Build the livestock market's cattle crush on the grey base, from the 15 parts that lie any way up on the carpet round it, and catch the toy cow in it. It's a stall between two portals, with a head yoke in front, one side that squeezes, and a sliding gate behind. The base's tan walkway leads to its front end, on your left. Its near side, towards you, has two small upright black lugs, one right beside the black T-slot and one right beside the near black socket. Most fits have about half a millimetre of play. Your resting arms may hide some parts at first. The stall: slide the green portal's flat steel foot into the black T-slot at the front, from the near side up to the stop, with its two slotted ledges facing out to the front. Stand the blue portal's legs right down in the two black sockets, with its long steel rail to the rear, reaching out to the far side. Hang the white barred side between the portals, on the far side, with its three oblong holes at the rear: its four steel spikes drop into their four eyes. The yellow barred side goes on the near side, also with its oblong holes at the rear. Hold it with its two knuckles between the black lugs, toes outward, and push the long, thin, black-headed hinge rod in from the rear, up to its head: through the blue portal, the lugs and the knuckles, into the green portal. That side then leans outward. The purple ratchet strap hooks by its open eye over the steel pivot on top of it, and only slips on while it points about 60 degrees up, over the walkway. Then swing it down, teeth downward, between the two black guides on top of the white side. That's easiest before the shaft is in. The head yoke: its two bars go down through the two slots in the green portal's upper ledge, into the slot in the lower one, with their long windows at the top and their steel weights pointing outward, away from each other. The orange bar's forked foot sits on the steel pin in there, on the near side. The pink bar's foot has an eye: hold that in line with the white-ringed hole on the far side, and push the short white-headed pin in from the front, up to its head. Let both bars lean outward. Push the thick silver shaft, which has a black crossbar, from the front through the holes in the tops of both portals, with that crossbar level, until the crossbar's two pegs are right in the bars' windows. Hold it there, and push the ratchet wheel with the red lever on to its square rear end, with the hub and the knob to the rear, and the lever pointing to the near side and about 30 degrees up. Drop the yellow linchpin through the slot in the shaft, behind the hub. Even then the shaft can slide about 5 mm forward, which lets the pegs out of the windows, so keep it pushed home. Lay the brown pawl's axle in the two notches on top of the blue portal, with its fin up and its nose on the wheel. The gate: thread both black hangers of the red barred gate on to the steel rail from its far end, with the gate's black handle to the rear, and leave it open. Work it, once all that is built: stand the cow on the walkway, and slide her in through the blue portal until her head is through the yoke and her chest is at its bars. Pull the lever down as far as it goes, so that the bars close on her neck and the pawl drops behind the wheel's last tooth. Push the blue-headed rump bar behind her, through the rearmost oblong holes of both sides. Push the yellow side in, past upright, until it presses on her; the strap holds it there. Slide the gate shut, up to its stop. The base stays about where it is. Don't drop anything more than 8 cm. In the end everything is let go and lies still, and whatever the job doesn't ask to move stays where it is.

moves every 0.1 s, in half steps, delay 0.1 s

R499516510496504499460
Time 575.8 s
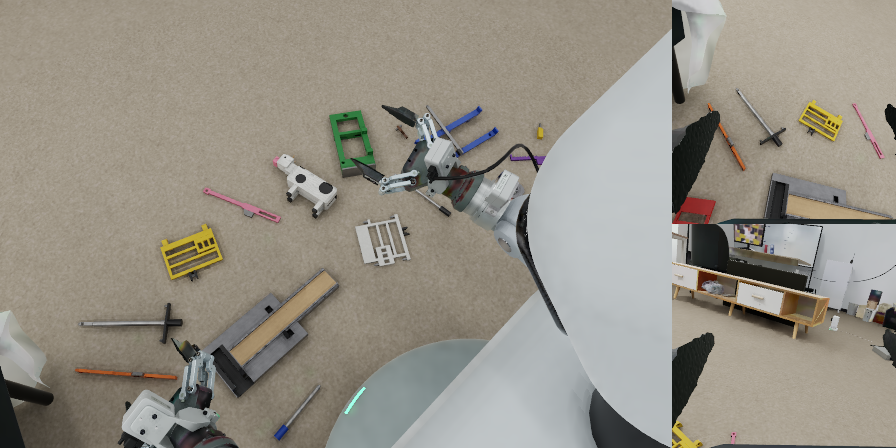C564 R507668373414484549552482584101e622668263 L434681284439546565560474575101e535659166

R499534518491506495460
R498558531484510490460e522500532
R495572540479516491460e527500542
R490586540473518485469
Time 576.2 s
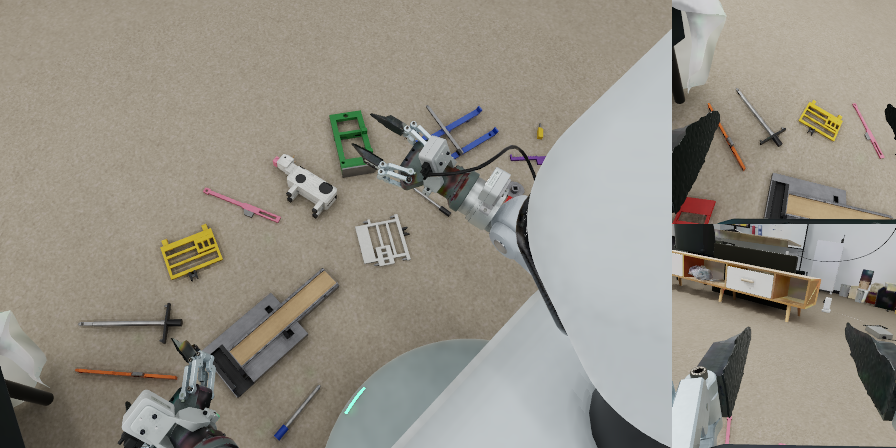C564 R507676379418493556557487581054e623669265 L434681284439546565560474575101e535659166

R490590543467520482482
R493582545466524484494e484518532
R493580545466526484500e486520544
R488582541466522481500
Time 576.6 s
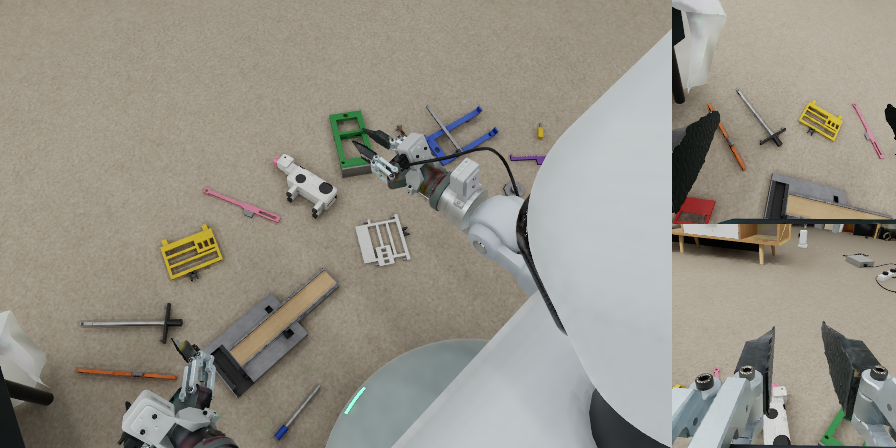C564 R507695389429518569569498572031e620672271 L434681284439546565560474575101e535659166

R490580543466524481500
R491578547466526484500e440534551
R490578546463526484500e439532564
R491580547466524481500
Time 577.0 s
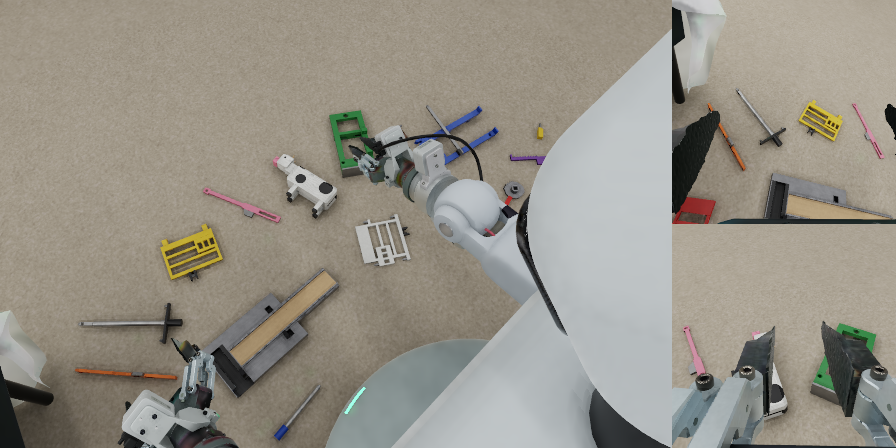C564 R506714398447546571582505557030e609678279 L434681284439546565560474575101e535659166

R488578547466524481500
R491584547464526483500e456510624
R491582553466526484500e494492674
R500594555465522475500e477482672
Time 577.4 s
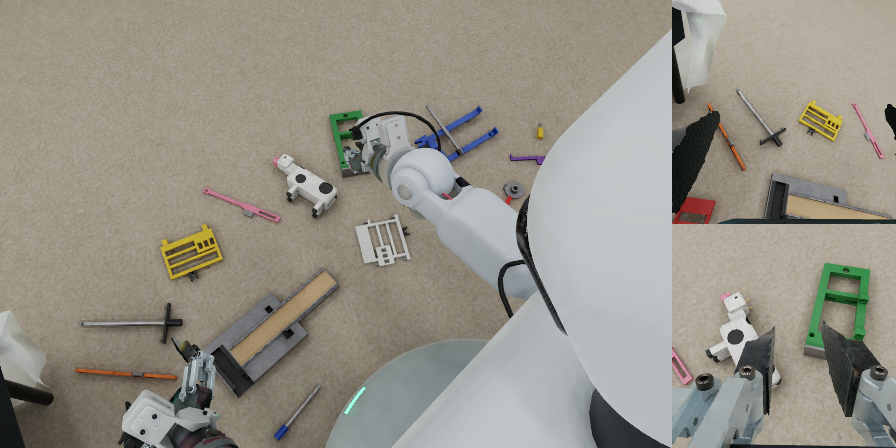C564 R504730406467570564592509539030e594683295 L434681284439546565560474575101e535659166

R499594557467522477500
R497582550474518481500
R498574542478516485500e434478575
R498560531484510490500
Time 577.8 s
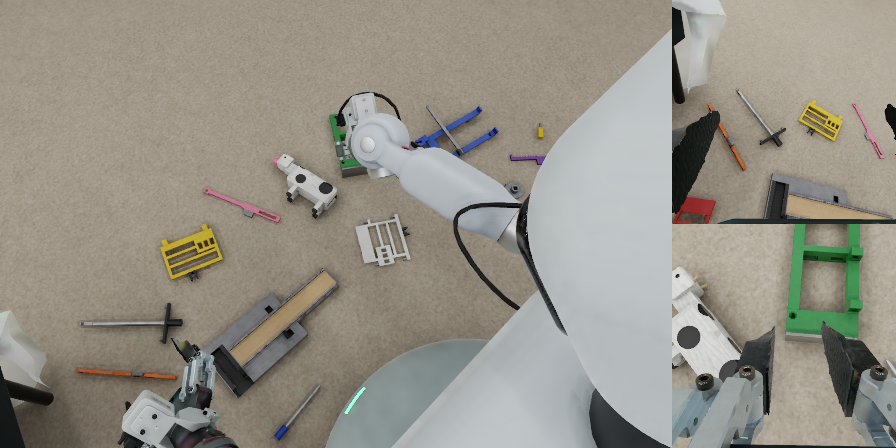C564 R504748416486585550597503523030e585679321 L434681284439546565560474575101e535659166

R505546527490508493500
R505526513496504496500
R499510501e500492517
R499502499e507494513
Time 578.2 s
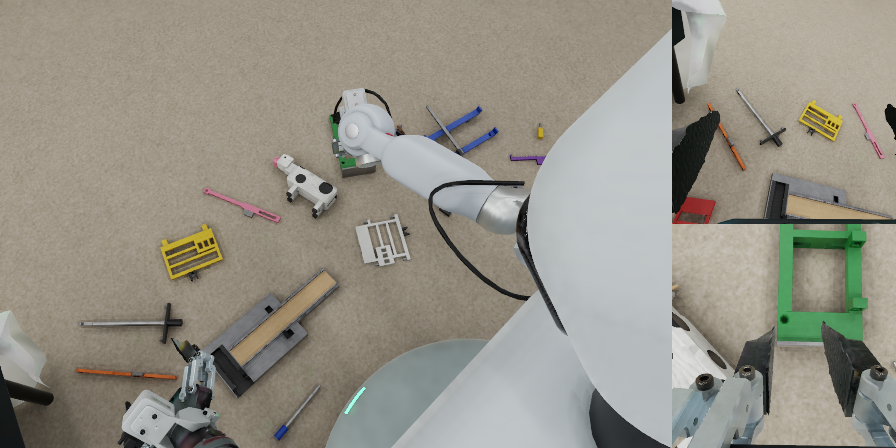C564 R504755420491589545598500519030e579677328 L434681284439546565560474575101e535659166

R504498504
hold
hold
hold
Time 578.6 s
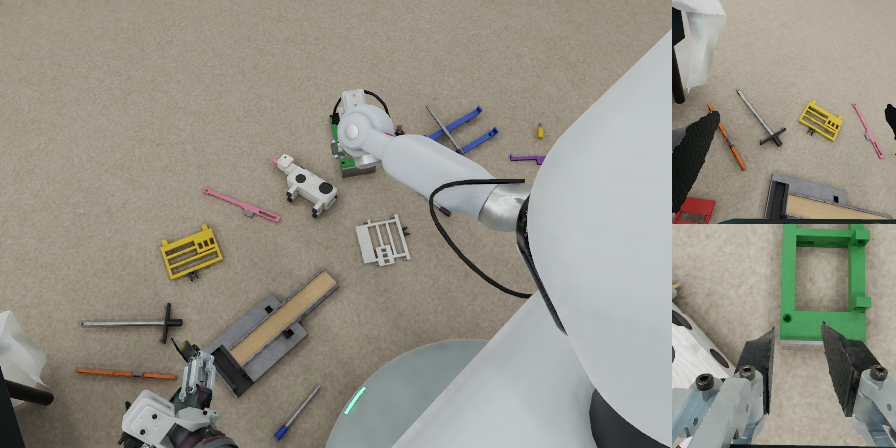C564 R504755420491589545598500519030e579676329 L434681284439546565560474575101e535659166

hold
R499510504
R497520511
R495536520
R494546527e484474548
R492552528499502499500e479468554
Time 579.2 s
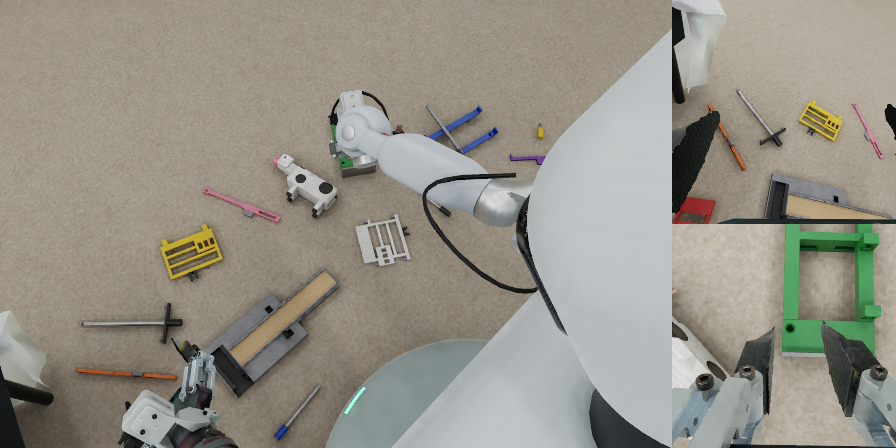C564 R502760423491589545598501519030e577674332 L434681284439546565560474575101e535659166

R501546531
R499540521
R499536516
R497530511
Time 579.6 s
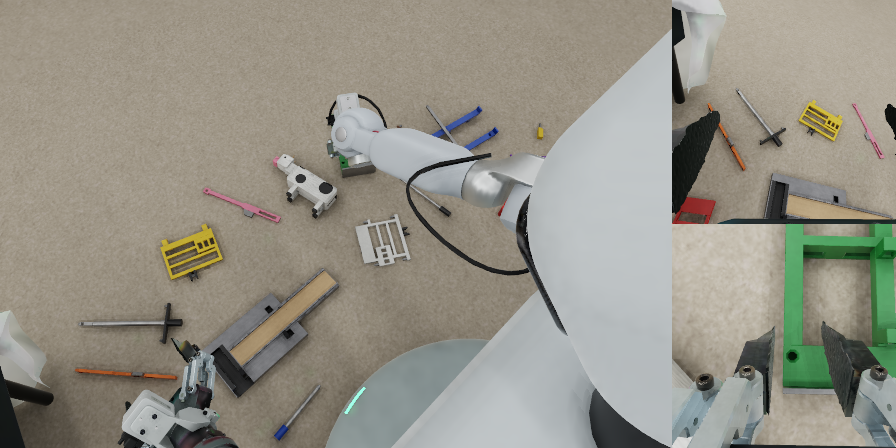C564 R501769429491589545598500518030e572670339 L434681284439546565560474575101e535659166

R500524508e482484522
R500520506e486484520
R503512508
R503510508
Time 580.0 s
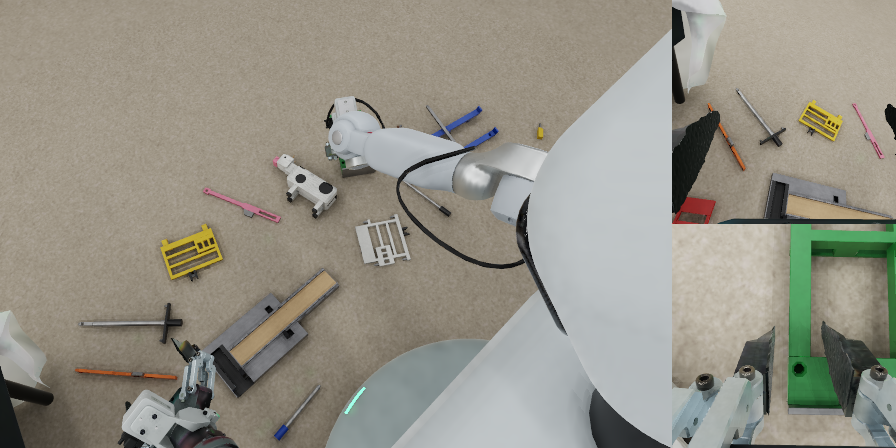C564 R500773430492589545598500518030e568667342 L434681284439546565560474575101e535659166

R500512506
R496514504
R497512503
R499508501499500499485
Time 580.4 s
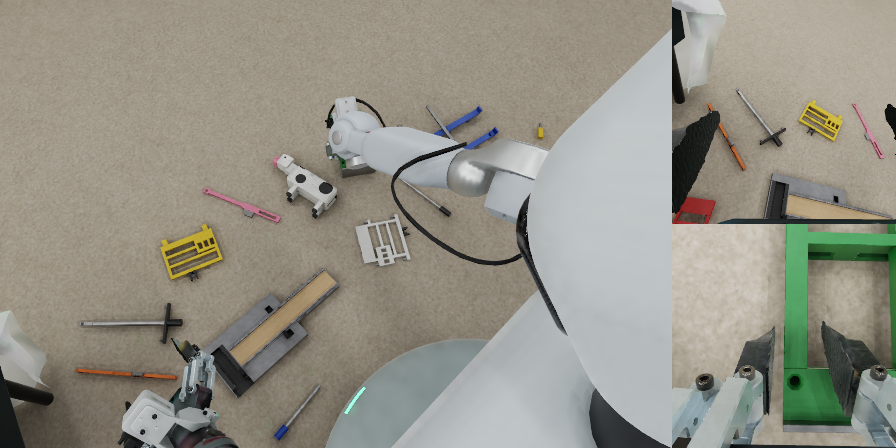C564 R501775432492589545598500518030e566666343 L434681284439546565560474575101e535659166

R500504500500500500485
R499502499500500500474e502492510
R499502499500500500481e503492511
R502500504501498499487
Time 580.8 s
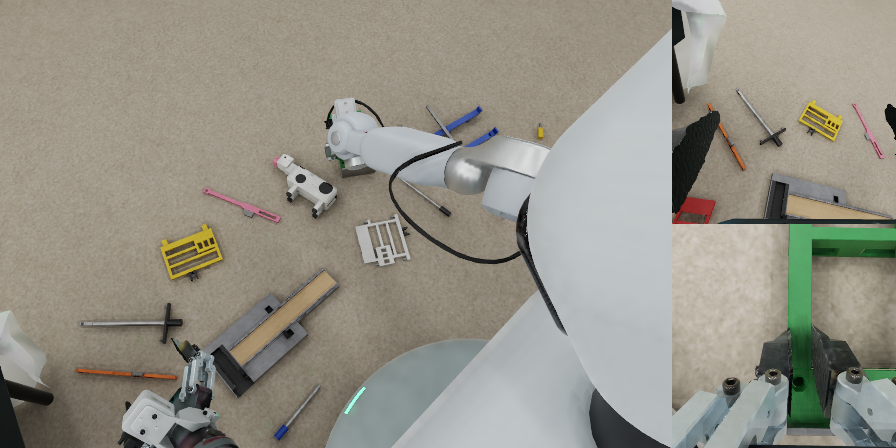C564 R500776431492589544598500518014e565665344 L434681284439546565560474575101e535659166

R500500503500500500487
R499500499499502501487
hold
hold
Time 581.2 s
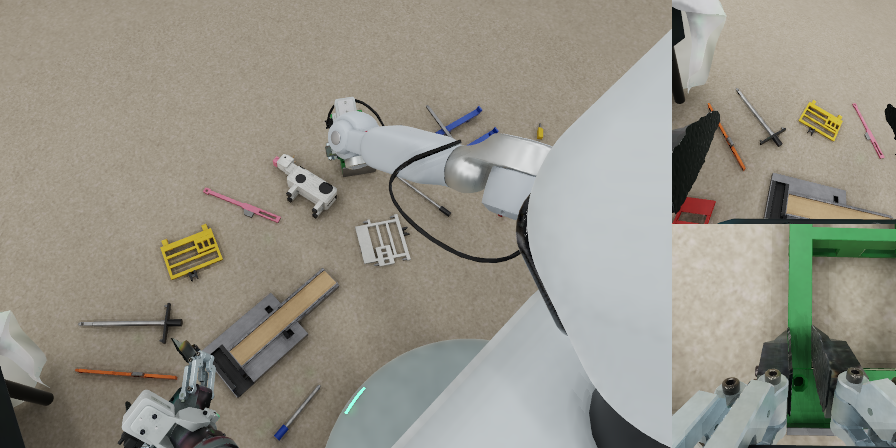C564 R500776432492589545598500518014e565665345 L434681284439546565560474575101e535659166

hold
hold
R500480500
R500458500
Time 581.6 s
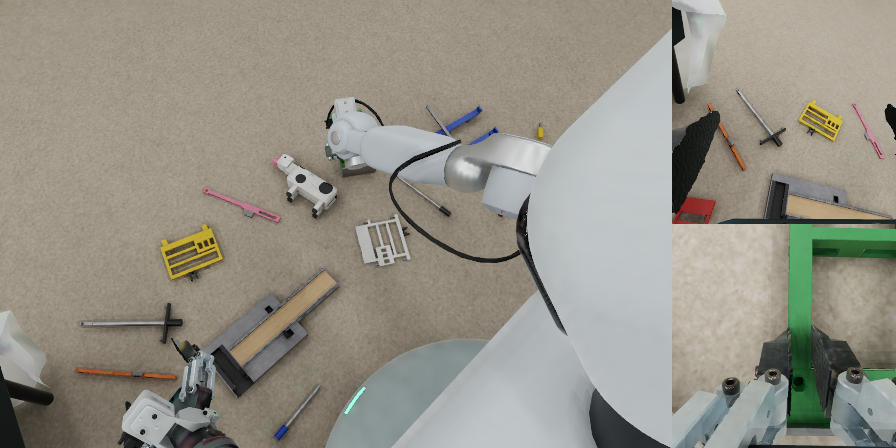C564 R501775431493590544598499518014e569665345 L434681284439546565560474575101e533658164

R493434493507492513490 L507500513501510501460e448486459
R485422483513486527490 L515498525503518503460e419476443
R488424458518478534490 L523504533503534506460
R483424440519474538490 L529504542506544508460
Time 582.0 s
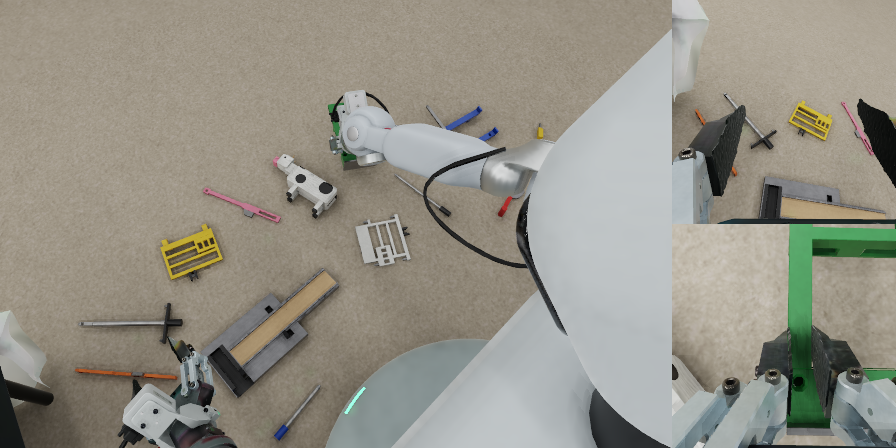C564 R500763429480585549597509524014e584667343 L436680288446544572568473568067e523656158

R480426426519470538490 L525506540506552511469
R481430421519470535490 L527506545506558511482e370464462
R484432421518470534490 L518504542506560514494e359470479
R485436420516468532490 L519504543509562514500
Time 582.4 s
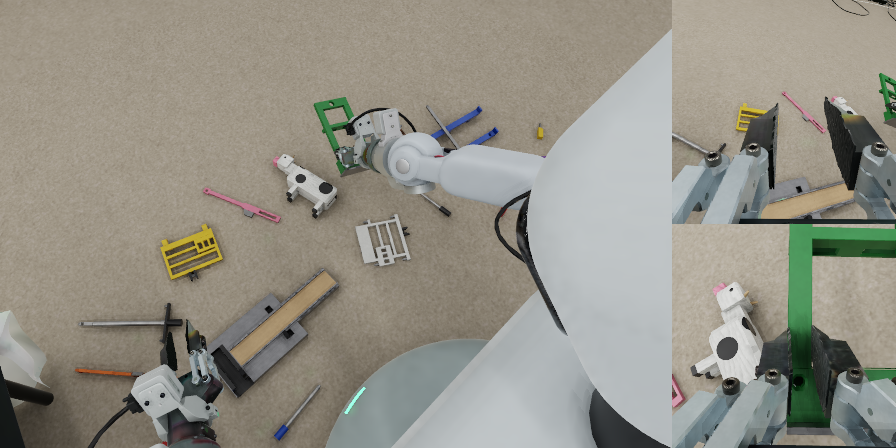C564 R496749415449568552584529546014e610666337 L444680299477536590591476533031e501649150

R488440420516466529490 L517504543509560514500
R488442420518464528490 L517506543507560513500
R487444418518464528490 L518504545509562511500
R489446418516464526490 L517504546510560512500
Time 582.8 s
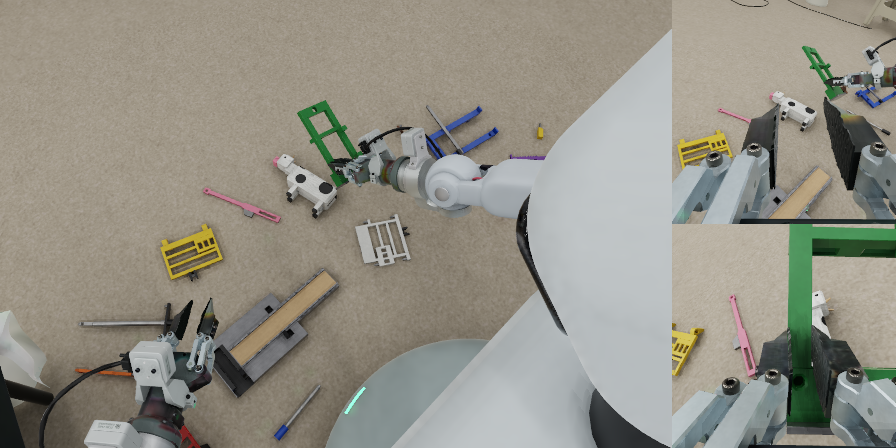C564 R493736399423547543562538569014e624660334 L451679308519528594598484486031e475648156

R489448418516462524490 L515504551509560514500
R488448420515462522490 L518502553509560514500
R487446421515462522490 L514496552509550511500
R491448422516462521490e507496498 L514498549507542507500
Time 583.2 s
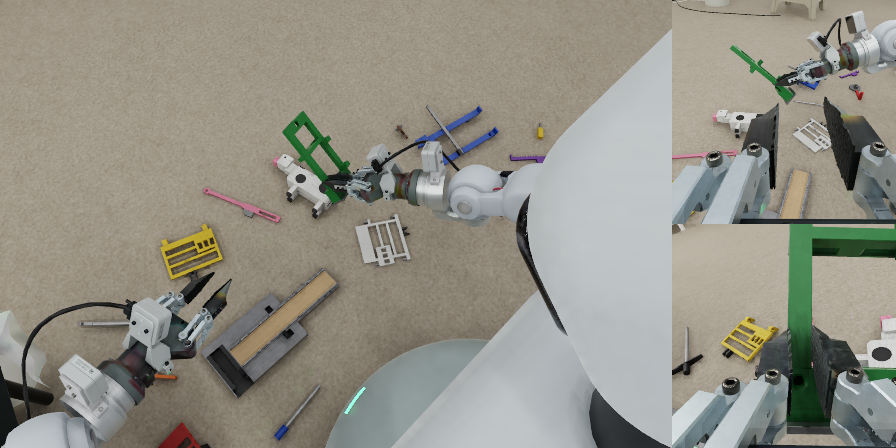C564 R490724381407528523533538587014e630655334 L458680317556526579582495444031e455653176

R491450422515460519490e503498500 L512498539506530506500
R490448427515462519490 L507498534503520506500
R485444428516462518490 L503500517500510503500
R487446424516460518490 L499498507e480484506
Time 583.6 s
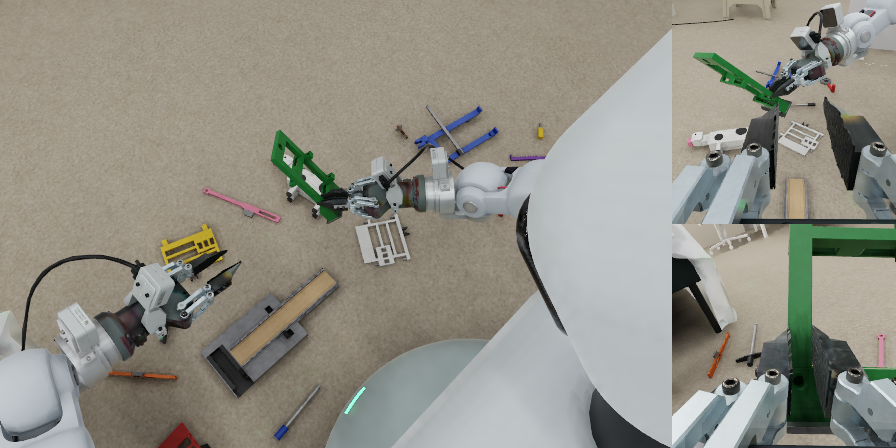C564 R487714364401513496500530595014e630655335 L461679324570526567569500428031e448657192

R485444423515458517490 Le481480493
R485446423515458517490 L499504499
R485442423515460517490
R484442421514460514490
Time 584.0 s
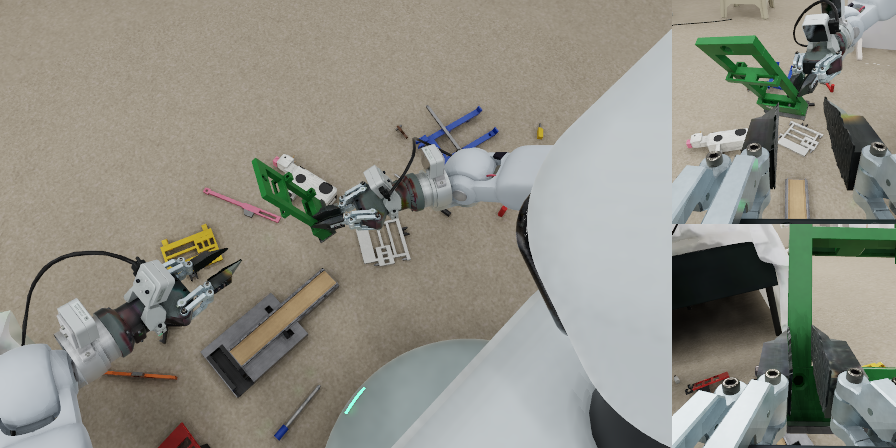C564 R485703346406503467468518593014e626654340 L461680324570526566569499427031e446655192

R484438416513460512490
R482434414513462512490e468512514 Le486482495
R485440423512466511490e472512509 Le484480496
R484442435509472511490
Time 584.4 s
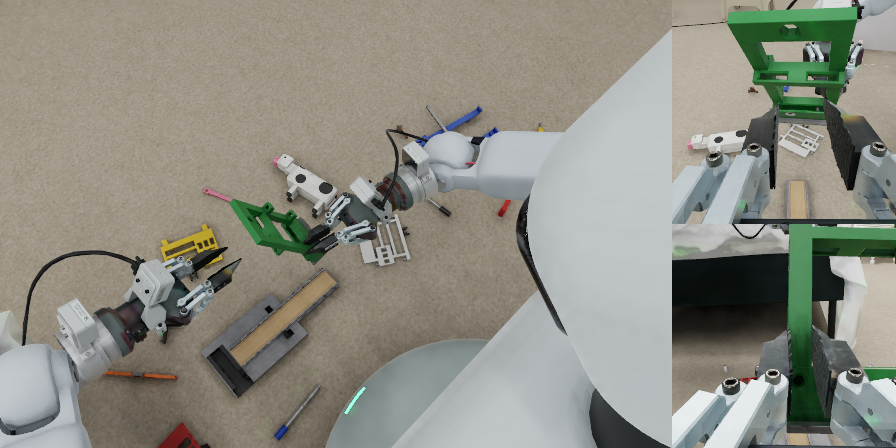C564 R483692329419501442442507581014e621655343 L461679325570526567569500428030e445654192

R486454454506482508490
R491466461506486506490
R497482477503492503490
R497488492
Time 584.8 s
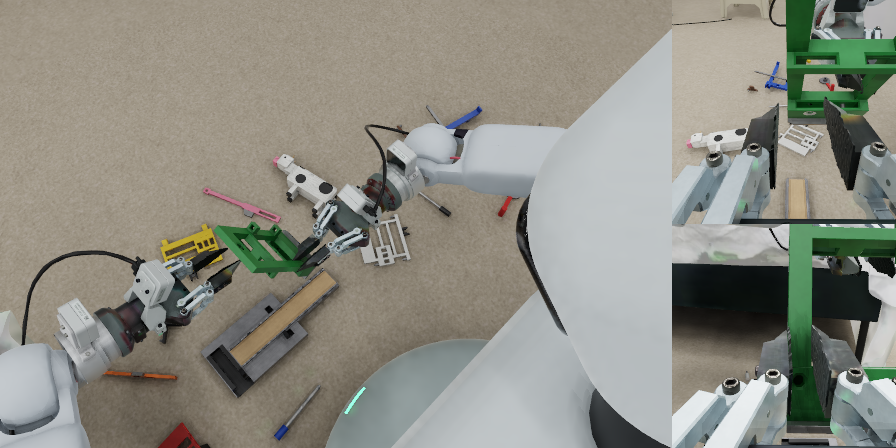C564 R481685320427501432432501573014e618656345 L461680324570526566569500427030e444653192

R499496499
R499496499
R499496499
R499496499
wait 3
L507502507
L514506514501502499500
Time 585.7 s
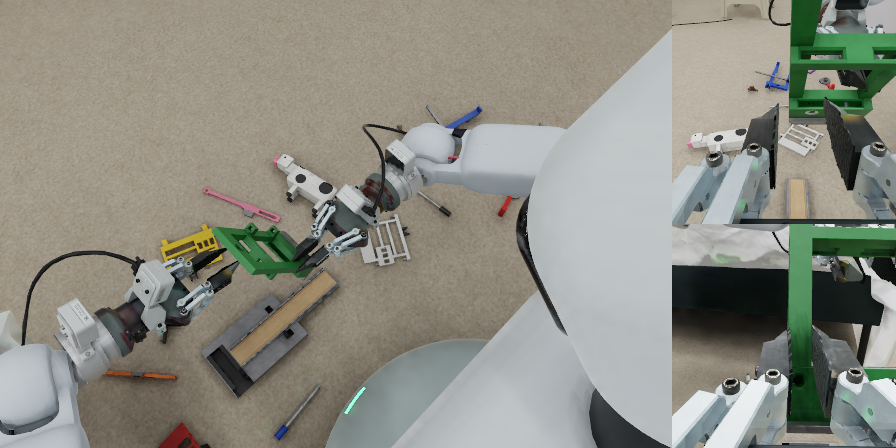C564 R481684319427501431431501573014e617656345 L461680325570526567569500428030e444653192

L529510525
L532514527503502497500
L525510521
L517508517
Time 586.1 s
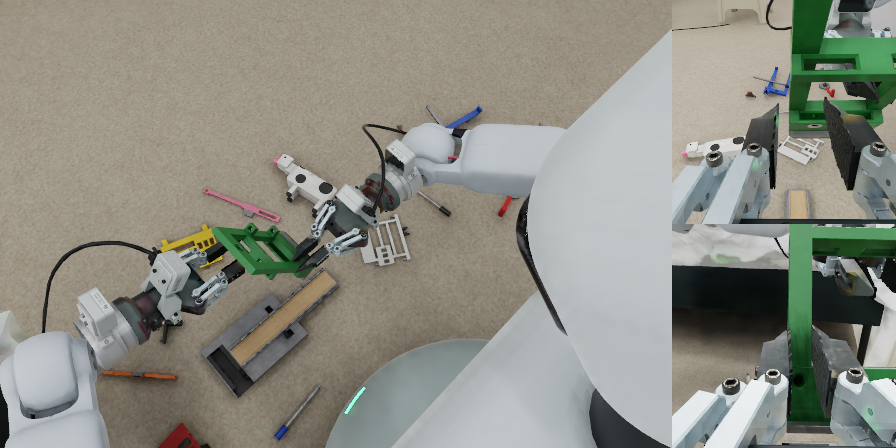C564 R481684319427501431431500573014e617656345 L466681329571524566568500427030e445655195

L517506517e497500509
L519506515e497500509
L517504511
L512502508
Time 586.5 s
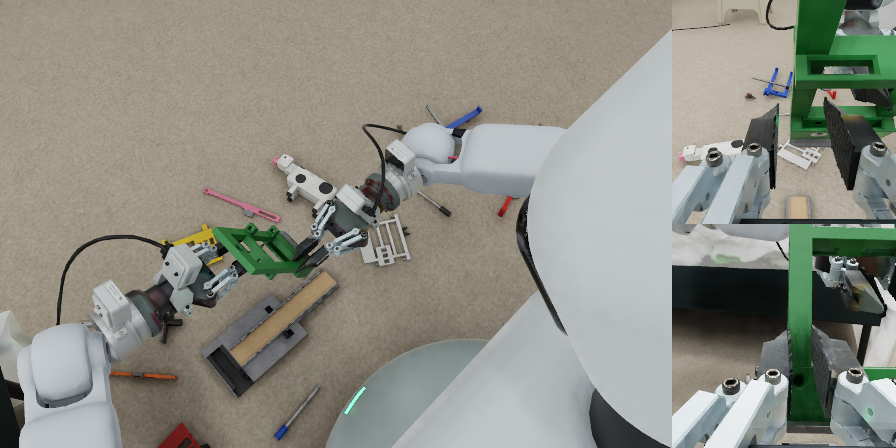C564 R481684319427501431431500573014e617656345 L469683332571524566568500427030e445656197

L512502508
L513504510
L514504511
L510502507
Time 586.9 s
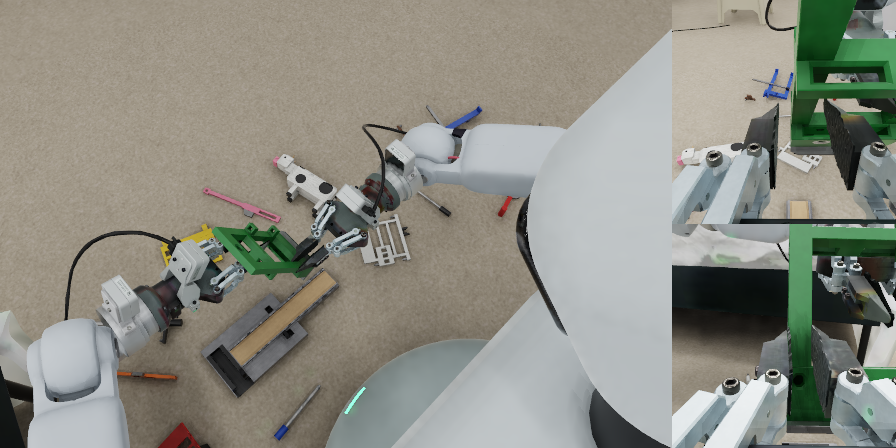C564 R481684319427501431431500573014e617656345 L471684334571524566568500427030e445657199

L506500503500500500486
L504500501500500500486
L504500501500500500474
L504502501500500500481
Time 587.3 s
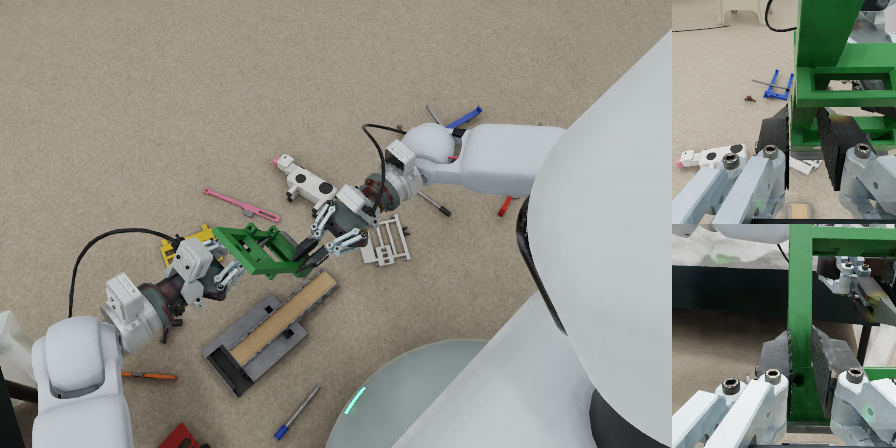C564 R481684319427501431431500573014e617656345 L472683335571523566568500427017e446658199

L503502503500500500487
L503500503500500500487
L501500501500500500487
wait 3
R501500499500500500514
R501500499500500500510
R501500499500500500507
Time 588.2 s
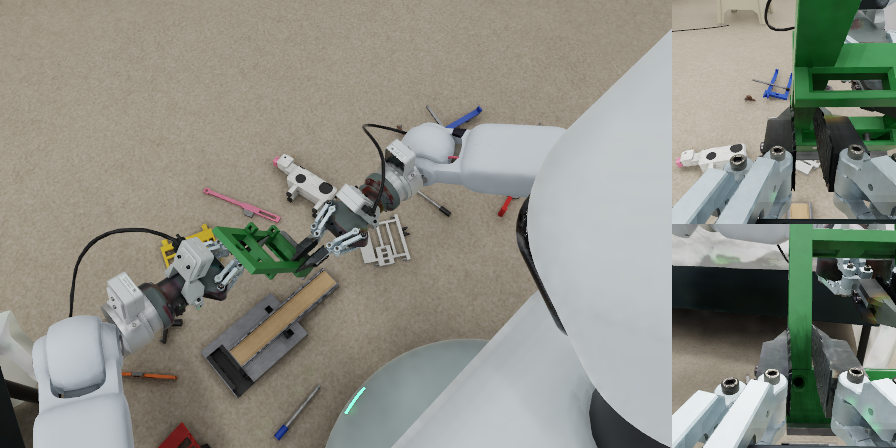C564 R481684319427500431431500573018e617656345 L472684335571524566568500427014e446658199

R500504503
R500504503
R501504501
R501504501
R512504511
R520502522
R532502533
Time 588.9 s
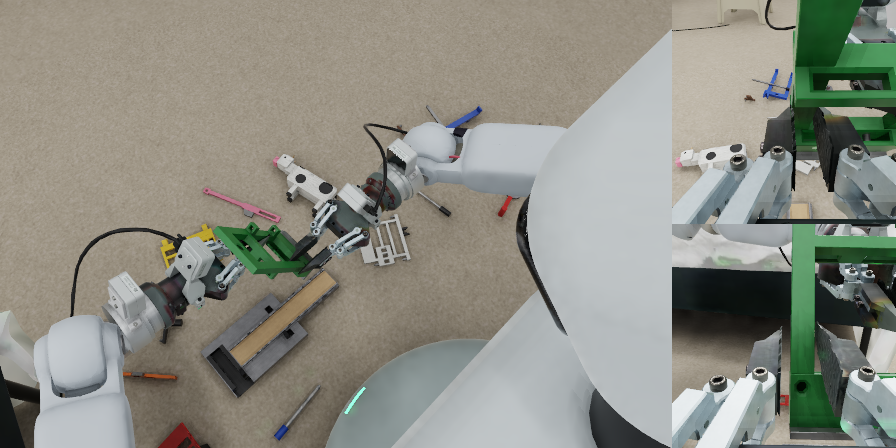C564 R482684320427500431431500573022e618656345 L472684335571524566568500427014e446658199

R541502539
R535504533
R525502526
R513500512
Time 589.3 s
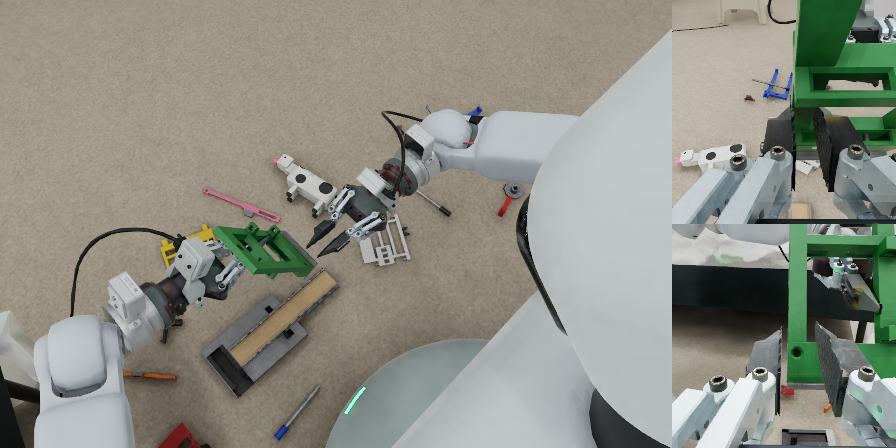C564 R489684326427500431431500573022e621652346 L472684335571524566568500427014e446658199

R504502507
hold
hold
hold
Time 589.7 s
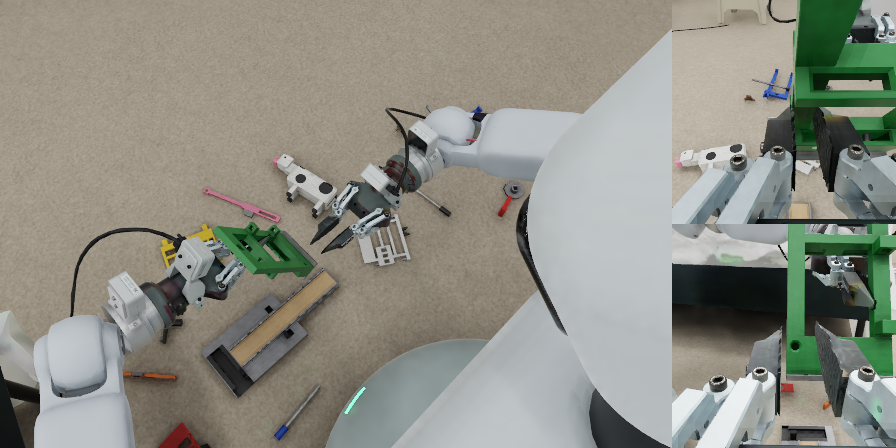C564 R490684328427500431431500573022e622652347 L472684335571524566568500427014e446658199

hold
L498516487499500501490
L494534475496500504490
R513504501501504496540 L488560455493500507490
R524508504504510490540 L484574444490500510490
R538514506508518483540 L480590428486500512490
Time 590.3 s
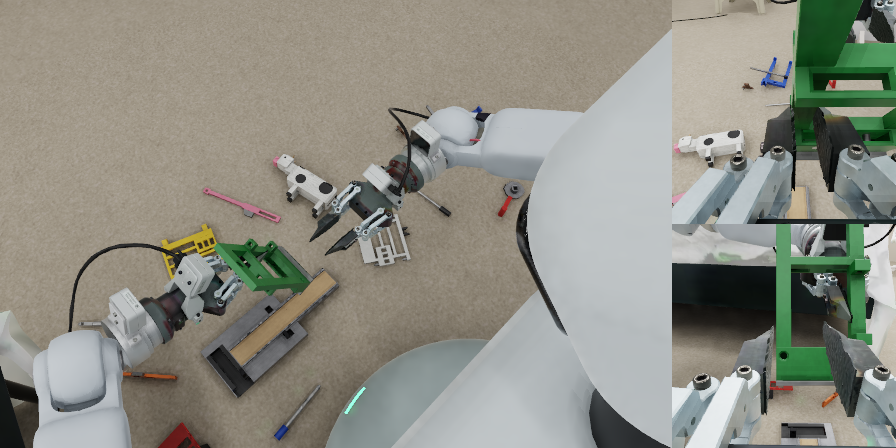C564 R491685329425502433433501575042e625649346 L470691329570528566568501427014e446656195

R547516506512524478540 L481592421485500513490
R559518501515526473537 L480596420483500515490
R565518498516526468524 L480594420483500517490
R561514497516522471510 L481596421483500517490
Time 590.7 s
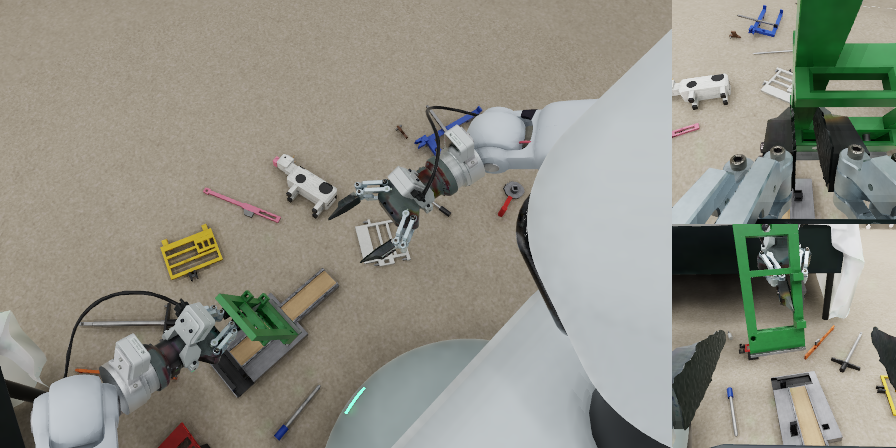C564 R501689333416522451450504587094e639631347 L466710313566542562568501427014e447652186

R554512493514516477500 L481596421483500517490
R544512492510510484500 L483598425482500516490
R534510493507504490500 L481600427482500516490
R518504495503502494500 L480604437483500517490
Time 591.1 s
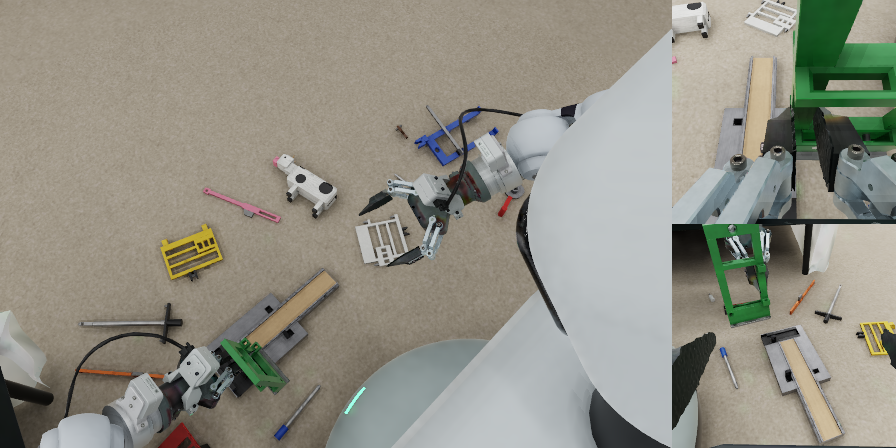C564 R510692334415538464461502592099e646610350 L461729298560558556568501426014e448649180

R507502496 L480610440483500517490e517516497
R501500496 L485600464486500512490e517530514
L488590486490498507490
L487570502
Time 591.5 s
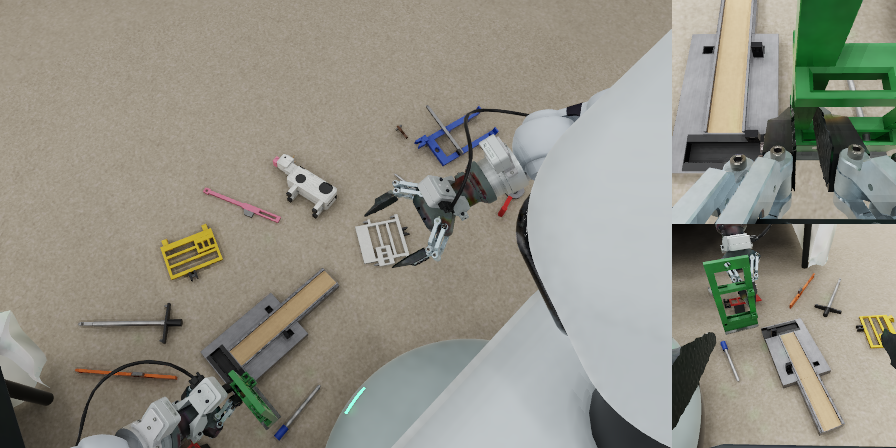C564 R512692333416540464462502592099e646606350 L458750288553569549567500426014e450652180

L489554503
L490528502
L493510499
L497502500
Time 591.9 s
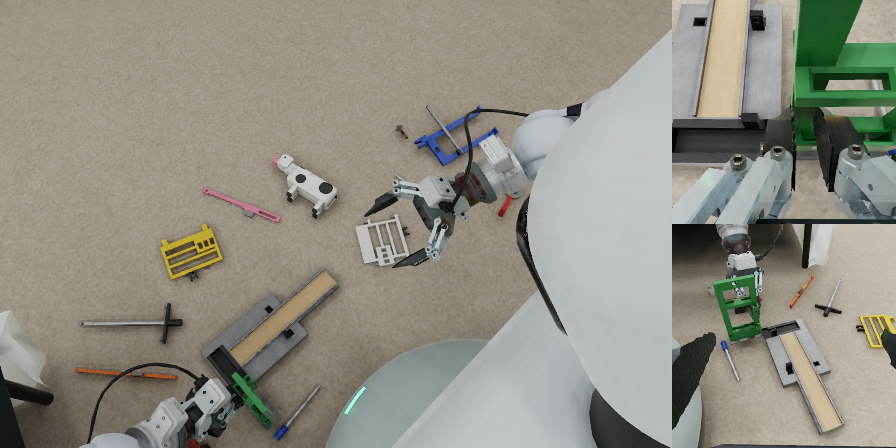C564 R512692333416540464462502592099e646606350 L457759289552570548568500427014e452657185

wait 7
L499506501
L497510503501502499490
L500510503
L499512501
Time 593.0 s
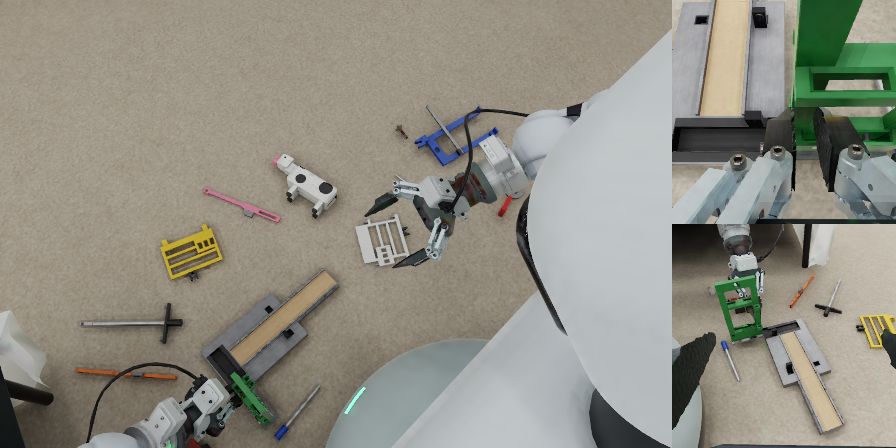C564 R512692333416540464462502592099e646606350 L456760289553570548567500426014e452657186

L500514503
L501510501
L497506506
L492504509
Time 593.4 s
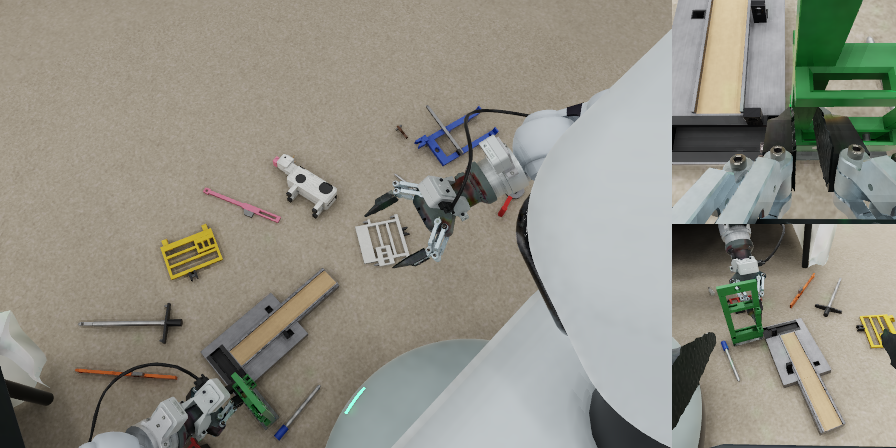C564 R512692333416540464462502592099e646606350 L456762290553570548567500426014e452658188

L493502507
L496502504
L497504506
L496504510
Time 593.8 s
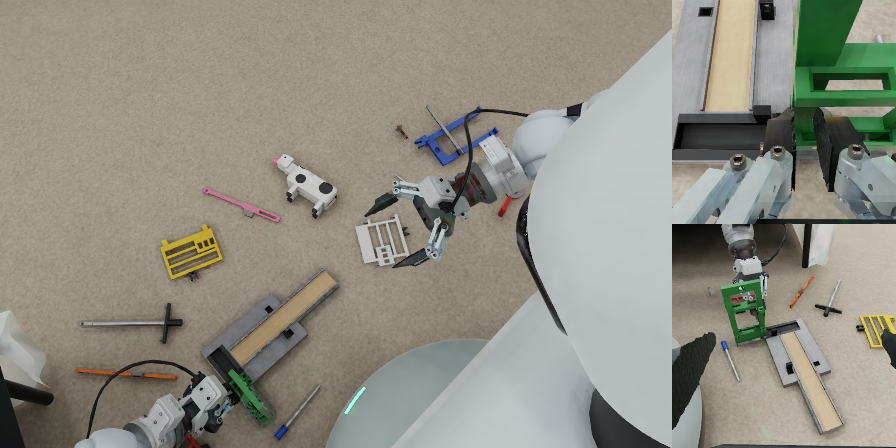C564 R512692333416540464462502592099e646606350 L455763291553570548567500426014e452659190

L493502510
L496502504
hold
hold
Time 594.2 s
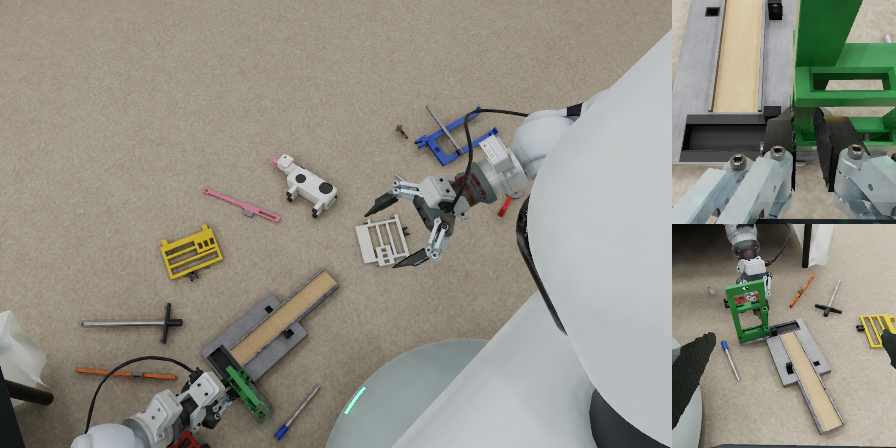C564 R512692333416540464462502592099e646606350 L454763293553570548567500426014e451660191

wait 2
L501500501
L503502503
L499502504
L496500504
L496500504
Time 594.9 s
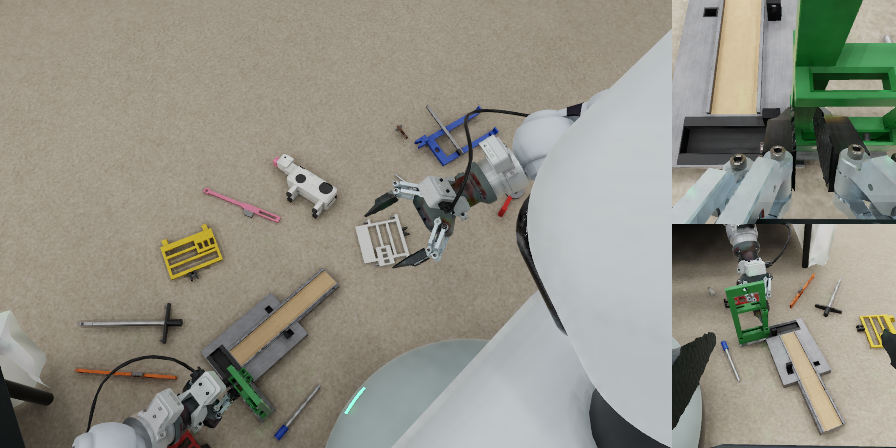C564 R512692333416540464462502592099e646606350 L454764293553570548567500426014e451660192

L496500504
L496500504
L496500504
L494500506
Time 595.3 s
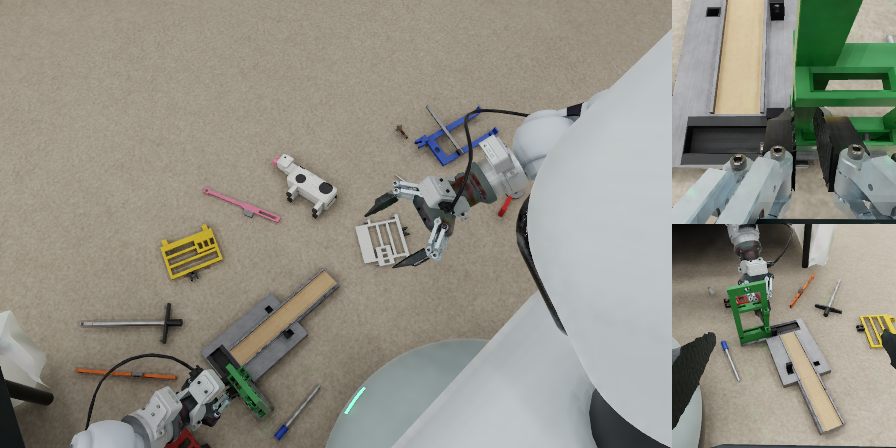C564 R512692333416540464462502592099e646606350 L453764294553570548567500426014e451660193

L494500506
L500500500
hold
hold
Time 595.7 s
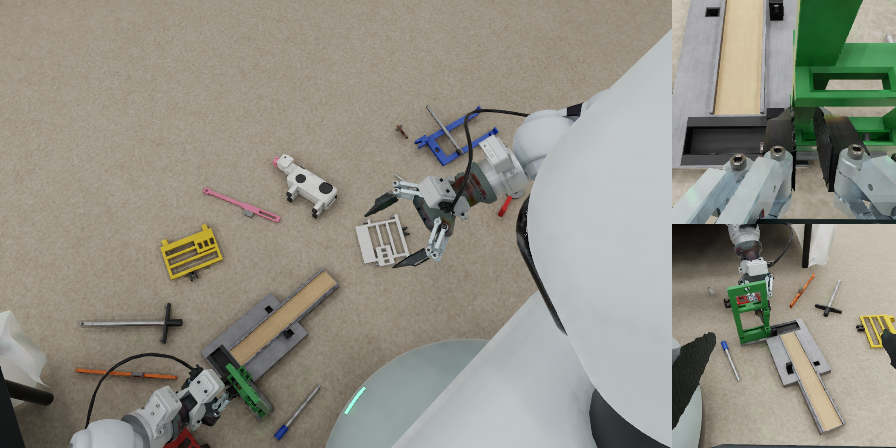C564 R512692333416540464462502592099e646606350 L453764294553570548567500426014e451660193

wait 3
L497500500
hold
L496500502
L496500502
L493500502
L490500504
L489500509
L489500509
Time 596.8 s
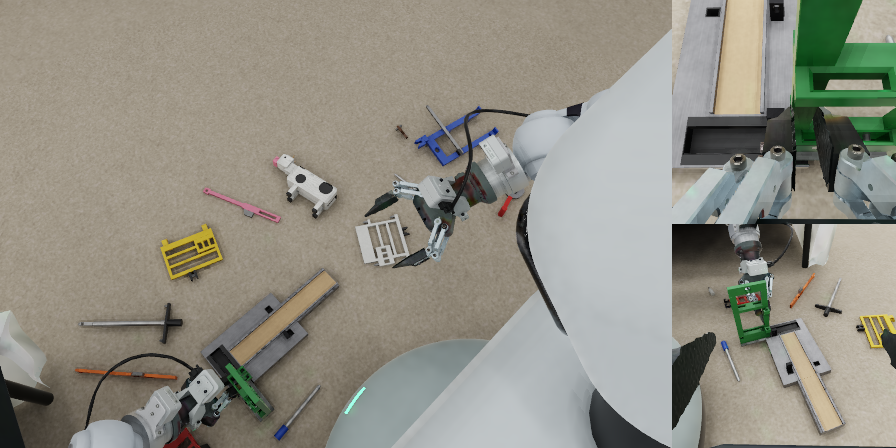C564 R512692333416540464462502592099e646606350 L453764294554570548567499426014e451660193

L500500500500500500490
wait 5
L497500500
hold
L496500502
L493500502
L493500502
L490500504
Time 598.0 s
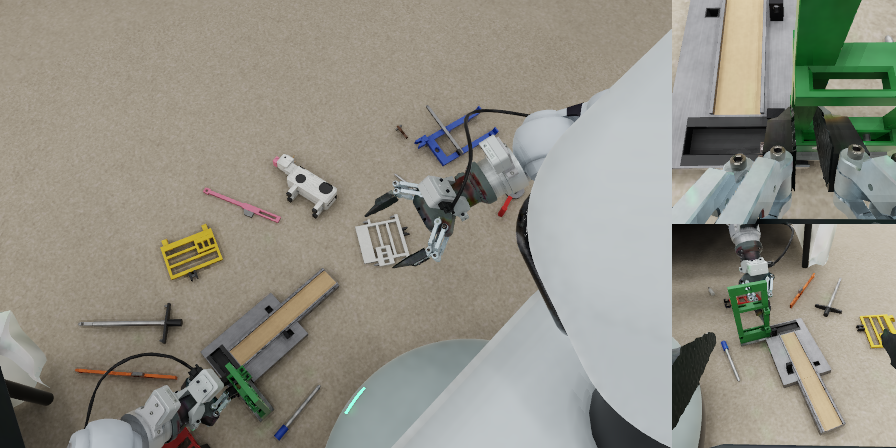C564 R512692333416540464462502592099e646606350 L453764294554570547567499425014e451661194

L487500507
L487500507
L500500500500500500490
hold
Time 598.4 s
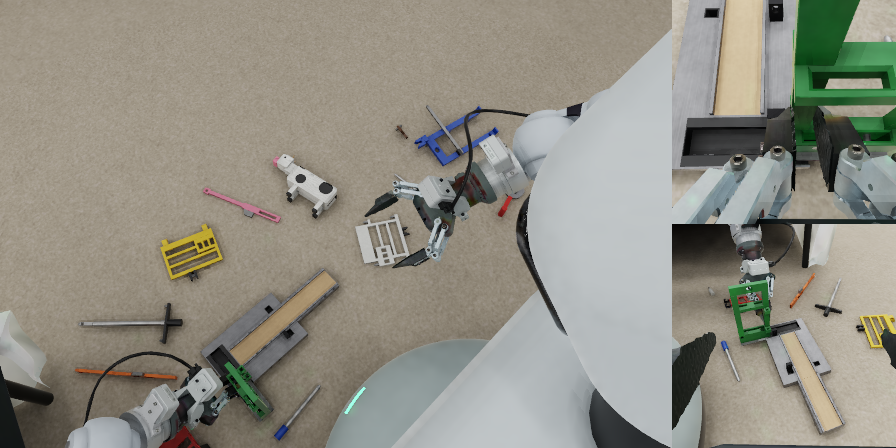C564 R512692333416540464462502592099e646606350 L453764294555569547566498425014e451661195

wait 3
L497500500
hold
L497500500
L496500502
L493500502
L492500500
L489500503
L486500509
L487500507
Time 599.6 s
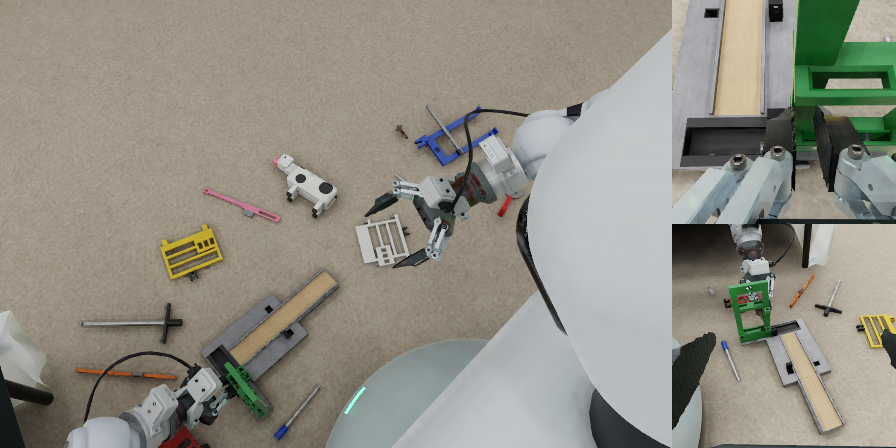C564 R512692333416540464462502592099e646606350 L453764294555569546566498425014e451661195

L500500500500500500490
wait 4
L497500500
hold
hold
L496500502
L493500502
L492500500
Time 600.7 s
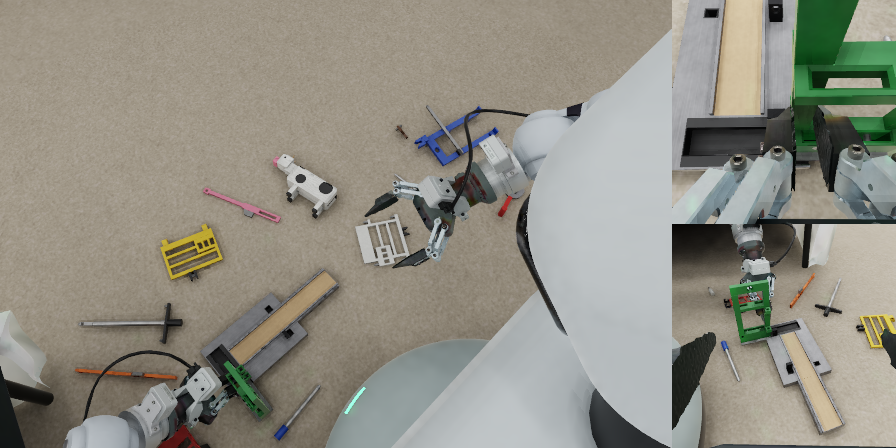C564 R512692333416540464462502592099e646606350 L453764294556569546565498424014e451661196

L489500503
L486500509
L487500507
L500500500500500500490
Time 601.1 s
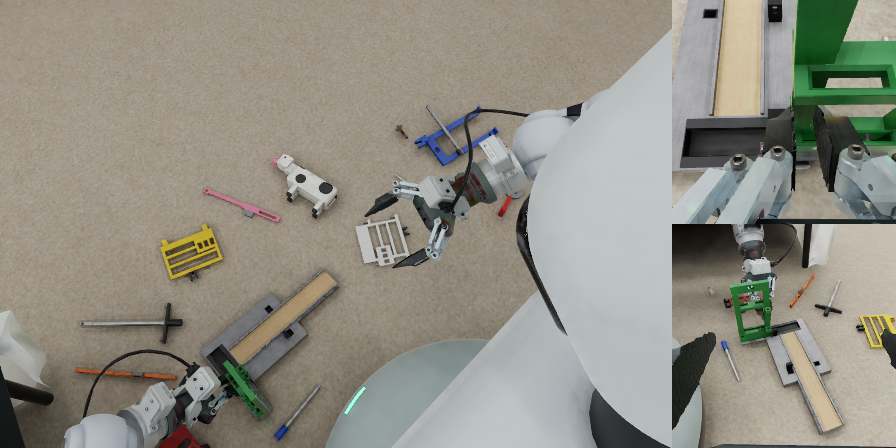C564 R512692333416540464462502592099e646606350 L453764294557569545565497424014e450661197

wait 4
L497500500
hold
hold
L496500502
L493500502
L492500500
L489500503
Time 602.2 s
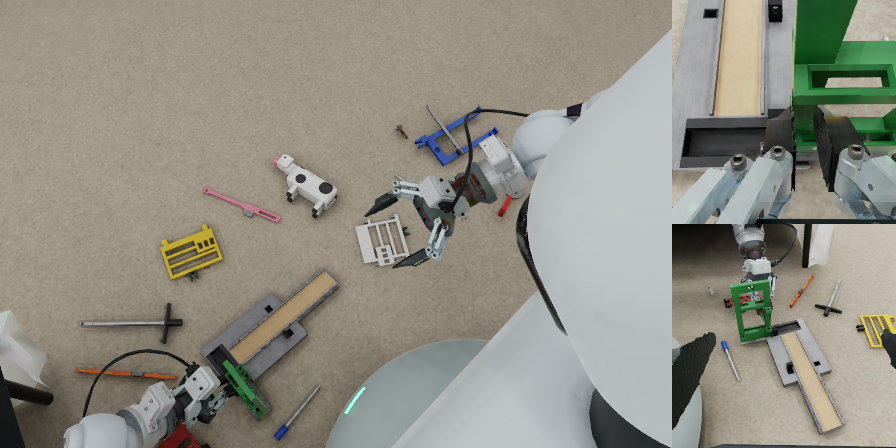C564 R512692333416540464462502592099e646606350 L453764294557569545565497424014e450661197

L486500509
L487500507
L500500500500500500490
L500500500
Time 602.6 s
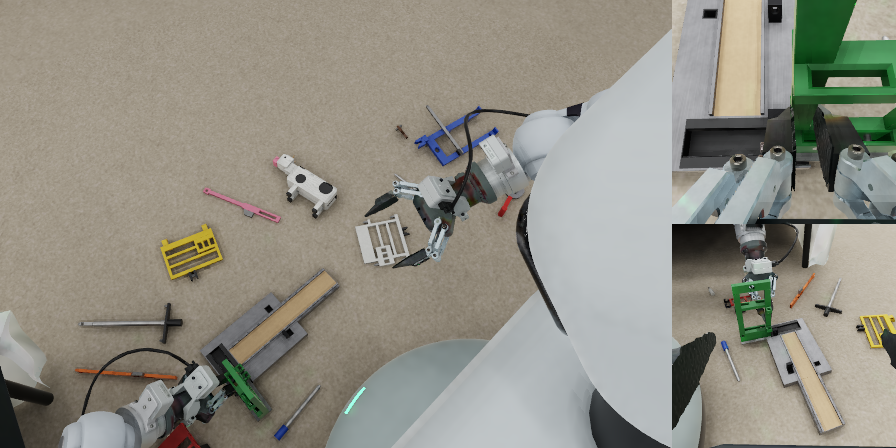C564 R512692333416540464462502592099e646606350 L453764294558568545564496423014e450661198

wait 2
L499500499501498501490
L500500497504496504490
L501498496504496504490
L501498496504496504490
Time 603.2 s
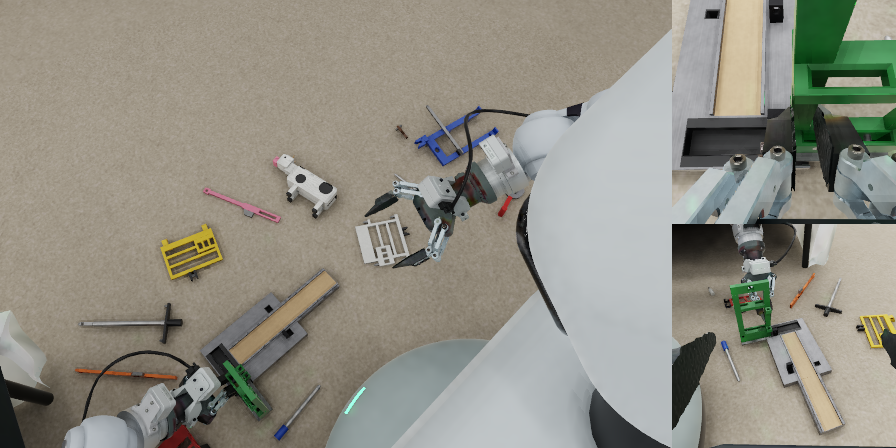C564 R512692333416540464462502592099e646606350 L453764294556569547565499424014e451661196

hold
hold
hold
hold
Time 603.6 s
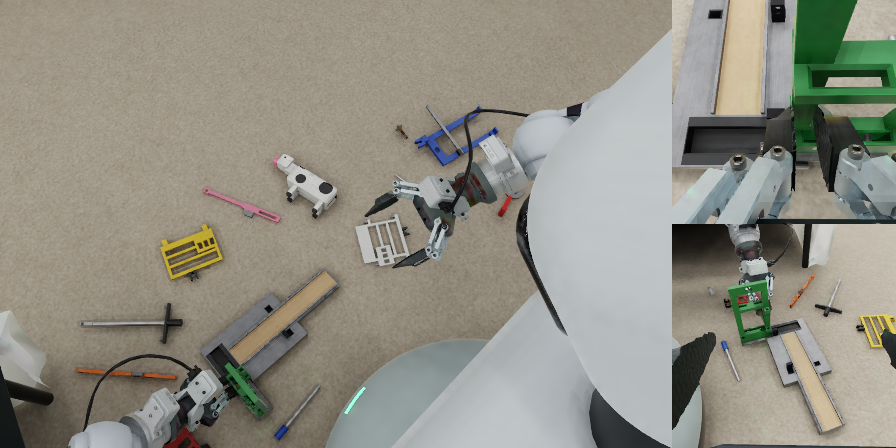C564 R512692333416540464462502592099e646606350 L453764294554569549567501425014e451661194

hold
L499500499
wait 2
L496500502
L496500502
L494500503
L494500506
L493500507
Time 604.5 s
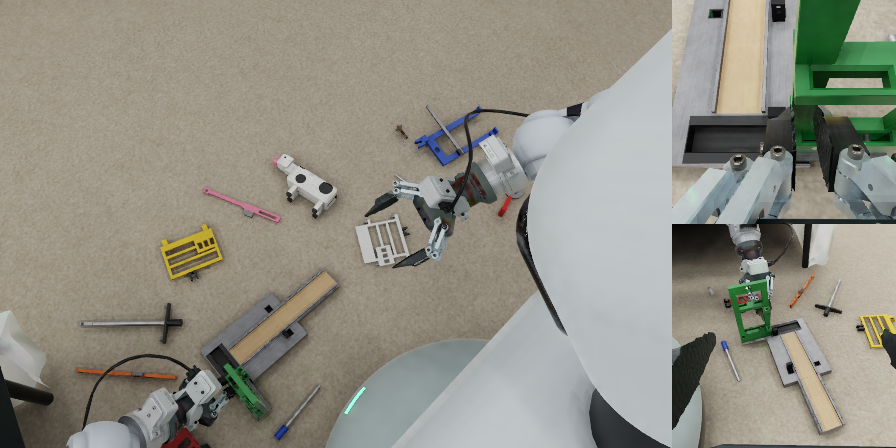C564 R512692333416540464462502592099e646606350 L452763294554569549566501425014e451661194

L493500507
L494500506
L494500506
L496500504
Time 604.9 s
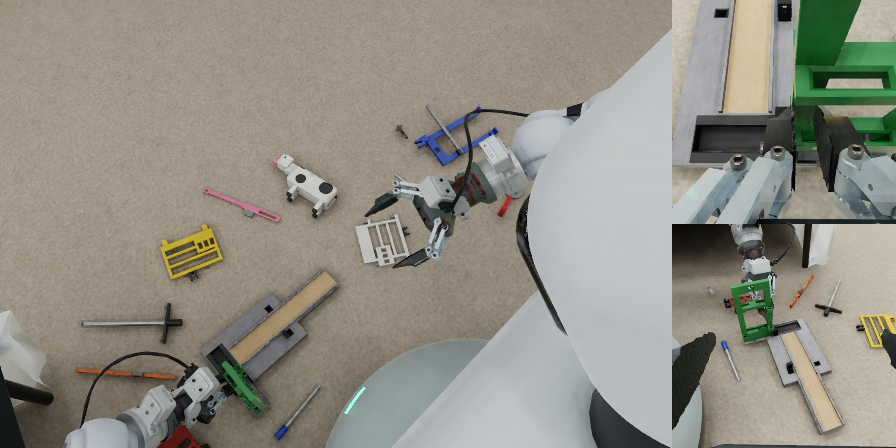C564 R512692333416540464462502592099e646606350 L451763295554569549567501425014e451661195

hold
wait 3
L497500503
L496500504497498500490
L496500504
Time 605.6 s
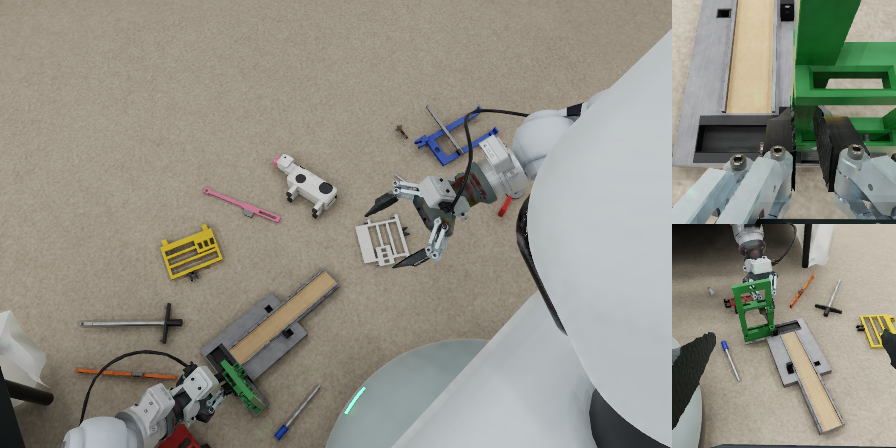C564 R512692333416540464462502592099e646606350 L451763296554569549567500425014e451661196

L496498507
L493498510
L490498513
L488502513
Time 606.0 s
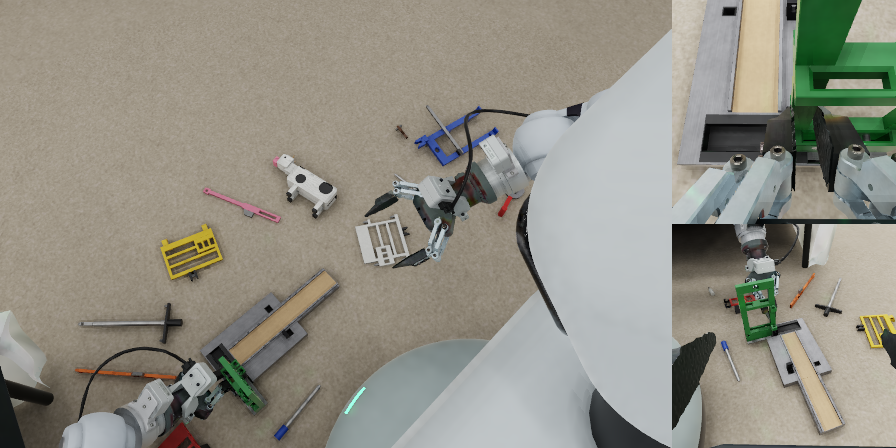C564 R512692333416540464462502592099e646606350 L450763297554569548567500426014e450661197

L486504512
L489504509
L490502507
L489498509497500500490
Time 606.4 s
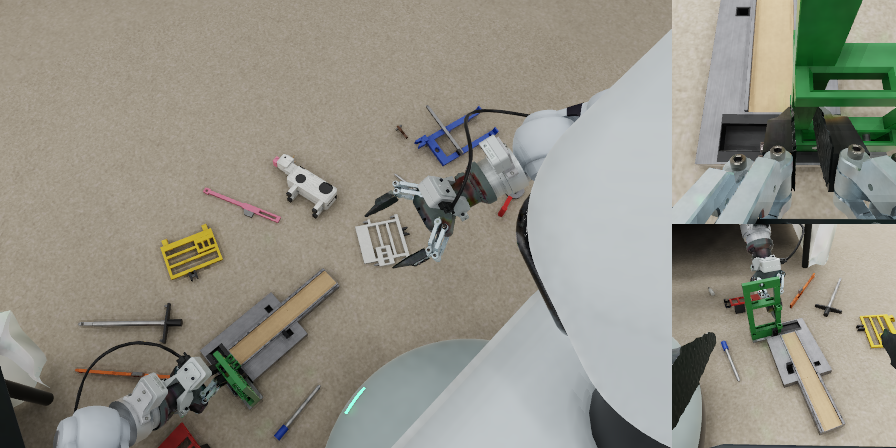C564 R512692333416540464462502592099e646606350 L447764299554569549567500426014e450662201

L487494507494500500490
L489496509
L486500514501498501490
L500500500500500500490
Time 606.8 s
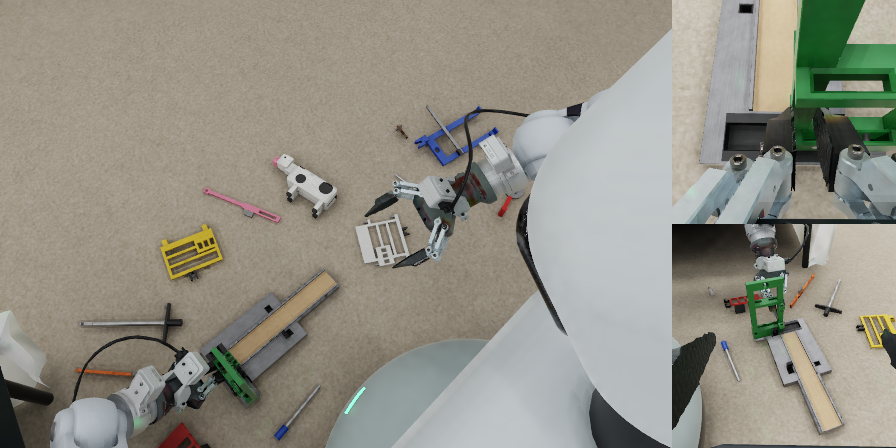C564 R512692333416540464462502592099e646606350 L446764300554570546567498425014e449662203

L500500500
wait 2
L500500503501500501490
L499500504503500503490
L495500509
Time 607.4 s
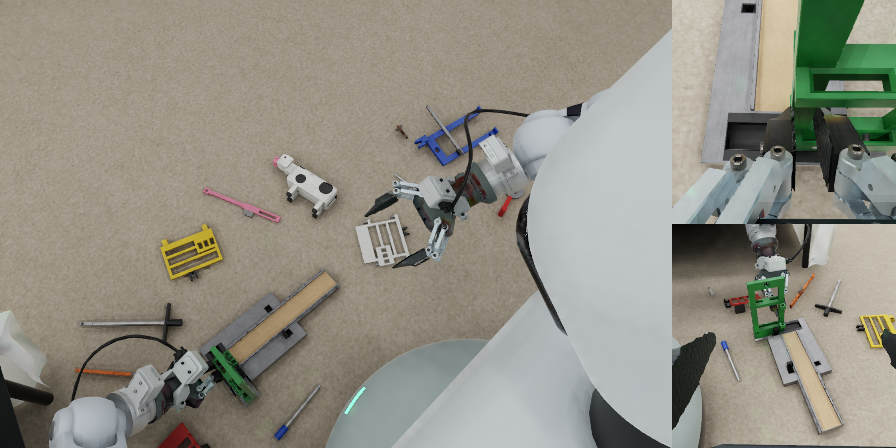C564 R512692333416540464462502592099e646606350 L446764301553570547567499426014e449662204

L493500507499502501490
L492498509
L490498510
L490500510
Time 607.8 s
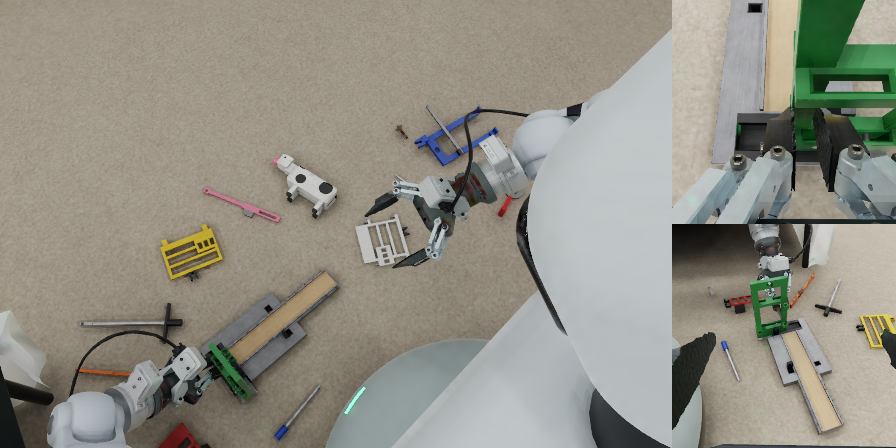C564 R512692333416540464462502592099e646606350 L445764302553571546566499425014e448662205

L488500513
L500500500
L500500500500500500490
hold
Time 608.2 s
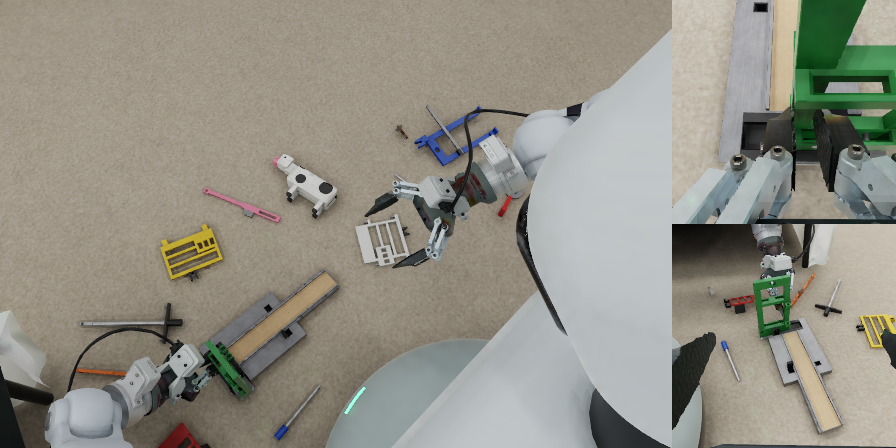C564 R512692333416540464462502592099e646606350 L443764304553571546566499425014e448662207

hold
hold
hold
L501502501
L500502503500500503490
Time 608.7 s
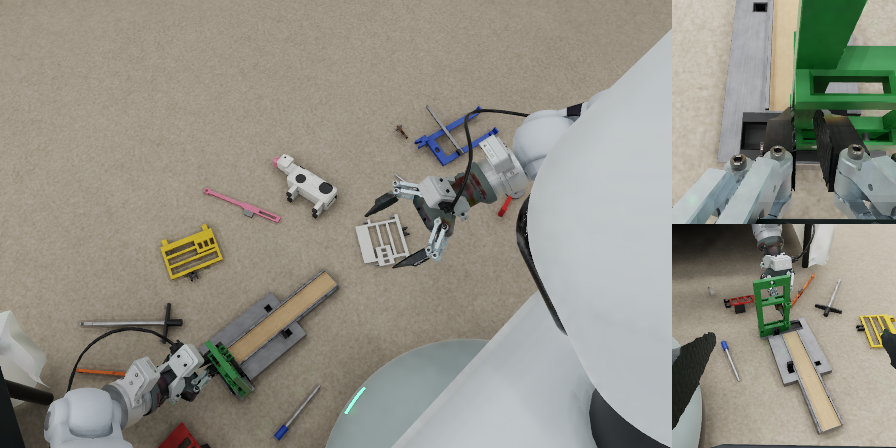C564 R512692333416540464462502592099e646606350 L443764303553571546566499425014e448662207

L496502507
L496498507
L493498507497500500490
L489498509496500499490
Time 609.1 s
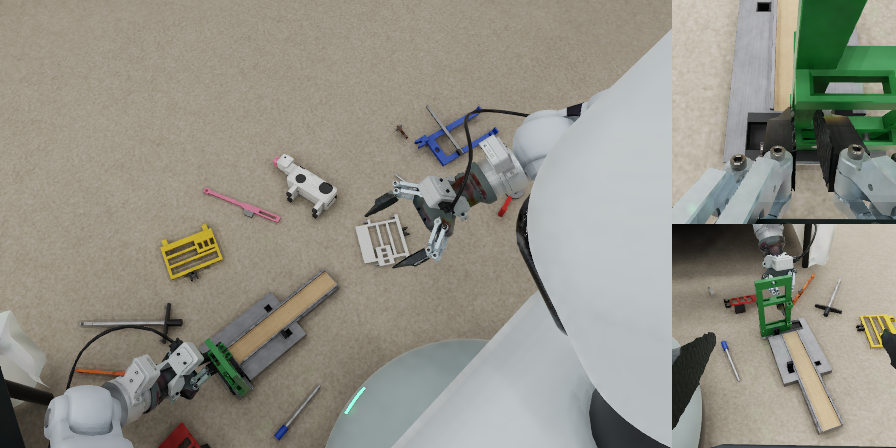C564 R512692333416540464462502592099e646606350 L443764304553572545566499425014e448662208

L486496512
L486494514507496501490
L500500500500500500490
L500500500500500500490
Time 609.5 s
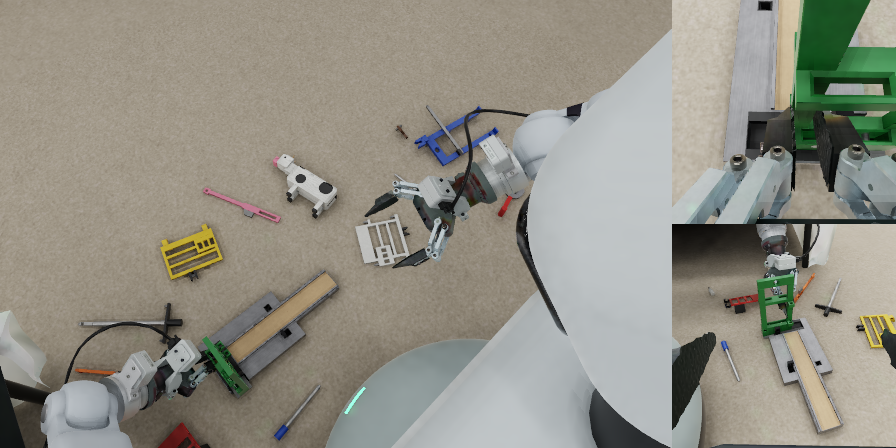C564 R512692333416540464462502592099e646606350 L442764305553572545565498424014e447662210

hold
hold
hold
L499500501
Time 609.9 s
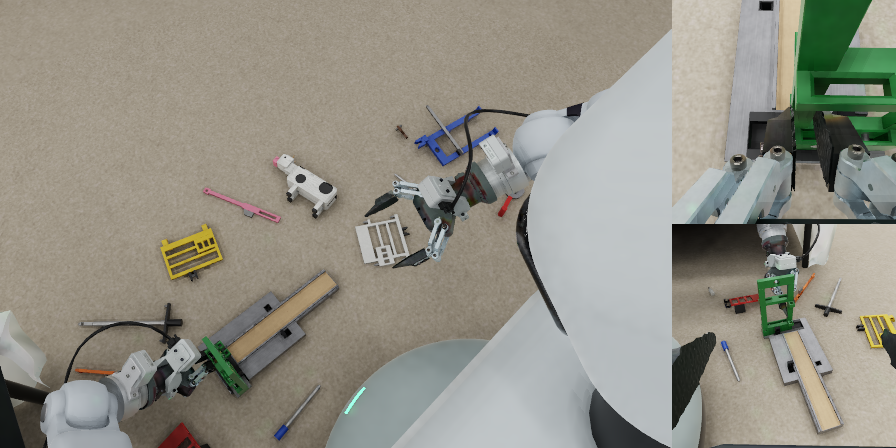C564 R512692333416540464462502592099e646606350 L442764305553572544565498424014e447662210

L499500504500498503490
L499502504
L502502504500500500490
L497500509497502497490
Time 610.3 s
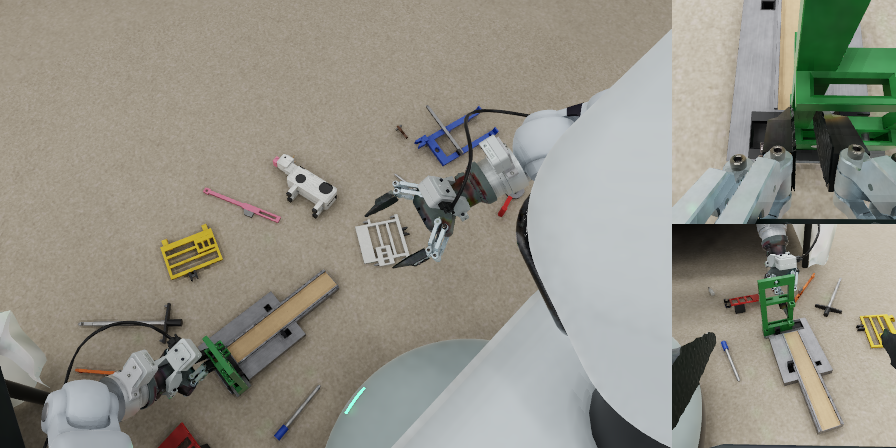C564 R512692333416540464462502592099e646606350 L442764306553572545565499424014e447662210

L492494512496504496490
L488486513
L483482515504496504490
L500500500500500500490
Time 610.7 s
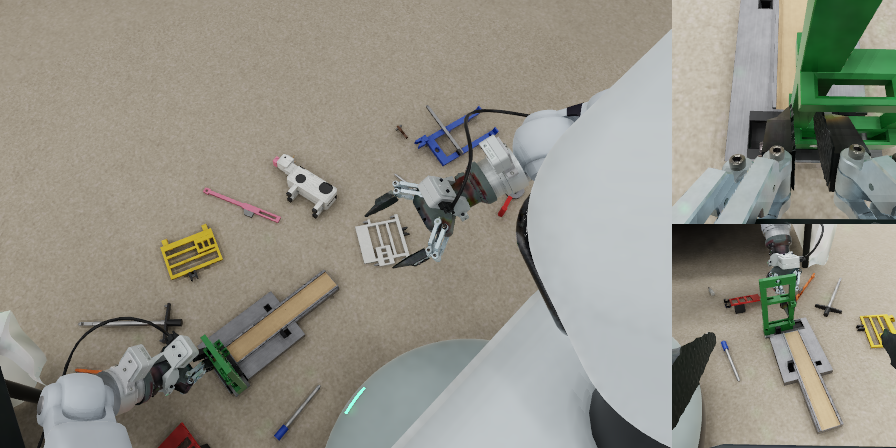C564 R512692333416540464462502592099e646606350 L441763306554573542564496423015e447662213

L500500500500500500490
L497498503
L499498504
L499498504
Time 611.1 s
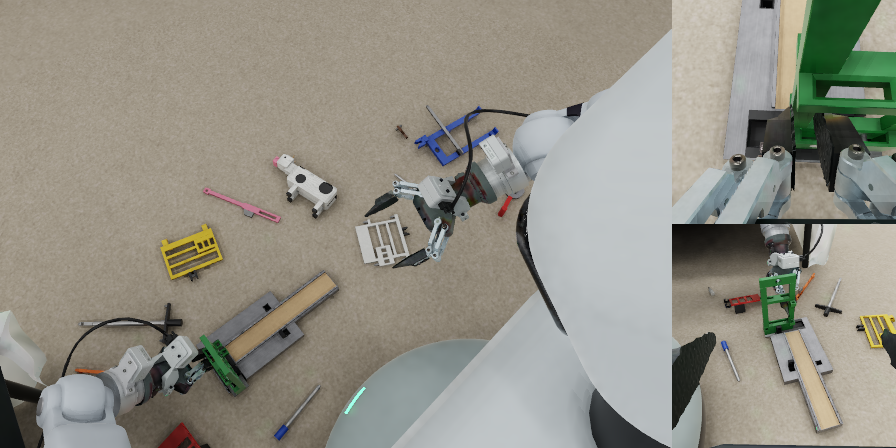C564 R512692333416540464462502592099e646606350 L441763306554573542565497424015e446661212

L499498504
L499498504500500500514
L499498504500500500507
L497498503
hold
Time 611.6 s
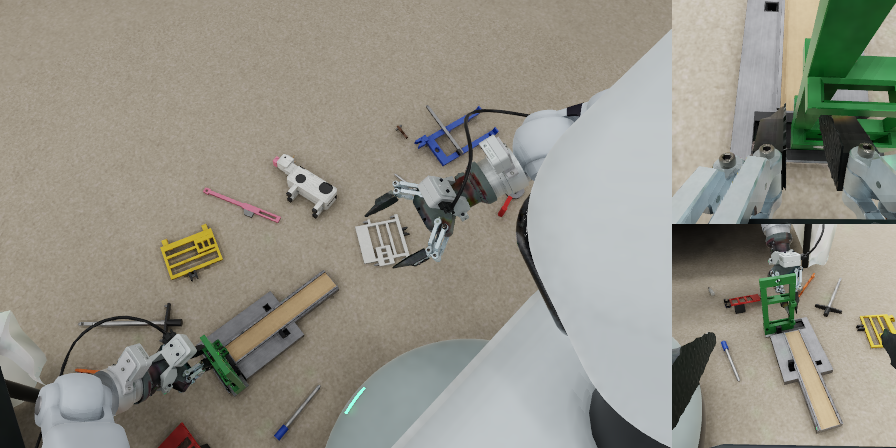C564 R512692333416540464462502592099e646606350 L440763307554573543565497424022e446661212

L503502497
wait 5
L490486490
L478472482
L472456474501492501500
L480446472501486501500
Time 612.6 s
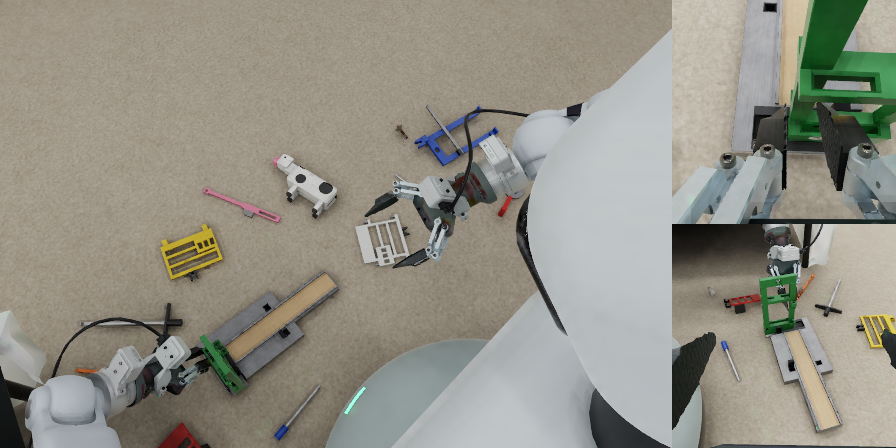C564 R512692333416540464462502592099e646606350 L438759304553573543565497424021e446660208

L497468456504468501500
L509494445506452500500
L524520423503448497479
L524524429504448498479
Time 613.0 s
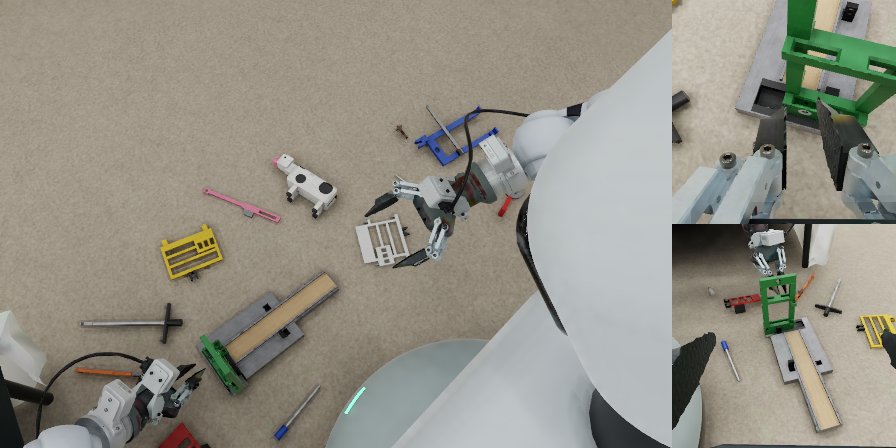C564 R512692333416540464462502592099e646606350 L434754295538572558584499446017e450655187

L531528436504448501488
L538532437503448500500
L550534445504448498500
L550538451504446498500
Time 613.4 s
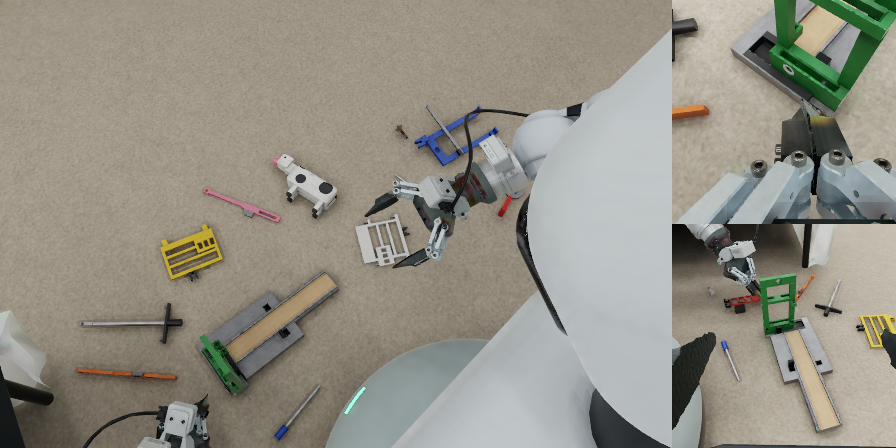C564 R512692333416540464462502592099e646606350 L438760283511569571599502483000e463653168

L556542470506446497500
L558544486506448497500
L554540521503470497500
L549534550500492497500
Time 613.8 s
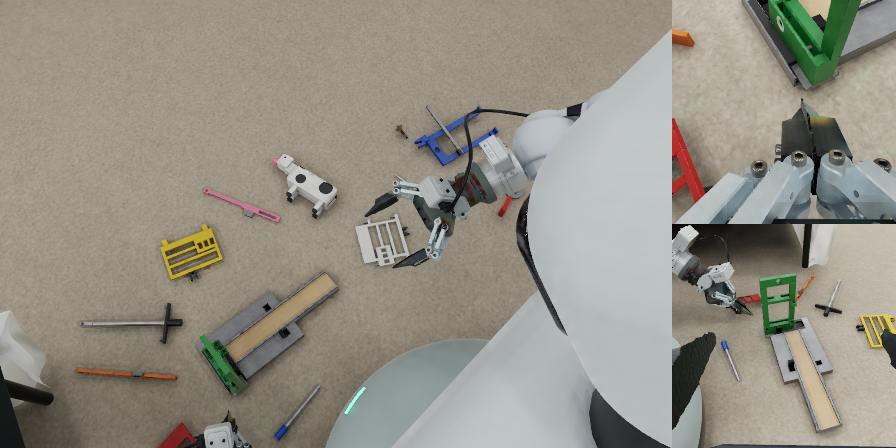C564 R512692333416540464462502592099e646606350 L449769279485567573598501520000e480657162

L513522553
L493518543
L489514517
L496506504
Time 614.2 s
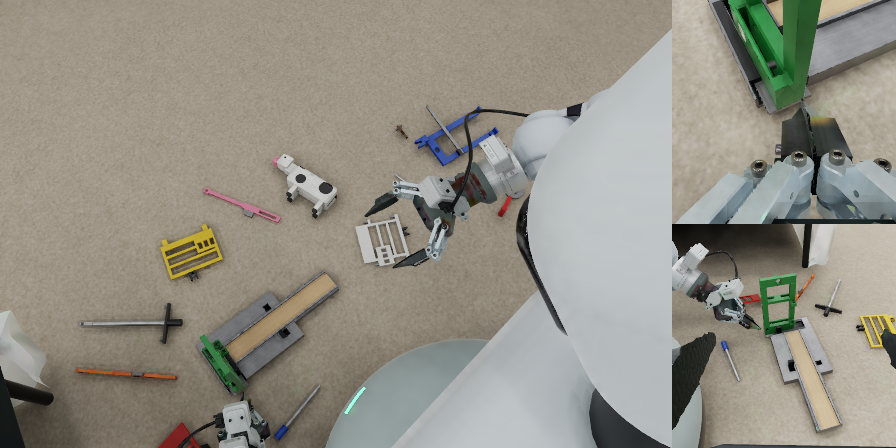C564 R512692333416540464462502592099e646606350 L452773288484567573598500522000e484664168

L500502497
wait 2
L496502504
L492502509
L492500509
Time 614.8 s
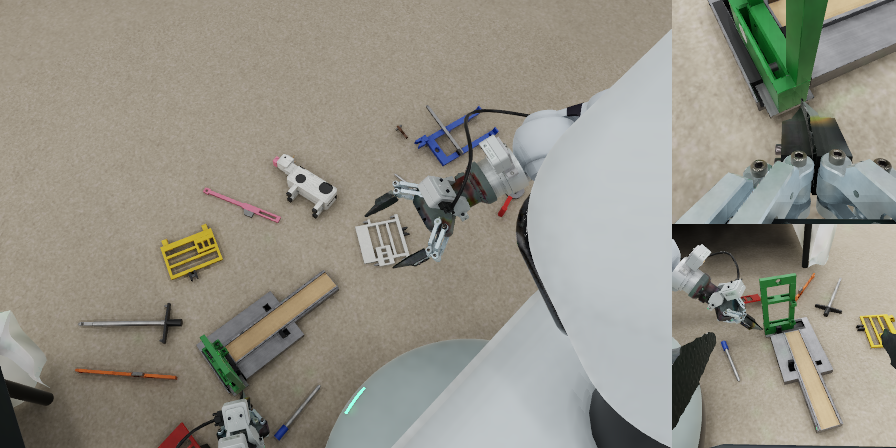C564 R512692333416540464462502592099e646606350 L451774289484567572598500522000e484665169

L492498509
L490500510
L490500510
L490498510
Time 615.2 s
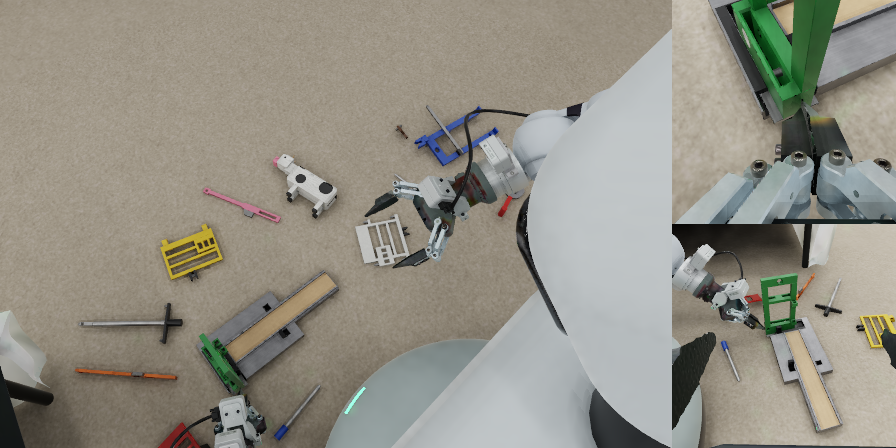C564 R512692333416540464462502592099e646606350 L450774290484567572598500522000e483665170

L490500510
L490498510
L490498510
L489498512
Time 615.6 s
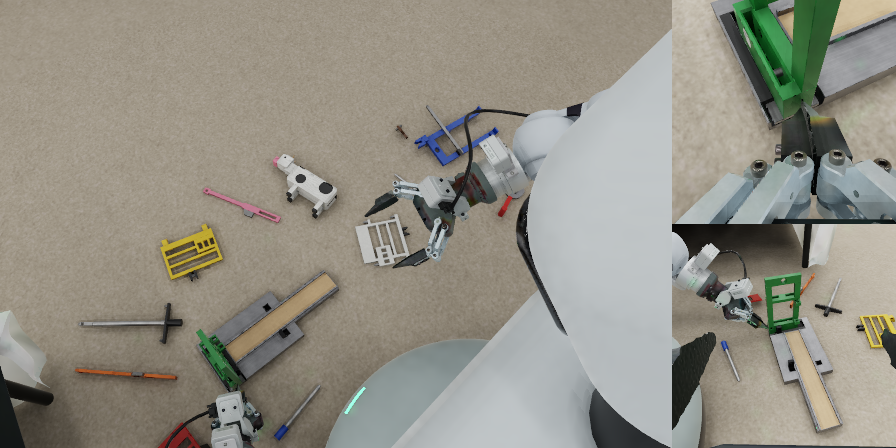C564 R512692333416540464462502592099e646606350 L448774292484567572598500522000e483666171

L490498510
L490498510
L489500512
L490498510
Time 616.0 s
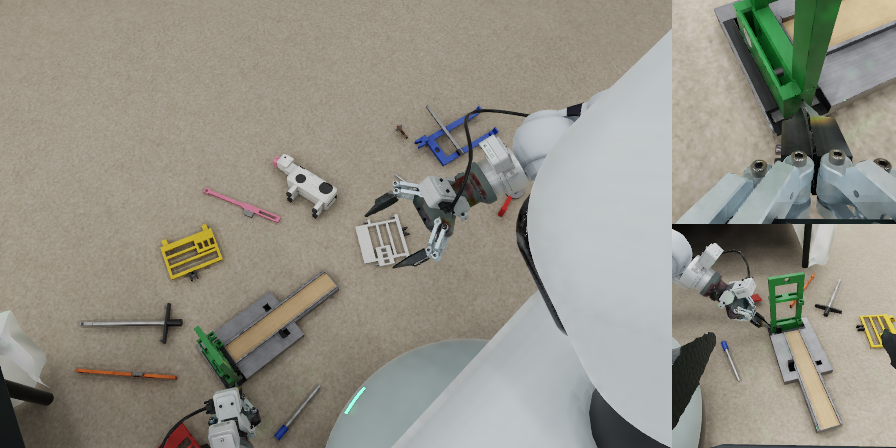C564 R512692333416540464462502592099e646606350 L447774294484567572598500521000e482667172

L493498507
L494500506
L493500507
L493498507
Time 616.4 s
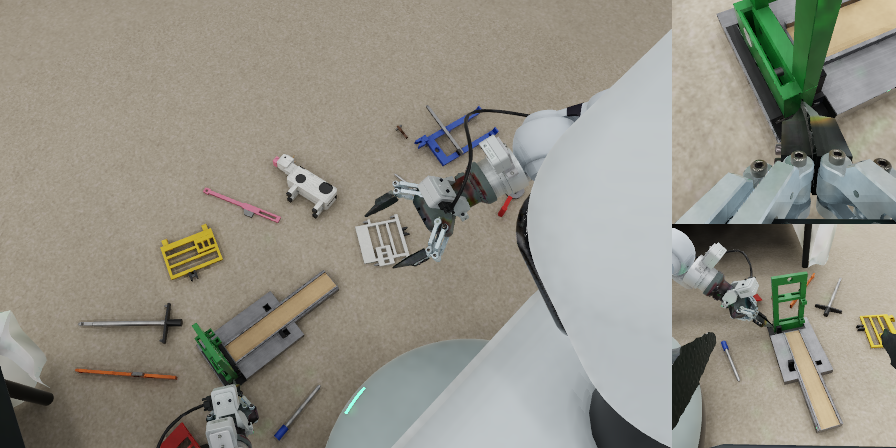C564 R512692333416540464462502592099e646606350 L446774295484567572598500522000e482667173

L493498507
L494498506
L494498506
L493498507
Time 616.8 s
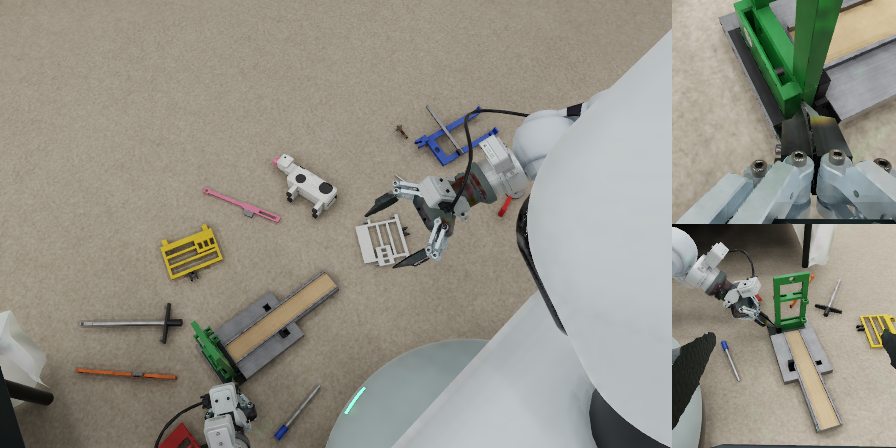C564 R512692333416540464462502592099e646606350 L445774296484567572598500521000e481668174

L492498509
L492496509
L500500500
L500500500500500500500
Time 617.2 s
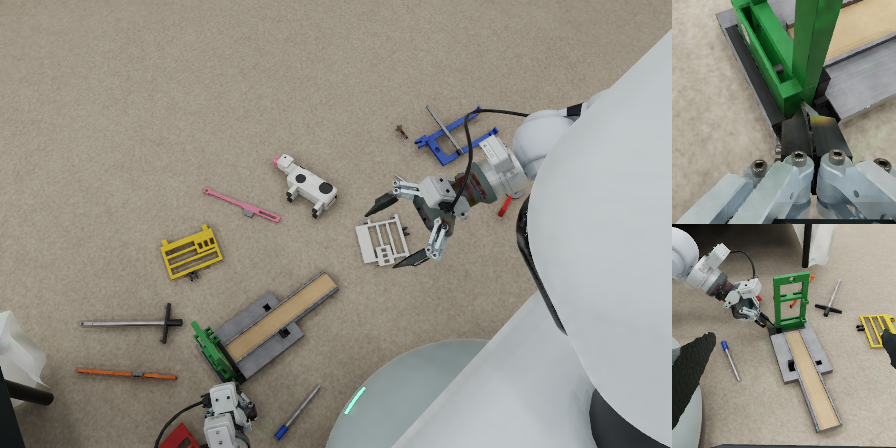C564 R512692333416540464462502592099e646606350 L445775296484568572598500521000e481668175

hold
hold
L497498503
L497498503
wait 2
R507510513504496498500 L508490483
R515520528508494497500 L519482466
R527532556517494494500 L520448464500500500540
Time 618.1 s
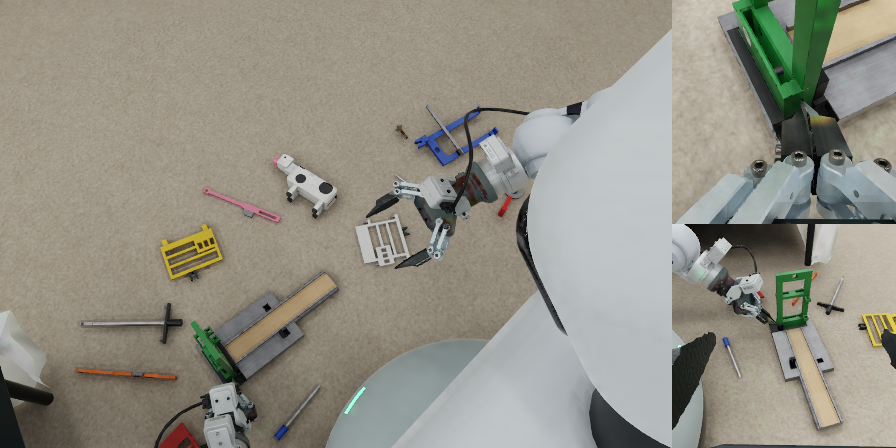C564 R513694334417542463460501592099e645606351 L446773294484568572598500521000e481666172

R534540568524490492500 L516414474500500500540
R542548581529488487500 L508378488503500500540
R545552589532488484500 L508366491501502499540
R543550591535490481500 L505362491500502500540
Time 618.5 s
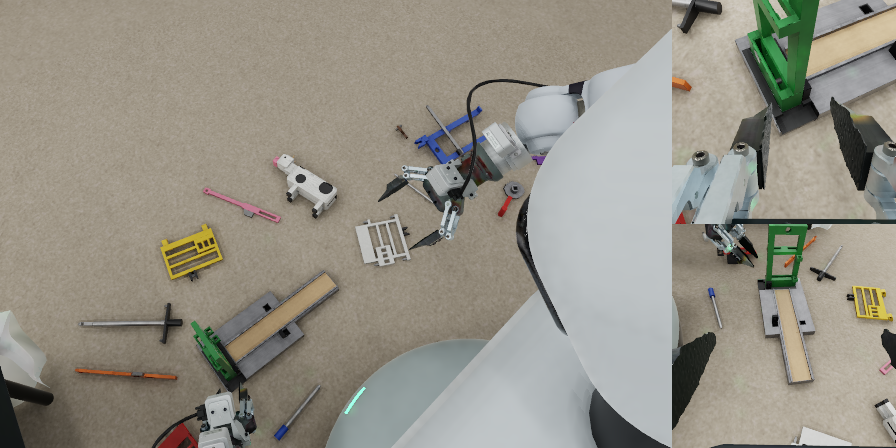C564 R521703347424554465452489587099e645606351 L448755289484568571598500522045e479656161

R542550589535492478500 L500358494501502501540
R542546584535494475500 L498360496503502500534
R540546585535496475500 L493362496503502500521e482428461
R540544582532498472500 L489364495507504498509
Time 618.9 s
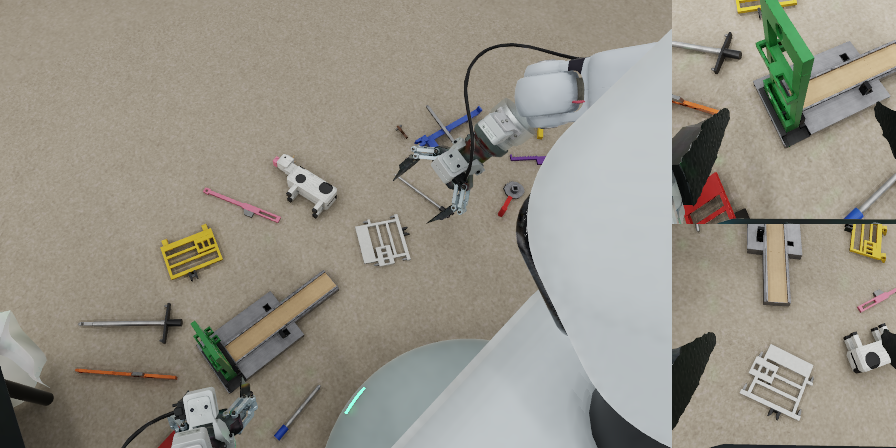C564 R532715366439576479442475578099e645606351 L446724287485568572598499521099e473639151

R540546582530502471500 L483366495513508495500
R537544580530504471500 L480378492517518494500
R539544575529504470500 L477386489520524494500
R539546573526508467500 L478406482518538501500
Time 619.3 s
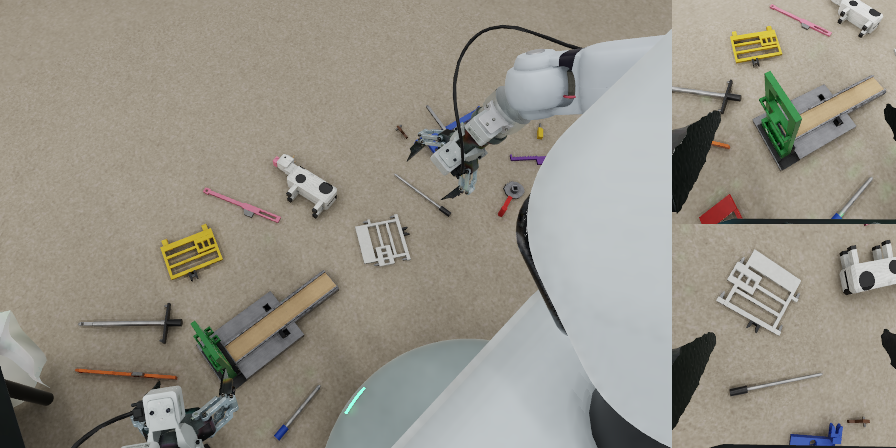C564 R540724382456590497438472573099e644611351 L444701286496560580599493511101e469624145

R539546575525510468500e483574495 L478418479517548505500
R536546575523512470500e474578495 L489440468506552511500
R537548577522516468500 L499450463499556516500
R537548577520516467500 L502500455497534509500
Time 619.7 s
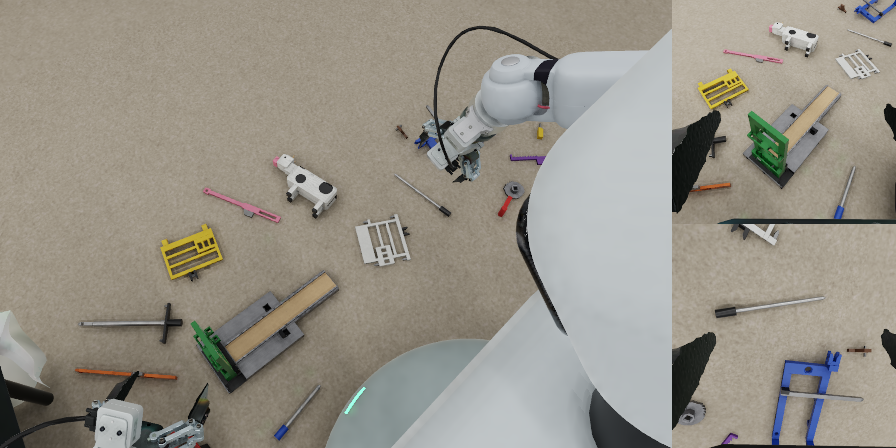C564 R550734398480596518437474573099e639624351 L444684282524553581596497473101e465614144

R540550577519516468500 L490548444499508504500
R543552580518516470500 L499566449
R546554579518518470500 L498554468
R546554582515518470500e428568503 L498530484
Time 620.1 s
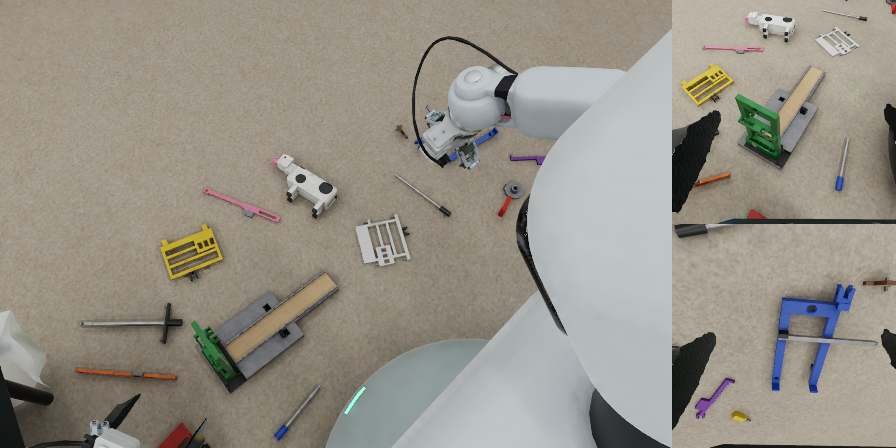C564 R559744414506594533439477576099e629637353 L444690273530554578593500464101e465613144

R549556582513518471500e422568501 L498512493
R546552574512516478500
R543544565509514481500
R535534550505510486500
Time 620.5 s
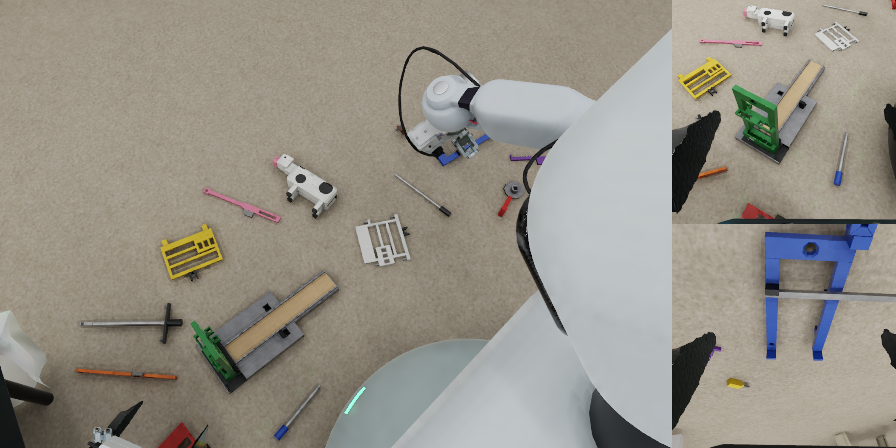C564 R568754430527588540444480580099e615649354 L444693272530554578593499464101e464613144

R524526539503506491500
R515512522501504496500e480520492
R507504507e493516490
R501504496
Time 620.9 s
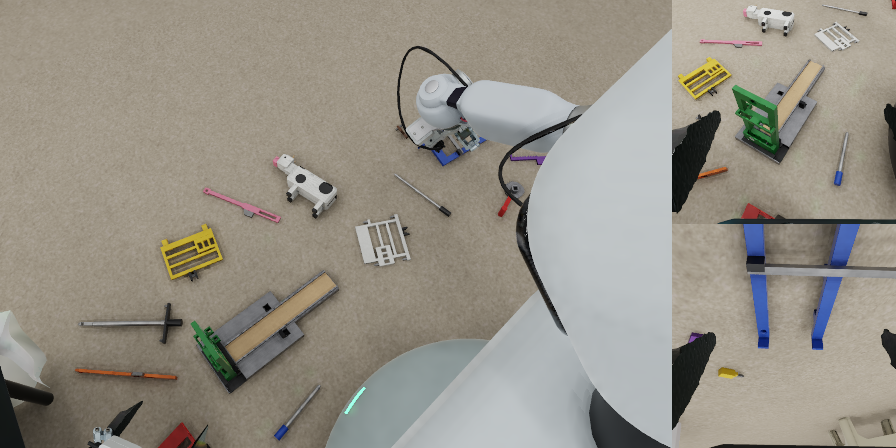C564 R572758437533585541445481582099e608652354 L444693272530554578593499464101e464613144

R501504496
hold
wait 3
R503510506
R504518510
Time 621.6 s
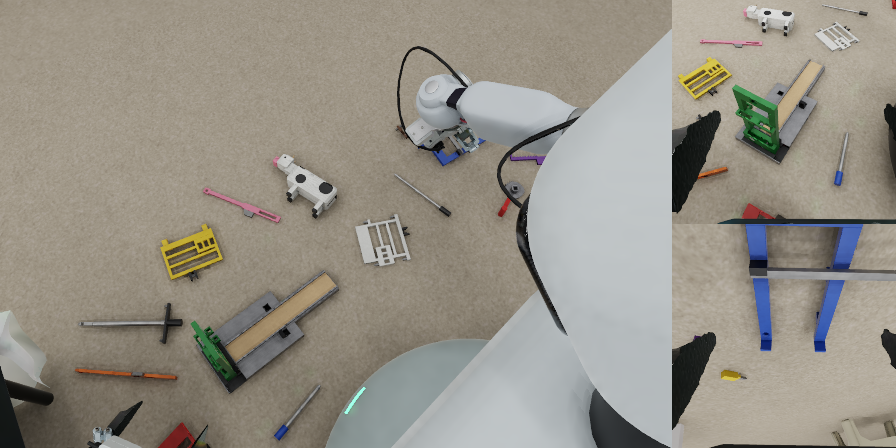C564 R572759437533585541446482582099e607653353 L444693272530554578593499464101e464613144

R509532517
R510542524
R516546524
R516542524e459522491
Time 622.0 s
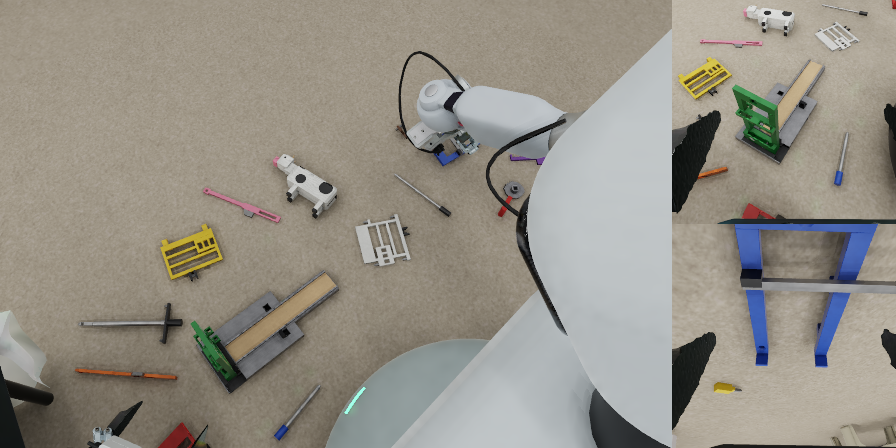C564 R573766440533585541445482582099e602656353 L444693272530554578593499464101e464613144

R513536521e460520493
R507520510
R510514510
R507516513
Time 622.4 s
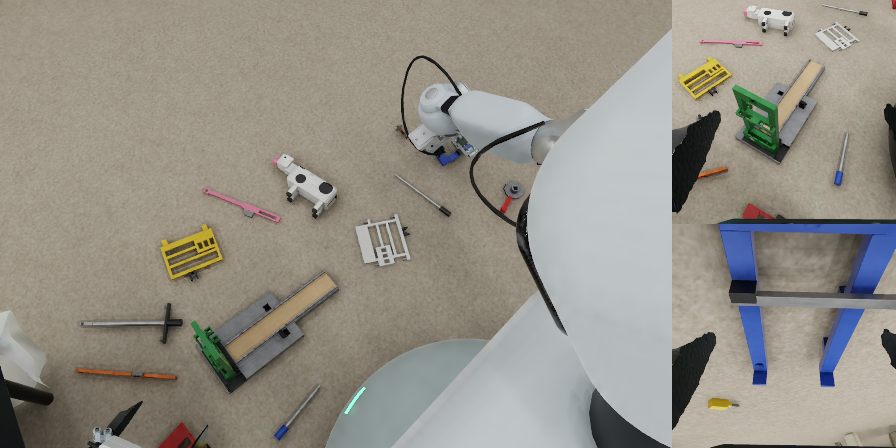C564 R575772443533585540446482582099e596659352 L444693272530554578593499464101e464613144

R507516510
R506512508
R504510510
R503510508
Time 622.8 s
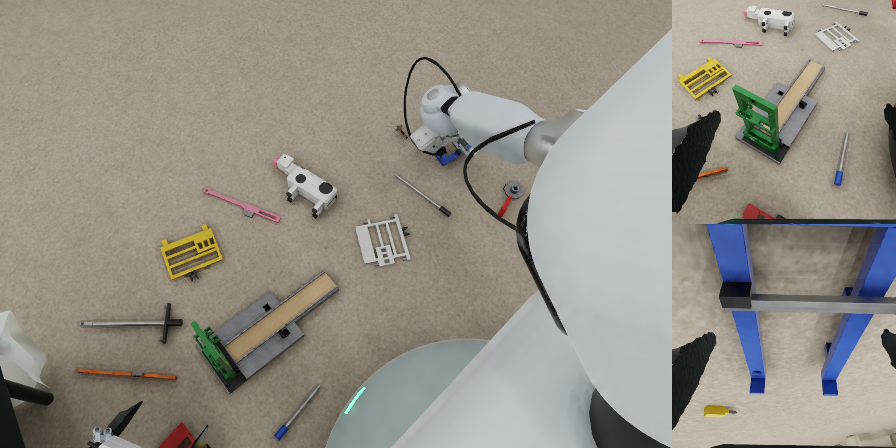C564 R577775445533585540446482582099e592660352 L444693272530554578593499464101e464613144

R503510508
R504510507
R503506506
R502502504501500499486
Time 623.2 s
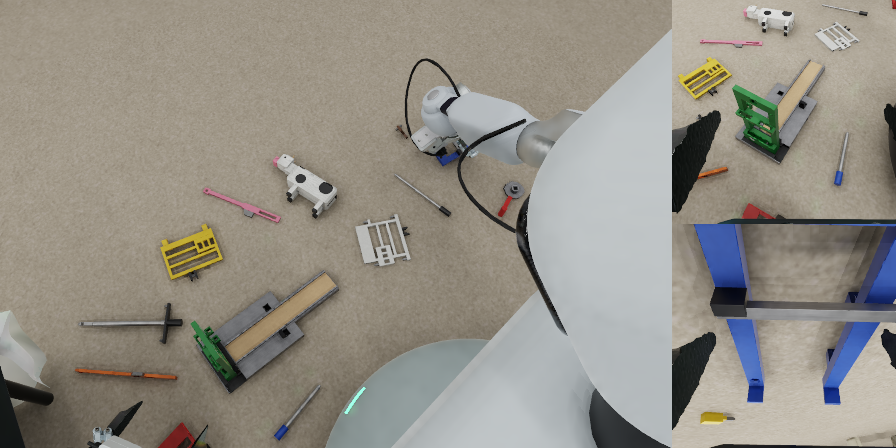C564 R578778446533585540446482582099e589660352 L444693272530554578593499464101e464613144

R499500504503500500486
R497500503501500501489
hold
hold
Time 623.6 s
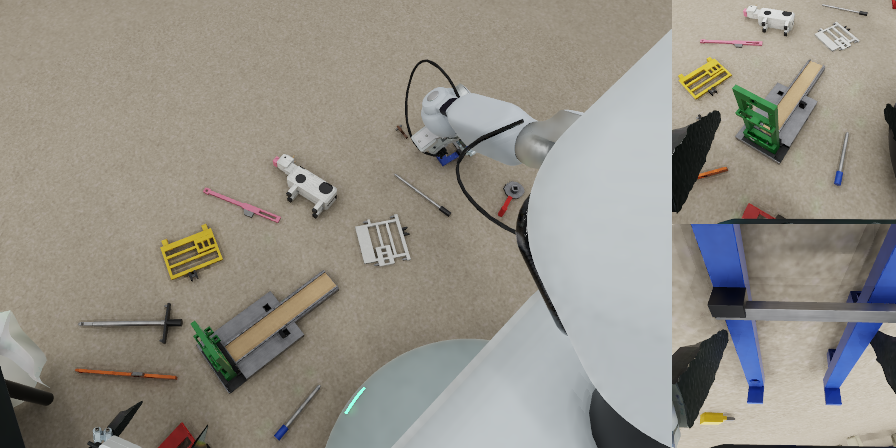C564 R578778446533585541446481582087e588660352 L444693272530554578593499464101e464613144

hold
hold
R499498501500500500460
R499498501500500500460
R499498501500500500460
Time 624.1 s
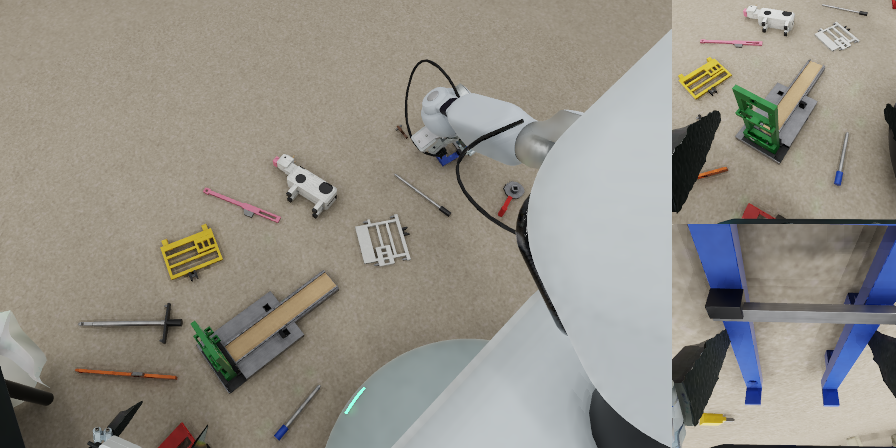C564 R578778446533585541446481582084e588660352 L444693272530554578593499464101e464613144

R499498501500500500460
R500500500500500500460
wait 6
R500478500
R500458500
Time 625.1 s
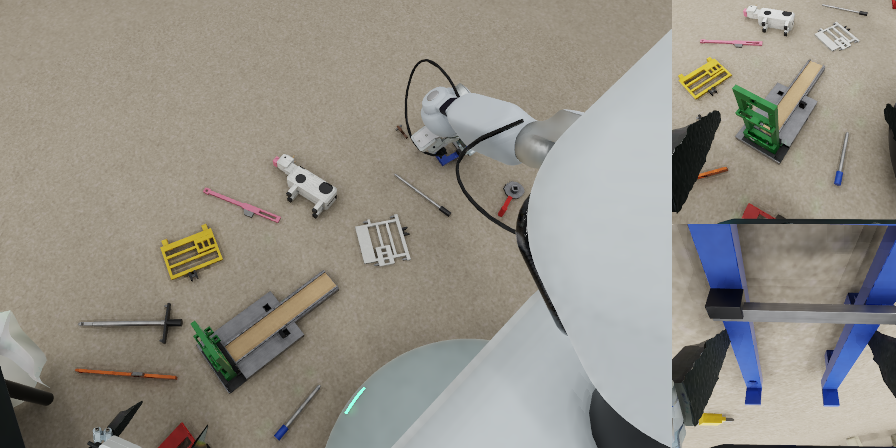C564 R578777446533585541446482582084e590659352 L443693272530554578593499464101e464613144

R483442489495496509490
R465436473486494517490
R444436452484494523490
R428442437482494524490
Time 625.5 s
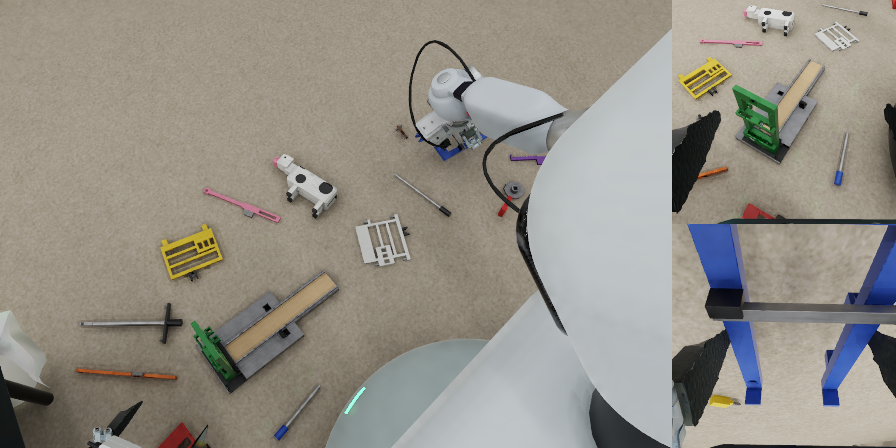C564 R575766441527590534447484583084e603656353 L443693272530554578593499464101e464613144

R417452424479494525490
R419458423481494523490
R420460424484494523490
R422464420484494523490
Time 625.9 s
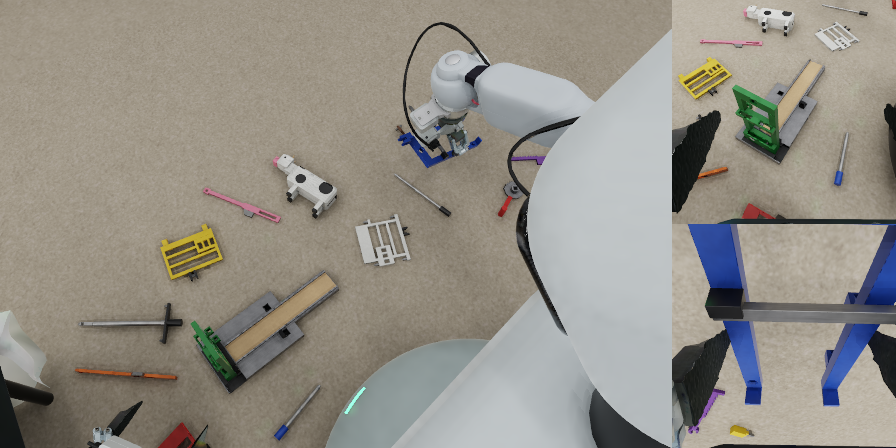C564 R559757426510597521447487584084e613653351 L443693272530554578593499464101e464613144

R420466419481494523490
R422468420482496522490
R422470420482496522490
R422472417482496522490
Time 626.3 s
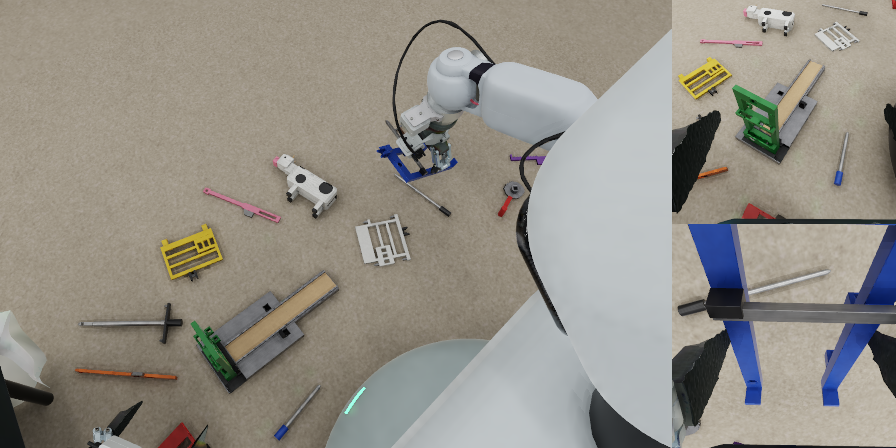C564 R543751409493599507446490584084e616653349 L443693272530554578593499464101e464613144

R420474416482496522490
R419474414482496522490
R420476416482496522490
R420478416481496523490e496510493
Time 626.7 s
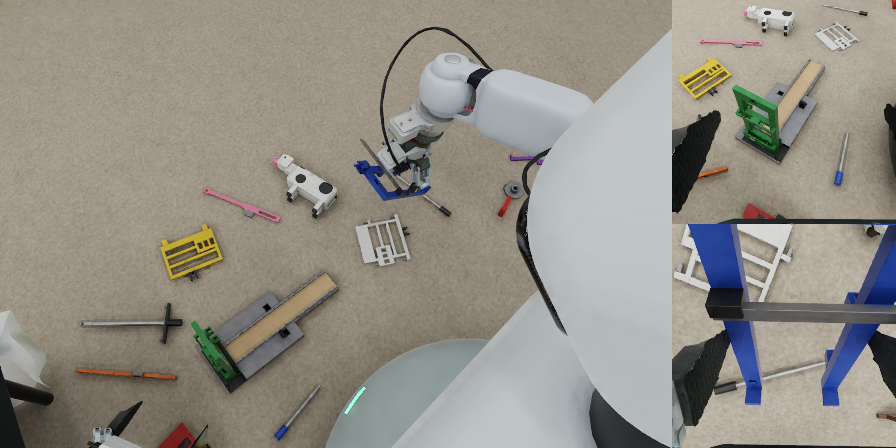C564 R527745391478597494445493583084e617656346 L443693272530554578593499464101e464613144

R419480414481496523490e493510493
R423482416484494520490
R420482413482494522490
R419482411479496522490
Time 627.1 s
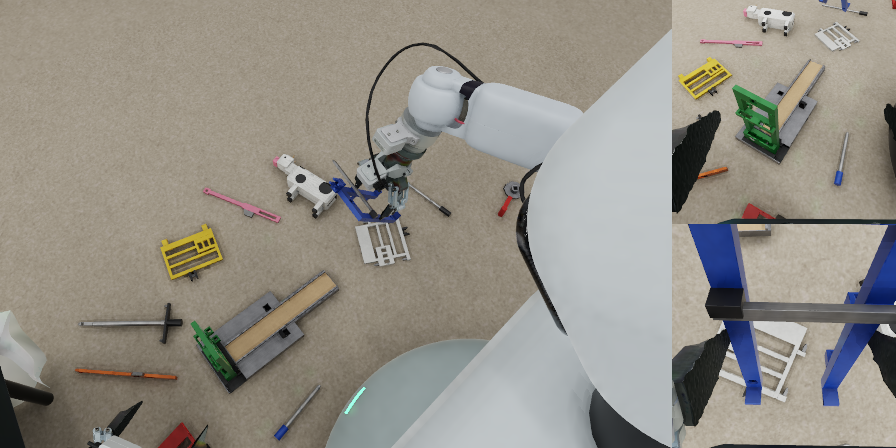C564 R511741373464591480443496582084e615659343 L443693272530554578593499464101e464613144

R420484416482498522490
R419486417482496522490
R420488413479496522490e471526478
R420492416479496522490e470528477
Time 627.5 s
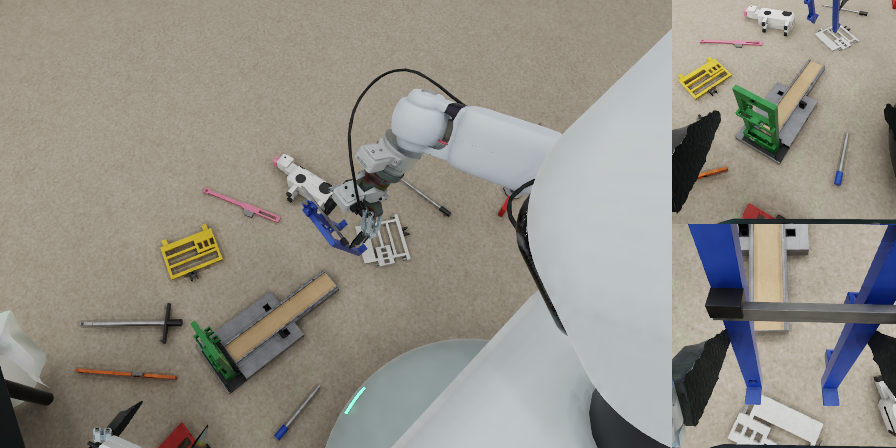C564 R494738356451580466442498581084e610665338 L443693272530554578593499464101e464613144

R423498416481496523490
R421500414478496523490
R426510416478496523490
R426518418478498523490
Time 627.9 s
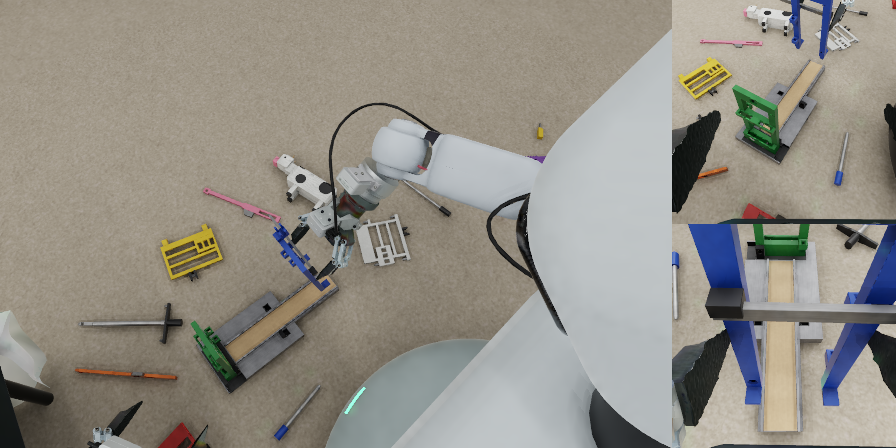C564 R478736338439565454439499579084e602672332 L443693272530554578593499464101e464613144

R445540439481498517490
R465560458485498513490
R481560482492500506490
R488552492
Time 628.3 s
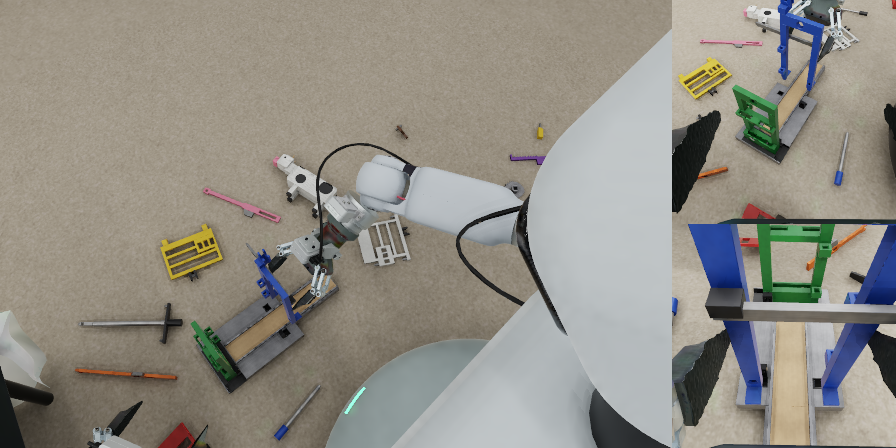C564 R468744327433551445437501578084e593676326 L443693272530554578593499464101e464613144

R491528497
R496510499
hold
hold
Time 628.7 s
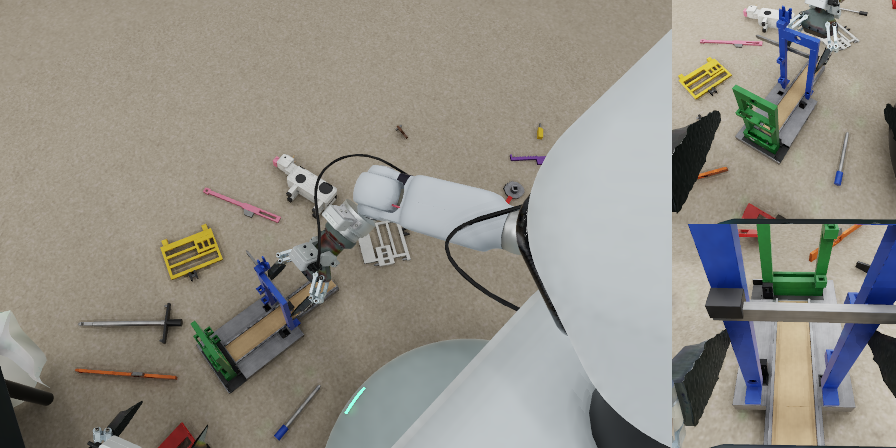C564 R467749326433550445437502578084e589677325 L443693272530554578593499464101e464613144

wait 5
R499502499
R496504496
R494506494
R493506493501502501490
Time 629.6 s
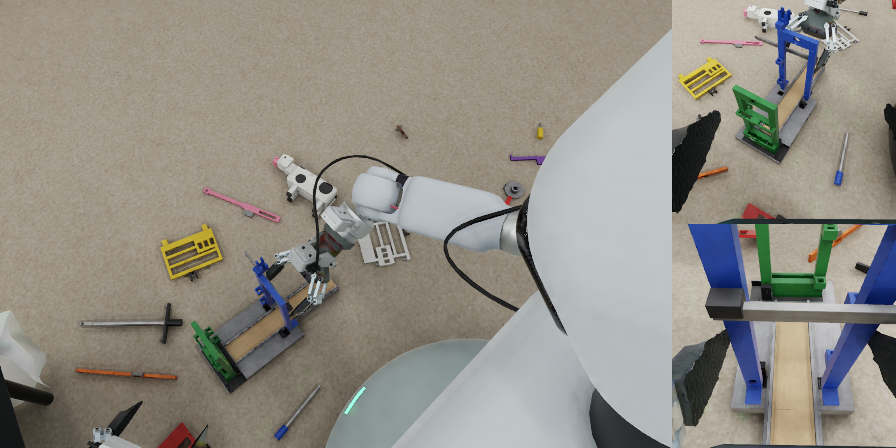C564 R466749325433550445437501578084e589677325 L443693272530554578593499464101e464613144

R493506496
R494506492
R497506494
R499506499
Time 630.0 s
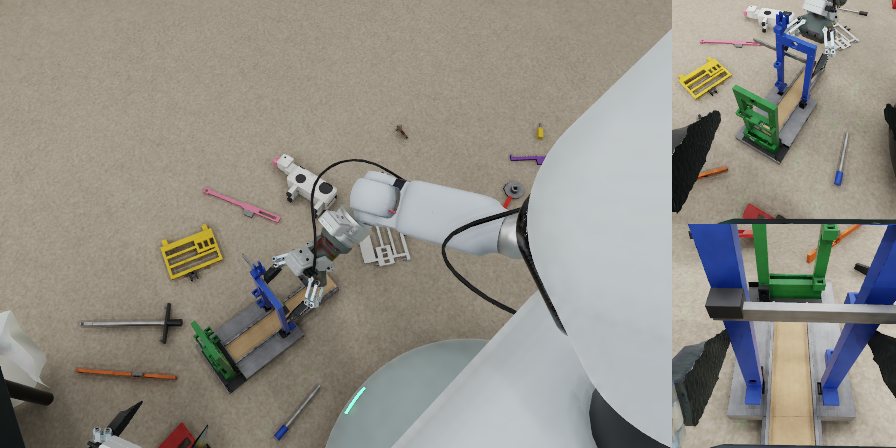C564 R465751324432550446438500578084e588678325 L443693272530554578593499464101e464613144

R500506500e502494513
R499506499e502494513
R503508500
R501506501
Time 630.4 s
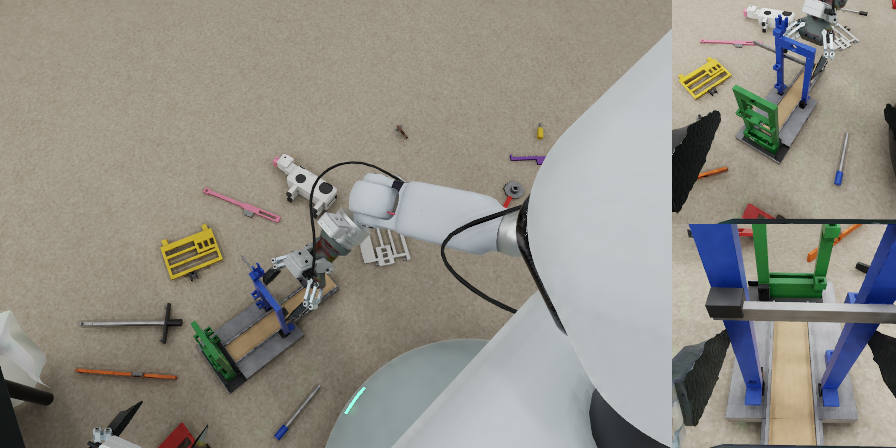C564 R464752324432550446438500578084e587677326 L443693272530554578593499464101e464613144

R501506501
R500506500
R500508500
R501508501
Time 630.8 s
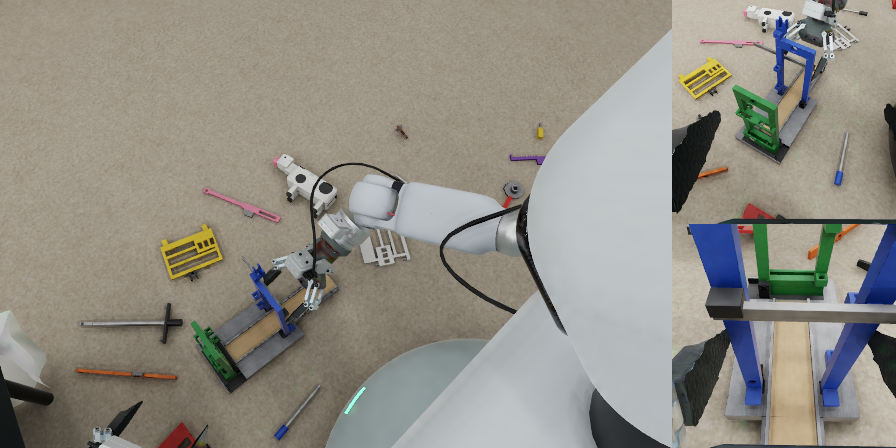C564 R464753324432550446438500578084e587677326 L443693272530554578593499464101e464613144

R501508501
R501508501
R501508501
R501508501e503496511
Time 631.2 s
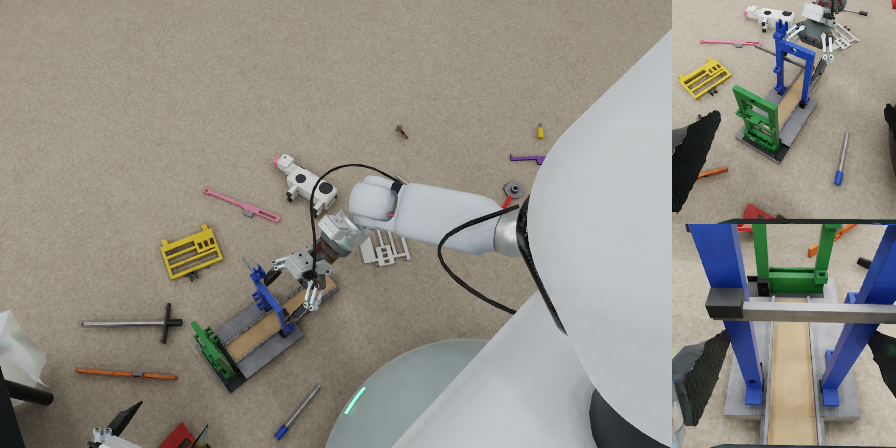C564 R464754324432550446438500578084e586677326 L443693272530554578593499464101e464613144

R503508500e502494513
R503508500
R503506500
R504504501
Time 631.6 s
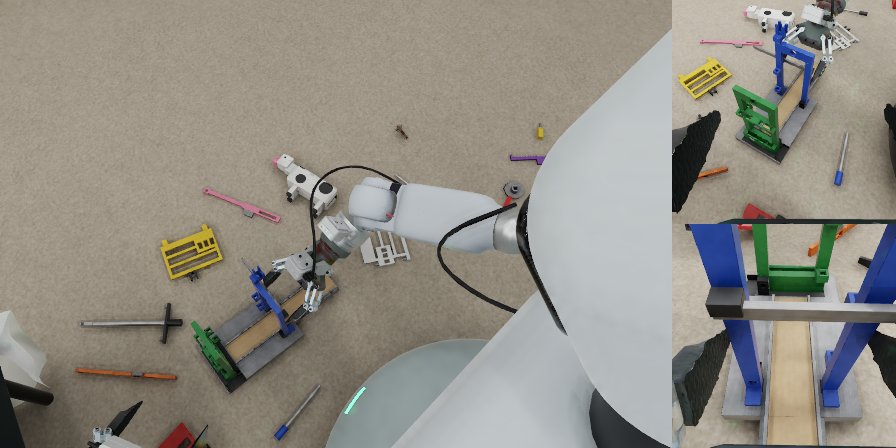C564 R464755324432549446438500578084e586677327 L443693272530554578593499464101e464613144

R503504503
R501504501
R503504500
R503504503
R503504503
R503504503
R503504503501500499514
R501504501501500499507
R503504500501500499505
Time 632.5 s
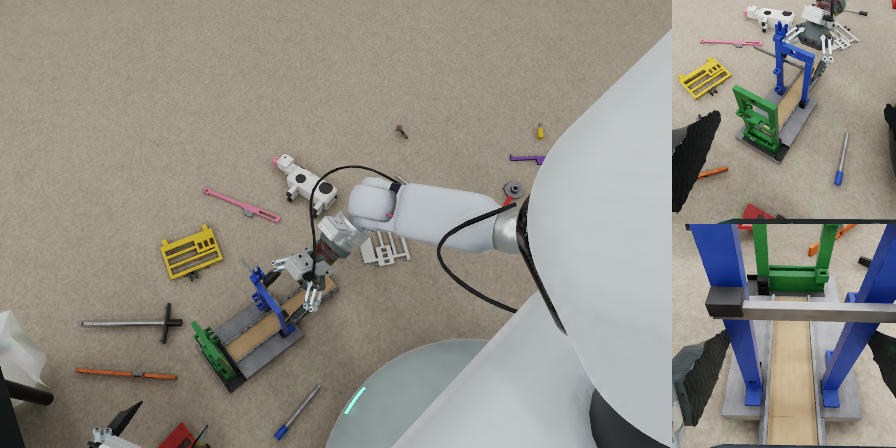C564 R464755324432550446438500578087e586677327 L443693272530554578593499464101e464613144

hold
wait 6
R513490512
R527480523
R548466540504496498500
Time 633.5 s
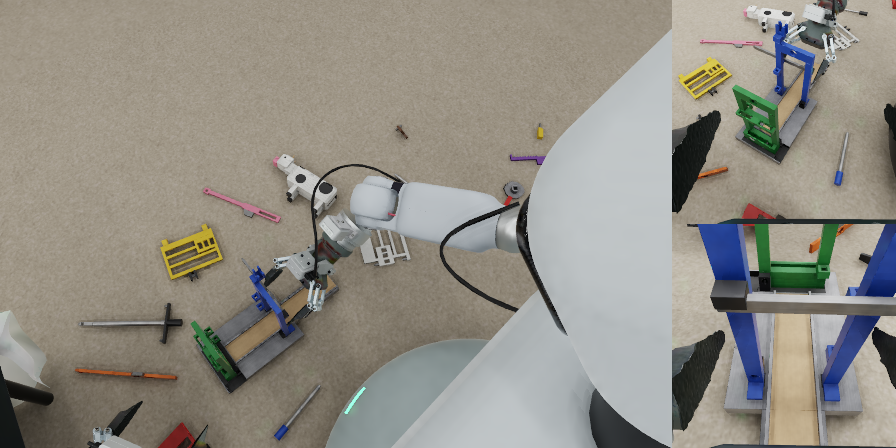C564 R466754325433551446438500578090e588676328 L443693272530554578593499464101e464613144

R558456549508492497500
R559464557521480495479
R559478557531470491479
R557488554536464488485
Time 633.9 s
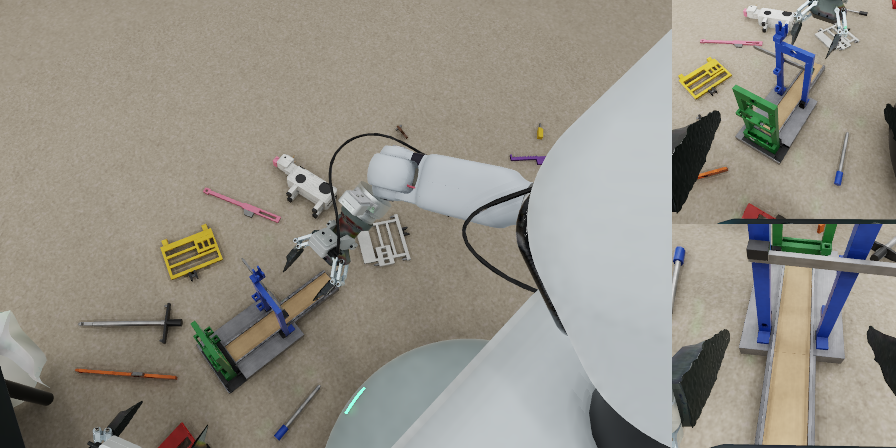C564 R479749335441559445430495571079e596671335 L443693272530554578593499464101e464613144

R552494552539462488500
R551500548539460488500
R551504548541460486500
R551508548541460486500
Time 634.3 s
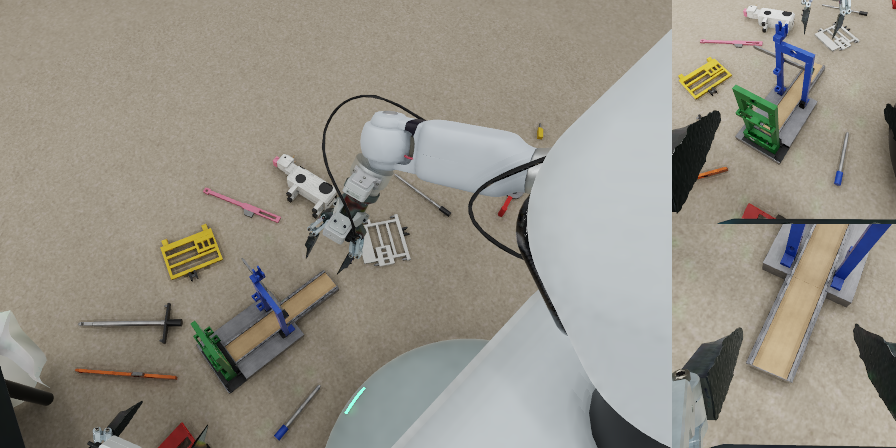C564 R491750346462579452412486546070e597664345 L443693272530554578593499464101e464613144

R549510547538460486500
R551512548538460486500
R552512550538462486500e505464535
R554514548538462486500e509464534
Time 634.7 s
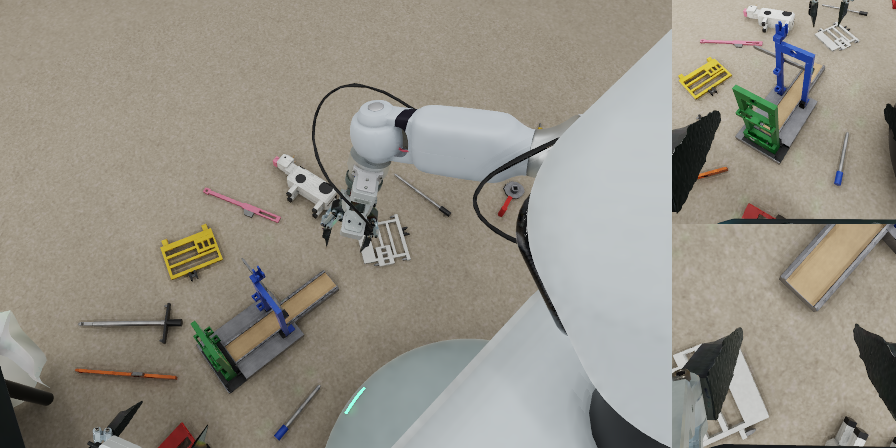C564 R503753357483594470402487515070e597659351 L443693272530554578593499464101e464613144

R555516552538460486500
R549512544531466488500
R543510539525474491500
R533506532518482495500
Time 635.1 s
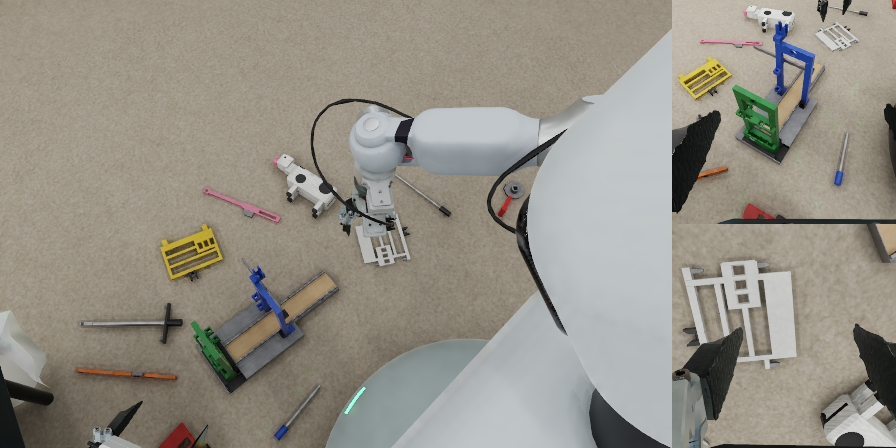C564 R515756369498600495401497485070e600653356 L443693272530554578593499464101e464613144

R526504522513488495500
R514502511506494497500
R504500498e502492507
hold
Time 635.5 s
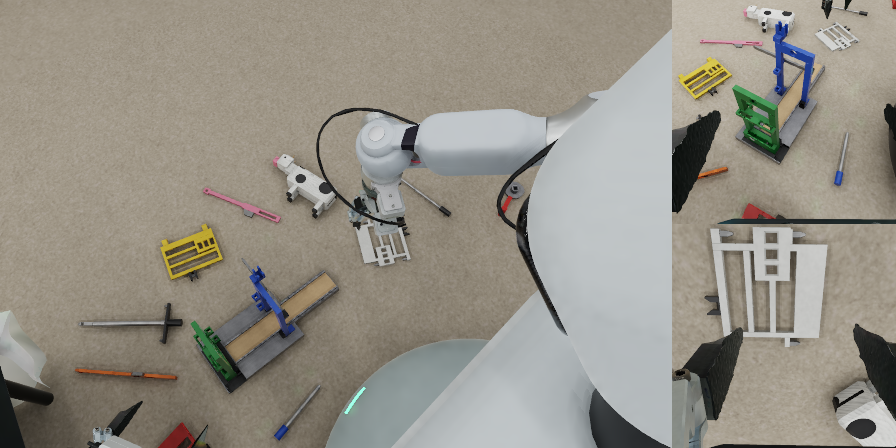C564 R518757372500600500402500480070e602652357 L443693272530554578593499464101e464613144

hold
hold
hold
R497510500
R496522502
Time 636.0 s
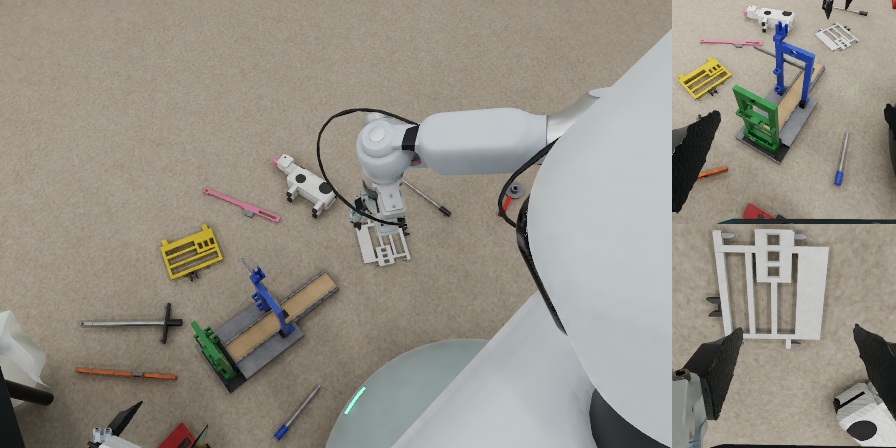C564 R518757372500600500402500480070e601651357 L443693272530554578593499464101e464613144

R499540501
R500552500
R503558497
R503554497
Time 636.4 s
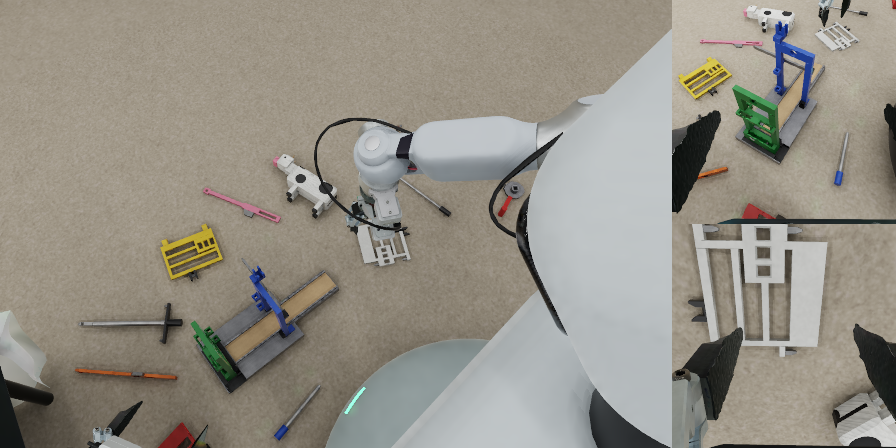C564 R517765372499600501402499480070e599654356 L443693272530554578593499464101e464613144

R503546497
R504538498
R506530500
R506524500
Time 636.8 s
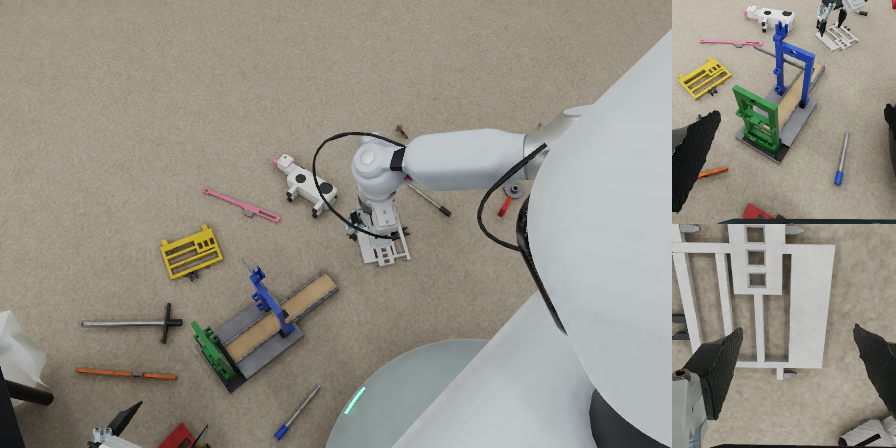C564 R517773372500600500402500480070e595657354 L443693272530554578593499464101e464613144

R503520500
R501518499
R504516498
R504516498
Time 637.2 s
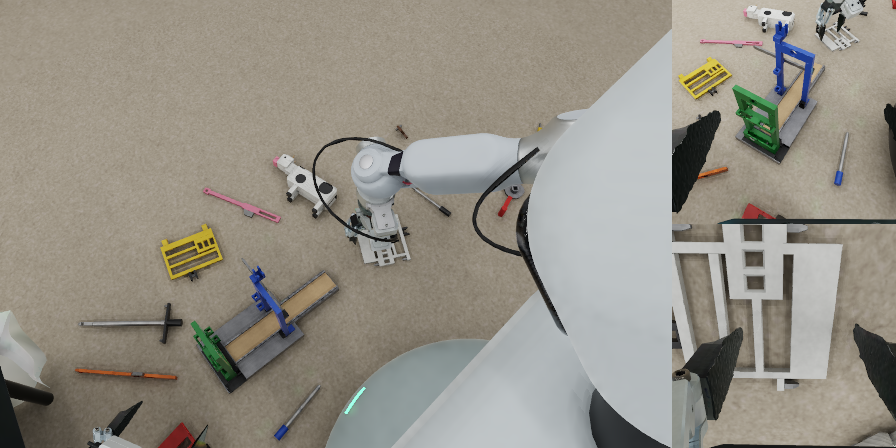C564 R517776372500600500402500480070e594658353 L443693272530554578593499464101e464613144

R504518498
R503514497
R504508498500498500485
R501504499500498500485
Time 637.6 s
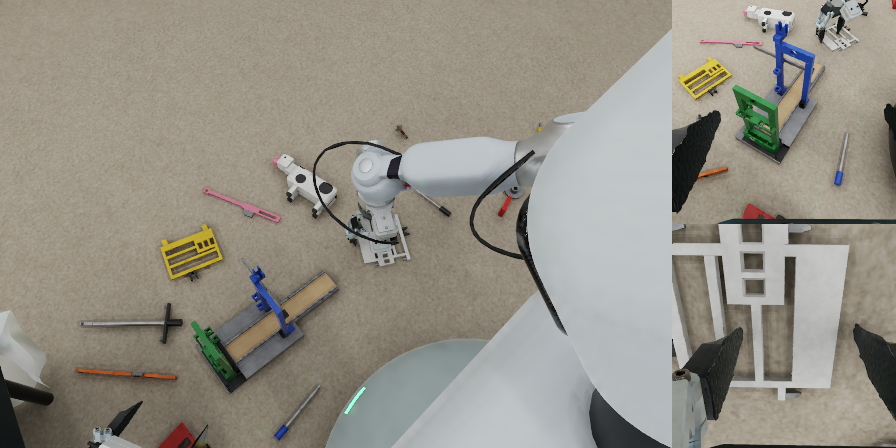C564 R517779372500600500402500480068e593658353 L443693272530554578593499464101e464613144

R501502499499500499490
hold
hold
hold
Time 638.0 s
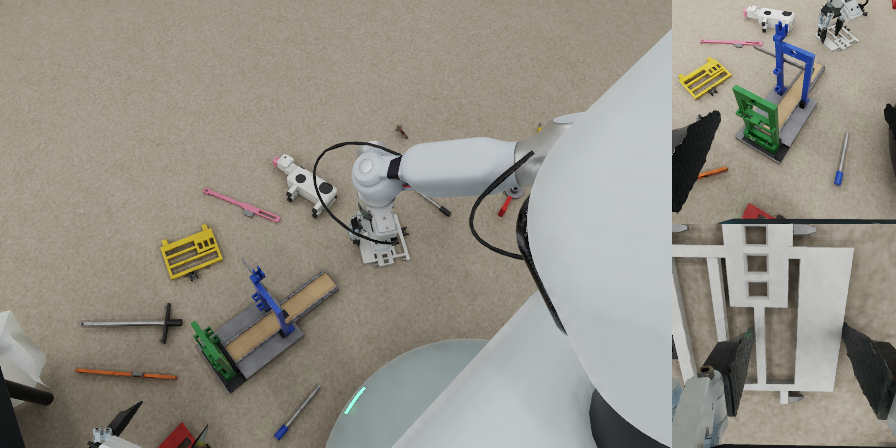C564 R517779372500600500402500480057e593659353 L443693272530554578593499464101e464613144

hold
R501500501500500500460
R501500501500500500460
R500500500500500500460
R500500500500500500460
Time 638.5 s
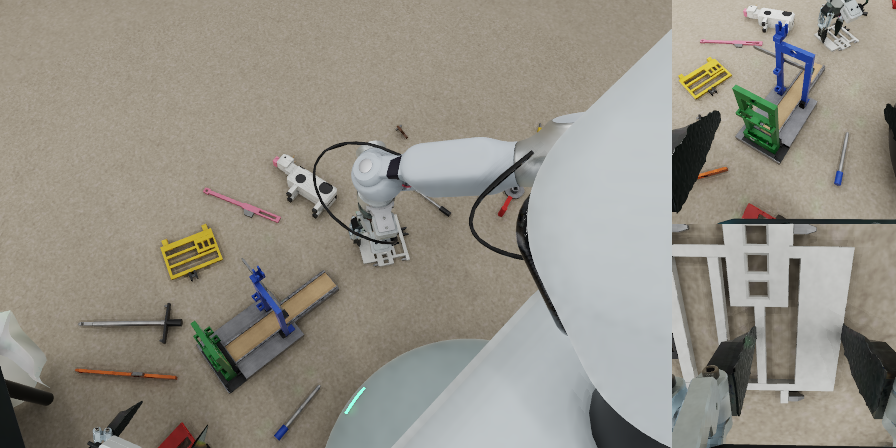C564 R517779372500600500402500480054e593659353 L443693272530554578593499464101e464613144

R500500500500500500460
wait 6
R500480500
R500458500
R494428500496506507490 L509498508503502508460
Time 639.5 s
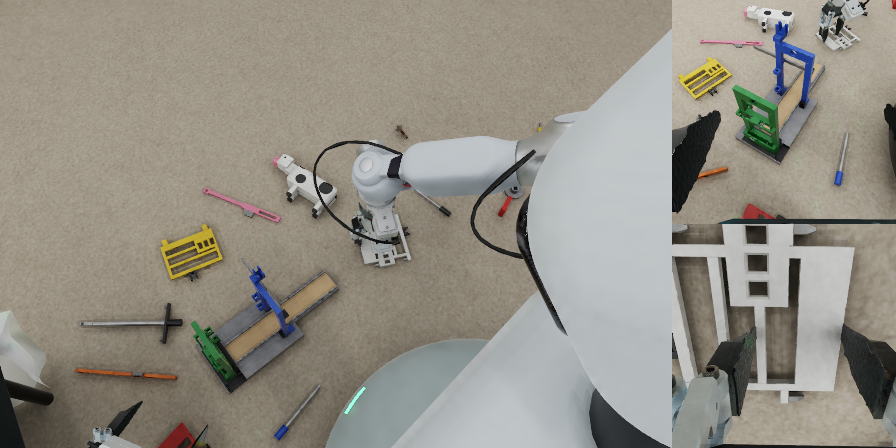C564 R518777372501600500402501480054e594657353 L443693272530554578593499464101e465613144

R489410497490512513490 L516496518509502517460
R486400495482520519490 L533490529518506525460
R480398486478524523490 L540492533521508533463
R478400488477528525490 L546490538527510542476
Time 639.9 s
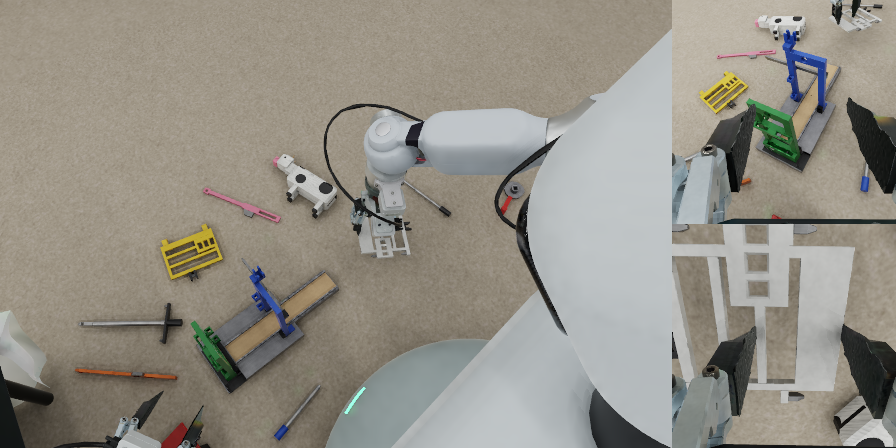C564 R516759370490599489401489492053e604651356 L446692276523552582591518463055e469615143

R476406482475528526490 L549486541531510546487
R473412479474530528490 L548486540529510547500
R471416478472532526490e553486482 L546486541531512549500
R471420478471534528490e552490477 L545484540534512549500
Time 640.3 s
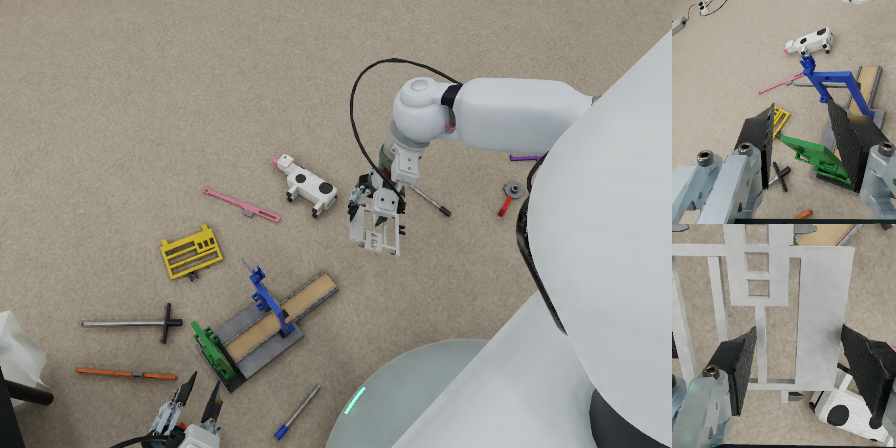C564 R510740366468591475406472517053e616645356 L454691284512541590574557464036e478622141

R468424475470534529490 L543486539531510549500
R473430477471534528490 L539488540531508549500
R471430472471534528490 L539486540531510549500
R471432470468534528490 L538490539529510547500
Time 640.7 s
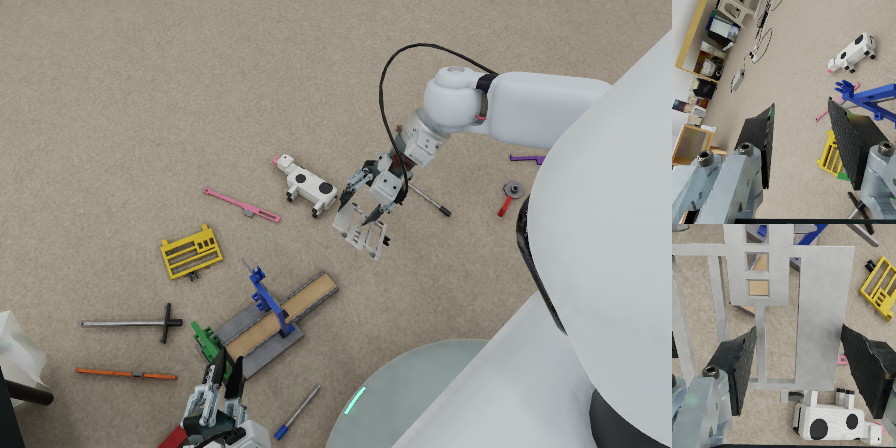C564 R503724360442575467422461548053e626643351 L462688291508523597543587476036e490635143

R469434468468534528490 L536490540531510549500e518552528
R469438468470534529490 L533492537528508540500e496540524
R468438464470534529490 L532496533521506533500
R468440461467534529490 L526496528516504524500
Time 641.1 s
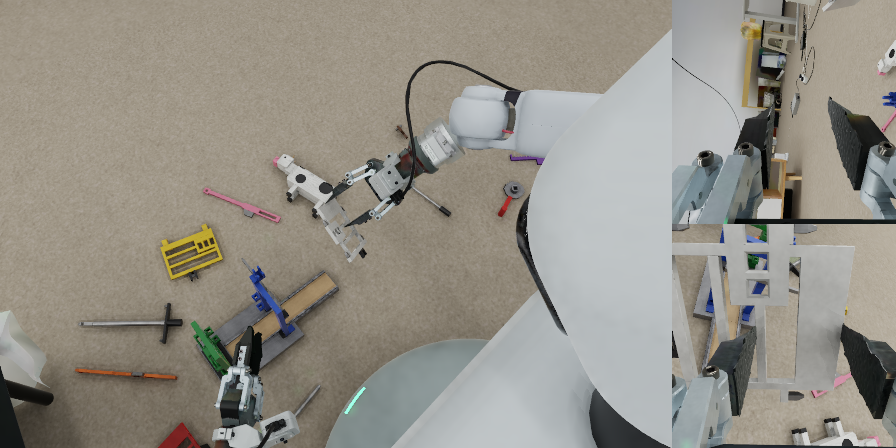C564 R495710355420552470447461575053e634641345 L470686299510506599510599493036e495645148

R466442460467534529490e528524444 L519494524512504517500
R464442460467534529490e522536436 L507498513504500507500e490508507
R462440459465536531490 L500498506e489498500
R459440459467534529490
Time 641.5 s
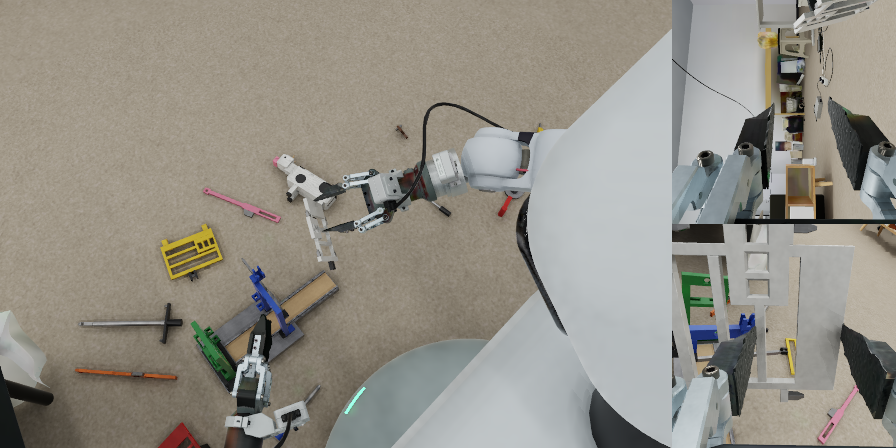C564 R488698349405527484477473593053e639646334 L473685302511501599500600499036e495649150

R459440453467534529490
R462444459471530528490
R466454460475524523490
R474466472482518516490
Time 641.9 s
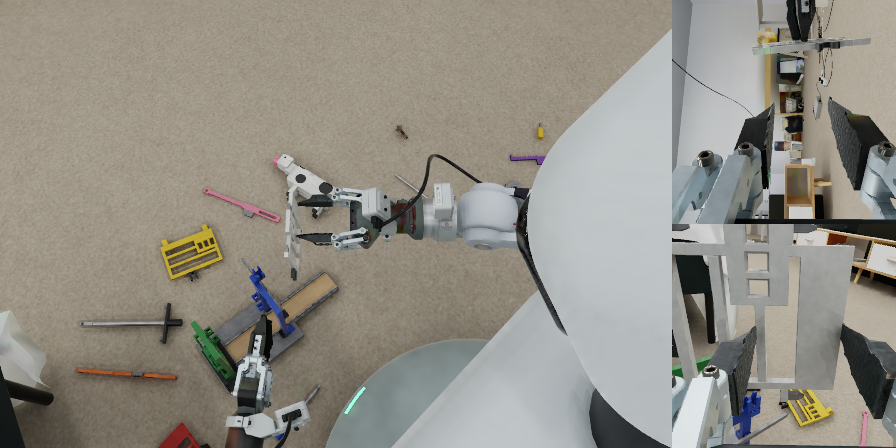C564 R480687342400506504504492600053e639656320 L473685302511501599500600499036e494649150

R480474475486512512490
R490484488493506507490
R496494493
hold
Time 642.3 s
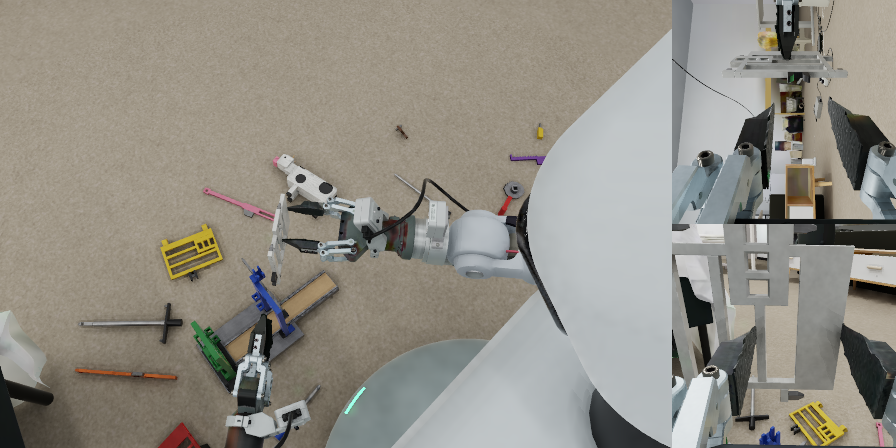C564 R477682338401500511511501599053e637661312 L473685302511500599500600500036e494649150

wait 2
L503500511501502501500
L503500523
L504504537
L507506542500502500500
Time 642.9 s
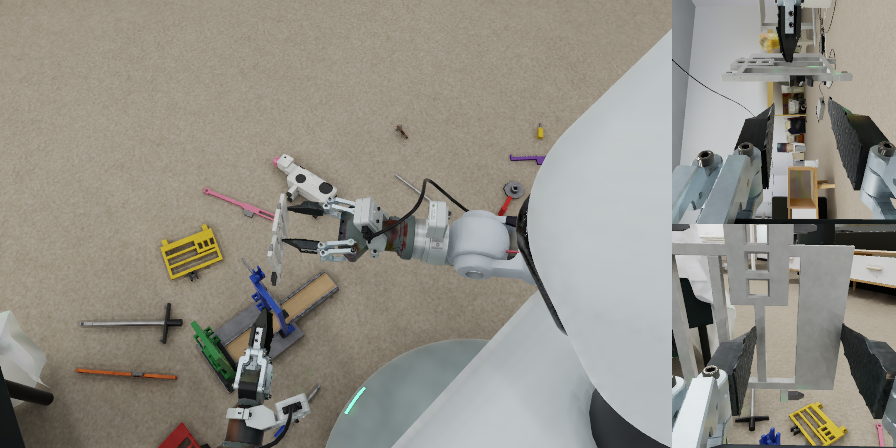C564 R476682338401500511511501599053e637661312 L474685306512500599500600500036e494651152

L506502531
L503502525
L505504524
L503502523
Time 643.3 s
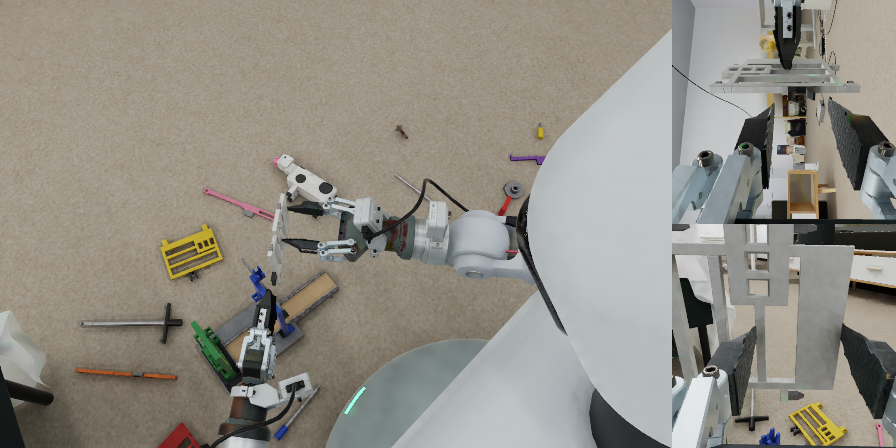C564 R476682338401500511511501599053e637661312 L475685312512500599499600500036e493656157

L502502518
L502502513
L503504511e490506507
L502504513e492508509
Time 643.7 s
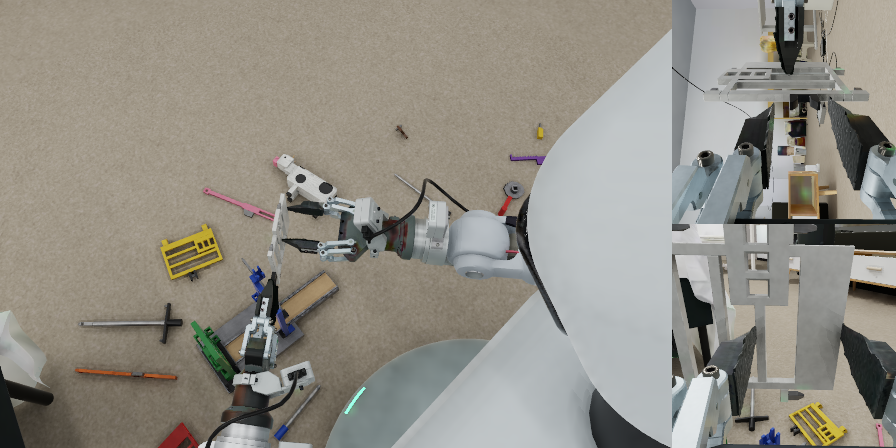C564 R476682338401499511511501599053e637661312 L475685316512499599499600501036e493659159

L502504513
L502502510
L500504506500502500486
L500504503500500500486
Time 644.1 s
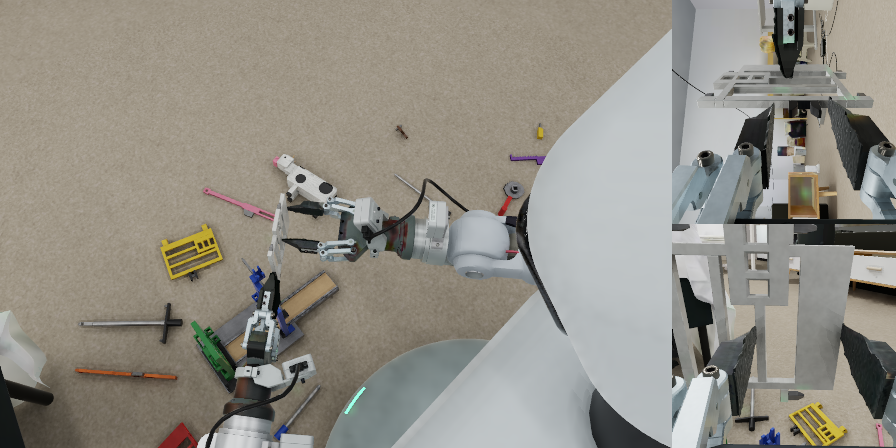C564 R476682338401499511511501599053e637661312 L476685318513500599499600501034e492660161

L500504500500500500468
L501502501500500500475
L500502500500500500481
L501502499500500500481
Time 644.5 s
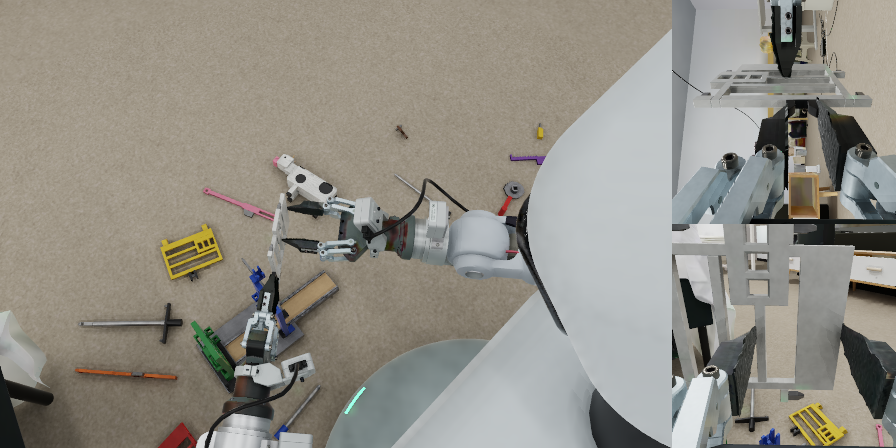C564 R476682338401499511511500599053e637661312 L475685318513499599499600501020e492660161

L501502499500500500481
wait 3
R500500500500500500514
R500500500500500500510
R500500500500500500508
hold
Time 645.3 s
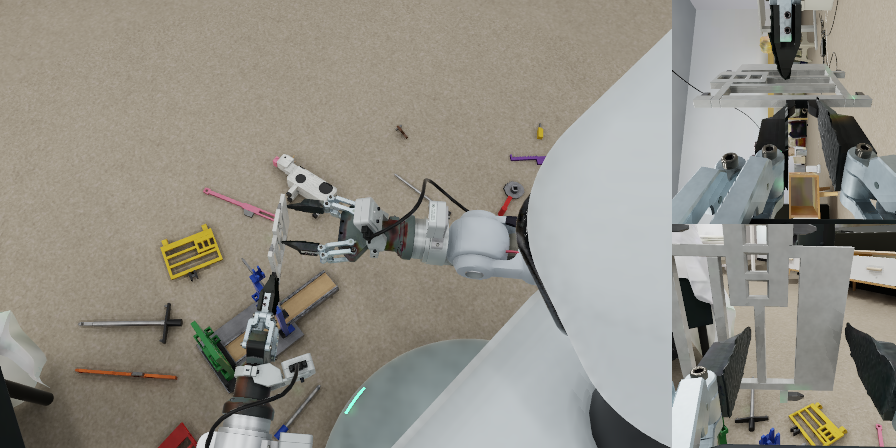C564 R476682338401499511511500599061e637661312 L475685318513499599499600501020e492660161

hold
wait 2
R514500497
R528500496
R547502495
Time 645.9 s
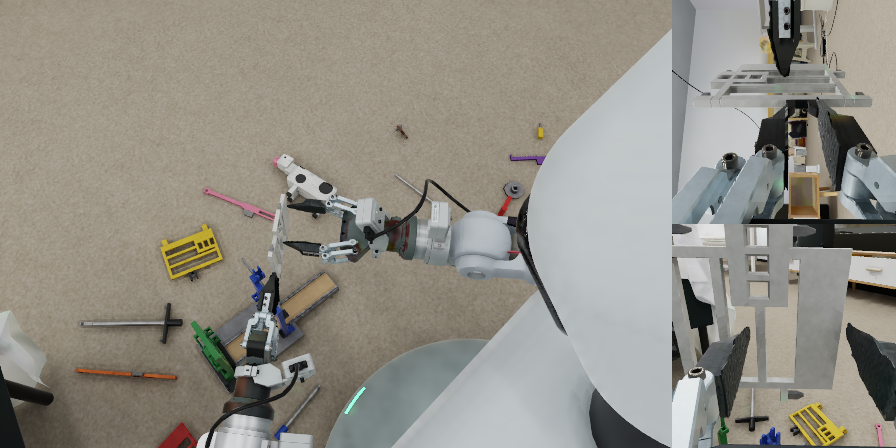C564 R478682338401499511511501599062e639659312 L475686318513499599499600501020e492660161

R555500494
R547502495
R535502495
R520500497
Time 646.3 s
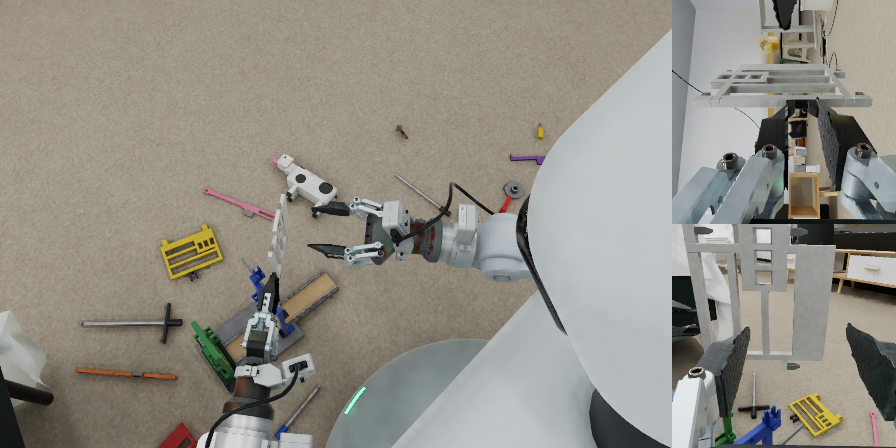C564 R487682337401499511511501599062e645653312 L475686318513499599499600501020e492660161

R507500498
hold
hold
hold
R511506497501494493538 L491490483
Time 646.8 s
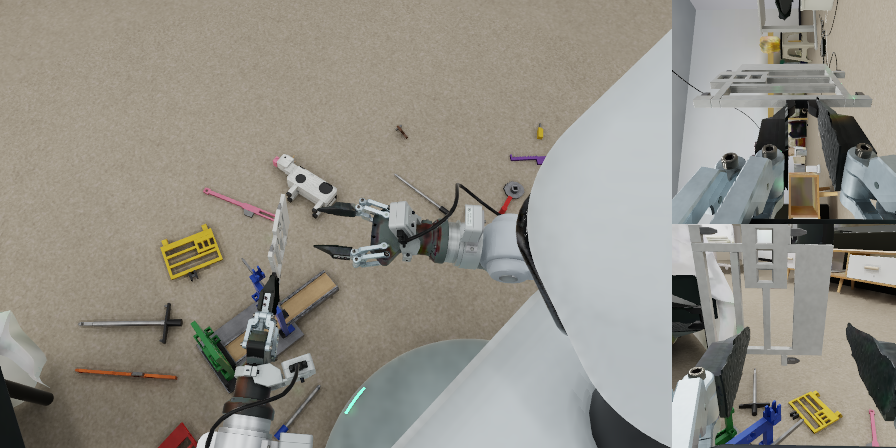C564 R489682336401499511511500599062e647650313 L475686318513499599499600501020e492660160

R524512495501490487538 L484482465
R537516491502480480528 L465466444
R544520486502472474510 L452456432
R551522490505466469500 L432458455485506510490
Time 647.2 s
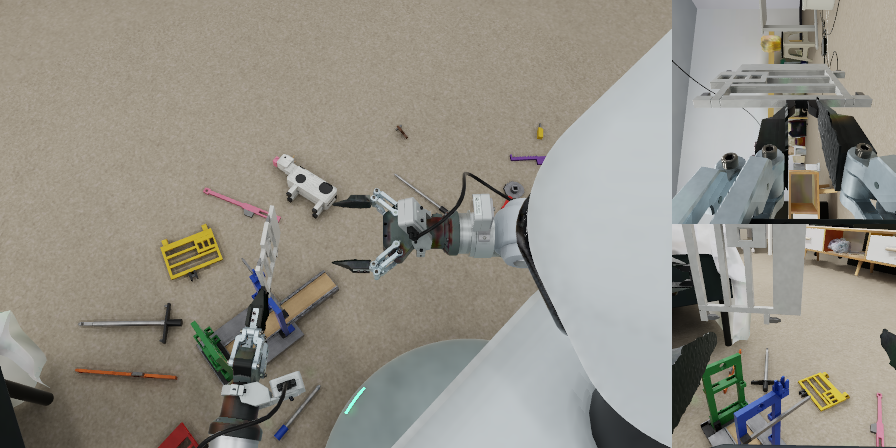C564 R494685335401510501501500600099e650641320 L471681310513499599500600501020e488653155

R553524487505462463500 L420468482471512516490e392420480
R549522492505466466500 L434472506460520528490e360414502
R544516492504470473500 L457490519450526535490
R535516492504480482500 L474490525447526535490
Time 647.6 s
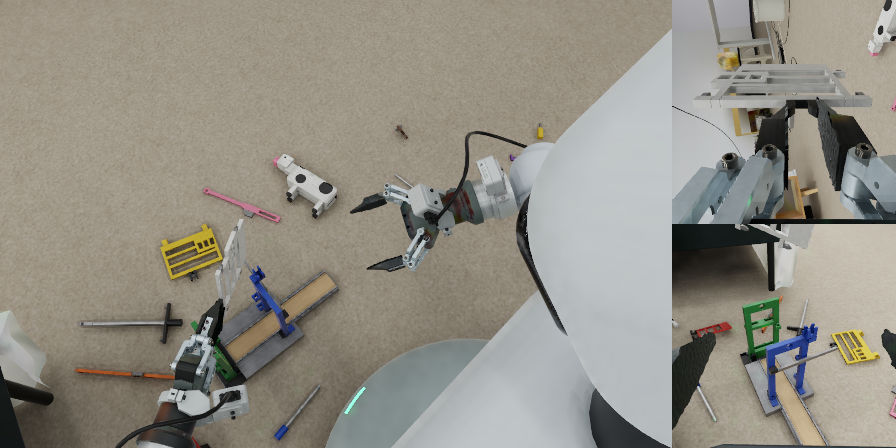C564 R506691332410536475474501596100e652621337 L456679306523533592483594471020e465636154

R528514496504486487500 L475494526447526535490e374452571
R517510497500492492500 L479496525447528535490e389492596
R506504503 L475498526446528537490
L474500533447528535490
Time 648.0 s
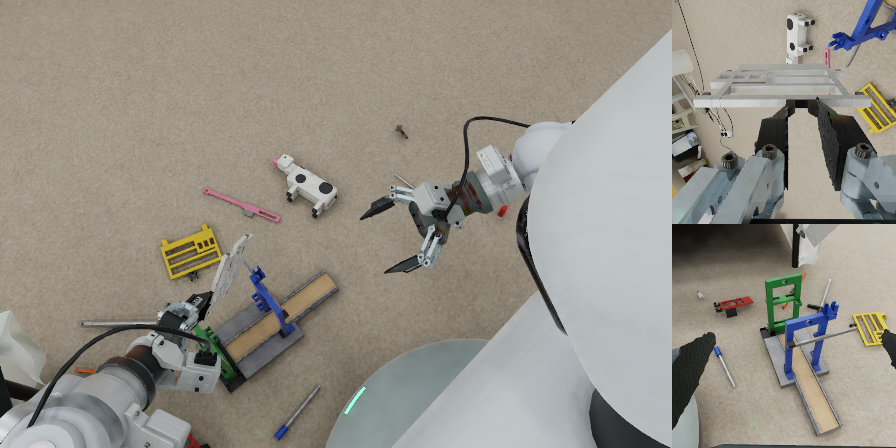C564 R509692331414541470468502595100e651615342 L453681308526568569459572444020e445631168

L471504536446528537490e410522682
L468510539446528537490e414490695
L468514539447526535490
L466534542448522531490
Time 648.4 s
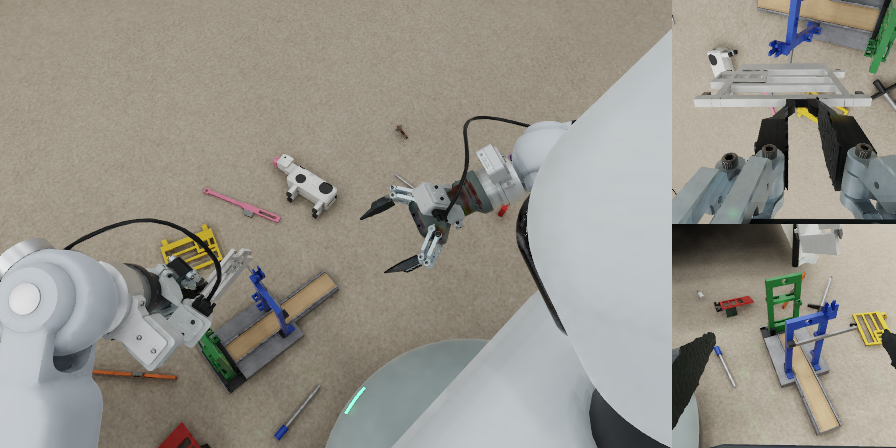C564 R509692331414541470468502595100e651615342 L449685314516594531433533434020e429635203

L460550542453520529490e449364667
L450578541467512523490
L453600544479506516490
L470622529489500506490
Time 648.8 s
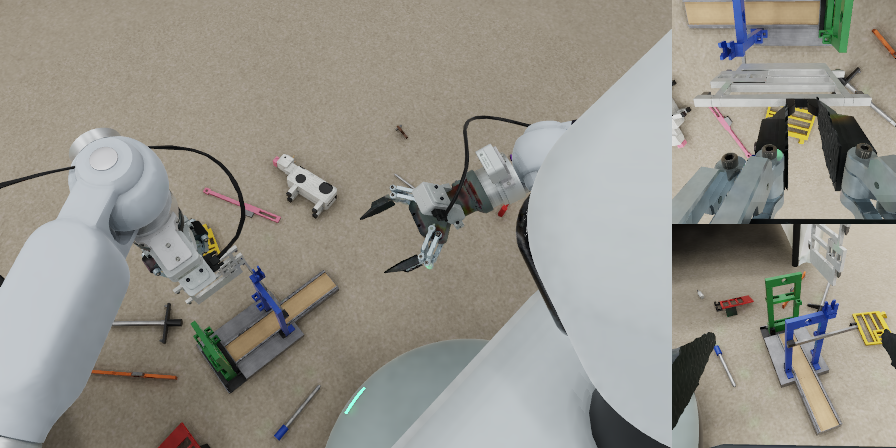C564 R509692332414541470468502595100e651615342 L443697323501600503421503438020e422619232

L482630522e517524541
L489632506e515520531
L489630497
L500614489
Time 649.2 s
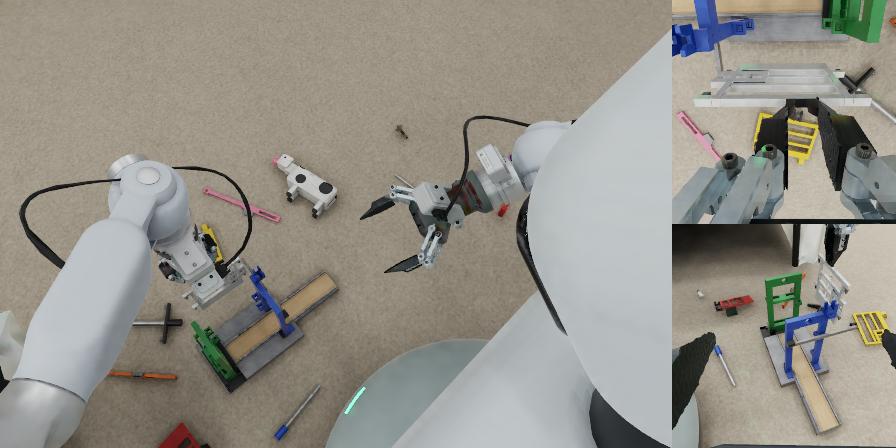C564 R509692332414541470468502595100e651615342 L440723328500600501421500439020e425625241

L511600477e513526510
L511570480e504506510
L504550482
L498522493
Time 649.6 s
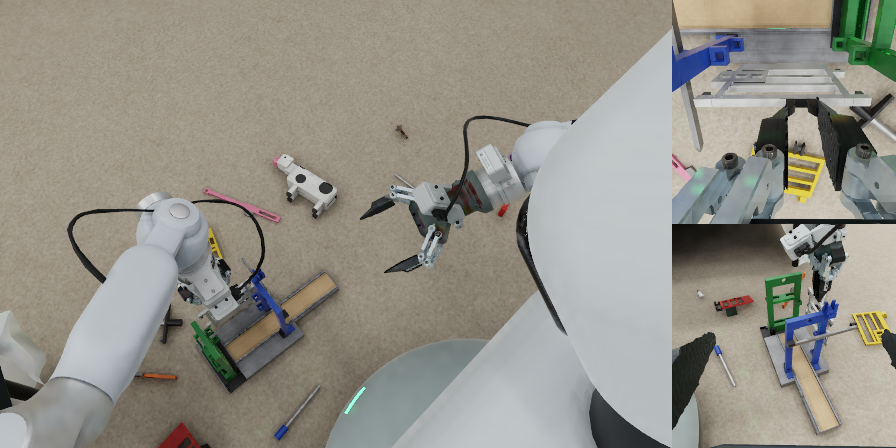C564 R509692332414541470468502595100e651615342 L442741325500600500421500438020e428631243

L500508497
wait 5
L498498496
L503500491
L503500489
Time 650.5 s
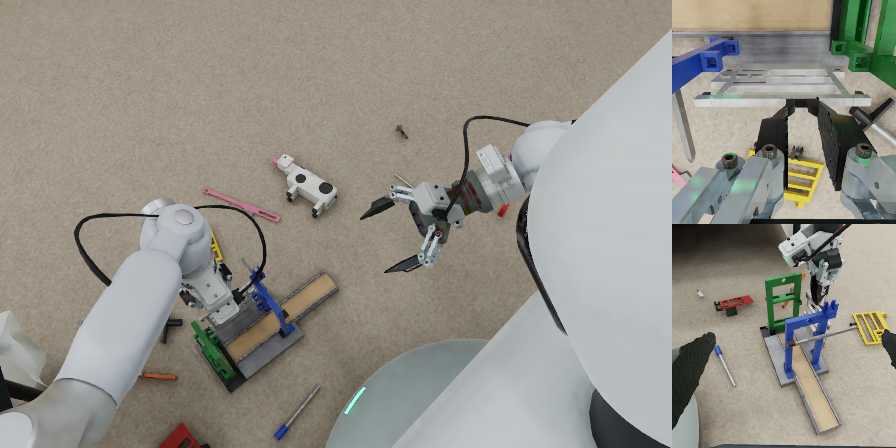C564 R509692332414541470468502595100e651615342 L442743324500600500422500438020e428631243

L504500487e490476502
L503500491e492476506
L497498497
hold
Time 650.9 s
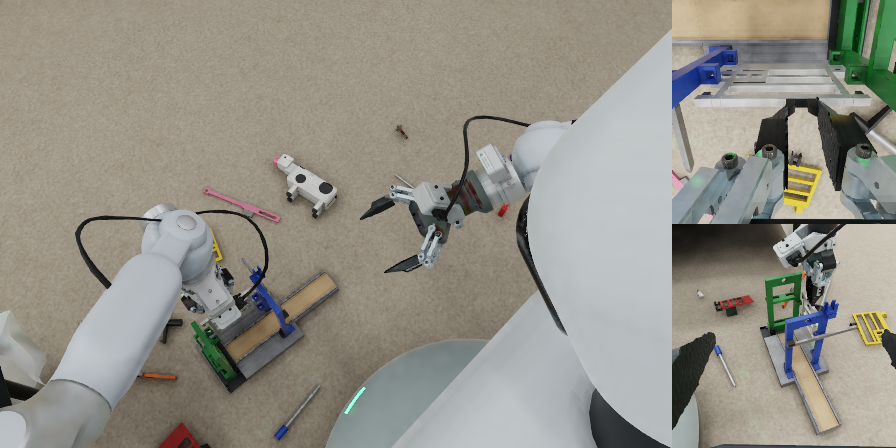C564 R509692332414541470468502595100e651615342 L443744322500600499422500438020e427629243

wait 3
L501498499
L504498496
L504498493
L503500491e493478504
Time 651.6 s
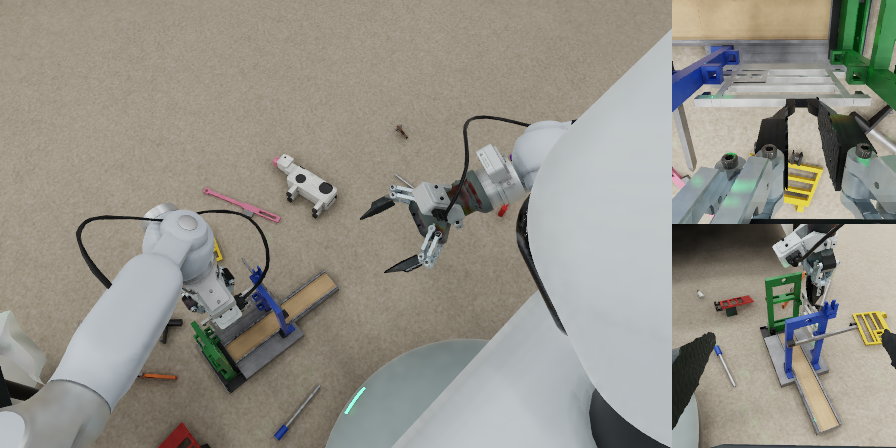C564 R509692332414541470468502595100e651615342 L444743322500600500422500438020e427628243

L504500493e493476507
L501498493
L506500494
L507502493
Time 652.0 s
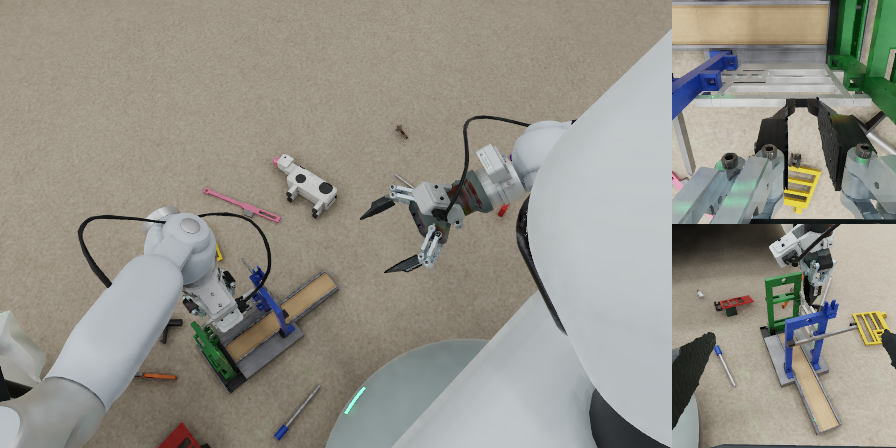C564 R509692332414541470468502595100e651615342 L445743321500600500422500438020e426626244

L504500493e496486504
L503500494e497486506
hold
hold
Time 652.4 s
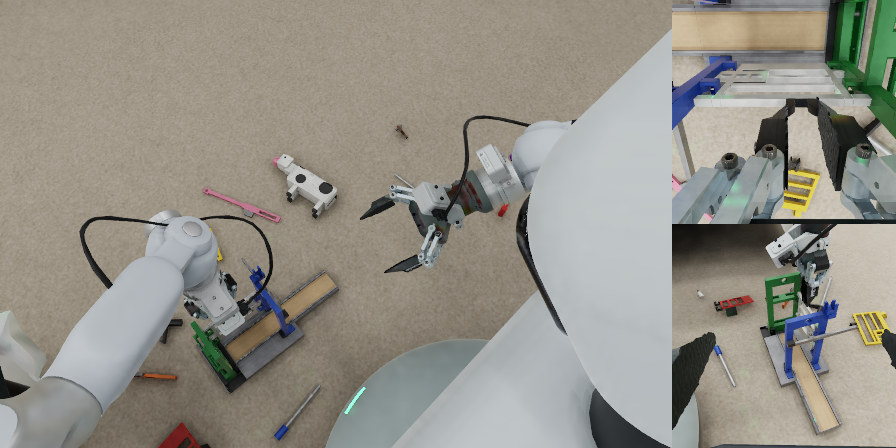C564 R509692332414541470468502595100e651615342 L445744320500600499422500438020e425624244

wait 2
L501502501501502499490
L501504501
L500506497
L500506497e499488510
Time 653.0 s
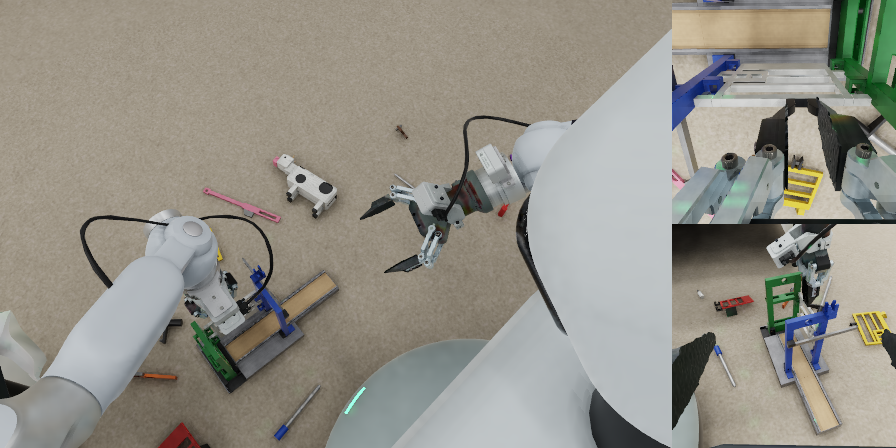C564 R509692332414541470468502595100e651615342 L445743320500600500421500438020e425624244

L500508497e500486514
L494506500
L496506502
L496506502
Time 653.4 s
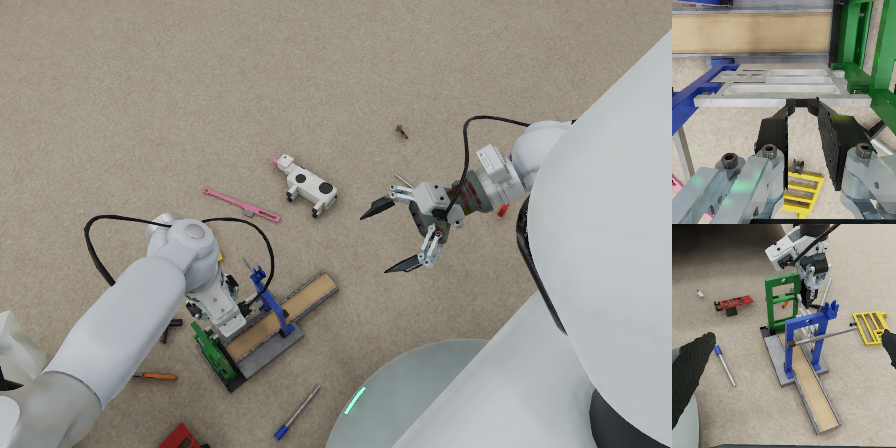C564 R509692332414541470468502595100e651615342 L446745320501600500421500439020e425622245

L499506501
L499508499e502488513
L499508499e500486514
L497506500
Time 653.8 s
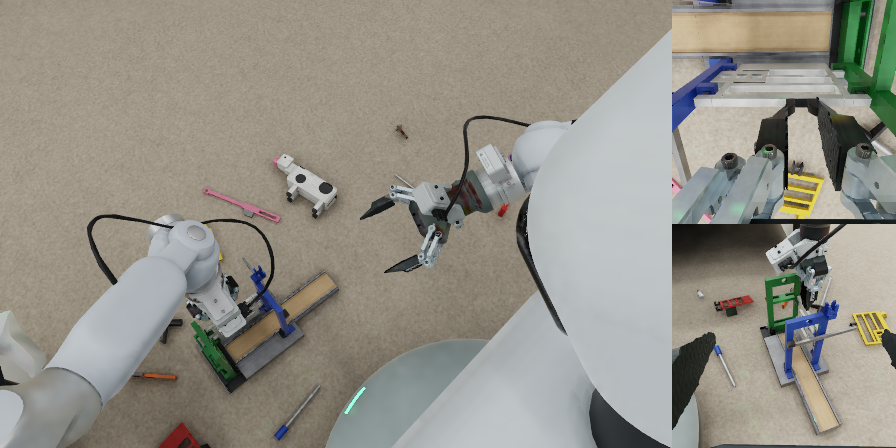C564 R509692332414541470468502595100e651615342 L446746320500600500421500438020e426622246

L497506500
L499506501
L499508501
L499508501e502492513
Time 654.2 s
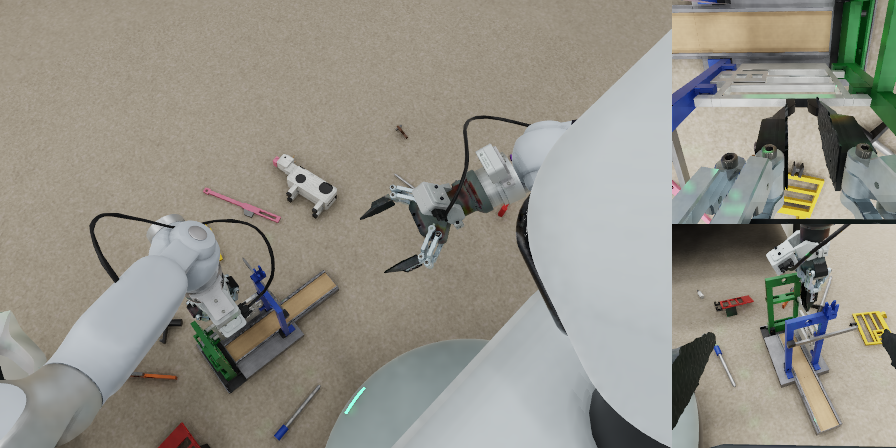C564 R509692332414541470468502595100e651615342 L445747320500600500421500439020e426621248

L499506499e500490511
L500500500
L500500500
hold
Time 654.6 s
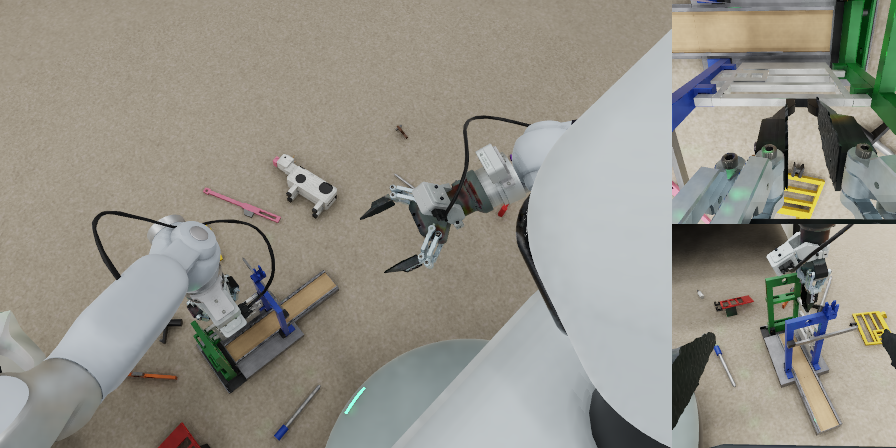C564 R509692332414541470468502595100e651615342 L445747320500600500421500439020e426620249

hold
L500502500500500500514
L500502500500500500507
hold
hold
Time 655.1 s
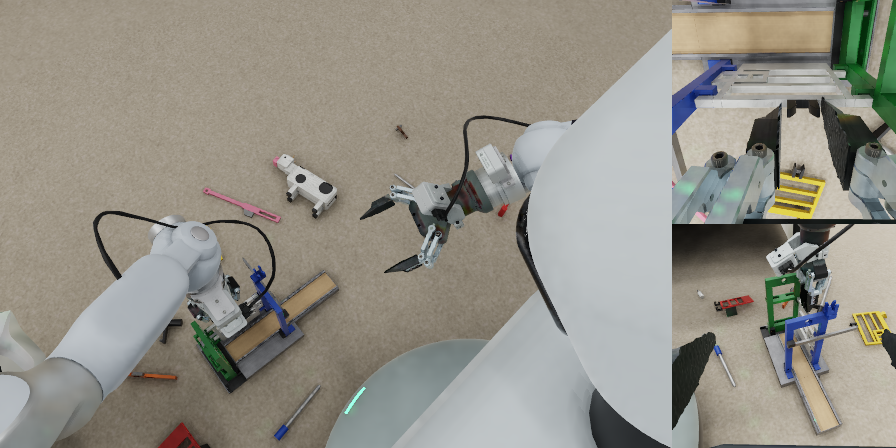C564 R509692332414541470468502595100e651615342 L446747320500600500421500439027e426620249

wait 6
L500480500
L500462500
L496436504501502501500
L496418507504504501500
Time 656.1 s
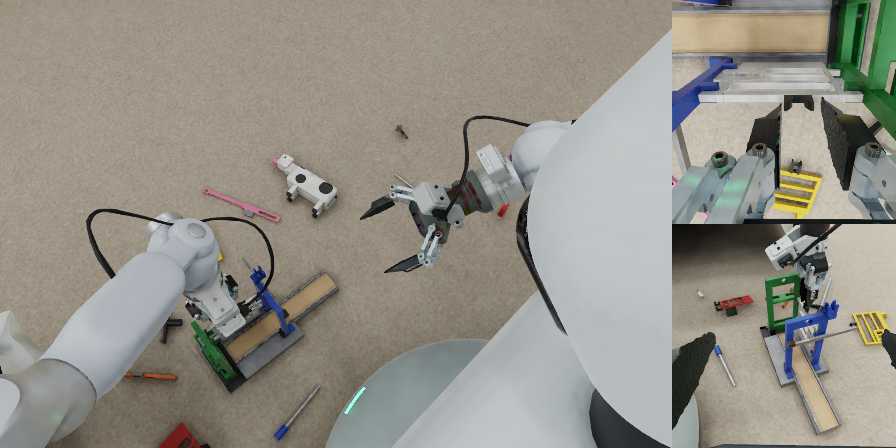C564 R509692332414541470468502595100e651615342 L445743319500600500421500438027e425617248

L475456532513512507505
L455502556522520512505
L449542554519518512500
L447562547516516510500
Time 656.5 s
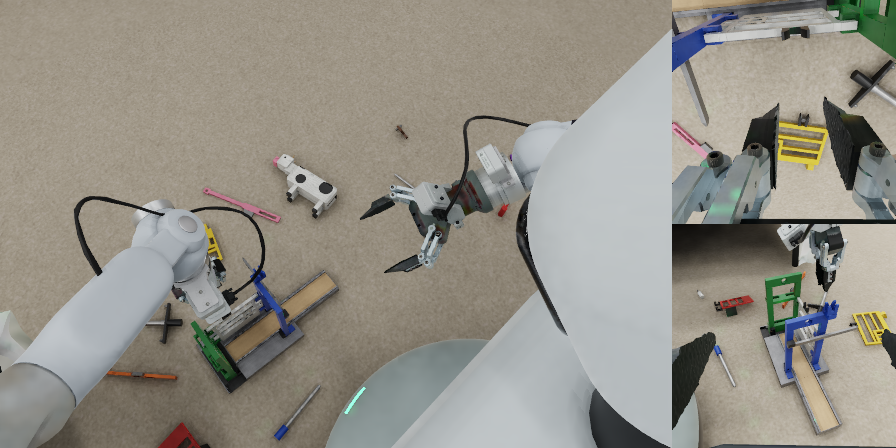C564 R509692332414541470468502595100e651615342 L438737328494599512416502446030e423614246

L446570548516514510500e519528532
L440572548514510511500e522530538
L444562541510510510500
L451556534509508508500
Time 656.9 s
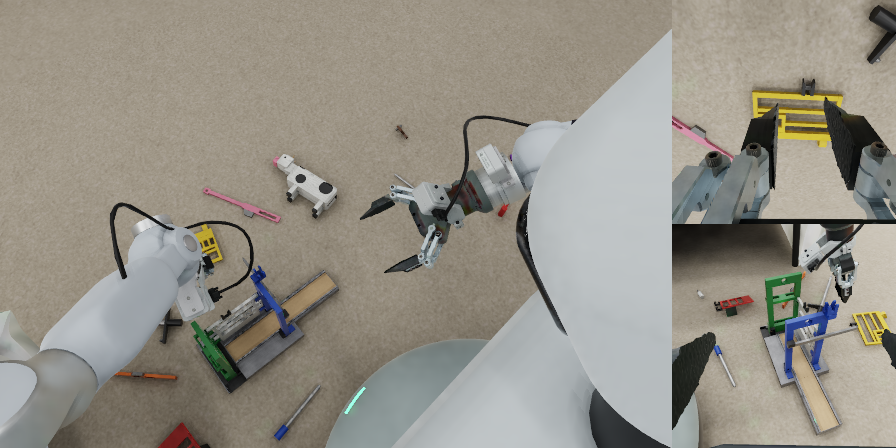C564 R509692332414541470468502595100e651615342 L428750340490596524410502456031e427620252

L460540525506504506500
L471530519503502503500
L482516510
L493508499
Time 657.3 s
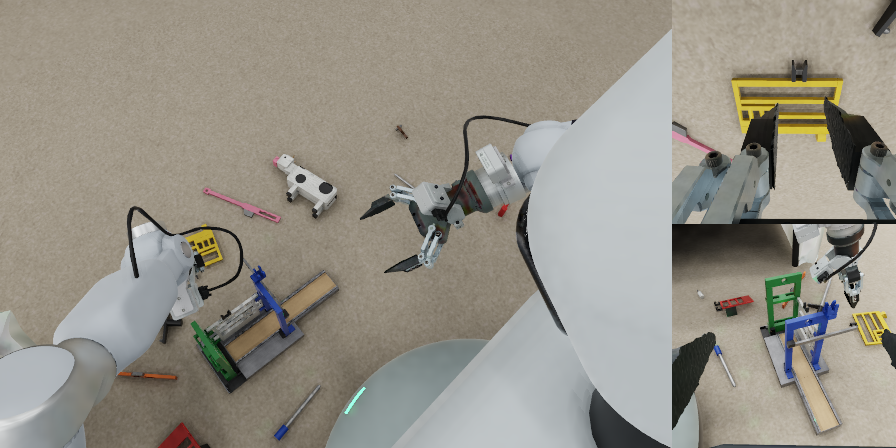C564 R509692332414541470468502595100e651615342 L422757345488595529409501459031e431625256

L500504497
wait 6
L500510503
L497520506
L495538509
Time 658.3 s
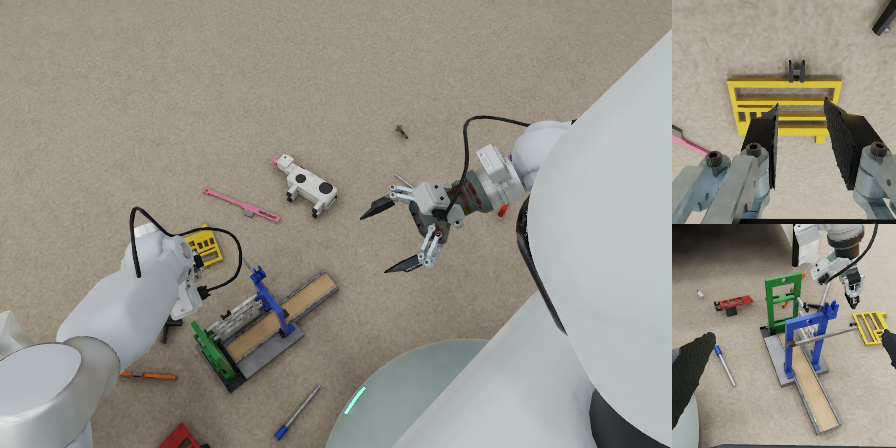C564 R509692332414541470468502595100e651615342 L421760346488595529408501460031e433628258

L489548512
L486554512
L485550510500500503500
L485542507
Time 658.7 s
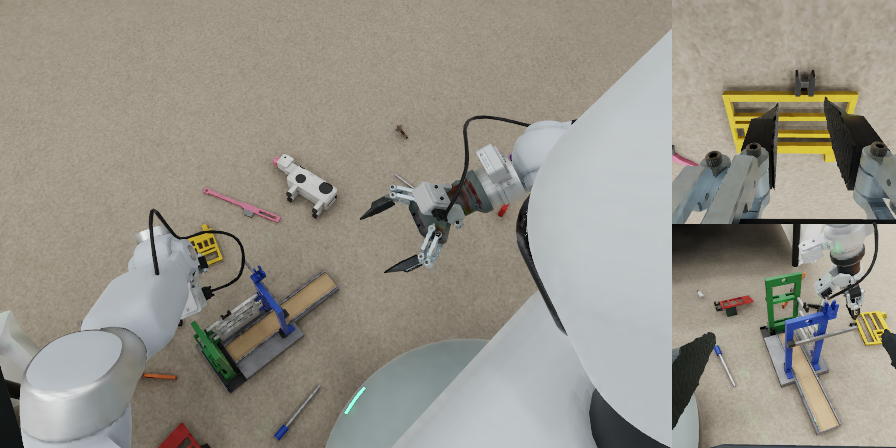C564 R509692332414541470468502595100e651615342 L421768349488595529408501460031e438634263

L486534506
L486526506
L489522503
L490518502
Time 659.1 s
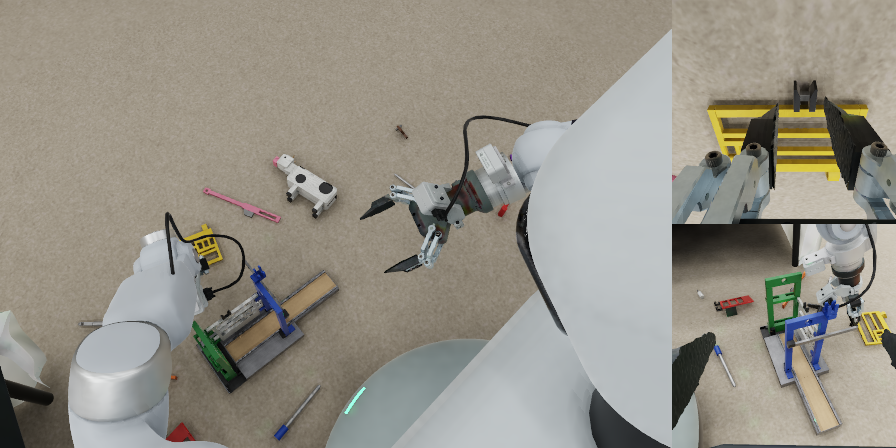C564 R509692332414541470468502595100e651615342 L419775351488595530408500460031e444640266

L494512500
L494510500
L494512503
L496514502
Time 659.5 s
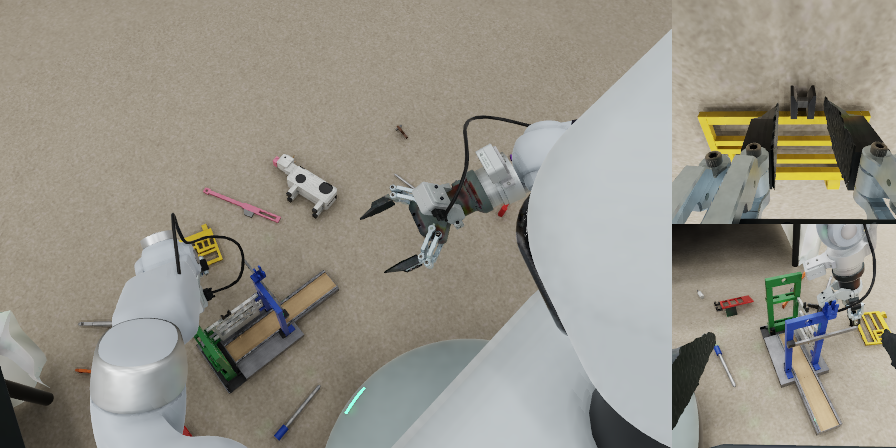C564 R509692332414541470468502595100e651615342 L419777352487595530408500460031e448642268

L494510500
L494506497499498501487
L496502499499500501487
L499502499500500500473e504510493
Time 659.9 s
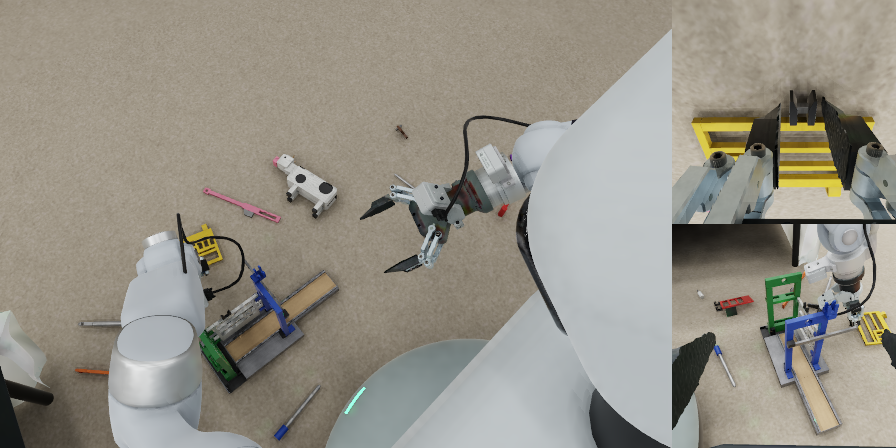C564 R509692332414541470468502595100e651615342 L418779352487595529408500460025e451645269

L499502499500500500479e504510493
L501502499500498497485
L500502497499498499485
L497502497500500500485
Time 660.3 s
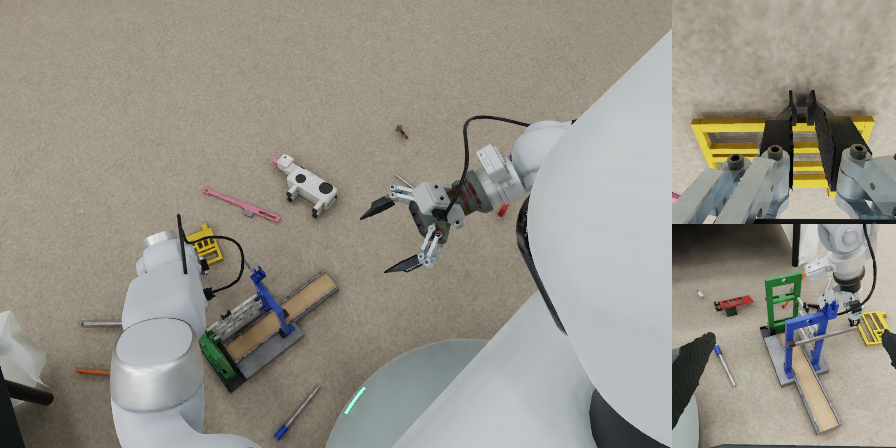C564 R509692332414541470468502595100e651615342 L418779352487595529408500460016e451646269

hold
hold
hold
hold
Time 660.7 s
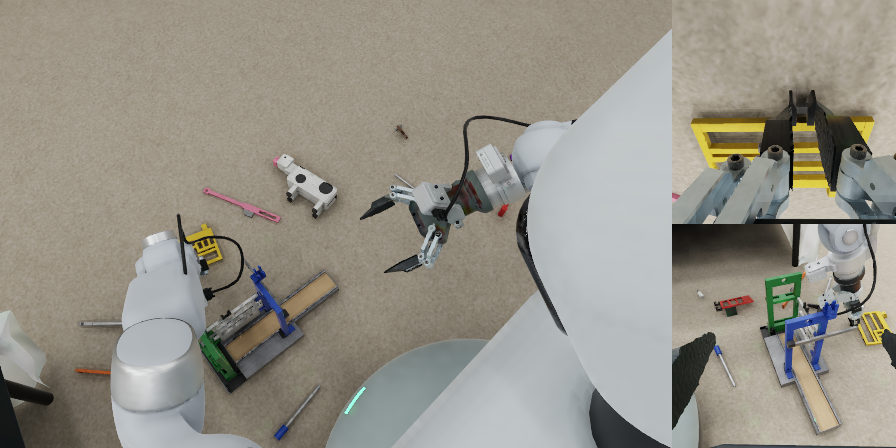C564 R509692332414541470468502595100e651615342 L418779352487595529408500460016e450645268

L501480499
L501458499
R490496502509494503460 L511426503501494490490
R480490503516488504460 L524406506502490483490
R468484505527480504460 L542396499504486476490
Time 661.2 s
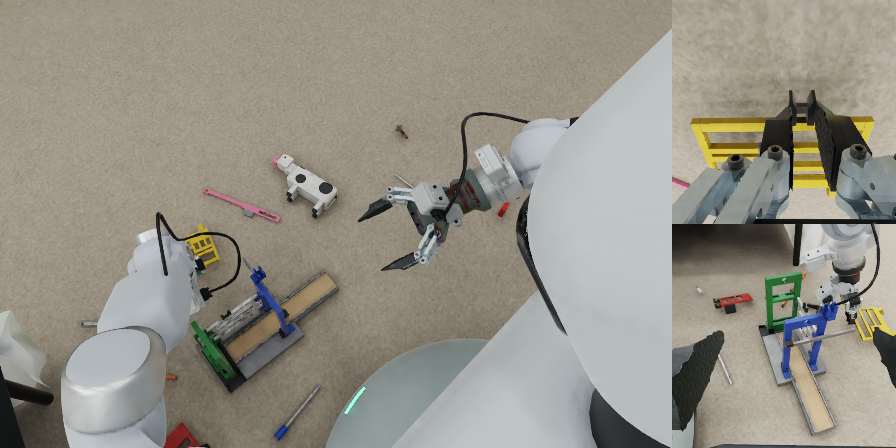C564 R508692332415542469465498594081e650617342 L419771349490596527410503456016e441638263

R461482507537472505460 L559394493505482472490
R454474508544466506462 L568394487503482470490
R452472510548464507474 L570396484503482470490
R449470510550462509489 L572400483505482472490
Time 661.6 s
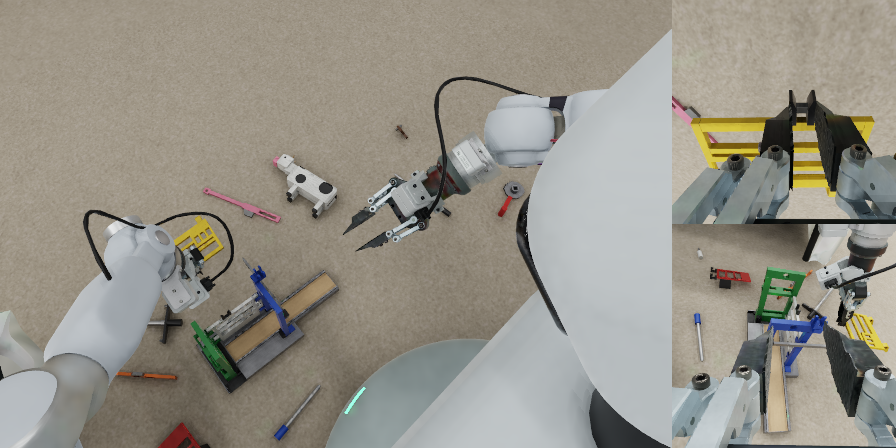C564 R502689333421551464446472579029e645625344 L429752344504596527420520443016e429628249

R451472505551460507500 L573402478505482472490
R452472507551460507500 L573402478505482472490e472454440
R453472505551460507500 L573402478505482472490e476456441
R453474503551460507500 L570404476504482473490
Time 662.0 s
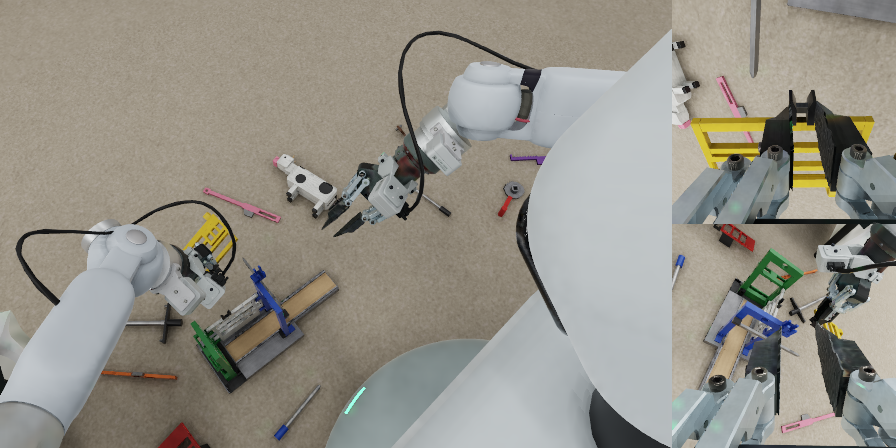C564 R493686336430562464429445544022e634635349 L443733338521593531436537432016e422620235

R453474503551458507500 L571406471504482473490
R452472501551458507500 L572404474505482474490
R449472504550460509500 L573404473504484476490
R453476503543466507500 L574406471504484476490
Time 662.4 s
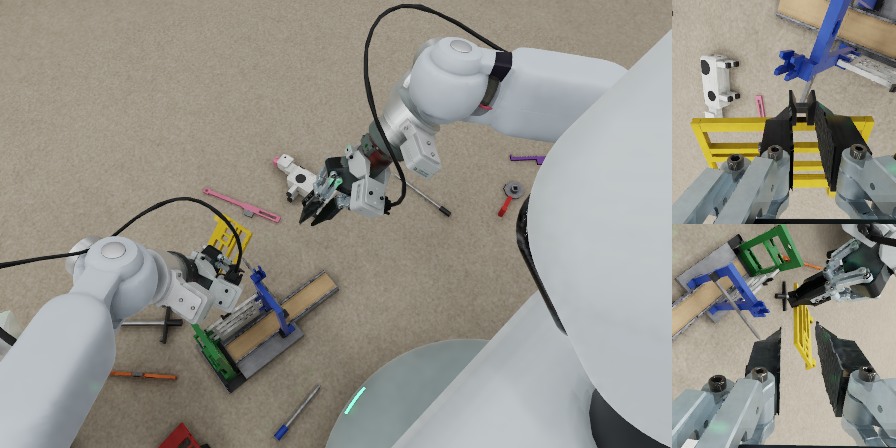C564 R484682338438572470425434498022e620642356 L458716330534587535456548424016e420614222

R459478502535470503500 L576404473504484476490
R469484501526478502500 L574404468504484476490
R472486504518486504500 L574402468505484477490e507492432
R486494500510492501500 L566412471504488484490e508496442
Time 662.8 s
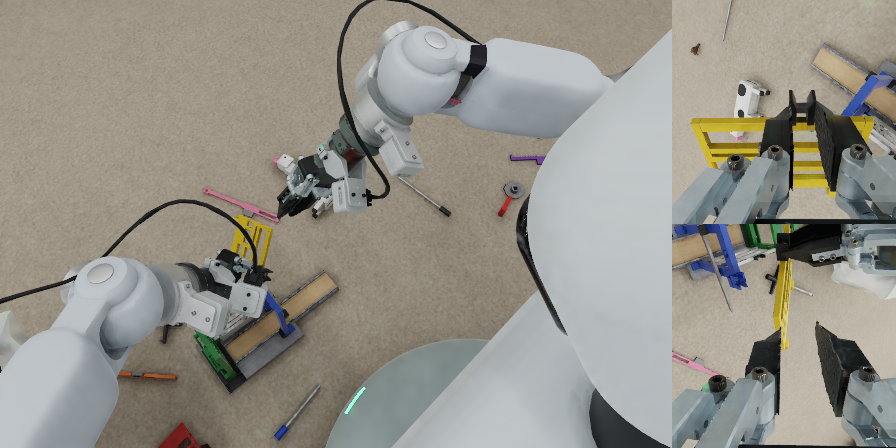C564 R477678339440577477430436468022e609644360 L472698323544580542476555420016e420610209

R494496497 L562424476502492486490
L546442483503494489490
L529456489503496494490
L513472498
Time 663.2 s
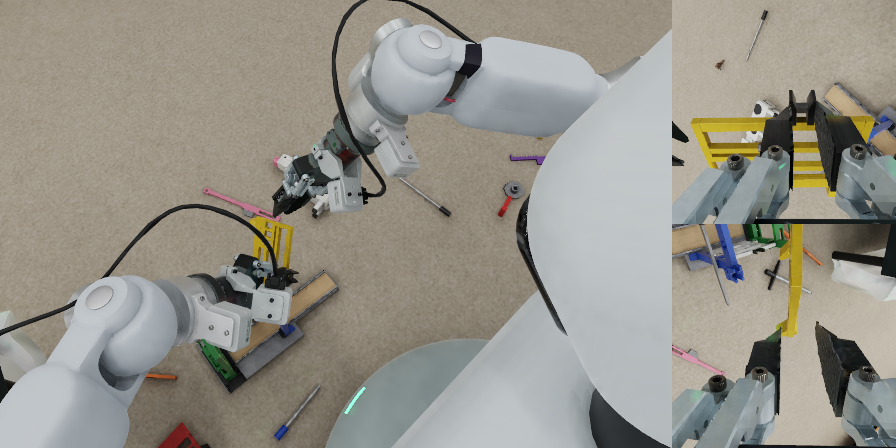C564 R476677339441577477431437465022e607644361 L483685318549575545487557419016e421609200

L503486503
L496494504
L496494504
L496496504
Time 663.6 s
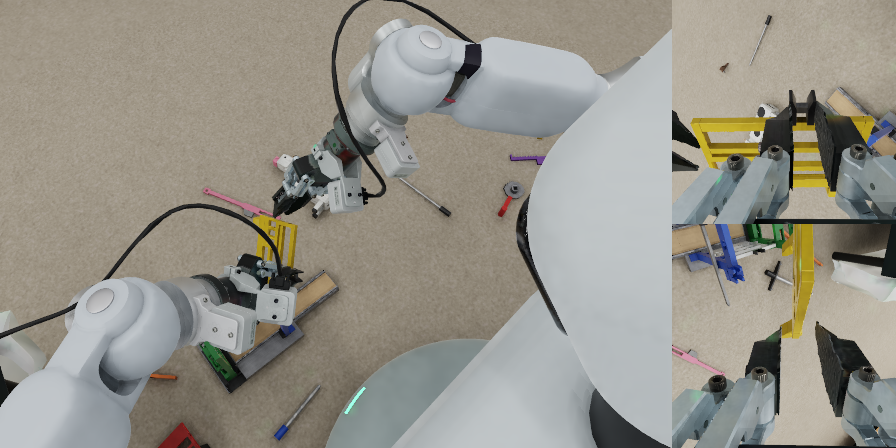C564 R476677339441577477431437465022e607644361 L484683317549574546487558419016e421608199

L497498503
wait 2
R493508496
R486516492
R477528486
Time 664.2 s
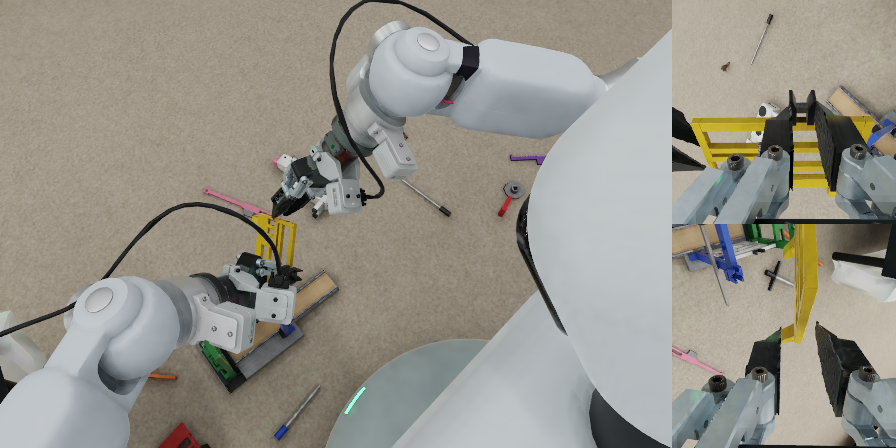C564 R475678338441577477431437465022e606645361 L484682318549574546487558419016e421608199

R473532485
R481524488
R486520492
R484520493
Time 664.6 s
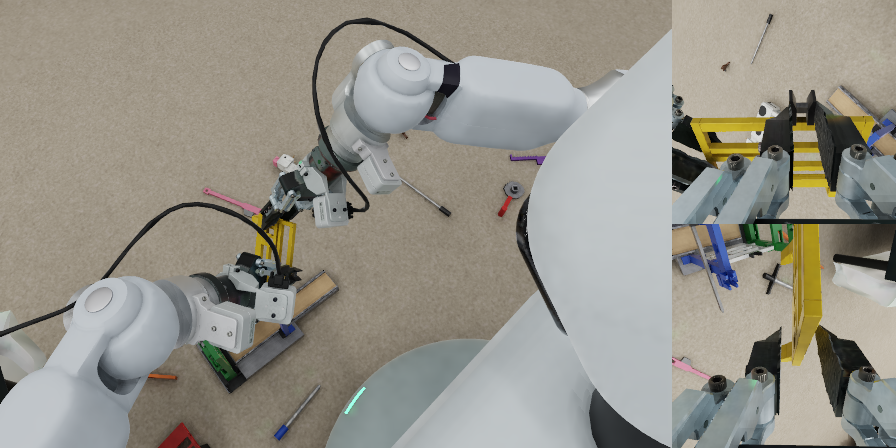C564 R471683336441577477431437464022e602648360 L484682318549574546487558419016e421608199

R486520492
R489516495
R494510497
R494508497
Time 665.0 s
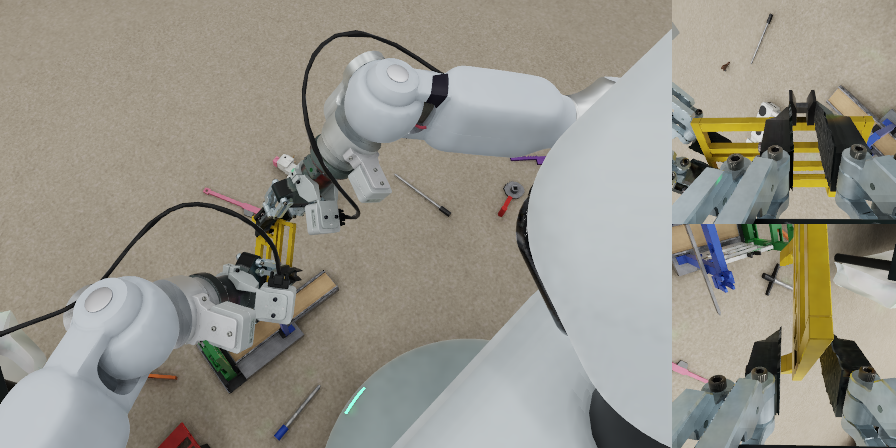C564 R468687335441577477431437465022e599650359 L484682318549574546487558419016e421608199

R491510497
R490512496
R494510497
R497506497497502500486
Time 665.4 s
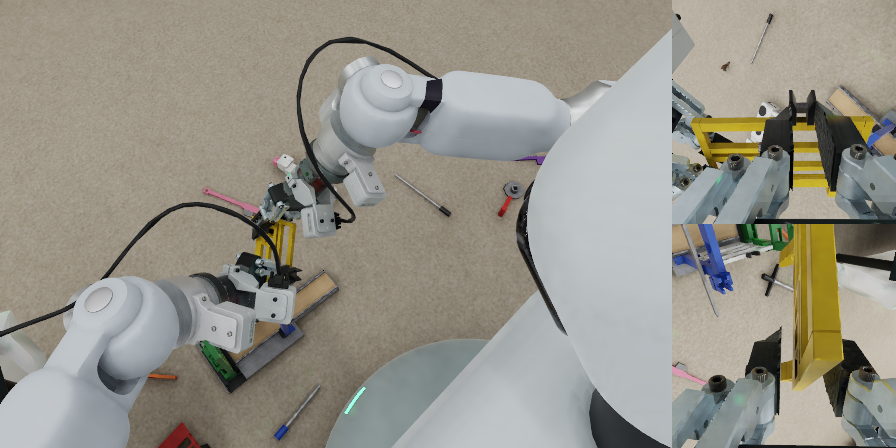C564 R467688334441577477431437465022e598651358 L484682318549574546487558419016e421608199

R499504499497502500486
R497502497499500501482
R497502500500500500489
R499502499500500500495
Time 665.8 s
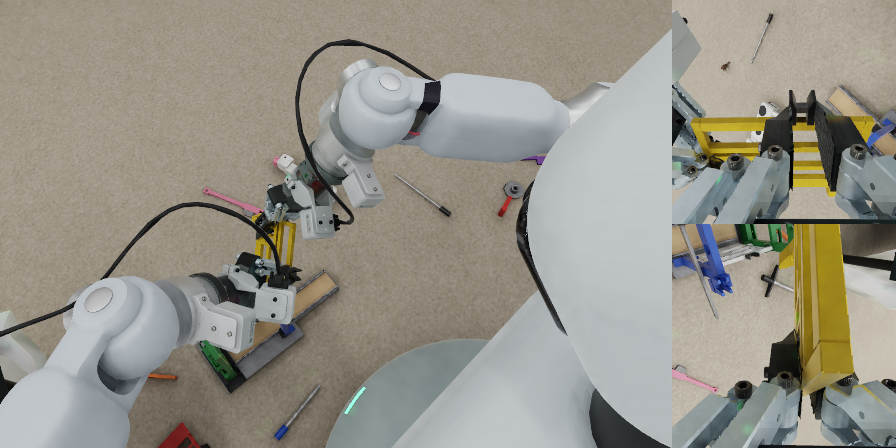C564 R466689334441577477431437466006e598652358 L484682318549574546487558419016e421608199

R499500499500500500495
R499500499500500500495
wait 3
L503500500500500500514
L503500500500500500510
L503500500500500500508
hold
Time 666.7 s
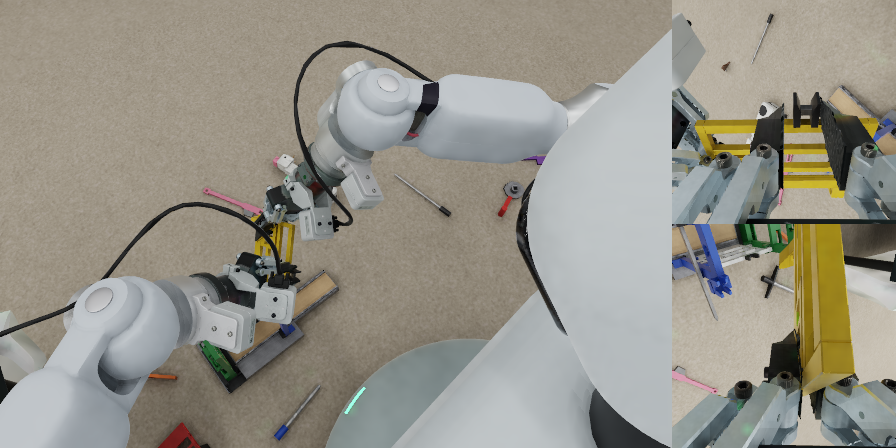C564 R466689334441577477431437465006e598652358 L484682318548574546487558420024e421608199

hold
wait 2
L493490493
L487480488
L477466481
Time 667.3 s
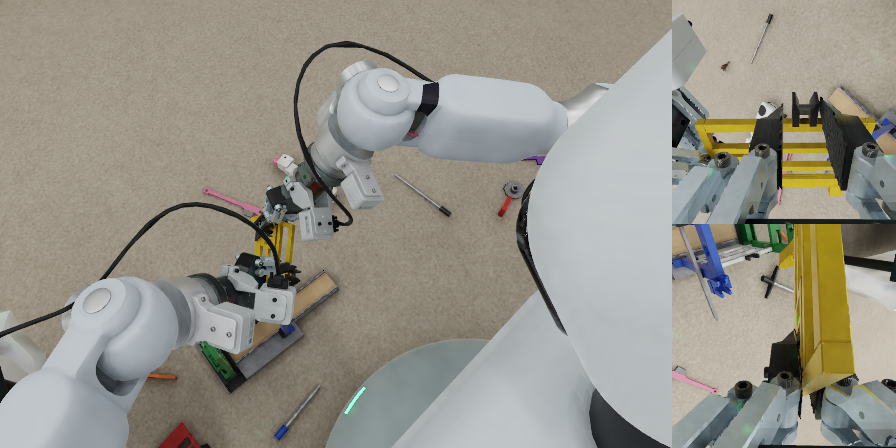C564 R466689334441577477431437465006e598652358 L483681317548575546487558419025e421607197

L471458475
L474464481
L483472486
L493486490
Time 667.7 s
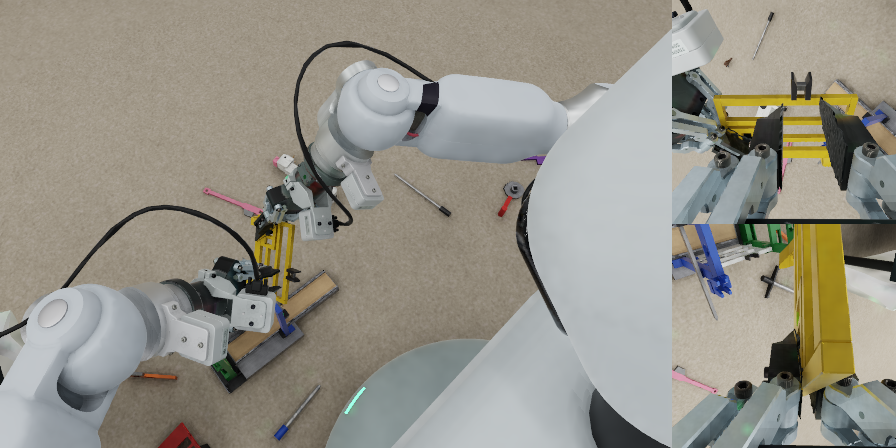C564 R466689334441577477431437465006e598652358 L478674313548575546488558419025e423604191

L497494497
hold
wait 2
L499490499497498489500
L497480497497496477500
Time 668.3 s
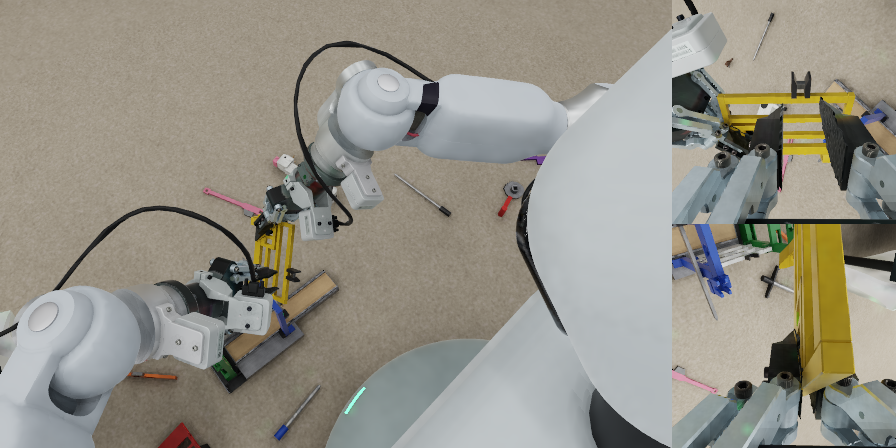C564 R466689334441577477431437465006e598652358 L479672312551573545489558419025e423604190

R504502498492506500495 L487476499493490463500
R508506497482512502495 L487476496487486452500
R513510498472522504495 L484484496483480442500
R514514500463528501495 L486488495481478435500
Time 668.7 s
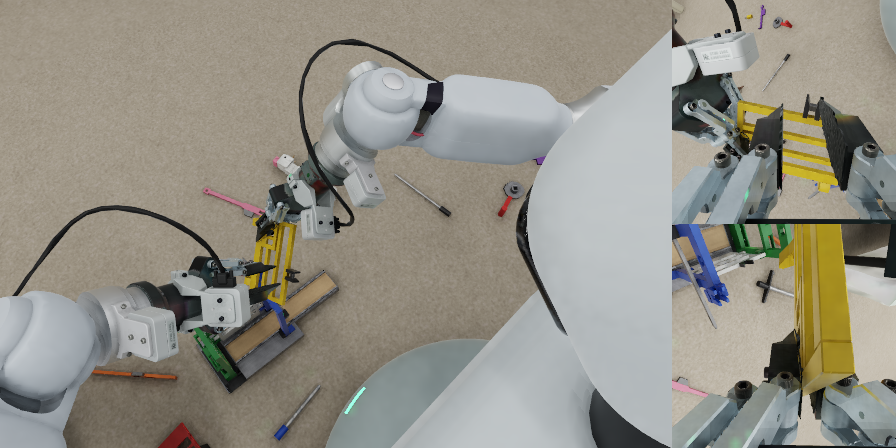C564 R467689333438574474430433476006e601653356 L479665311567558546511553416025e424605189

R517514500456534503495 L484498493479476433500
R516514501452538504495 L486502495479474433500e508538491
R520518497451538503495 L487508493479474435500e512542487
R518518498451536503495 L490508493479472435500
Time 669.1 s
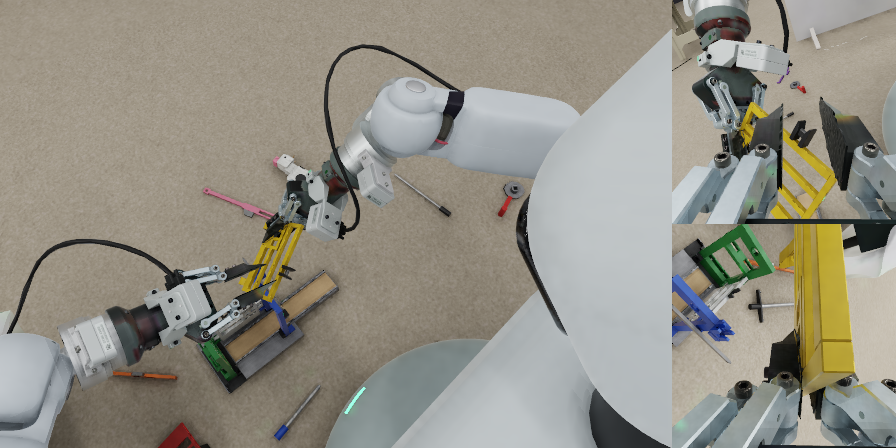C564 R469690333429562468431430517006e612655349 L477662311581527552546526415025e425610187

R518518498448536503495 L490508493479470435500
R518518501448538503495 L493514490476470436500
R517518500456534503495e541520440 L496520490474470437500
R517516497463528501495e534520441 L496522490474468437500
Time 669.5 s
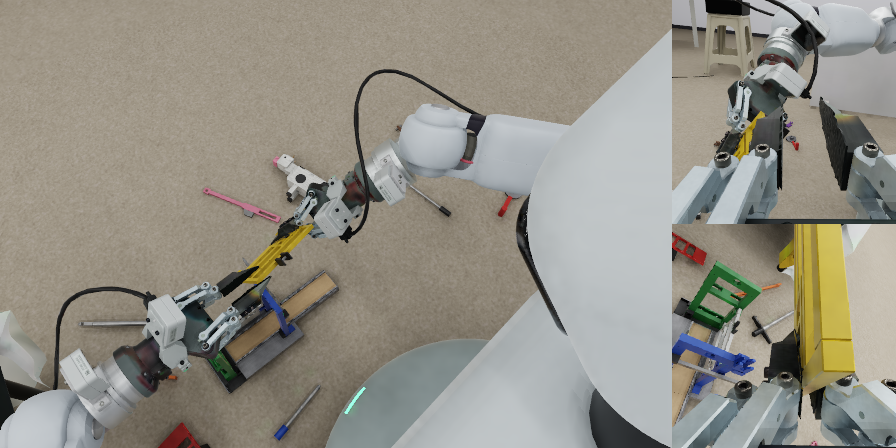C564 R472693333418548468443442559006e621658340 L475661311574498568567486427025e428615183

R513510495472520501495 L500524489476468438500e525524465
R510508498480516500495 L503526489474468440500e526522464
R504502498490508502495 L501530490474464440500
R501500496 L501534490475464443500
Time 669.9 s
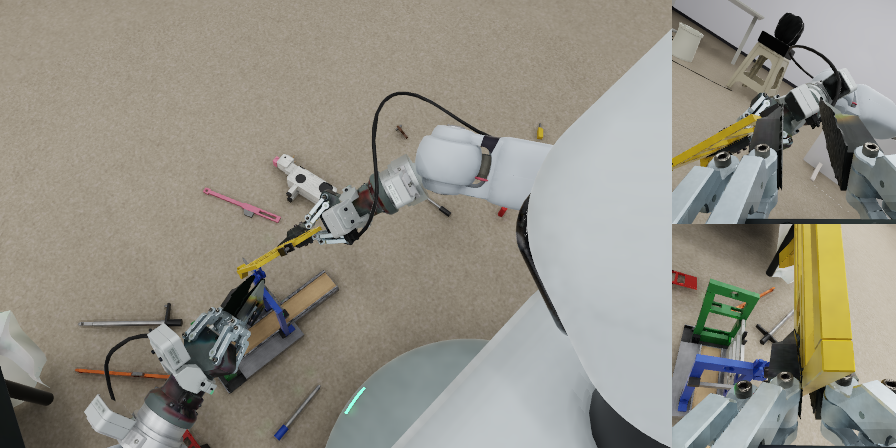C564 R474695333414542471453454575006e626660332 L472665310549483585567445451025e432619177

L505540489478470451500
L505540489481474459500
L504538493485482472500
L507534493491488480500
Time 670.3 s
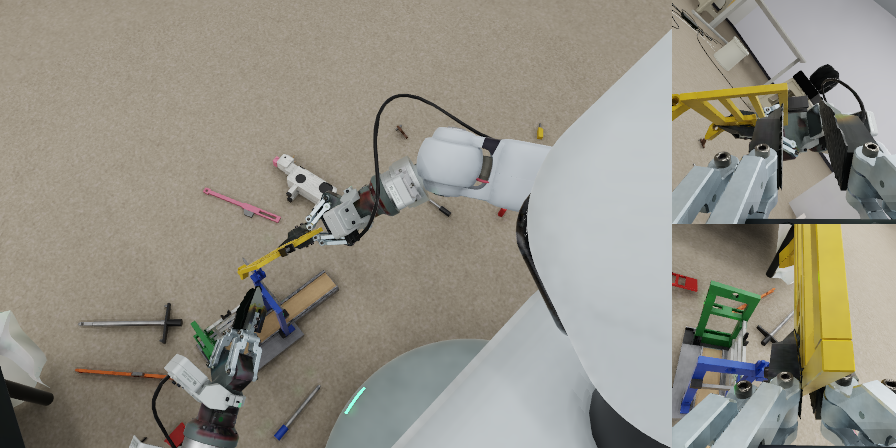C564 R474695332414541471453455576006e627660331 L471672309524485596553419474025e435621174

L501520496496494490500e510516493
L504510496e508508491
hold
L501504499
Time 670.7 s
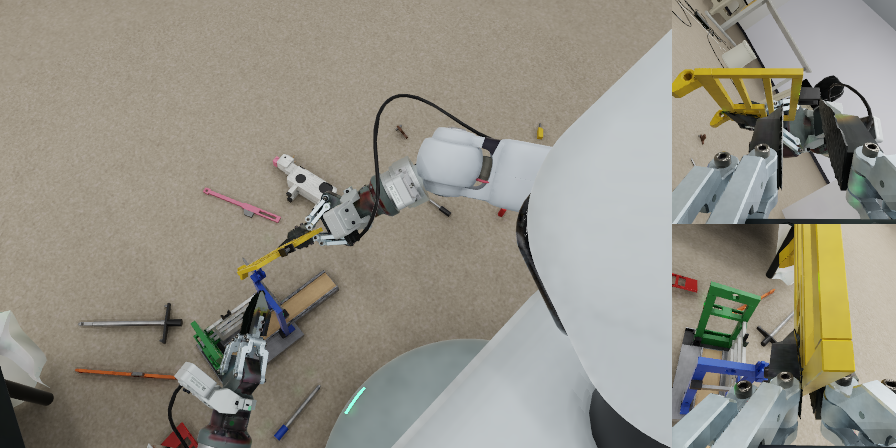C564 R474695332413541471453455576006e627660331 L472675308519486597548415478025e436623173

L501506499
L501504499
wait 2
L504502510
L508500521
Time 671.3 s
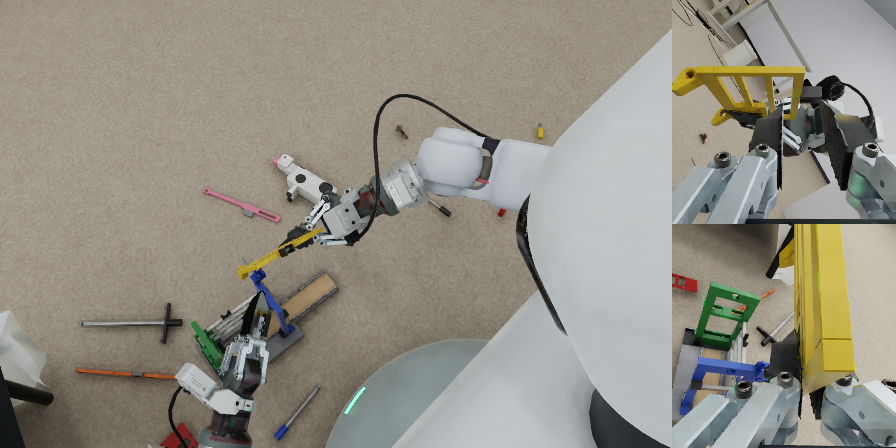C564 R474695332413541471453455576006e627660331 L472676308519486597548415479025e436624174

L514494535499498501500
L512492542
L512486531
L505490527e504518504
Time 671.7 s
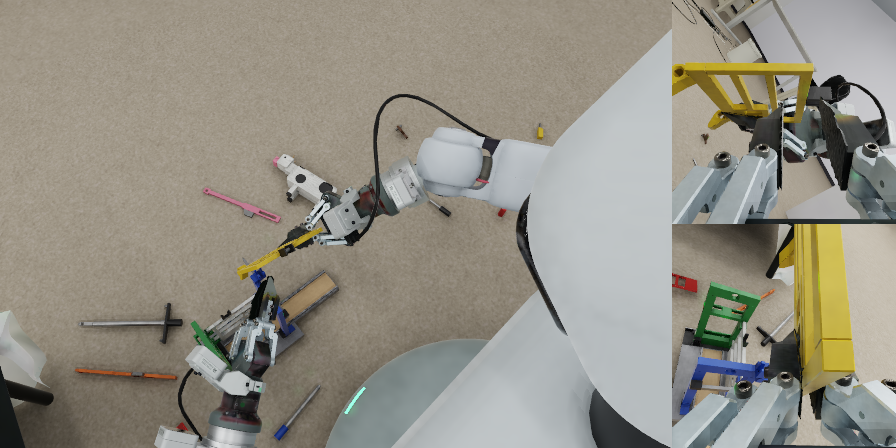C564 R474695332413541471453455576006e627660331 L474676315518488598549415480025e436627176

L503492525e506518503
L505494524
L505498518
L503498511
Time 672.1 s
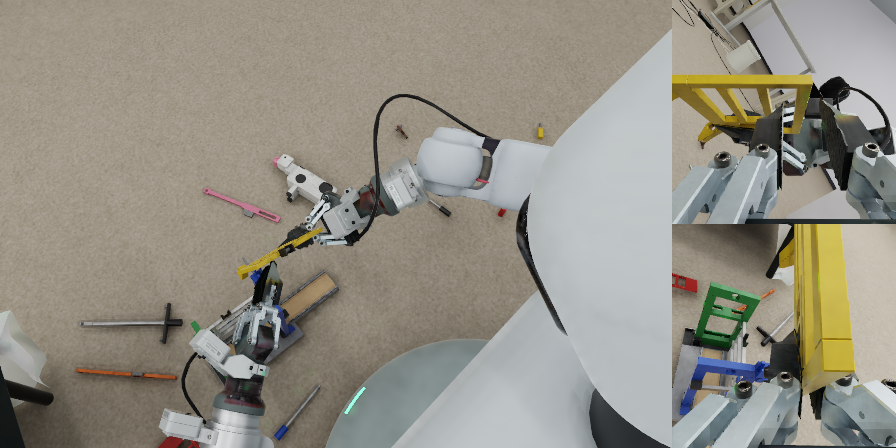C564 R474695332413541471453455576006e627660331 L475675319518488598549415480025e436630178

L500496511
L500496514
L500496517
L500496511e507510498
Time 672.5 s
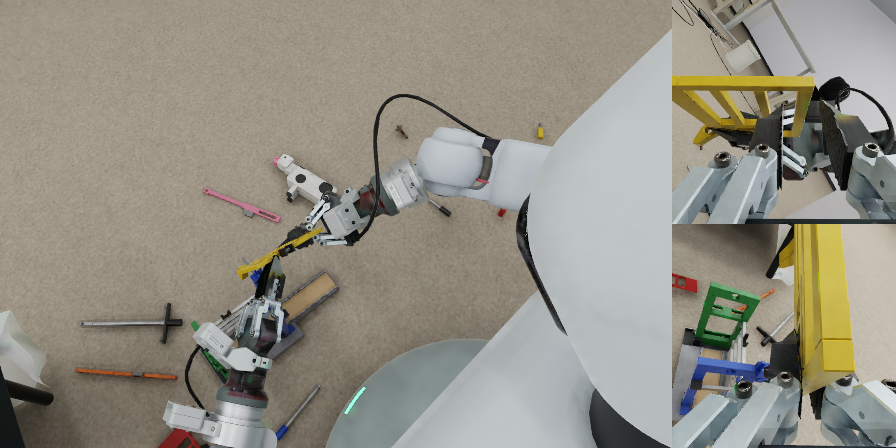C564 R474695332413541471453455576006e627660331 L476675322518488598549415480025e436632179

L499498507500500500485e508508494
L499500504499500499485
L502500504500500500479
L500498503500500500487
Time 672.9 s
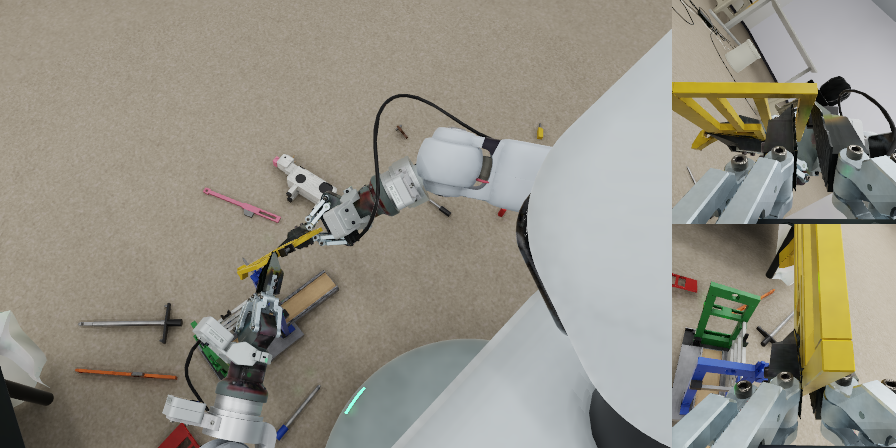C564 R474695332413541471453455576006e627660331 L476674323518488598549415480011e437633179

L499500501500500500493
L499500501500500500493
L499498501500500500493
L500500500
L500500500
hold
R500500500500500500514
R500500500500500500510
R500500500500500500507
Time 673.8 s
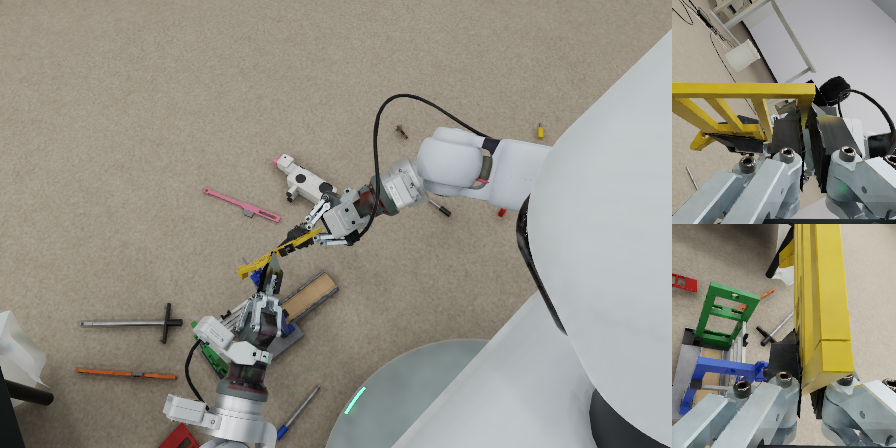C564 R474695332413541471453455576010e627660331 L476674323518488598549415480008e437633179

hold
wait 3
R511496503
R524490506
R540484516
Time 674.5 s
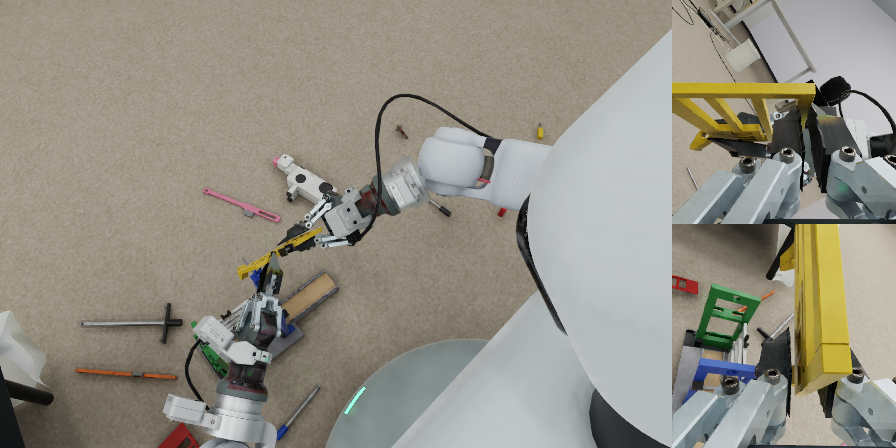C564 R475694332413541471453455576014e628659331 L476674323518488598549415480008e437633179

R549478519
R543482516
R531488511
R516494507
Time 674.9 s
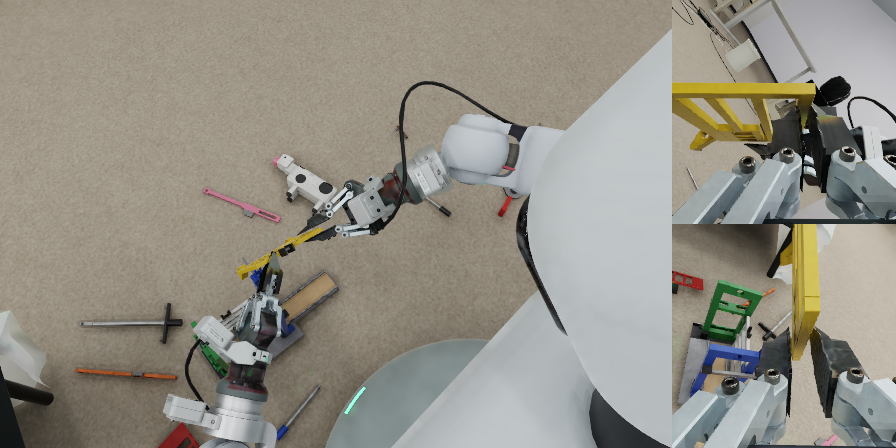C564 R483690335413541471453455576014e635653332 L476674323518488598549415480008e437633179

R506498506
R501500501
hold
hold
R516504498494502497540 L495502482
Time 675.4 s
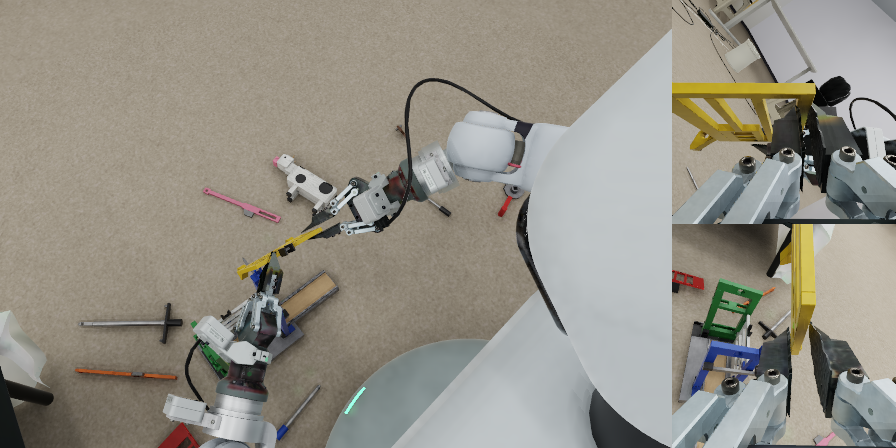C564 R485689336413541471453455576014e637651332 L476674323518488598549415480008e437633179

R528504496490506496540 L489506462500500497493
R544508495480512492540 L483522434496498493493
R554508490470514491540 L481534416496498490493
R563512489464516488540 L478552402494498486493
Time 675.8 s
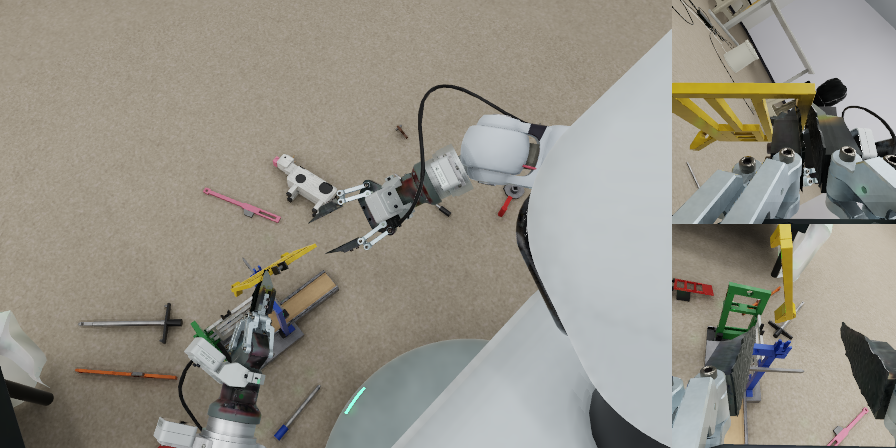C564 R491690334413540471457466583061e642647329 L473675314518487598546413480008e438628174

R569512488460518484532 L476566397491498483493
R563512489467516485517 L478584402490500482493e522494468
R556510490473512488507 L479592411491500480493e524512478
R546508492480510492500 L477604426490496479493
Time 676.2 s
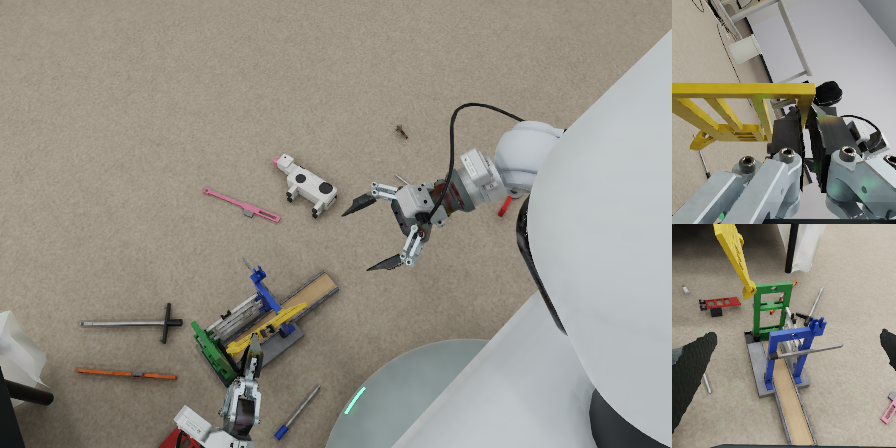C564 R503691332413540471465493594099e651639324 L469688294516488598535408483008e441625168

R538508495487506493500 L479610435488498478493
R520504497494502497500 L483620454490498479493
R506502500 L481626468490498479493
L484628493491498480493
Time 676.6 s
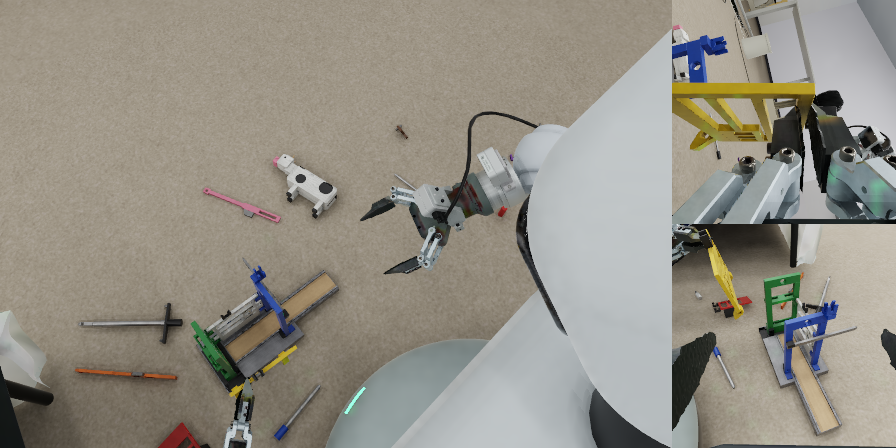C564 R509692331413541471469501595099e654634321 L465709284513491599519402489008e445635170

L480628512491498483493e545594537
L483620539493500487493e551598548
L477612553494498492493
L475594556497498494493
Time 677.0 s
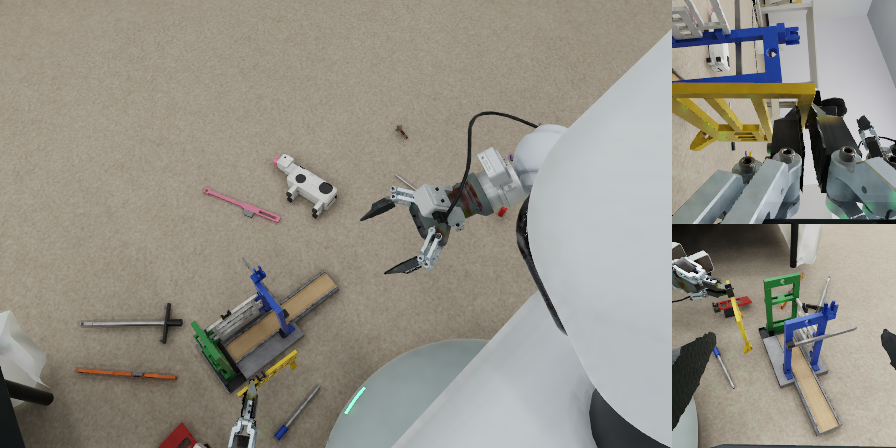C564 R509692331413541471469501595099e654634321 L463733289512494599506400494008e453653179

L473578552
L471560536
L474548522e525534540
L485526507e517518517
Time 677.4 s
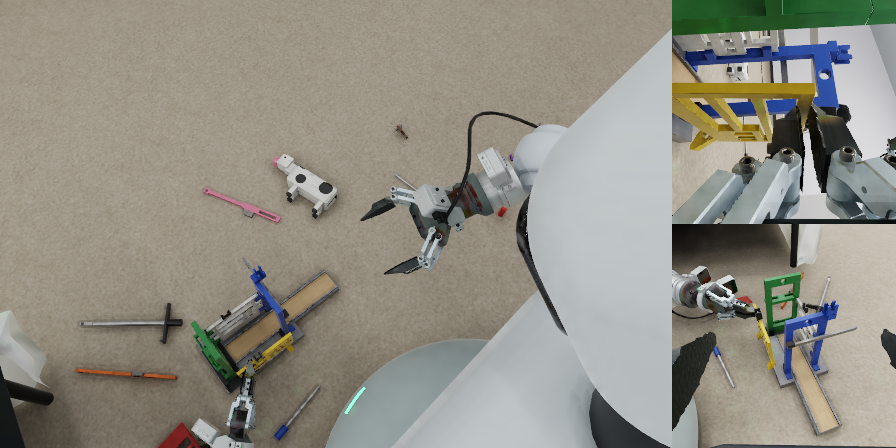C564 R509692331414541471469501595099e654634321 L459746299512494599504400494008e459666193

L489510500
L500506494
L503504494
L503502497
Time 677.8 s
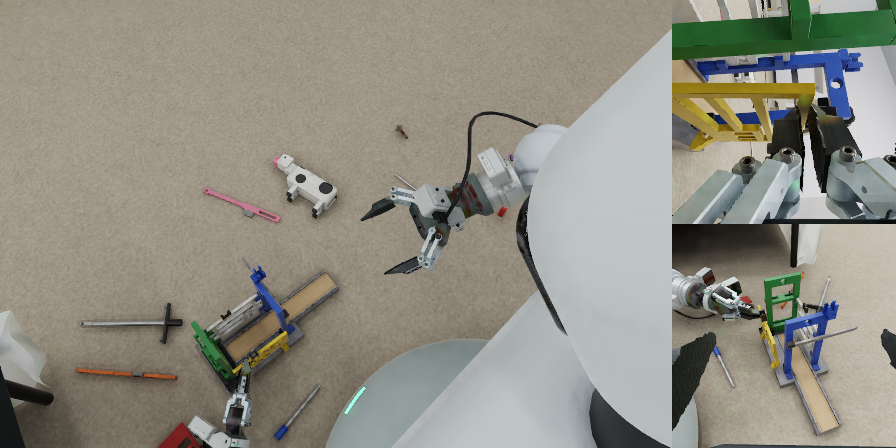C564 R509692331414541471469501595099e654634321 L457748300512495599505400494008e461668195

L503502497
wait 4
L497502506499498499493
L495504509497498497493
L492502512
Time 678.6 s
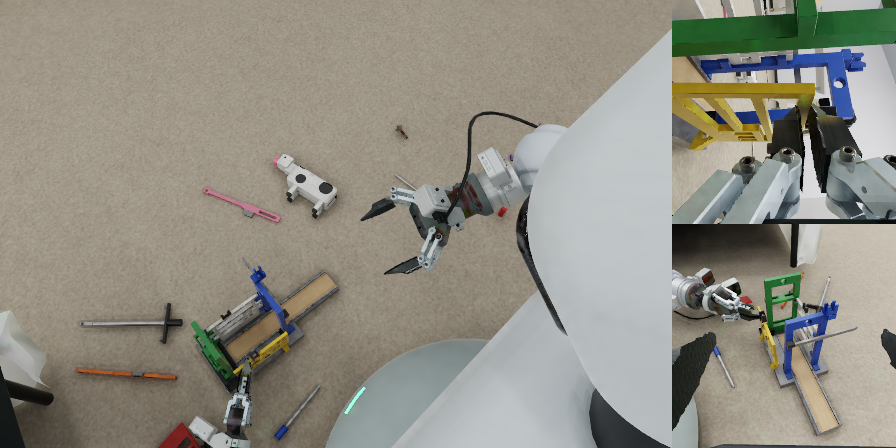C564 R509692331414541471469501595099e654634321 L457749300511496599504400495008e461668195

L493500507
L494498506
L496498504
L496498504
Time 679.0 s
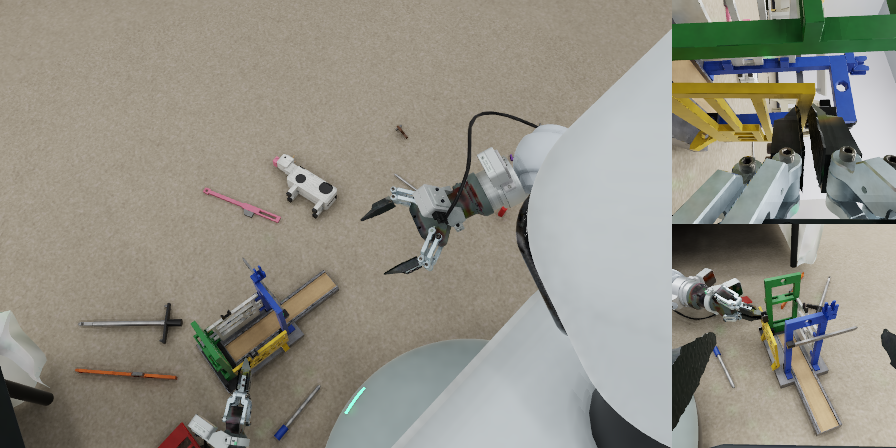C564 R509692331414541471469501595099e654634321 L457749301511496599503400496008e461668195

L496498504
L496498504
hold
hold
hold
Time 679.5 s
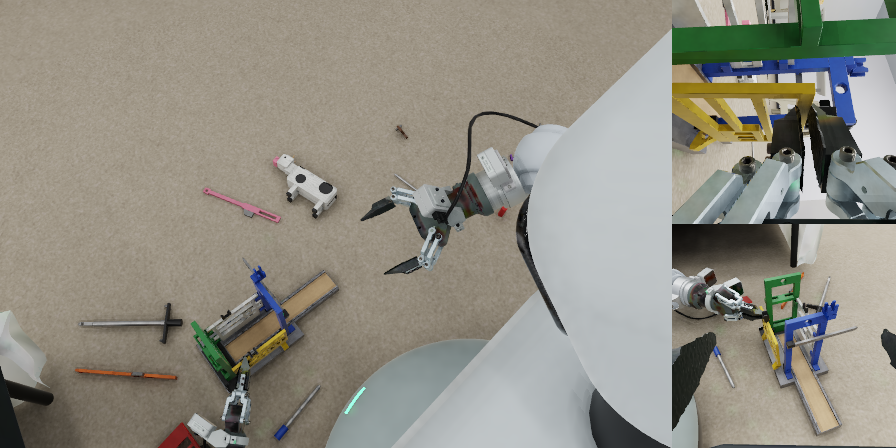C564 R509692331414541471469501595099e654634321 L456749301511496599503400496008e460668196

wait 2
L497500503
L497500503500500497493
L497500503
L497502503
L496502504
L497500506
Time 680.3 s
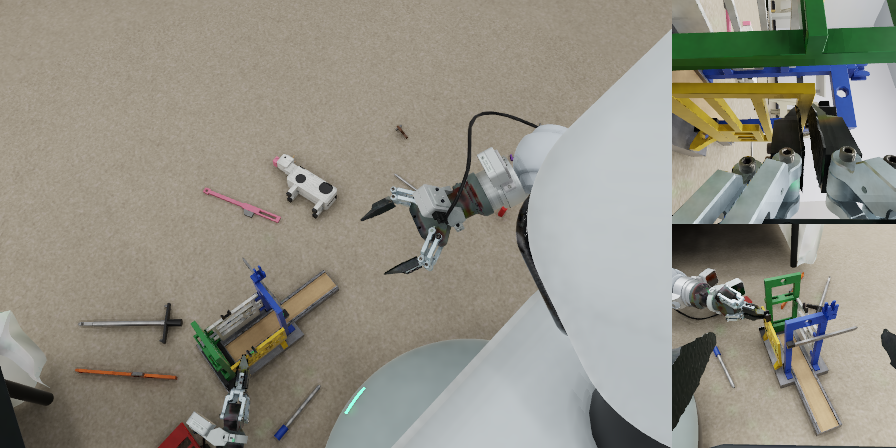C564 R509692331414541471469501595099e654634321 L456749302511496599502400496008e460668196

L496498504
L496500504
L496500504
L497500506
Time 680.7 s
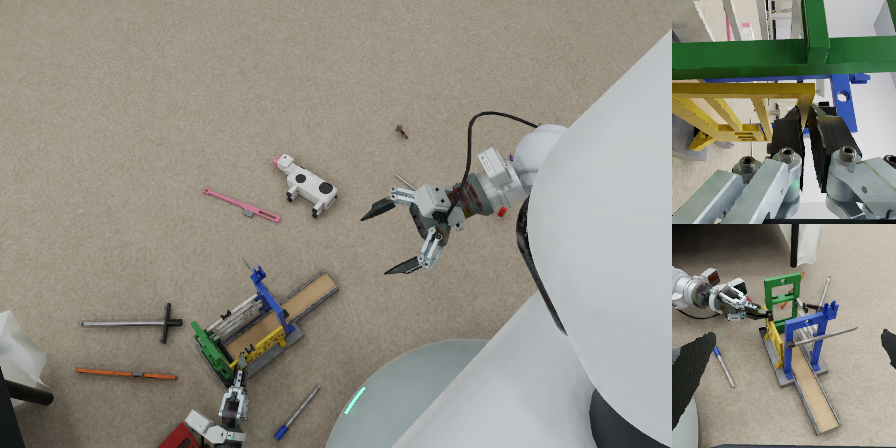C564 R509692331414541471469501595099e654634321 L455749303511496599502400496008e461669197

L496500504e508504497
L496500504e510506498
L496500502
L500504500
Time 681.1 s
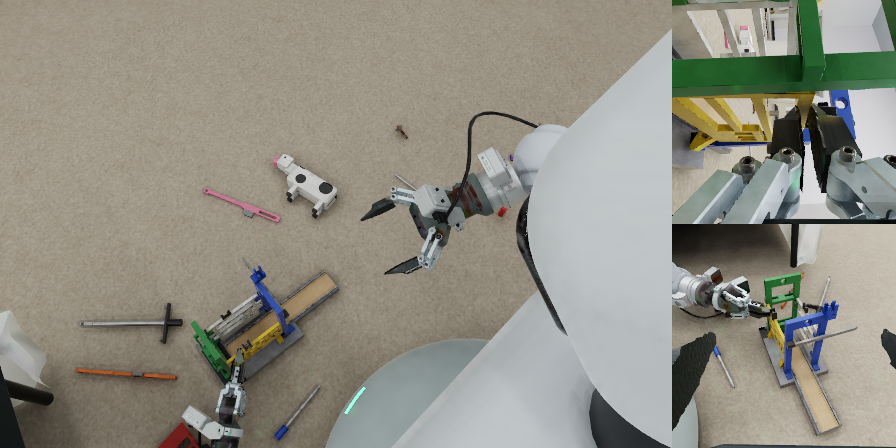C564 R509692331414541471469501595099e654634321 L453749305511496599502400495008e461669198

L501504501
hold
hold
hold
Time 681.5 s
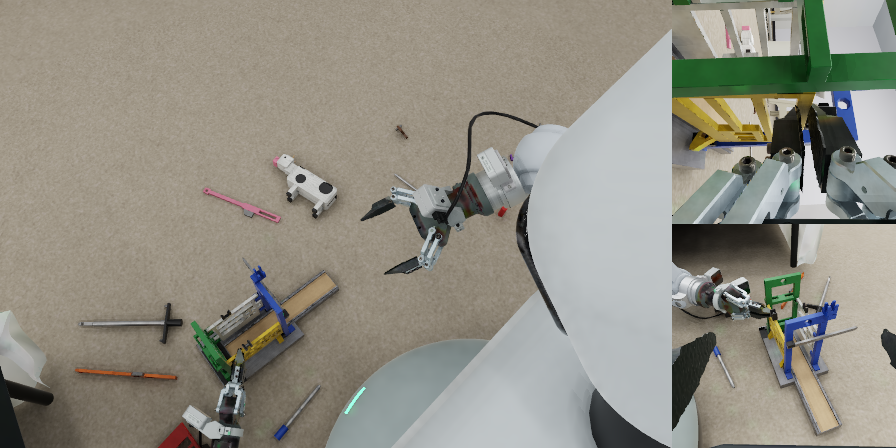C564 R509692331414541471469501595099e654634321 L453749305511496599502400496008e462670198

hold
L501500499499502501509
hold
hold
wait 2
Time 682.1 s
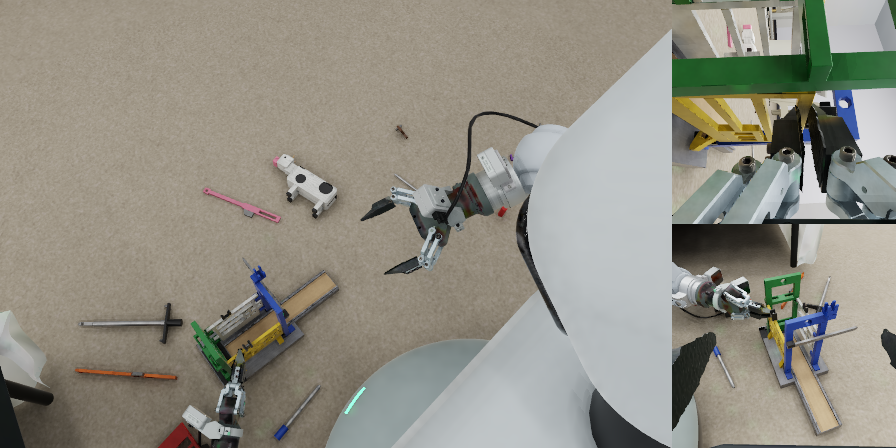C564 R509692331414541471469501595099e655634321 L454749305511496599503400496008e461669198

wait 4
R512512508500504497460
R523524519498508496460
R539544534498514496460
R552558544498520493460
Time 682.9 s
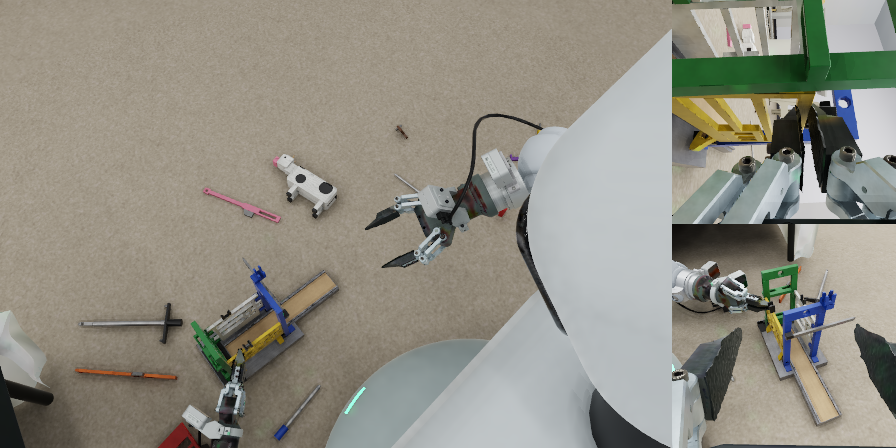C564 R513696333413542474472502596065e656633319 L454749305511496599503400496008e461669198

R564570552498526487468
R566572555498530487480
R568574553498532487493
R569574552498534487500
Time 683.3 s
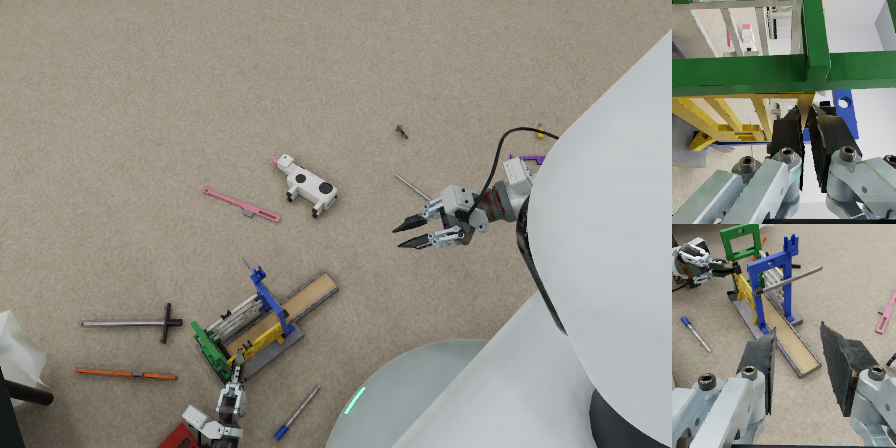C564 R525709344413548489490505599029e659632311 L454749305511496599503400496008e461669198

R568572553498534487500
R568572553497534486500
R568572553497534486500
R566572552497536486500
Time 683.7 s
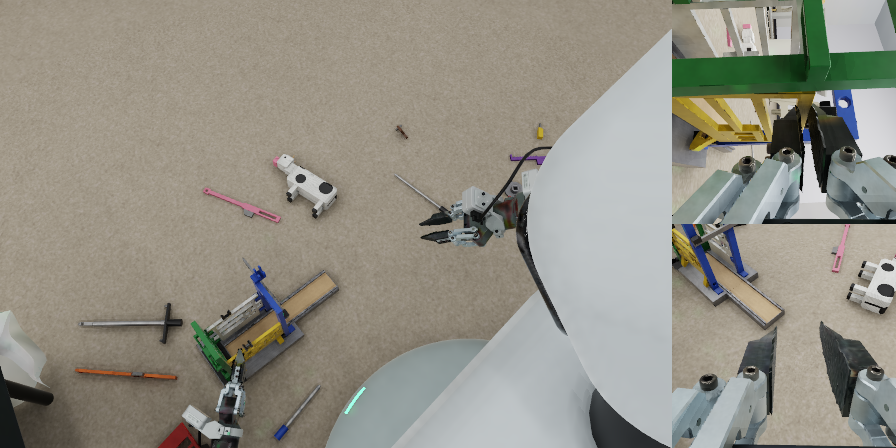C564 R538724355418556509515506599028e660633301 L454749305511496599503400496008e461669198

R568572553497536486500
R566570552498534487500
R566572552498534487500
R565574551497534489500
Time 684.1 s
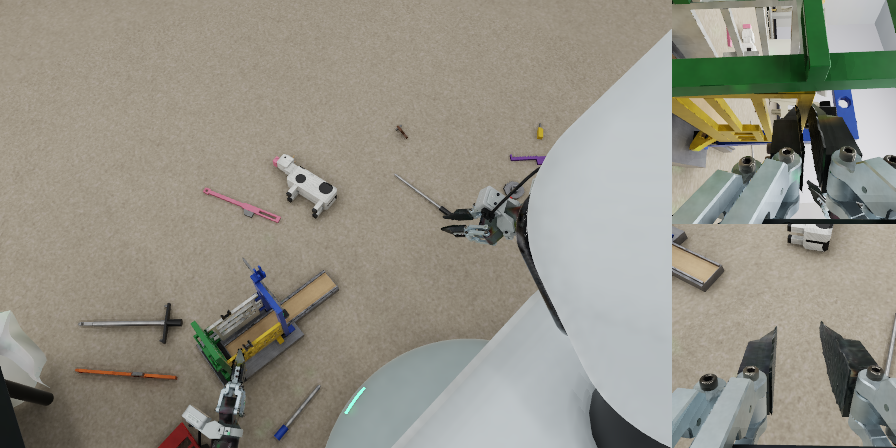C564 R552739366429564528540504592028e658638294 L454749305511496599503400496008e461669198

R566572552497532489500
R568574553497530489500
R559566548498524490500
R552558541498520493500
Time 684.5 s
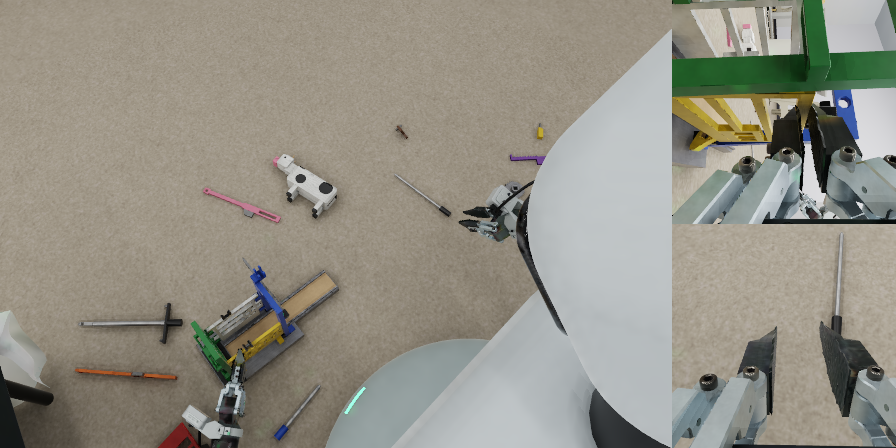C564 R566753376442570541559502581028e654644290 L454749305511496599503400496008e461669198

R542544531500514494500
R532534525498510496500
R514518514
R503506506
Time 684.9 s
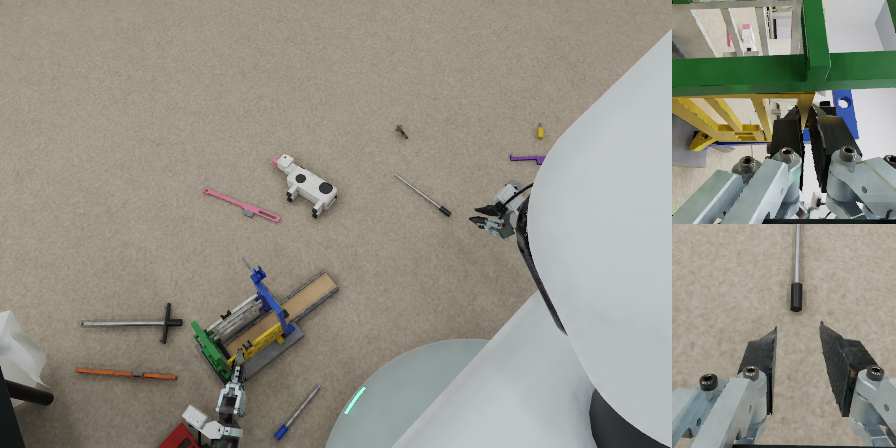C564 R574761382448572546566500575028e651649290 L454749305511496599503400496008e461669198

hold
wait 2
R493508504
R488516510500502500500
R481526517501504501500
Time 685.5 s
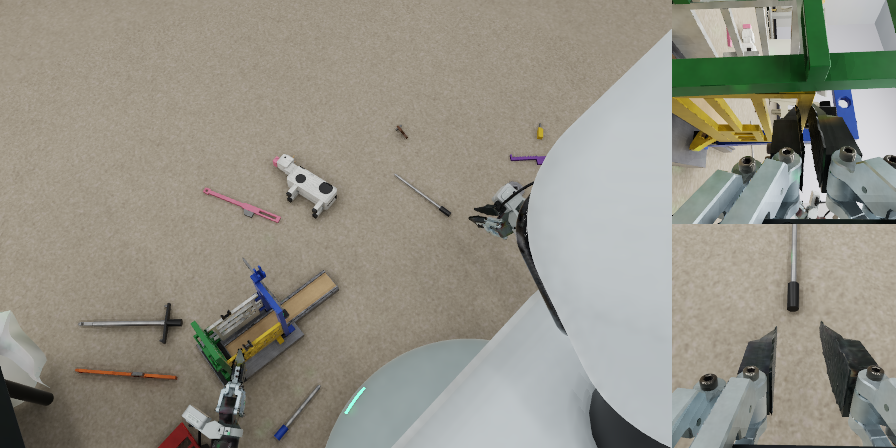C564 R573763383448573546567500575028e650651291 L454749305511496599503400496008e461669198

R475536523
R471540525501504499500
R472536526
R476530519500504500500
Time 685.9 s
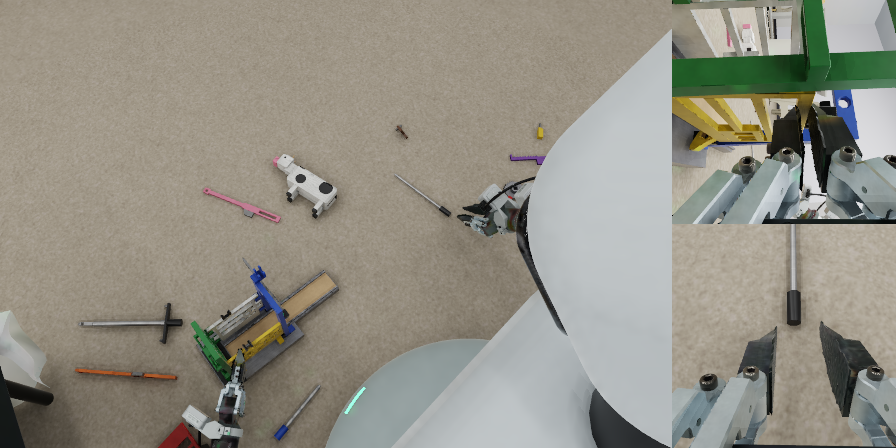C564 R567770388450572548569500573028e644658294 L454749305511496599503400496008e461669198

R486526517
R488522513
R490518513
R490514510
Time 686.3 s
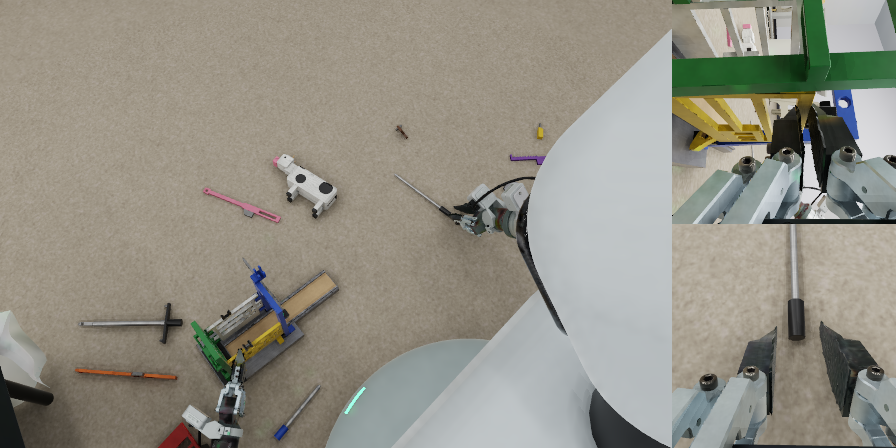C564 R564775391450572548570500572028e639662296 L454749305511496599503400496008e461669198

R493510507
R493508504
R492508506
R492510506
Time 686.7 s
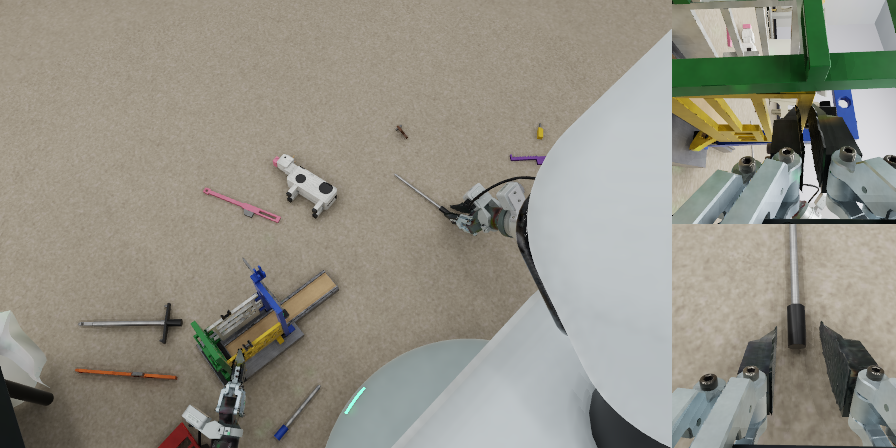C564 R563777392451572548570500572028e637664298 L454749305511496599503400496008e461669198

R494508506
R497504503500498500485
R499502501500498500485
R499502501500500500476
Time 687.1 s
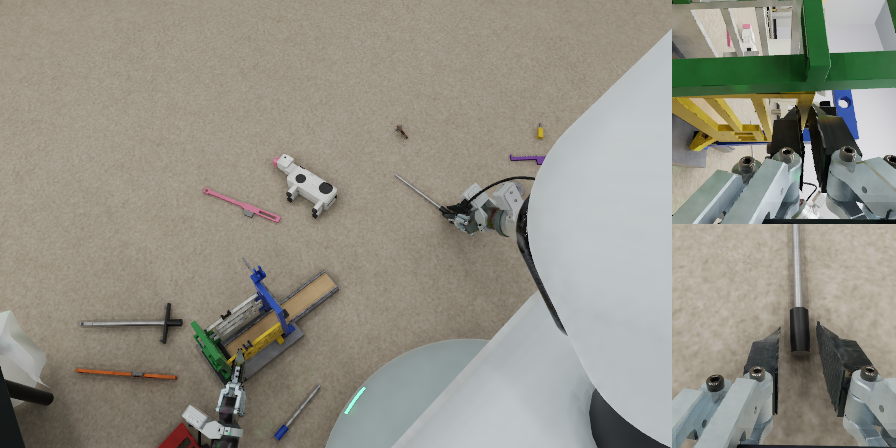C564 R562778393450572548569500572020e636665299 L454749305511496599503400496008e461669198

R500500503500500500483
R500500503500500500489
R501500501500500500489
R500500500500500500489
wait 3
R500478500
R500458500
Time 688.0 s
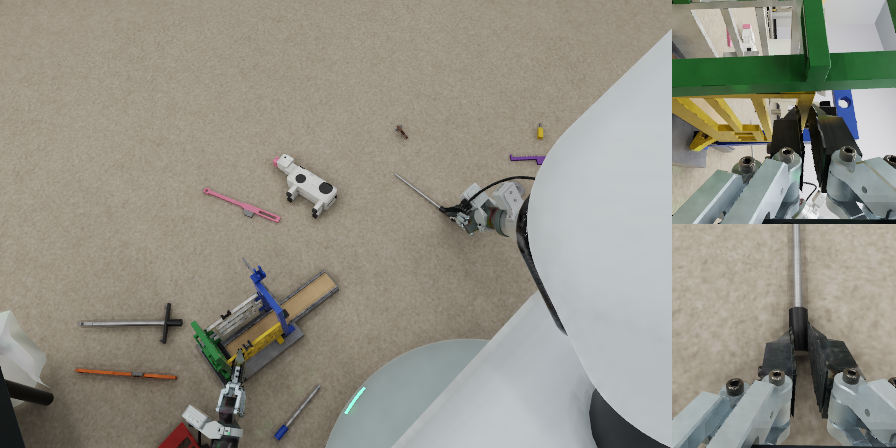C564 R562778393450573548569500572011e636664299 L454749305511496599503400496008e461669198

R487436496500486500490
R476424488499472501490
R457430473494462503490
R442442456492454500490
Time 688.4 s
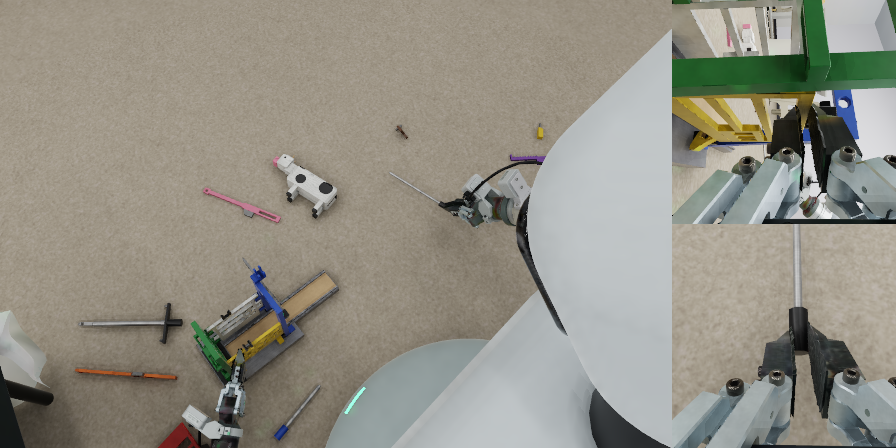C564 R559766390444573539559502581011e643658302 L454749305511496599503400496008e461669198

R431456448492452500490
R427464447492452503490
R426472444492452503490
R428478445492452500490
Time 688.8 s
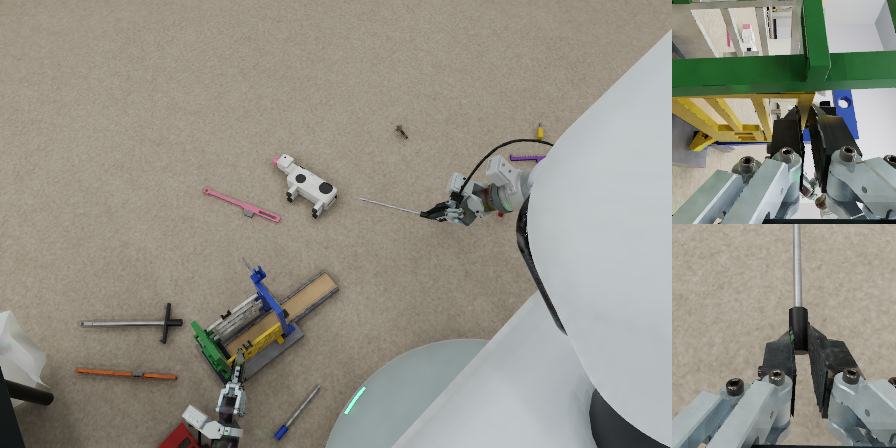C564 R545758378434574512528509596011e645652314 L454749305511496599503400496008e461669198

R424484444492452500490
R424488447493452502490
R425494445492452503490
R427500447490452502490
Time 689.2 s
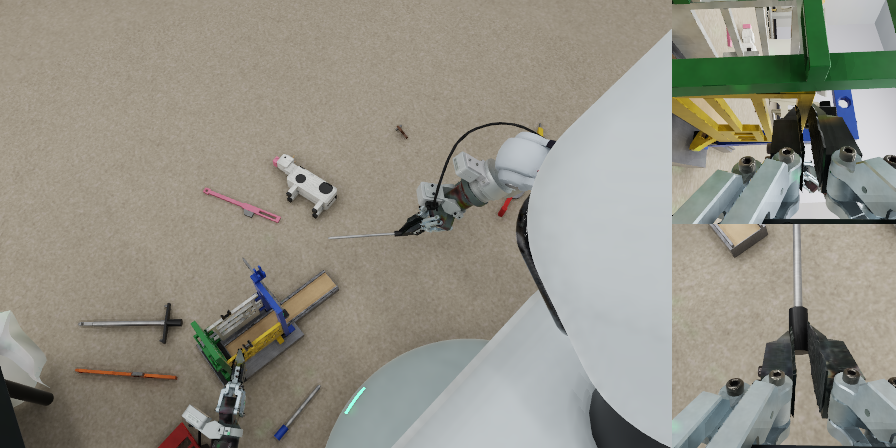C564 R530755365435574483493516598011e637654327 L454749305511496599503400496008e461669198

R424506447492454500490
R421510447493454502490
R425524445490454502490
R429536449490454502490
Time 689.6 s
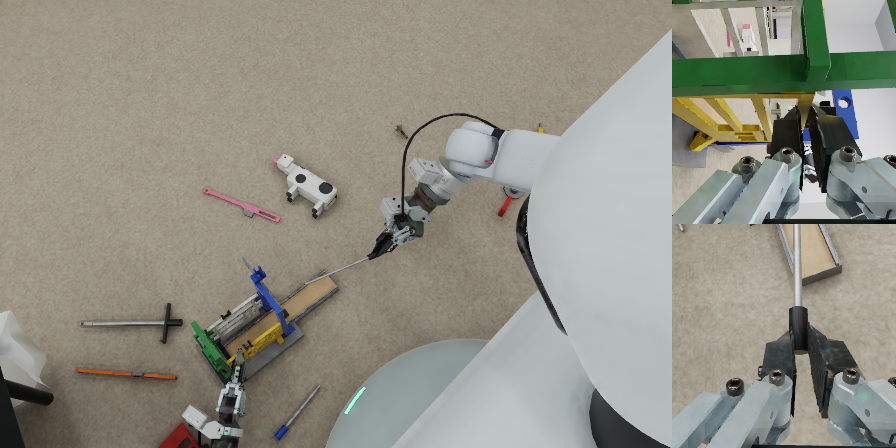C564 R515757353445571456459522588011e620660337 L454749305511496599503400496008e461669198

R447552466494468500490
R463564478496480499490
R484562485497490497490
R488550492
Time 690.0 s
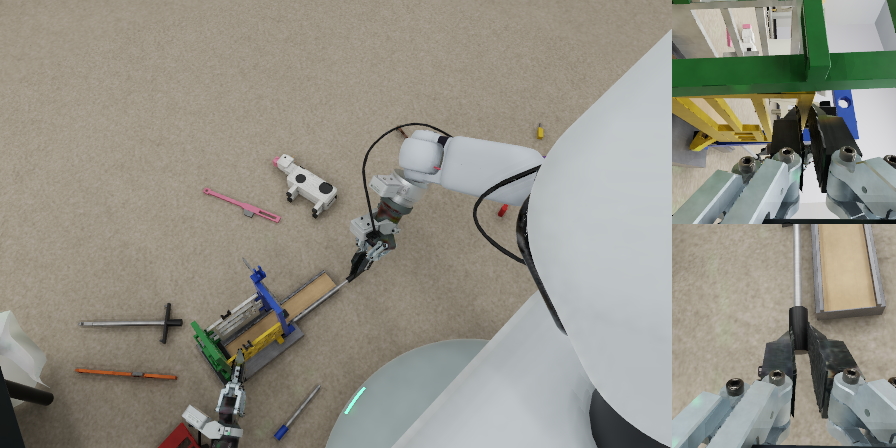C564 R505768345456568442440526576011e598667341 L454749305511496599503400496008e461669198

R496528499
R499510501
hold
hold
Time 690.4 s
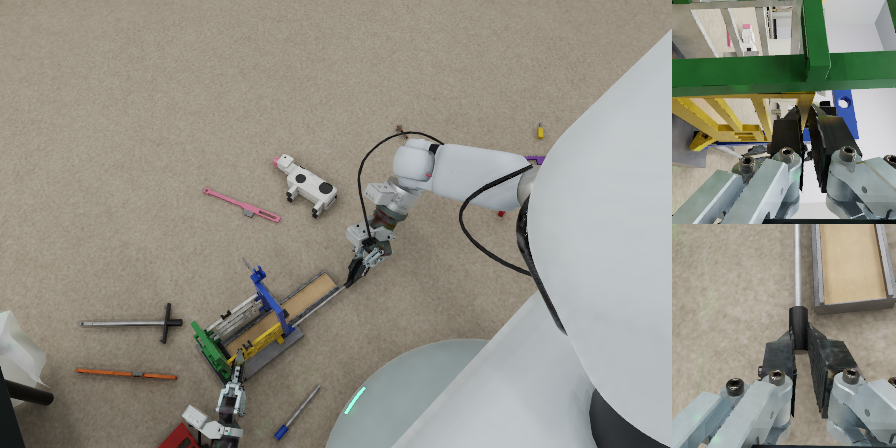C564 R505772345456569442440526576011e594668341 L454749305511496599503400496008e461669198

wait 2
R494500497
R493500496
R491500495499500501490
R490500496
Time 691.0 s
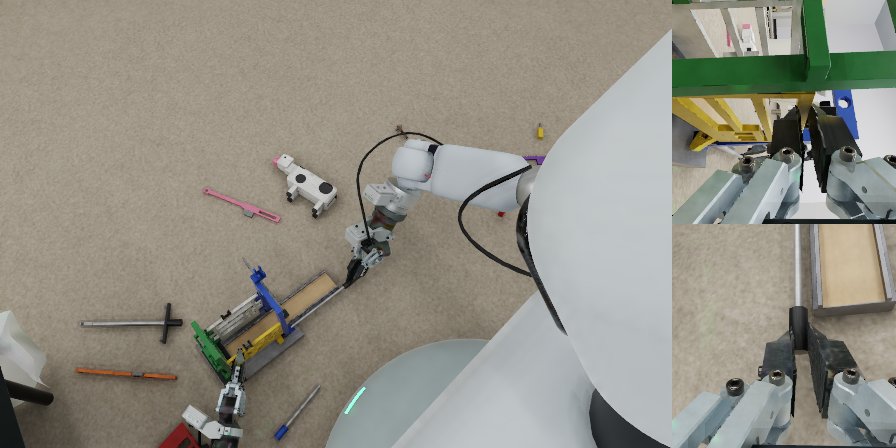C564 R504772344456569442440526576011e593669340 L454749305511496599503400496008e461669198

R490500496
R491500495
R493500493
R494500494
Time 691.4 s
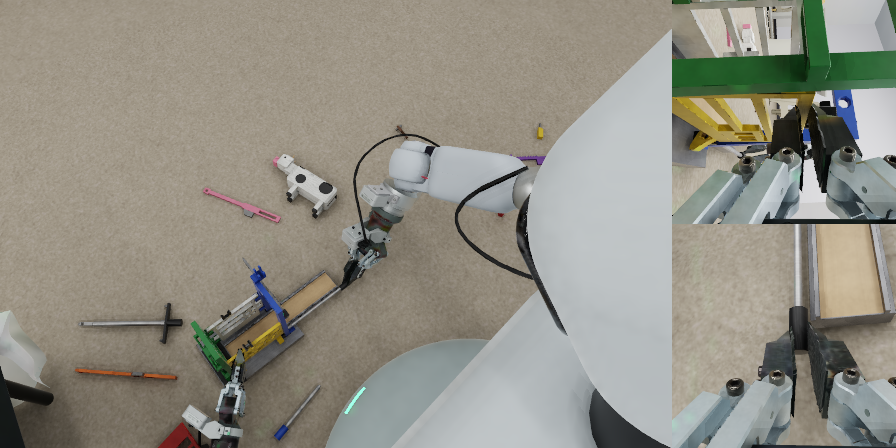C564 R502772343456568442440526576011e592669340 L454749305511496599503400496008e461669198

R493500493
R493500493
R491500492e502496507
R490500493e500494508
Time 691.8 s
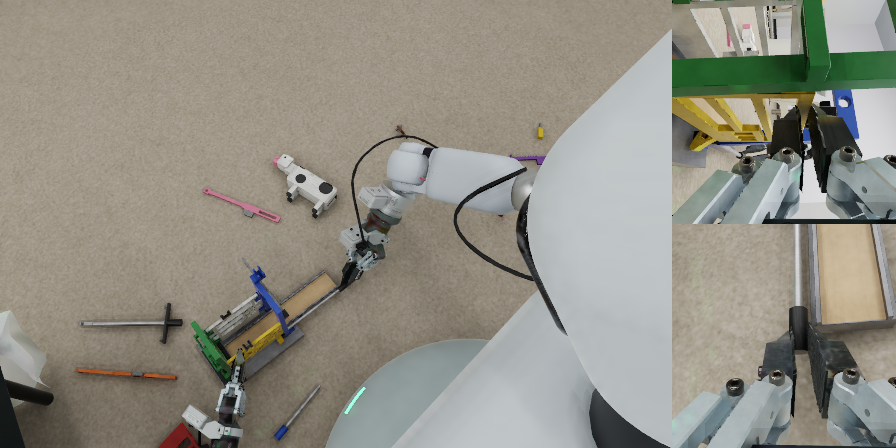C564 R501772342456568442440526576011e592669340 L454749305511496599503400496008e461669198

R497498497
hold
hold
hold
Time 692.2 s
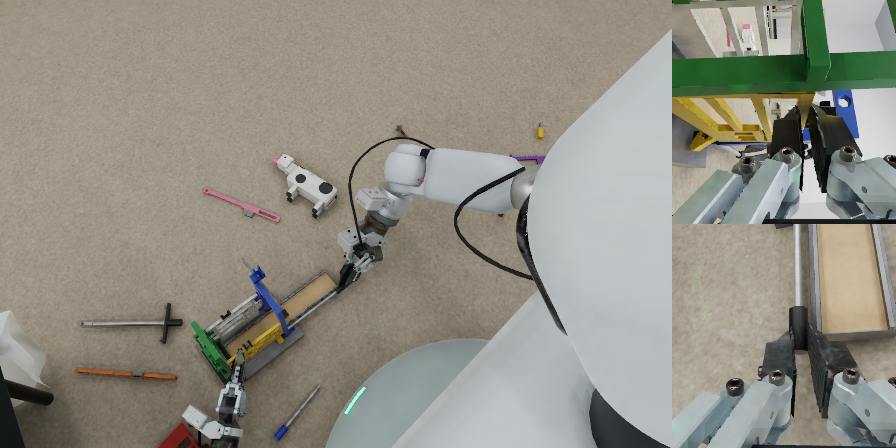C564 R500772342456568442440526576011e591668341 L454749305511496599503400496008e461669198

hold
R496500499
R493500496
R491500495
R490500493
R488500492497500503490
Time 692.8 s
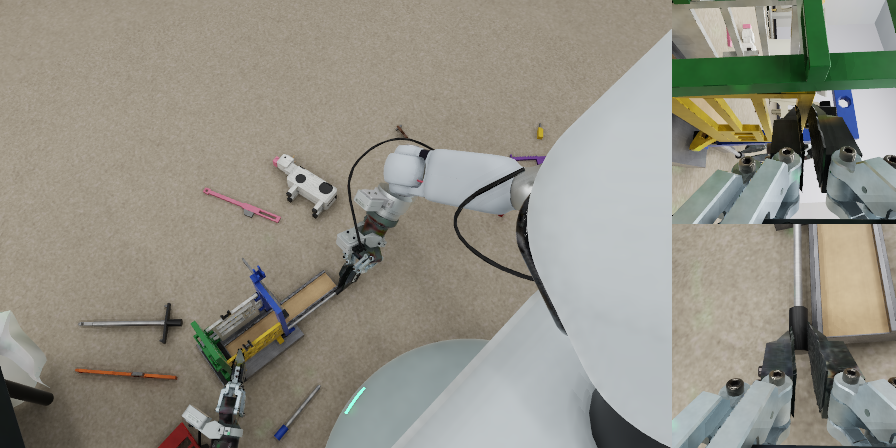C564 R499772341456568442440526576011e591669341 L454749305511496599503400496008e461669198

R490500493
R491500495
R491498495
R490498493
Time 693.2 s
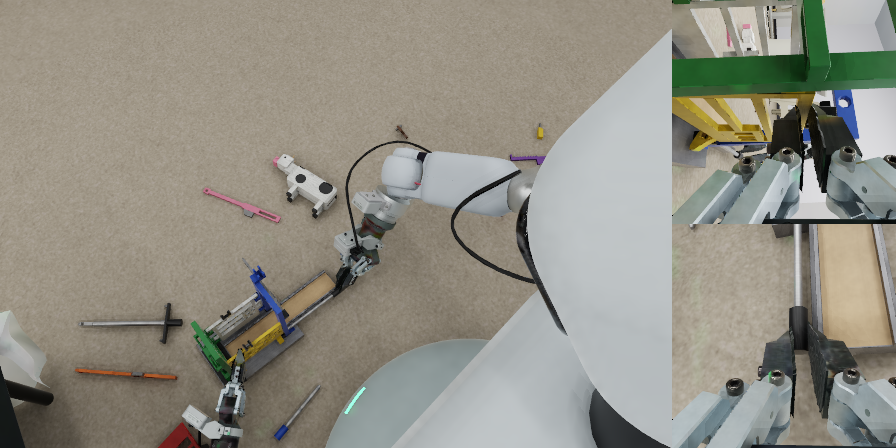C564 R498772339455567441440526575011e590669340 L454749305511496599503400496008e461669198

R490498493
R488498492
R488500492
R488500492500498500490
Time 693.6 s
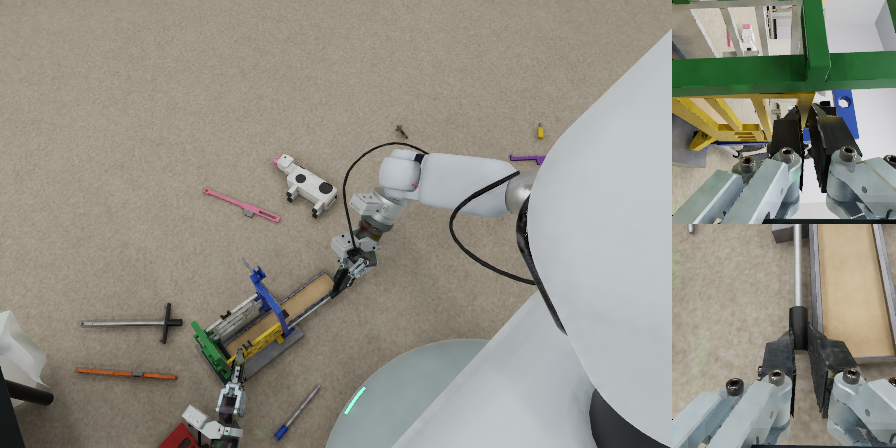C564 R496772338455567441440526575011e590669340 L454749305511497599503400496008e461669198

R490500493
R493500496
hold
hold
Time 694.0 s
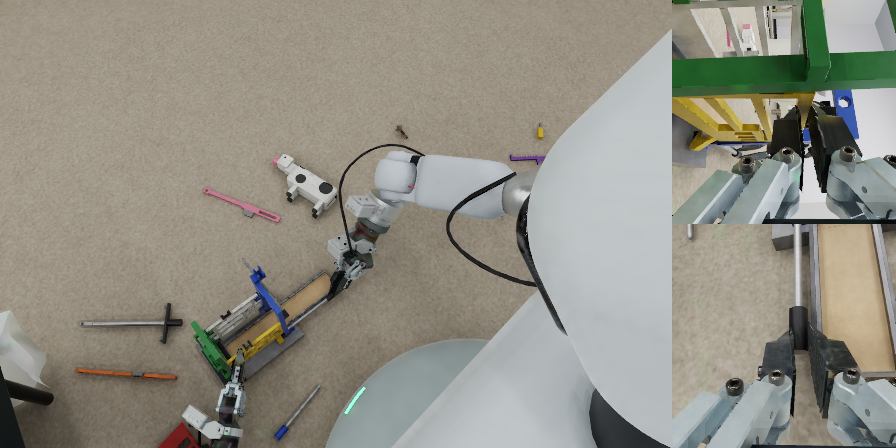C564 R495772337456567441439526575011e588670340 L454749305511497599503400496008e461669198

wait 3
R496500496
R491500492
R491500492
R490500490
R490500490
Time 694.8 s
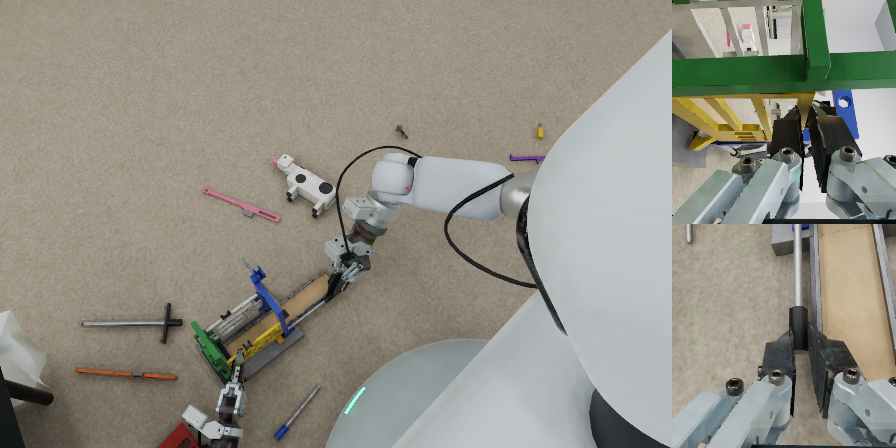C564 R493772336456567441440527575011e588670339 L454749305511497599503400496008e461669198

R490500490
R490500490
R487500490
R488500492
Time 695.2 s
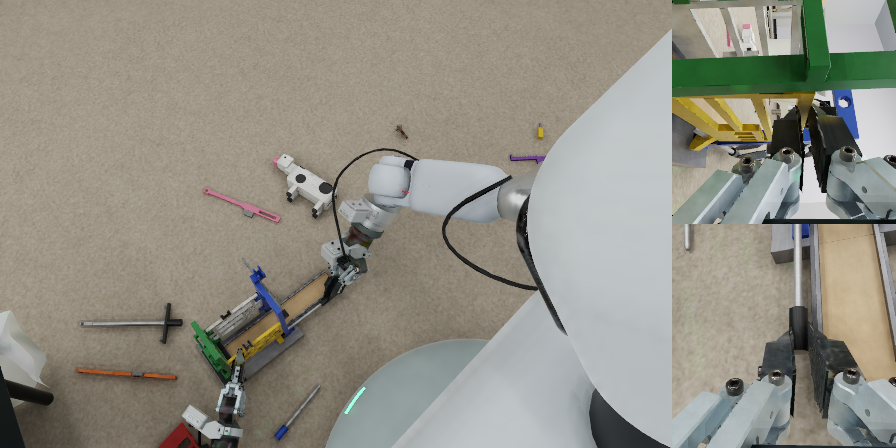C564 R491772334456567441440527575011e587670339 L454749305511497599503400496008e461669198

R490498490
R490498490
R488500492
R490500490
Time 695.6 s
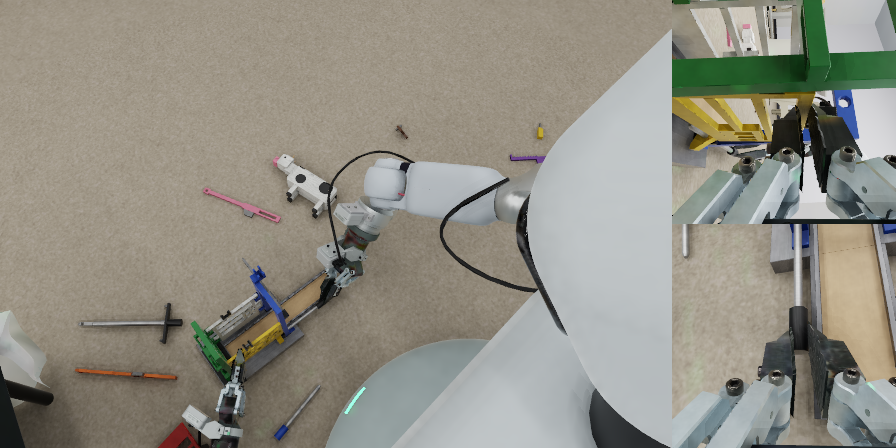C564 R489772333456567441439527575011e586671338 L454749305511497599503400496008e461669198

R490500490
R491500492501500499490
R490500490
R488500489
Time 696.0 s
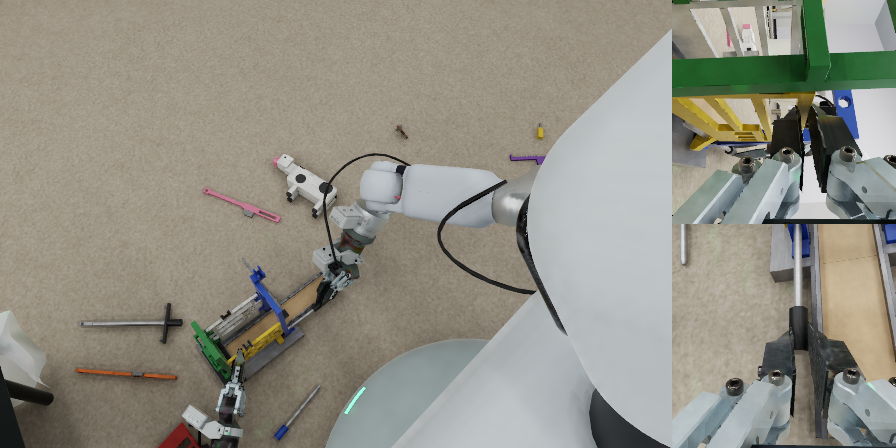C564 R487772331456568441440527575011e585671338 L454749305511496599503400496008e461669198

R490500490
R490500490
R488500492
R488500492
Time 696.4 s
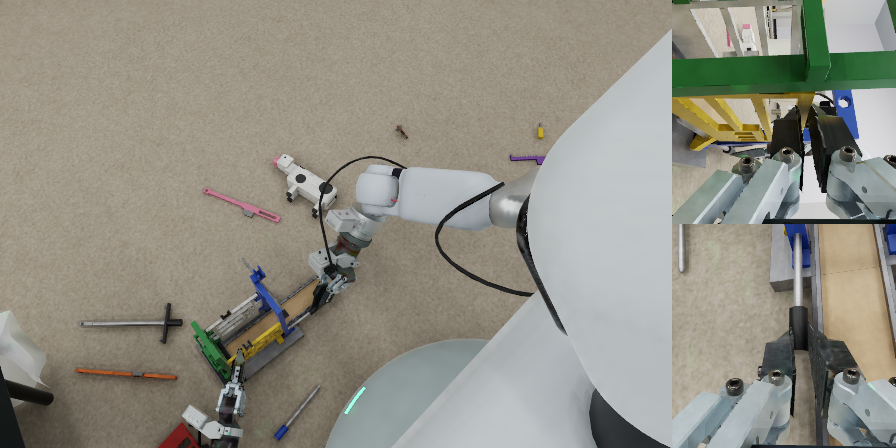C564 R485772330456568441440527575011e584672337 L454749305511496599503400496008e461669198

R490500490
R490500490
R491500492
R490500490
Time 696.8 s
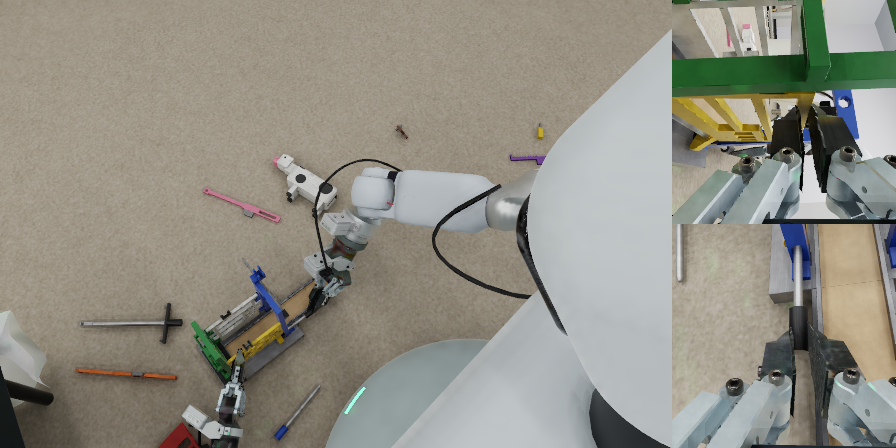C564 R483772328456568441440527575011e583672337 L454749305511496599503400496008e461669198

R490500490503500500490
R490500490
R494500494
hold
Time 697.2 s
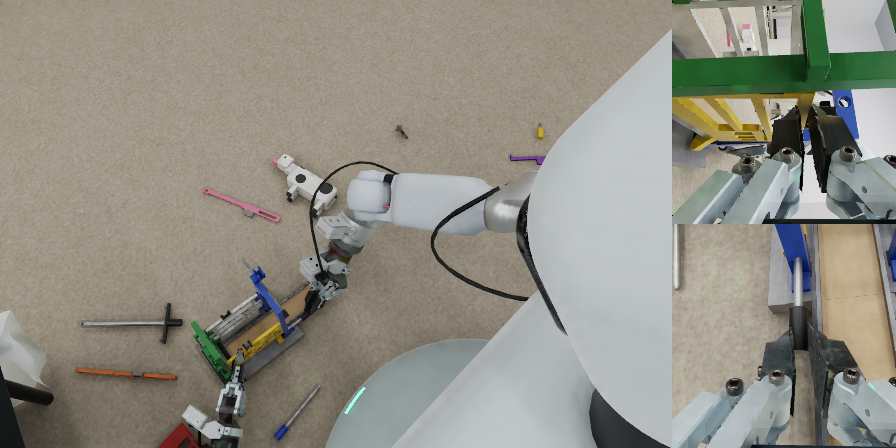C564 R481772326456568442440526575011e582672336 L454749305511496599503400496008e461669198

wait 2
R497500497
R496500496
R494500494
R493500493
R493500493
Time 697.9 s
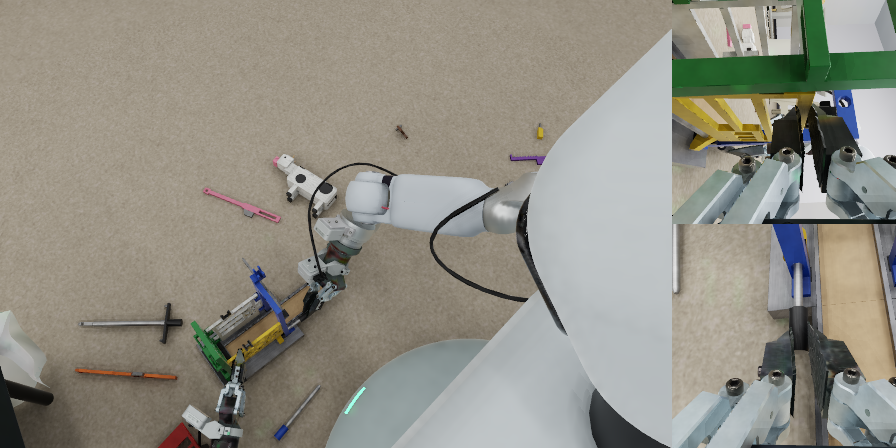C564 R480772326456568442440526576011e582672336 L454749305511496599503400496008e461669198

R496498493
R496496493
R493494493
R491496492
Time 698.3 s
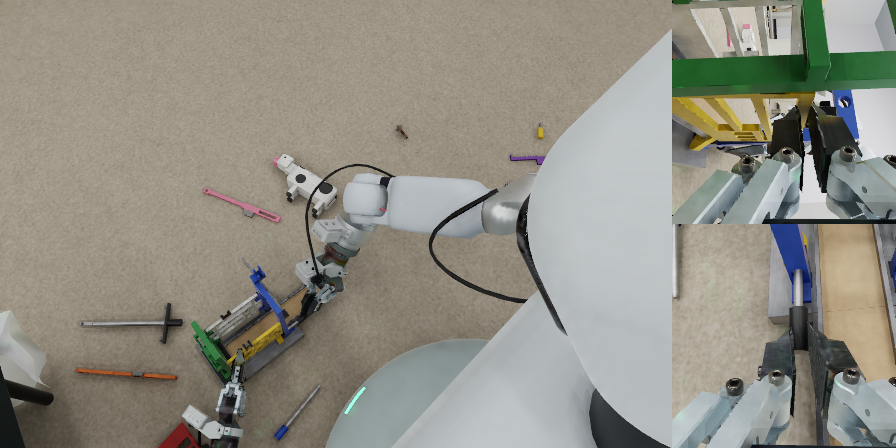C564 R480772325456569442440526576011e582673335 L454749305511496599503400496008e461669198

R491496492500500500490
R490496490501498499490
R490496490
R491496489
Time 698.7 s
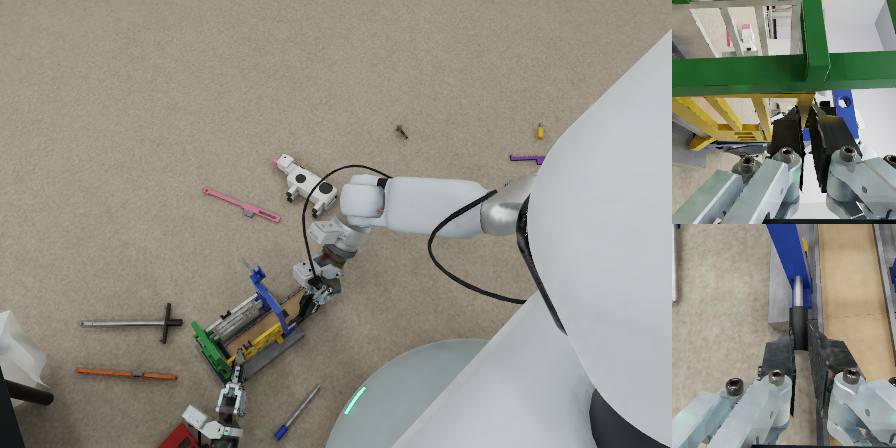C564 R478771324457570442440526576011e581673335 L454749305511496599503400496008e461669198

R493498493501500499490
R491498492
R491496492
R493498493
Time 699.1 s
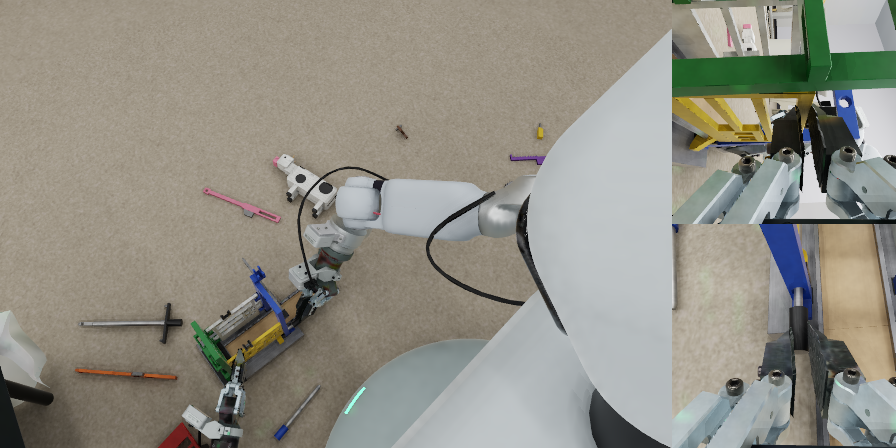C564 R477771323458571443440526576011e580673335 L454749305511497599503400496008e461669198

R491498492
R490498490497500503490
R491498492
R491498495
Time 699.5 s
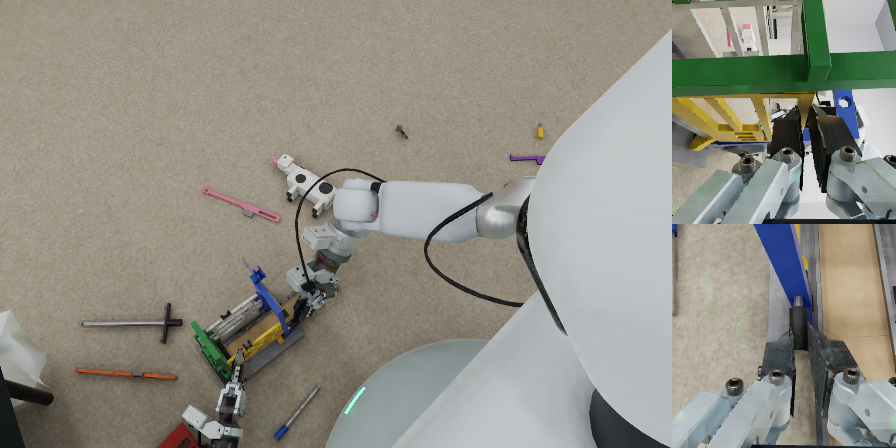C564 R476771322457570443440525576011e579673335 L454749305511497599503400496008e461669198

R490498493500498500490e489496509
R491498495501496499490
R493498496
R494498497
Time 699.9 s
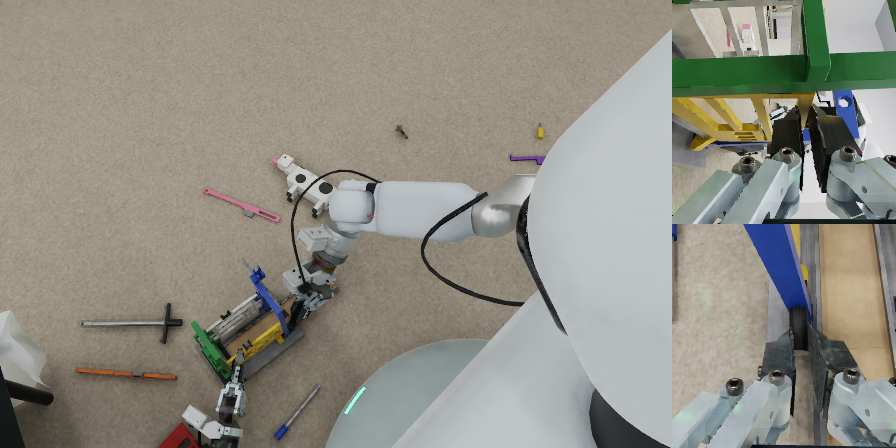C564 R474771321458570443439525575011e578673336 L454749305511497599503400496008e461669198

R497498497
R496498496
R496498496
R497498497
R497498497
R497498497
R497498497
R497498497500502500514
R497498497500502500507
R496498499
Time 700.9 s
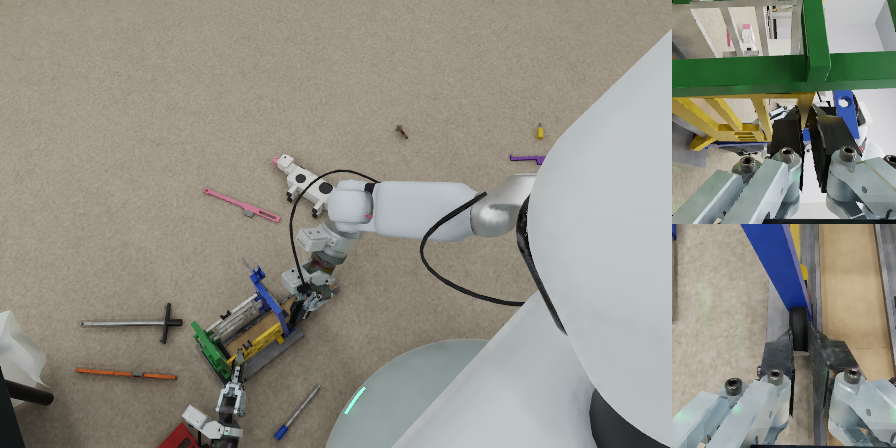C564 R474771320459571443439526575015e577672336 L454749305511497599503400496008e461669198

hold
R503500503
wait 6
L504502496507500504500
L508502491512500508500
L507504490512498511500
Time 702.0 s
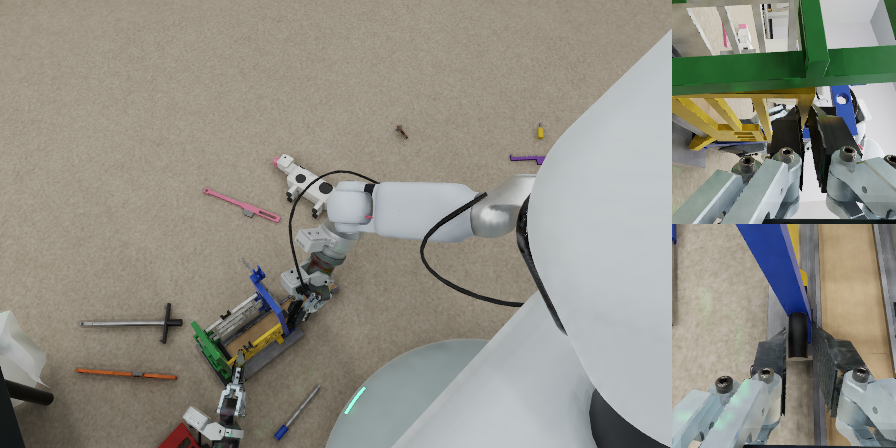C564 R473771320458571443440525575018e578673335 L454749304512493599505400493008e463671200

L504504490512500511500
L504504490512500511500
L504504490512500511500
L501504493506500506500
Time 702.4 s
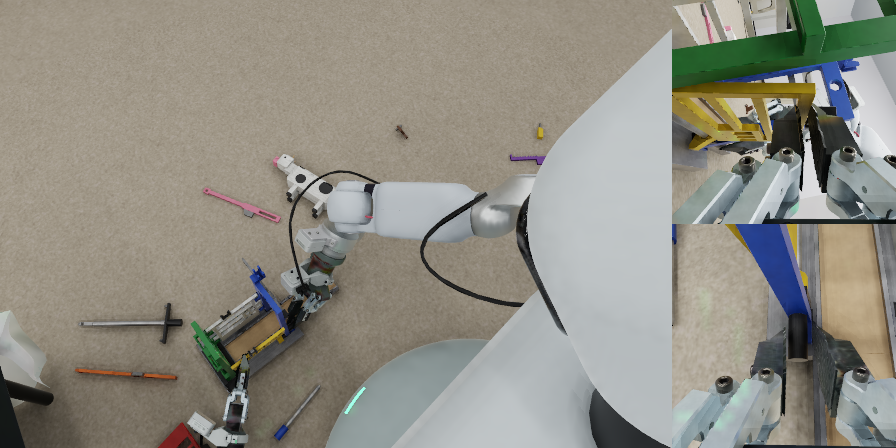C564 R473771320458571443440525575018e578673335 L456749302513486598512402484008e468675206

L496502496
L496500499
hold
Le494498500
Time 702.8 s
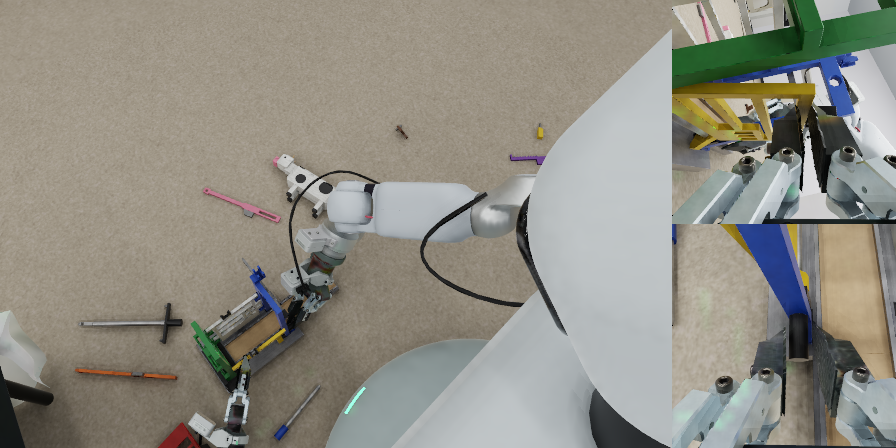C564 R473771320458571443440525575018e578673335 L456749302513485598514402483008e471677207

Le492496500
Le492496500
Le492496500
Le492496500
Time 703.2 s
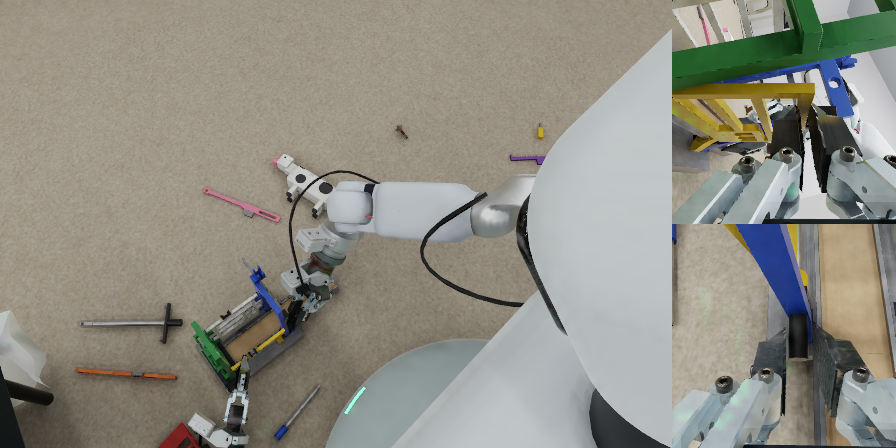C564 R473771320458571443440525575018e578673335 L456749302512485598514402483008e471677207

Le492496500
Le492496500
L500500500500500500514
L500500500500500500507
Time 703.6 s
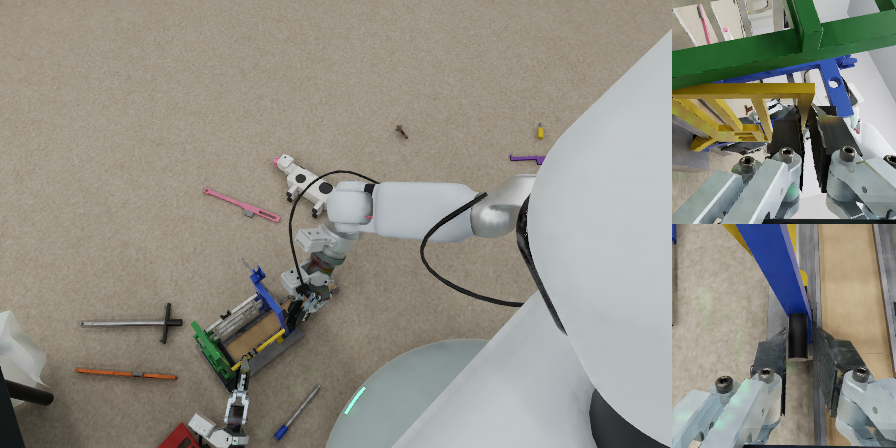C564 R473771320458571443440525575018e578673335 L456749302512485598514402483010e471677207

hold
hold
hold
hold
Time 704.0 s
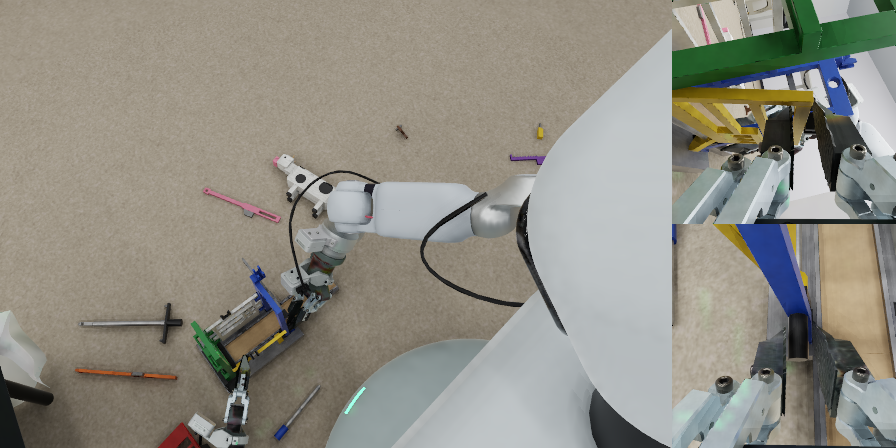C564 R473771320458571443440525575018e578673336 L456749302512484598514402483016e471677207

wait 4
R509486511 L498504479
R518470525 L495506459
R529448542504500496500 L488500428494498500500
R519462526 L489496451
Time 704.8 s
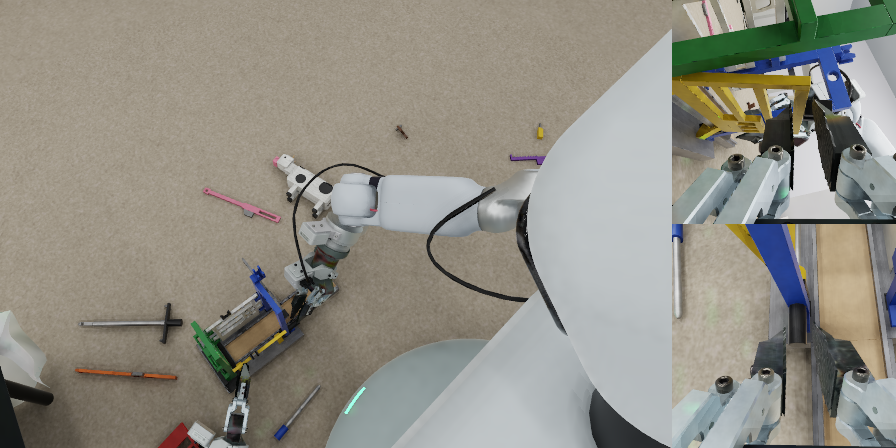C564 R477767324459571443440526576018e581672337 L456750296512486598514402485016e472676204

R500482506 L498496482e514502486
R496498493 L504494507e517508505
R498500496 L493494504
hold
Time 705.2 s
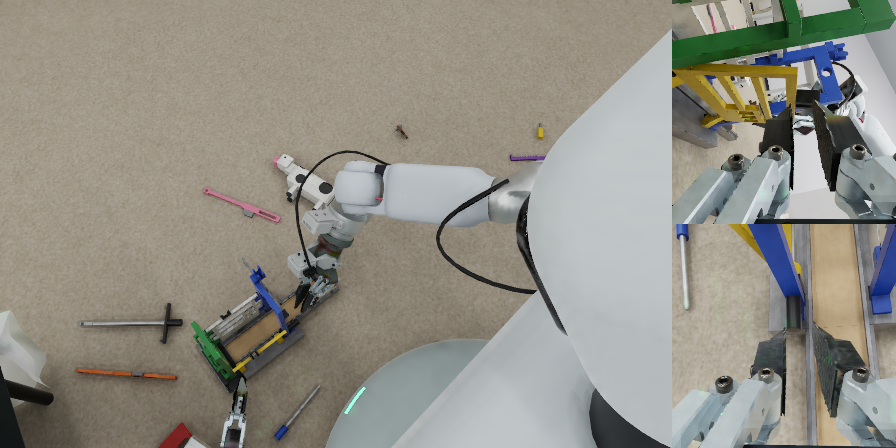C564 R478764327459572444440525576018e584670339 L455750292512487598514402485016e473675198

hold
hold
hold
hold
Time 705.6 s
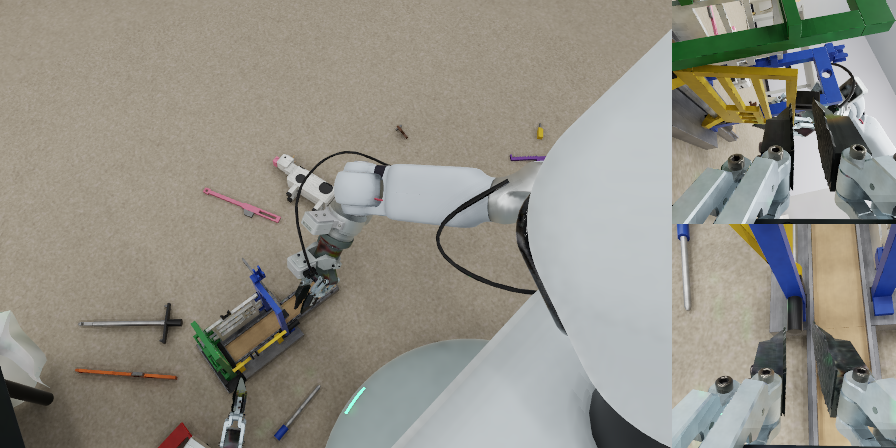C564 R478764326460572444440525576018e584670339 L455750292512487598514402486016e473675198

hold
hold
R519500509504502498526 L500500500503500500540
R534500519507502496526 L500500500501500499540
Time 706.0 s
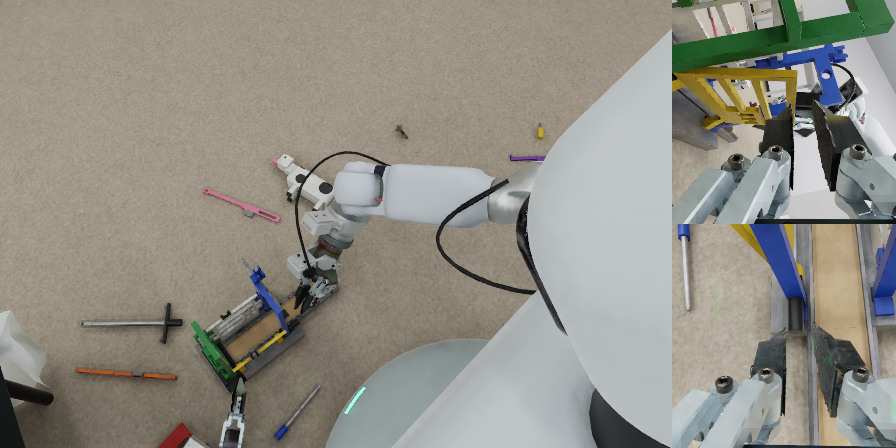C564 R478763326460573444440525576021e585670340 L455750292512487598514402485021e473675197

R560502535511502491518 L498486487500500503540
R575500546515504490505 L495470473500502508540
R589498554521504487500 L493446452499506516540
R596496556525504485500 L494430445498508520532
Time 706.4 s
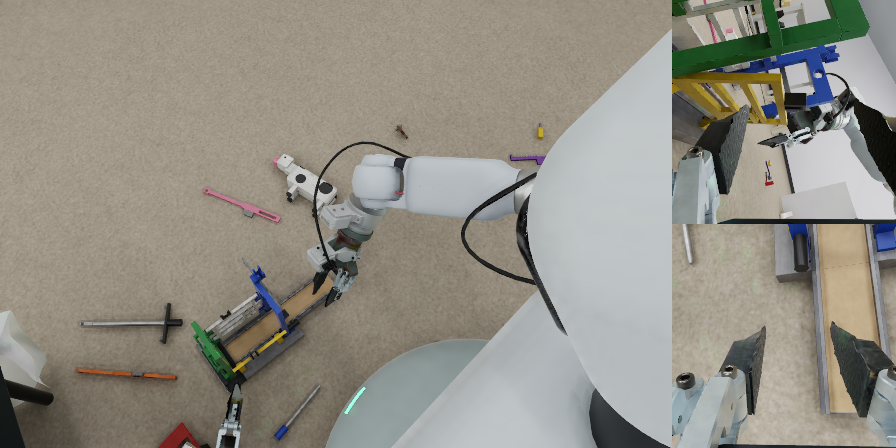C564 R491764334464580452444523580042e595667342 L453746288513489598518403486076e471671190

R595494554528502482500 L499410446499512530517
R595496551529500481500 L507402452498516537506
R593496550529496481500 L515400464497518541500
R595498549529496481500 L522402474495518545500e466390423
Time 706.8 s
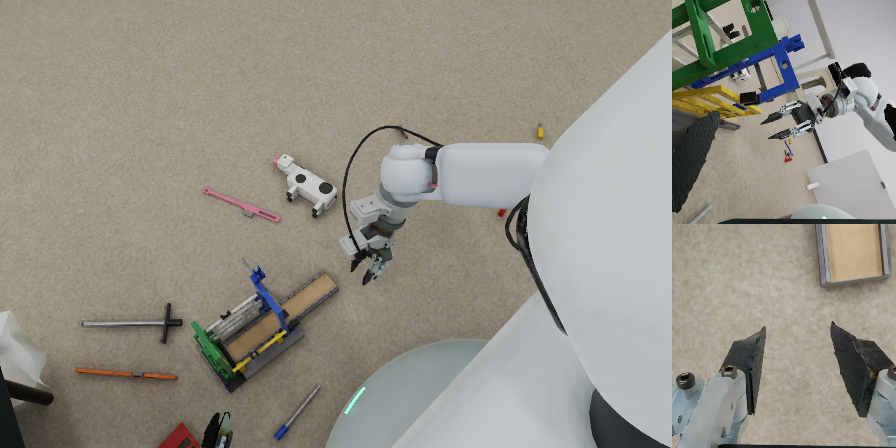C564 R512764346476592470448514584042e610660345 L451730276523498597541409488101e462653169

R593496550529494481500e548472502 L532406486496520548500e466386437
R593496547531492479500e544474500 L534408493497520550500
R590496547529492481500 L528412496497522552500
R589496549531488482500 L527418498493522554500
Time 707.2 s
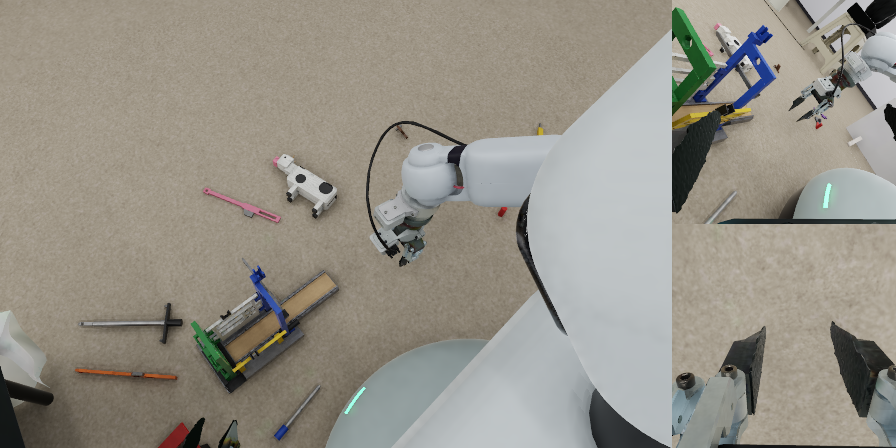C564 R532764357491599491446503584042e619654347 L455713273534514593570430485101e453627157

R593498550531484479500 L516424501493522557500
R592498546531484479500 L510428501493524557500
R590498547529482481500e534482491 L489440497493524557500
R590500544526478481500e536486482 L473448494493524557500
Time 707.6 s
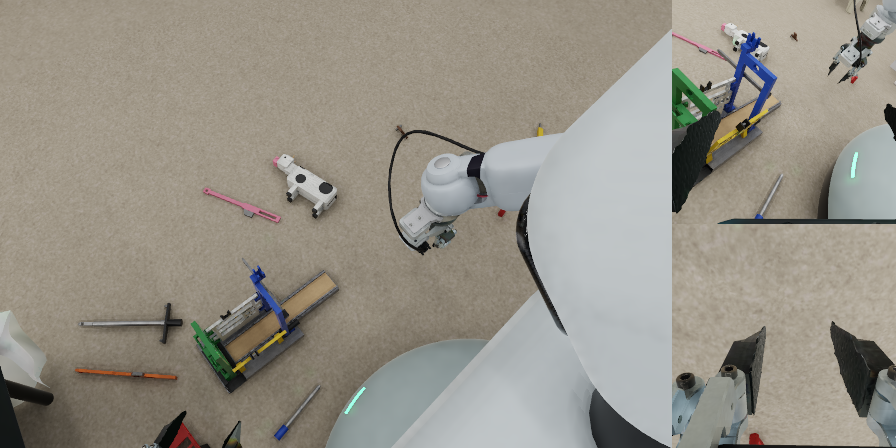C564 R551764369506599515437492577042e625647348 L454699272536536586591465477101e443598159

R593500544526478481500 L460468493493518548500
R593498547526476481500 L455480495494516538500
R593498547525474482500 L460498498496512527500
R593500547524472484500e542476479 L462506502498506520500
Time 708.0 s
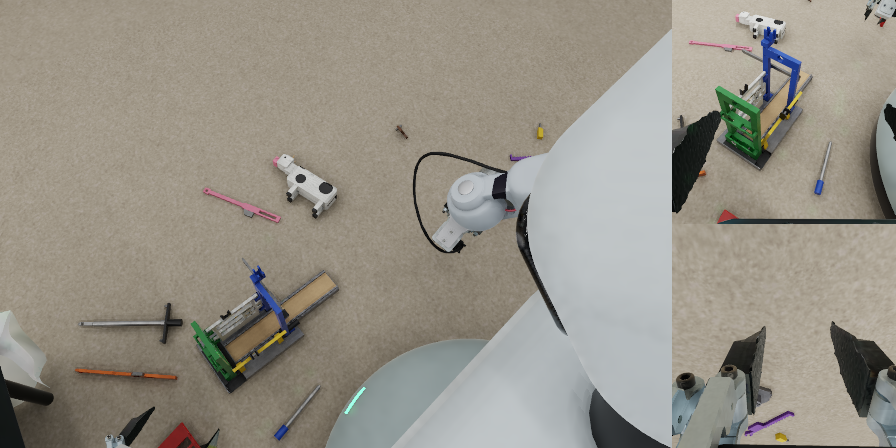C564 R569764380514592536423487563042e632642346 L447693271533551579594494465101e439578166

R596500547522470482500e545478473 L477508501499502510500
R599502544521472484500 L489502500
R599498553519470485500 L496502499
R600500551518468484500
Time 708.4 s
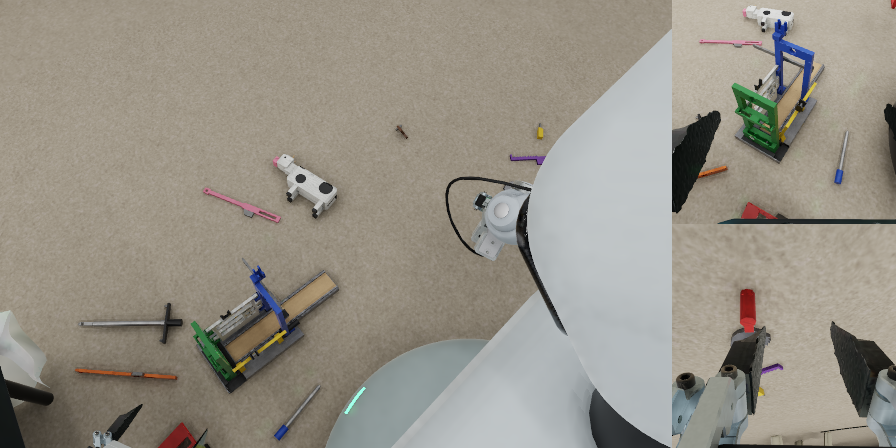C564 R587763390513583554410487542042e640636343 L443694271531554578593499464101e439578166

R603500551515466484500e535464484
R603502548514466486500e535468478 Le507510490
R609498554512470487500 Le507510490
R609498557511470486500
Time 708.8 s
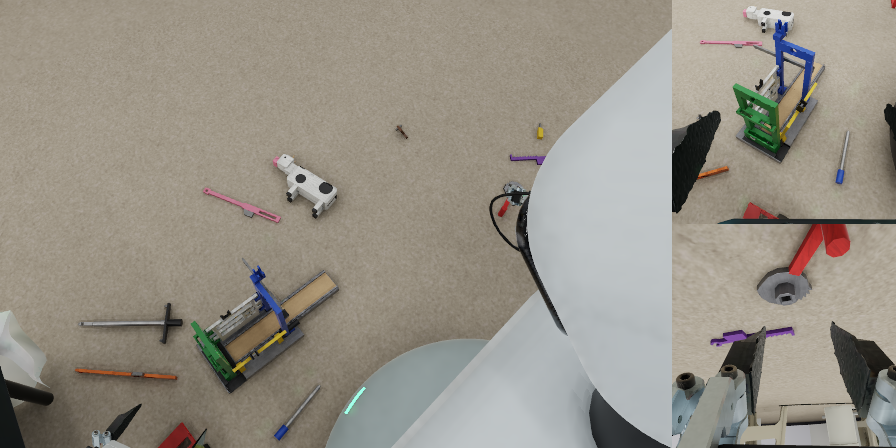C564 R606764400505575565402492517042e646629342 L443694271531554579593500464101e440578165

R598496554508474488500
R589500543505478491500
R567498534506486494500e515494484
R554498524504490493500e514500480
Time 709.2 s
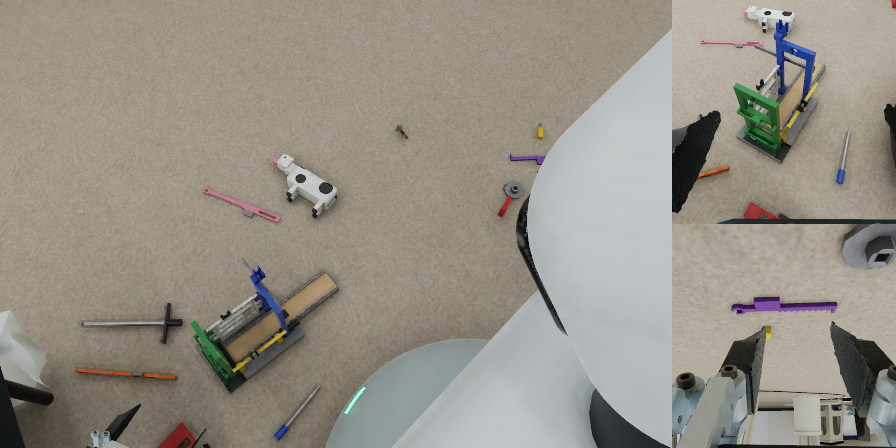C564 R623763410497571570400497499042e648623342 L443694271531554579593500464101e440579165

R527500512
R510498507
hold
hold
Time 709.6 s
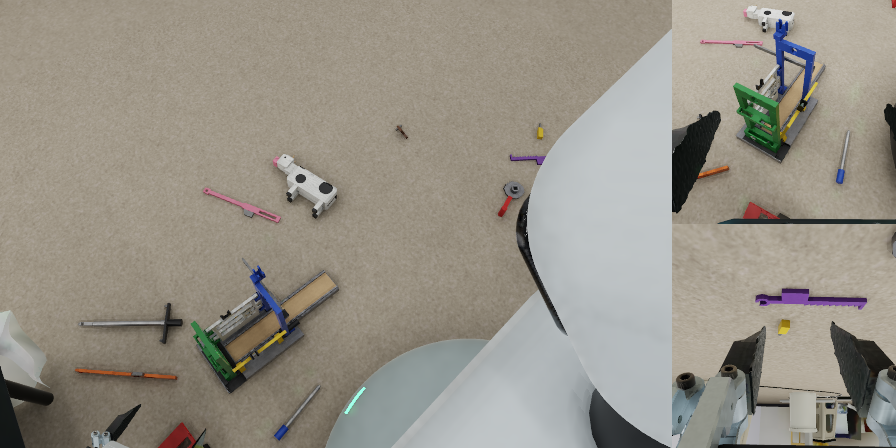C564 R628763412497570571400500496042e649624339 L443694271531554579593500464101e440579165

hold
R496508507
R496516516
R498524528
R498530540
R500534544501498501500
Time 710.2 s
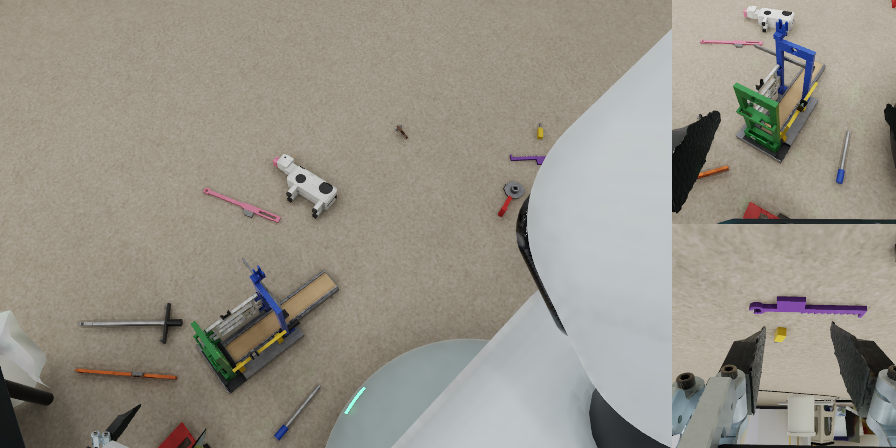C564 R627767415496571570400500495042e648628338 L443694271531554579593500464101e440579165

R501532542e485550481
R507526537e485544483
R505520530
R503514525
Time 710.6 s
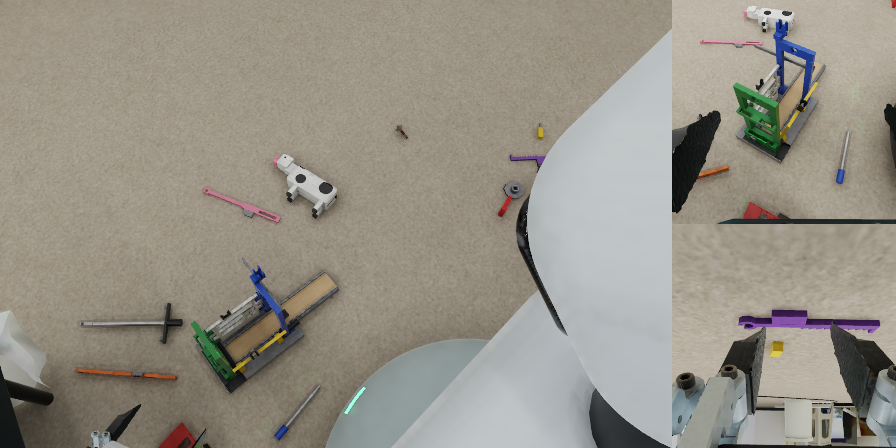C564 R626774422495571570400499494042e645638335 L443694271531554579593500464101e440579165

R502512521
R500512517
R502508510
R502508510
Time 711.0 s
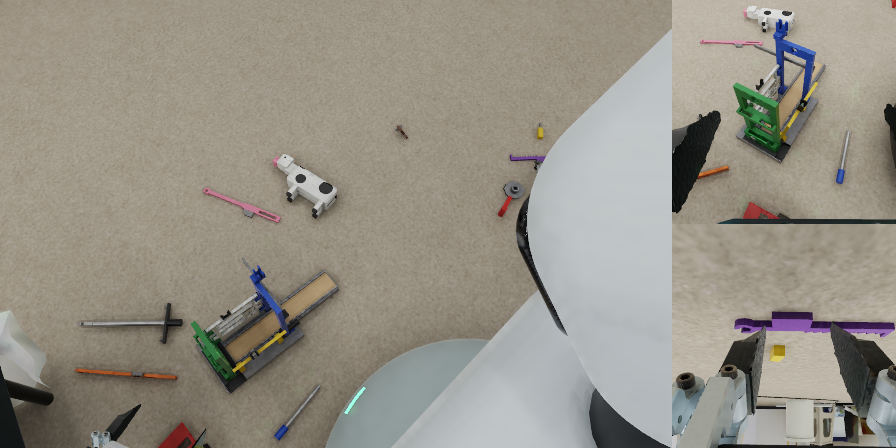C564 R626776426495571571400499494042e642642335 L443694271531554579593500464101e440579165

R500510511
R500510511
R502506507
R502502504500500500487
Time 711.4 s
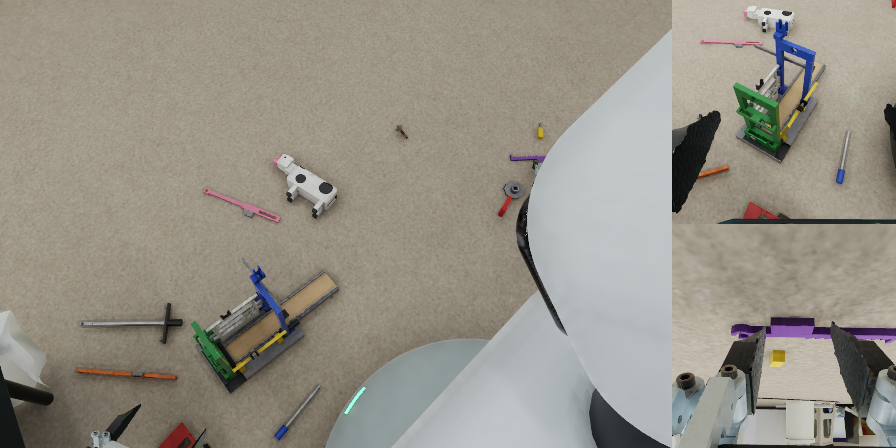C564 R626778427495571571400499494042e641644335 L443694271531554579593500464101e440579165

R501502501500500500487
R501502501500500500490
hold
hold
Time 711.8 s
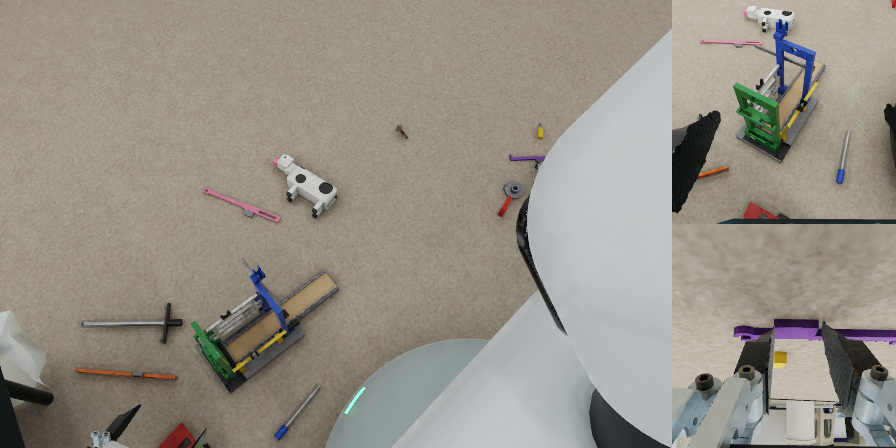C564 R627779428495571571400499495030e640645335 L443694271531554579593500464101e440579165

hold
hold
R500500500500500500469
R500500500500500500469
R500500500500500500474
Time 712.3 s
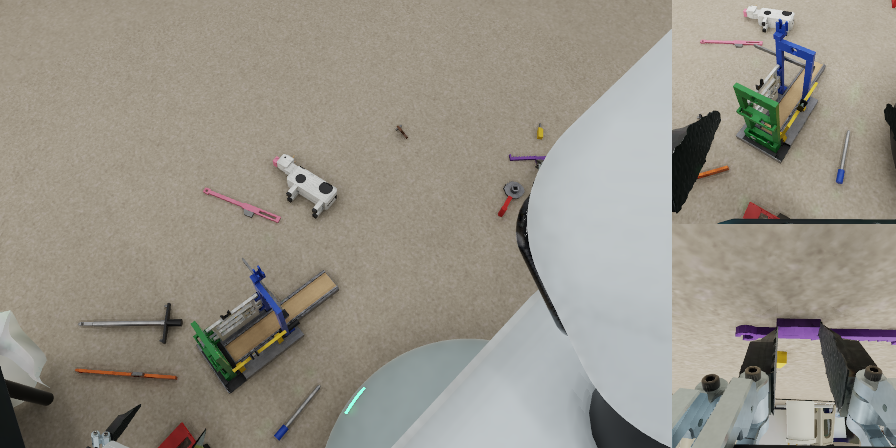C564 R627779428495571571400499494027e641644335 L443694271531554579593500464101e440579165

R500500500500500500474
R500500500500500500474
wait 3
R500478500
R500456500
R488430480
R475418460
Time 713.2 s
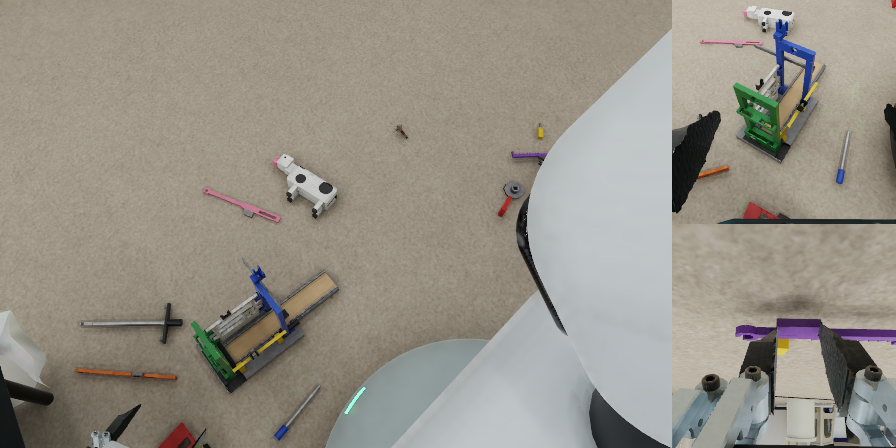C564 R627773427496570571400499495027e644638337 L443694271531554579593500464101e440579165

R443424429
R421432414
R400448405
R394458405
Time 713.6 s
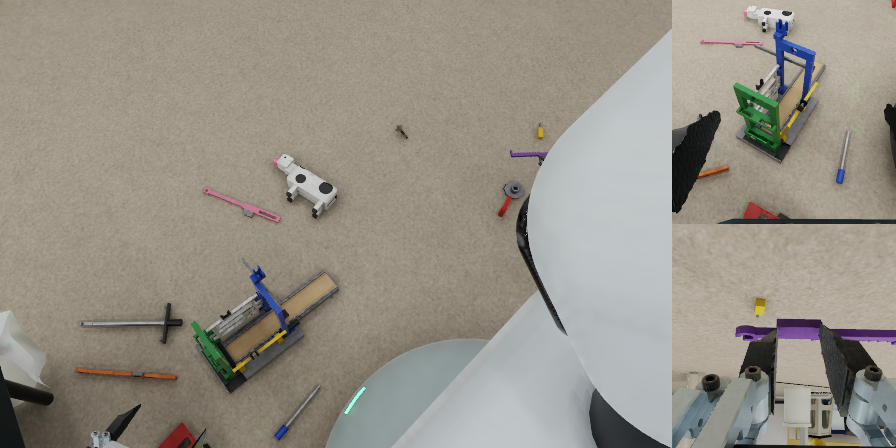C564 R618757415497570572400500495027e649622340 L443694271531554579593500464101e440579165

R393466406494498506490e510496487
R393470409495498509490e514508477
R393470415493500513490
R392472416492500517490
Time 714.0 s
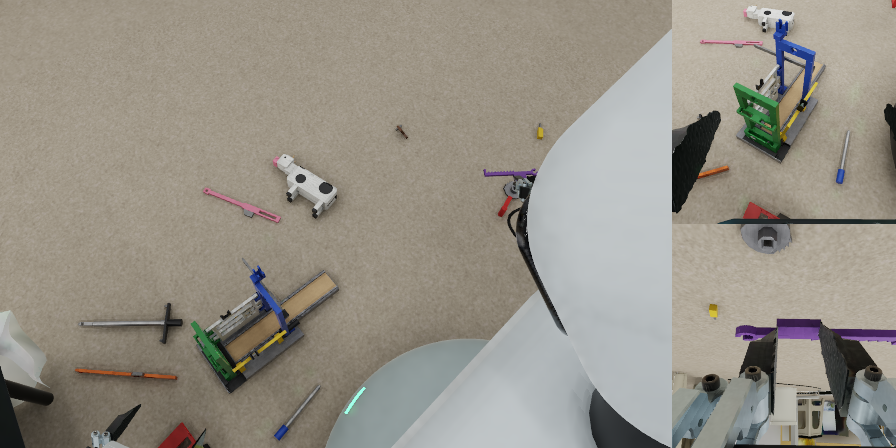C564 R597750397494572570400497494027e651621339 L443694271531554579593500464101e440579165

R395472422489500520490
R395474422485498524490e515518467
R401474428484498529490e519516460
R406474430484500532490
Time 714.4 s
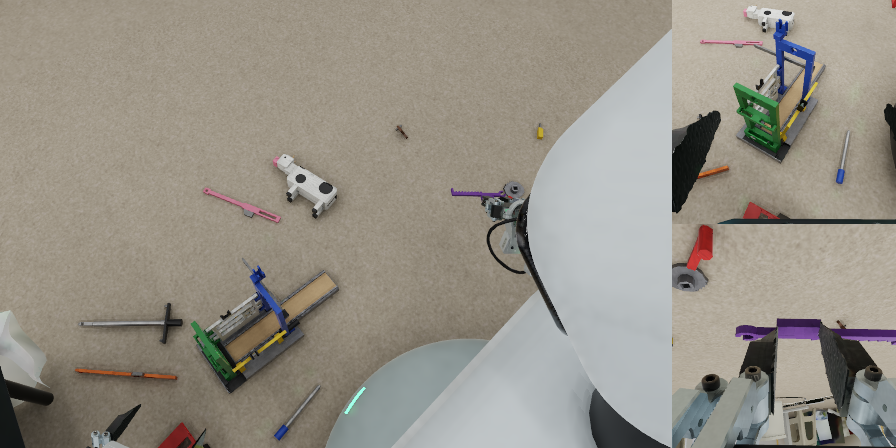C564 R576745381482576563402482494027e652623335 L443694271531554579593500464101e440579165

R409472433482500533490
R411472434480500536490
R415472438478498537490e517508459
R418474438477498539490e520514447
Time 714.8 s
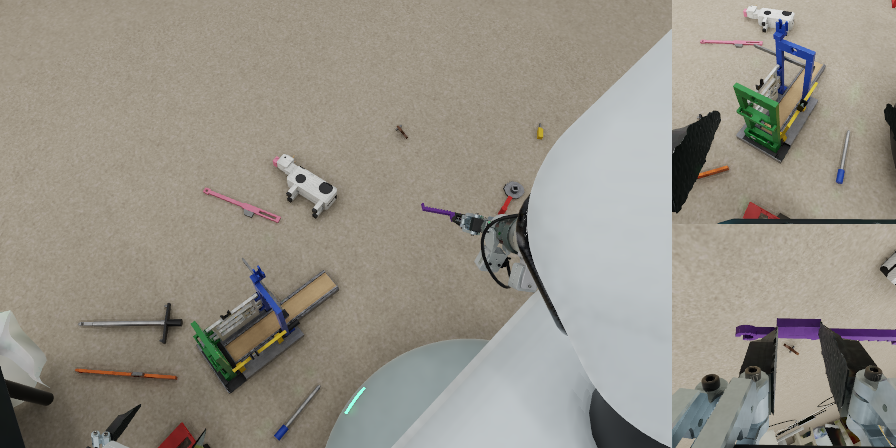C564 R557740367462577552410457497027e655624331 L443694271531554579593500464101e440579165

R422472443477500539490
R422472445475498537490
R422472443473498537490
R422472445474498536490
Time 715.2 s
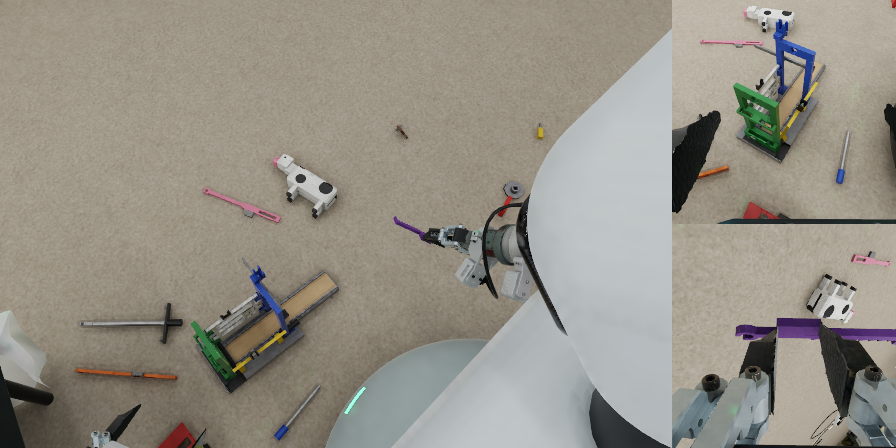C564 R540735354440571537425434506027e657627323 L443694271531554579593500464101e440579165

R422472445474498536490
R422472445474496536490
R422472443475496532490
R419472443475496529490e484554465
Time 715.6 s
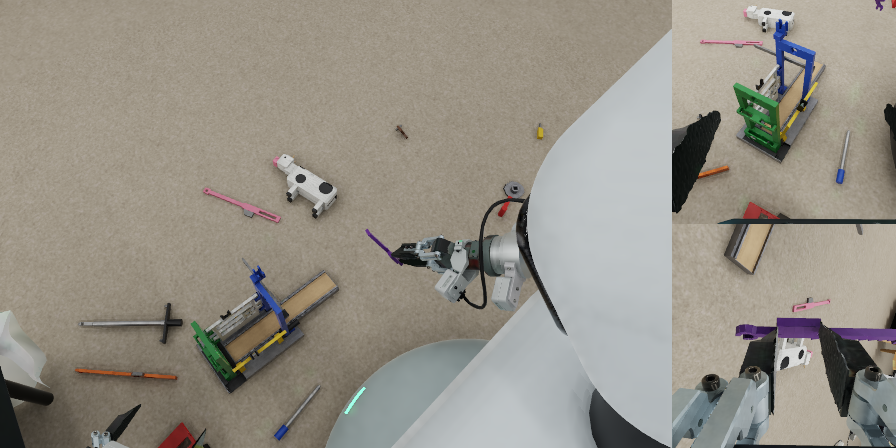C564 R523729342422558522445419519027e656634318 L443694271531554579593500464101e440579165

R412468439475494529490e476560464
R409468441477496527490
R405466440481496523490
R404464436485496519490
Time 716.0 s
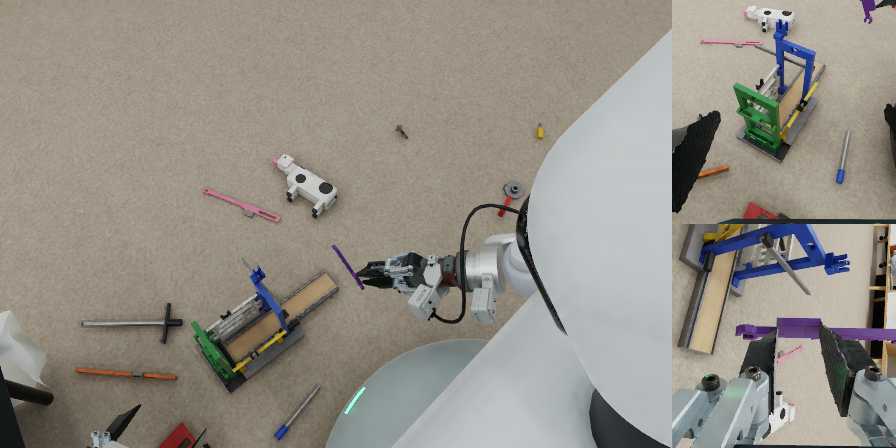C564 R505722329411544510461414532027e651646311 L443694271531554579593500464101e440579165

R398464433488496513490
R392466433490496510490
R385468438495498509490
R383476441
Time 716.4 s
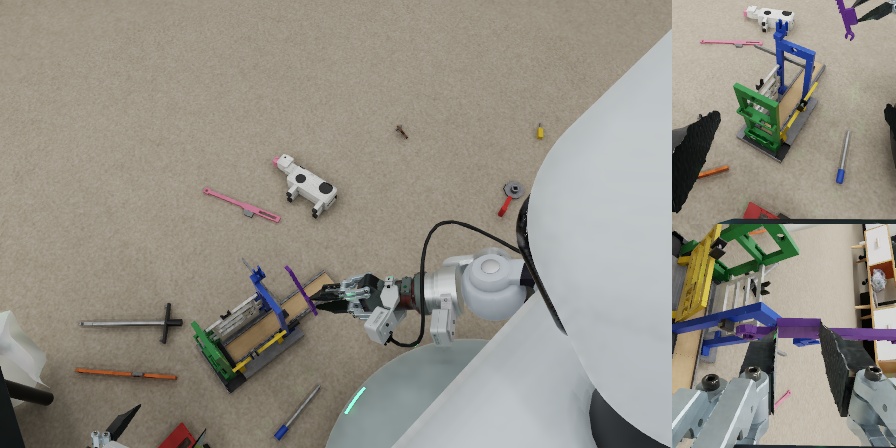C564 R484716315407537504467413538027e639660305 L443694271531554579593500464101e440579165

R385502441
R388524441
R427558452
R462576464
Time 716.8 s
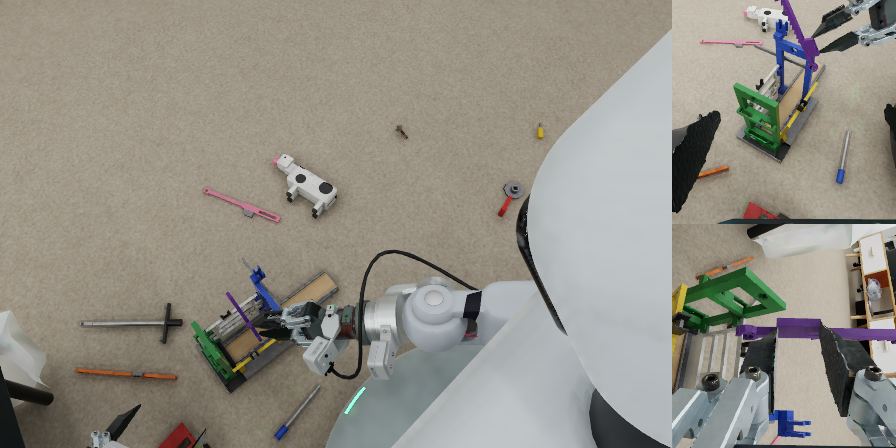C564 R462717304406535504469413538027e622674298 L443694271531554579593500464101e440579165

R488576486
R494560497
R497530506
R500512503
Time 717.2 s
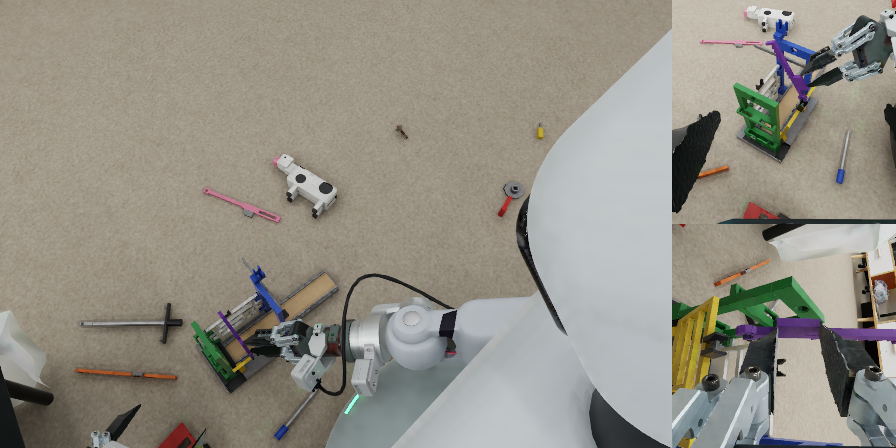C564 R458729301407535504469413538027e615677296 L443694271531554579593500464101e440579165

hold
hold
R502504504499502501490
R504508507
R507512507499502501490
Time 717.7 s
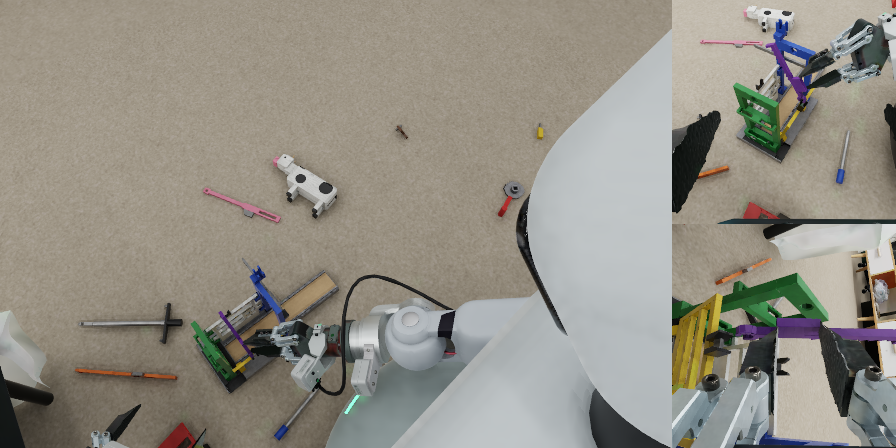C564 R458730301406535504469413539027e615677296 L443694271531554579593500464101e440579165

R506508506
R504506504
R503502503
R503502503
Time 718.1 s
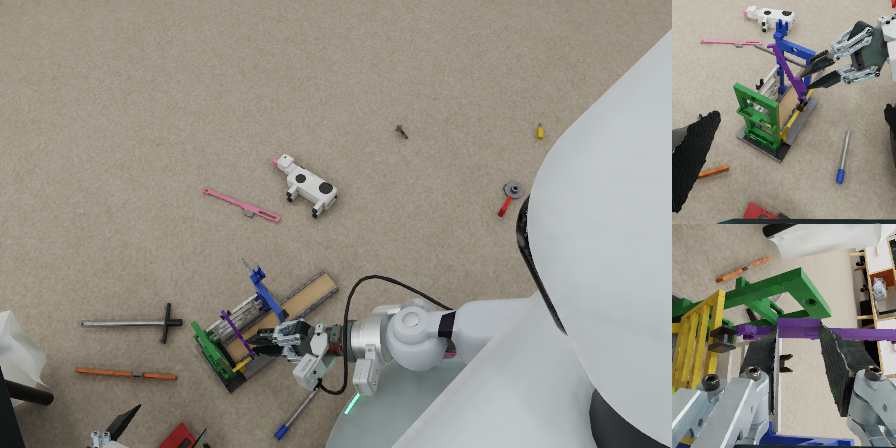C564 R459731302406534504470413539027e615677296 L443694271531554579593500464101e440579165

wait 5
R500504500
R500506500
R500506500
R500504500
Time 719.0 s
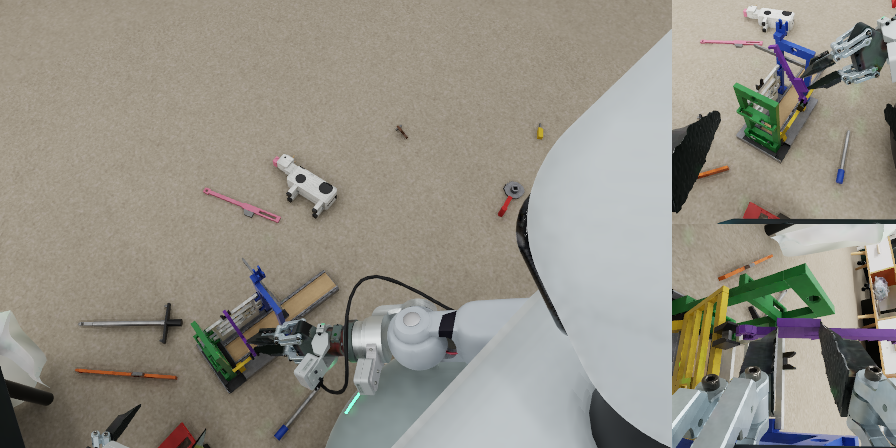C564 R459732302406534505470413539027e615677296 L443694271531554579593500464101e440579165

R499504499
R499506499e498500517
R499506499e496500518
R499506499
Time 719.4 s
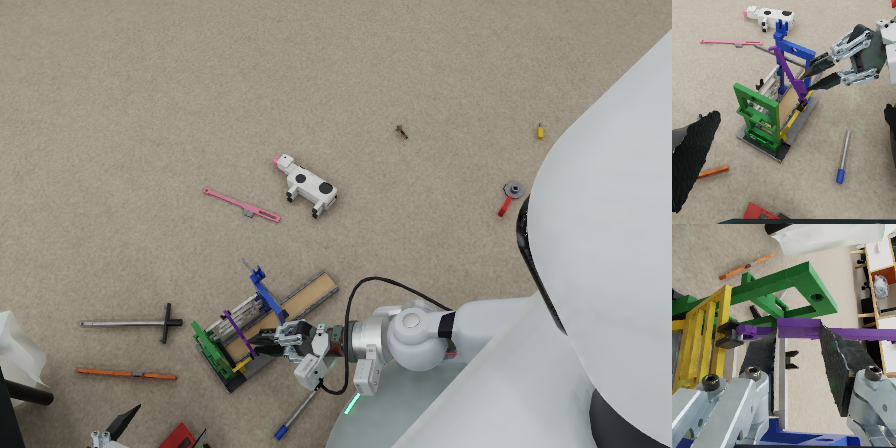C564 R459733302406534505470413540027e615677297 L443694271531554579593500464101e440579165

R499508499
R499508499
R499506499
R499506499
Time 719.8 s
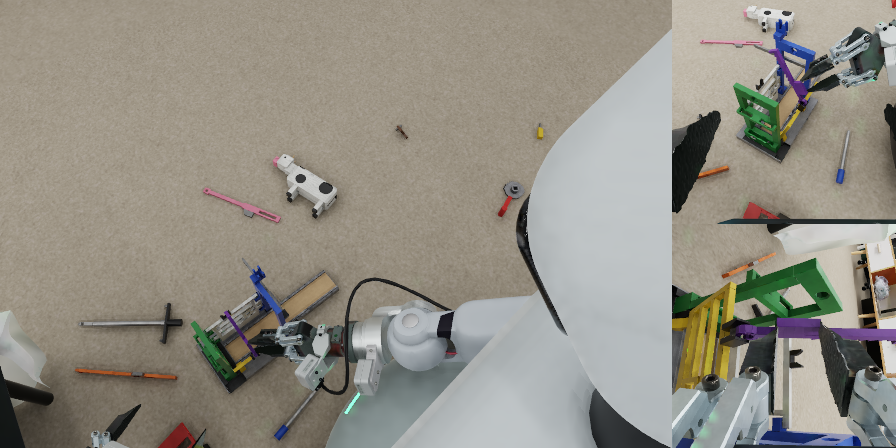C564 R459734302406534505470413539027e615677298 L443694271531554579593500464101e440579165

R499508499
R499510499e496500513
R499508499e496500516
R499506499
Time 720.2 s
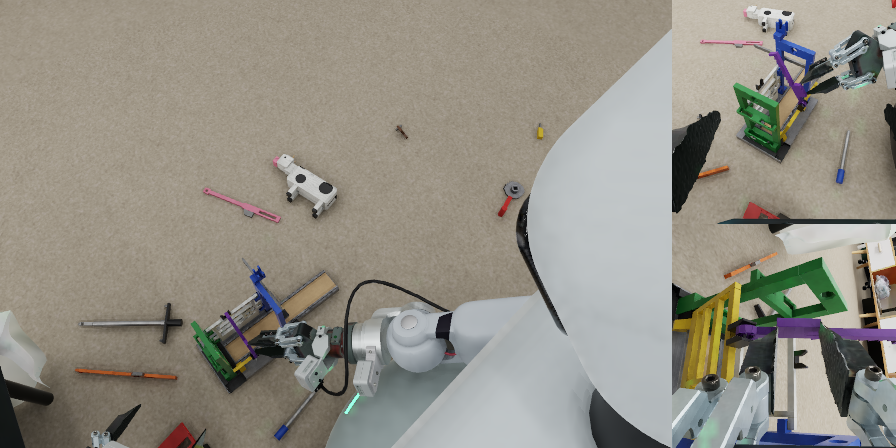C564 R459735302406534505470413540027e614677299 L443694271531554579593500464101e440579165

R500506500
R500506500
R499506499
R499508499
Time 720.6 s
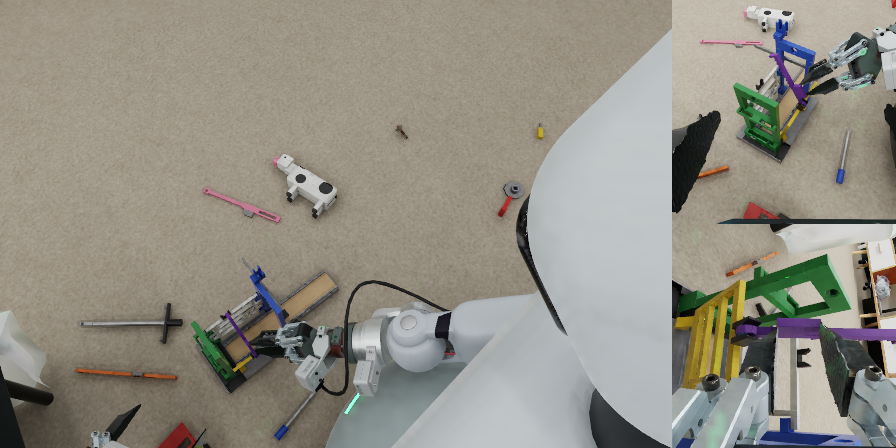C564 R459737302406534505470413540027e614677300 L443694271531554579593500464101e440579165

R499506499
R499504499
R500504497
R501504499
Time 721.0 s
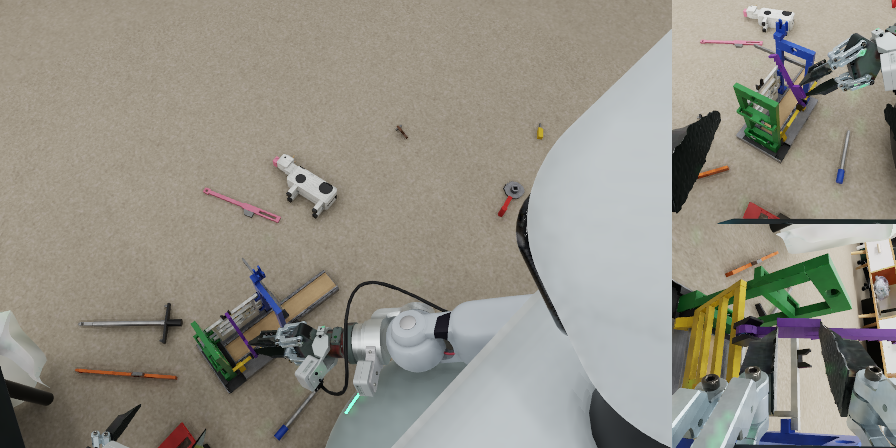C564 R459737302406534505471413539027e614678300 L443694271531554579593500464101e440579165

hold
R500500500
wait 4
R499500501499500499508
R497502503497500497500
R496502507493500496500
R496502507490500493500
R496502507490500490500
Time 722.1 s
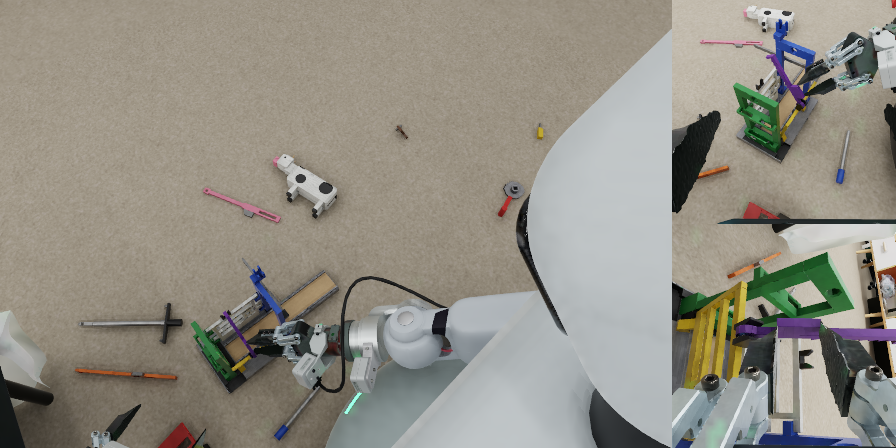C564 R458737303407536503468415543027e613678300 L443694271531554579593500464101e440579165

R497502506488500489500
R497502509484500488500
R496502510483500486500
R495502509483500486500
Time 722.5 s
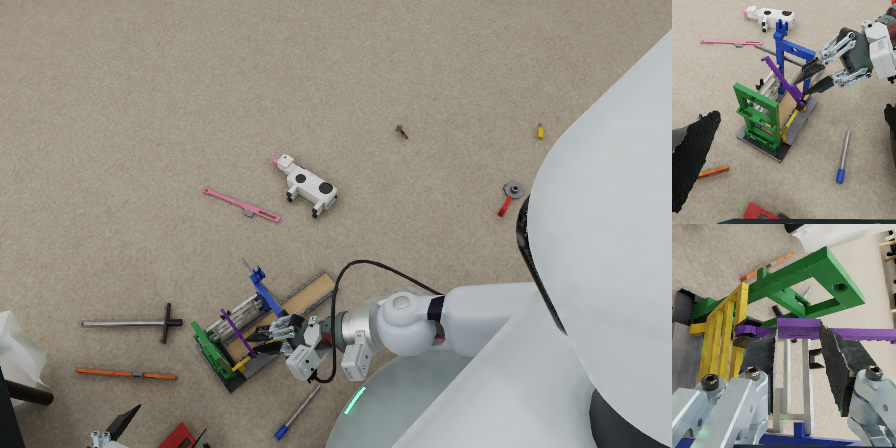C564 R457737304410544499461423551027e611678302 L443694271531554579593500464101e440579165

R496502510483502486500e485502522
R496502510484502485500e485502524
R496502507486498486500
R495502509484500488500
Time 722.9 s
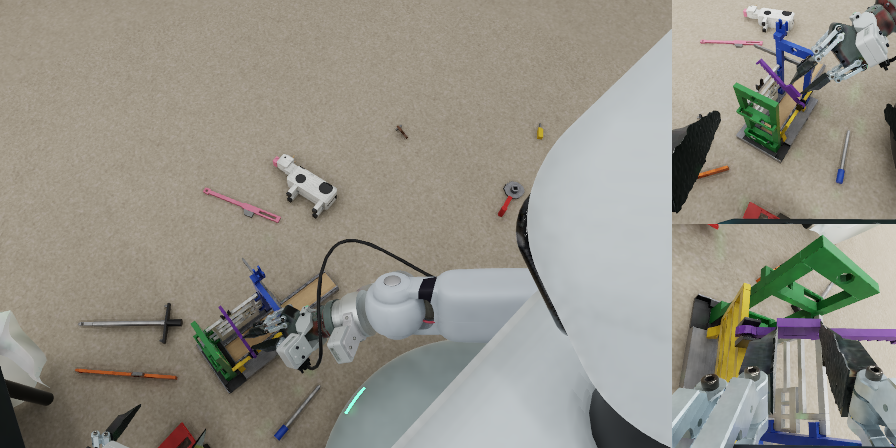C564 R456738305415553492454435560027e608679305 L443694271531554579593500464101e440579165

R495504511483500486500
R495504511483500486500
R493504513483502486500
R495504511483502486500
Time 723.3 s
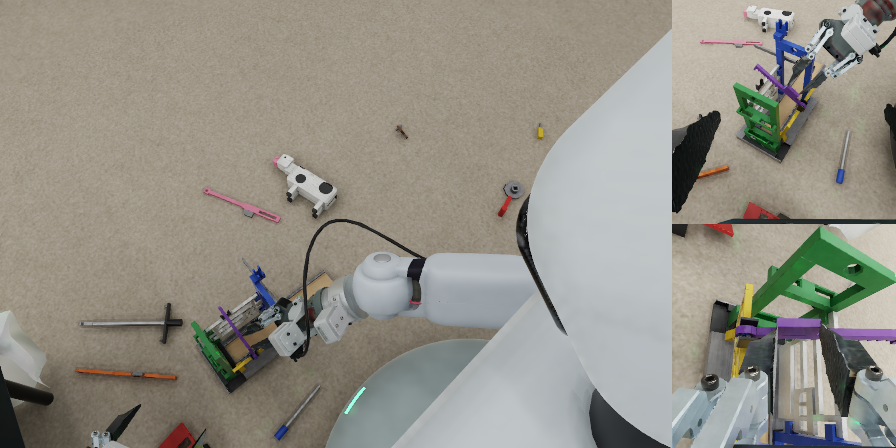C564 R456739305421560484447449568027e604680308 L443694271531554579593500464101e440579165

R495504511486500486500e474500528
R495504511486500486500e473500532
R495504511484500488500
R495504511483502486500
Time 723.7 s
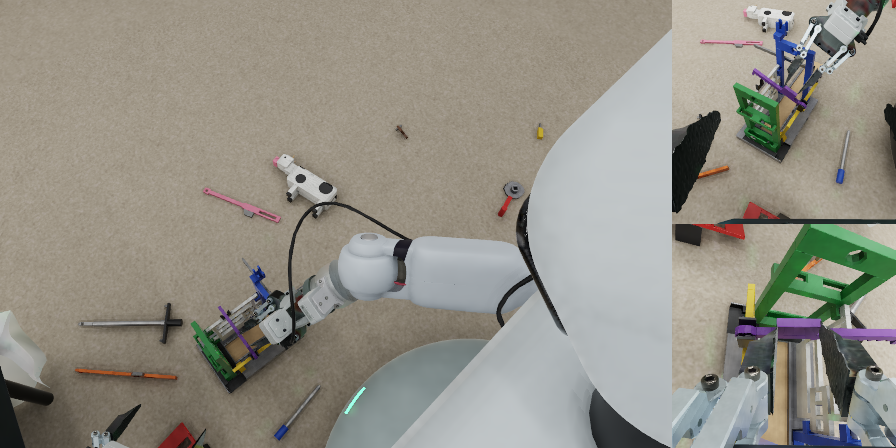C564 R455740306428565476443464573027e598680312 L443694271531554579593500464101e440579165

R495504511483502486500
R493504510484500488500
R495506509486500489500e473496532
R495504509490502490500e480494530
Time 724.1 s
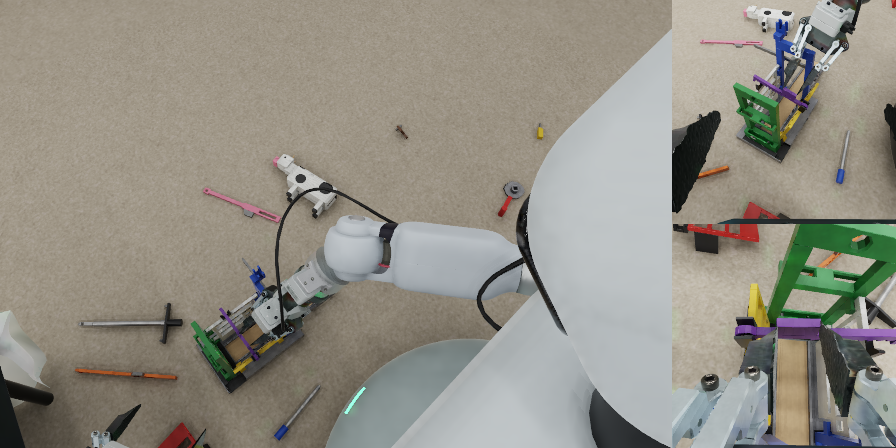C564 R455741306435569467440480577027e593680315 L443694271531554579593500464101e440579165

R500504506493500493500
hold
R499500504
R497500506
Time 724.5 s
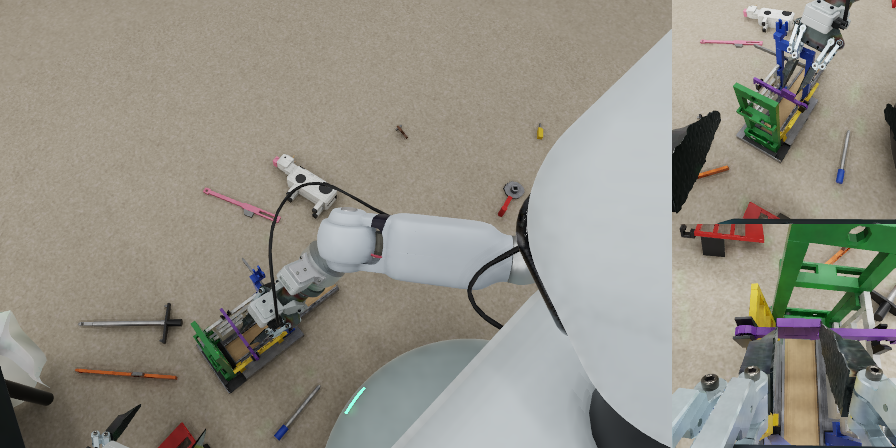C564 R455742307438570464439486578027e590680319 L443694271531554579593500464101e440579165

R499500504
R499500504
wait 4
R500500500500500500514
R500500500500500500507
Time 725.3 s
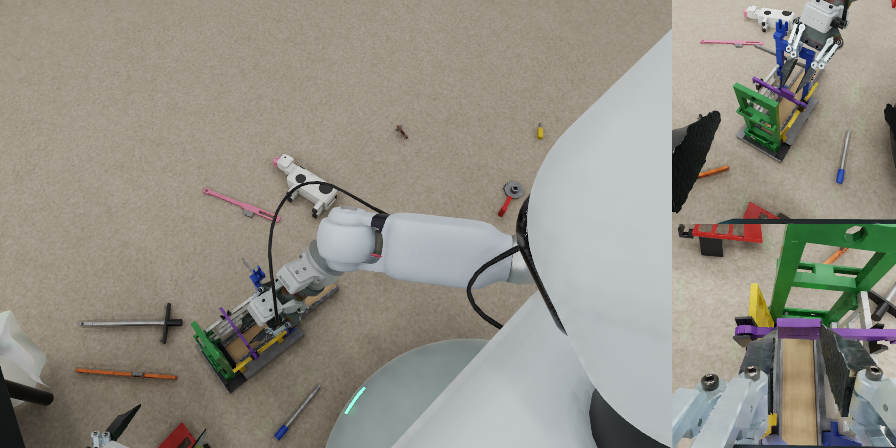C564 R455742307438570464439486578028e590680319 L443694271531554579593500464101e440579165

hold
hold
hold
hold
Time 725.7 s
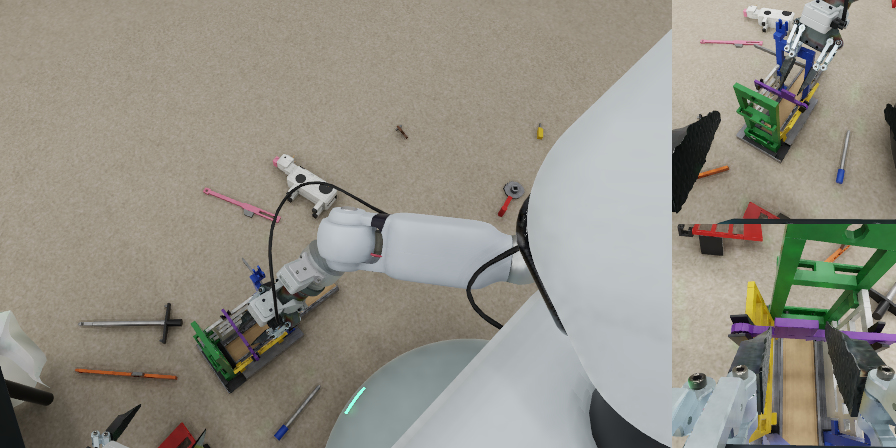C564 R455742307438570464439486578035e590680319 L443694271531554579593500464101e440580164

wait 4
L507504515500508503495
L513508529497514506495
R510486507 L515514548496526513495
R523474514 L516522556495536517495
R540454522497502500500 L494526561492542523495
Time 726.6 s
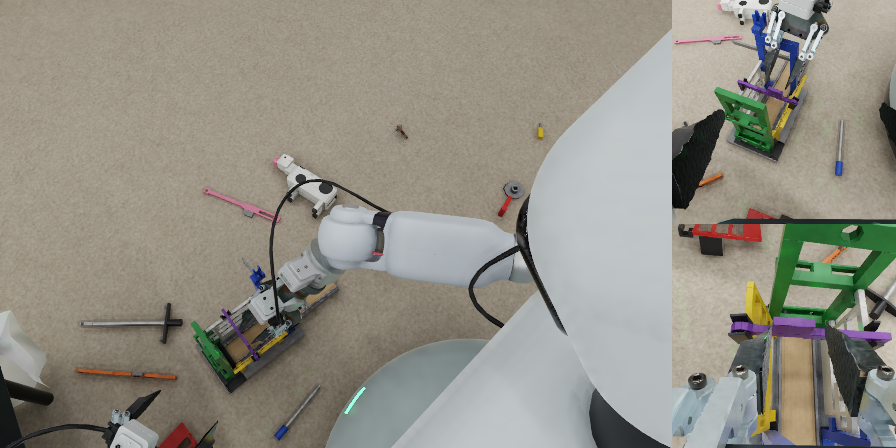C564 R456740308438570464439486578035e592679319 L448699276540560570586503449096e441594162

R550442526494502503500e557482521 L475530561491546527495
R545434529480510512540e565484504 L448528555491544530495
R537434527466516518540 L436534538487542531495
R532440527461518521540 L428542523484540532495
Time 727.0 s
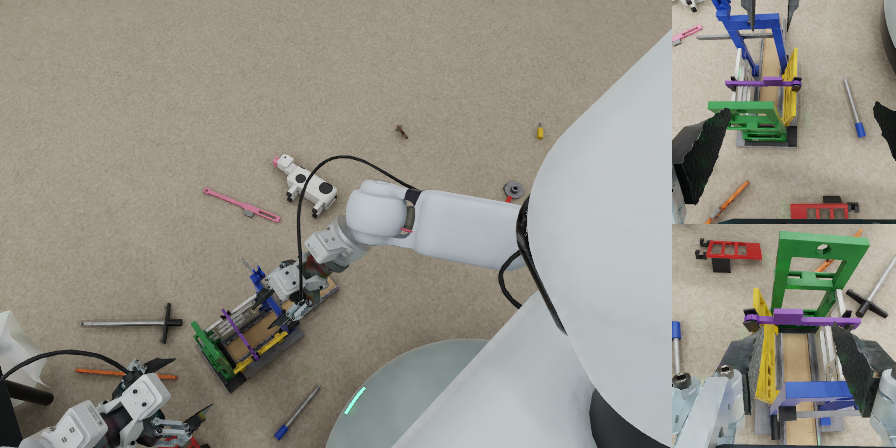C564 R464728313432562460444491582054e602676321 L443708284547575547562511422089e444631168

R528442529460520522537 L428546517485538533495
R526444528460520522525 L430550516483536536495
R528448526458520521513 L438554516481536537495e462502575
R522452524464518518500 L448558520484534540495e465494566
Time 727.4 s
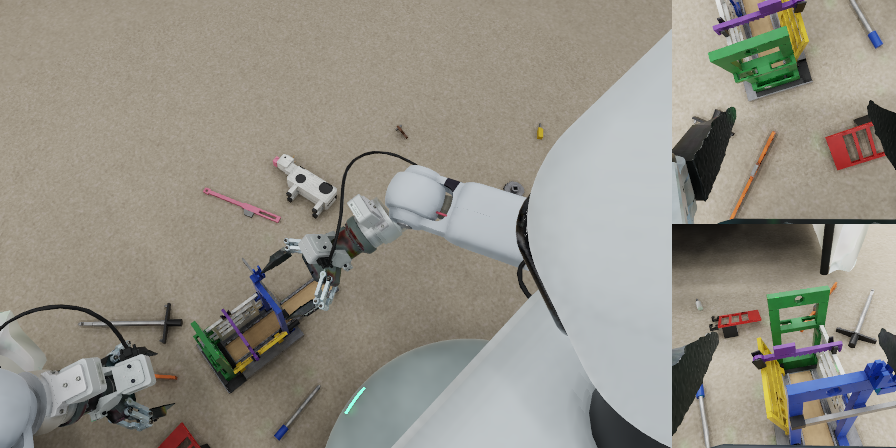C564 R469713318418536456456509589098e611676313 L430719287536590524534511407083e438641185

R519458521471514513500 L449564515484532543495
R514466514479510510500 L464570521485530541495
R513474512487506507500 L469574523487526543495
R507486504493502504500 L475582523488522541495e496514548
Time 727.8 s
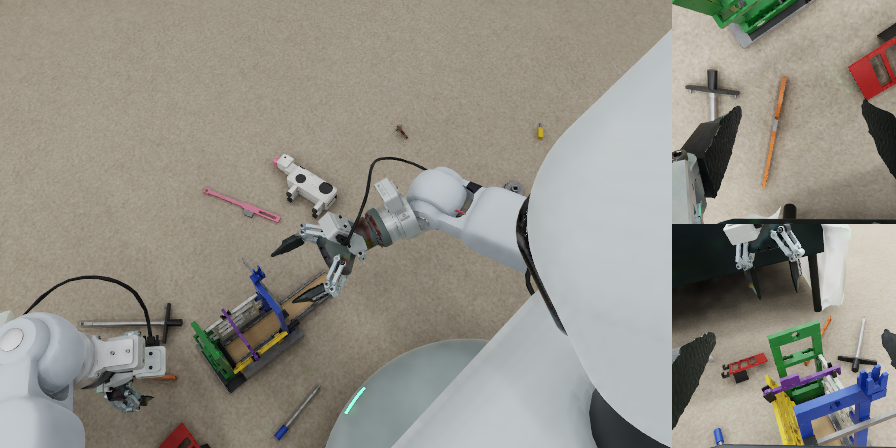C564 R473705322411519458462522590100e615676307 L419733290508599508509507401077e434643198

R501494501 L478588523490520540495e498516548
L479584516492516534495
L485578513496510524495
L487562505496506516495
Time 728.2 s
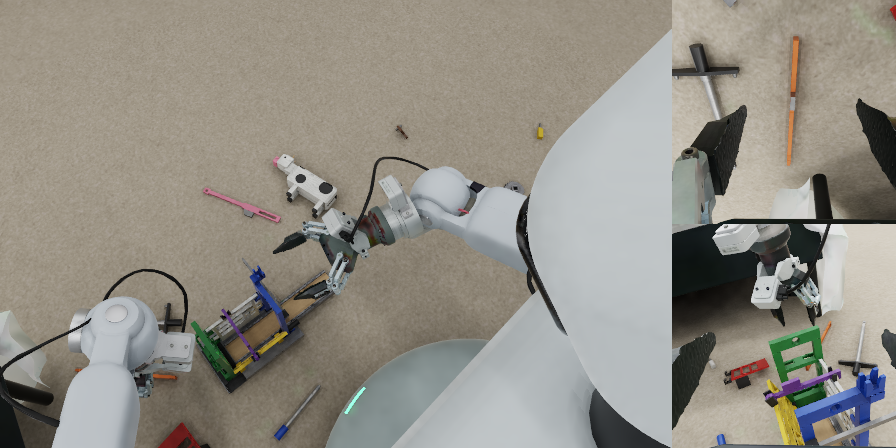C564 R473704323411517459463523590100e615676306 L413749296481598503495502400071e435647207

L493550499496504510495
L497528500497502506495
L501512496499500501495
L500502497500500500495
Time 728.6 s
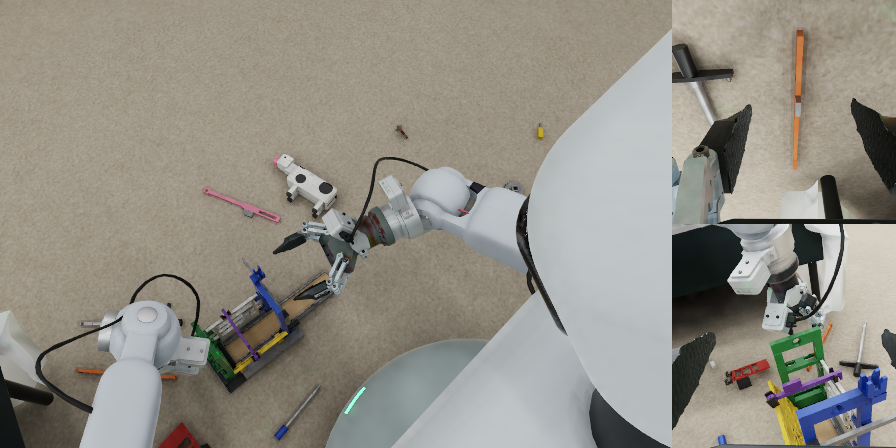C564 R473704323411517458463523590100e615676306 L412757297475597502492500400065e437651211

L500502497500500500495
L500502497500500500495
L500502497500500500495
L500500497500500500495
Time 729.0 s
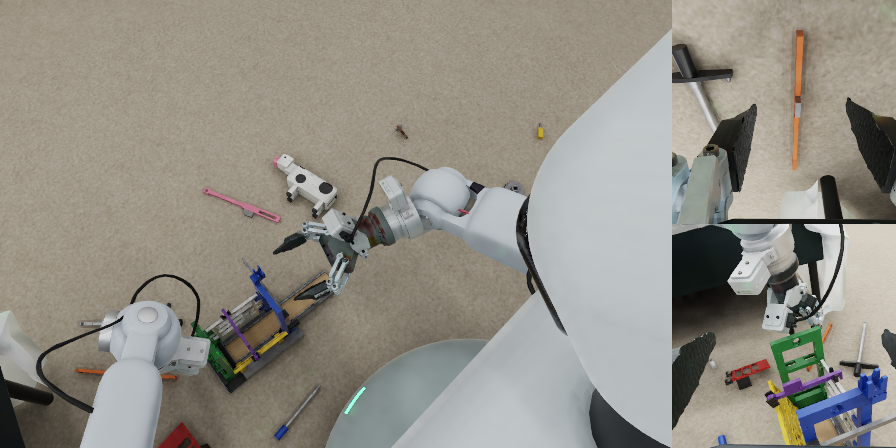C564 R473704323411517458463523590100e615676306 L412757296474597502492500400058e437651211

L500500500500500500495
L501500501500500500495
L501500501500500500495
L500500500500500500495
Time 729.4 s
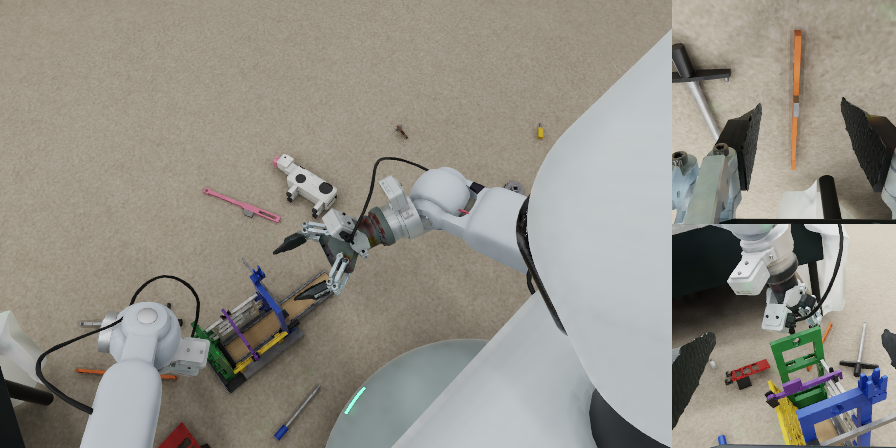C564 R473704323411517458463523590100e615676306 L412757296474597502492500400052e437651211

L500500500500500500495
L500500500500500500495
L500500500500500500495
L500500500500500500495
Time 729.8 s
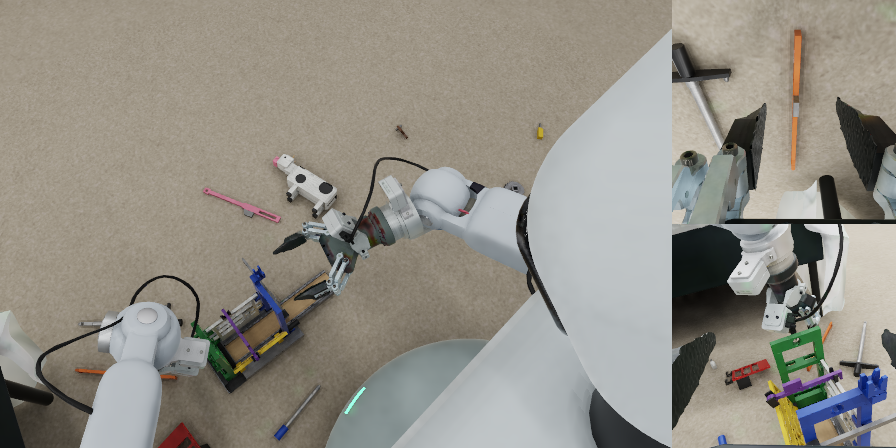C564 R473704323411517458463523590100e615676306 L412757296474597502492500400046e437651211

L500500500500500500495
L500500500500500500495
L500500500500500500495
L500500500500500500495
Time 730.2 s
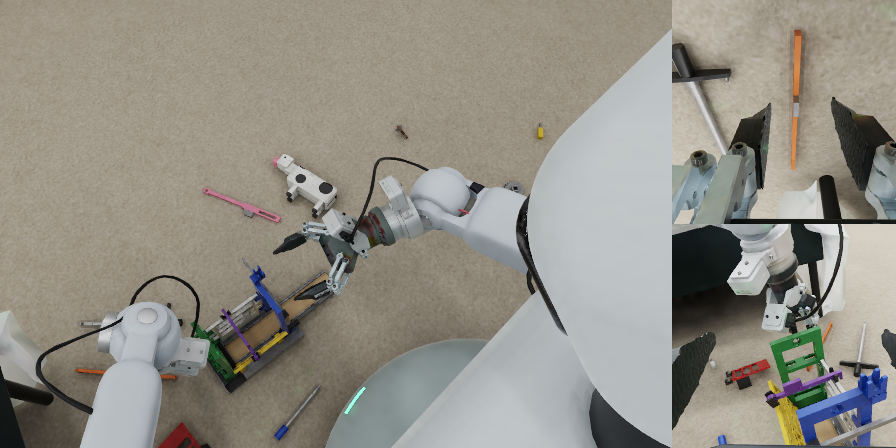C564 R473704323411517458463523590100e615676306 L412757296474597502492500400040e437651211

L500500500500500500495
L500500500500500500495
L500500500500500500495
L500500500500500500495
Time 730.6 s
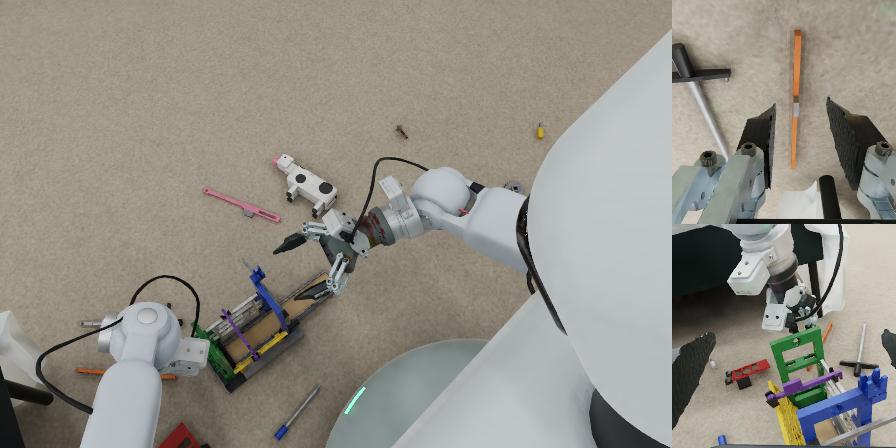C564 R473704323411517458463523590100e615676306 L412757296474597502492500400034e437651211

L500500500500500500495
L500500500500500500495
L500500500500500500495
L500500500500500500495
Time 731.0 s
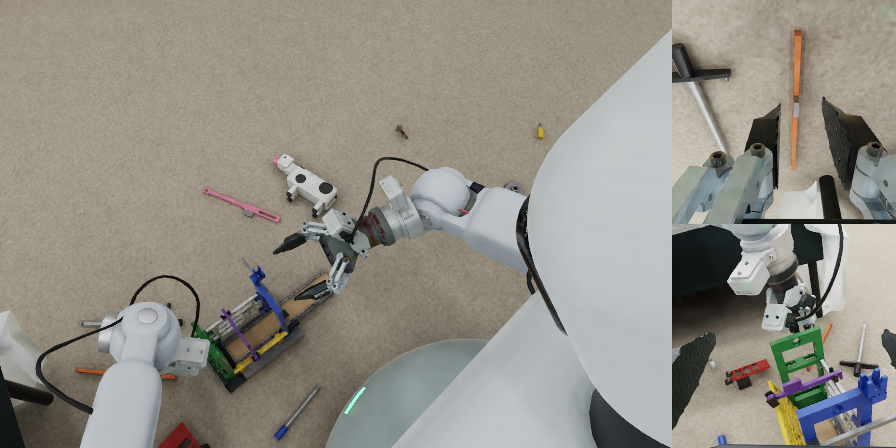C564 R473704323411517458463523590100e615676306 L412757296474597502492500400027e437651211

hold
hold
hold
hold
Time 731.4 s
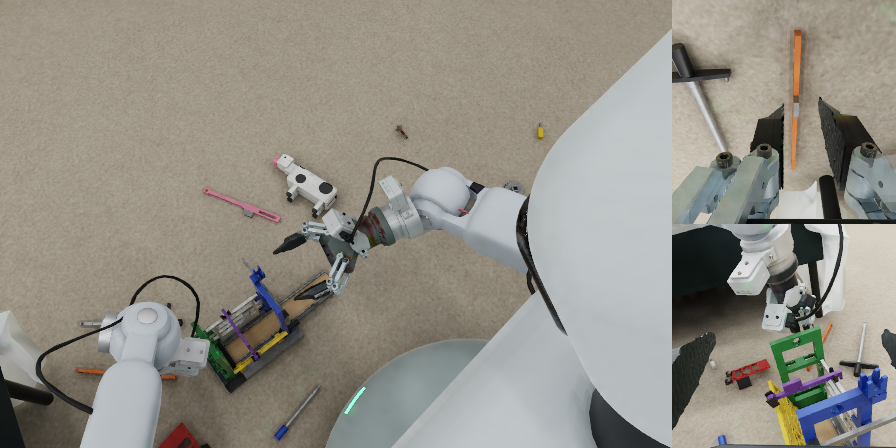C564 R473704323411517458463523590100e615676306 L412757296474597502492500400024e437651211

L500510500
L500522500
L497540497
L496550496
L494556494
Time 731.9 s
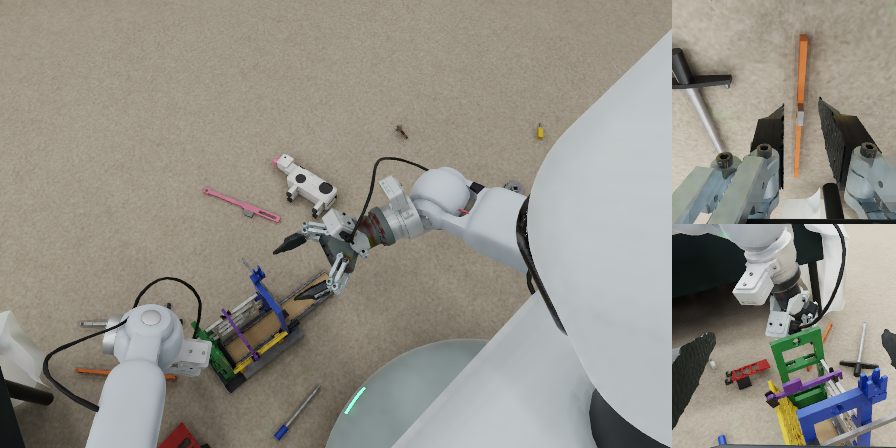C564 R473704323411517458463523590100e615676306 L411762297474597503492501400024e438652213

L494554494
L496544493
L493536493
L493530496
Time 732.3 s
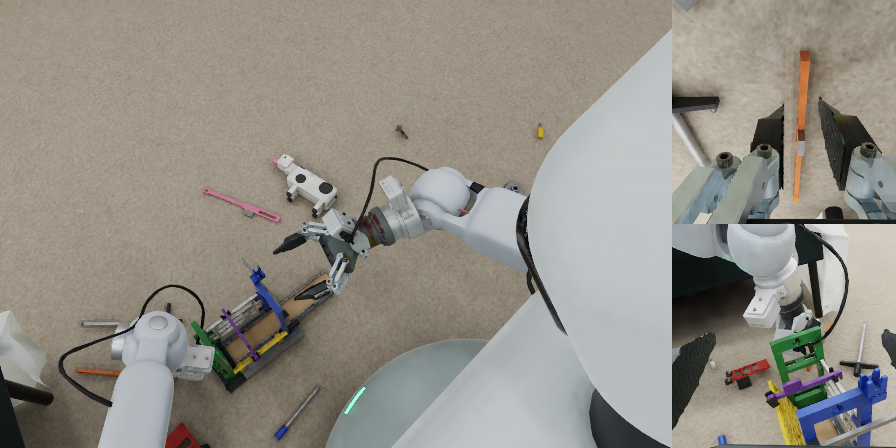C564 R473704323411517458463523590100e615676306 L410772297474597503492501400024e440656216

L493524496
L496520496
L497514497
L497512497
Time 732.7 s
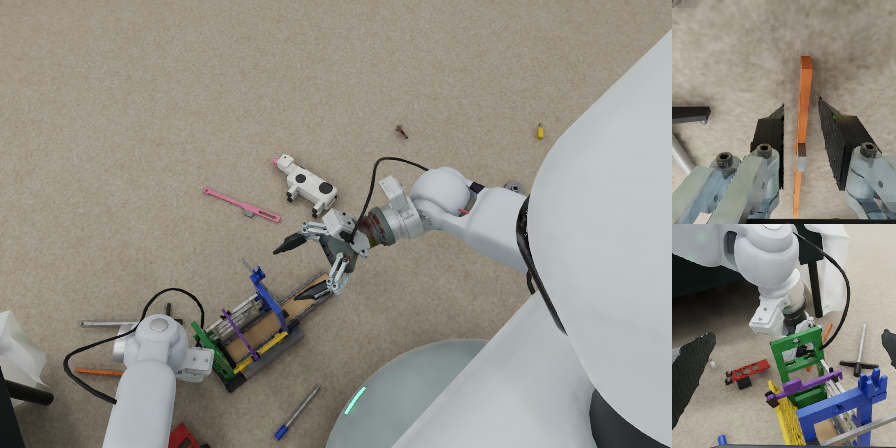C564 R473704323411517458463523590100e615676306 L409776297474597502493500400024e442657218

L496514499
L497516500
L499510499
L500506497500500500486
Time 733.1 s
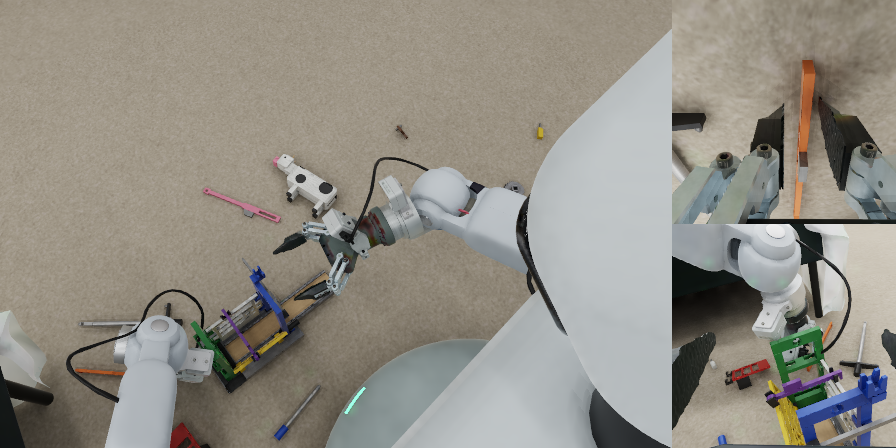C564 R473704323411517458463523590100e615676306 L409779297474597502492501400024e442658220

L497506494500498500486
L497506494497498500481
L497508494497498500488
L497506494499500501495
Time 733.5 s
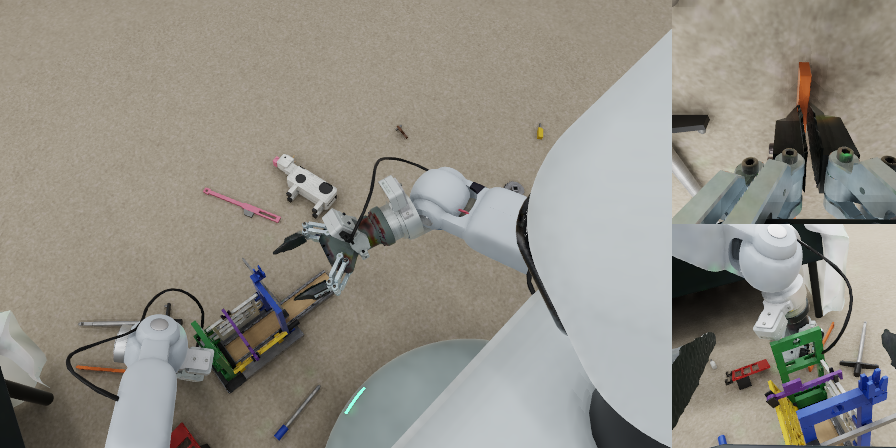C564 R473704323411517458463523590100e615676306 L409779297475597502493501400006e442658220

L496506493500500500495
L497504492499500501495
L497504489
L497504492
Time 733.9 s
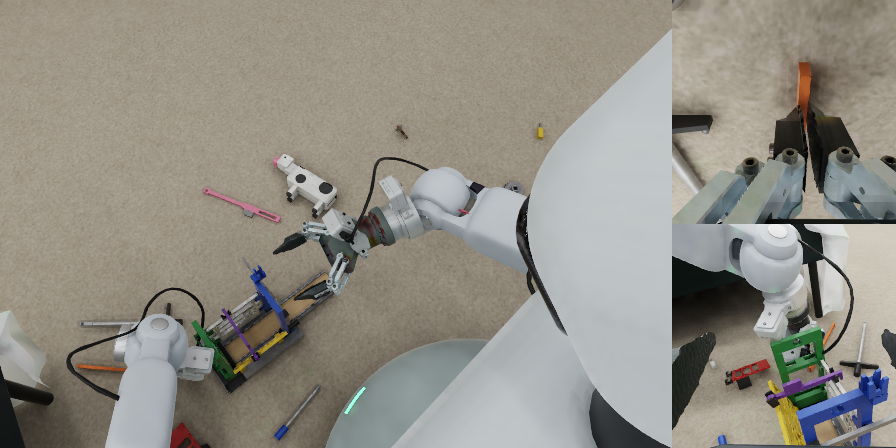C564 R473704323411517458463523590100e615676306 L409779298475597503492501400006e442658220

L497506492
L498506490
L498506490
L498506490
L498506490
L498484490
L497462489
L503442500512498487495
L509430511526496472495
L509420508533492465495
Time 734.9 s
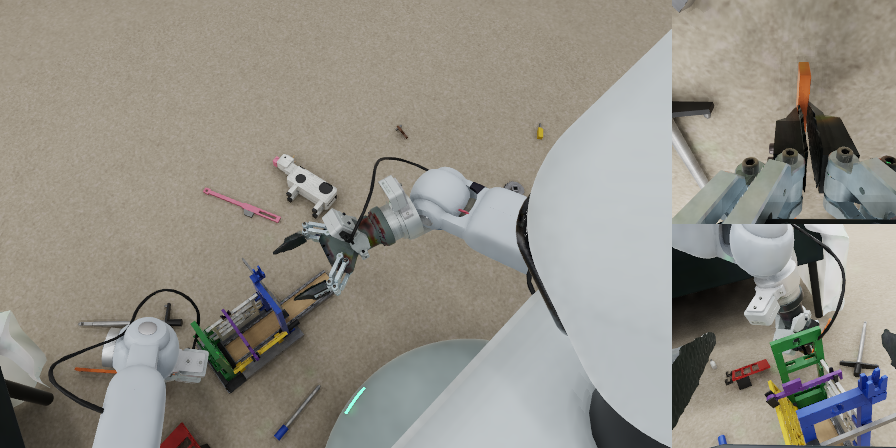C564 R473704323411517458463523590100e615676306 L410771296481598507494506400006e440654213

L521420507537490461495
L527420509539486462495
L528424508539484462495
L536426509539482462495
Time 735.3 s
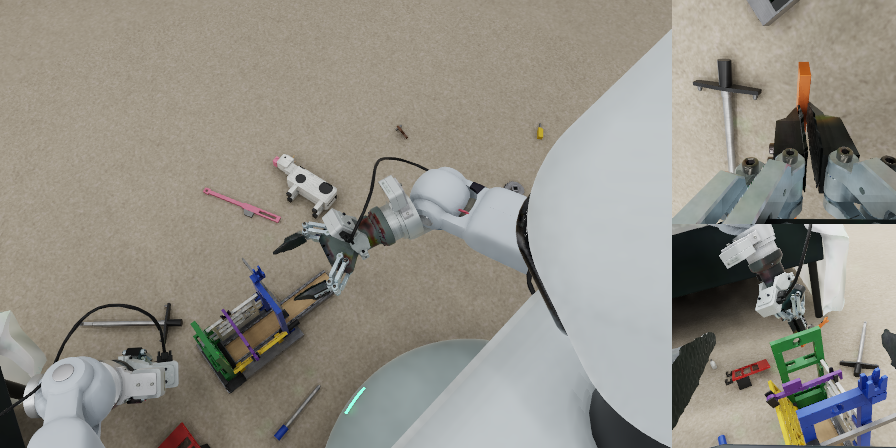C564 R473704323411517458463523590100e615676306 L415755298507594533508532406006e437646196

L536428506534480464495
L541430506534476464495
L543430510536474465495
L543432505533472465495
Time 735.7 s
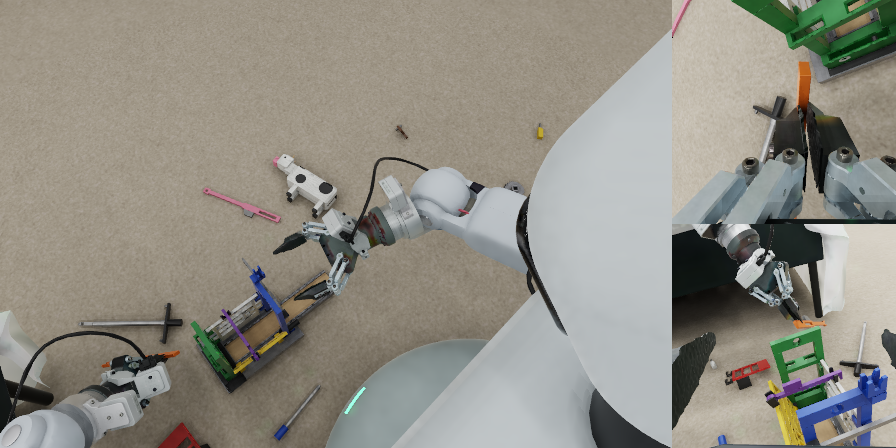C564 R473704323411517458463523590100e615676306 L423739300523577560535551421006e439641183

L541432503532470467495
L528430496532468467495
L521430492530464465495
L511432488529460467495e528474447
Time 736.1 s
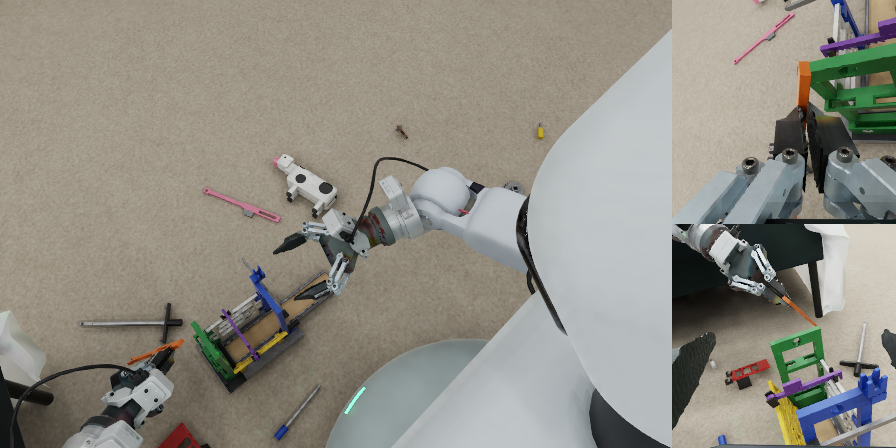C564 R473704323411517458463523590100e615676306 L428724301522553582565554447006e444635171

L515432487529460467495e528474450
L517434488526456467495
L518434490523454467495
L528434494522454468495
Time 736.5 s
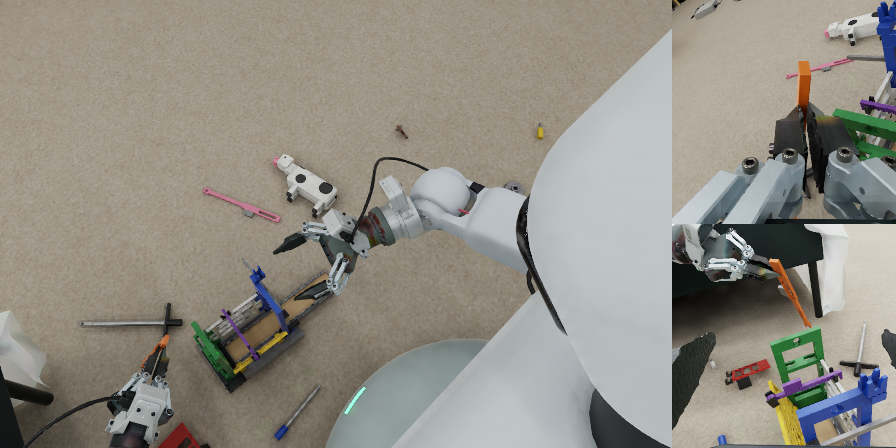C564 R473704323411517458463523590100e615676306 L429710299502532595589543483006e449629162

L531438494519452468495
L535440498518450470495
L540440502515448470495
L544448506513446469495
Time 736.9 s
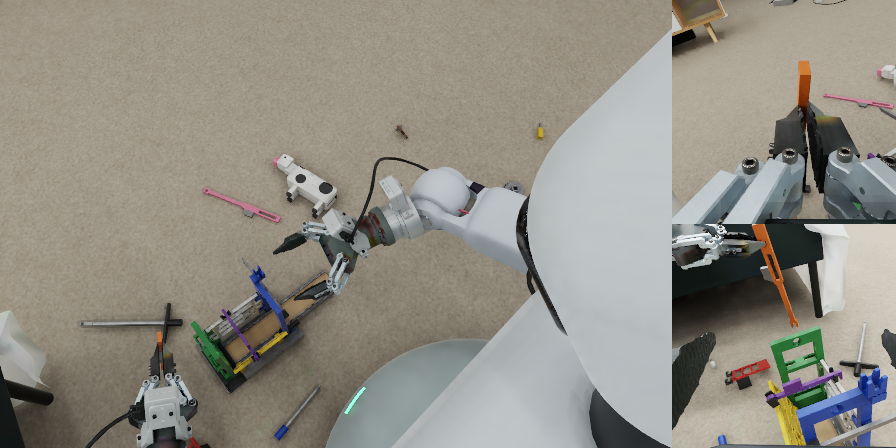C564 R473704323411517458463523590100e615676306 L431698297471522593594523524006e454627157

L546454510513444469495
L537490510509454473495e591606503
L533520512507466479495e592606516
L514540505501480490495
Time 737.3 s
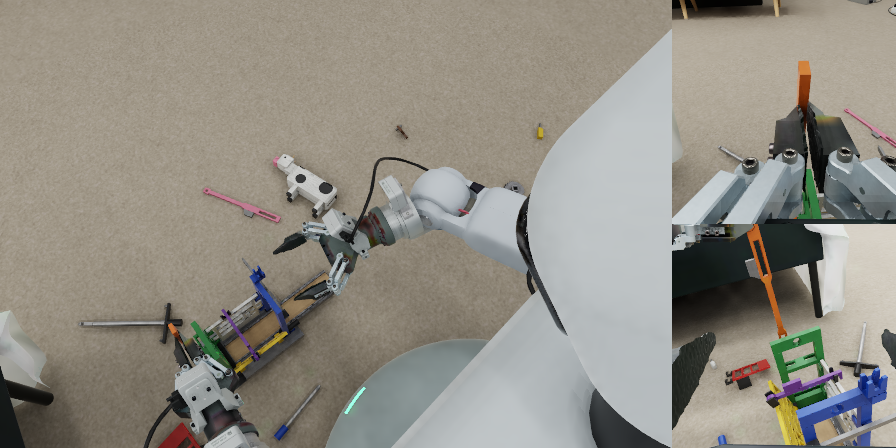C564 R473704323411517458463523590100e615676306 L439694299443524579582503558006e466642156

L512544508500494497495
L502528504
L497508503
L497496503
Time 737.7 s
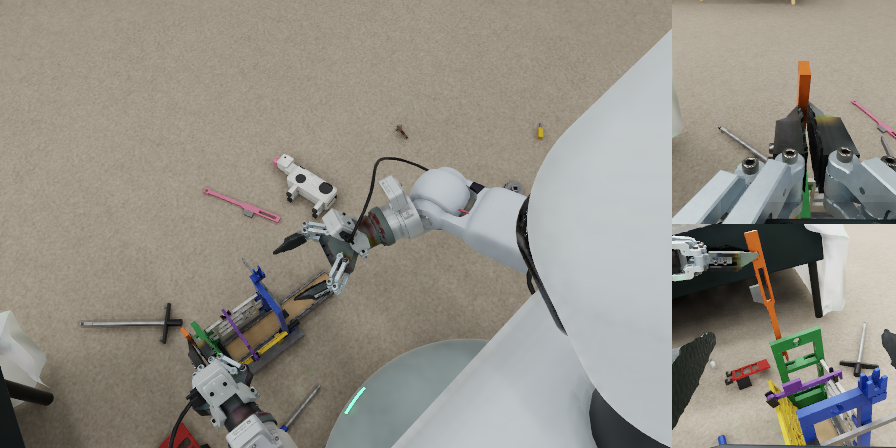C564 R473704323411517458463523590100e615676306 L441701299440527575578500563006e474651159

L497496503
L497498503
L499498501
L499498501
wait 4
L500502500
L499506499
L499508499
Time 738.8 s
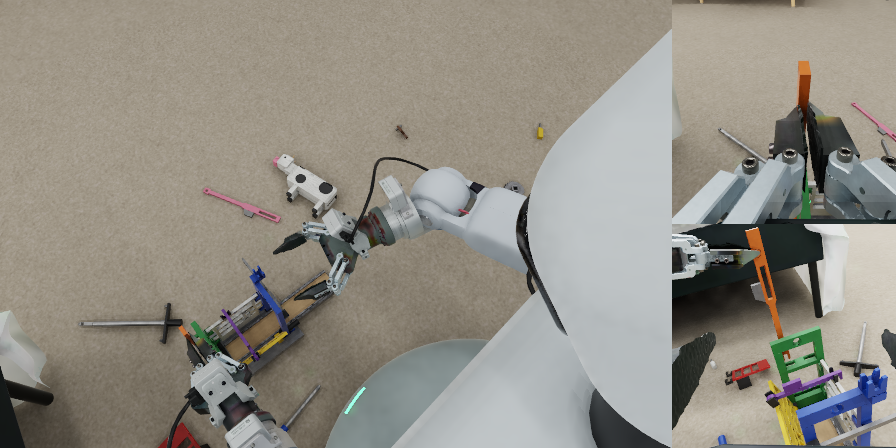C564 R473704323411517458463523590100e615676306 L440700300440526575578500563006e474651159

L499510499
L500508500503500500495
L500508500
L501512499
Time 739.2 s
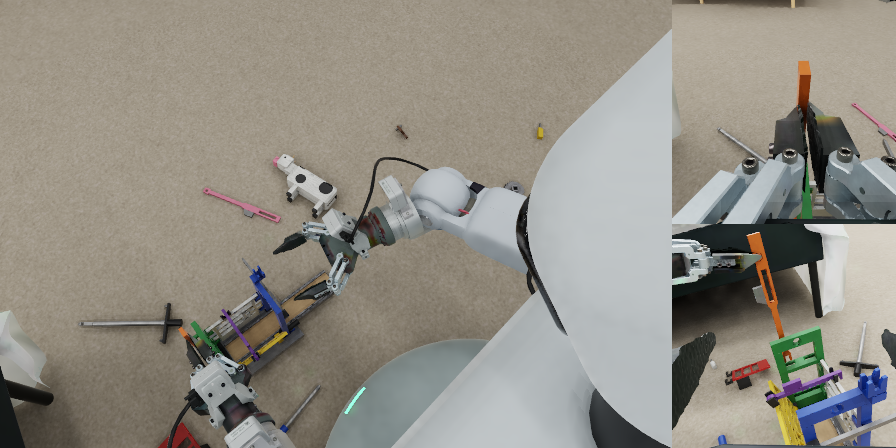C564 R473704323411517458463523590100e615676306 L440702299439525576578500563006e474651159

L501512499
L500510500
L500510500
L500510500
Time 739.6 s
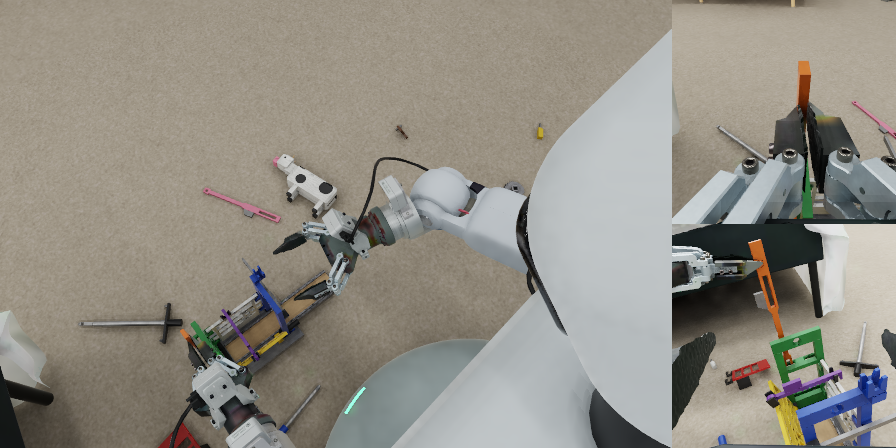C564 R473704323411517458463523590100e615676306 L440704299440525576578500563006e475652159

L500512500
L500512500
L500510500
L500512500
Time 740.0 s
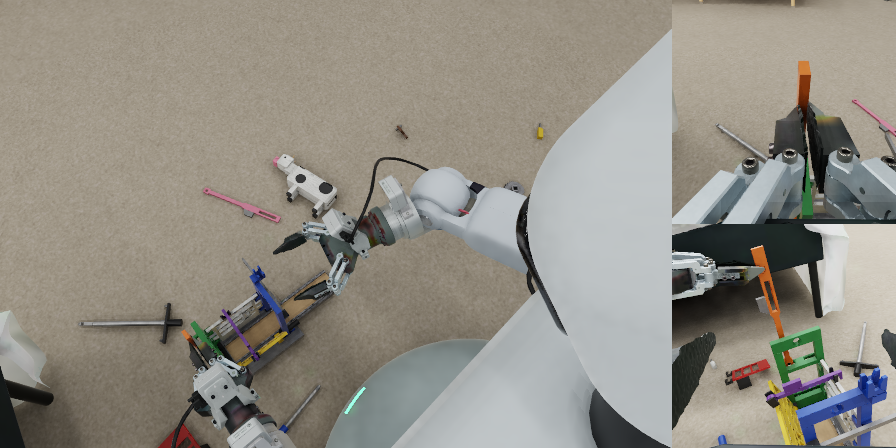C564 R473704323411517458463523590100e615676306 L440706300440525576578499563006e475653160

L500514500
L500518500
L500518500
L500510500
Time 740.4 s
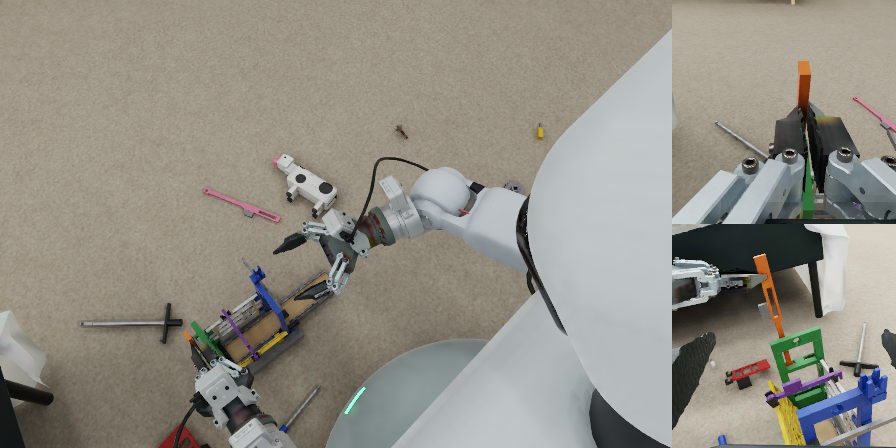C564 R473704323411517458463523590100e615676306 L440708300440525576578499563006e476654160

L500510500
L499512501
L499516501
L500516500
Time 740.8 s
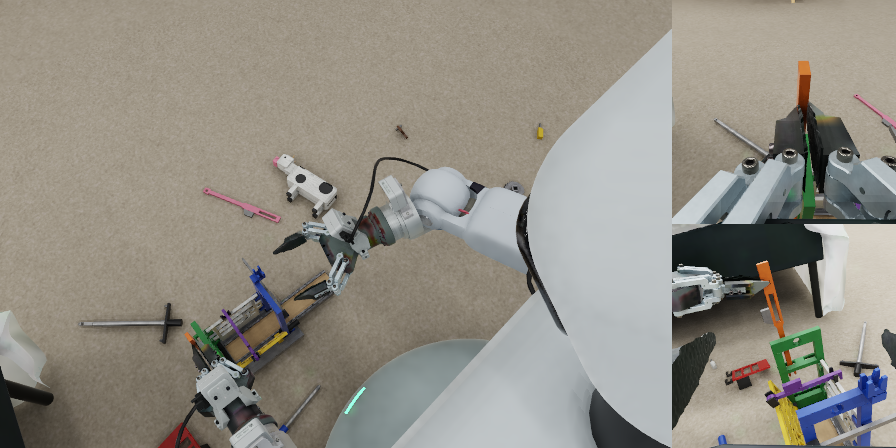C564 R473704323411517458463523590100e615676306 L440710300440525576578499563006e476655161

L500510500
L500512500
L500514500
L501514499
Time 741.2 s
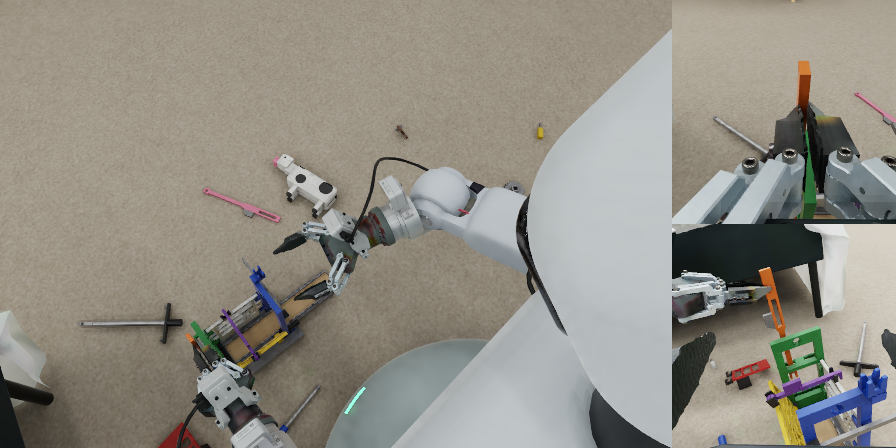C564 R473704323411517458463523590100e615676306 L440713300440525576578499563006e477656162

L501514499
L500514500
L500514500
L501514499
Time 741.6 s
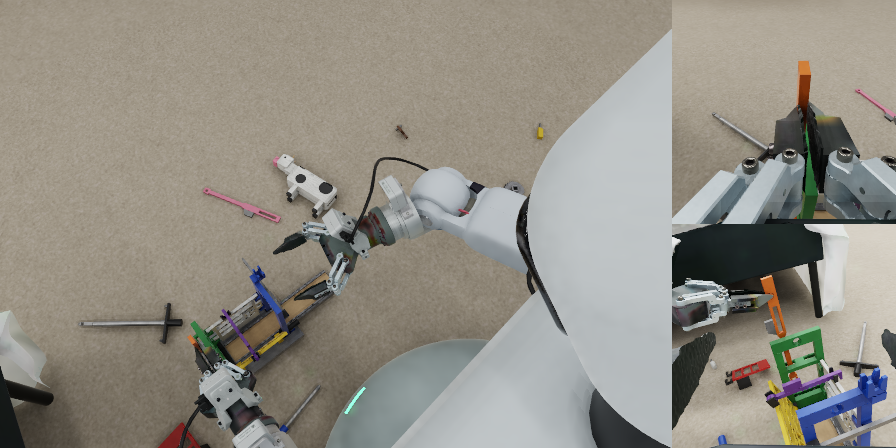C564 R473704323411517458463523590100e615676306 L440715300440525576578500563006e478657162

L501514499
L501514499
L500514500
L500514500
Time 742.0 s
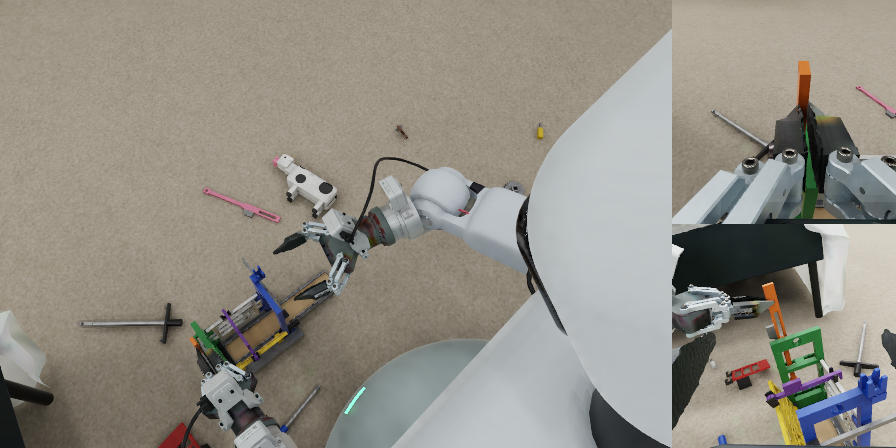C564 R473704323411517458463523590100e615676306 L440718300440525576578500563006e478658163

L501512499501500501495
L501514499
L501518499
L500514500
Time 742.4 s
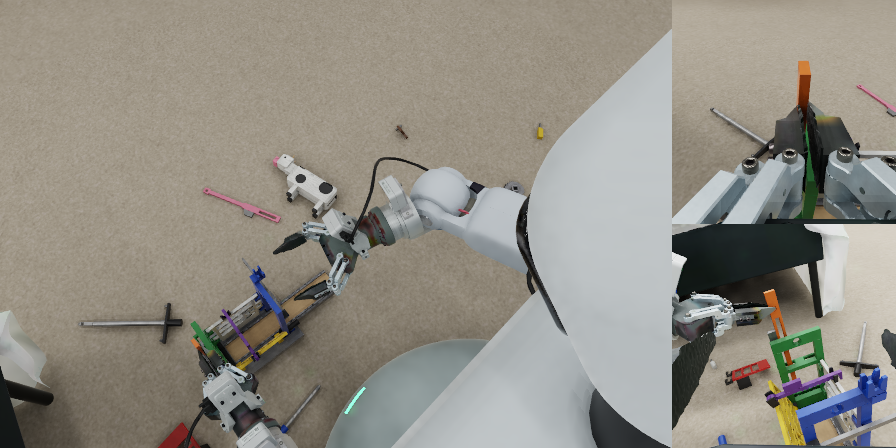C564 R473704323411517458463523590100e615676306 L440720300439524576578499563006e479659164

L500514500
L501514499
L501514499
L501512499
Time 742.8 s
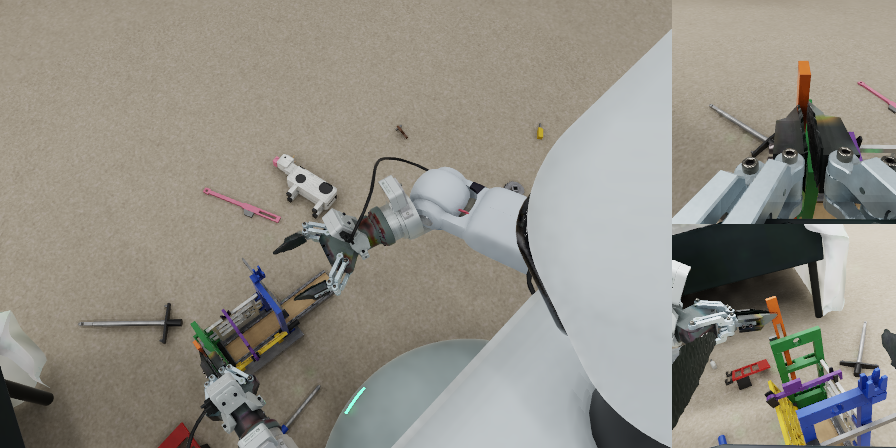C564 R473704323411517458463523590100e615676306 L440723300439524576578499563006e480660165

L501510499501500501495
L501510499e514506500
L501512499
L500512494501500501495
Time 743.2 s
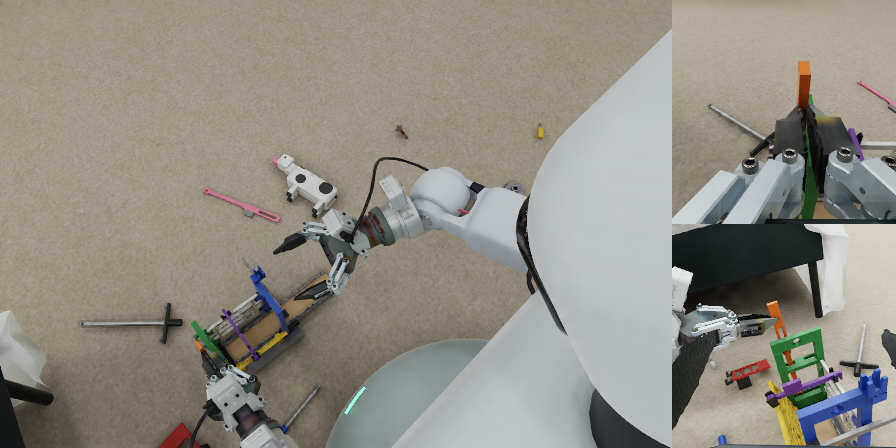C564 R473704323411517458463523590100e615676306 L440725300439523576578500562006e481661165

L503514494
L503516494
L504514496
L504514496
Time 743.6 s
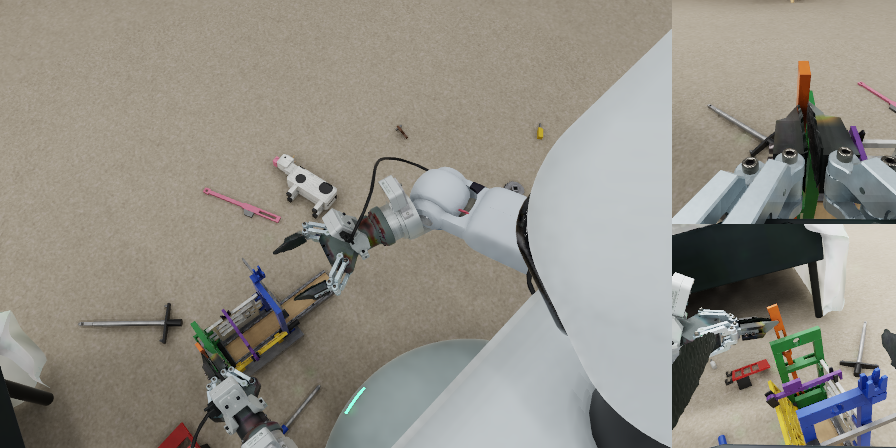C564 R473704323411517458463523590100e615676306 L440726300439521577578499562006e482662166

L503518494500500500495
L500500500
L500500500500500500495
hold
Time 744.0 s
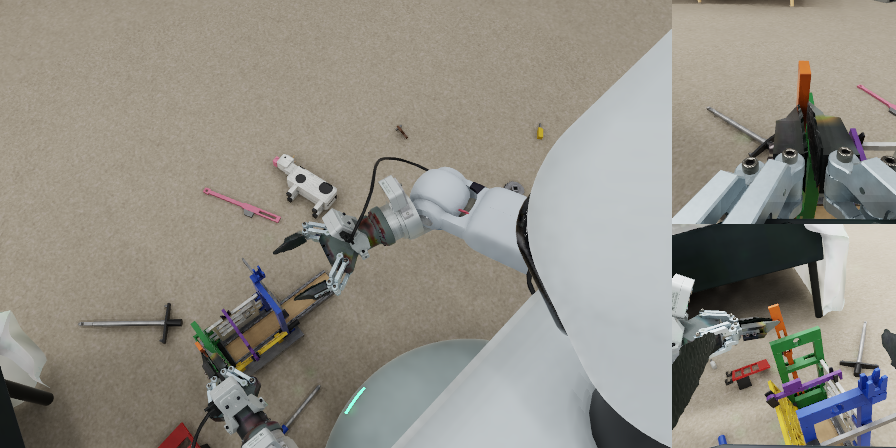C564 R473704323411517458463523590100e615676306 L440726300439520577578499562006e482662166

L501504499
L501504499
L501504499
L504502496
L506502494
L507502493
L508502491
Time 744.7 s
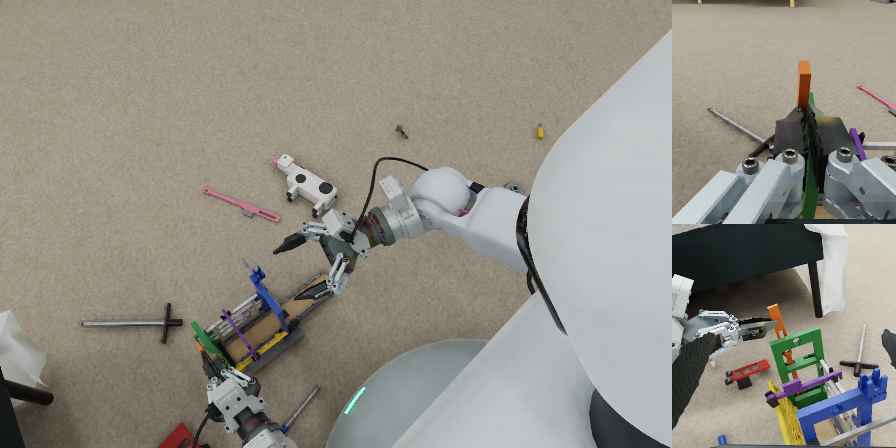C564 R473704323411517458463523590100e615676306 L440726300439520577578499562006e482662166

L507502493
L503500497
hold
hold
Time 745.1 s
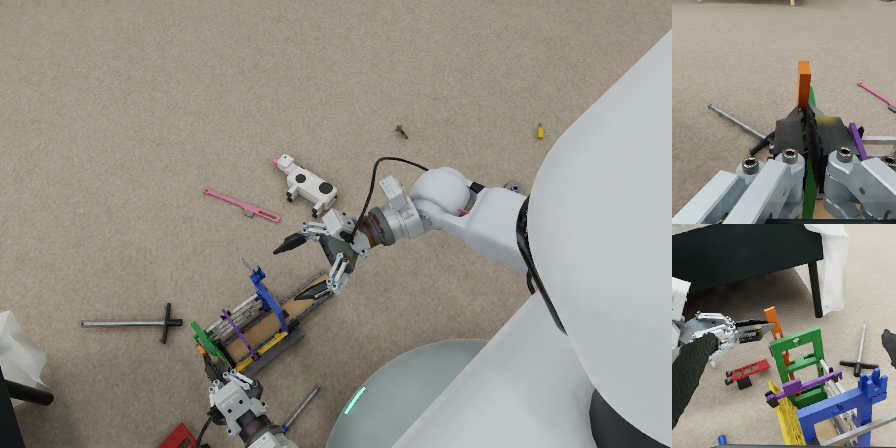C564 R473704323411517458463523590100e615676306 L441726299439520577578499562006e483662166

L501502499
L501506499
L500508500
L500510500
L500510500
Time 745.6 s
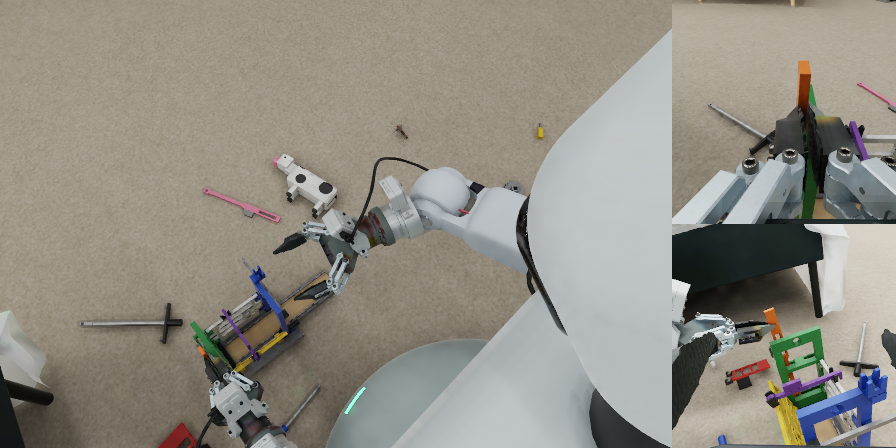C564 R473704323411517458463523590100e615676306 L441727298439520577578499562006e483662166

L500510500
L501510501
L500510503
L499510501
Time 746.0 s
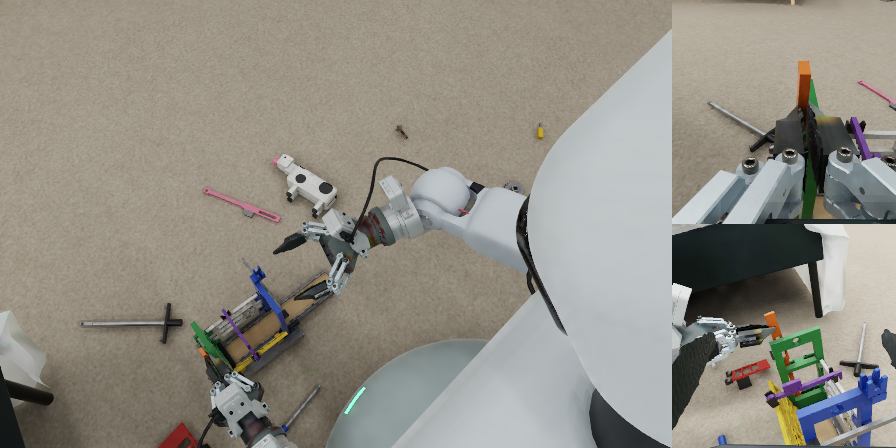C564 R473704323411517458463523590100e615676306 L441729298439520577578499562006e483662166

L499510501
L499506501
hold
hold
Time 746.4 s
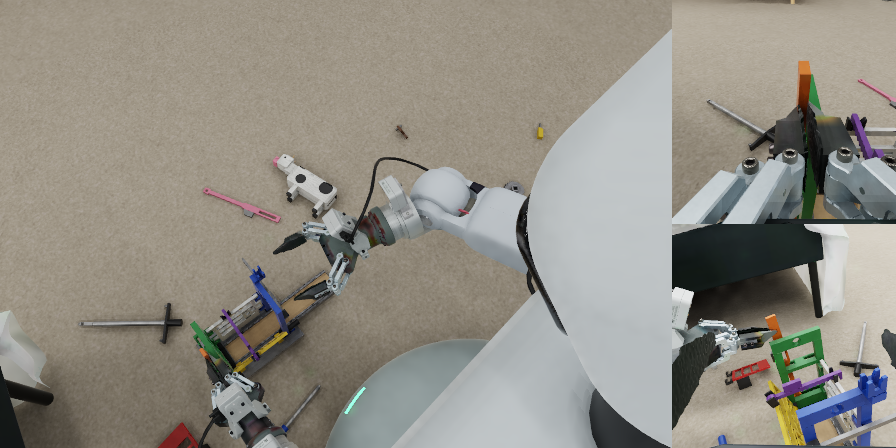C564 R473704323411517458463523590100e615676306 L441730298439520577578499562006e484663167

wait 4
L500502500500498500514
L500502500500498500507
hold
hold
hold
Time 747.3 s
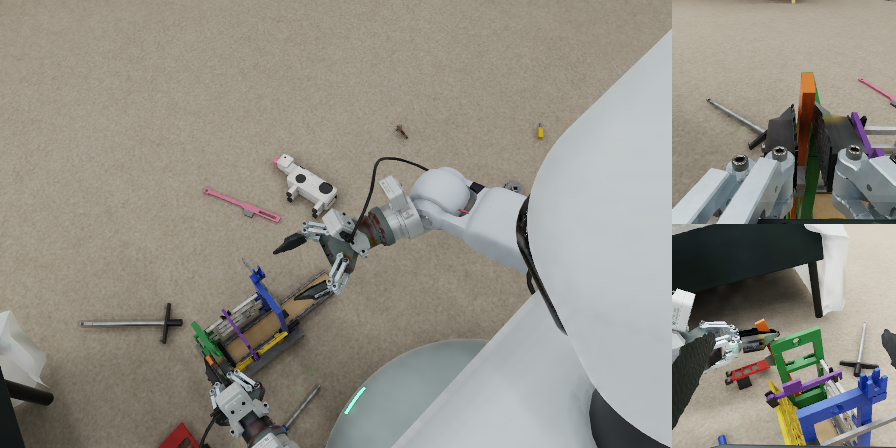C564 R473704323411517458463523590100e615676306 L441730299439520576578499563013e484663167

hold
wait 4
R500510511508498497495 L512496484
R499522521517496494495 L527492468
R498532537531490491495 L547488442500502500540
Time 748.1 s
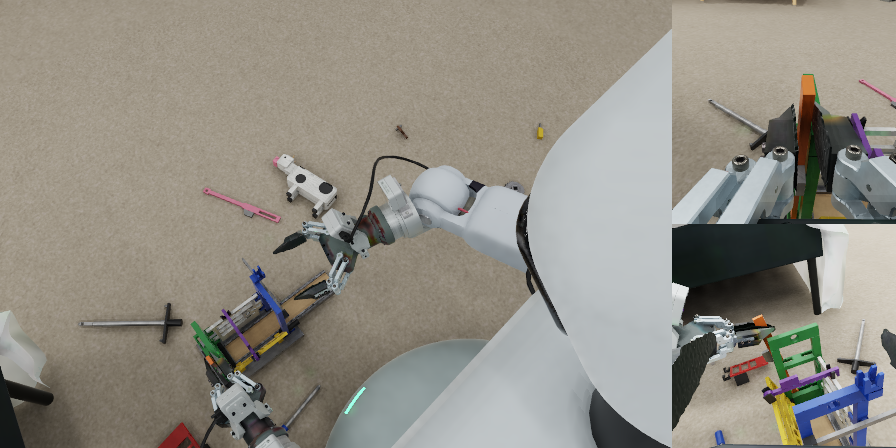C564 R473705324411520458462520590098e615676308 L442729297438520576578499563013e484662165

R495540545541486489495 L559482429499504499540
R494542552551482490495 L549482442483526506540
R496544551556478490495 L533476465472548515540e424402447
R497542550559476493495 L509466479469554521540e401390461
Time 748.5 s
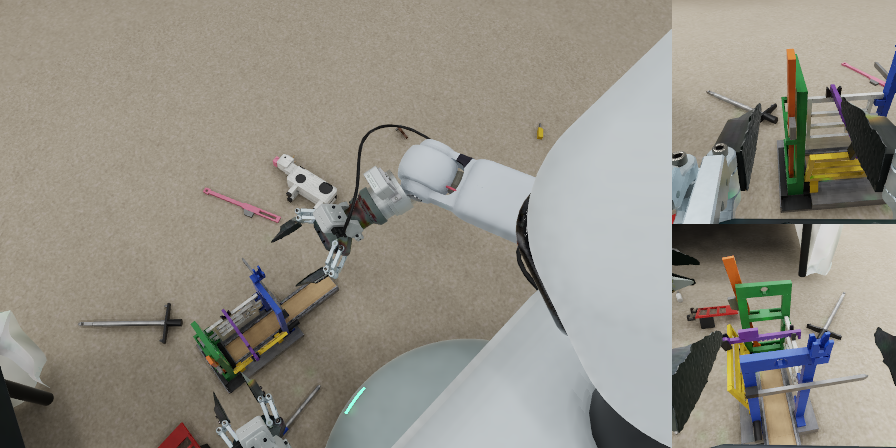C564 R473714333418540459453494588092e612674319 L452726285448524582585507552060e480650156

R496540548561476494495 L508464483468556519535
R495540545559474496495 L505464489472550518520
R495536543558472497495 L503466491476542516508
R497538544559470499495 L504472496483530512500
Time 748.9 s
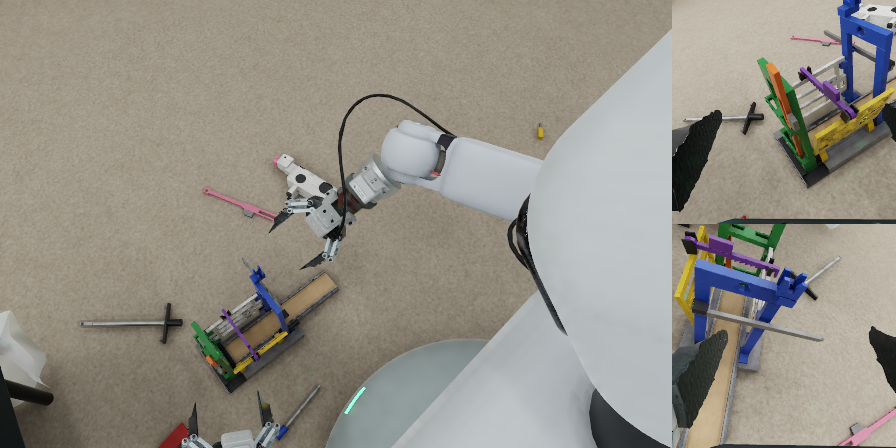C564 R472723343427560467437461567087e609670331 L454721281477539589595527513100e460628152

R497538541559468499495 L501476496489522509500
R497536541557466499495 L504488498494510503500
R495534540555466500495 L499494501
R497536541555464500495
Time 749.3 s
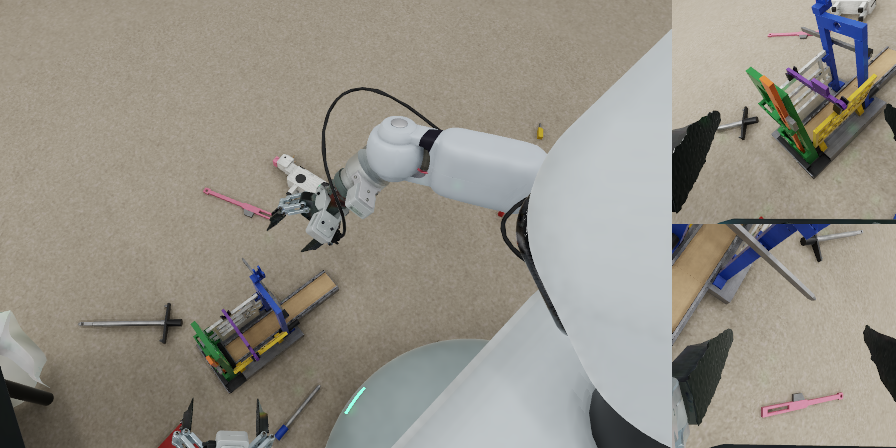C564 R471731352434572480425440528081e606667338 L454717281486544589595532499101e453618153

R498538537555462497495
R498538540554460496495
R498538540551458496495
R500540544551458493495
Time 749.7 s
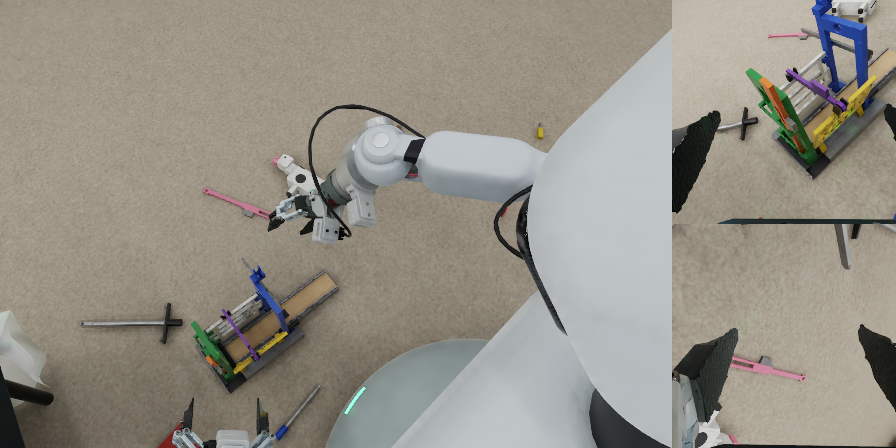C564 R470740362439579494424440474074e602663345 L454717281486544589595532499101e453618153

R501540542549458492495
R498540542546458489495
R500542544546458486495
R498542548548458485495e459468543
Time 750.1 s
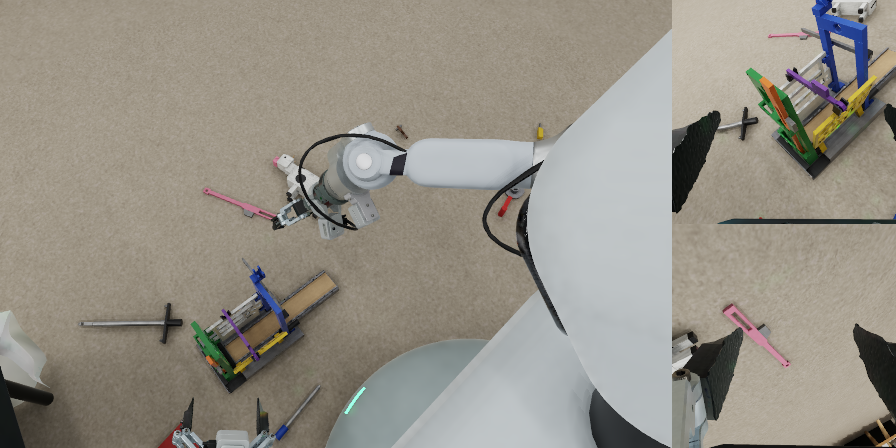C564 R470747370445583504433459438069e597660351 L454717281486544589595532499101e453618153

R498546545546458483495e453466544
R498544545539464482495
R501540542532470484495
R499530533522478488495
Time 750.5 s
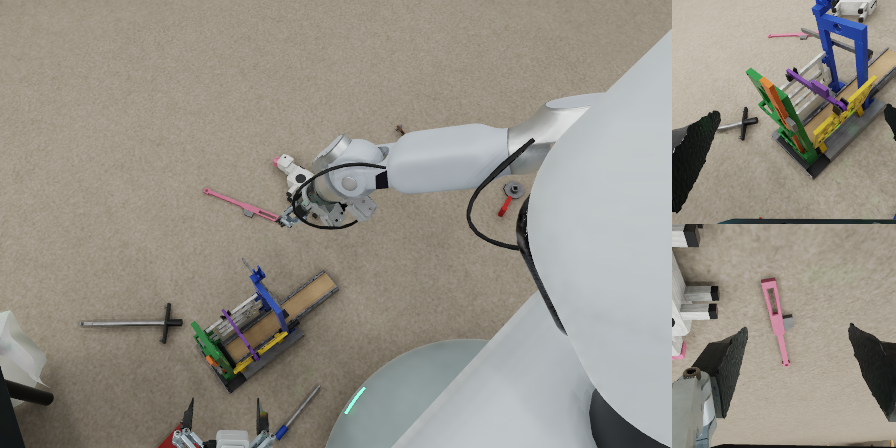C564 R470755380452586516452489413064e588655357 L454717281486544589595532499101e453618153

R502526527515486490495
R500514514507494496495
R499504504501498499495e492490509
R501500501500500500495e496490510
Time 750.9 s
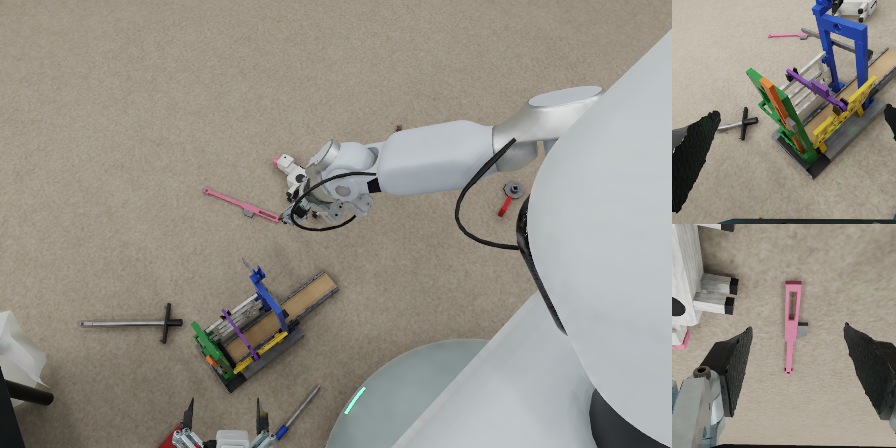C564 R469759384454587520459499409058e584653359 L454717281486544589595532499101e453618153

R502498504501500499495
R503500503501500499495
R500500500500500500495
R500500500500500500495
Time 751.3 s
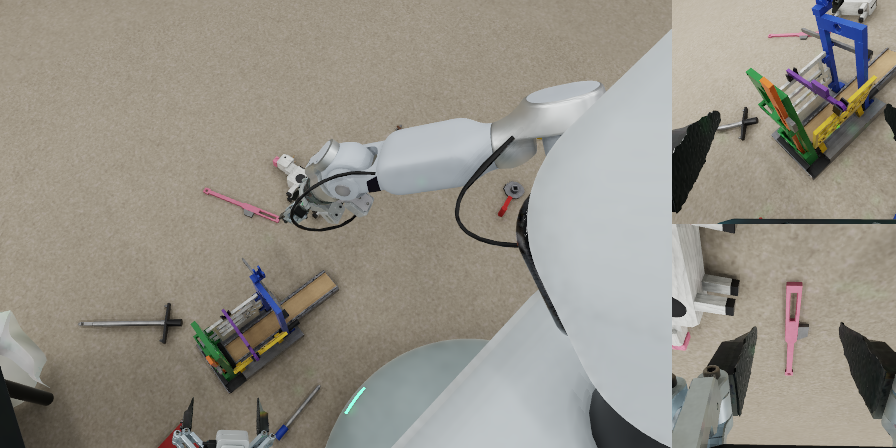C564 R470759384455587520459500409052e583652360 L454717281486544589595532499101e453618153

R500498500500500500495
R500500500500500500495
R500500500500500500495
R500500500500500500495
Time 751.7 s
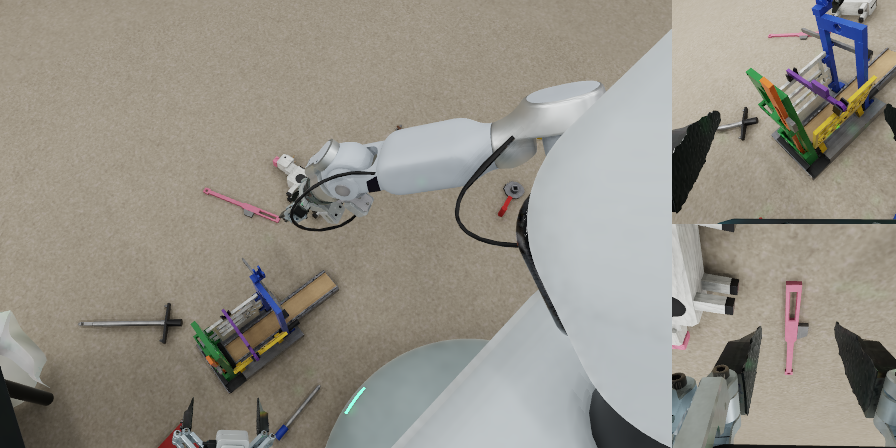C564 R470759384455587520459500409047e583652360 L454717281486544589595532499101e453618153

R500500500500500500495
R500500500500500500495
R500500500500500500495
R500500500500500500495
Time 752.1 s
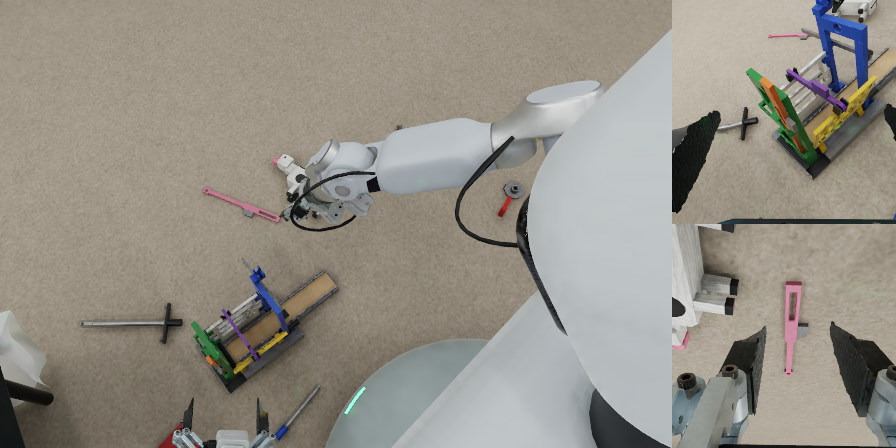C564 R470759384455587520459500409041e583652360 L454717281486544589595532499101e453618153

R500500500500500500495
R500500500500500500495
R500500500500500500495
R500500500500500500495
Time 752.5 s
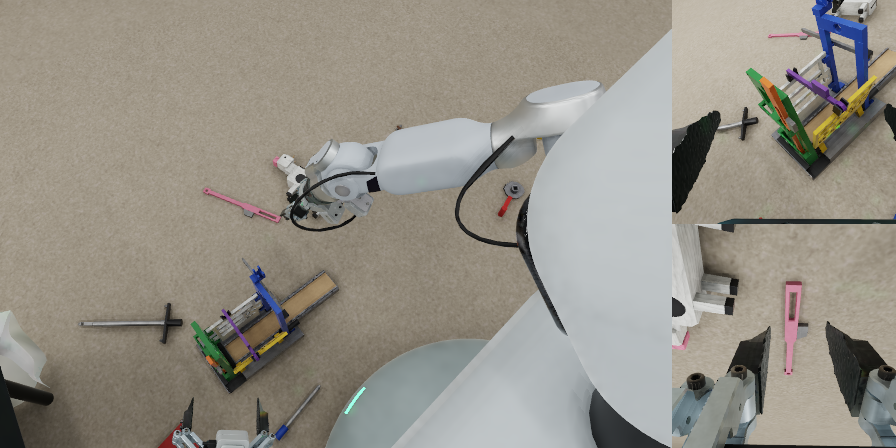C564 R470759384455587520459500409035e583652360 L454717281486544589595532499101e453618153

hold
hold
hold
hold
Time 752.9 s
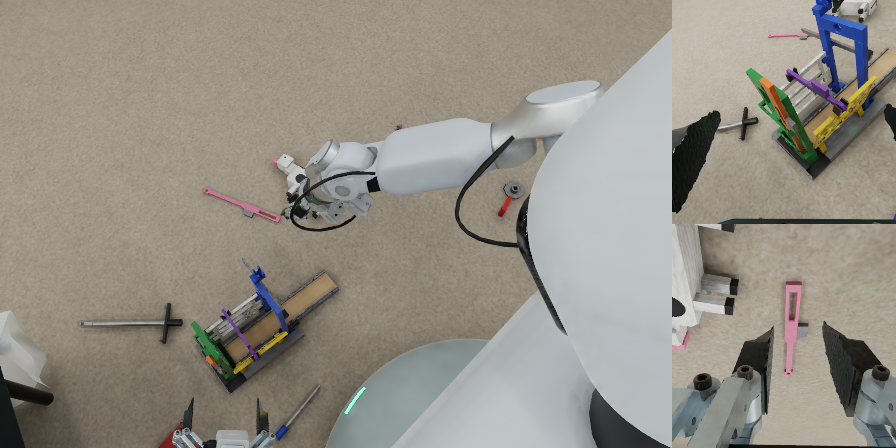C564 R470759384455587520459500409032e582652359 L454717281486544589595532499101e453618153

R494508503
R489518506
R479532510
R472544512
R472548515501500501500
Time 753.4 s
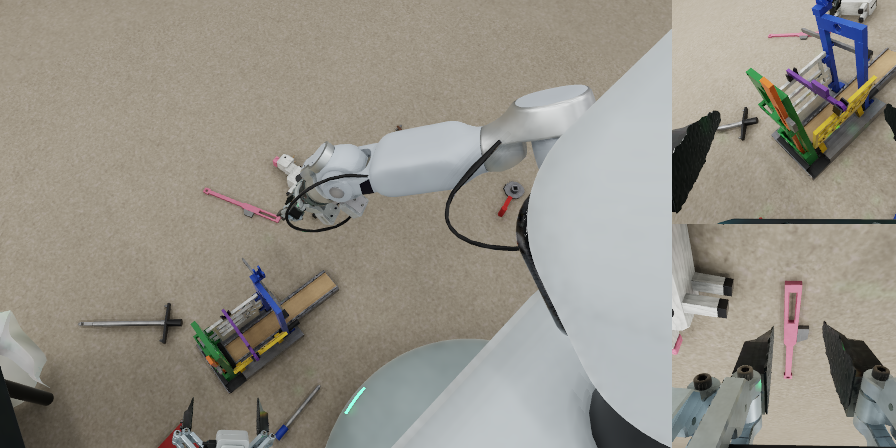C564 R466764385454587520459499409032e578654358 L454717281486544589595532499101e453618153

R476546516
R485540516e452504490
R488532513e459500491
R490526510
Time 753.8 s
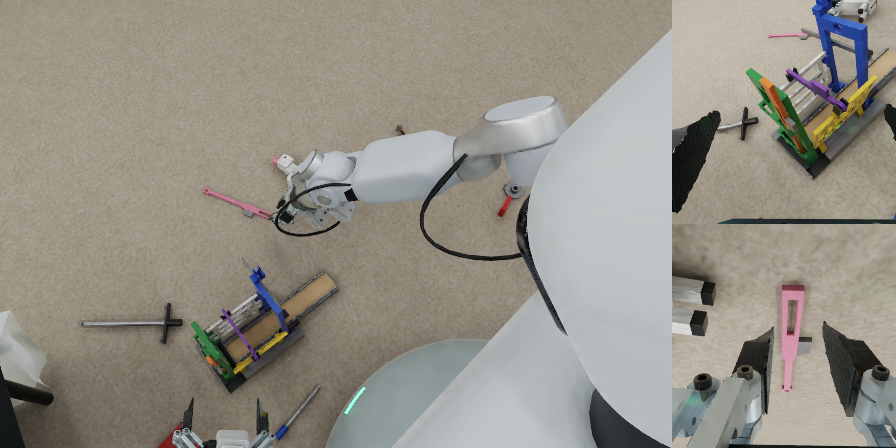C564 R461772387453586520459499409032e569656355 L454717281486544589595532499101e453618153

R493524507
R494518506
R496512504
R496510504
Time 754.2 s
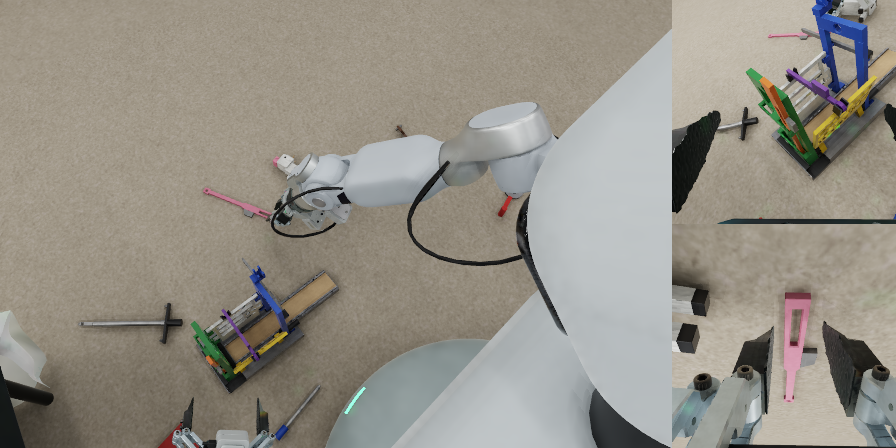C564 R459776388454586520459500409032e563657353 L454717281486544589595532499101e453618153

R493512504
R493514504
R496510502
R499506501500498500485
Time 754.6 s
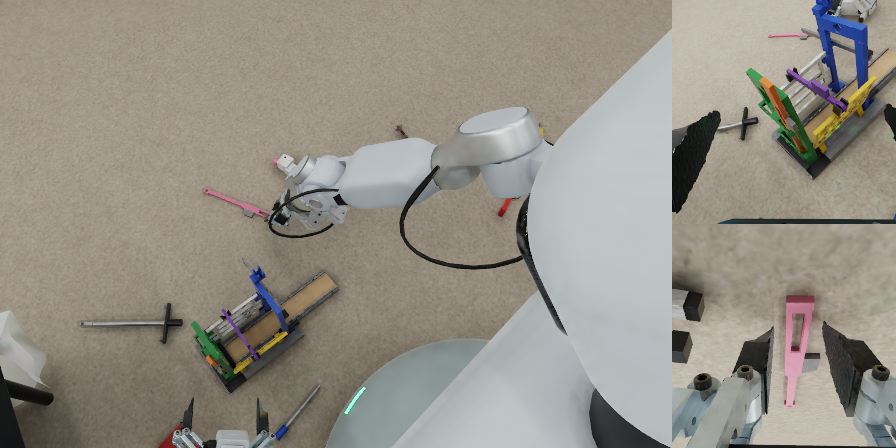C564 R458778389454586520459500409032e560657352 L454717281486544589595532499101e453618153

R499504501500498500485
R501504501501500499472
R499502499500500500480
R499502499500500500485
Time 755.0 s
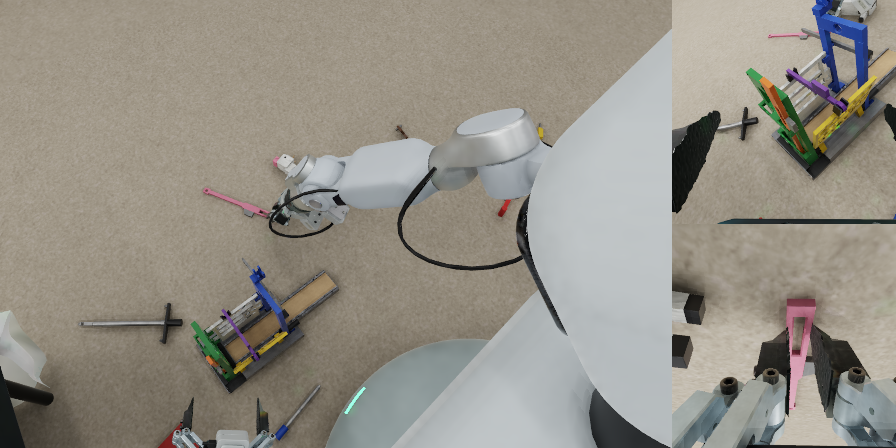C564 R458779390454586520460500409015e559657351 L454717281486544589595532499101e453618153

R499502499499500499485
R500502497499500499485
hold
hold
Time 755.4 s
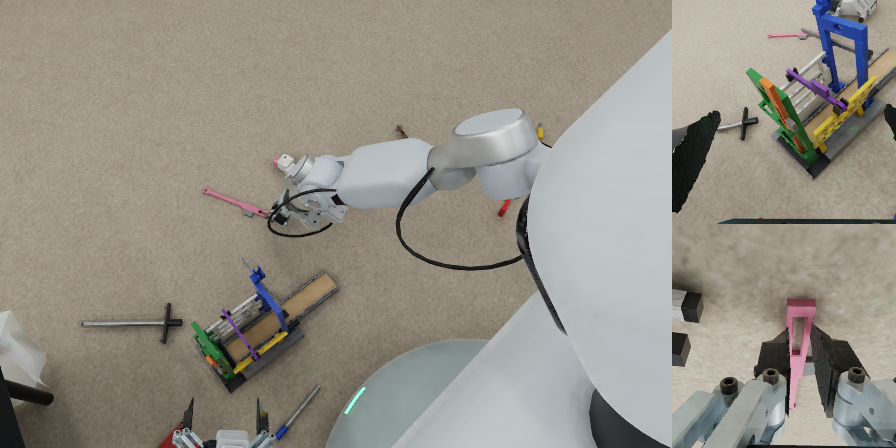C564 R457779390454586520460500409015e560657352 L454717281486544589595532499101e453618153

hold
R501478499
R501458499
R487422499
R474396498
R462372491
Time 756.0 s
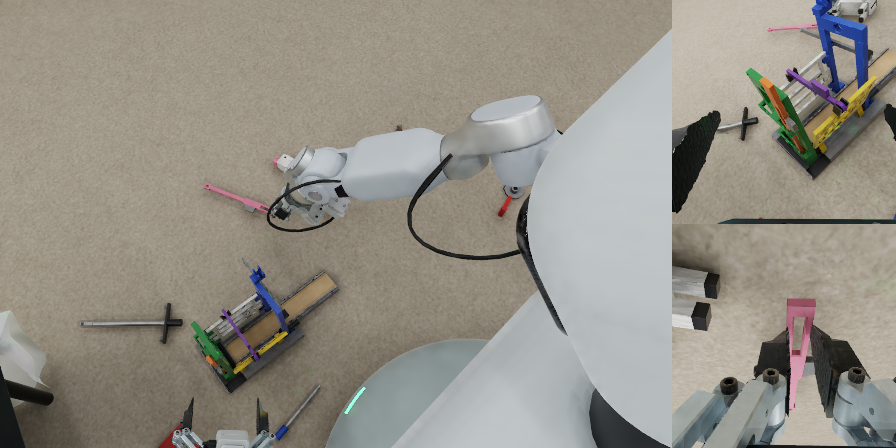C564 R459769389456587520459500409015e565654356 L454717281486544589595532499101e453618153

R459364485
R454360479
R453362477e501448537
R448364473e488444536
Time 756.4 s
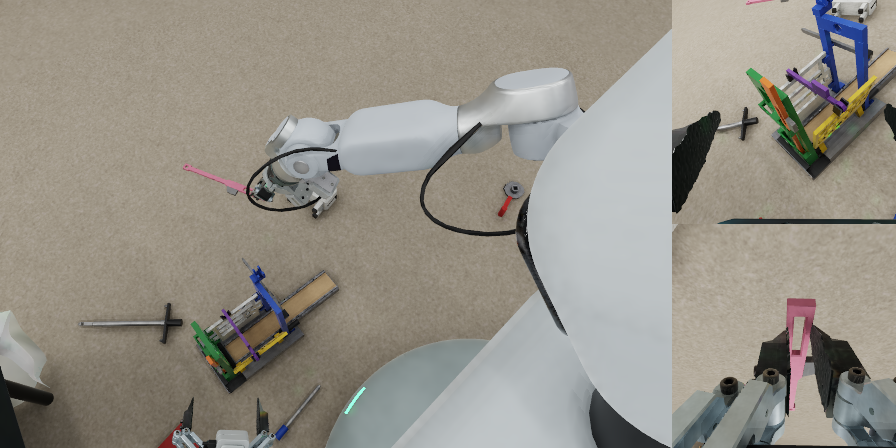C564 R452744386455587520459499409015e570647362 L454717281486544589595532499101e453618153

R450366474
R447370469
R445372467499500507490
R442372462493504513490e474450522
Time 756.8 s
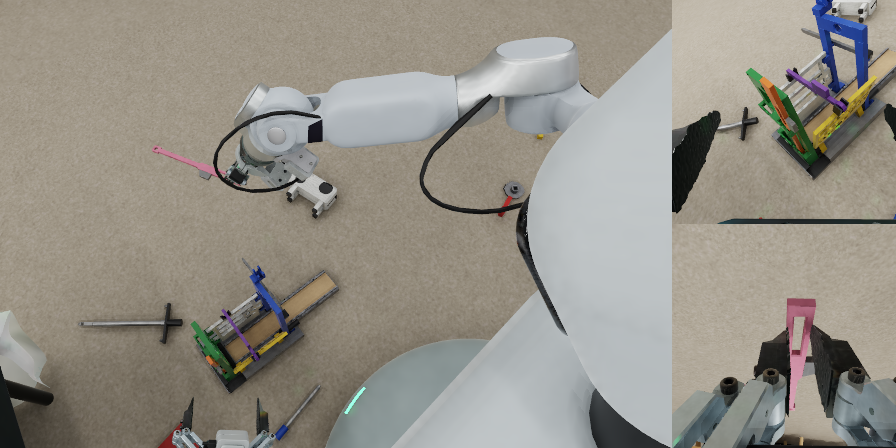C564 R444719381455587520459499409015e566639367 L454717281486544589595532499101e453618153

R445378462489508514490e475444523
R451386467485514519490
R454396467478520523490
R461410466470526526490
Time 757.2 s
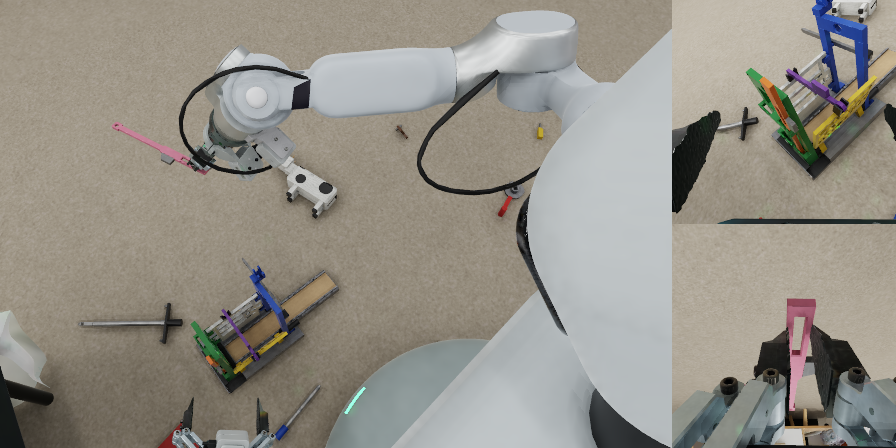C564 R434696373447583515451484414015e563632370 L454717281486544589595532499101e453618153

R465422467464530529490e516492507
R472436468458532529490e521502504
R478442474458534527490
R481450471452536524490
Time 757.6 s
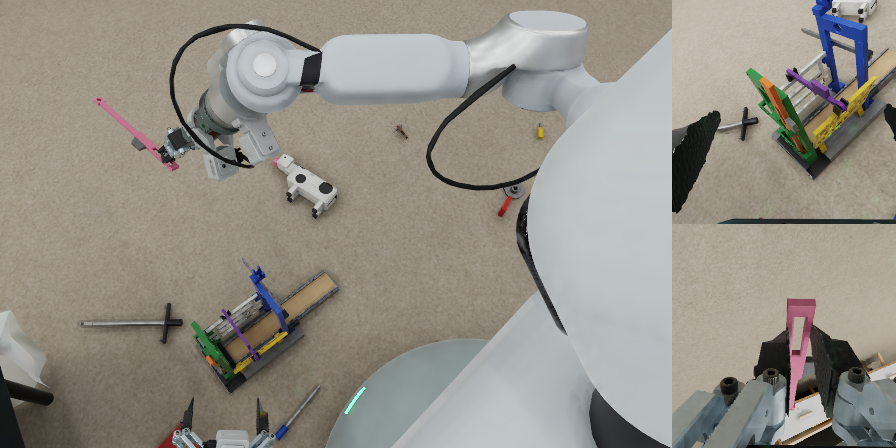C564 R427681366433574507440452436015e566633370 L454717281486544589595532499101e453618153

R484456471448538523490
R487462473445538517490
R488466469444536513490
R486466468441534510490
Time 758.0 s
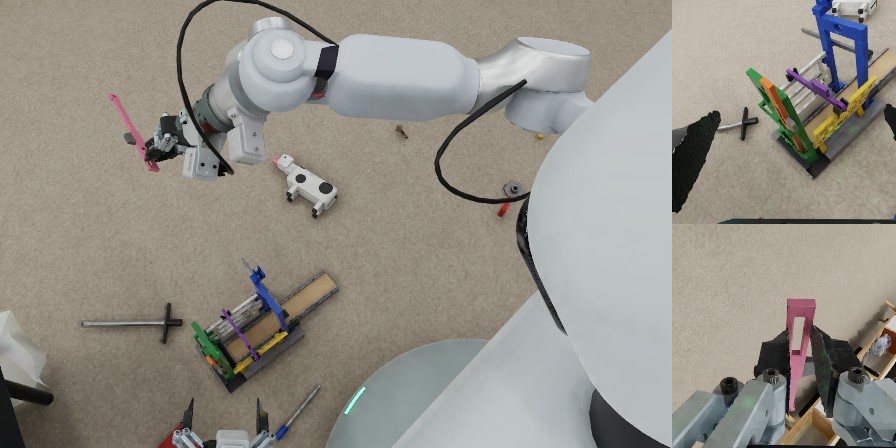C564 R423673361424565500436426479015e568641366 L454717281486544589595532499101e453618153

R486470468439532506490
R489474471438532502490
R491476469436528497490e475542462
R492480468436524492490e469538463
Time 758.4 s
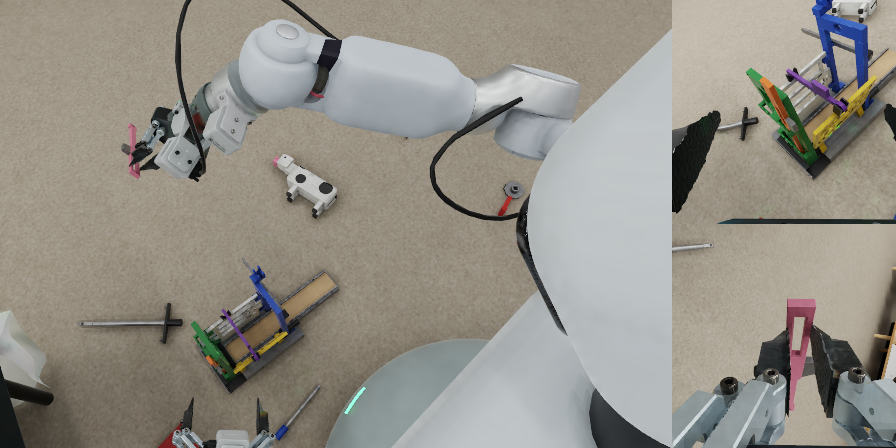C564 R421668353422561489439426528015e566649361 L454717281486544589595532499101e453618153

R492480465433522489490
R493484461433516486490
R496490458435512485490
R499496449440508482490
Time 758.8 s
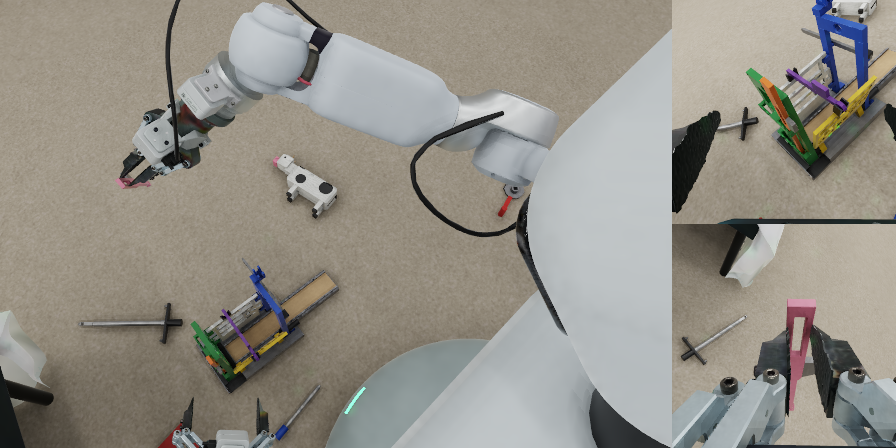C564 R420664344425559470439456566015e559655354 L454717281486544589595532499101e453618153

R503500439442504480490
R508510419450502483490
R513522405461500485490e506524476
R524544390477498492490e530534474
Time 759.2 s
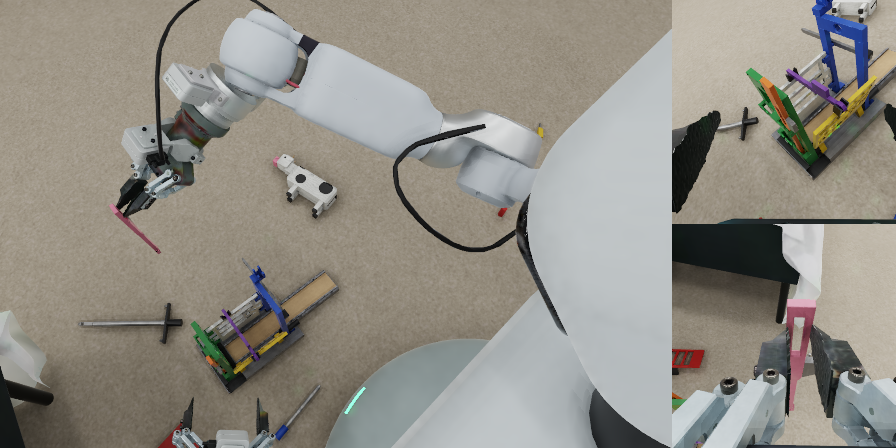C564 R421665330431553450438493578015e556659347 L454717281486544589595532499101e453618153

R533562393494498497490
R541586404
R542596421
R536598451
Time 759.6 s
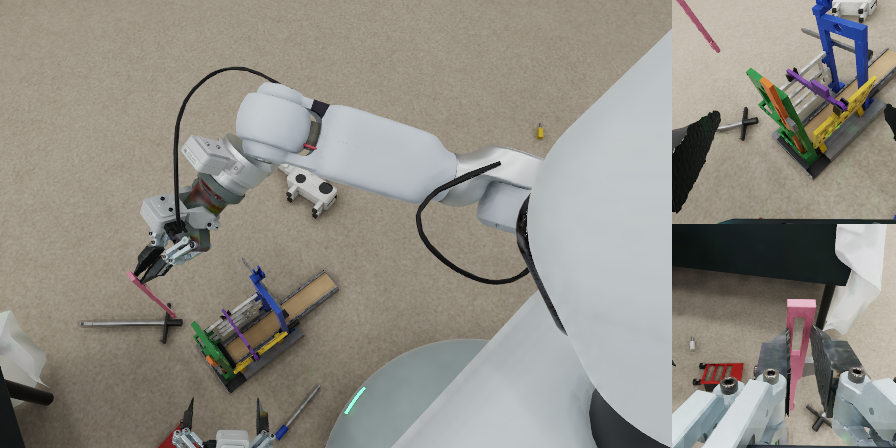C564 R427679310432551446438500578015e563667340 L454717281486544589595532499101e453618153

R530592474e546516486
R518570495e533504503
R514558505
R506528506
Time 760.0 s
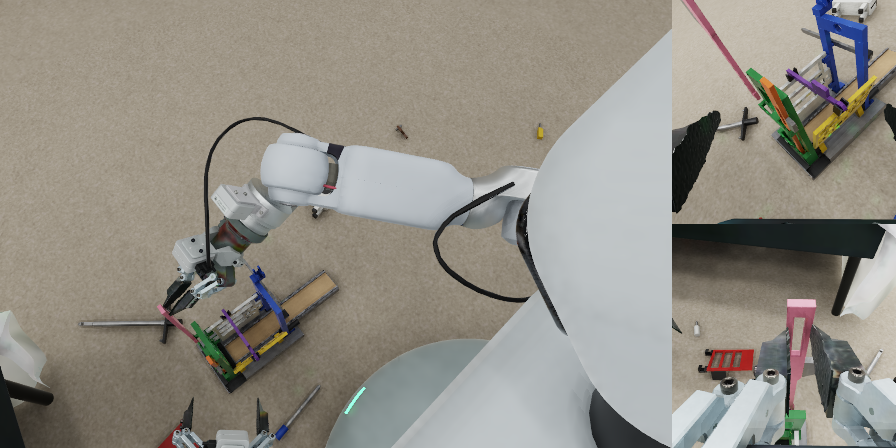C564 R433696305433551446437500578015e572672336 L454717281486544589595532499101e453618153

R503510503
hold
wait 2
R500502503
R501506501
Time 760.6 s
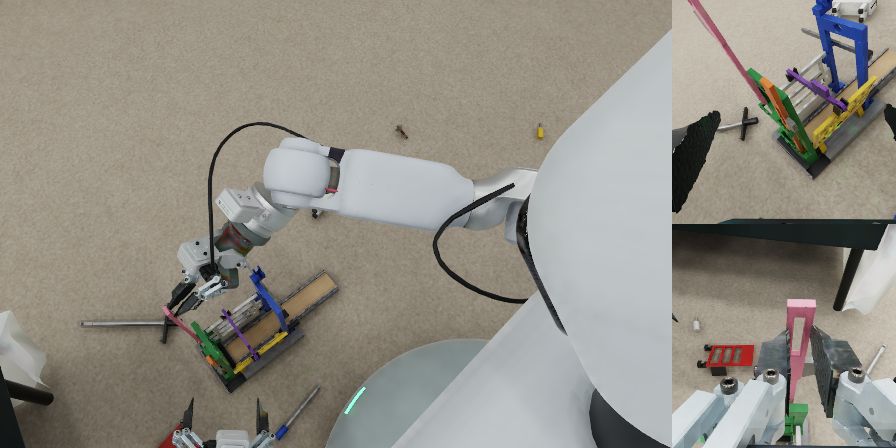C564 R433698306433551446437500578015e573672336 L454717281486544589595532499101e453618153

R503510503499500501490
R503512503
R503514503
R502510504e507492513
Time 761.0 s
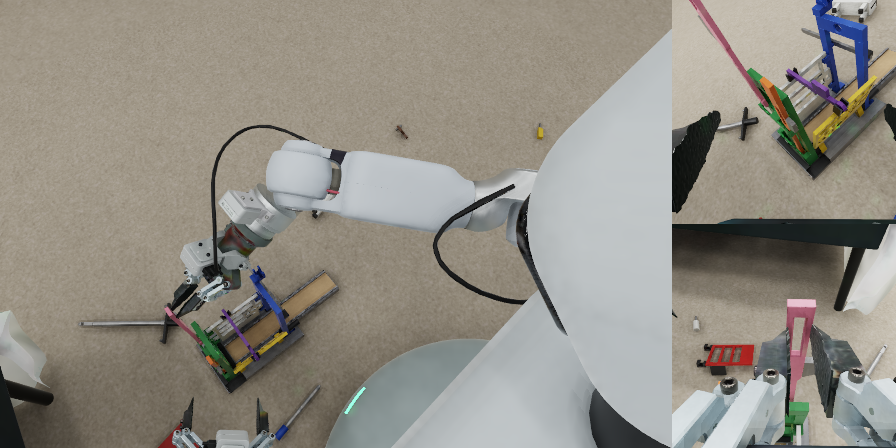C564 R434700306433550446437500578015e573672336 L454717281486544589595532499101e453618153

R503510503e507492515
R502512504
R500510500
R499510501
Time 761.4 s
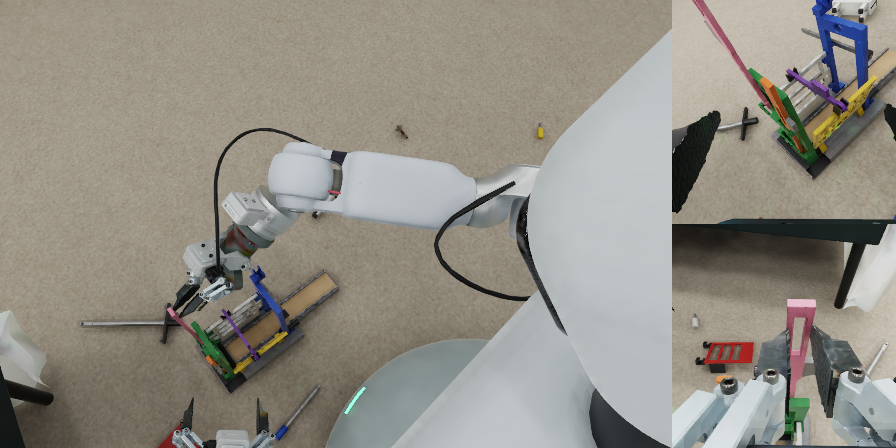C564 R434702306433550446437500578015e574671337 L454717281486544589595532499101e453618153

R500510500
R500510500
R499512499e502494510
R499512499e503494511
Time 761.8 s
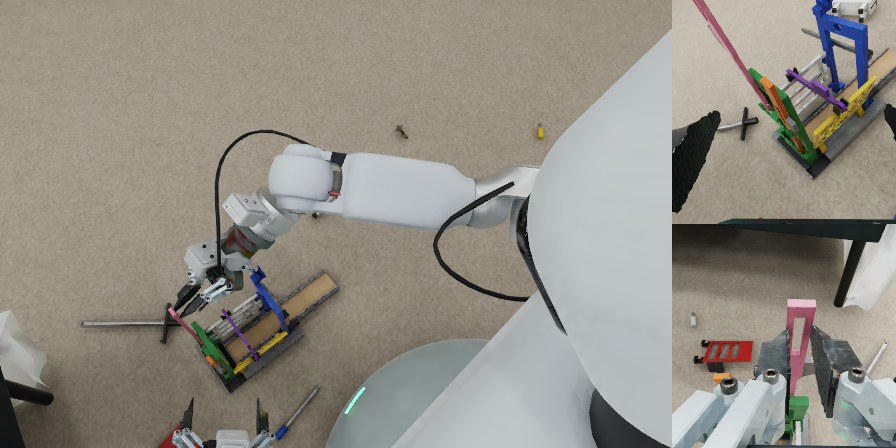C564 R434703306432550446437500578015e574671337 L454717281486544589595532499101e453618153

R501514501
R501514501
R501516501
R501518499
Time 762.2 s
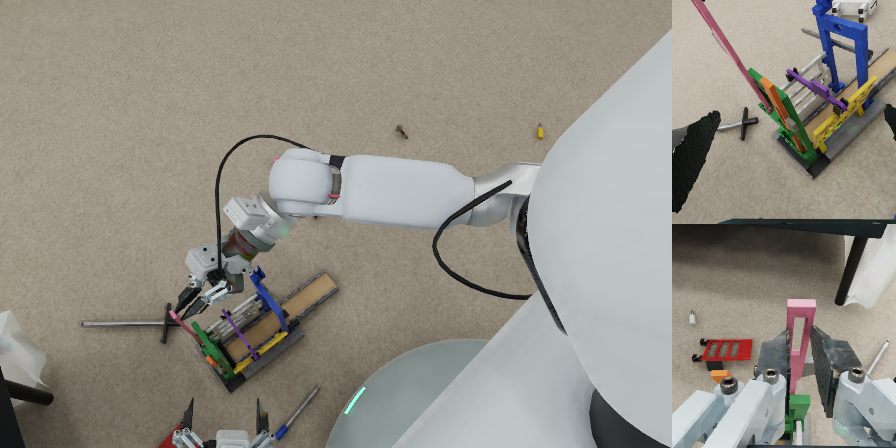C564 R434706306432550446437500578015e574671338 L454717281486544589595532499101e453618153

R501512499
R501512499
R500514500
R500512500e503494508
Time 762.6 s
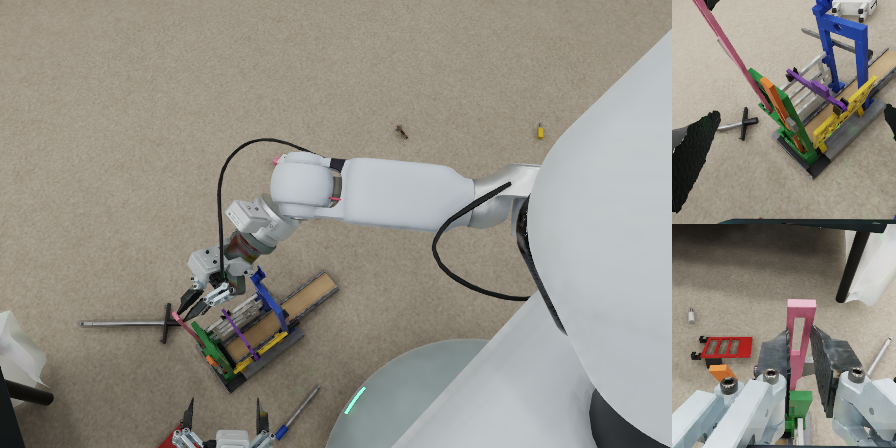C564 R434708306432550446437500578015e575671338 L454717281486544589595532499101e453618153

R501512499e502494510
R500514500
R500516500
R499516501
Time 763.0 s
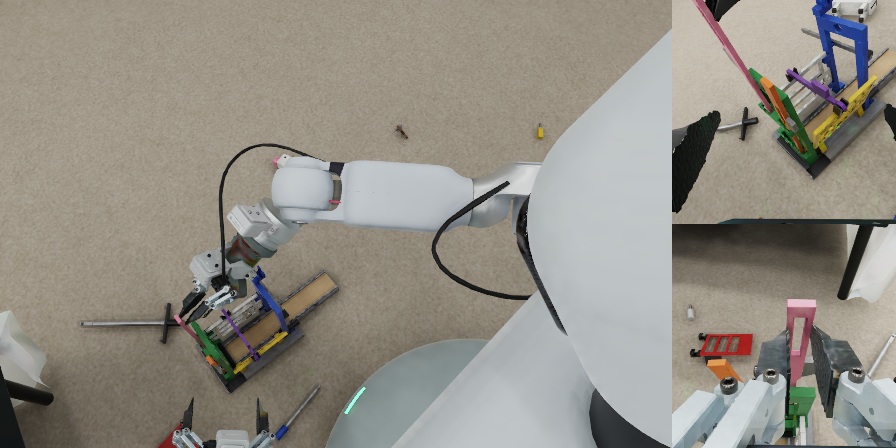C564 R434710306432550446437500578015e575670339 L454717281486544589595532499101e453618153

R500512500
R500514500497500500490
R500516500
R500516500
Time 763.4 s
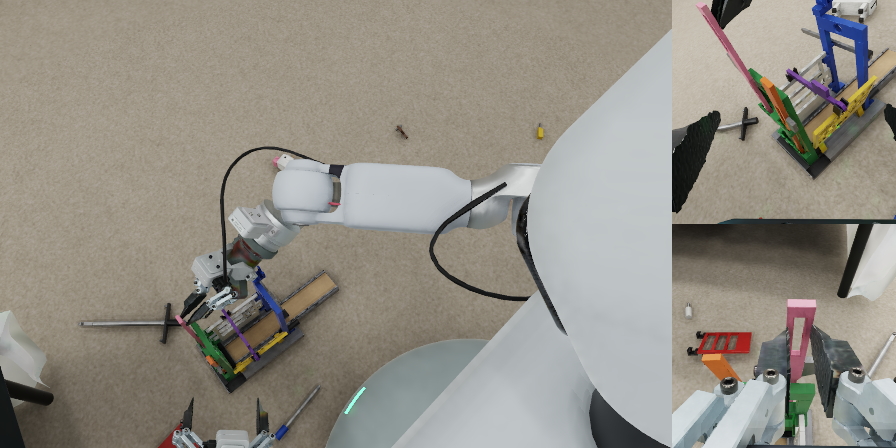C564 R434713306432549446437500578015e575671338 L454717281486544589595532499101e453618153

R499514499
R499514499e497494509
R501514499e499494510
R501514501
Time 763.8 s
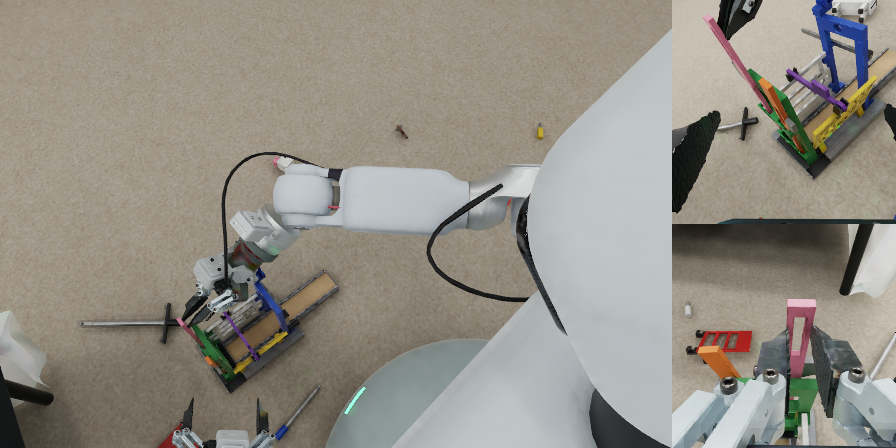C564 R434716306432549445437501578015e574671338 L454717281486544589595532499101e453618153

R499514501
R499512501
R499512501
R499514501
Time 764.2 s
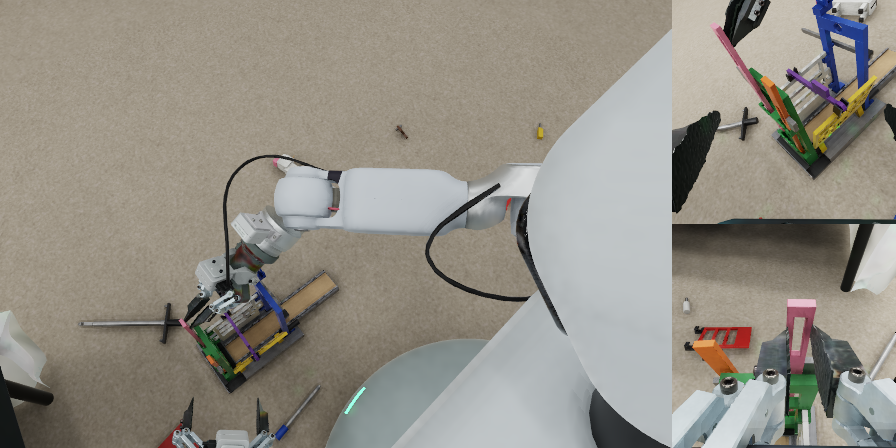C564 R434718306432549445437501578015e574670339 L454717281486544589595532499101e453618153

R500516500
R500516500499500499490
R500516500
R500514500
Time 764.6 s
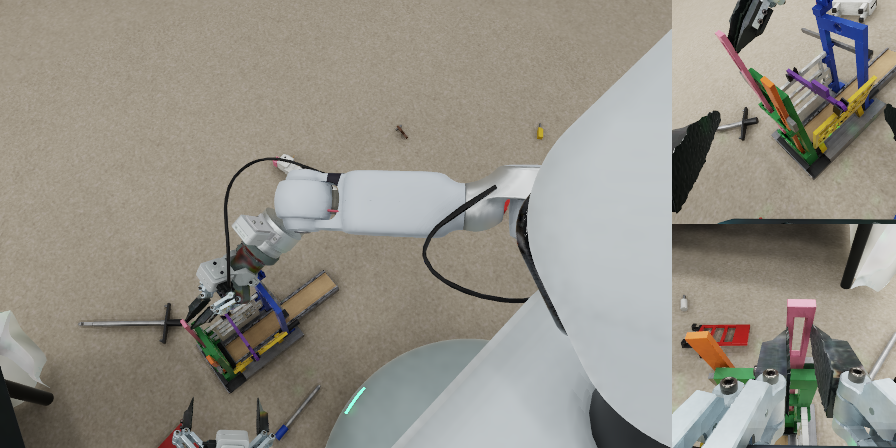C564 R434721307432549445437501578015e574671338 L454717281486544589595532499101e453618153

R499512499e496494510
R499510499e495492511
R500510503500500497490
R499508504
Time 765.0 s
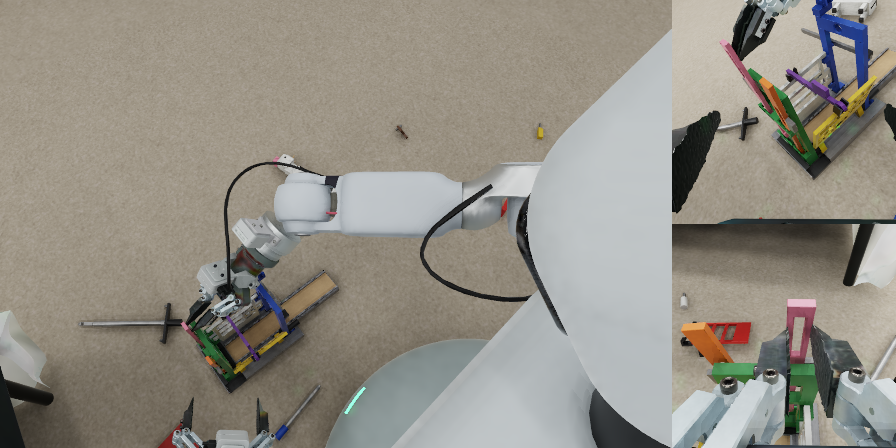C564 R434723306433549445437502578015e573670339 L454717281486544589595532499101e453618153

R497508503
R499510501
R499510501499500499490
R499510501
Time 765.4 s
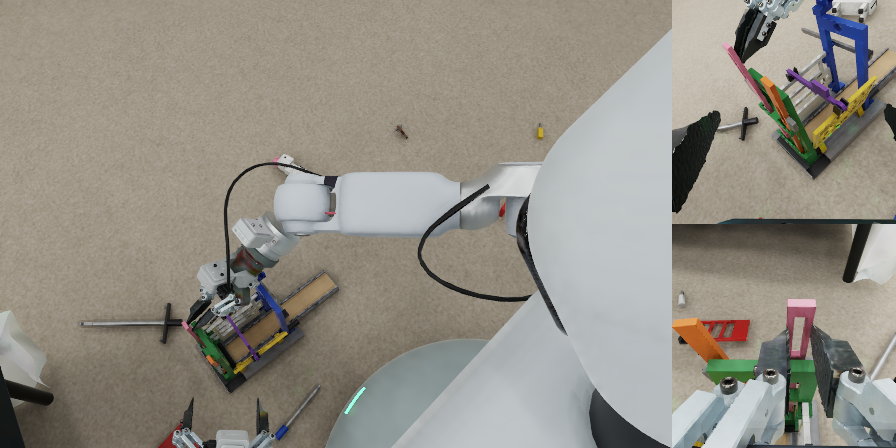C564 R433724307433549445438503578015e572670339 L454717281486544589595532499101e453618153

R499510501
R499508501499498499490
R499508501e490492510
R497508503499500499490e493492510
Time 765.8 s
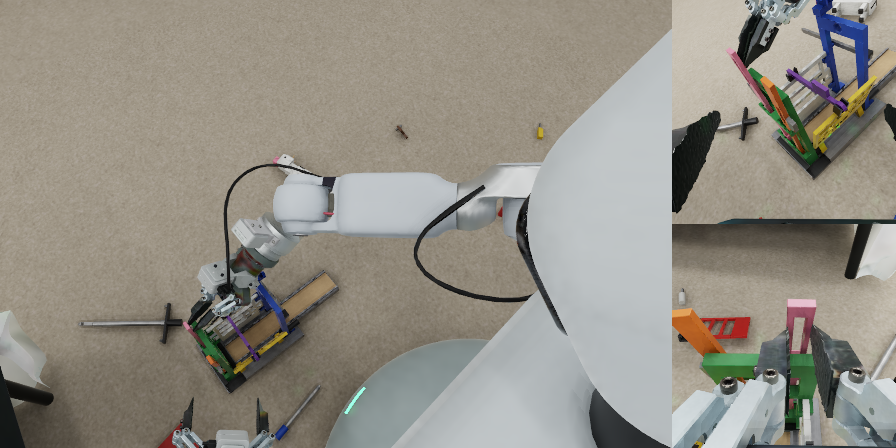C564 R433726307433549444437504578015e571670339 L454717281486544589595532499101e453618153

R499510501
R499510504
R499506501
hold
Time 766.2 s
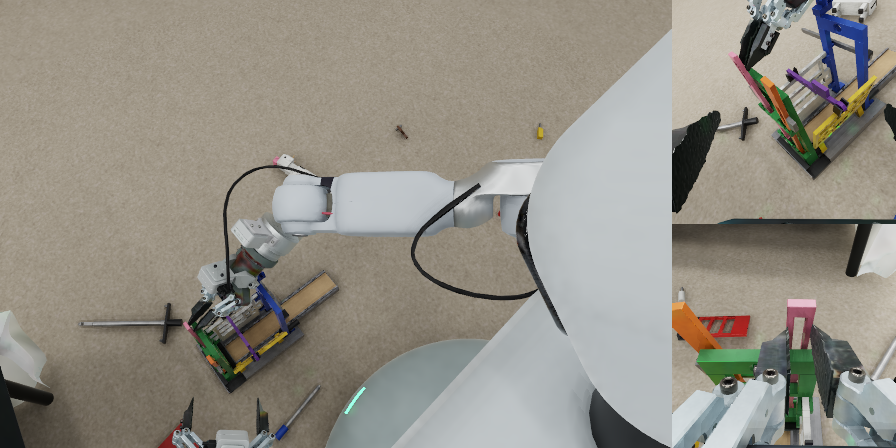C564 R433728307434549444437505578015e570669340 L454717281486544589595532499101e453618153

hold
hold
R499498501499500499509
R499496501
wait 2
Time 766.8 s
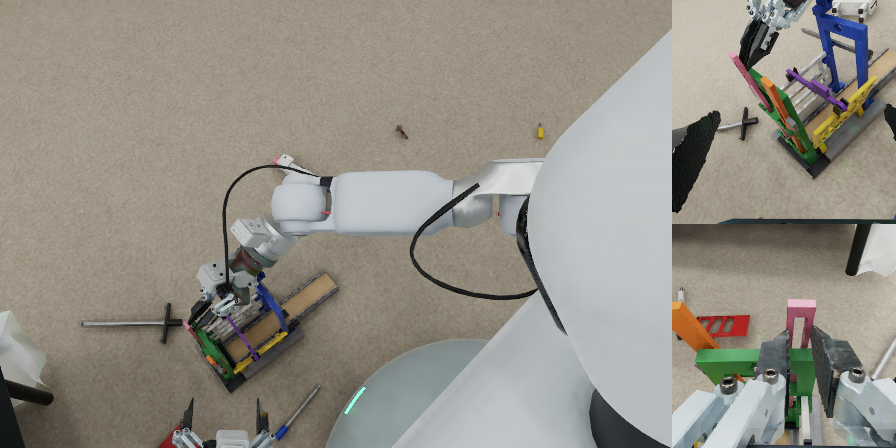C564 R433728308434549444437505578015e570669340 L454717281486544589595532499101e453618153

hold
hold
L494510492500492494460
L488518480500484492460
L485532466500470486460
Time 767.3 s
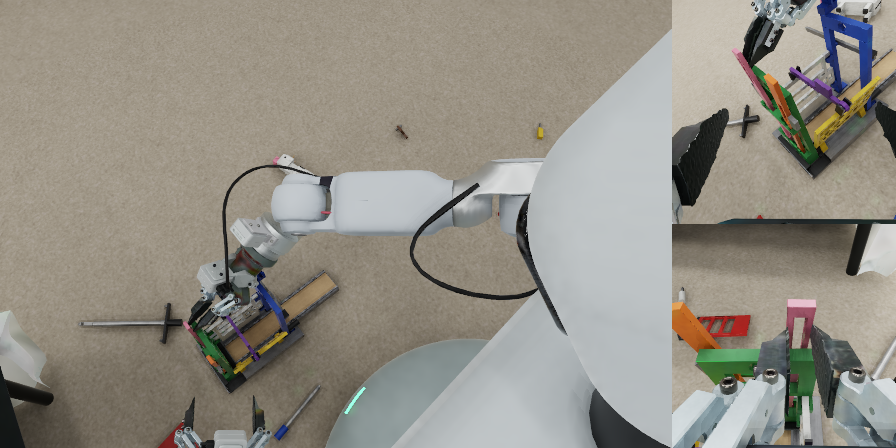C564 R433728308434549443437505578015e570669340 L453718280484544588595530503082e454619153

L482540458501460479460
L483544454501450473469
L478546451499444472481
L482544452501442470494
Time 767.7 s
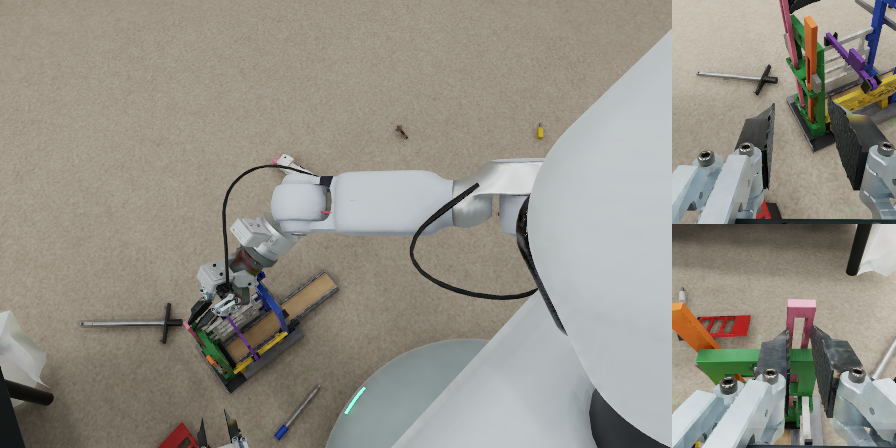C564 R433728308434549443437505578015e570669340 L448726272463548580593514534033e460625151

L481538457501442470500
L482536461501442470500
L481534462501442470500
L482534464502442472500e566550497
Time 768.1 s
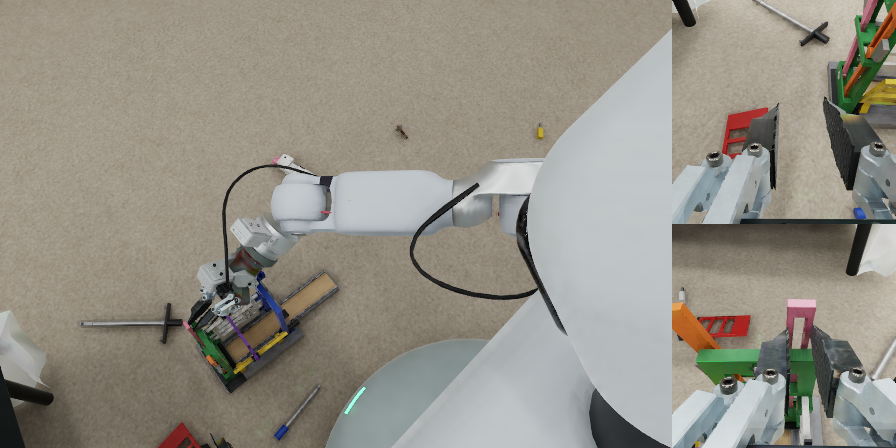C564 R433728308434549443437505578015e570669340 L443734262444559559570496571030e470634149

L479532464502440472500e571552501
L479532461501440470500
L476530464502440472500
L474530467504440473500
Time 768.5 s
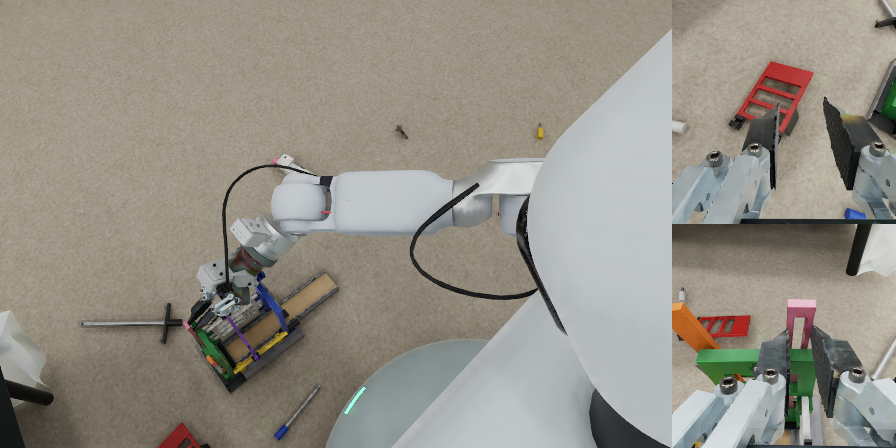C564 R433728308434549443437505578015e570669340 L440743253439572532530484594030e482644150

L472530465502440472500
L471530464501440473500
L468530464501440473500e545560543
L469534463501440473500e539558549
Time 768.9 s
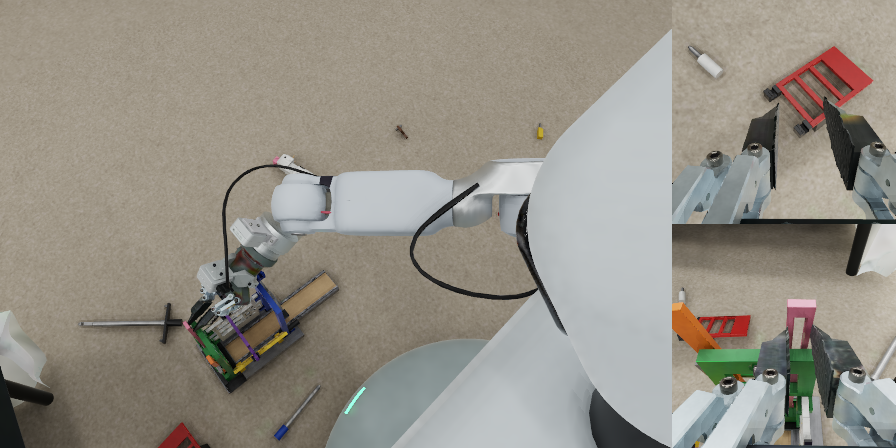C564 R433728308434549443437505578015e570669340 L437750245448585507483482597030e491655157

L468536458501438473500
L465538456501440473500
L465538453499440475500
L466536454500448480500
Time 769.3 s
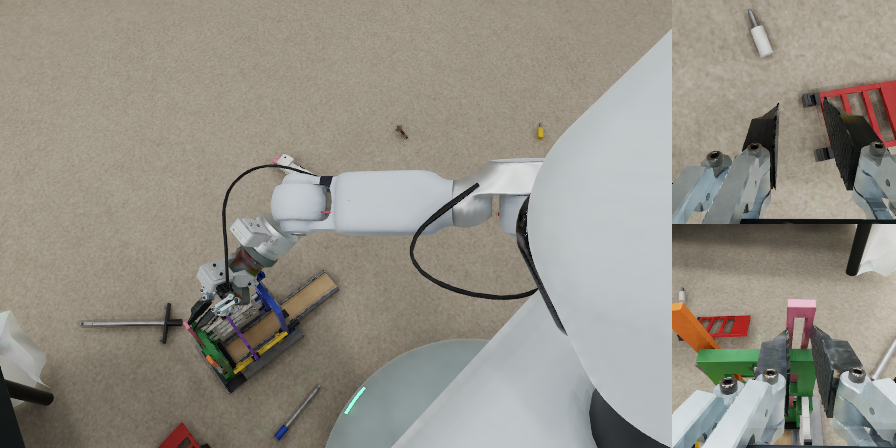C564 R433728308434549443437505578015e570669340 L433758236469594488441490580030e495666167

L471534461501458482500
L478528465500468486500
L480522472498476490500
L493514485498488496500
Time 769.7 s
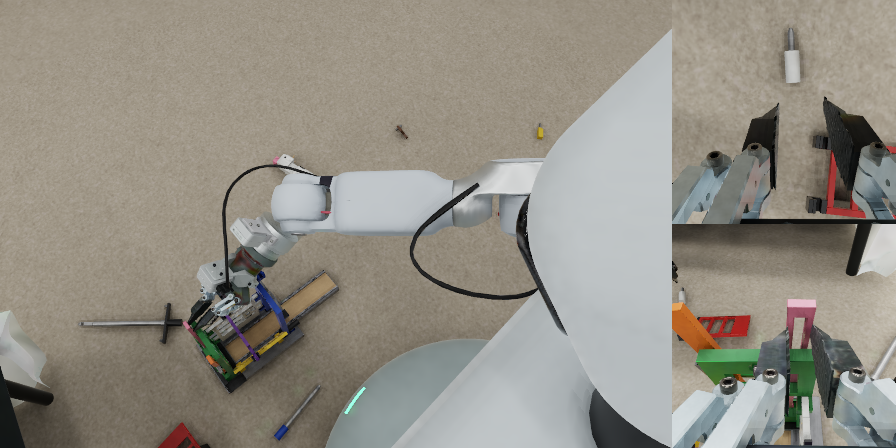C564 R433728308434549443437505578015e570669340 L428764229485597482420499561030e494670174

L496504493e490496496
Le490494493
hold
hold
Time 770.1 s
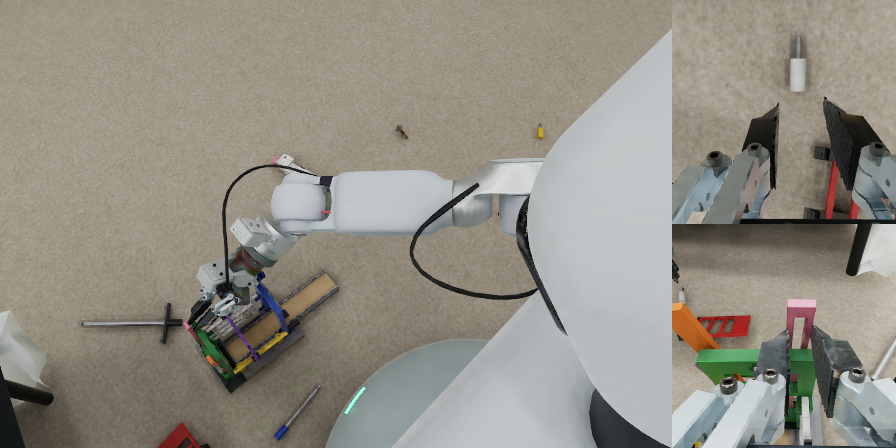C564 R433728308434549443437505578015e570669340 L428765228487597481418500558030e492671174

hold
L499506499497500503500
L499510499492500506500
L500520500486500509500
L500526503483500512500
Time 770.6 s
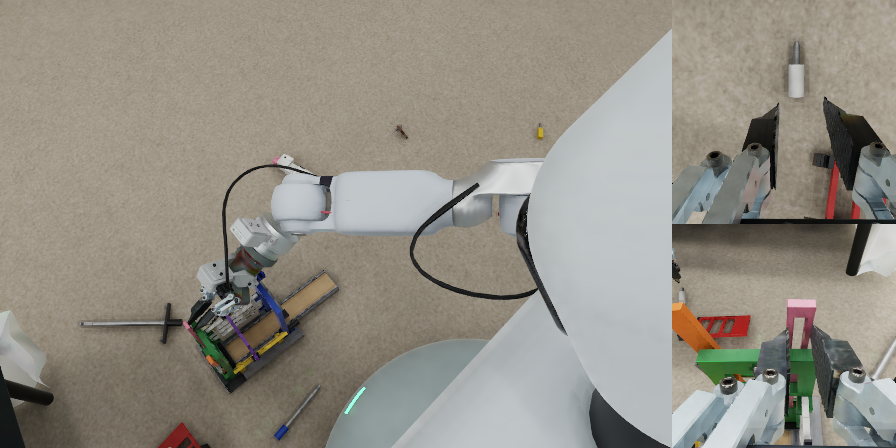C564 R433728308434549443437505578015e570669340 L427766227483596477418499558030e492671176

L504532501479500513500e485516533
L504534501476500513500e490520543
L500534497485500507500
L500530494
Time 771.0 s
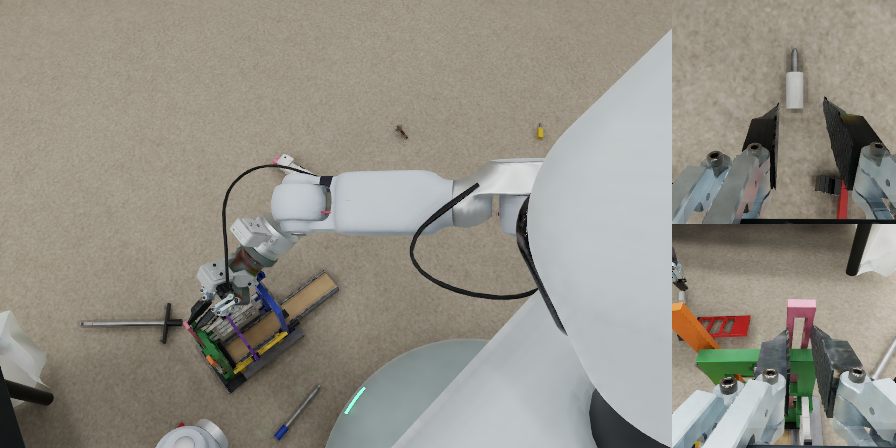C564 R433728308434549443437505578015e570669340 L427772228474590464418499558030e491674182

L493520487
L496516490
L497512494e516506510
L497512494e519508509
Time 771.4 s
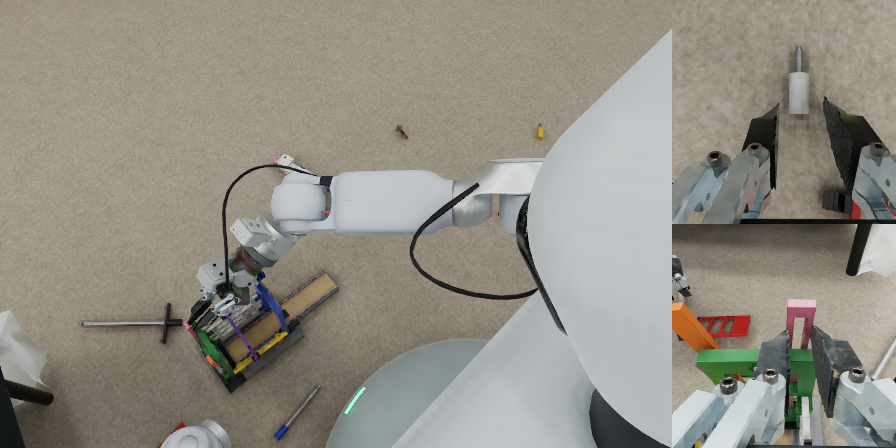C564 R433728308434549443437505578015e570669340 L426776226474589463418500557030e491676184

L498514493
L497514489
L498510493
L501506496500500500485
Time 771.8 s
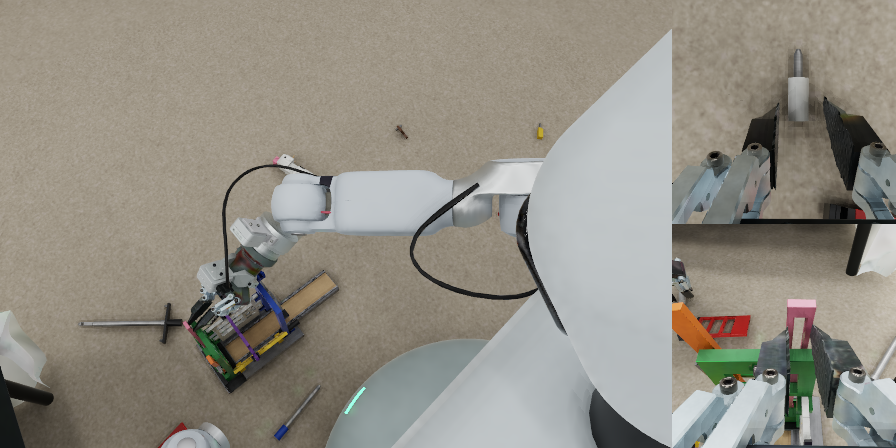C564 R433728308434549443437505578015e570669340 L425778225474589463418500557030e493677186

L499504499500500500485
L499502499500500500475
L501502499500500500482
L501502499500500500488
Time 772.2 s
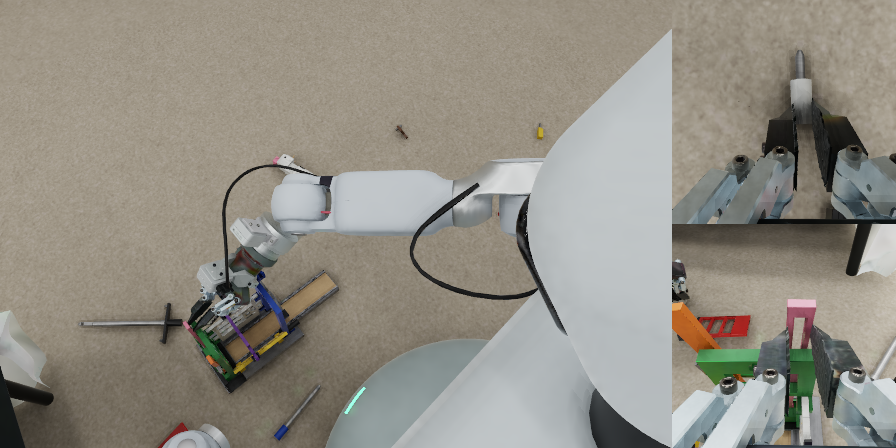C564 R433728308434549443437505578015e570669340 L425779225473589463418500557013e493677185

L501502499500500500488
L500502500500500500488
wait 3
L501480499
L501458499
L497432509502508513490
L496420516501516525490
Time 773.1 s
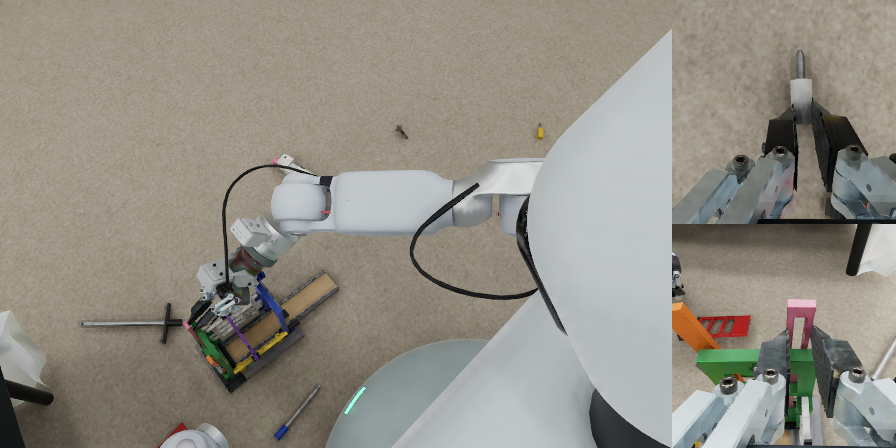C564 R433728308434549443437505578015e570669340 L425773225472588463418498558013e494675183

L505422524501526537490e567486459
L504426534503534544490e590486464
L507440534501538545490
L499450533500540547490
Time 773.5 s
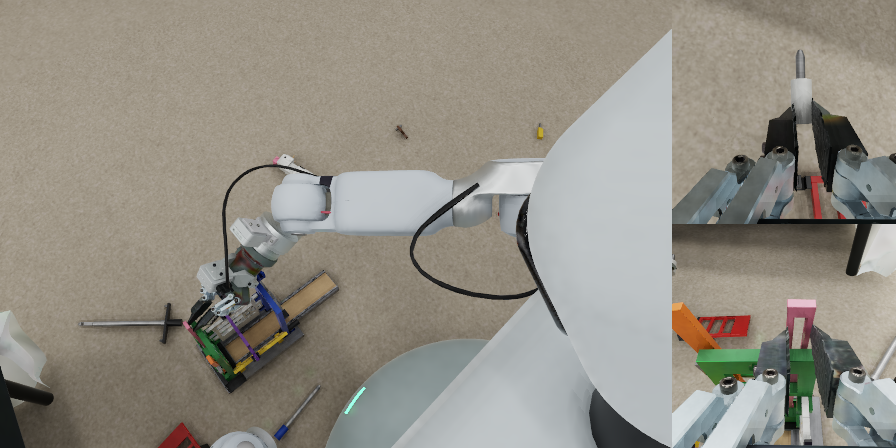C564 R433728308434549443437505578015e570669340 L422757230441575472436476573013e505672175

L495464534497544547490e556476470
L489472531495546545490e558480480
L489484523493546543490
L479486522490548543490
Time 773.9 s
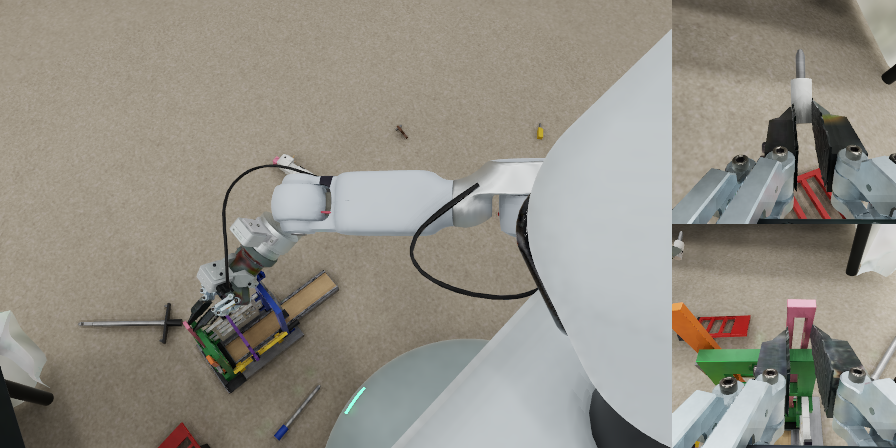C564 R433728308434549443437505578015e570669340 L419748239412548497475460588013e515668169

L475492526488552541490e500492489
L474496528487552540490e506498500
L476502516485550536490
L476502522484554537490
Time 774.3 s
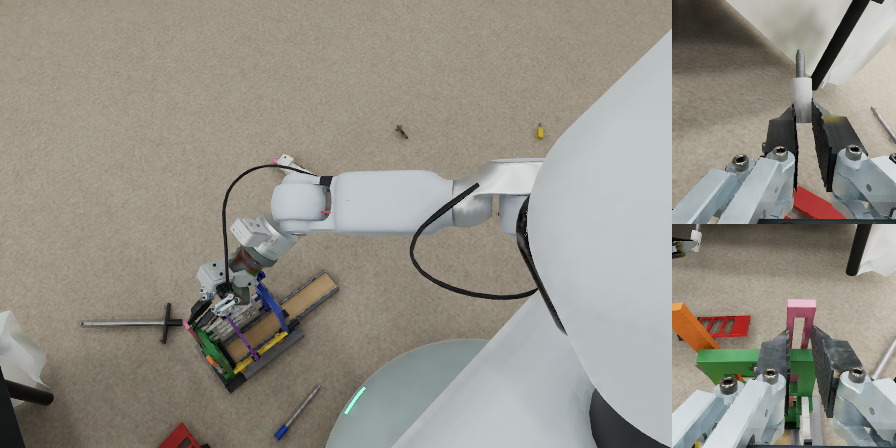C564 R433728308434549443437505578015e570669340 L414744247407520531523465591013e515666168

L492502526483554536490e546526547
L509508520481548532490
L516512524478550529490
L512510528477550527490
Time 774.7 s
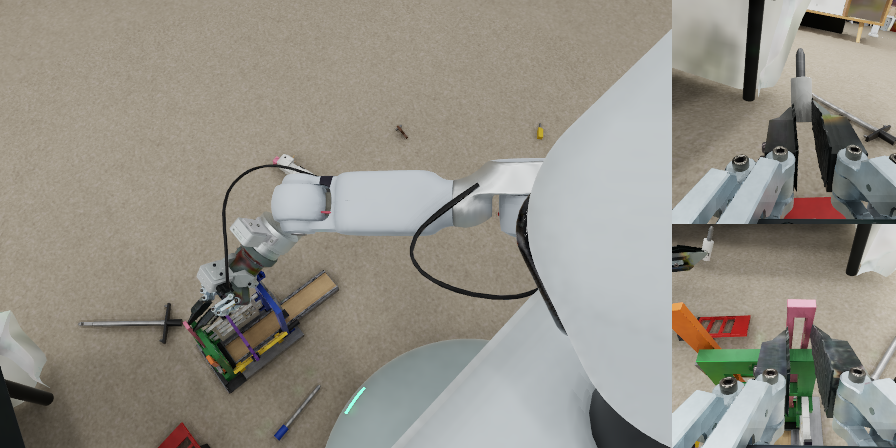C564 R433728308434549443437505578015e570669340 L417744256426505567566487574013e521671177

L508508530475550526490
L506506531475550526490
L504506537474548522490
L500504538474546522490e437506487
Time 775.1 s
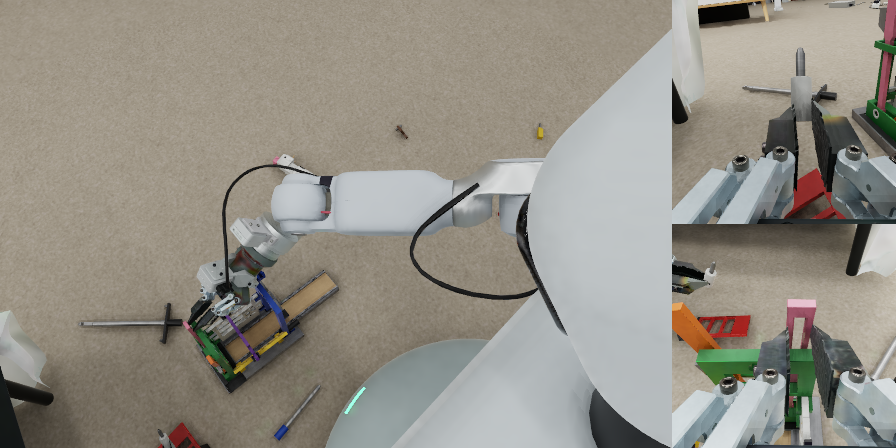C564 R433728308434549443437505578015e570669340 L423748266461511591592515537013e519678190

L513510548469552521490e424494455
L521512556465554519490
L524516562464552515490
L523514563462550514490
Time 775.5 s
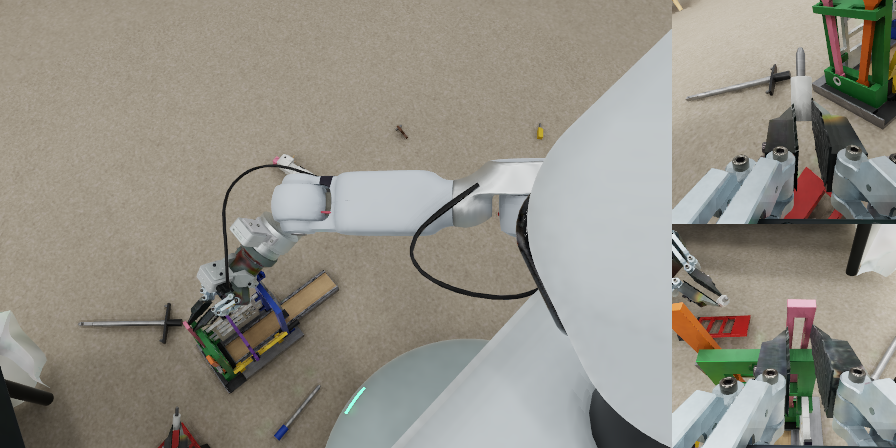C564 R433728308434549443437505578015e570669340 L427752274490530595596529500013e507678187

L519516565461548512490e418488485
L517516566461546512490e408488495
L510526559456546511490
L500530558455544507490
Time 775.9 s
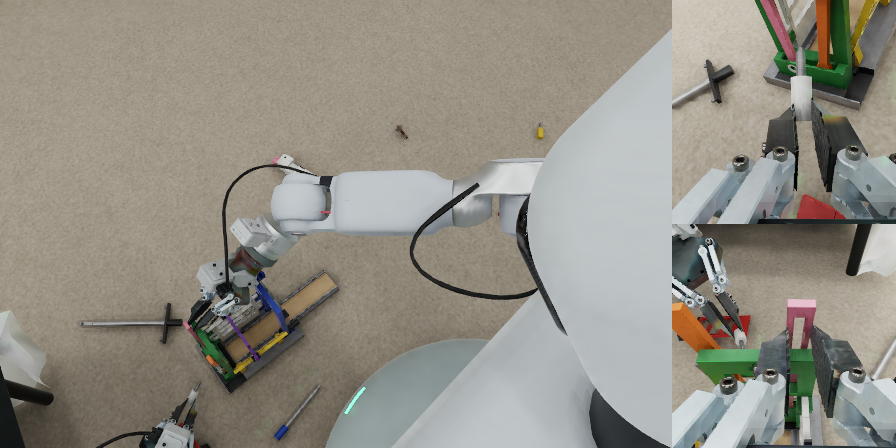C564 R433728308434549443437505578015e570669340 L432758285518558579587529459013e491677188

L477532553452540507490
L467540549452536507490
L467542543459528505490
L471542539465522502490e414474605
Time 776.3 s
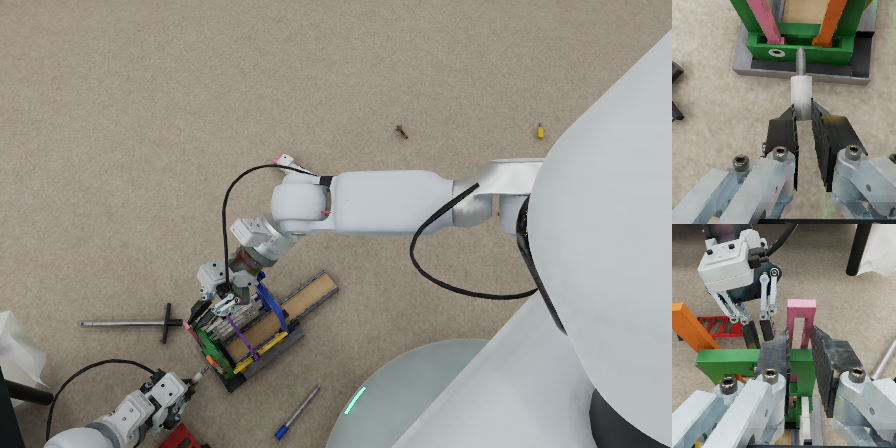C564 R433728308434549443437505578015e570669340 L428766294533582547570513430013e471676204

L481536526475516501490e433472582
L482530516480510500490
L490518504489504500490
L497506503
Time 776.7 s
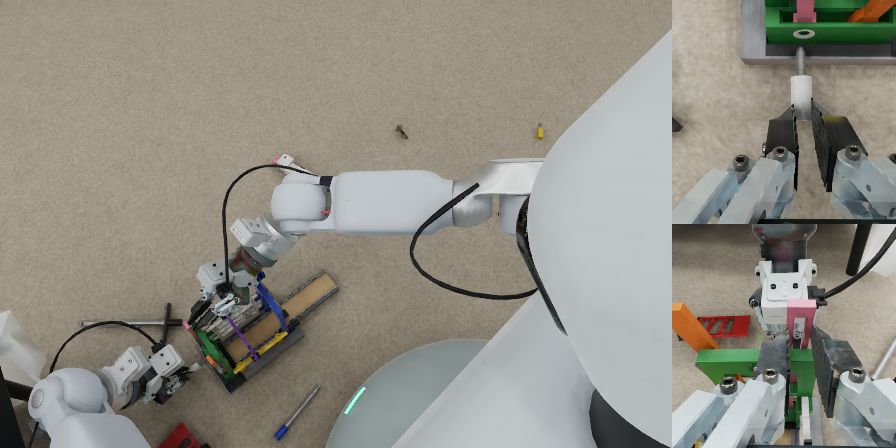C564 R433728308434549443437505578015e570669340 L425773299536588530563501422013e459672220

L497502497
hold
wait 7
L501498501500502503490
L504496501
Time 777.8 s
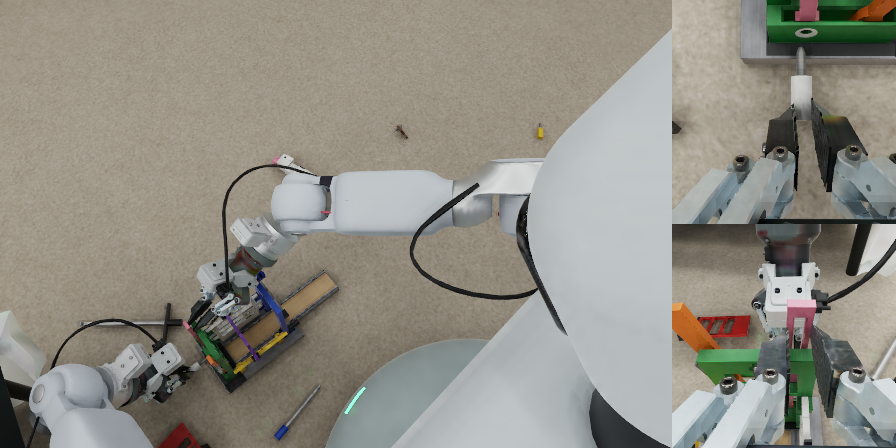C564 R433728308434549443437505578015e570669340 L425774299536589528562500422013e459671221

L510496501501502501490
L513500498501504501490
L507502498
L504502498e494496492
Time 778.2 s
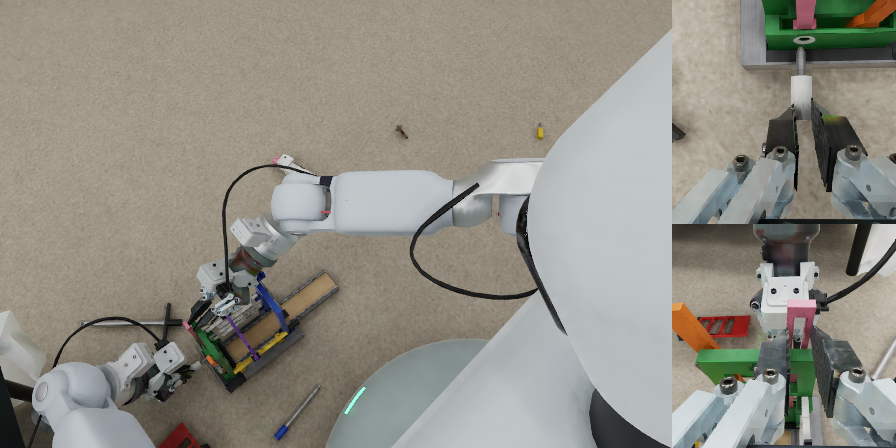C564 R433728308434549443437505578015e570669340 L426773299535589529561502421013e459672220

Le494496492
hold
hold
hold
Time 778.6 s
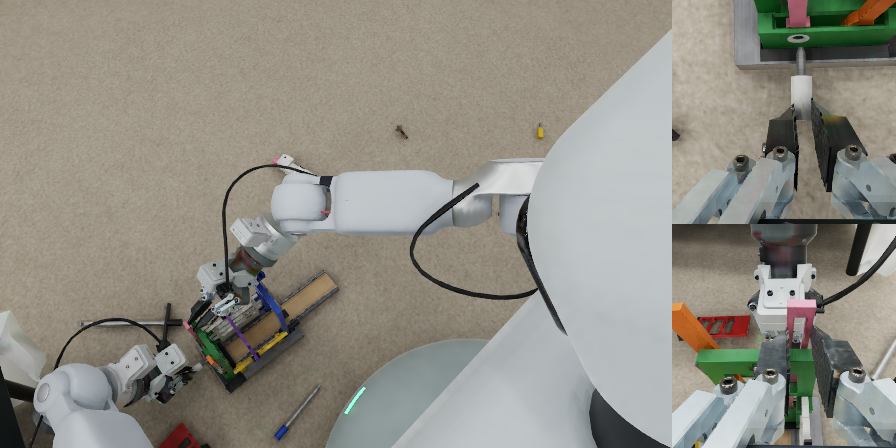C564 R433728308434549443437505578015e570669340 L426773299535589528560502420013e459671219

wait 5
L500498503
L502498504
L503498506
L504500504
L507500504
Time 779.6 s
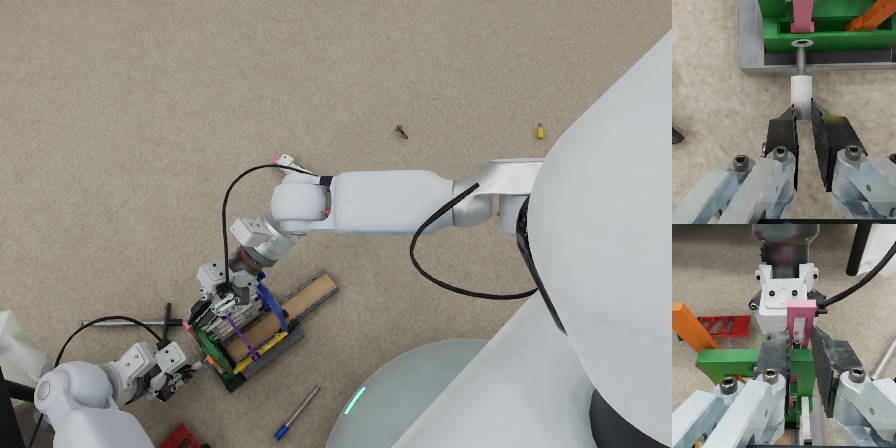C564 R433728308434549443437505578015e570669340 L426773300535589529560502420012e459671219

L507500504e494496489
L509502503e494496489
L504502501
L504500504
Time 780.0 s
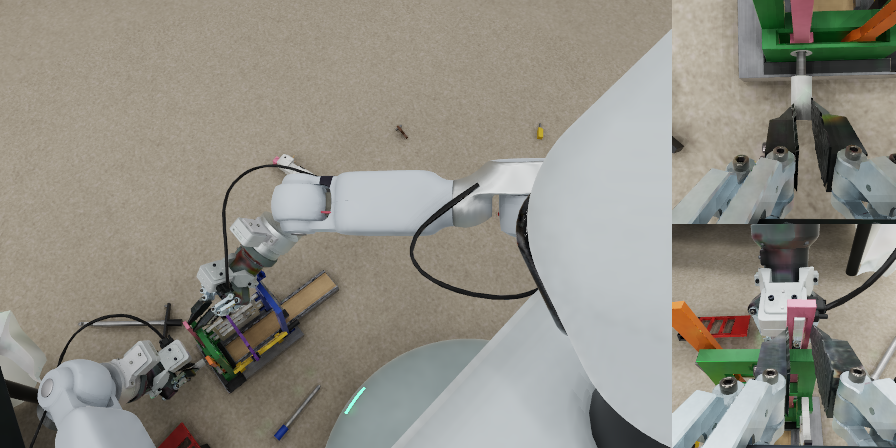C564 R433728308434549443437505578015e570669340 L428773301535589529560502420012e458671218

L507500504
L509500505
L509502505
L507502504e496496493
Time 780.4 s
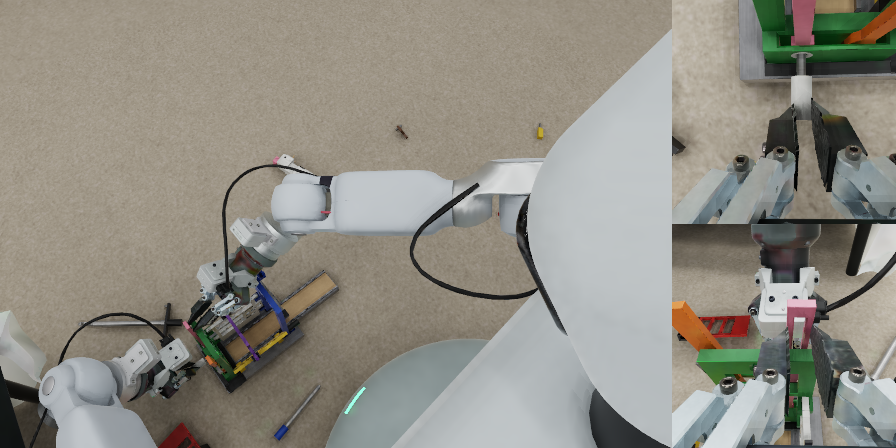C564 R433728308434549443437505578015e570669340 L428773301535589528560502420012e458671218

L506502503e494496492
hold
hold
hold
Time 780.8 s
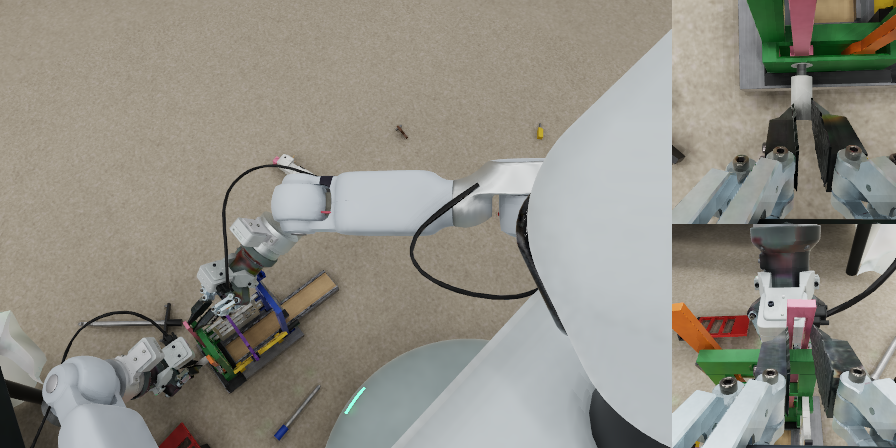C564 R433728308434549443437506578015e570669340 L429773302535589529560502420012e457670218

hold
R499500499500500500536
R499500499500500500536
R500500500500500500526
R500500500500500500509
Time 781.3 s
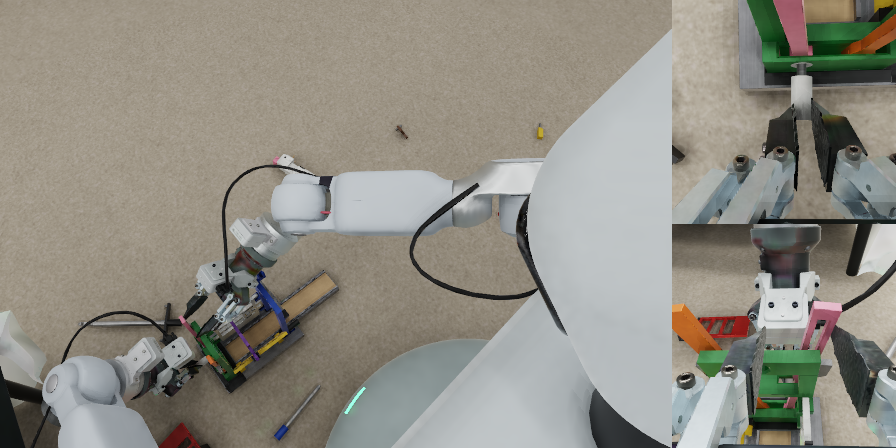C564 R433728308434549443437506578045e570669340 L429773302535589529560502420012e457670218

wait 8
L501500501
L503500503500498500490
L504500504
L506500506
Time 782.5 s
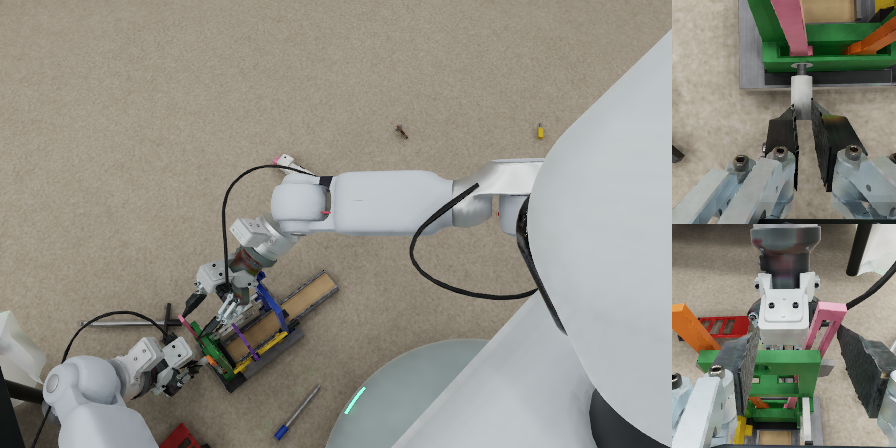C564 R433728308434549443437506578050e569669340 L429773302535589529561502421013e458670218

L506500506503498500490
L507500507
L509500505503500497490
L509500505e493494496
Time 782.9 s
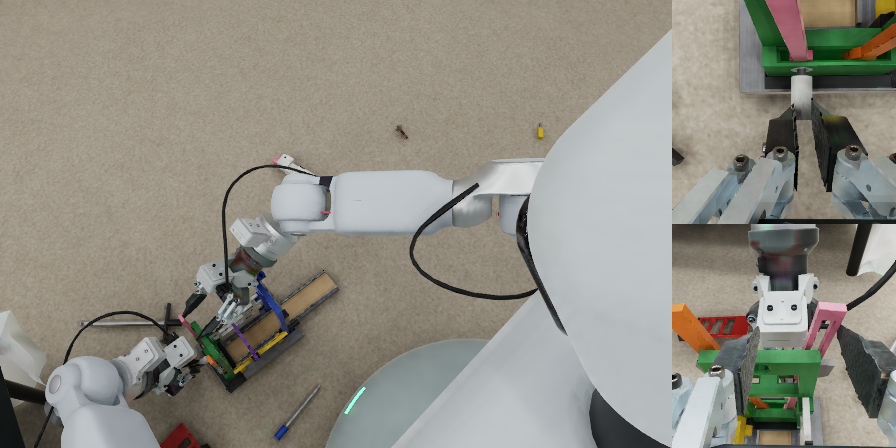C564 R433728308434549443437506578050e569669340 L430773302535589530561502421013e458671217

L506500506e493494496
hold
hold
hold
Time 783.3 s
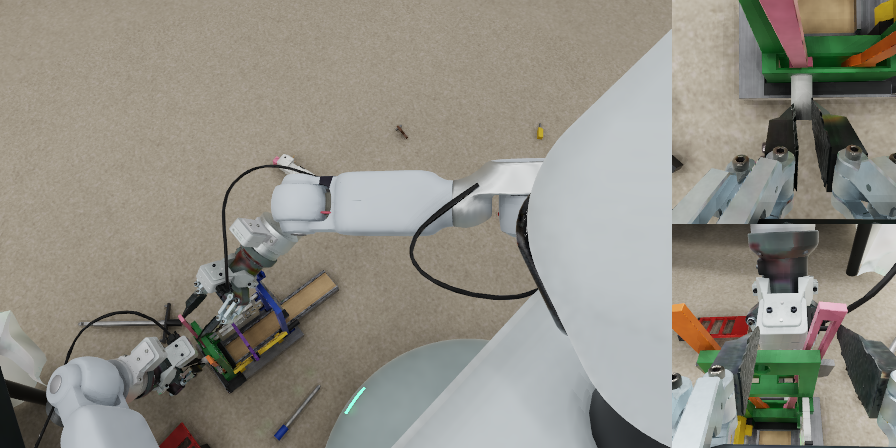C564 R433728308434549443437506578050e569669340 L431773303536588530561502421013e457670217

L501500501500500500514
L501500501500500500507
hold
hold
hold
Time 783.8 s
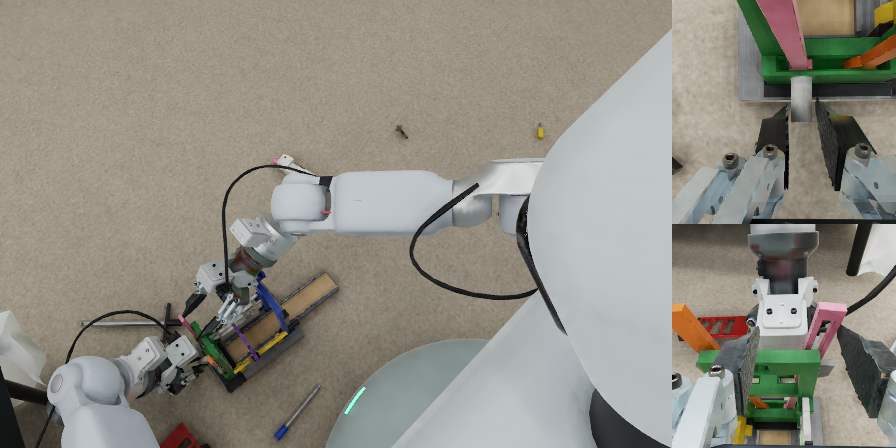C564 R433728308434549443437506578050e570669340 L431773303536588530561502421019e457670216

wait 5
L493480493
L484462488
R513490512 L483428489501500501512
R529480525 L490404493501500501512
R551466543500502503500 L494380503501500501508e467466444
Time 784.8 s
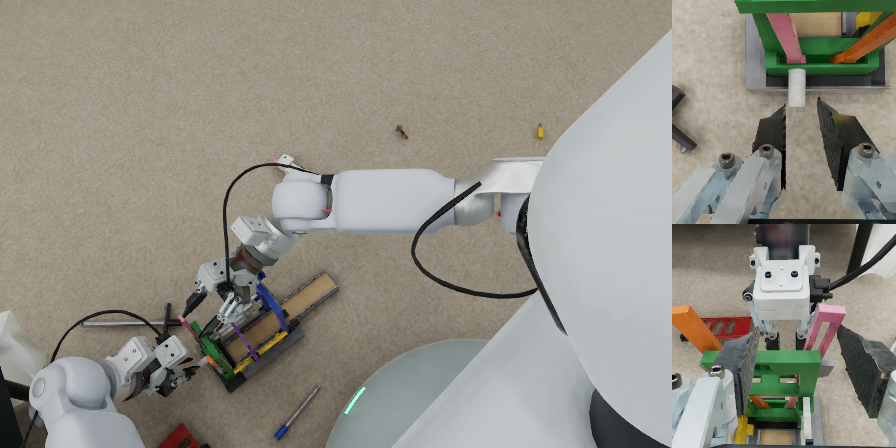C564 R434726309434549443437505578050e572668341 L428763301536589530562501421025e455668211

R565458548497504506500 L494368506e455454446
R580458540492512517540 L494364503
R591458529485520527540 L495362509
R604472513482522530539 L495362511e451444473
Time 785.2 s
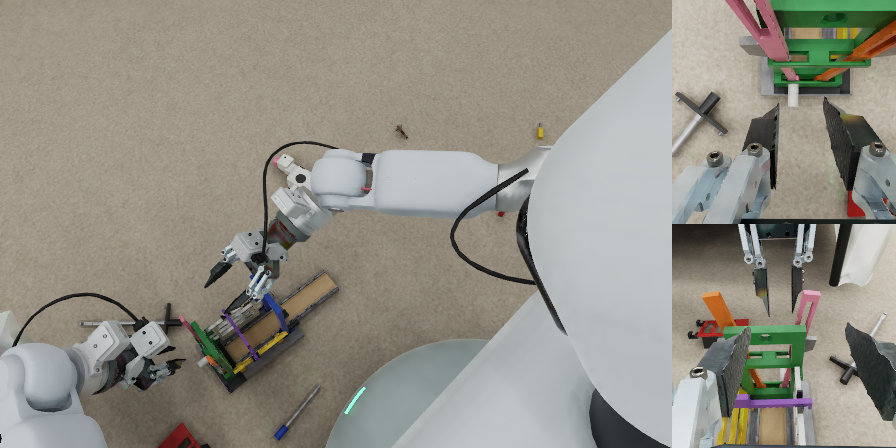C564 R447717318426540446442503581070e589667343 L428737300536589529562500422030e448660202

R602476509482522530521 L490362513e443432476
R591478506485518524509 L489366509
R581484505488516519500 L495366514
R560486504492512514500 L493366519510500501500e454428481
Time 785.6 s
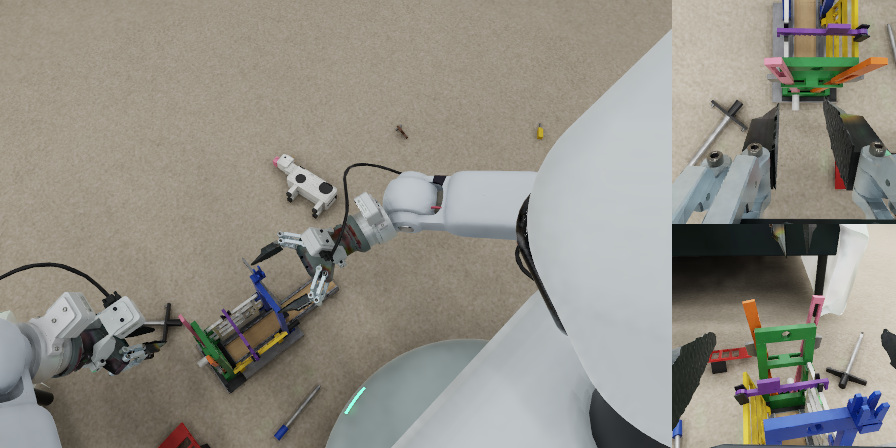C564 R466711320413517454454502589099e613666335 L427710302536588530562501422030e439649198

R547492503495508509500 L491368519516496501500
R524494504499504504500 L496384521527488498500
R509500503 L499392527538482495500e505462431
L499418518545474490500e524464402
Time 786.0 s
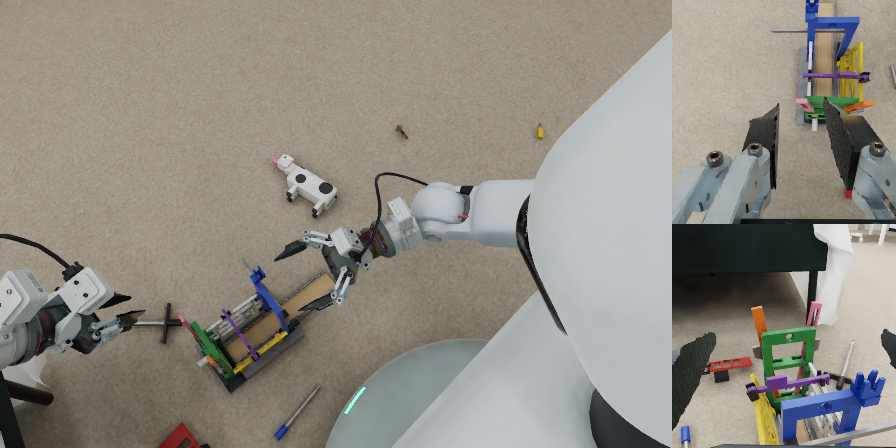C564 R474709321410511458458502591099e621664332 L426683308535581546567512427030e435640191

L502438516549470486500
L509458511550464482500
L507466510549460478500
L503476503545456473500
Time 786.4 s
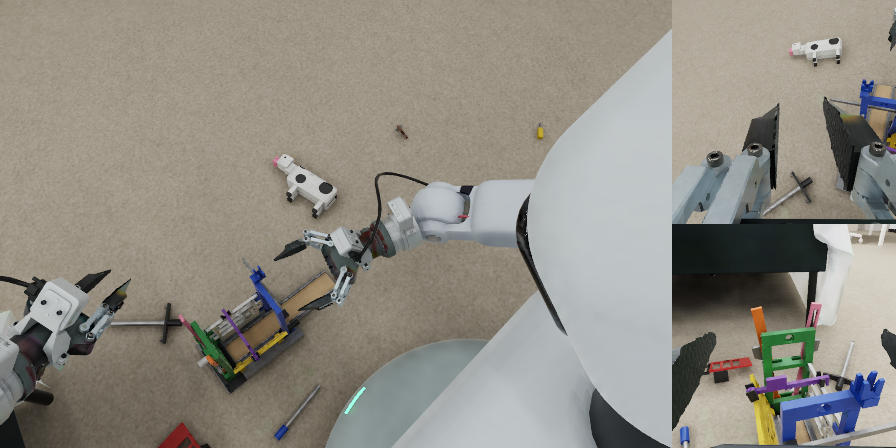C564 R474709321410510458458502591099e621664332 L425668313526553580585527455030e445637172

L494480500542452471500
L494484500535448467500
L493484502530446462500
L496484504524446460500
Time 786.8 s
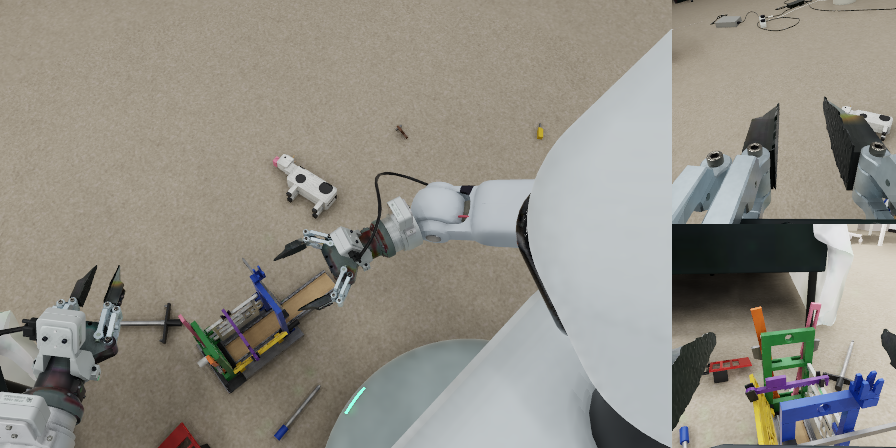C564 R474709321410511458458502591099e621664332 L422664314500524597599513497030e465648162

L496486504519446457500
L499482507512446456500
L499484507505446455500
L503482511497448453500
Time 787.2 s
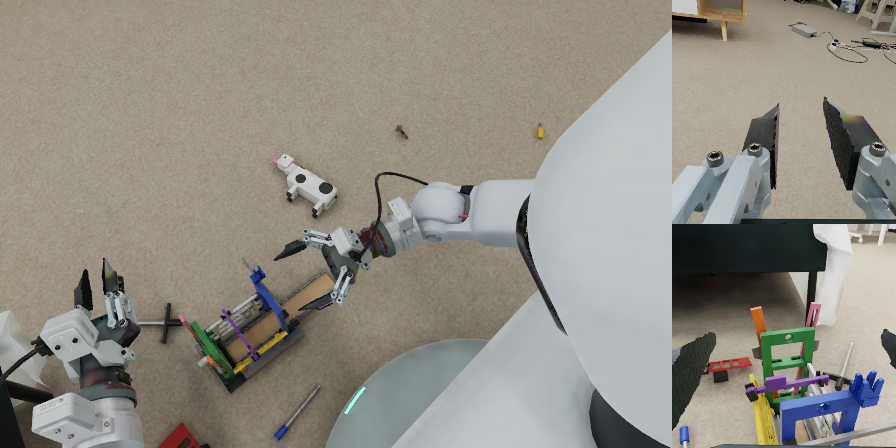C564 R474709321410511458458502591099e621664332 L418663314465520591590480539030e485664168

L500478514492450454500e522576625
L499474516485454455500e430544623
L499484516475454451500e386530654
L499496516463454446500e371518711
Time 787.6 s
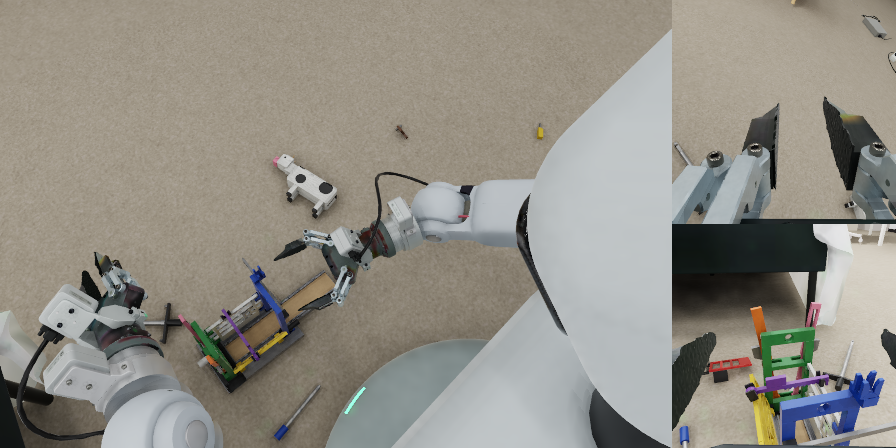C564 R474709321410511458458502591099e621664332 L416663315446541573561460568030e486675188

L484510490452444438500e070208552
L506500514462466453500e092194517
L479544455432454447500e130084535
L450568422417444443500e250080574
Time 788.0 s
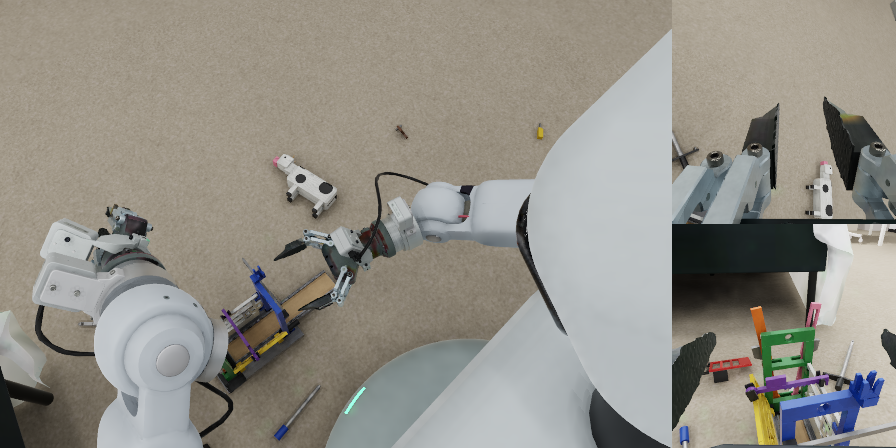C564 R474709321410511458458502591099e621664332 L423658328453560565543452576030e447657204

L430568420411438440500e340102607
L410560417405432440500e406156631
L395564430411434448500e455248634
L396568462435446466500e489364616
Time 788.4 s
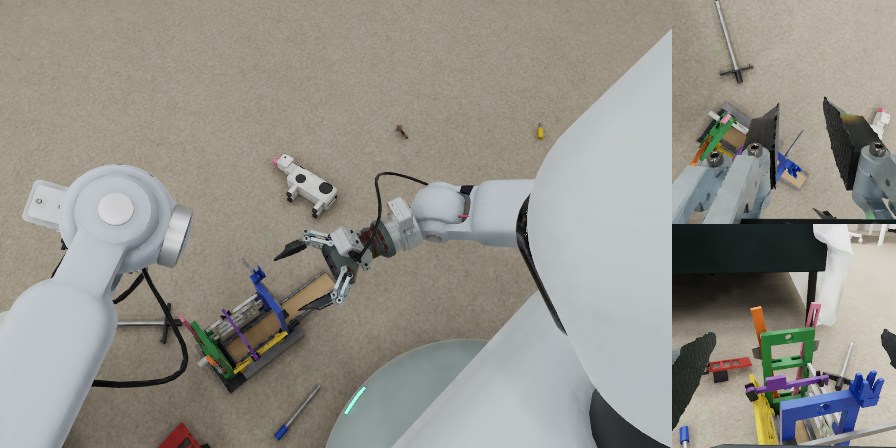C564 R474709321410511458458502591099e621664332 L426673324472593525519480596030e420615219

L418536488471468489500e503452564
L464518494492488500500
L494500500
hold
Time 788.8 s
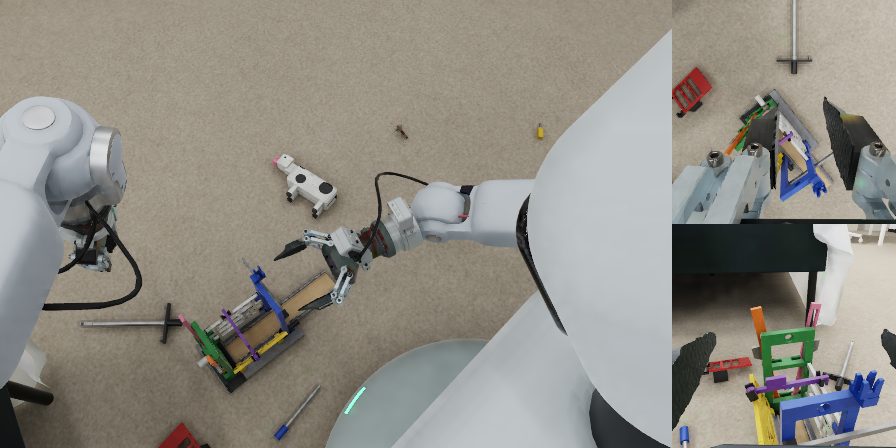C564 R474709321410511458458502591099e621664332 L414680321479598500500500600030e419600232

hold
hold
R501498501497500500500 L497520500
R503498500 L497540503499500499500
L500576503496500496500
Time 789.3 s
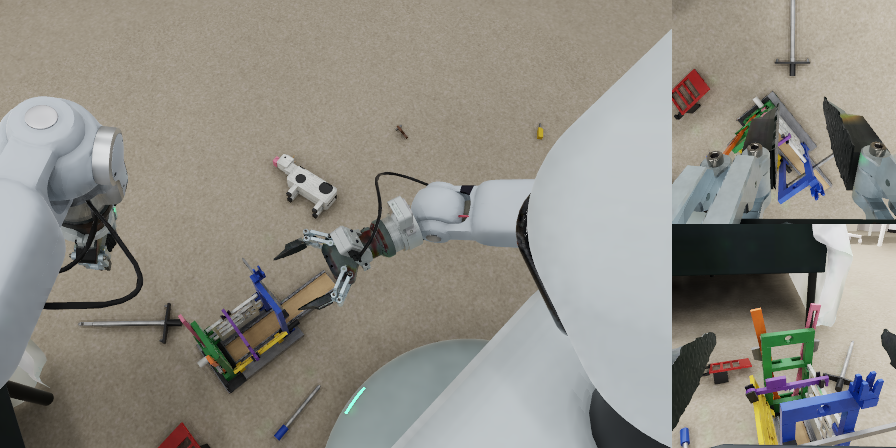C564 R474709321410510458458502591099e621664332 L414682322478598500499499600030e419601233

L499598504496498496500e510568518
L499620501494498494500e515584519
L506632503496498493500
L503634503496498496500
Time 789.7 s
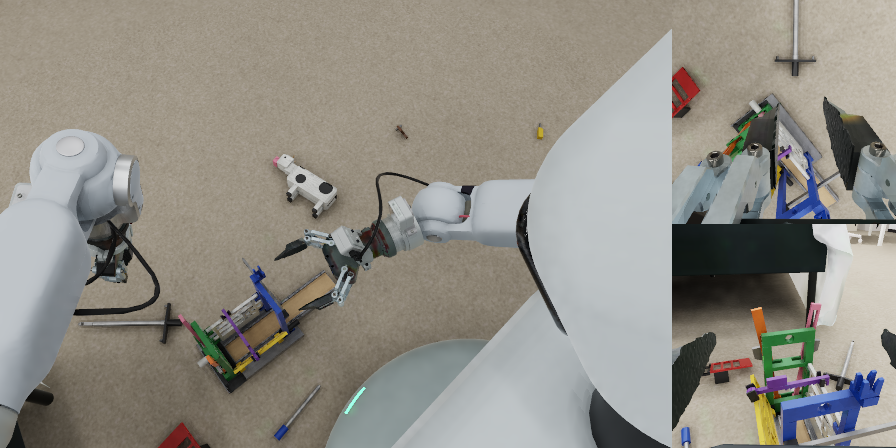C564 R474709321410510458458502591099e621664332 L413702323481598498499502600030e421613237

L500632500493498496500
L499632499493498496500e535588525
L497632497e540596522
L504638496497496494500
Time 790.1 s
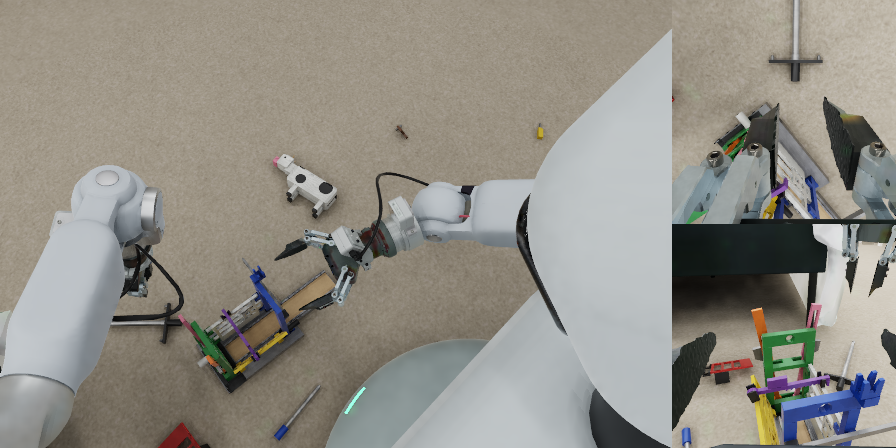C564 R474709321410510458458503591099e621664332 L413727325482598495499505600030e426626243

L501636496
L497616494
L498602490e547562526
L498576493496498499500e543552522
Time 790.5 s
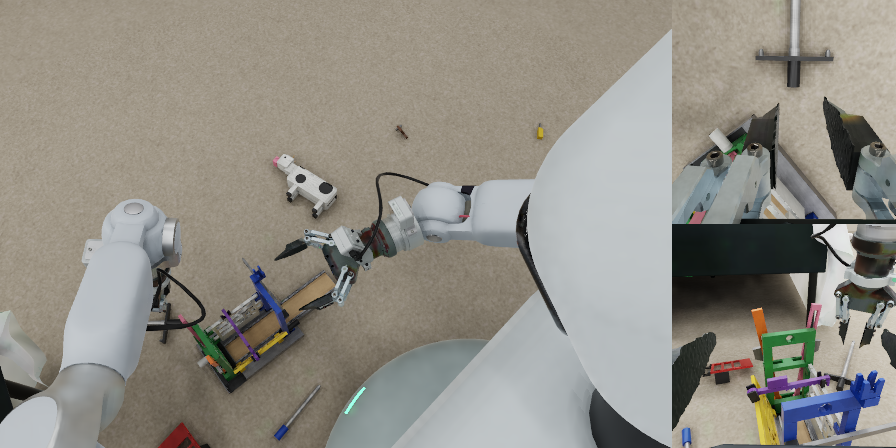C564 R474709321410510458458503591099e621664332 L413752326483598495498505600030e434639249

L506560494
L500530497
L498510496
L500504497
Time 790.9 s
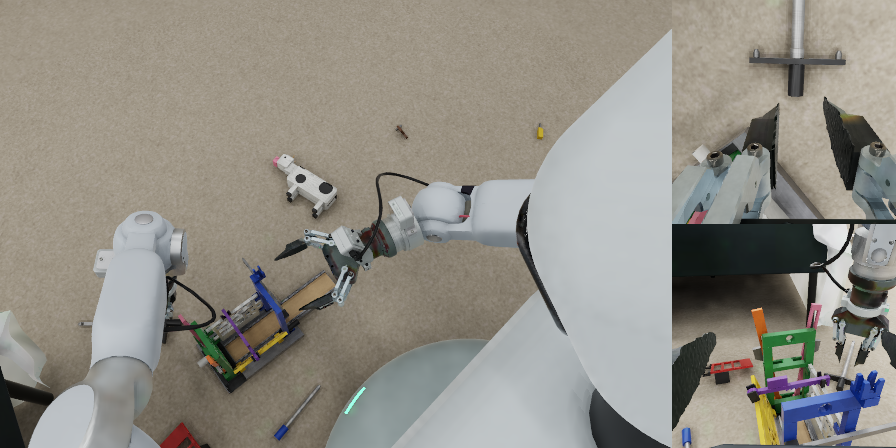C564 R474709321410510458458503591099e621664332 L413761325484598493497507600030e440645252

hold
hold
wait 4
L500508500
L499516499
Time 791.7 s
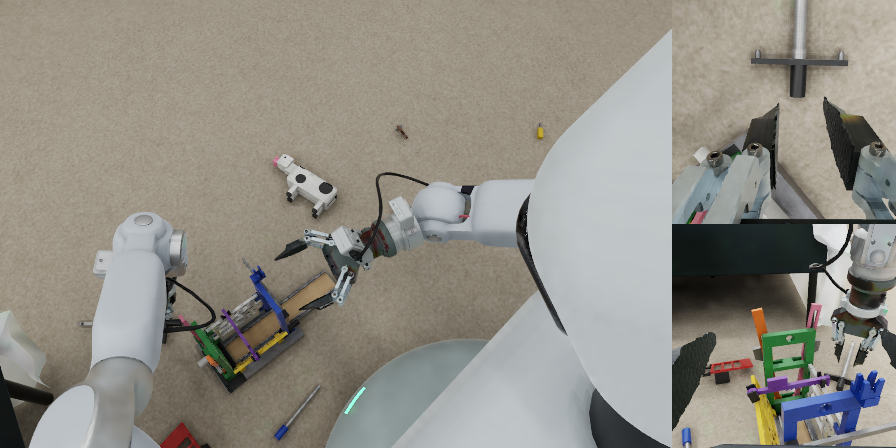C564 R474709321410510458458503591099e621664332 L413762325484599493497507600030e440646252

L497530497500502500500
L494540497
L493546493499502501500
L491542492
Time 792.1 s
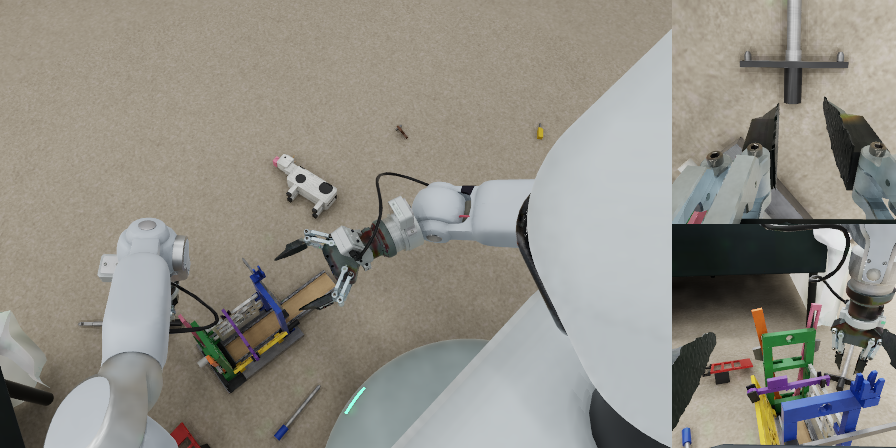C564 R474709321410510458458503591099e621664332 L412769326484599494499506600030e444648256

L493534490
L493526493
L494522494
L494520494
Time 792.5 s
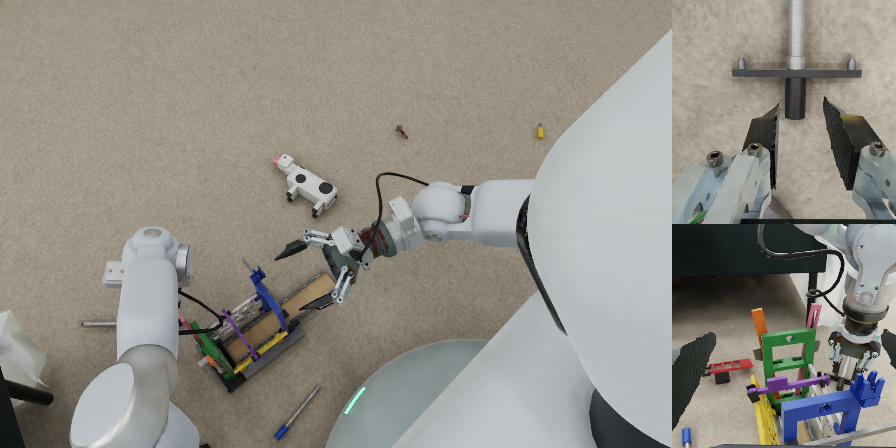C564 R474709321410510458458503591099e621664332 L412774325484599494499506600030e447650259

L494518494
L494510494
L497508494
L497512497
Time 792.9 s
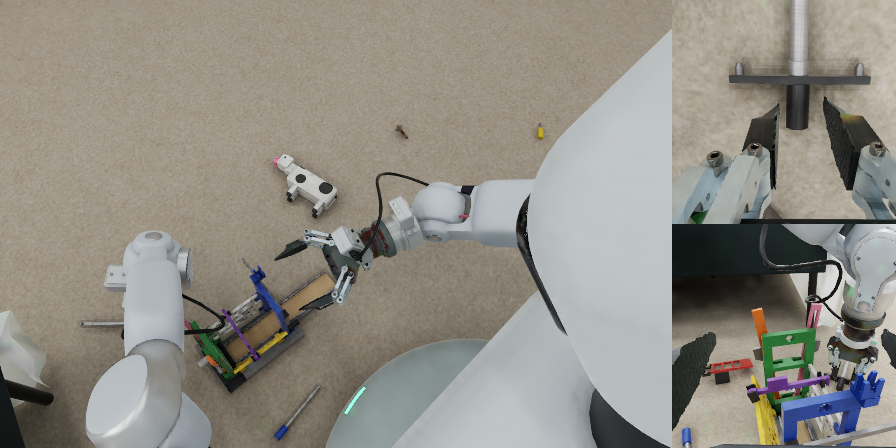C564 R474709321410510458458503591099e621664332 L411777325484599494499506600030e450651261

L499514499
L498508496500502500487
L494502494500500500487
L497502497500500500474
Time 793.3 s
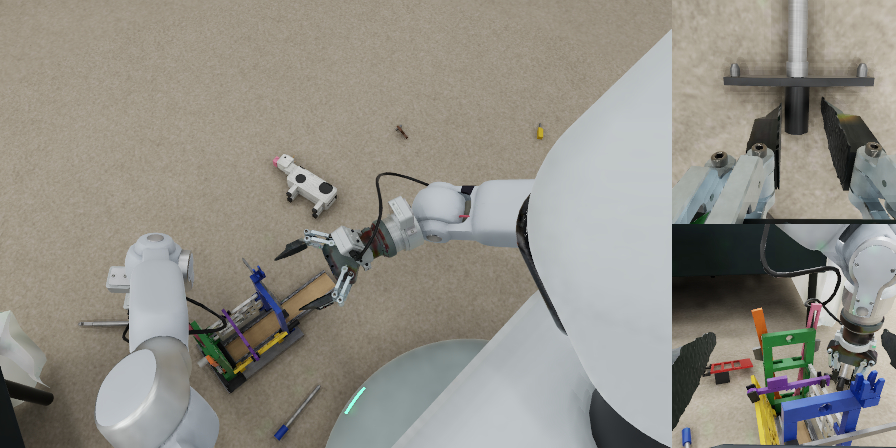C564 R474709321410510458458503591099e621664332 L411779325484599494500506600024e452652263

L499502499500500500480
L501500501500500500486
L501500501500500500486
L501500501500500500486
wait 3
L501478501
L500456500
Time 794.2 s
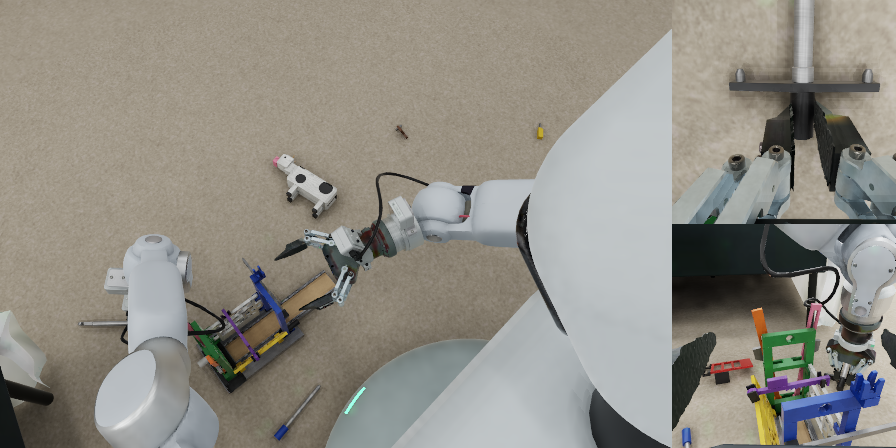C564 R474709321410510458458503591099e621664332 L411779324484599493499507600015e450651261

L490442490499520501490
L484438482499538501490
L482436466499550507490
L482434458500556511490
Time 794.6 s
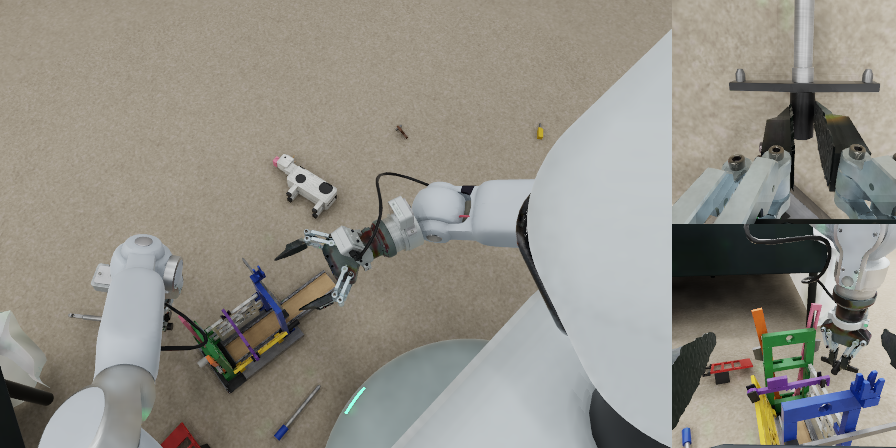C564 R474709321410510458458503591099e621664332 L407769319481598494516509598015e440646249

L490434458502558513490
L495434459503558517490e455458396
L496434458505558521490e465458395
L503438456505556521490
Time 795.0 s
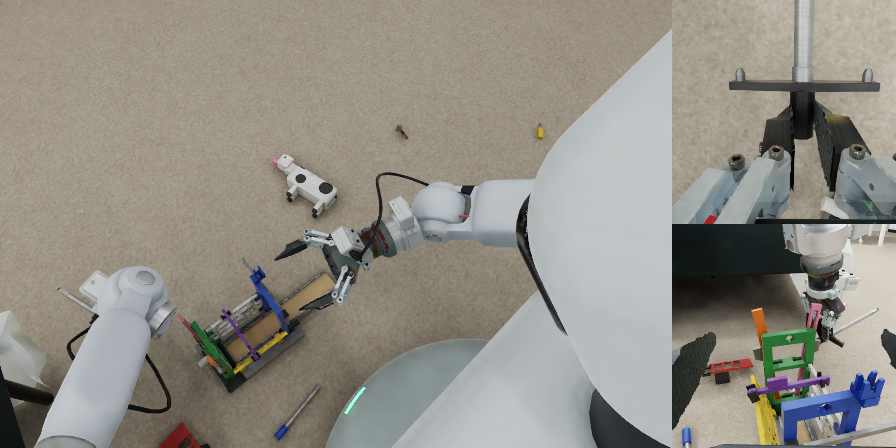C564 R474709321410510458458503591099e621664332 L401754307466594507556514581015e427635226

L506442450503556523490
L503442450502554524490
L504446446501554525490
L506446448501554525490
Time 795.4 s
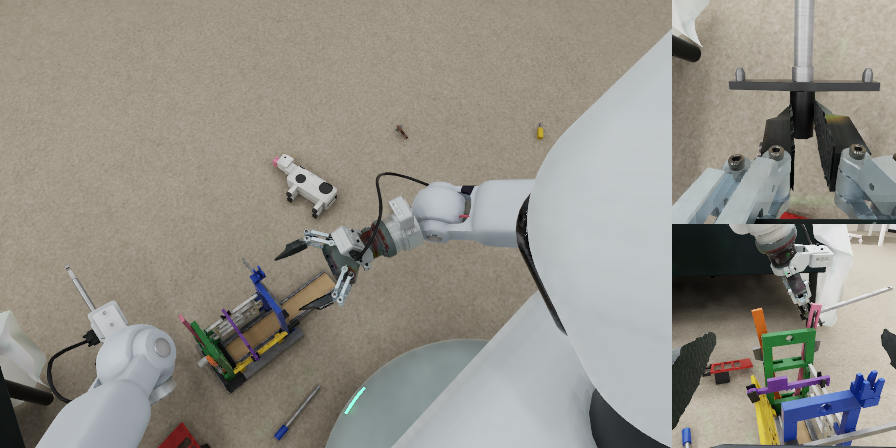C564 R474709321410510458458503591099e621664332 L399743298456587522578525558015e424626208

L504450443499554527490
L501454443501554528490
L501460446499556530490
L499464446498556531490
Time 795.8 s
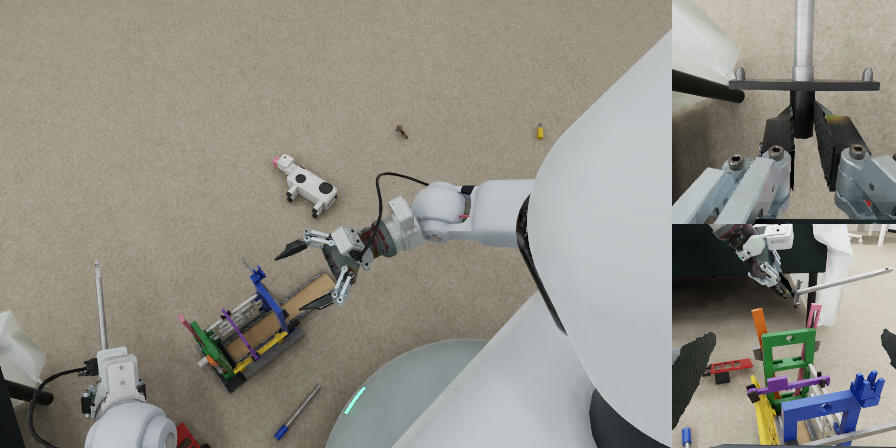C564 R474709321410510458458503591099e621664332 L398733287451577541587543522015e425615191

L497470453498556531490e529464423
L495474453495556531490e531468430
L492480456489558531490
L488482458487558534490
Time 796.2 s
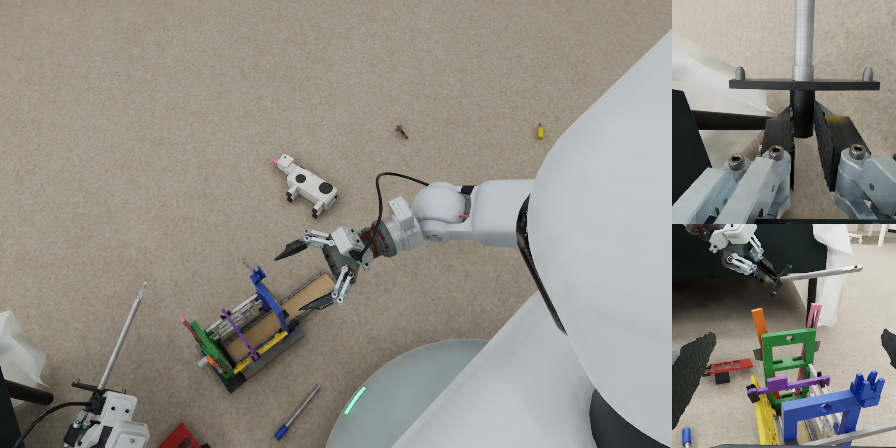C564 R474709321410510458458503591099e621664332 L398727279457567560575563484015e430607176

L484484471489544526490
L488490478491530519490
L491488486491528519490
L493488487489528517490
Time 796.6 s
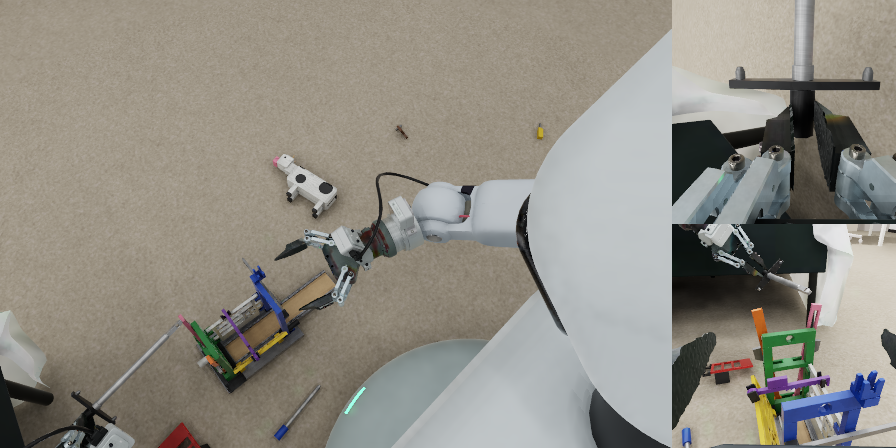C564 R474709321410510458458503591099e621664332 L397725273465565567553573457015e434603170

L491508489493516510490
L493524496499506504490
L500536500499506501490
L503540497499506501490
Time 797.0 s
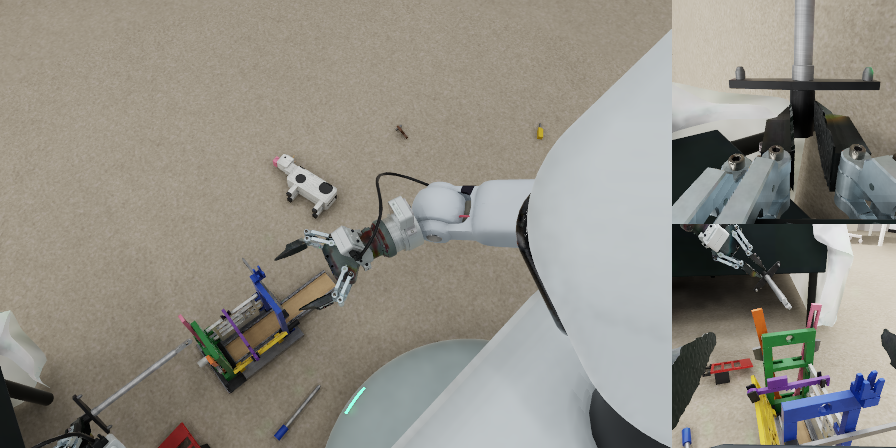C564 R474709321410510458458503591099e621664332 L396727271468566568543574448015e433603171

L500542497
L501548496
L501530496e497522509
L501512496e504510496
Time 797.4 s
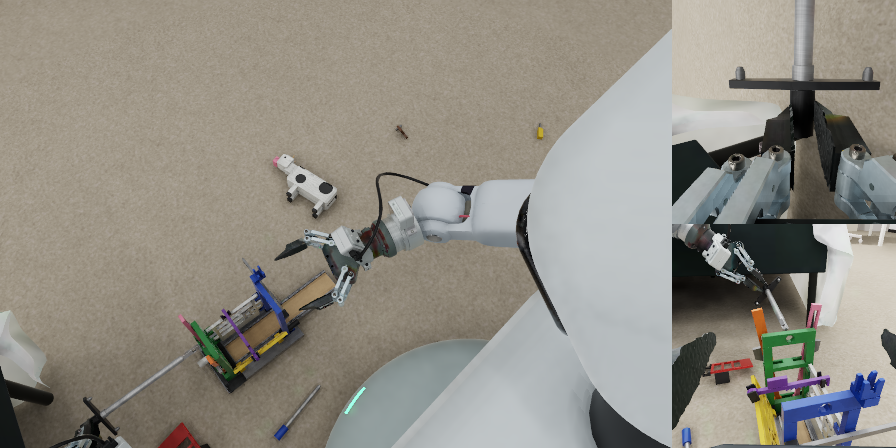C564 R474709321410510458458503591099e621664332 L396735271469566569541574447015e430607176

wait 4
L502498504
L503498506
L503498506
L504500507501498499490
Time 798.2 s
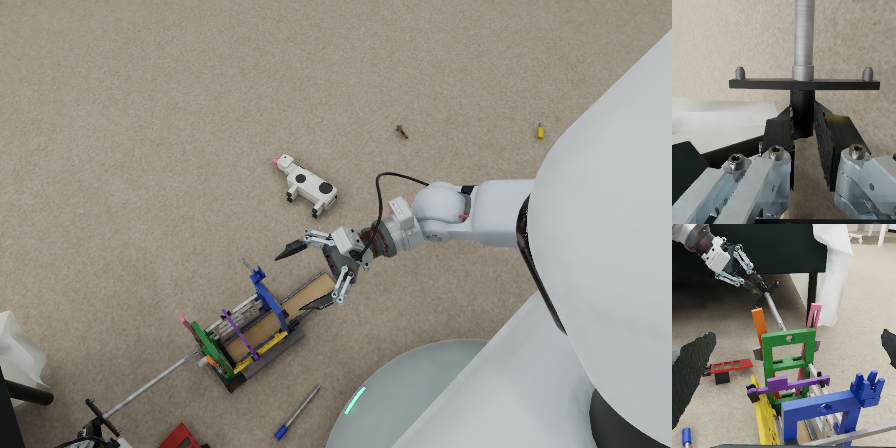C564 R474709321410510458458503591099e621664332 L396736271469566568541574447015e431608176

L506500508
L509500508
L509500508
L509500508
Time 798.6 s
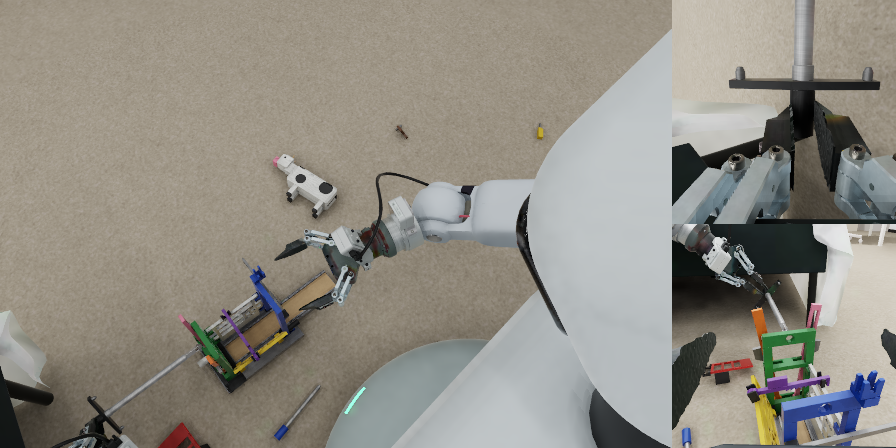C564 R474709321410510458458503591099e621664332 L397736272469566568542574448015e430609176

L509498508
L507498507
L509500508
L509500508
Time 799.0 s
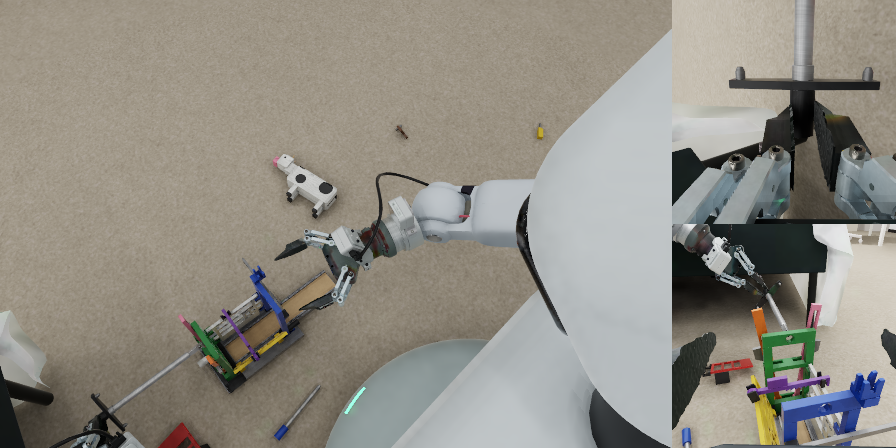C564 R474709321410510458458503591099e621664332 L398736273469566568542574448015e430609176

L510500507
L510500507
L513500510
L513498512
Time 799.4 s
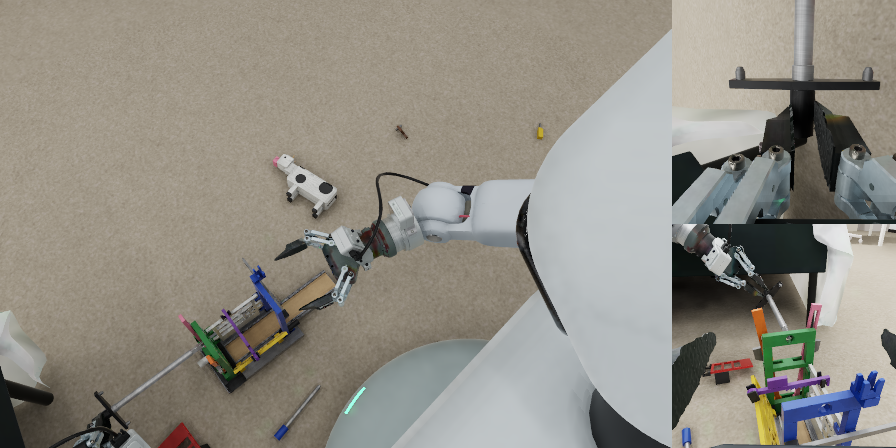C564 R474709321410510458458503591099e621664332 L400736274469566568542574448015e430609177

L513498512
L514498511
L514500511
L514500511499500501490
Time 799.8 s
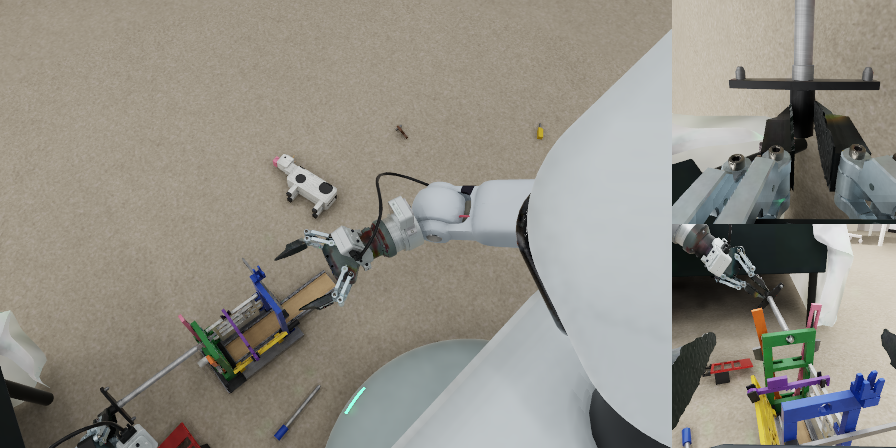C564 R474709321410510458458503591099e621664332 L402736276469566568542574448015e430609177

L512500511
L512500511
L510500507
L509500505
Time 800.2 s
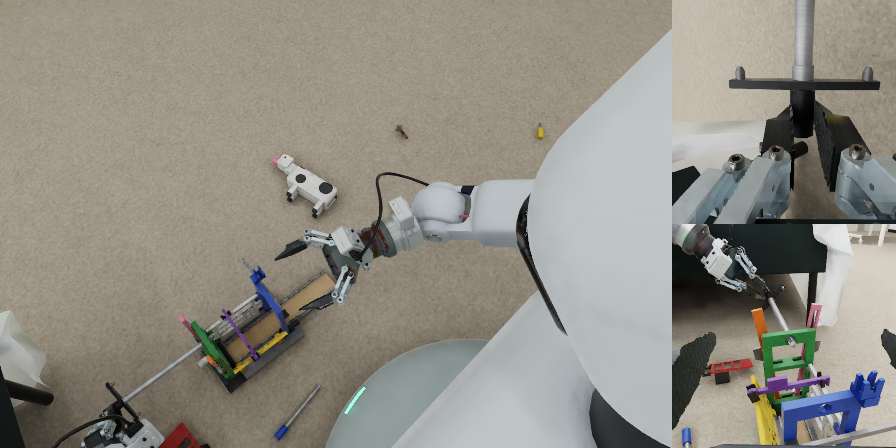C564 R474709321410510458458503591099e621664332 L403736278468566568541574447015e430610178

L510500507
L509500508
L510500507
L509500505
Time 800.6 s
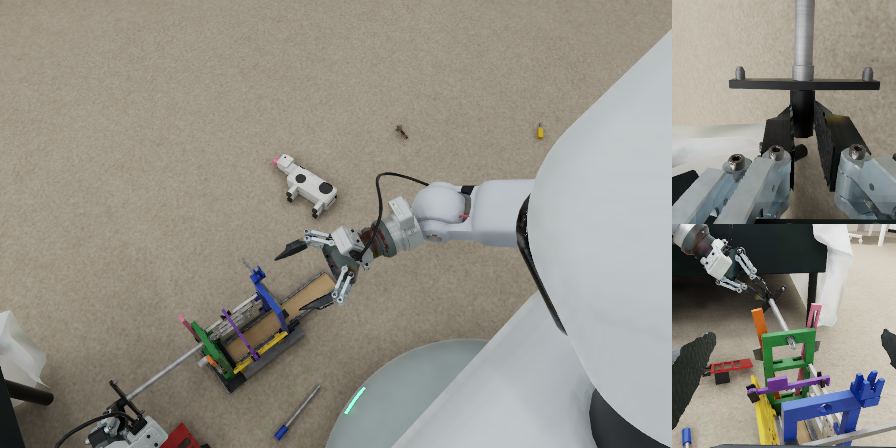C564 R474709321410510458458503591099e621664332 L405736279468566568541574447015e429610179

L512500508497502494490
L514500511494502489490
L513494515495500487490
L510492515494498489490
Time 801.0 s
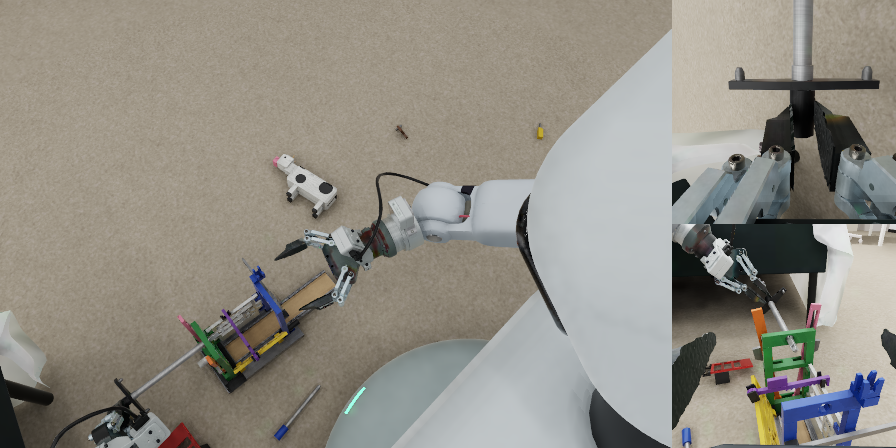C564 R474709321410510458458503591099e621664332 L407737280472570566545570445015e429610179

L509492514491500492490
L507492515493502493490
L507492515493500493490
L510494515491500492490
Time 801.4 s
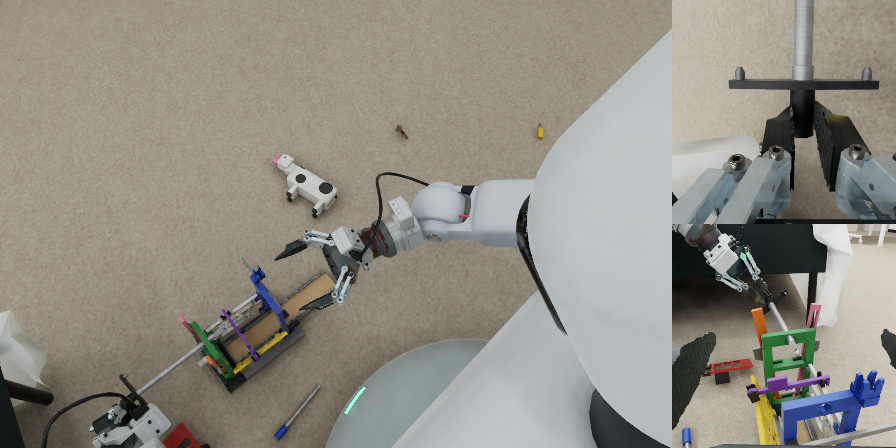C564 R474709321410510458458503591099e621664332 L409737281476576561550563440015e429609179

L510494518493502493490
L507492515491502495490
L509494514490500493490
L509494517491500495490
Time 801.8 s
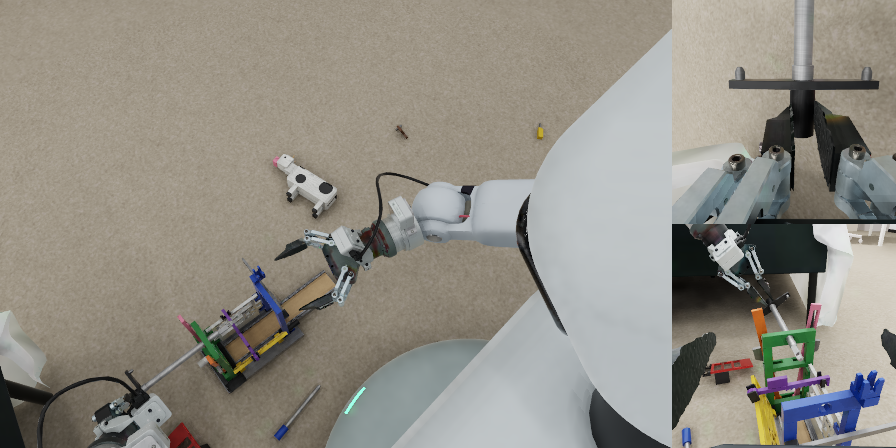C564 R474709321410510458458503591099e621664332 L411737282481581555553556436015e428608181

L509494517493502493490
L509494514491502492490e497506506
L506494514493500493490e497506506
L507496513491500495490
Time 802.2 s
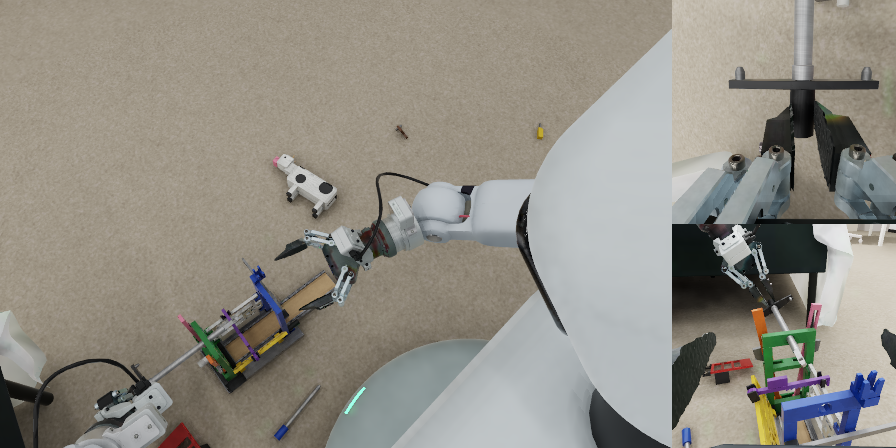C564 R474709321410510458458503591099e621664332 L413736284486586549555548432015e427608183

L510498512489502495490
L506496514493500493490
L506496511494500492490
L506496511491500492490
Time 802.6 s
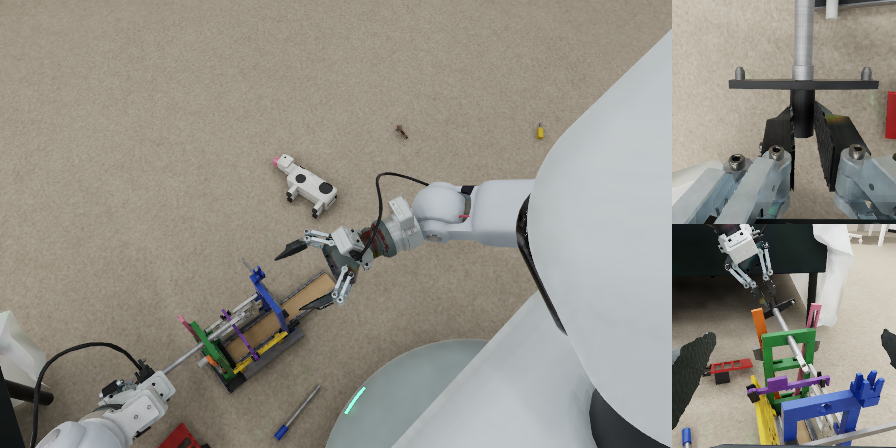C564 R474709321410510458458503591099e621664332 L416736286492590543558539429015e425609187

L506494514491500495490
L506496514491500495490
L506496511490500493490
L505496513491500495490
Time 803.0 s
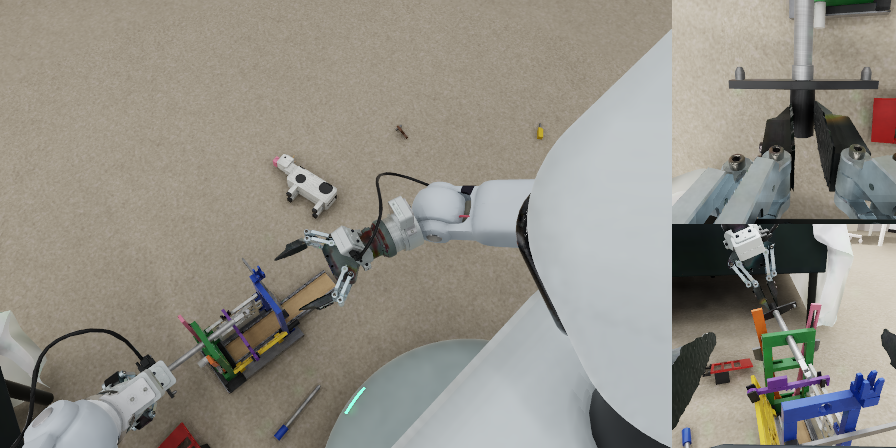C564 R474709321410510458458503591099e621664332 L418736288497593537560532426015e424609190

L505496513491500495490
L506496511490500493490
L503496511493500493490
L503496511493500493490
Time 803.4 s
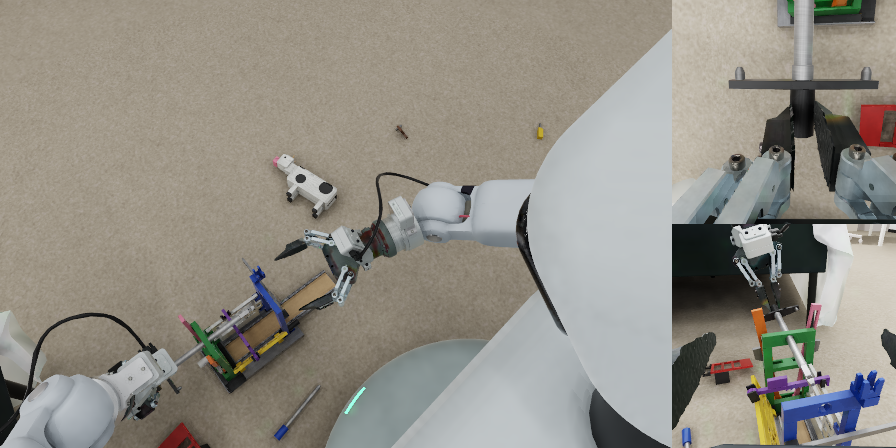C564 R474709321410510458458503591099e621664332 L420736289502595530561523424015e422609195

L506496511490500493490
L506496514491500495490
L505496513491500492490
L503496511488500492490
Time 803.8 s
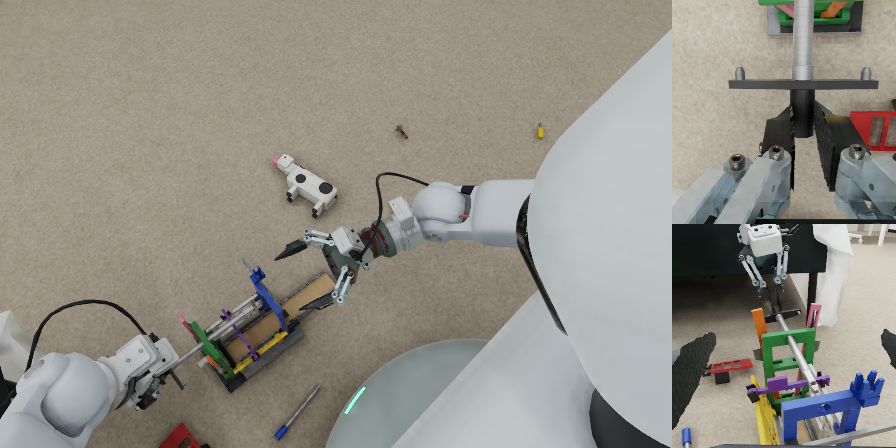C564 R474709321410510458458503591099e621664332 L422736291507597524562514423015e421610200

L502496513491500495490
L499496510e500506508
L496496504
L496498504
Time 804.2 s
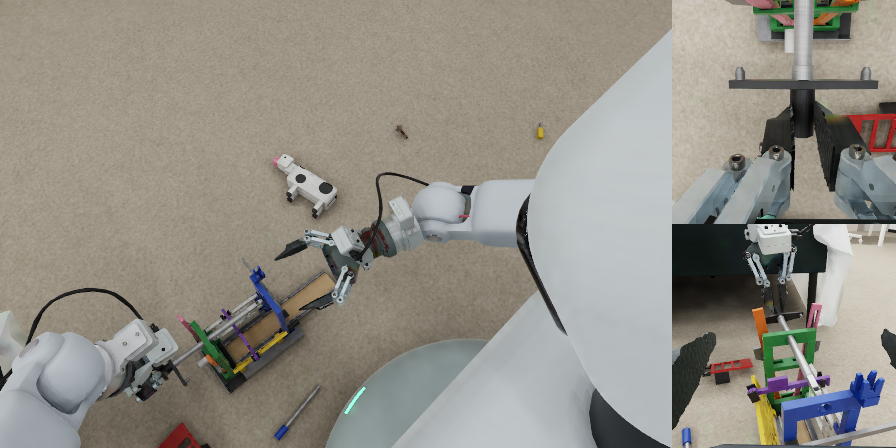C564 R474709321410510458458503591099e621664332 L424736292511598519562508422015e420610205

L496498502
L494496503
L496496504
L497498503
L497498503
L497498503
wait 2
L500500503500500497490
L503502503
L503502503498500496490
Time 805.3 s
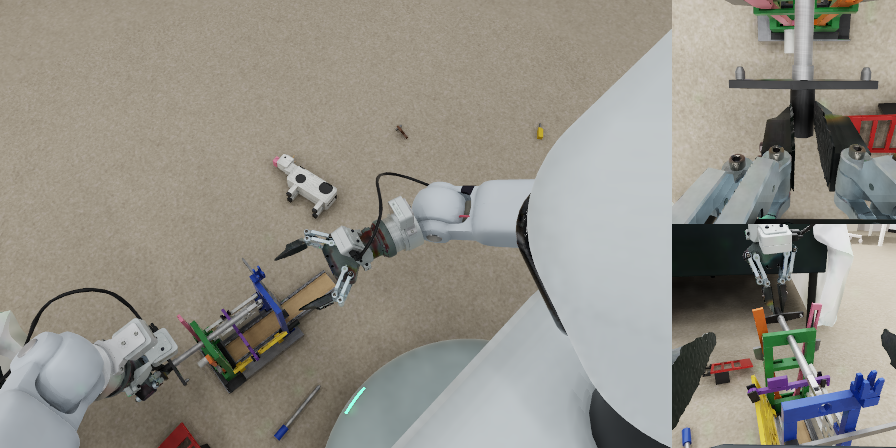C564 R474709321410510458458503591099e621664332 L423736292512598518562507422015e420611205

L504504504498500493490
L506502506
L507502507
L510500507
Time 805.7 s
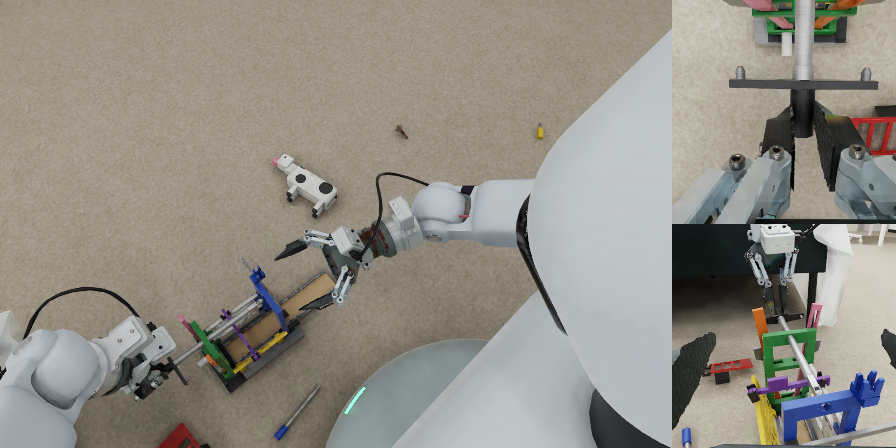C564 R474709321410510458458503591099e621664332 L424736292514597517563505422015e420611206

L512500508
L513500510
L513500510
L514500511
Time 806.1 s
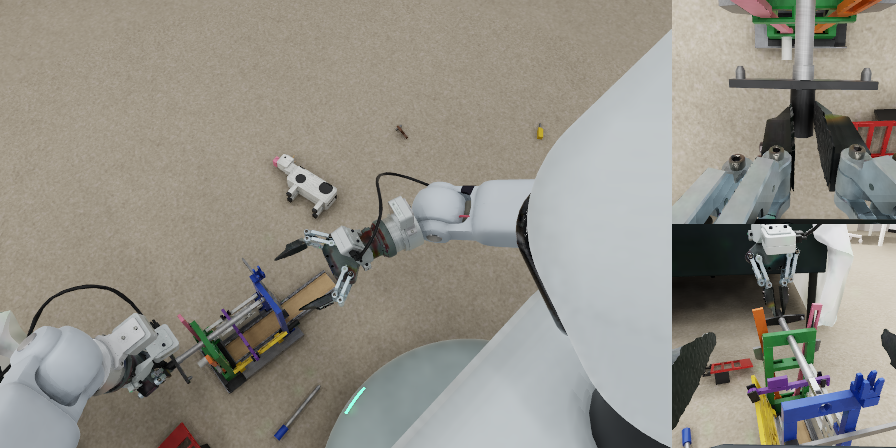C564 R474709321410510458458503591099e621664332 L425736293514597517563504422015e420611207

L516500512
L517500514
L516500512
L516500512
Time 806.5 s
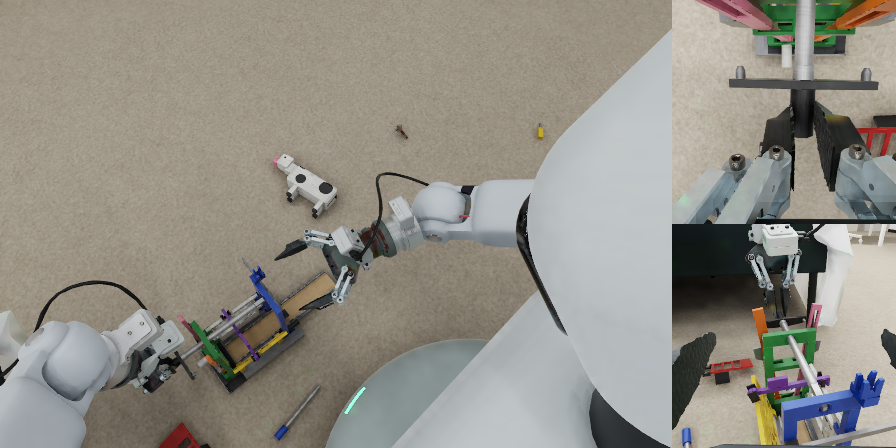C564 R474709321410510458458503591099e621664332 L427736295514597517563504422015e420612208

L516500512
L516500512
L516500512
L514500511
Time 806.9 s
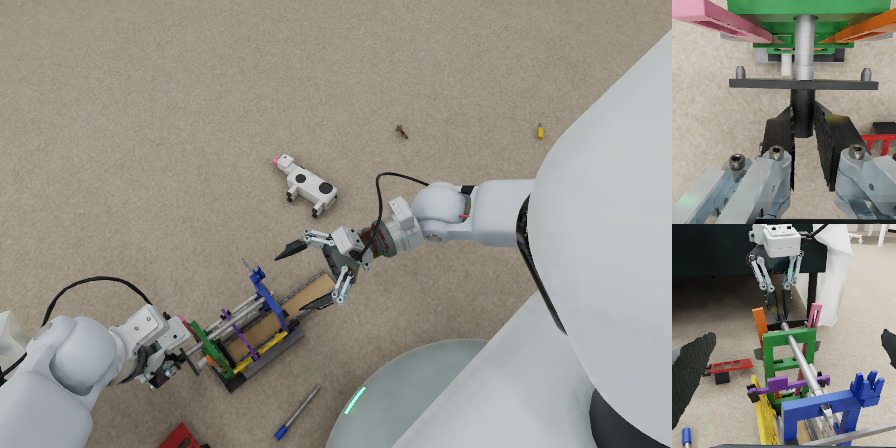C564 R474709321410510458458503591099e621664332 L429736296514597517563504422015e420612209

L513500510
L510500507
L509500508
L509500508
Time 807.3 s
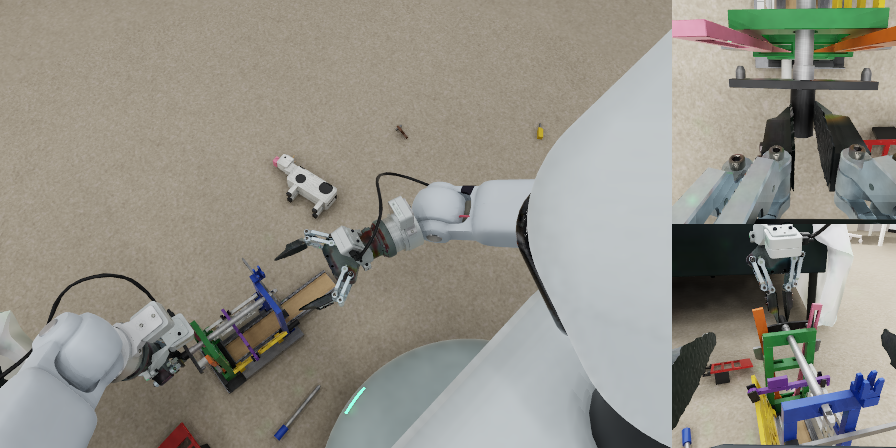C564 R474709321410510458458503591099e621664332 L430736297514597517563504422015e420612210

L512500508
L510500507
L510500507
L509500508
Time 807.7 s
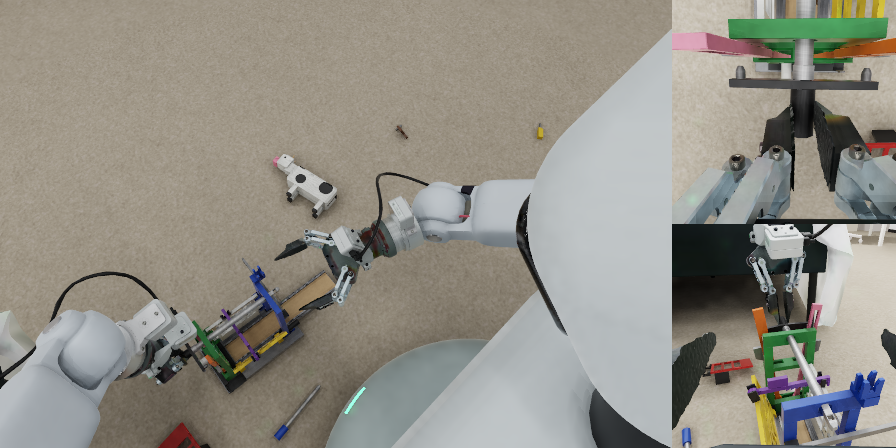C564 R474709321410510458458503591099e621664332 L431736298514597517563504422015e420613210

L510500510
L512500508
L510500507
L510500507
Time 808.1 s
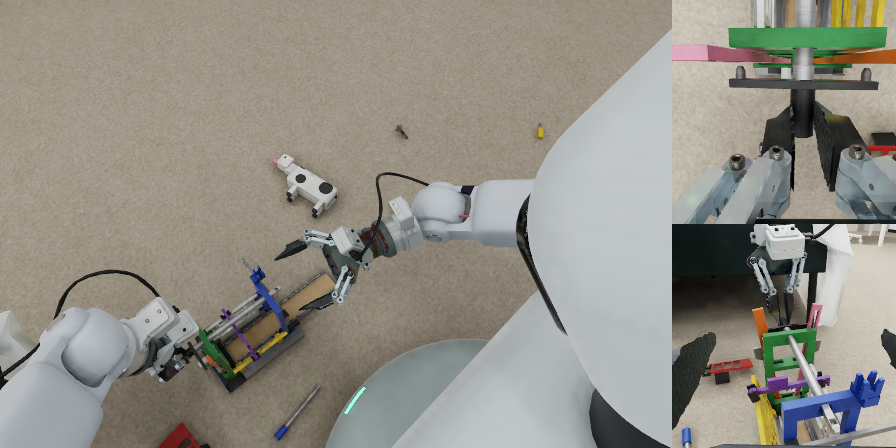C564 R474709321410510458458503591099e621664332 L432736299514597517563504422015e420613211

L509500508
L509500508
L510500507
L509500505
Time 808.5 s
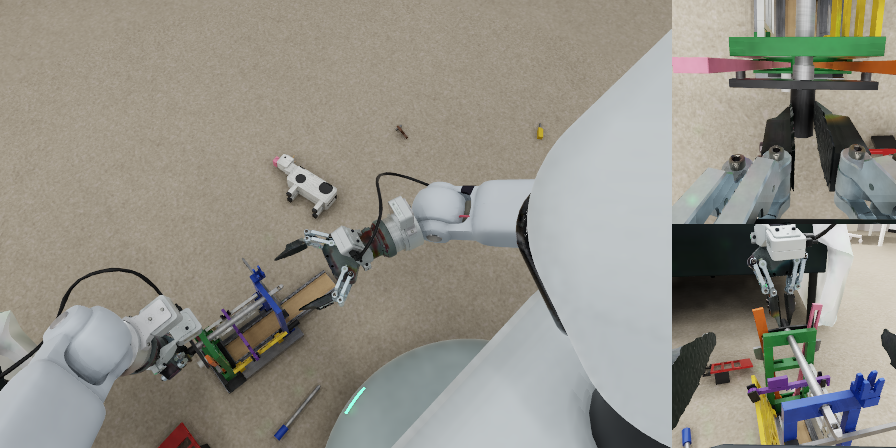C564 R474709321410510458458503591099e621664332 L433736300515597517563504422015e420613211

L507500507
L506500506
L504500504
L503500503
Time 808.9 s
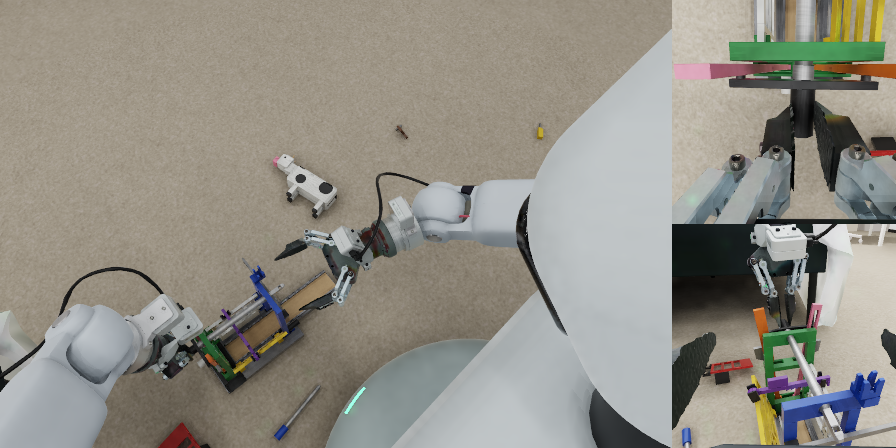C564 R474709321410510458458503591099e621664332 L433736300515597517563504422015e420613212

L503500503
L504500504
L503500503
L504500501
L504500501
L506500500
L506500500
L504500498
L504500498
L504500498
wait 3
R516500510504498498495
R533500520510496496495
R557502535517492491495
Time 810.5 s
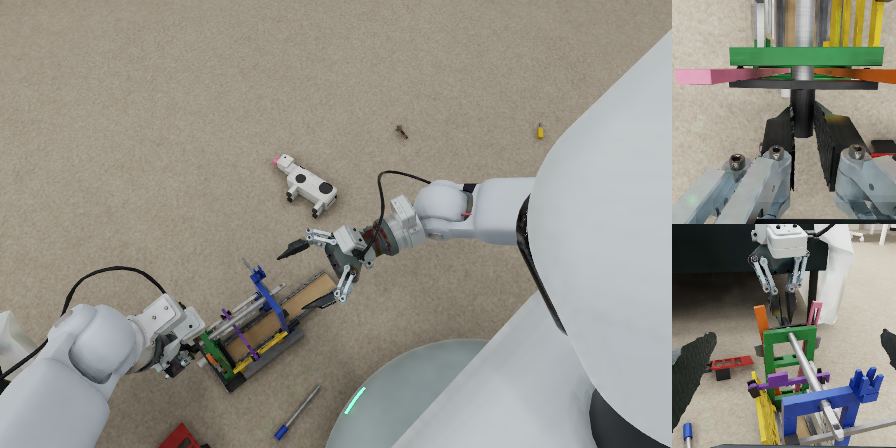C564 R476709322410512457457501590098e623662333 L434736300515597518562505422015e420613212

R575502541521490487495
R588506550528490482495
R593508553532486481495
R593508553533484479495
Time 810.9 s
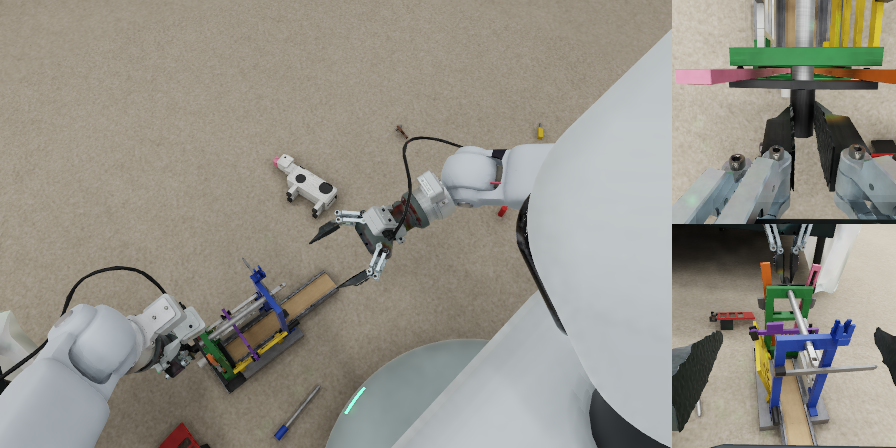C564 R492711331416529455450491586092e632649340 L434736300515597518562505422015e420613212

R590510553536486479495
R589514549536484479495e537422519
R589516549535484478495e532426516
R586516549535484478495
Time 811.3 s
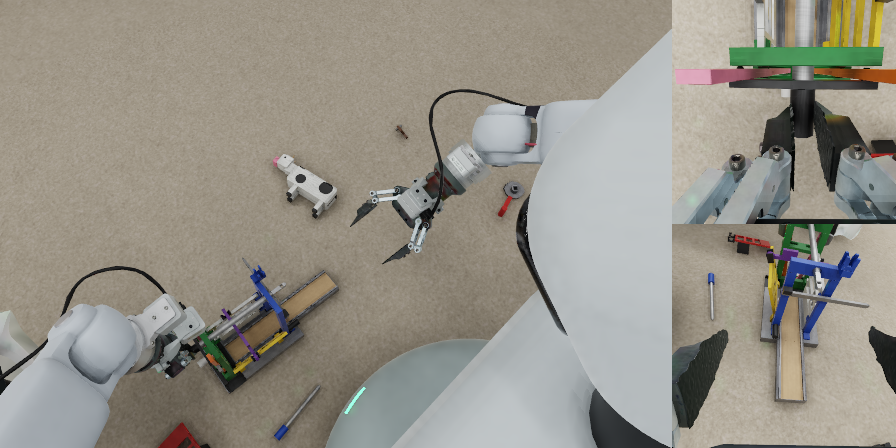C564 R512715342427553456439479576086e640632346 L434736300515597518562505422015e420613212

R589516549538484478495
R586518549538484478495
R586520546538484478495
R583522546538484478495
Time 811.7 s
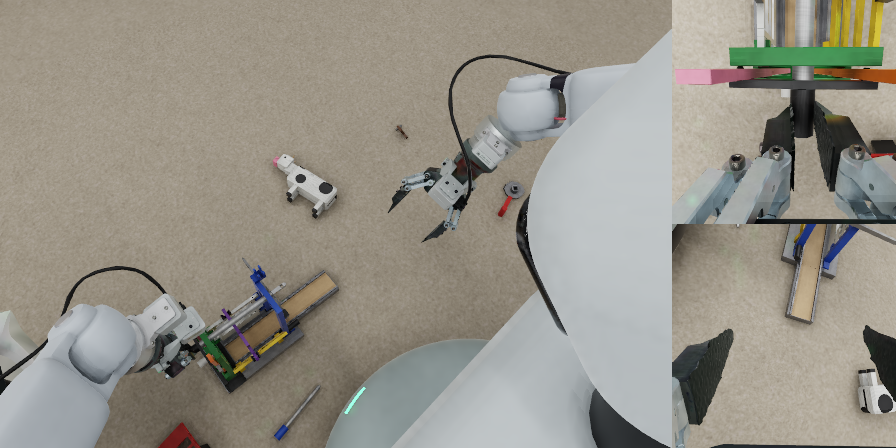C564 R530719354443575467426471561080e644615350 L434736300515597518562505422015e420613212

R586524543536484476495
R585526542536484476495
R586530540536484476495
R584532539535484478495
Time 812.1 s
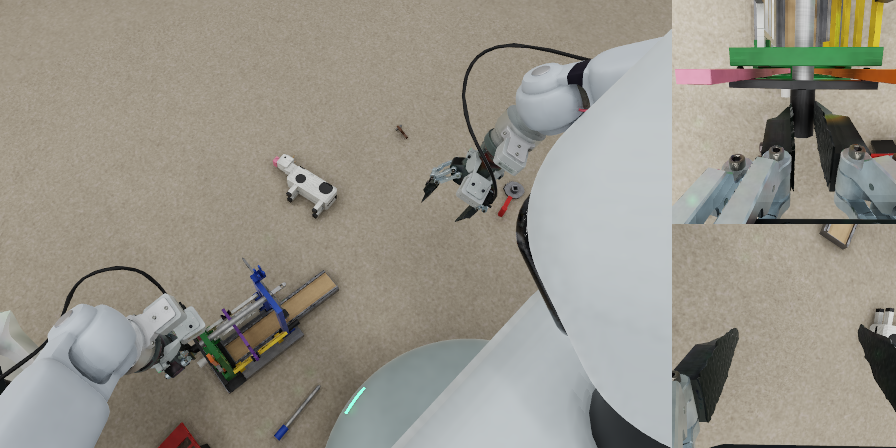C564 R548725365460590485415469543075e645601352 L434736300515597518562505422015e420613212

R586534540533484477495
R586538540533484477495
R586538540535484478495
R587542539532486478495
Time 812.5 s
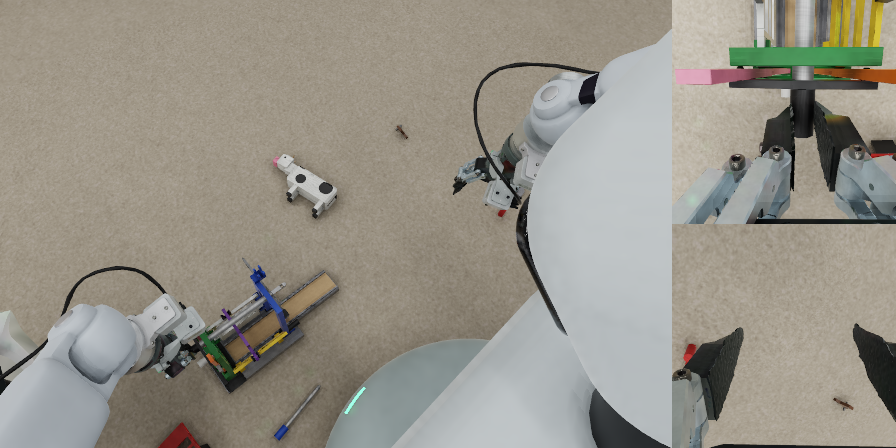C564 R566732376476597508406475525069e644594353 L434736300515597518562505422015e420613212

R586546537531486479495
R587550542531488479495
R592556540528488480495
R592560540526490481495
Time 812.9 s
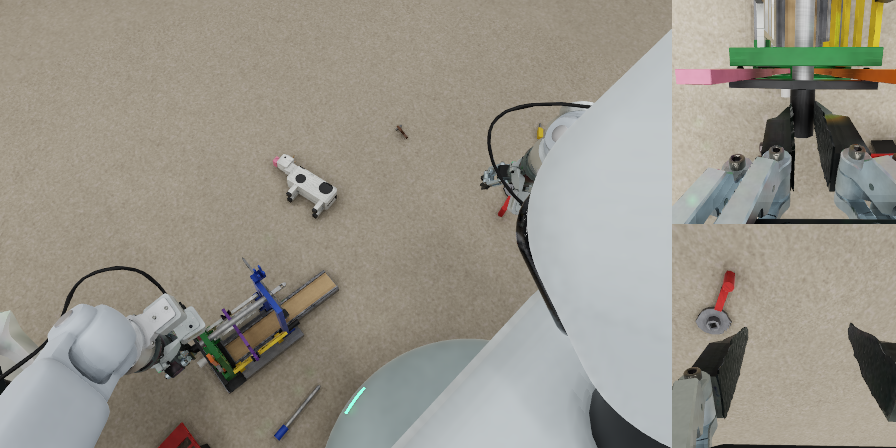C564 R583741386489595530402485509063e644597352 L434736300515597518562505422015e420613212

R594564543526490481495
R584564536521492484495
R574558532517496488495
R554544524511498494495
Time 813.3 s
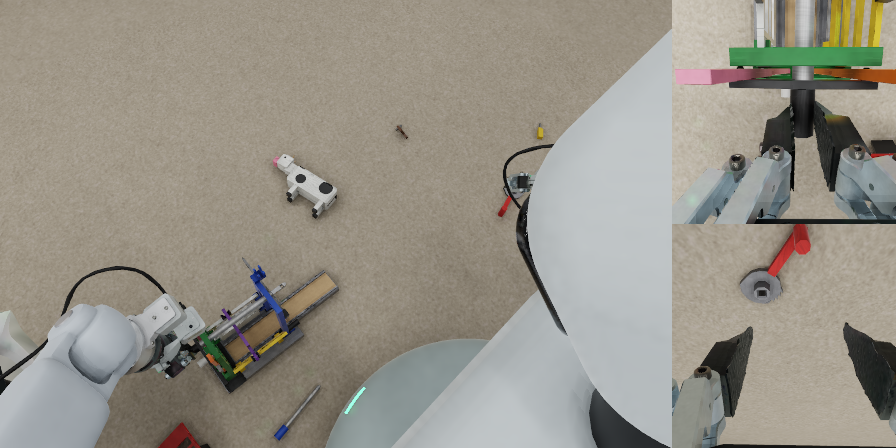C564 R600752395497589546400496500058e647607349 L434736300515597518562505422015e420613212

R541536517507498496495e511538477
R521520509504498496495e508524483
R509506503501502499495
R499500501500500500495
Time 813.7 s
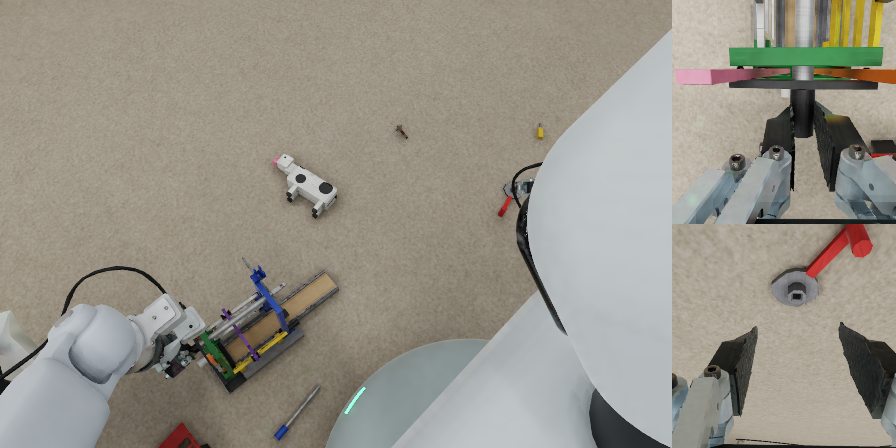C564 R607758398499587550400500499052e648614346 L434736300515597518562505422015e420613212

R499500501500500500495
R499500501500500500495
R499500501500500500495
R499500501500500500495
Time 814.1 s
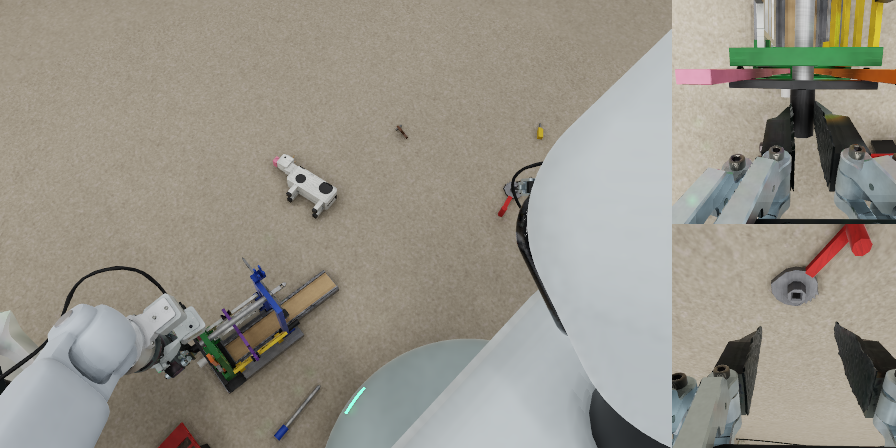C564 R607758398499587550400500499046e648614346 L434736300515597518562505422015e420613212

R499500501500500500495
R500500500500500500495
R500500500500500500495
R500500500500500500495
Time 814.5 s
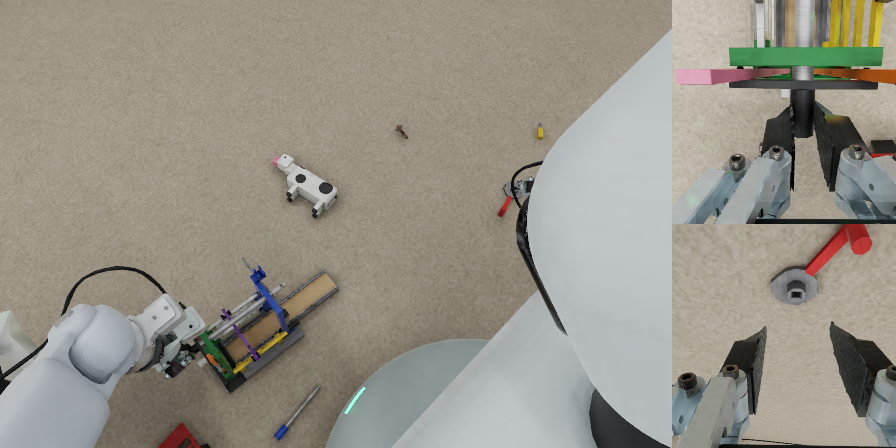C564 R607758398499587550400500499040e648614346 L434736300515597518562505422015e420613212

R500500500500500500495
R500500500500500500495
hold
hold
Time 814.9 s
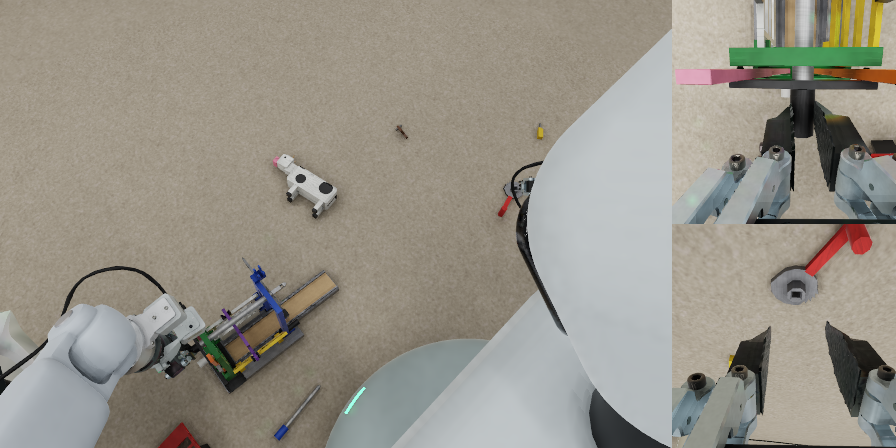C564 R607758398499587550400500499035e648614346 L434736300515597518562505422015e420613212

hold
hold
R499510504
R500518508
R499532516
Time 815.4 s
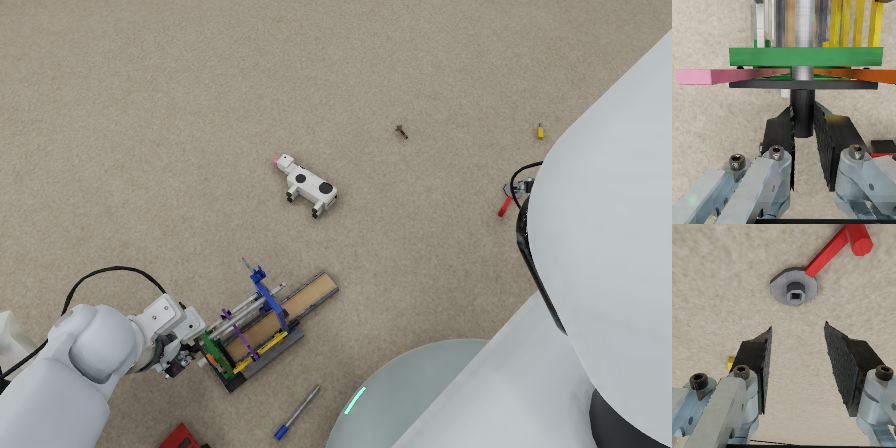C564 R607760399499587550400500498034e648616345 L434736300515597518562505422015e420613212

R498542523
R498546526501504501500
R502542524
R500536520
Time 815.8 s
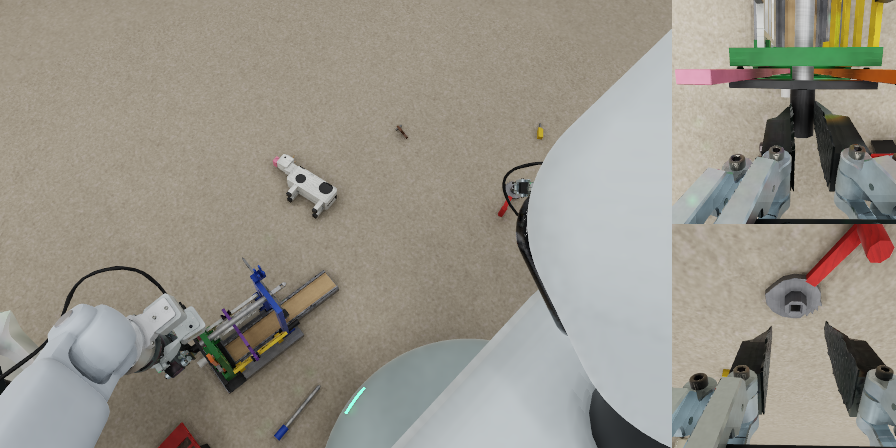C564 R606768403499586550400499500034e647625342 L434736300515597518562505422015e420613212

R500530517
R500524514
R502518510
R502516507
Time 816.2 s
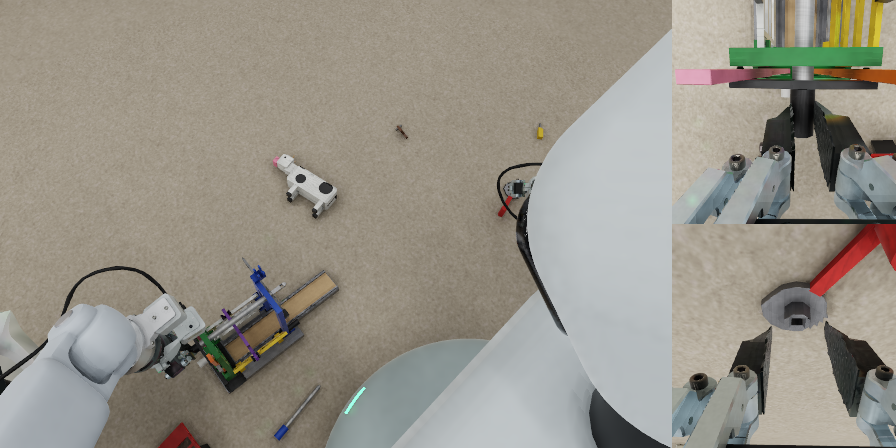C564 R606773406500586550400499500034e645631340 L434736300515597518562505422015e420613212

R500512506
R500510506
R499512507
R500514506
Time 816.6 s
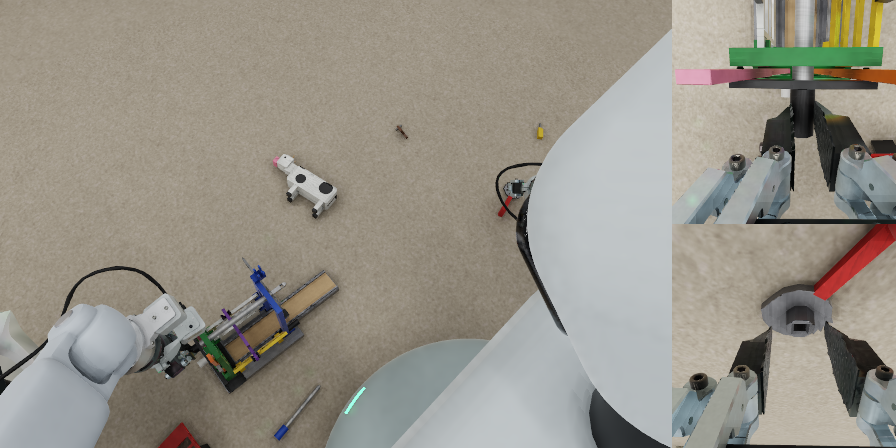C564 R606776407500586550400499500034e644634340 L434736300515597518562505422015e420613212

R500510503
R501504501500500500485
R499502501500500500485
R497502500500500500470
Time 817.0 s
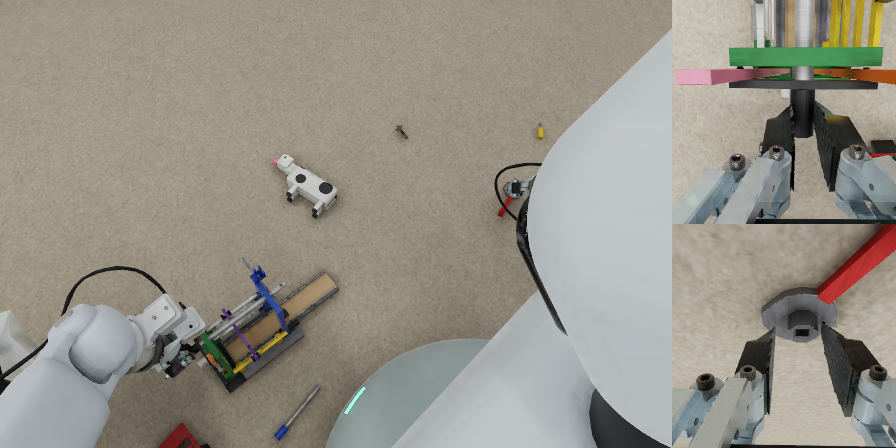C564 R606777408500586551400500500026e643636339 L434736300515597518562505422015e420613212

R499502499500498500477
R500502497500498500483
R500502497499500501483
R500502497499500501483
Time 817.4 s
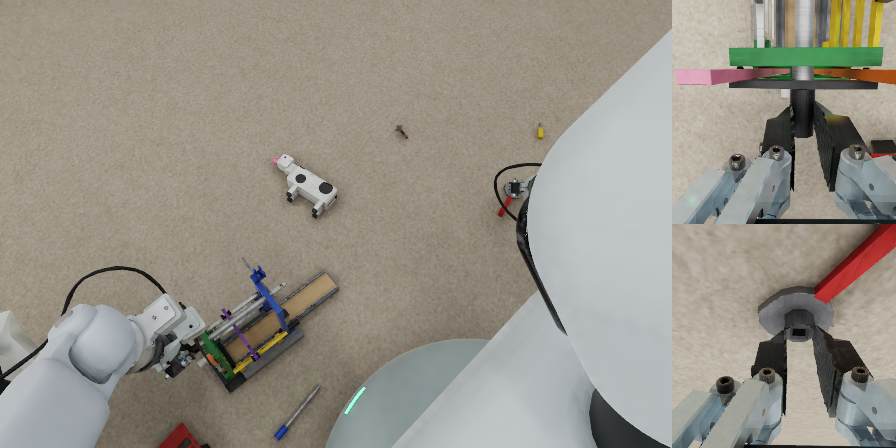C564 R606777409499586551400499500017e643636340 L434736300515597518562505422015e420613212

hold
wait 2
R501480499
R501460499
R472462495496494510490
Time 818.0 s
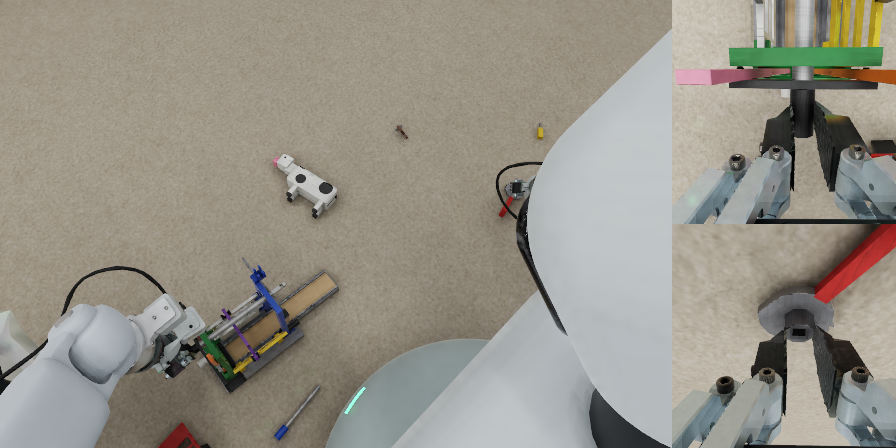C564 R607775408499587550400499500017e644634340 L434736300515597518562505422015e420613212

R439476489492488523490
R416490472489486529490
R406498466488486530490
R396500459488486530490
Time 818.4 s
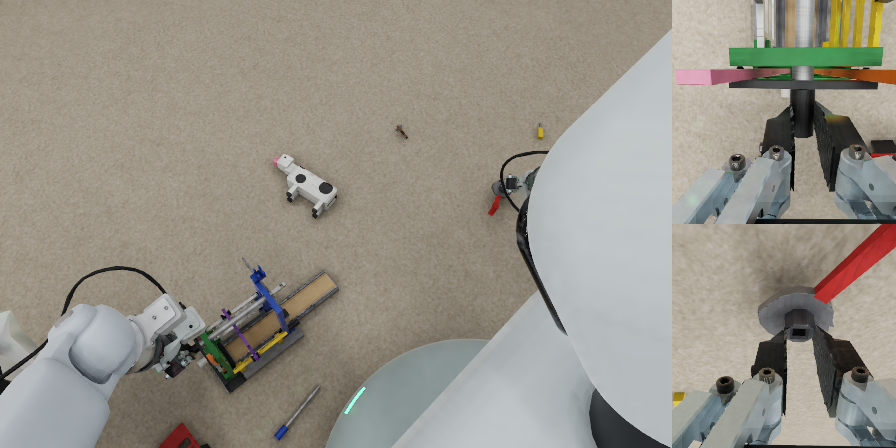C564 R594771404482588544402483493018e646629341 L434736300515597518562505422015e420613212

R396500459489488529490
R394496457492488528490
R393494456492488528490
R394490452491488527490
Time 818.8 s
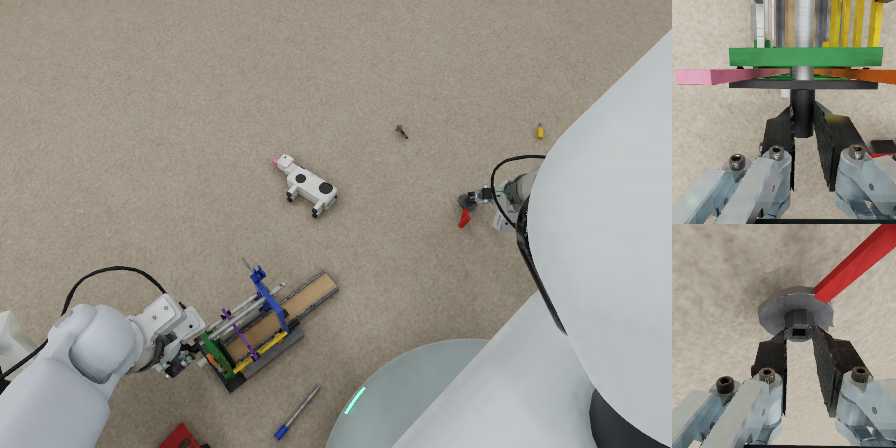C564 R572771395460585535408462486018e645633340 L434736300515597518562505422015e420613212

R394486452491488527490
R397484449489488529490
R397482449489490529490
R401478450491490527490e488536480
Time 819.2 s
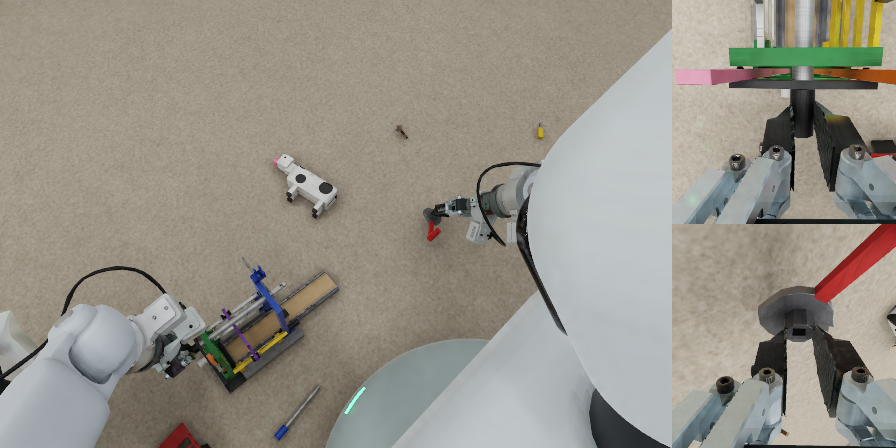C564 R551768385441577525420443482018e642638338 L434736300515597518562505422015e420613212

R403474449491490527490e487538479
R404470450491492527490
R407468450491490527490
R405462449491490530490
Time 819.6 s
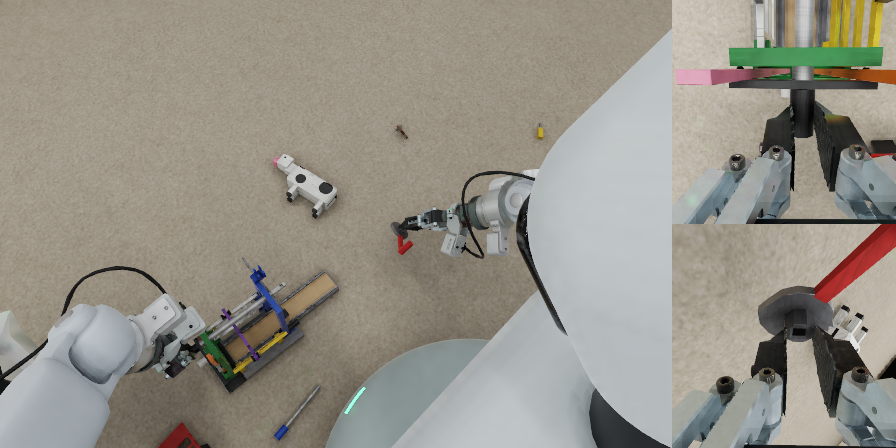C564 R531763374425565515434428481018e639646335 L434736300515597518562505422015e420613212

R408462449491490530490
R411460446489490529490
R412456447489492529490
R414452446489492529490
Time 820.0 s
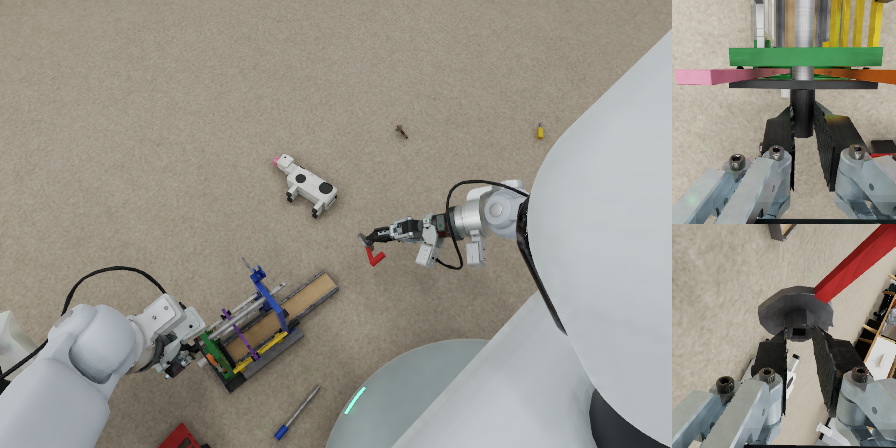C564 R512754363412548505452414483018e634653333 L434736300515597518562505422015e420613212

R417452443489490529490
R421448444489490531490
R422446445489490531490
R426448444488490533490
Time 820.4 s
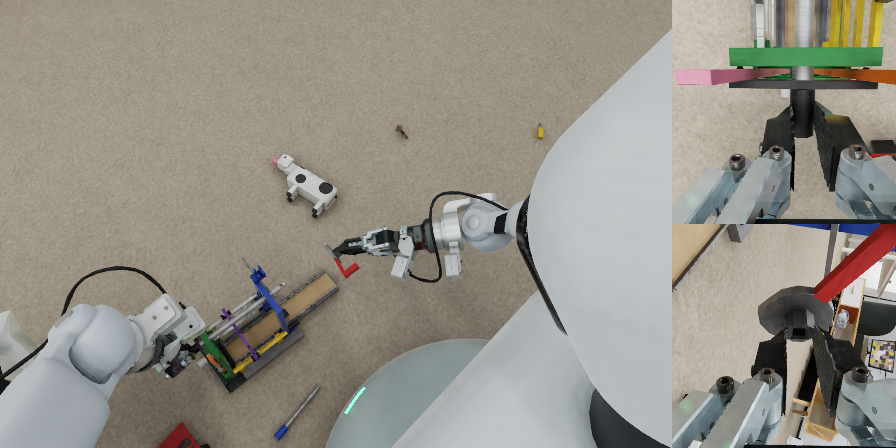C564 R495743351404527495473404488018e627660330 L434736300515597518562505422015e420613212

R429446444487490534490
R445460450488492530490
R456470456488492527490
R467498468493496516490
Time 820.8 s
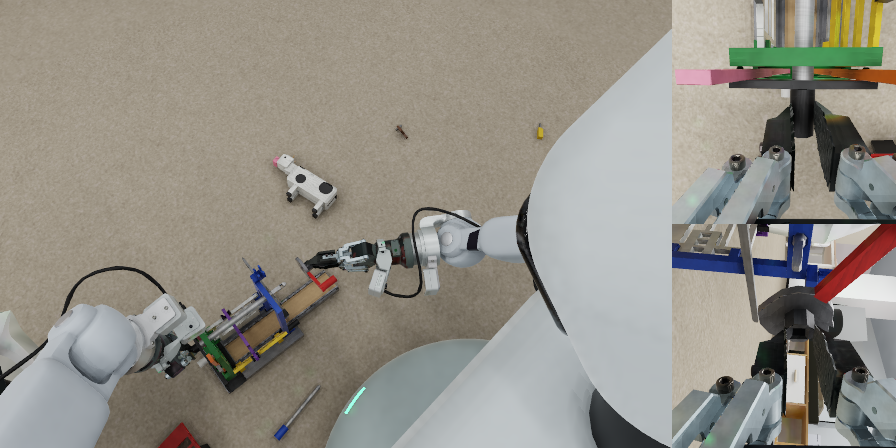C564 R482732340401503487498400496018e618668327 L434736300515597518562505422015e420613212

R470522477
R484516488
R496504496
hold
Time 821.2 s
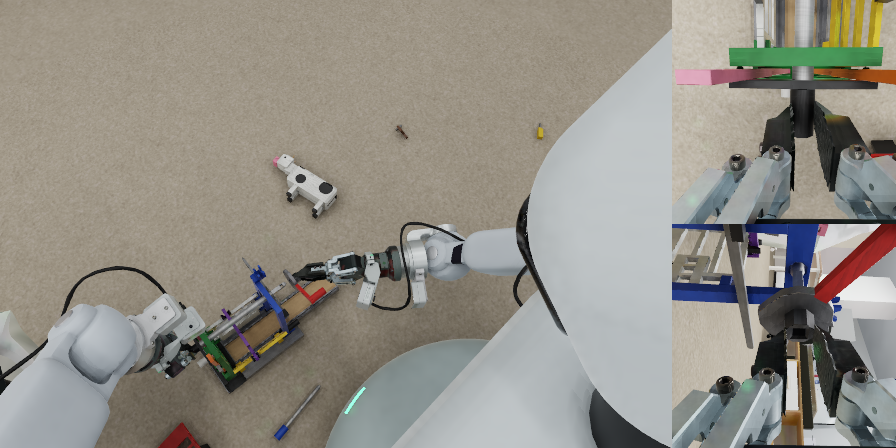C564 R477734335401498486502400498018e612672325 L434736300515597518562505422015e420613212

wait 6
R496500499
R494498497499498501490
R493500496
R491500495
R491500492499498501490
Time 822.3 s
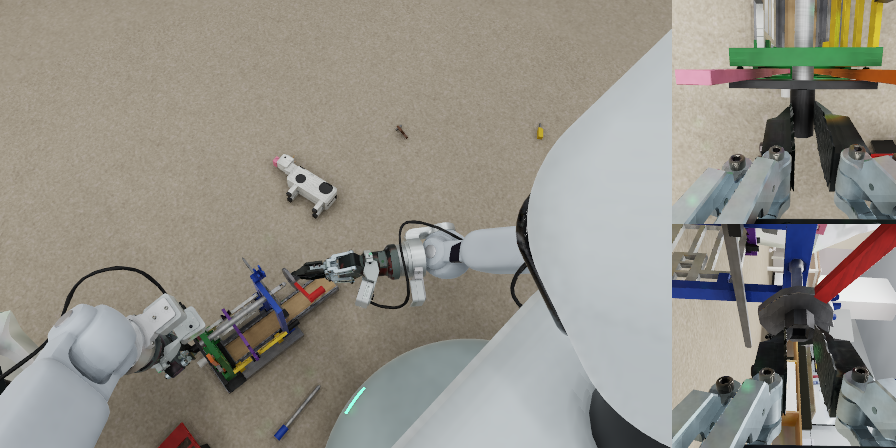C564 R476734336401498486503400498018e611672325 L434736300515597518562505422015e420613212

R491500492
R491500495
R493500493
R493500493
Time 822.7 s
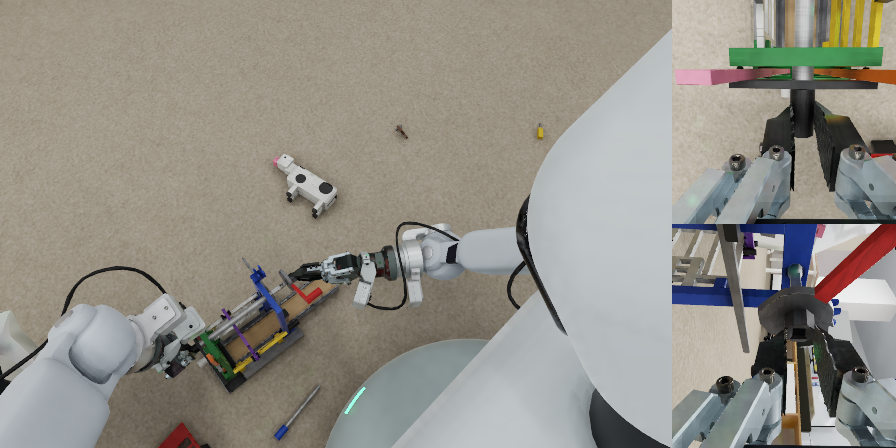C564 R475734335401497485504400498018e610672325 L434736300515597518562505422015e420613212

R494502492
R493500493
R491500492
R491500492
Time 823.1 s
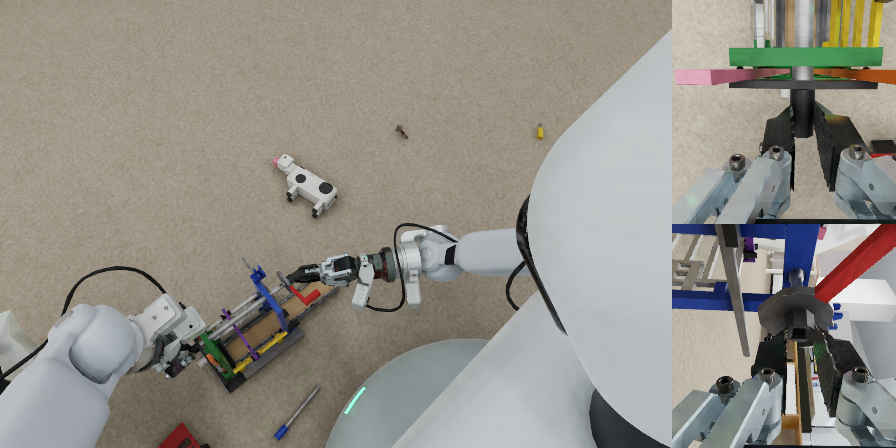C564 R474734334401497485503400498018e609673325 L434736300515597518562505422015e420613212

R491500492
R490500490
R487500488
R490500490
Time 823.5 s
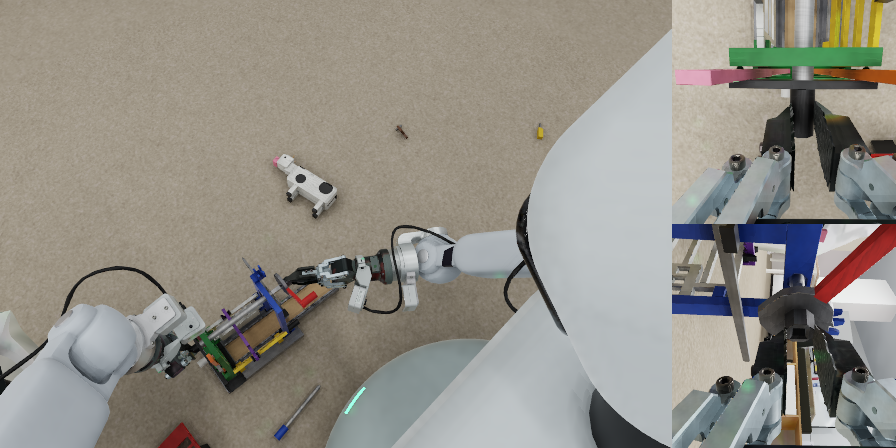C564 R472734333401497485503400498018e608673324 L434736300515597518562505422015e420613212

R491498492
R488498489
R490498490
R490498490
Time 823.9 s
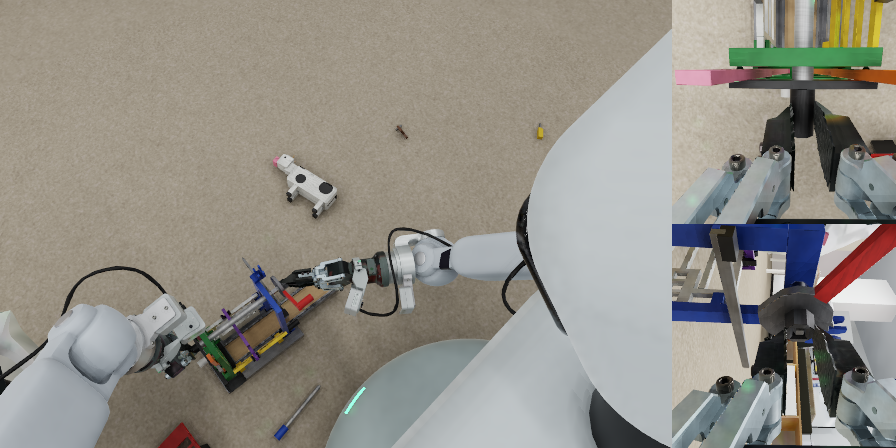C564 R471734332401497485503400498018e607674324 L434736300515597518562505422015e420613212

R488500489
R488500489
R491500492
R493500493
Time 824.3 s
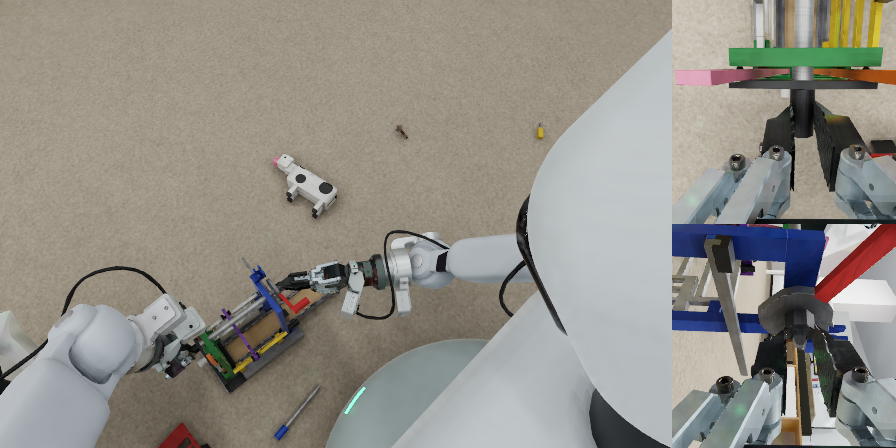C564 R469734330401497485503400498018e607674323 L434736300515597518562505422015e420613212

R493500493
R494500494
R494498494
R494498494
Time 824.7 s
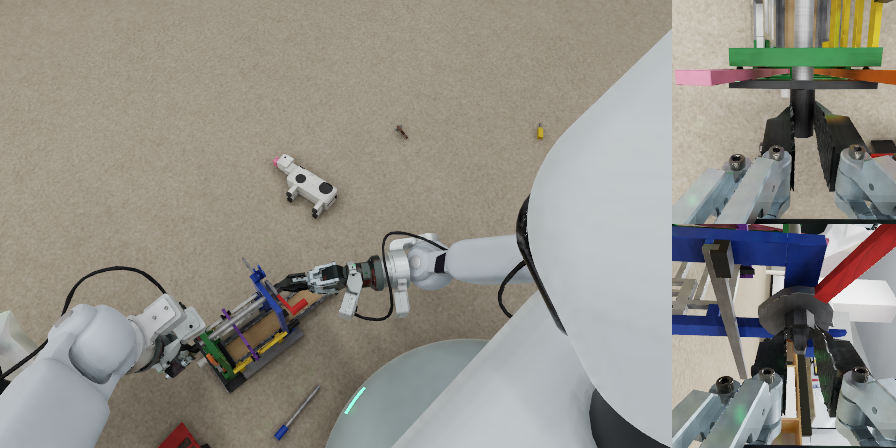C564 R468734330401497485503400498018e606675323 L434736300515597518562505422015e420613212

R497500494
R498500496
R498500496
R497500497
R497500497
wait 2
R500500497500498500514
R500500497500498500507
R499500499500498500505
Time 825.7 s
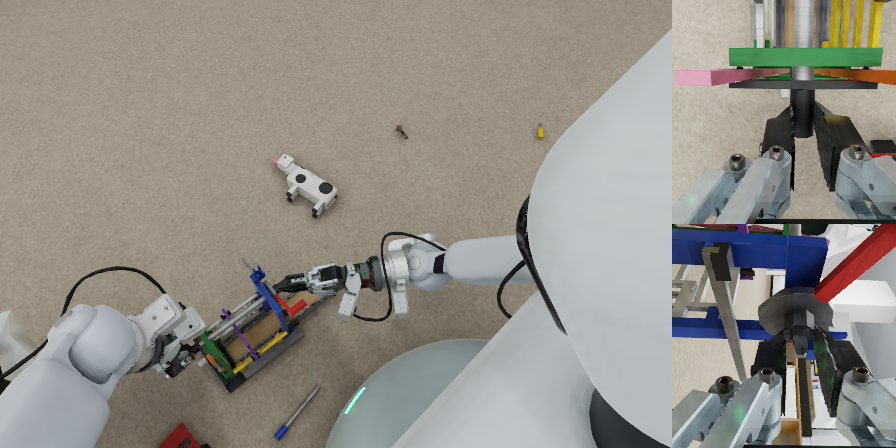C564 R468734329401497484503400498021e606675323 L434736300515597518563505422015e420613212

hold
hold
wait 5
R521500504
R543500507
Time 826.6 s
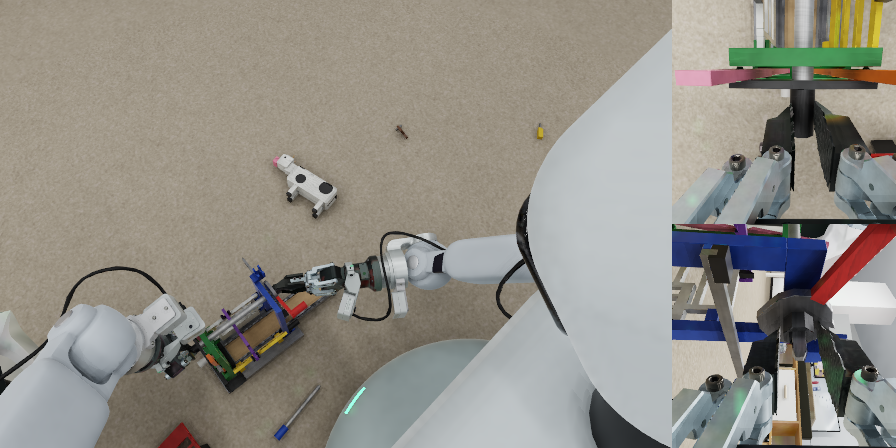C564 R468734329401497484504400498024e607674323 L434736300515597518563505422015e420613212

R565510515504504493500
R574516521508508486500
R570532539514512474500
R561546552516516466500
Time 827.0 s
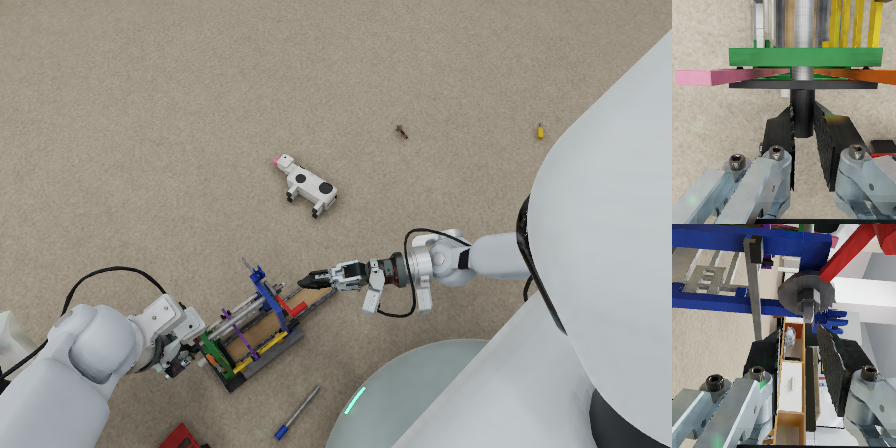C564 R481738333401506487495400493024e616670325 L434736300515597518563505422015e420613212

R558546564517516464500
R561544564516514466500
R565542568516516468500
R567542569515516470500
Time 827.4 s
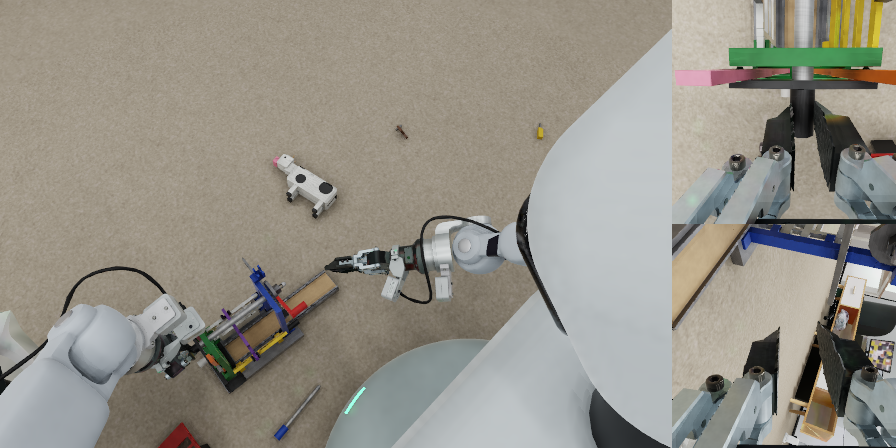C564 R494749346405533501468407483024e628662327 L434736300515597518563505422015e420613212

R572540569512516470500
R577534573513516471500
R580530573513514471500
R581530572512514473500
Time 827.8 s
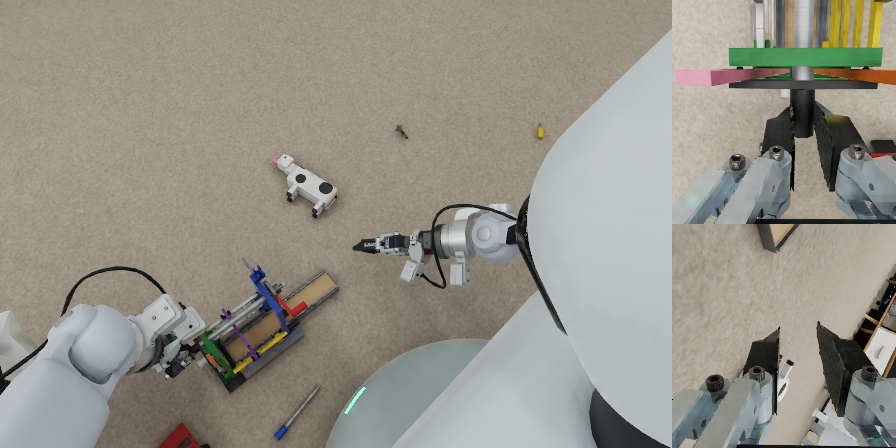C564 R510758361416552516446419479024e634656329 L434736300515597518563505422015e420613212

R584524574512516473500e526474502
R588522573512516473500
R589514571512516476500
R592512571511516474500
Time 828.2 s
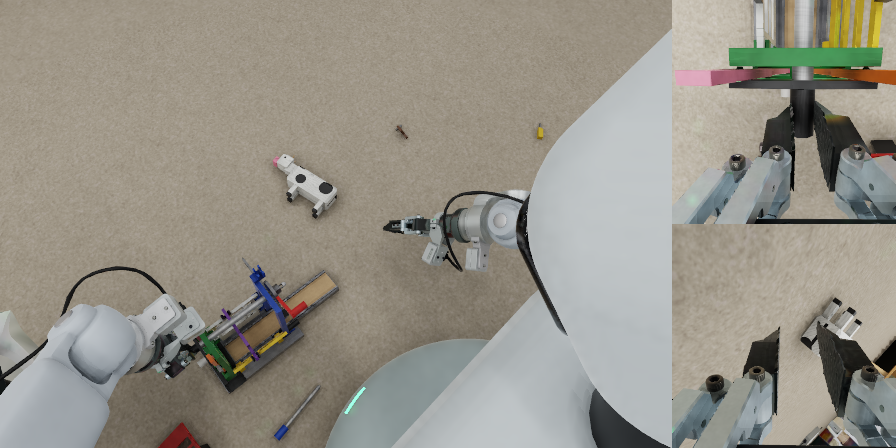C564 R528764377431566529428433480024e639650330 L434736300515597518563505422015e420613212

R592510568511516474500
R592504568512516476500
R596502567511516477500
R598500565511518477500
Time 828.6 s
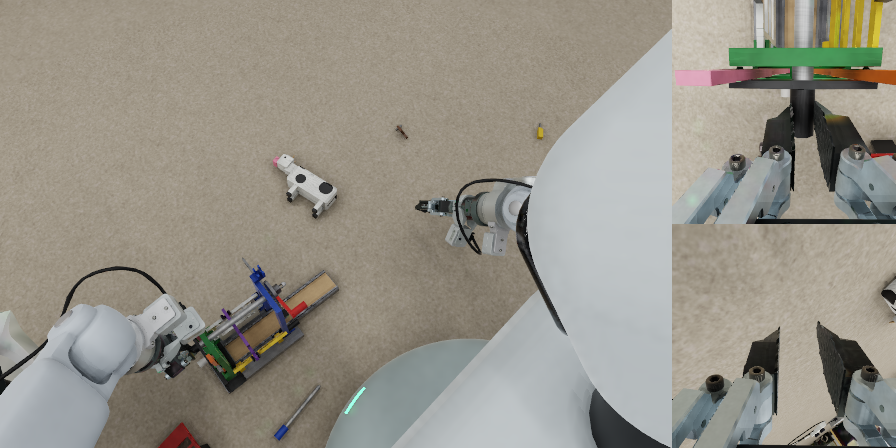C564 R548766391448574542415449484024e642645332 L434736300515597518563505422015e420613212

R601496565511518477500
R601494563511516477500
R603490565511516477500
R605490564511518477500
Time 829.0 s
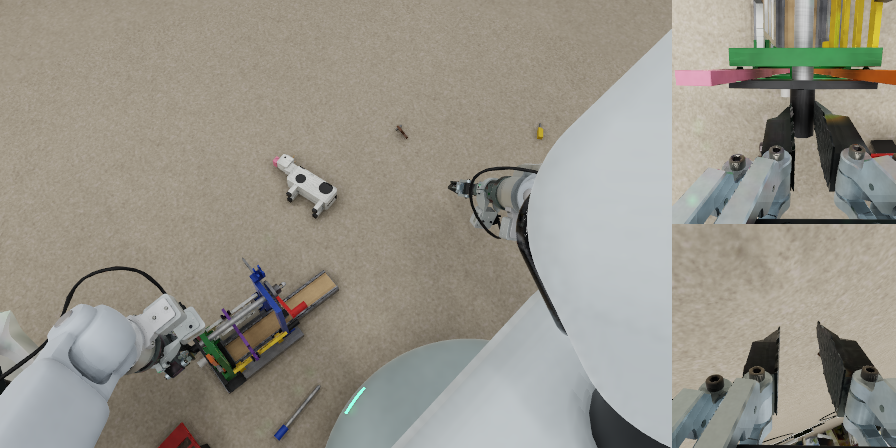C564 R568766404466578553407465492024e645639334 L434736300515597518563505422015e420613212

R609488562509518479500e510484498
R608488558509518479500
R612486559509518479500
R610486558511518480500
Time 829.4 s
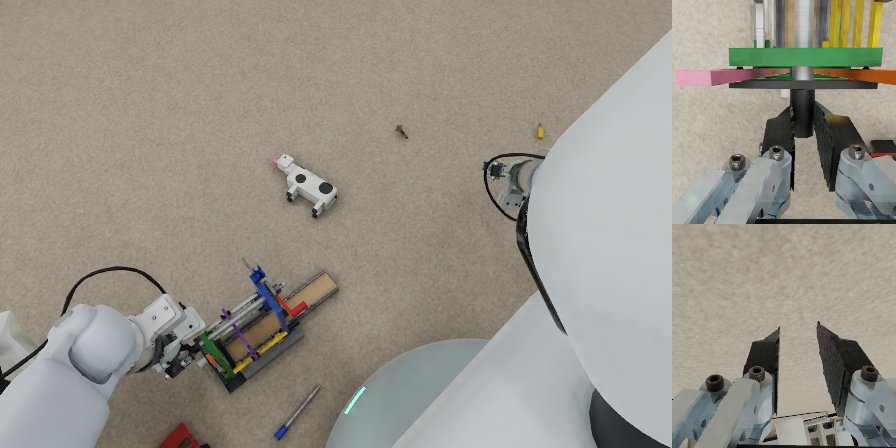C564 R590764416486577562402481502024e646636335 L434736300515597518563505422015e420613212

R615488559511518480500
R615494557509516481500
R602498553510514484500
R590500547508512486500
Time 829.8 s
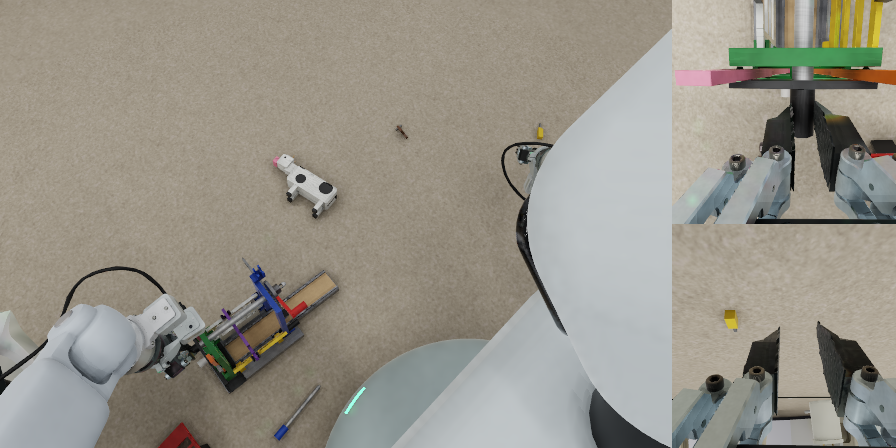C564 R612762427503574568401494512024e646635335 L434736300515597518563505422015e420613212

R566506532505510491500
R550508523503508494500
R526506511
R510500504
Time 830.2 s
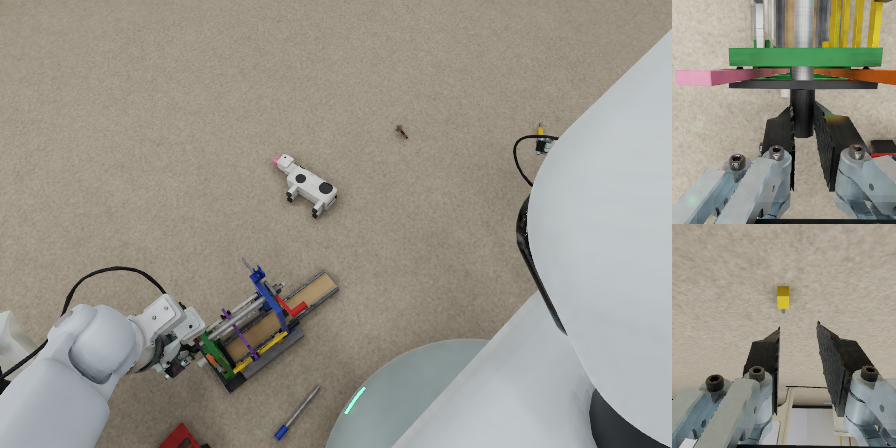C564 R624763434512571570402499518024e645638335 L434736300515597518563505422015e420613212

hold
hold
R500508506
R502516513
R508528524501498499500
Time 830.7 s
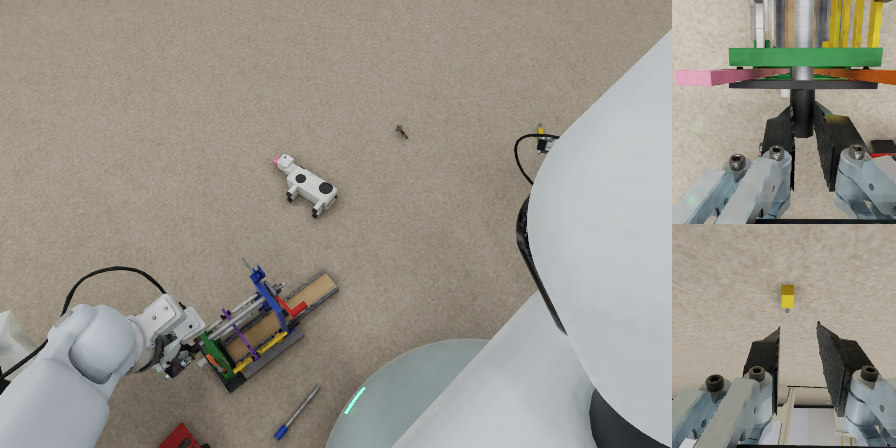C564 R625764435512571570402499518024e644639335 L434736300515597518563505422015e420613212

R512534531
R515540534
R515536534500500500500
R515528528
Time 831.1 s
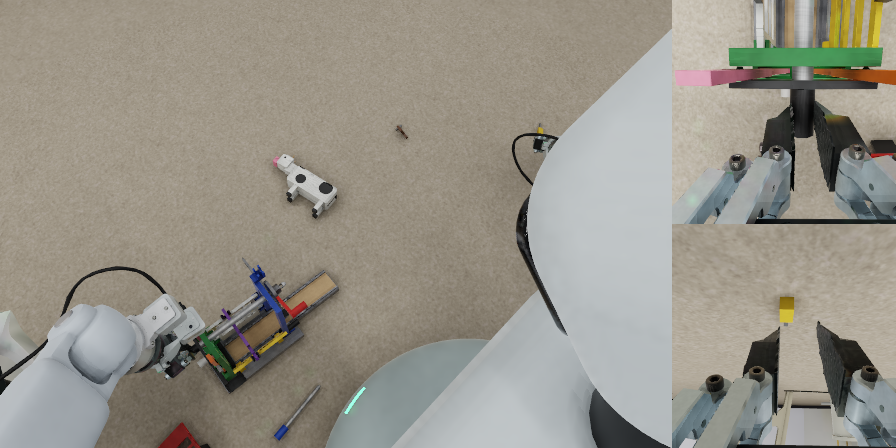C564 R626771441511571570401499516024e638647336 L434736300515597518563505422015e420613212

R516522524
R509518520
R505516515
R505512513
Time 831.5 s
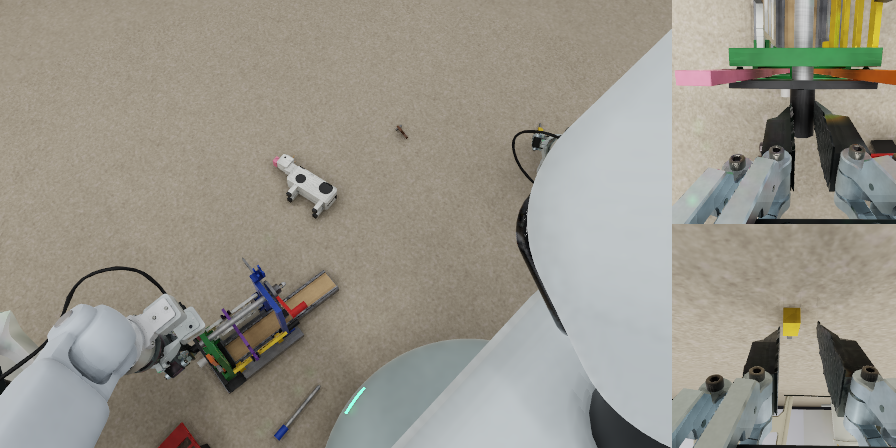C564 R627776445511571570401499516024e632652337 L434736300515597518563505422015e420613212

R504508507
R504508507
R503510508
R502512510
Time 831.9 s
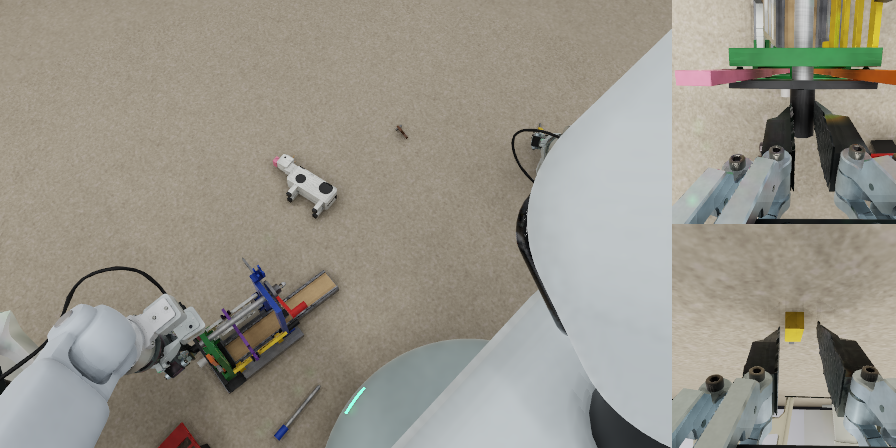C564 R628778447511571570401499516024e628654338 L434736300515597518563505422015e420613212

R504508507
R503504503501500499489
R501502501501500499489
R499502501500500500478
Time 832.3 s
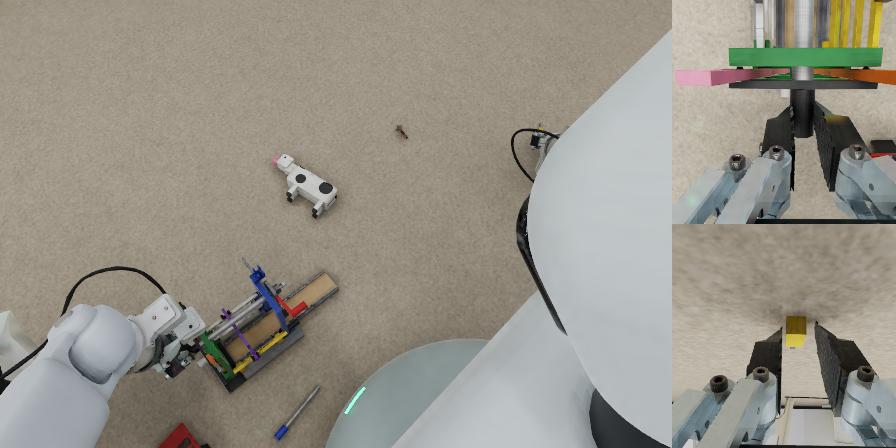C564 R628779448511570570401500516019e626656339 L434736300515597518563505422015e420613212

R500500503500500500484
R501500501500500500489
R500500500500500500489
R500502500500500500489
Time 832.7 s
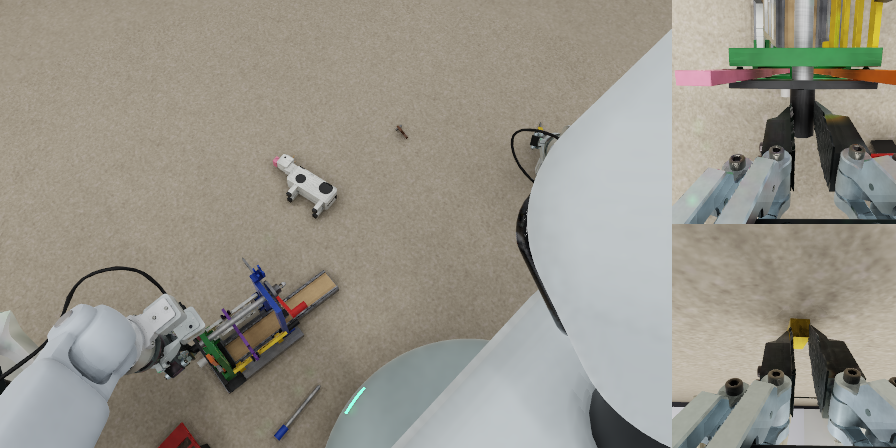C564 R628779449511570570401499516012e625656339 L434736300515597518563505422015e420613212

hold
hold
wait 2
R499478499
R499456499
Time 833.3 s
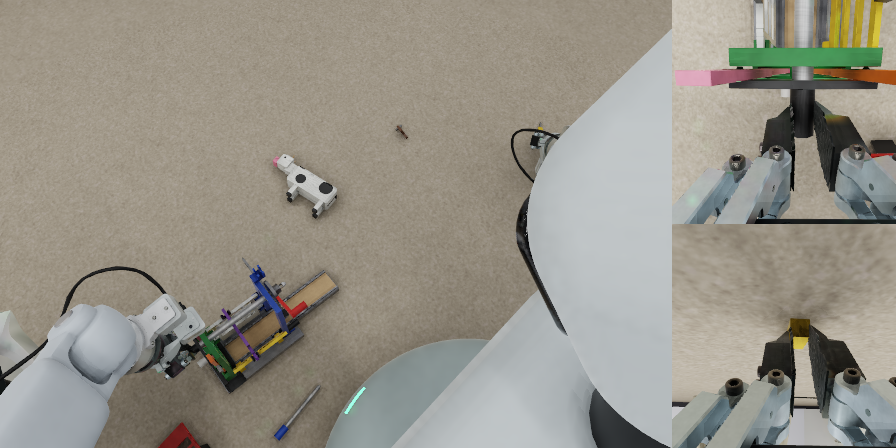C564 R628779448511570570401500516012e627655339 L434736300515597518563505422015e420613212

R480436489492502506490
R460430476482506513490
R427430458479506516490
R408434446478506515490
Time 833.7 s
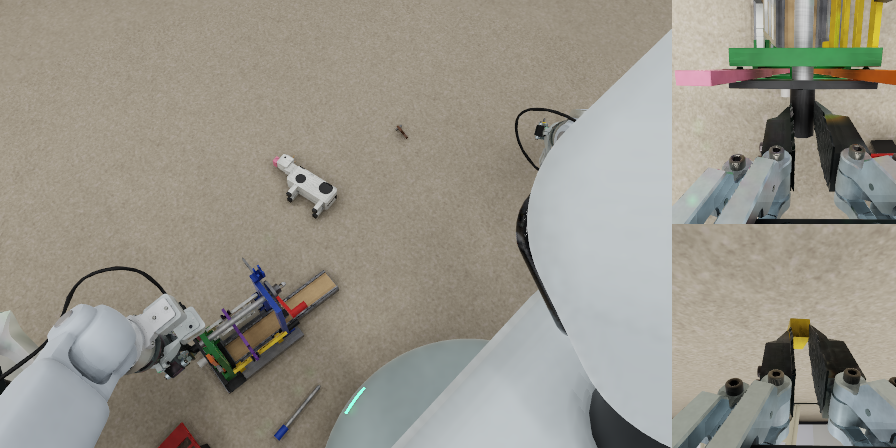C564 R625767444511577563402497521012e638643339 L434736300515597518563505422015e420613212

R395442433476504516490
R395442433479506516490
R401446433481506515490
R398450430479506516490
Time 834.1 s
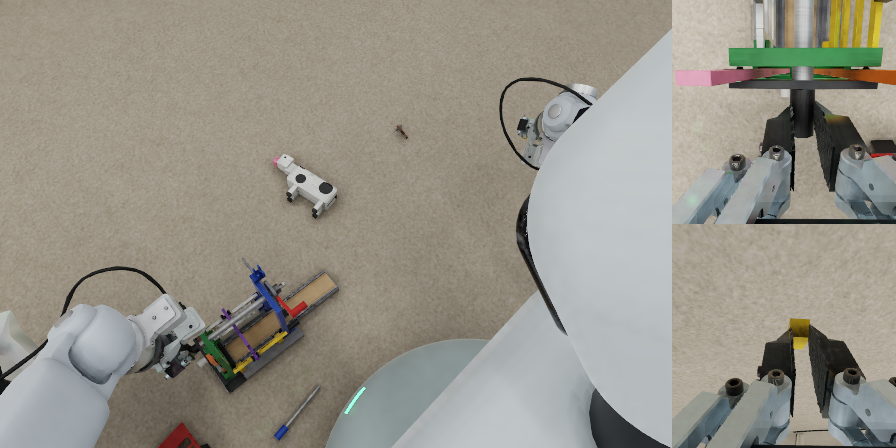C564 R607756431506587549405491529012e645632341 L434736300515597518563505422015e420613212

R399452432479506516490
R399452435481506515490
R402452432479506513490
R399452432481506515490
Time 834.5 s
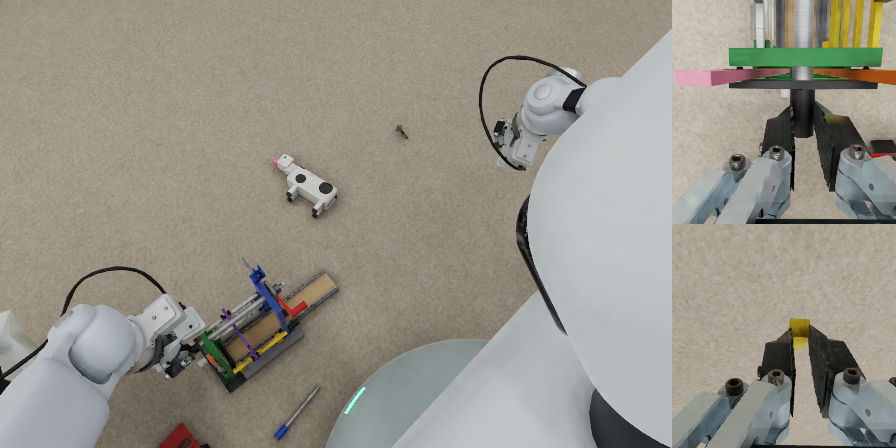C564 R588747416499594534408486537012e646627342 L434736300515597518563505422015e420613212

R397452435482506513490
R399456432481506515490e490528496
R396458432482506516490
R399458432481508515490
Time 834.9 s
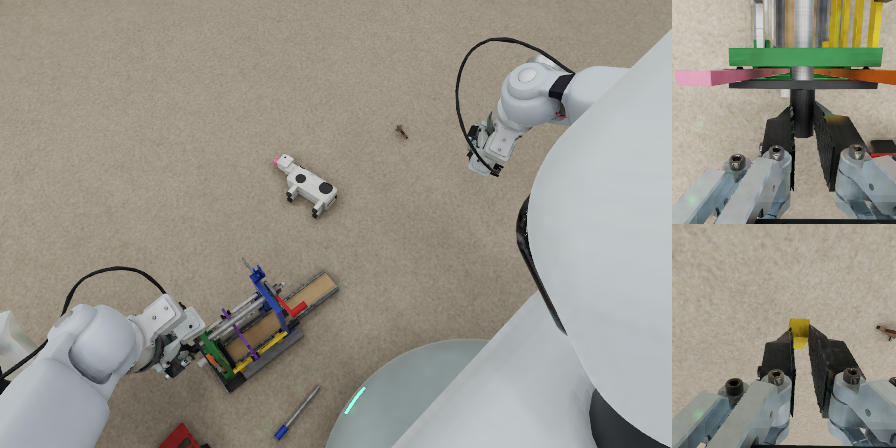C564 R569739401492598520412484544012e644630342 L434736300515597518563505422015e420613212

R396458432481508515490
R398458433481508515490
R398460428481506515490
R399462429481506515490
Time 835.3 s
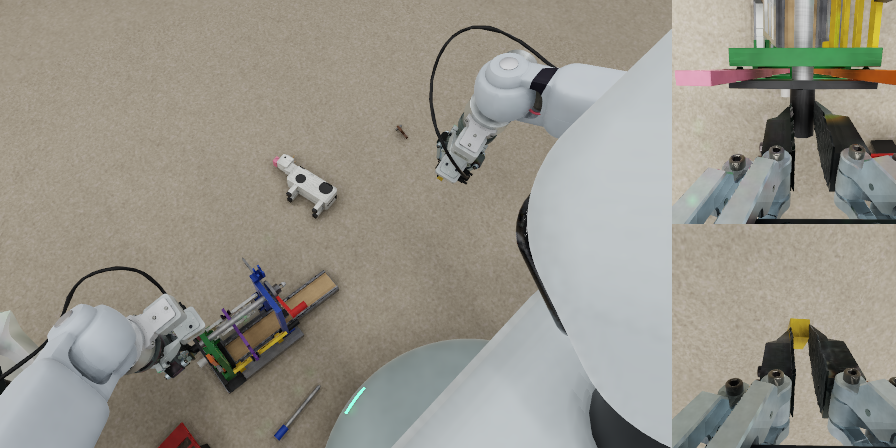C564 R549731386484598506416483552012e639638342 L434736300515597518563505422015e420613212

R398464428479508516490
R401464428481508515490e462526517
R402466426479506513490e461520521
R403468427479506513490
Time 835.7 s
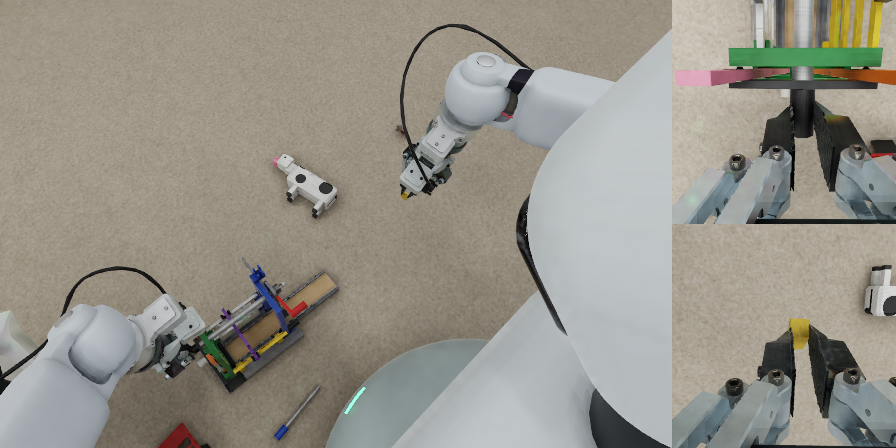C564 R528724371473596492422483560012e632647343 L434736300515597518563505422015e420613212

R402470426479508513490
R401470425479508513490e454528511
R401470425479506516490e455522512
R405474429481506515490
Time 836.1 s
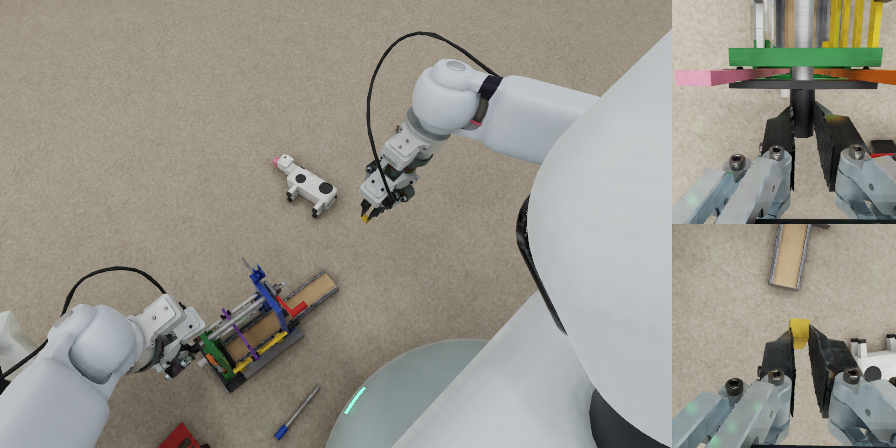C564 R508718356463591480427486567012e622654344 L434736300515597518563505422015e420613212

R403478425478508515490
R403480425476510513490
R405488426475510515490e447538486
R403492427475508518490e449536479
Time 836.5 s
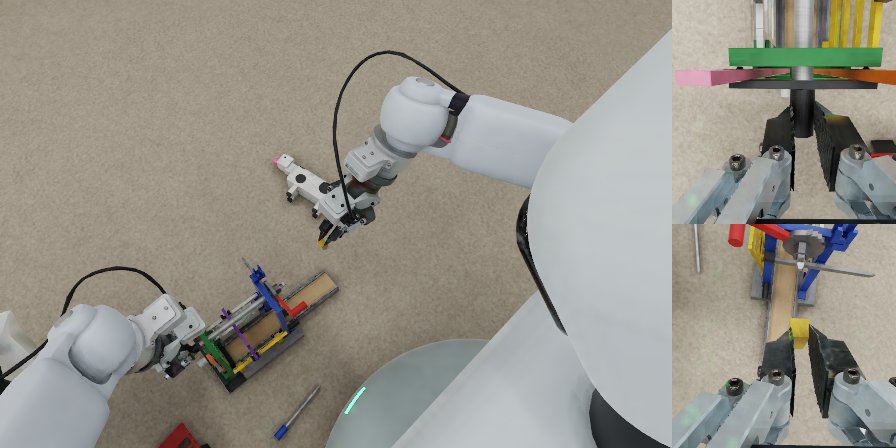C564 R488713341452582468433490574011e611662342 L434736300515597518563505422015e420613212

R426514441478508512490
R441528452479508510490
R467542471486506506490
R485546483494502500490
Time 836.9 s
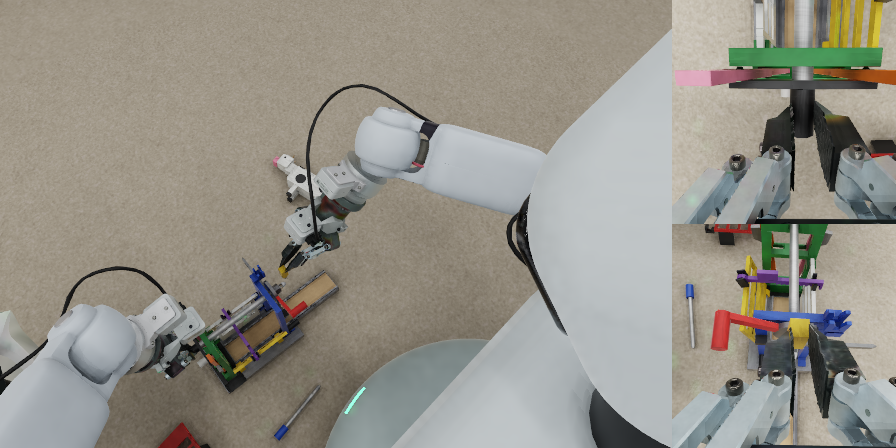C564 R473716329443572460438494578011e603669336 L434736300515597518563505422015e420613212

R496528493
R498510496
hold
hold
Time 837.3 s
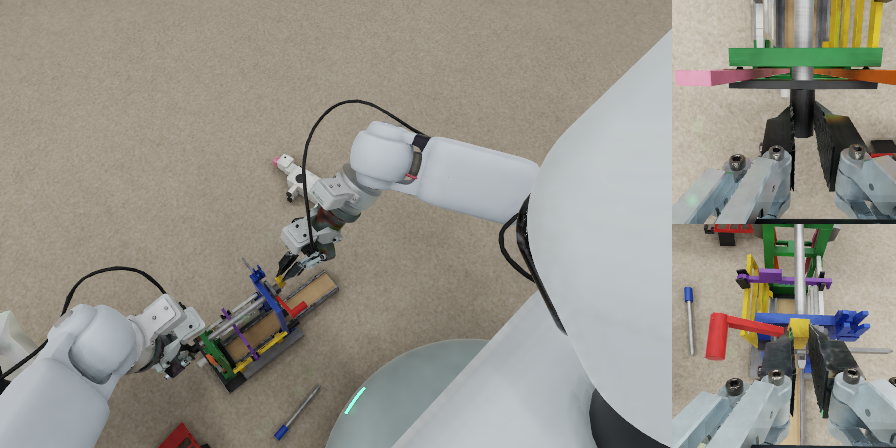C564 R472721328443571459438496578011e602671334 L434736300515597518563505422015e420613212

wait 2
R499504504
R499508507
R497508509
R497508509
R499506504
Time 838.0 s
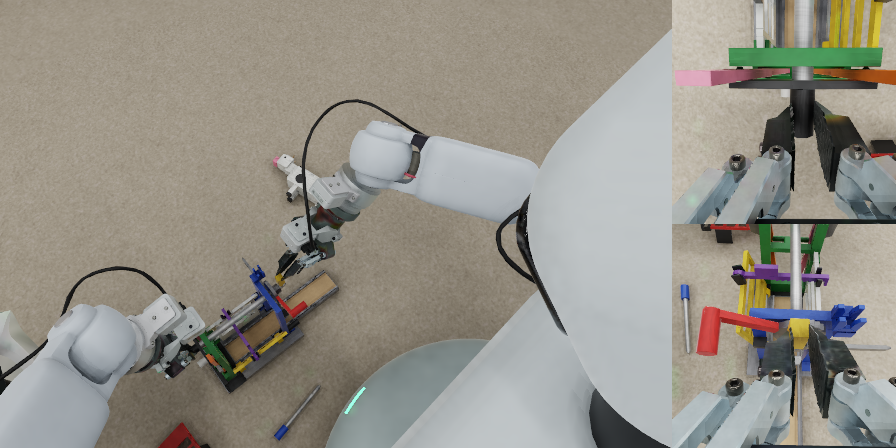C564 R471722329443571459438496579011e601671334 L434736300515597518563505422015e420613212

hold
hold
hold
R500504500500498497490
R500508500
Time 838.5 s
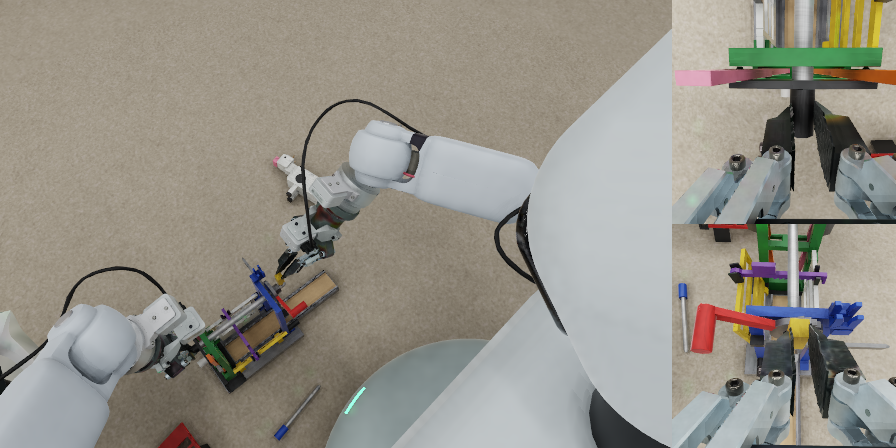C564 R471723330443571459438496578011e601671334 L434736300515597518563505422015e420613212

R500508500
R501508499
R501508499
R500508500
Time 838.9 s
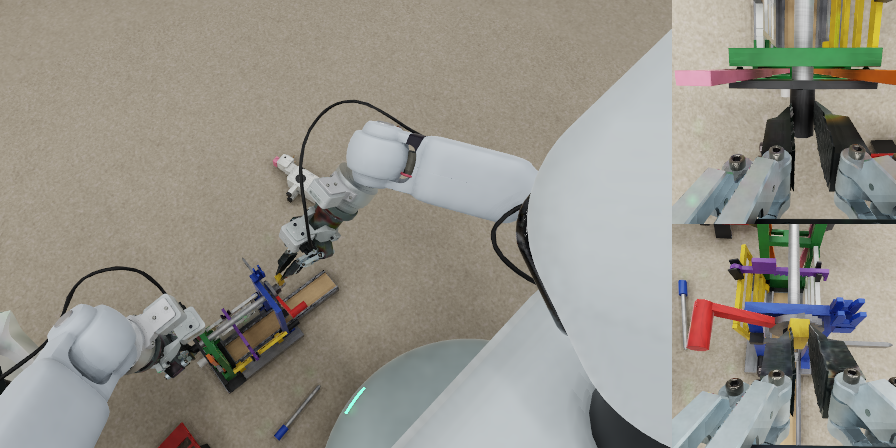C564 R471724330444572459438496578011e600671335 L434736300515597518563505422015e420613212

R501510499
R501510499
R501510499
R501510499
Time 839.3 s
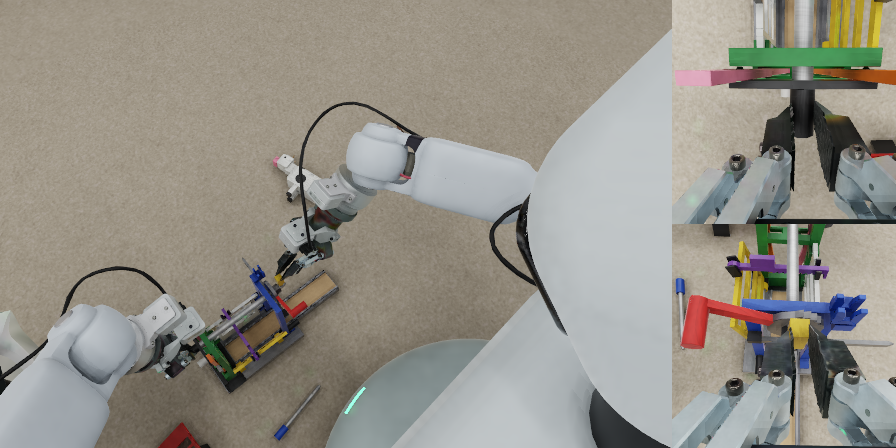C564 R471725330444572459438496578011e600671335 L434736300515597518563505422015e420613212

R501510499
R501510499
R503508497
R503508497
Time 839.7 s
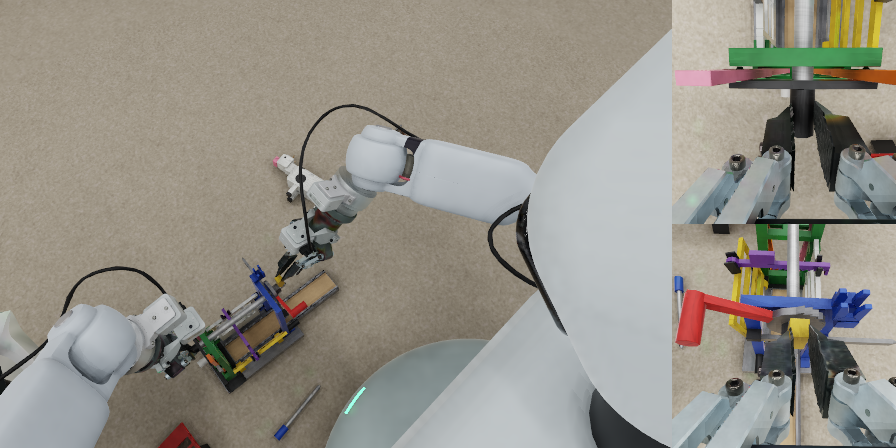C564 R471727330444572459438496578011e599671334 L434736300515597518563505422015e420613212

R501506499
R501504499
R501502499
hold
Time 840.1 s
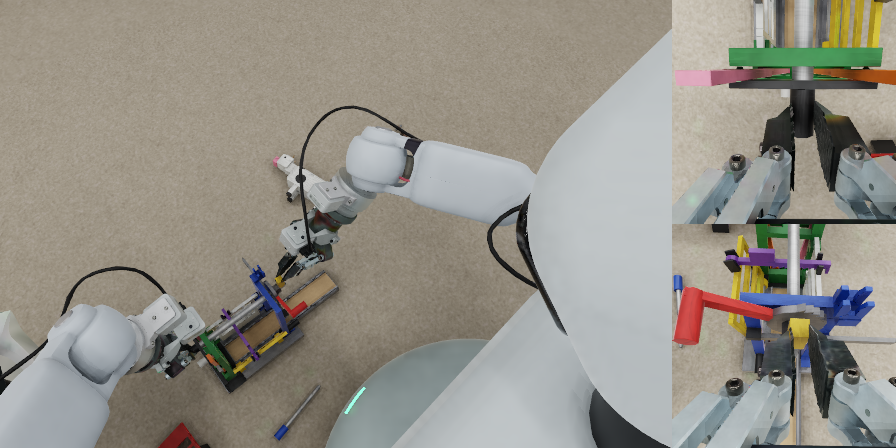C564 R471728330444572459438496578011e599671334 L434736300515597518563505422015e420613212

hold
hold
R501502499500500500514 L500500500500500500514
R501502499500500500507 L500500500500500500507
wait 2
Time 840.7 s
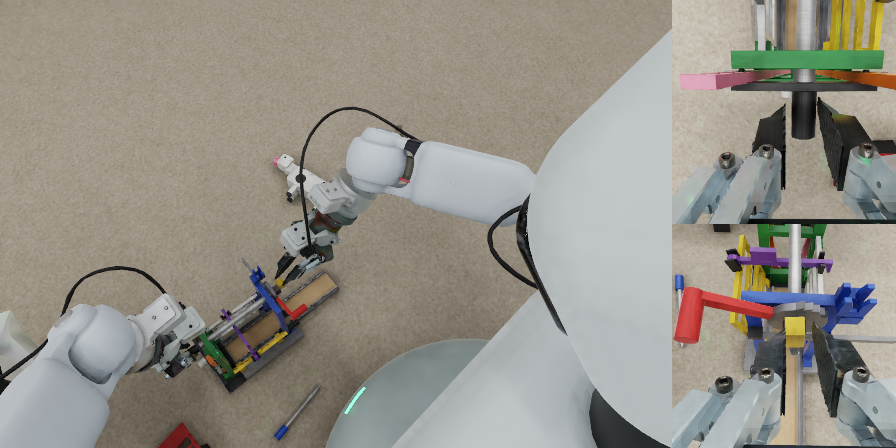C564 R471728330444572458438496578018e599671334 L434736301515597518563505422022e420613212

hold
hold
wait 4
R516496512500500500521
R530492523500500500521
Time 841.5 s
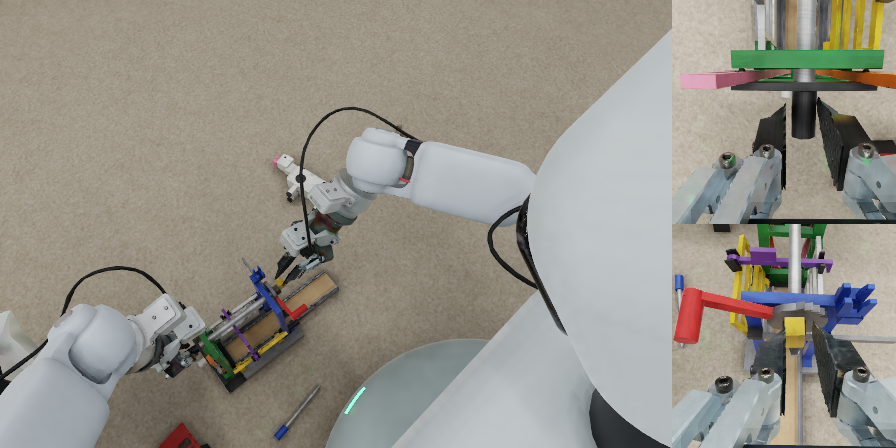C564 R472728330444572458438496578021e600671334 L434736301515597518563505422022e420613211

R543470539503496497515 L496480496
R549448541507490496505 L494460492
R548456560521480492484 L490428490501498499500
R548478571528468488483 L491406489
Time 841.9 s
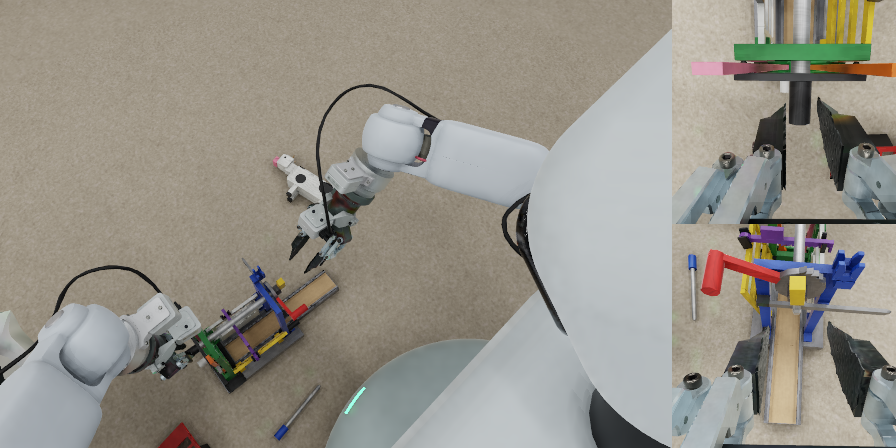C564 R481723337449575459433495574036e605666340 L434731299515597517563504422022e420610208

R547498575531464485488 L494390489511492494540
R547512581531466485500e489438572 L502384486520488488540
R546520579531468485500e489436567 L511396469525482480540
R549526582532468484500 L516406463531478477540
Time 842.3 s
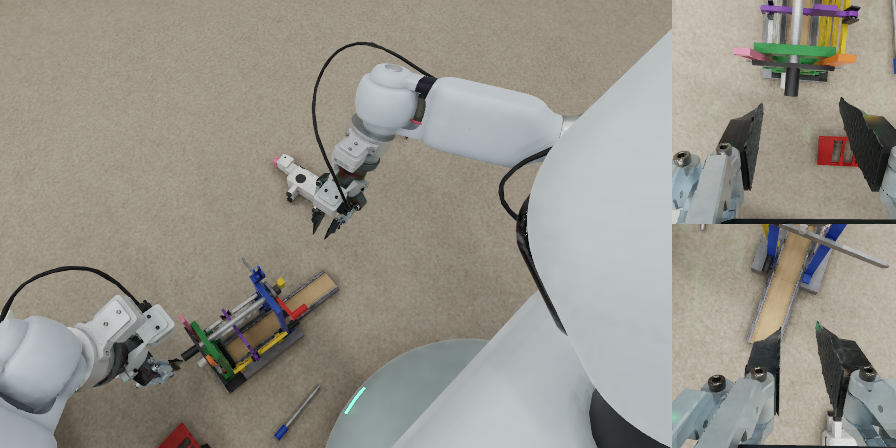C564 R491723352466588466416488553023e603656352 L433709295521594528569506428057e423603192

R546528579529466484500 L520428453533474474538
R544530578529468484500 L527442448536474471526
R544532581529470484500e485454539 L535466437535472469511
R544532578528468485500e488452538 L538480434535470467500
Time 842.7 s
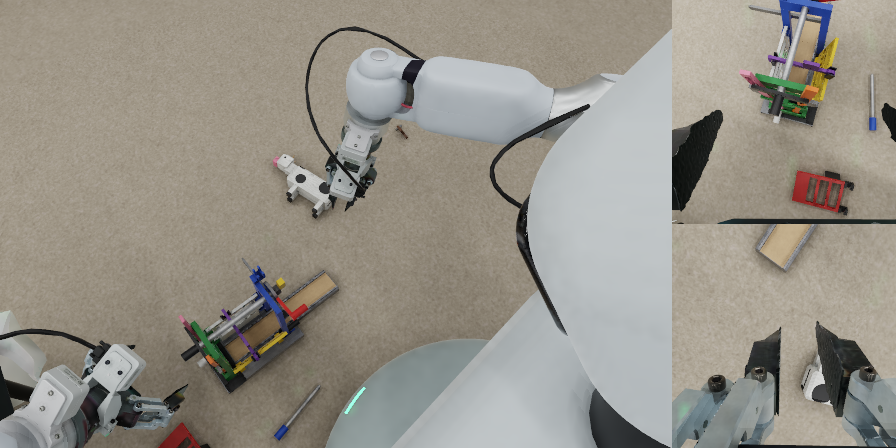C564 R500729369483597481405488528023e600649360 L436694286530578555583508444100e436598167

R547534587529468484500 L537500435529476470500
R546534582529468484500 L525512439522480477500
R543536580528470485500 L513518449515484484500
R542536578527470487500 L503522456508488488500
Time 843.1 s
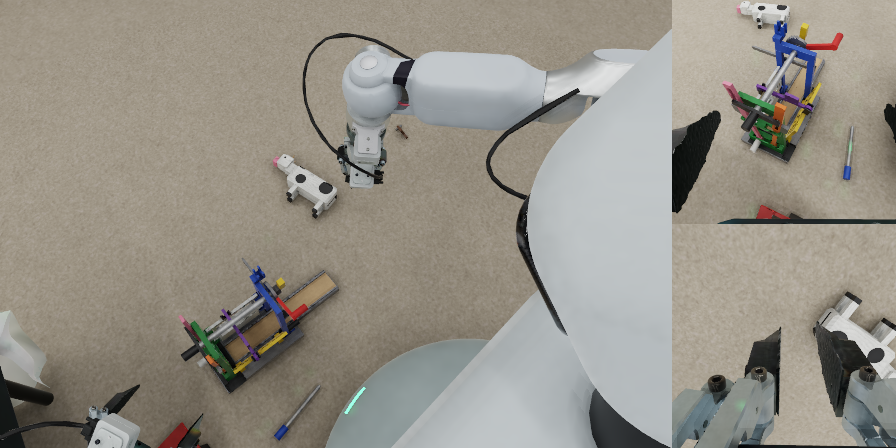C564 R509736386496600500400496502023e598642365 L442692275532557575591502459101e448594154

R544538581525470485500e496480513 L501516476504494493500
R547538581526472484500e496482513 L500510489
R549538585528472485500 L500504497
R547538581527470487500
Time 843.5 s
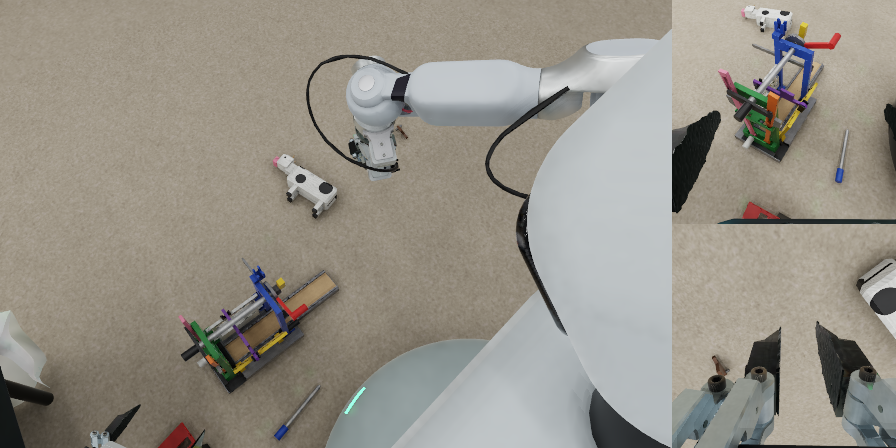C564 R517743403503598520402507480023e597640367 L443694271532554578593499463101e450593152

R550540584525472485500
R550540584525474485500
R552540585524476487500
R550540584524474487500
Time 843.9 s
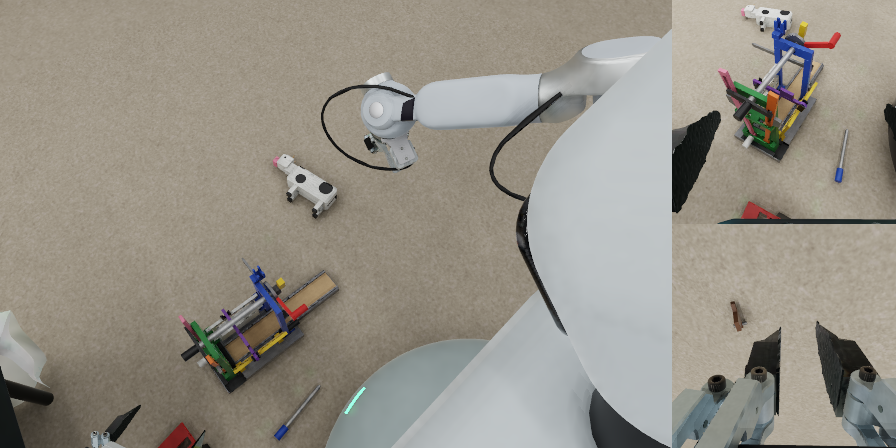C564 R526751421506592540410522462023e597639367 L443694271532554578593499463101e450593152

R549536577520480488500
R543532565515484490500
R532522553511488494500
R526516539508492494500
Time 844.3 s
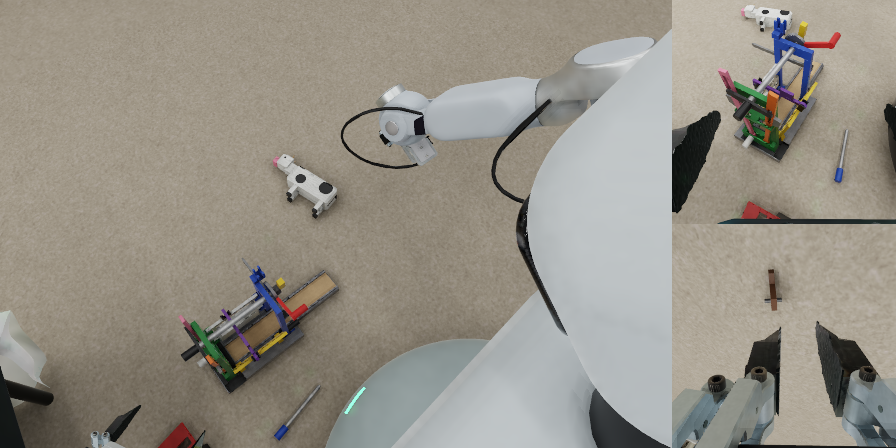C564 R534758436505585552418533453023e596640367 L443694271532554578593499463101e450593152

R515506522506498497500
R504500507
hold
hold
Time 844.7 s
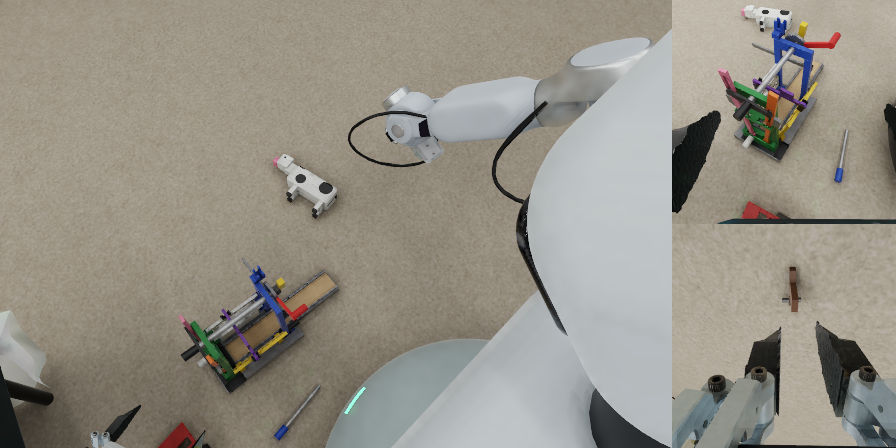C564 R537759440505583555420537452023e595640367 L443694271532554578593499463101e450593152

R497508506
R499514510501498499500
R500526517503498494500
R502534524504498493500
R502538527506498494500
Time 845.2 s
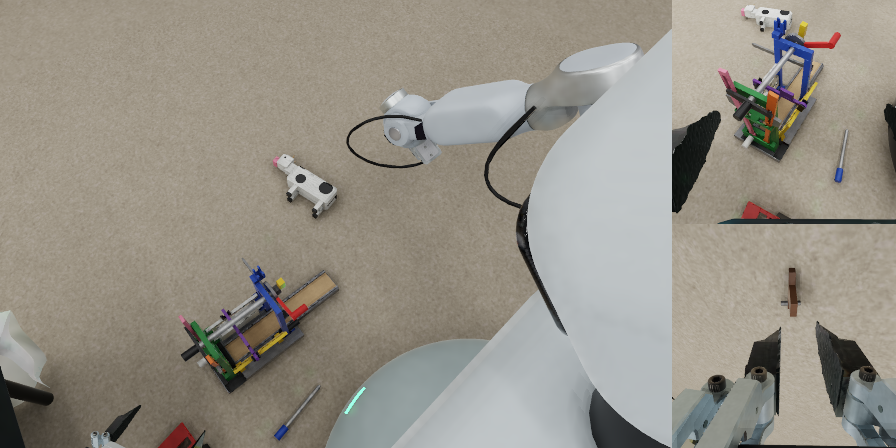C564 R537763442506583556421538451023e592642366 L443694271532554578593499463101e450593152

R506534528506500494500
R508528521504500496500
R506524517
R509520517
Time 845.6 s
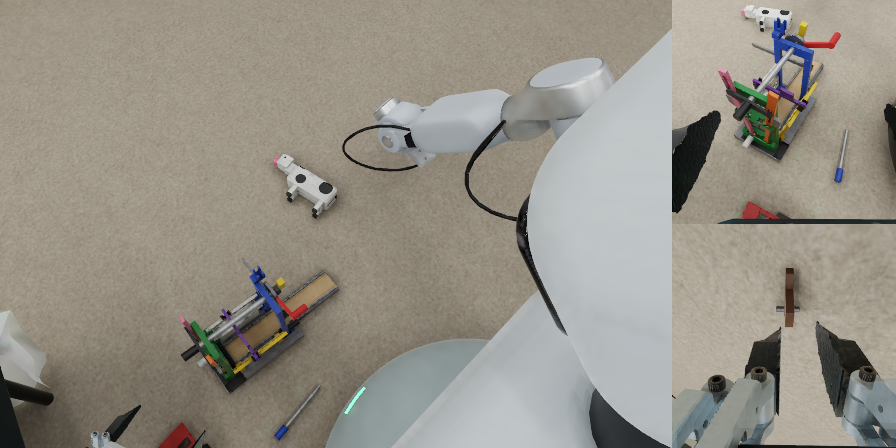C564 R536770446507581558423542452023e584647364 L443694271532554578593499463101e450593152

R507516515
R506512514
R503508508
R504506507
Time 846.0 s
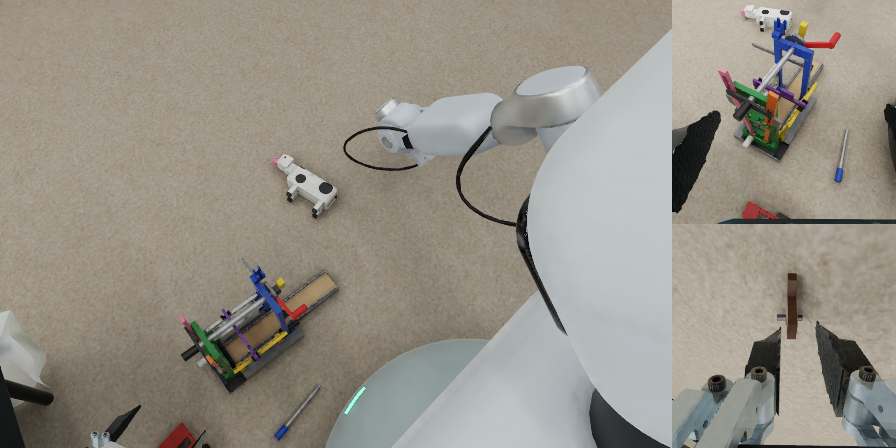C564 R537773448508581558423542452023e579649362 L443694271532554578593499463101e450593152

R503510508
R503512508
R504508507501500499486
R503504506501500499486
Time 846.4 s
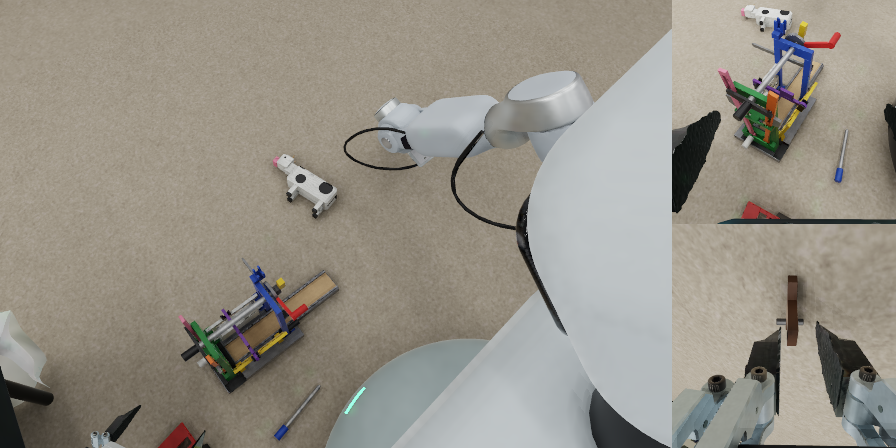C564 R537775450508581558423542452021e577650361 L443694271532554578593499463101e450593152

R502502504500500500481
R500502503500500500488
R501500501500500500495
R500500500500500500495
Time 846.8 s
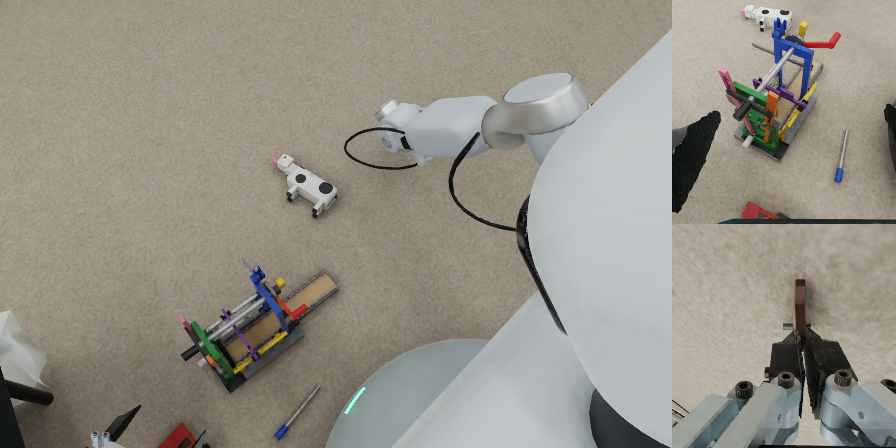C564 R538775451508581559423543452005e576650361 L443694271532554578593499463101e450593152

R499500499500500500495
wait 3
R499480499
R499458499
R481450476500492508495
R465452450502484518495
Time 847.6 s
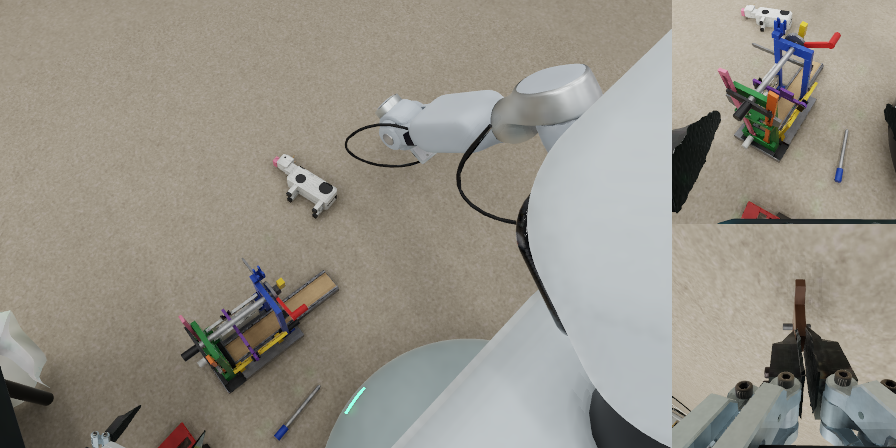C564 R538770450507580559423543452005e582647363 L443694271532554578593499463101e450593152

R450458416499480521495
R445460401496478521495
R437456395494478524495
R439456395492480523495
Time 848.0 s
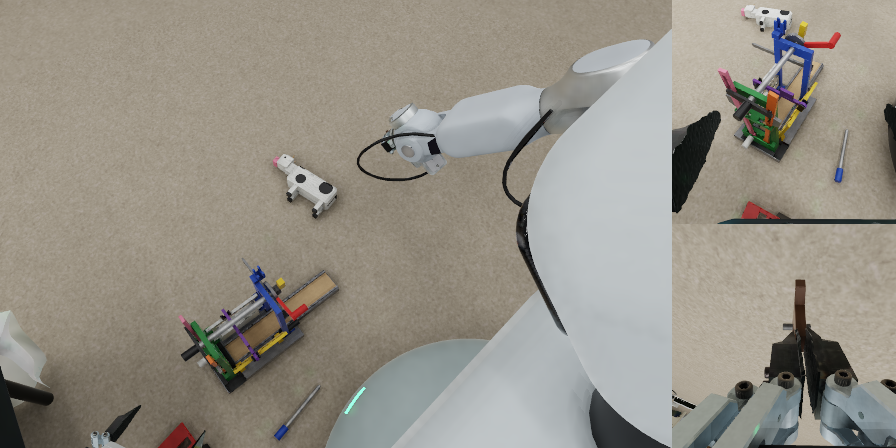C564 R529761435488580558425531442005e599640366 L443694271532554578593499463101e450593152

R441458397491484519495
R438458397489486517495
R435460397491488519495e531500488
R435464400491492519495e524508487
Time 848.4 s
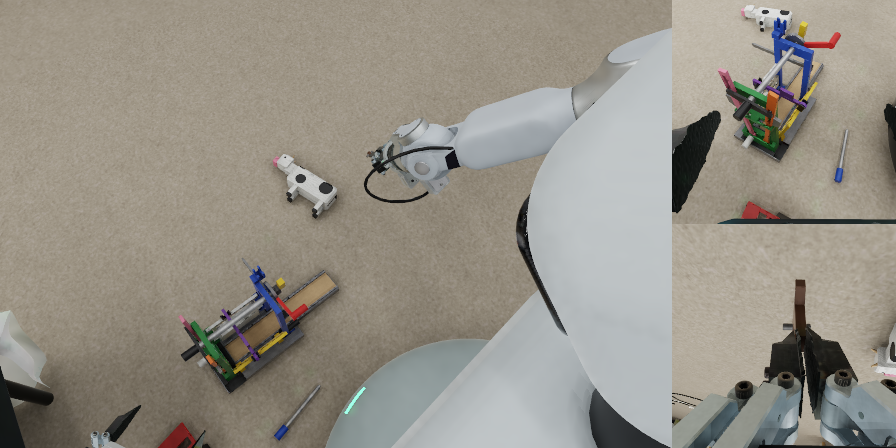C564 R517753414471581551429517432005e608635366 L443694271532554578593499463101e450593152

R432468397488496519495
R431466401488498522495
R431464404488500522495
R432462403488500522495
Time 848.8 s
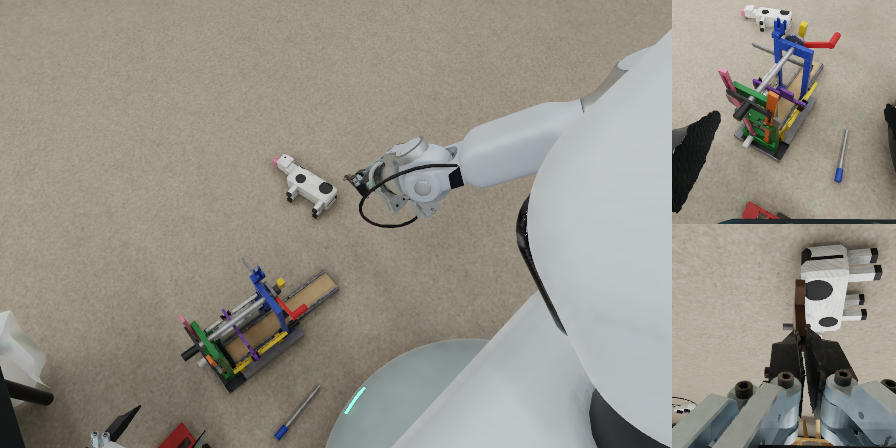C564 R504746394458580544429502429005e611637364 L443694271532554578593499463101e450593152

R430454403489500520495
R434452404488500516495e497526486
R432448403488498513495e490530485
R435444403488498510495
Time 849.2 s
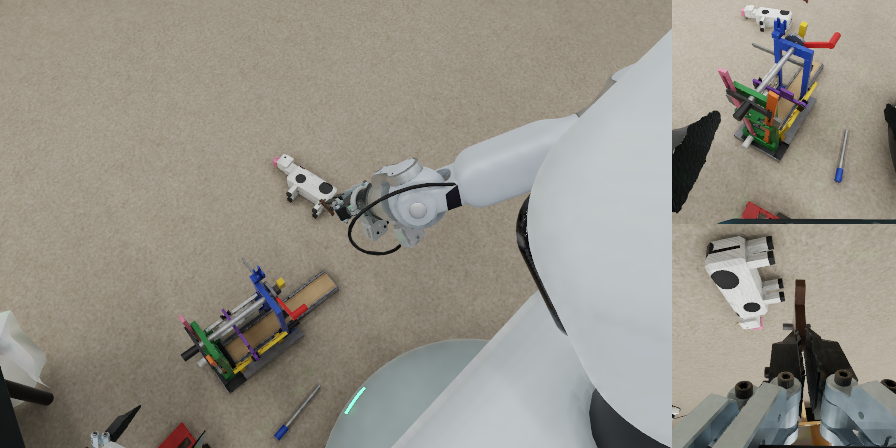C564 R491738375449577537430487430005e609641362 L443694271532554578593499463101e450593152

R435440403487500502495
R435438403490502496495
R431432407493502490495
R434436407493502485495
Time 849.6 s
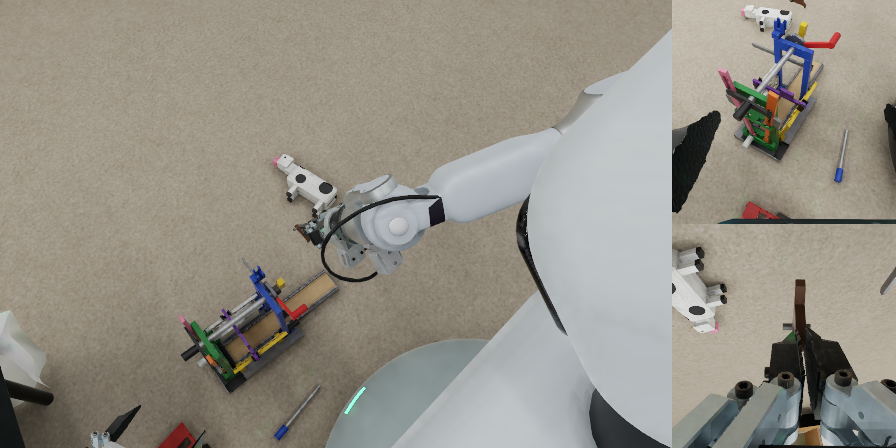C564 R480728355452582532428483433005e599648360 L443694271532554578593499463101e450593152

R433432414495504482495e372548475
R439436417498506476495e352536470
R447450431501508476495
R453460447504508479495
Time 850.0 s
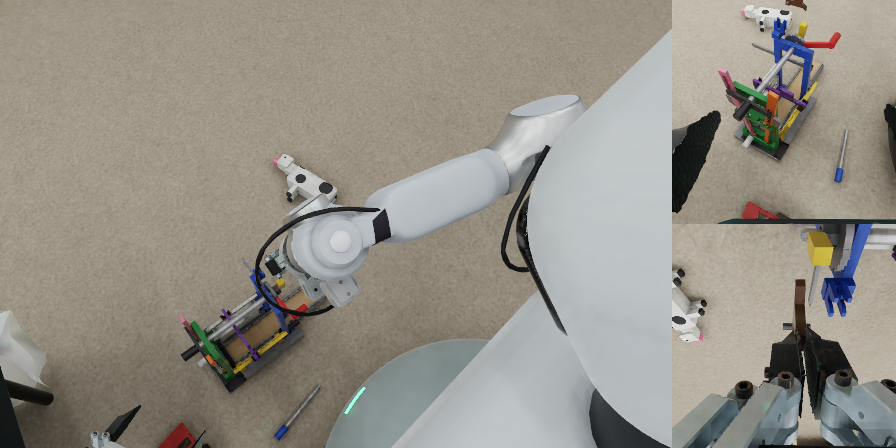C564 R469716335467590529423493436005e573653357 L443694271532554578593499463101e450593152

R473492494510502487495
R483522515508498497495e451442514
R503532508e486476506
R500508508
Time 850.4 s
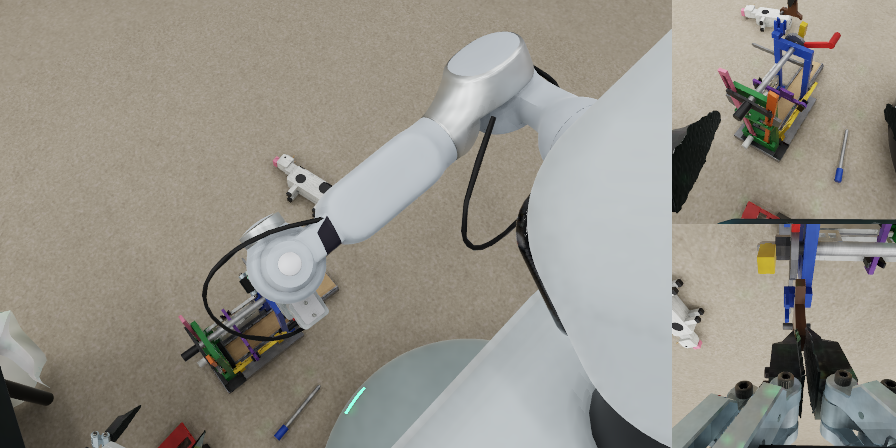C564 R465716330475592531422500438005e552636365 L443694271532554578593499463101e450593152

R496498504
R497498503
R497498503
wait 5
R497504500
R496510502
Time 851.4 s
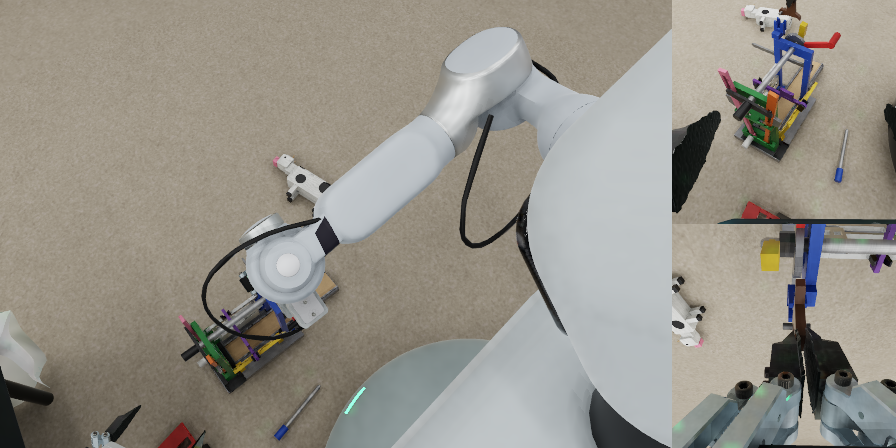C564 R464717331475591532422500438005e551634365 L443694271532554578593499463101e450593152

R497512503e483472506
R500514503e480462509
R499504507
R502502504
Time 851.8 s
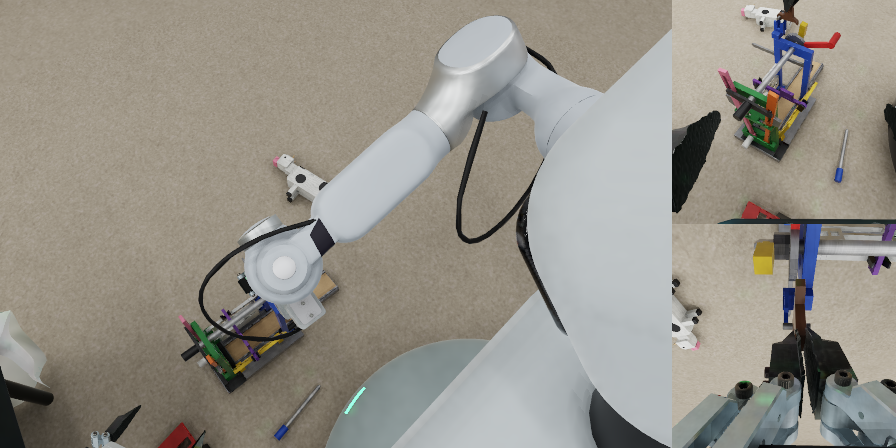C564 R464719331475592531422500438005e548630366 L443694271532554578593499463101e450593152

hold
hold
R501504501499500499495
R500506503
R499508504e492476506
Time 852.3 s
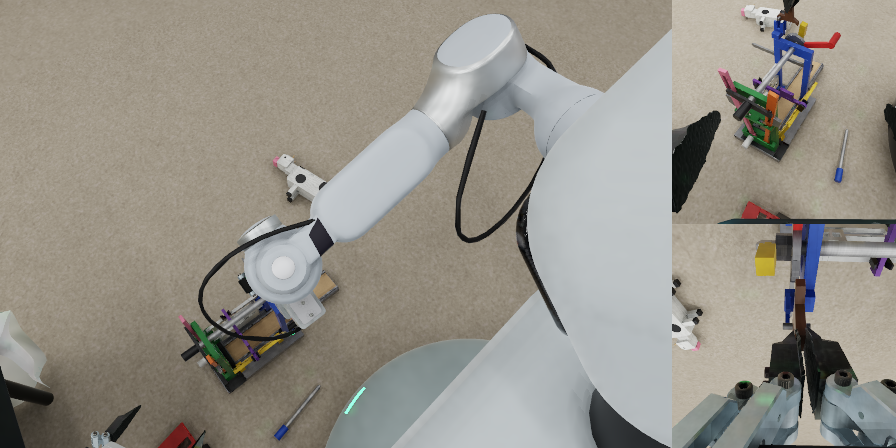C564 R464719332475592531422500438005e548629366 L443694271532554578593499463101e450593152

R500508503e487470507
R500506506
R501508501
R500508500
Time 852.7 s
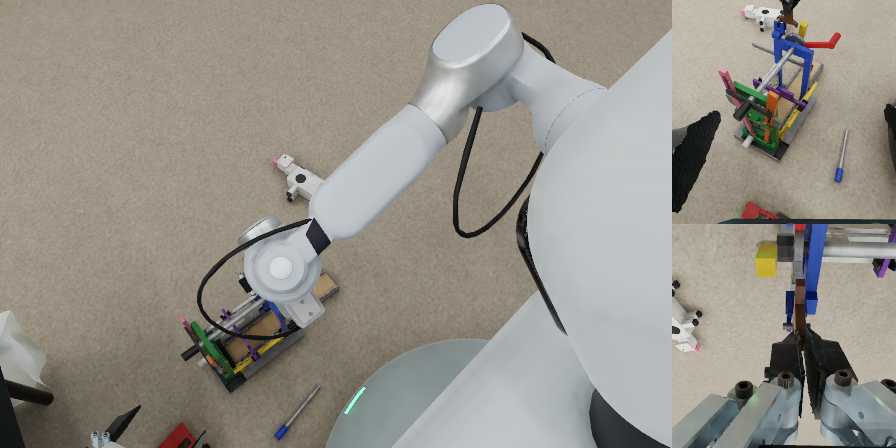C564 R464721332476592531422500438005e546626367 L443694271532554578593499463101e450593152

R500508500e489476503
R501508499e486472503
R500506503
R501508501
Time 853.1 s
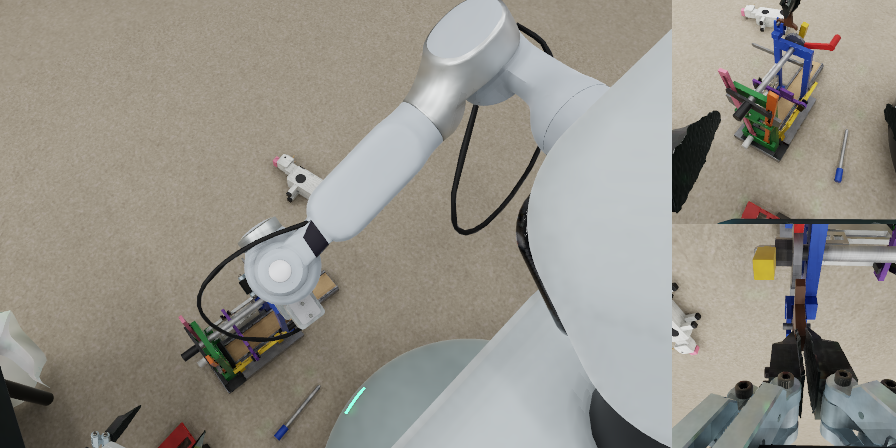C564 R463722332475592531422500438005e544623367 L443694271532554578593499463101e450593152

R501508501
R500508500e493484502
R500508500e490482502
R500504503
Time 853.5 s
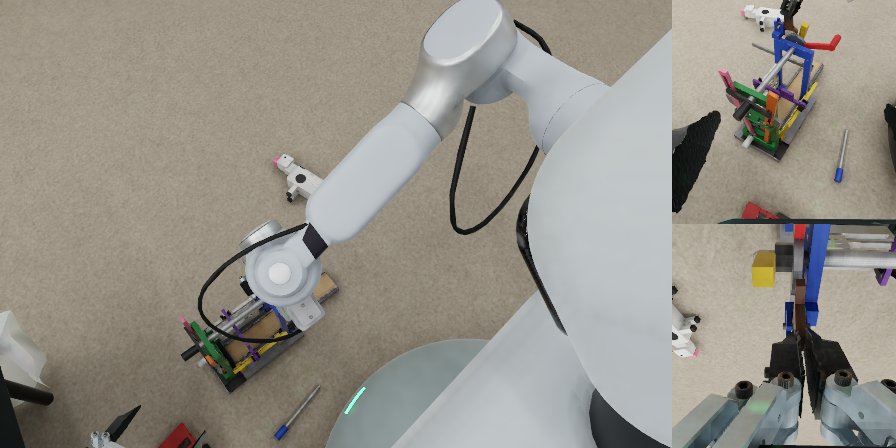C564 R464723332476592531422500438005e543622367 L443694271532554578593499463101e450593152

hold
hold
hold
R500500500497500500514
R500500500497500500507
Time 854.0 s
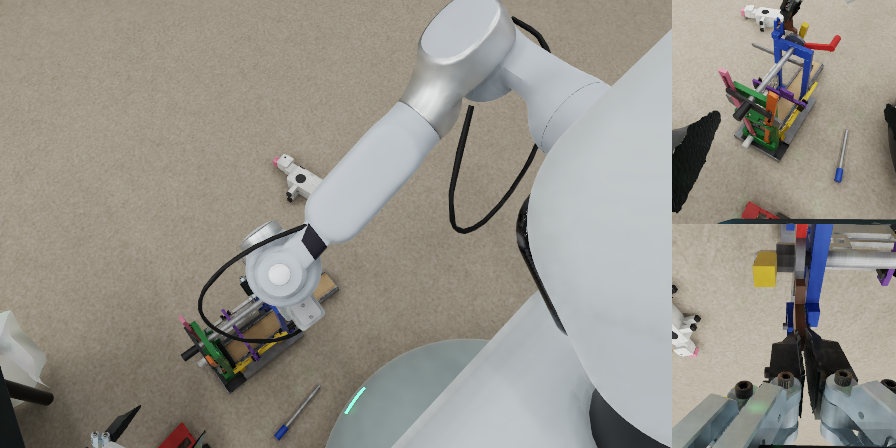C564 R464724332475592531422500438006e542621367 L443694271532554578593499463101e450593152

hold
hold
hold
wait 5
R506480494 L506504500500508508485
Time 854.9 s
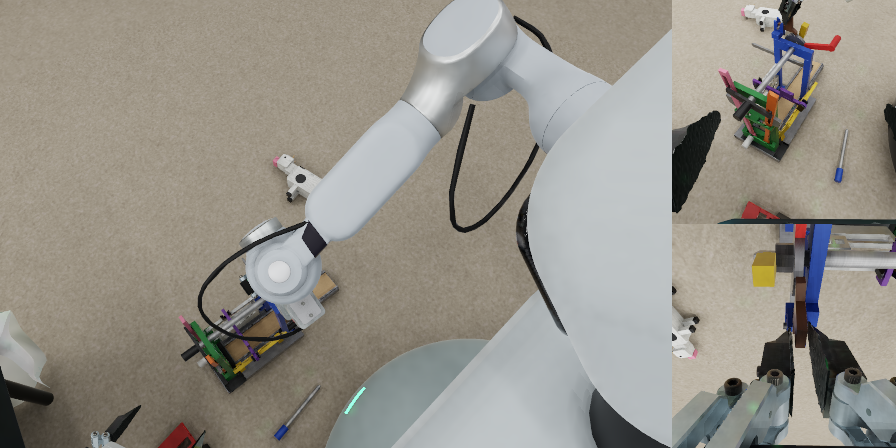C564 R464724332476592530422500438012e543621367 L443694271532554578593499463101e450593153

R510462487 L511510500500514517485
R512440478493500504500 L516516501502522530489
R516430474486500509500 L517522500502530538500
R519438480468502519500e596466544 L514528497503536544500
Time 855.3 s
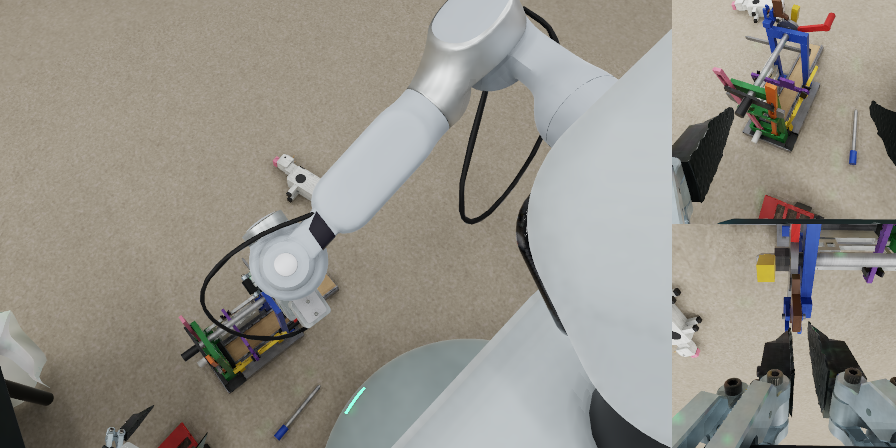C564 R467714329474593526421495439012e551618371 L445699269532561573584518449086e449594153

R521452481450502530500e650484549 L507532496501540548500
R528460496449508534509 L496536490501540548500
R531464491447514535509 L487536488503540547500
R534470488449518537507 L478540482503538547500
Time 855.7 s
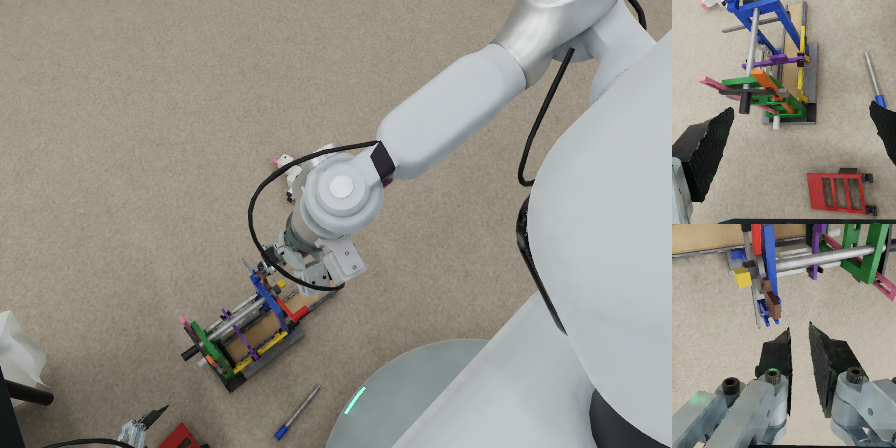C564 R469705326454589497424459449016e575615377 L445706267529570565558541430086e447594154

R535472495453522538500 L473544477501536545500
R538474495459526538500 L472548474500536544500
R539476493461530538500 L471550472500536544500
R544476492466534539500e611516453 L470554474501536542500
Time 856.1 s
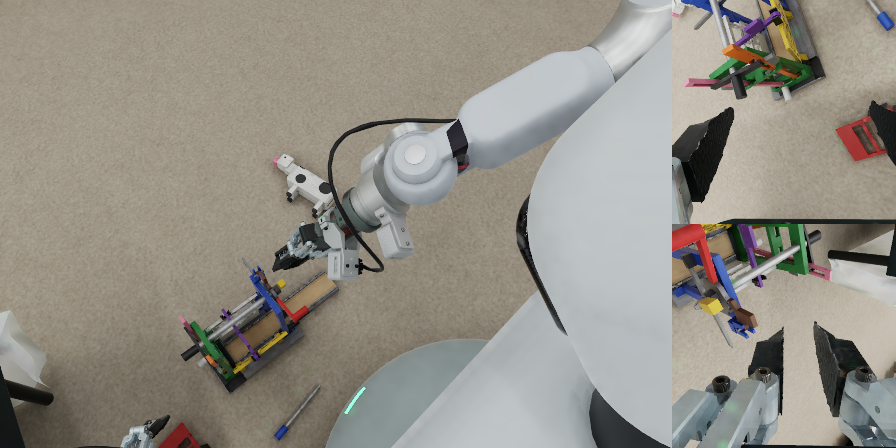C564 R474698325428566480437425480020e606618373 L439715263521578559519556419086e446595156

R545478493471538539500e592518452 L468558473501534542500
R551476490481540540500 L470562471500532544500
R552474489488540541500 L472564471500532541500
R560474486498536540500 L477570472500532538500
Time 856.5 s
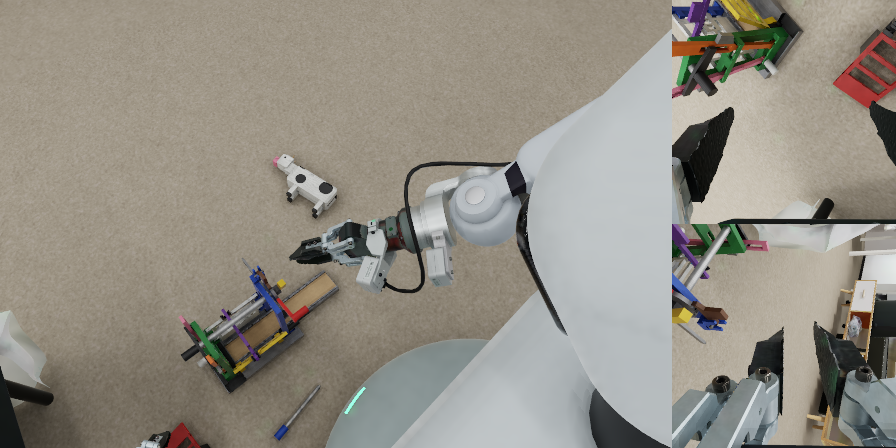C564 R482690326407536496464407509020e624621364 L432727258509582556478557420086e442597159

R563474491508534538500 L474576472500530538500
R558474489514524532500 L478586471498530537500
R552480489516514524500 L478590471498528534500
R539484488513506515500e528520471 L482586472499522527500e480552533
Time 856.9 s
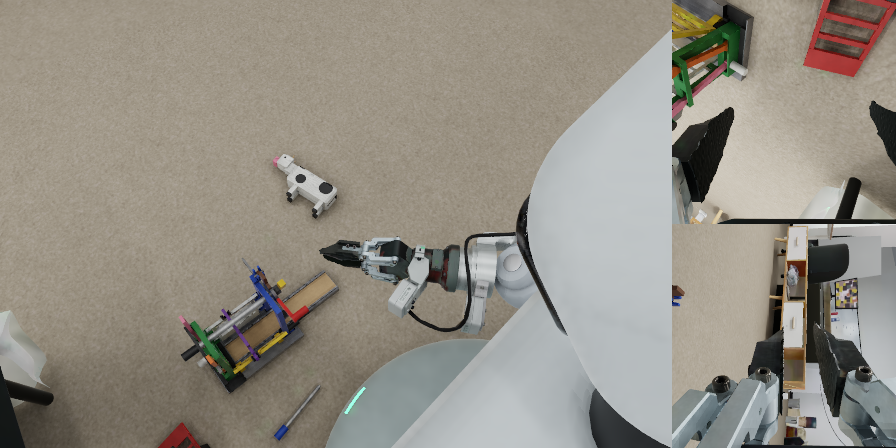C564 R493682326402508518493400506020e628628359 L426743254498583556446546430086e436602166

R529490481509502511500e528516471 L485580475499516521500e488554527
R515494493504502507500 L488564480498510514500
R504502498 L493548487497506509500
L493522493
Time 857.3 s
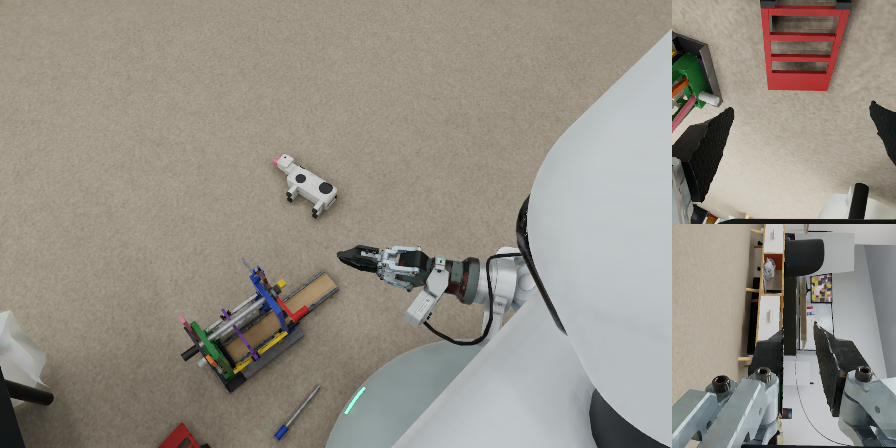C564 R498680324402500520500400500020e632630355 L424757251493582556433538436086e433611173

L498508493
hold
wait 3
L500508506
L500516511
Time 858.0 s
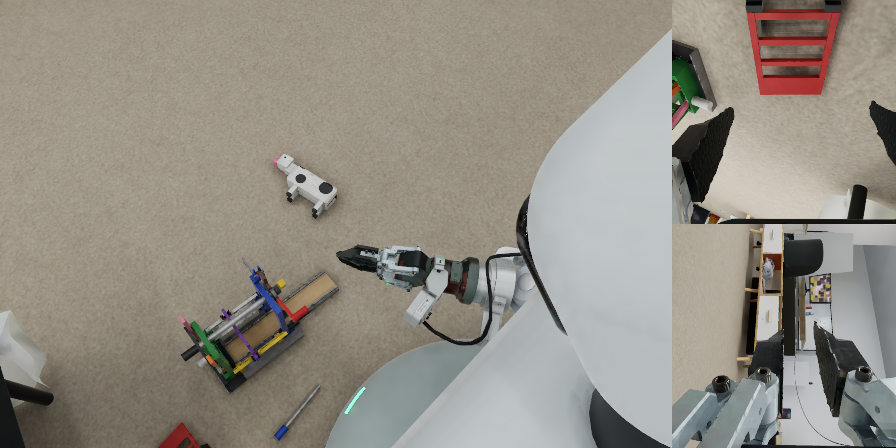C564 R498680324402499520501400500020e632631355 L424759250492583556432536437086e432614175

L501528523
L498536526501500501500
L498542528
L498540526
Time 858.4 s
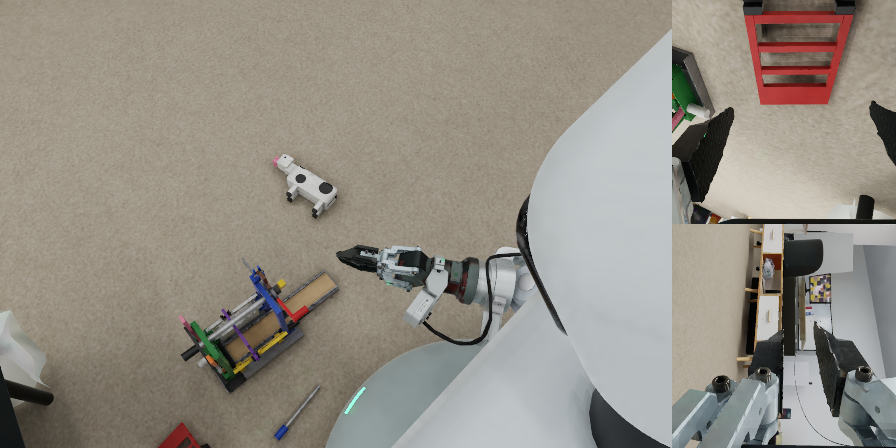C564 R498680324402499520501400500020e632631355 L424765254492582556432537437086e431619179

L496532521
L495524517
L495520514
L496516513
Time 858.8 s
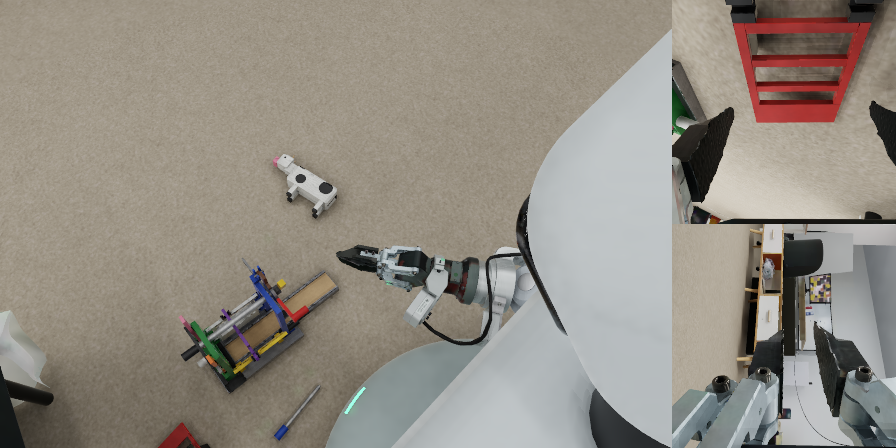C564 R498680324402499520501400500020e632631355 L424771258492582556432536437086e430625184

L497512511
L497510509
L496510510
L496510510
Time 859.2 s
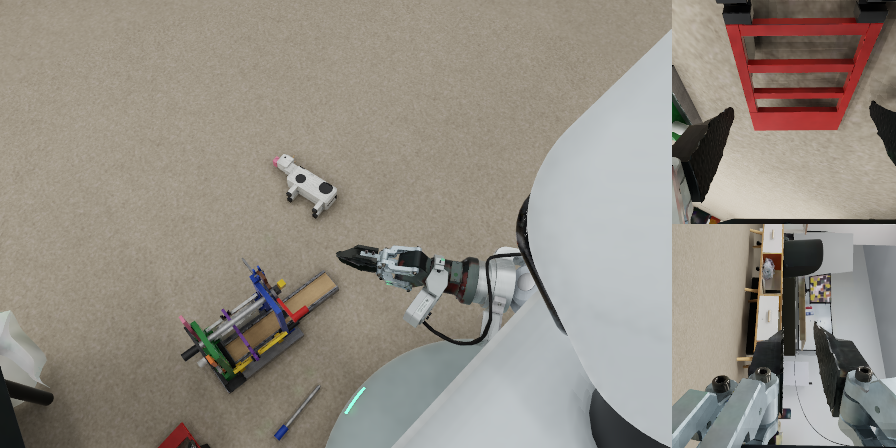C564 R498680324402499520501400500020e632631355 L423774260492582556432536437086e430627187

L497510511
L499506507501500499486
L499502504501500499486
L497500500500500500490
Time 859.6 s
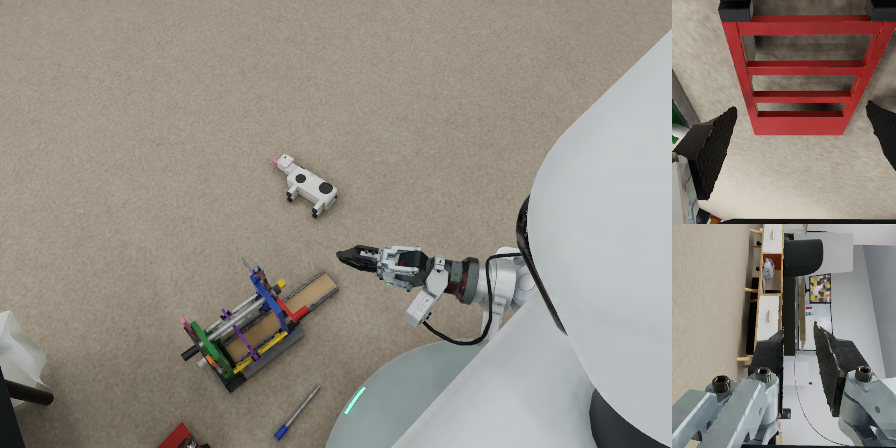C564 R498680324402499520501400500020e632631355 L423776261492582557432537437079e430629188

hold
hold
hold
hold
L501500501500500500460
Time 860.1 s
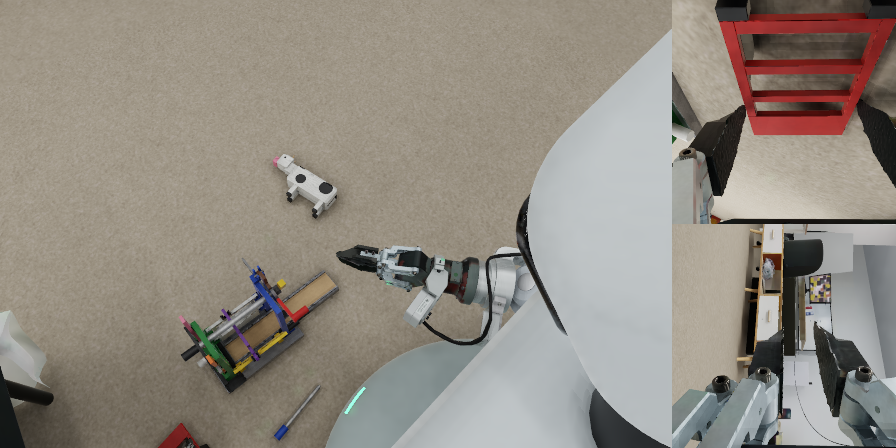C564 R498680324402499520501400500020e632631355 L423776261492582557432537437073e430629188

L501500501500500500460
L500500500500500500460
L500500500500500500460
L500500500500500500460
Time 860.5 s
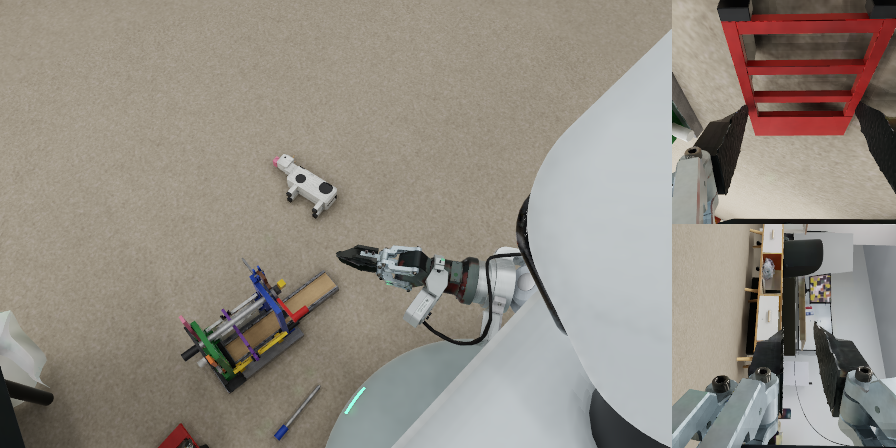C564 R498680324402499520501400500020e632631355 L423776261492582557432537437070e430629188

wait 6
L500478500
L500456500
L501422496
L507402487
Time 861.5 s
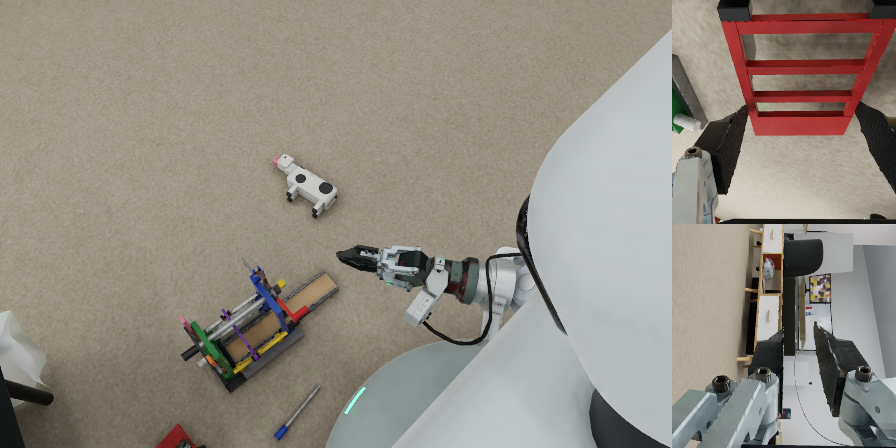C564 R498680324402499520501400500020e632631355 L423768260492582556432536437070e431621182

L515382484
L524372487
L534366496
L540364505
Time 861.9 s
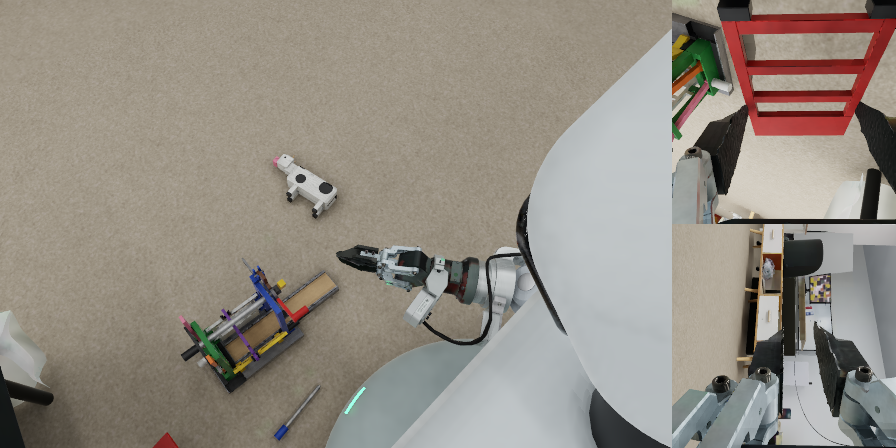C564 R498680324402499520501400500020e632631355 L425747255492583555432536436070e435606169

L546366519511500494490
L550370526517498488490
L549390530526492478490
L548404534533488471490
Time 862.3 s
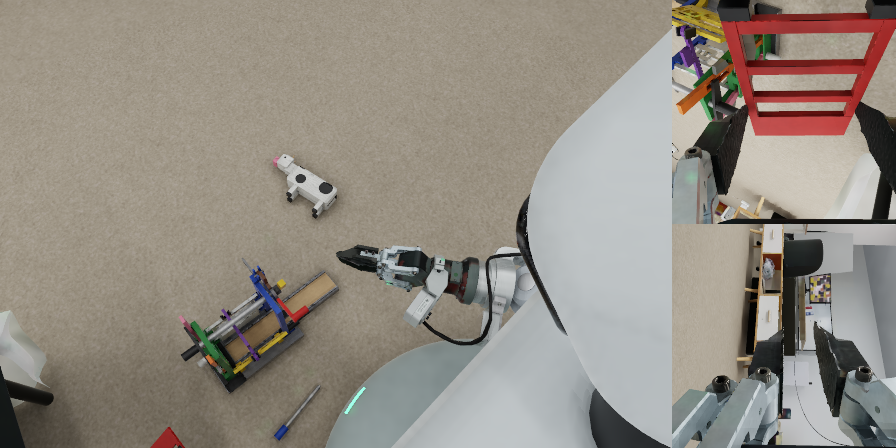C564 R498680324402499520501400500020e632631355 L435721257497579562436546439070e447593155

L539426529537486467490e513474493
L536438529541484462490e493486507
L533456523540480458490
L530464523540476458490
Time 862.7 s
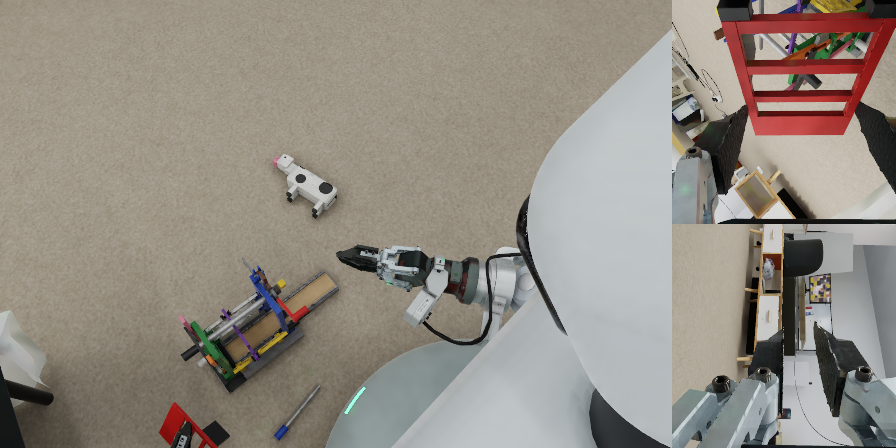C564 R498680324402499520501400500020e632631355 L444704265507556583459577451070e450589153

L532468527540474458490
L536472529539474459490
L541474539537474461490
L545474546536472462490
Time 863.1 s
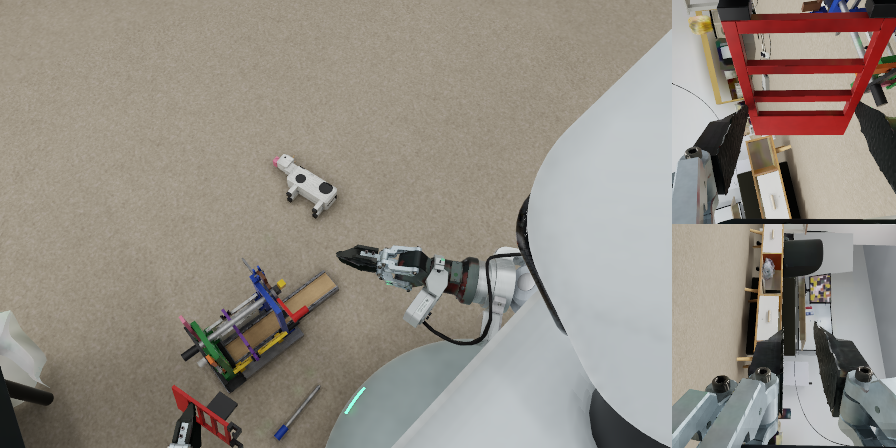C564 R498680324402499520501400500020e632631355 L449695273502525597493597475070e443597159

L553474564529474470490
L561474581523480473490
L563472602517488483490
L558478613508494491490e489586550
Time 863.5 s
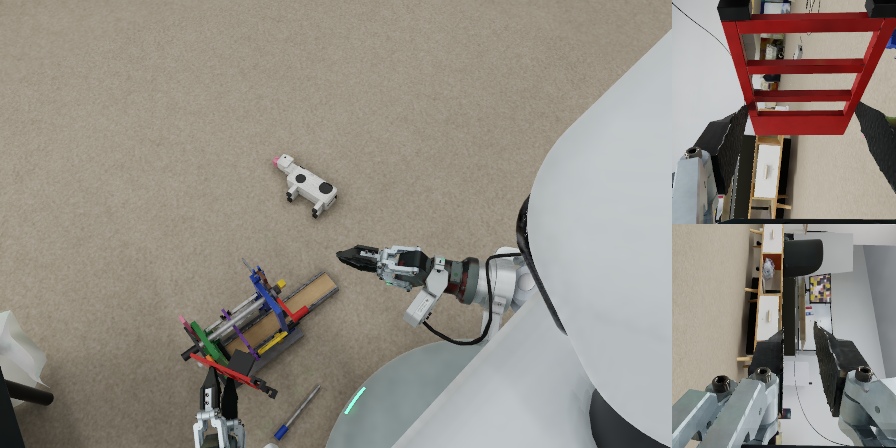C564 R498680324402499520501400500020e632631355 L459690288487507599516599495070e435613171

L550484622506498497490e494586552
L541492625
L527500611
L515504597
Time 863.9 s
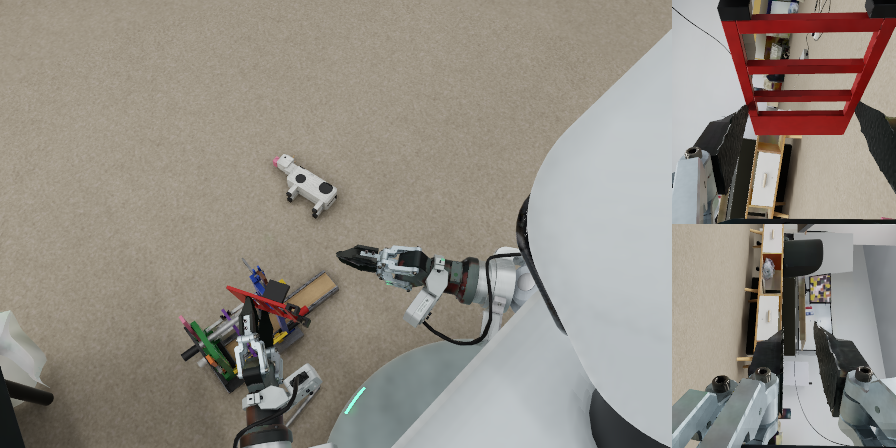C564 R498680324402499520501400500020e632631355 L469688312486505599519598498070e433630183

L505508573e507548539
L503506555e510538524
L496506524
L497502506
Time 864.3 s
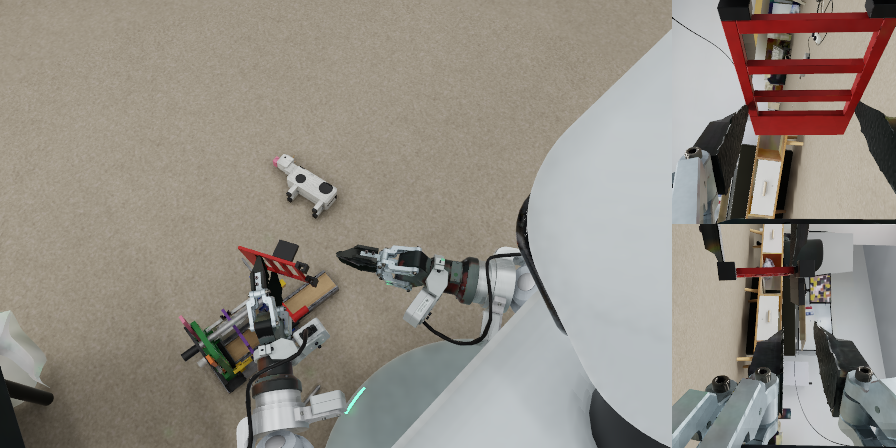C564 R498680324402499520501400500020e632631355 L471689326486504599519598499070e434639191

hold
L497502497
hold
hold
hold
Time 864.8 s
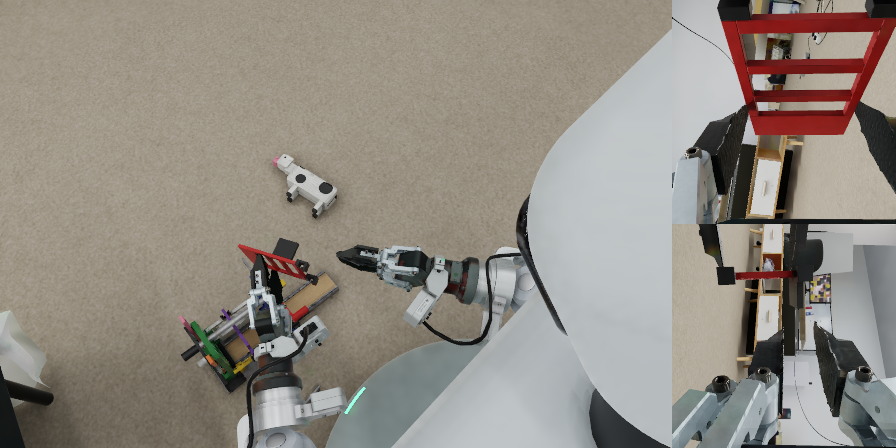C564 R498680324402499520501400500020e632630355 L471689326486504599519598499070e434639192

hold
R493498502500498494500
R484498502498496490500
R472490504498494487500
R462486505498494484500
R455480507497492483500e504484504
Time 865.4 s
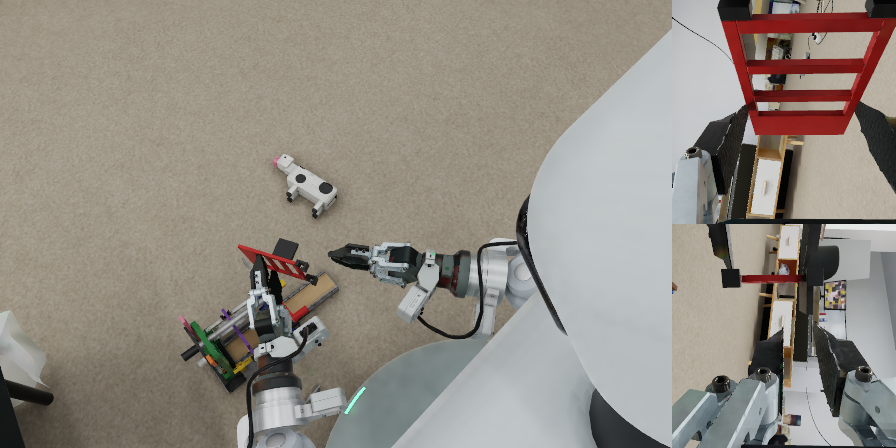C564 R494681324402508517492400501020e631628356 L471690326486504599519598499070e434639192

R455478507495490482500e507488501
R470482508500494489500
R475488506
R475500503499500499500
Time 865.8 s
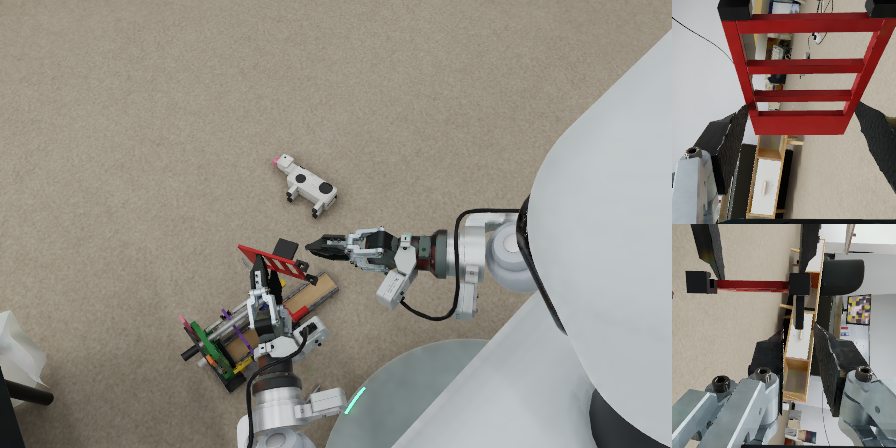C564 R486678326403519512481402502020e631626357 L471689326486504599519598499070e434639192

R475500503
R480500503
R489502503e504516490
R489504503e507516487
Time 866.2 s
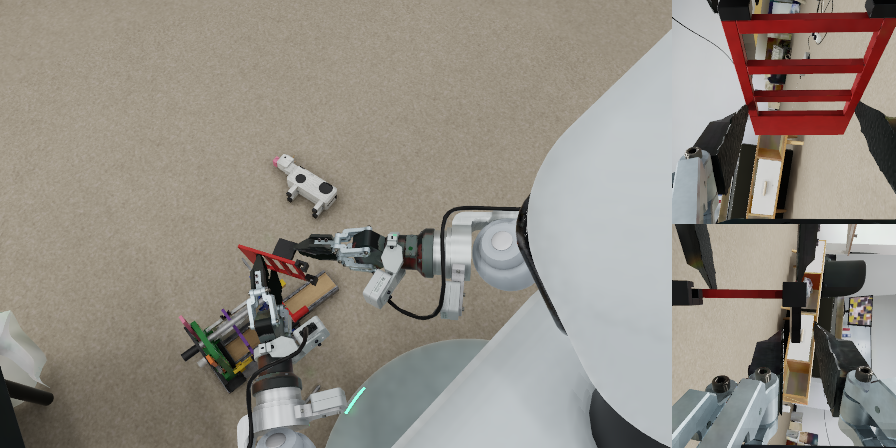C564 R482678326403519512481402502020e629629358 L471689326486504599519598499070e434639192

R489504503
R486502503
R489504500
R493502502501498499488
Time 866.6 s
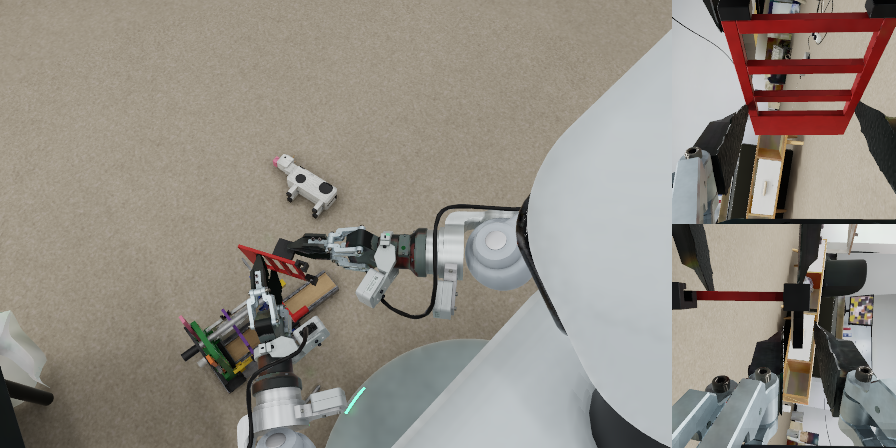C564 R480679326403519512481402503020e629632356 L471690326486504599519598499070e434639192

R496502502501498499488e508510488
R496500502500500500482e511514483
R499502501499502499489
R500500500500500500495
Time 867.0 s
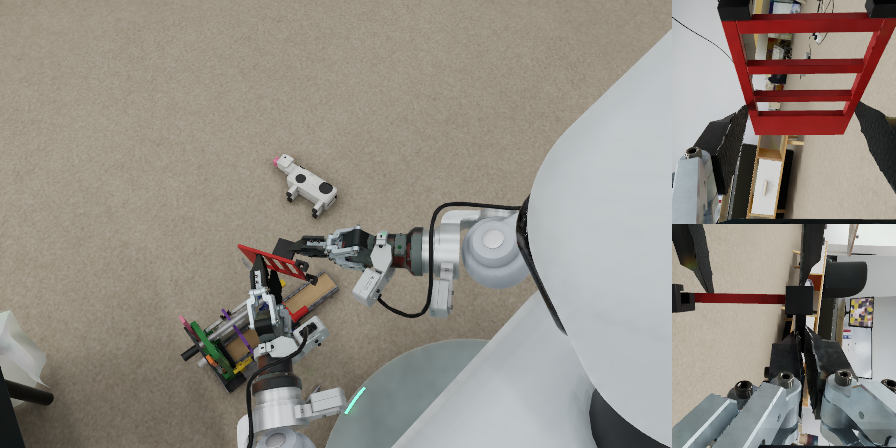C564 R479679326403520512480402502005e629634355 L471689326486504599519598499070e434639192

R500500500500500500495
R500500500500500500495
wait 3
L501500501499500499514
L501500501499500499510
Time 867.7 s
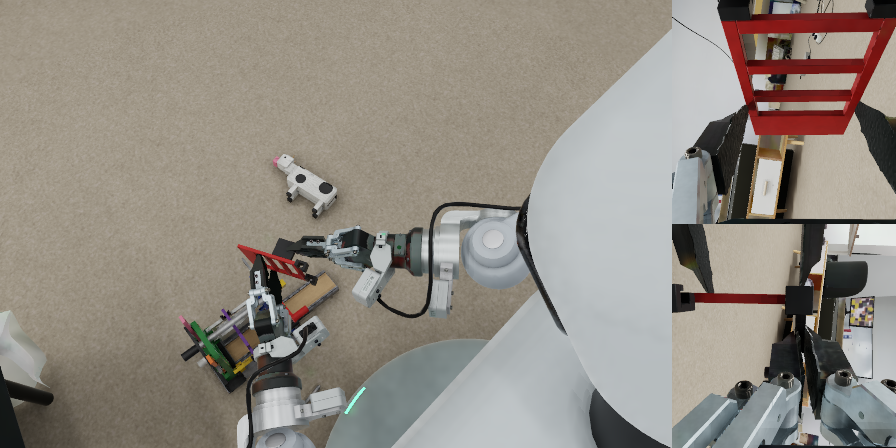C564 R479679326403520512480402502005e629635354 L471689326486504599519598499070e434639192

L500500500500500500508
hold
hold
hold
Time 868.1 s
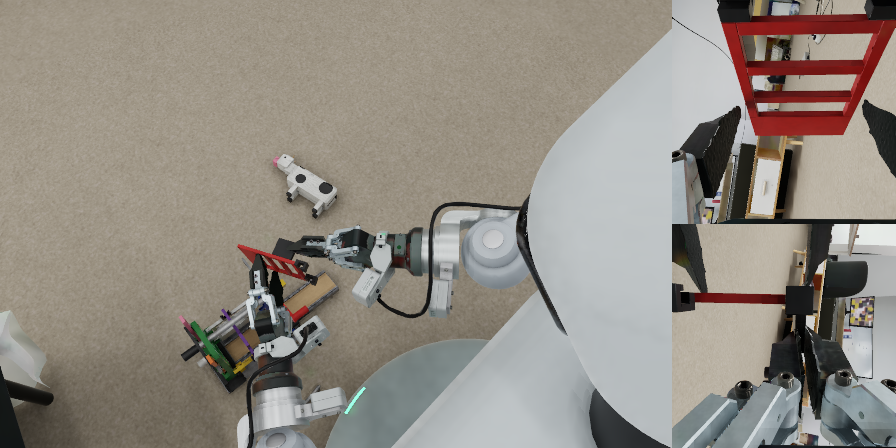C564 R479679326403520512480402502005e629635354 L471689326486504599519598498078e434639191

hold
L501500487
L504500473
L509500456
L514498444
L513500452e515488459
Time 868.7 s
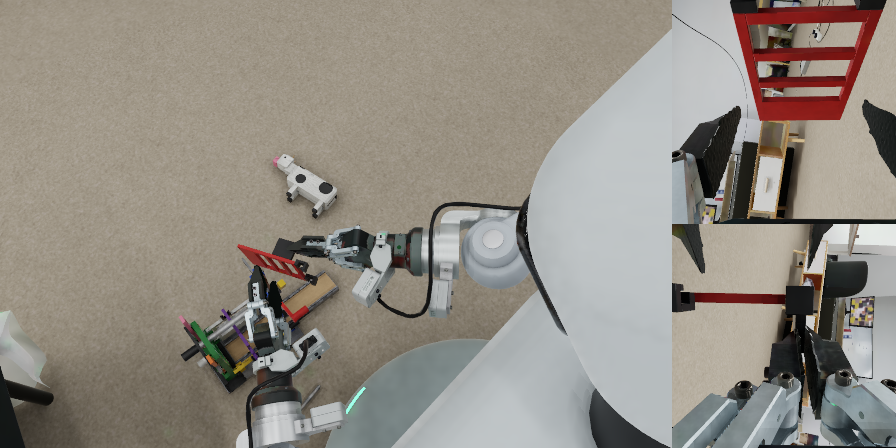C564 R479679326403520512480402502006e629635354 L471689320485504599518598499078e434637188

L512500464e515494464
L505500483
L503498494
hold
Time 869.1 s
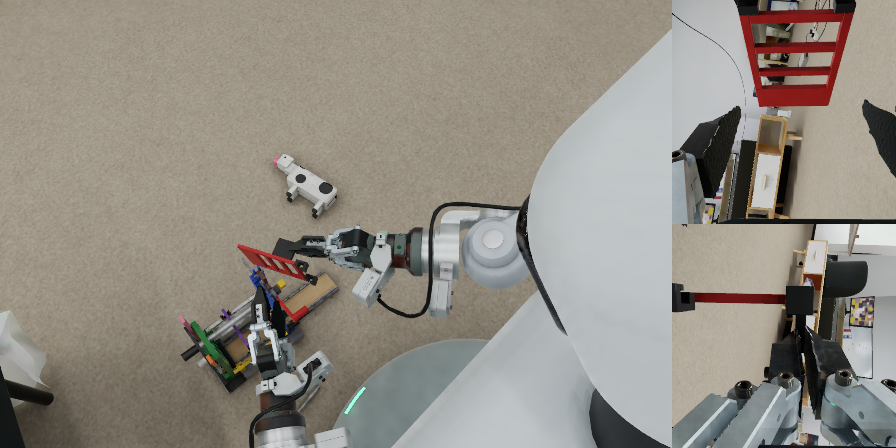C564 R479679326403520512480402502006e629635354 L472690314485505599518598498078e436635182

hold
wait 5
R492510517498502496495 L489508506497502492522
R484518532498504490495 L479514510491502483522
R475532556498508484495 L462518517482504475516
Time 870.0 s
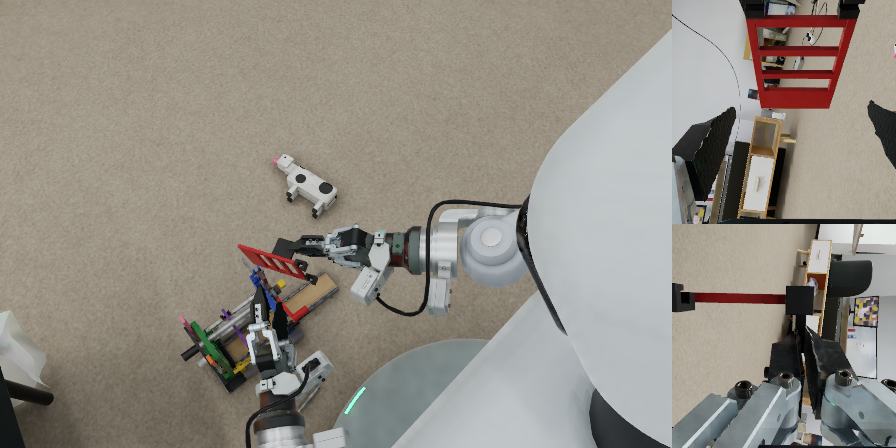C564 R478681328403523512478403503006e629635355 L472691314487507599524597496090e436634181

R468546569497510480495 L457518519478508465505
R465560583495512476495e473534496 L448516523473508458500
R465566589492514473495e467540494 L445518525471510453500
R468572594489516473495 L447514527472510451500
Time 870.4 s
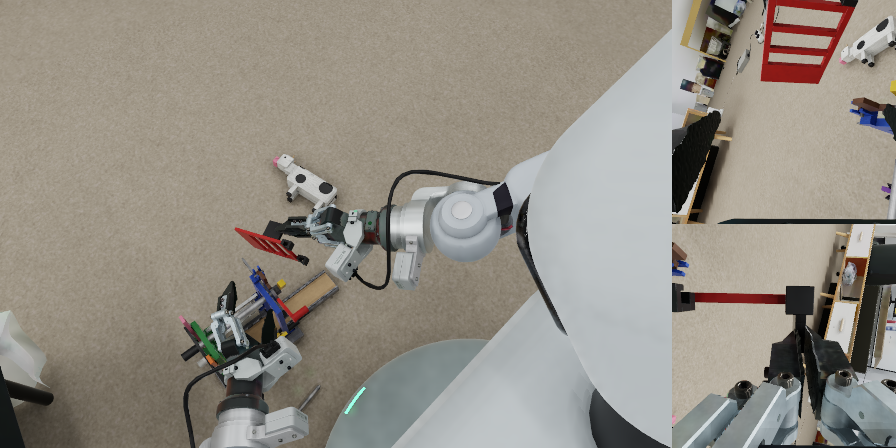C564 R472692342410539517462408509006e623639356 L465697317499529596551583475101e433625179

R470572593492516473495 L440514526472508454500e493478499
R471572594491518472495 L438518524469508454500e492492512
R471572588487518471495 L436518524468508453500
R471570588485518469495e428538503 L433520527471510453500
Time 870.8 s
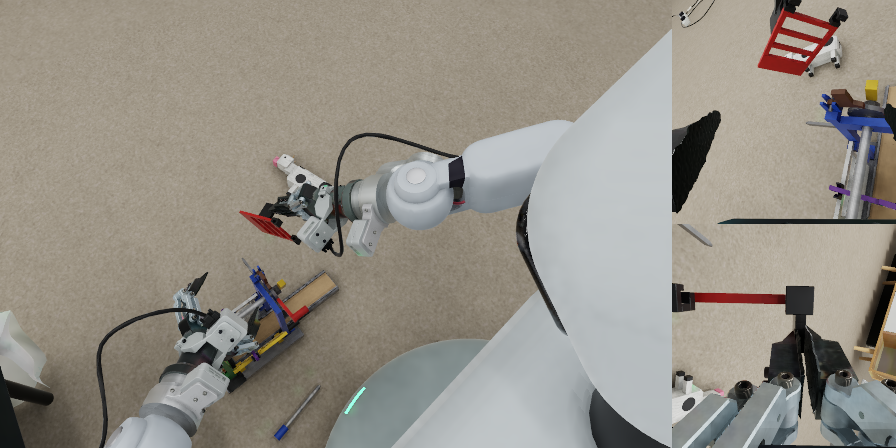C564 R467709359423559523445420522006e612646357 L456703321521548585574549454101e431620180

R472568587484520468495e419538501 L431522529471508453500
R471564583478524468495 L430526524474506461500
R469562579475524465495 L434524523478504468500
R461552565469526465495 L445522517482502478500
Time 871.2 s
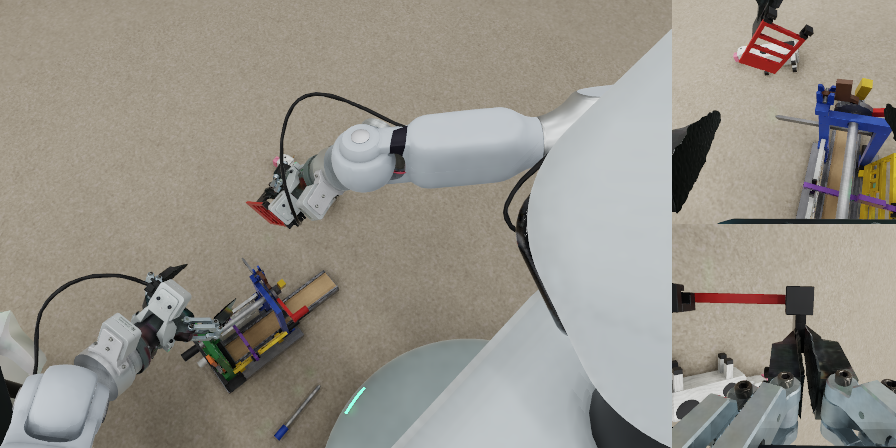C564 R462724374444580521431440541006e594651358 L447707325545553572580511441101e427624192

R457546551464530463495 L452518515487500485500
R448538523459530464495 L472508509494500492500e501516523
R441530501458528469495e337486474 L483504503e503510503
R443548473461524477495e355492458 L496502499
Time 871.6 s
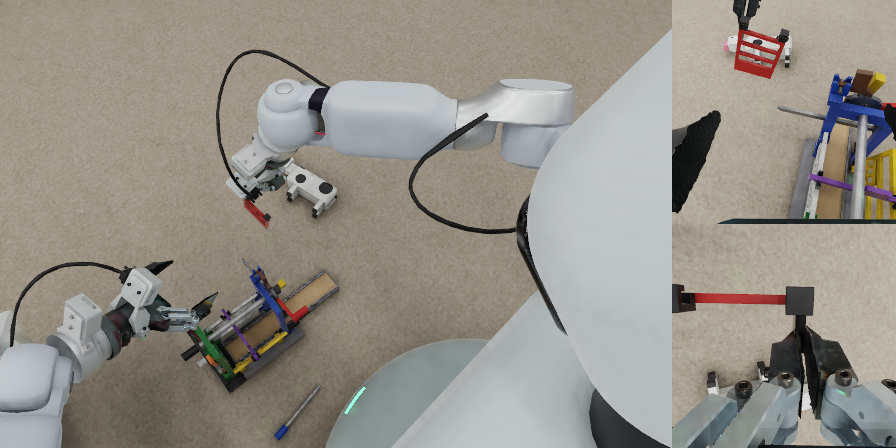C564 R453733379469595505430474567006e565651358 L440709328551553568580499440101e426627200

R448568456464522483495
R471582455474516486495
R484582465486510492495
R494566475493506496495
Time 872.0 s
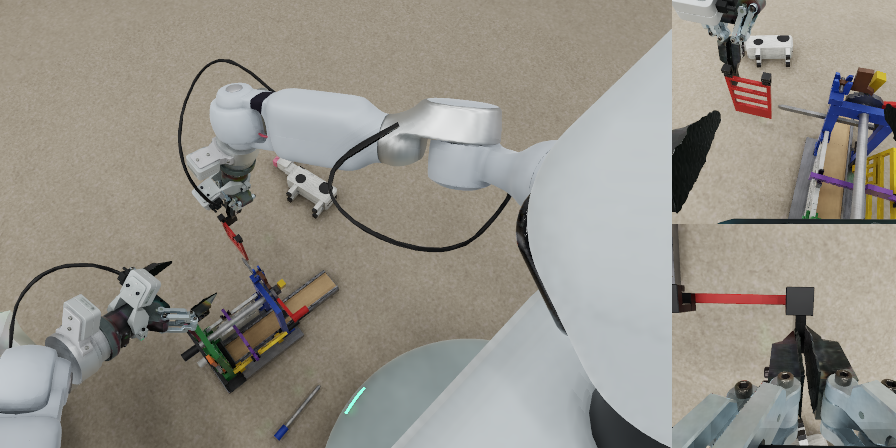C564 R442746369479597487437497577006e541649349 L440710327551553568580499440101e426628200

R498550479
R497526489
R500510494
hold
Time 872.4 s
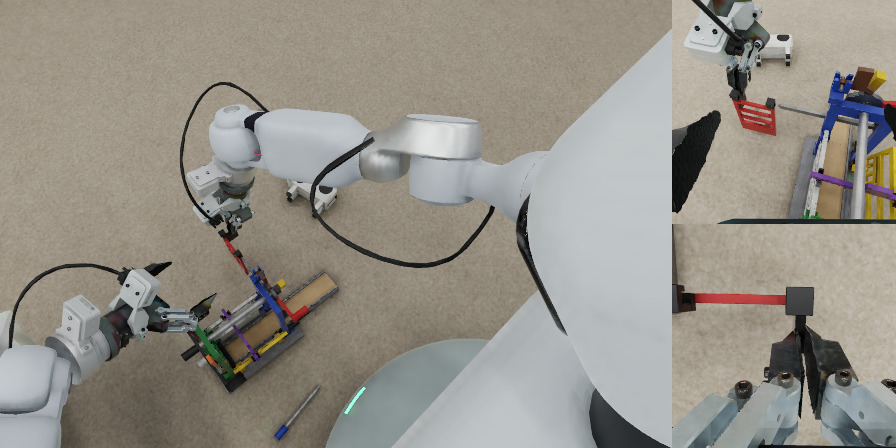C564 R442754366480597485438499579006e534650344 L440710327551553567580499440101e426628200

hold
hold
R501498499
R504498496
R507498493
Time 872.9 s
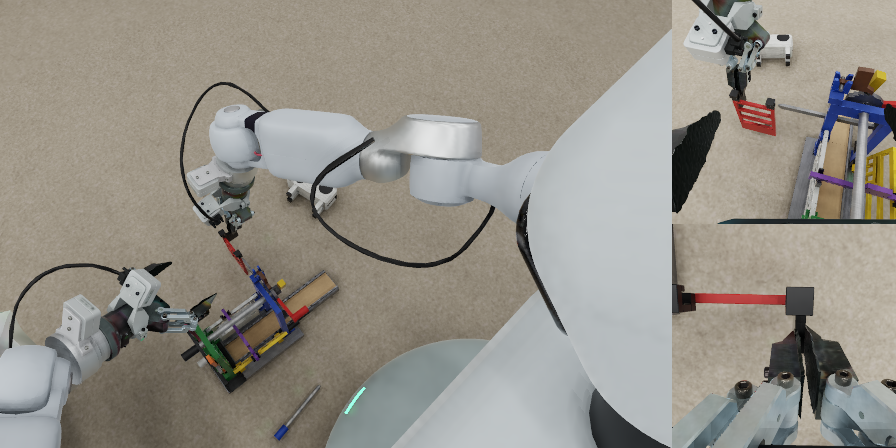C564 R442754366480597485438499579006e535650344 L440710327551553567580499440101e426628200

R508500491
R508502491e507498507
R507502493e506498508
R510502496
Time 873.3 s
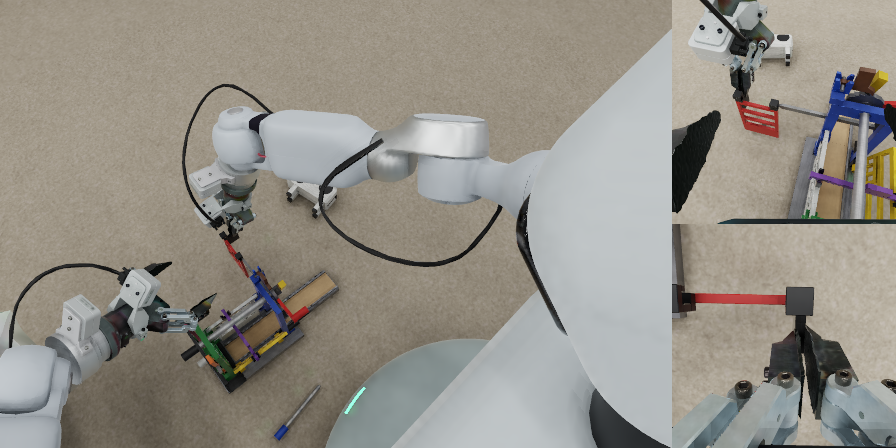C564 R443754365479597485439499579006e538651345 L440710327551553567580499440101e426628200

R507500490497500497495
R508502488
R511504488
R511504486
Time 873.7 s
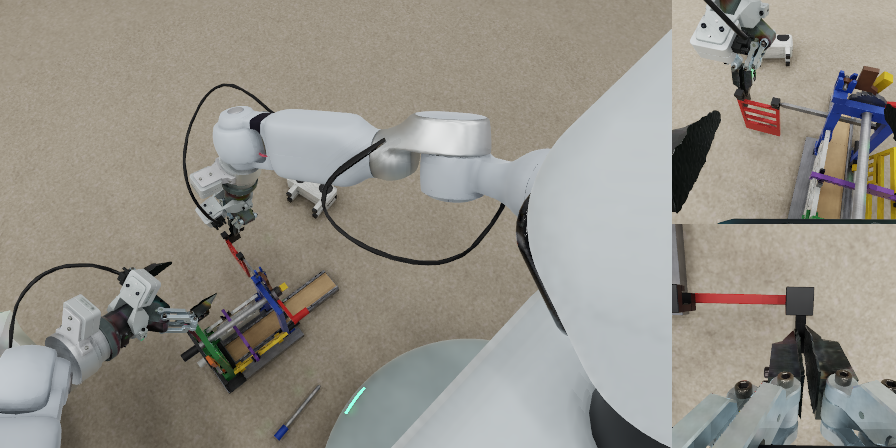C564 R443753364480597485439499579006e539651346 L440710327551553567580499440101e426628200

R511506483
R508502486
R510500487
R510502487
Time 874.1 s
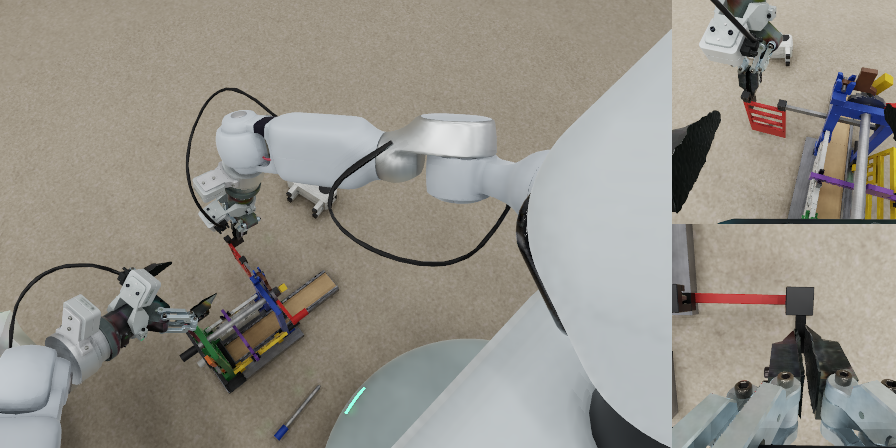C564 R445754362480597484439500579006e541652346 L440710327551553567580499440101e426628200

R510502487
R511502486e516500512
R511504488e516498512
R514504494
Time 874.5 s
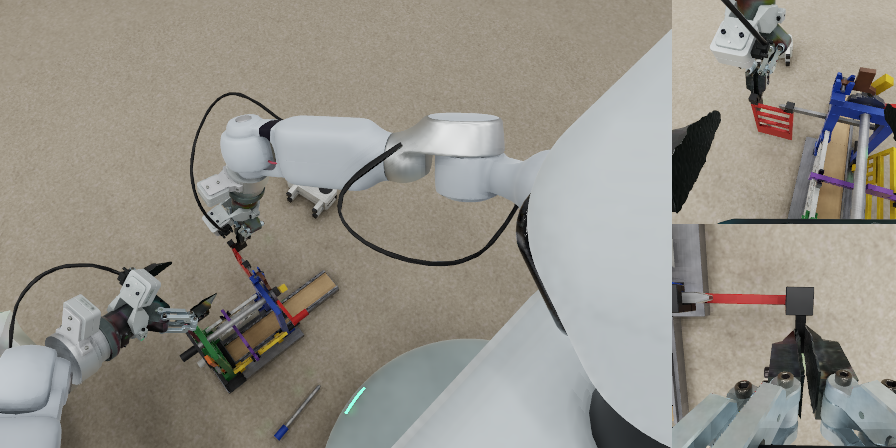C564 R447754360480597484439501579006e544653348 L440710327551553567580499440101e426628200

R511500491
R512502490
R511504488
R511504488
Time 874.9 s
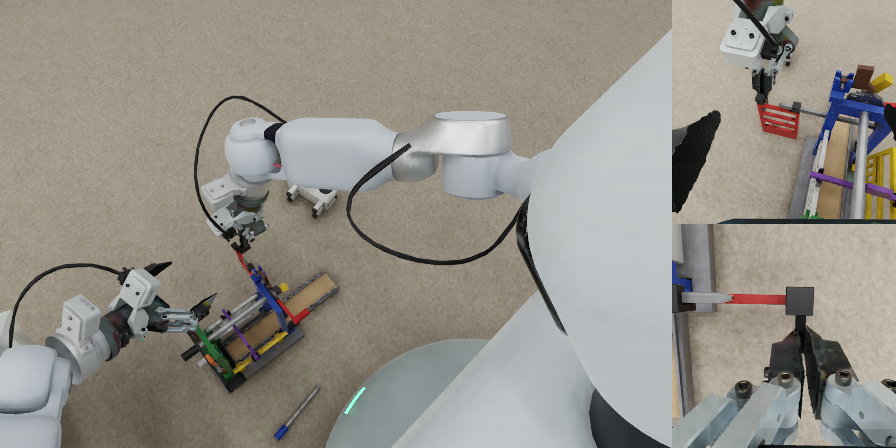C564 R449754358480597484439501579006e547654349 L440710327551553567580499440101e426628200

R510502490
R511502488
R511504488
R511504491
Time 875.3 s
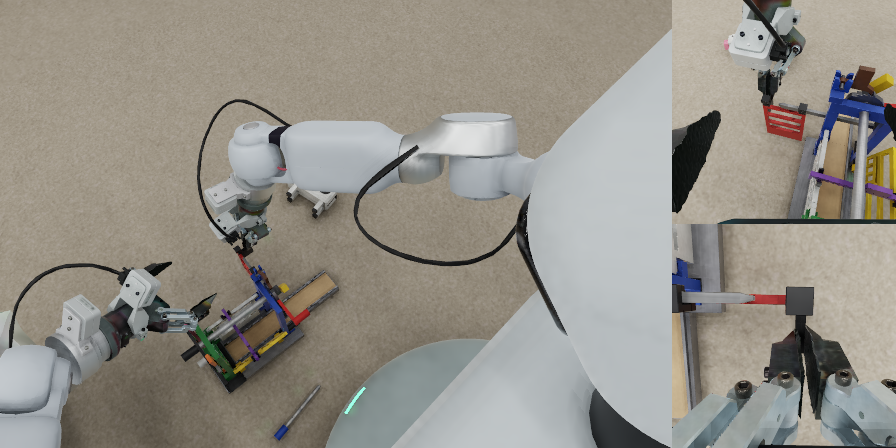C564 R450754356480597484439501579006e549655349 L440710327551553567580499440101e426628200

R508502494
R506502497
R504504498
R503504500
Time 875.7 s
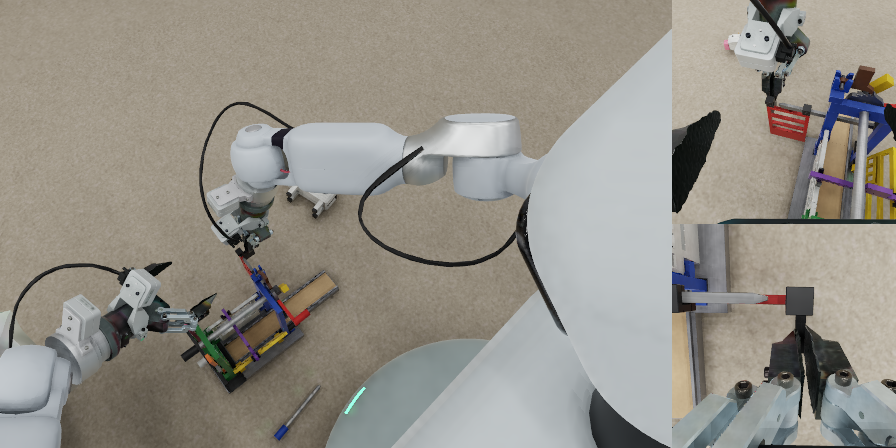C564 R451754355480597484439501579006e551656349 L440710327551553567580499440101e426628200

R503502500
R503502500
R503502500
R503502500
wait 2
R504500498
R504500496
R506498494
R506498494501500501495
R504498493
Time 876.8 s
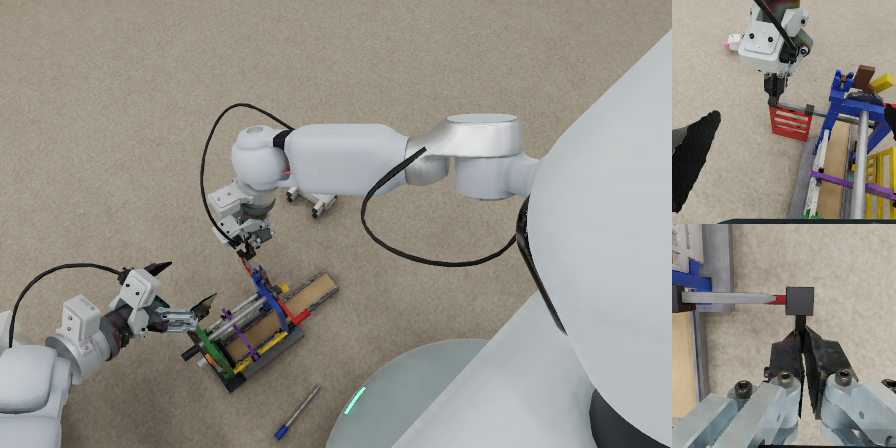C564 R452754355480597484439501579006e552656349 L440710327551553567580499440101e426628200

R504498493
R504498493
R506498494
R506498494
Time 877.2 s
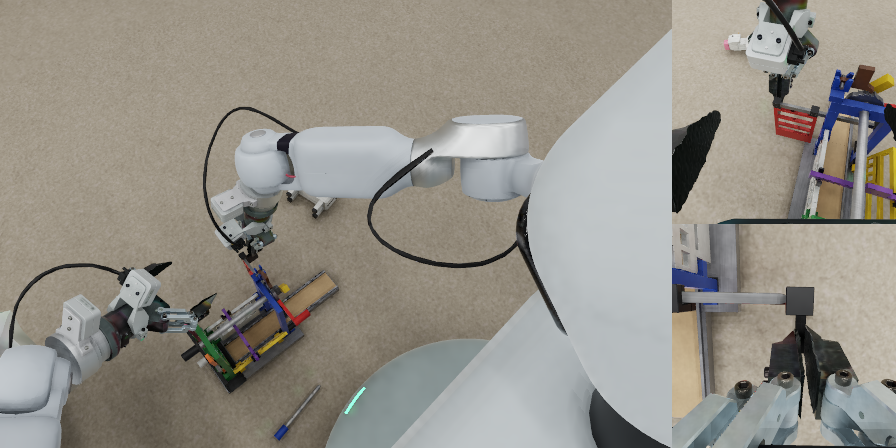C564 R453754353480597484439500579006e554657349 L440710327551553567580499440101e426628200

R504498493
R504500493
R506500494
R506498494
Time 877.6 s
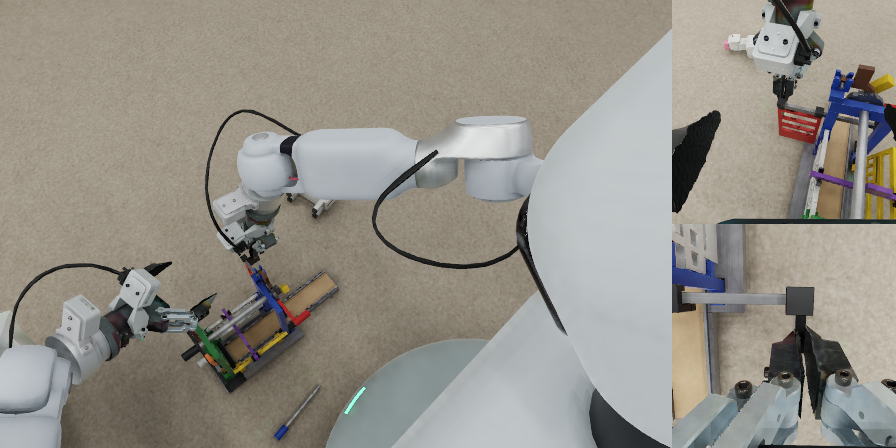C564 R454754352480597484439500579006e555657350 L440710327551553567580499440101e426628200

R506498494
R506500494
R506500494
R503498497
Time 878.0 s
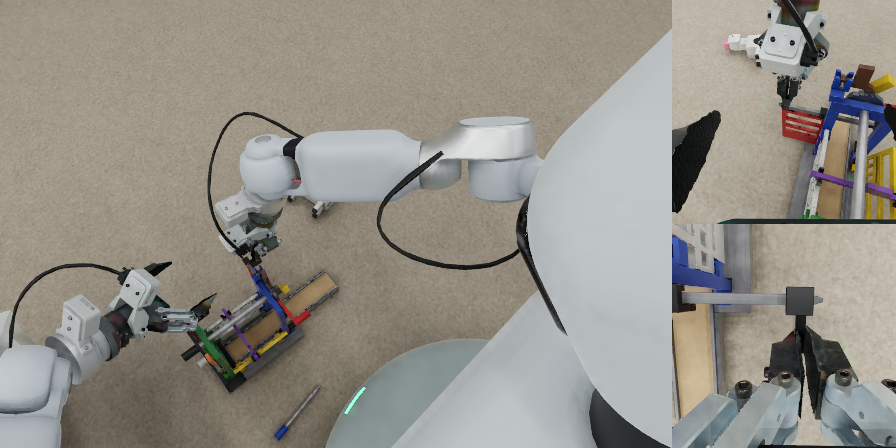C564 R455754351480597484439500579006e557658350 L440710327551553567580499440101e426628200

hold
hold
hold
R500500500500500500514
R500500500500500500507
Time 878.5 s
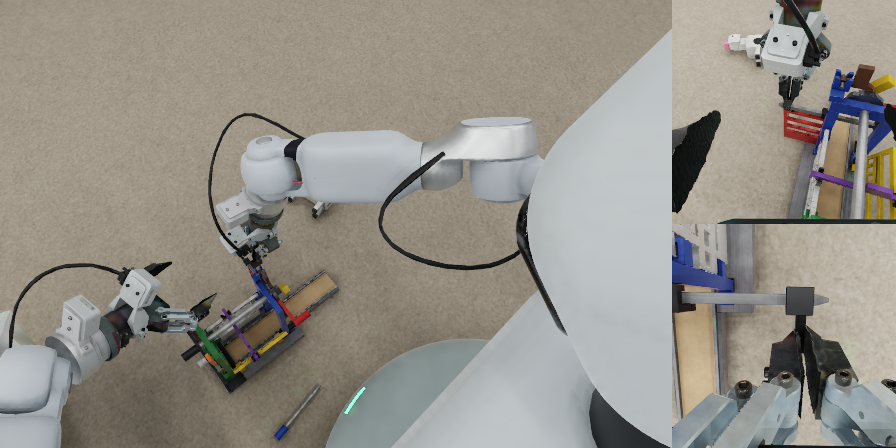C564 R456754350480597484439500579006e557658350 L440710327551553567580499440101e426628200

hold
hold
hold
hold
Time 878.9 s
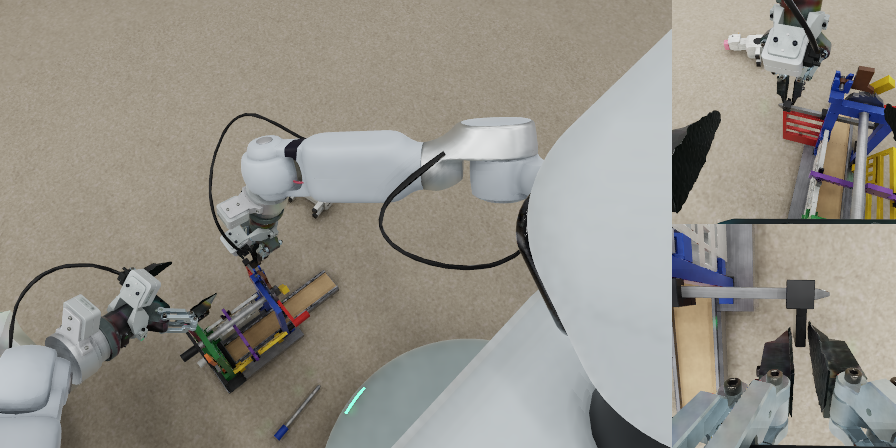C564 R456754350480597485439500579013e558658350 L440710327551553567580499440101e426628200

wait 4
R503480503
R507460507
R510430512 L501496484500498500500
R513410515499500504500 L502490466500496500500
R519424529491508524500 L504484438499494501500
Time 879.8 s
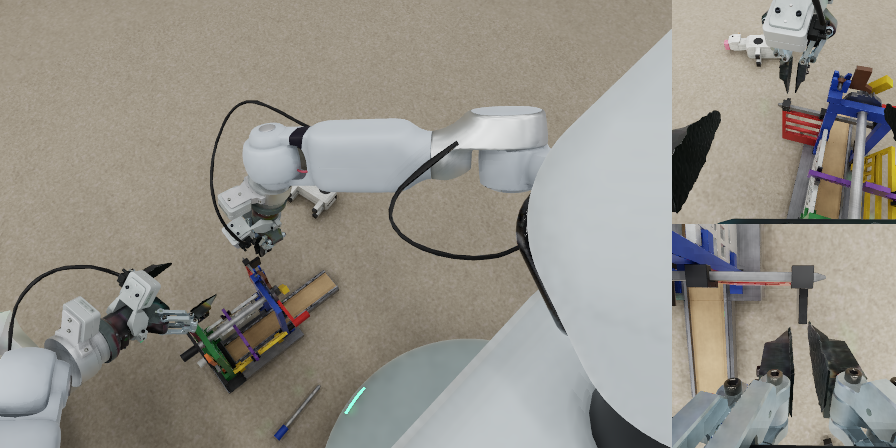C564 R459745352481597484439501579013e563657353 L440709325551553568580499441101e426627197

R531450543483516541500 L509480421500492500500
R551492554478526543540e643546465 L515476406500488500500
R549512553480532542540e627548444 L519474399500486500500
R547524550483536539540 L529470397501486499500
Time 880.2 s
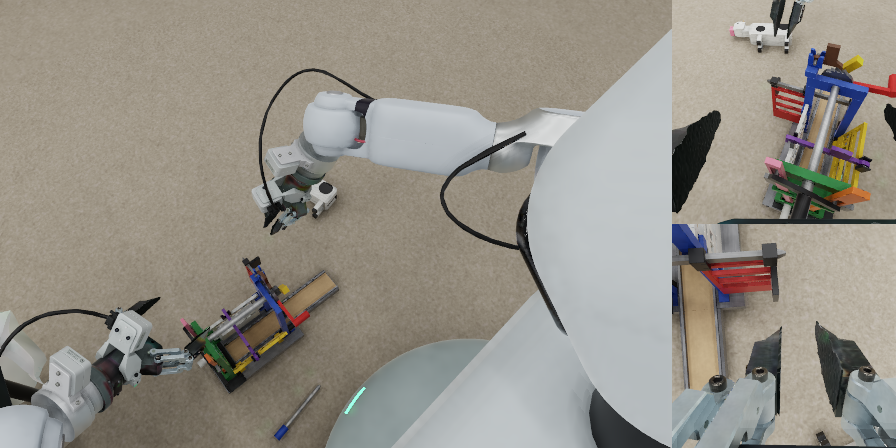C564 R464737361452585478450495587032e585660352 L439705309544554572585500448101e430618181

R551532554485540536523 L531470397500486497500
R551536554487544531511 L527472396500488497500
R552544555488546527500 L519472396500488500500
R551546554491548521500 L510478408499488499500
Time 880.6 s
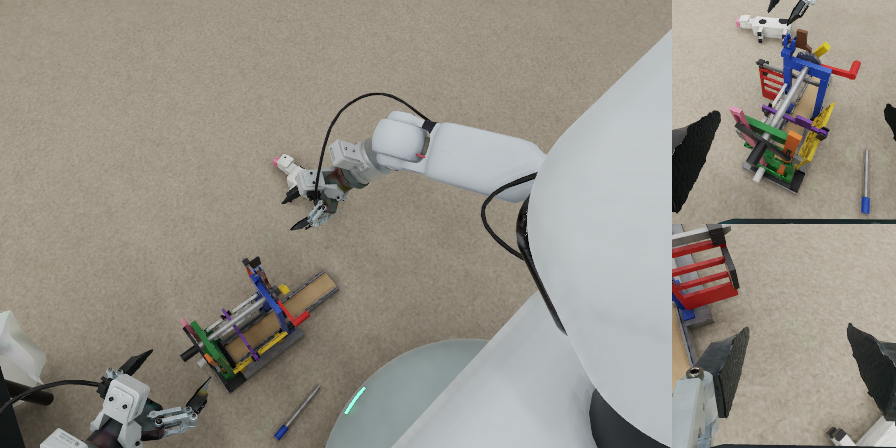C564 R473742372427567488479495598063e603667338 L442699287536554576590500457101e439603164

R551546551492550520500 L507482421500492497500
R548544548495552517500 L503486442500496500500
R549548550495554514500 L500492453499496499500
R547546550497552511500 L505494477
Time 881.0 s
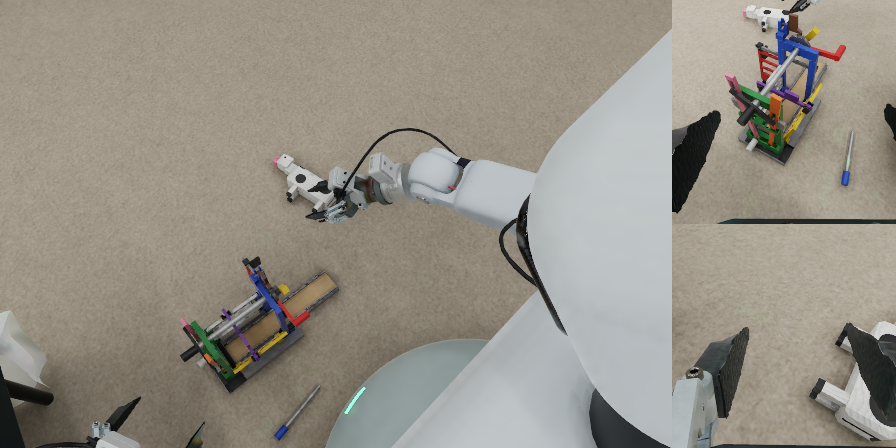C564 R482750383418555514516498599063e610673323 L442695273532554578593500462101e446592156

R549546553499552510500 L505500491
R544540547500546506500 L506500500
R541536541500538503500 L504500501
R531524532500528503500
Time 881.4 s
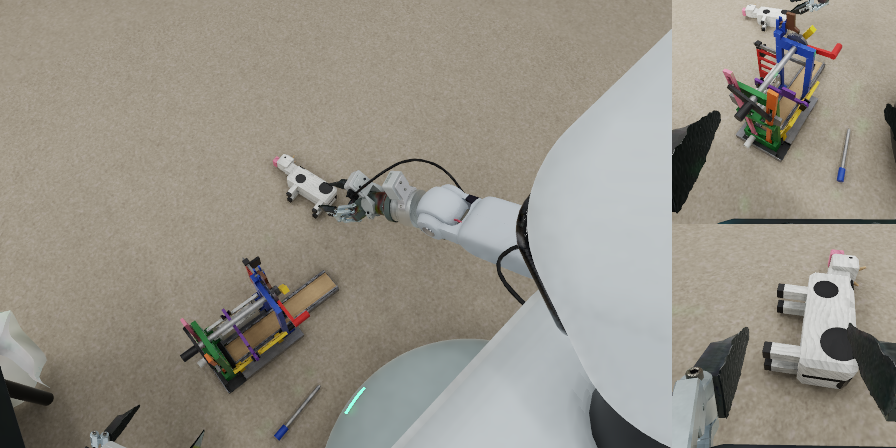C564 R491758394425550542549500587063e608678311 L442695271531554578593500463101e447590155

R525518526500520500500
R513510512500510500500
R506504506
R503502503
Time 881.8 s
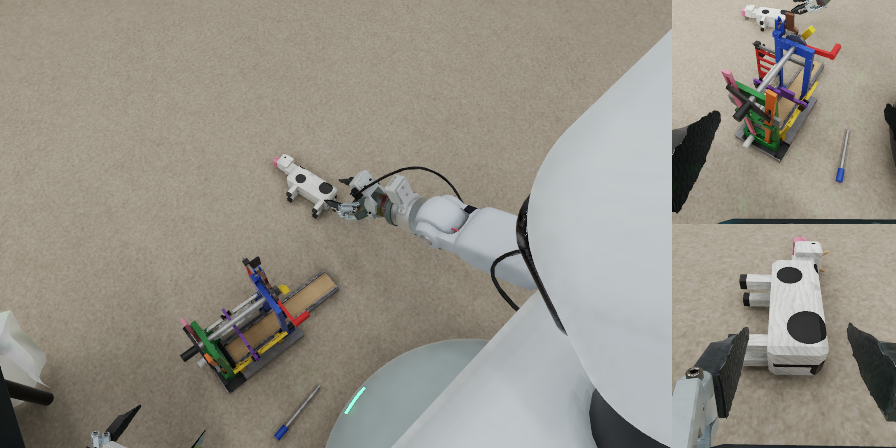C564 R494761398430550551558500581063e606679307 L442695271532554578593499463101e447590155

hold
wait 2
R493506507
R486510512
R475518520
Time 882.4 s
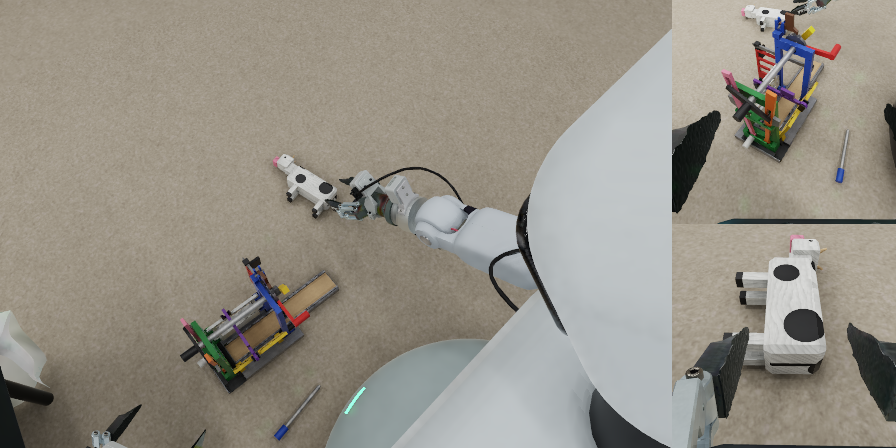C564 R494762399430550551559500581063e604679308 L443695271532554578593499463101e447590155

R467524523
R462528525
R465528522
R471526519
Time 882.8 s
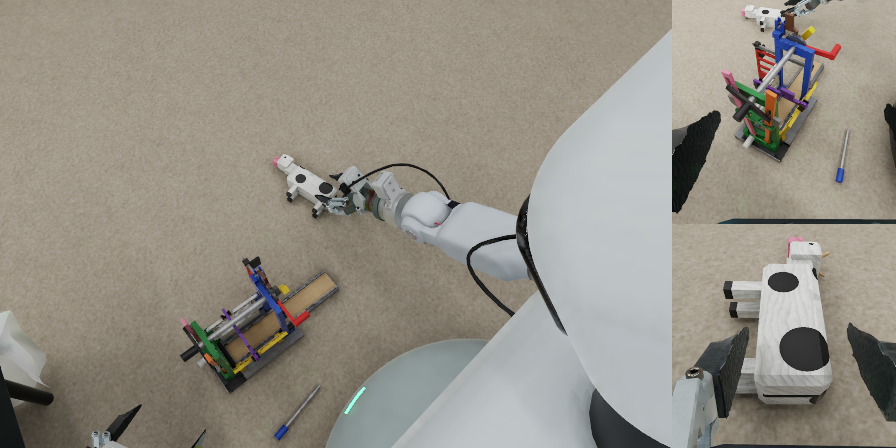C564 R488766404430549552559500581063e596680313 L443695271532554578593499463101e447590155

R486516509e484496526
R489512506e489494526
R487512507
R486510512
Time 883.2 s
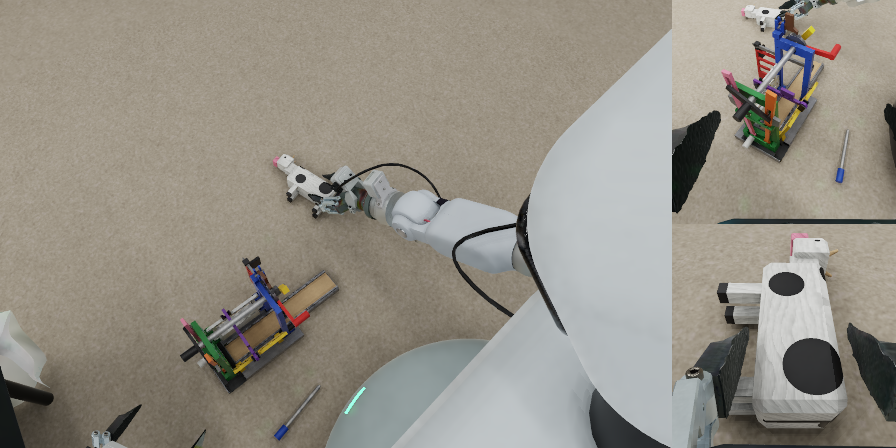C564 R484770406430550551559500581063e591680317 L443695271532554578593499463101e447590155

R486508509
R487508505
R489508503
R487508505
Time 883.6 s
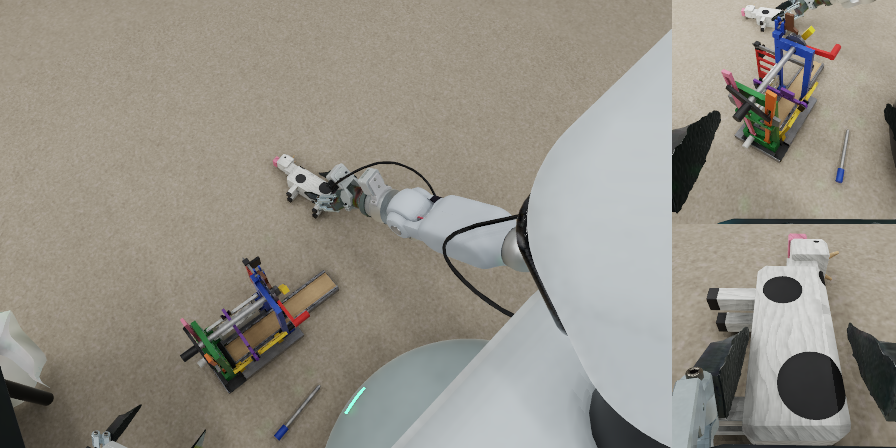C564 R482771408430550552559500581063e587680319 L443695271532554578593499463101e447590155

R489508506
R492506503e493494519
R497504500499498499487e500494514
R500502497500498497487
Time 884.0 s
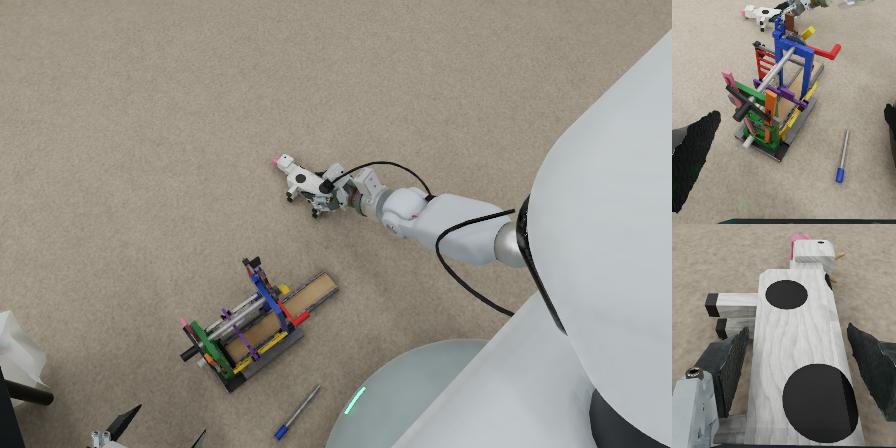C564 R480772409430550551559501581062e584679321 L443695271532554578593499463101e447590155

R500500500500500500490
hold
hold
hold
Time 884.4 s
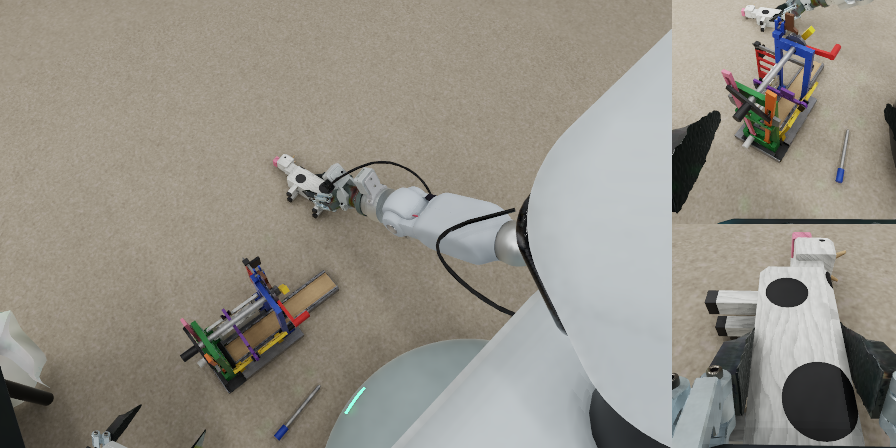C564 R480772409430550551559500581051e584679322 L443695271532554578593499463101e447590155

hold
R500500500500500500460
R500500500500500500460
R501500501500500500460
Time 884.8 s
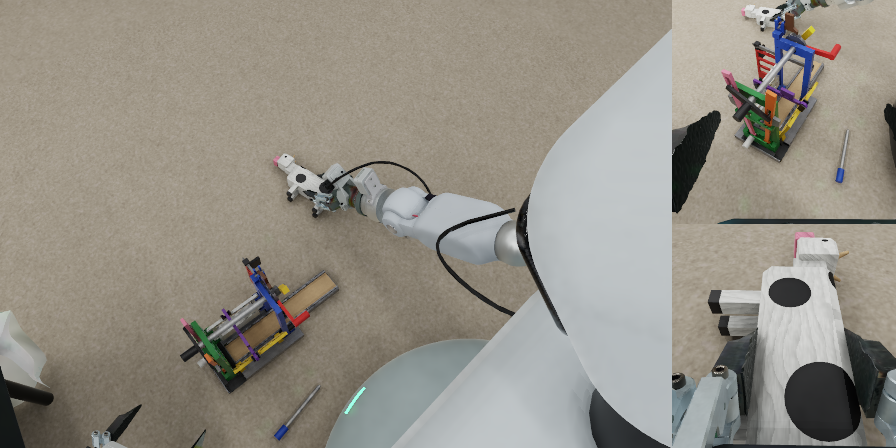C564 R480772409430550551559500581048e584679322 L443695271532554578593499463101e447590155

R501500501500500500460
R501500501500500500460
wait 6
R500478500
R500456500
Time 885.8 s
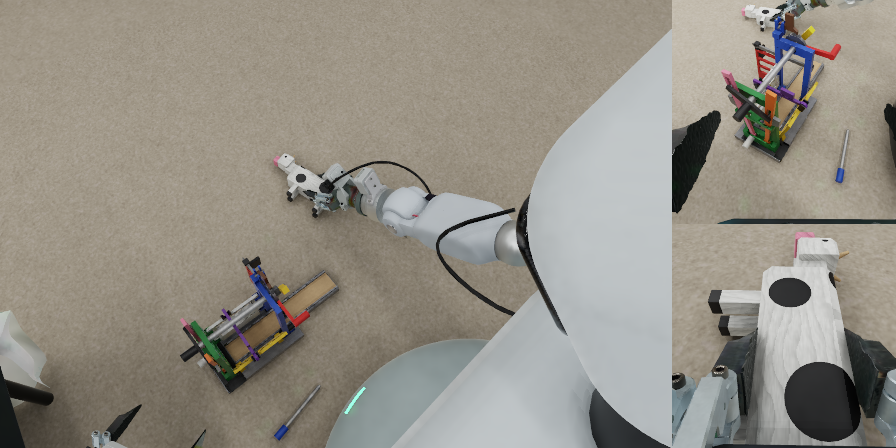C564 R480772409430551550559500581048e586679322 L443695271532554578593499463101e447590155

R502450480518488501490
R500454459534476502490
R511474433540468499490
R515476426547464497490
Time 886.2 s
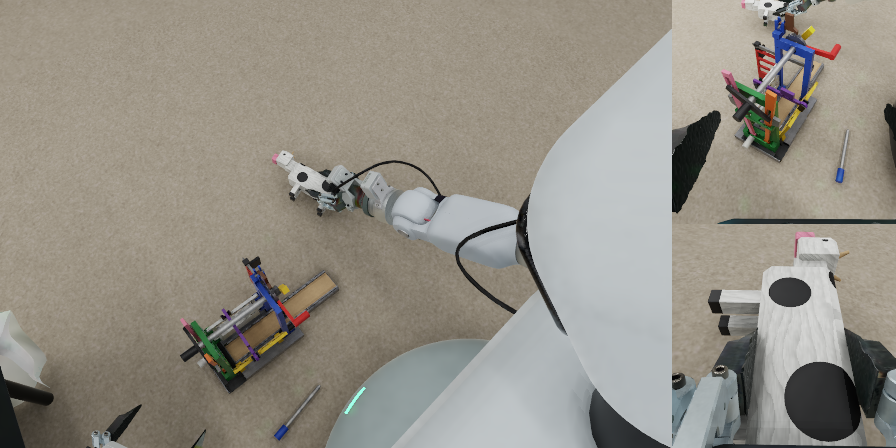C564 R482764404425543550550487586048e594678320 L443695271532554578593499463101e447590155

R515474426549464497490
R515474423548464499490
R514478422548464499490
R515480423548464499490
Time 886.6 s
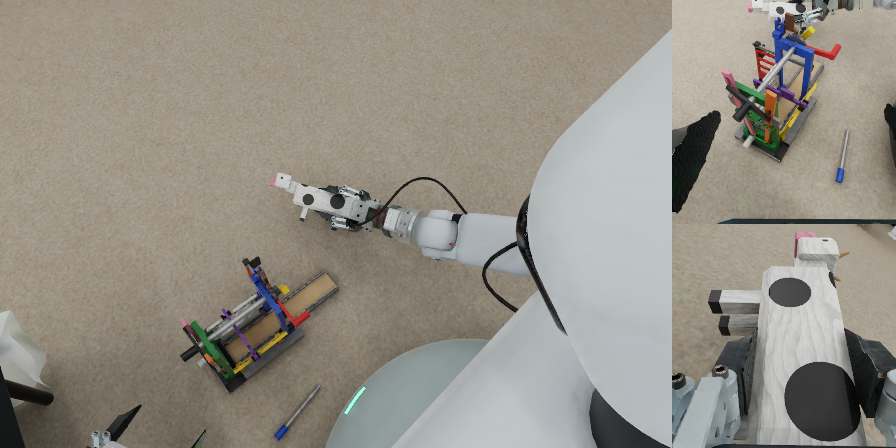C564 R485759389413527542526454585048e604676320 L443695271532554578593499463101e447590155

R517486425548464499490
R519490427550464500490
R521492429550464503490
R521494432550464503490
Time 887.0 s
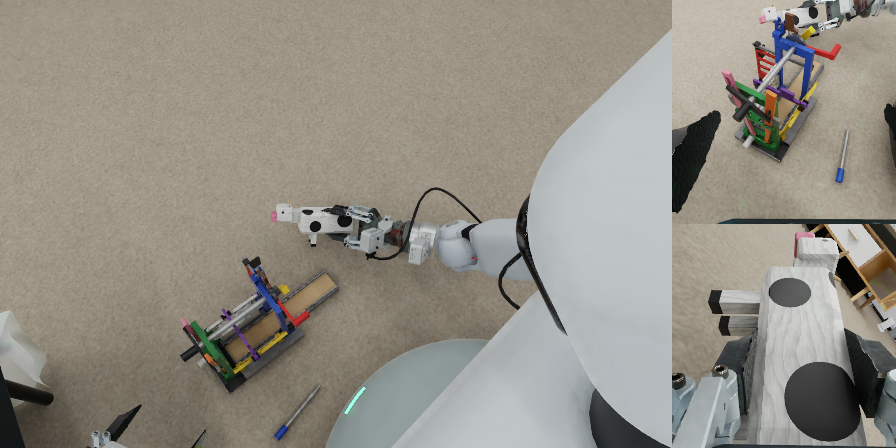C564 R489755374404514525506424565048e607674323 L443695271532554578593499463101e447590155

R520496436550464503490
R520496436550464506490e480488539
R520496436550464506490e478488540
R521502429550462503490
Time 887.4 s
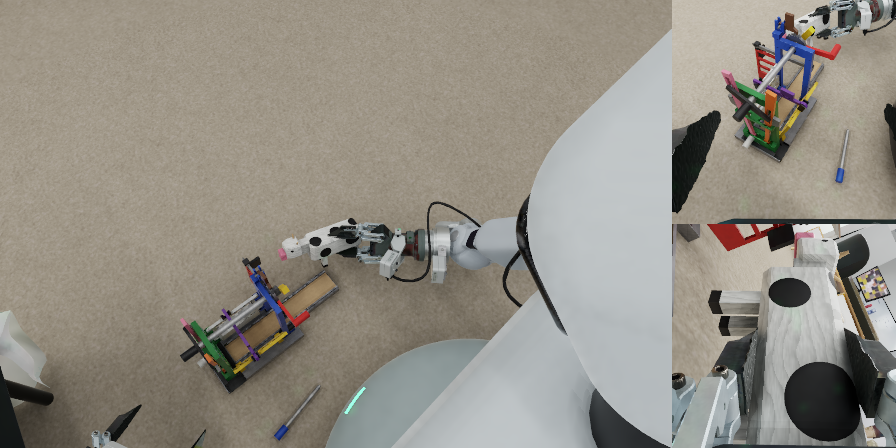C564 R493754360400505503496405532048e604673328 L443695271532554578593499463101e447590155

R501508438535472503490
R480512445521482504490
R465512456509492503490
R462514464
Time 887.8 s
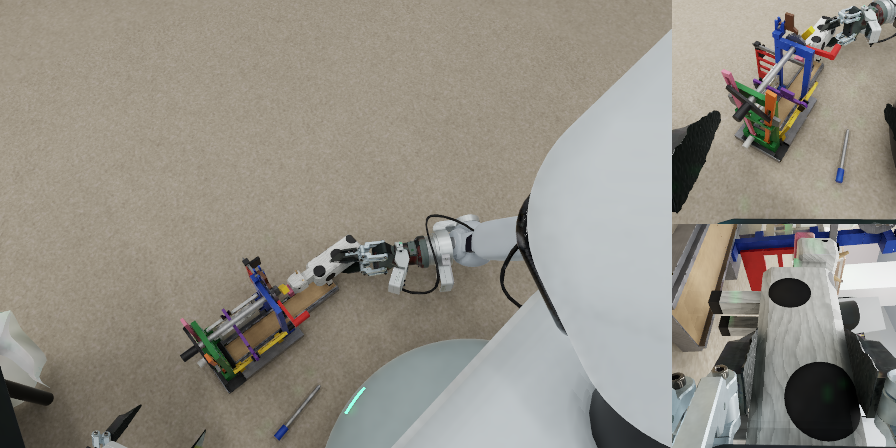C564 R493756348401505486494401509048e600673331 L443695271532554578593499463101e447590155

R478508482
R490500493
hold
R499496499
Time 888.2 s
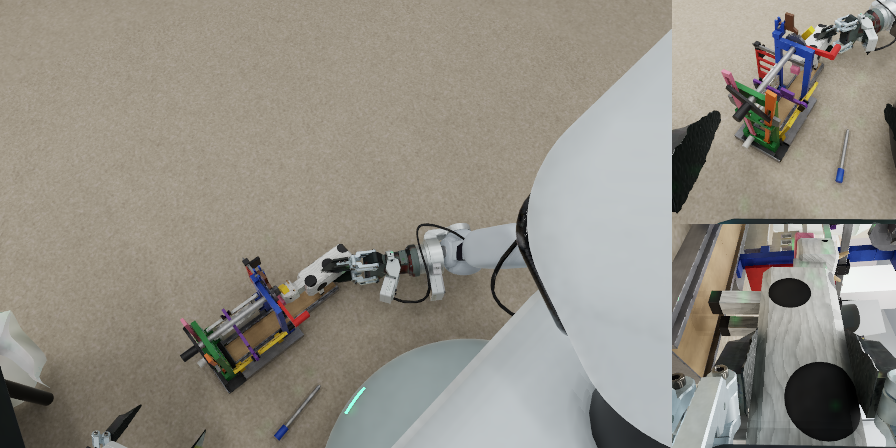C564 R490758345401505486494401509048e597674329 L443695271532554578593499463101e447590155

R499496499
R497496497
R497496497
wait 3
R490500493
R481502485501498501490
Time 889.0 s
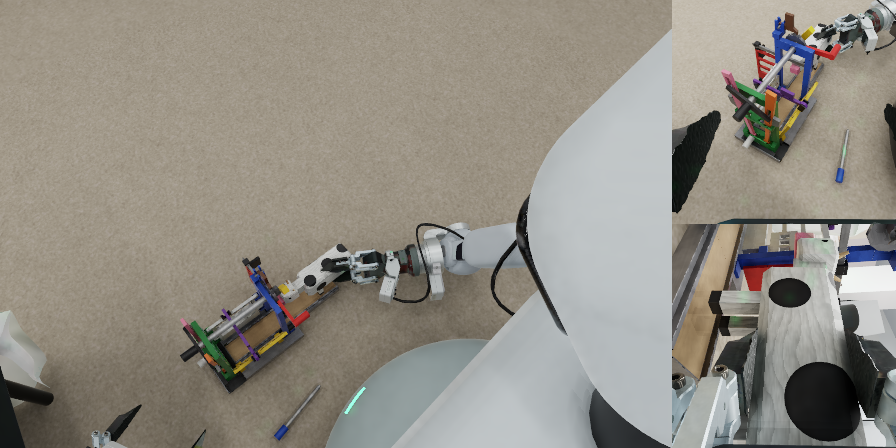C564 R489758345401505486494401508048e596674329 L443695271532554578593499463101e447590155

R475502479
R475502479504498501490
R487502490
R488500489
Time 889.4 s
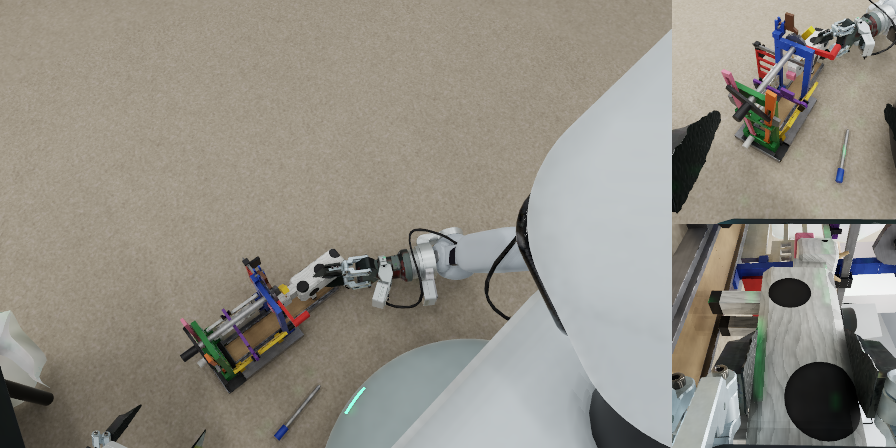C564 R485758341401504485495400506048e594675328 L443695271532554578593499463101e447590155

R484500488
R483500486
R490500490
R491500492501500501490
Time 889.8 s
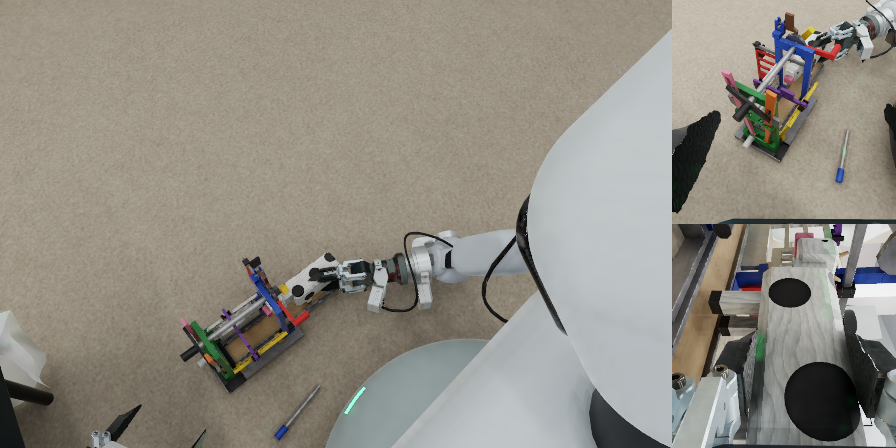C564 R483758339401504485495400506048e593676328 L443695271532554578593499463101e447590155

R488502492
R487502488503498500490
R488500492
R493500496
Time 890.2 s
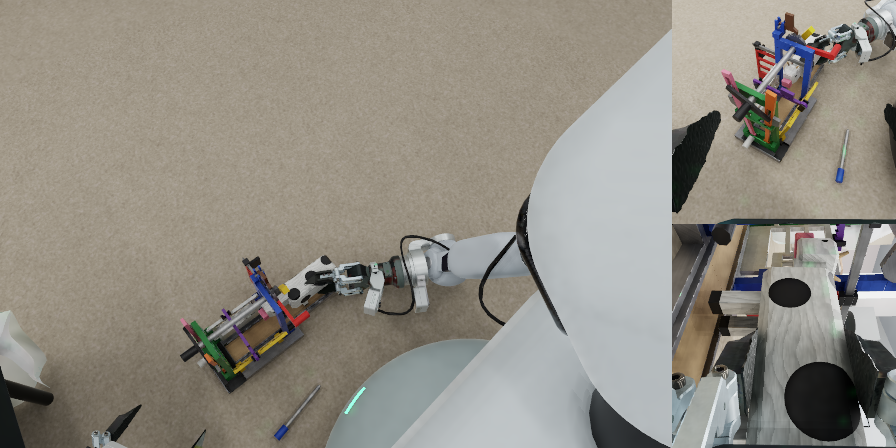C564 R481758338401504485495400505048e592676327 L443695271532554578593499463101e447590155

R497500497
hold
hold
hold
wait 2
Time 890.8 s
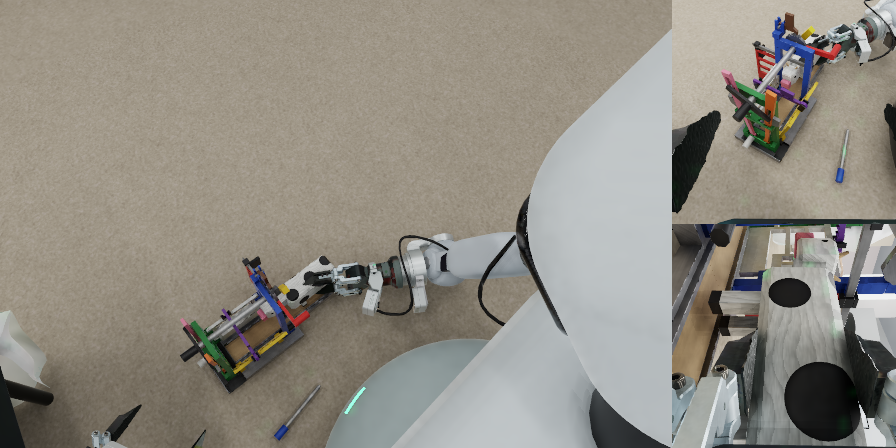C564 R480758338401504484495400504048e592676327 L443695271532554578593499463101e447590155

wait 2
R500502500
R499504499
R499506499
R497506500
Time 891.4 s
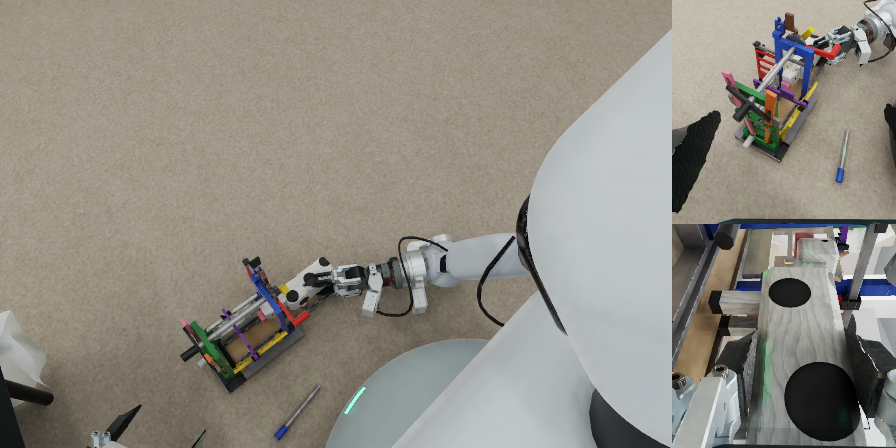C564 R480759337401504484495400504048e591676327 L443695271532554578593499463101e447590155

R499506501
R499504501
R500506500
R499506499
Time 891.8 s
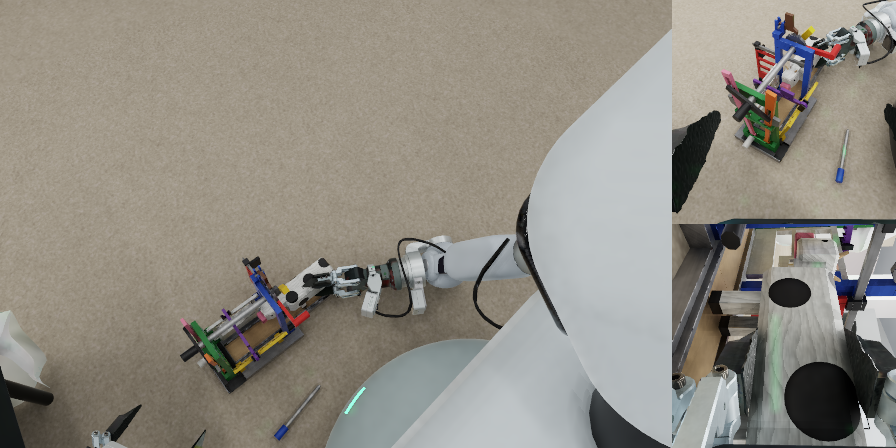C564 R480760337401504484495400504048e589677326 L443695271532554578593499463101e447590155

hold
hold
hold
hold
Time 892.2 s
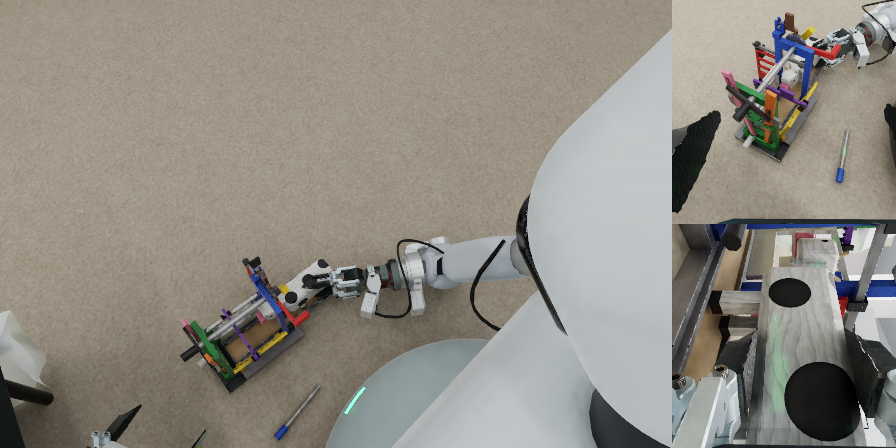C564 R480760337401504484495400504048e588677326 L443695271532554578593499463101e447590155

R501502501500500500514
R501502501500500500512
R501502501500500500510
hold
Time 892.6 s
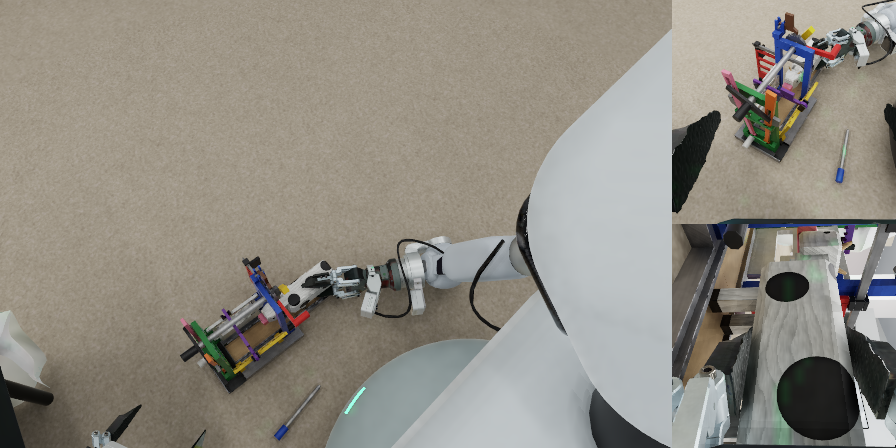C564 R480761337401504484495400504056e587677326 L443695271532554578593499463101e447590155

hold
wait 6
R520498497
R540498496
R568500495504498498500
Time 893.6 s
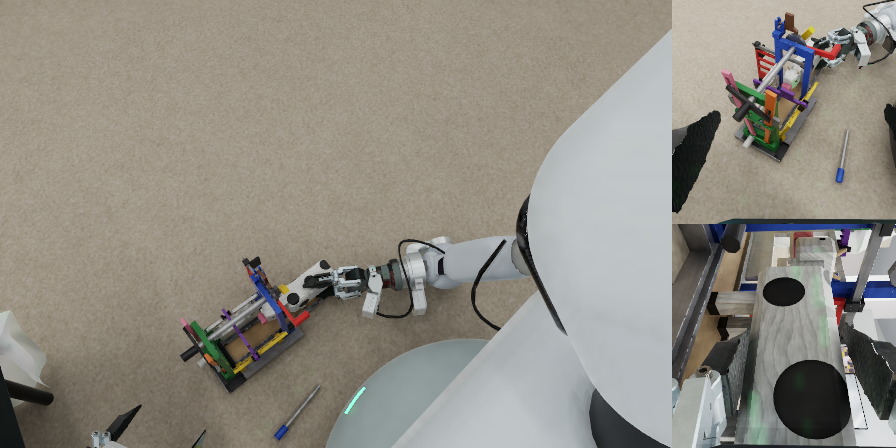C564 R482760337401504484496400504058e589677326 L443695271532554578593499463101e447590155

R582498495507496498500
R571502495528482496500
R554510496549470495500
R538504512555466497460
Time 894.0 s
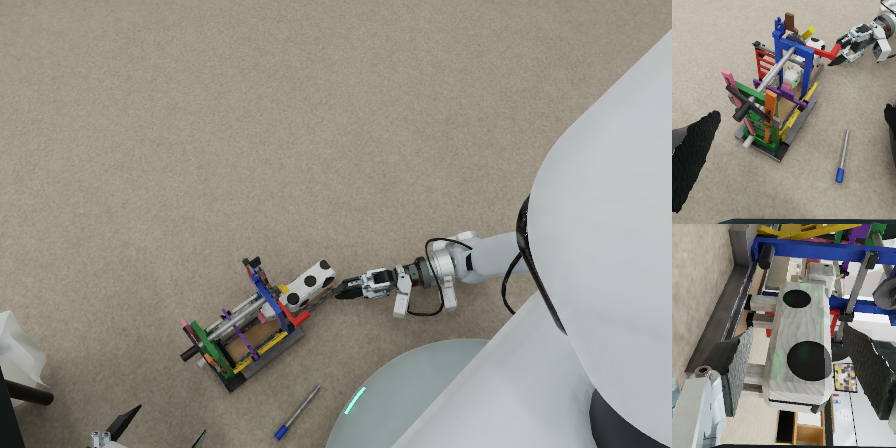C564 R497762335403509476493401488058e600673330 L443695271532554578593499463101e447590155

R534504516555464497460
R526504522557464499465
R518498528555464500483
R504496531554464501493
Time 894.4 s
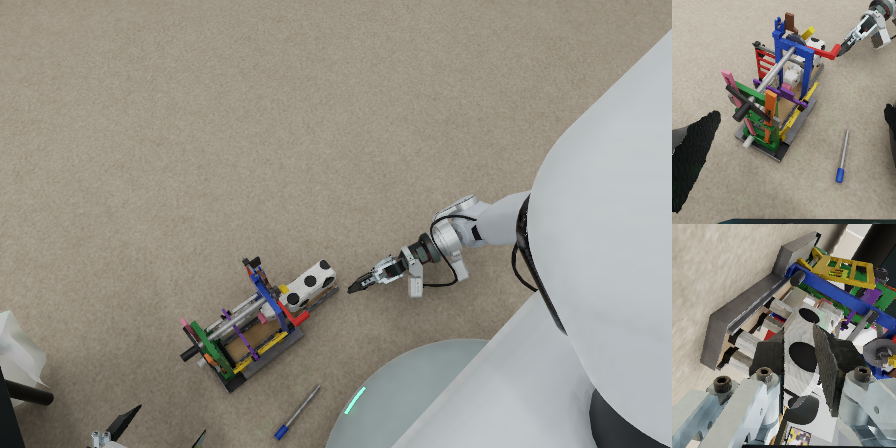C564 R504764338413525458500414448017e603666341 L443695271532554578593499463101e447590155

R497494533554462504500
R491492533555462506500
R488492533554462507500
R485490527553462509500
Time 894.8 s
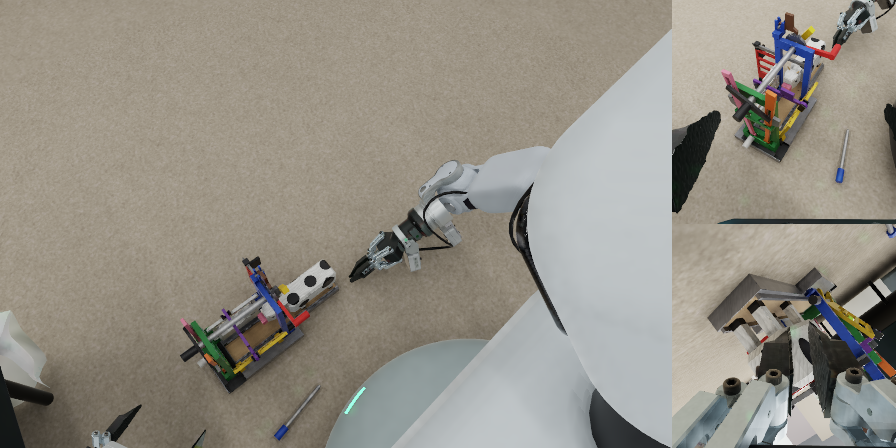C564 R504764345426543449521442421013e602658351 L443695271532554578593499463101e447590155

R481490526554462507500
R482490522554462507500
R479488519553462509500
R483490509545466507500
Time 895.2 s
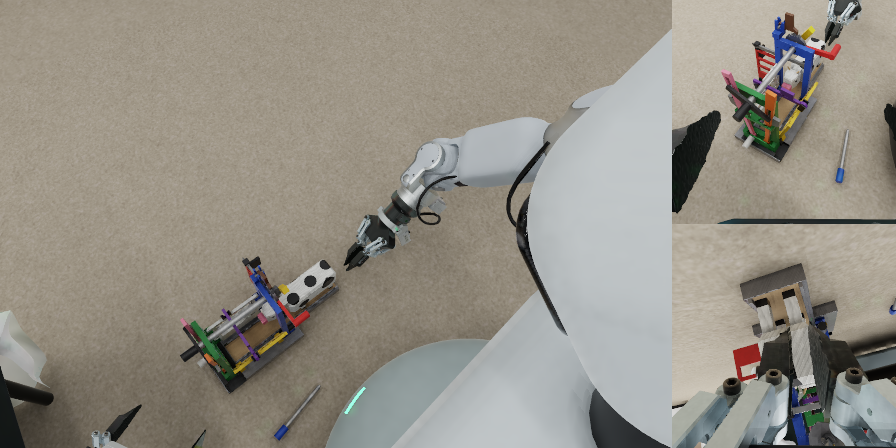C564 R502764351438561451546478414013e600650359 L443695271532554578593499463101e447590155

R485490505538470506500
R480494492523482502500
R473498482509492503500
R483500483
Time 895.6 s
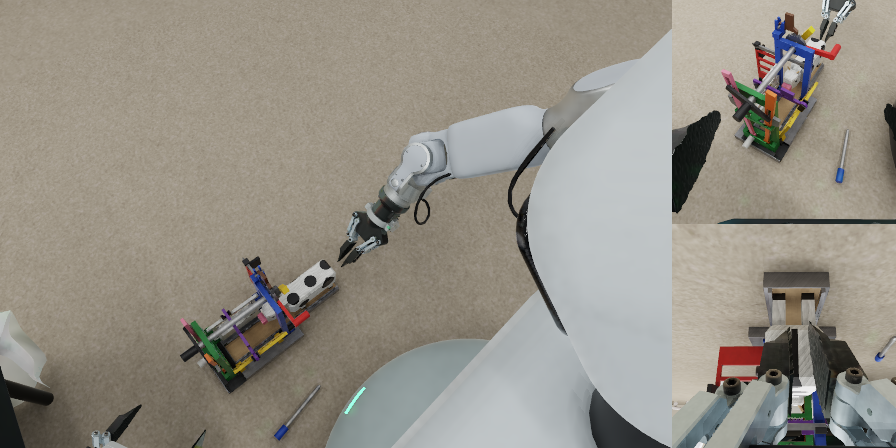C564 R499764352444571456561499421013e600645362 L443695271532554578593499463101e447590155

R494500492
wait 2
R494500497
R490498493
R488498492
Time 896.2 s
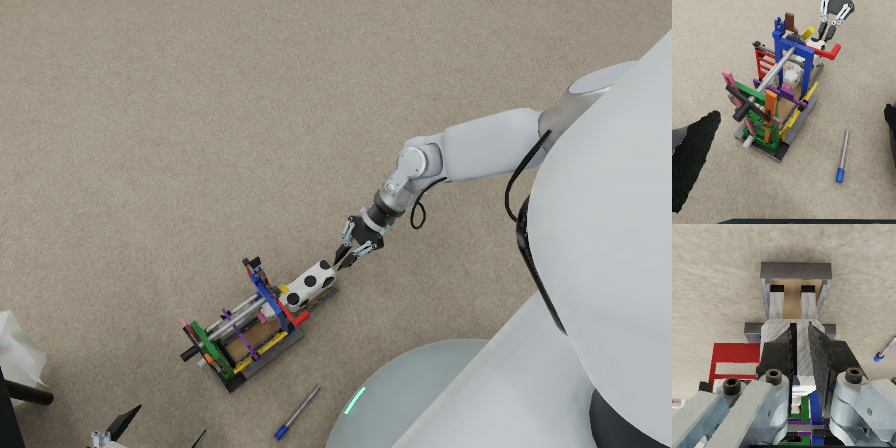C564 R497764350444570456562499421013e598646362 L443695271532554578593499463101e447590155

R487498490
R486498489e485490510
R487498490e485486513
R490498490
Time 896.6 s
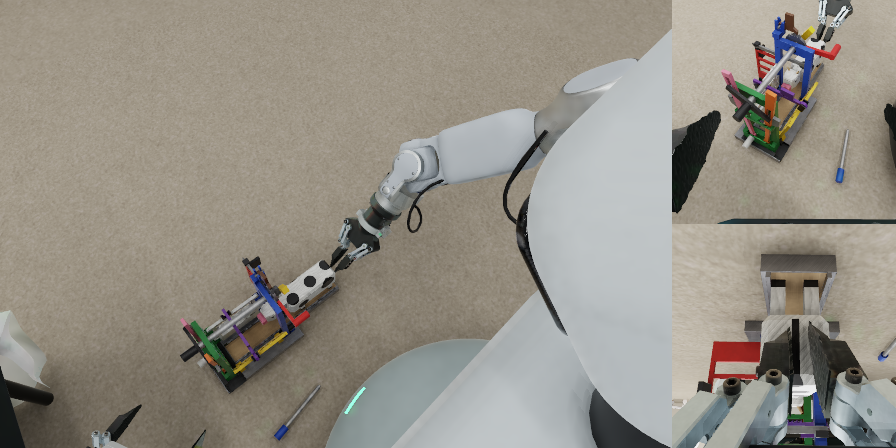C564 R495764349444571456562500421013e597646363 L443695271532554578593499463101e447590155

R487498488
R487498488
R486498486
R486498489
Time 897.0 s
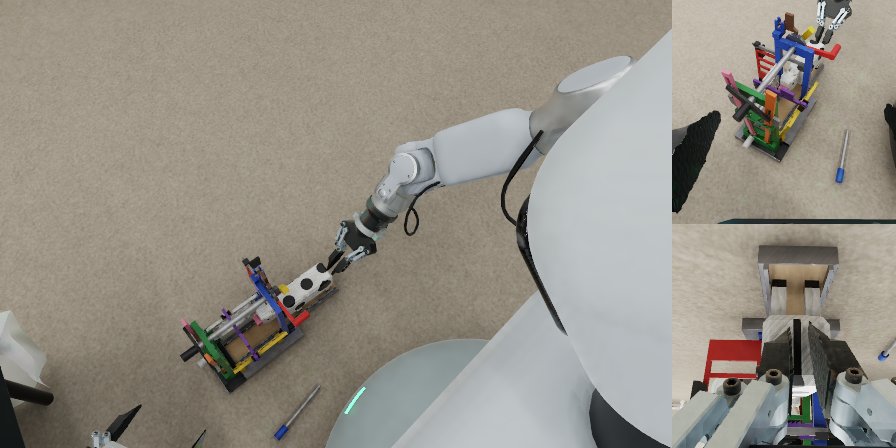C564 R493764347445571456562500421013e595645364 L443695271532554578593499463101e447590155

R486496489e486492509
R486496489e486490509
R487498488
R487498488
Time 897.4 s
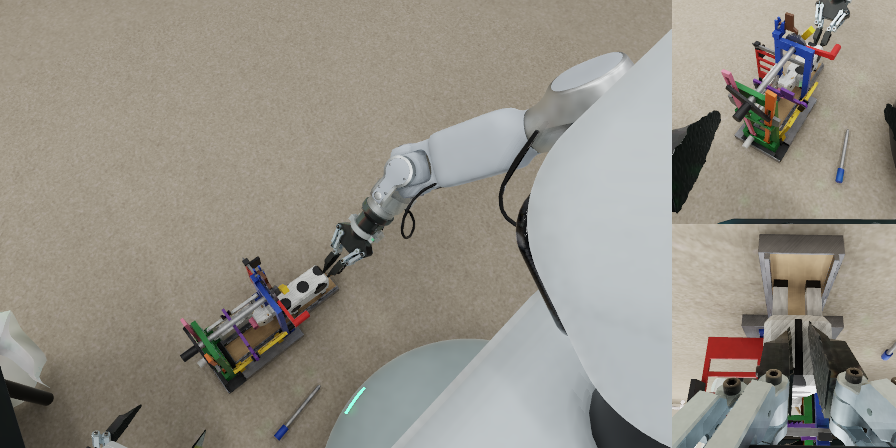C564 R491764346445571456562500421013e593644364 L443695271532554578593499463101e447590155

R487498488
R484498488
R486496489
R486496489
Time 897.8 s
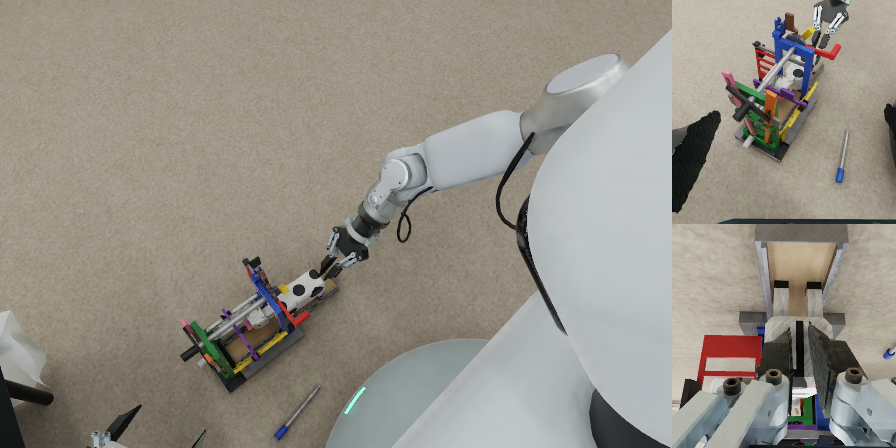C564 R489764344445571456562500422013e591645364 L443695271532554578593499463101e447590155

R486496489
R487496488e486494506
R484496488e486492506
R487498488
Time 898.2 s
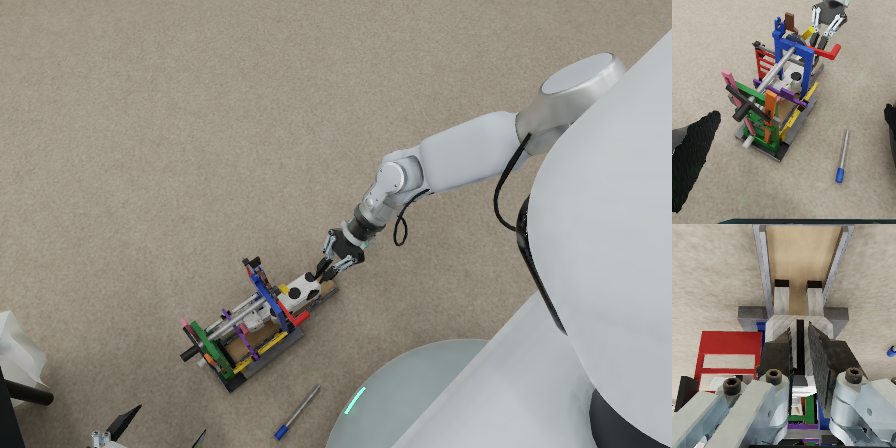C564 R487764342444571456562500421013e590645365 L443695271532554578593499463101e447590155

R487498488
R488498489
R484498488
R486498489
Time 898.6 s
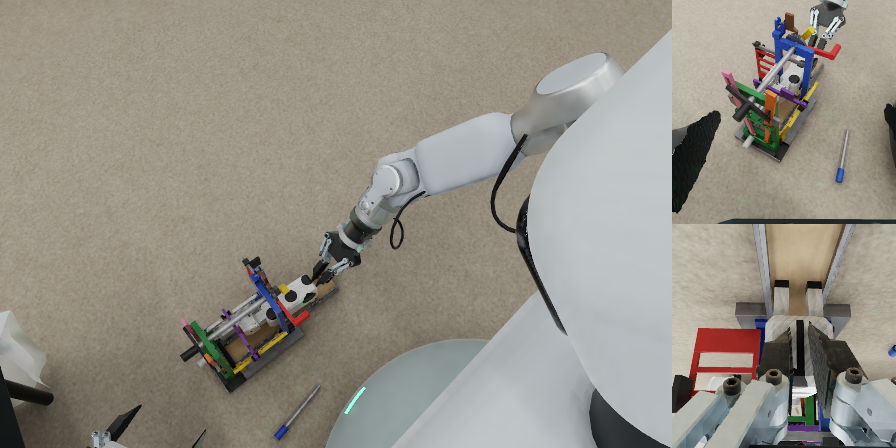C564 R485764341445571456562500422013e588645365 L443695271532554578593499463101e447590155

R486496489
R487498490
R486496489
R486496489
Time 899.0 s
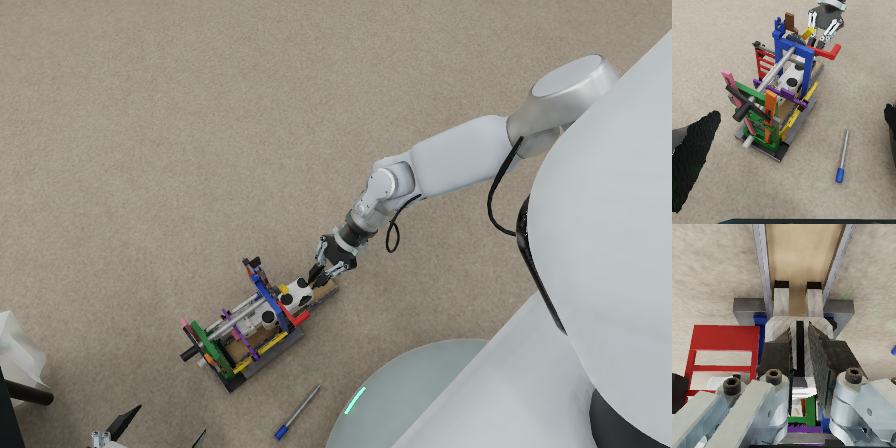C564 R483764339445571456562500422013e587646364 L443695271532554578593499463101e447590155

R486496489
R486496489
R486496489
R484496488
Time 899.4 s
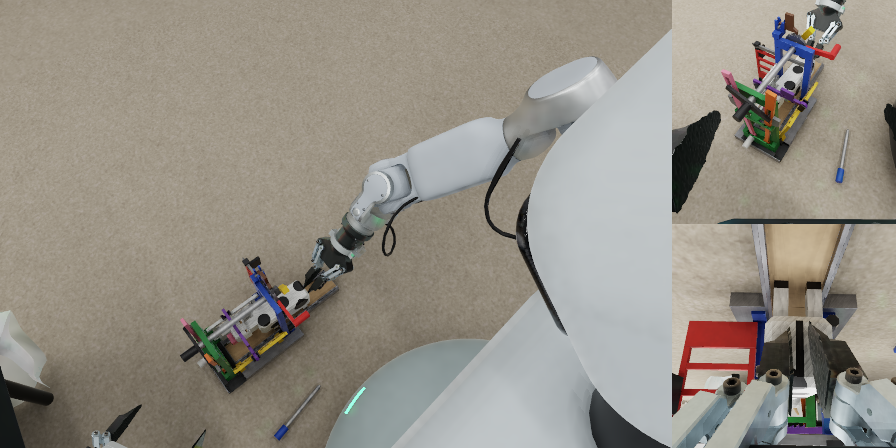C564 R481764338445571456562500422013e586646364 L443695271532554578593499463101e447590155

R486496489
R484496488
R484496488
R486496489
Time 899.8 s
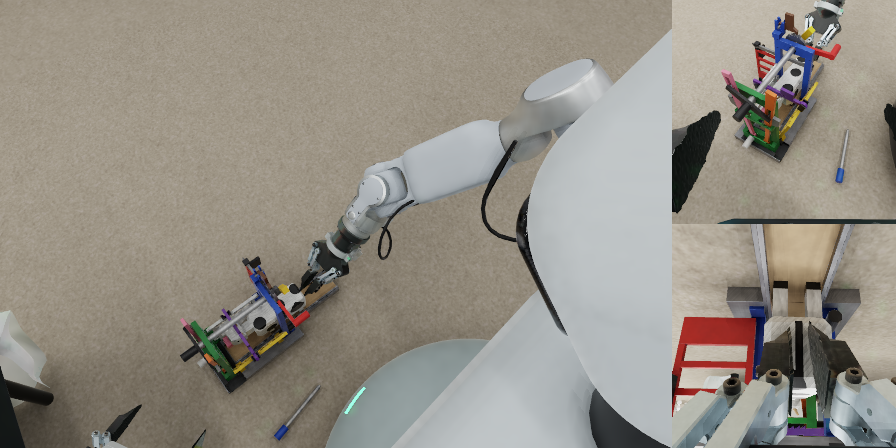C564 R479764336445571456562500422013e584647364 L443695271532554578593499463101e447590155

R484496490e487496505
R484496490e486496503
R487498490
R488498492
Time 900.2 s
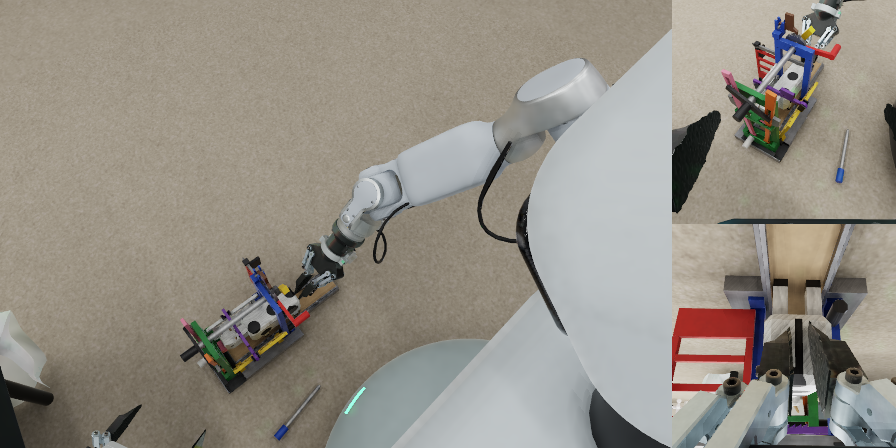C564 R476764334445570456562500422013e582646364 L443695271532554578593499463101e447590155

R487498490
R487498490
R487498490
R486498492
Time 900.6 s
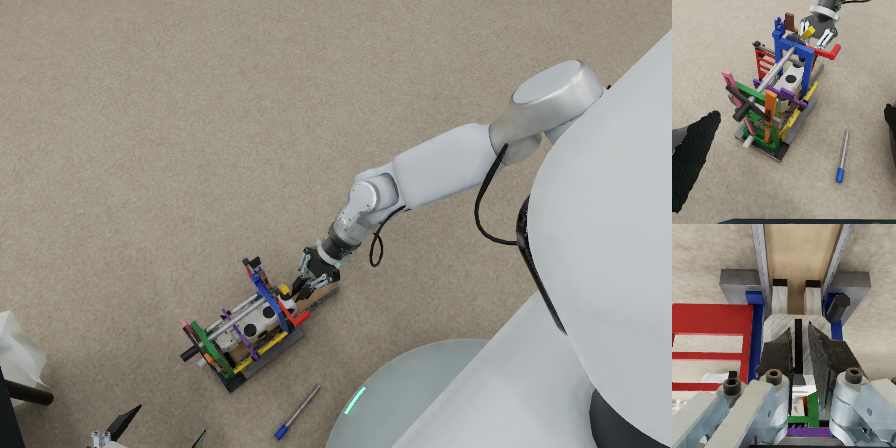C564 R474764332445571456562500422013e581647364 L443695271532554578593499463101e447590155

R486498492
R486498492
R486498492
R486498492
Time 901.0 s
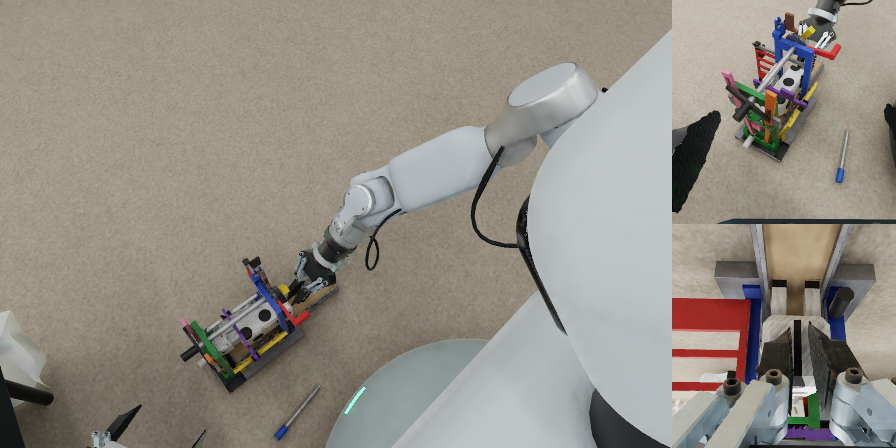C564 R472764330445571456562499422013e579648363 L443695271532554578593499463101e447590155

R486498492
R486496492
R487496493
R486496492
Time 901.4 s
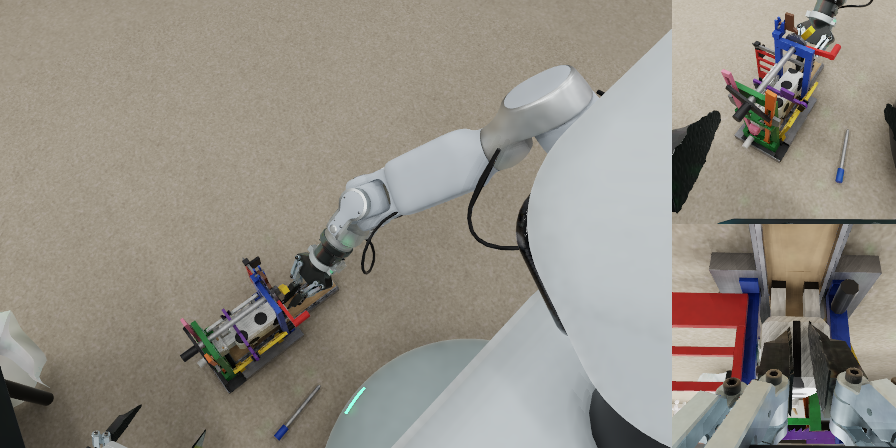C564 R471764329445571456562499422013e578648363 L443695271532554578593499463101e447590155

R484496490
R486496492
R484496493
R484498493
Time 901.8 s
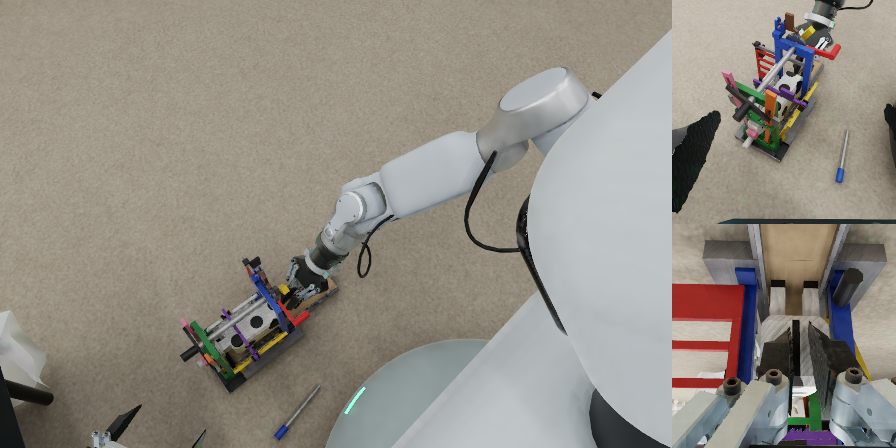C564 R469764327445571456562499422013e576649362 L443695271532554578593499463101e447590155

R484496493
R484496493
R484498493
R486496492
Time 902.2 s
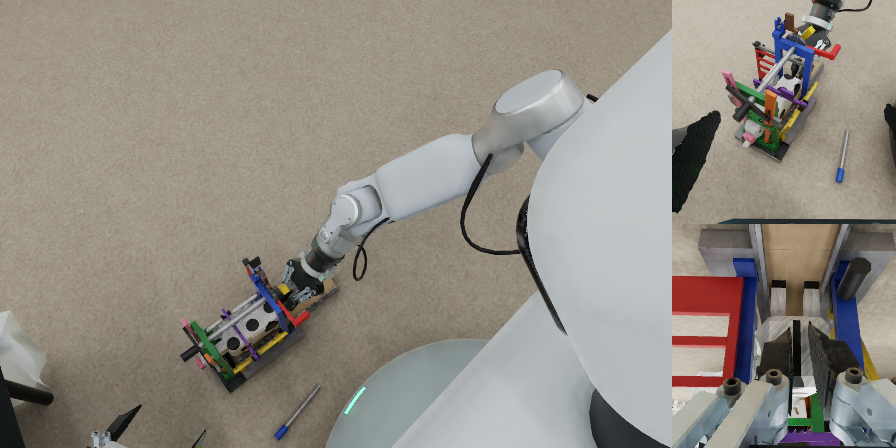C564 R467764326445571456562499422013e575649362 L443695271532554578593499463101e447590155

R486496492
R486498492
R484496490
R489498495
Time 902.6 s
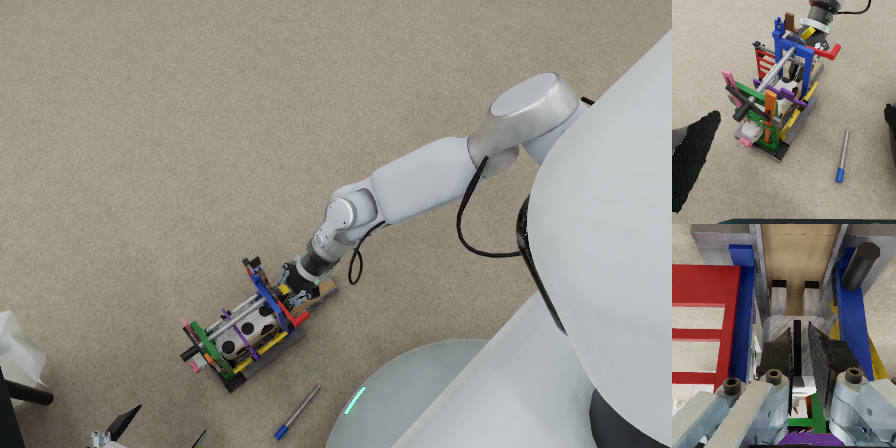C564 R464764324445571456562500422013e573650361 L443695271532554578593499463101e447590155

R491498497
R491498497
R491498497
R491496497
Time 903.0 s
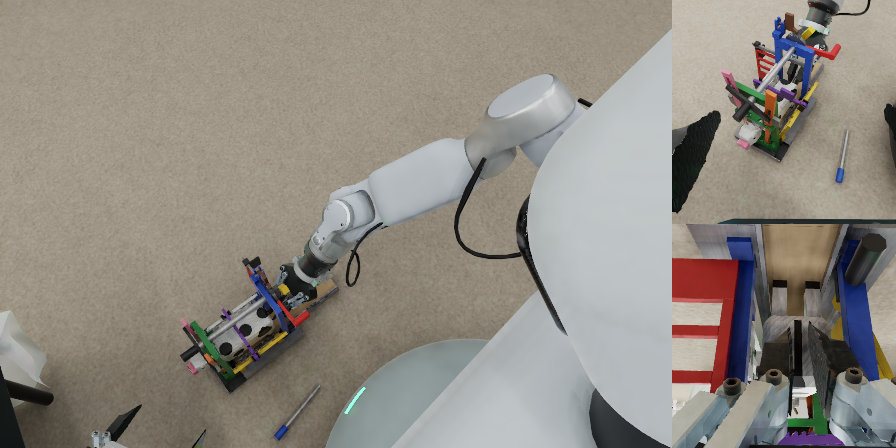C564 R463764323445571456562500422013e572650361 L443695271532554578593499463101e447590155

R491496497
R491498497
R490496496
R491496497
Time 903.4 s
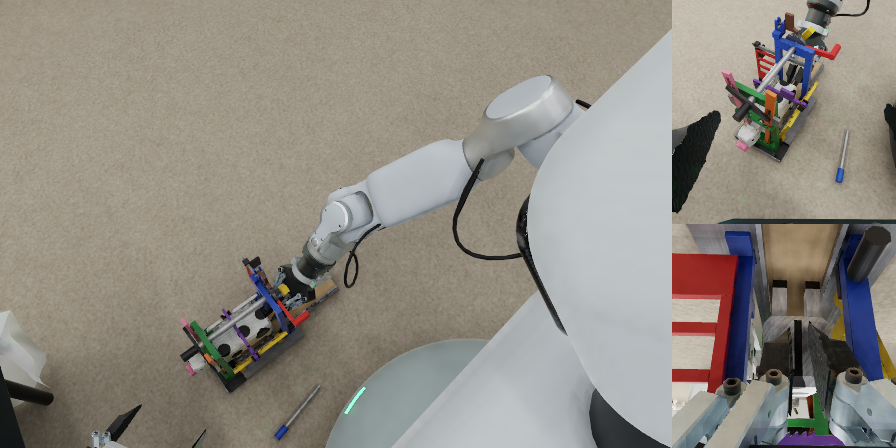C564 R463764322445571456562499422013e572651360 L443695271532554578593499463101e447590155

R491496497
R491498497
R493498499
R496496502
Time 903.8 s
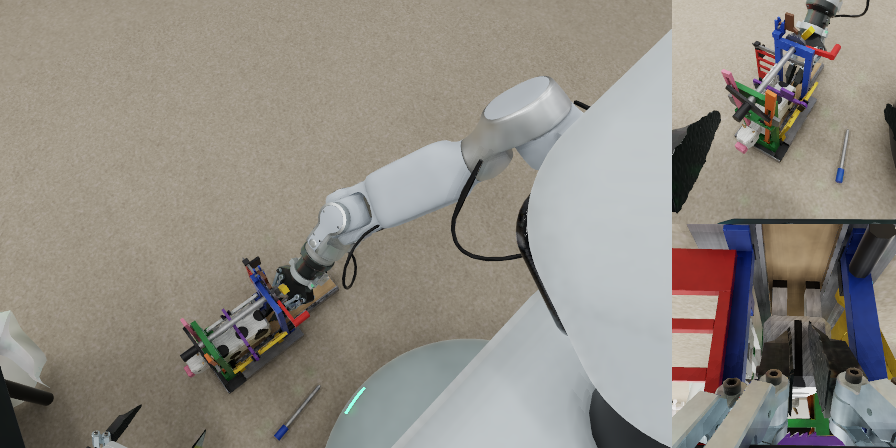C564 R462764322445571456562500422013e571651360 L443695271532554578593499463101e447590155

R496496502
R496498502
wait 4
R516492512
R532488525
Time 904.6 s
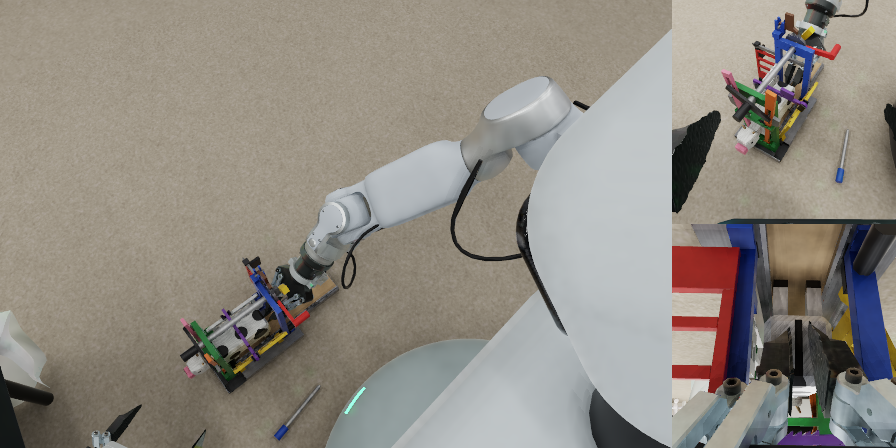C564 R462763322444570456562500422013e572650361 L443695271532554578593499463101e447590155

R558480547
R575474555
R563464535494520492500
R544456509484538485500
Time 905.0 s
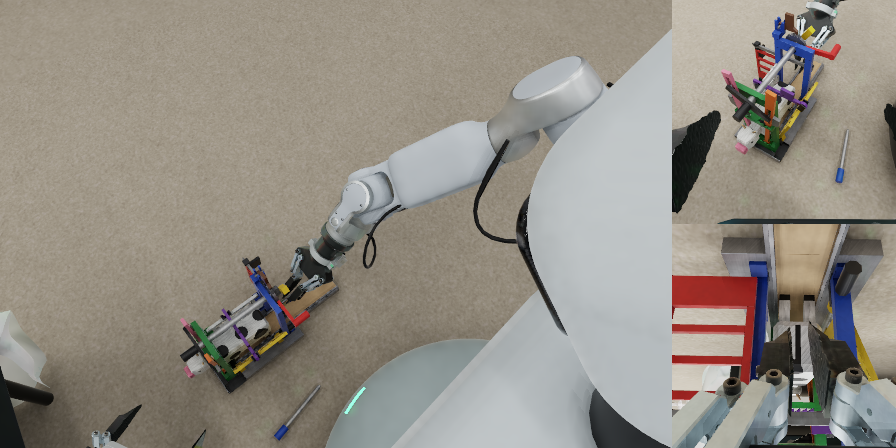C564 R472759332443571458559499419013e582645365 L443695271532554578593499463101e447590155

R526444475477546484500
R521444473476552482500
R519440468476554482495
R519440468478552482495
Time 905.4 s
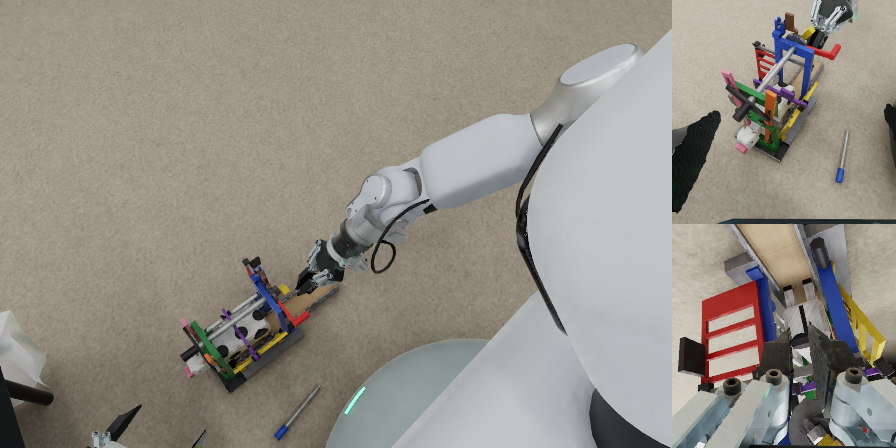C564 R478749332439573469523479405012e596642365 L443695271532554578593499463101e447590155

R518438473478552482500
R516436474477552481500
R515436473478552479500
R512436470477552481500e525522474
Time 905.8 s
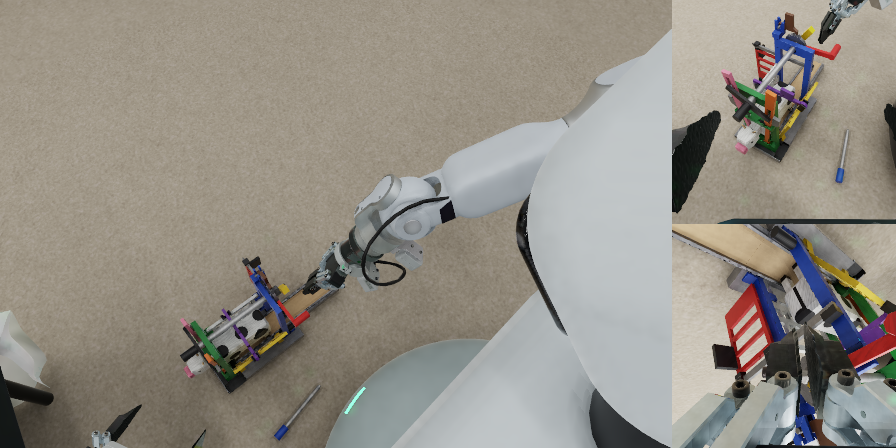C564 R482738329441579482479464409007e606643362 L443695271532554578593499463101e447590155

R507444460477552484500e515534470
R502454458476554485500
R497466448478546488500
R496476449483540489500
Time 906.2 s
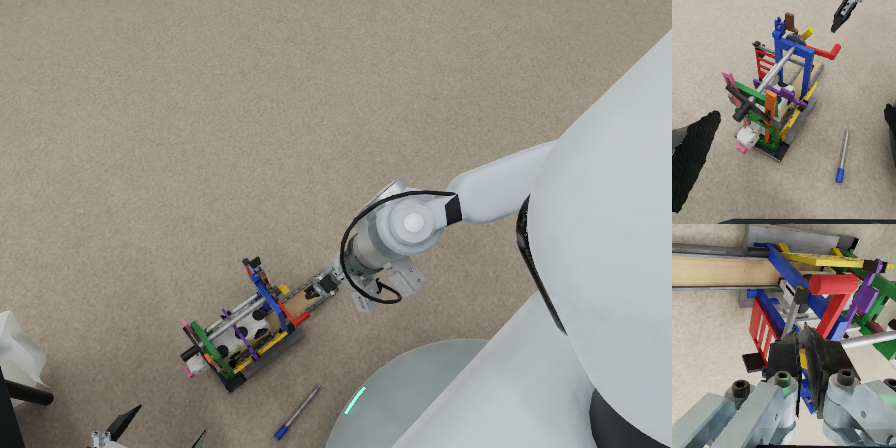C564 R484729323447584492441456432007e608649357 L443695271532554578593499463101e447590155

R490496455490522493500
R485512466496508499500
R493514487
R503510494
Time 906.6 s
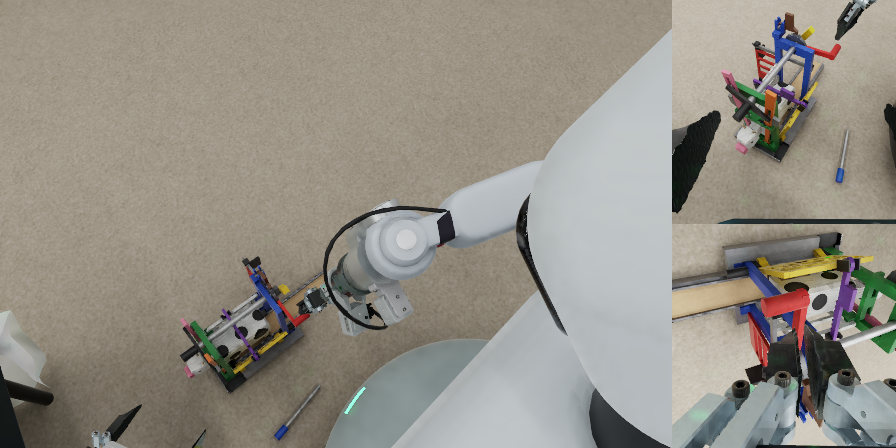C564 R481727315449586494430455445007e603655353 L443695271532554578593499463101e447590155

R503504500
R503504500
hold
hold
hold
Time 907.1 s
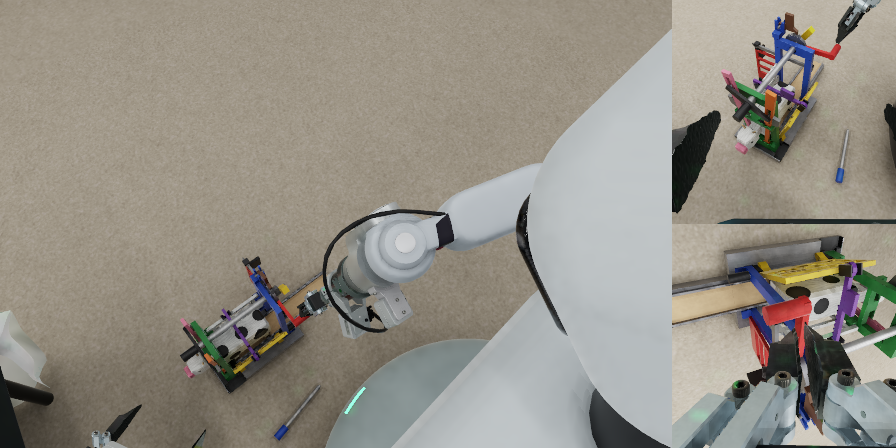C564 R482728315450586494429455445007e603656352 L443695271532554578593499463101e447590155

hold
R500506497
R500510497
R500514494499498499500
R500514497
R500514497
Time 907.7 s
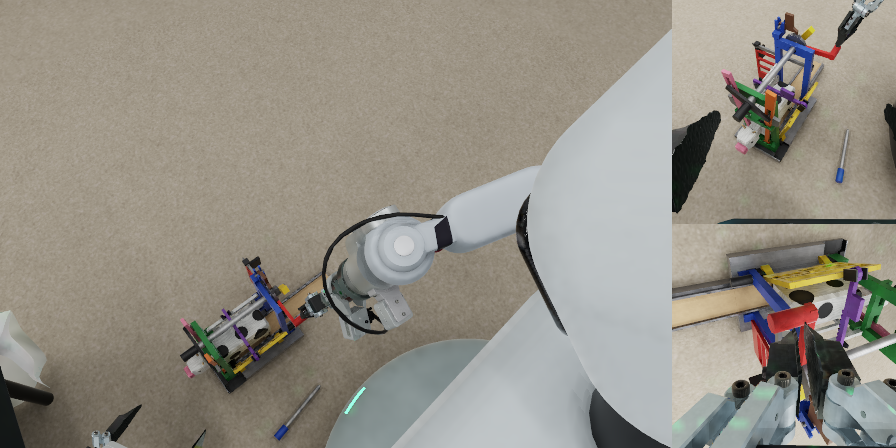C564 R482731315450586494429455445007e603656352 L443695271532554578593499463101e447590155

R501512499
R501512499
R500512500
R500512500
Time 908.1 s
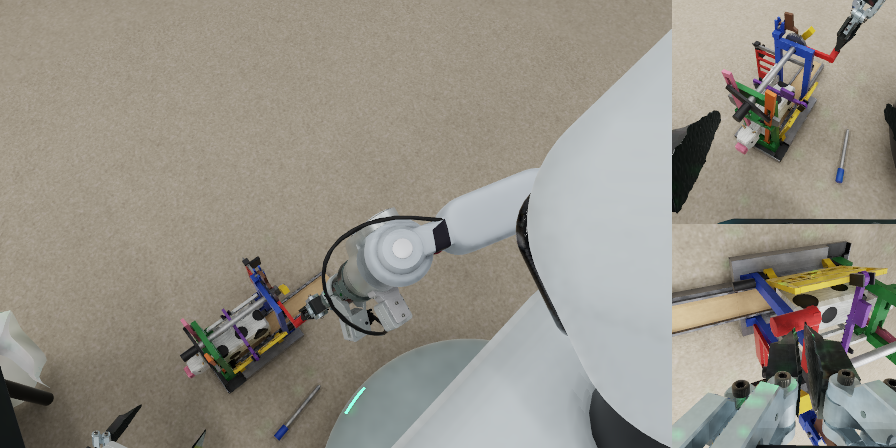C564 R482733315450586494429455445007e603657352 L443695271532554578593499463101e447590155

R499512499
R497514500
R500512500
R500512500
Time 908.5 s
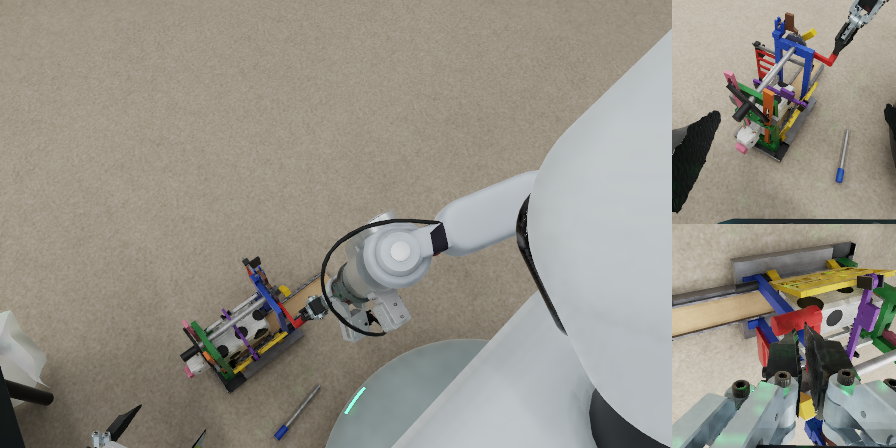C564 R482736315450586494429455445007e603657351 L443695271532554578593499463101e447590155

R499514501
R499514501
R499512501
R497512503
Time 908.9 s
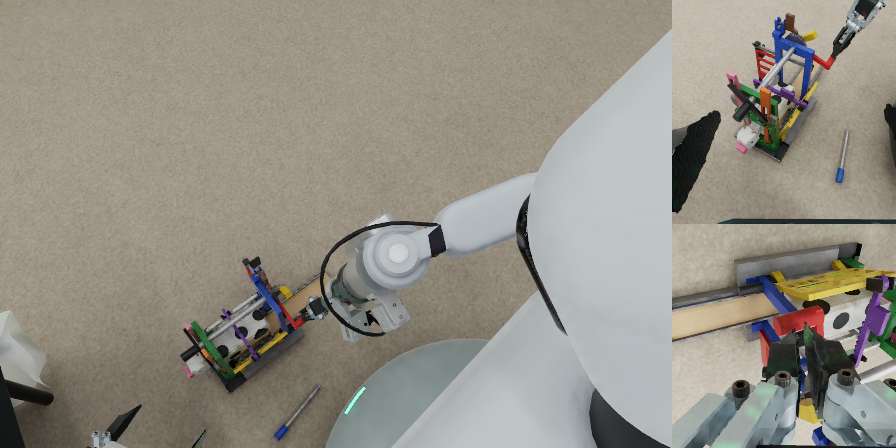C564 R482738316450586494429455445007e603658351 L443695271532554578593499463101e447590155

R497512503
R497512503
R496510502
R497508503
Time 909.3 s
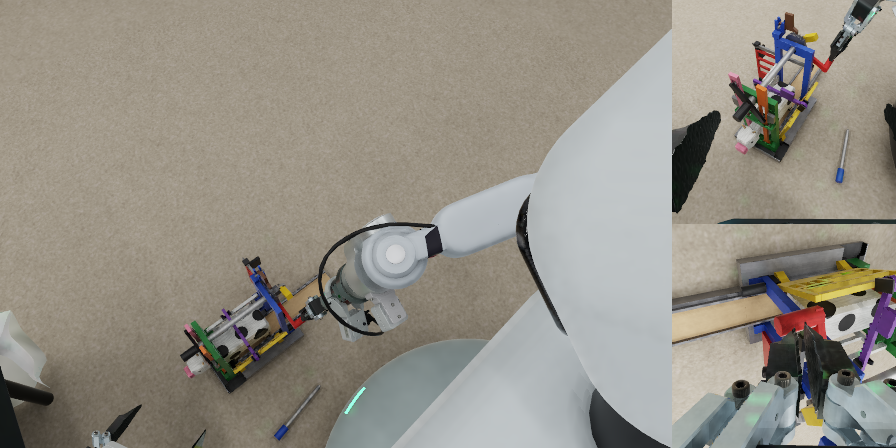C564 R482741317450586494429455445007e602658351 L443695271532554578593499463101e447590155

R499506501
R499506501
R497506500
R497504500
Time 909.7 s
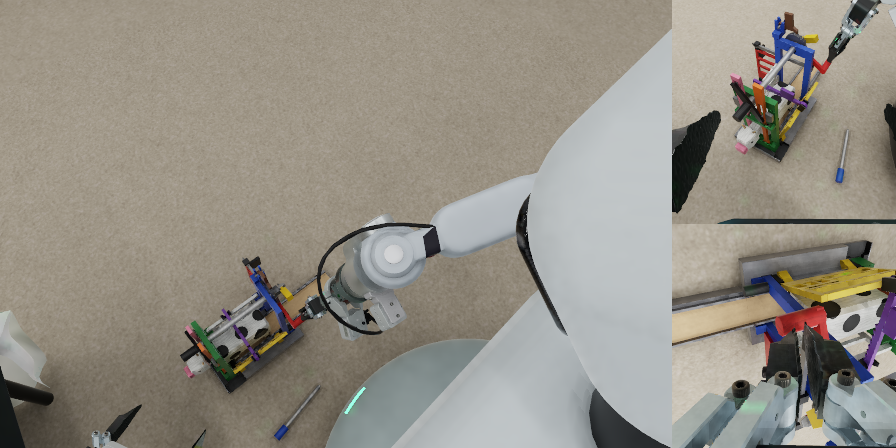C564 R481742317450587494429456445007e602658351 L443695271532554578593499463101e447590155

R497504500
R496504502
R496506502
R496504502
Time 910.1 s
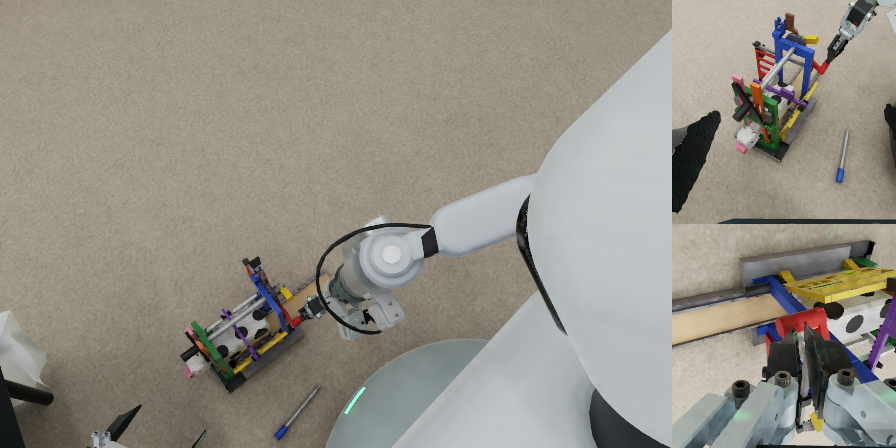C564 R481743318450587494429456445007e602658350 L443695271532554578593499463101e447590155

R497504503
R497504503
R496504504
R500500500
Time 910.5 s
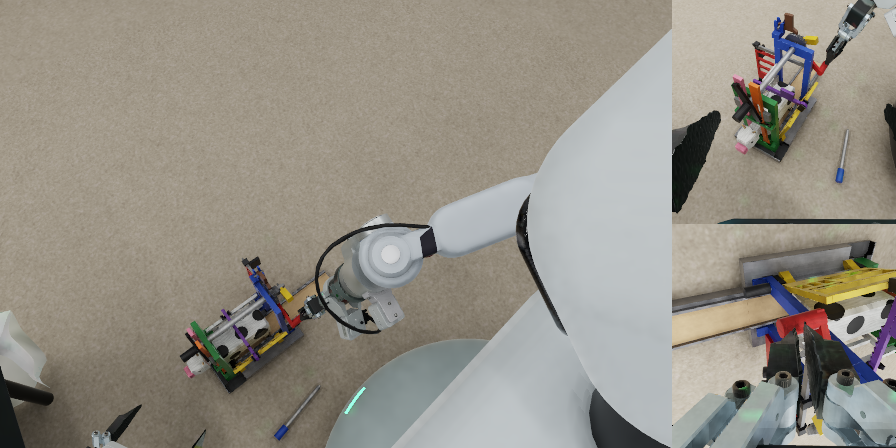C564 R481744318450586493430455445007e602658350 L443695271532554578593499463101e447590155

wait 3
R507480501
R516462504
R513442504487508499500 L503512511499502504460
R506430503476518499500 L506526522497506506460
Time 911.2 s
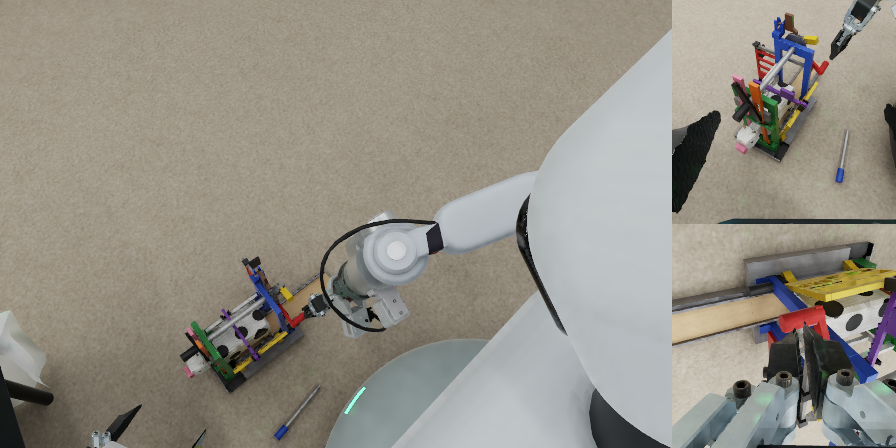C564 R483740317451587492428455447007e604657351 L443695271531554578593500463096e446591156

R499430513465528499540 L508544541495514511460
R500440511455534498540 L498556551492516517460
R502458518450538497540 L480562556491520521460
R502468518449538496540 L467568552489524526460
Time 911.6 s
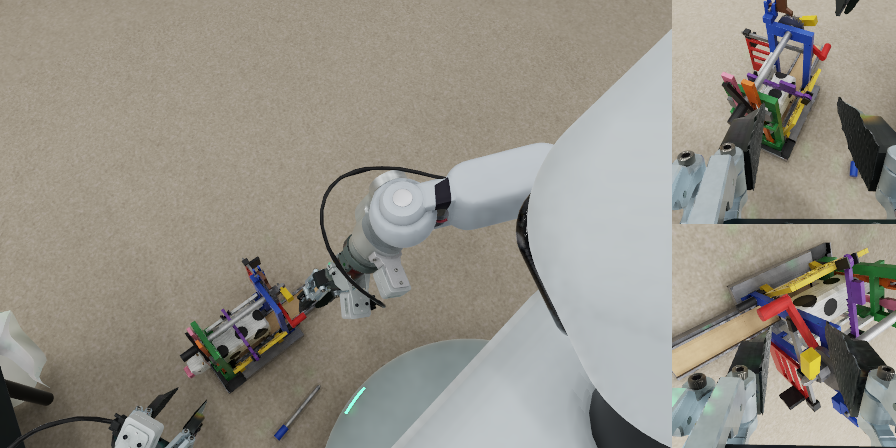C564 R484728317450583477419446478041e610653352 L445706279534561571588506453041e440600162

R503480523450540494540 L450570547489526529467
R502486524449540496540e531506479 L444570541488526527481
R505494521448540494525e530510474 L434572537488524527500
R505498524446540493512 L433572536488524527500
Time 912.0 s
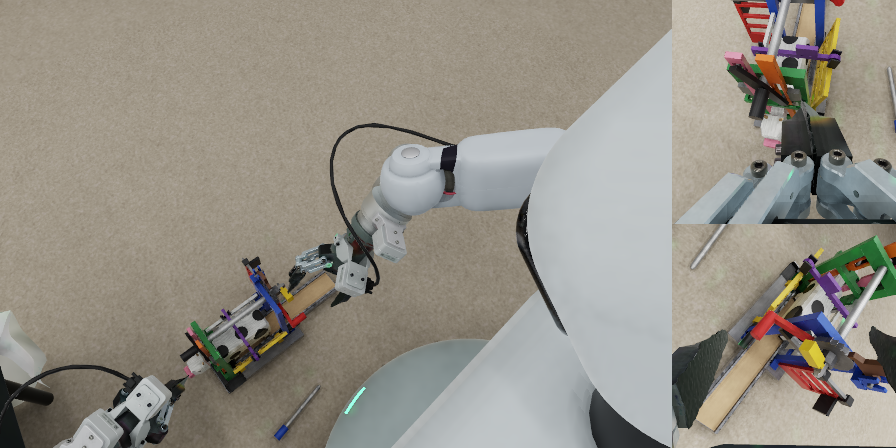C564 R485723319444573460417449523092e616653350 L437721288535573559574517435000e433613174

R505502524448540494500 L440566526489520523500
R505506524449542493500 L450558521491516519500e490548548
R508512521447540491500 L476544519495508511500e498540531
R506514520448540494500 L502532524
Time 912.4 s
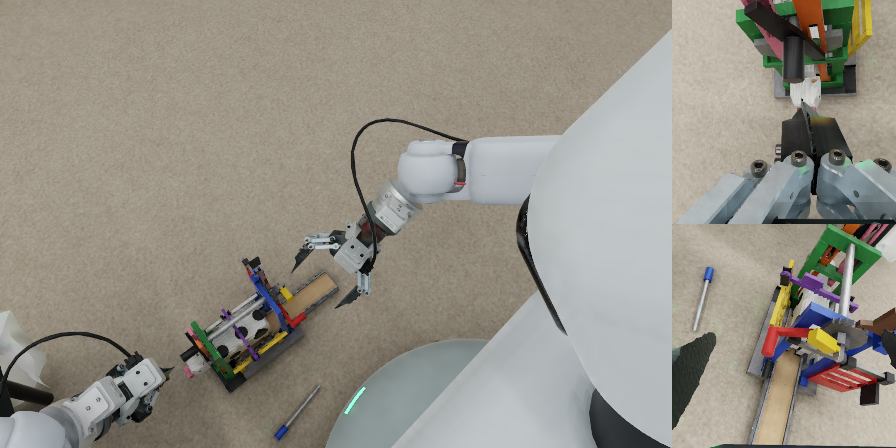C564 R486722322434558451428471562099e621654344 L427733294530582548560523424000e429622185

R505522521448540494500 L507518510
R508526518448540494500 L500508500
R506528520456534494500 L496504496
R506532517462528494500 L497502497
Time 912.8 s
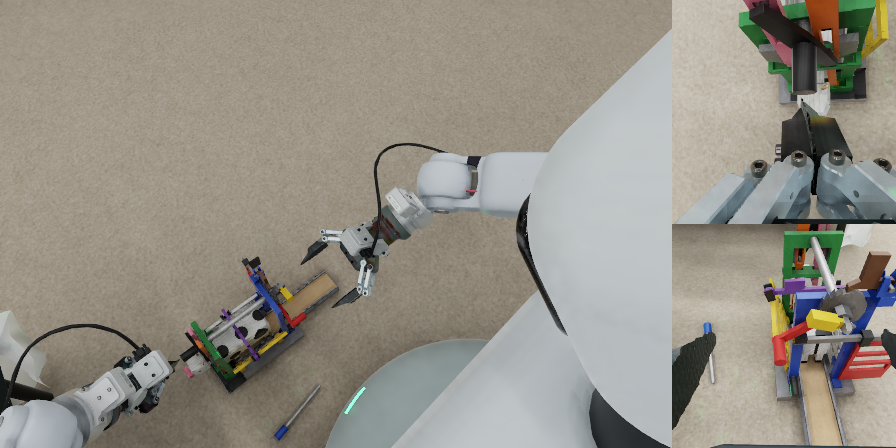C564 R486726326423542452448502586099e624658338 L428736297530582549560523424000e429626188

R503526514473520496500 L497502497
R504526510480514498500 L497502497
R502512507490508499500e498514482
R500504506
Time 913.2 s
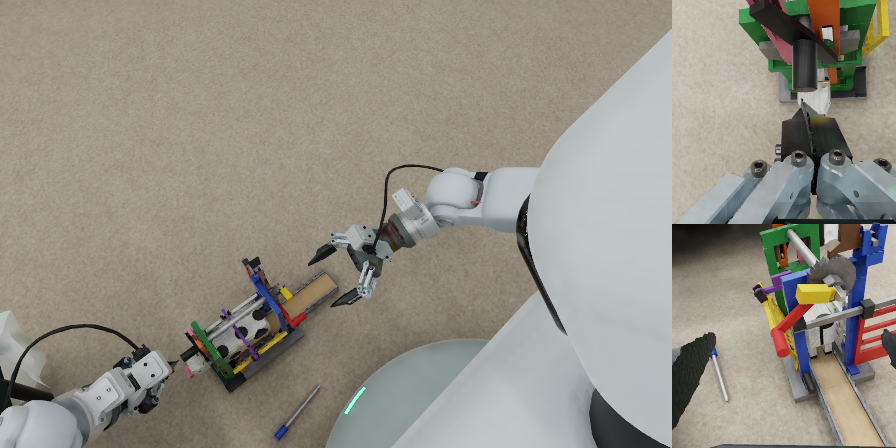C564 R488731328418535456461520590099e624661333 L428736296530582548560523424000e429626188

R497496503
R497496500
R497496500
R497496500
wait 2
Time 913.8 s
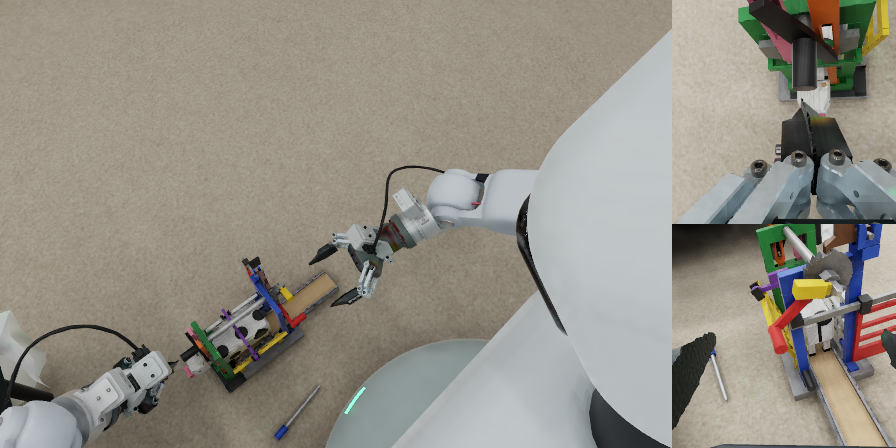C564 R487731328417535456461520590099e624662332 L428736296530582548560523424000e429626188

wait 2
L503500500
L507498501
L510498501
L511498503
L509498503
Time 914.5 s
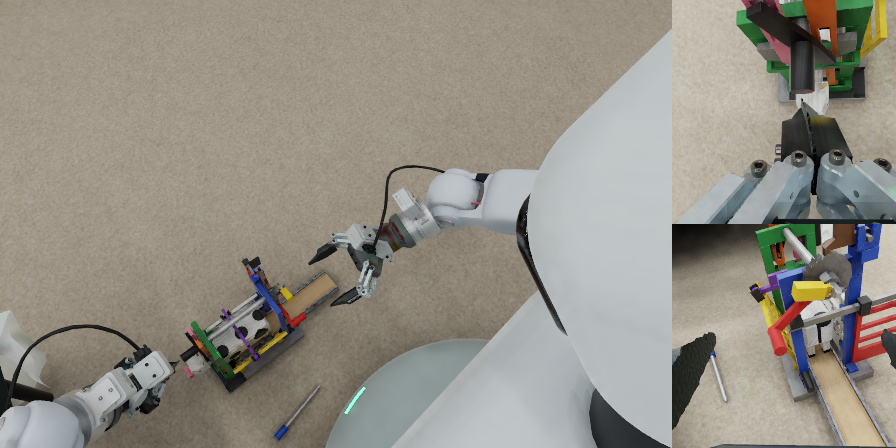C564 R487731328417535456461520590099e624662332 L429736296530582548560523424000e429625187

L506498503
L504500504
L504500504
L506500506
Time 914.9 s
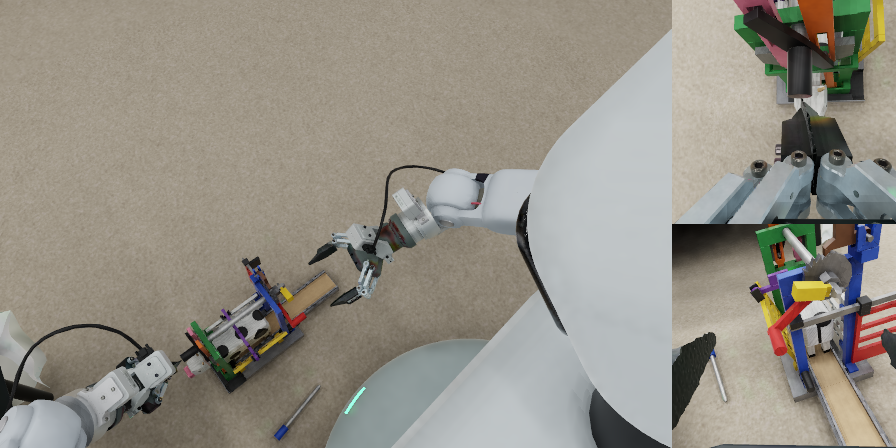C564 R487731328417535456461520590099e624662332 L429736296530582548560523424000e429625187

L509500505
L509498505
L507498504
L509500505
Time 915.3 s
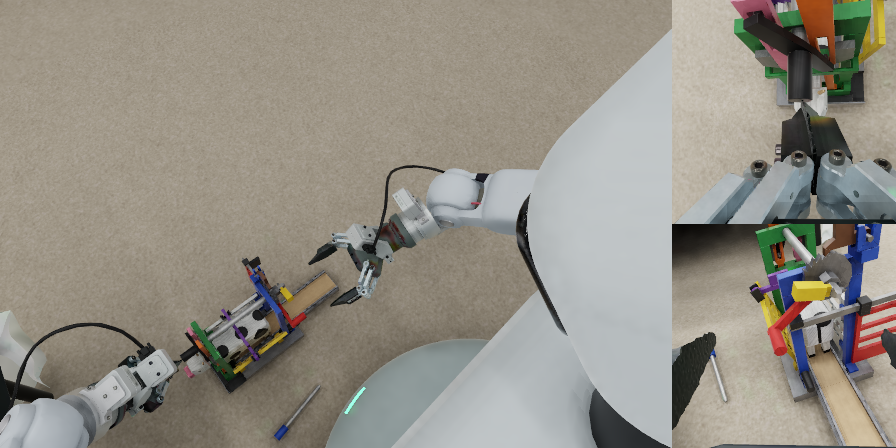C564 R487731328417535456461520590099e624662332 L430736297529582548561523424000e429626187

L507500507
L507500504
L506498503
L506498503
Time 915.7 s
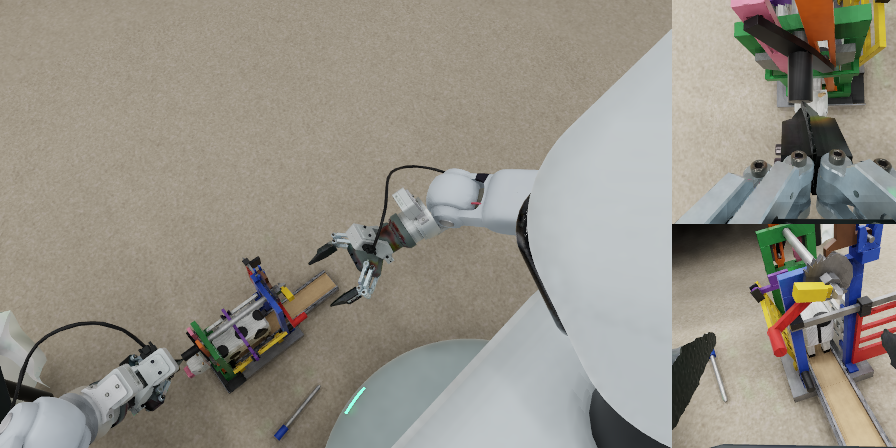C564 R487731328417535456461520590099e624662332 L431736297529582548560523424000e429625187

L504498504
L504498504
L503500503
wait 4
L487494488
L472490474
L480500445493494496500
L493512427489486495500
L535532423487484493530
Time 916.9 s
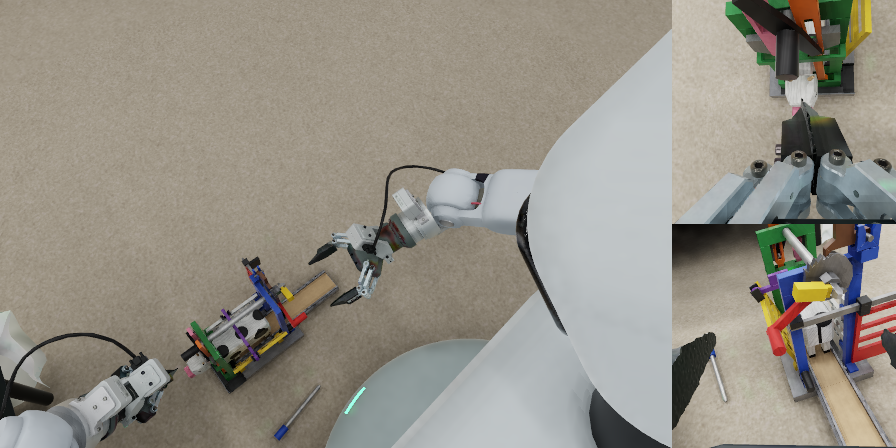C564 R487731328417535456461520590099e624662332 L428736291530583547563520425000e430623184

L570548423486486492530
L593554431487488490524
L592552438488488492507
L593552440487488493500
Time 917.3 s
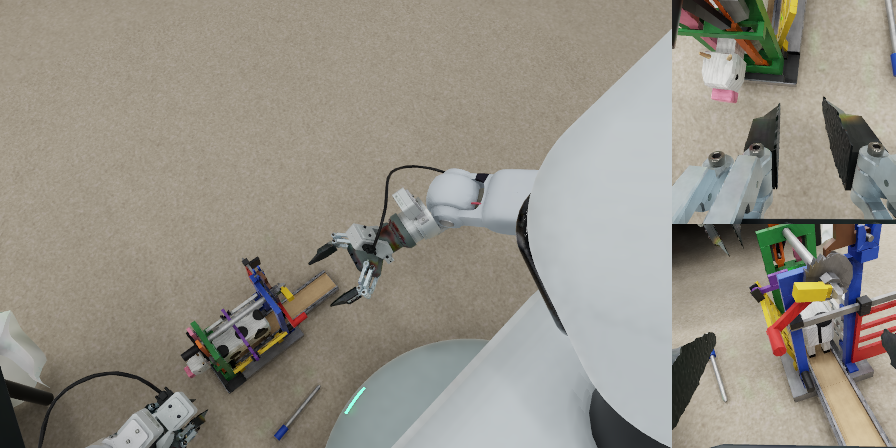C564 R487731328417535456461520590099e624662332 L441745277529585543571511431029e433622178

L595552441487488493500e521518478
L585546448490490493500e521520481
L571540454491492495500
L549528466494494497500
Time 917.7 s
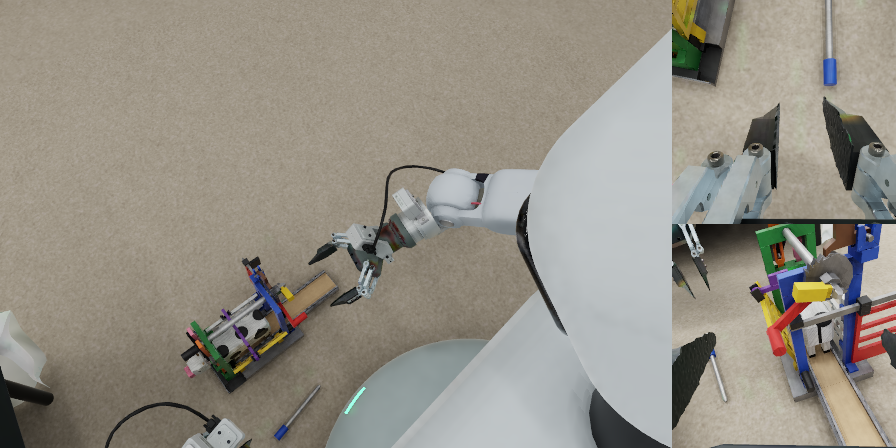C564 R487731328417535456461520590099e624662332 L458755266529587539577502436029e436624174

L539522471
L518512481
L505504491
hold
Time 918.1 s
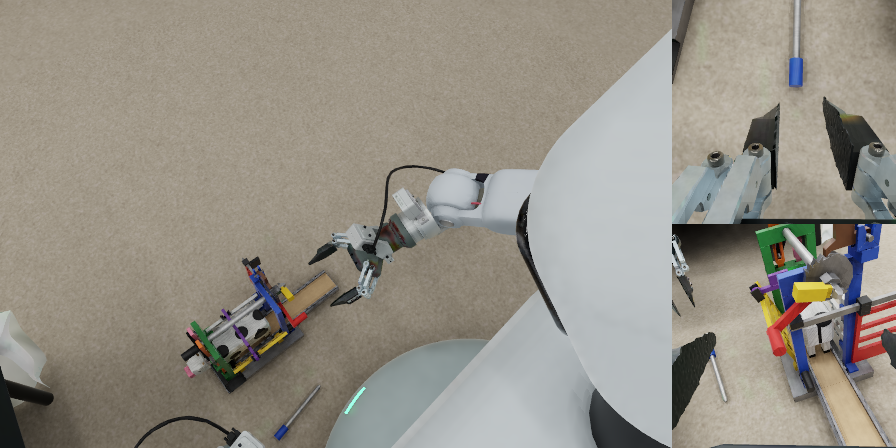C564 R487731328417535456461520590099e624662332 L465759262530588537578500438029e437626173

L496500499
L496500499
L496500499
L496502499
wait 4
L503510503
L507520507
L514534514499502499500
L517544517
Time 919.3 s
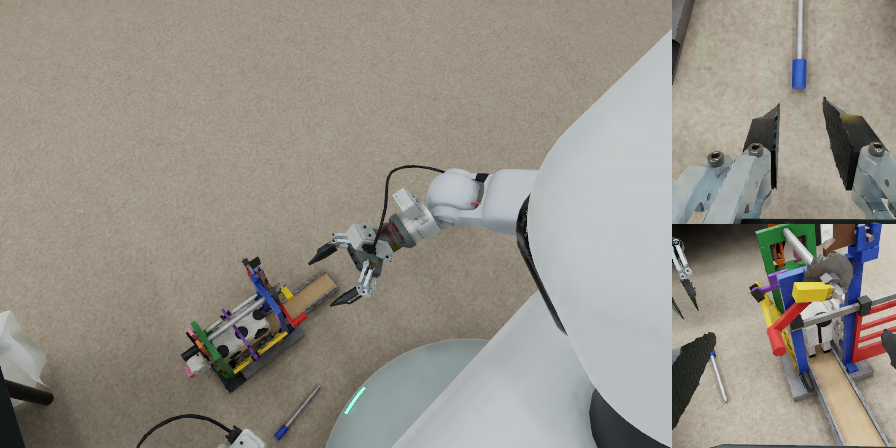C564 R487731328417535456461520590099e624662332 L466761263530588538578500438029e437628175

L517550517499502499500
L516548512
L513540510500502500500
L512532508
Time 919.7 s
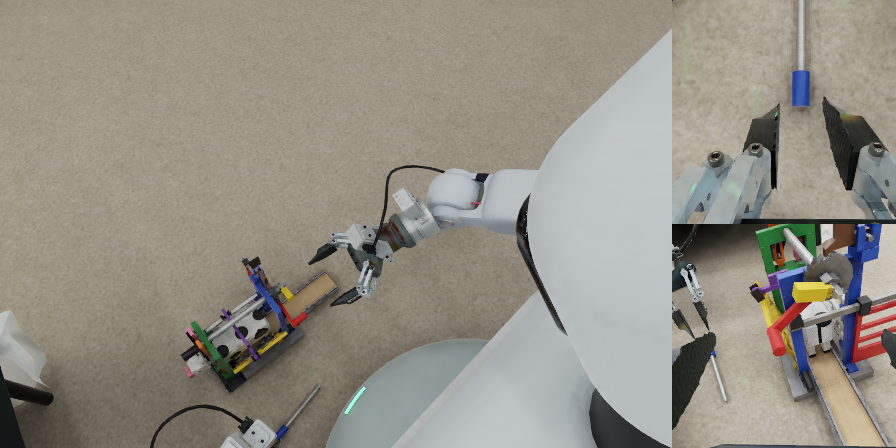C564 R487731328417535456461520590099e624662332 L469770267531588537577500437029e438636180

L509526505
L509522505
L507518504
L506512503
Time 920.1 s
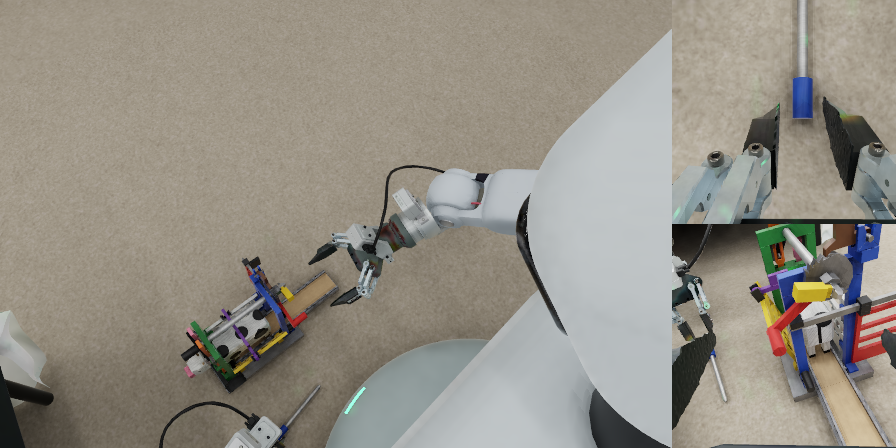C564 R487731328417535456461520590099e624662332 L470775269531588537577500436029e439640183

L506512503
L507514504
L507514504
L504510501
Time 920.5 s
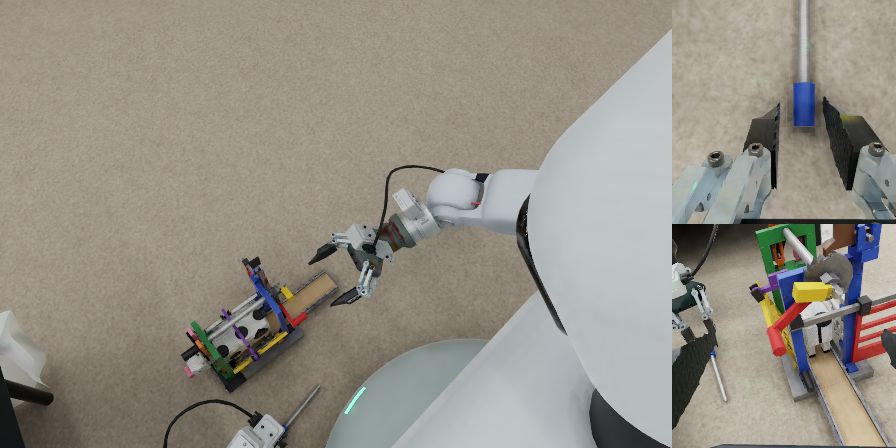C564 R487731328417535456461520590099e624662332 L471778270531588537577500436029e440643184

L503506500500500500486
L506502500500500500486
L506502500499502499475
L506502500499502499482
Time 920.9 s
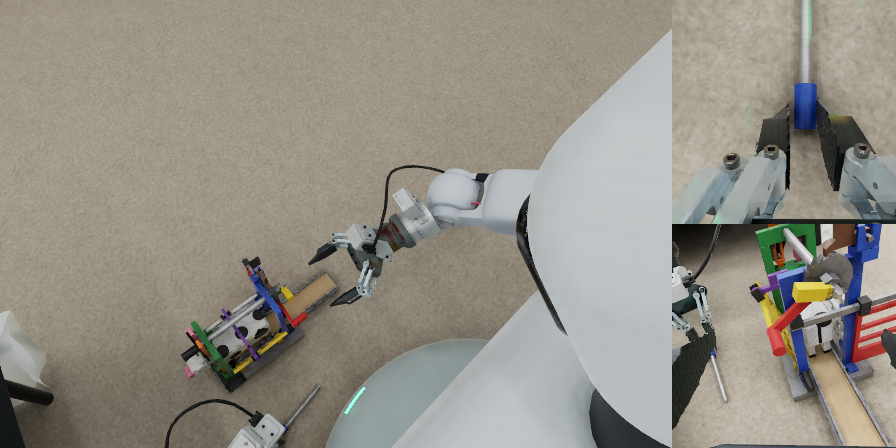C564 R487731328417535456461520590099e624662332 L471779270530588537577500436016e440643185

L501502501500500500487
L500502500500500500487
L500502500500500500487
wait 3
L500482500
L500462500
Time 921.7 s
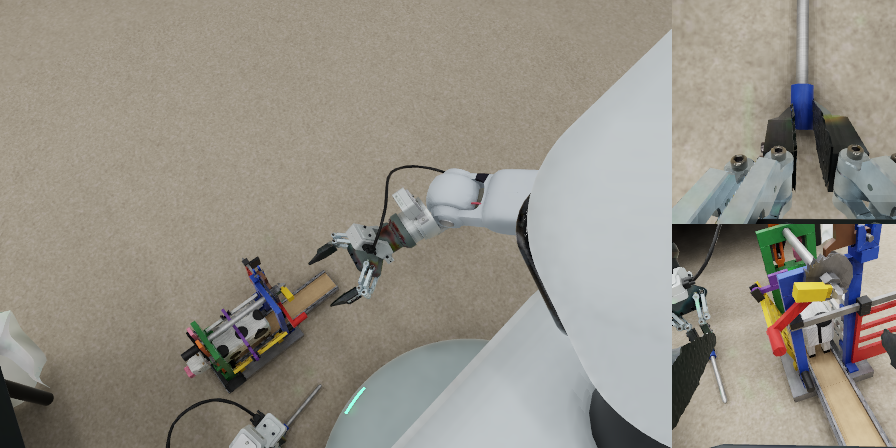C564 R487731328417535456461520590099e624662332 L472778270531588537577500436014e440643185

L504450507501486490490
L510448515502472480490
L519460518501458473490
L527472521501450467490
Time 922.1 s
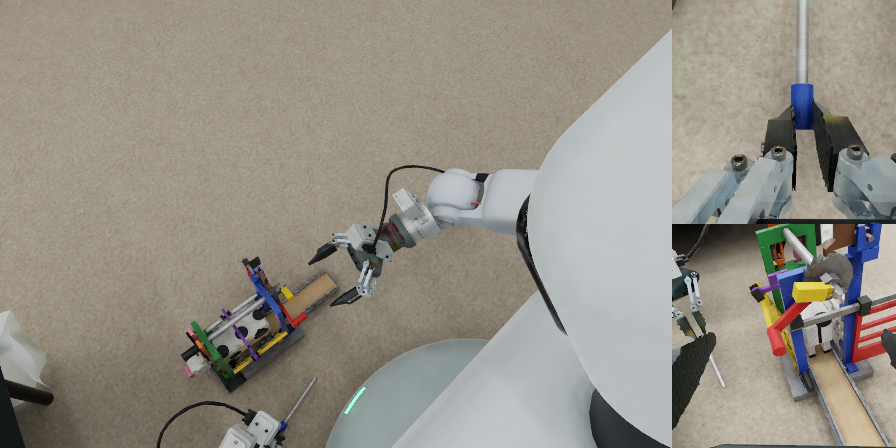C564 R487731328417535456461520590099e624662332 L473770271533585541585492449014e440639180

L532482525502448466490
L527486523502448466490
L530490523502448466490
L530494526501448467490e536526476
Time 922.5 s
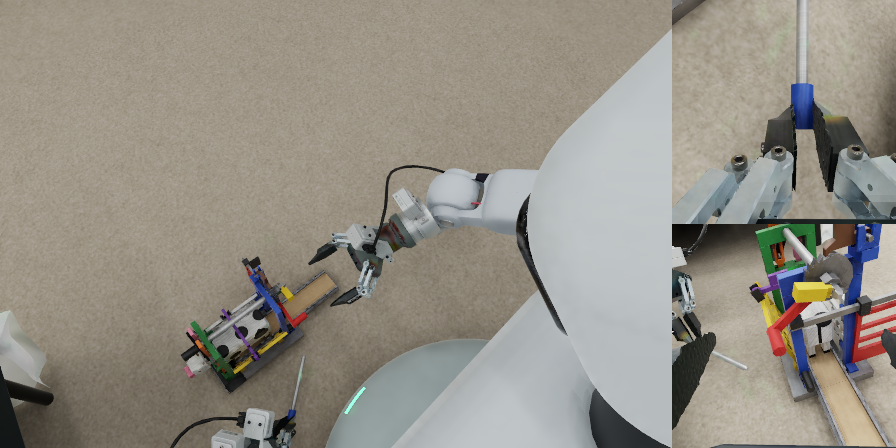C564 R487731328417535456461520590099e624662332 L478766277534576556594469484014e444641176

L533494526499448466490e542530476
L533492529502448466490
L535492530502448466490
L538494530502448466490
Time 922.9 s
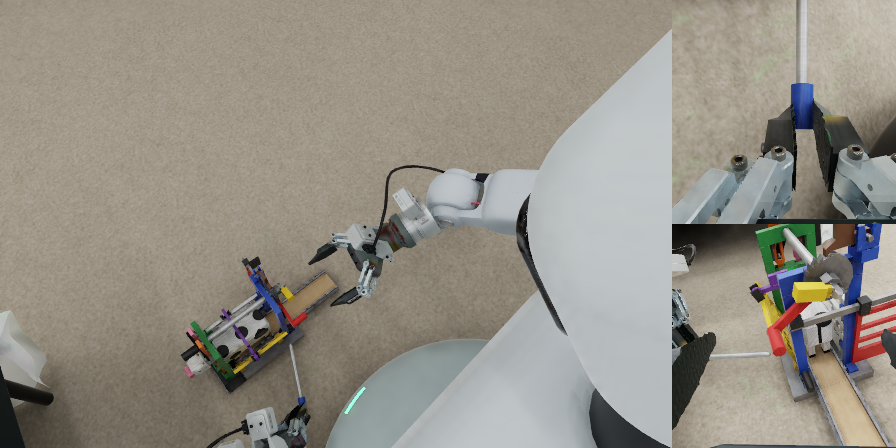C564 R487731328417535456461520590099e624662332 L483765282528568568583447519014e451646172

L536492529502456472490
L535492525502464474490
L523490522501474482490
L517492517501480487490
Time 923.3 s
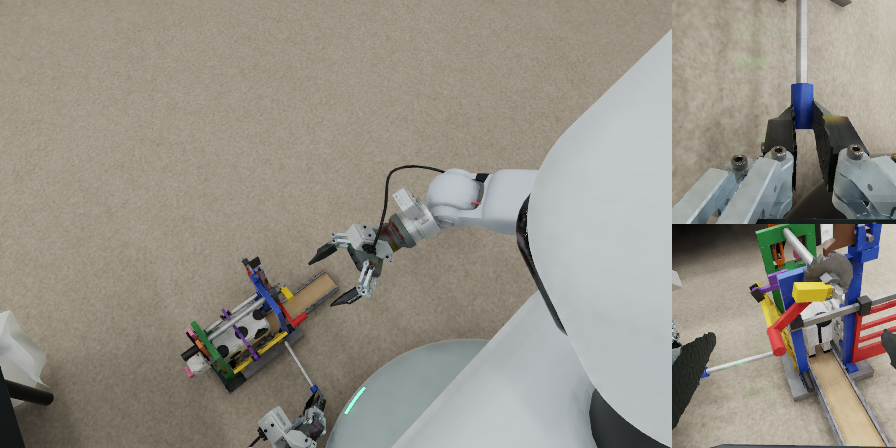C564 R487731328417535456461520590099e624662332 L490764287519563575561432541014e458651170

L509492514501490493490
L506496506
L500496503e507502496
L499496504e508502494
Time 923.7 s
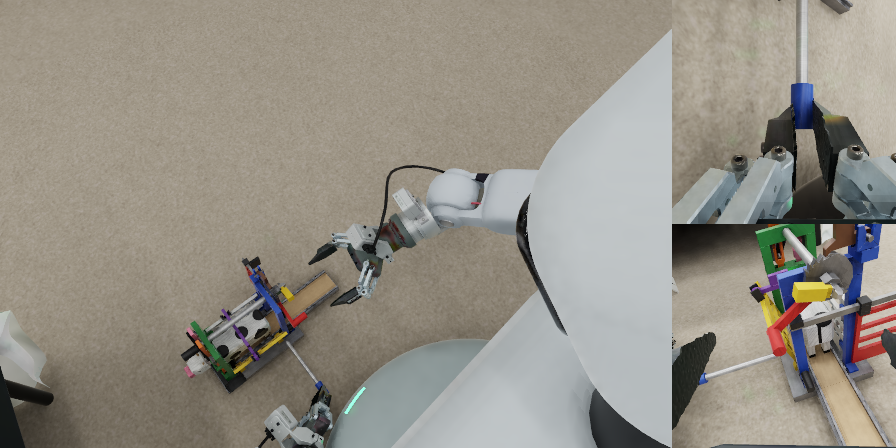C564 R487731328417535456461520590099e624662332 L491763289517562577556430545014e461653170

L500496503
L501498501
hold
hold
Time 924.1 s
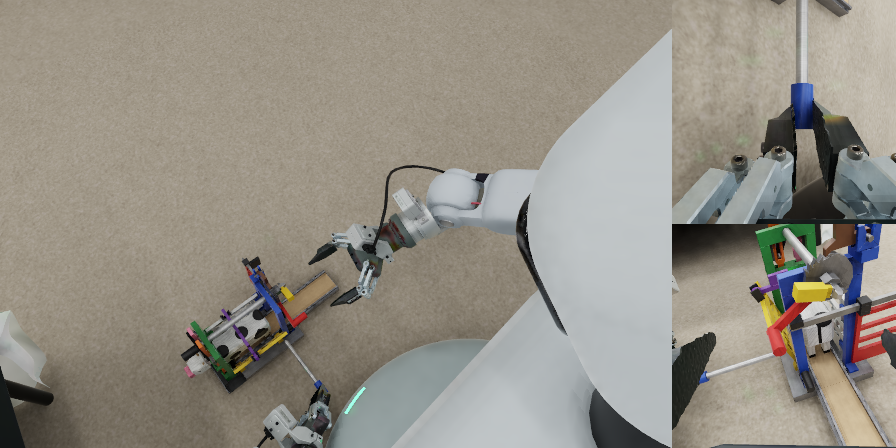C564 R487731328417535456461520590099e624662332 L491763289516562577555430545014e462653169

L499498501
L499496501
L497496503
L497496503503498500490
L493498504
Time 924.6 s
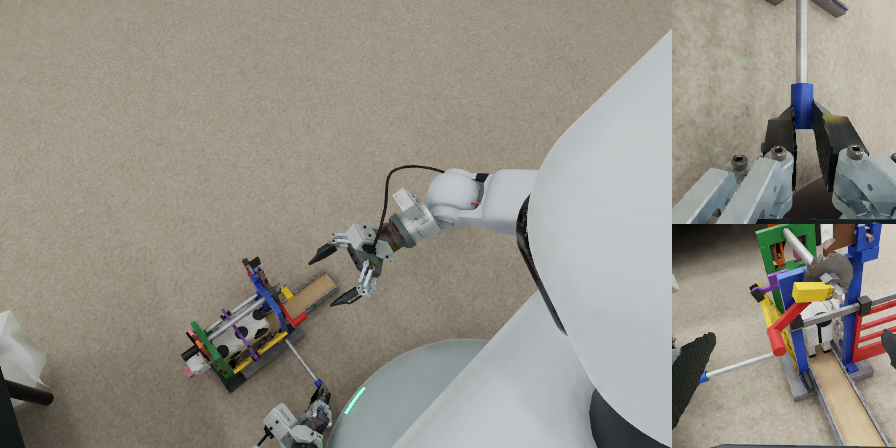C564 R487731328417535456461520590099e624662332 L491762290517561577555429544014e462653169

L493502504
L490502507
L492500509
L488498510
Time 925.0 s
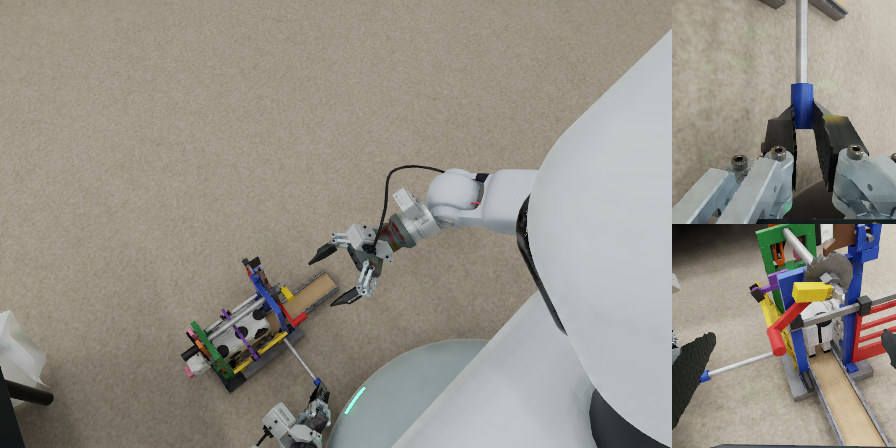C564 R487731328417535456461520590099e624662332 L491762290516561578555429544014e462653169

L490500510
L489500509
L490500510
L488500510
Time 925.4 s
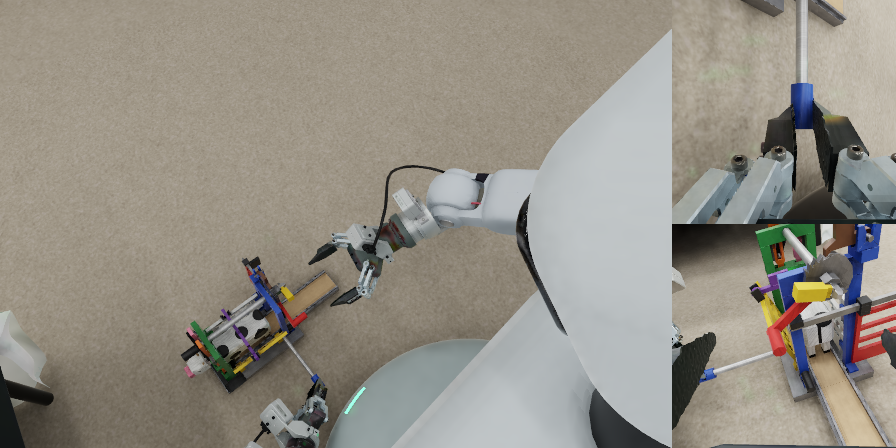C564 R487731328417535456461520590099e624662332 L490762292516561578555429544014e461654170

L488500510
L488500513
L488500513
L489500512
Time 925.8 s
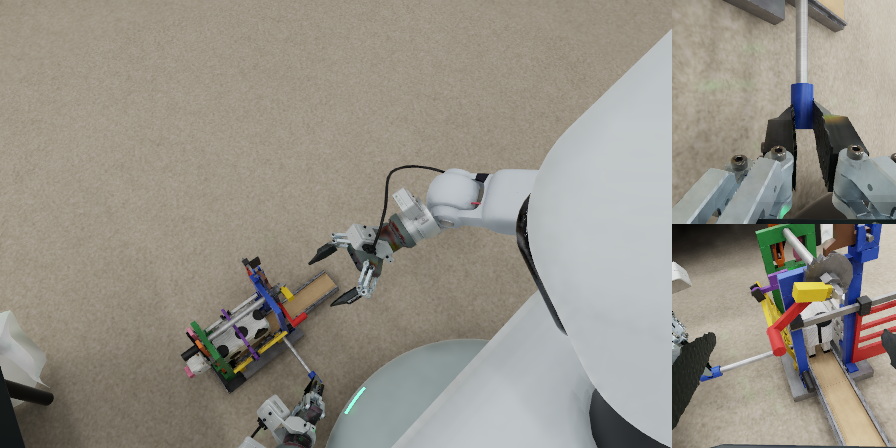C564 R487731328417535456461520590099e624662332 L488762294516561578555429544014e461654171

L489500512
L488500513
L489500512
L488500513
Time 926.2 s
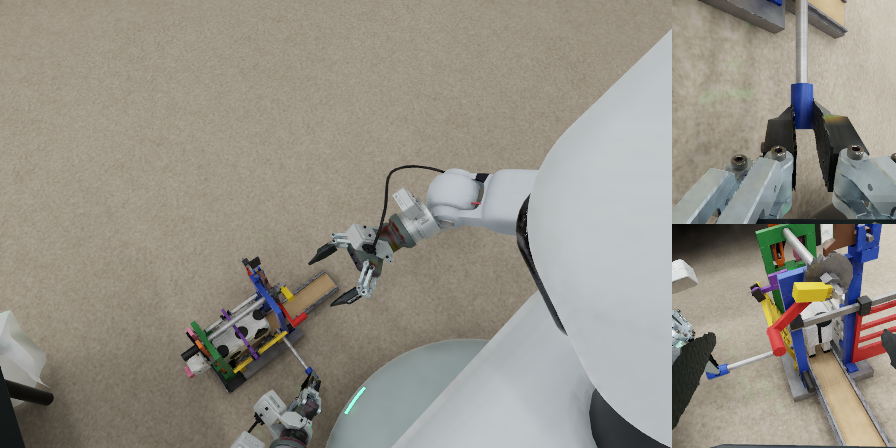C564 R487731328417535456461520590099e624662332 L487762296516561578555429544014e461655172

L488500513
L488500513
L489500512
L489500512
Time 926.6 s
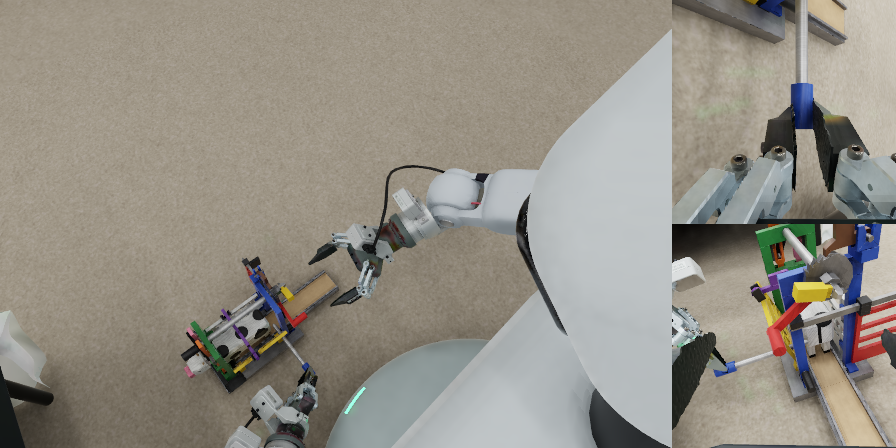C564 R487731328417535456461520590099e624662332 L485762298516561578555429544014e461656173

L489498512
L488498513
L488500513
L488500513
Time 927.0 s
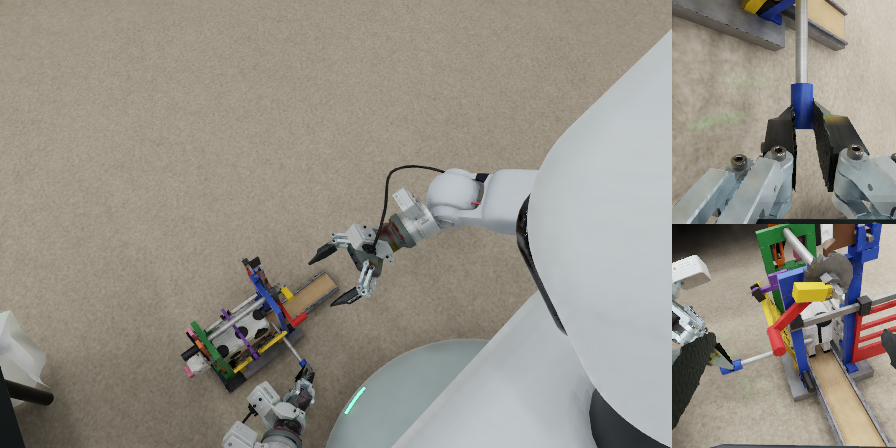C564 R487731328417535456461520590099e624662332 L484762299516561578555429544014e460656174

L489500512
L488500513
L489500512
L488498513
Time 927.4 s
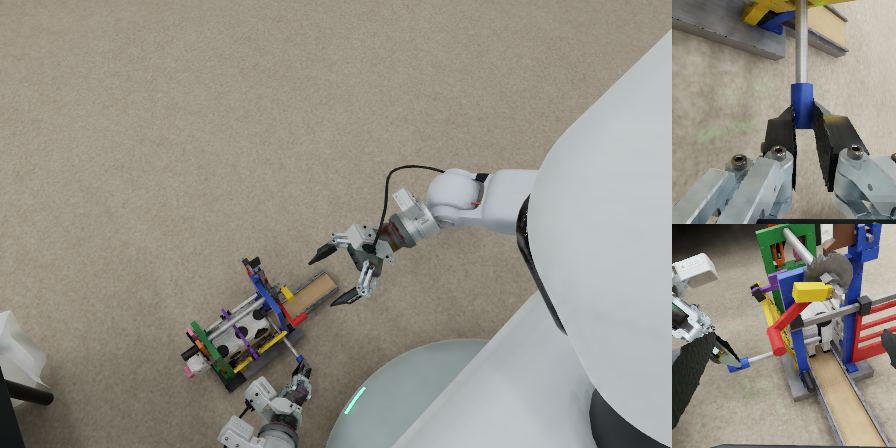C564 R487731328417535456461520590099e624662332 L482762301516561578555429544014e460657175

L488500513
L489498512
L489500512
L488500513
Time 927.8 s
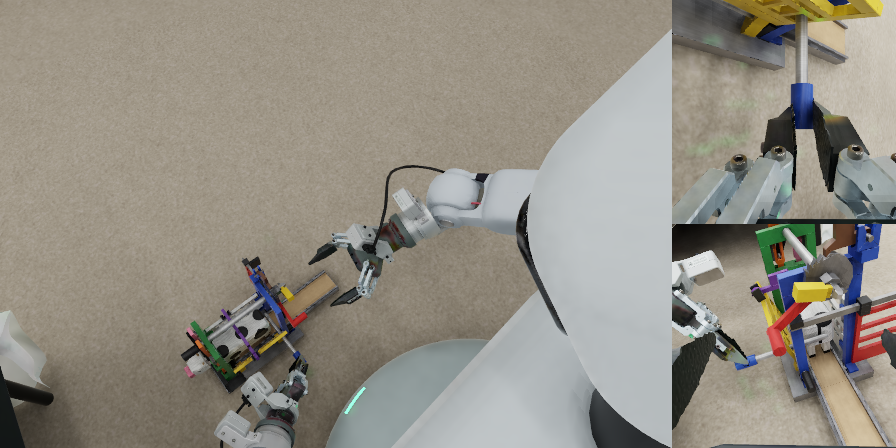C564 R487731328417535456461520590099e624662332 L481762303516561578555429544014e460658177

L488498513
L488498513
L488500513
L489500512
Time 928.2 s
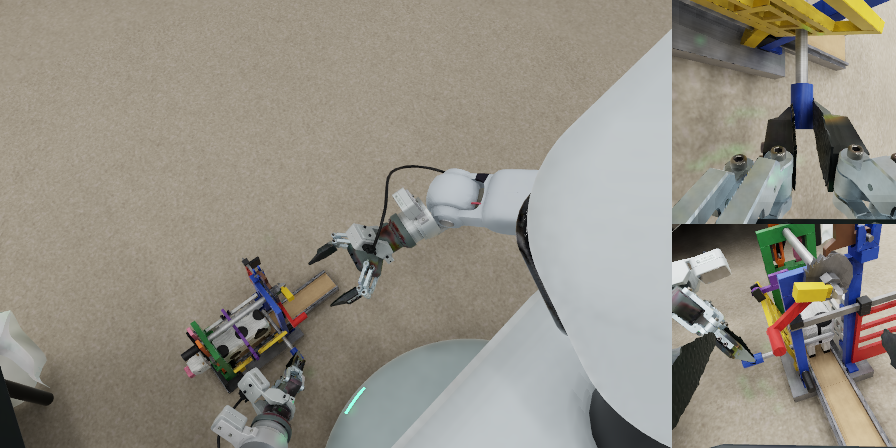C564 R487731328417535456461520590099e624662332 L479762305516561578555429544014e459658178

L490500510
L490500510
L490498510
L490498510e507506501
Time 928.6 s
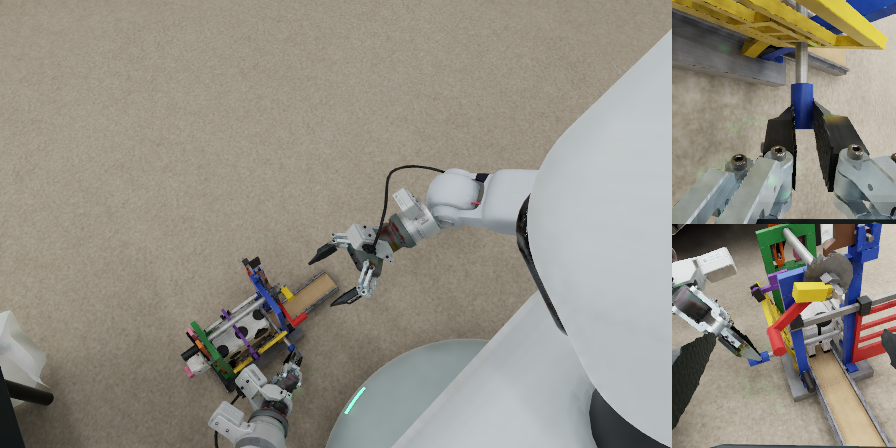C564 R487731328417535456461520590099e624662332 L478762307516561578555429544014e459659179

L490498510e509508503
L492500509
L493502507
L492500509
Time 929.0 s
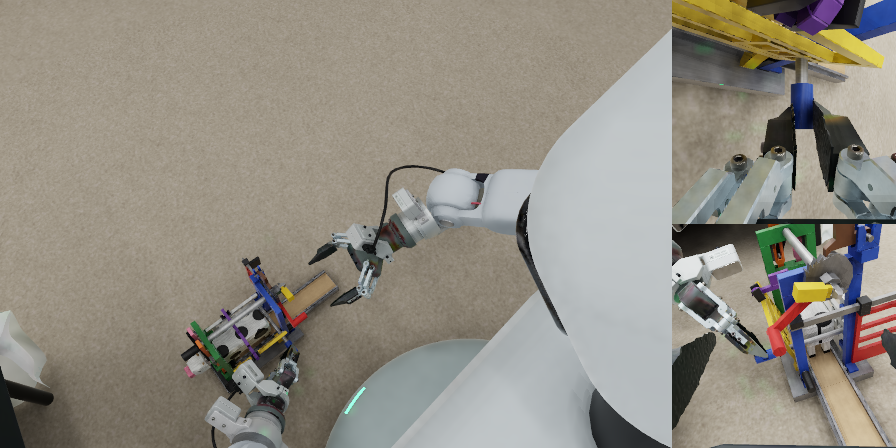C564 R487731328417535456461520590099e624662332 L476762308516561578555429544014e460660179

L490498510
L489498512
L490500510
L490498510
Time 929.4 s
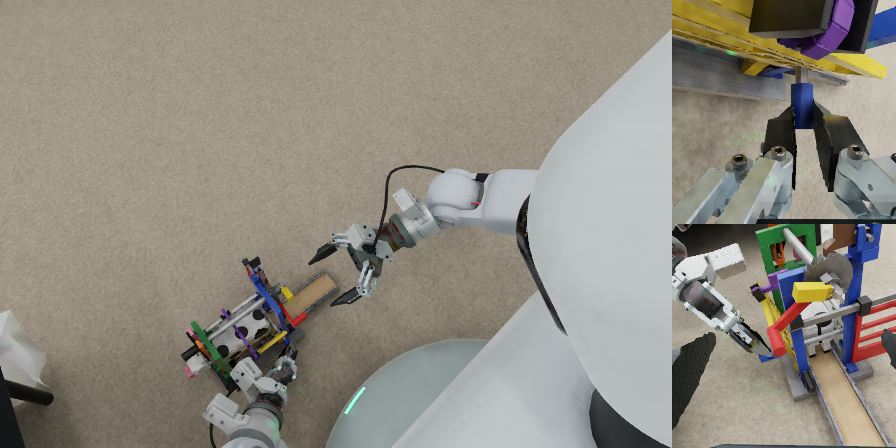C564 R487731328417535456461520590099e624662332 L475762310516561577555429544014e460660180

L493498507
L494498506
L496500504
L497500503
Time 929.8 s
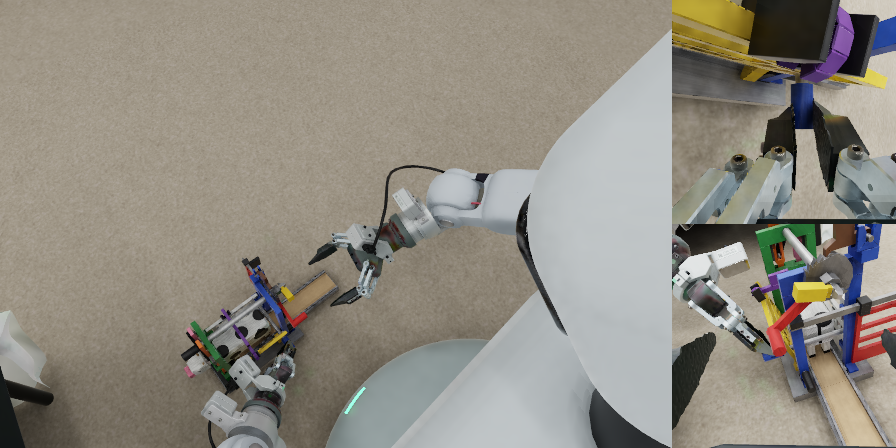C564 R487731328417535456461520590099e624662332 L475762311516561578555429544014e460661181

hold
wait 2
L499498501500500500514
L499500501500500500507
hold
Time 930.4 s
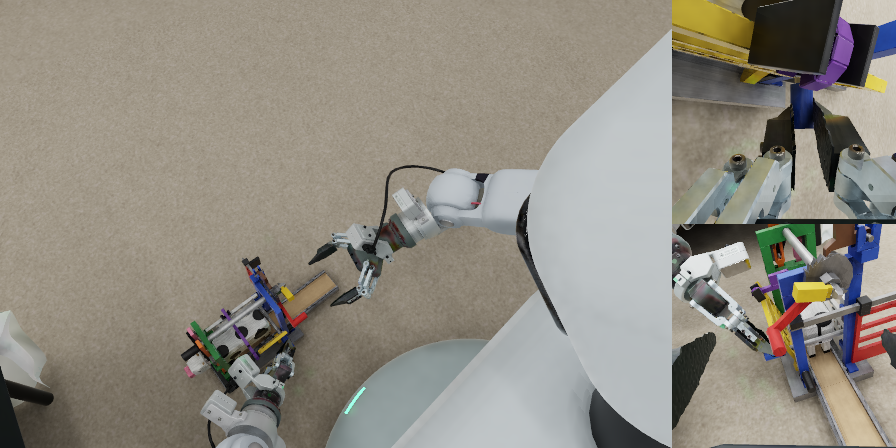C564 R487731328417535456461520590099e624662332 L474762311516561578555429544018e460661181

hold
hold
hold
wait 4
R489506509506498497460
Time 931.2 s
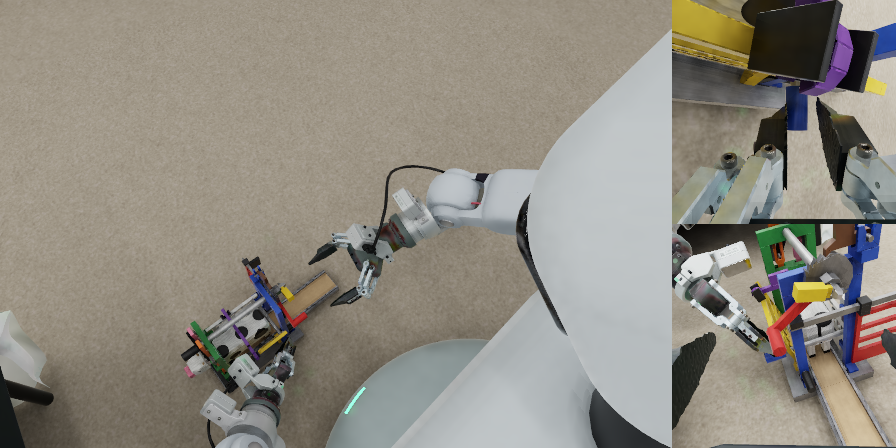C564 R487731328417535456461520590099e623662332 L474762311516561578555429544021e460661181

R478512520513496495460
R461518535522492491460 L497486483
R453526544531490485460 L493474466
R443522551539486482462 L493470458482504510487
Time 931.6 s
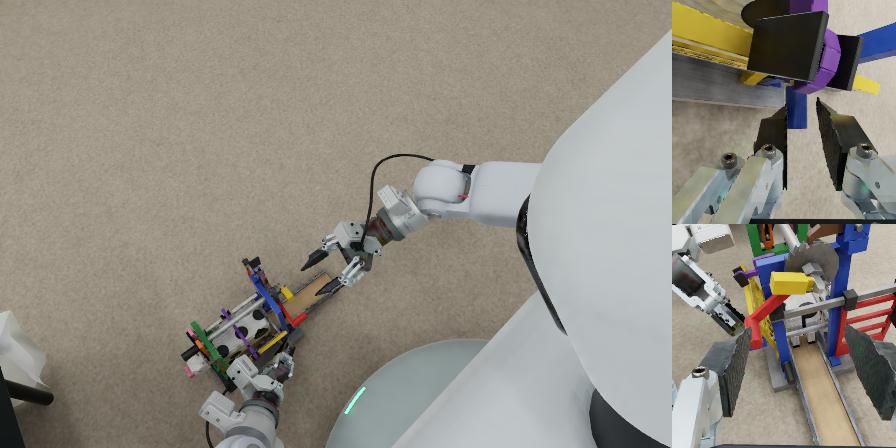C564 R482735333422546457458512590053e618663335 L473760309516561578555429544021e459659180

R440522551543484481475 L496470460467506521487
R436522553545484482489 L500458483463508533492
R438524551545482482500 L498460490459508543500
R446522545538486483500 L506464503469508542500
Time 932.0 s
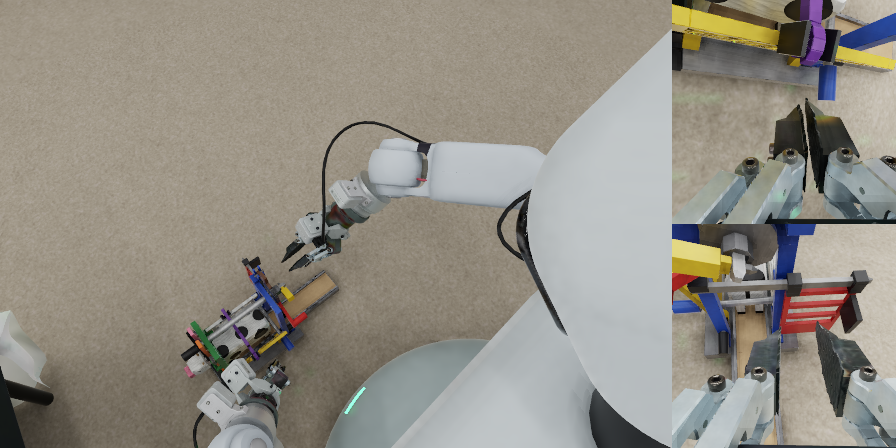C564 R471741343435568468448490585023e604663344 L469757300503582557568456559006e455655178

R451520539531488485500 L504472510477506539500e525546540
R464518529522492488500 L495486514484502526500e522538535
R471514525515494493500 L492492523492500512500
R488510516507498496500 L488498513497500506500
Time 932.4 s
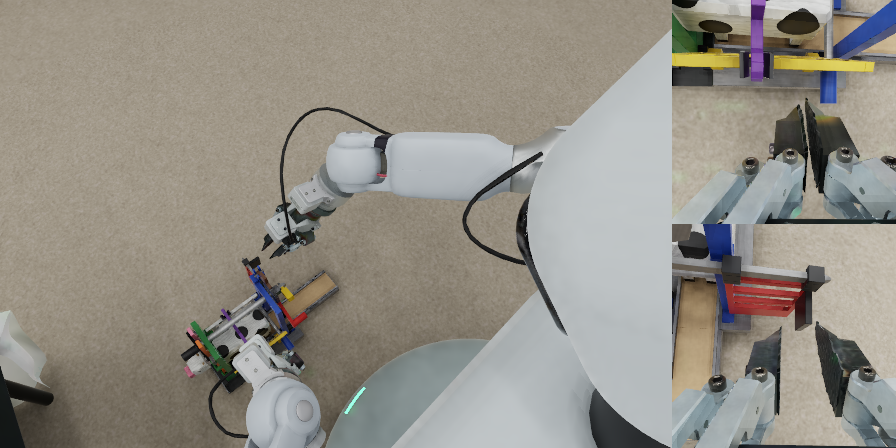C564 R462744351443580478440479577022e591662349 L469753302485589544577483561006e458662185

R499506507 L494500503
R503504503
R501504501
R503504500
hold
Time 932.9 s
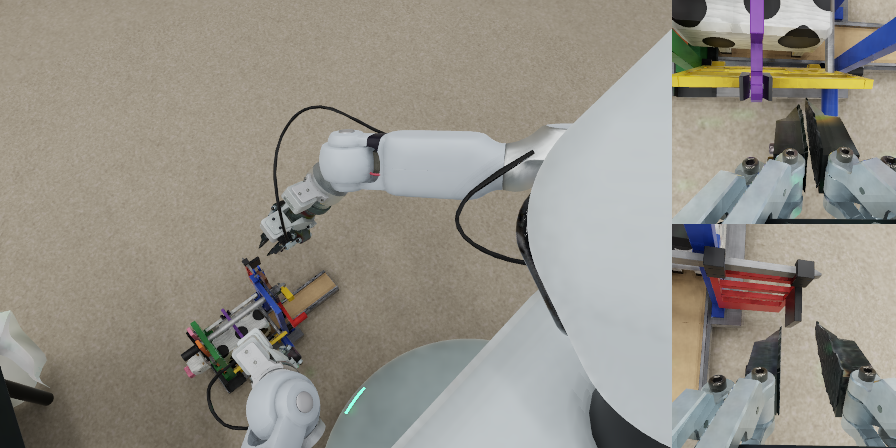C564 R461745352445581480440478577022e588662350 L468752303483589543578485561006e458663187

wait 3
L496502504
L493502510
L492500512
L492498512
L490500513
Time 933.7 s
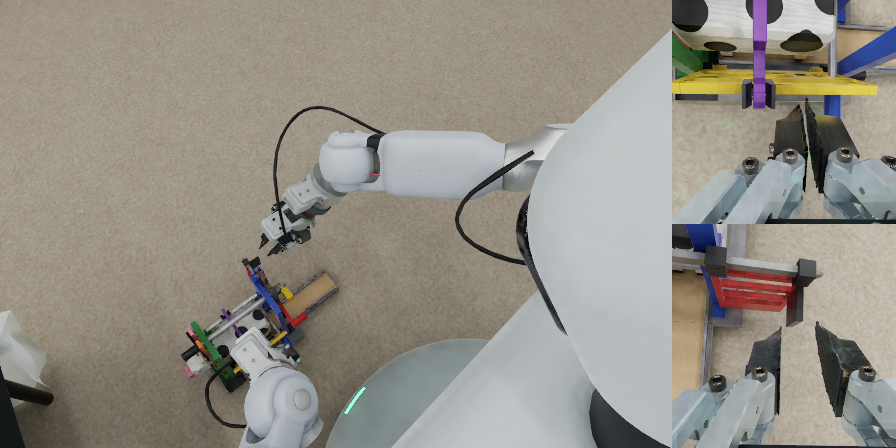C564 R461745352445581480440478577022e588662350 L467753304483589543578485561006e457663188

L492500512
L490500513e483494515
L490500513e481494515
L488498510
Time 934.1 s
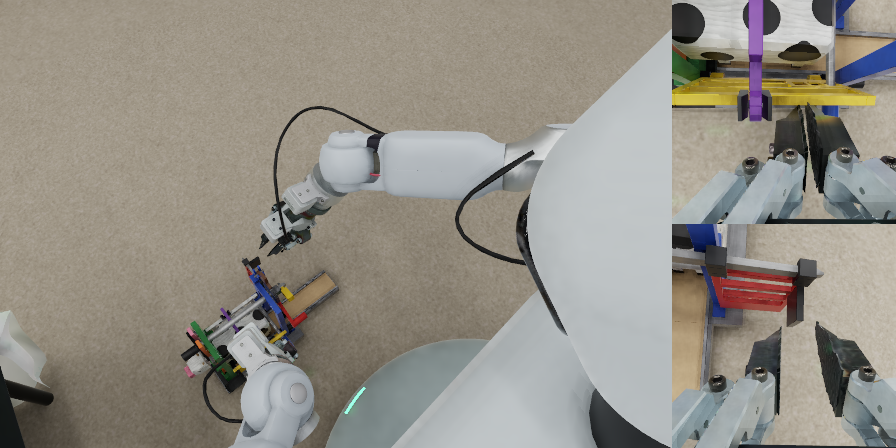C564 R461745352445581480440478577022e588662350 L466753306483589543578485561006e456663190

L490500510
L490500513
L492500512
L492498512
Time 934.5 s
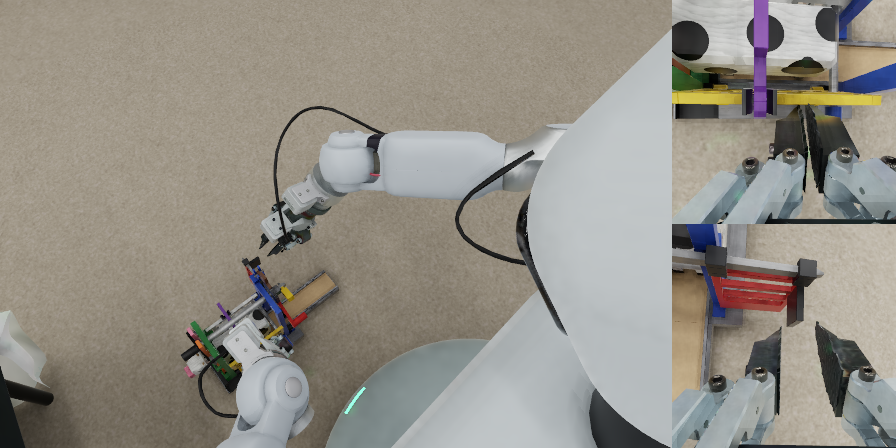C564 R461745352445581480440478577022e588662350 L464753308483589543578485561006e455663191

L490498513
L490498513e485494513
L490500513e483492515
L488500513
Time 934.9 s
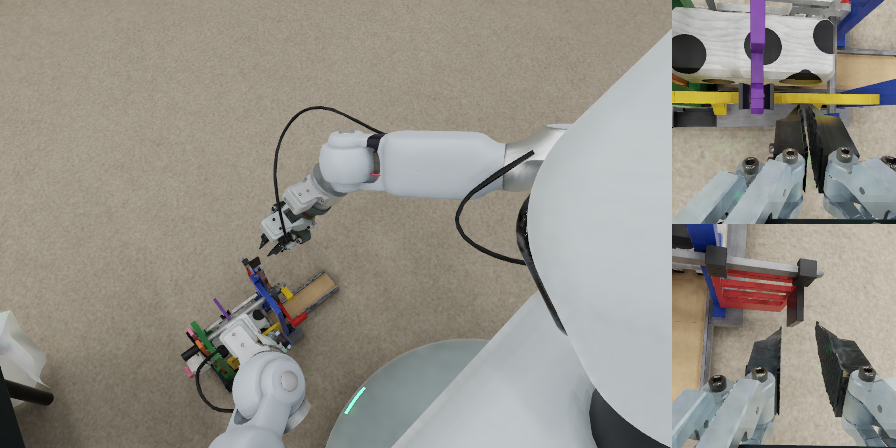C564 R461745352445581480440478577022e588662350 L462753310483589543578485561006e454662193

L490500510
L495498509
L497498509
L497498509
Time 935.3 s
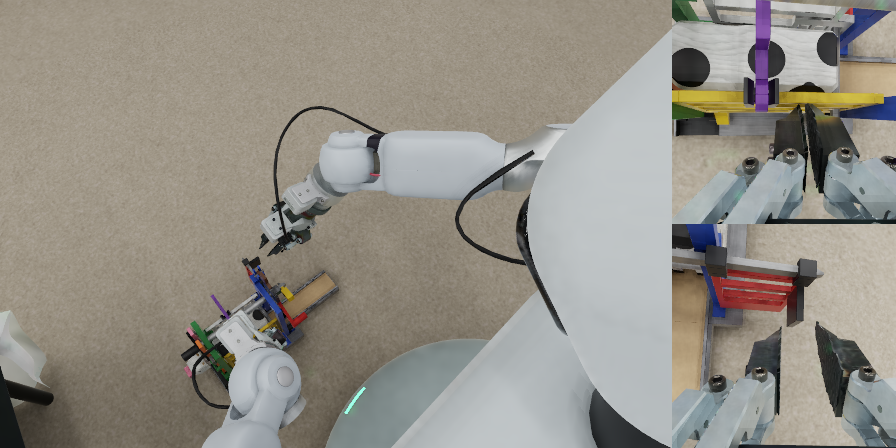C564 R461745352445581480440478577022e588662350 L461753311483589543578485561006e452662195

L496500507
L495500509e486492509
L495498509e485492510
L493496507
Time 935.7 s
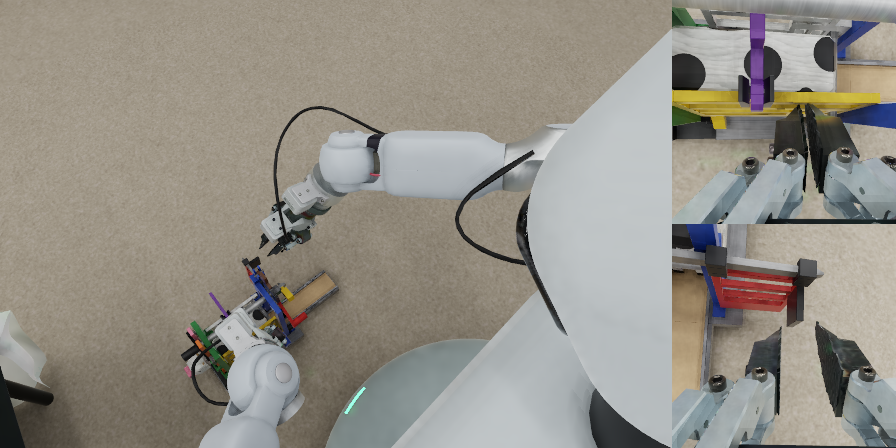C564 R461745352445581480440478577022e588662350 L460753312483589543578485561006e451662196

L493500504
L494500506
L493500507
L495498509
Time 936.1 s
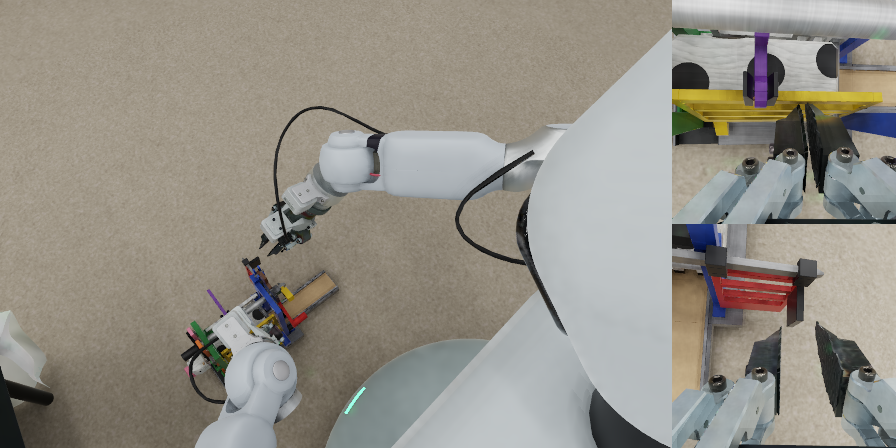C564 R461745352445581480440478577022e588662350 L459753313483589543578485561006e450661197

L495498509
L495498509
L495498509e486492509
L496496507e487492507
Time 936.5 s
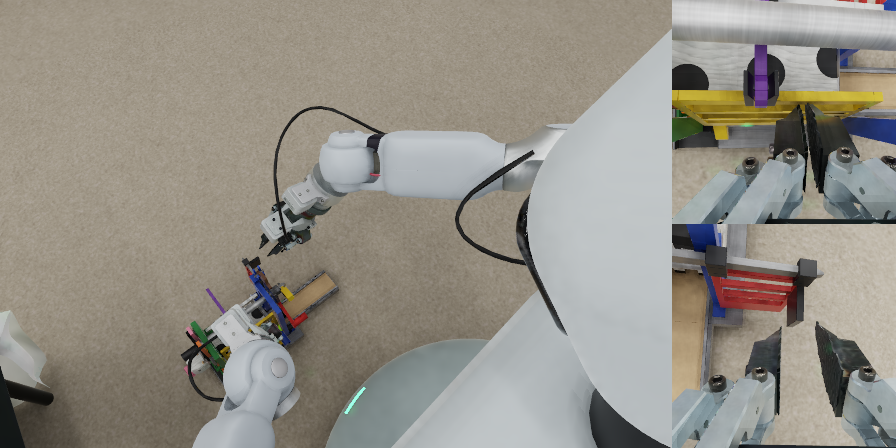C564 R461745352445581480440478577022e588662350 L459754314483589543578485561006e450661198

L494496506
L496496504
L496496504
L496496504
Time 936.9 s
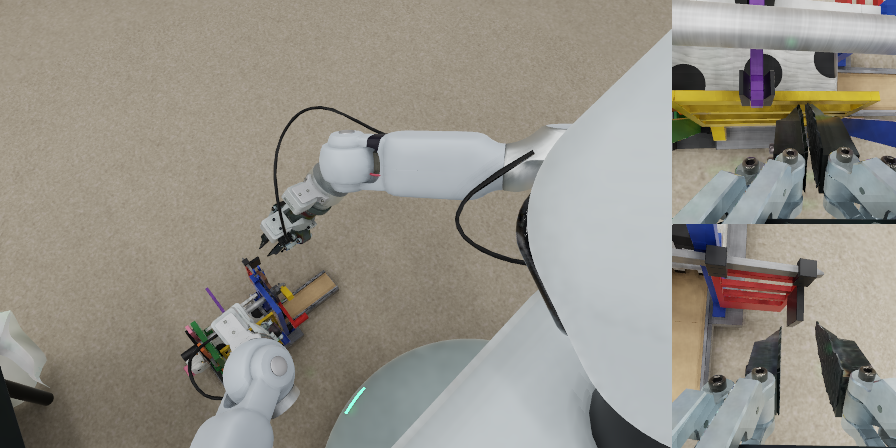C564 R461745352445581480440478577022e588662350 L459754314484589543578485561006e449661199

L497498503
hold
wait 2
R487518496 L504498493
R474538492 L511498486
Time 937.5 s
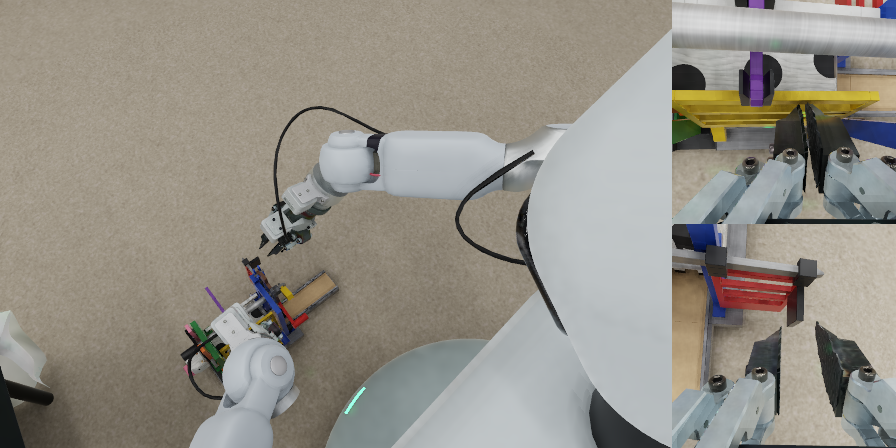C564 R460746352445581480440478577022e587662349 L459753314483589543578485561006e449661199

R470548488 L519498477
R472548492497500500500 L529498470
R488528492 L532498464
R504508490 L533496462
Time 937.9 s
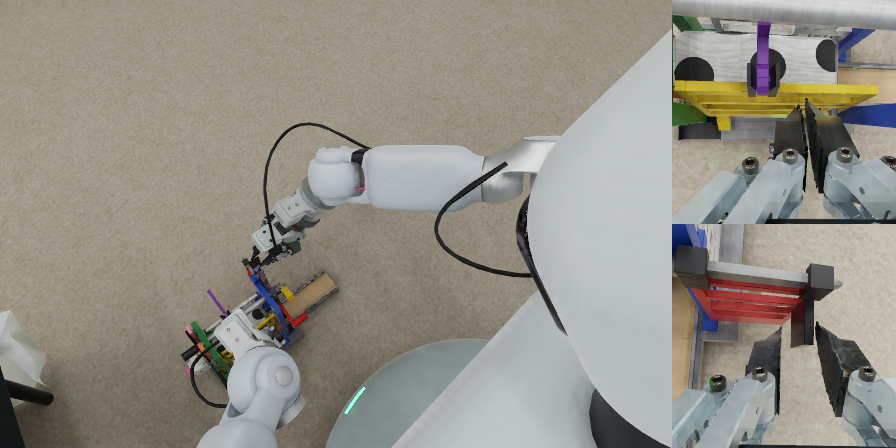C564 R455754349445580478439479577022e581665347 L461752311482588544577485562006e449659195

R516498480 L532492464
R523498470 L533488465
R523498467 L529484470
R519498471 L525486474
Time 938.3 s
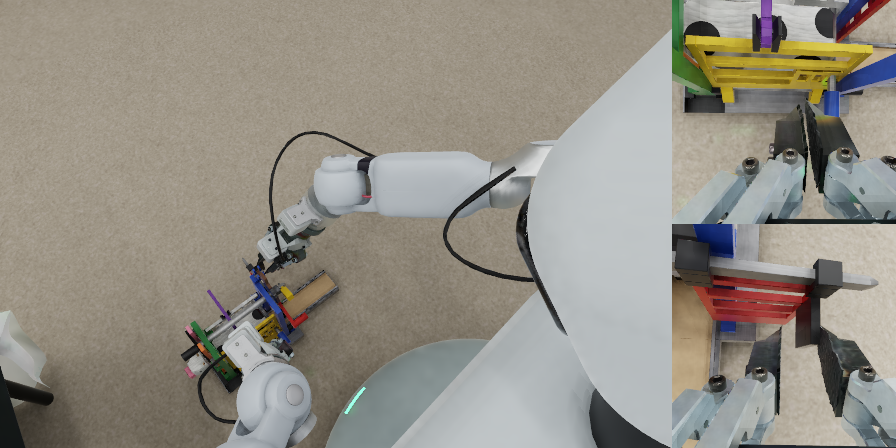C564 R459755345445581479440479577022e584666346 L464749305482588543577485562006e449658191

R515496476 L522488477
R508498486 L518496484
R507498490 L515496487
R507498490 L512494487
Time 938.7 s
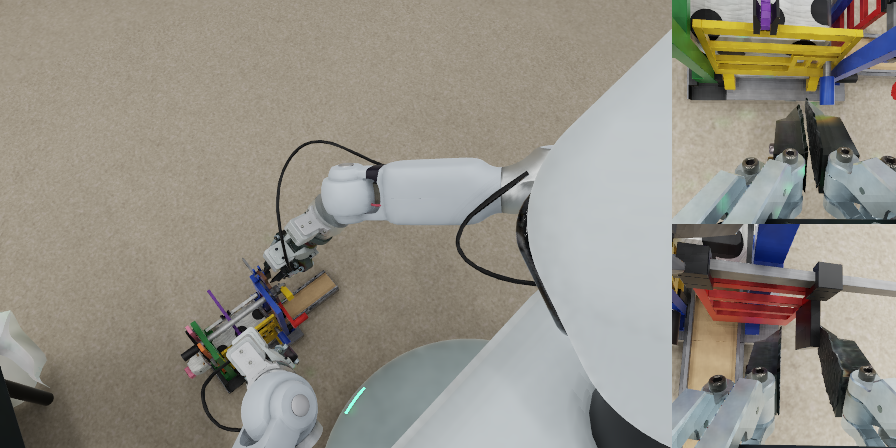C564 R461755341445581478440479577022e588666345 L466746302482588544578485561006e449656188

R510498487 L514492486
R510498487 L514492486
R508498488 L514492486
R507498490 L512492487
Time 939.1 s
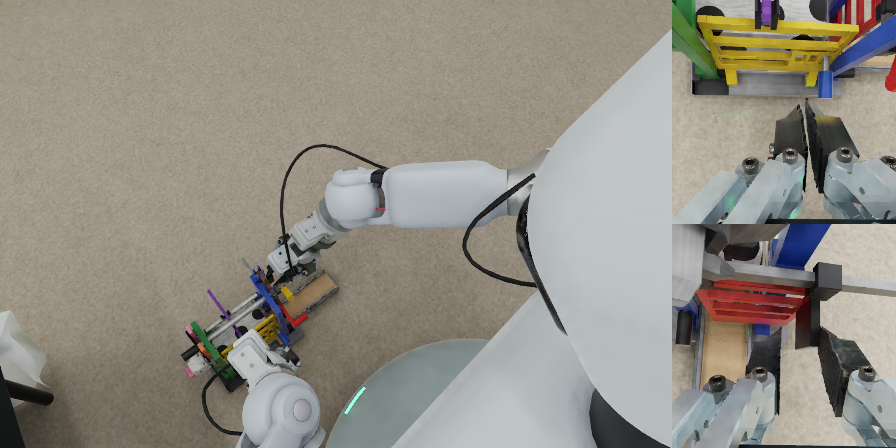C564 R463755339445581478440479577022e590666344 L467744301482588543578485561006e449655187

R504498493 L510498490
L507502493
L507504493
L508504494
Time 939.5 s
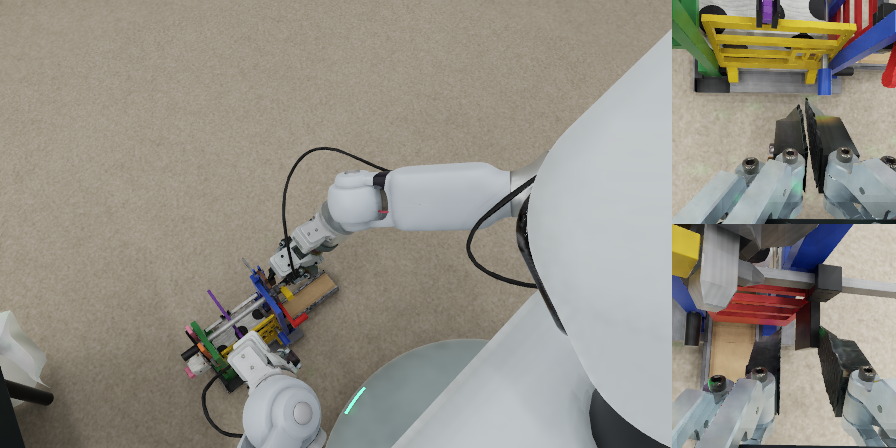C564 R464755338445580478440479577022e591667344 L468743300482588543578485561006e448654186

L508504494
L508504494
L507502496
L506502497
hold
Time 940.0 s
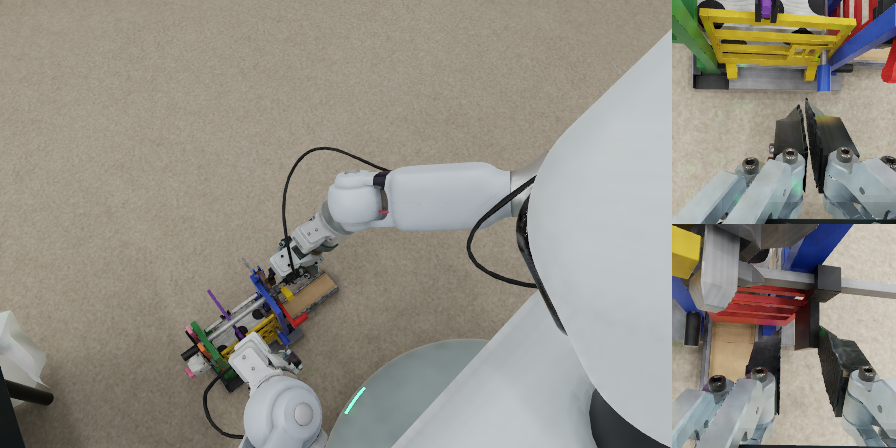C564 R464755338445580478440479577022e591667344 L468743299483589543578485561006e449654186

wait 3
R501500499
R503500497
R504500496
R506500494
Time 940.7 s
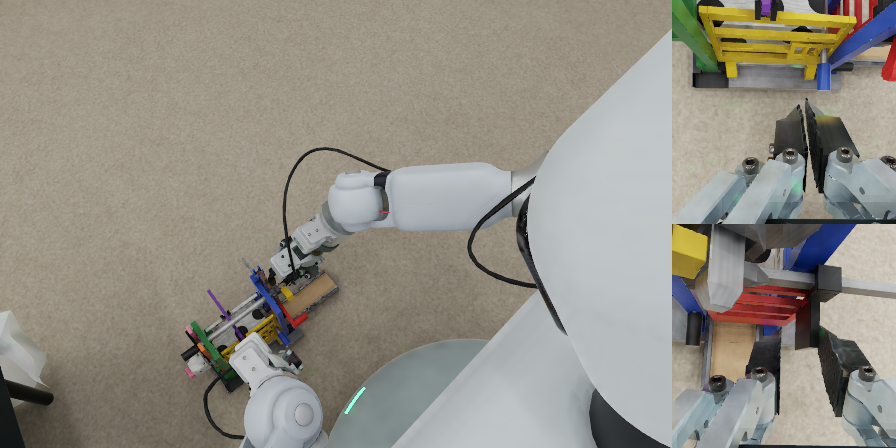C564 R464754337445580478440479577022e592667344 L469743299483589543578485561006e449654186

R504500493
R503500494
R503500494
R504500496
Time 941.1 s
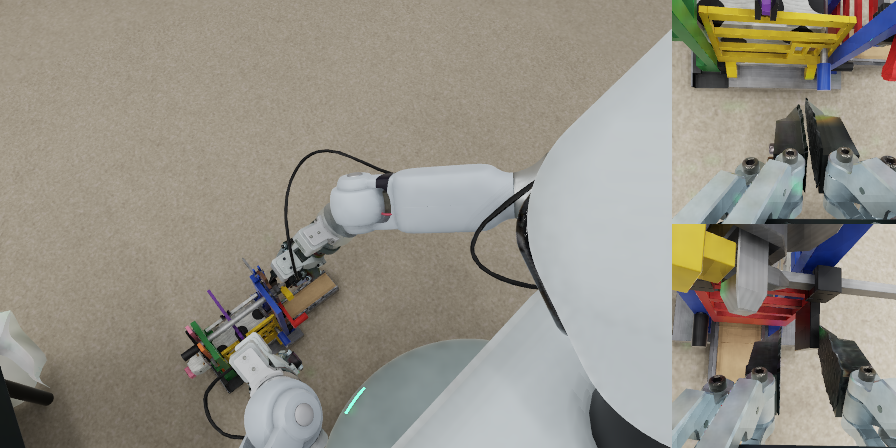C564 R465754336445580478440479577022e592667343 L469743299483589543578485561006e449654186

R506500494
R506500494
R505502491
R505502491
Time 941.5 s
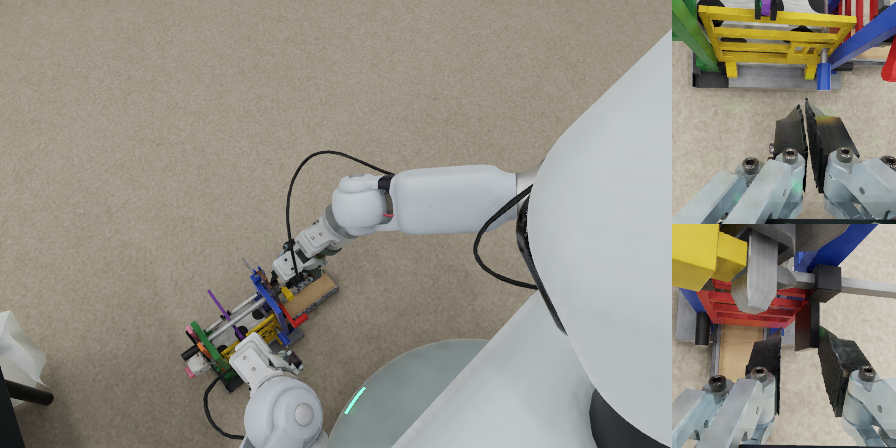C564 R466754336444580479440478577022e593667343 L469743299483589543578485561006e449654186

R507502490
R500500500
R500500500500500500500
hold
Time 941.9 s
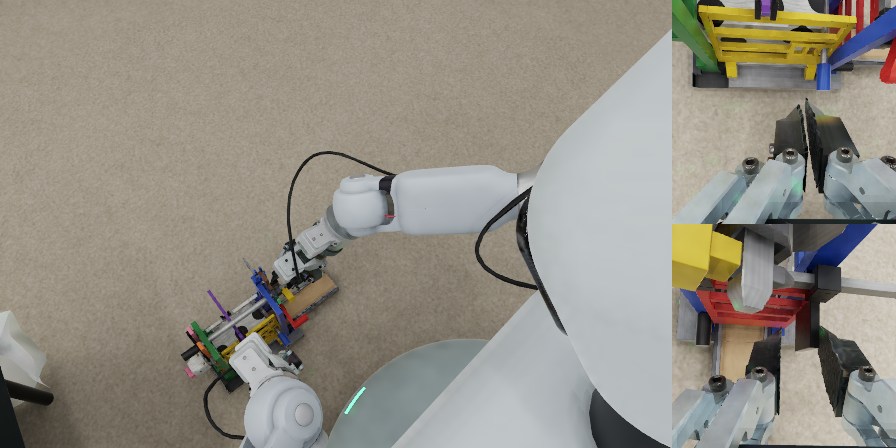C564 R466754336444580479440478577022e594666343 L469743299483589543578485561006e449654186

hold
hold
hold
R509484505 L489490497504496498540
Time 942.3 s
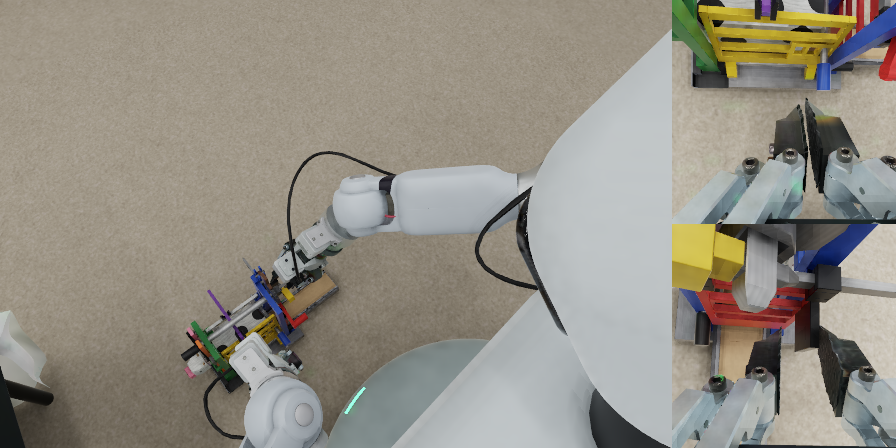C564 R466754336444580480440478577022e594666343 L469743299483589543578485561006e449654186

R517470511499500499500 L479480496507490498540
R530448518496498502500 L464466494511480500540
R539430520494498503500 L462458494516474498540
R539428517482494516540 L457454490518468498540
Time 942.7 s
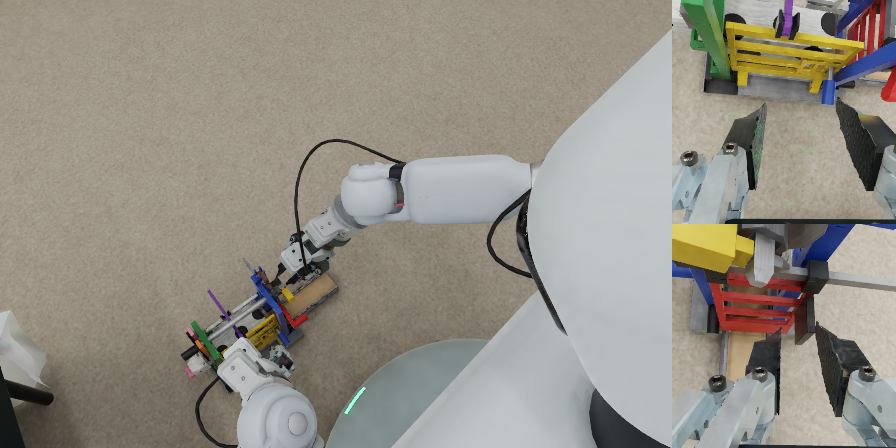C564 R471747338444580477439480577022e599663346 L464739298479586547571480568053e448651182

R531428508470490532540 L453450491521464498540
R537444513464492535540 L454450490521464498526
R537454513463492533540 L452450490520464497513
R533462512468494528537 L457454490517468497500
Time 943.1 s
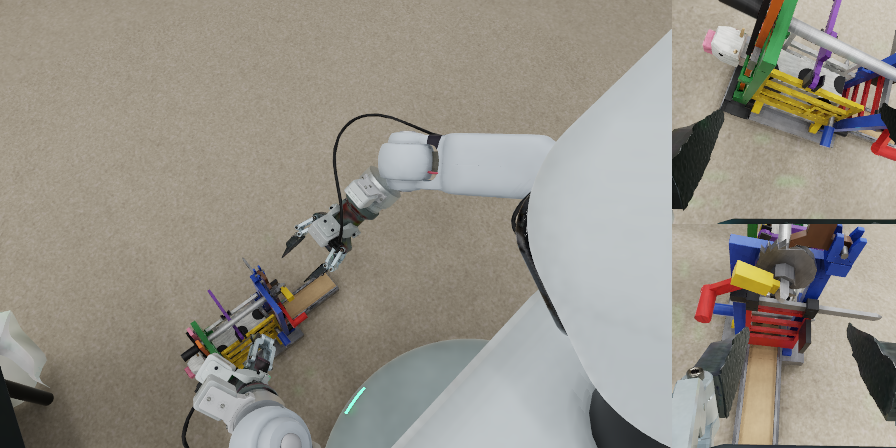C564 R477731337431558455437484576069e610659347 L454729296467579552551468580099e450647175

R529468513474496522525 L460458493516474498500e515492476
R521472509482496516511 L472468495511482500500e514494480
R514480511489498512500 L477474495508488500500
R506488506494500506500e500508492 L486484498504494498500
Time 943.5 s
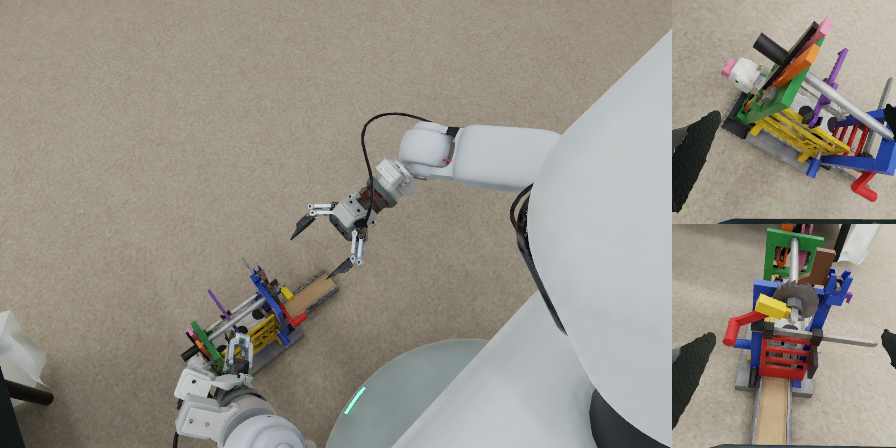C564 R483724338427538444436487575099e612659345 L447722294460575553536460584101e452646171

R502498507 L494492500
R497498503 L497496503
R497498503 L497498503
L497498503
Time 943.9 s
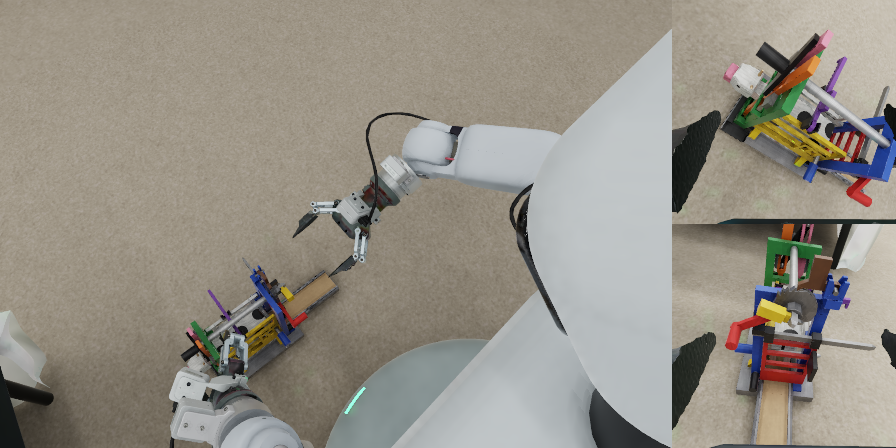C564 R483723338426536443436488576099e612660344 L446721294459574553534459584101e451645170

L499498501
L499498501
hold
L500514494497504503460
L504532487494508506460
L511556471489516509460
L517572461482522510460
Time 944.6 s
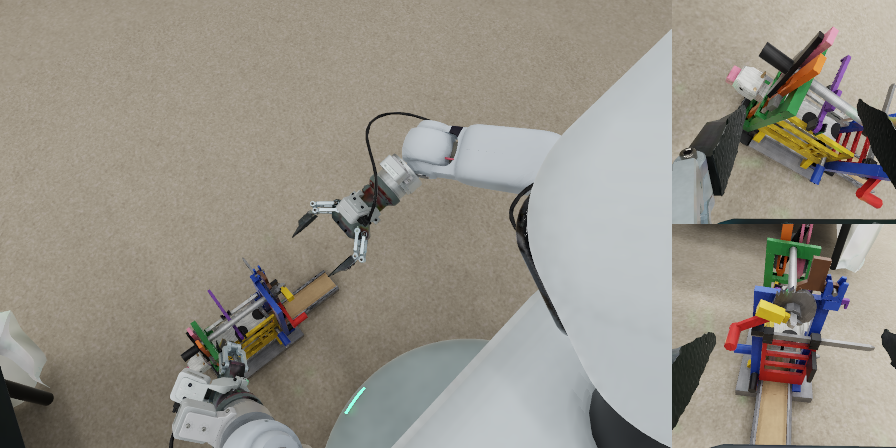C564 R483723338426536443436488576099e612660344 L446724293459574553540462583066e452644170

L517584453476528513460
L519586454478532515468
L516590454476532516484
L512590456474532516494e513518504
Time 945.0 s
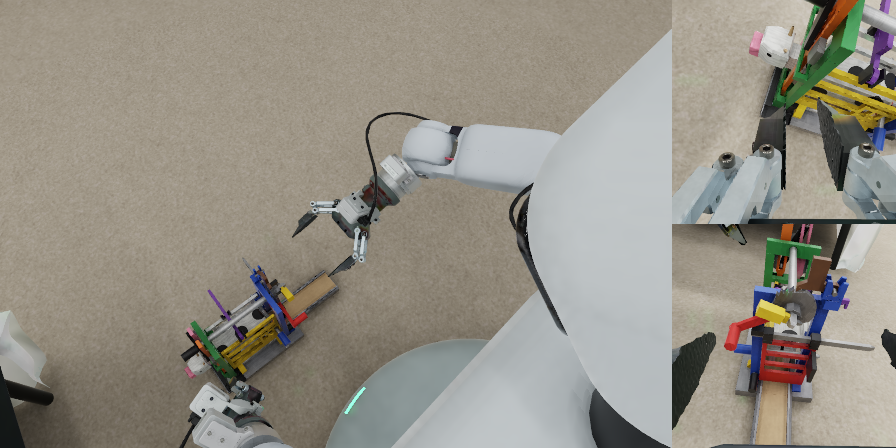C564 R483723338426536443436488576099e612660344 L449740285462577551560479577020e452645170

L504592473476532516500e514530514
L495596482476530516500
L483590500485518510500
L471576525493508504500
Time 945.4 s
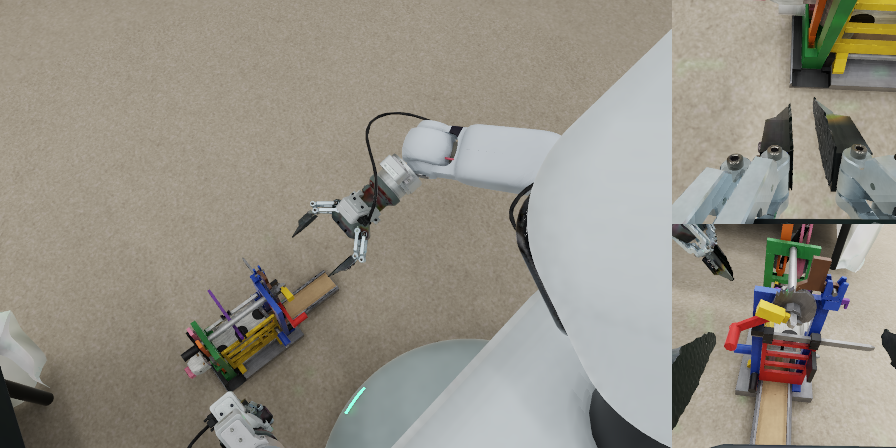C564 R483723338426536443436488576099e612660344 L450758281464581546577498564016e454650173

L471558525
L475542518
L487524507
L494508503
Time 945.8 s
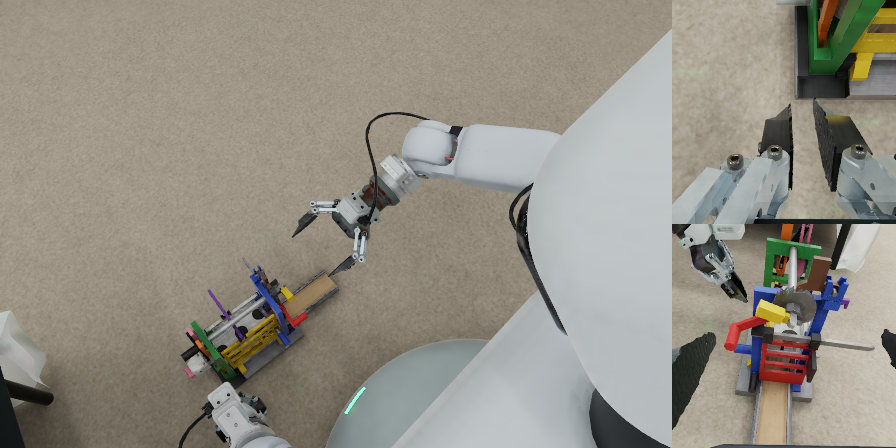C564 R483723338426536443436488576099e612660344 L446768285464581545578500562016e455656179

hold
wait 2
L497518509
L492534517
L486536514
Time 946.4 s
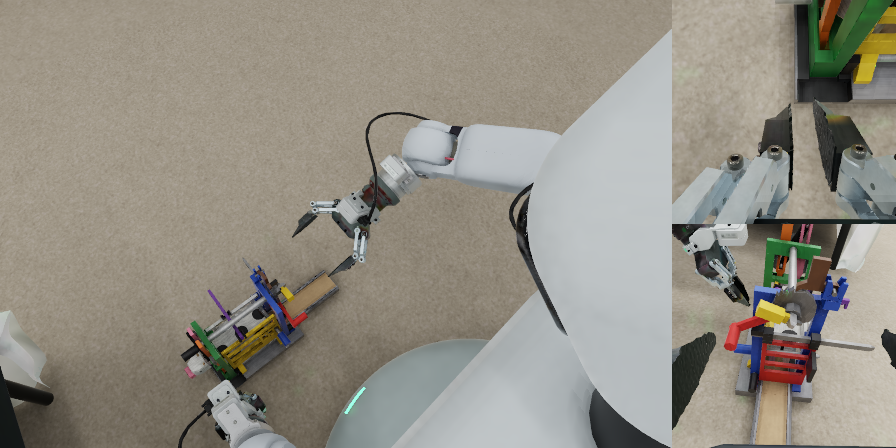C564 R483723338426536443436488576100e612660344 L445771287464581546579500562016e455657181

L483532512
L486522509
L490514507
L493508504500500500491
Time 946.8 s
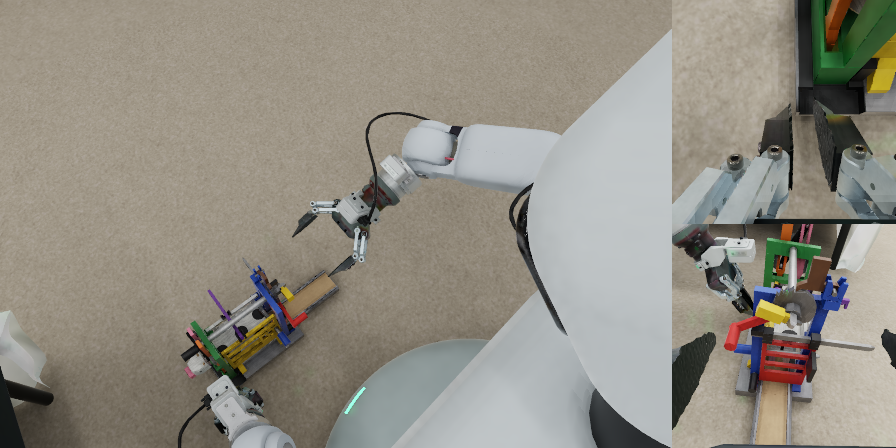C564 R483723338426536443436488576100e612660344 L443777289464582545579500562016e457661185

L496504502500500500491
L497502500500500500487
L499502501500500500493
hold
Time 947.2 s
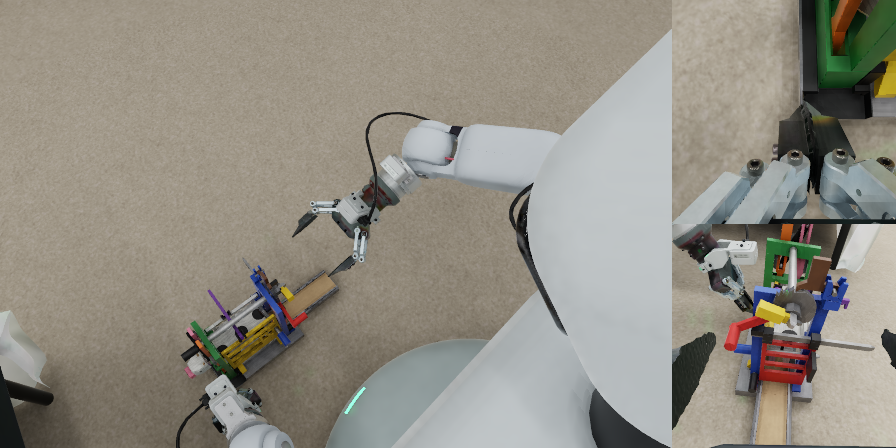C564 R483723338426536443436488576100e612660344 L442777290464582545579500562003e457661185

hold
L501502501
L504502501500498500498
L508502497500496500498
L514502494500494500498
L518502492499494499498
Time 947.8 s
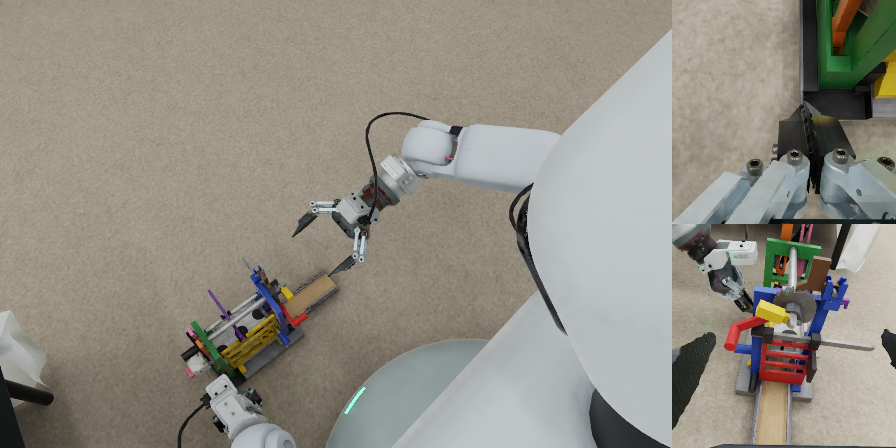C564 R483723338426536443436488576100e612660344 L442777290463581544578501563003e457662186

L521502492500494497498
L518502495
L520502494
L521502492499496499498
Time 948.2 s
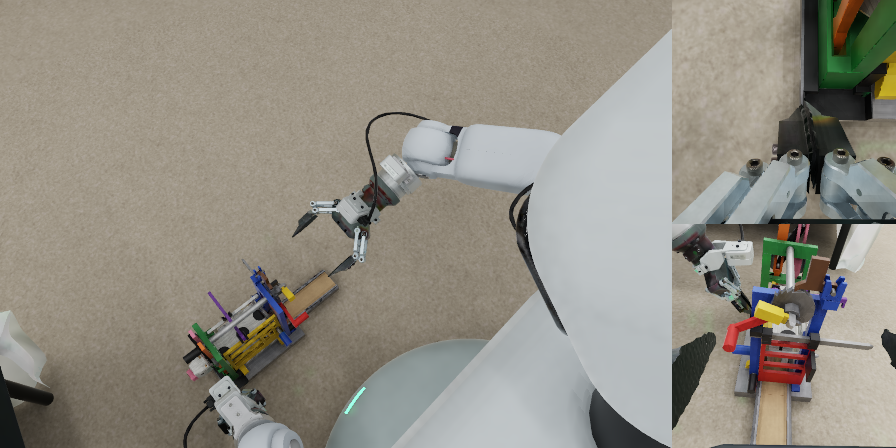C564 R483723338426536443436488576100e612660344 L444777289461581543575501566003e459662185

L521502492
L518502495
L514502497
L514502497
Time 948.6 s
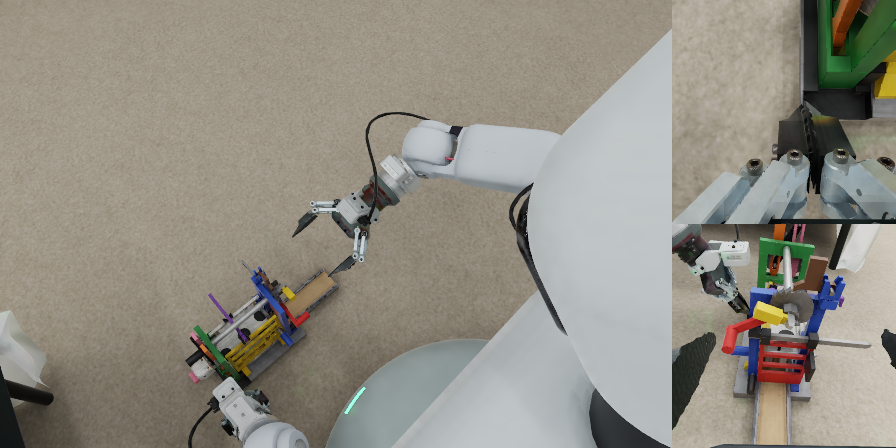C564 R483723338426536443436488576100e612660344 L445777288460582542574502567003e459663185

L513502498
L513502498
L513502498
L513502498
L513502498
L513502498
L513502498501500499514
L513502498501500499512
L513502498500500497509
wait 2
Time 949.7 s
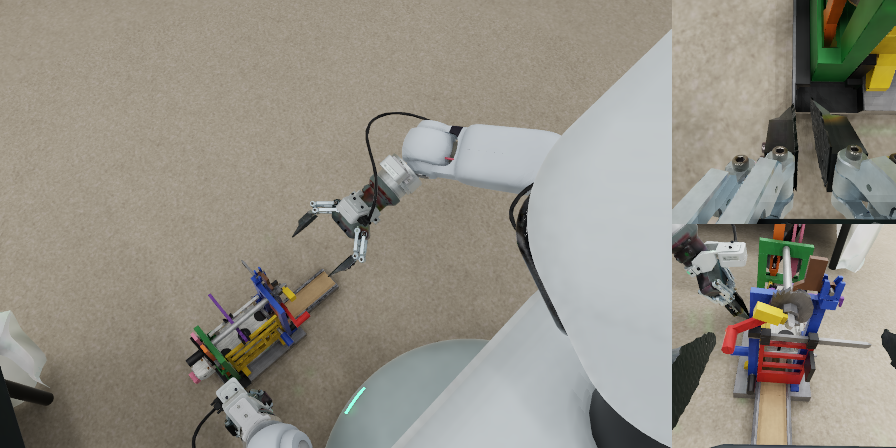C564 R483723338426536443436488576100e612660344 L447777288461582542574501567013e460663185

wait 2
L507484490
L515468481
L528440477506502503500
L533422474510502507500
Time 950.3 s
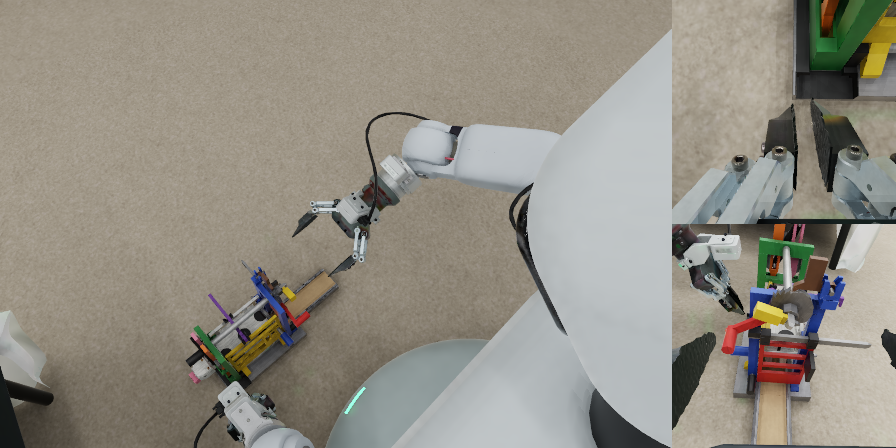C564 R483723338426536443436488576100e612660344 L449773285461582542574501567013e459661181

L538410483520506511540
L541404498530510515540
L537406502533512518540e513466449
L536410506534512519540e517472456
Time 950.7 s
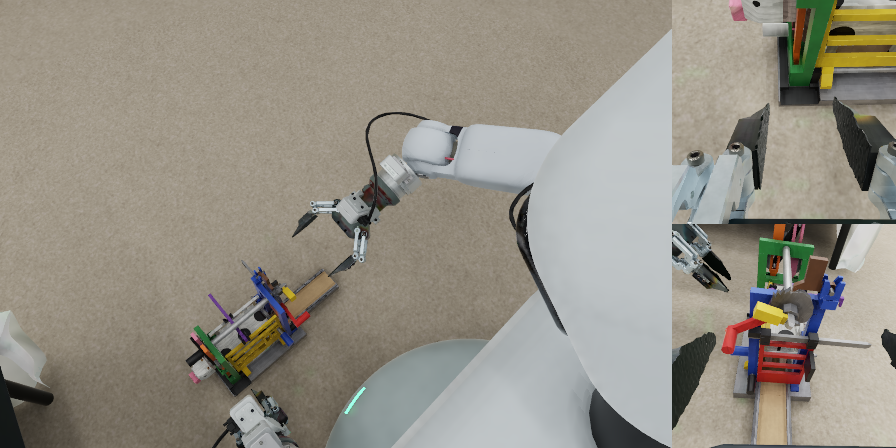C564 R483723338426536443436488576100e612660344 L456755283456569557578498563048e458653172

L531408511536512517540
L529408513534512519534
L524420512529510516519
L521432509524508512508
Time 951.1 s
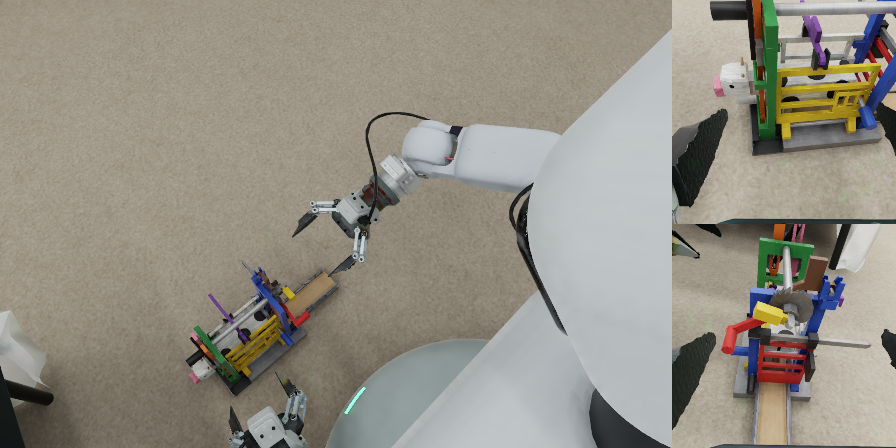C564 R483723338426536443436488576100e612660344 L462735286454545576584494554096e461648165

L514446505516504510500
L511460503509502505500e511494486
L506476503506502503500e510496490
L497490500
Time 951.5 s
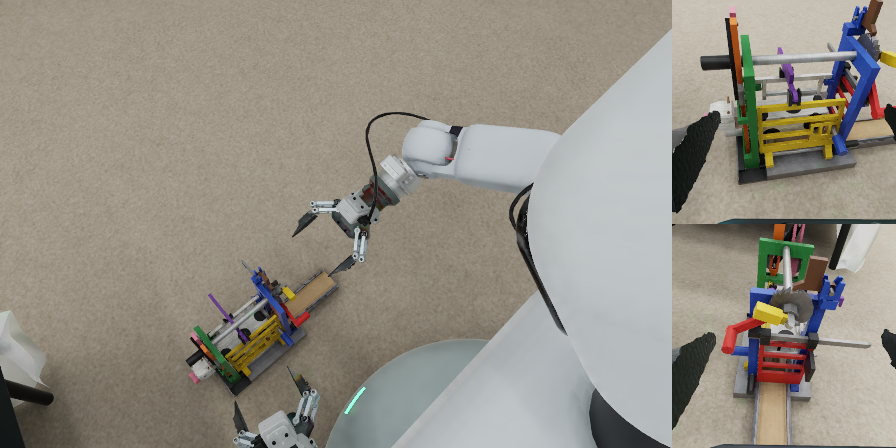C564 R483723338426536443436488576100e612660344 L466726287455535582586494550101e462647163

L494496500
L494496500
L496496502
L497498500
hold
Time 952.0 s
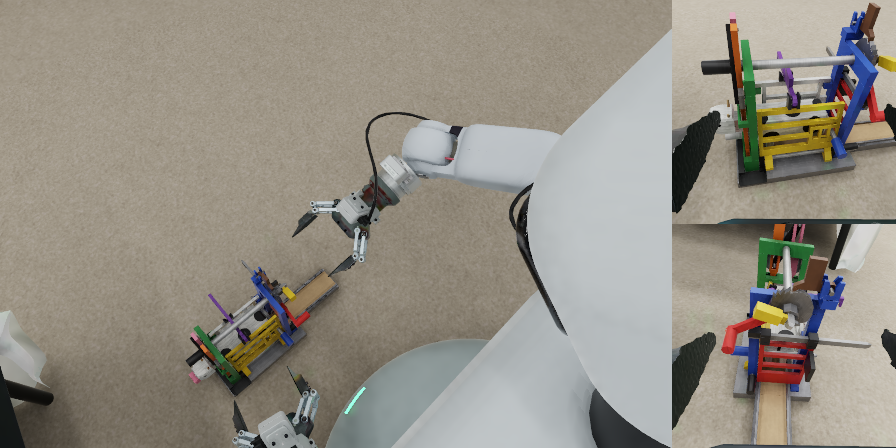C564 R483723338426536443436488576100e612660344 L466725287455534582586494550101e462647162

hold
hold
hold
hold
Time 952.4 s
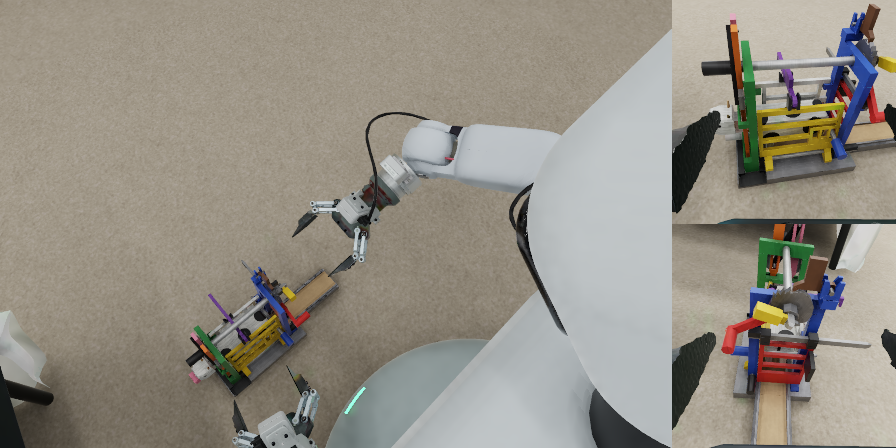C564 R483723338426536443436488576100e612660344 L466725287455534583586494550101e462647162

hold
hold
hold
hold
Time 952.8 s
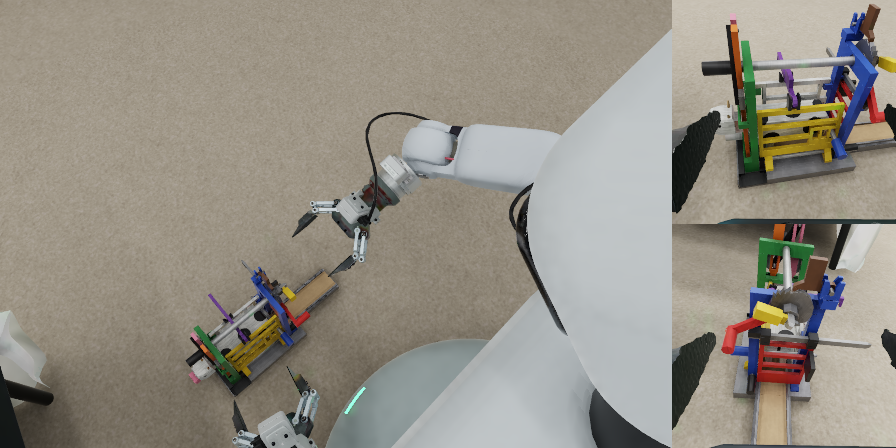C564 R483723338426536443436488576100e612660344 L465725287455534583586494550101e462647162

hold
hold
hold
hold
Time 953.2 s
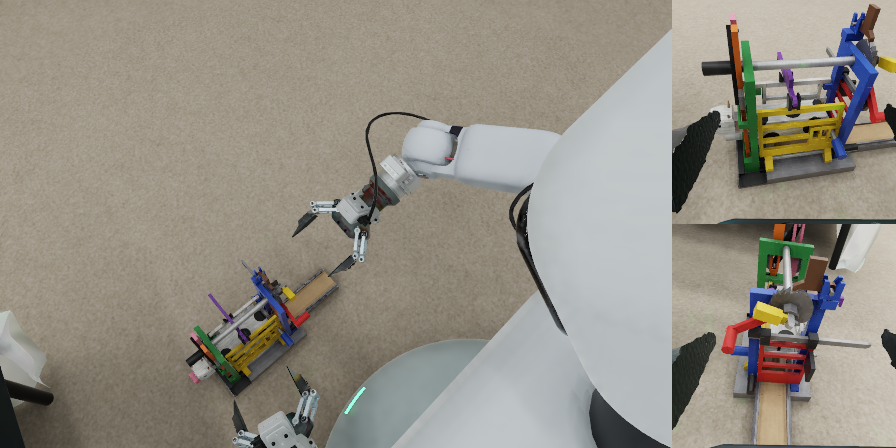C564 R483723338426536443436488576100e612660344 L465725287455534583586494550101e462647162

done
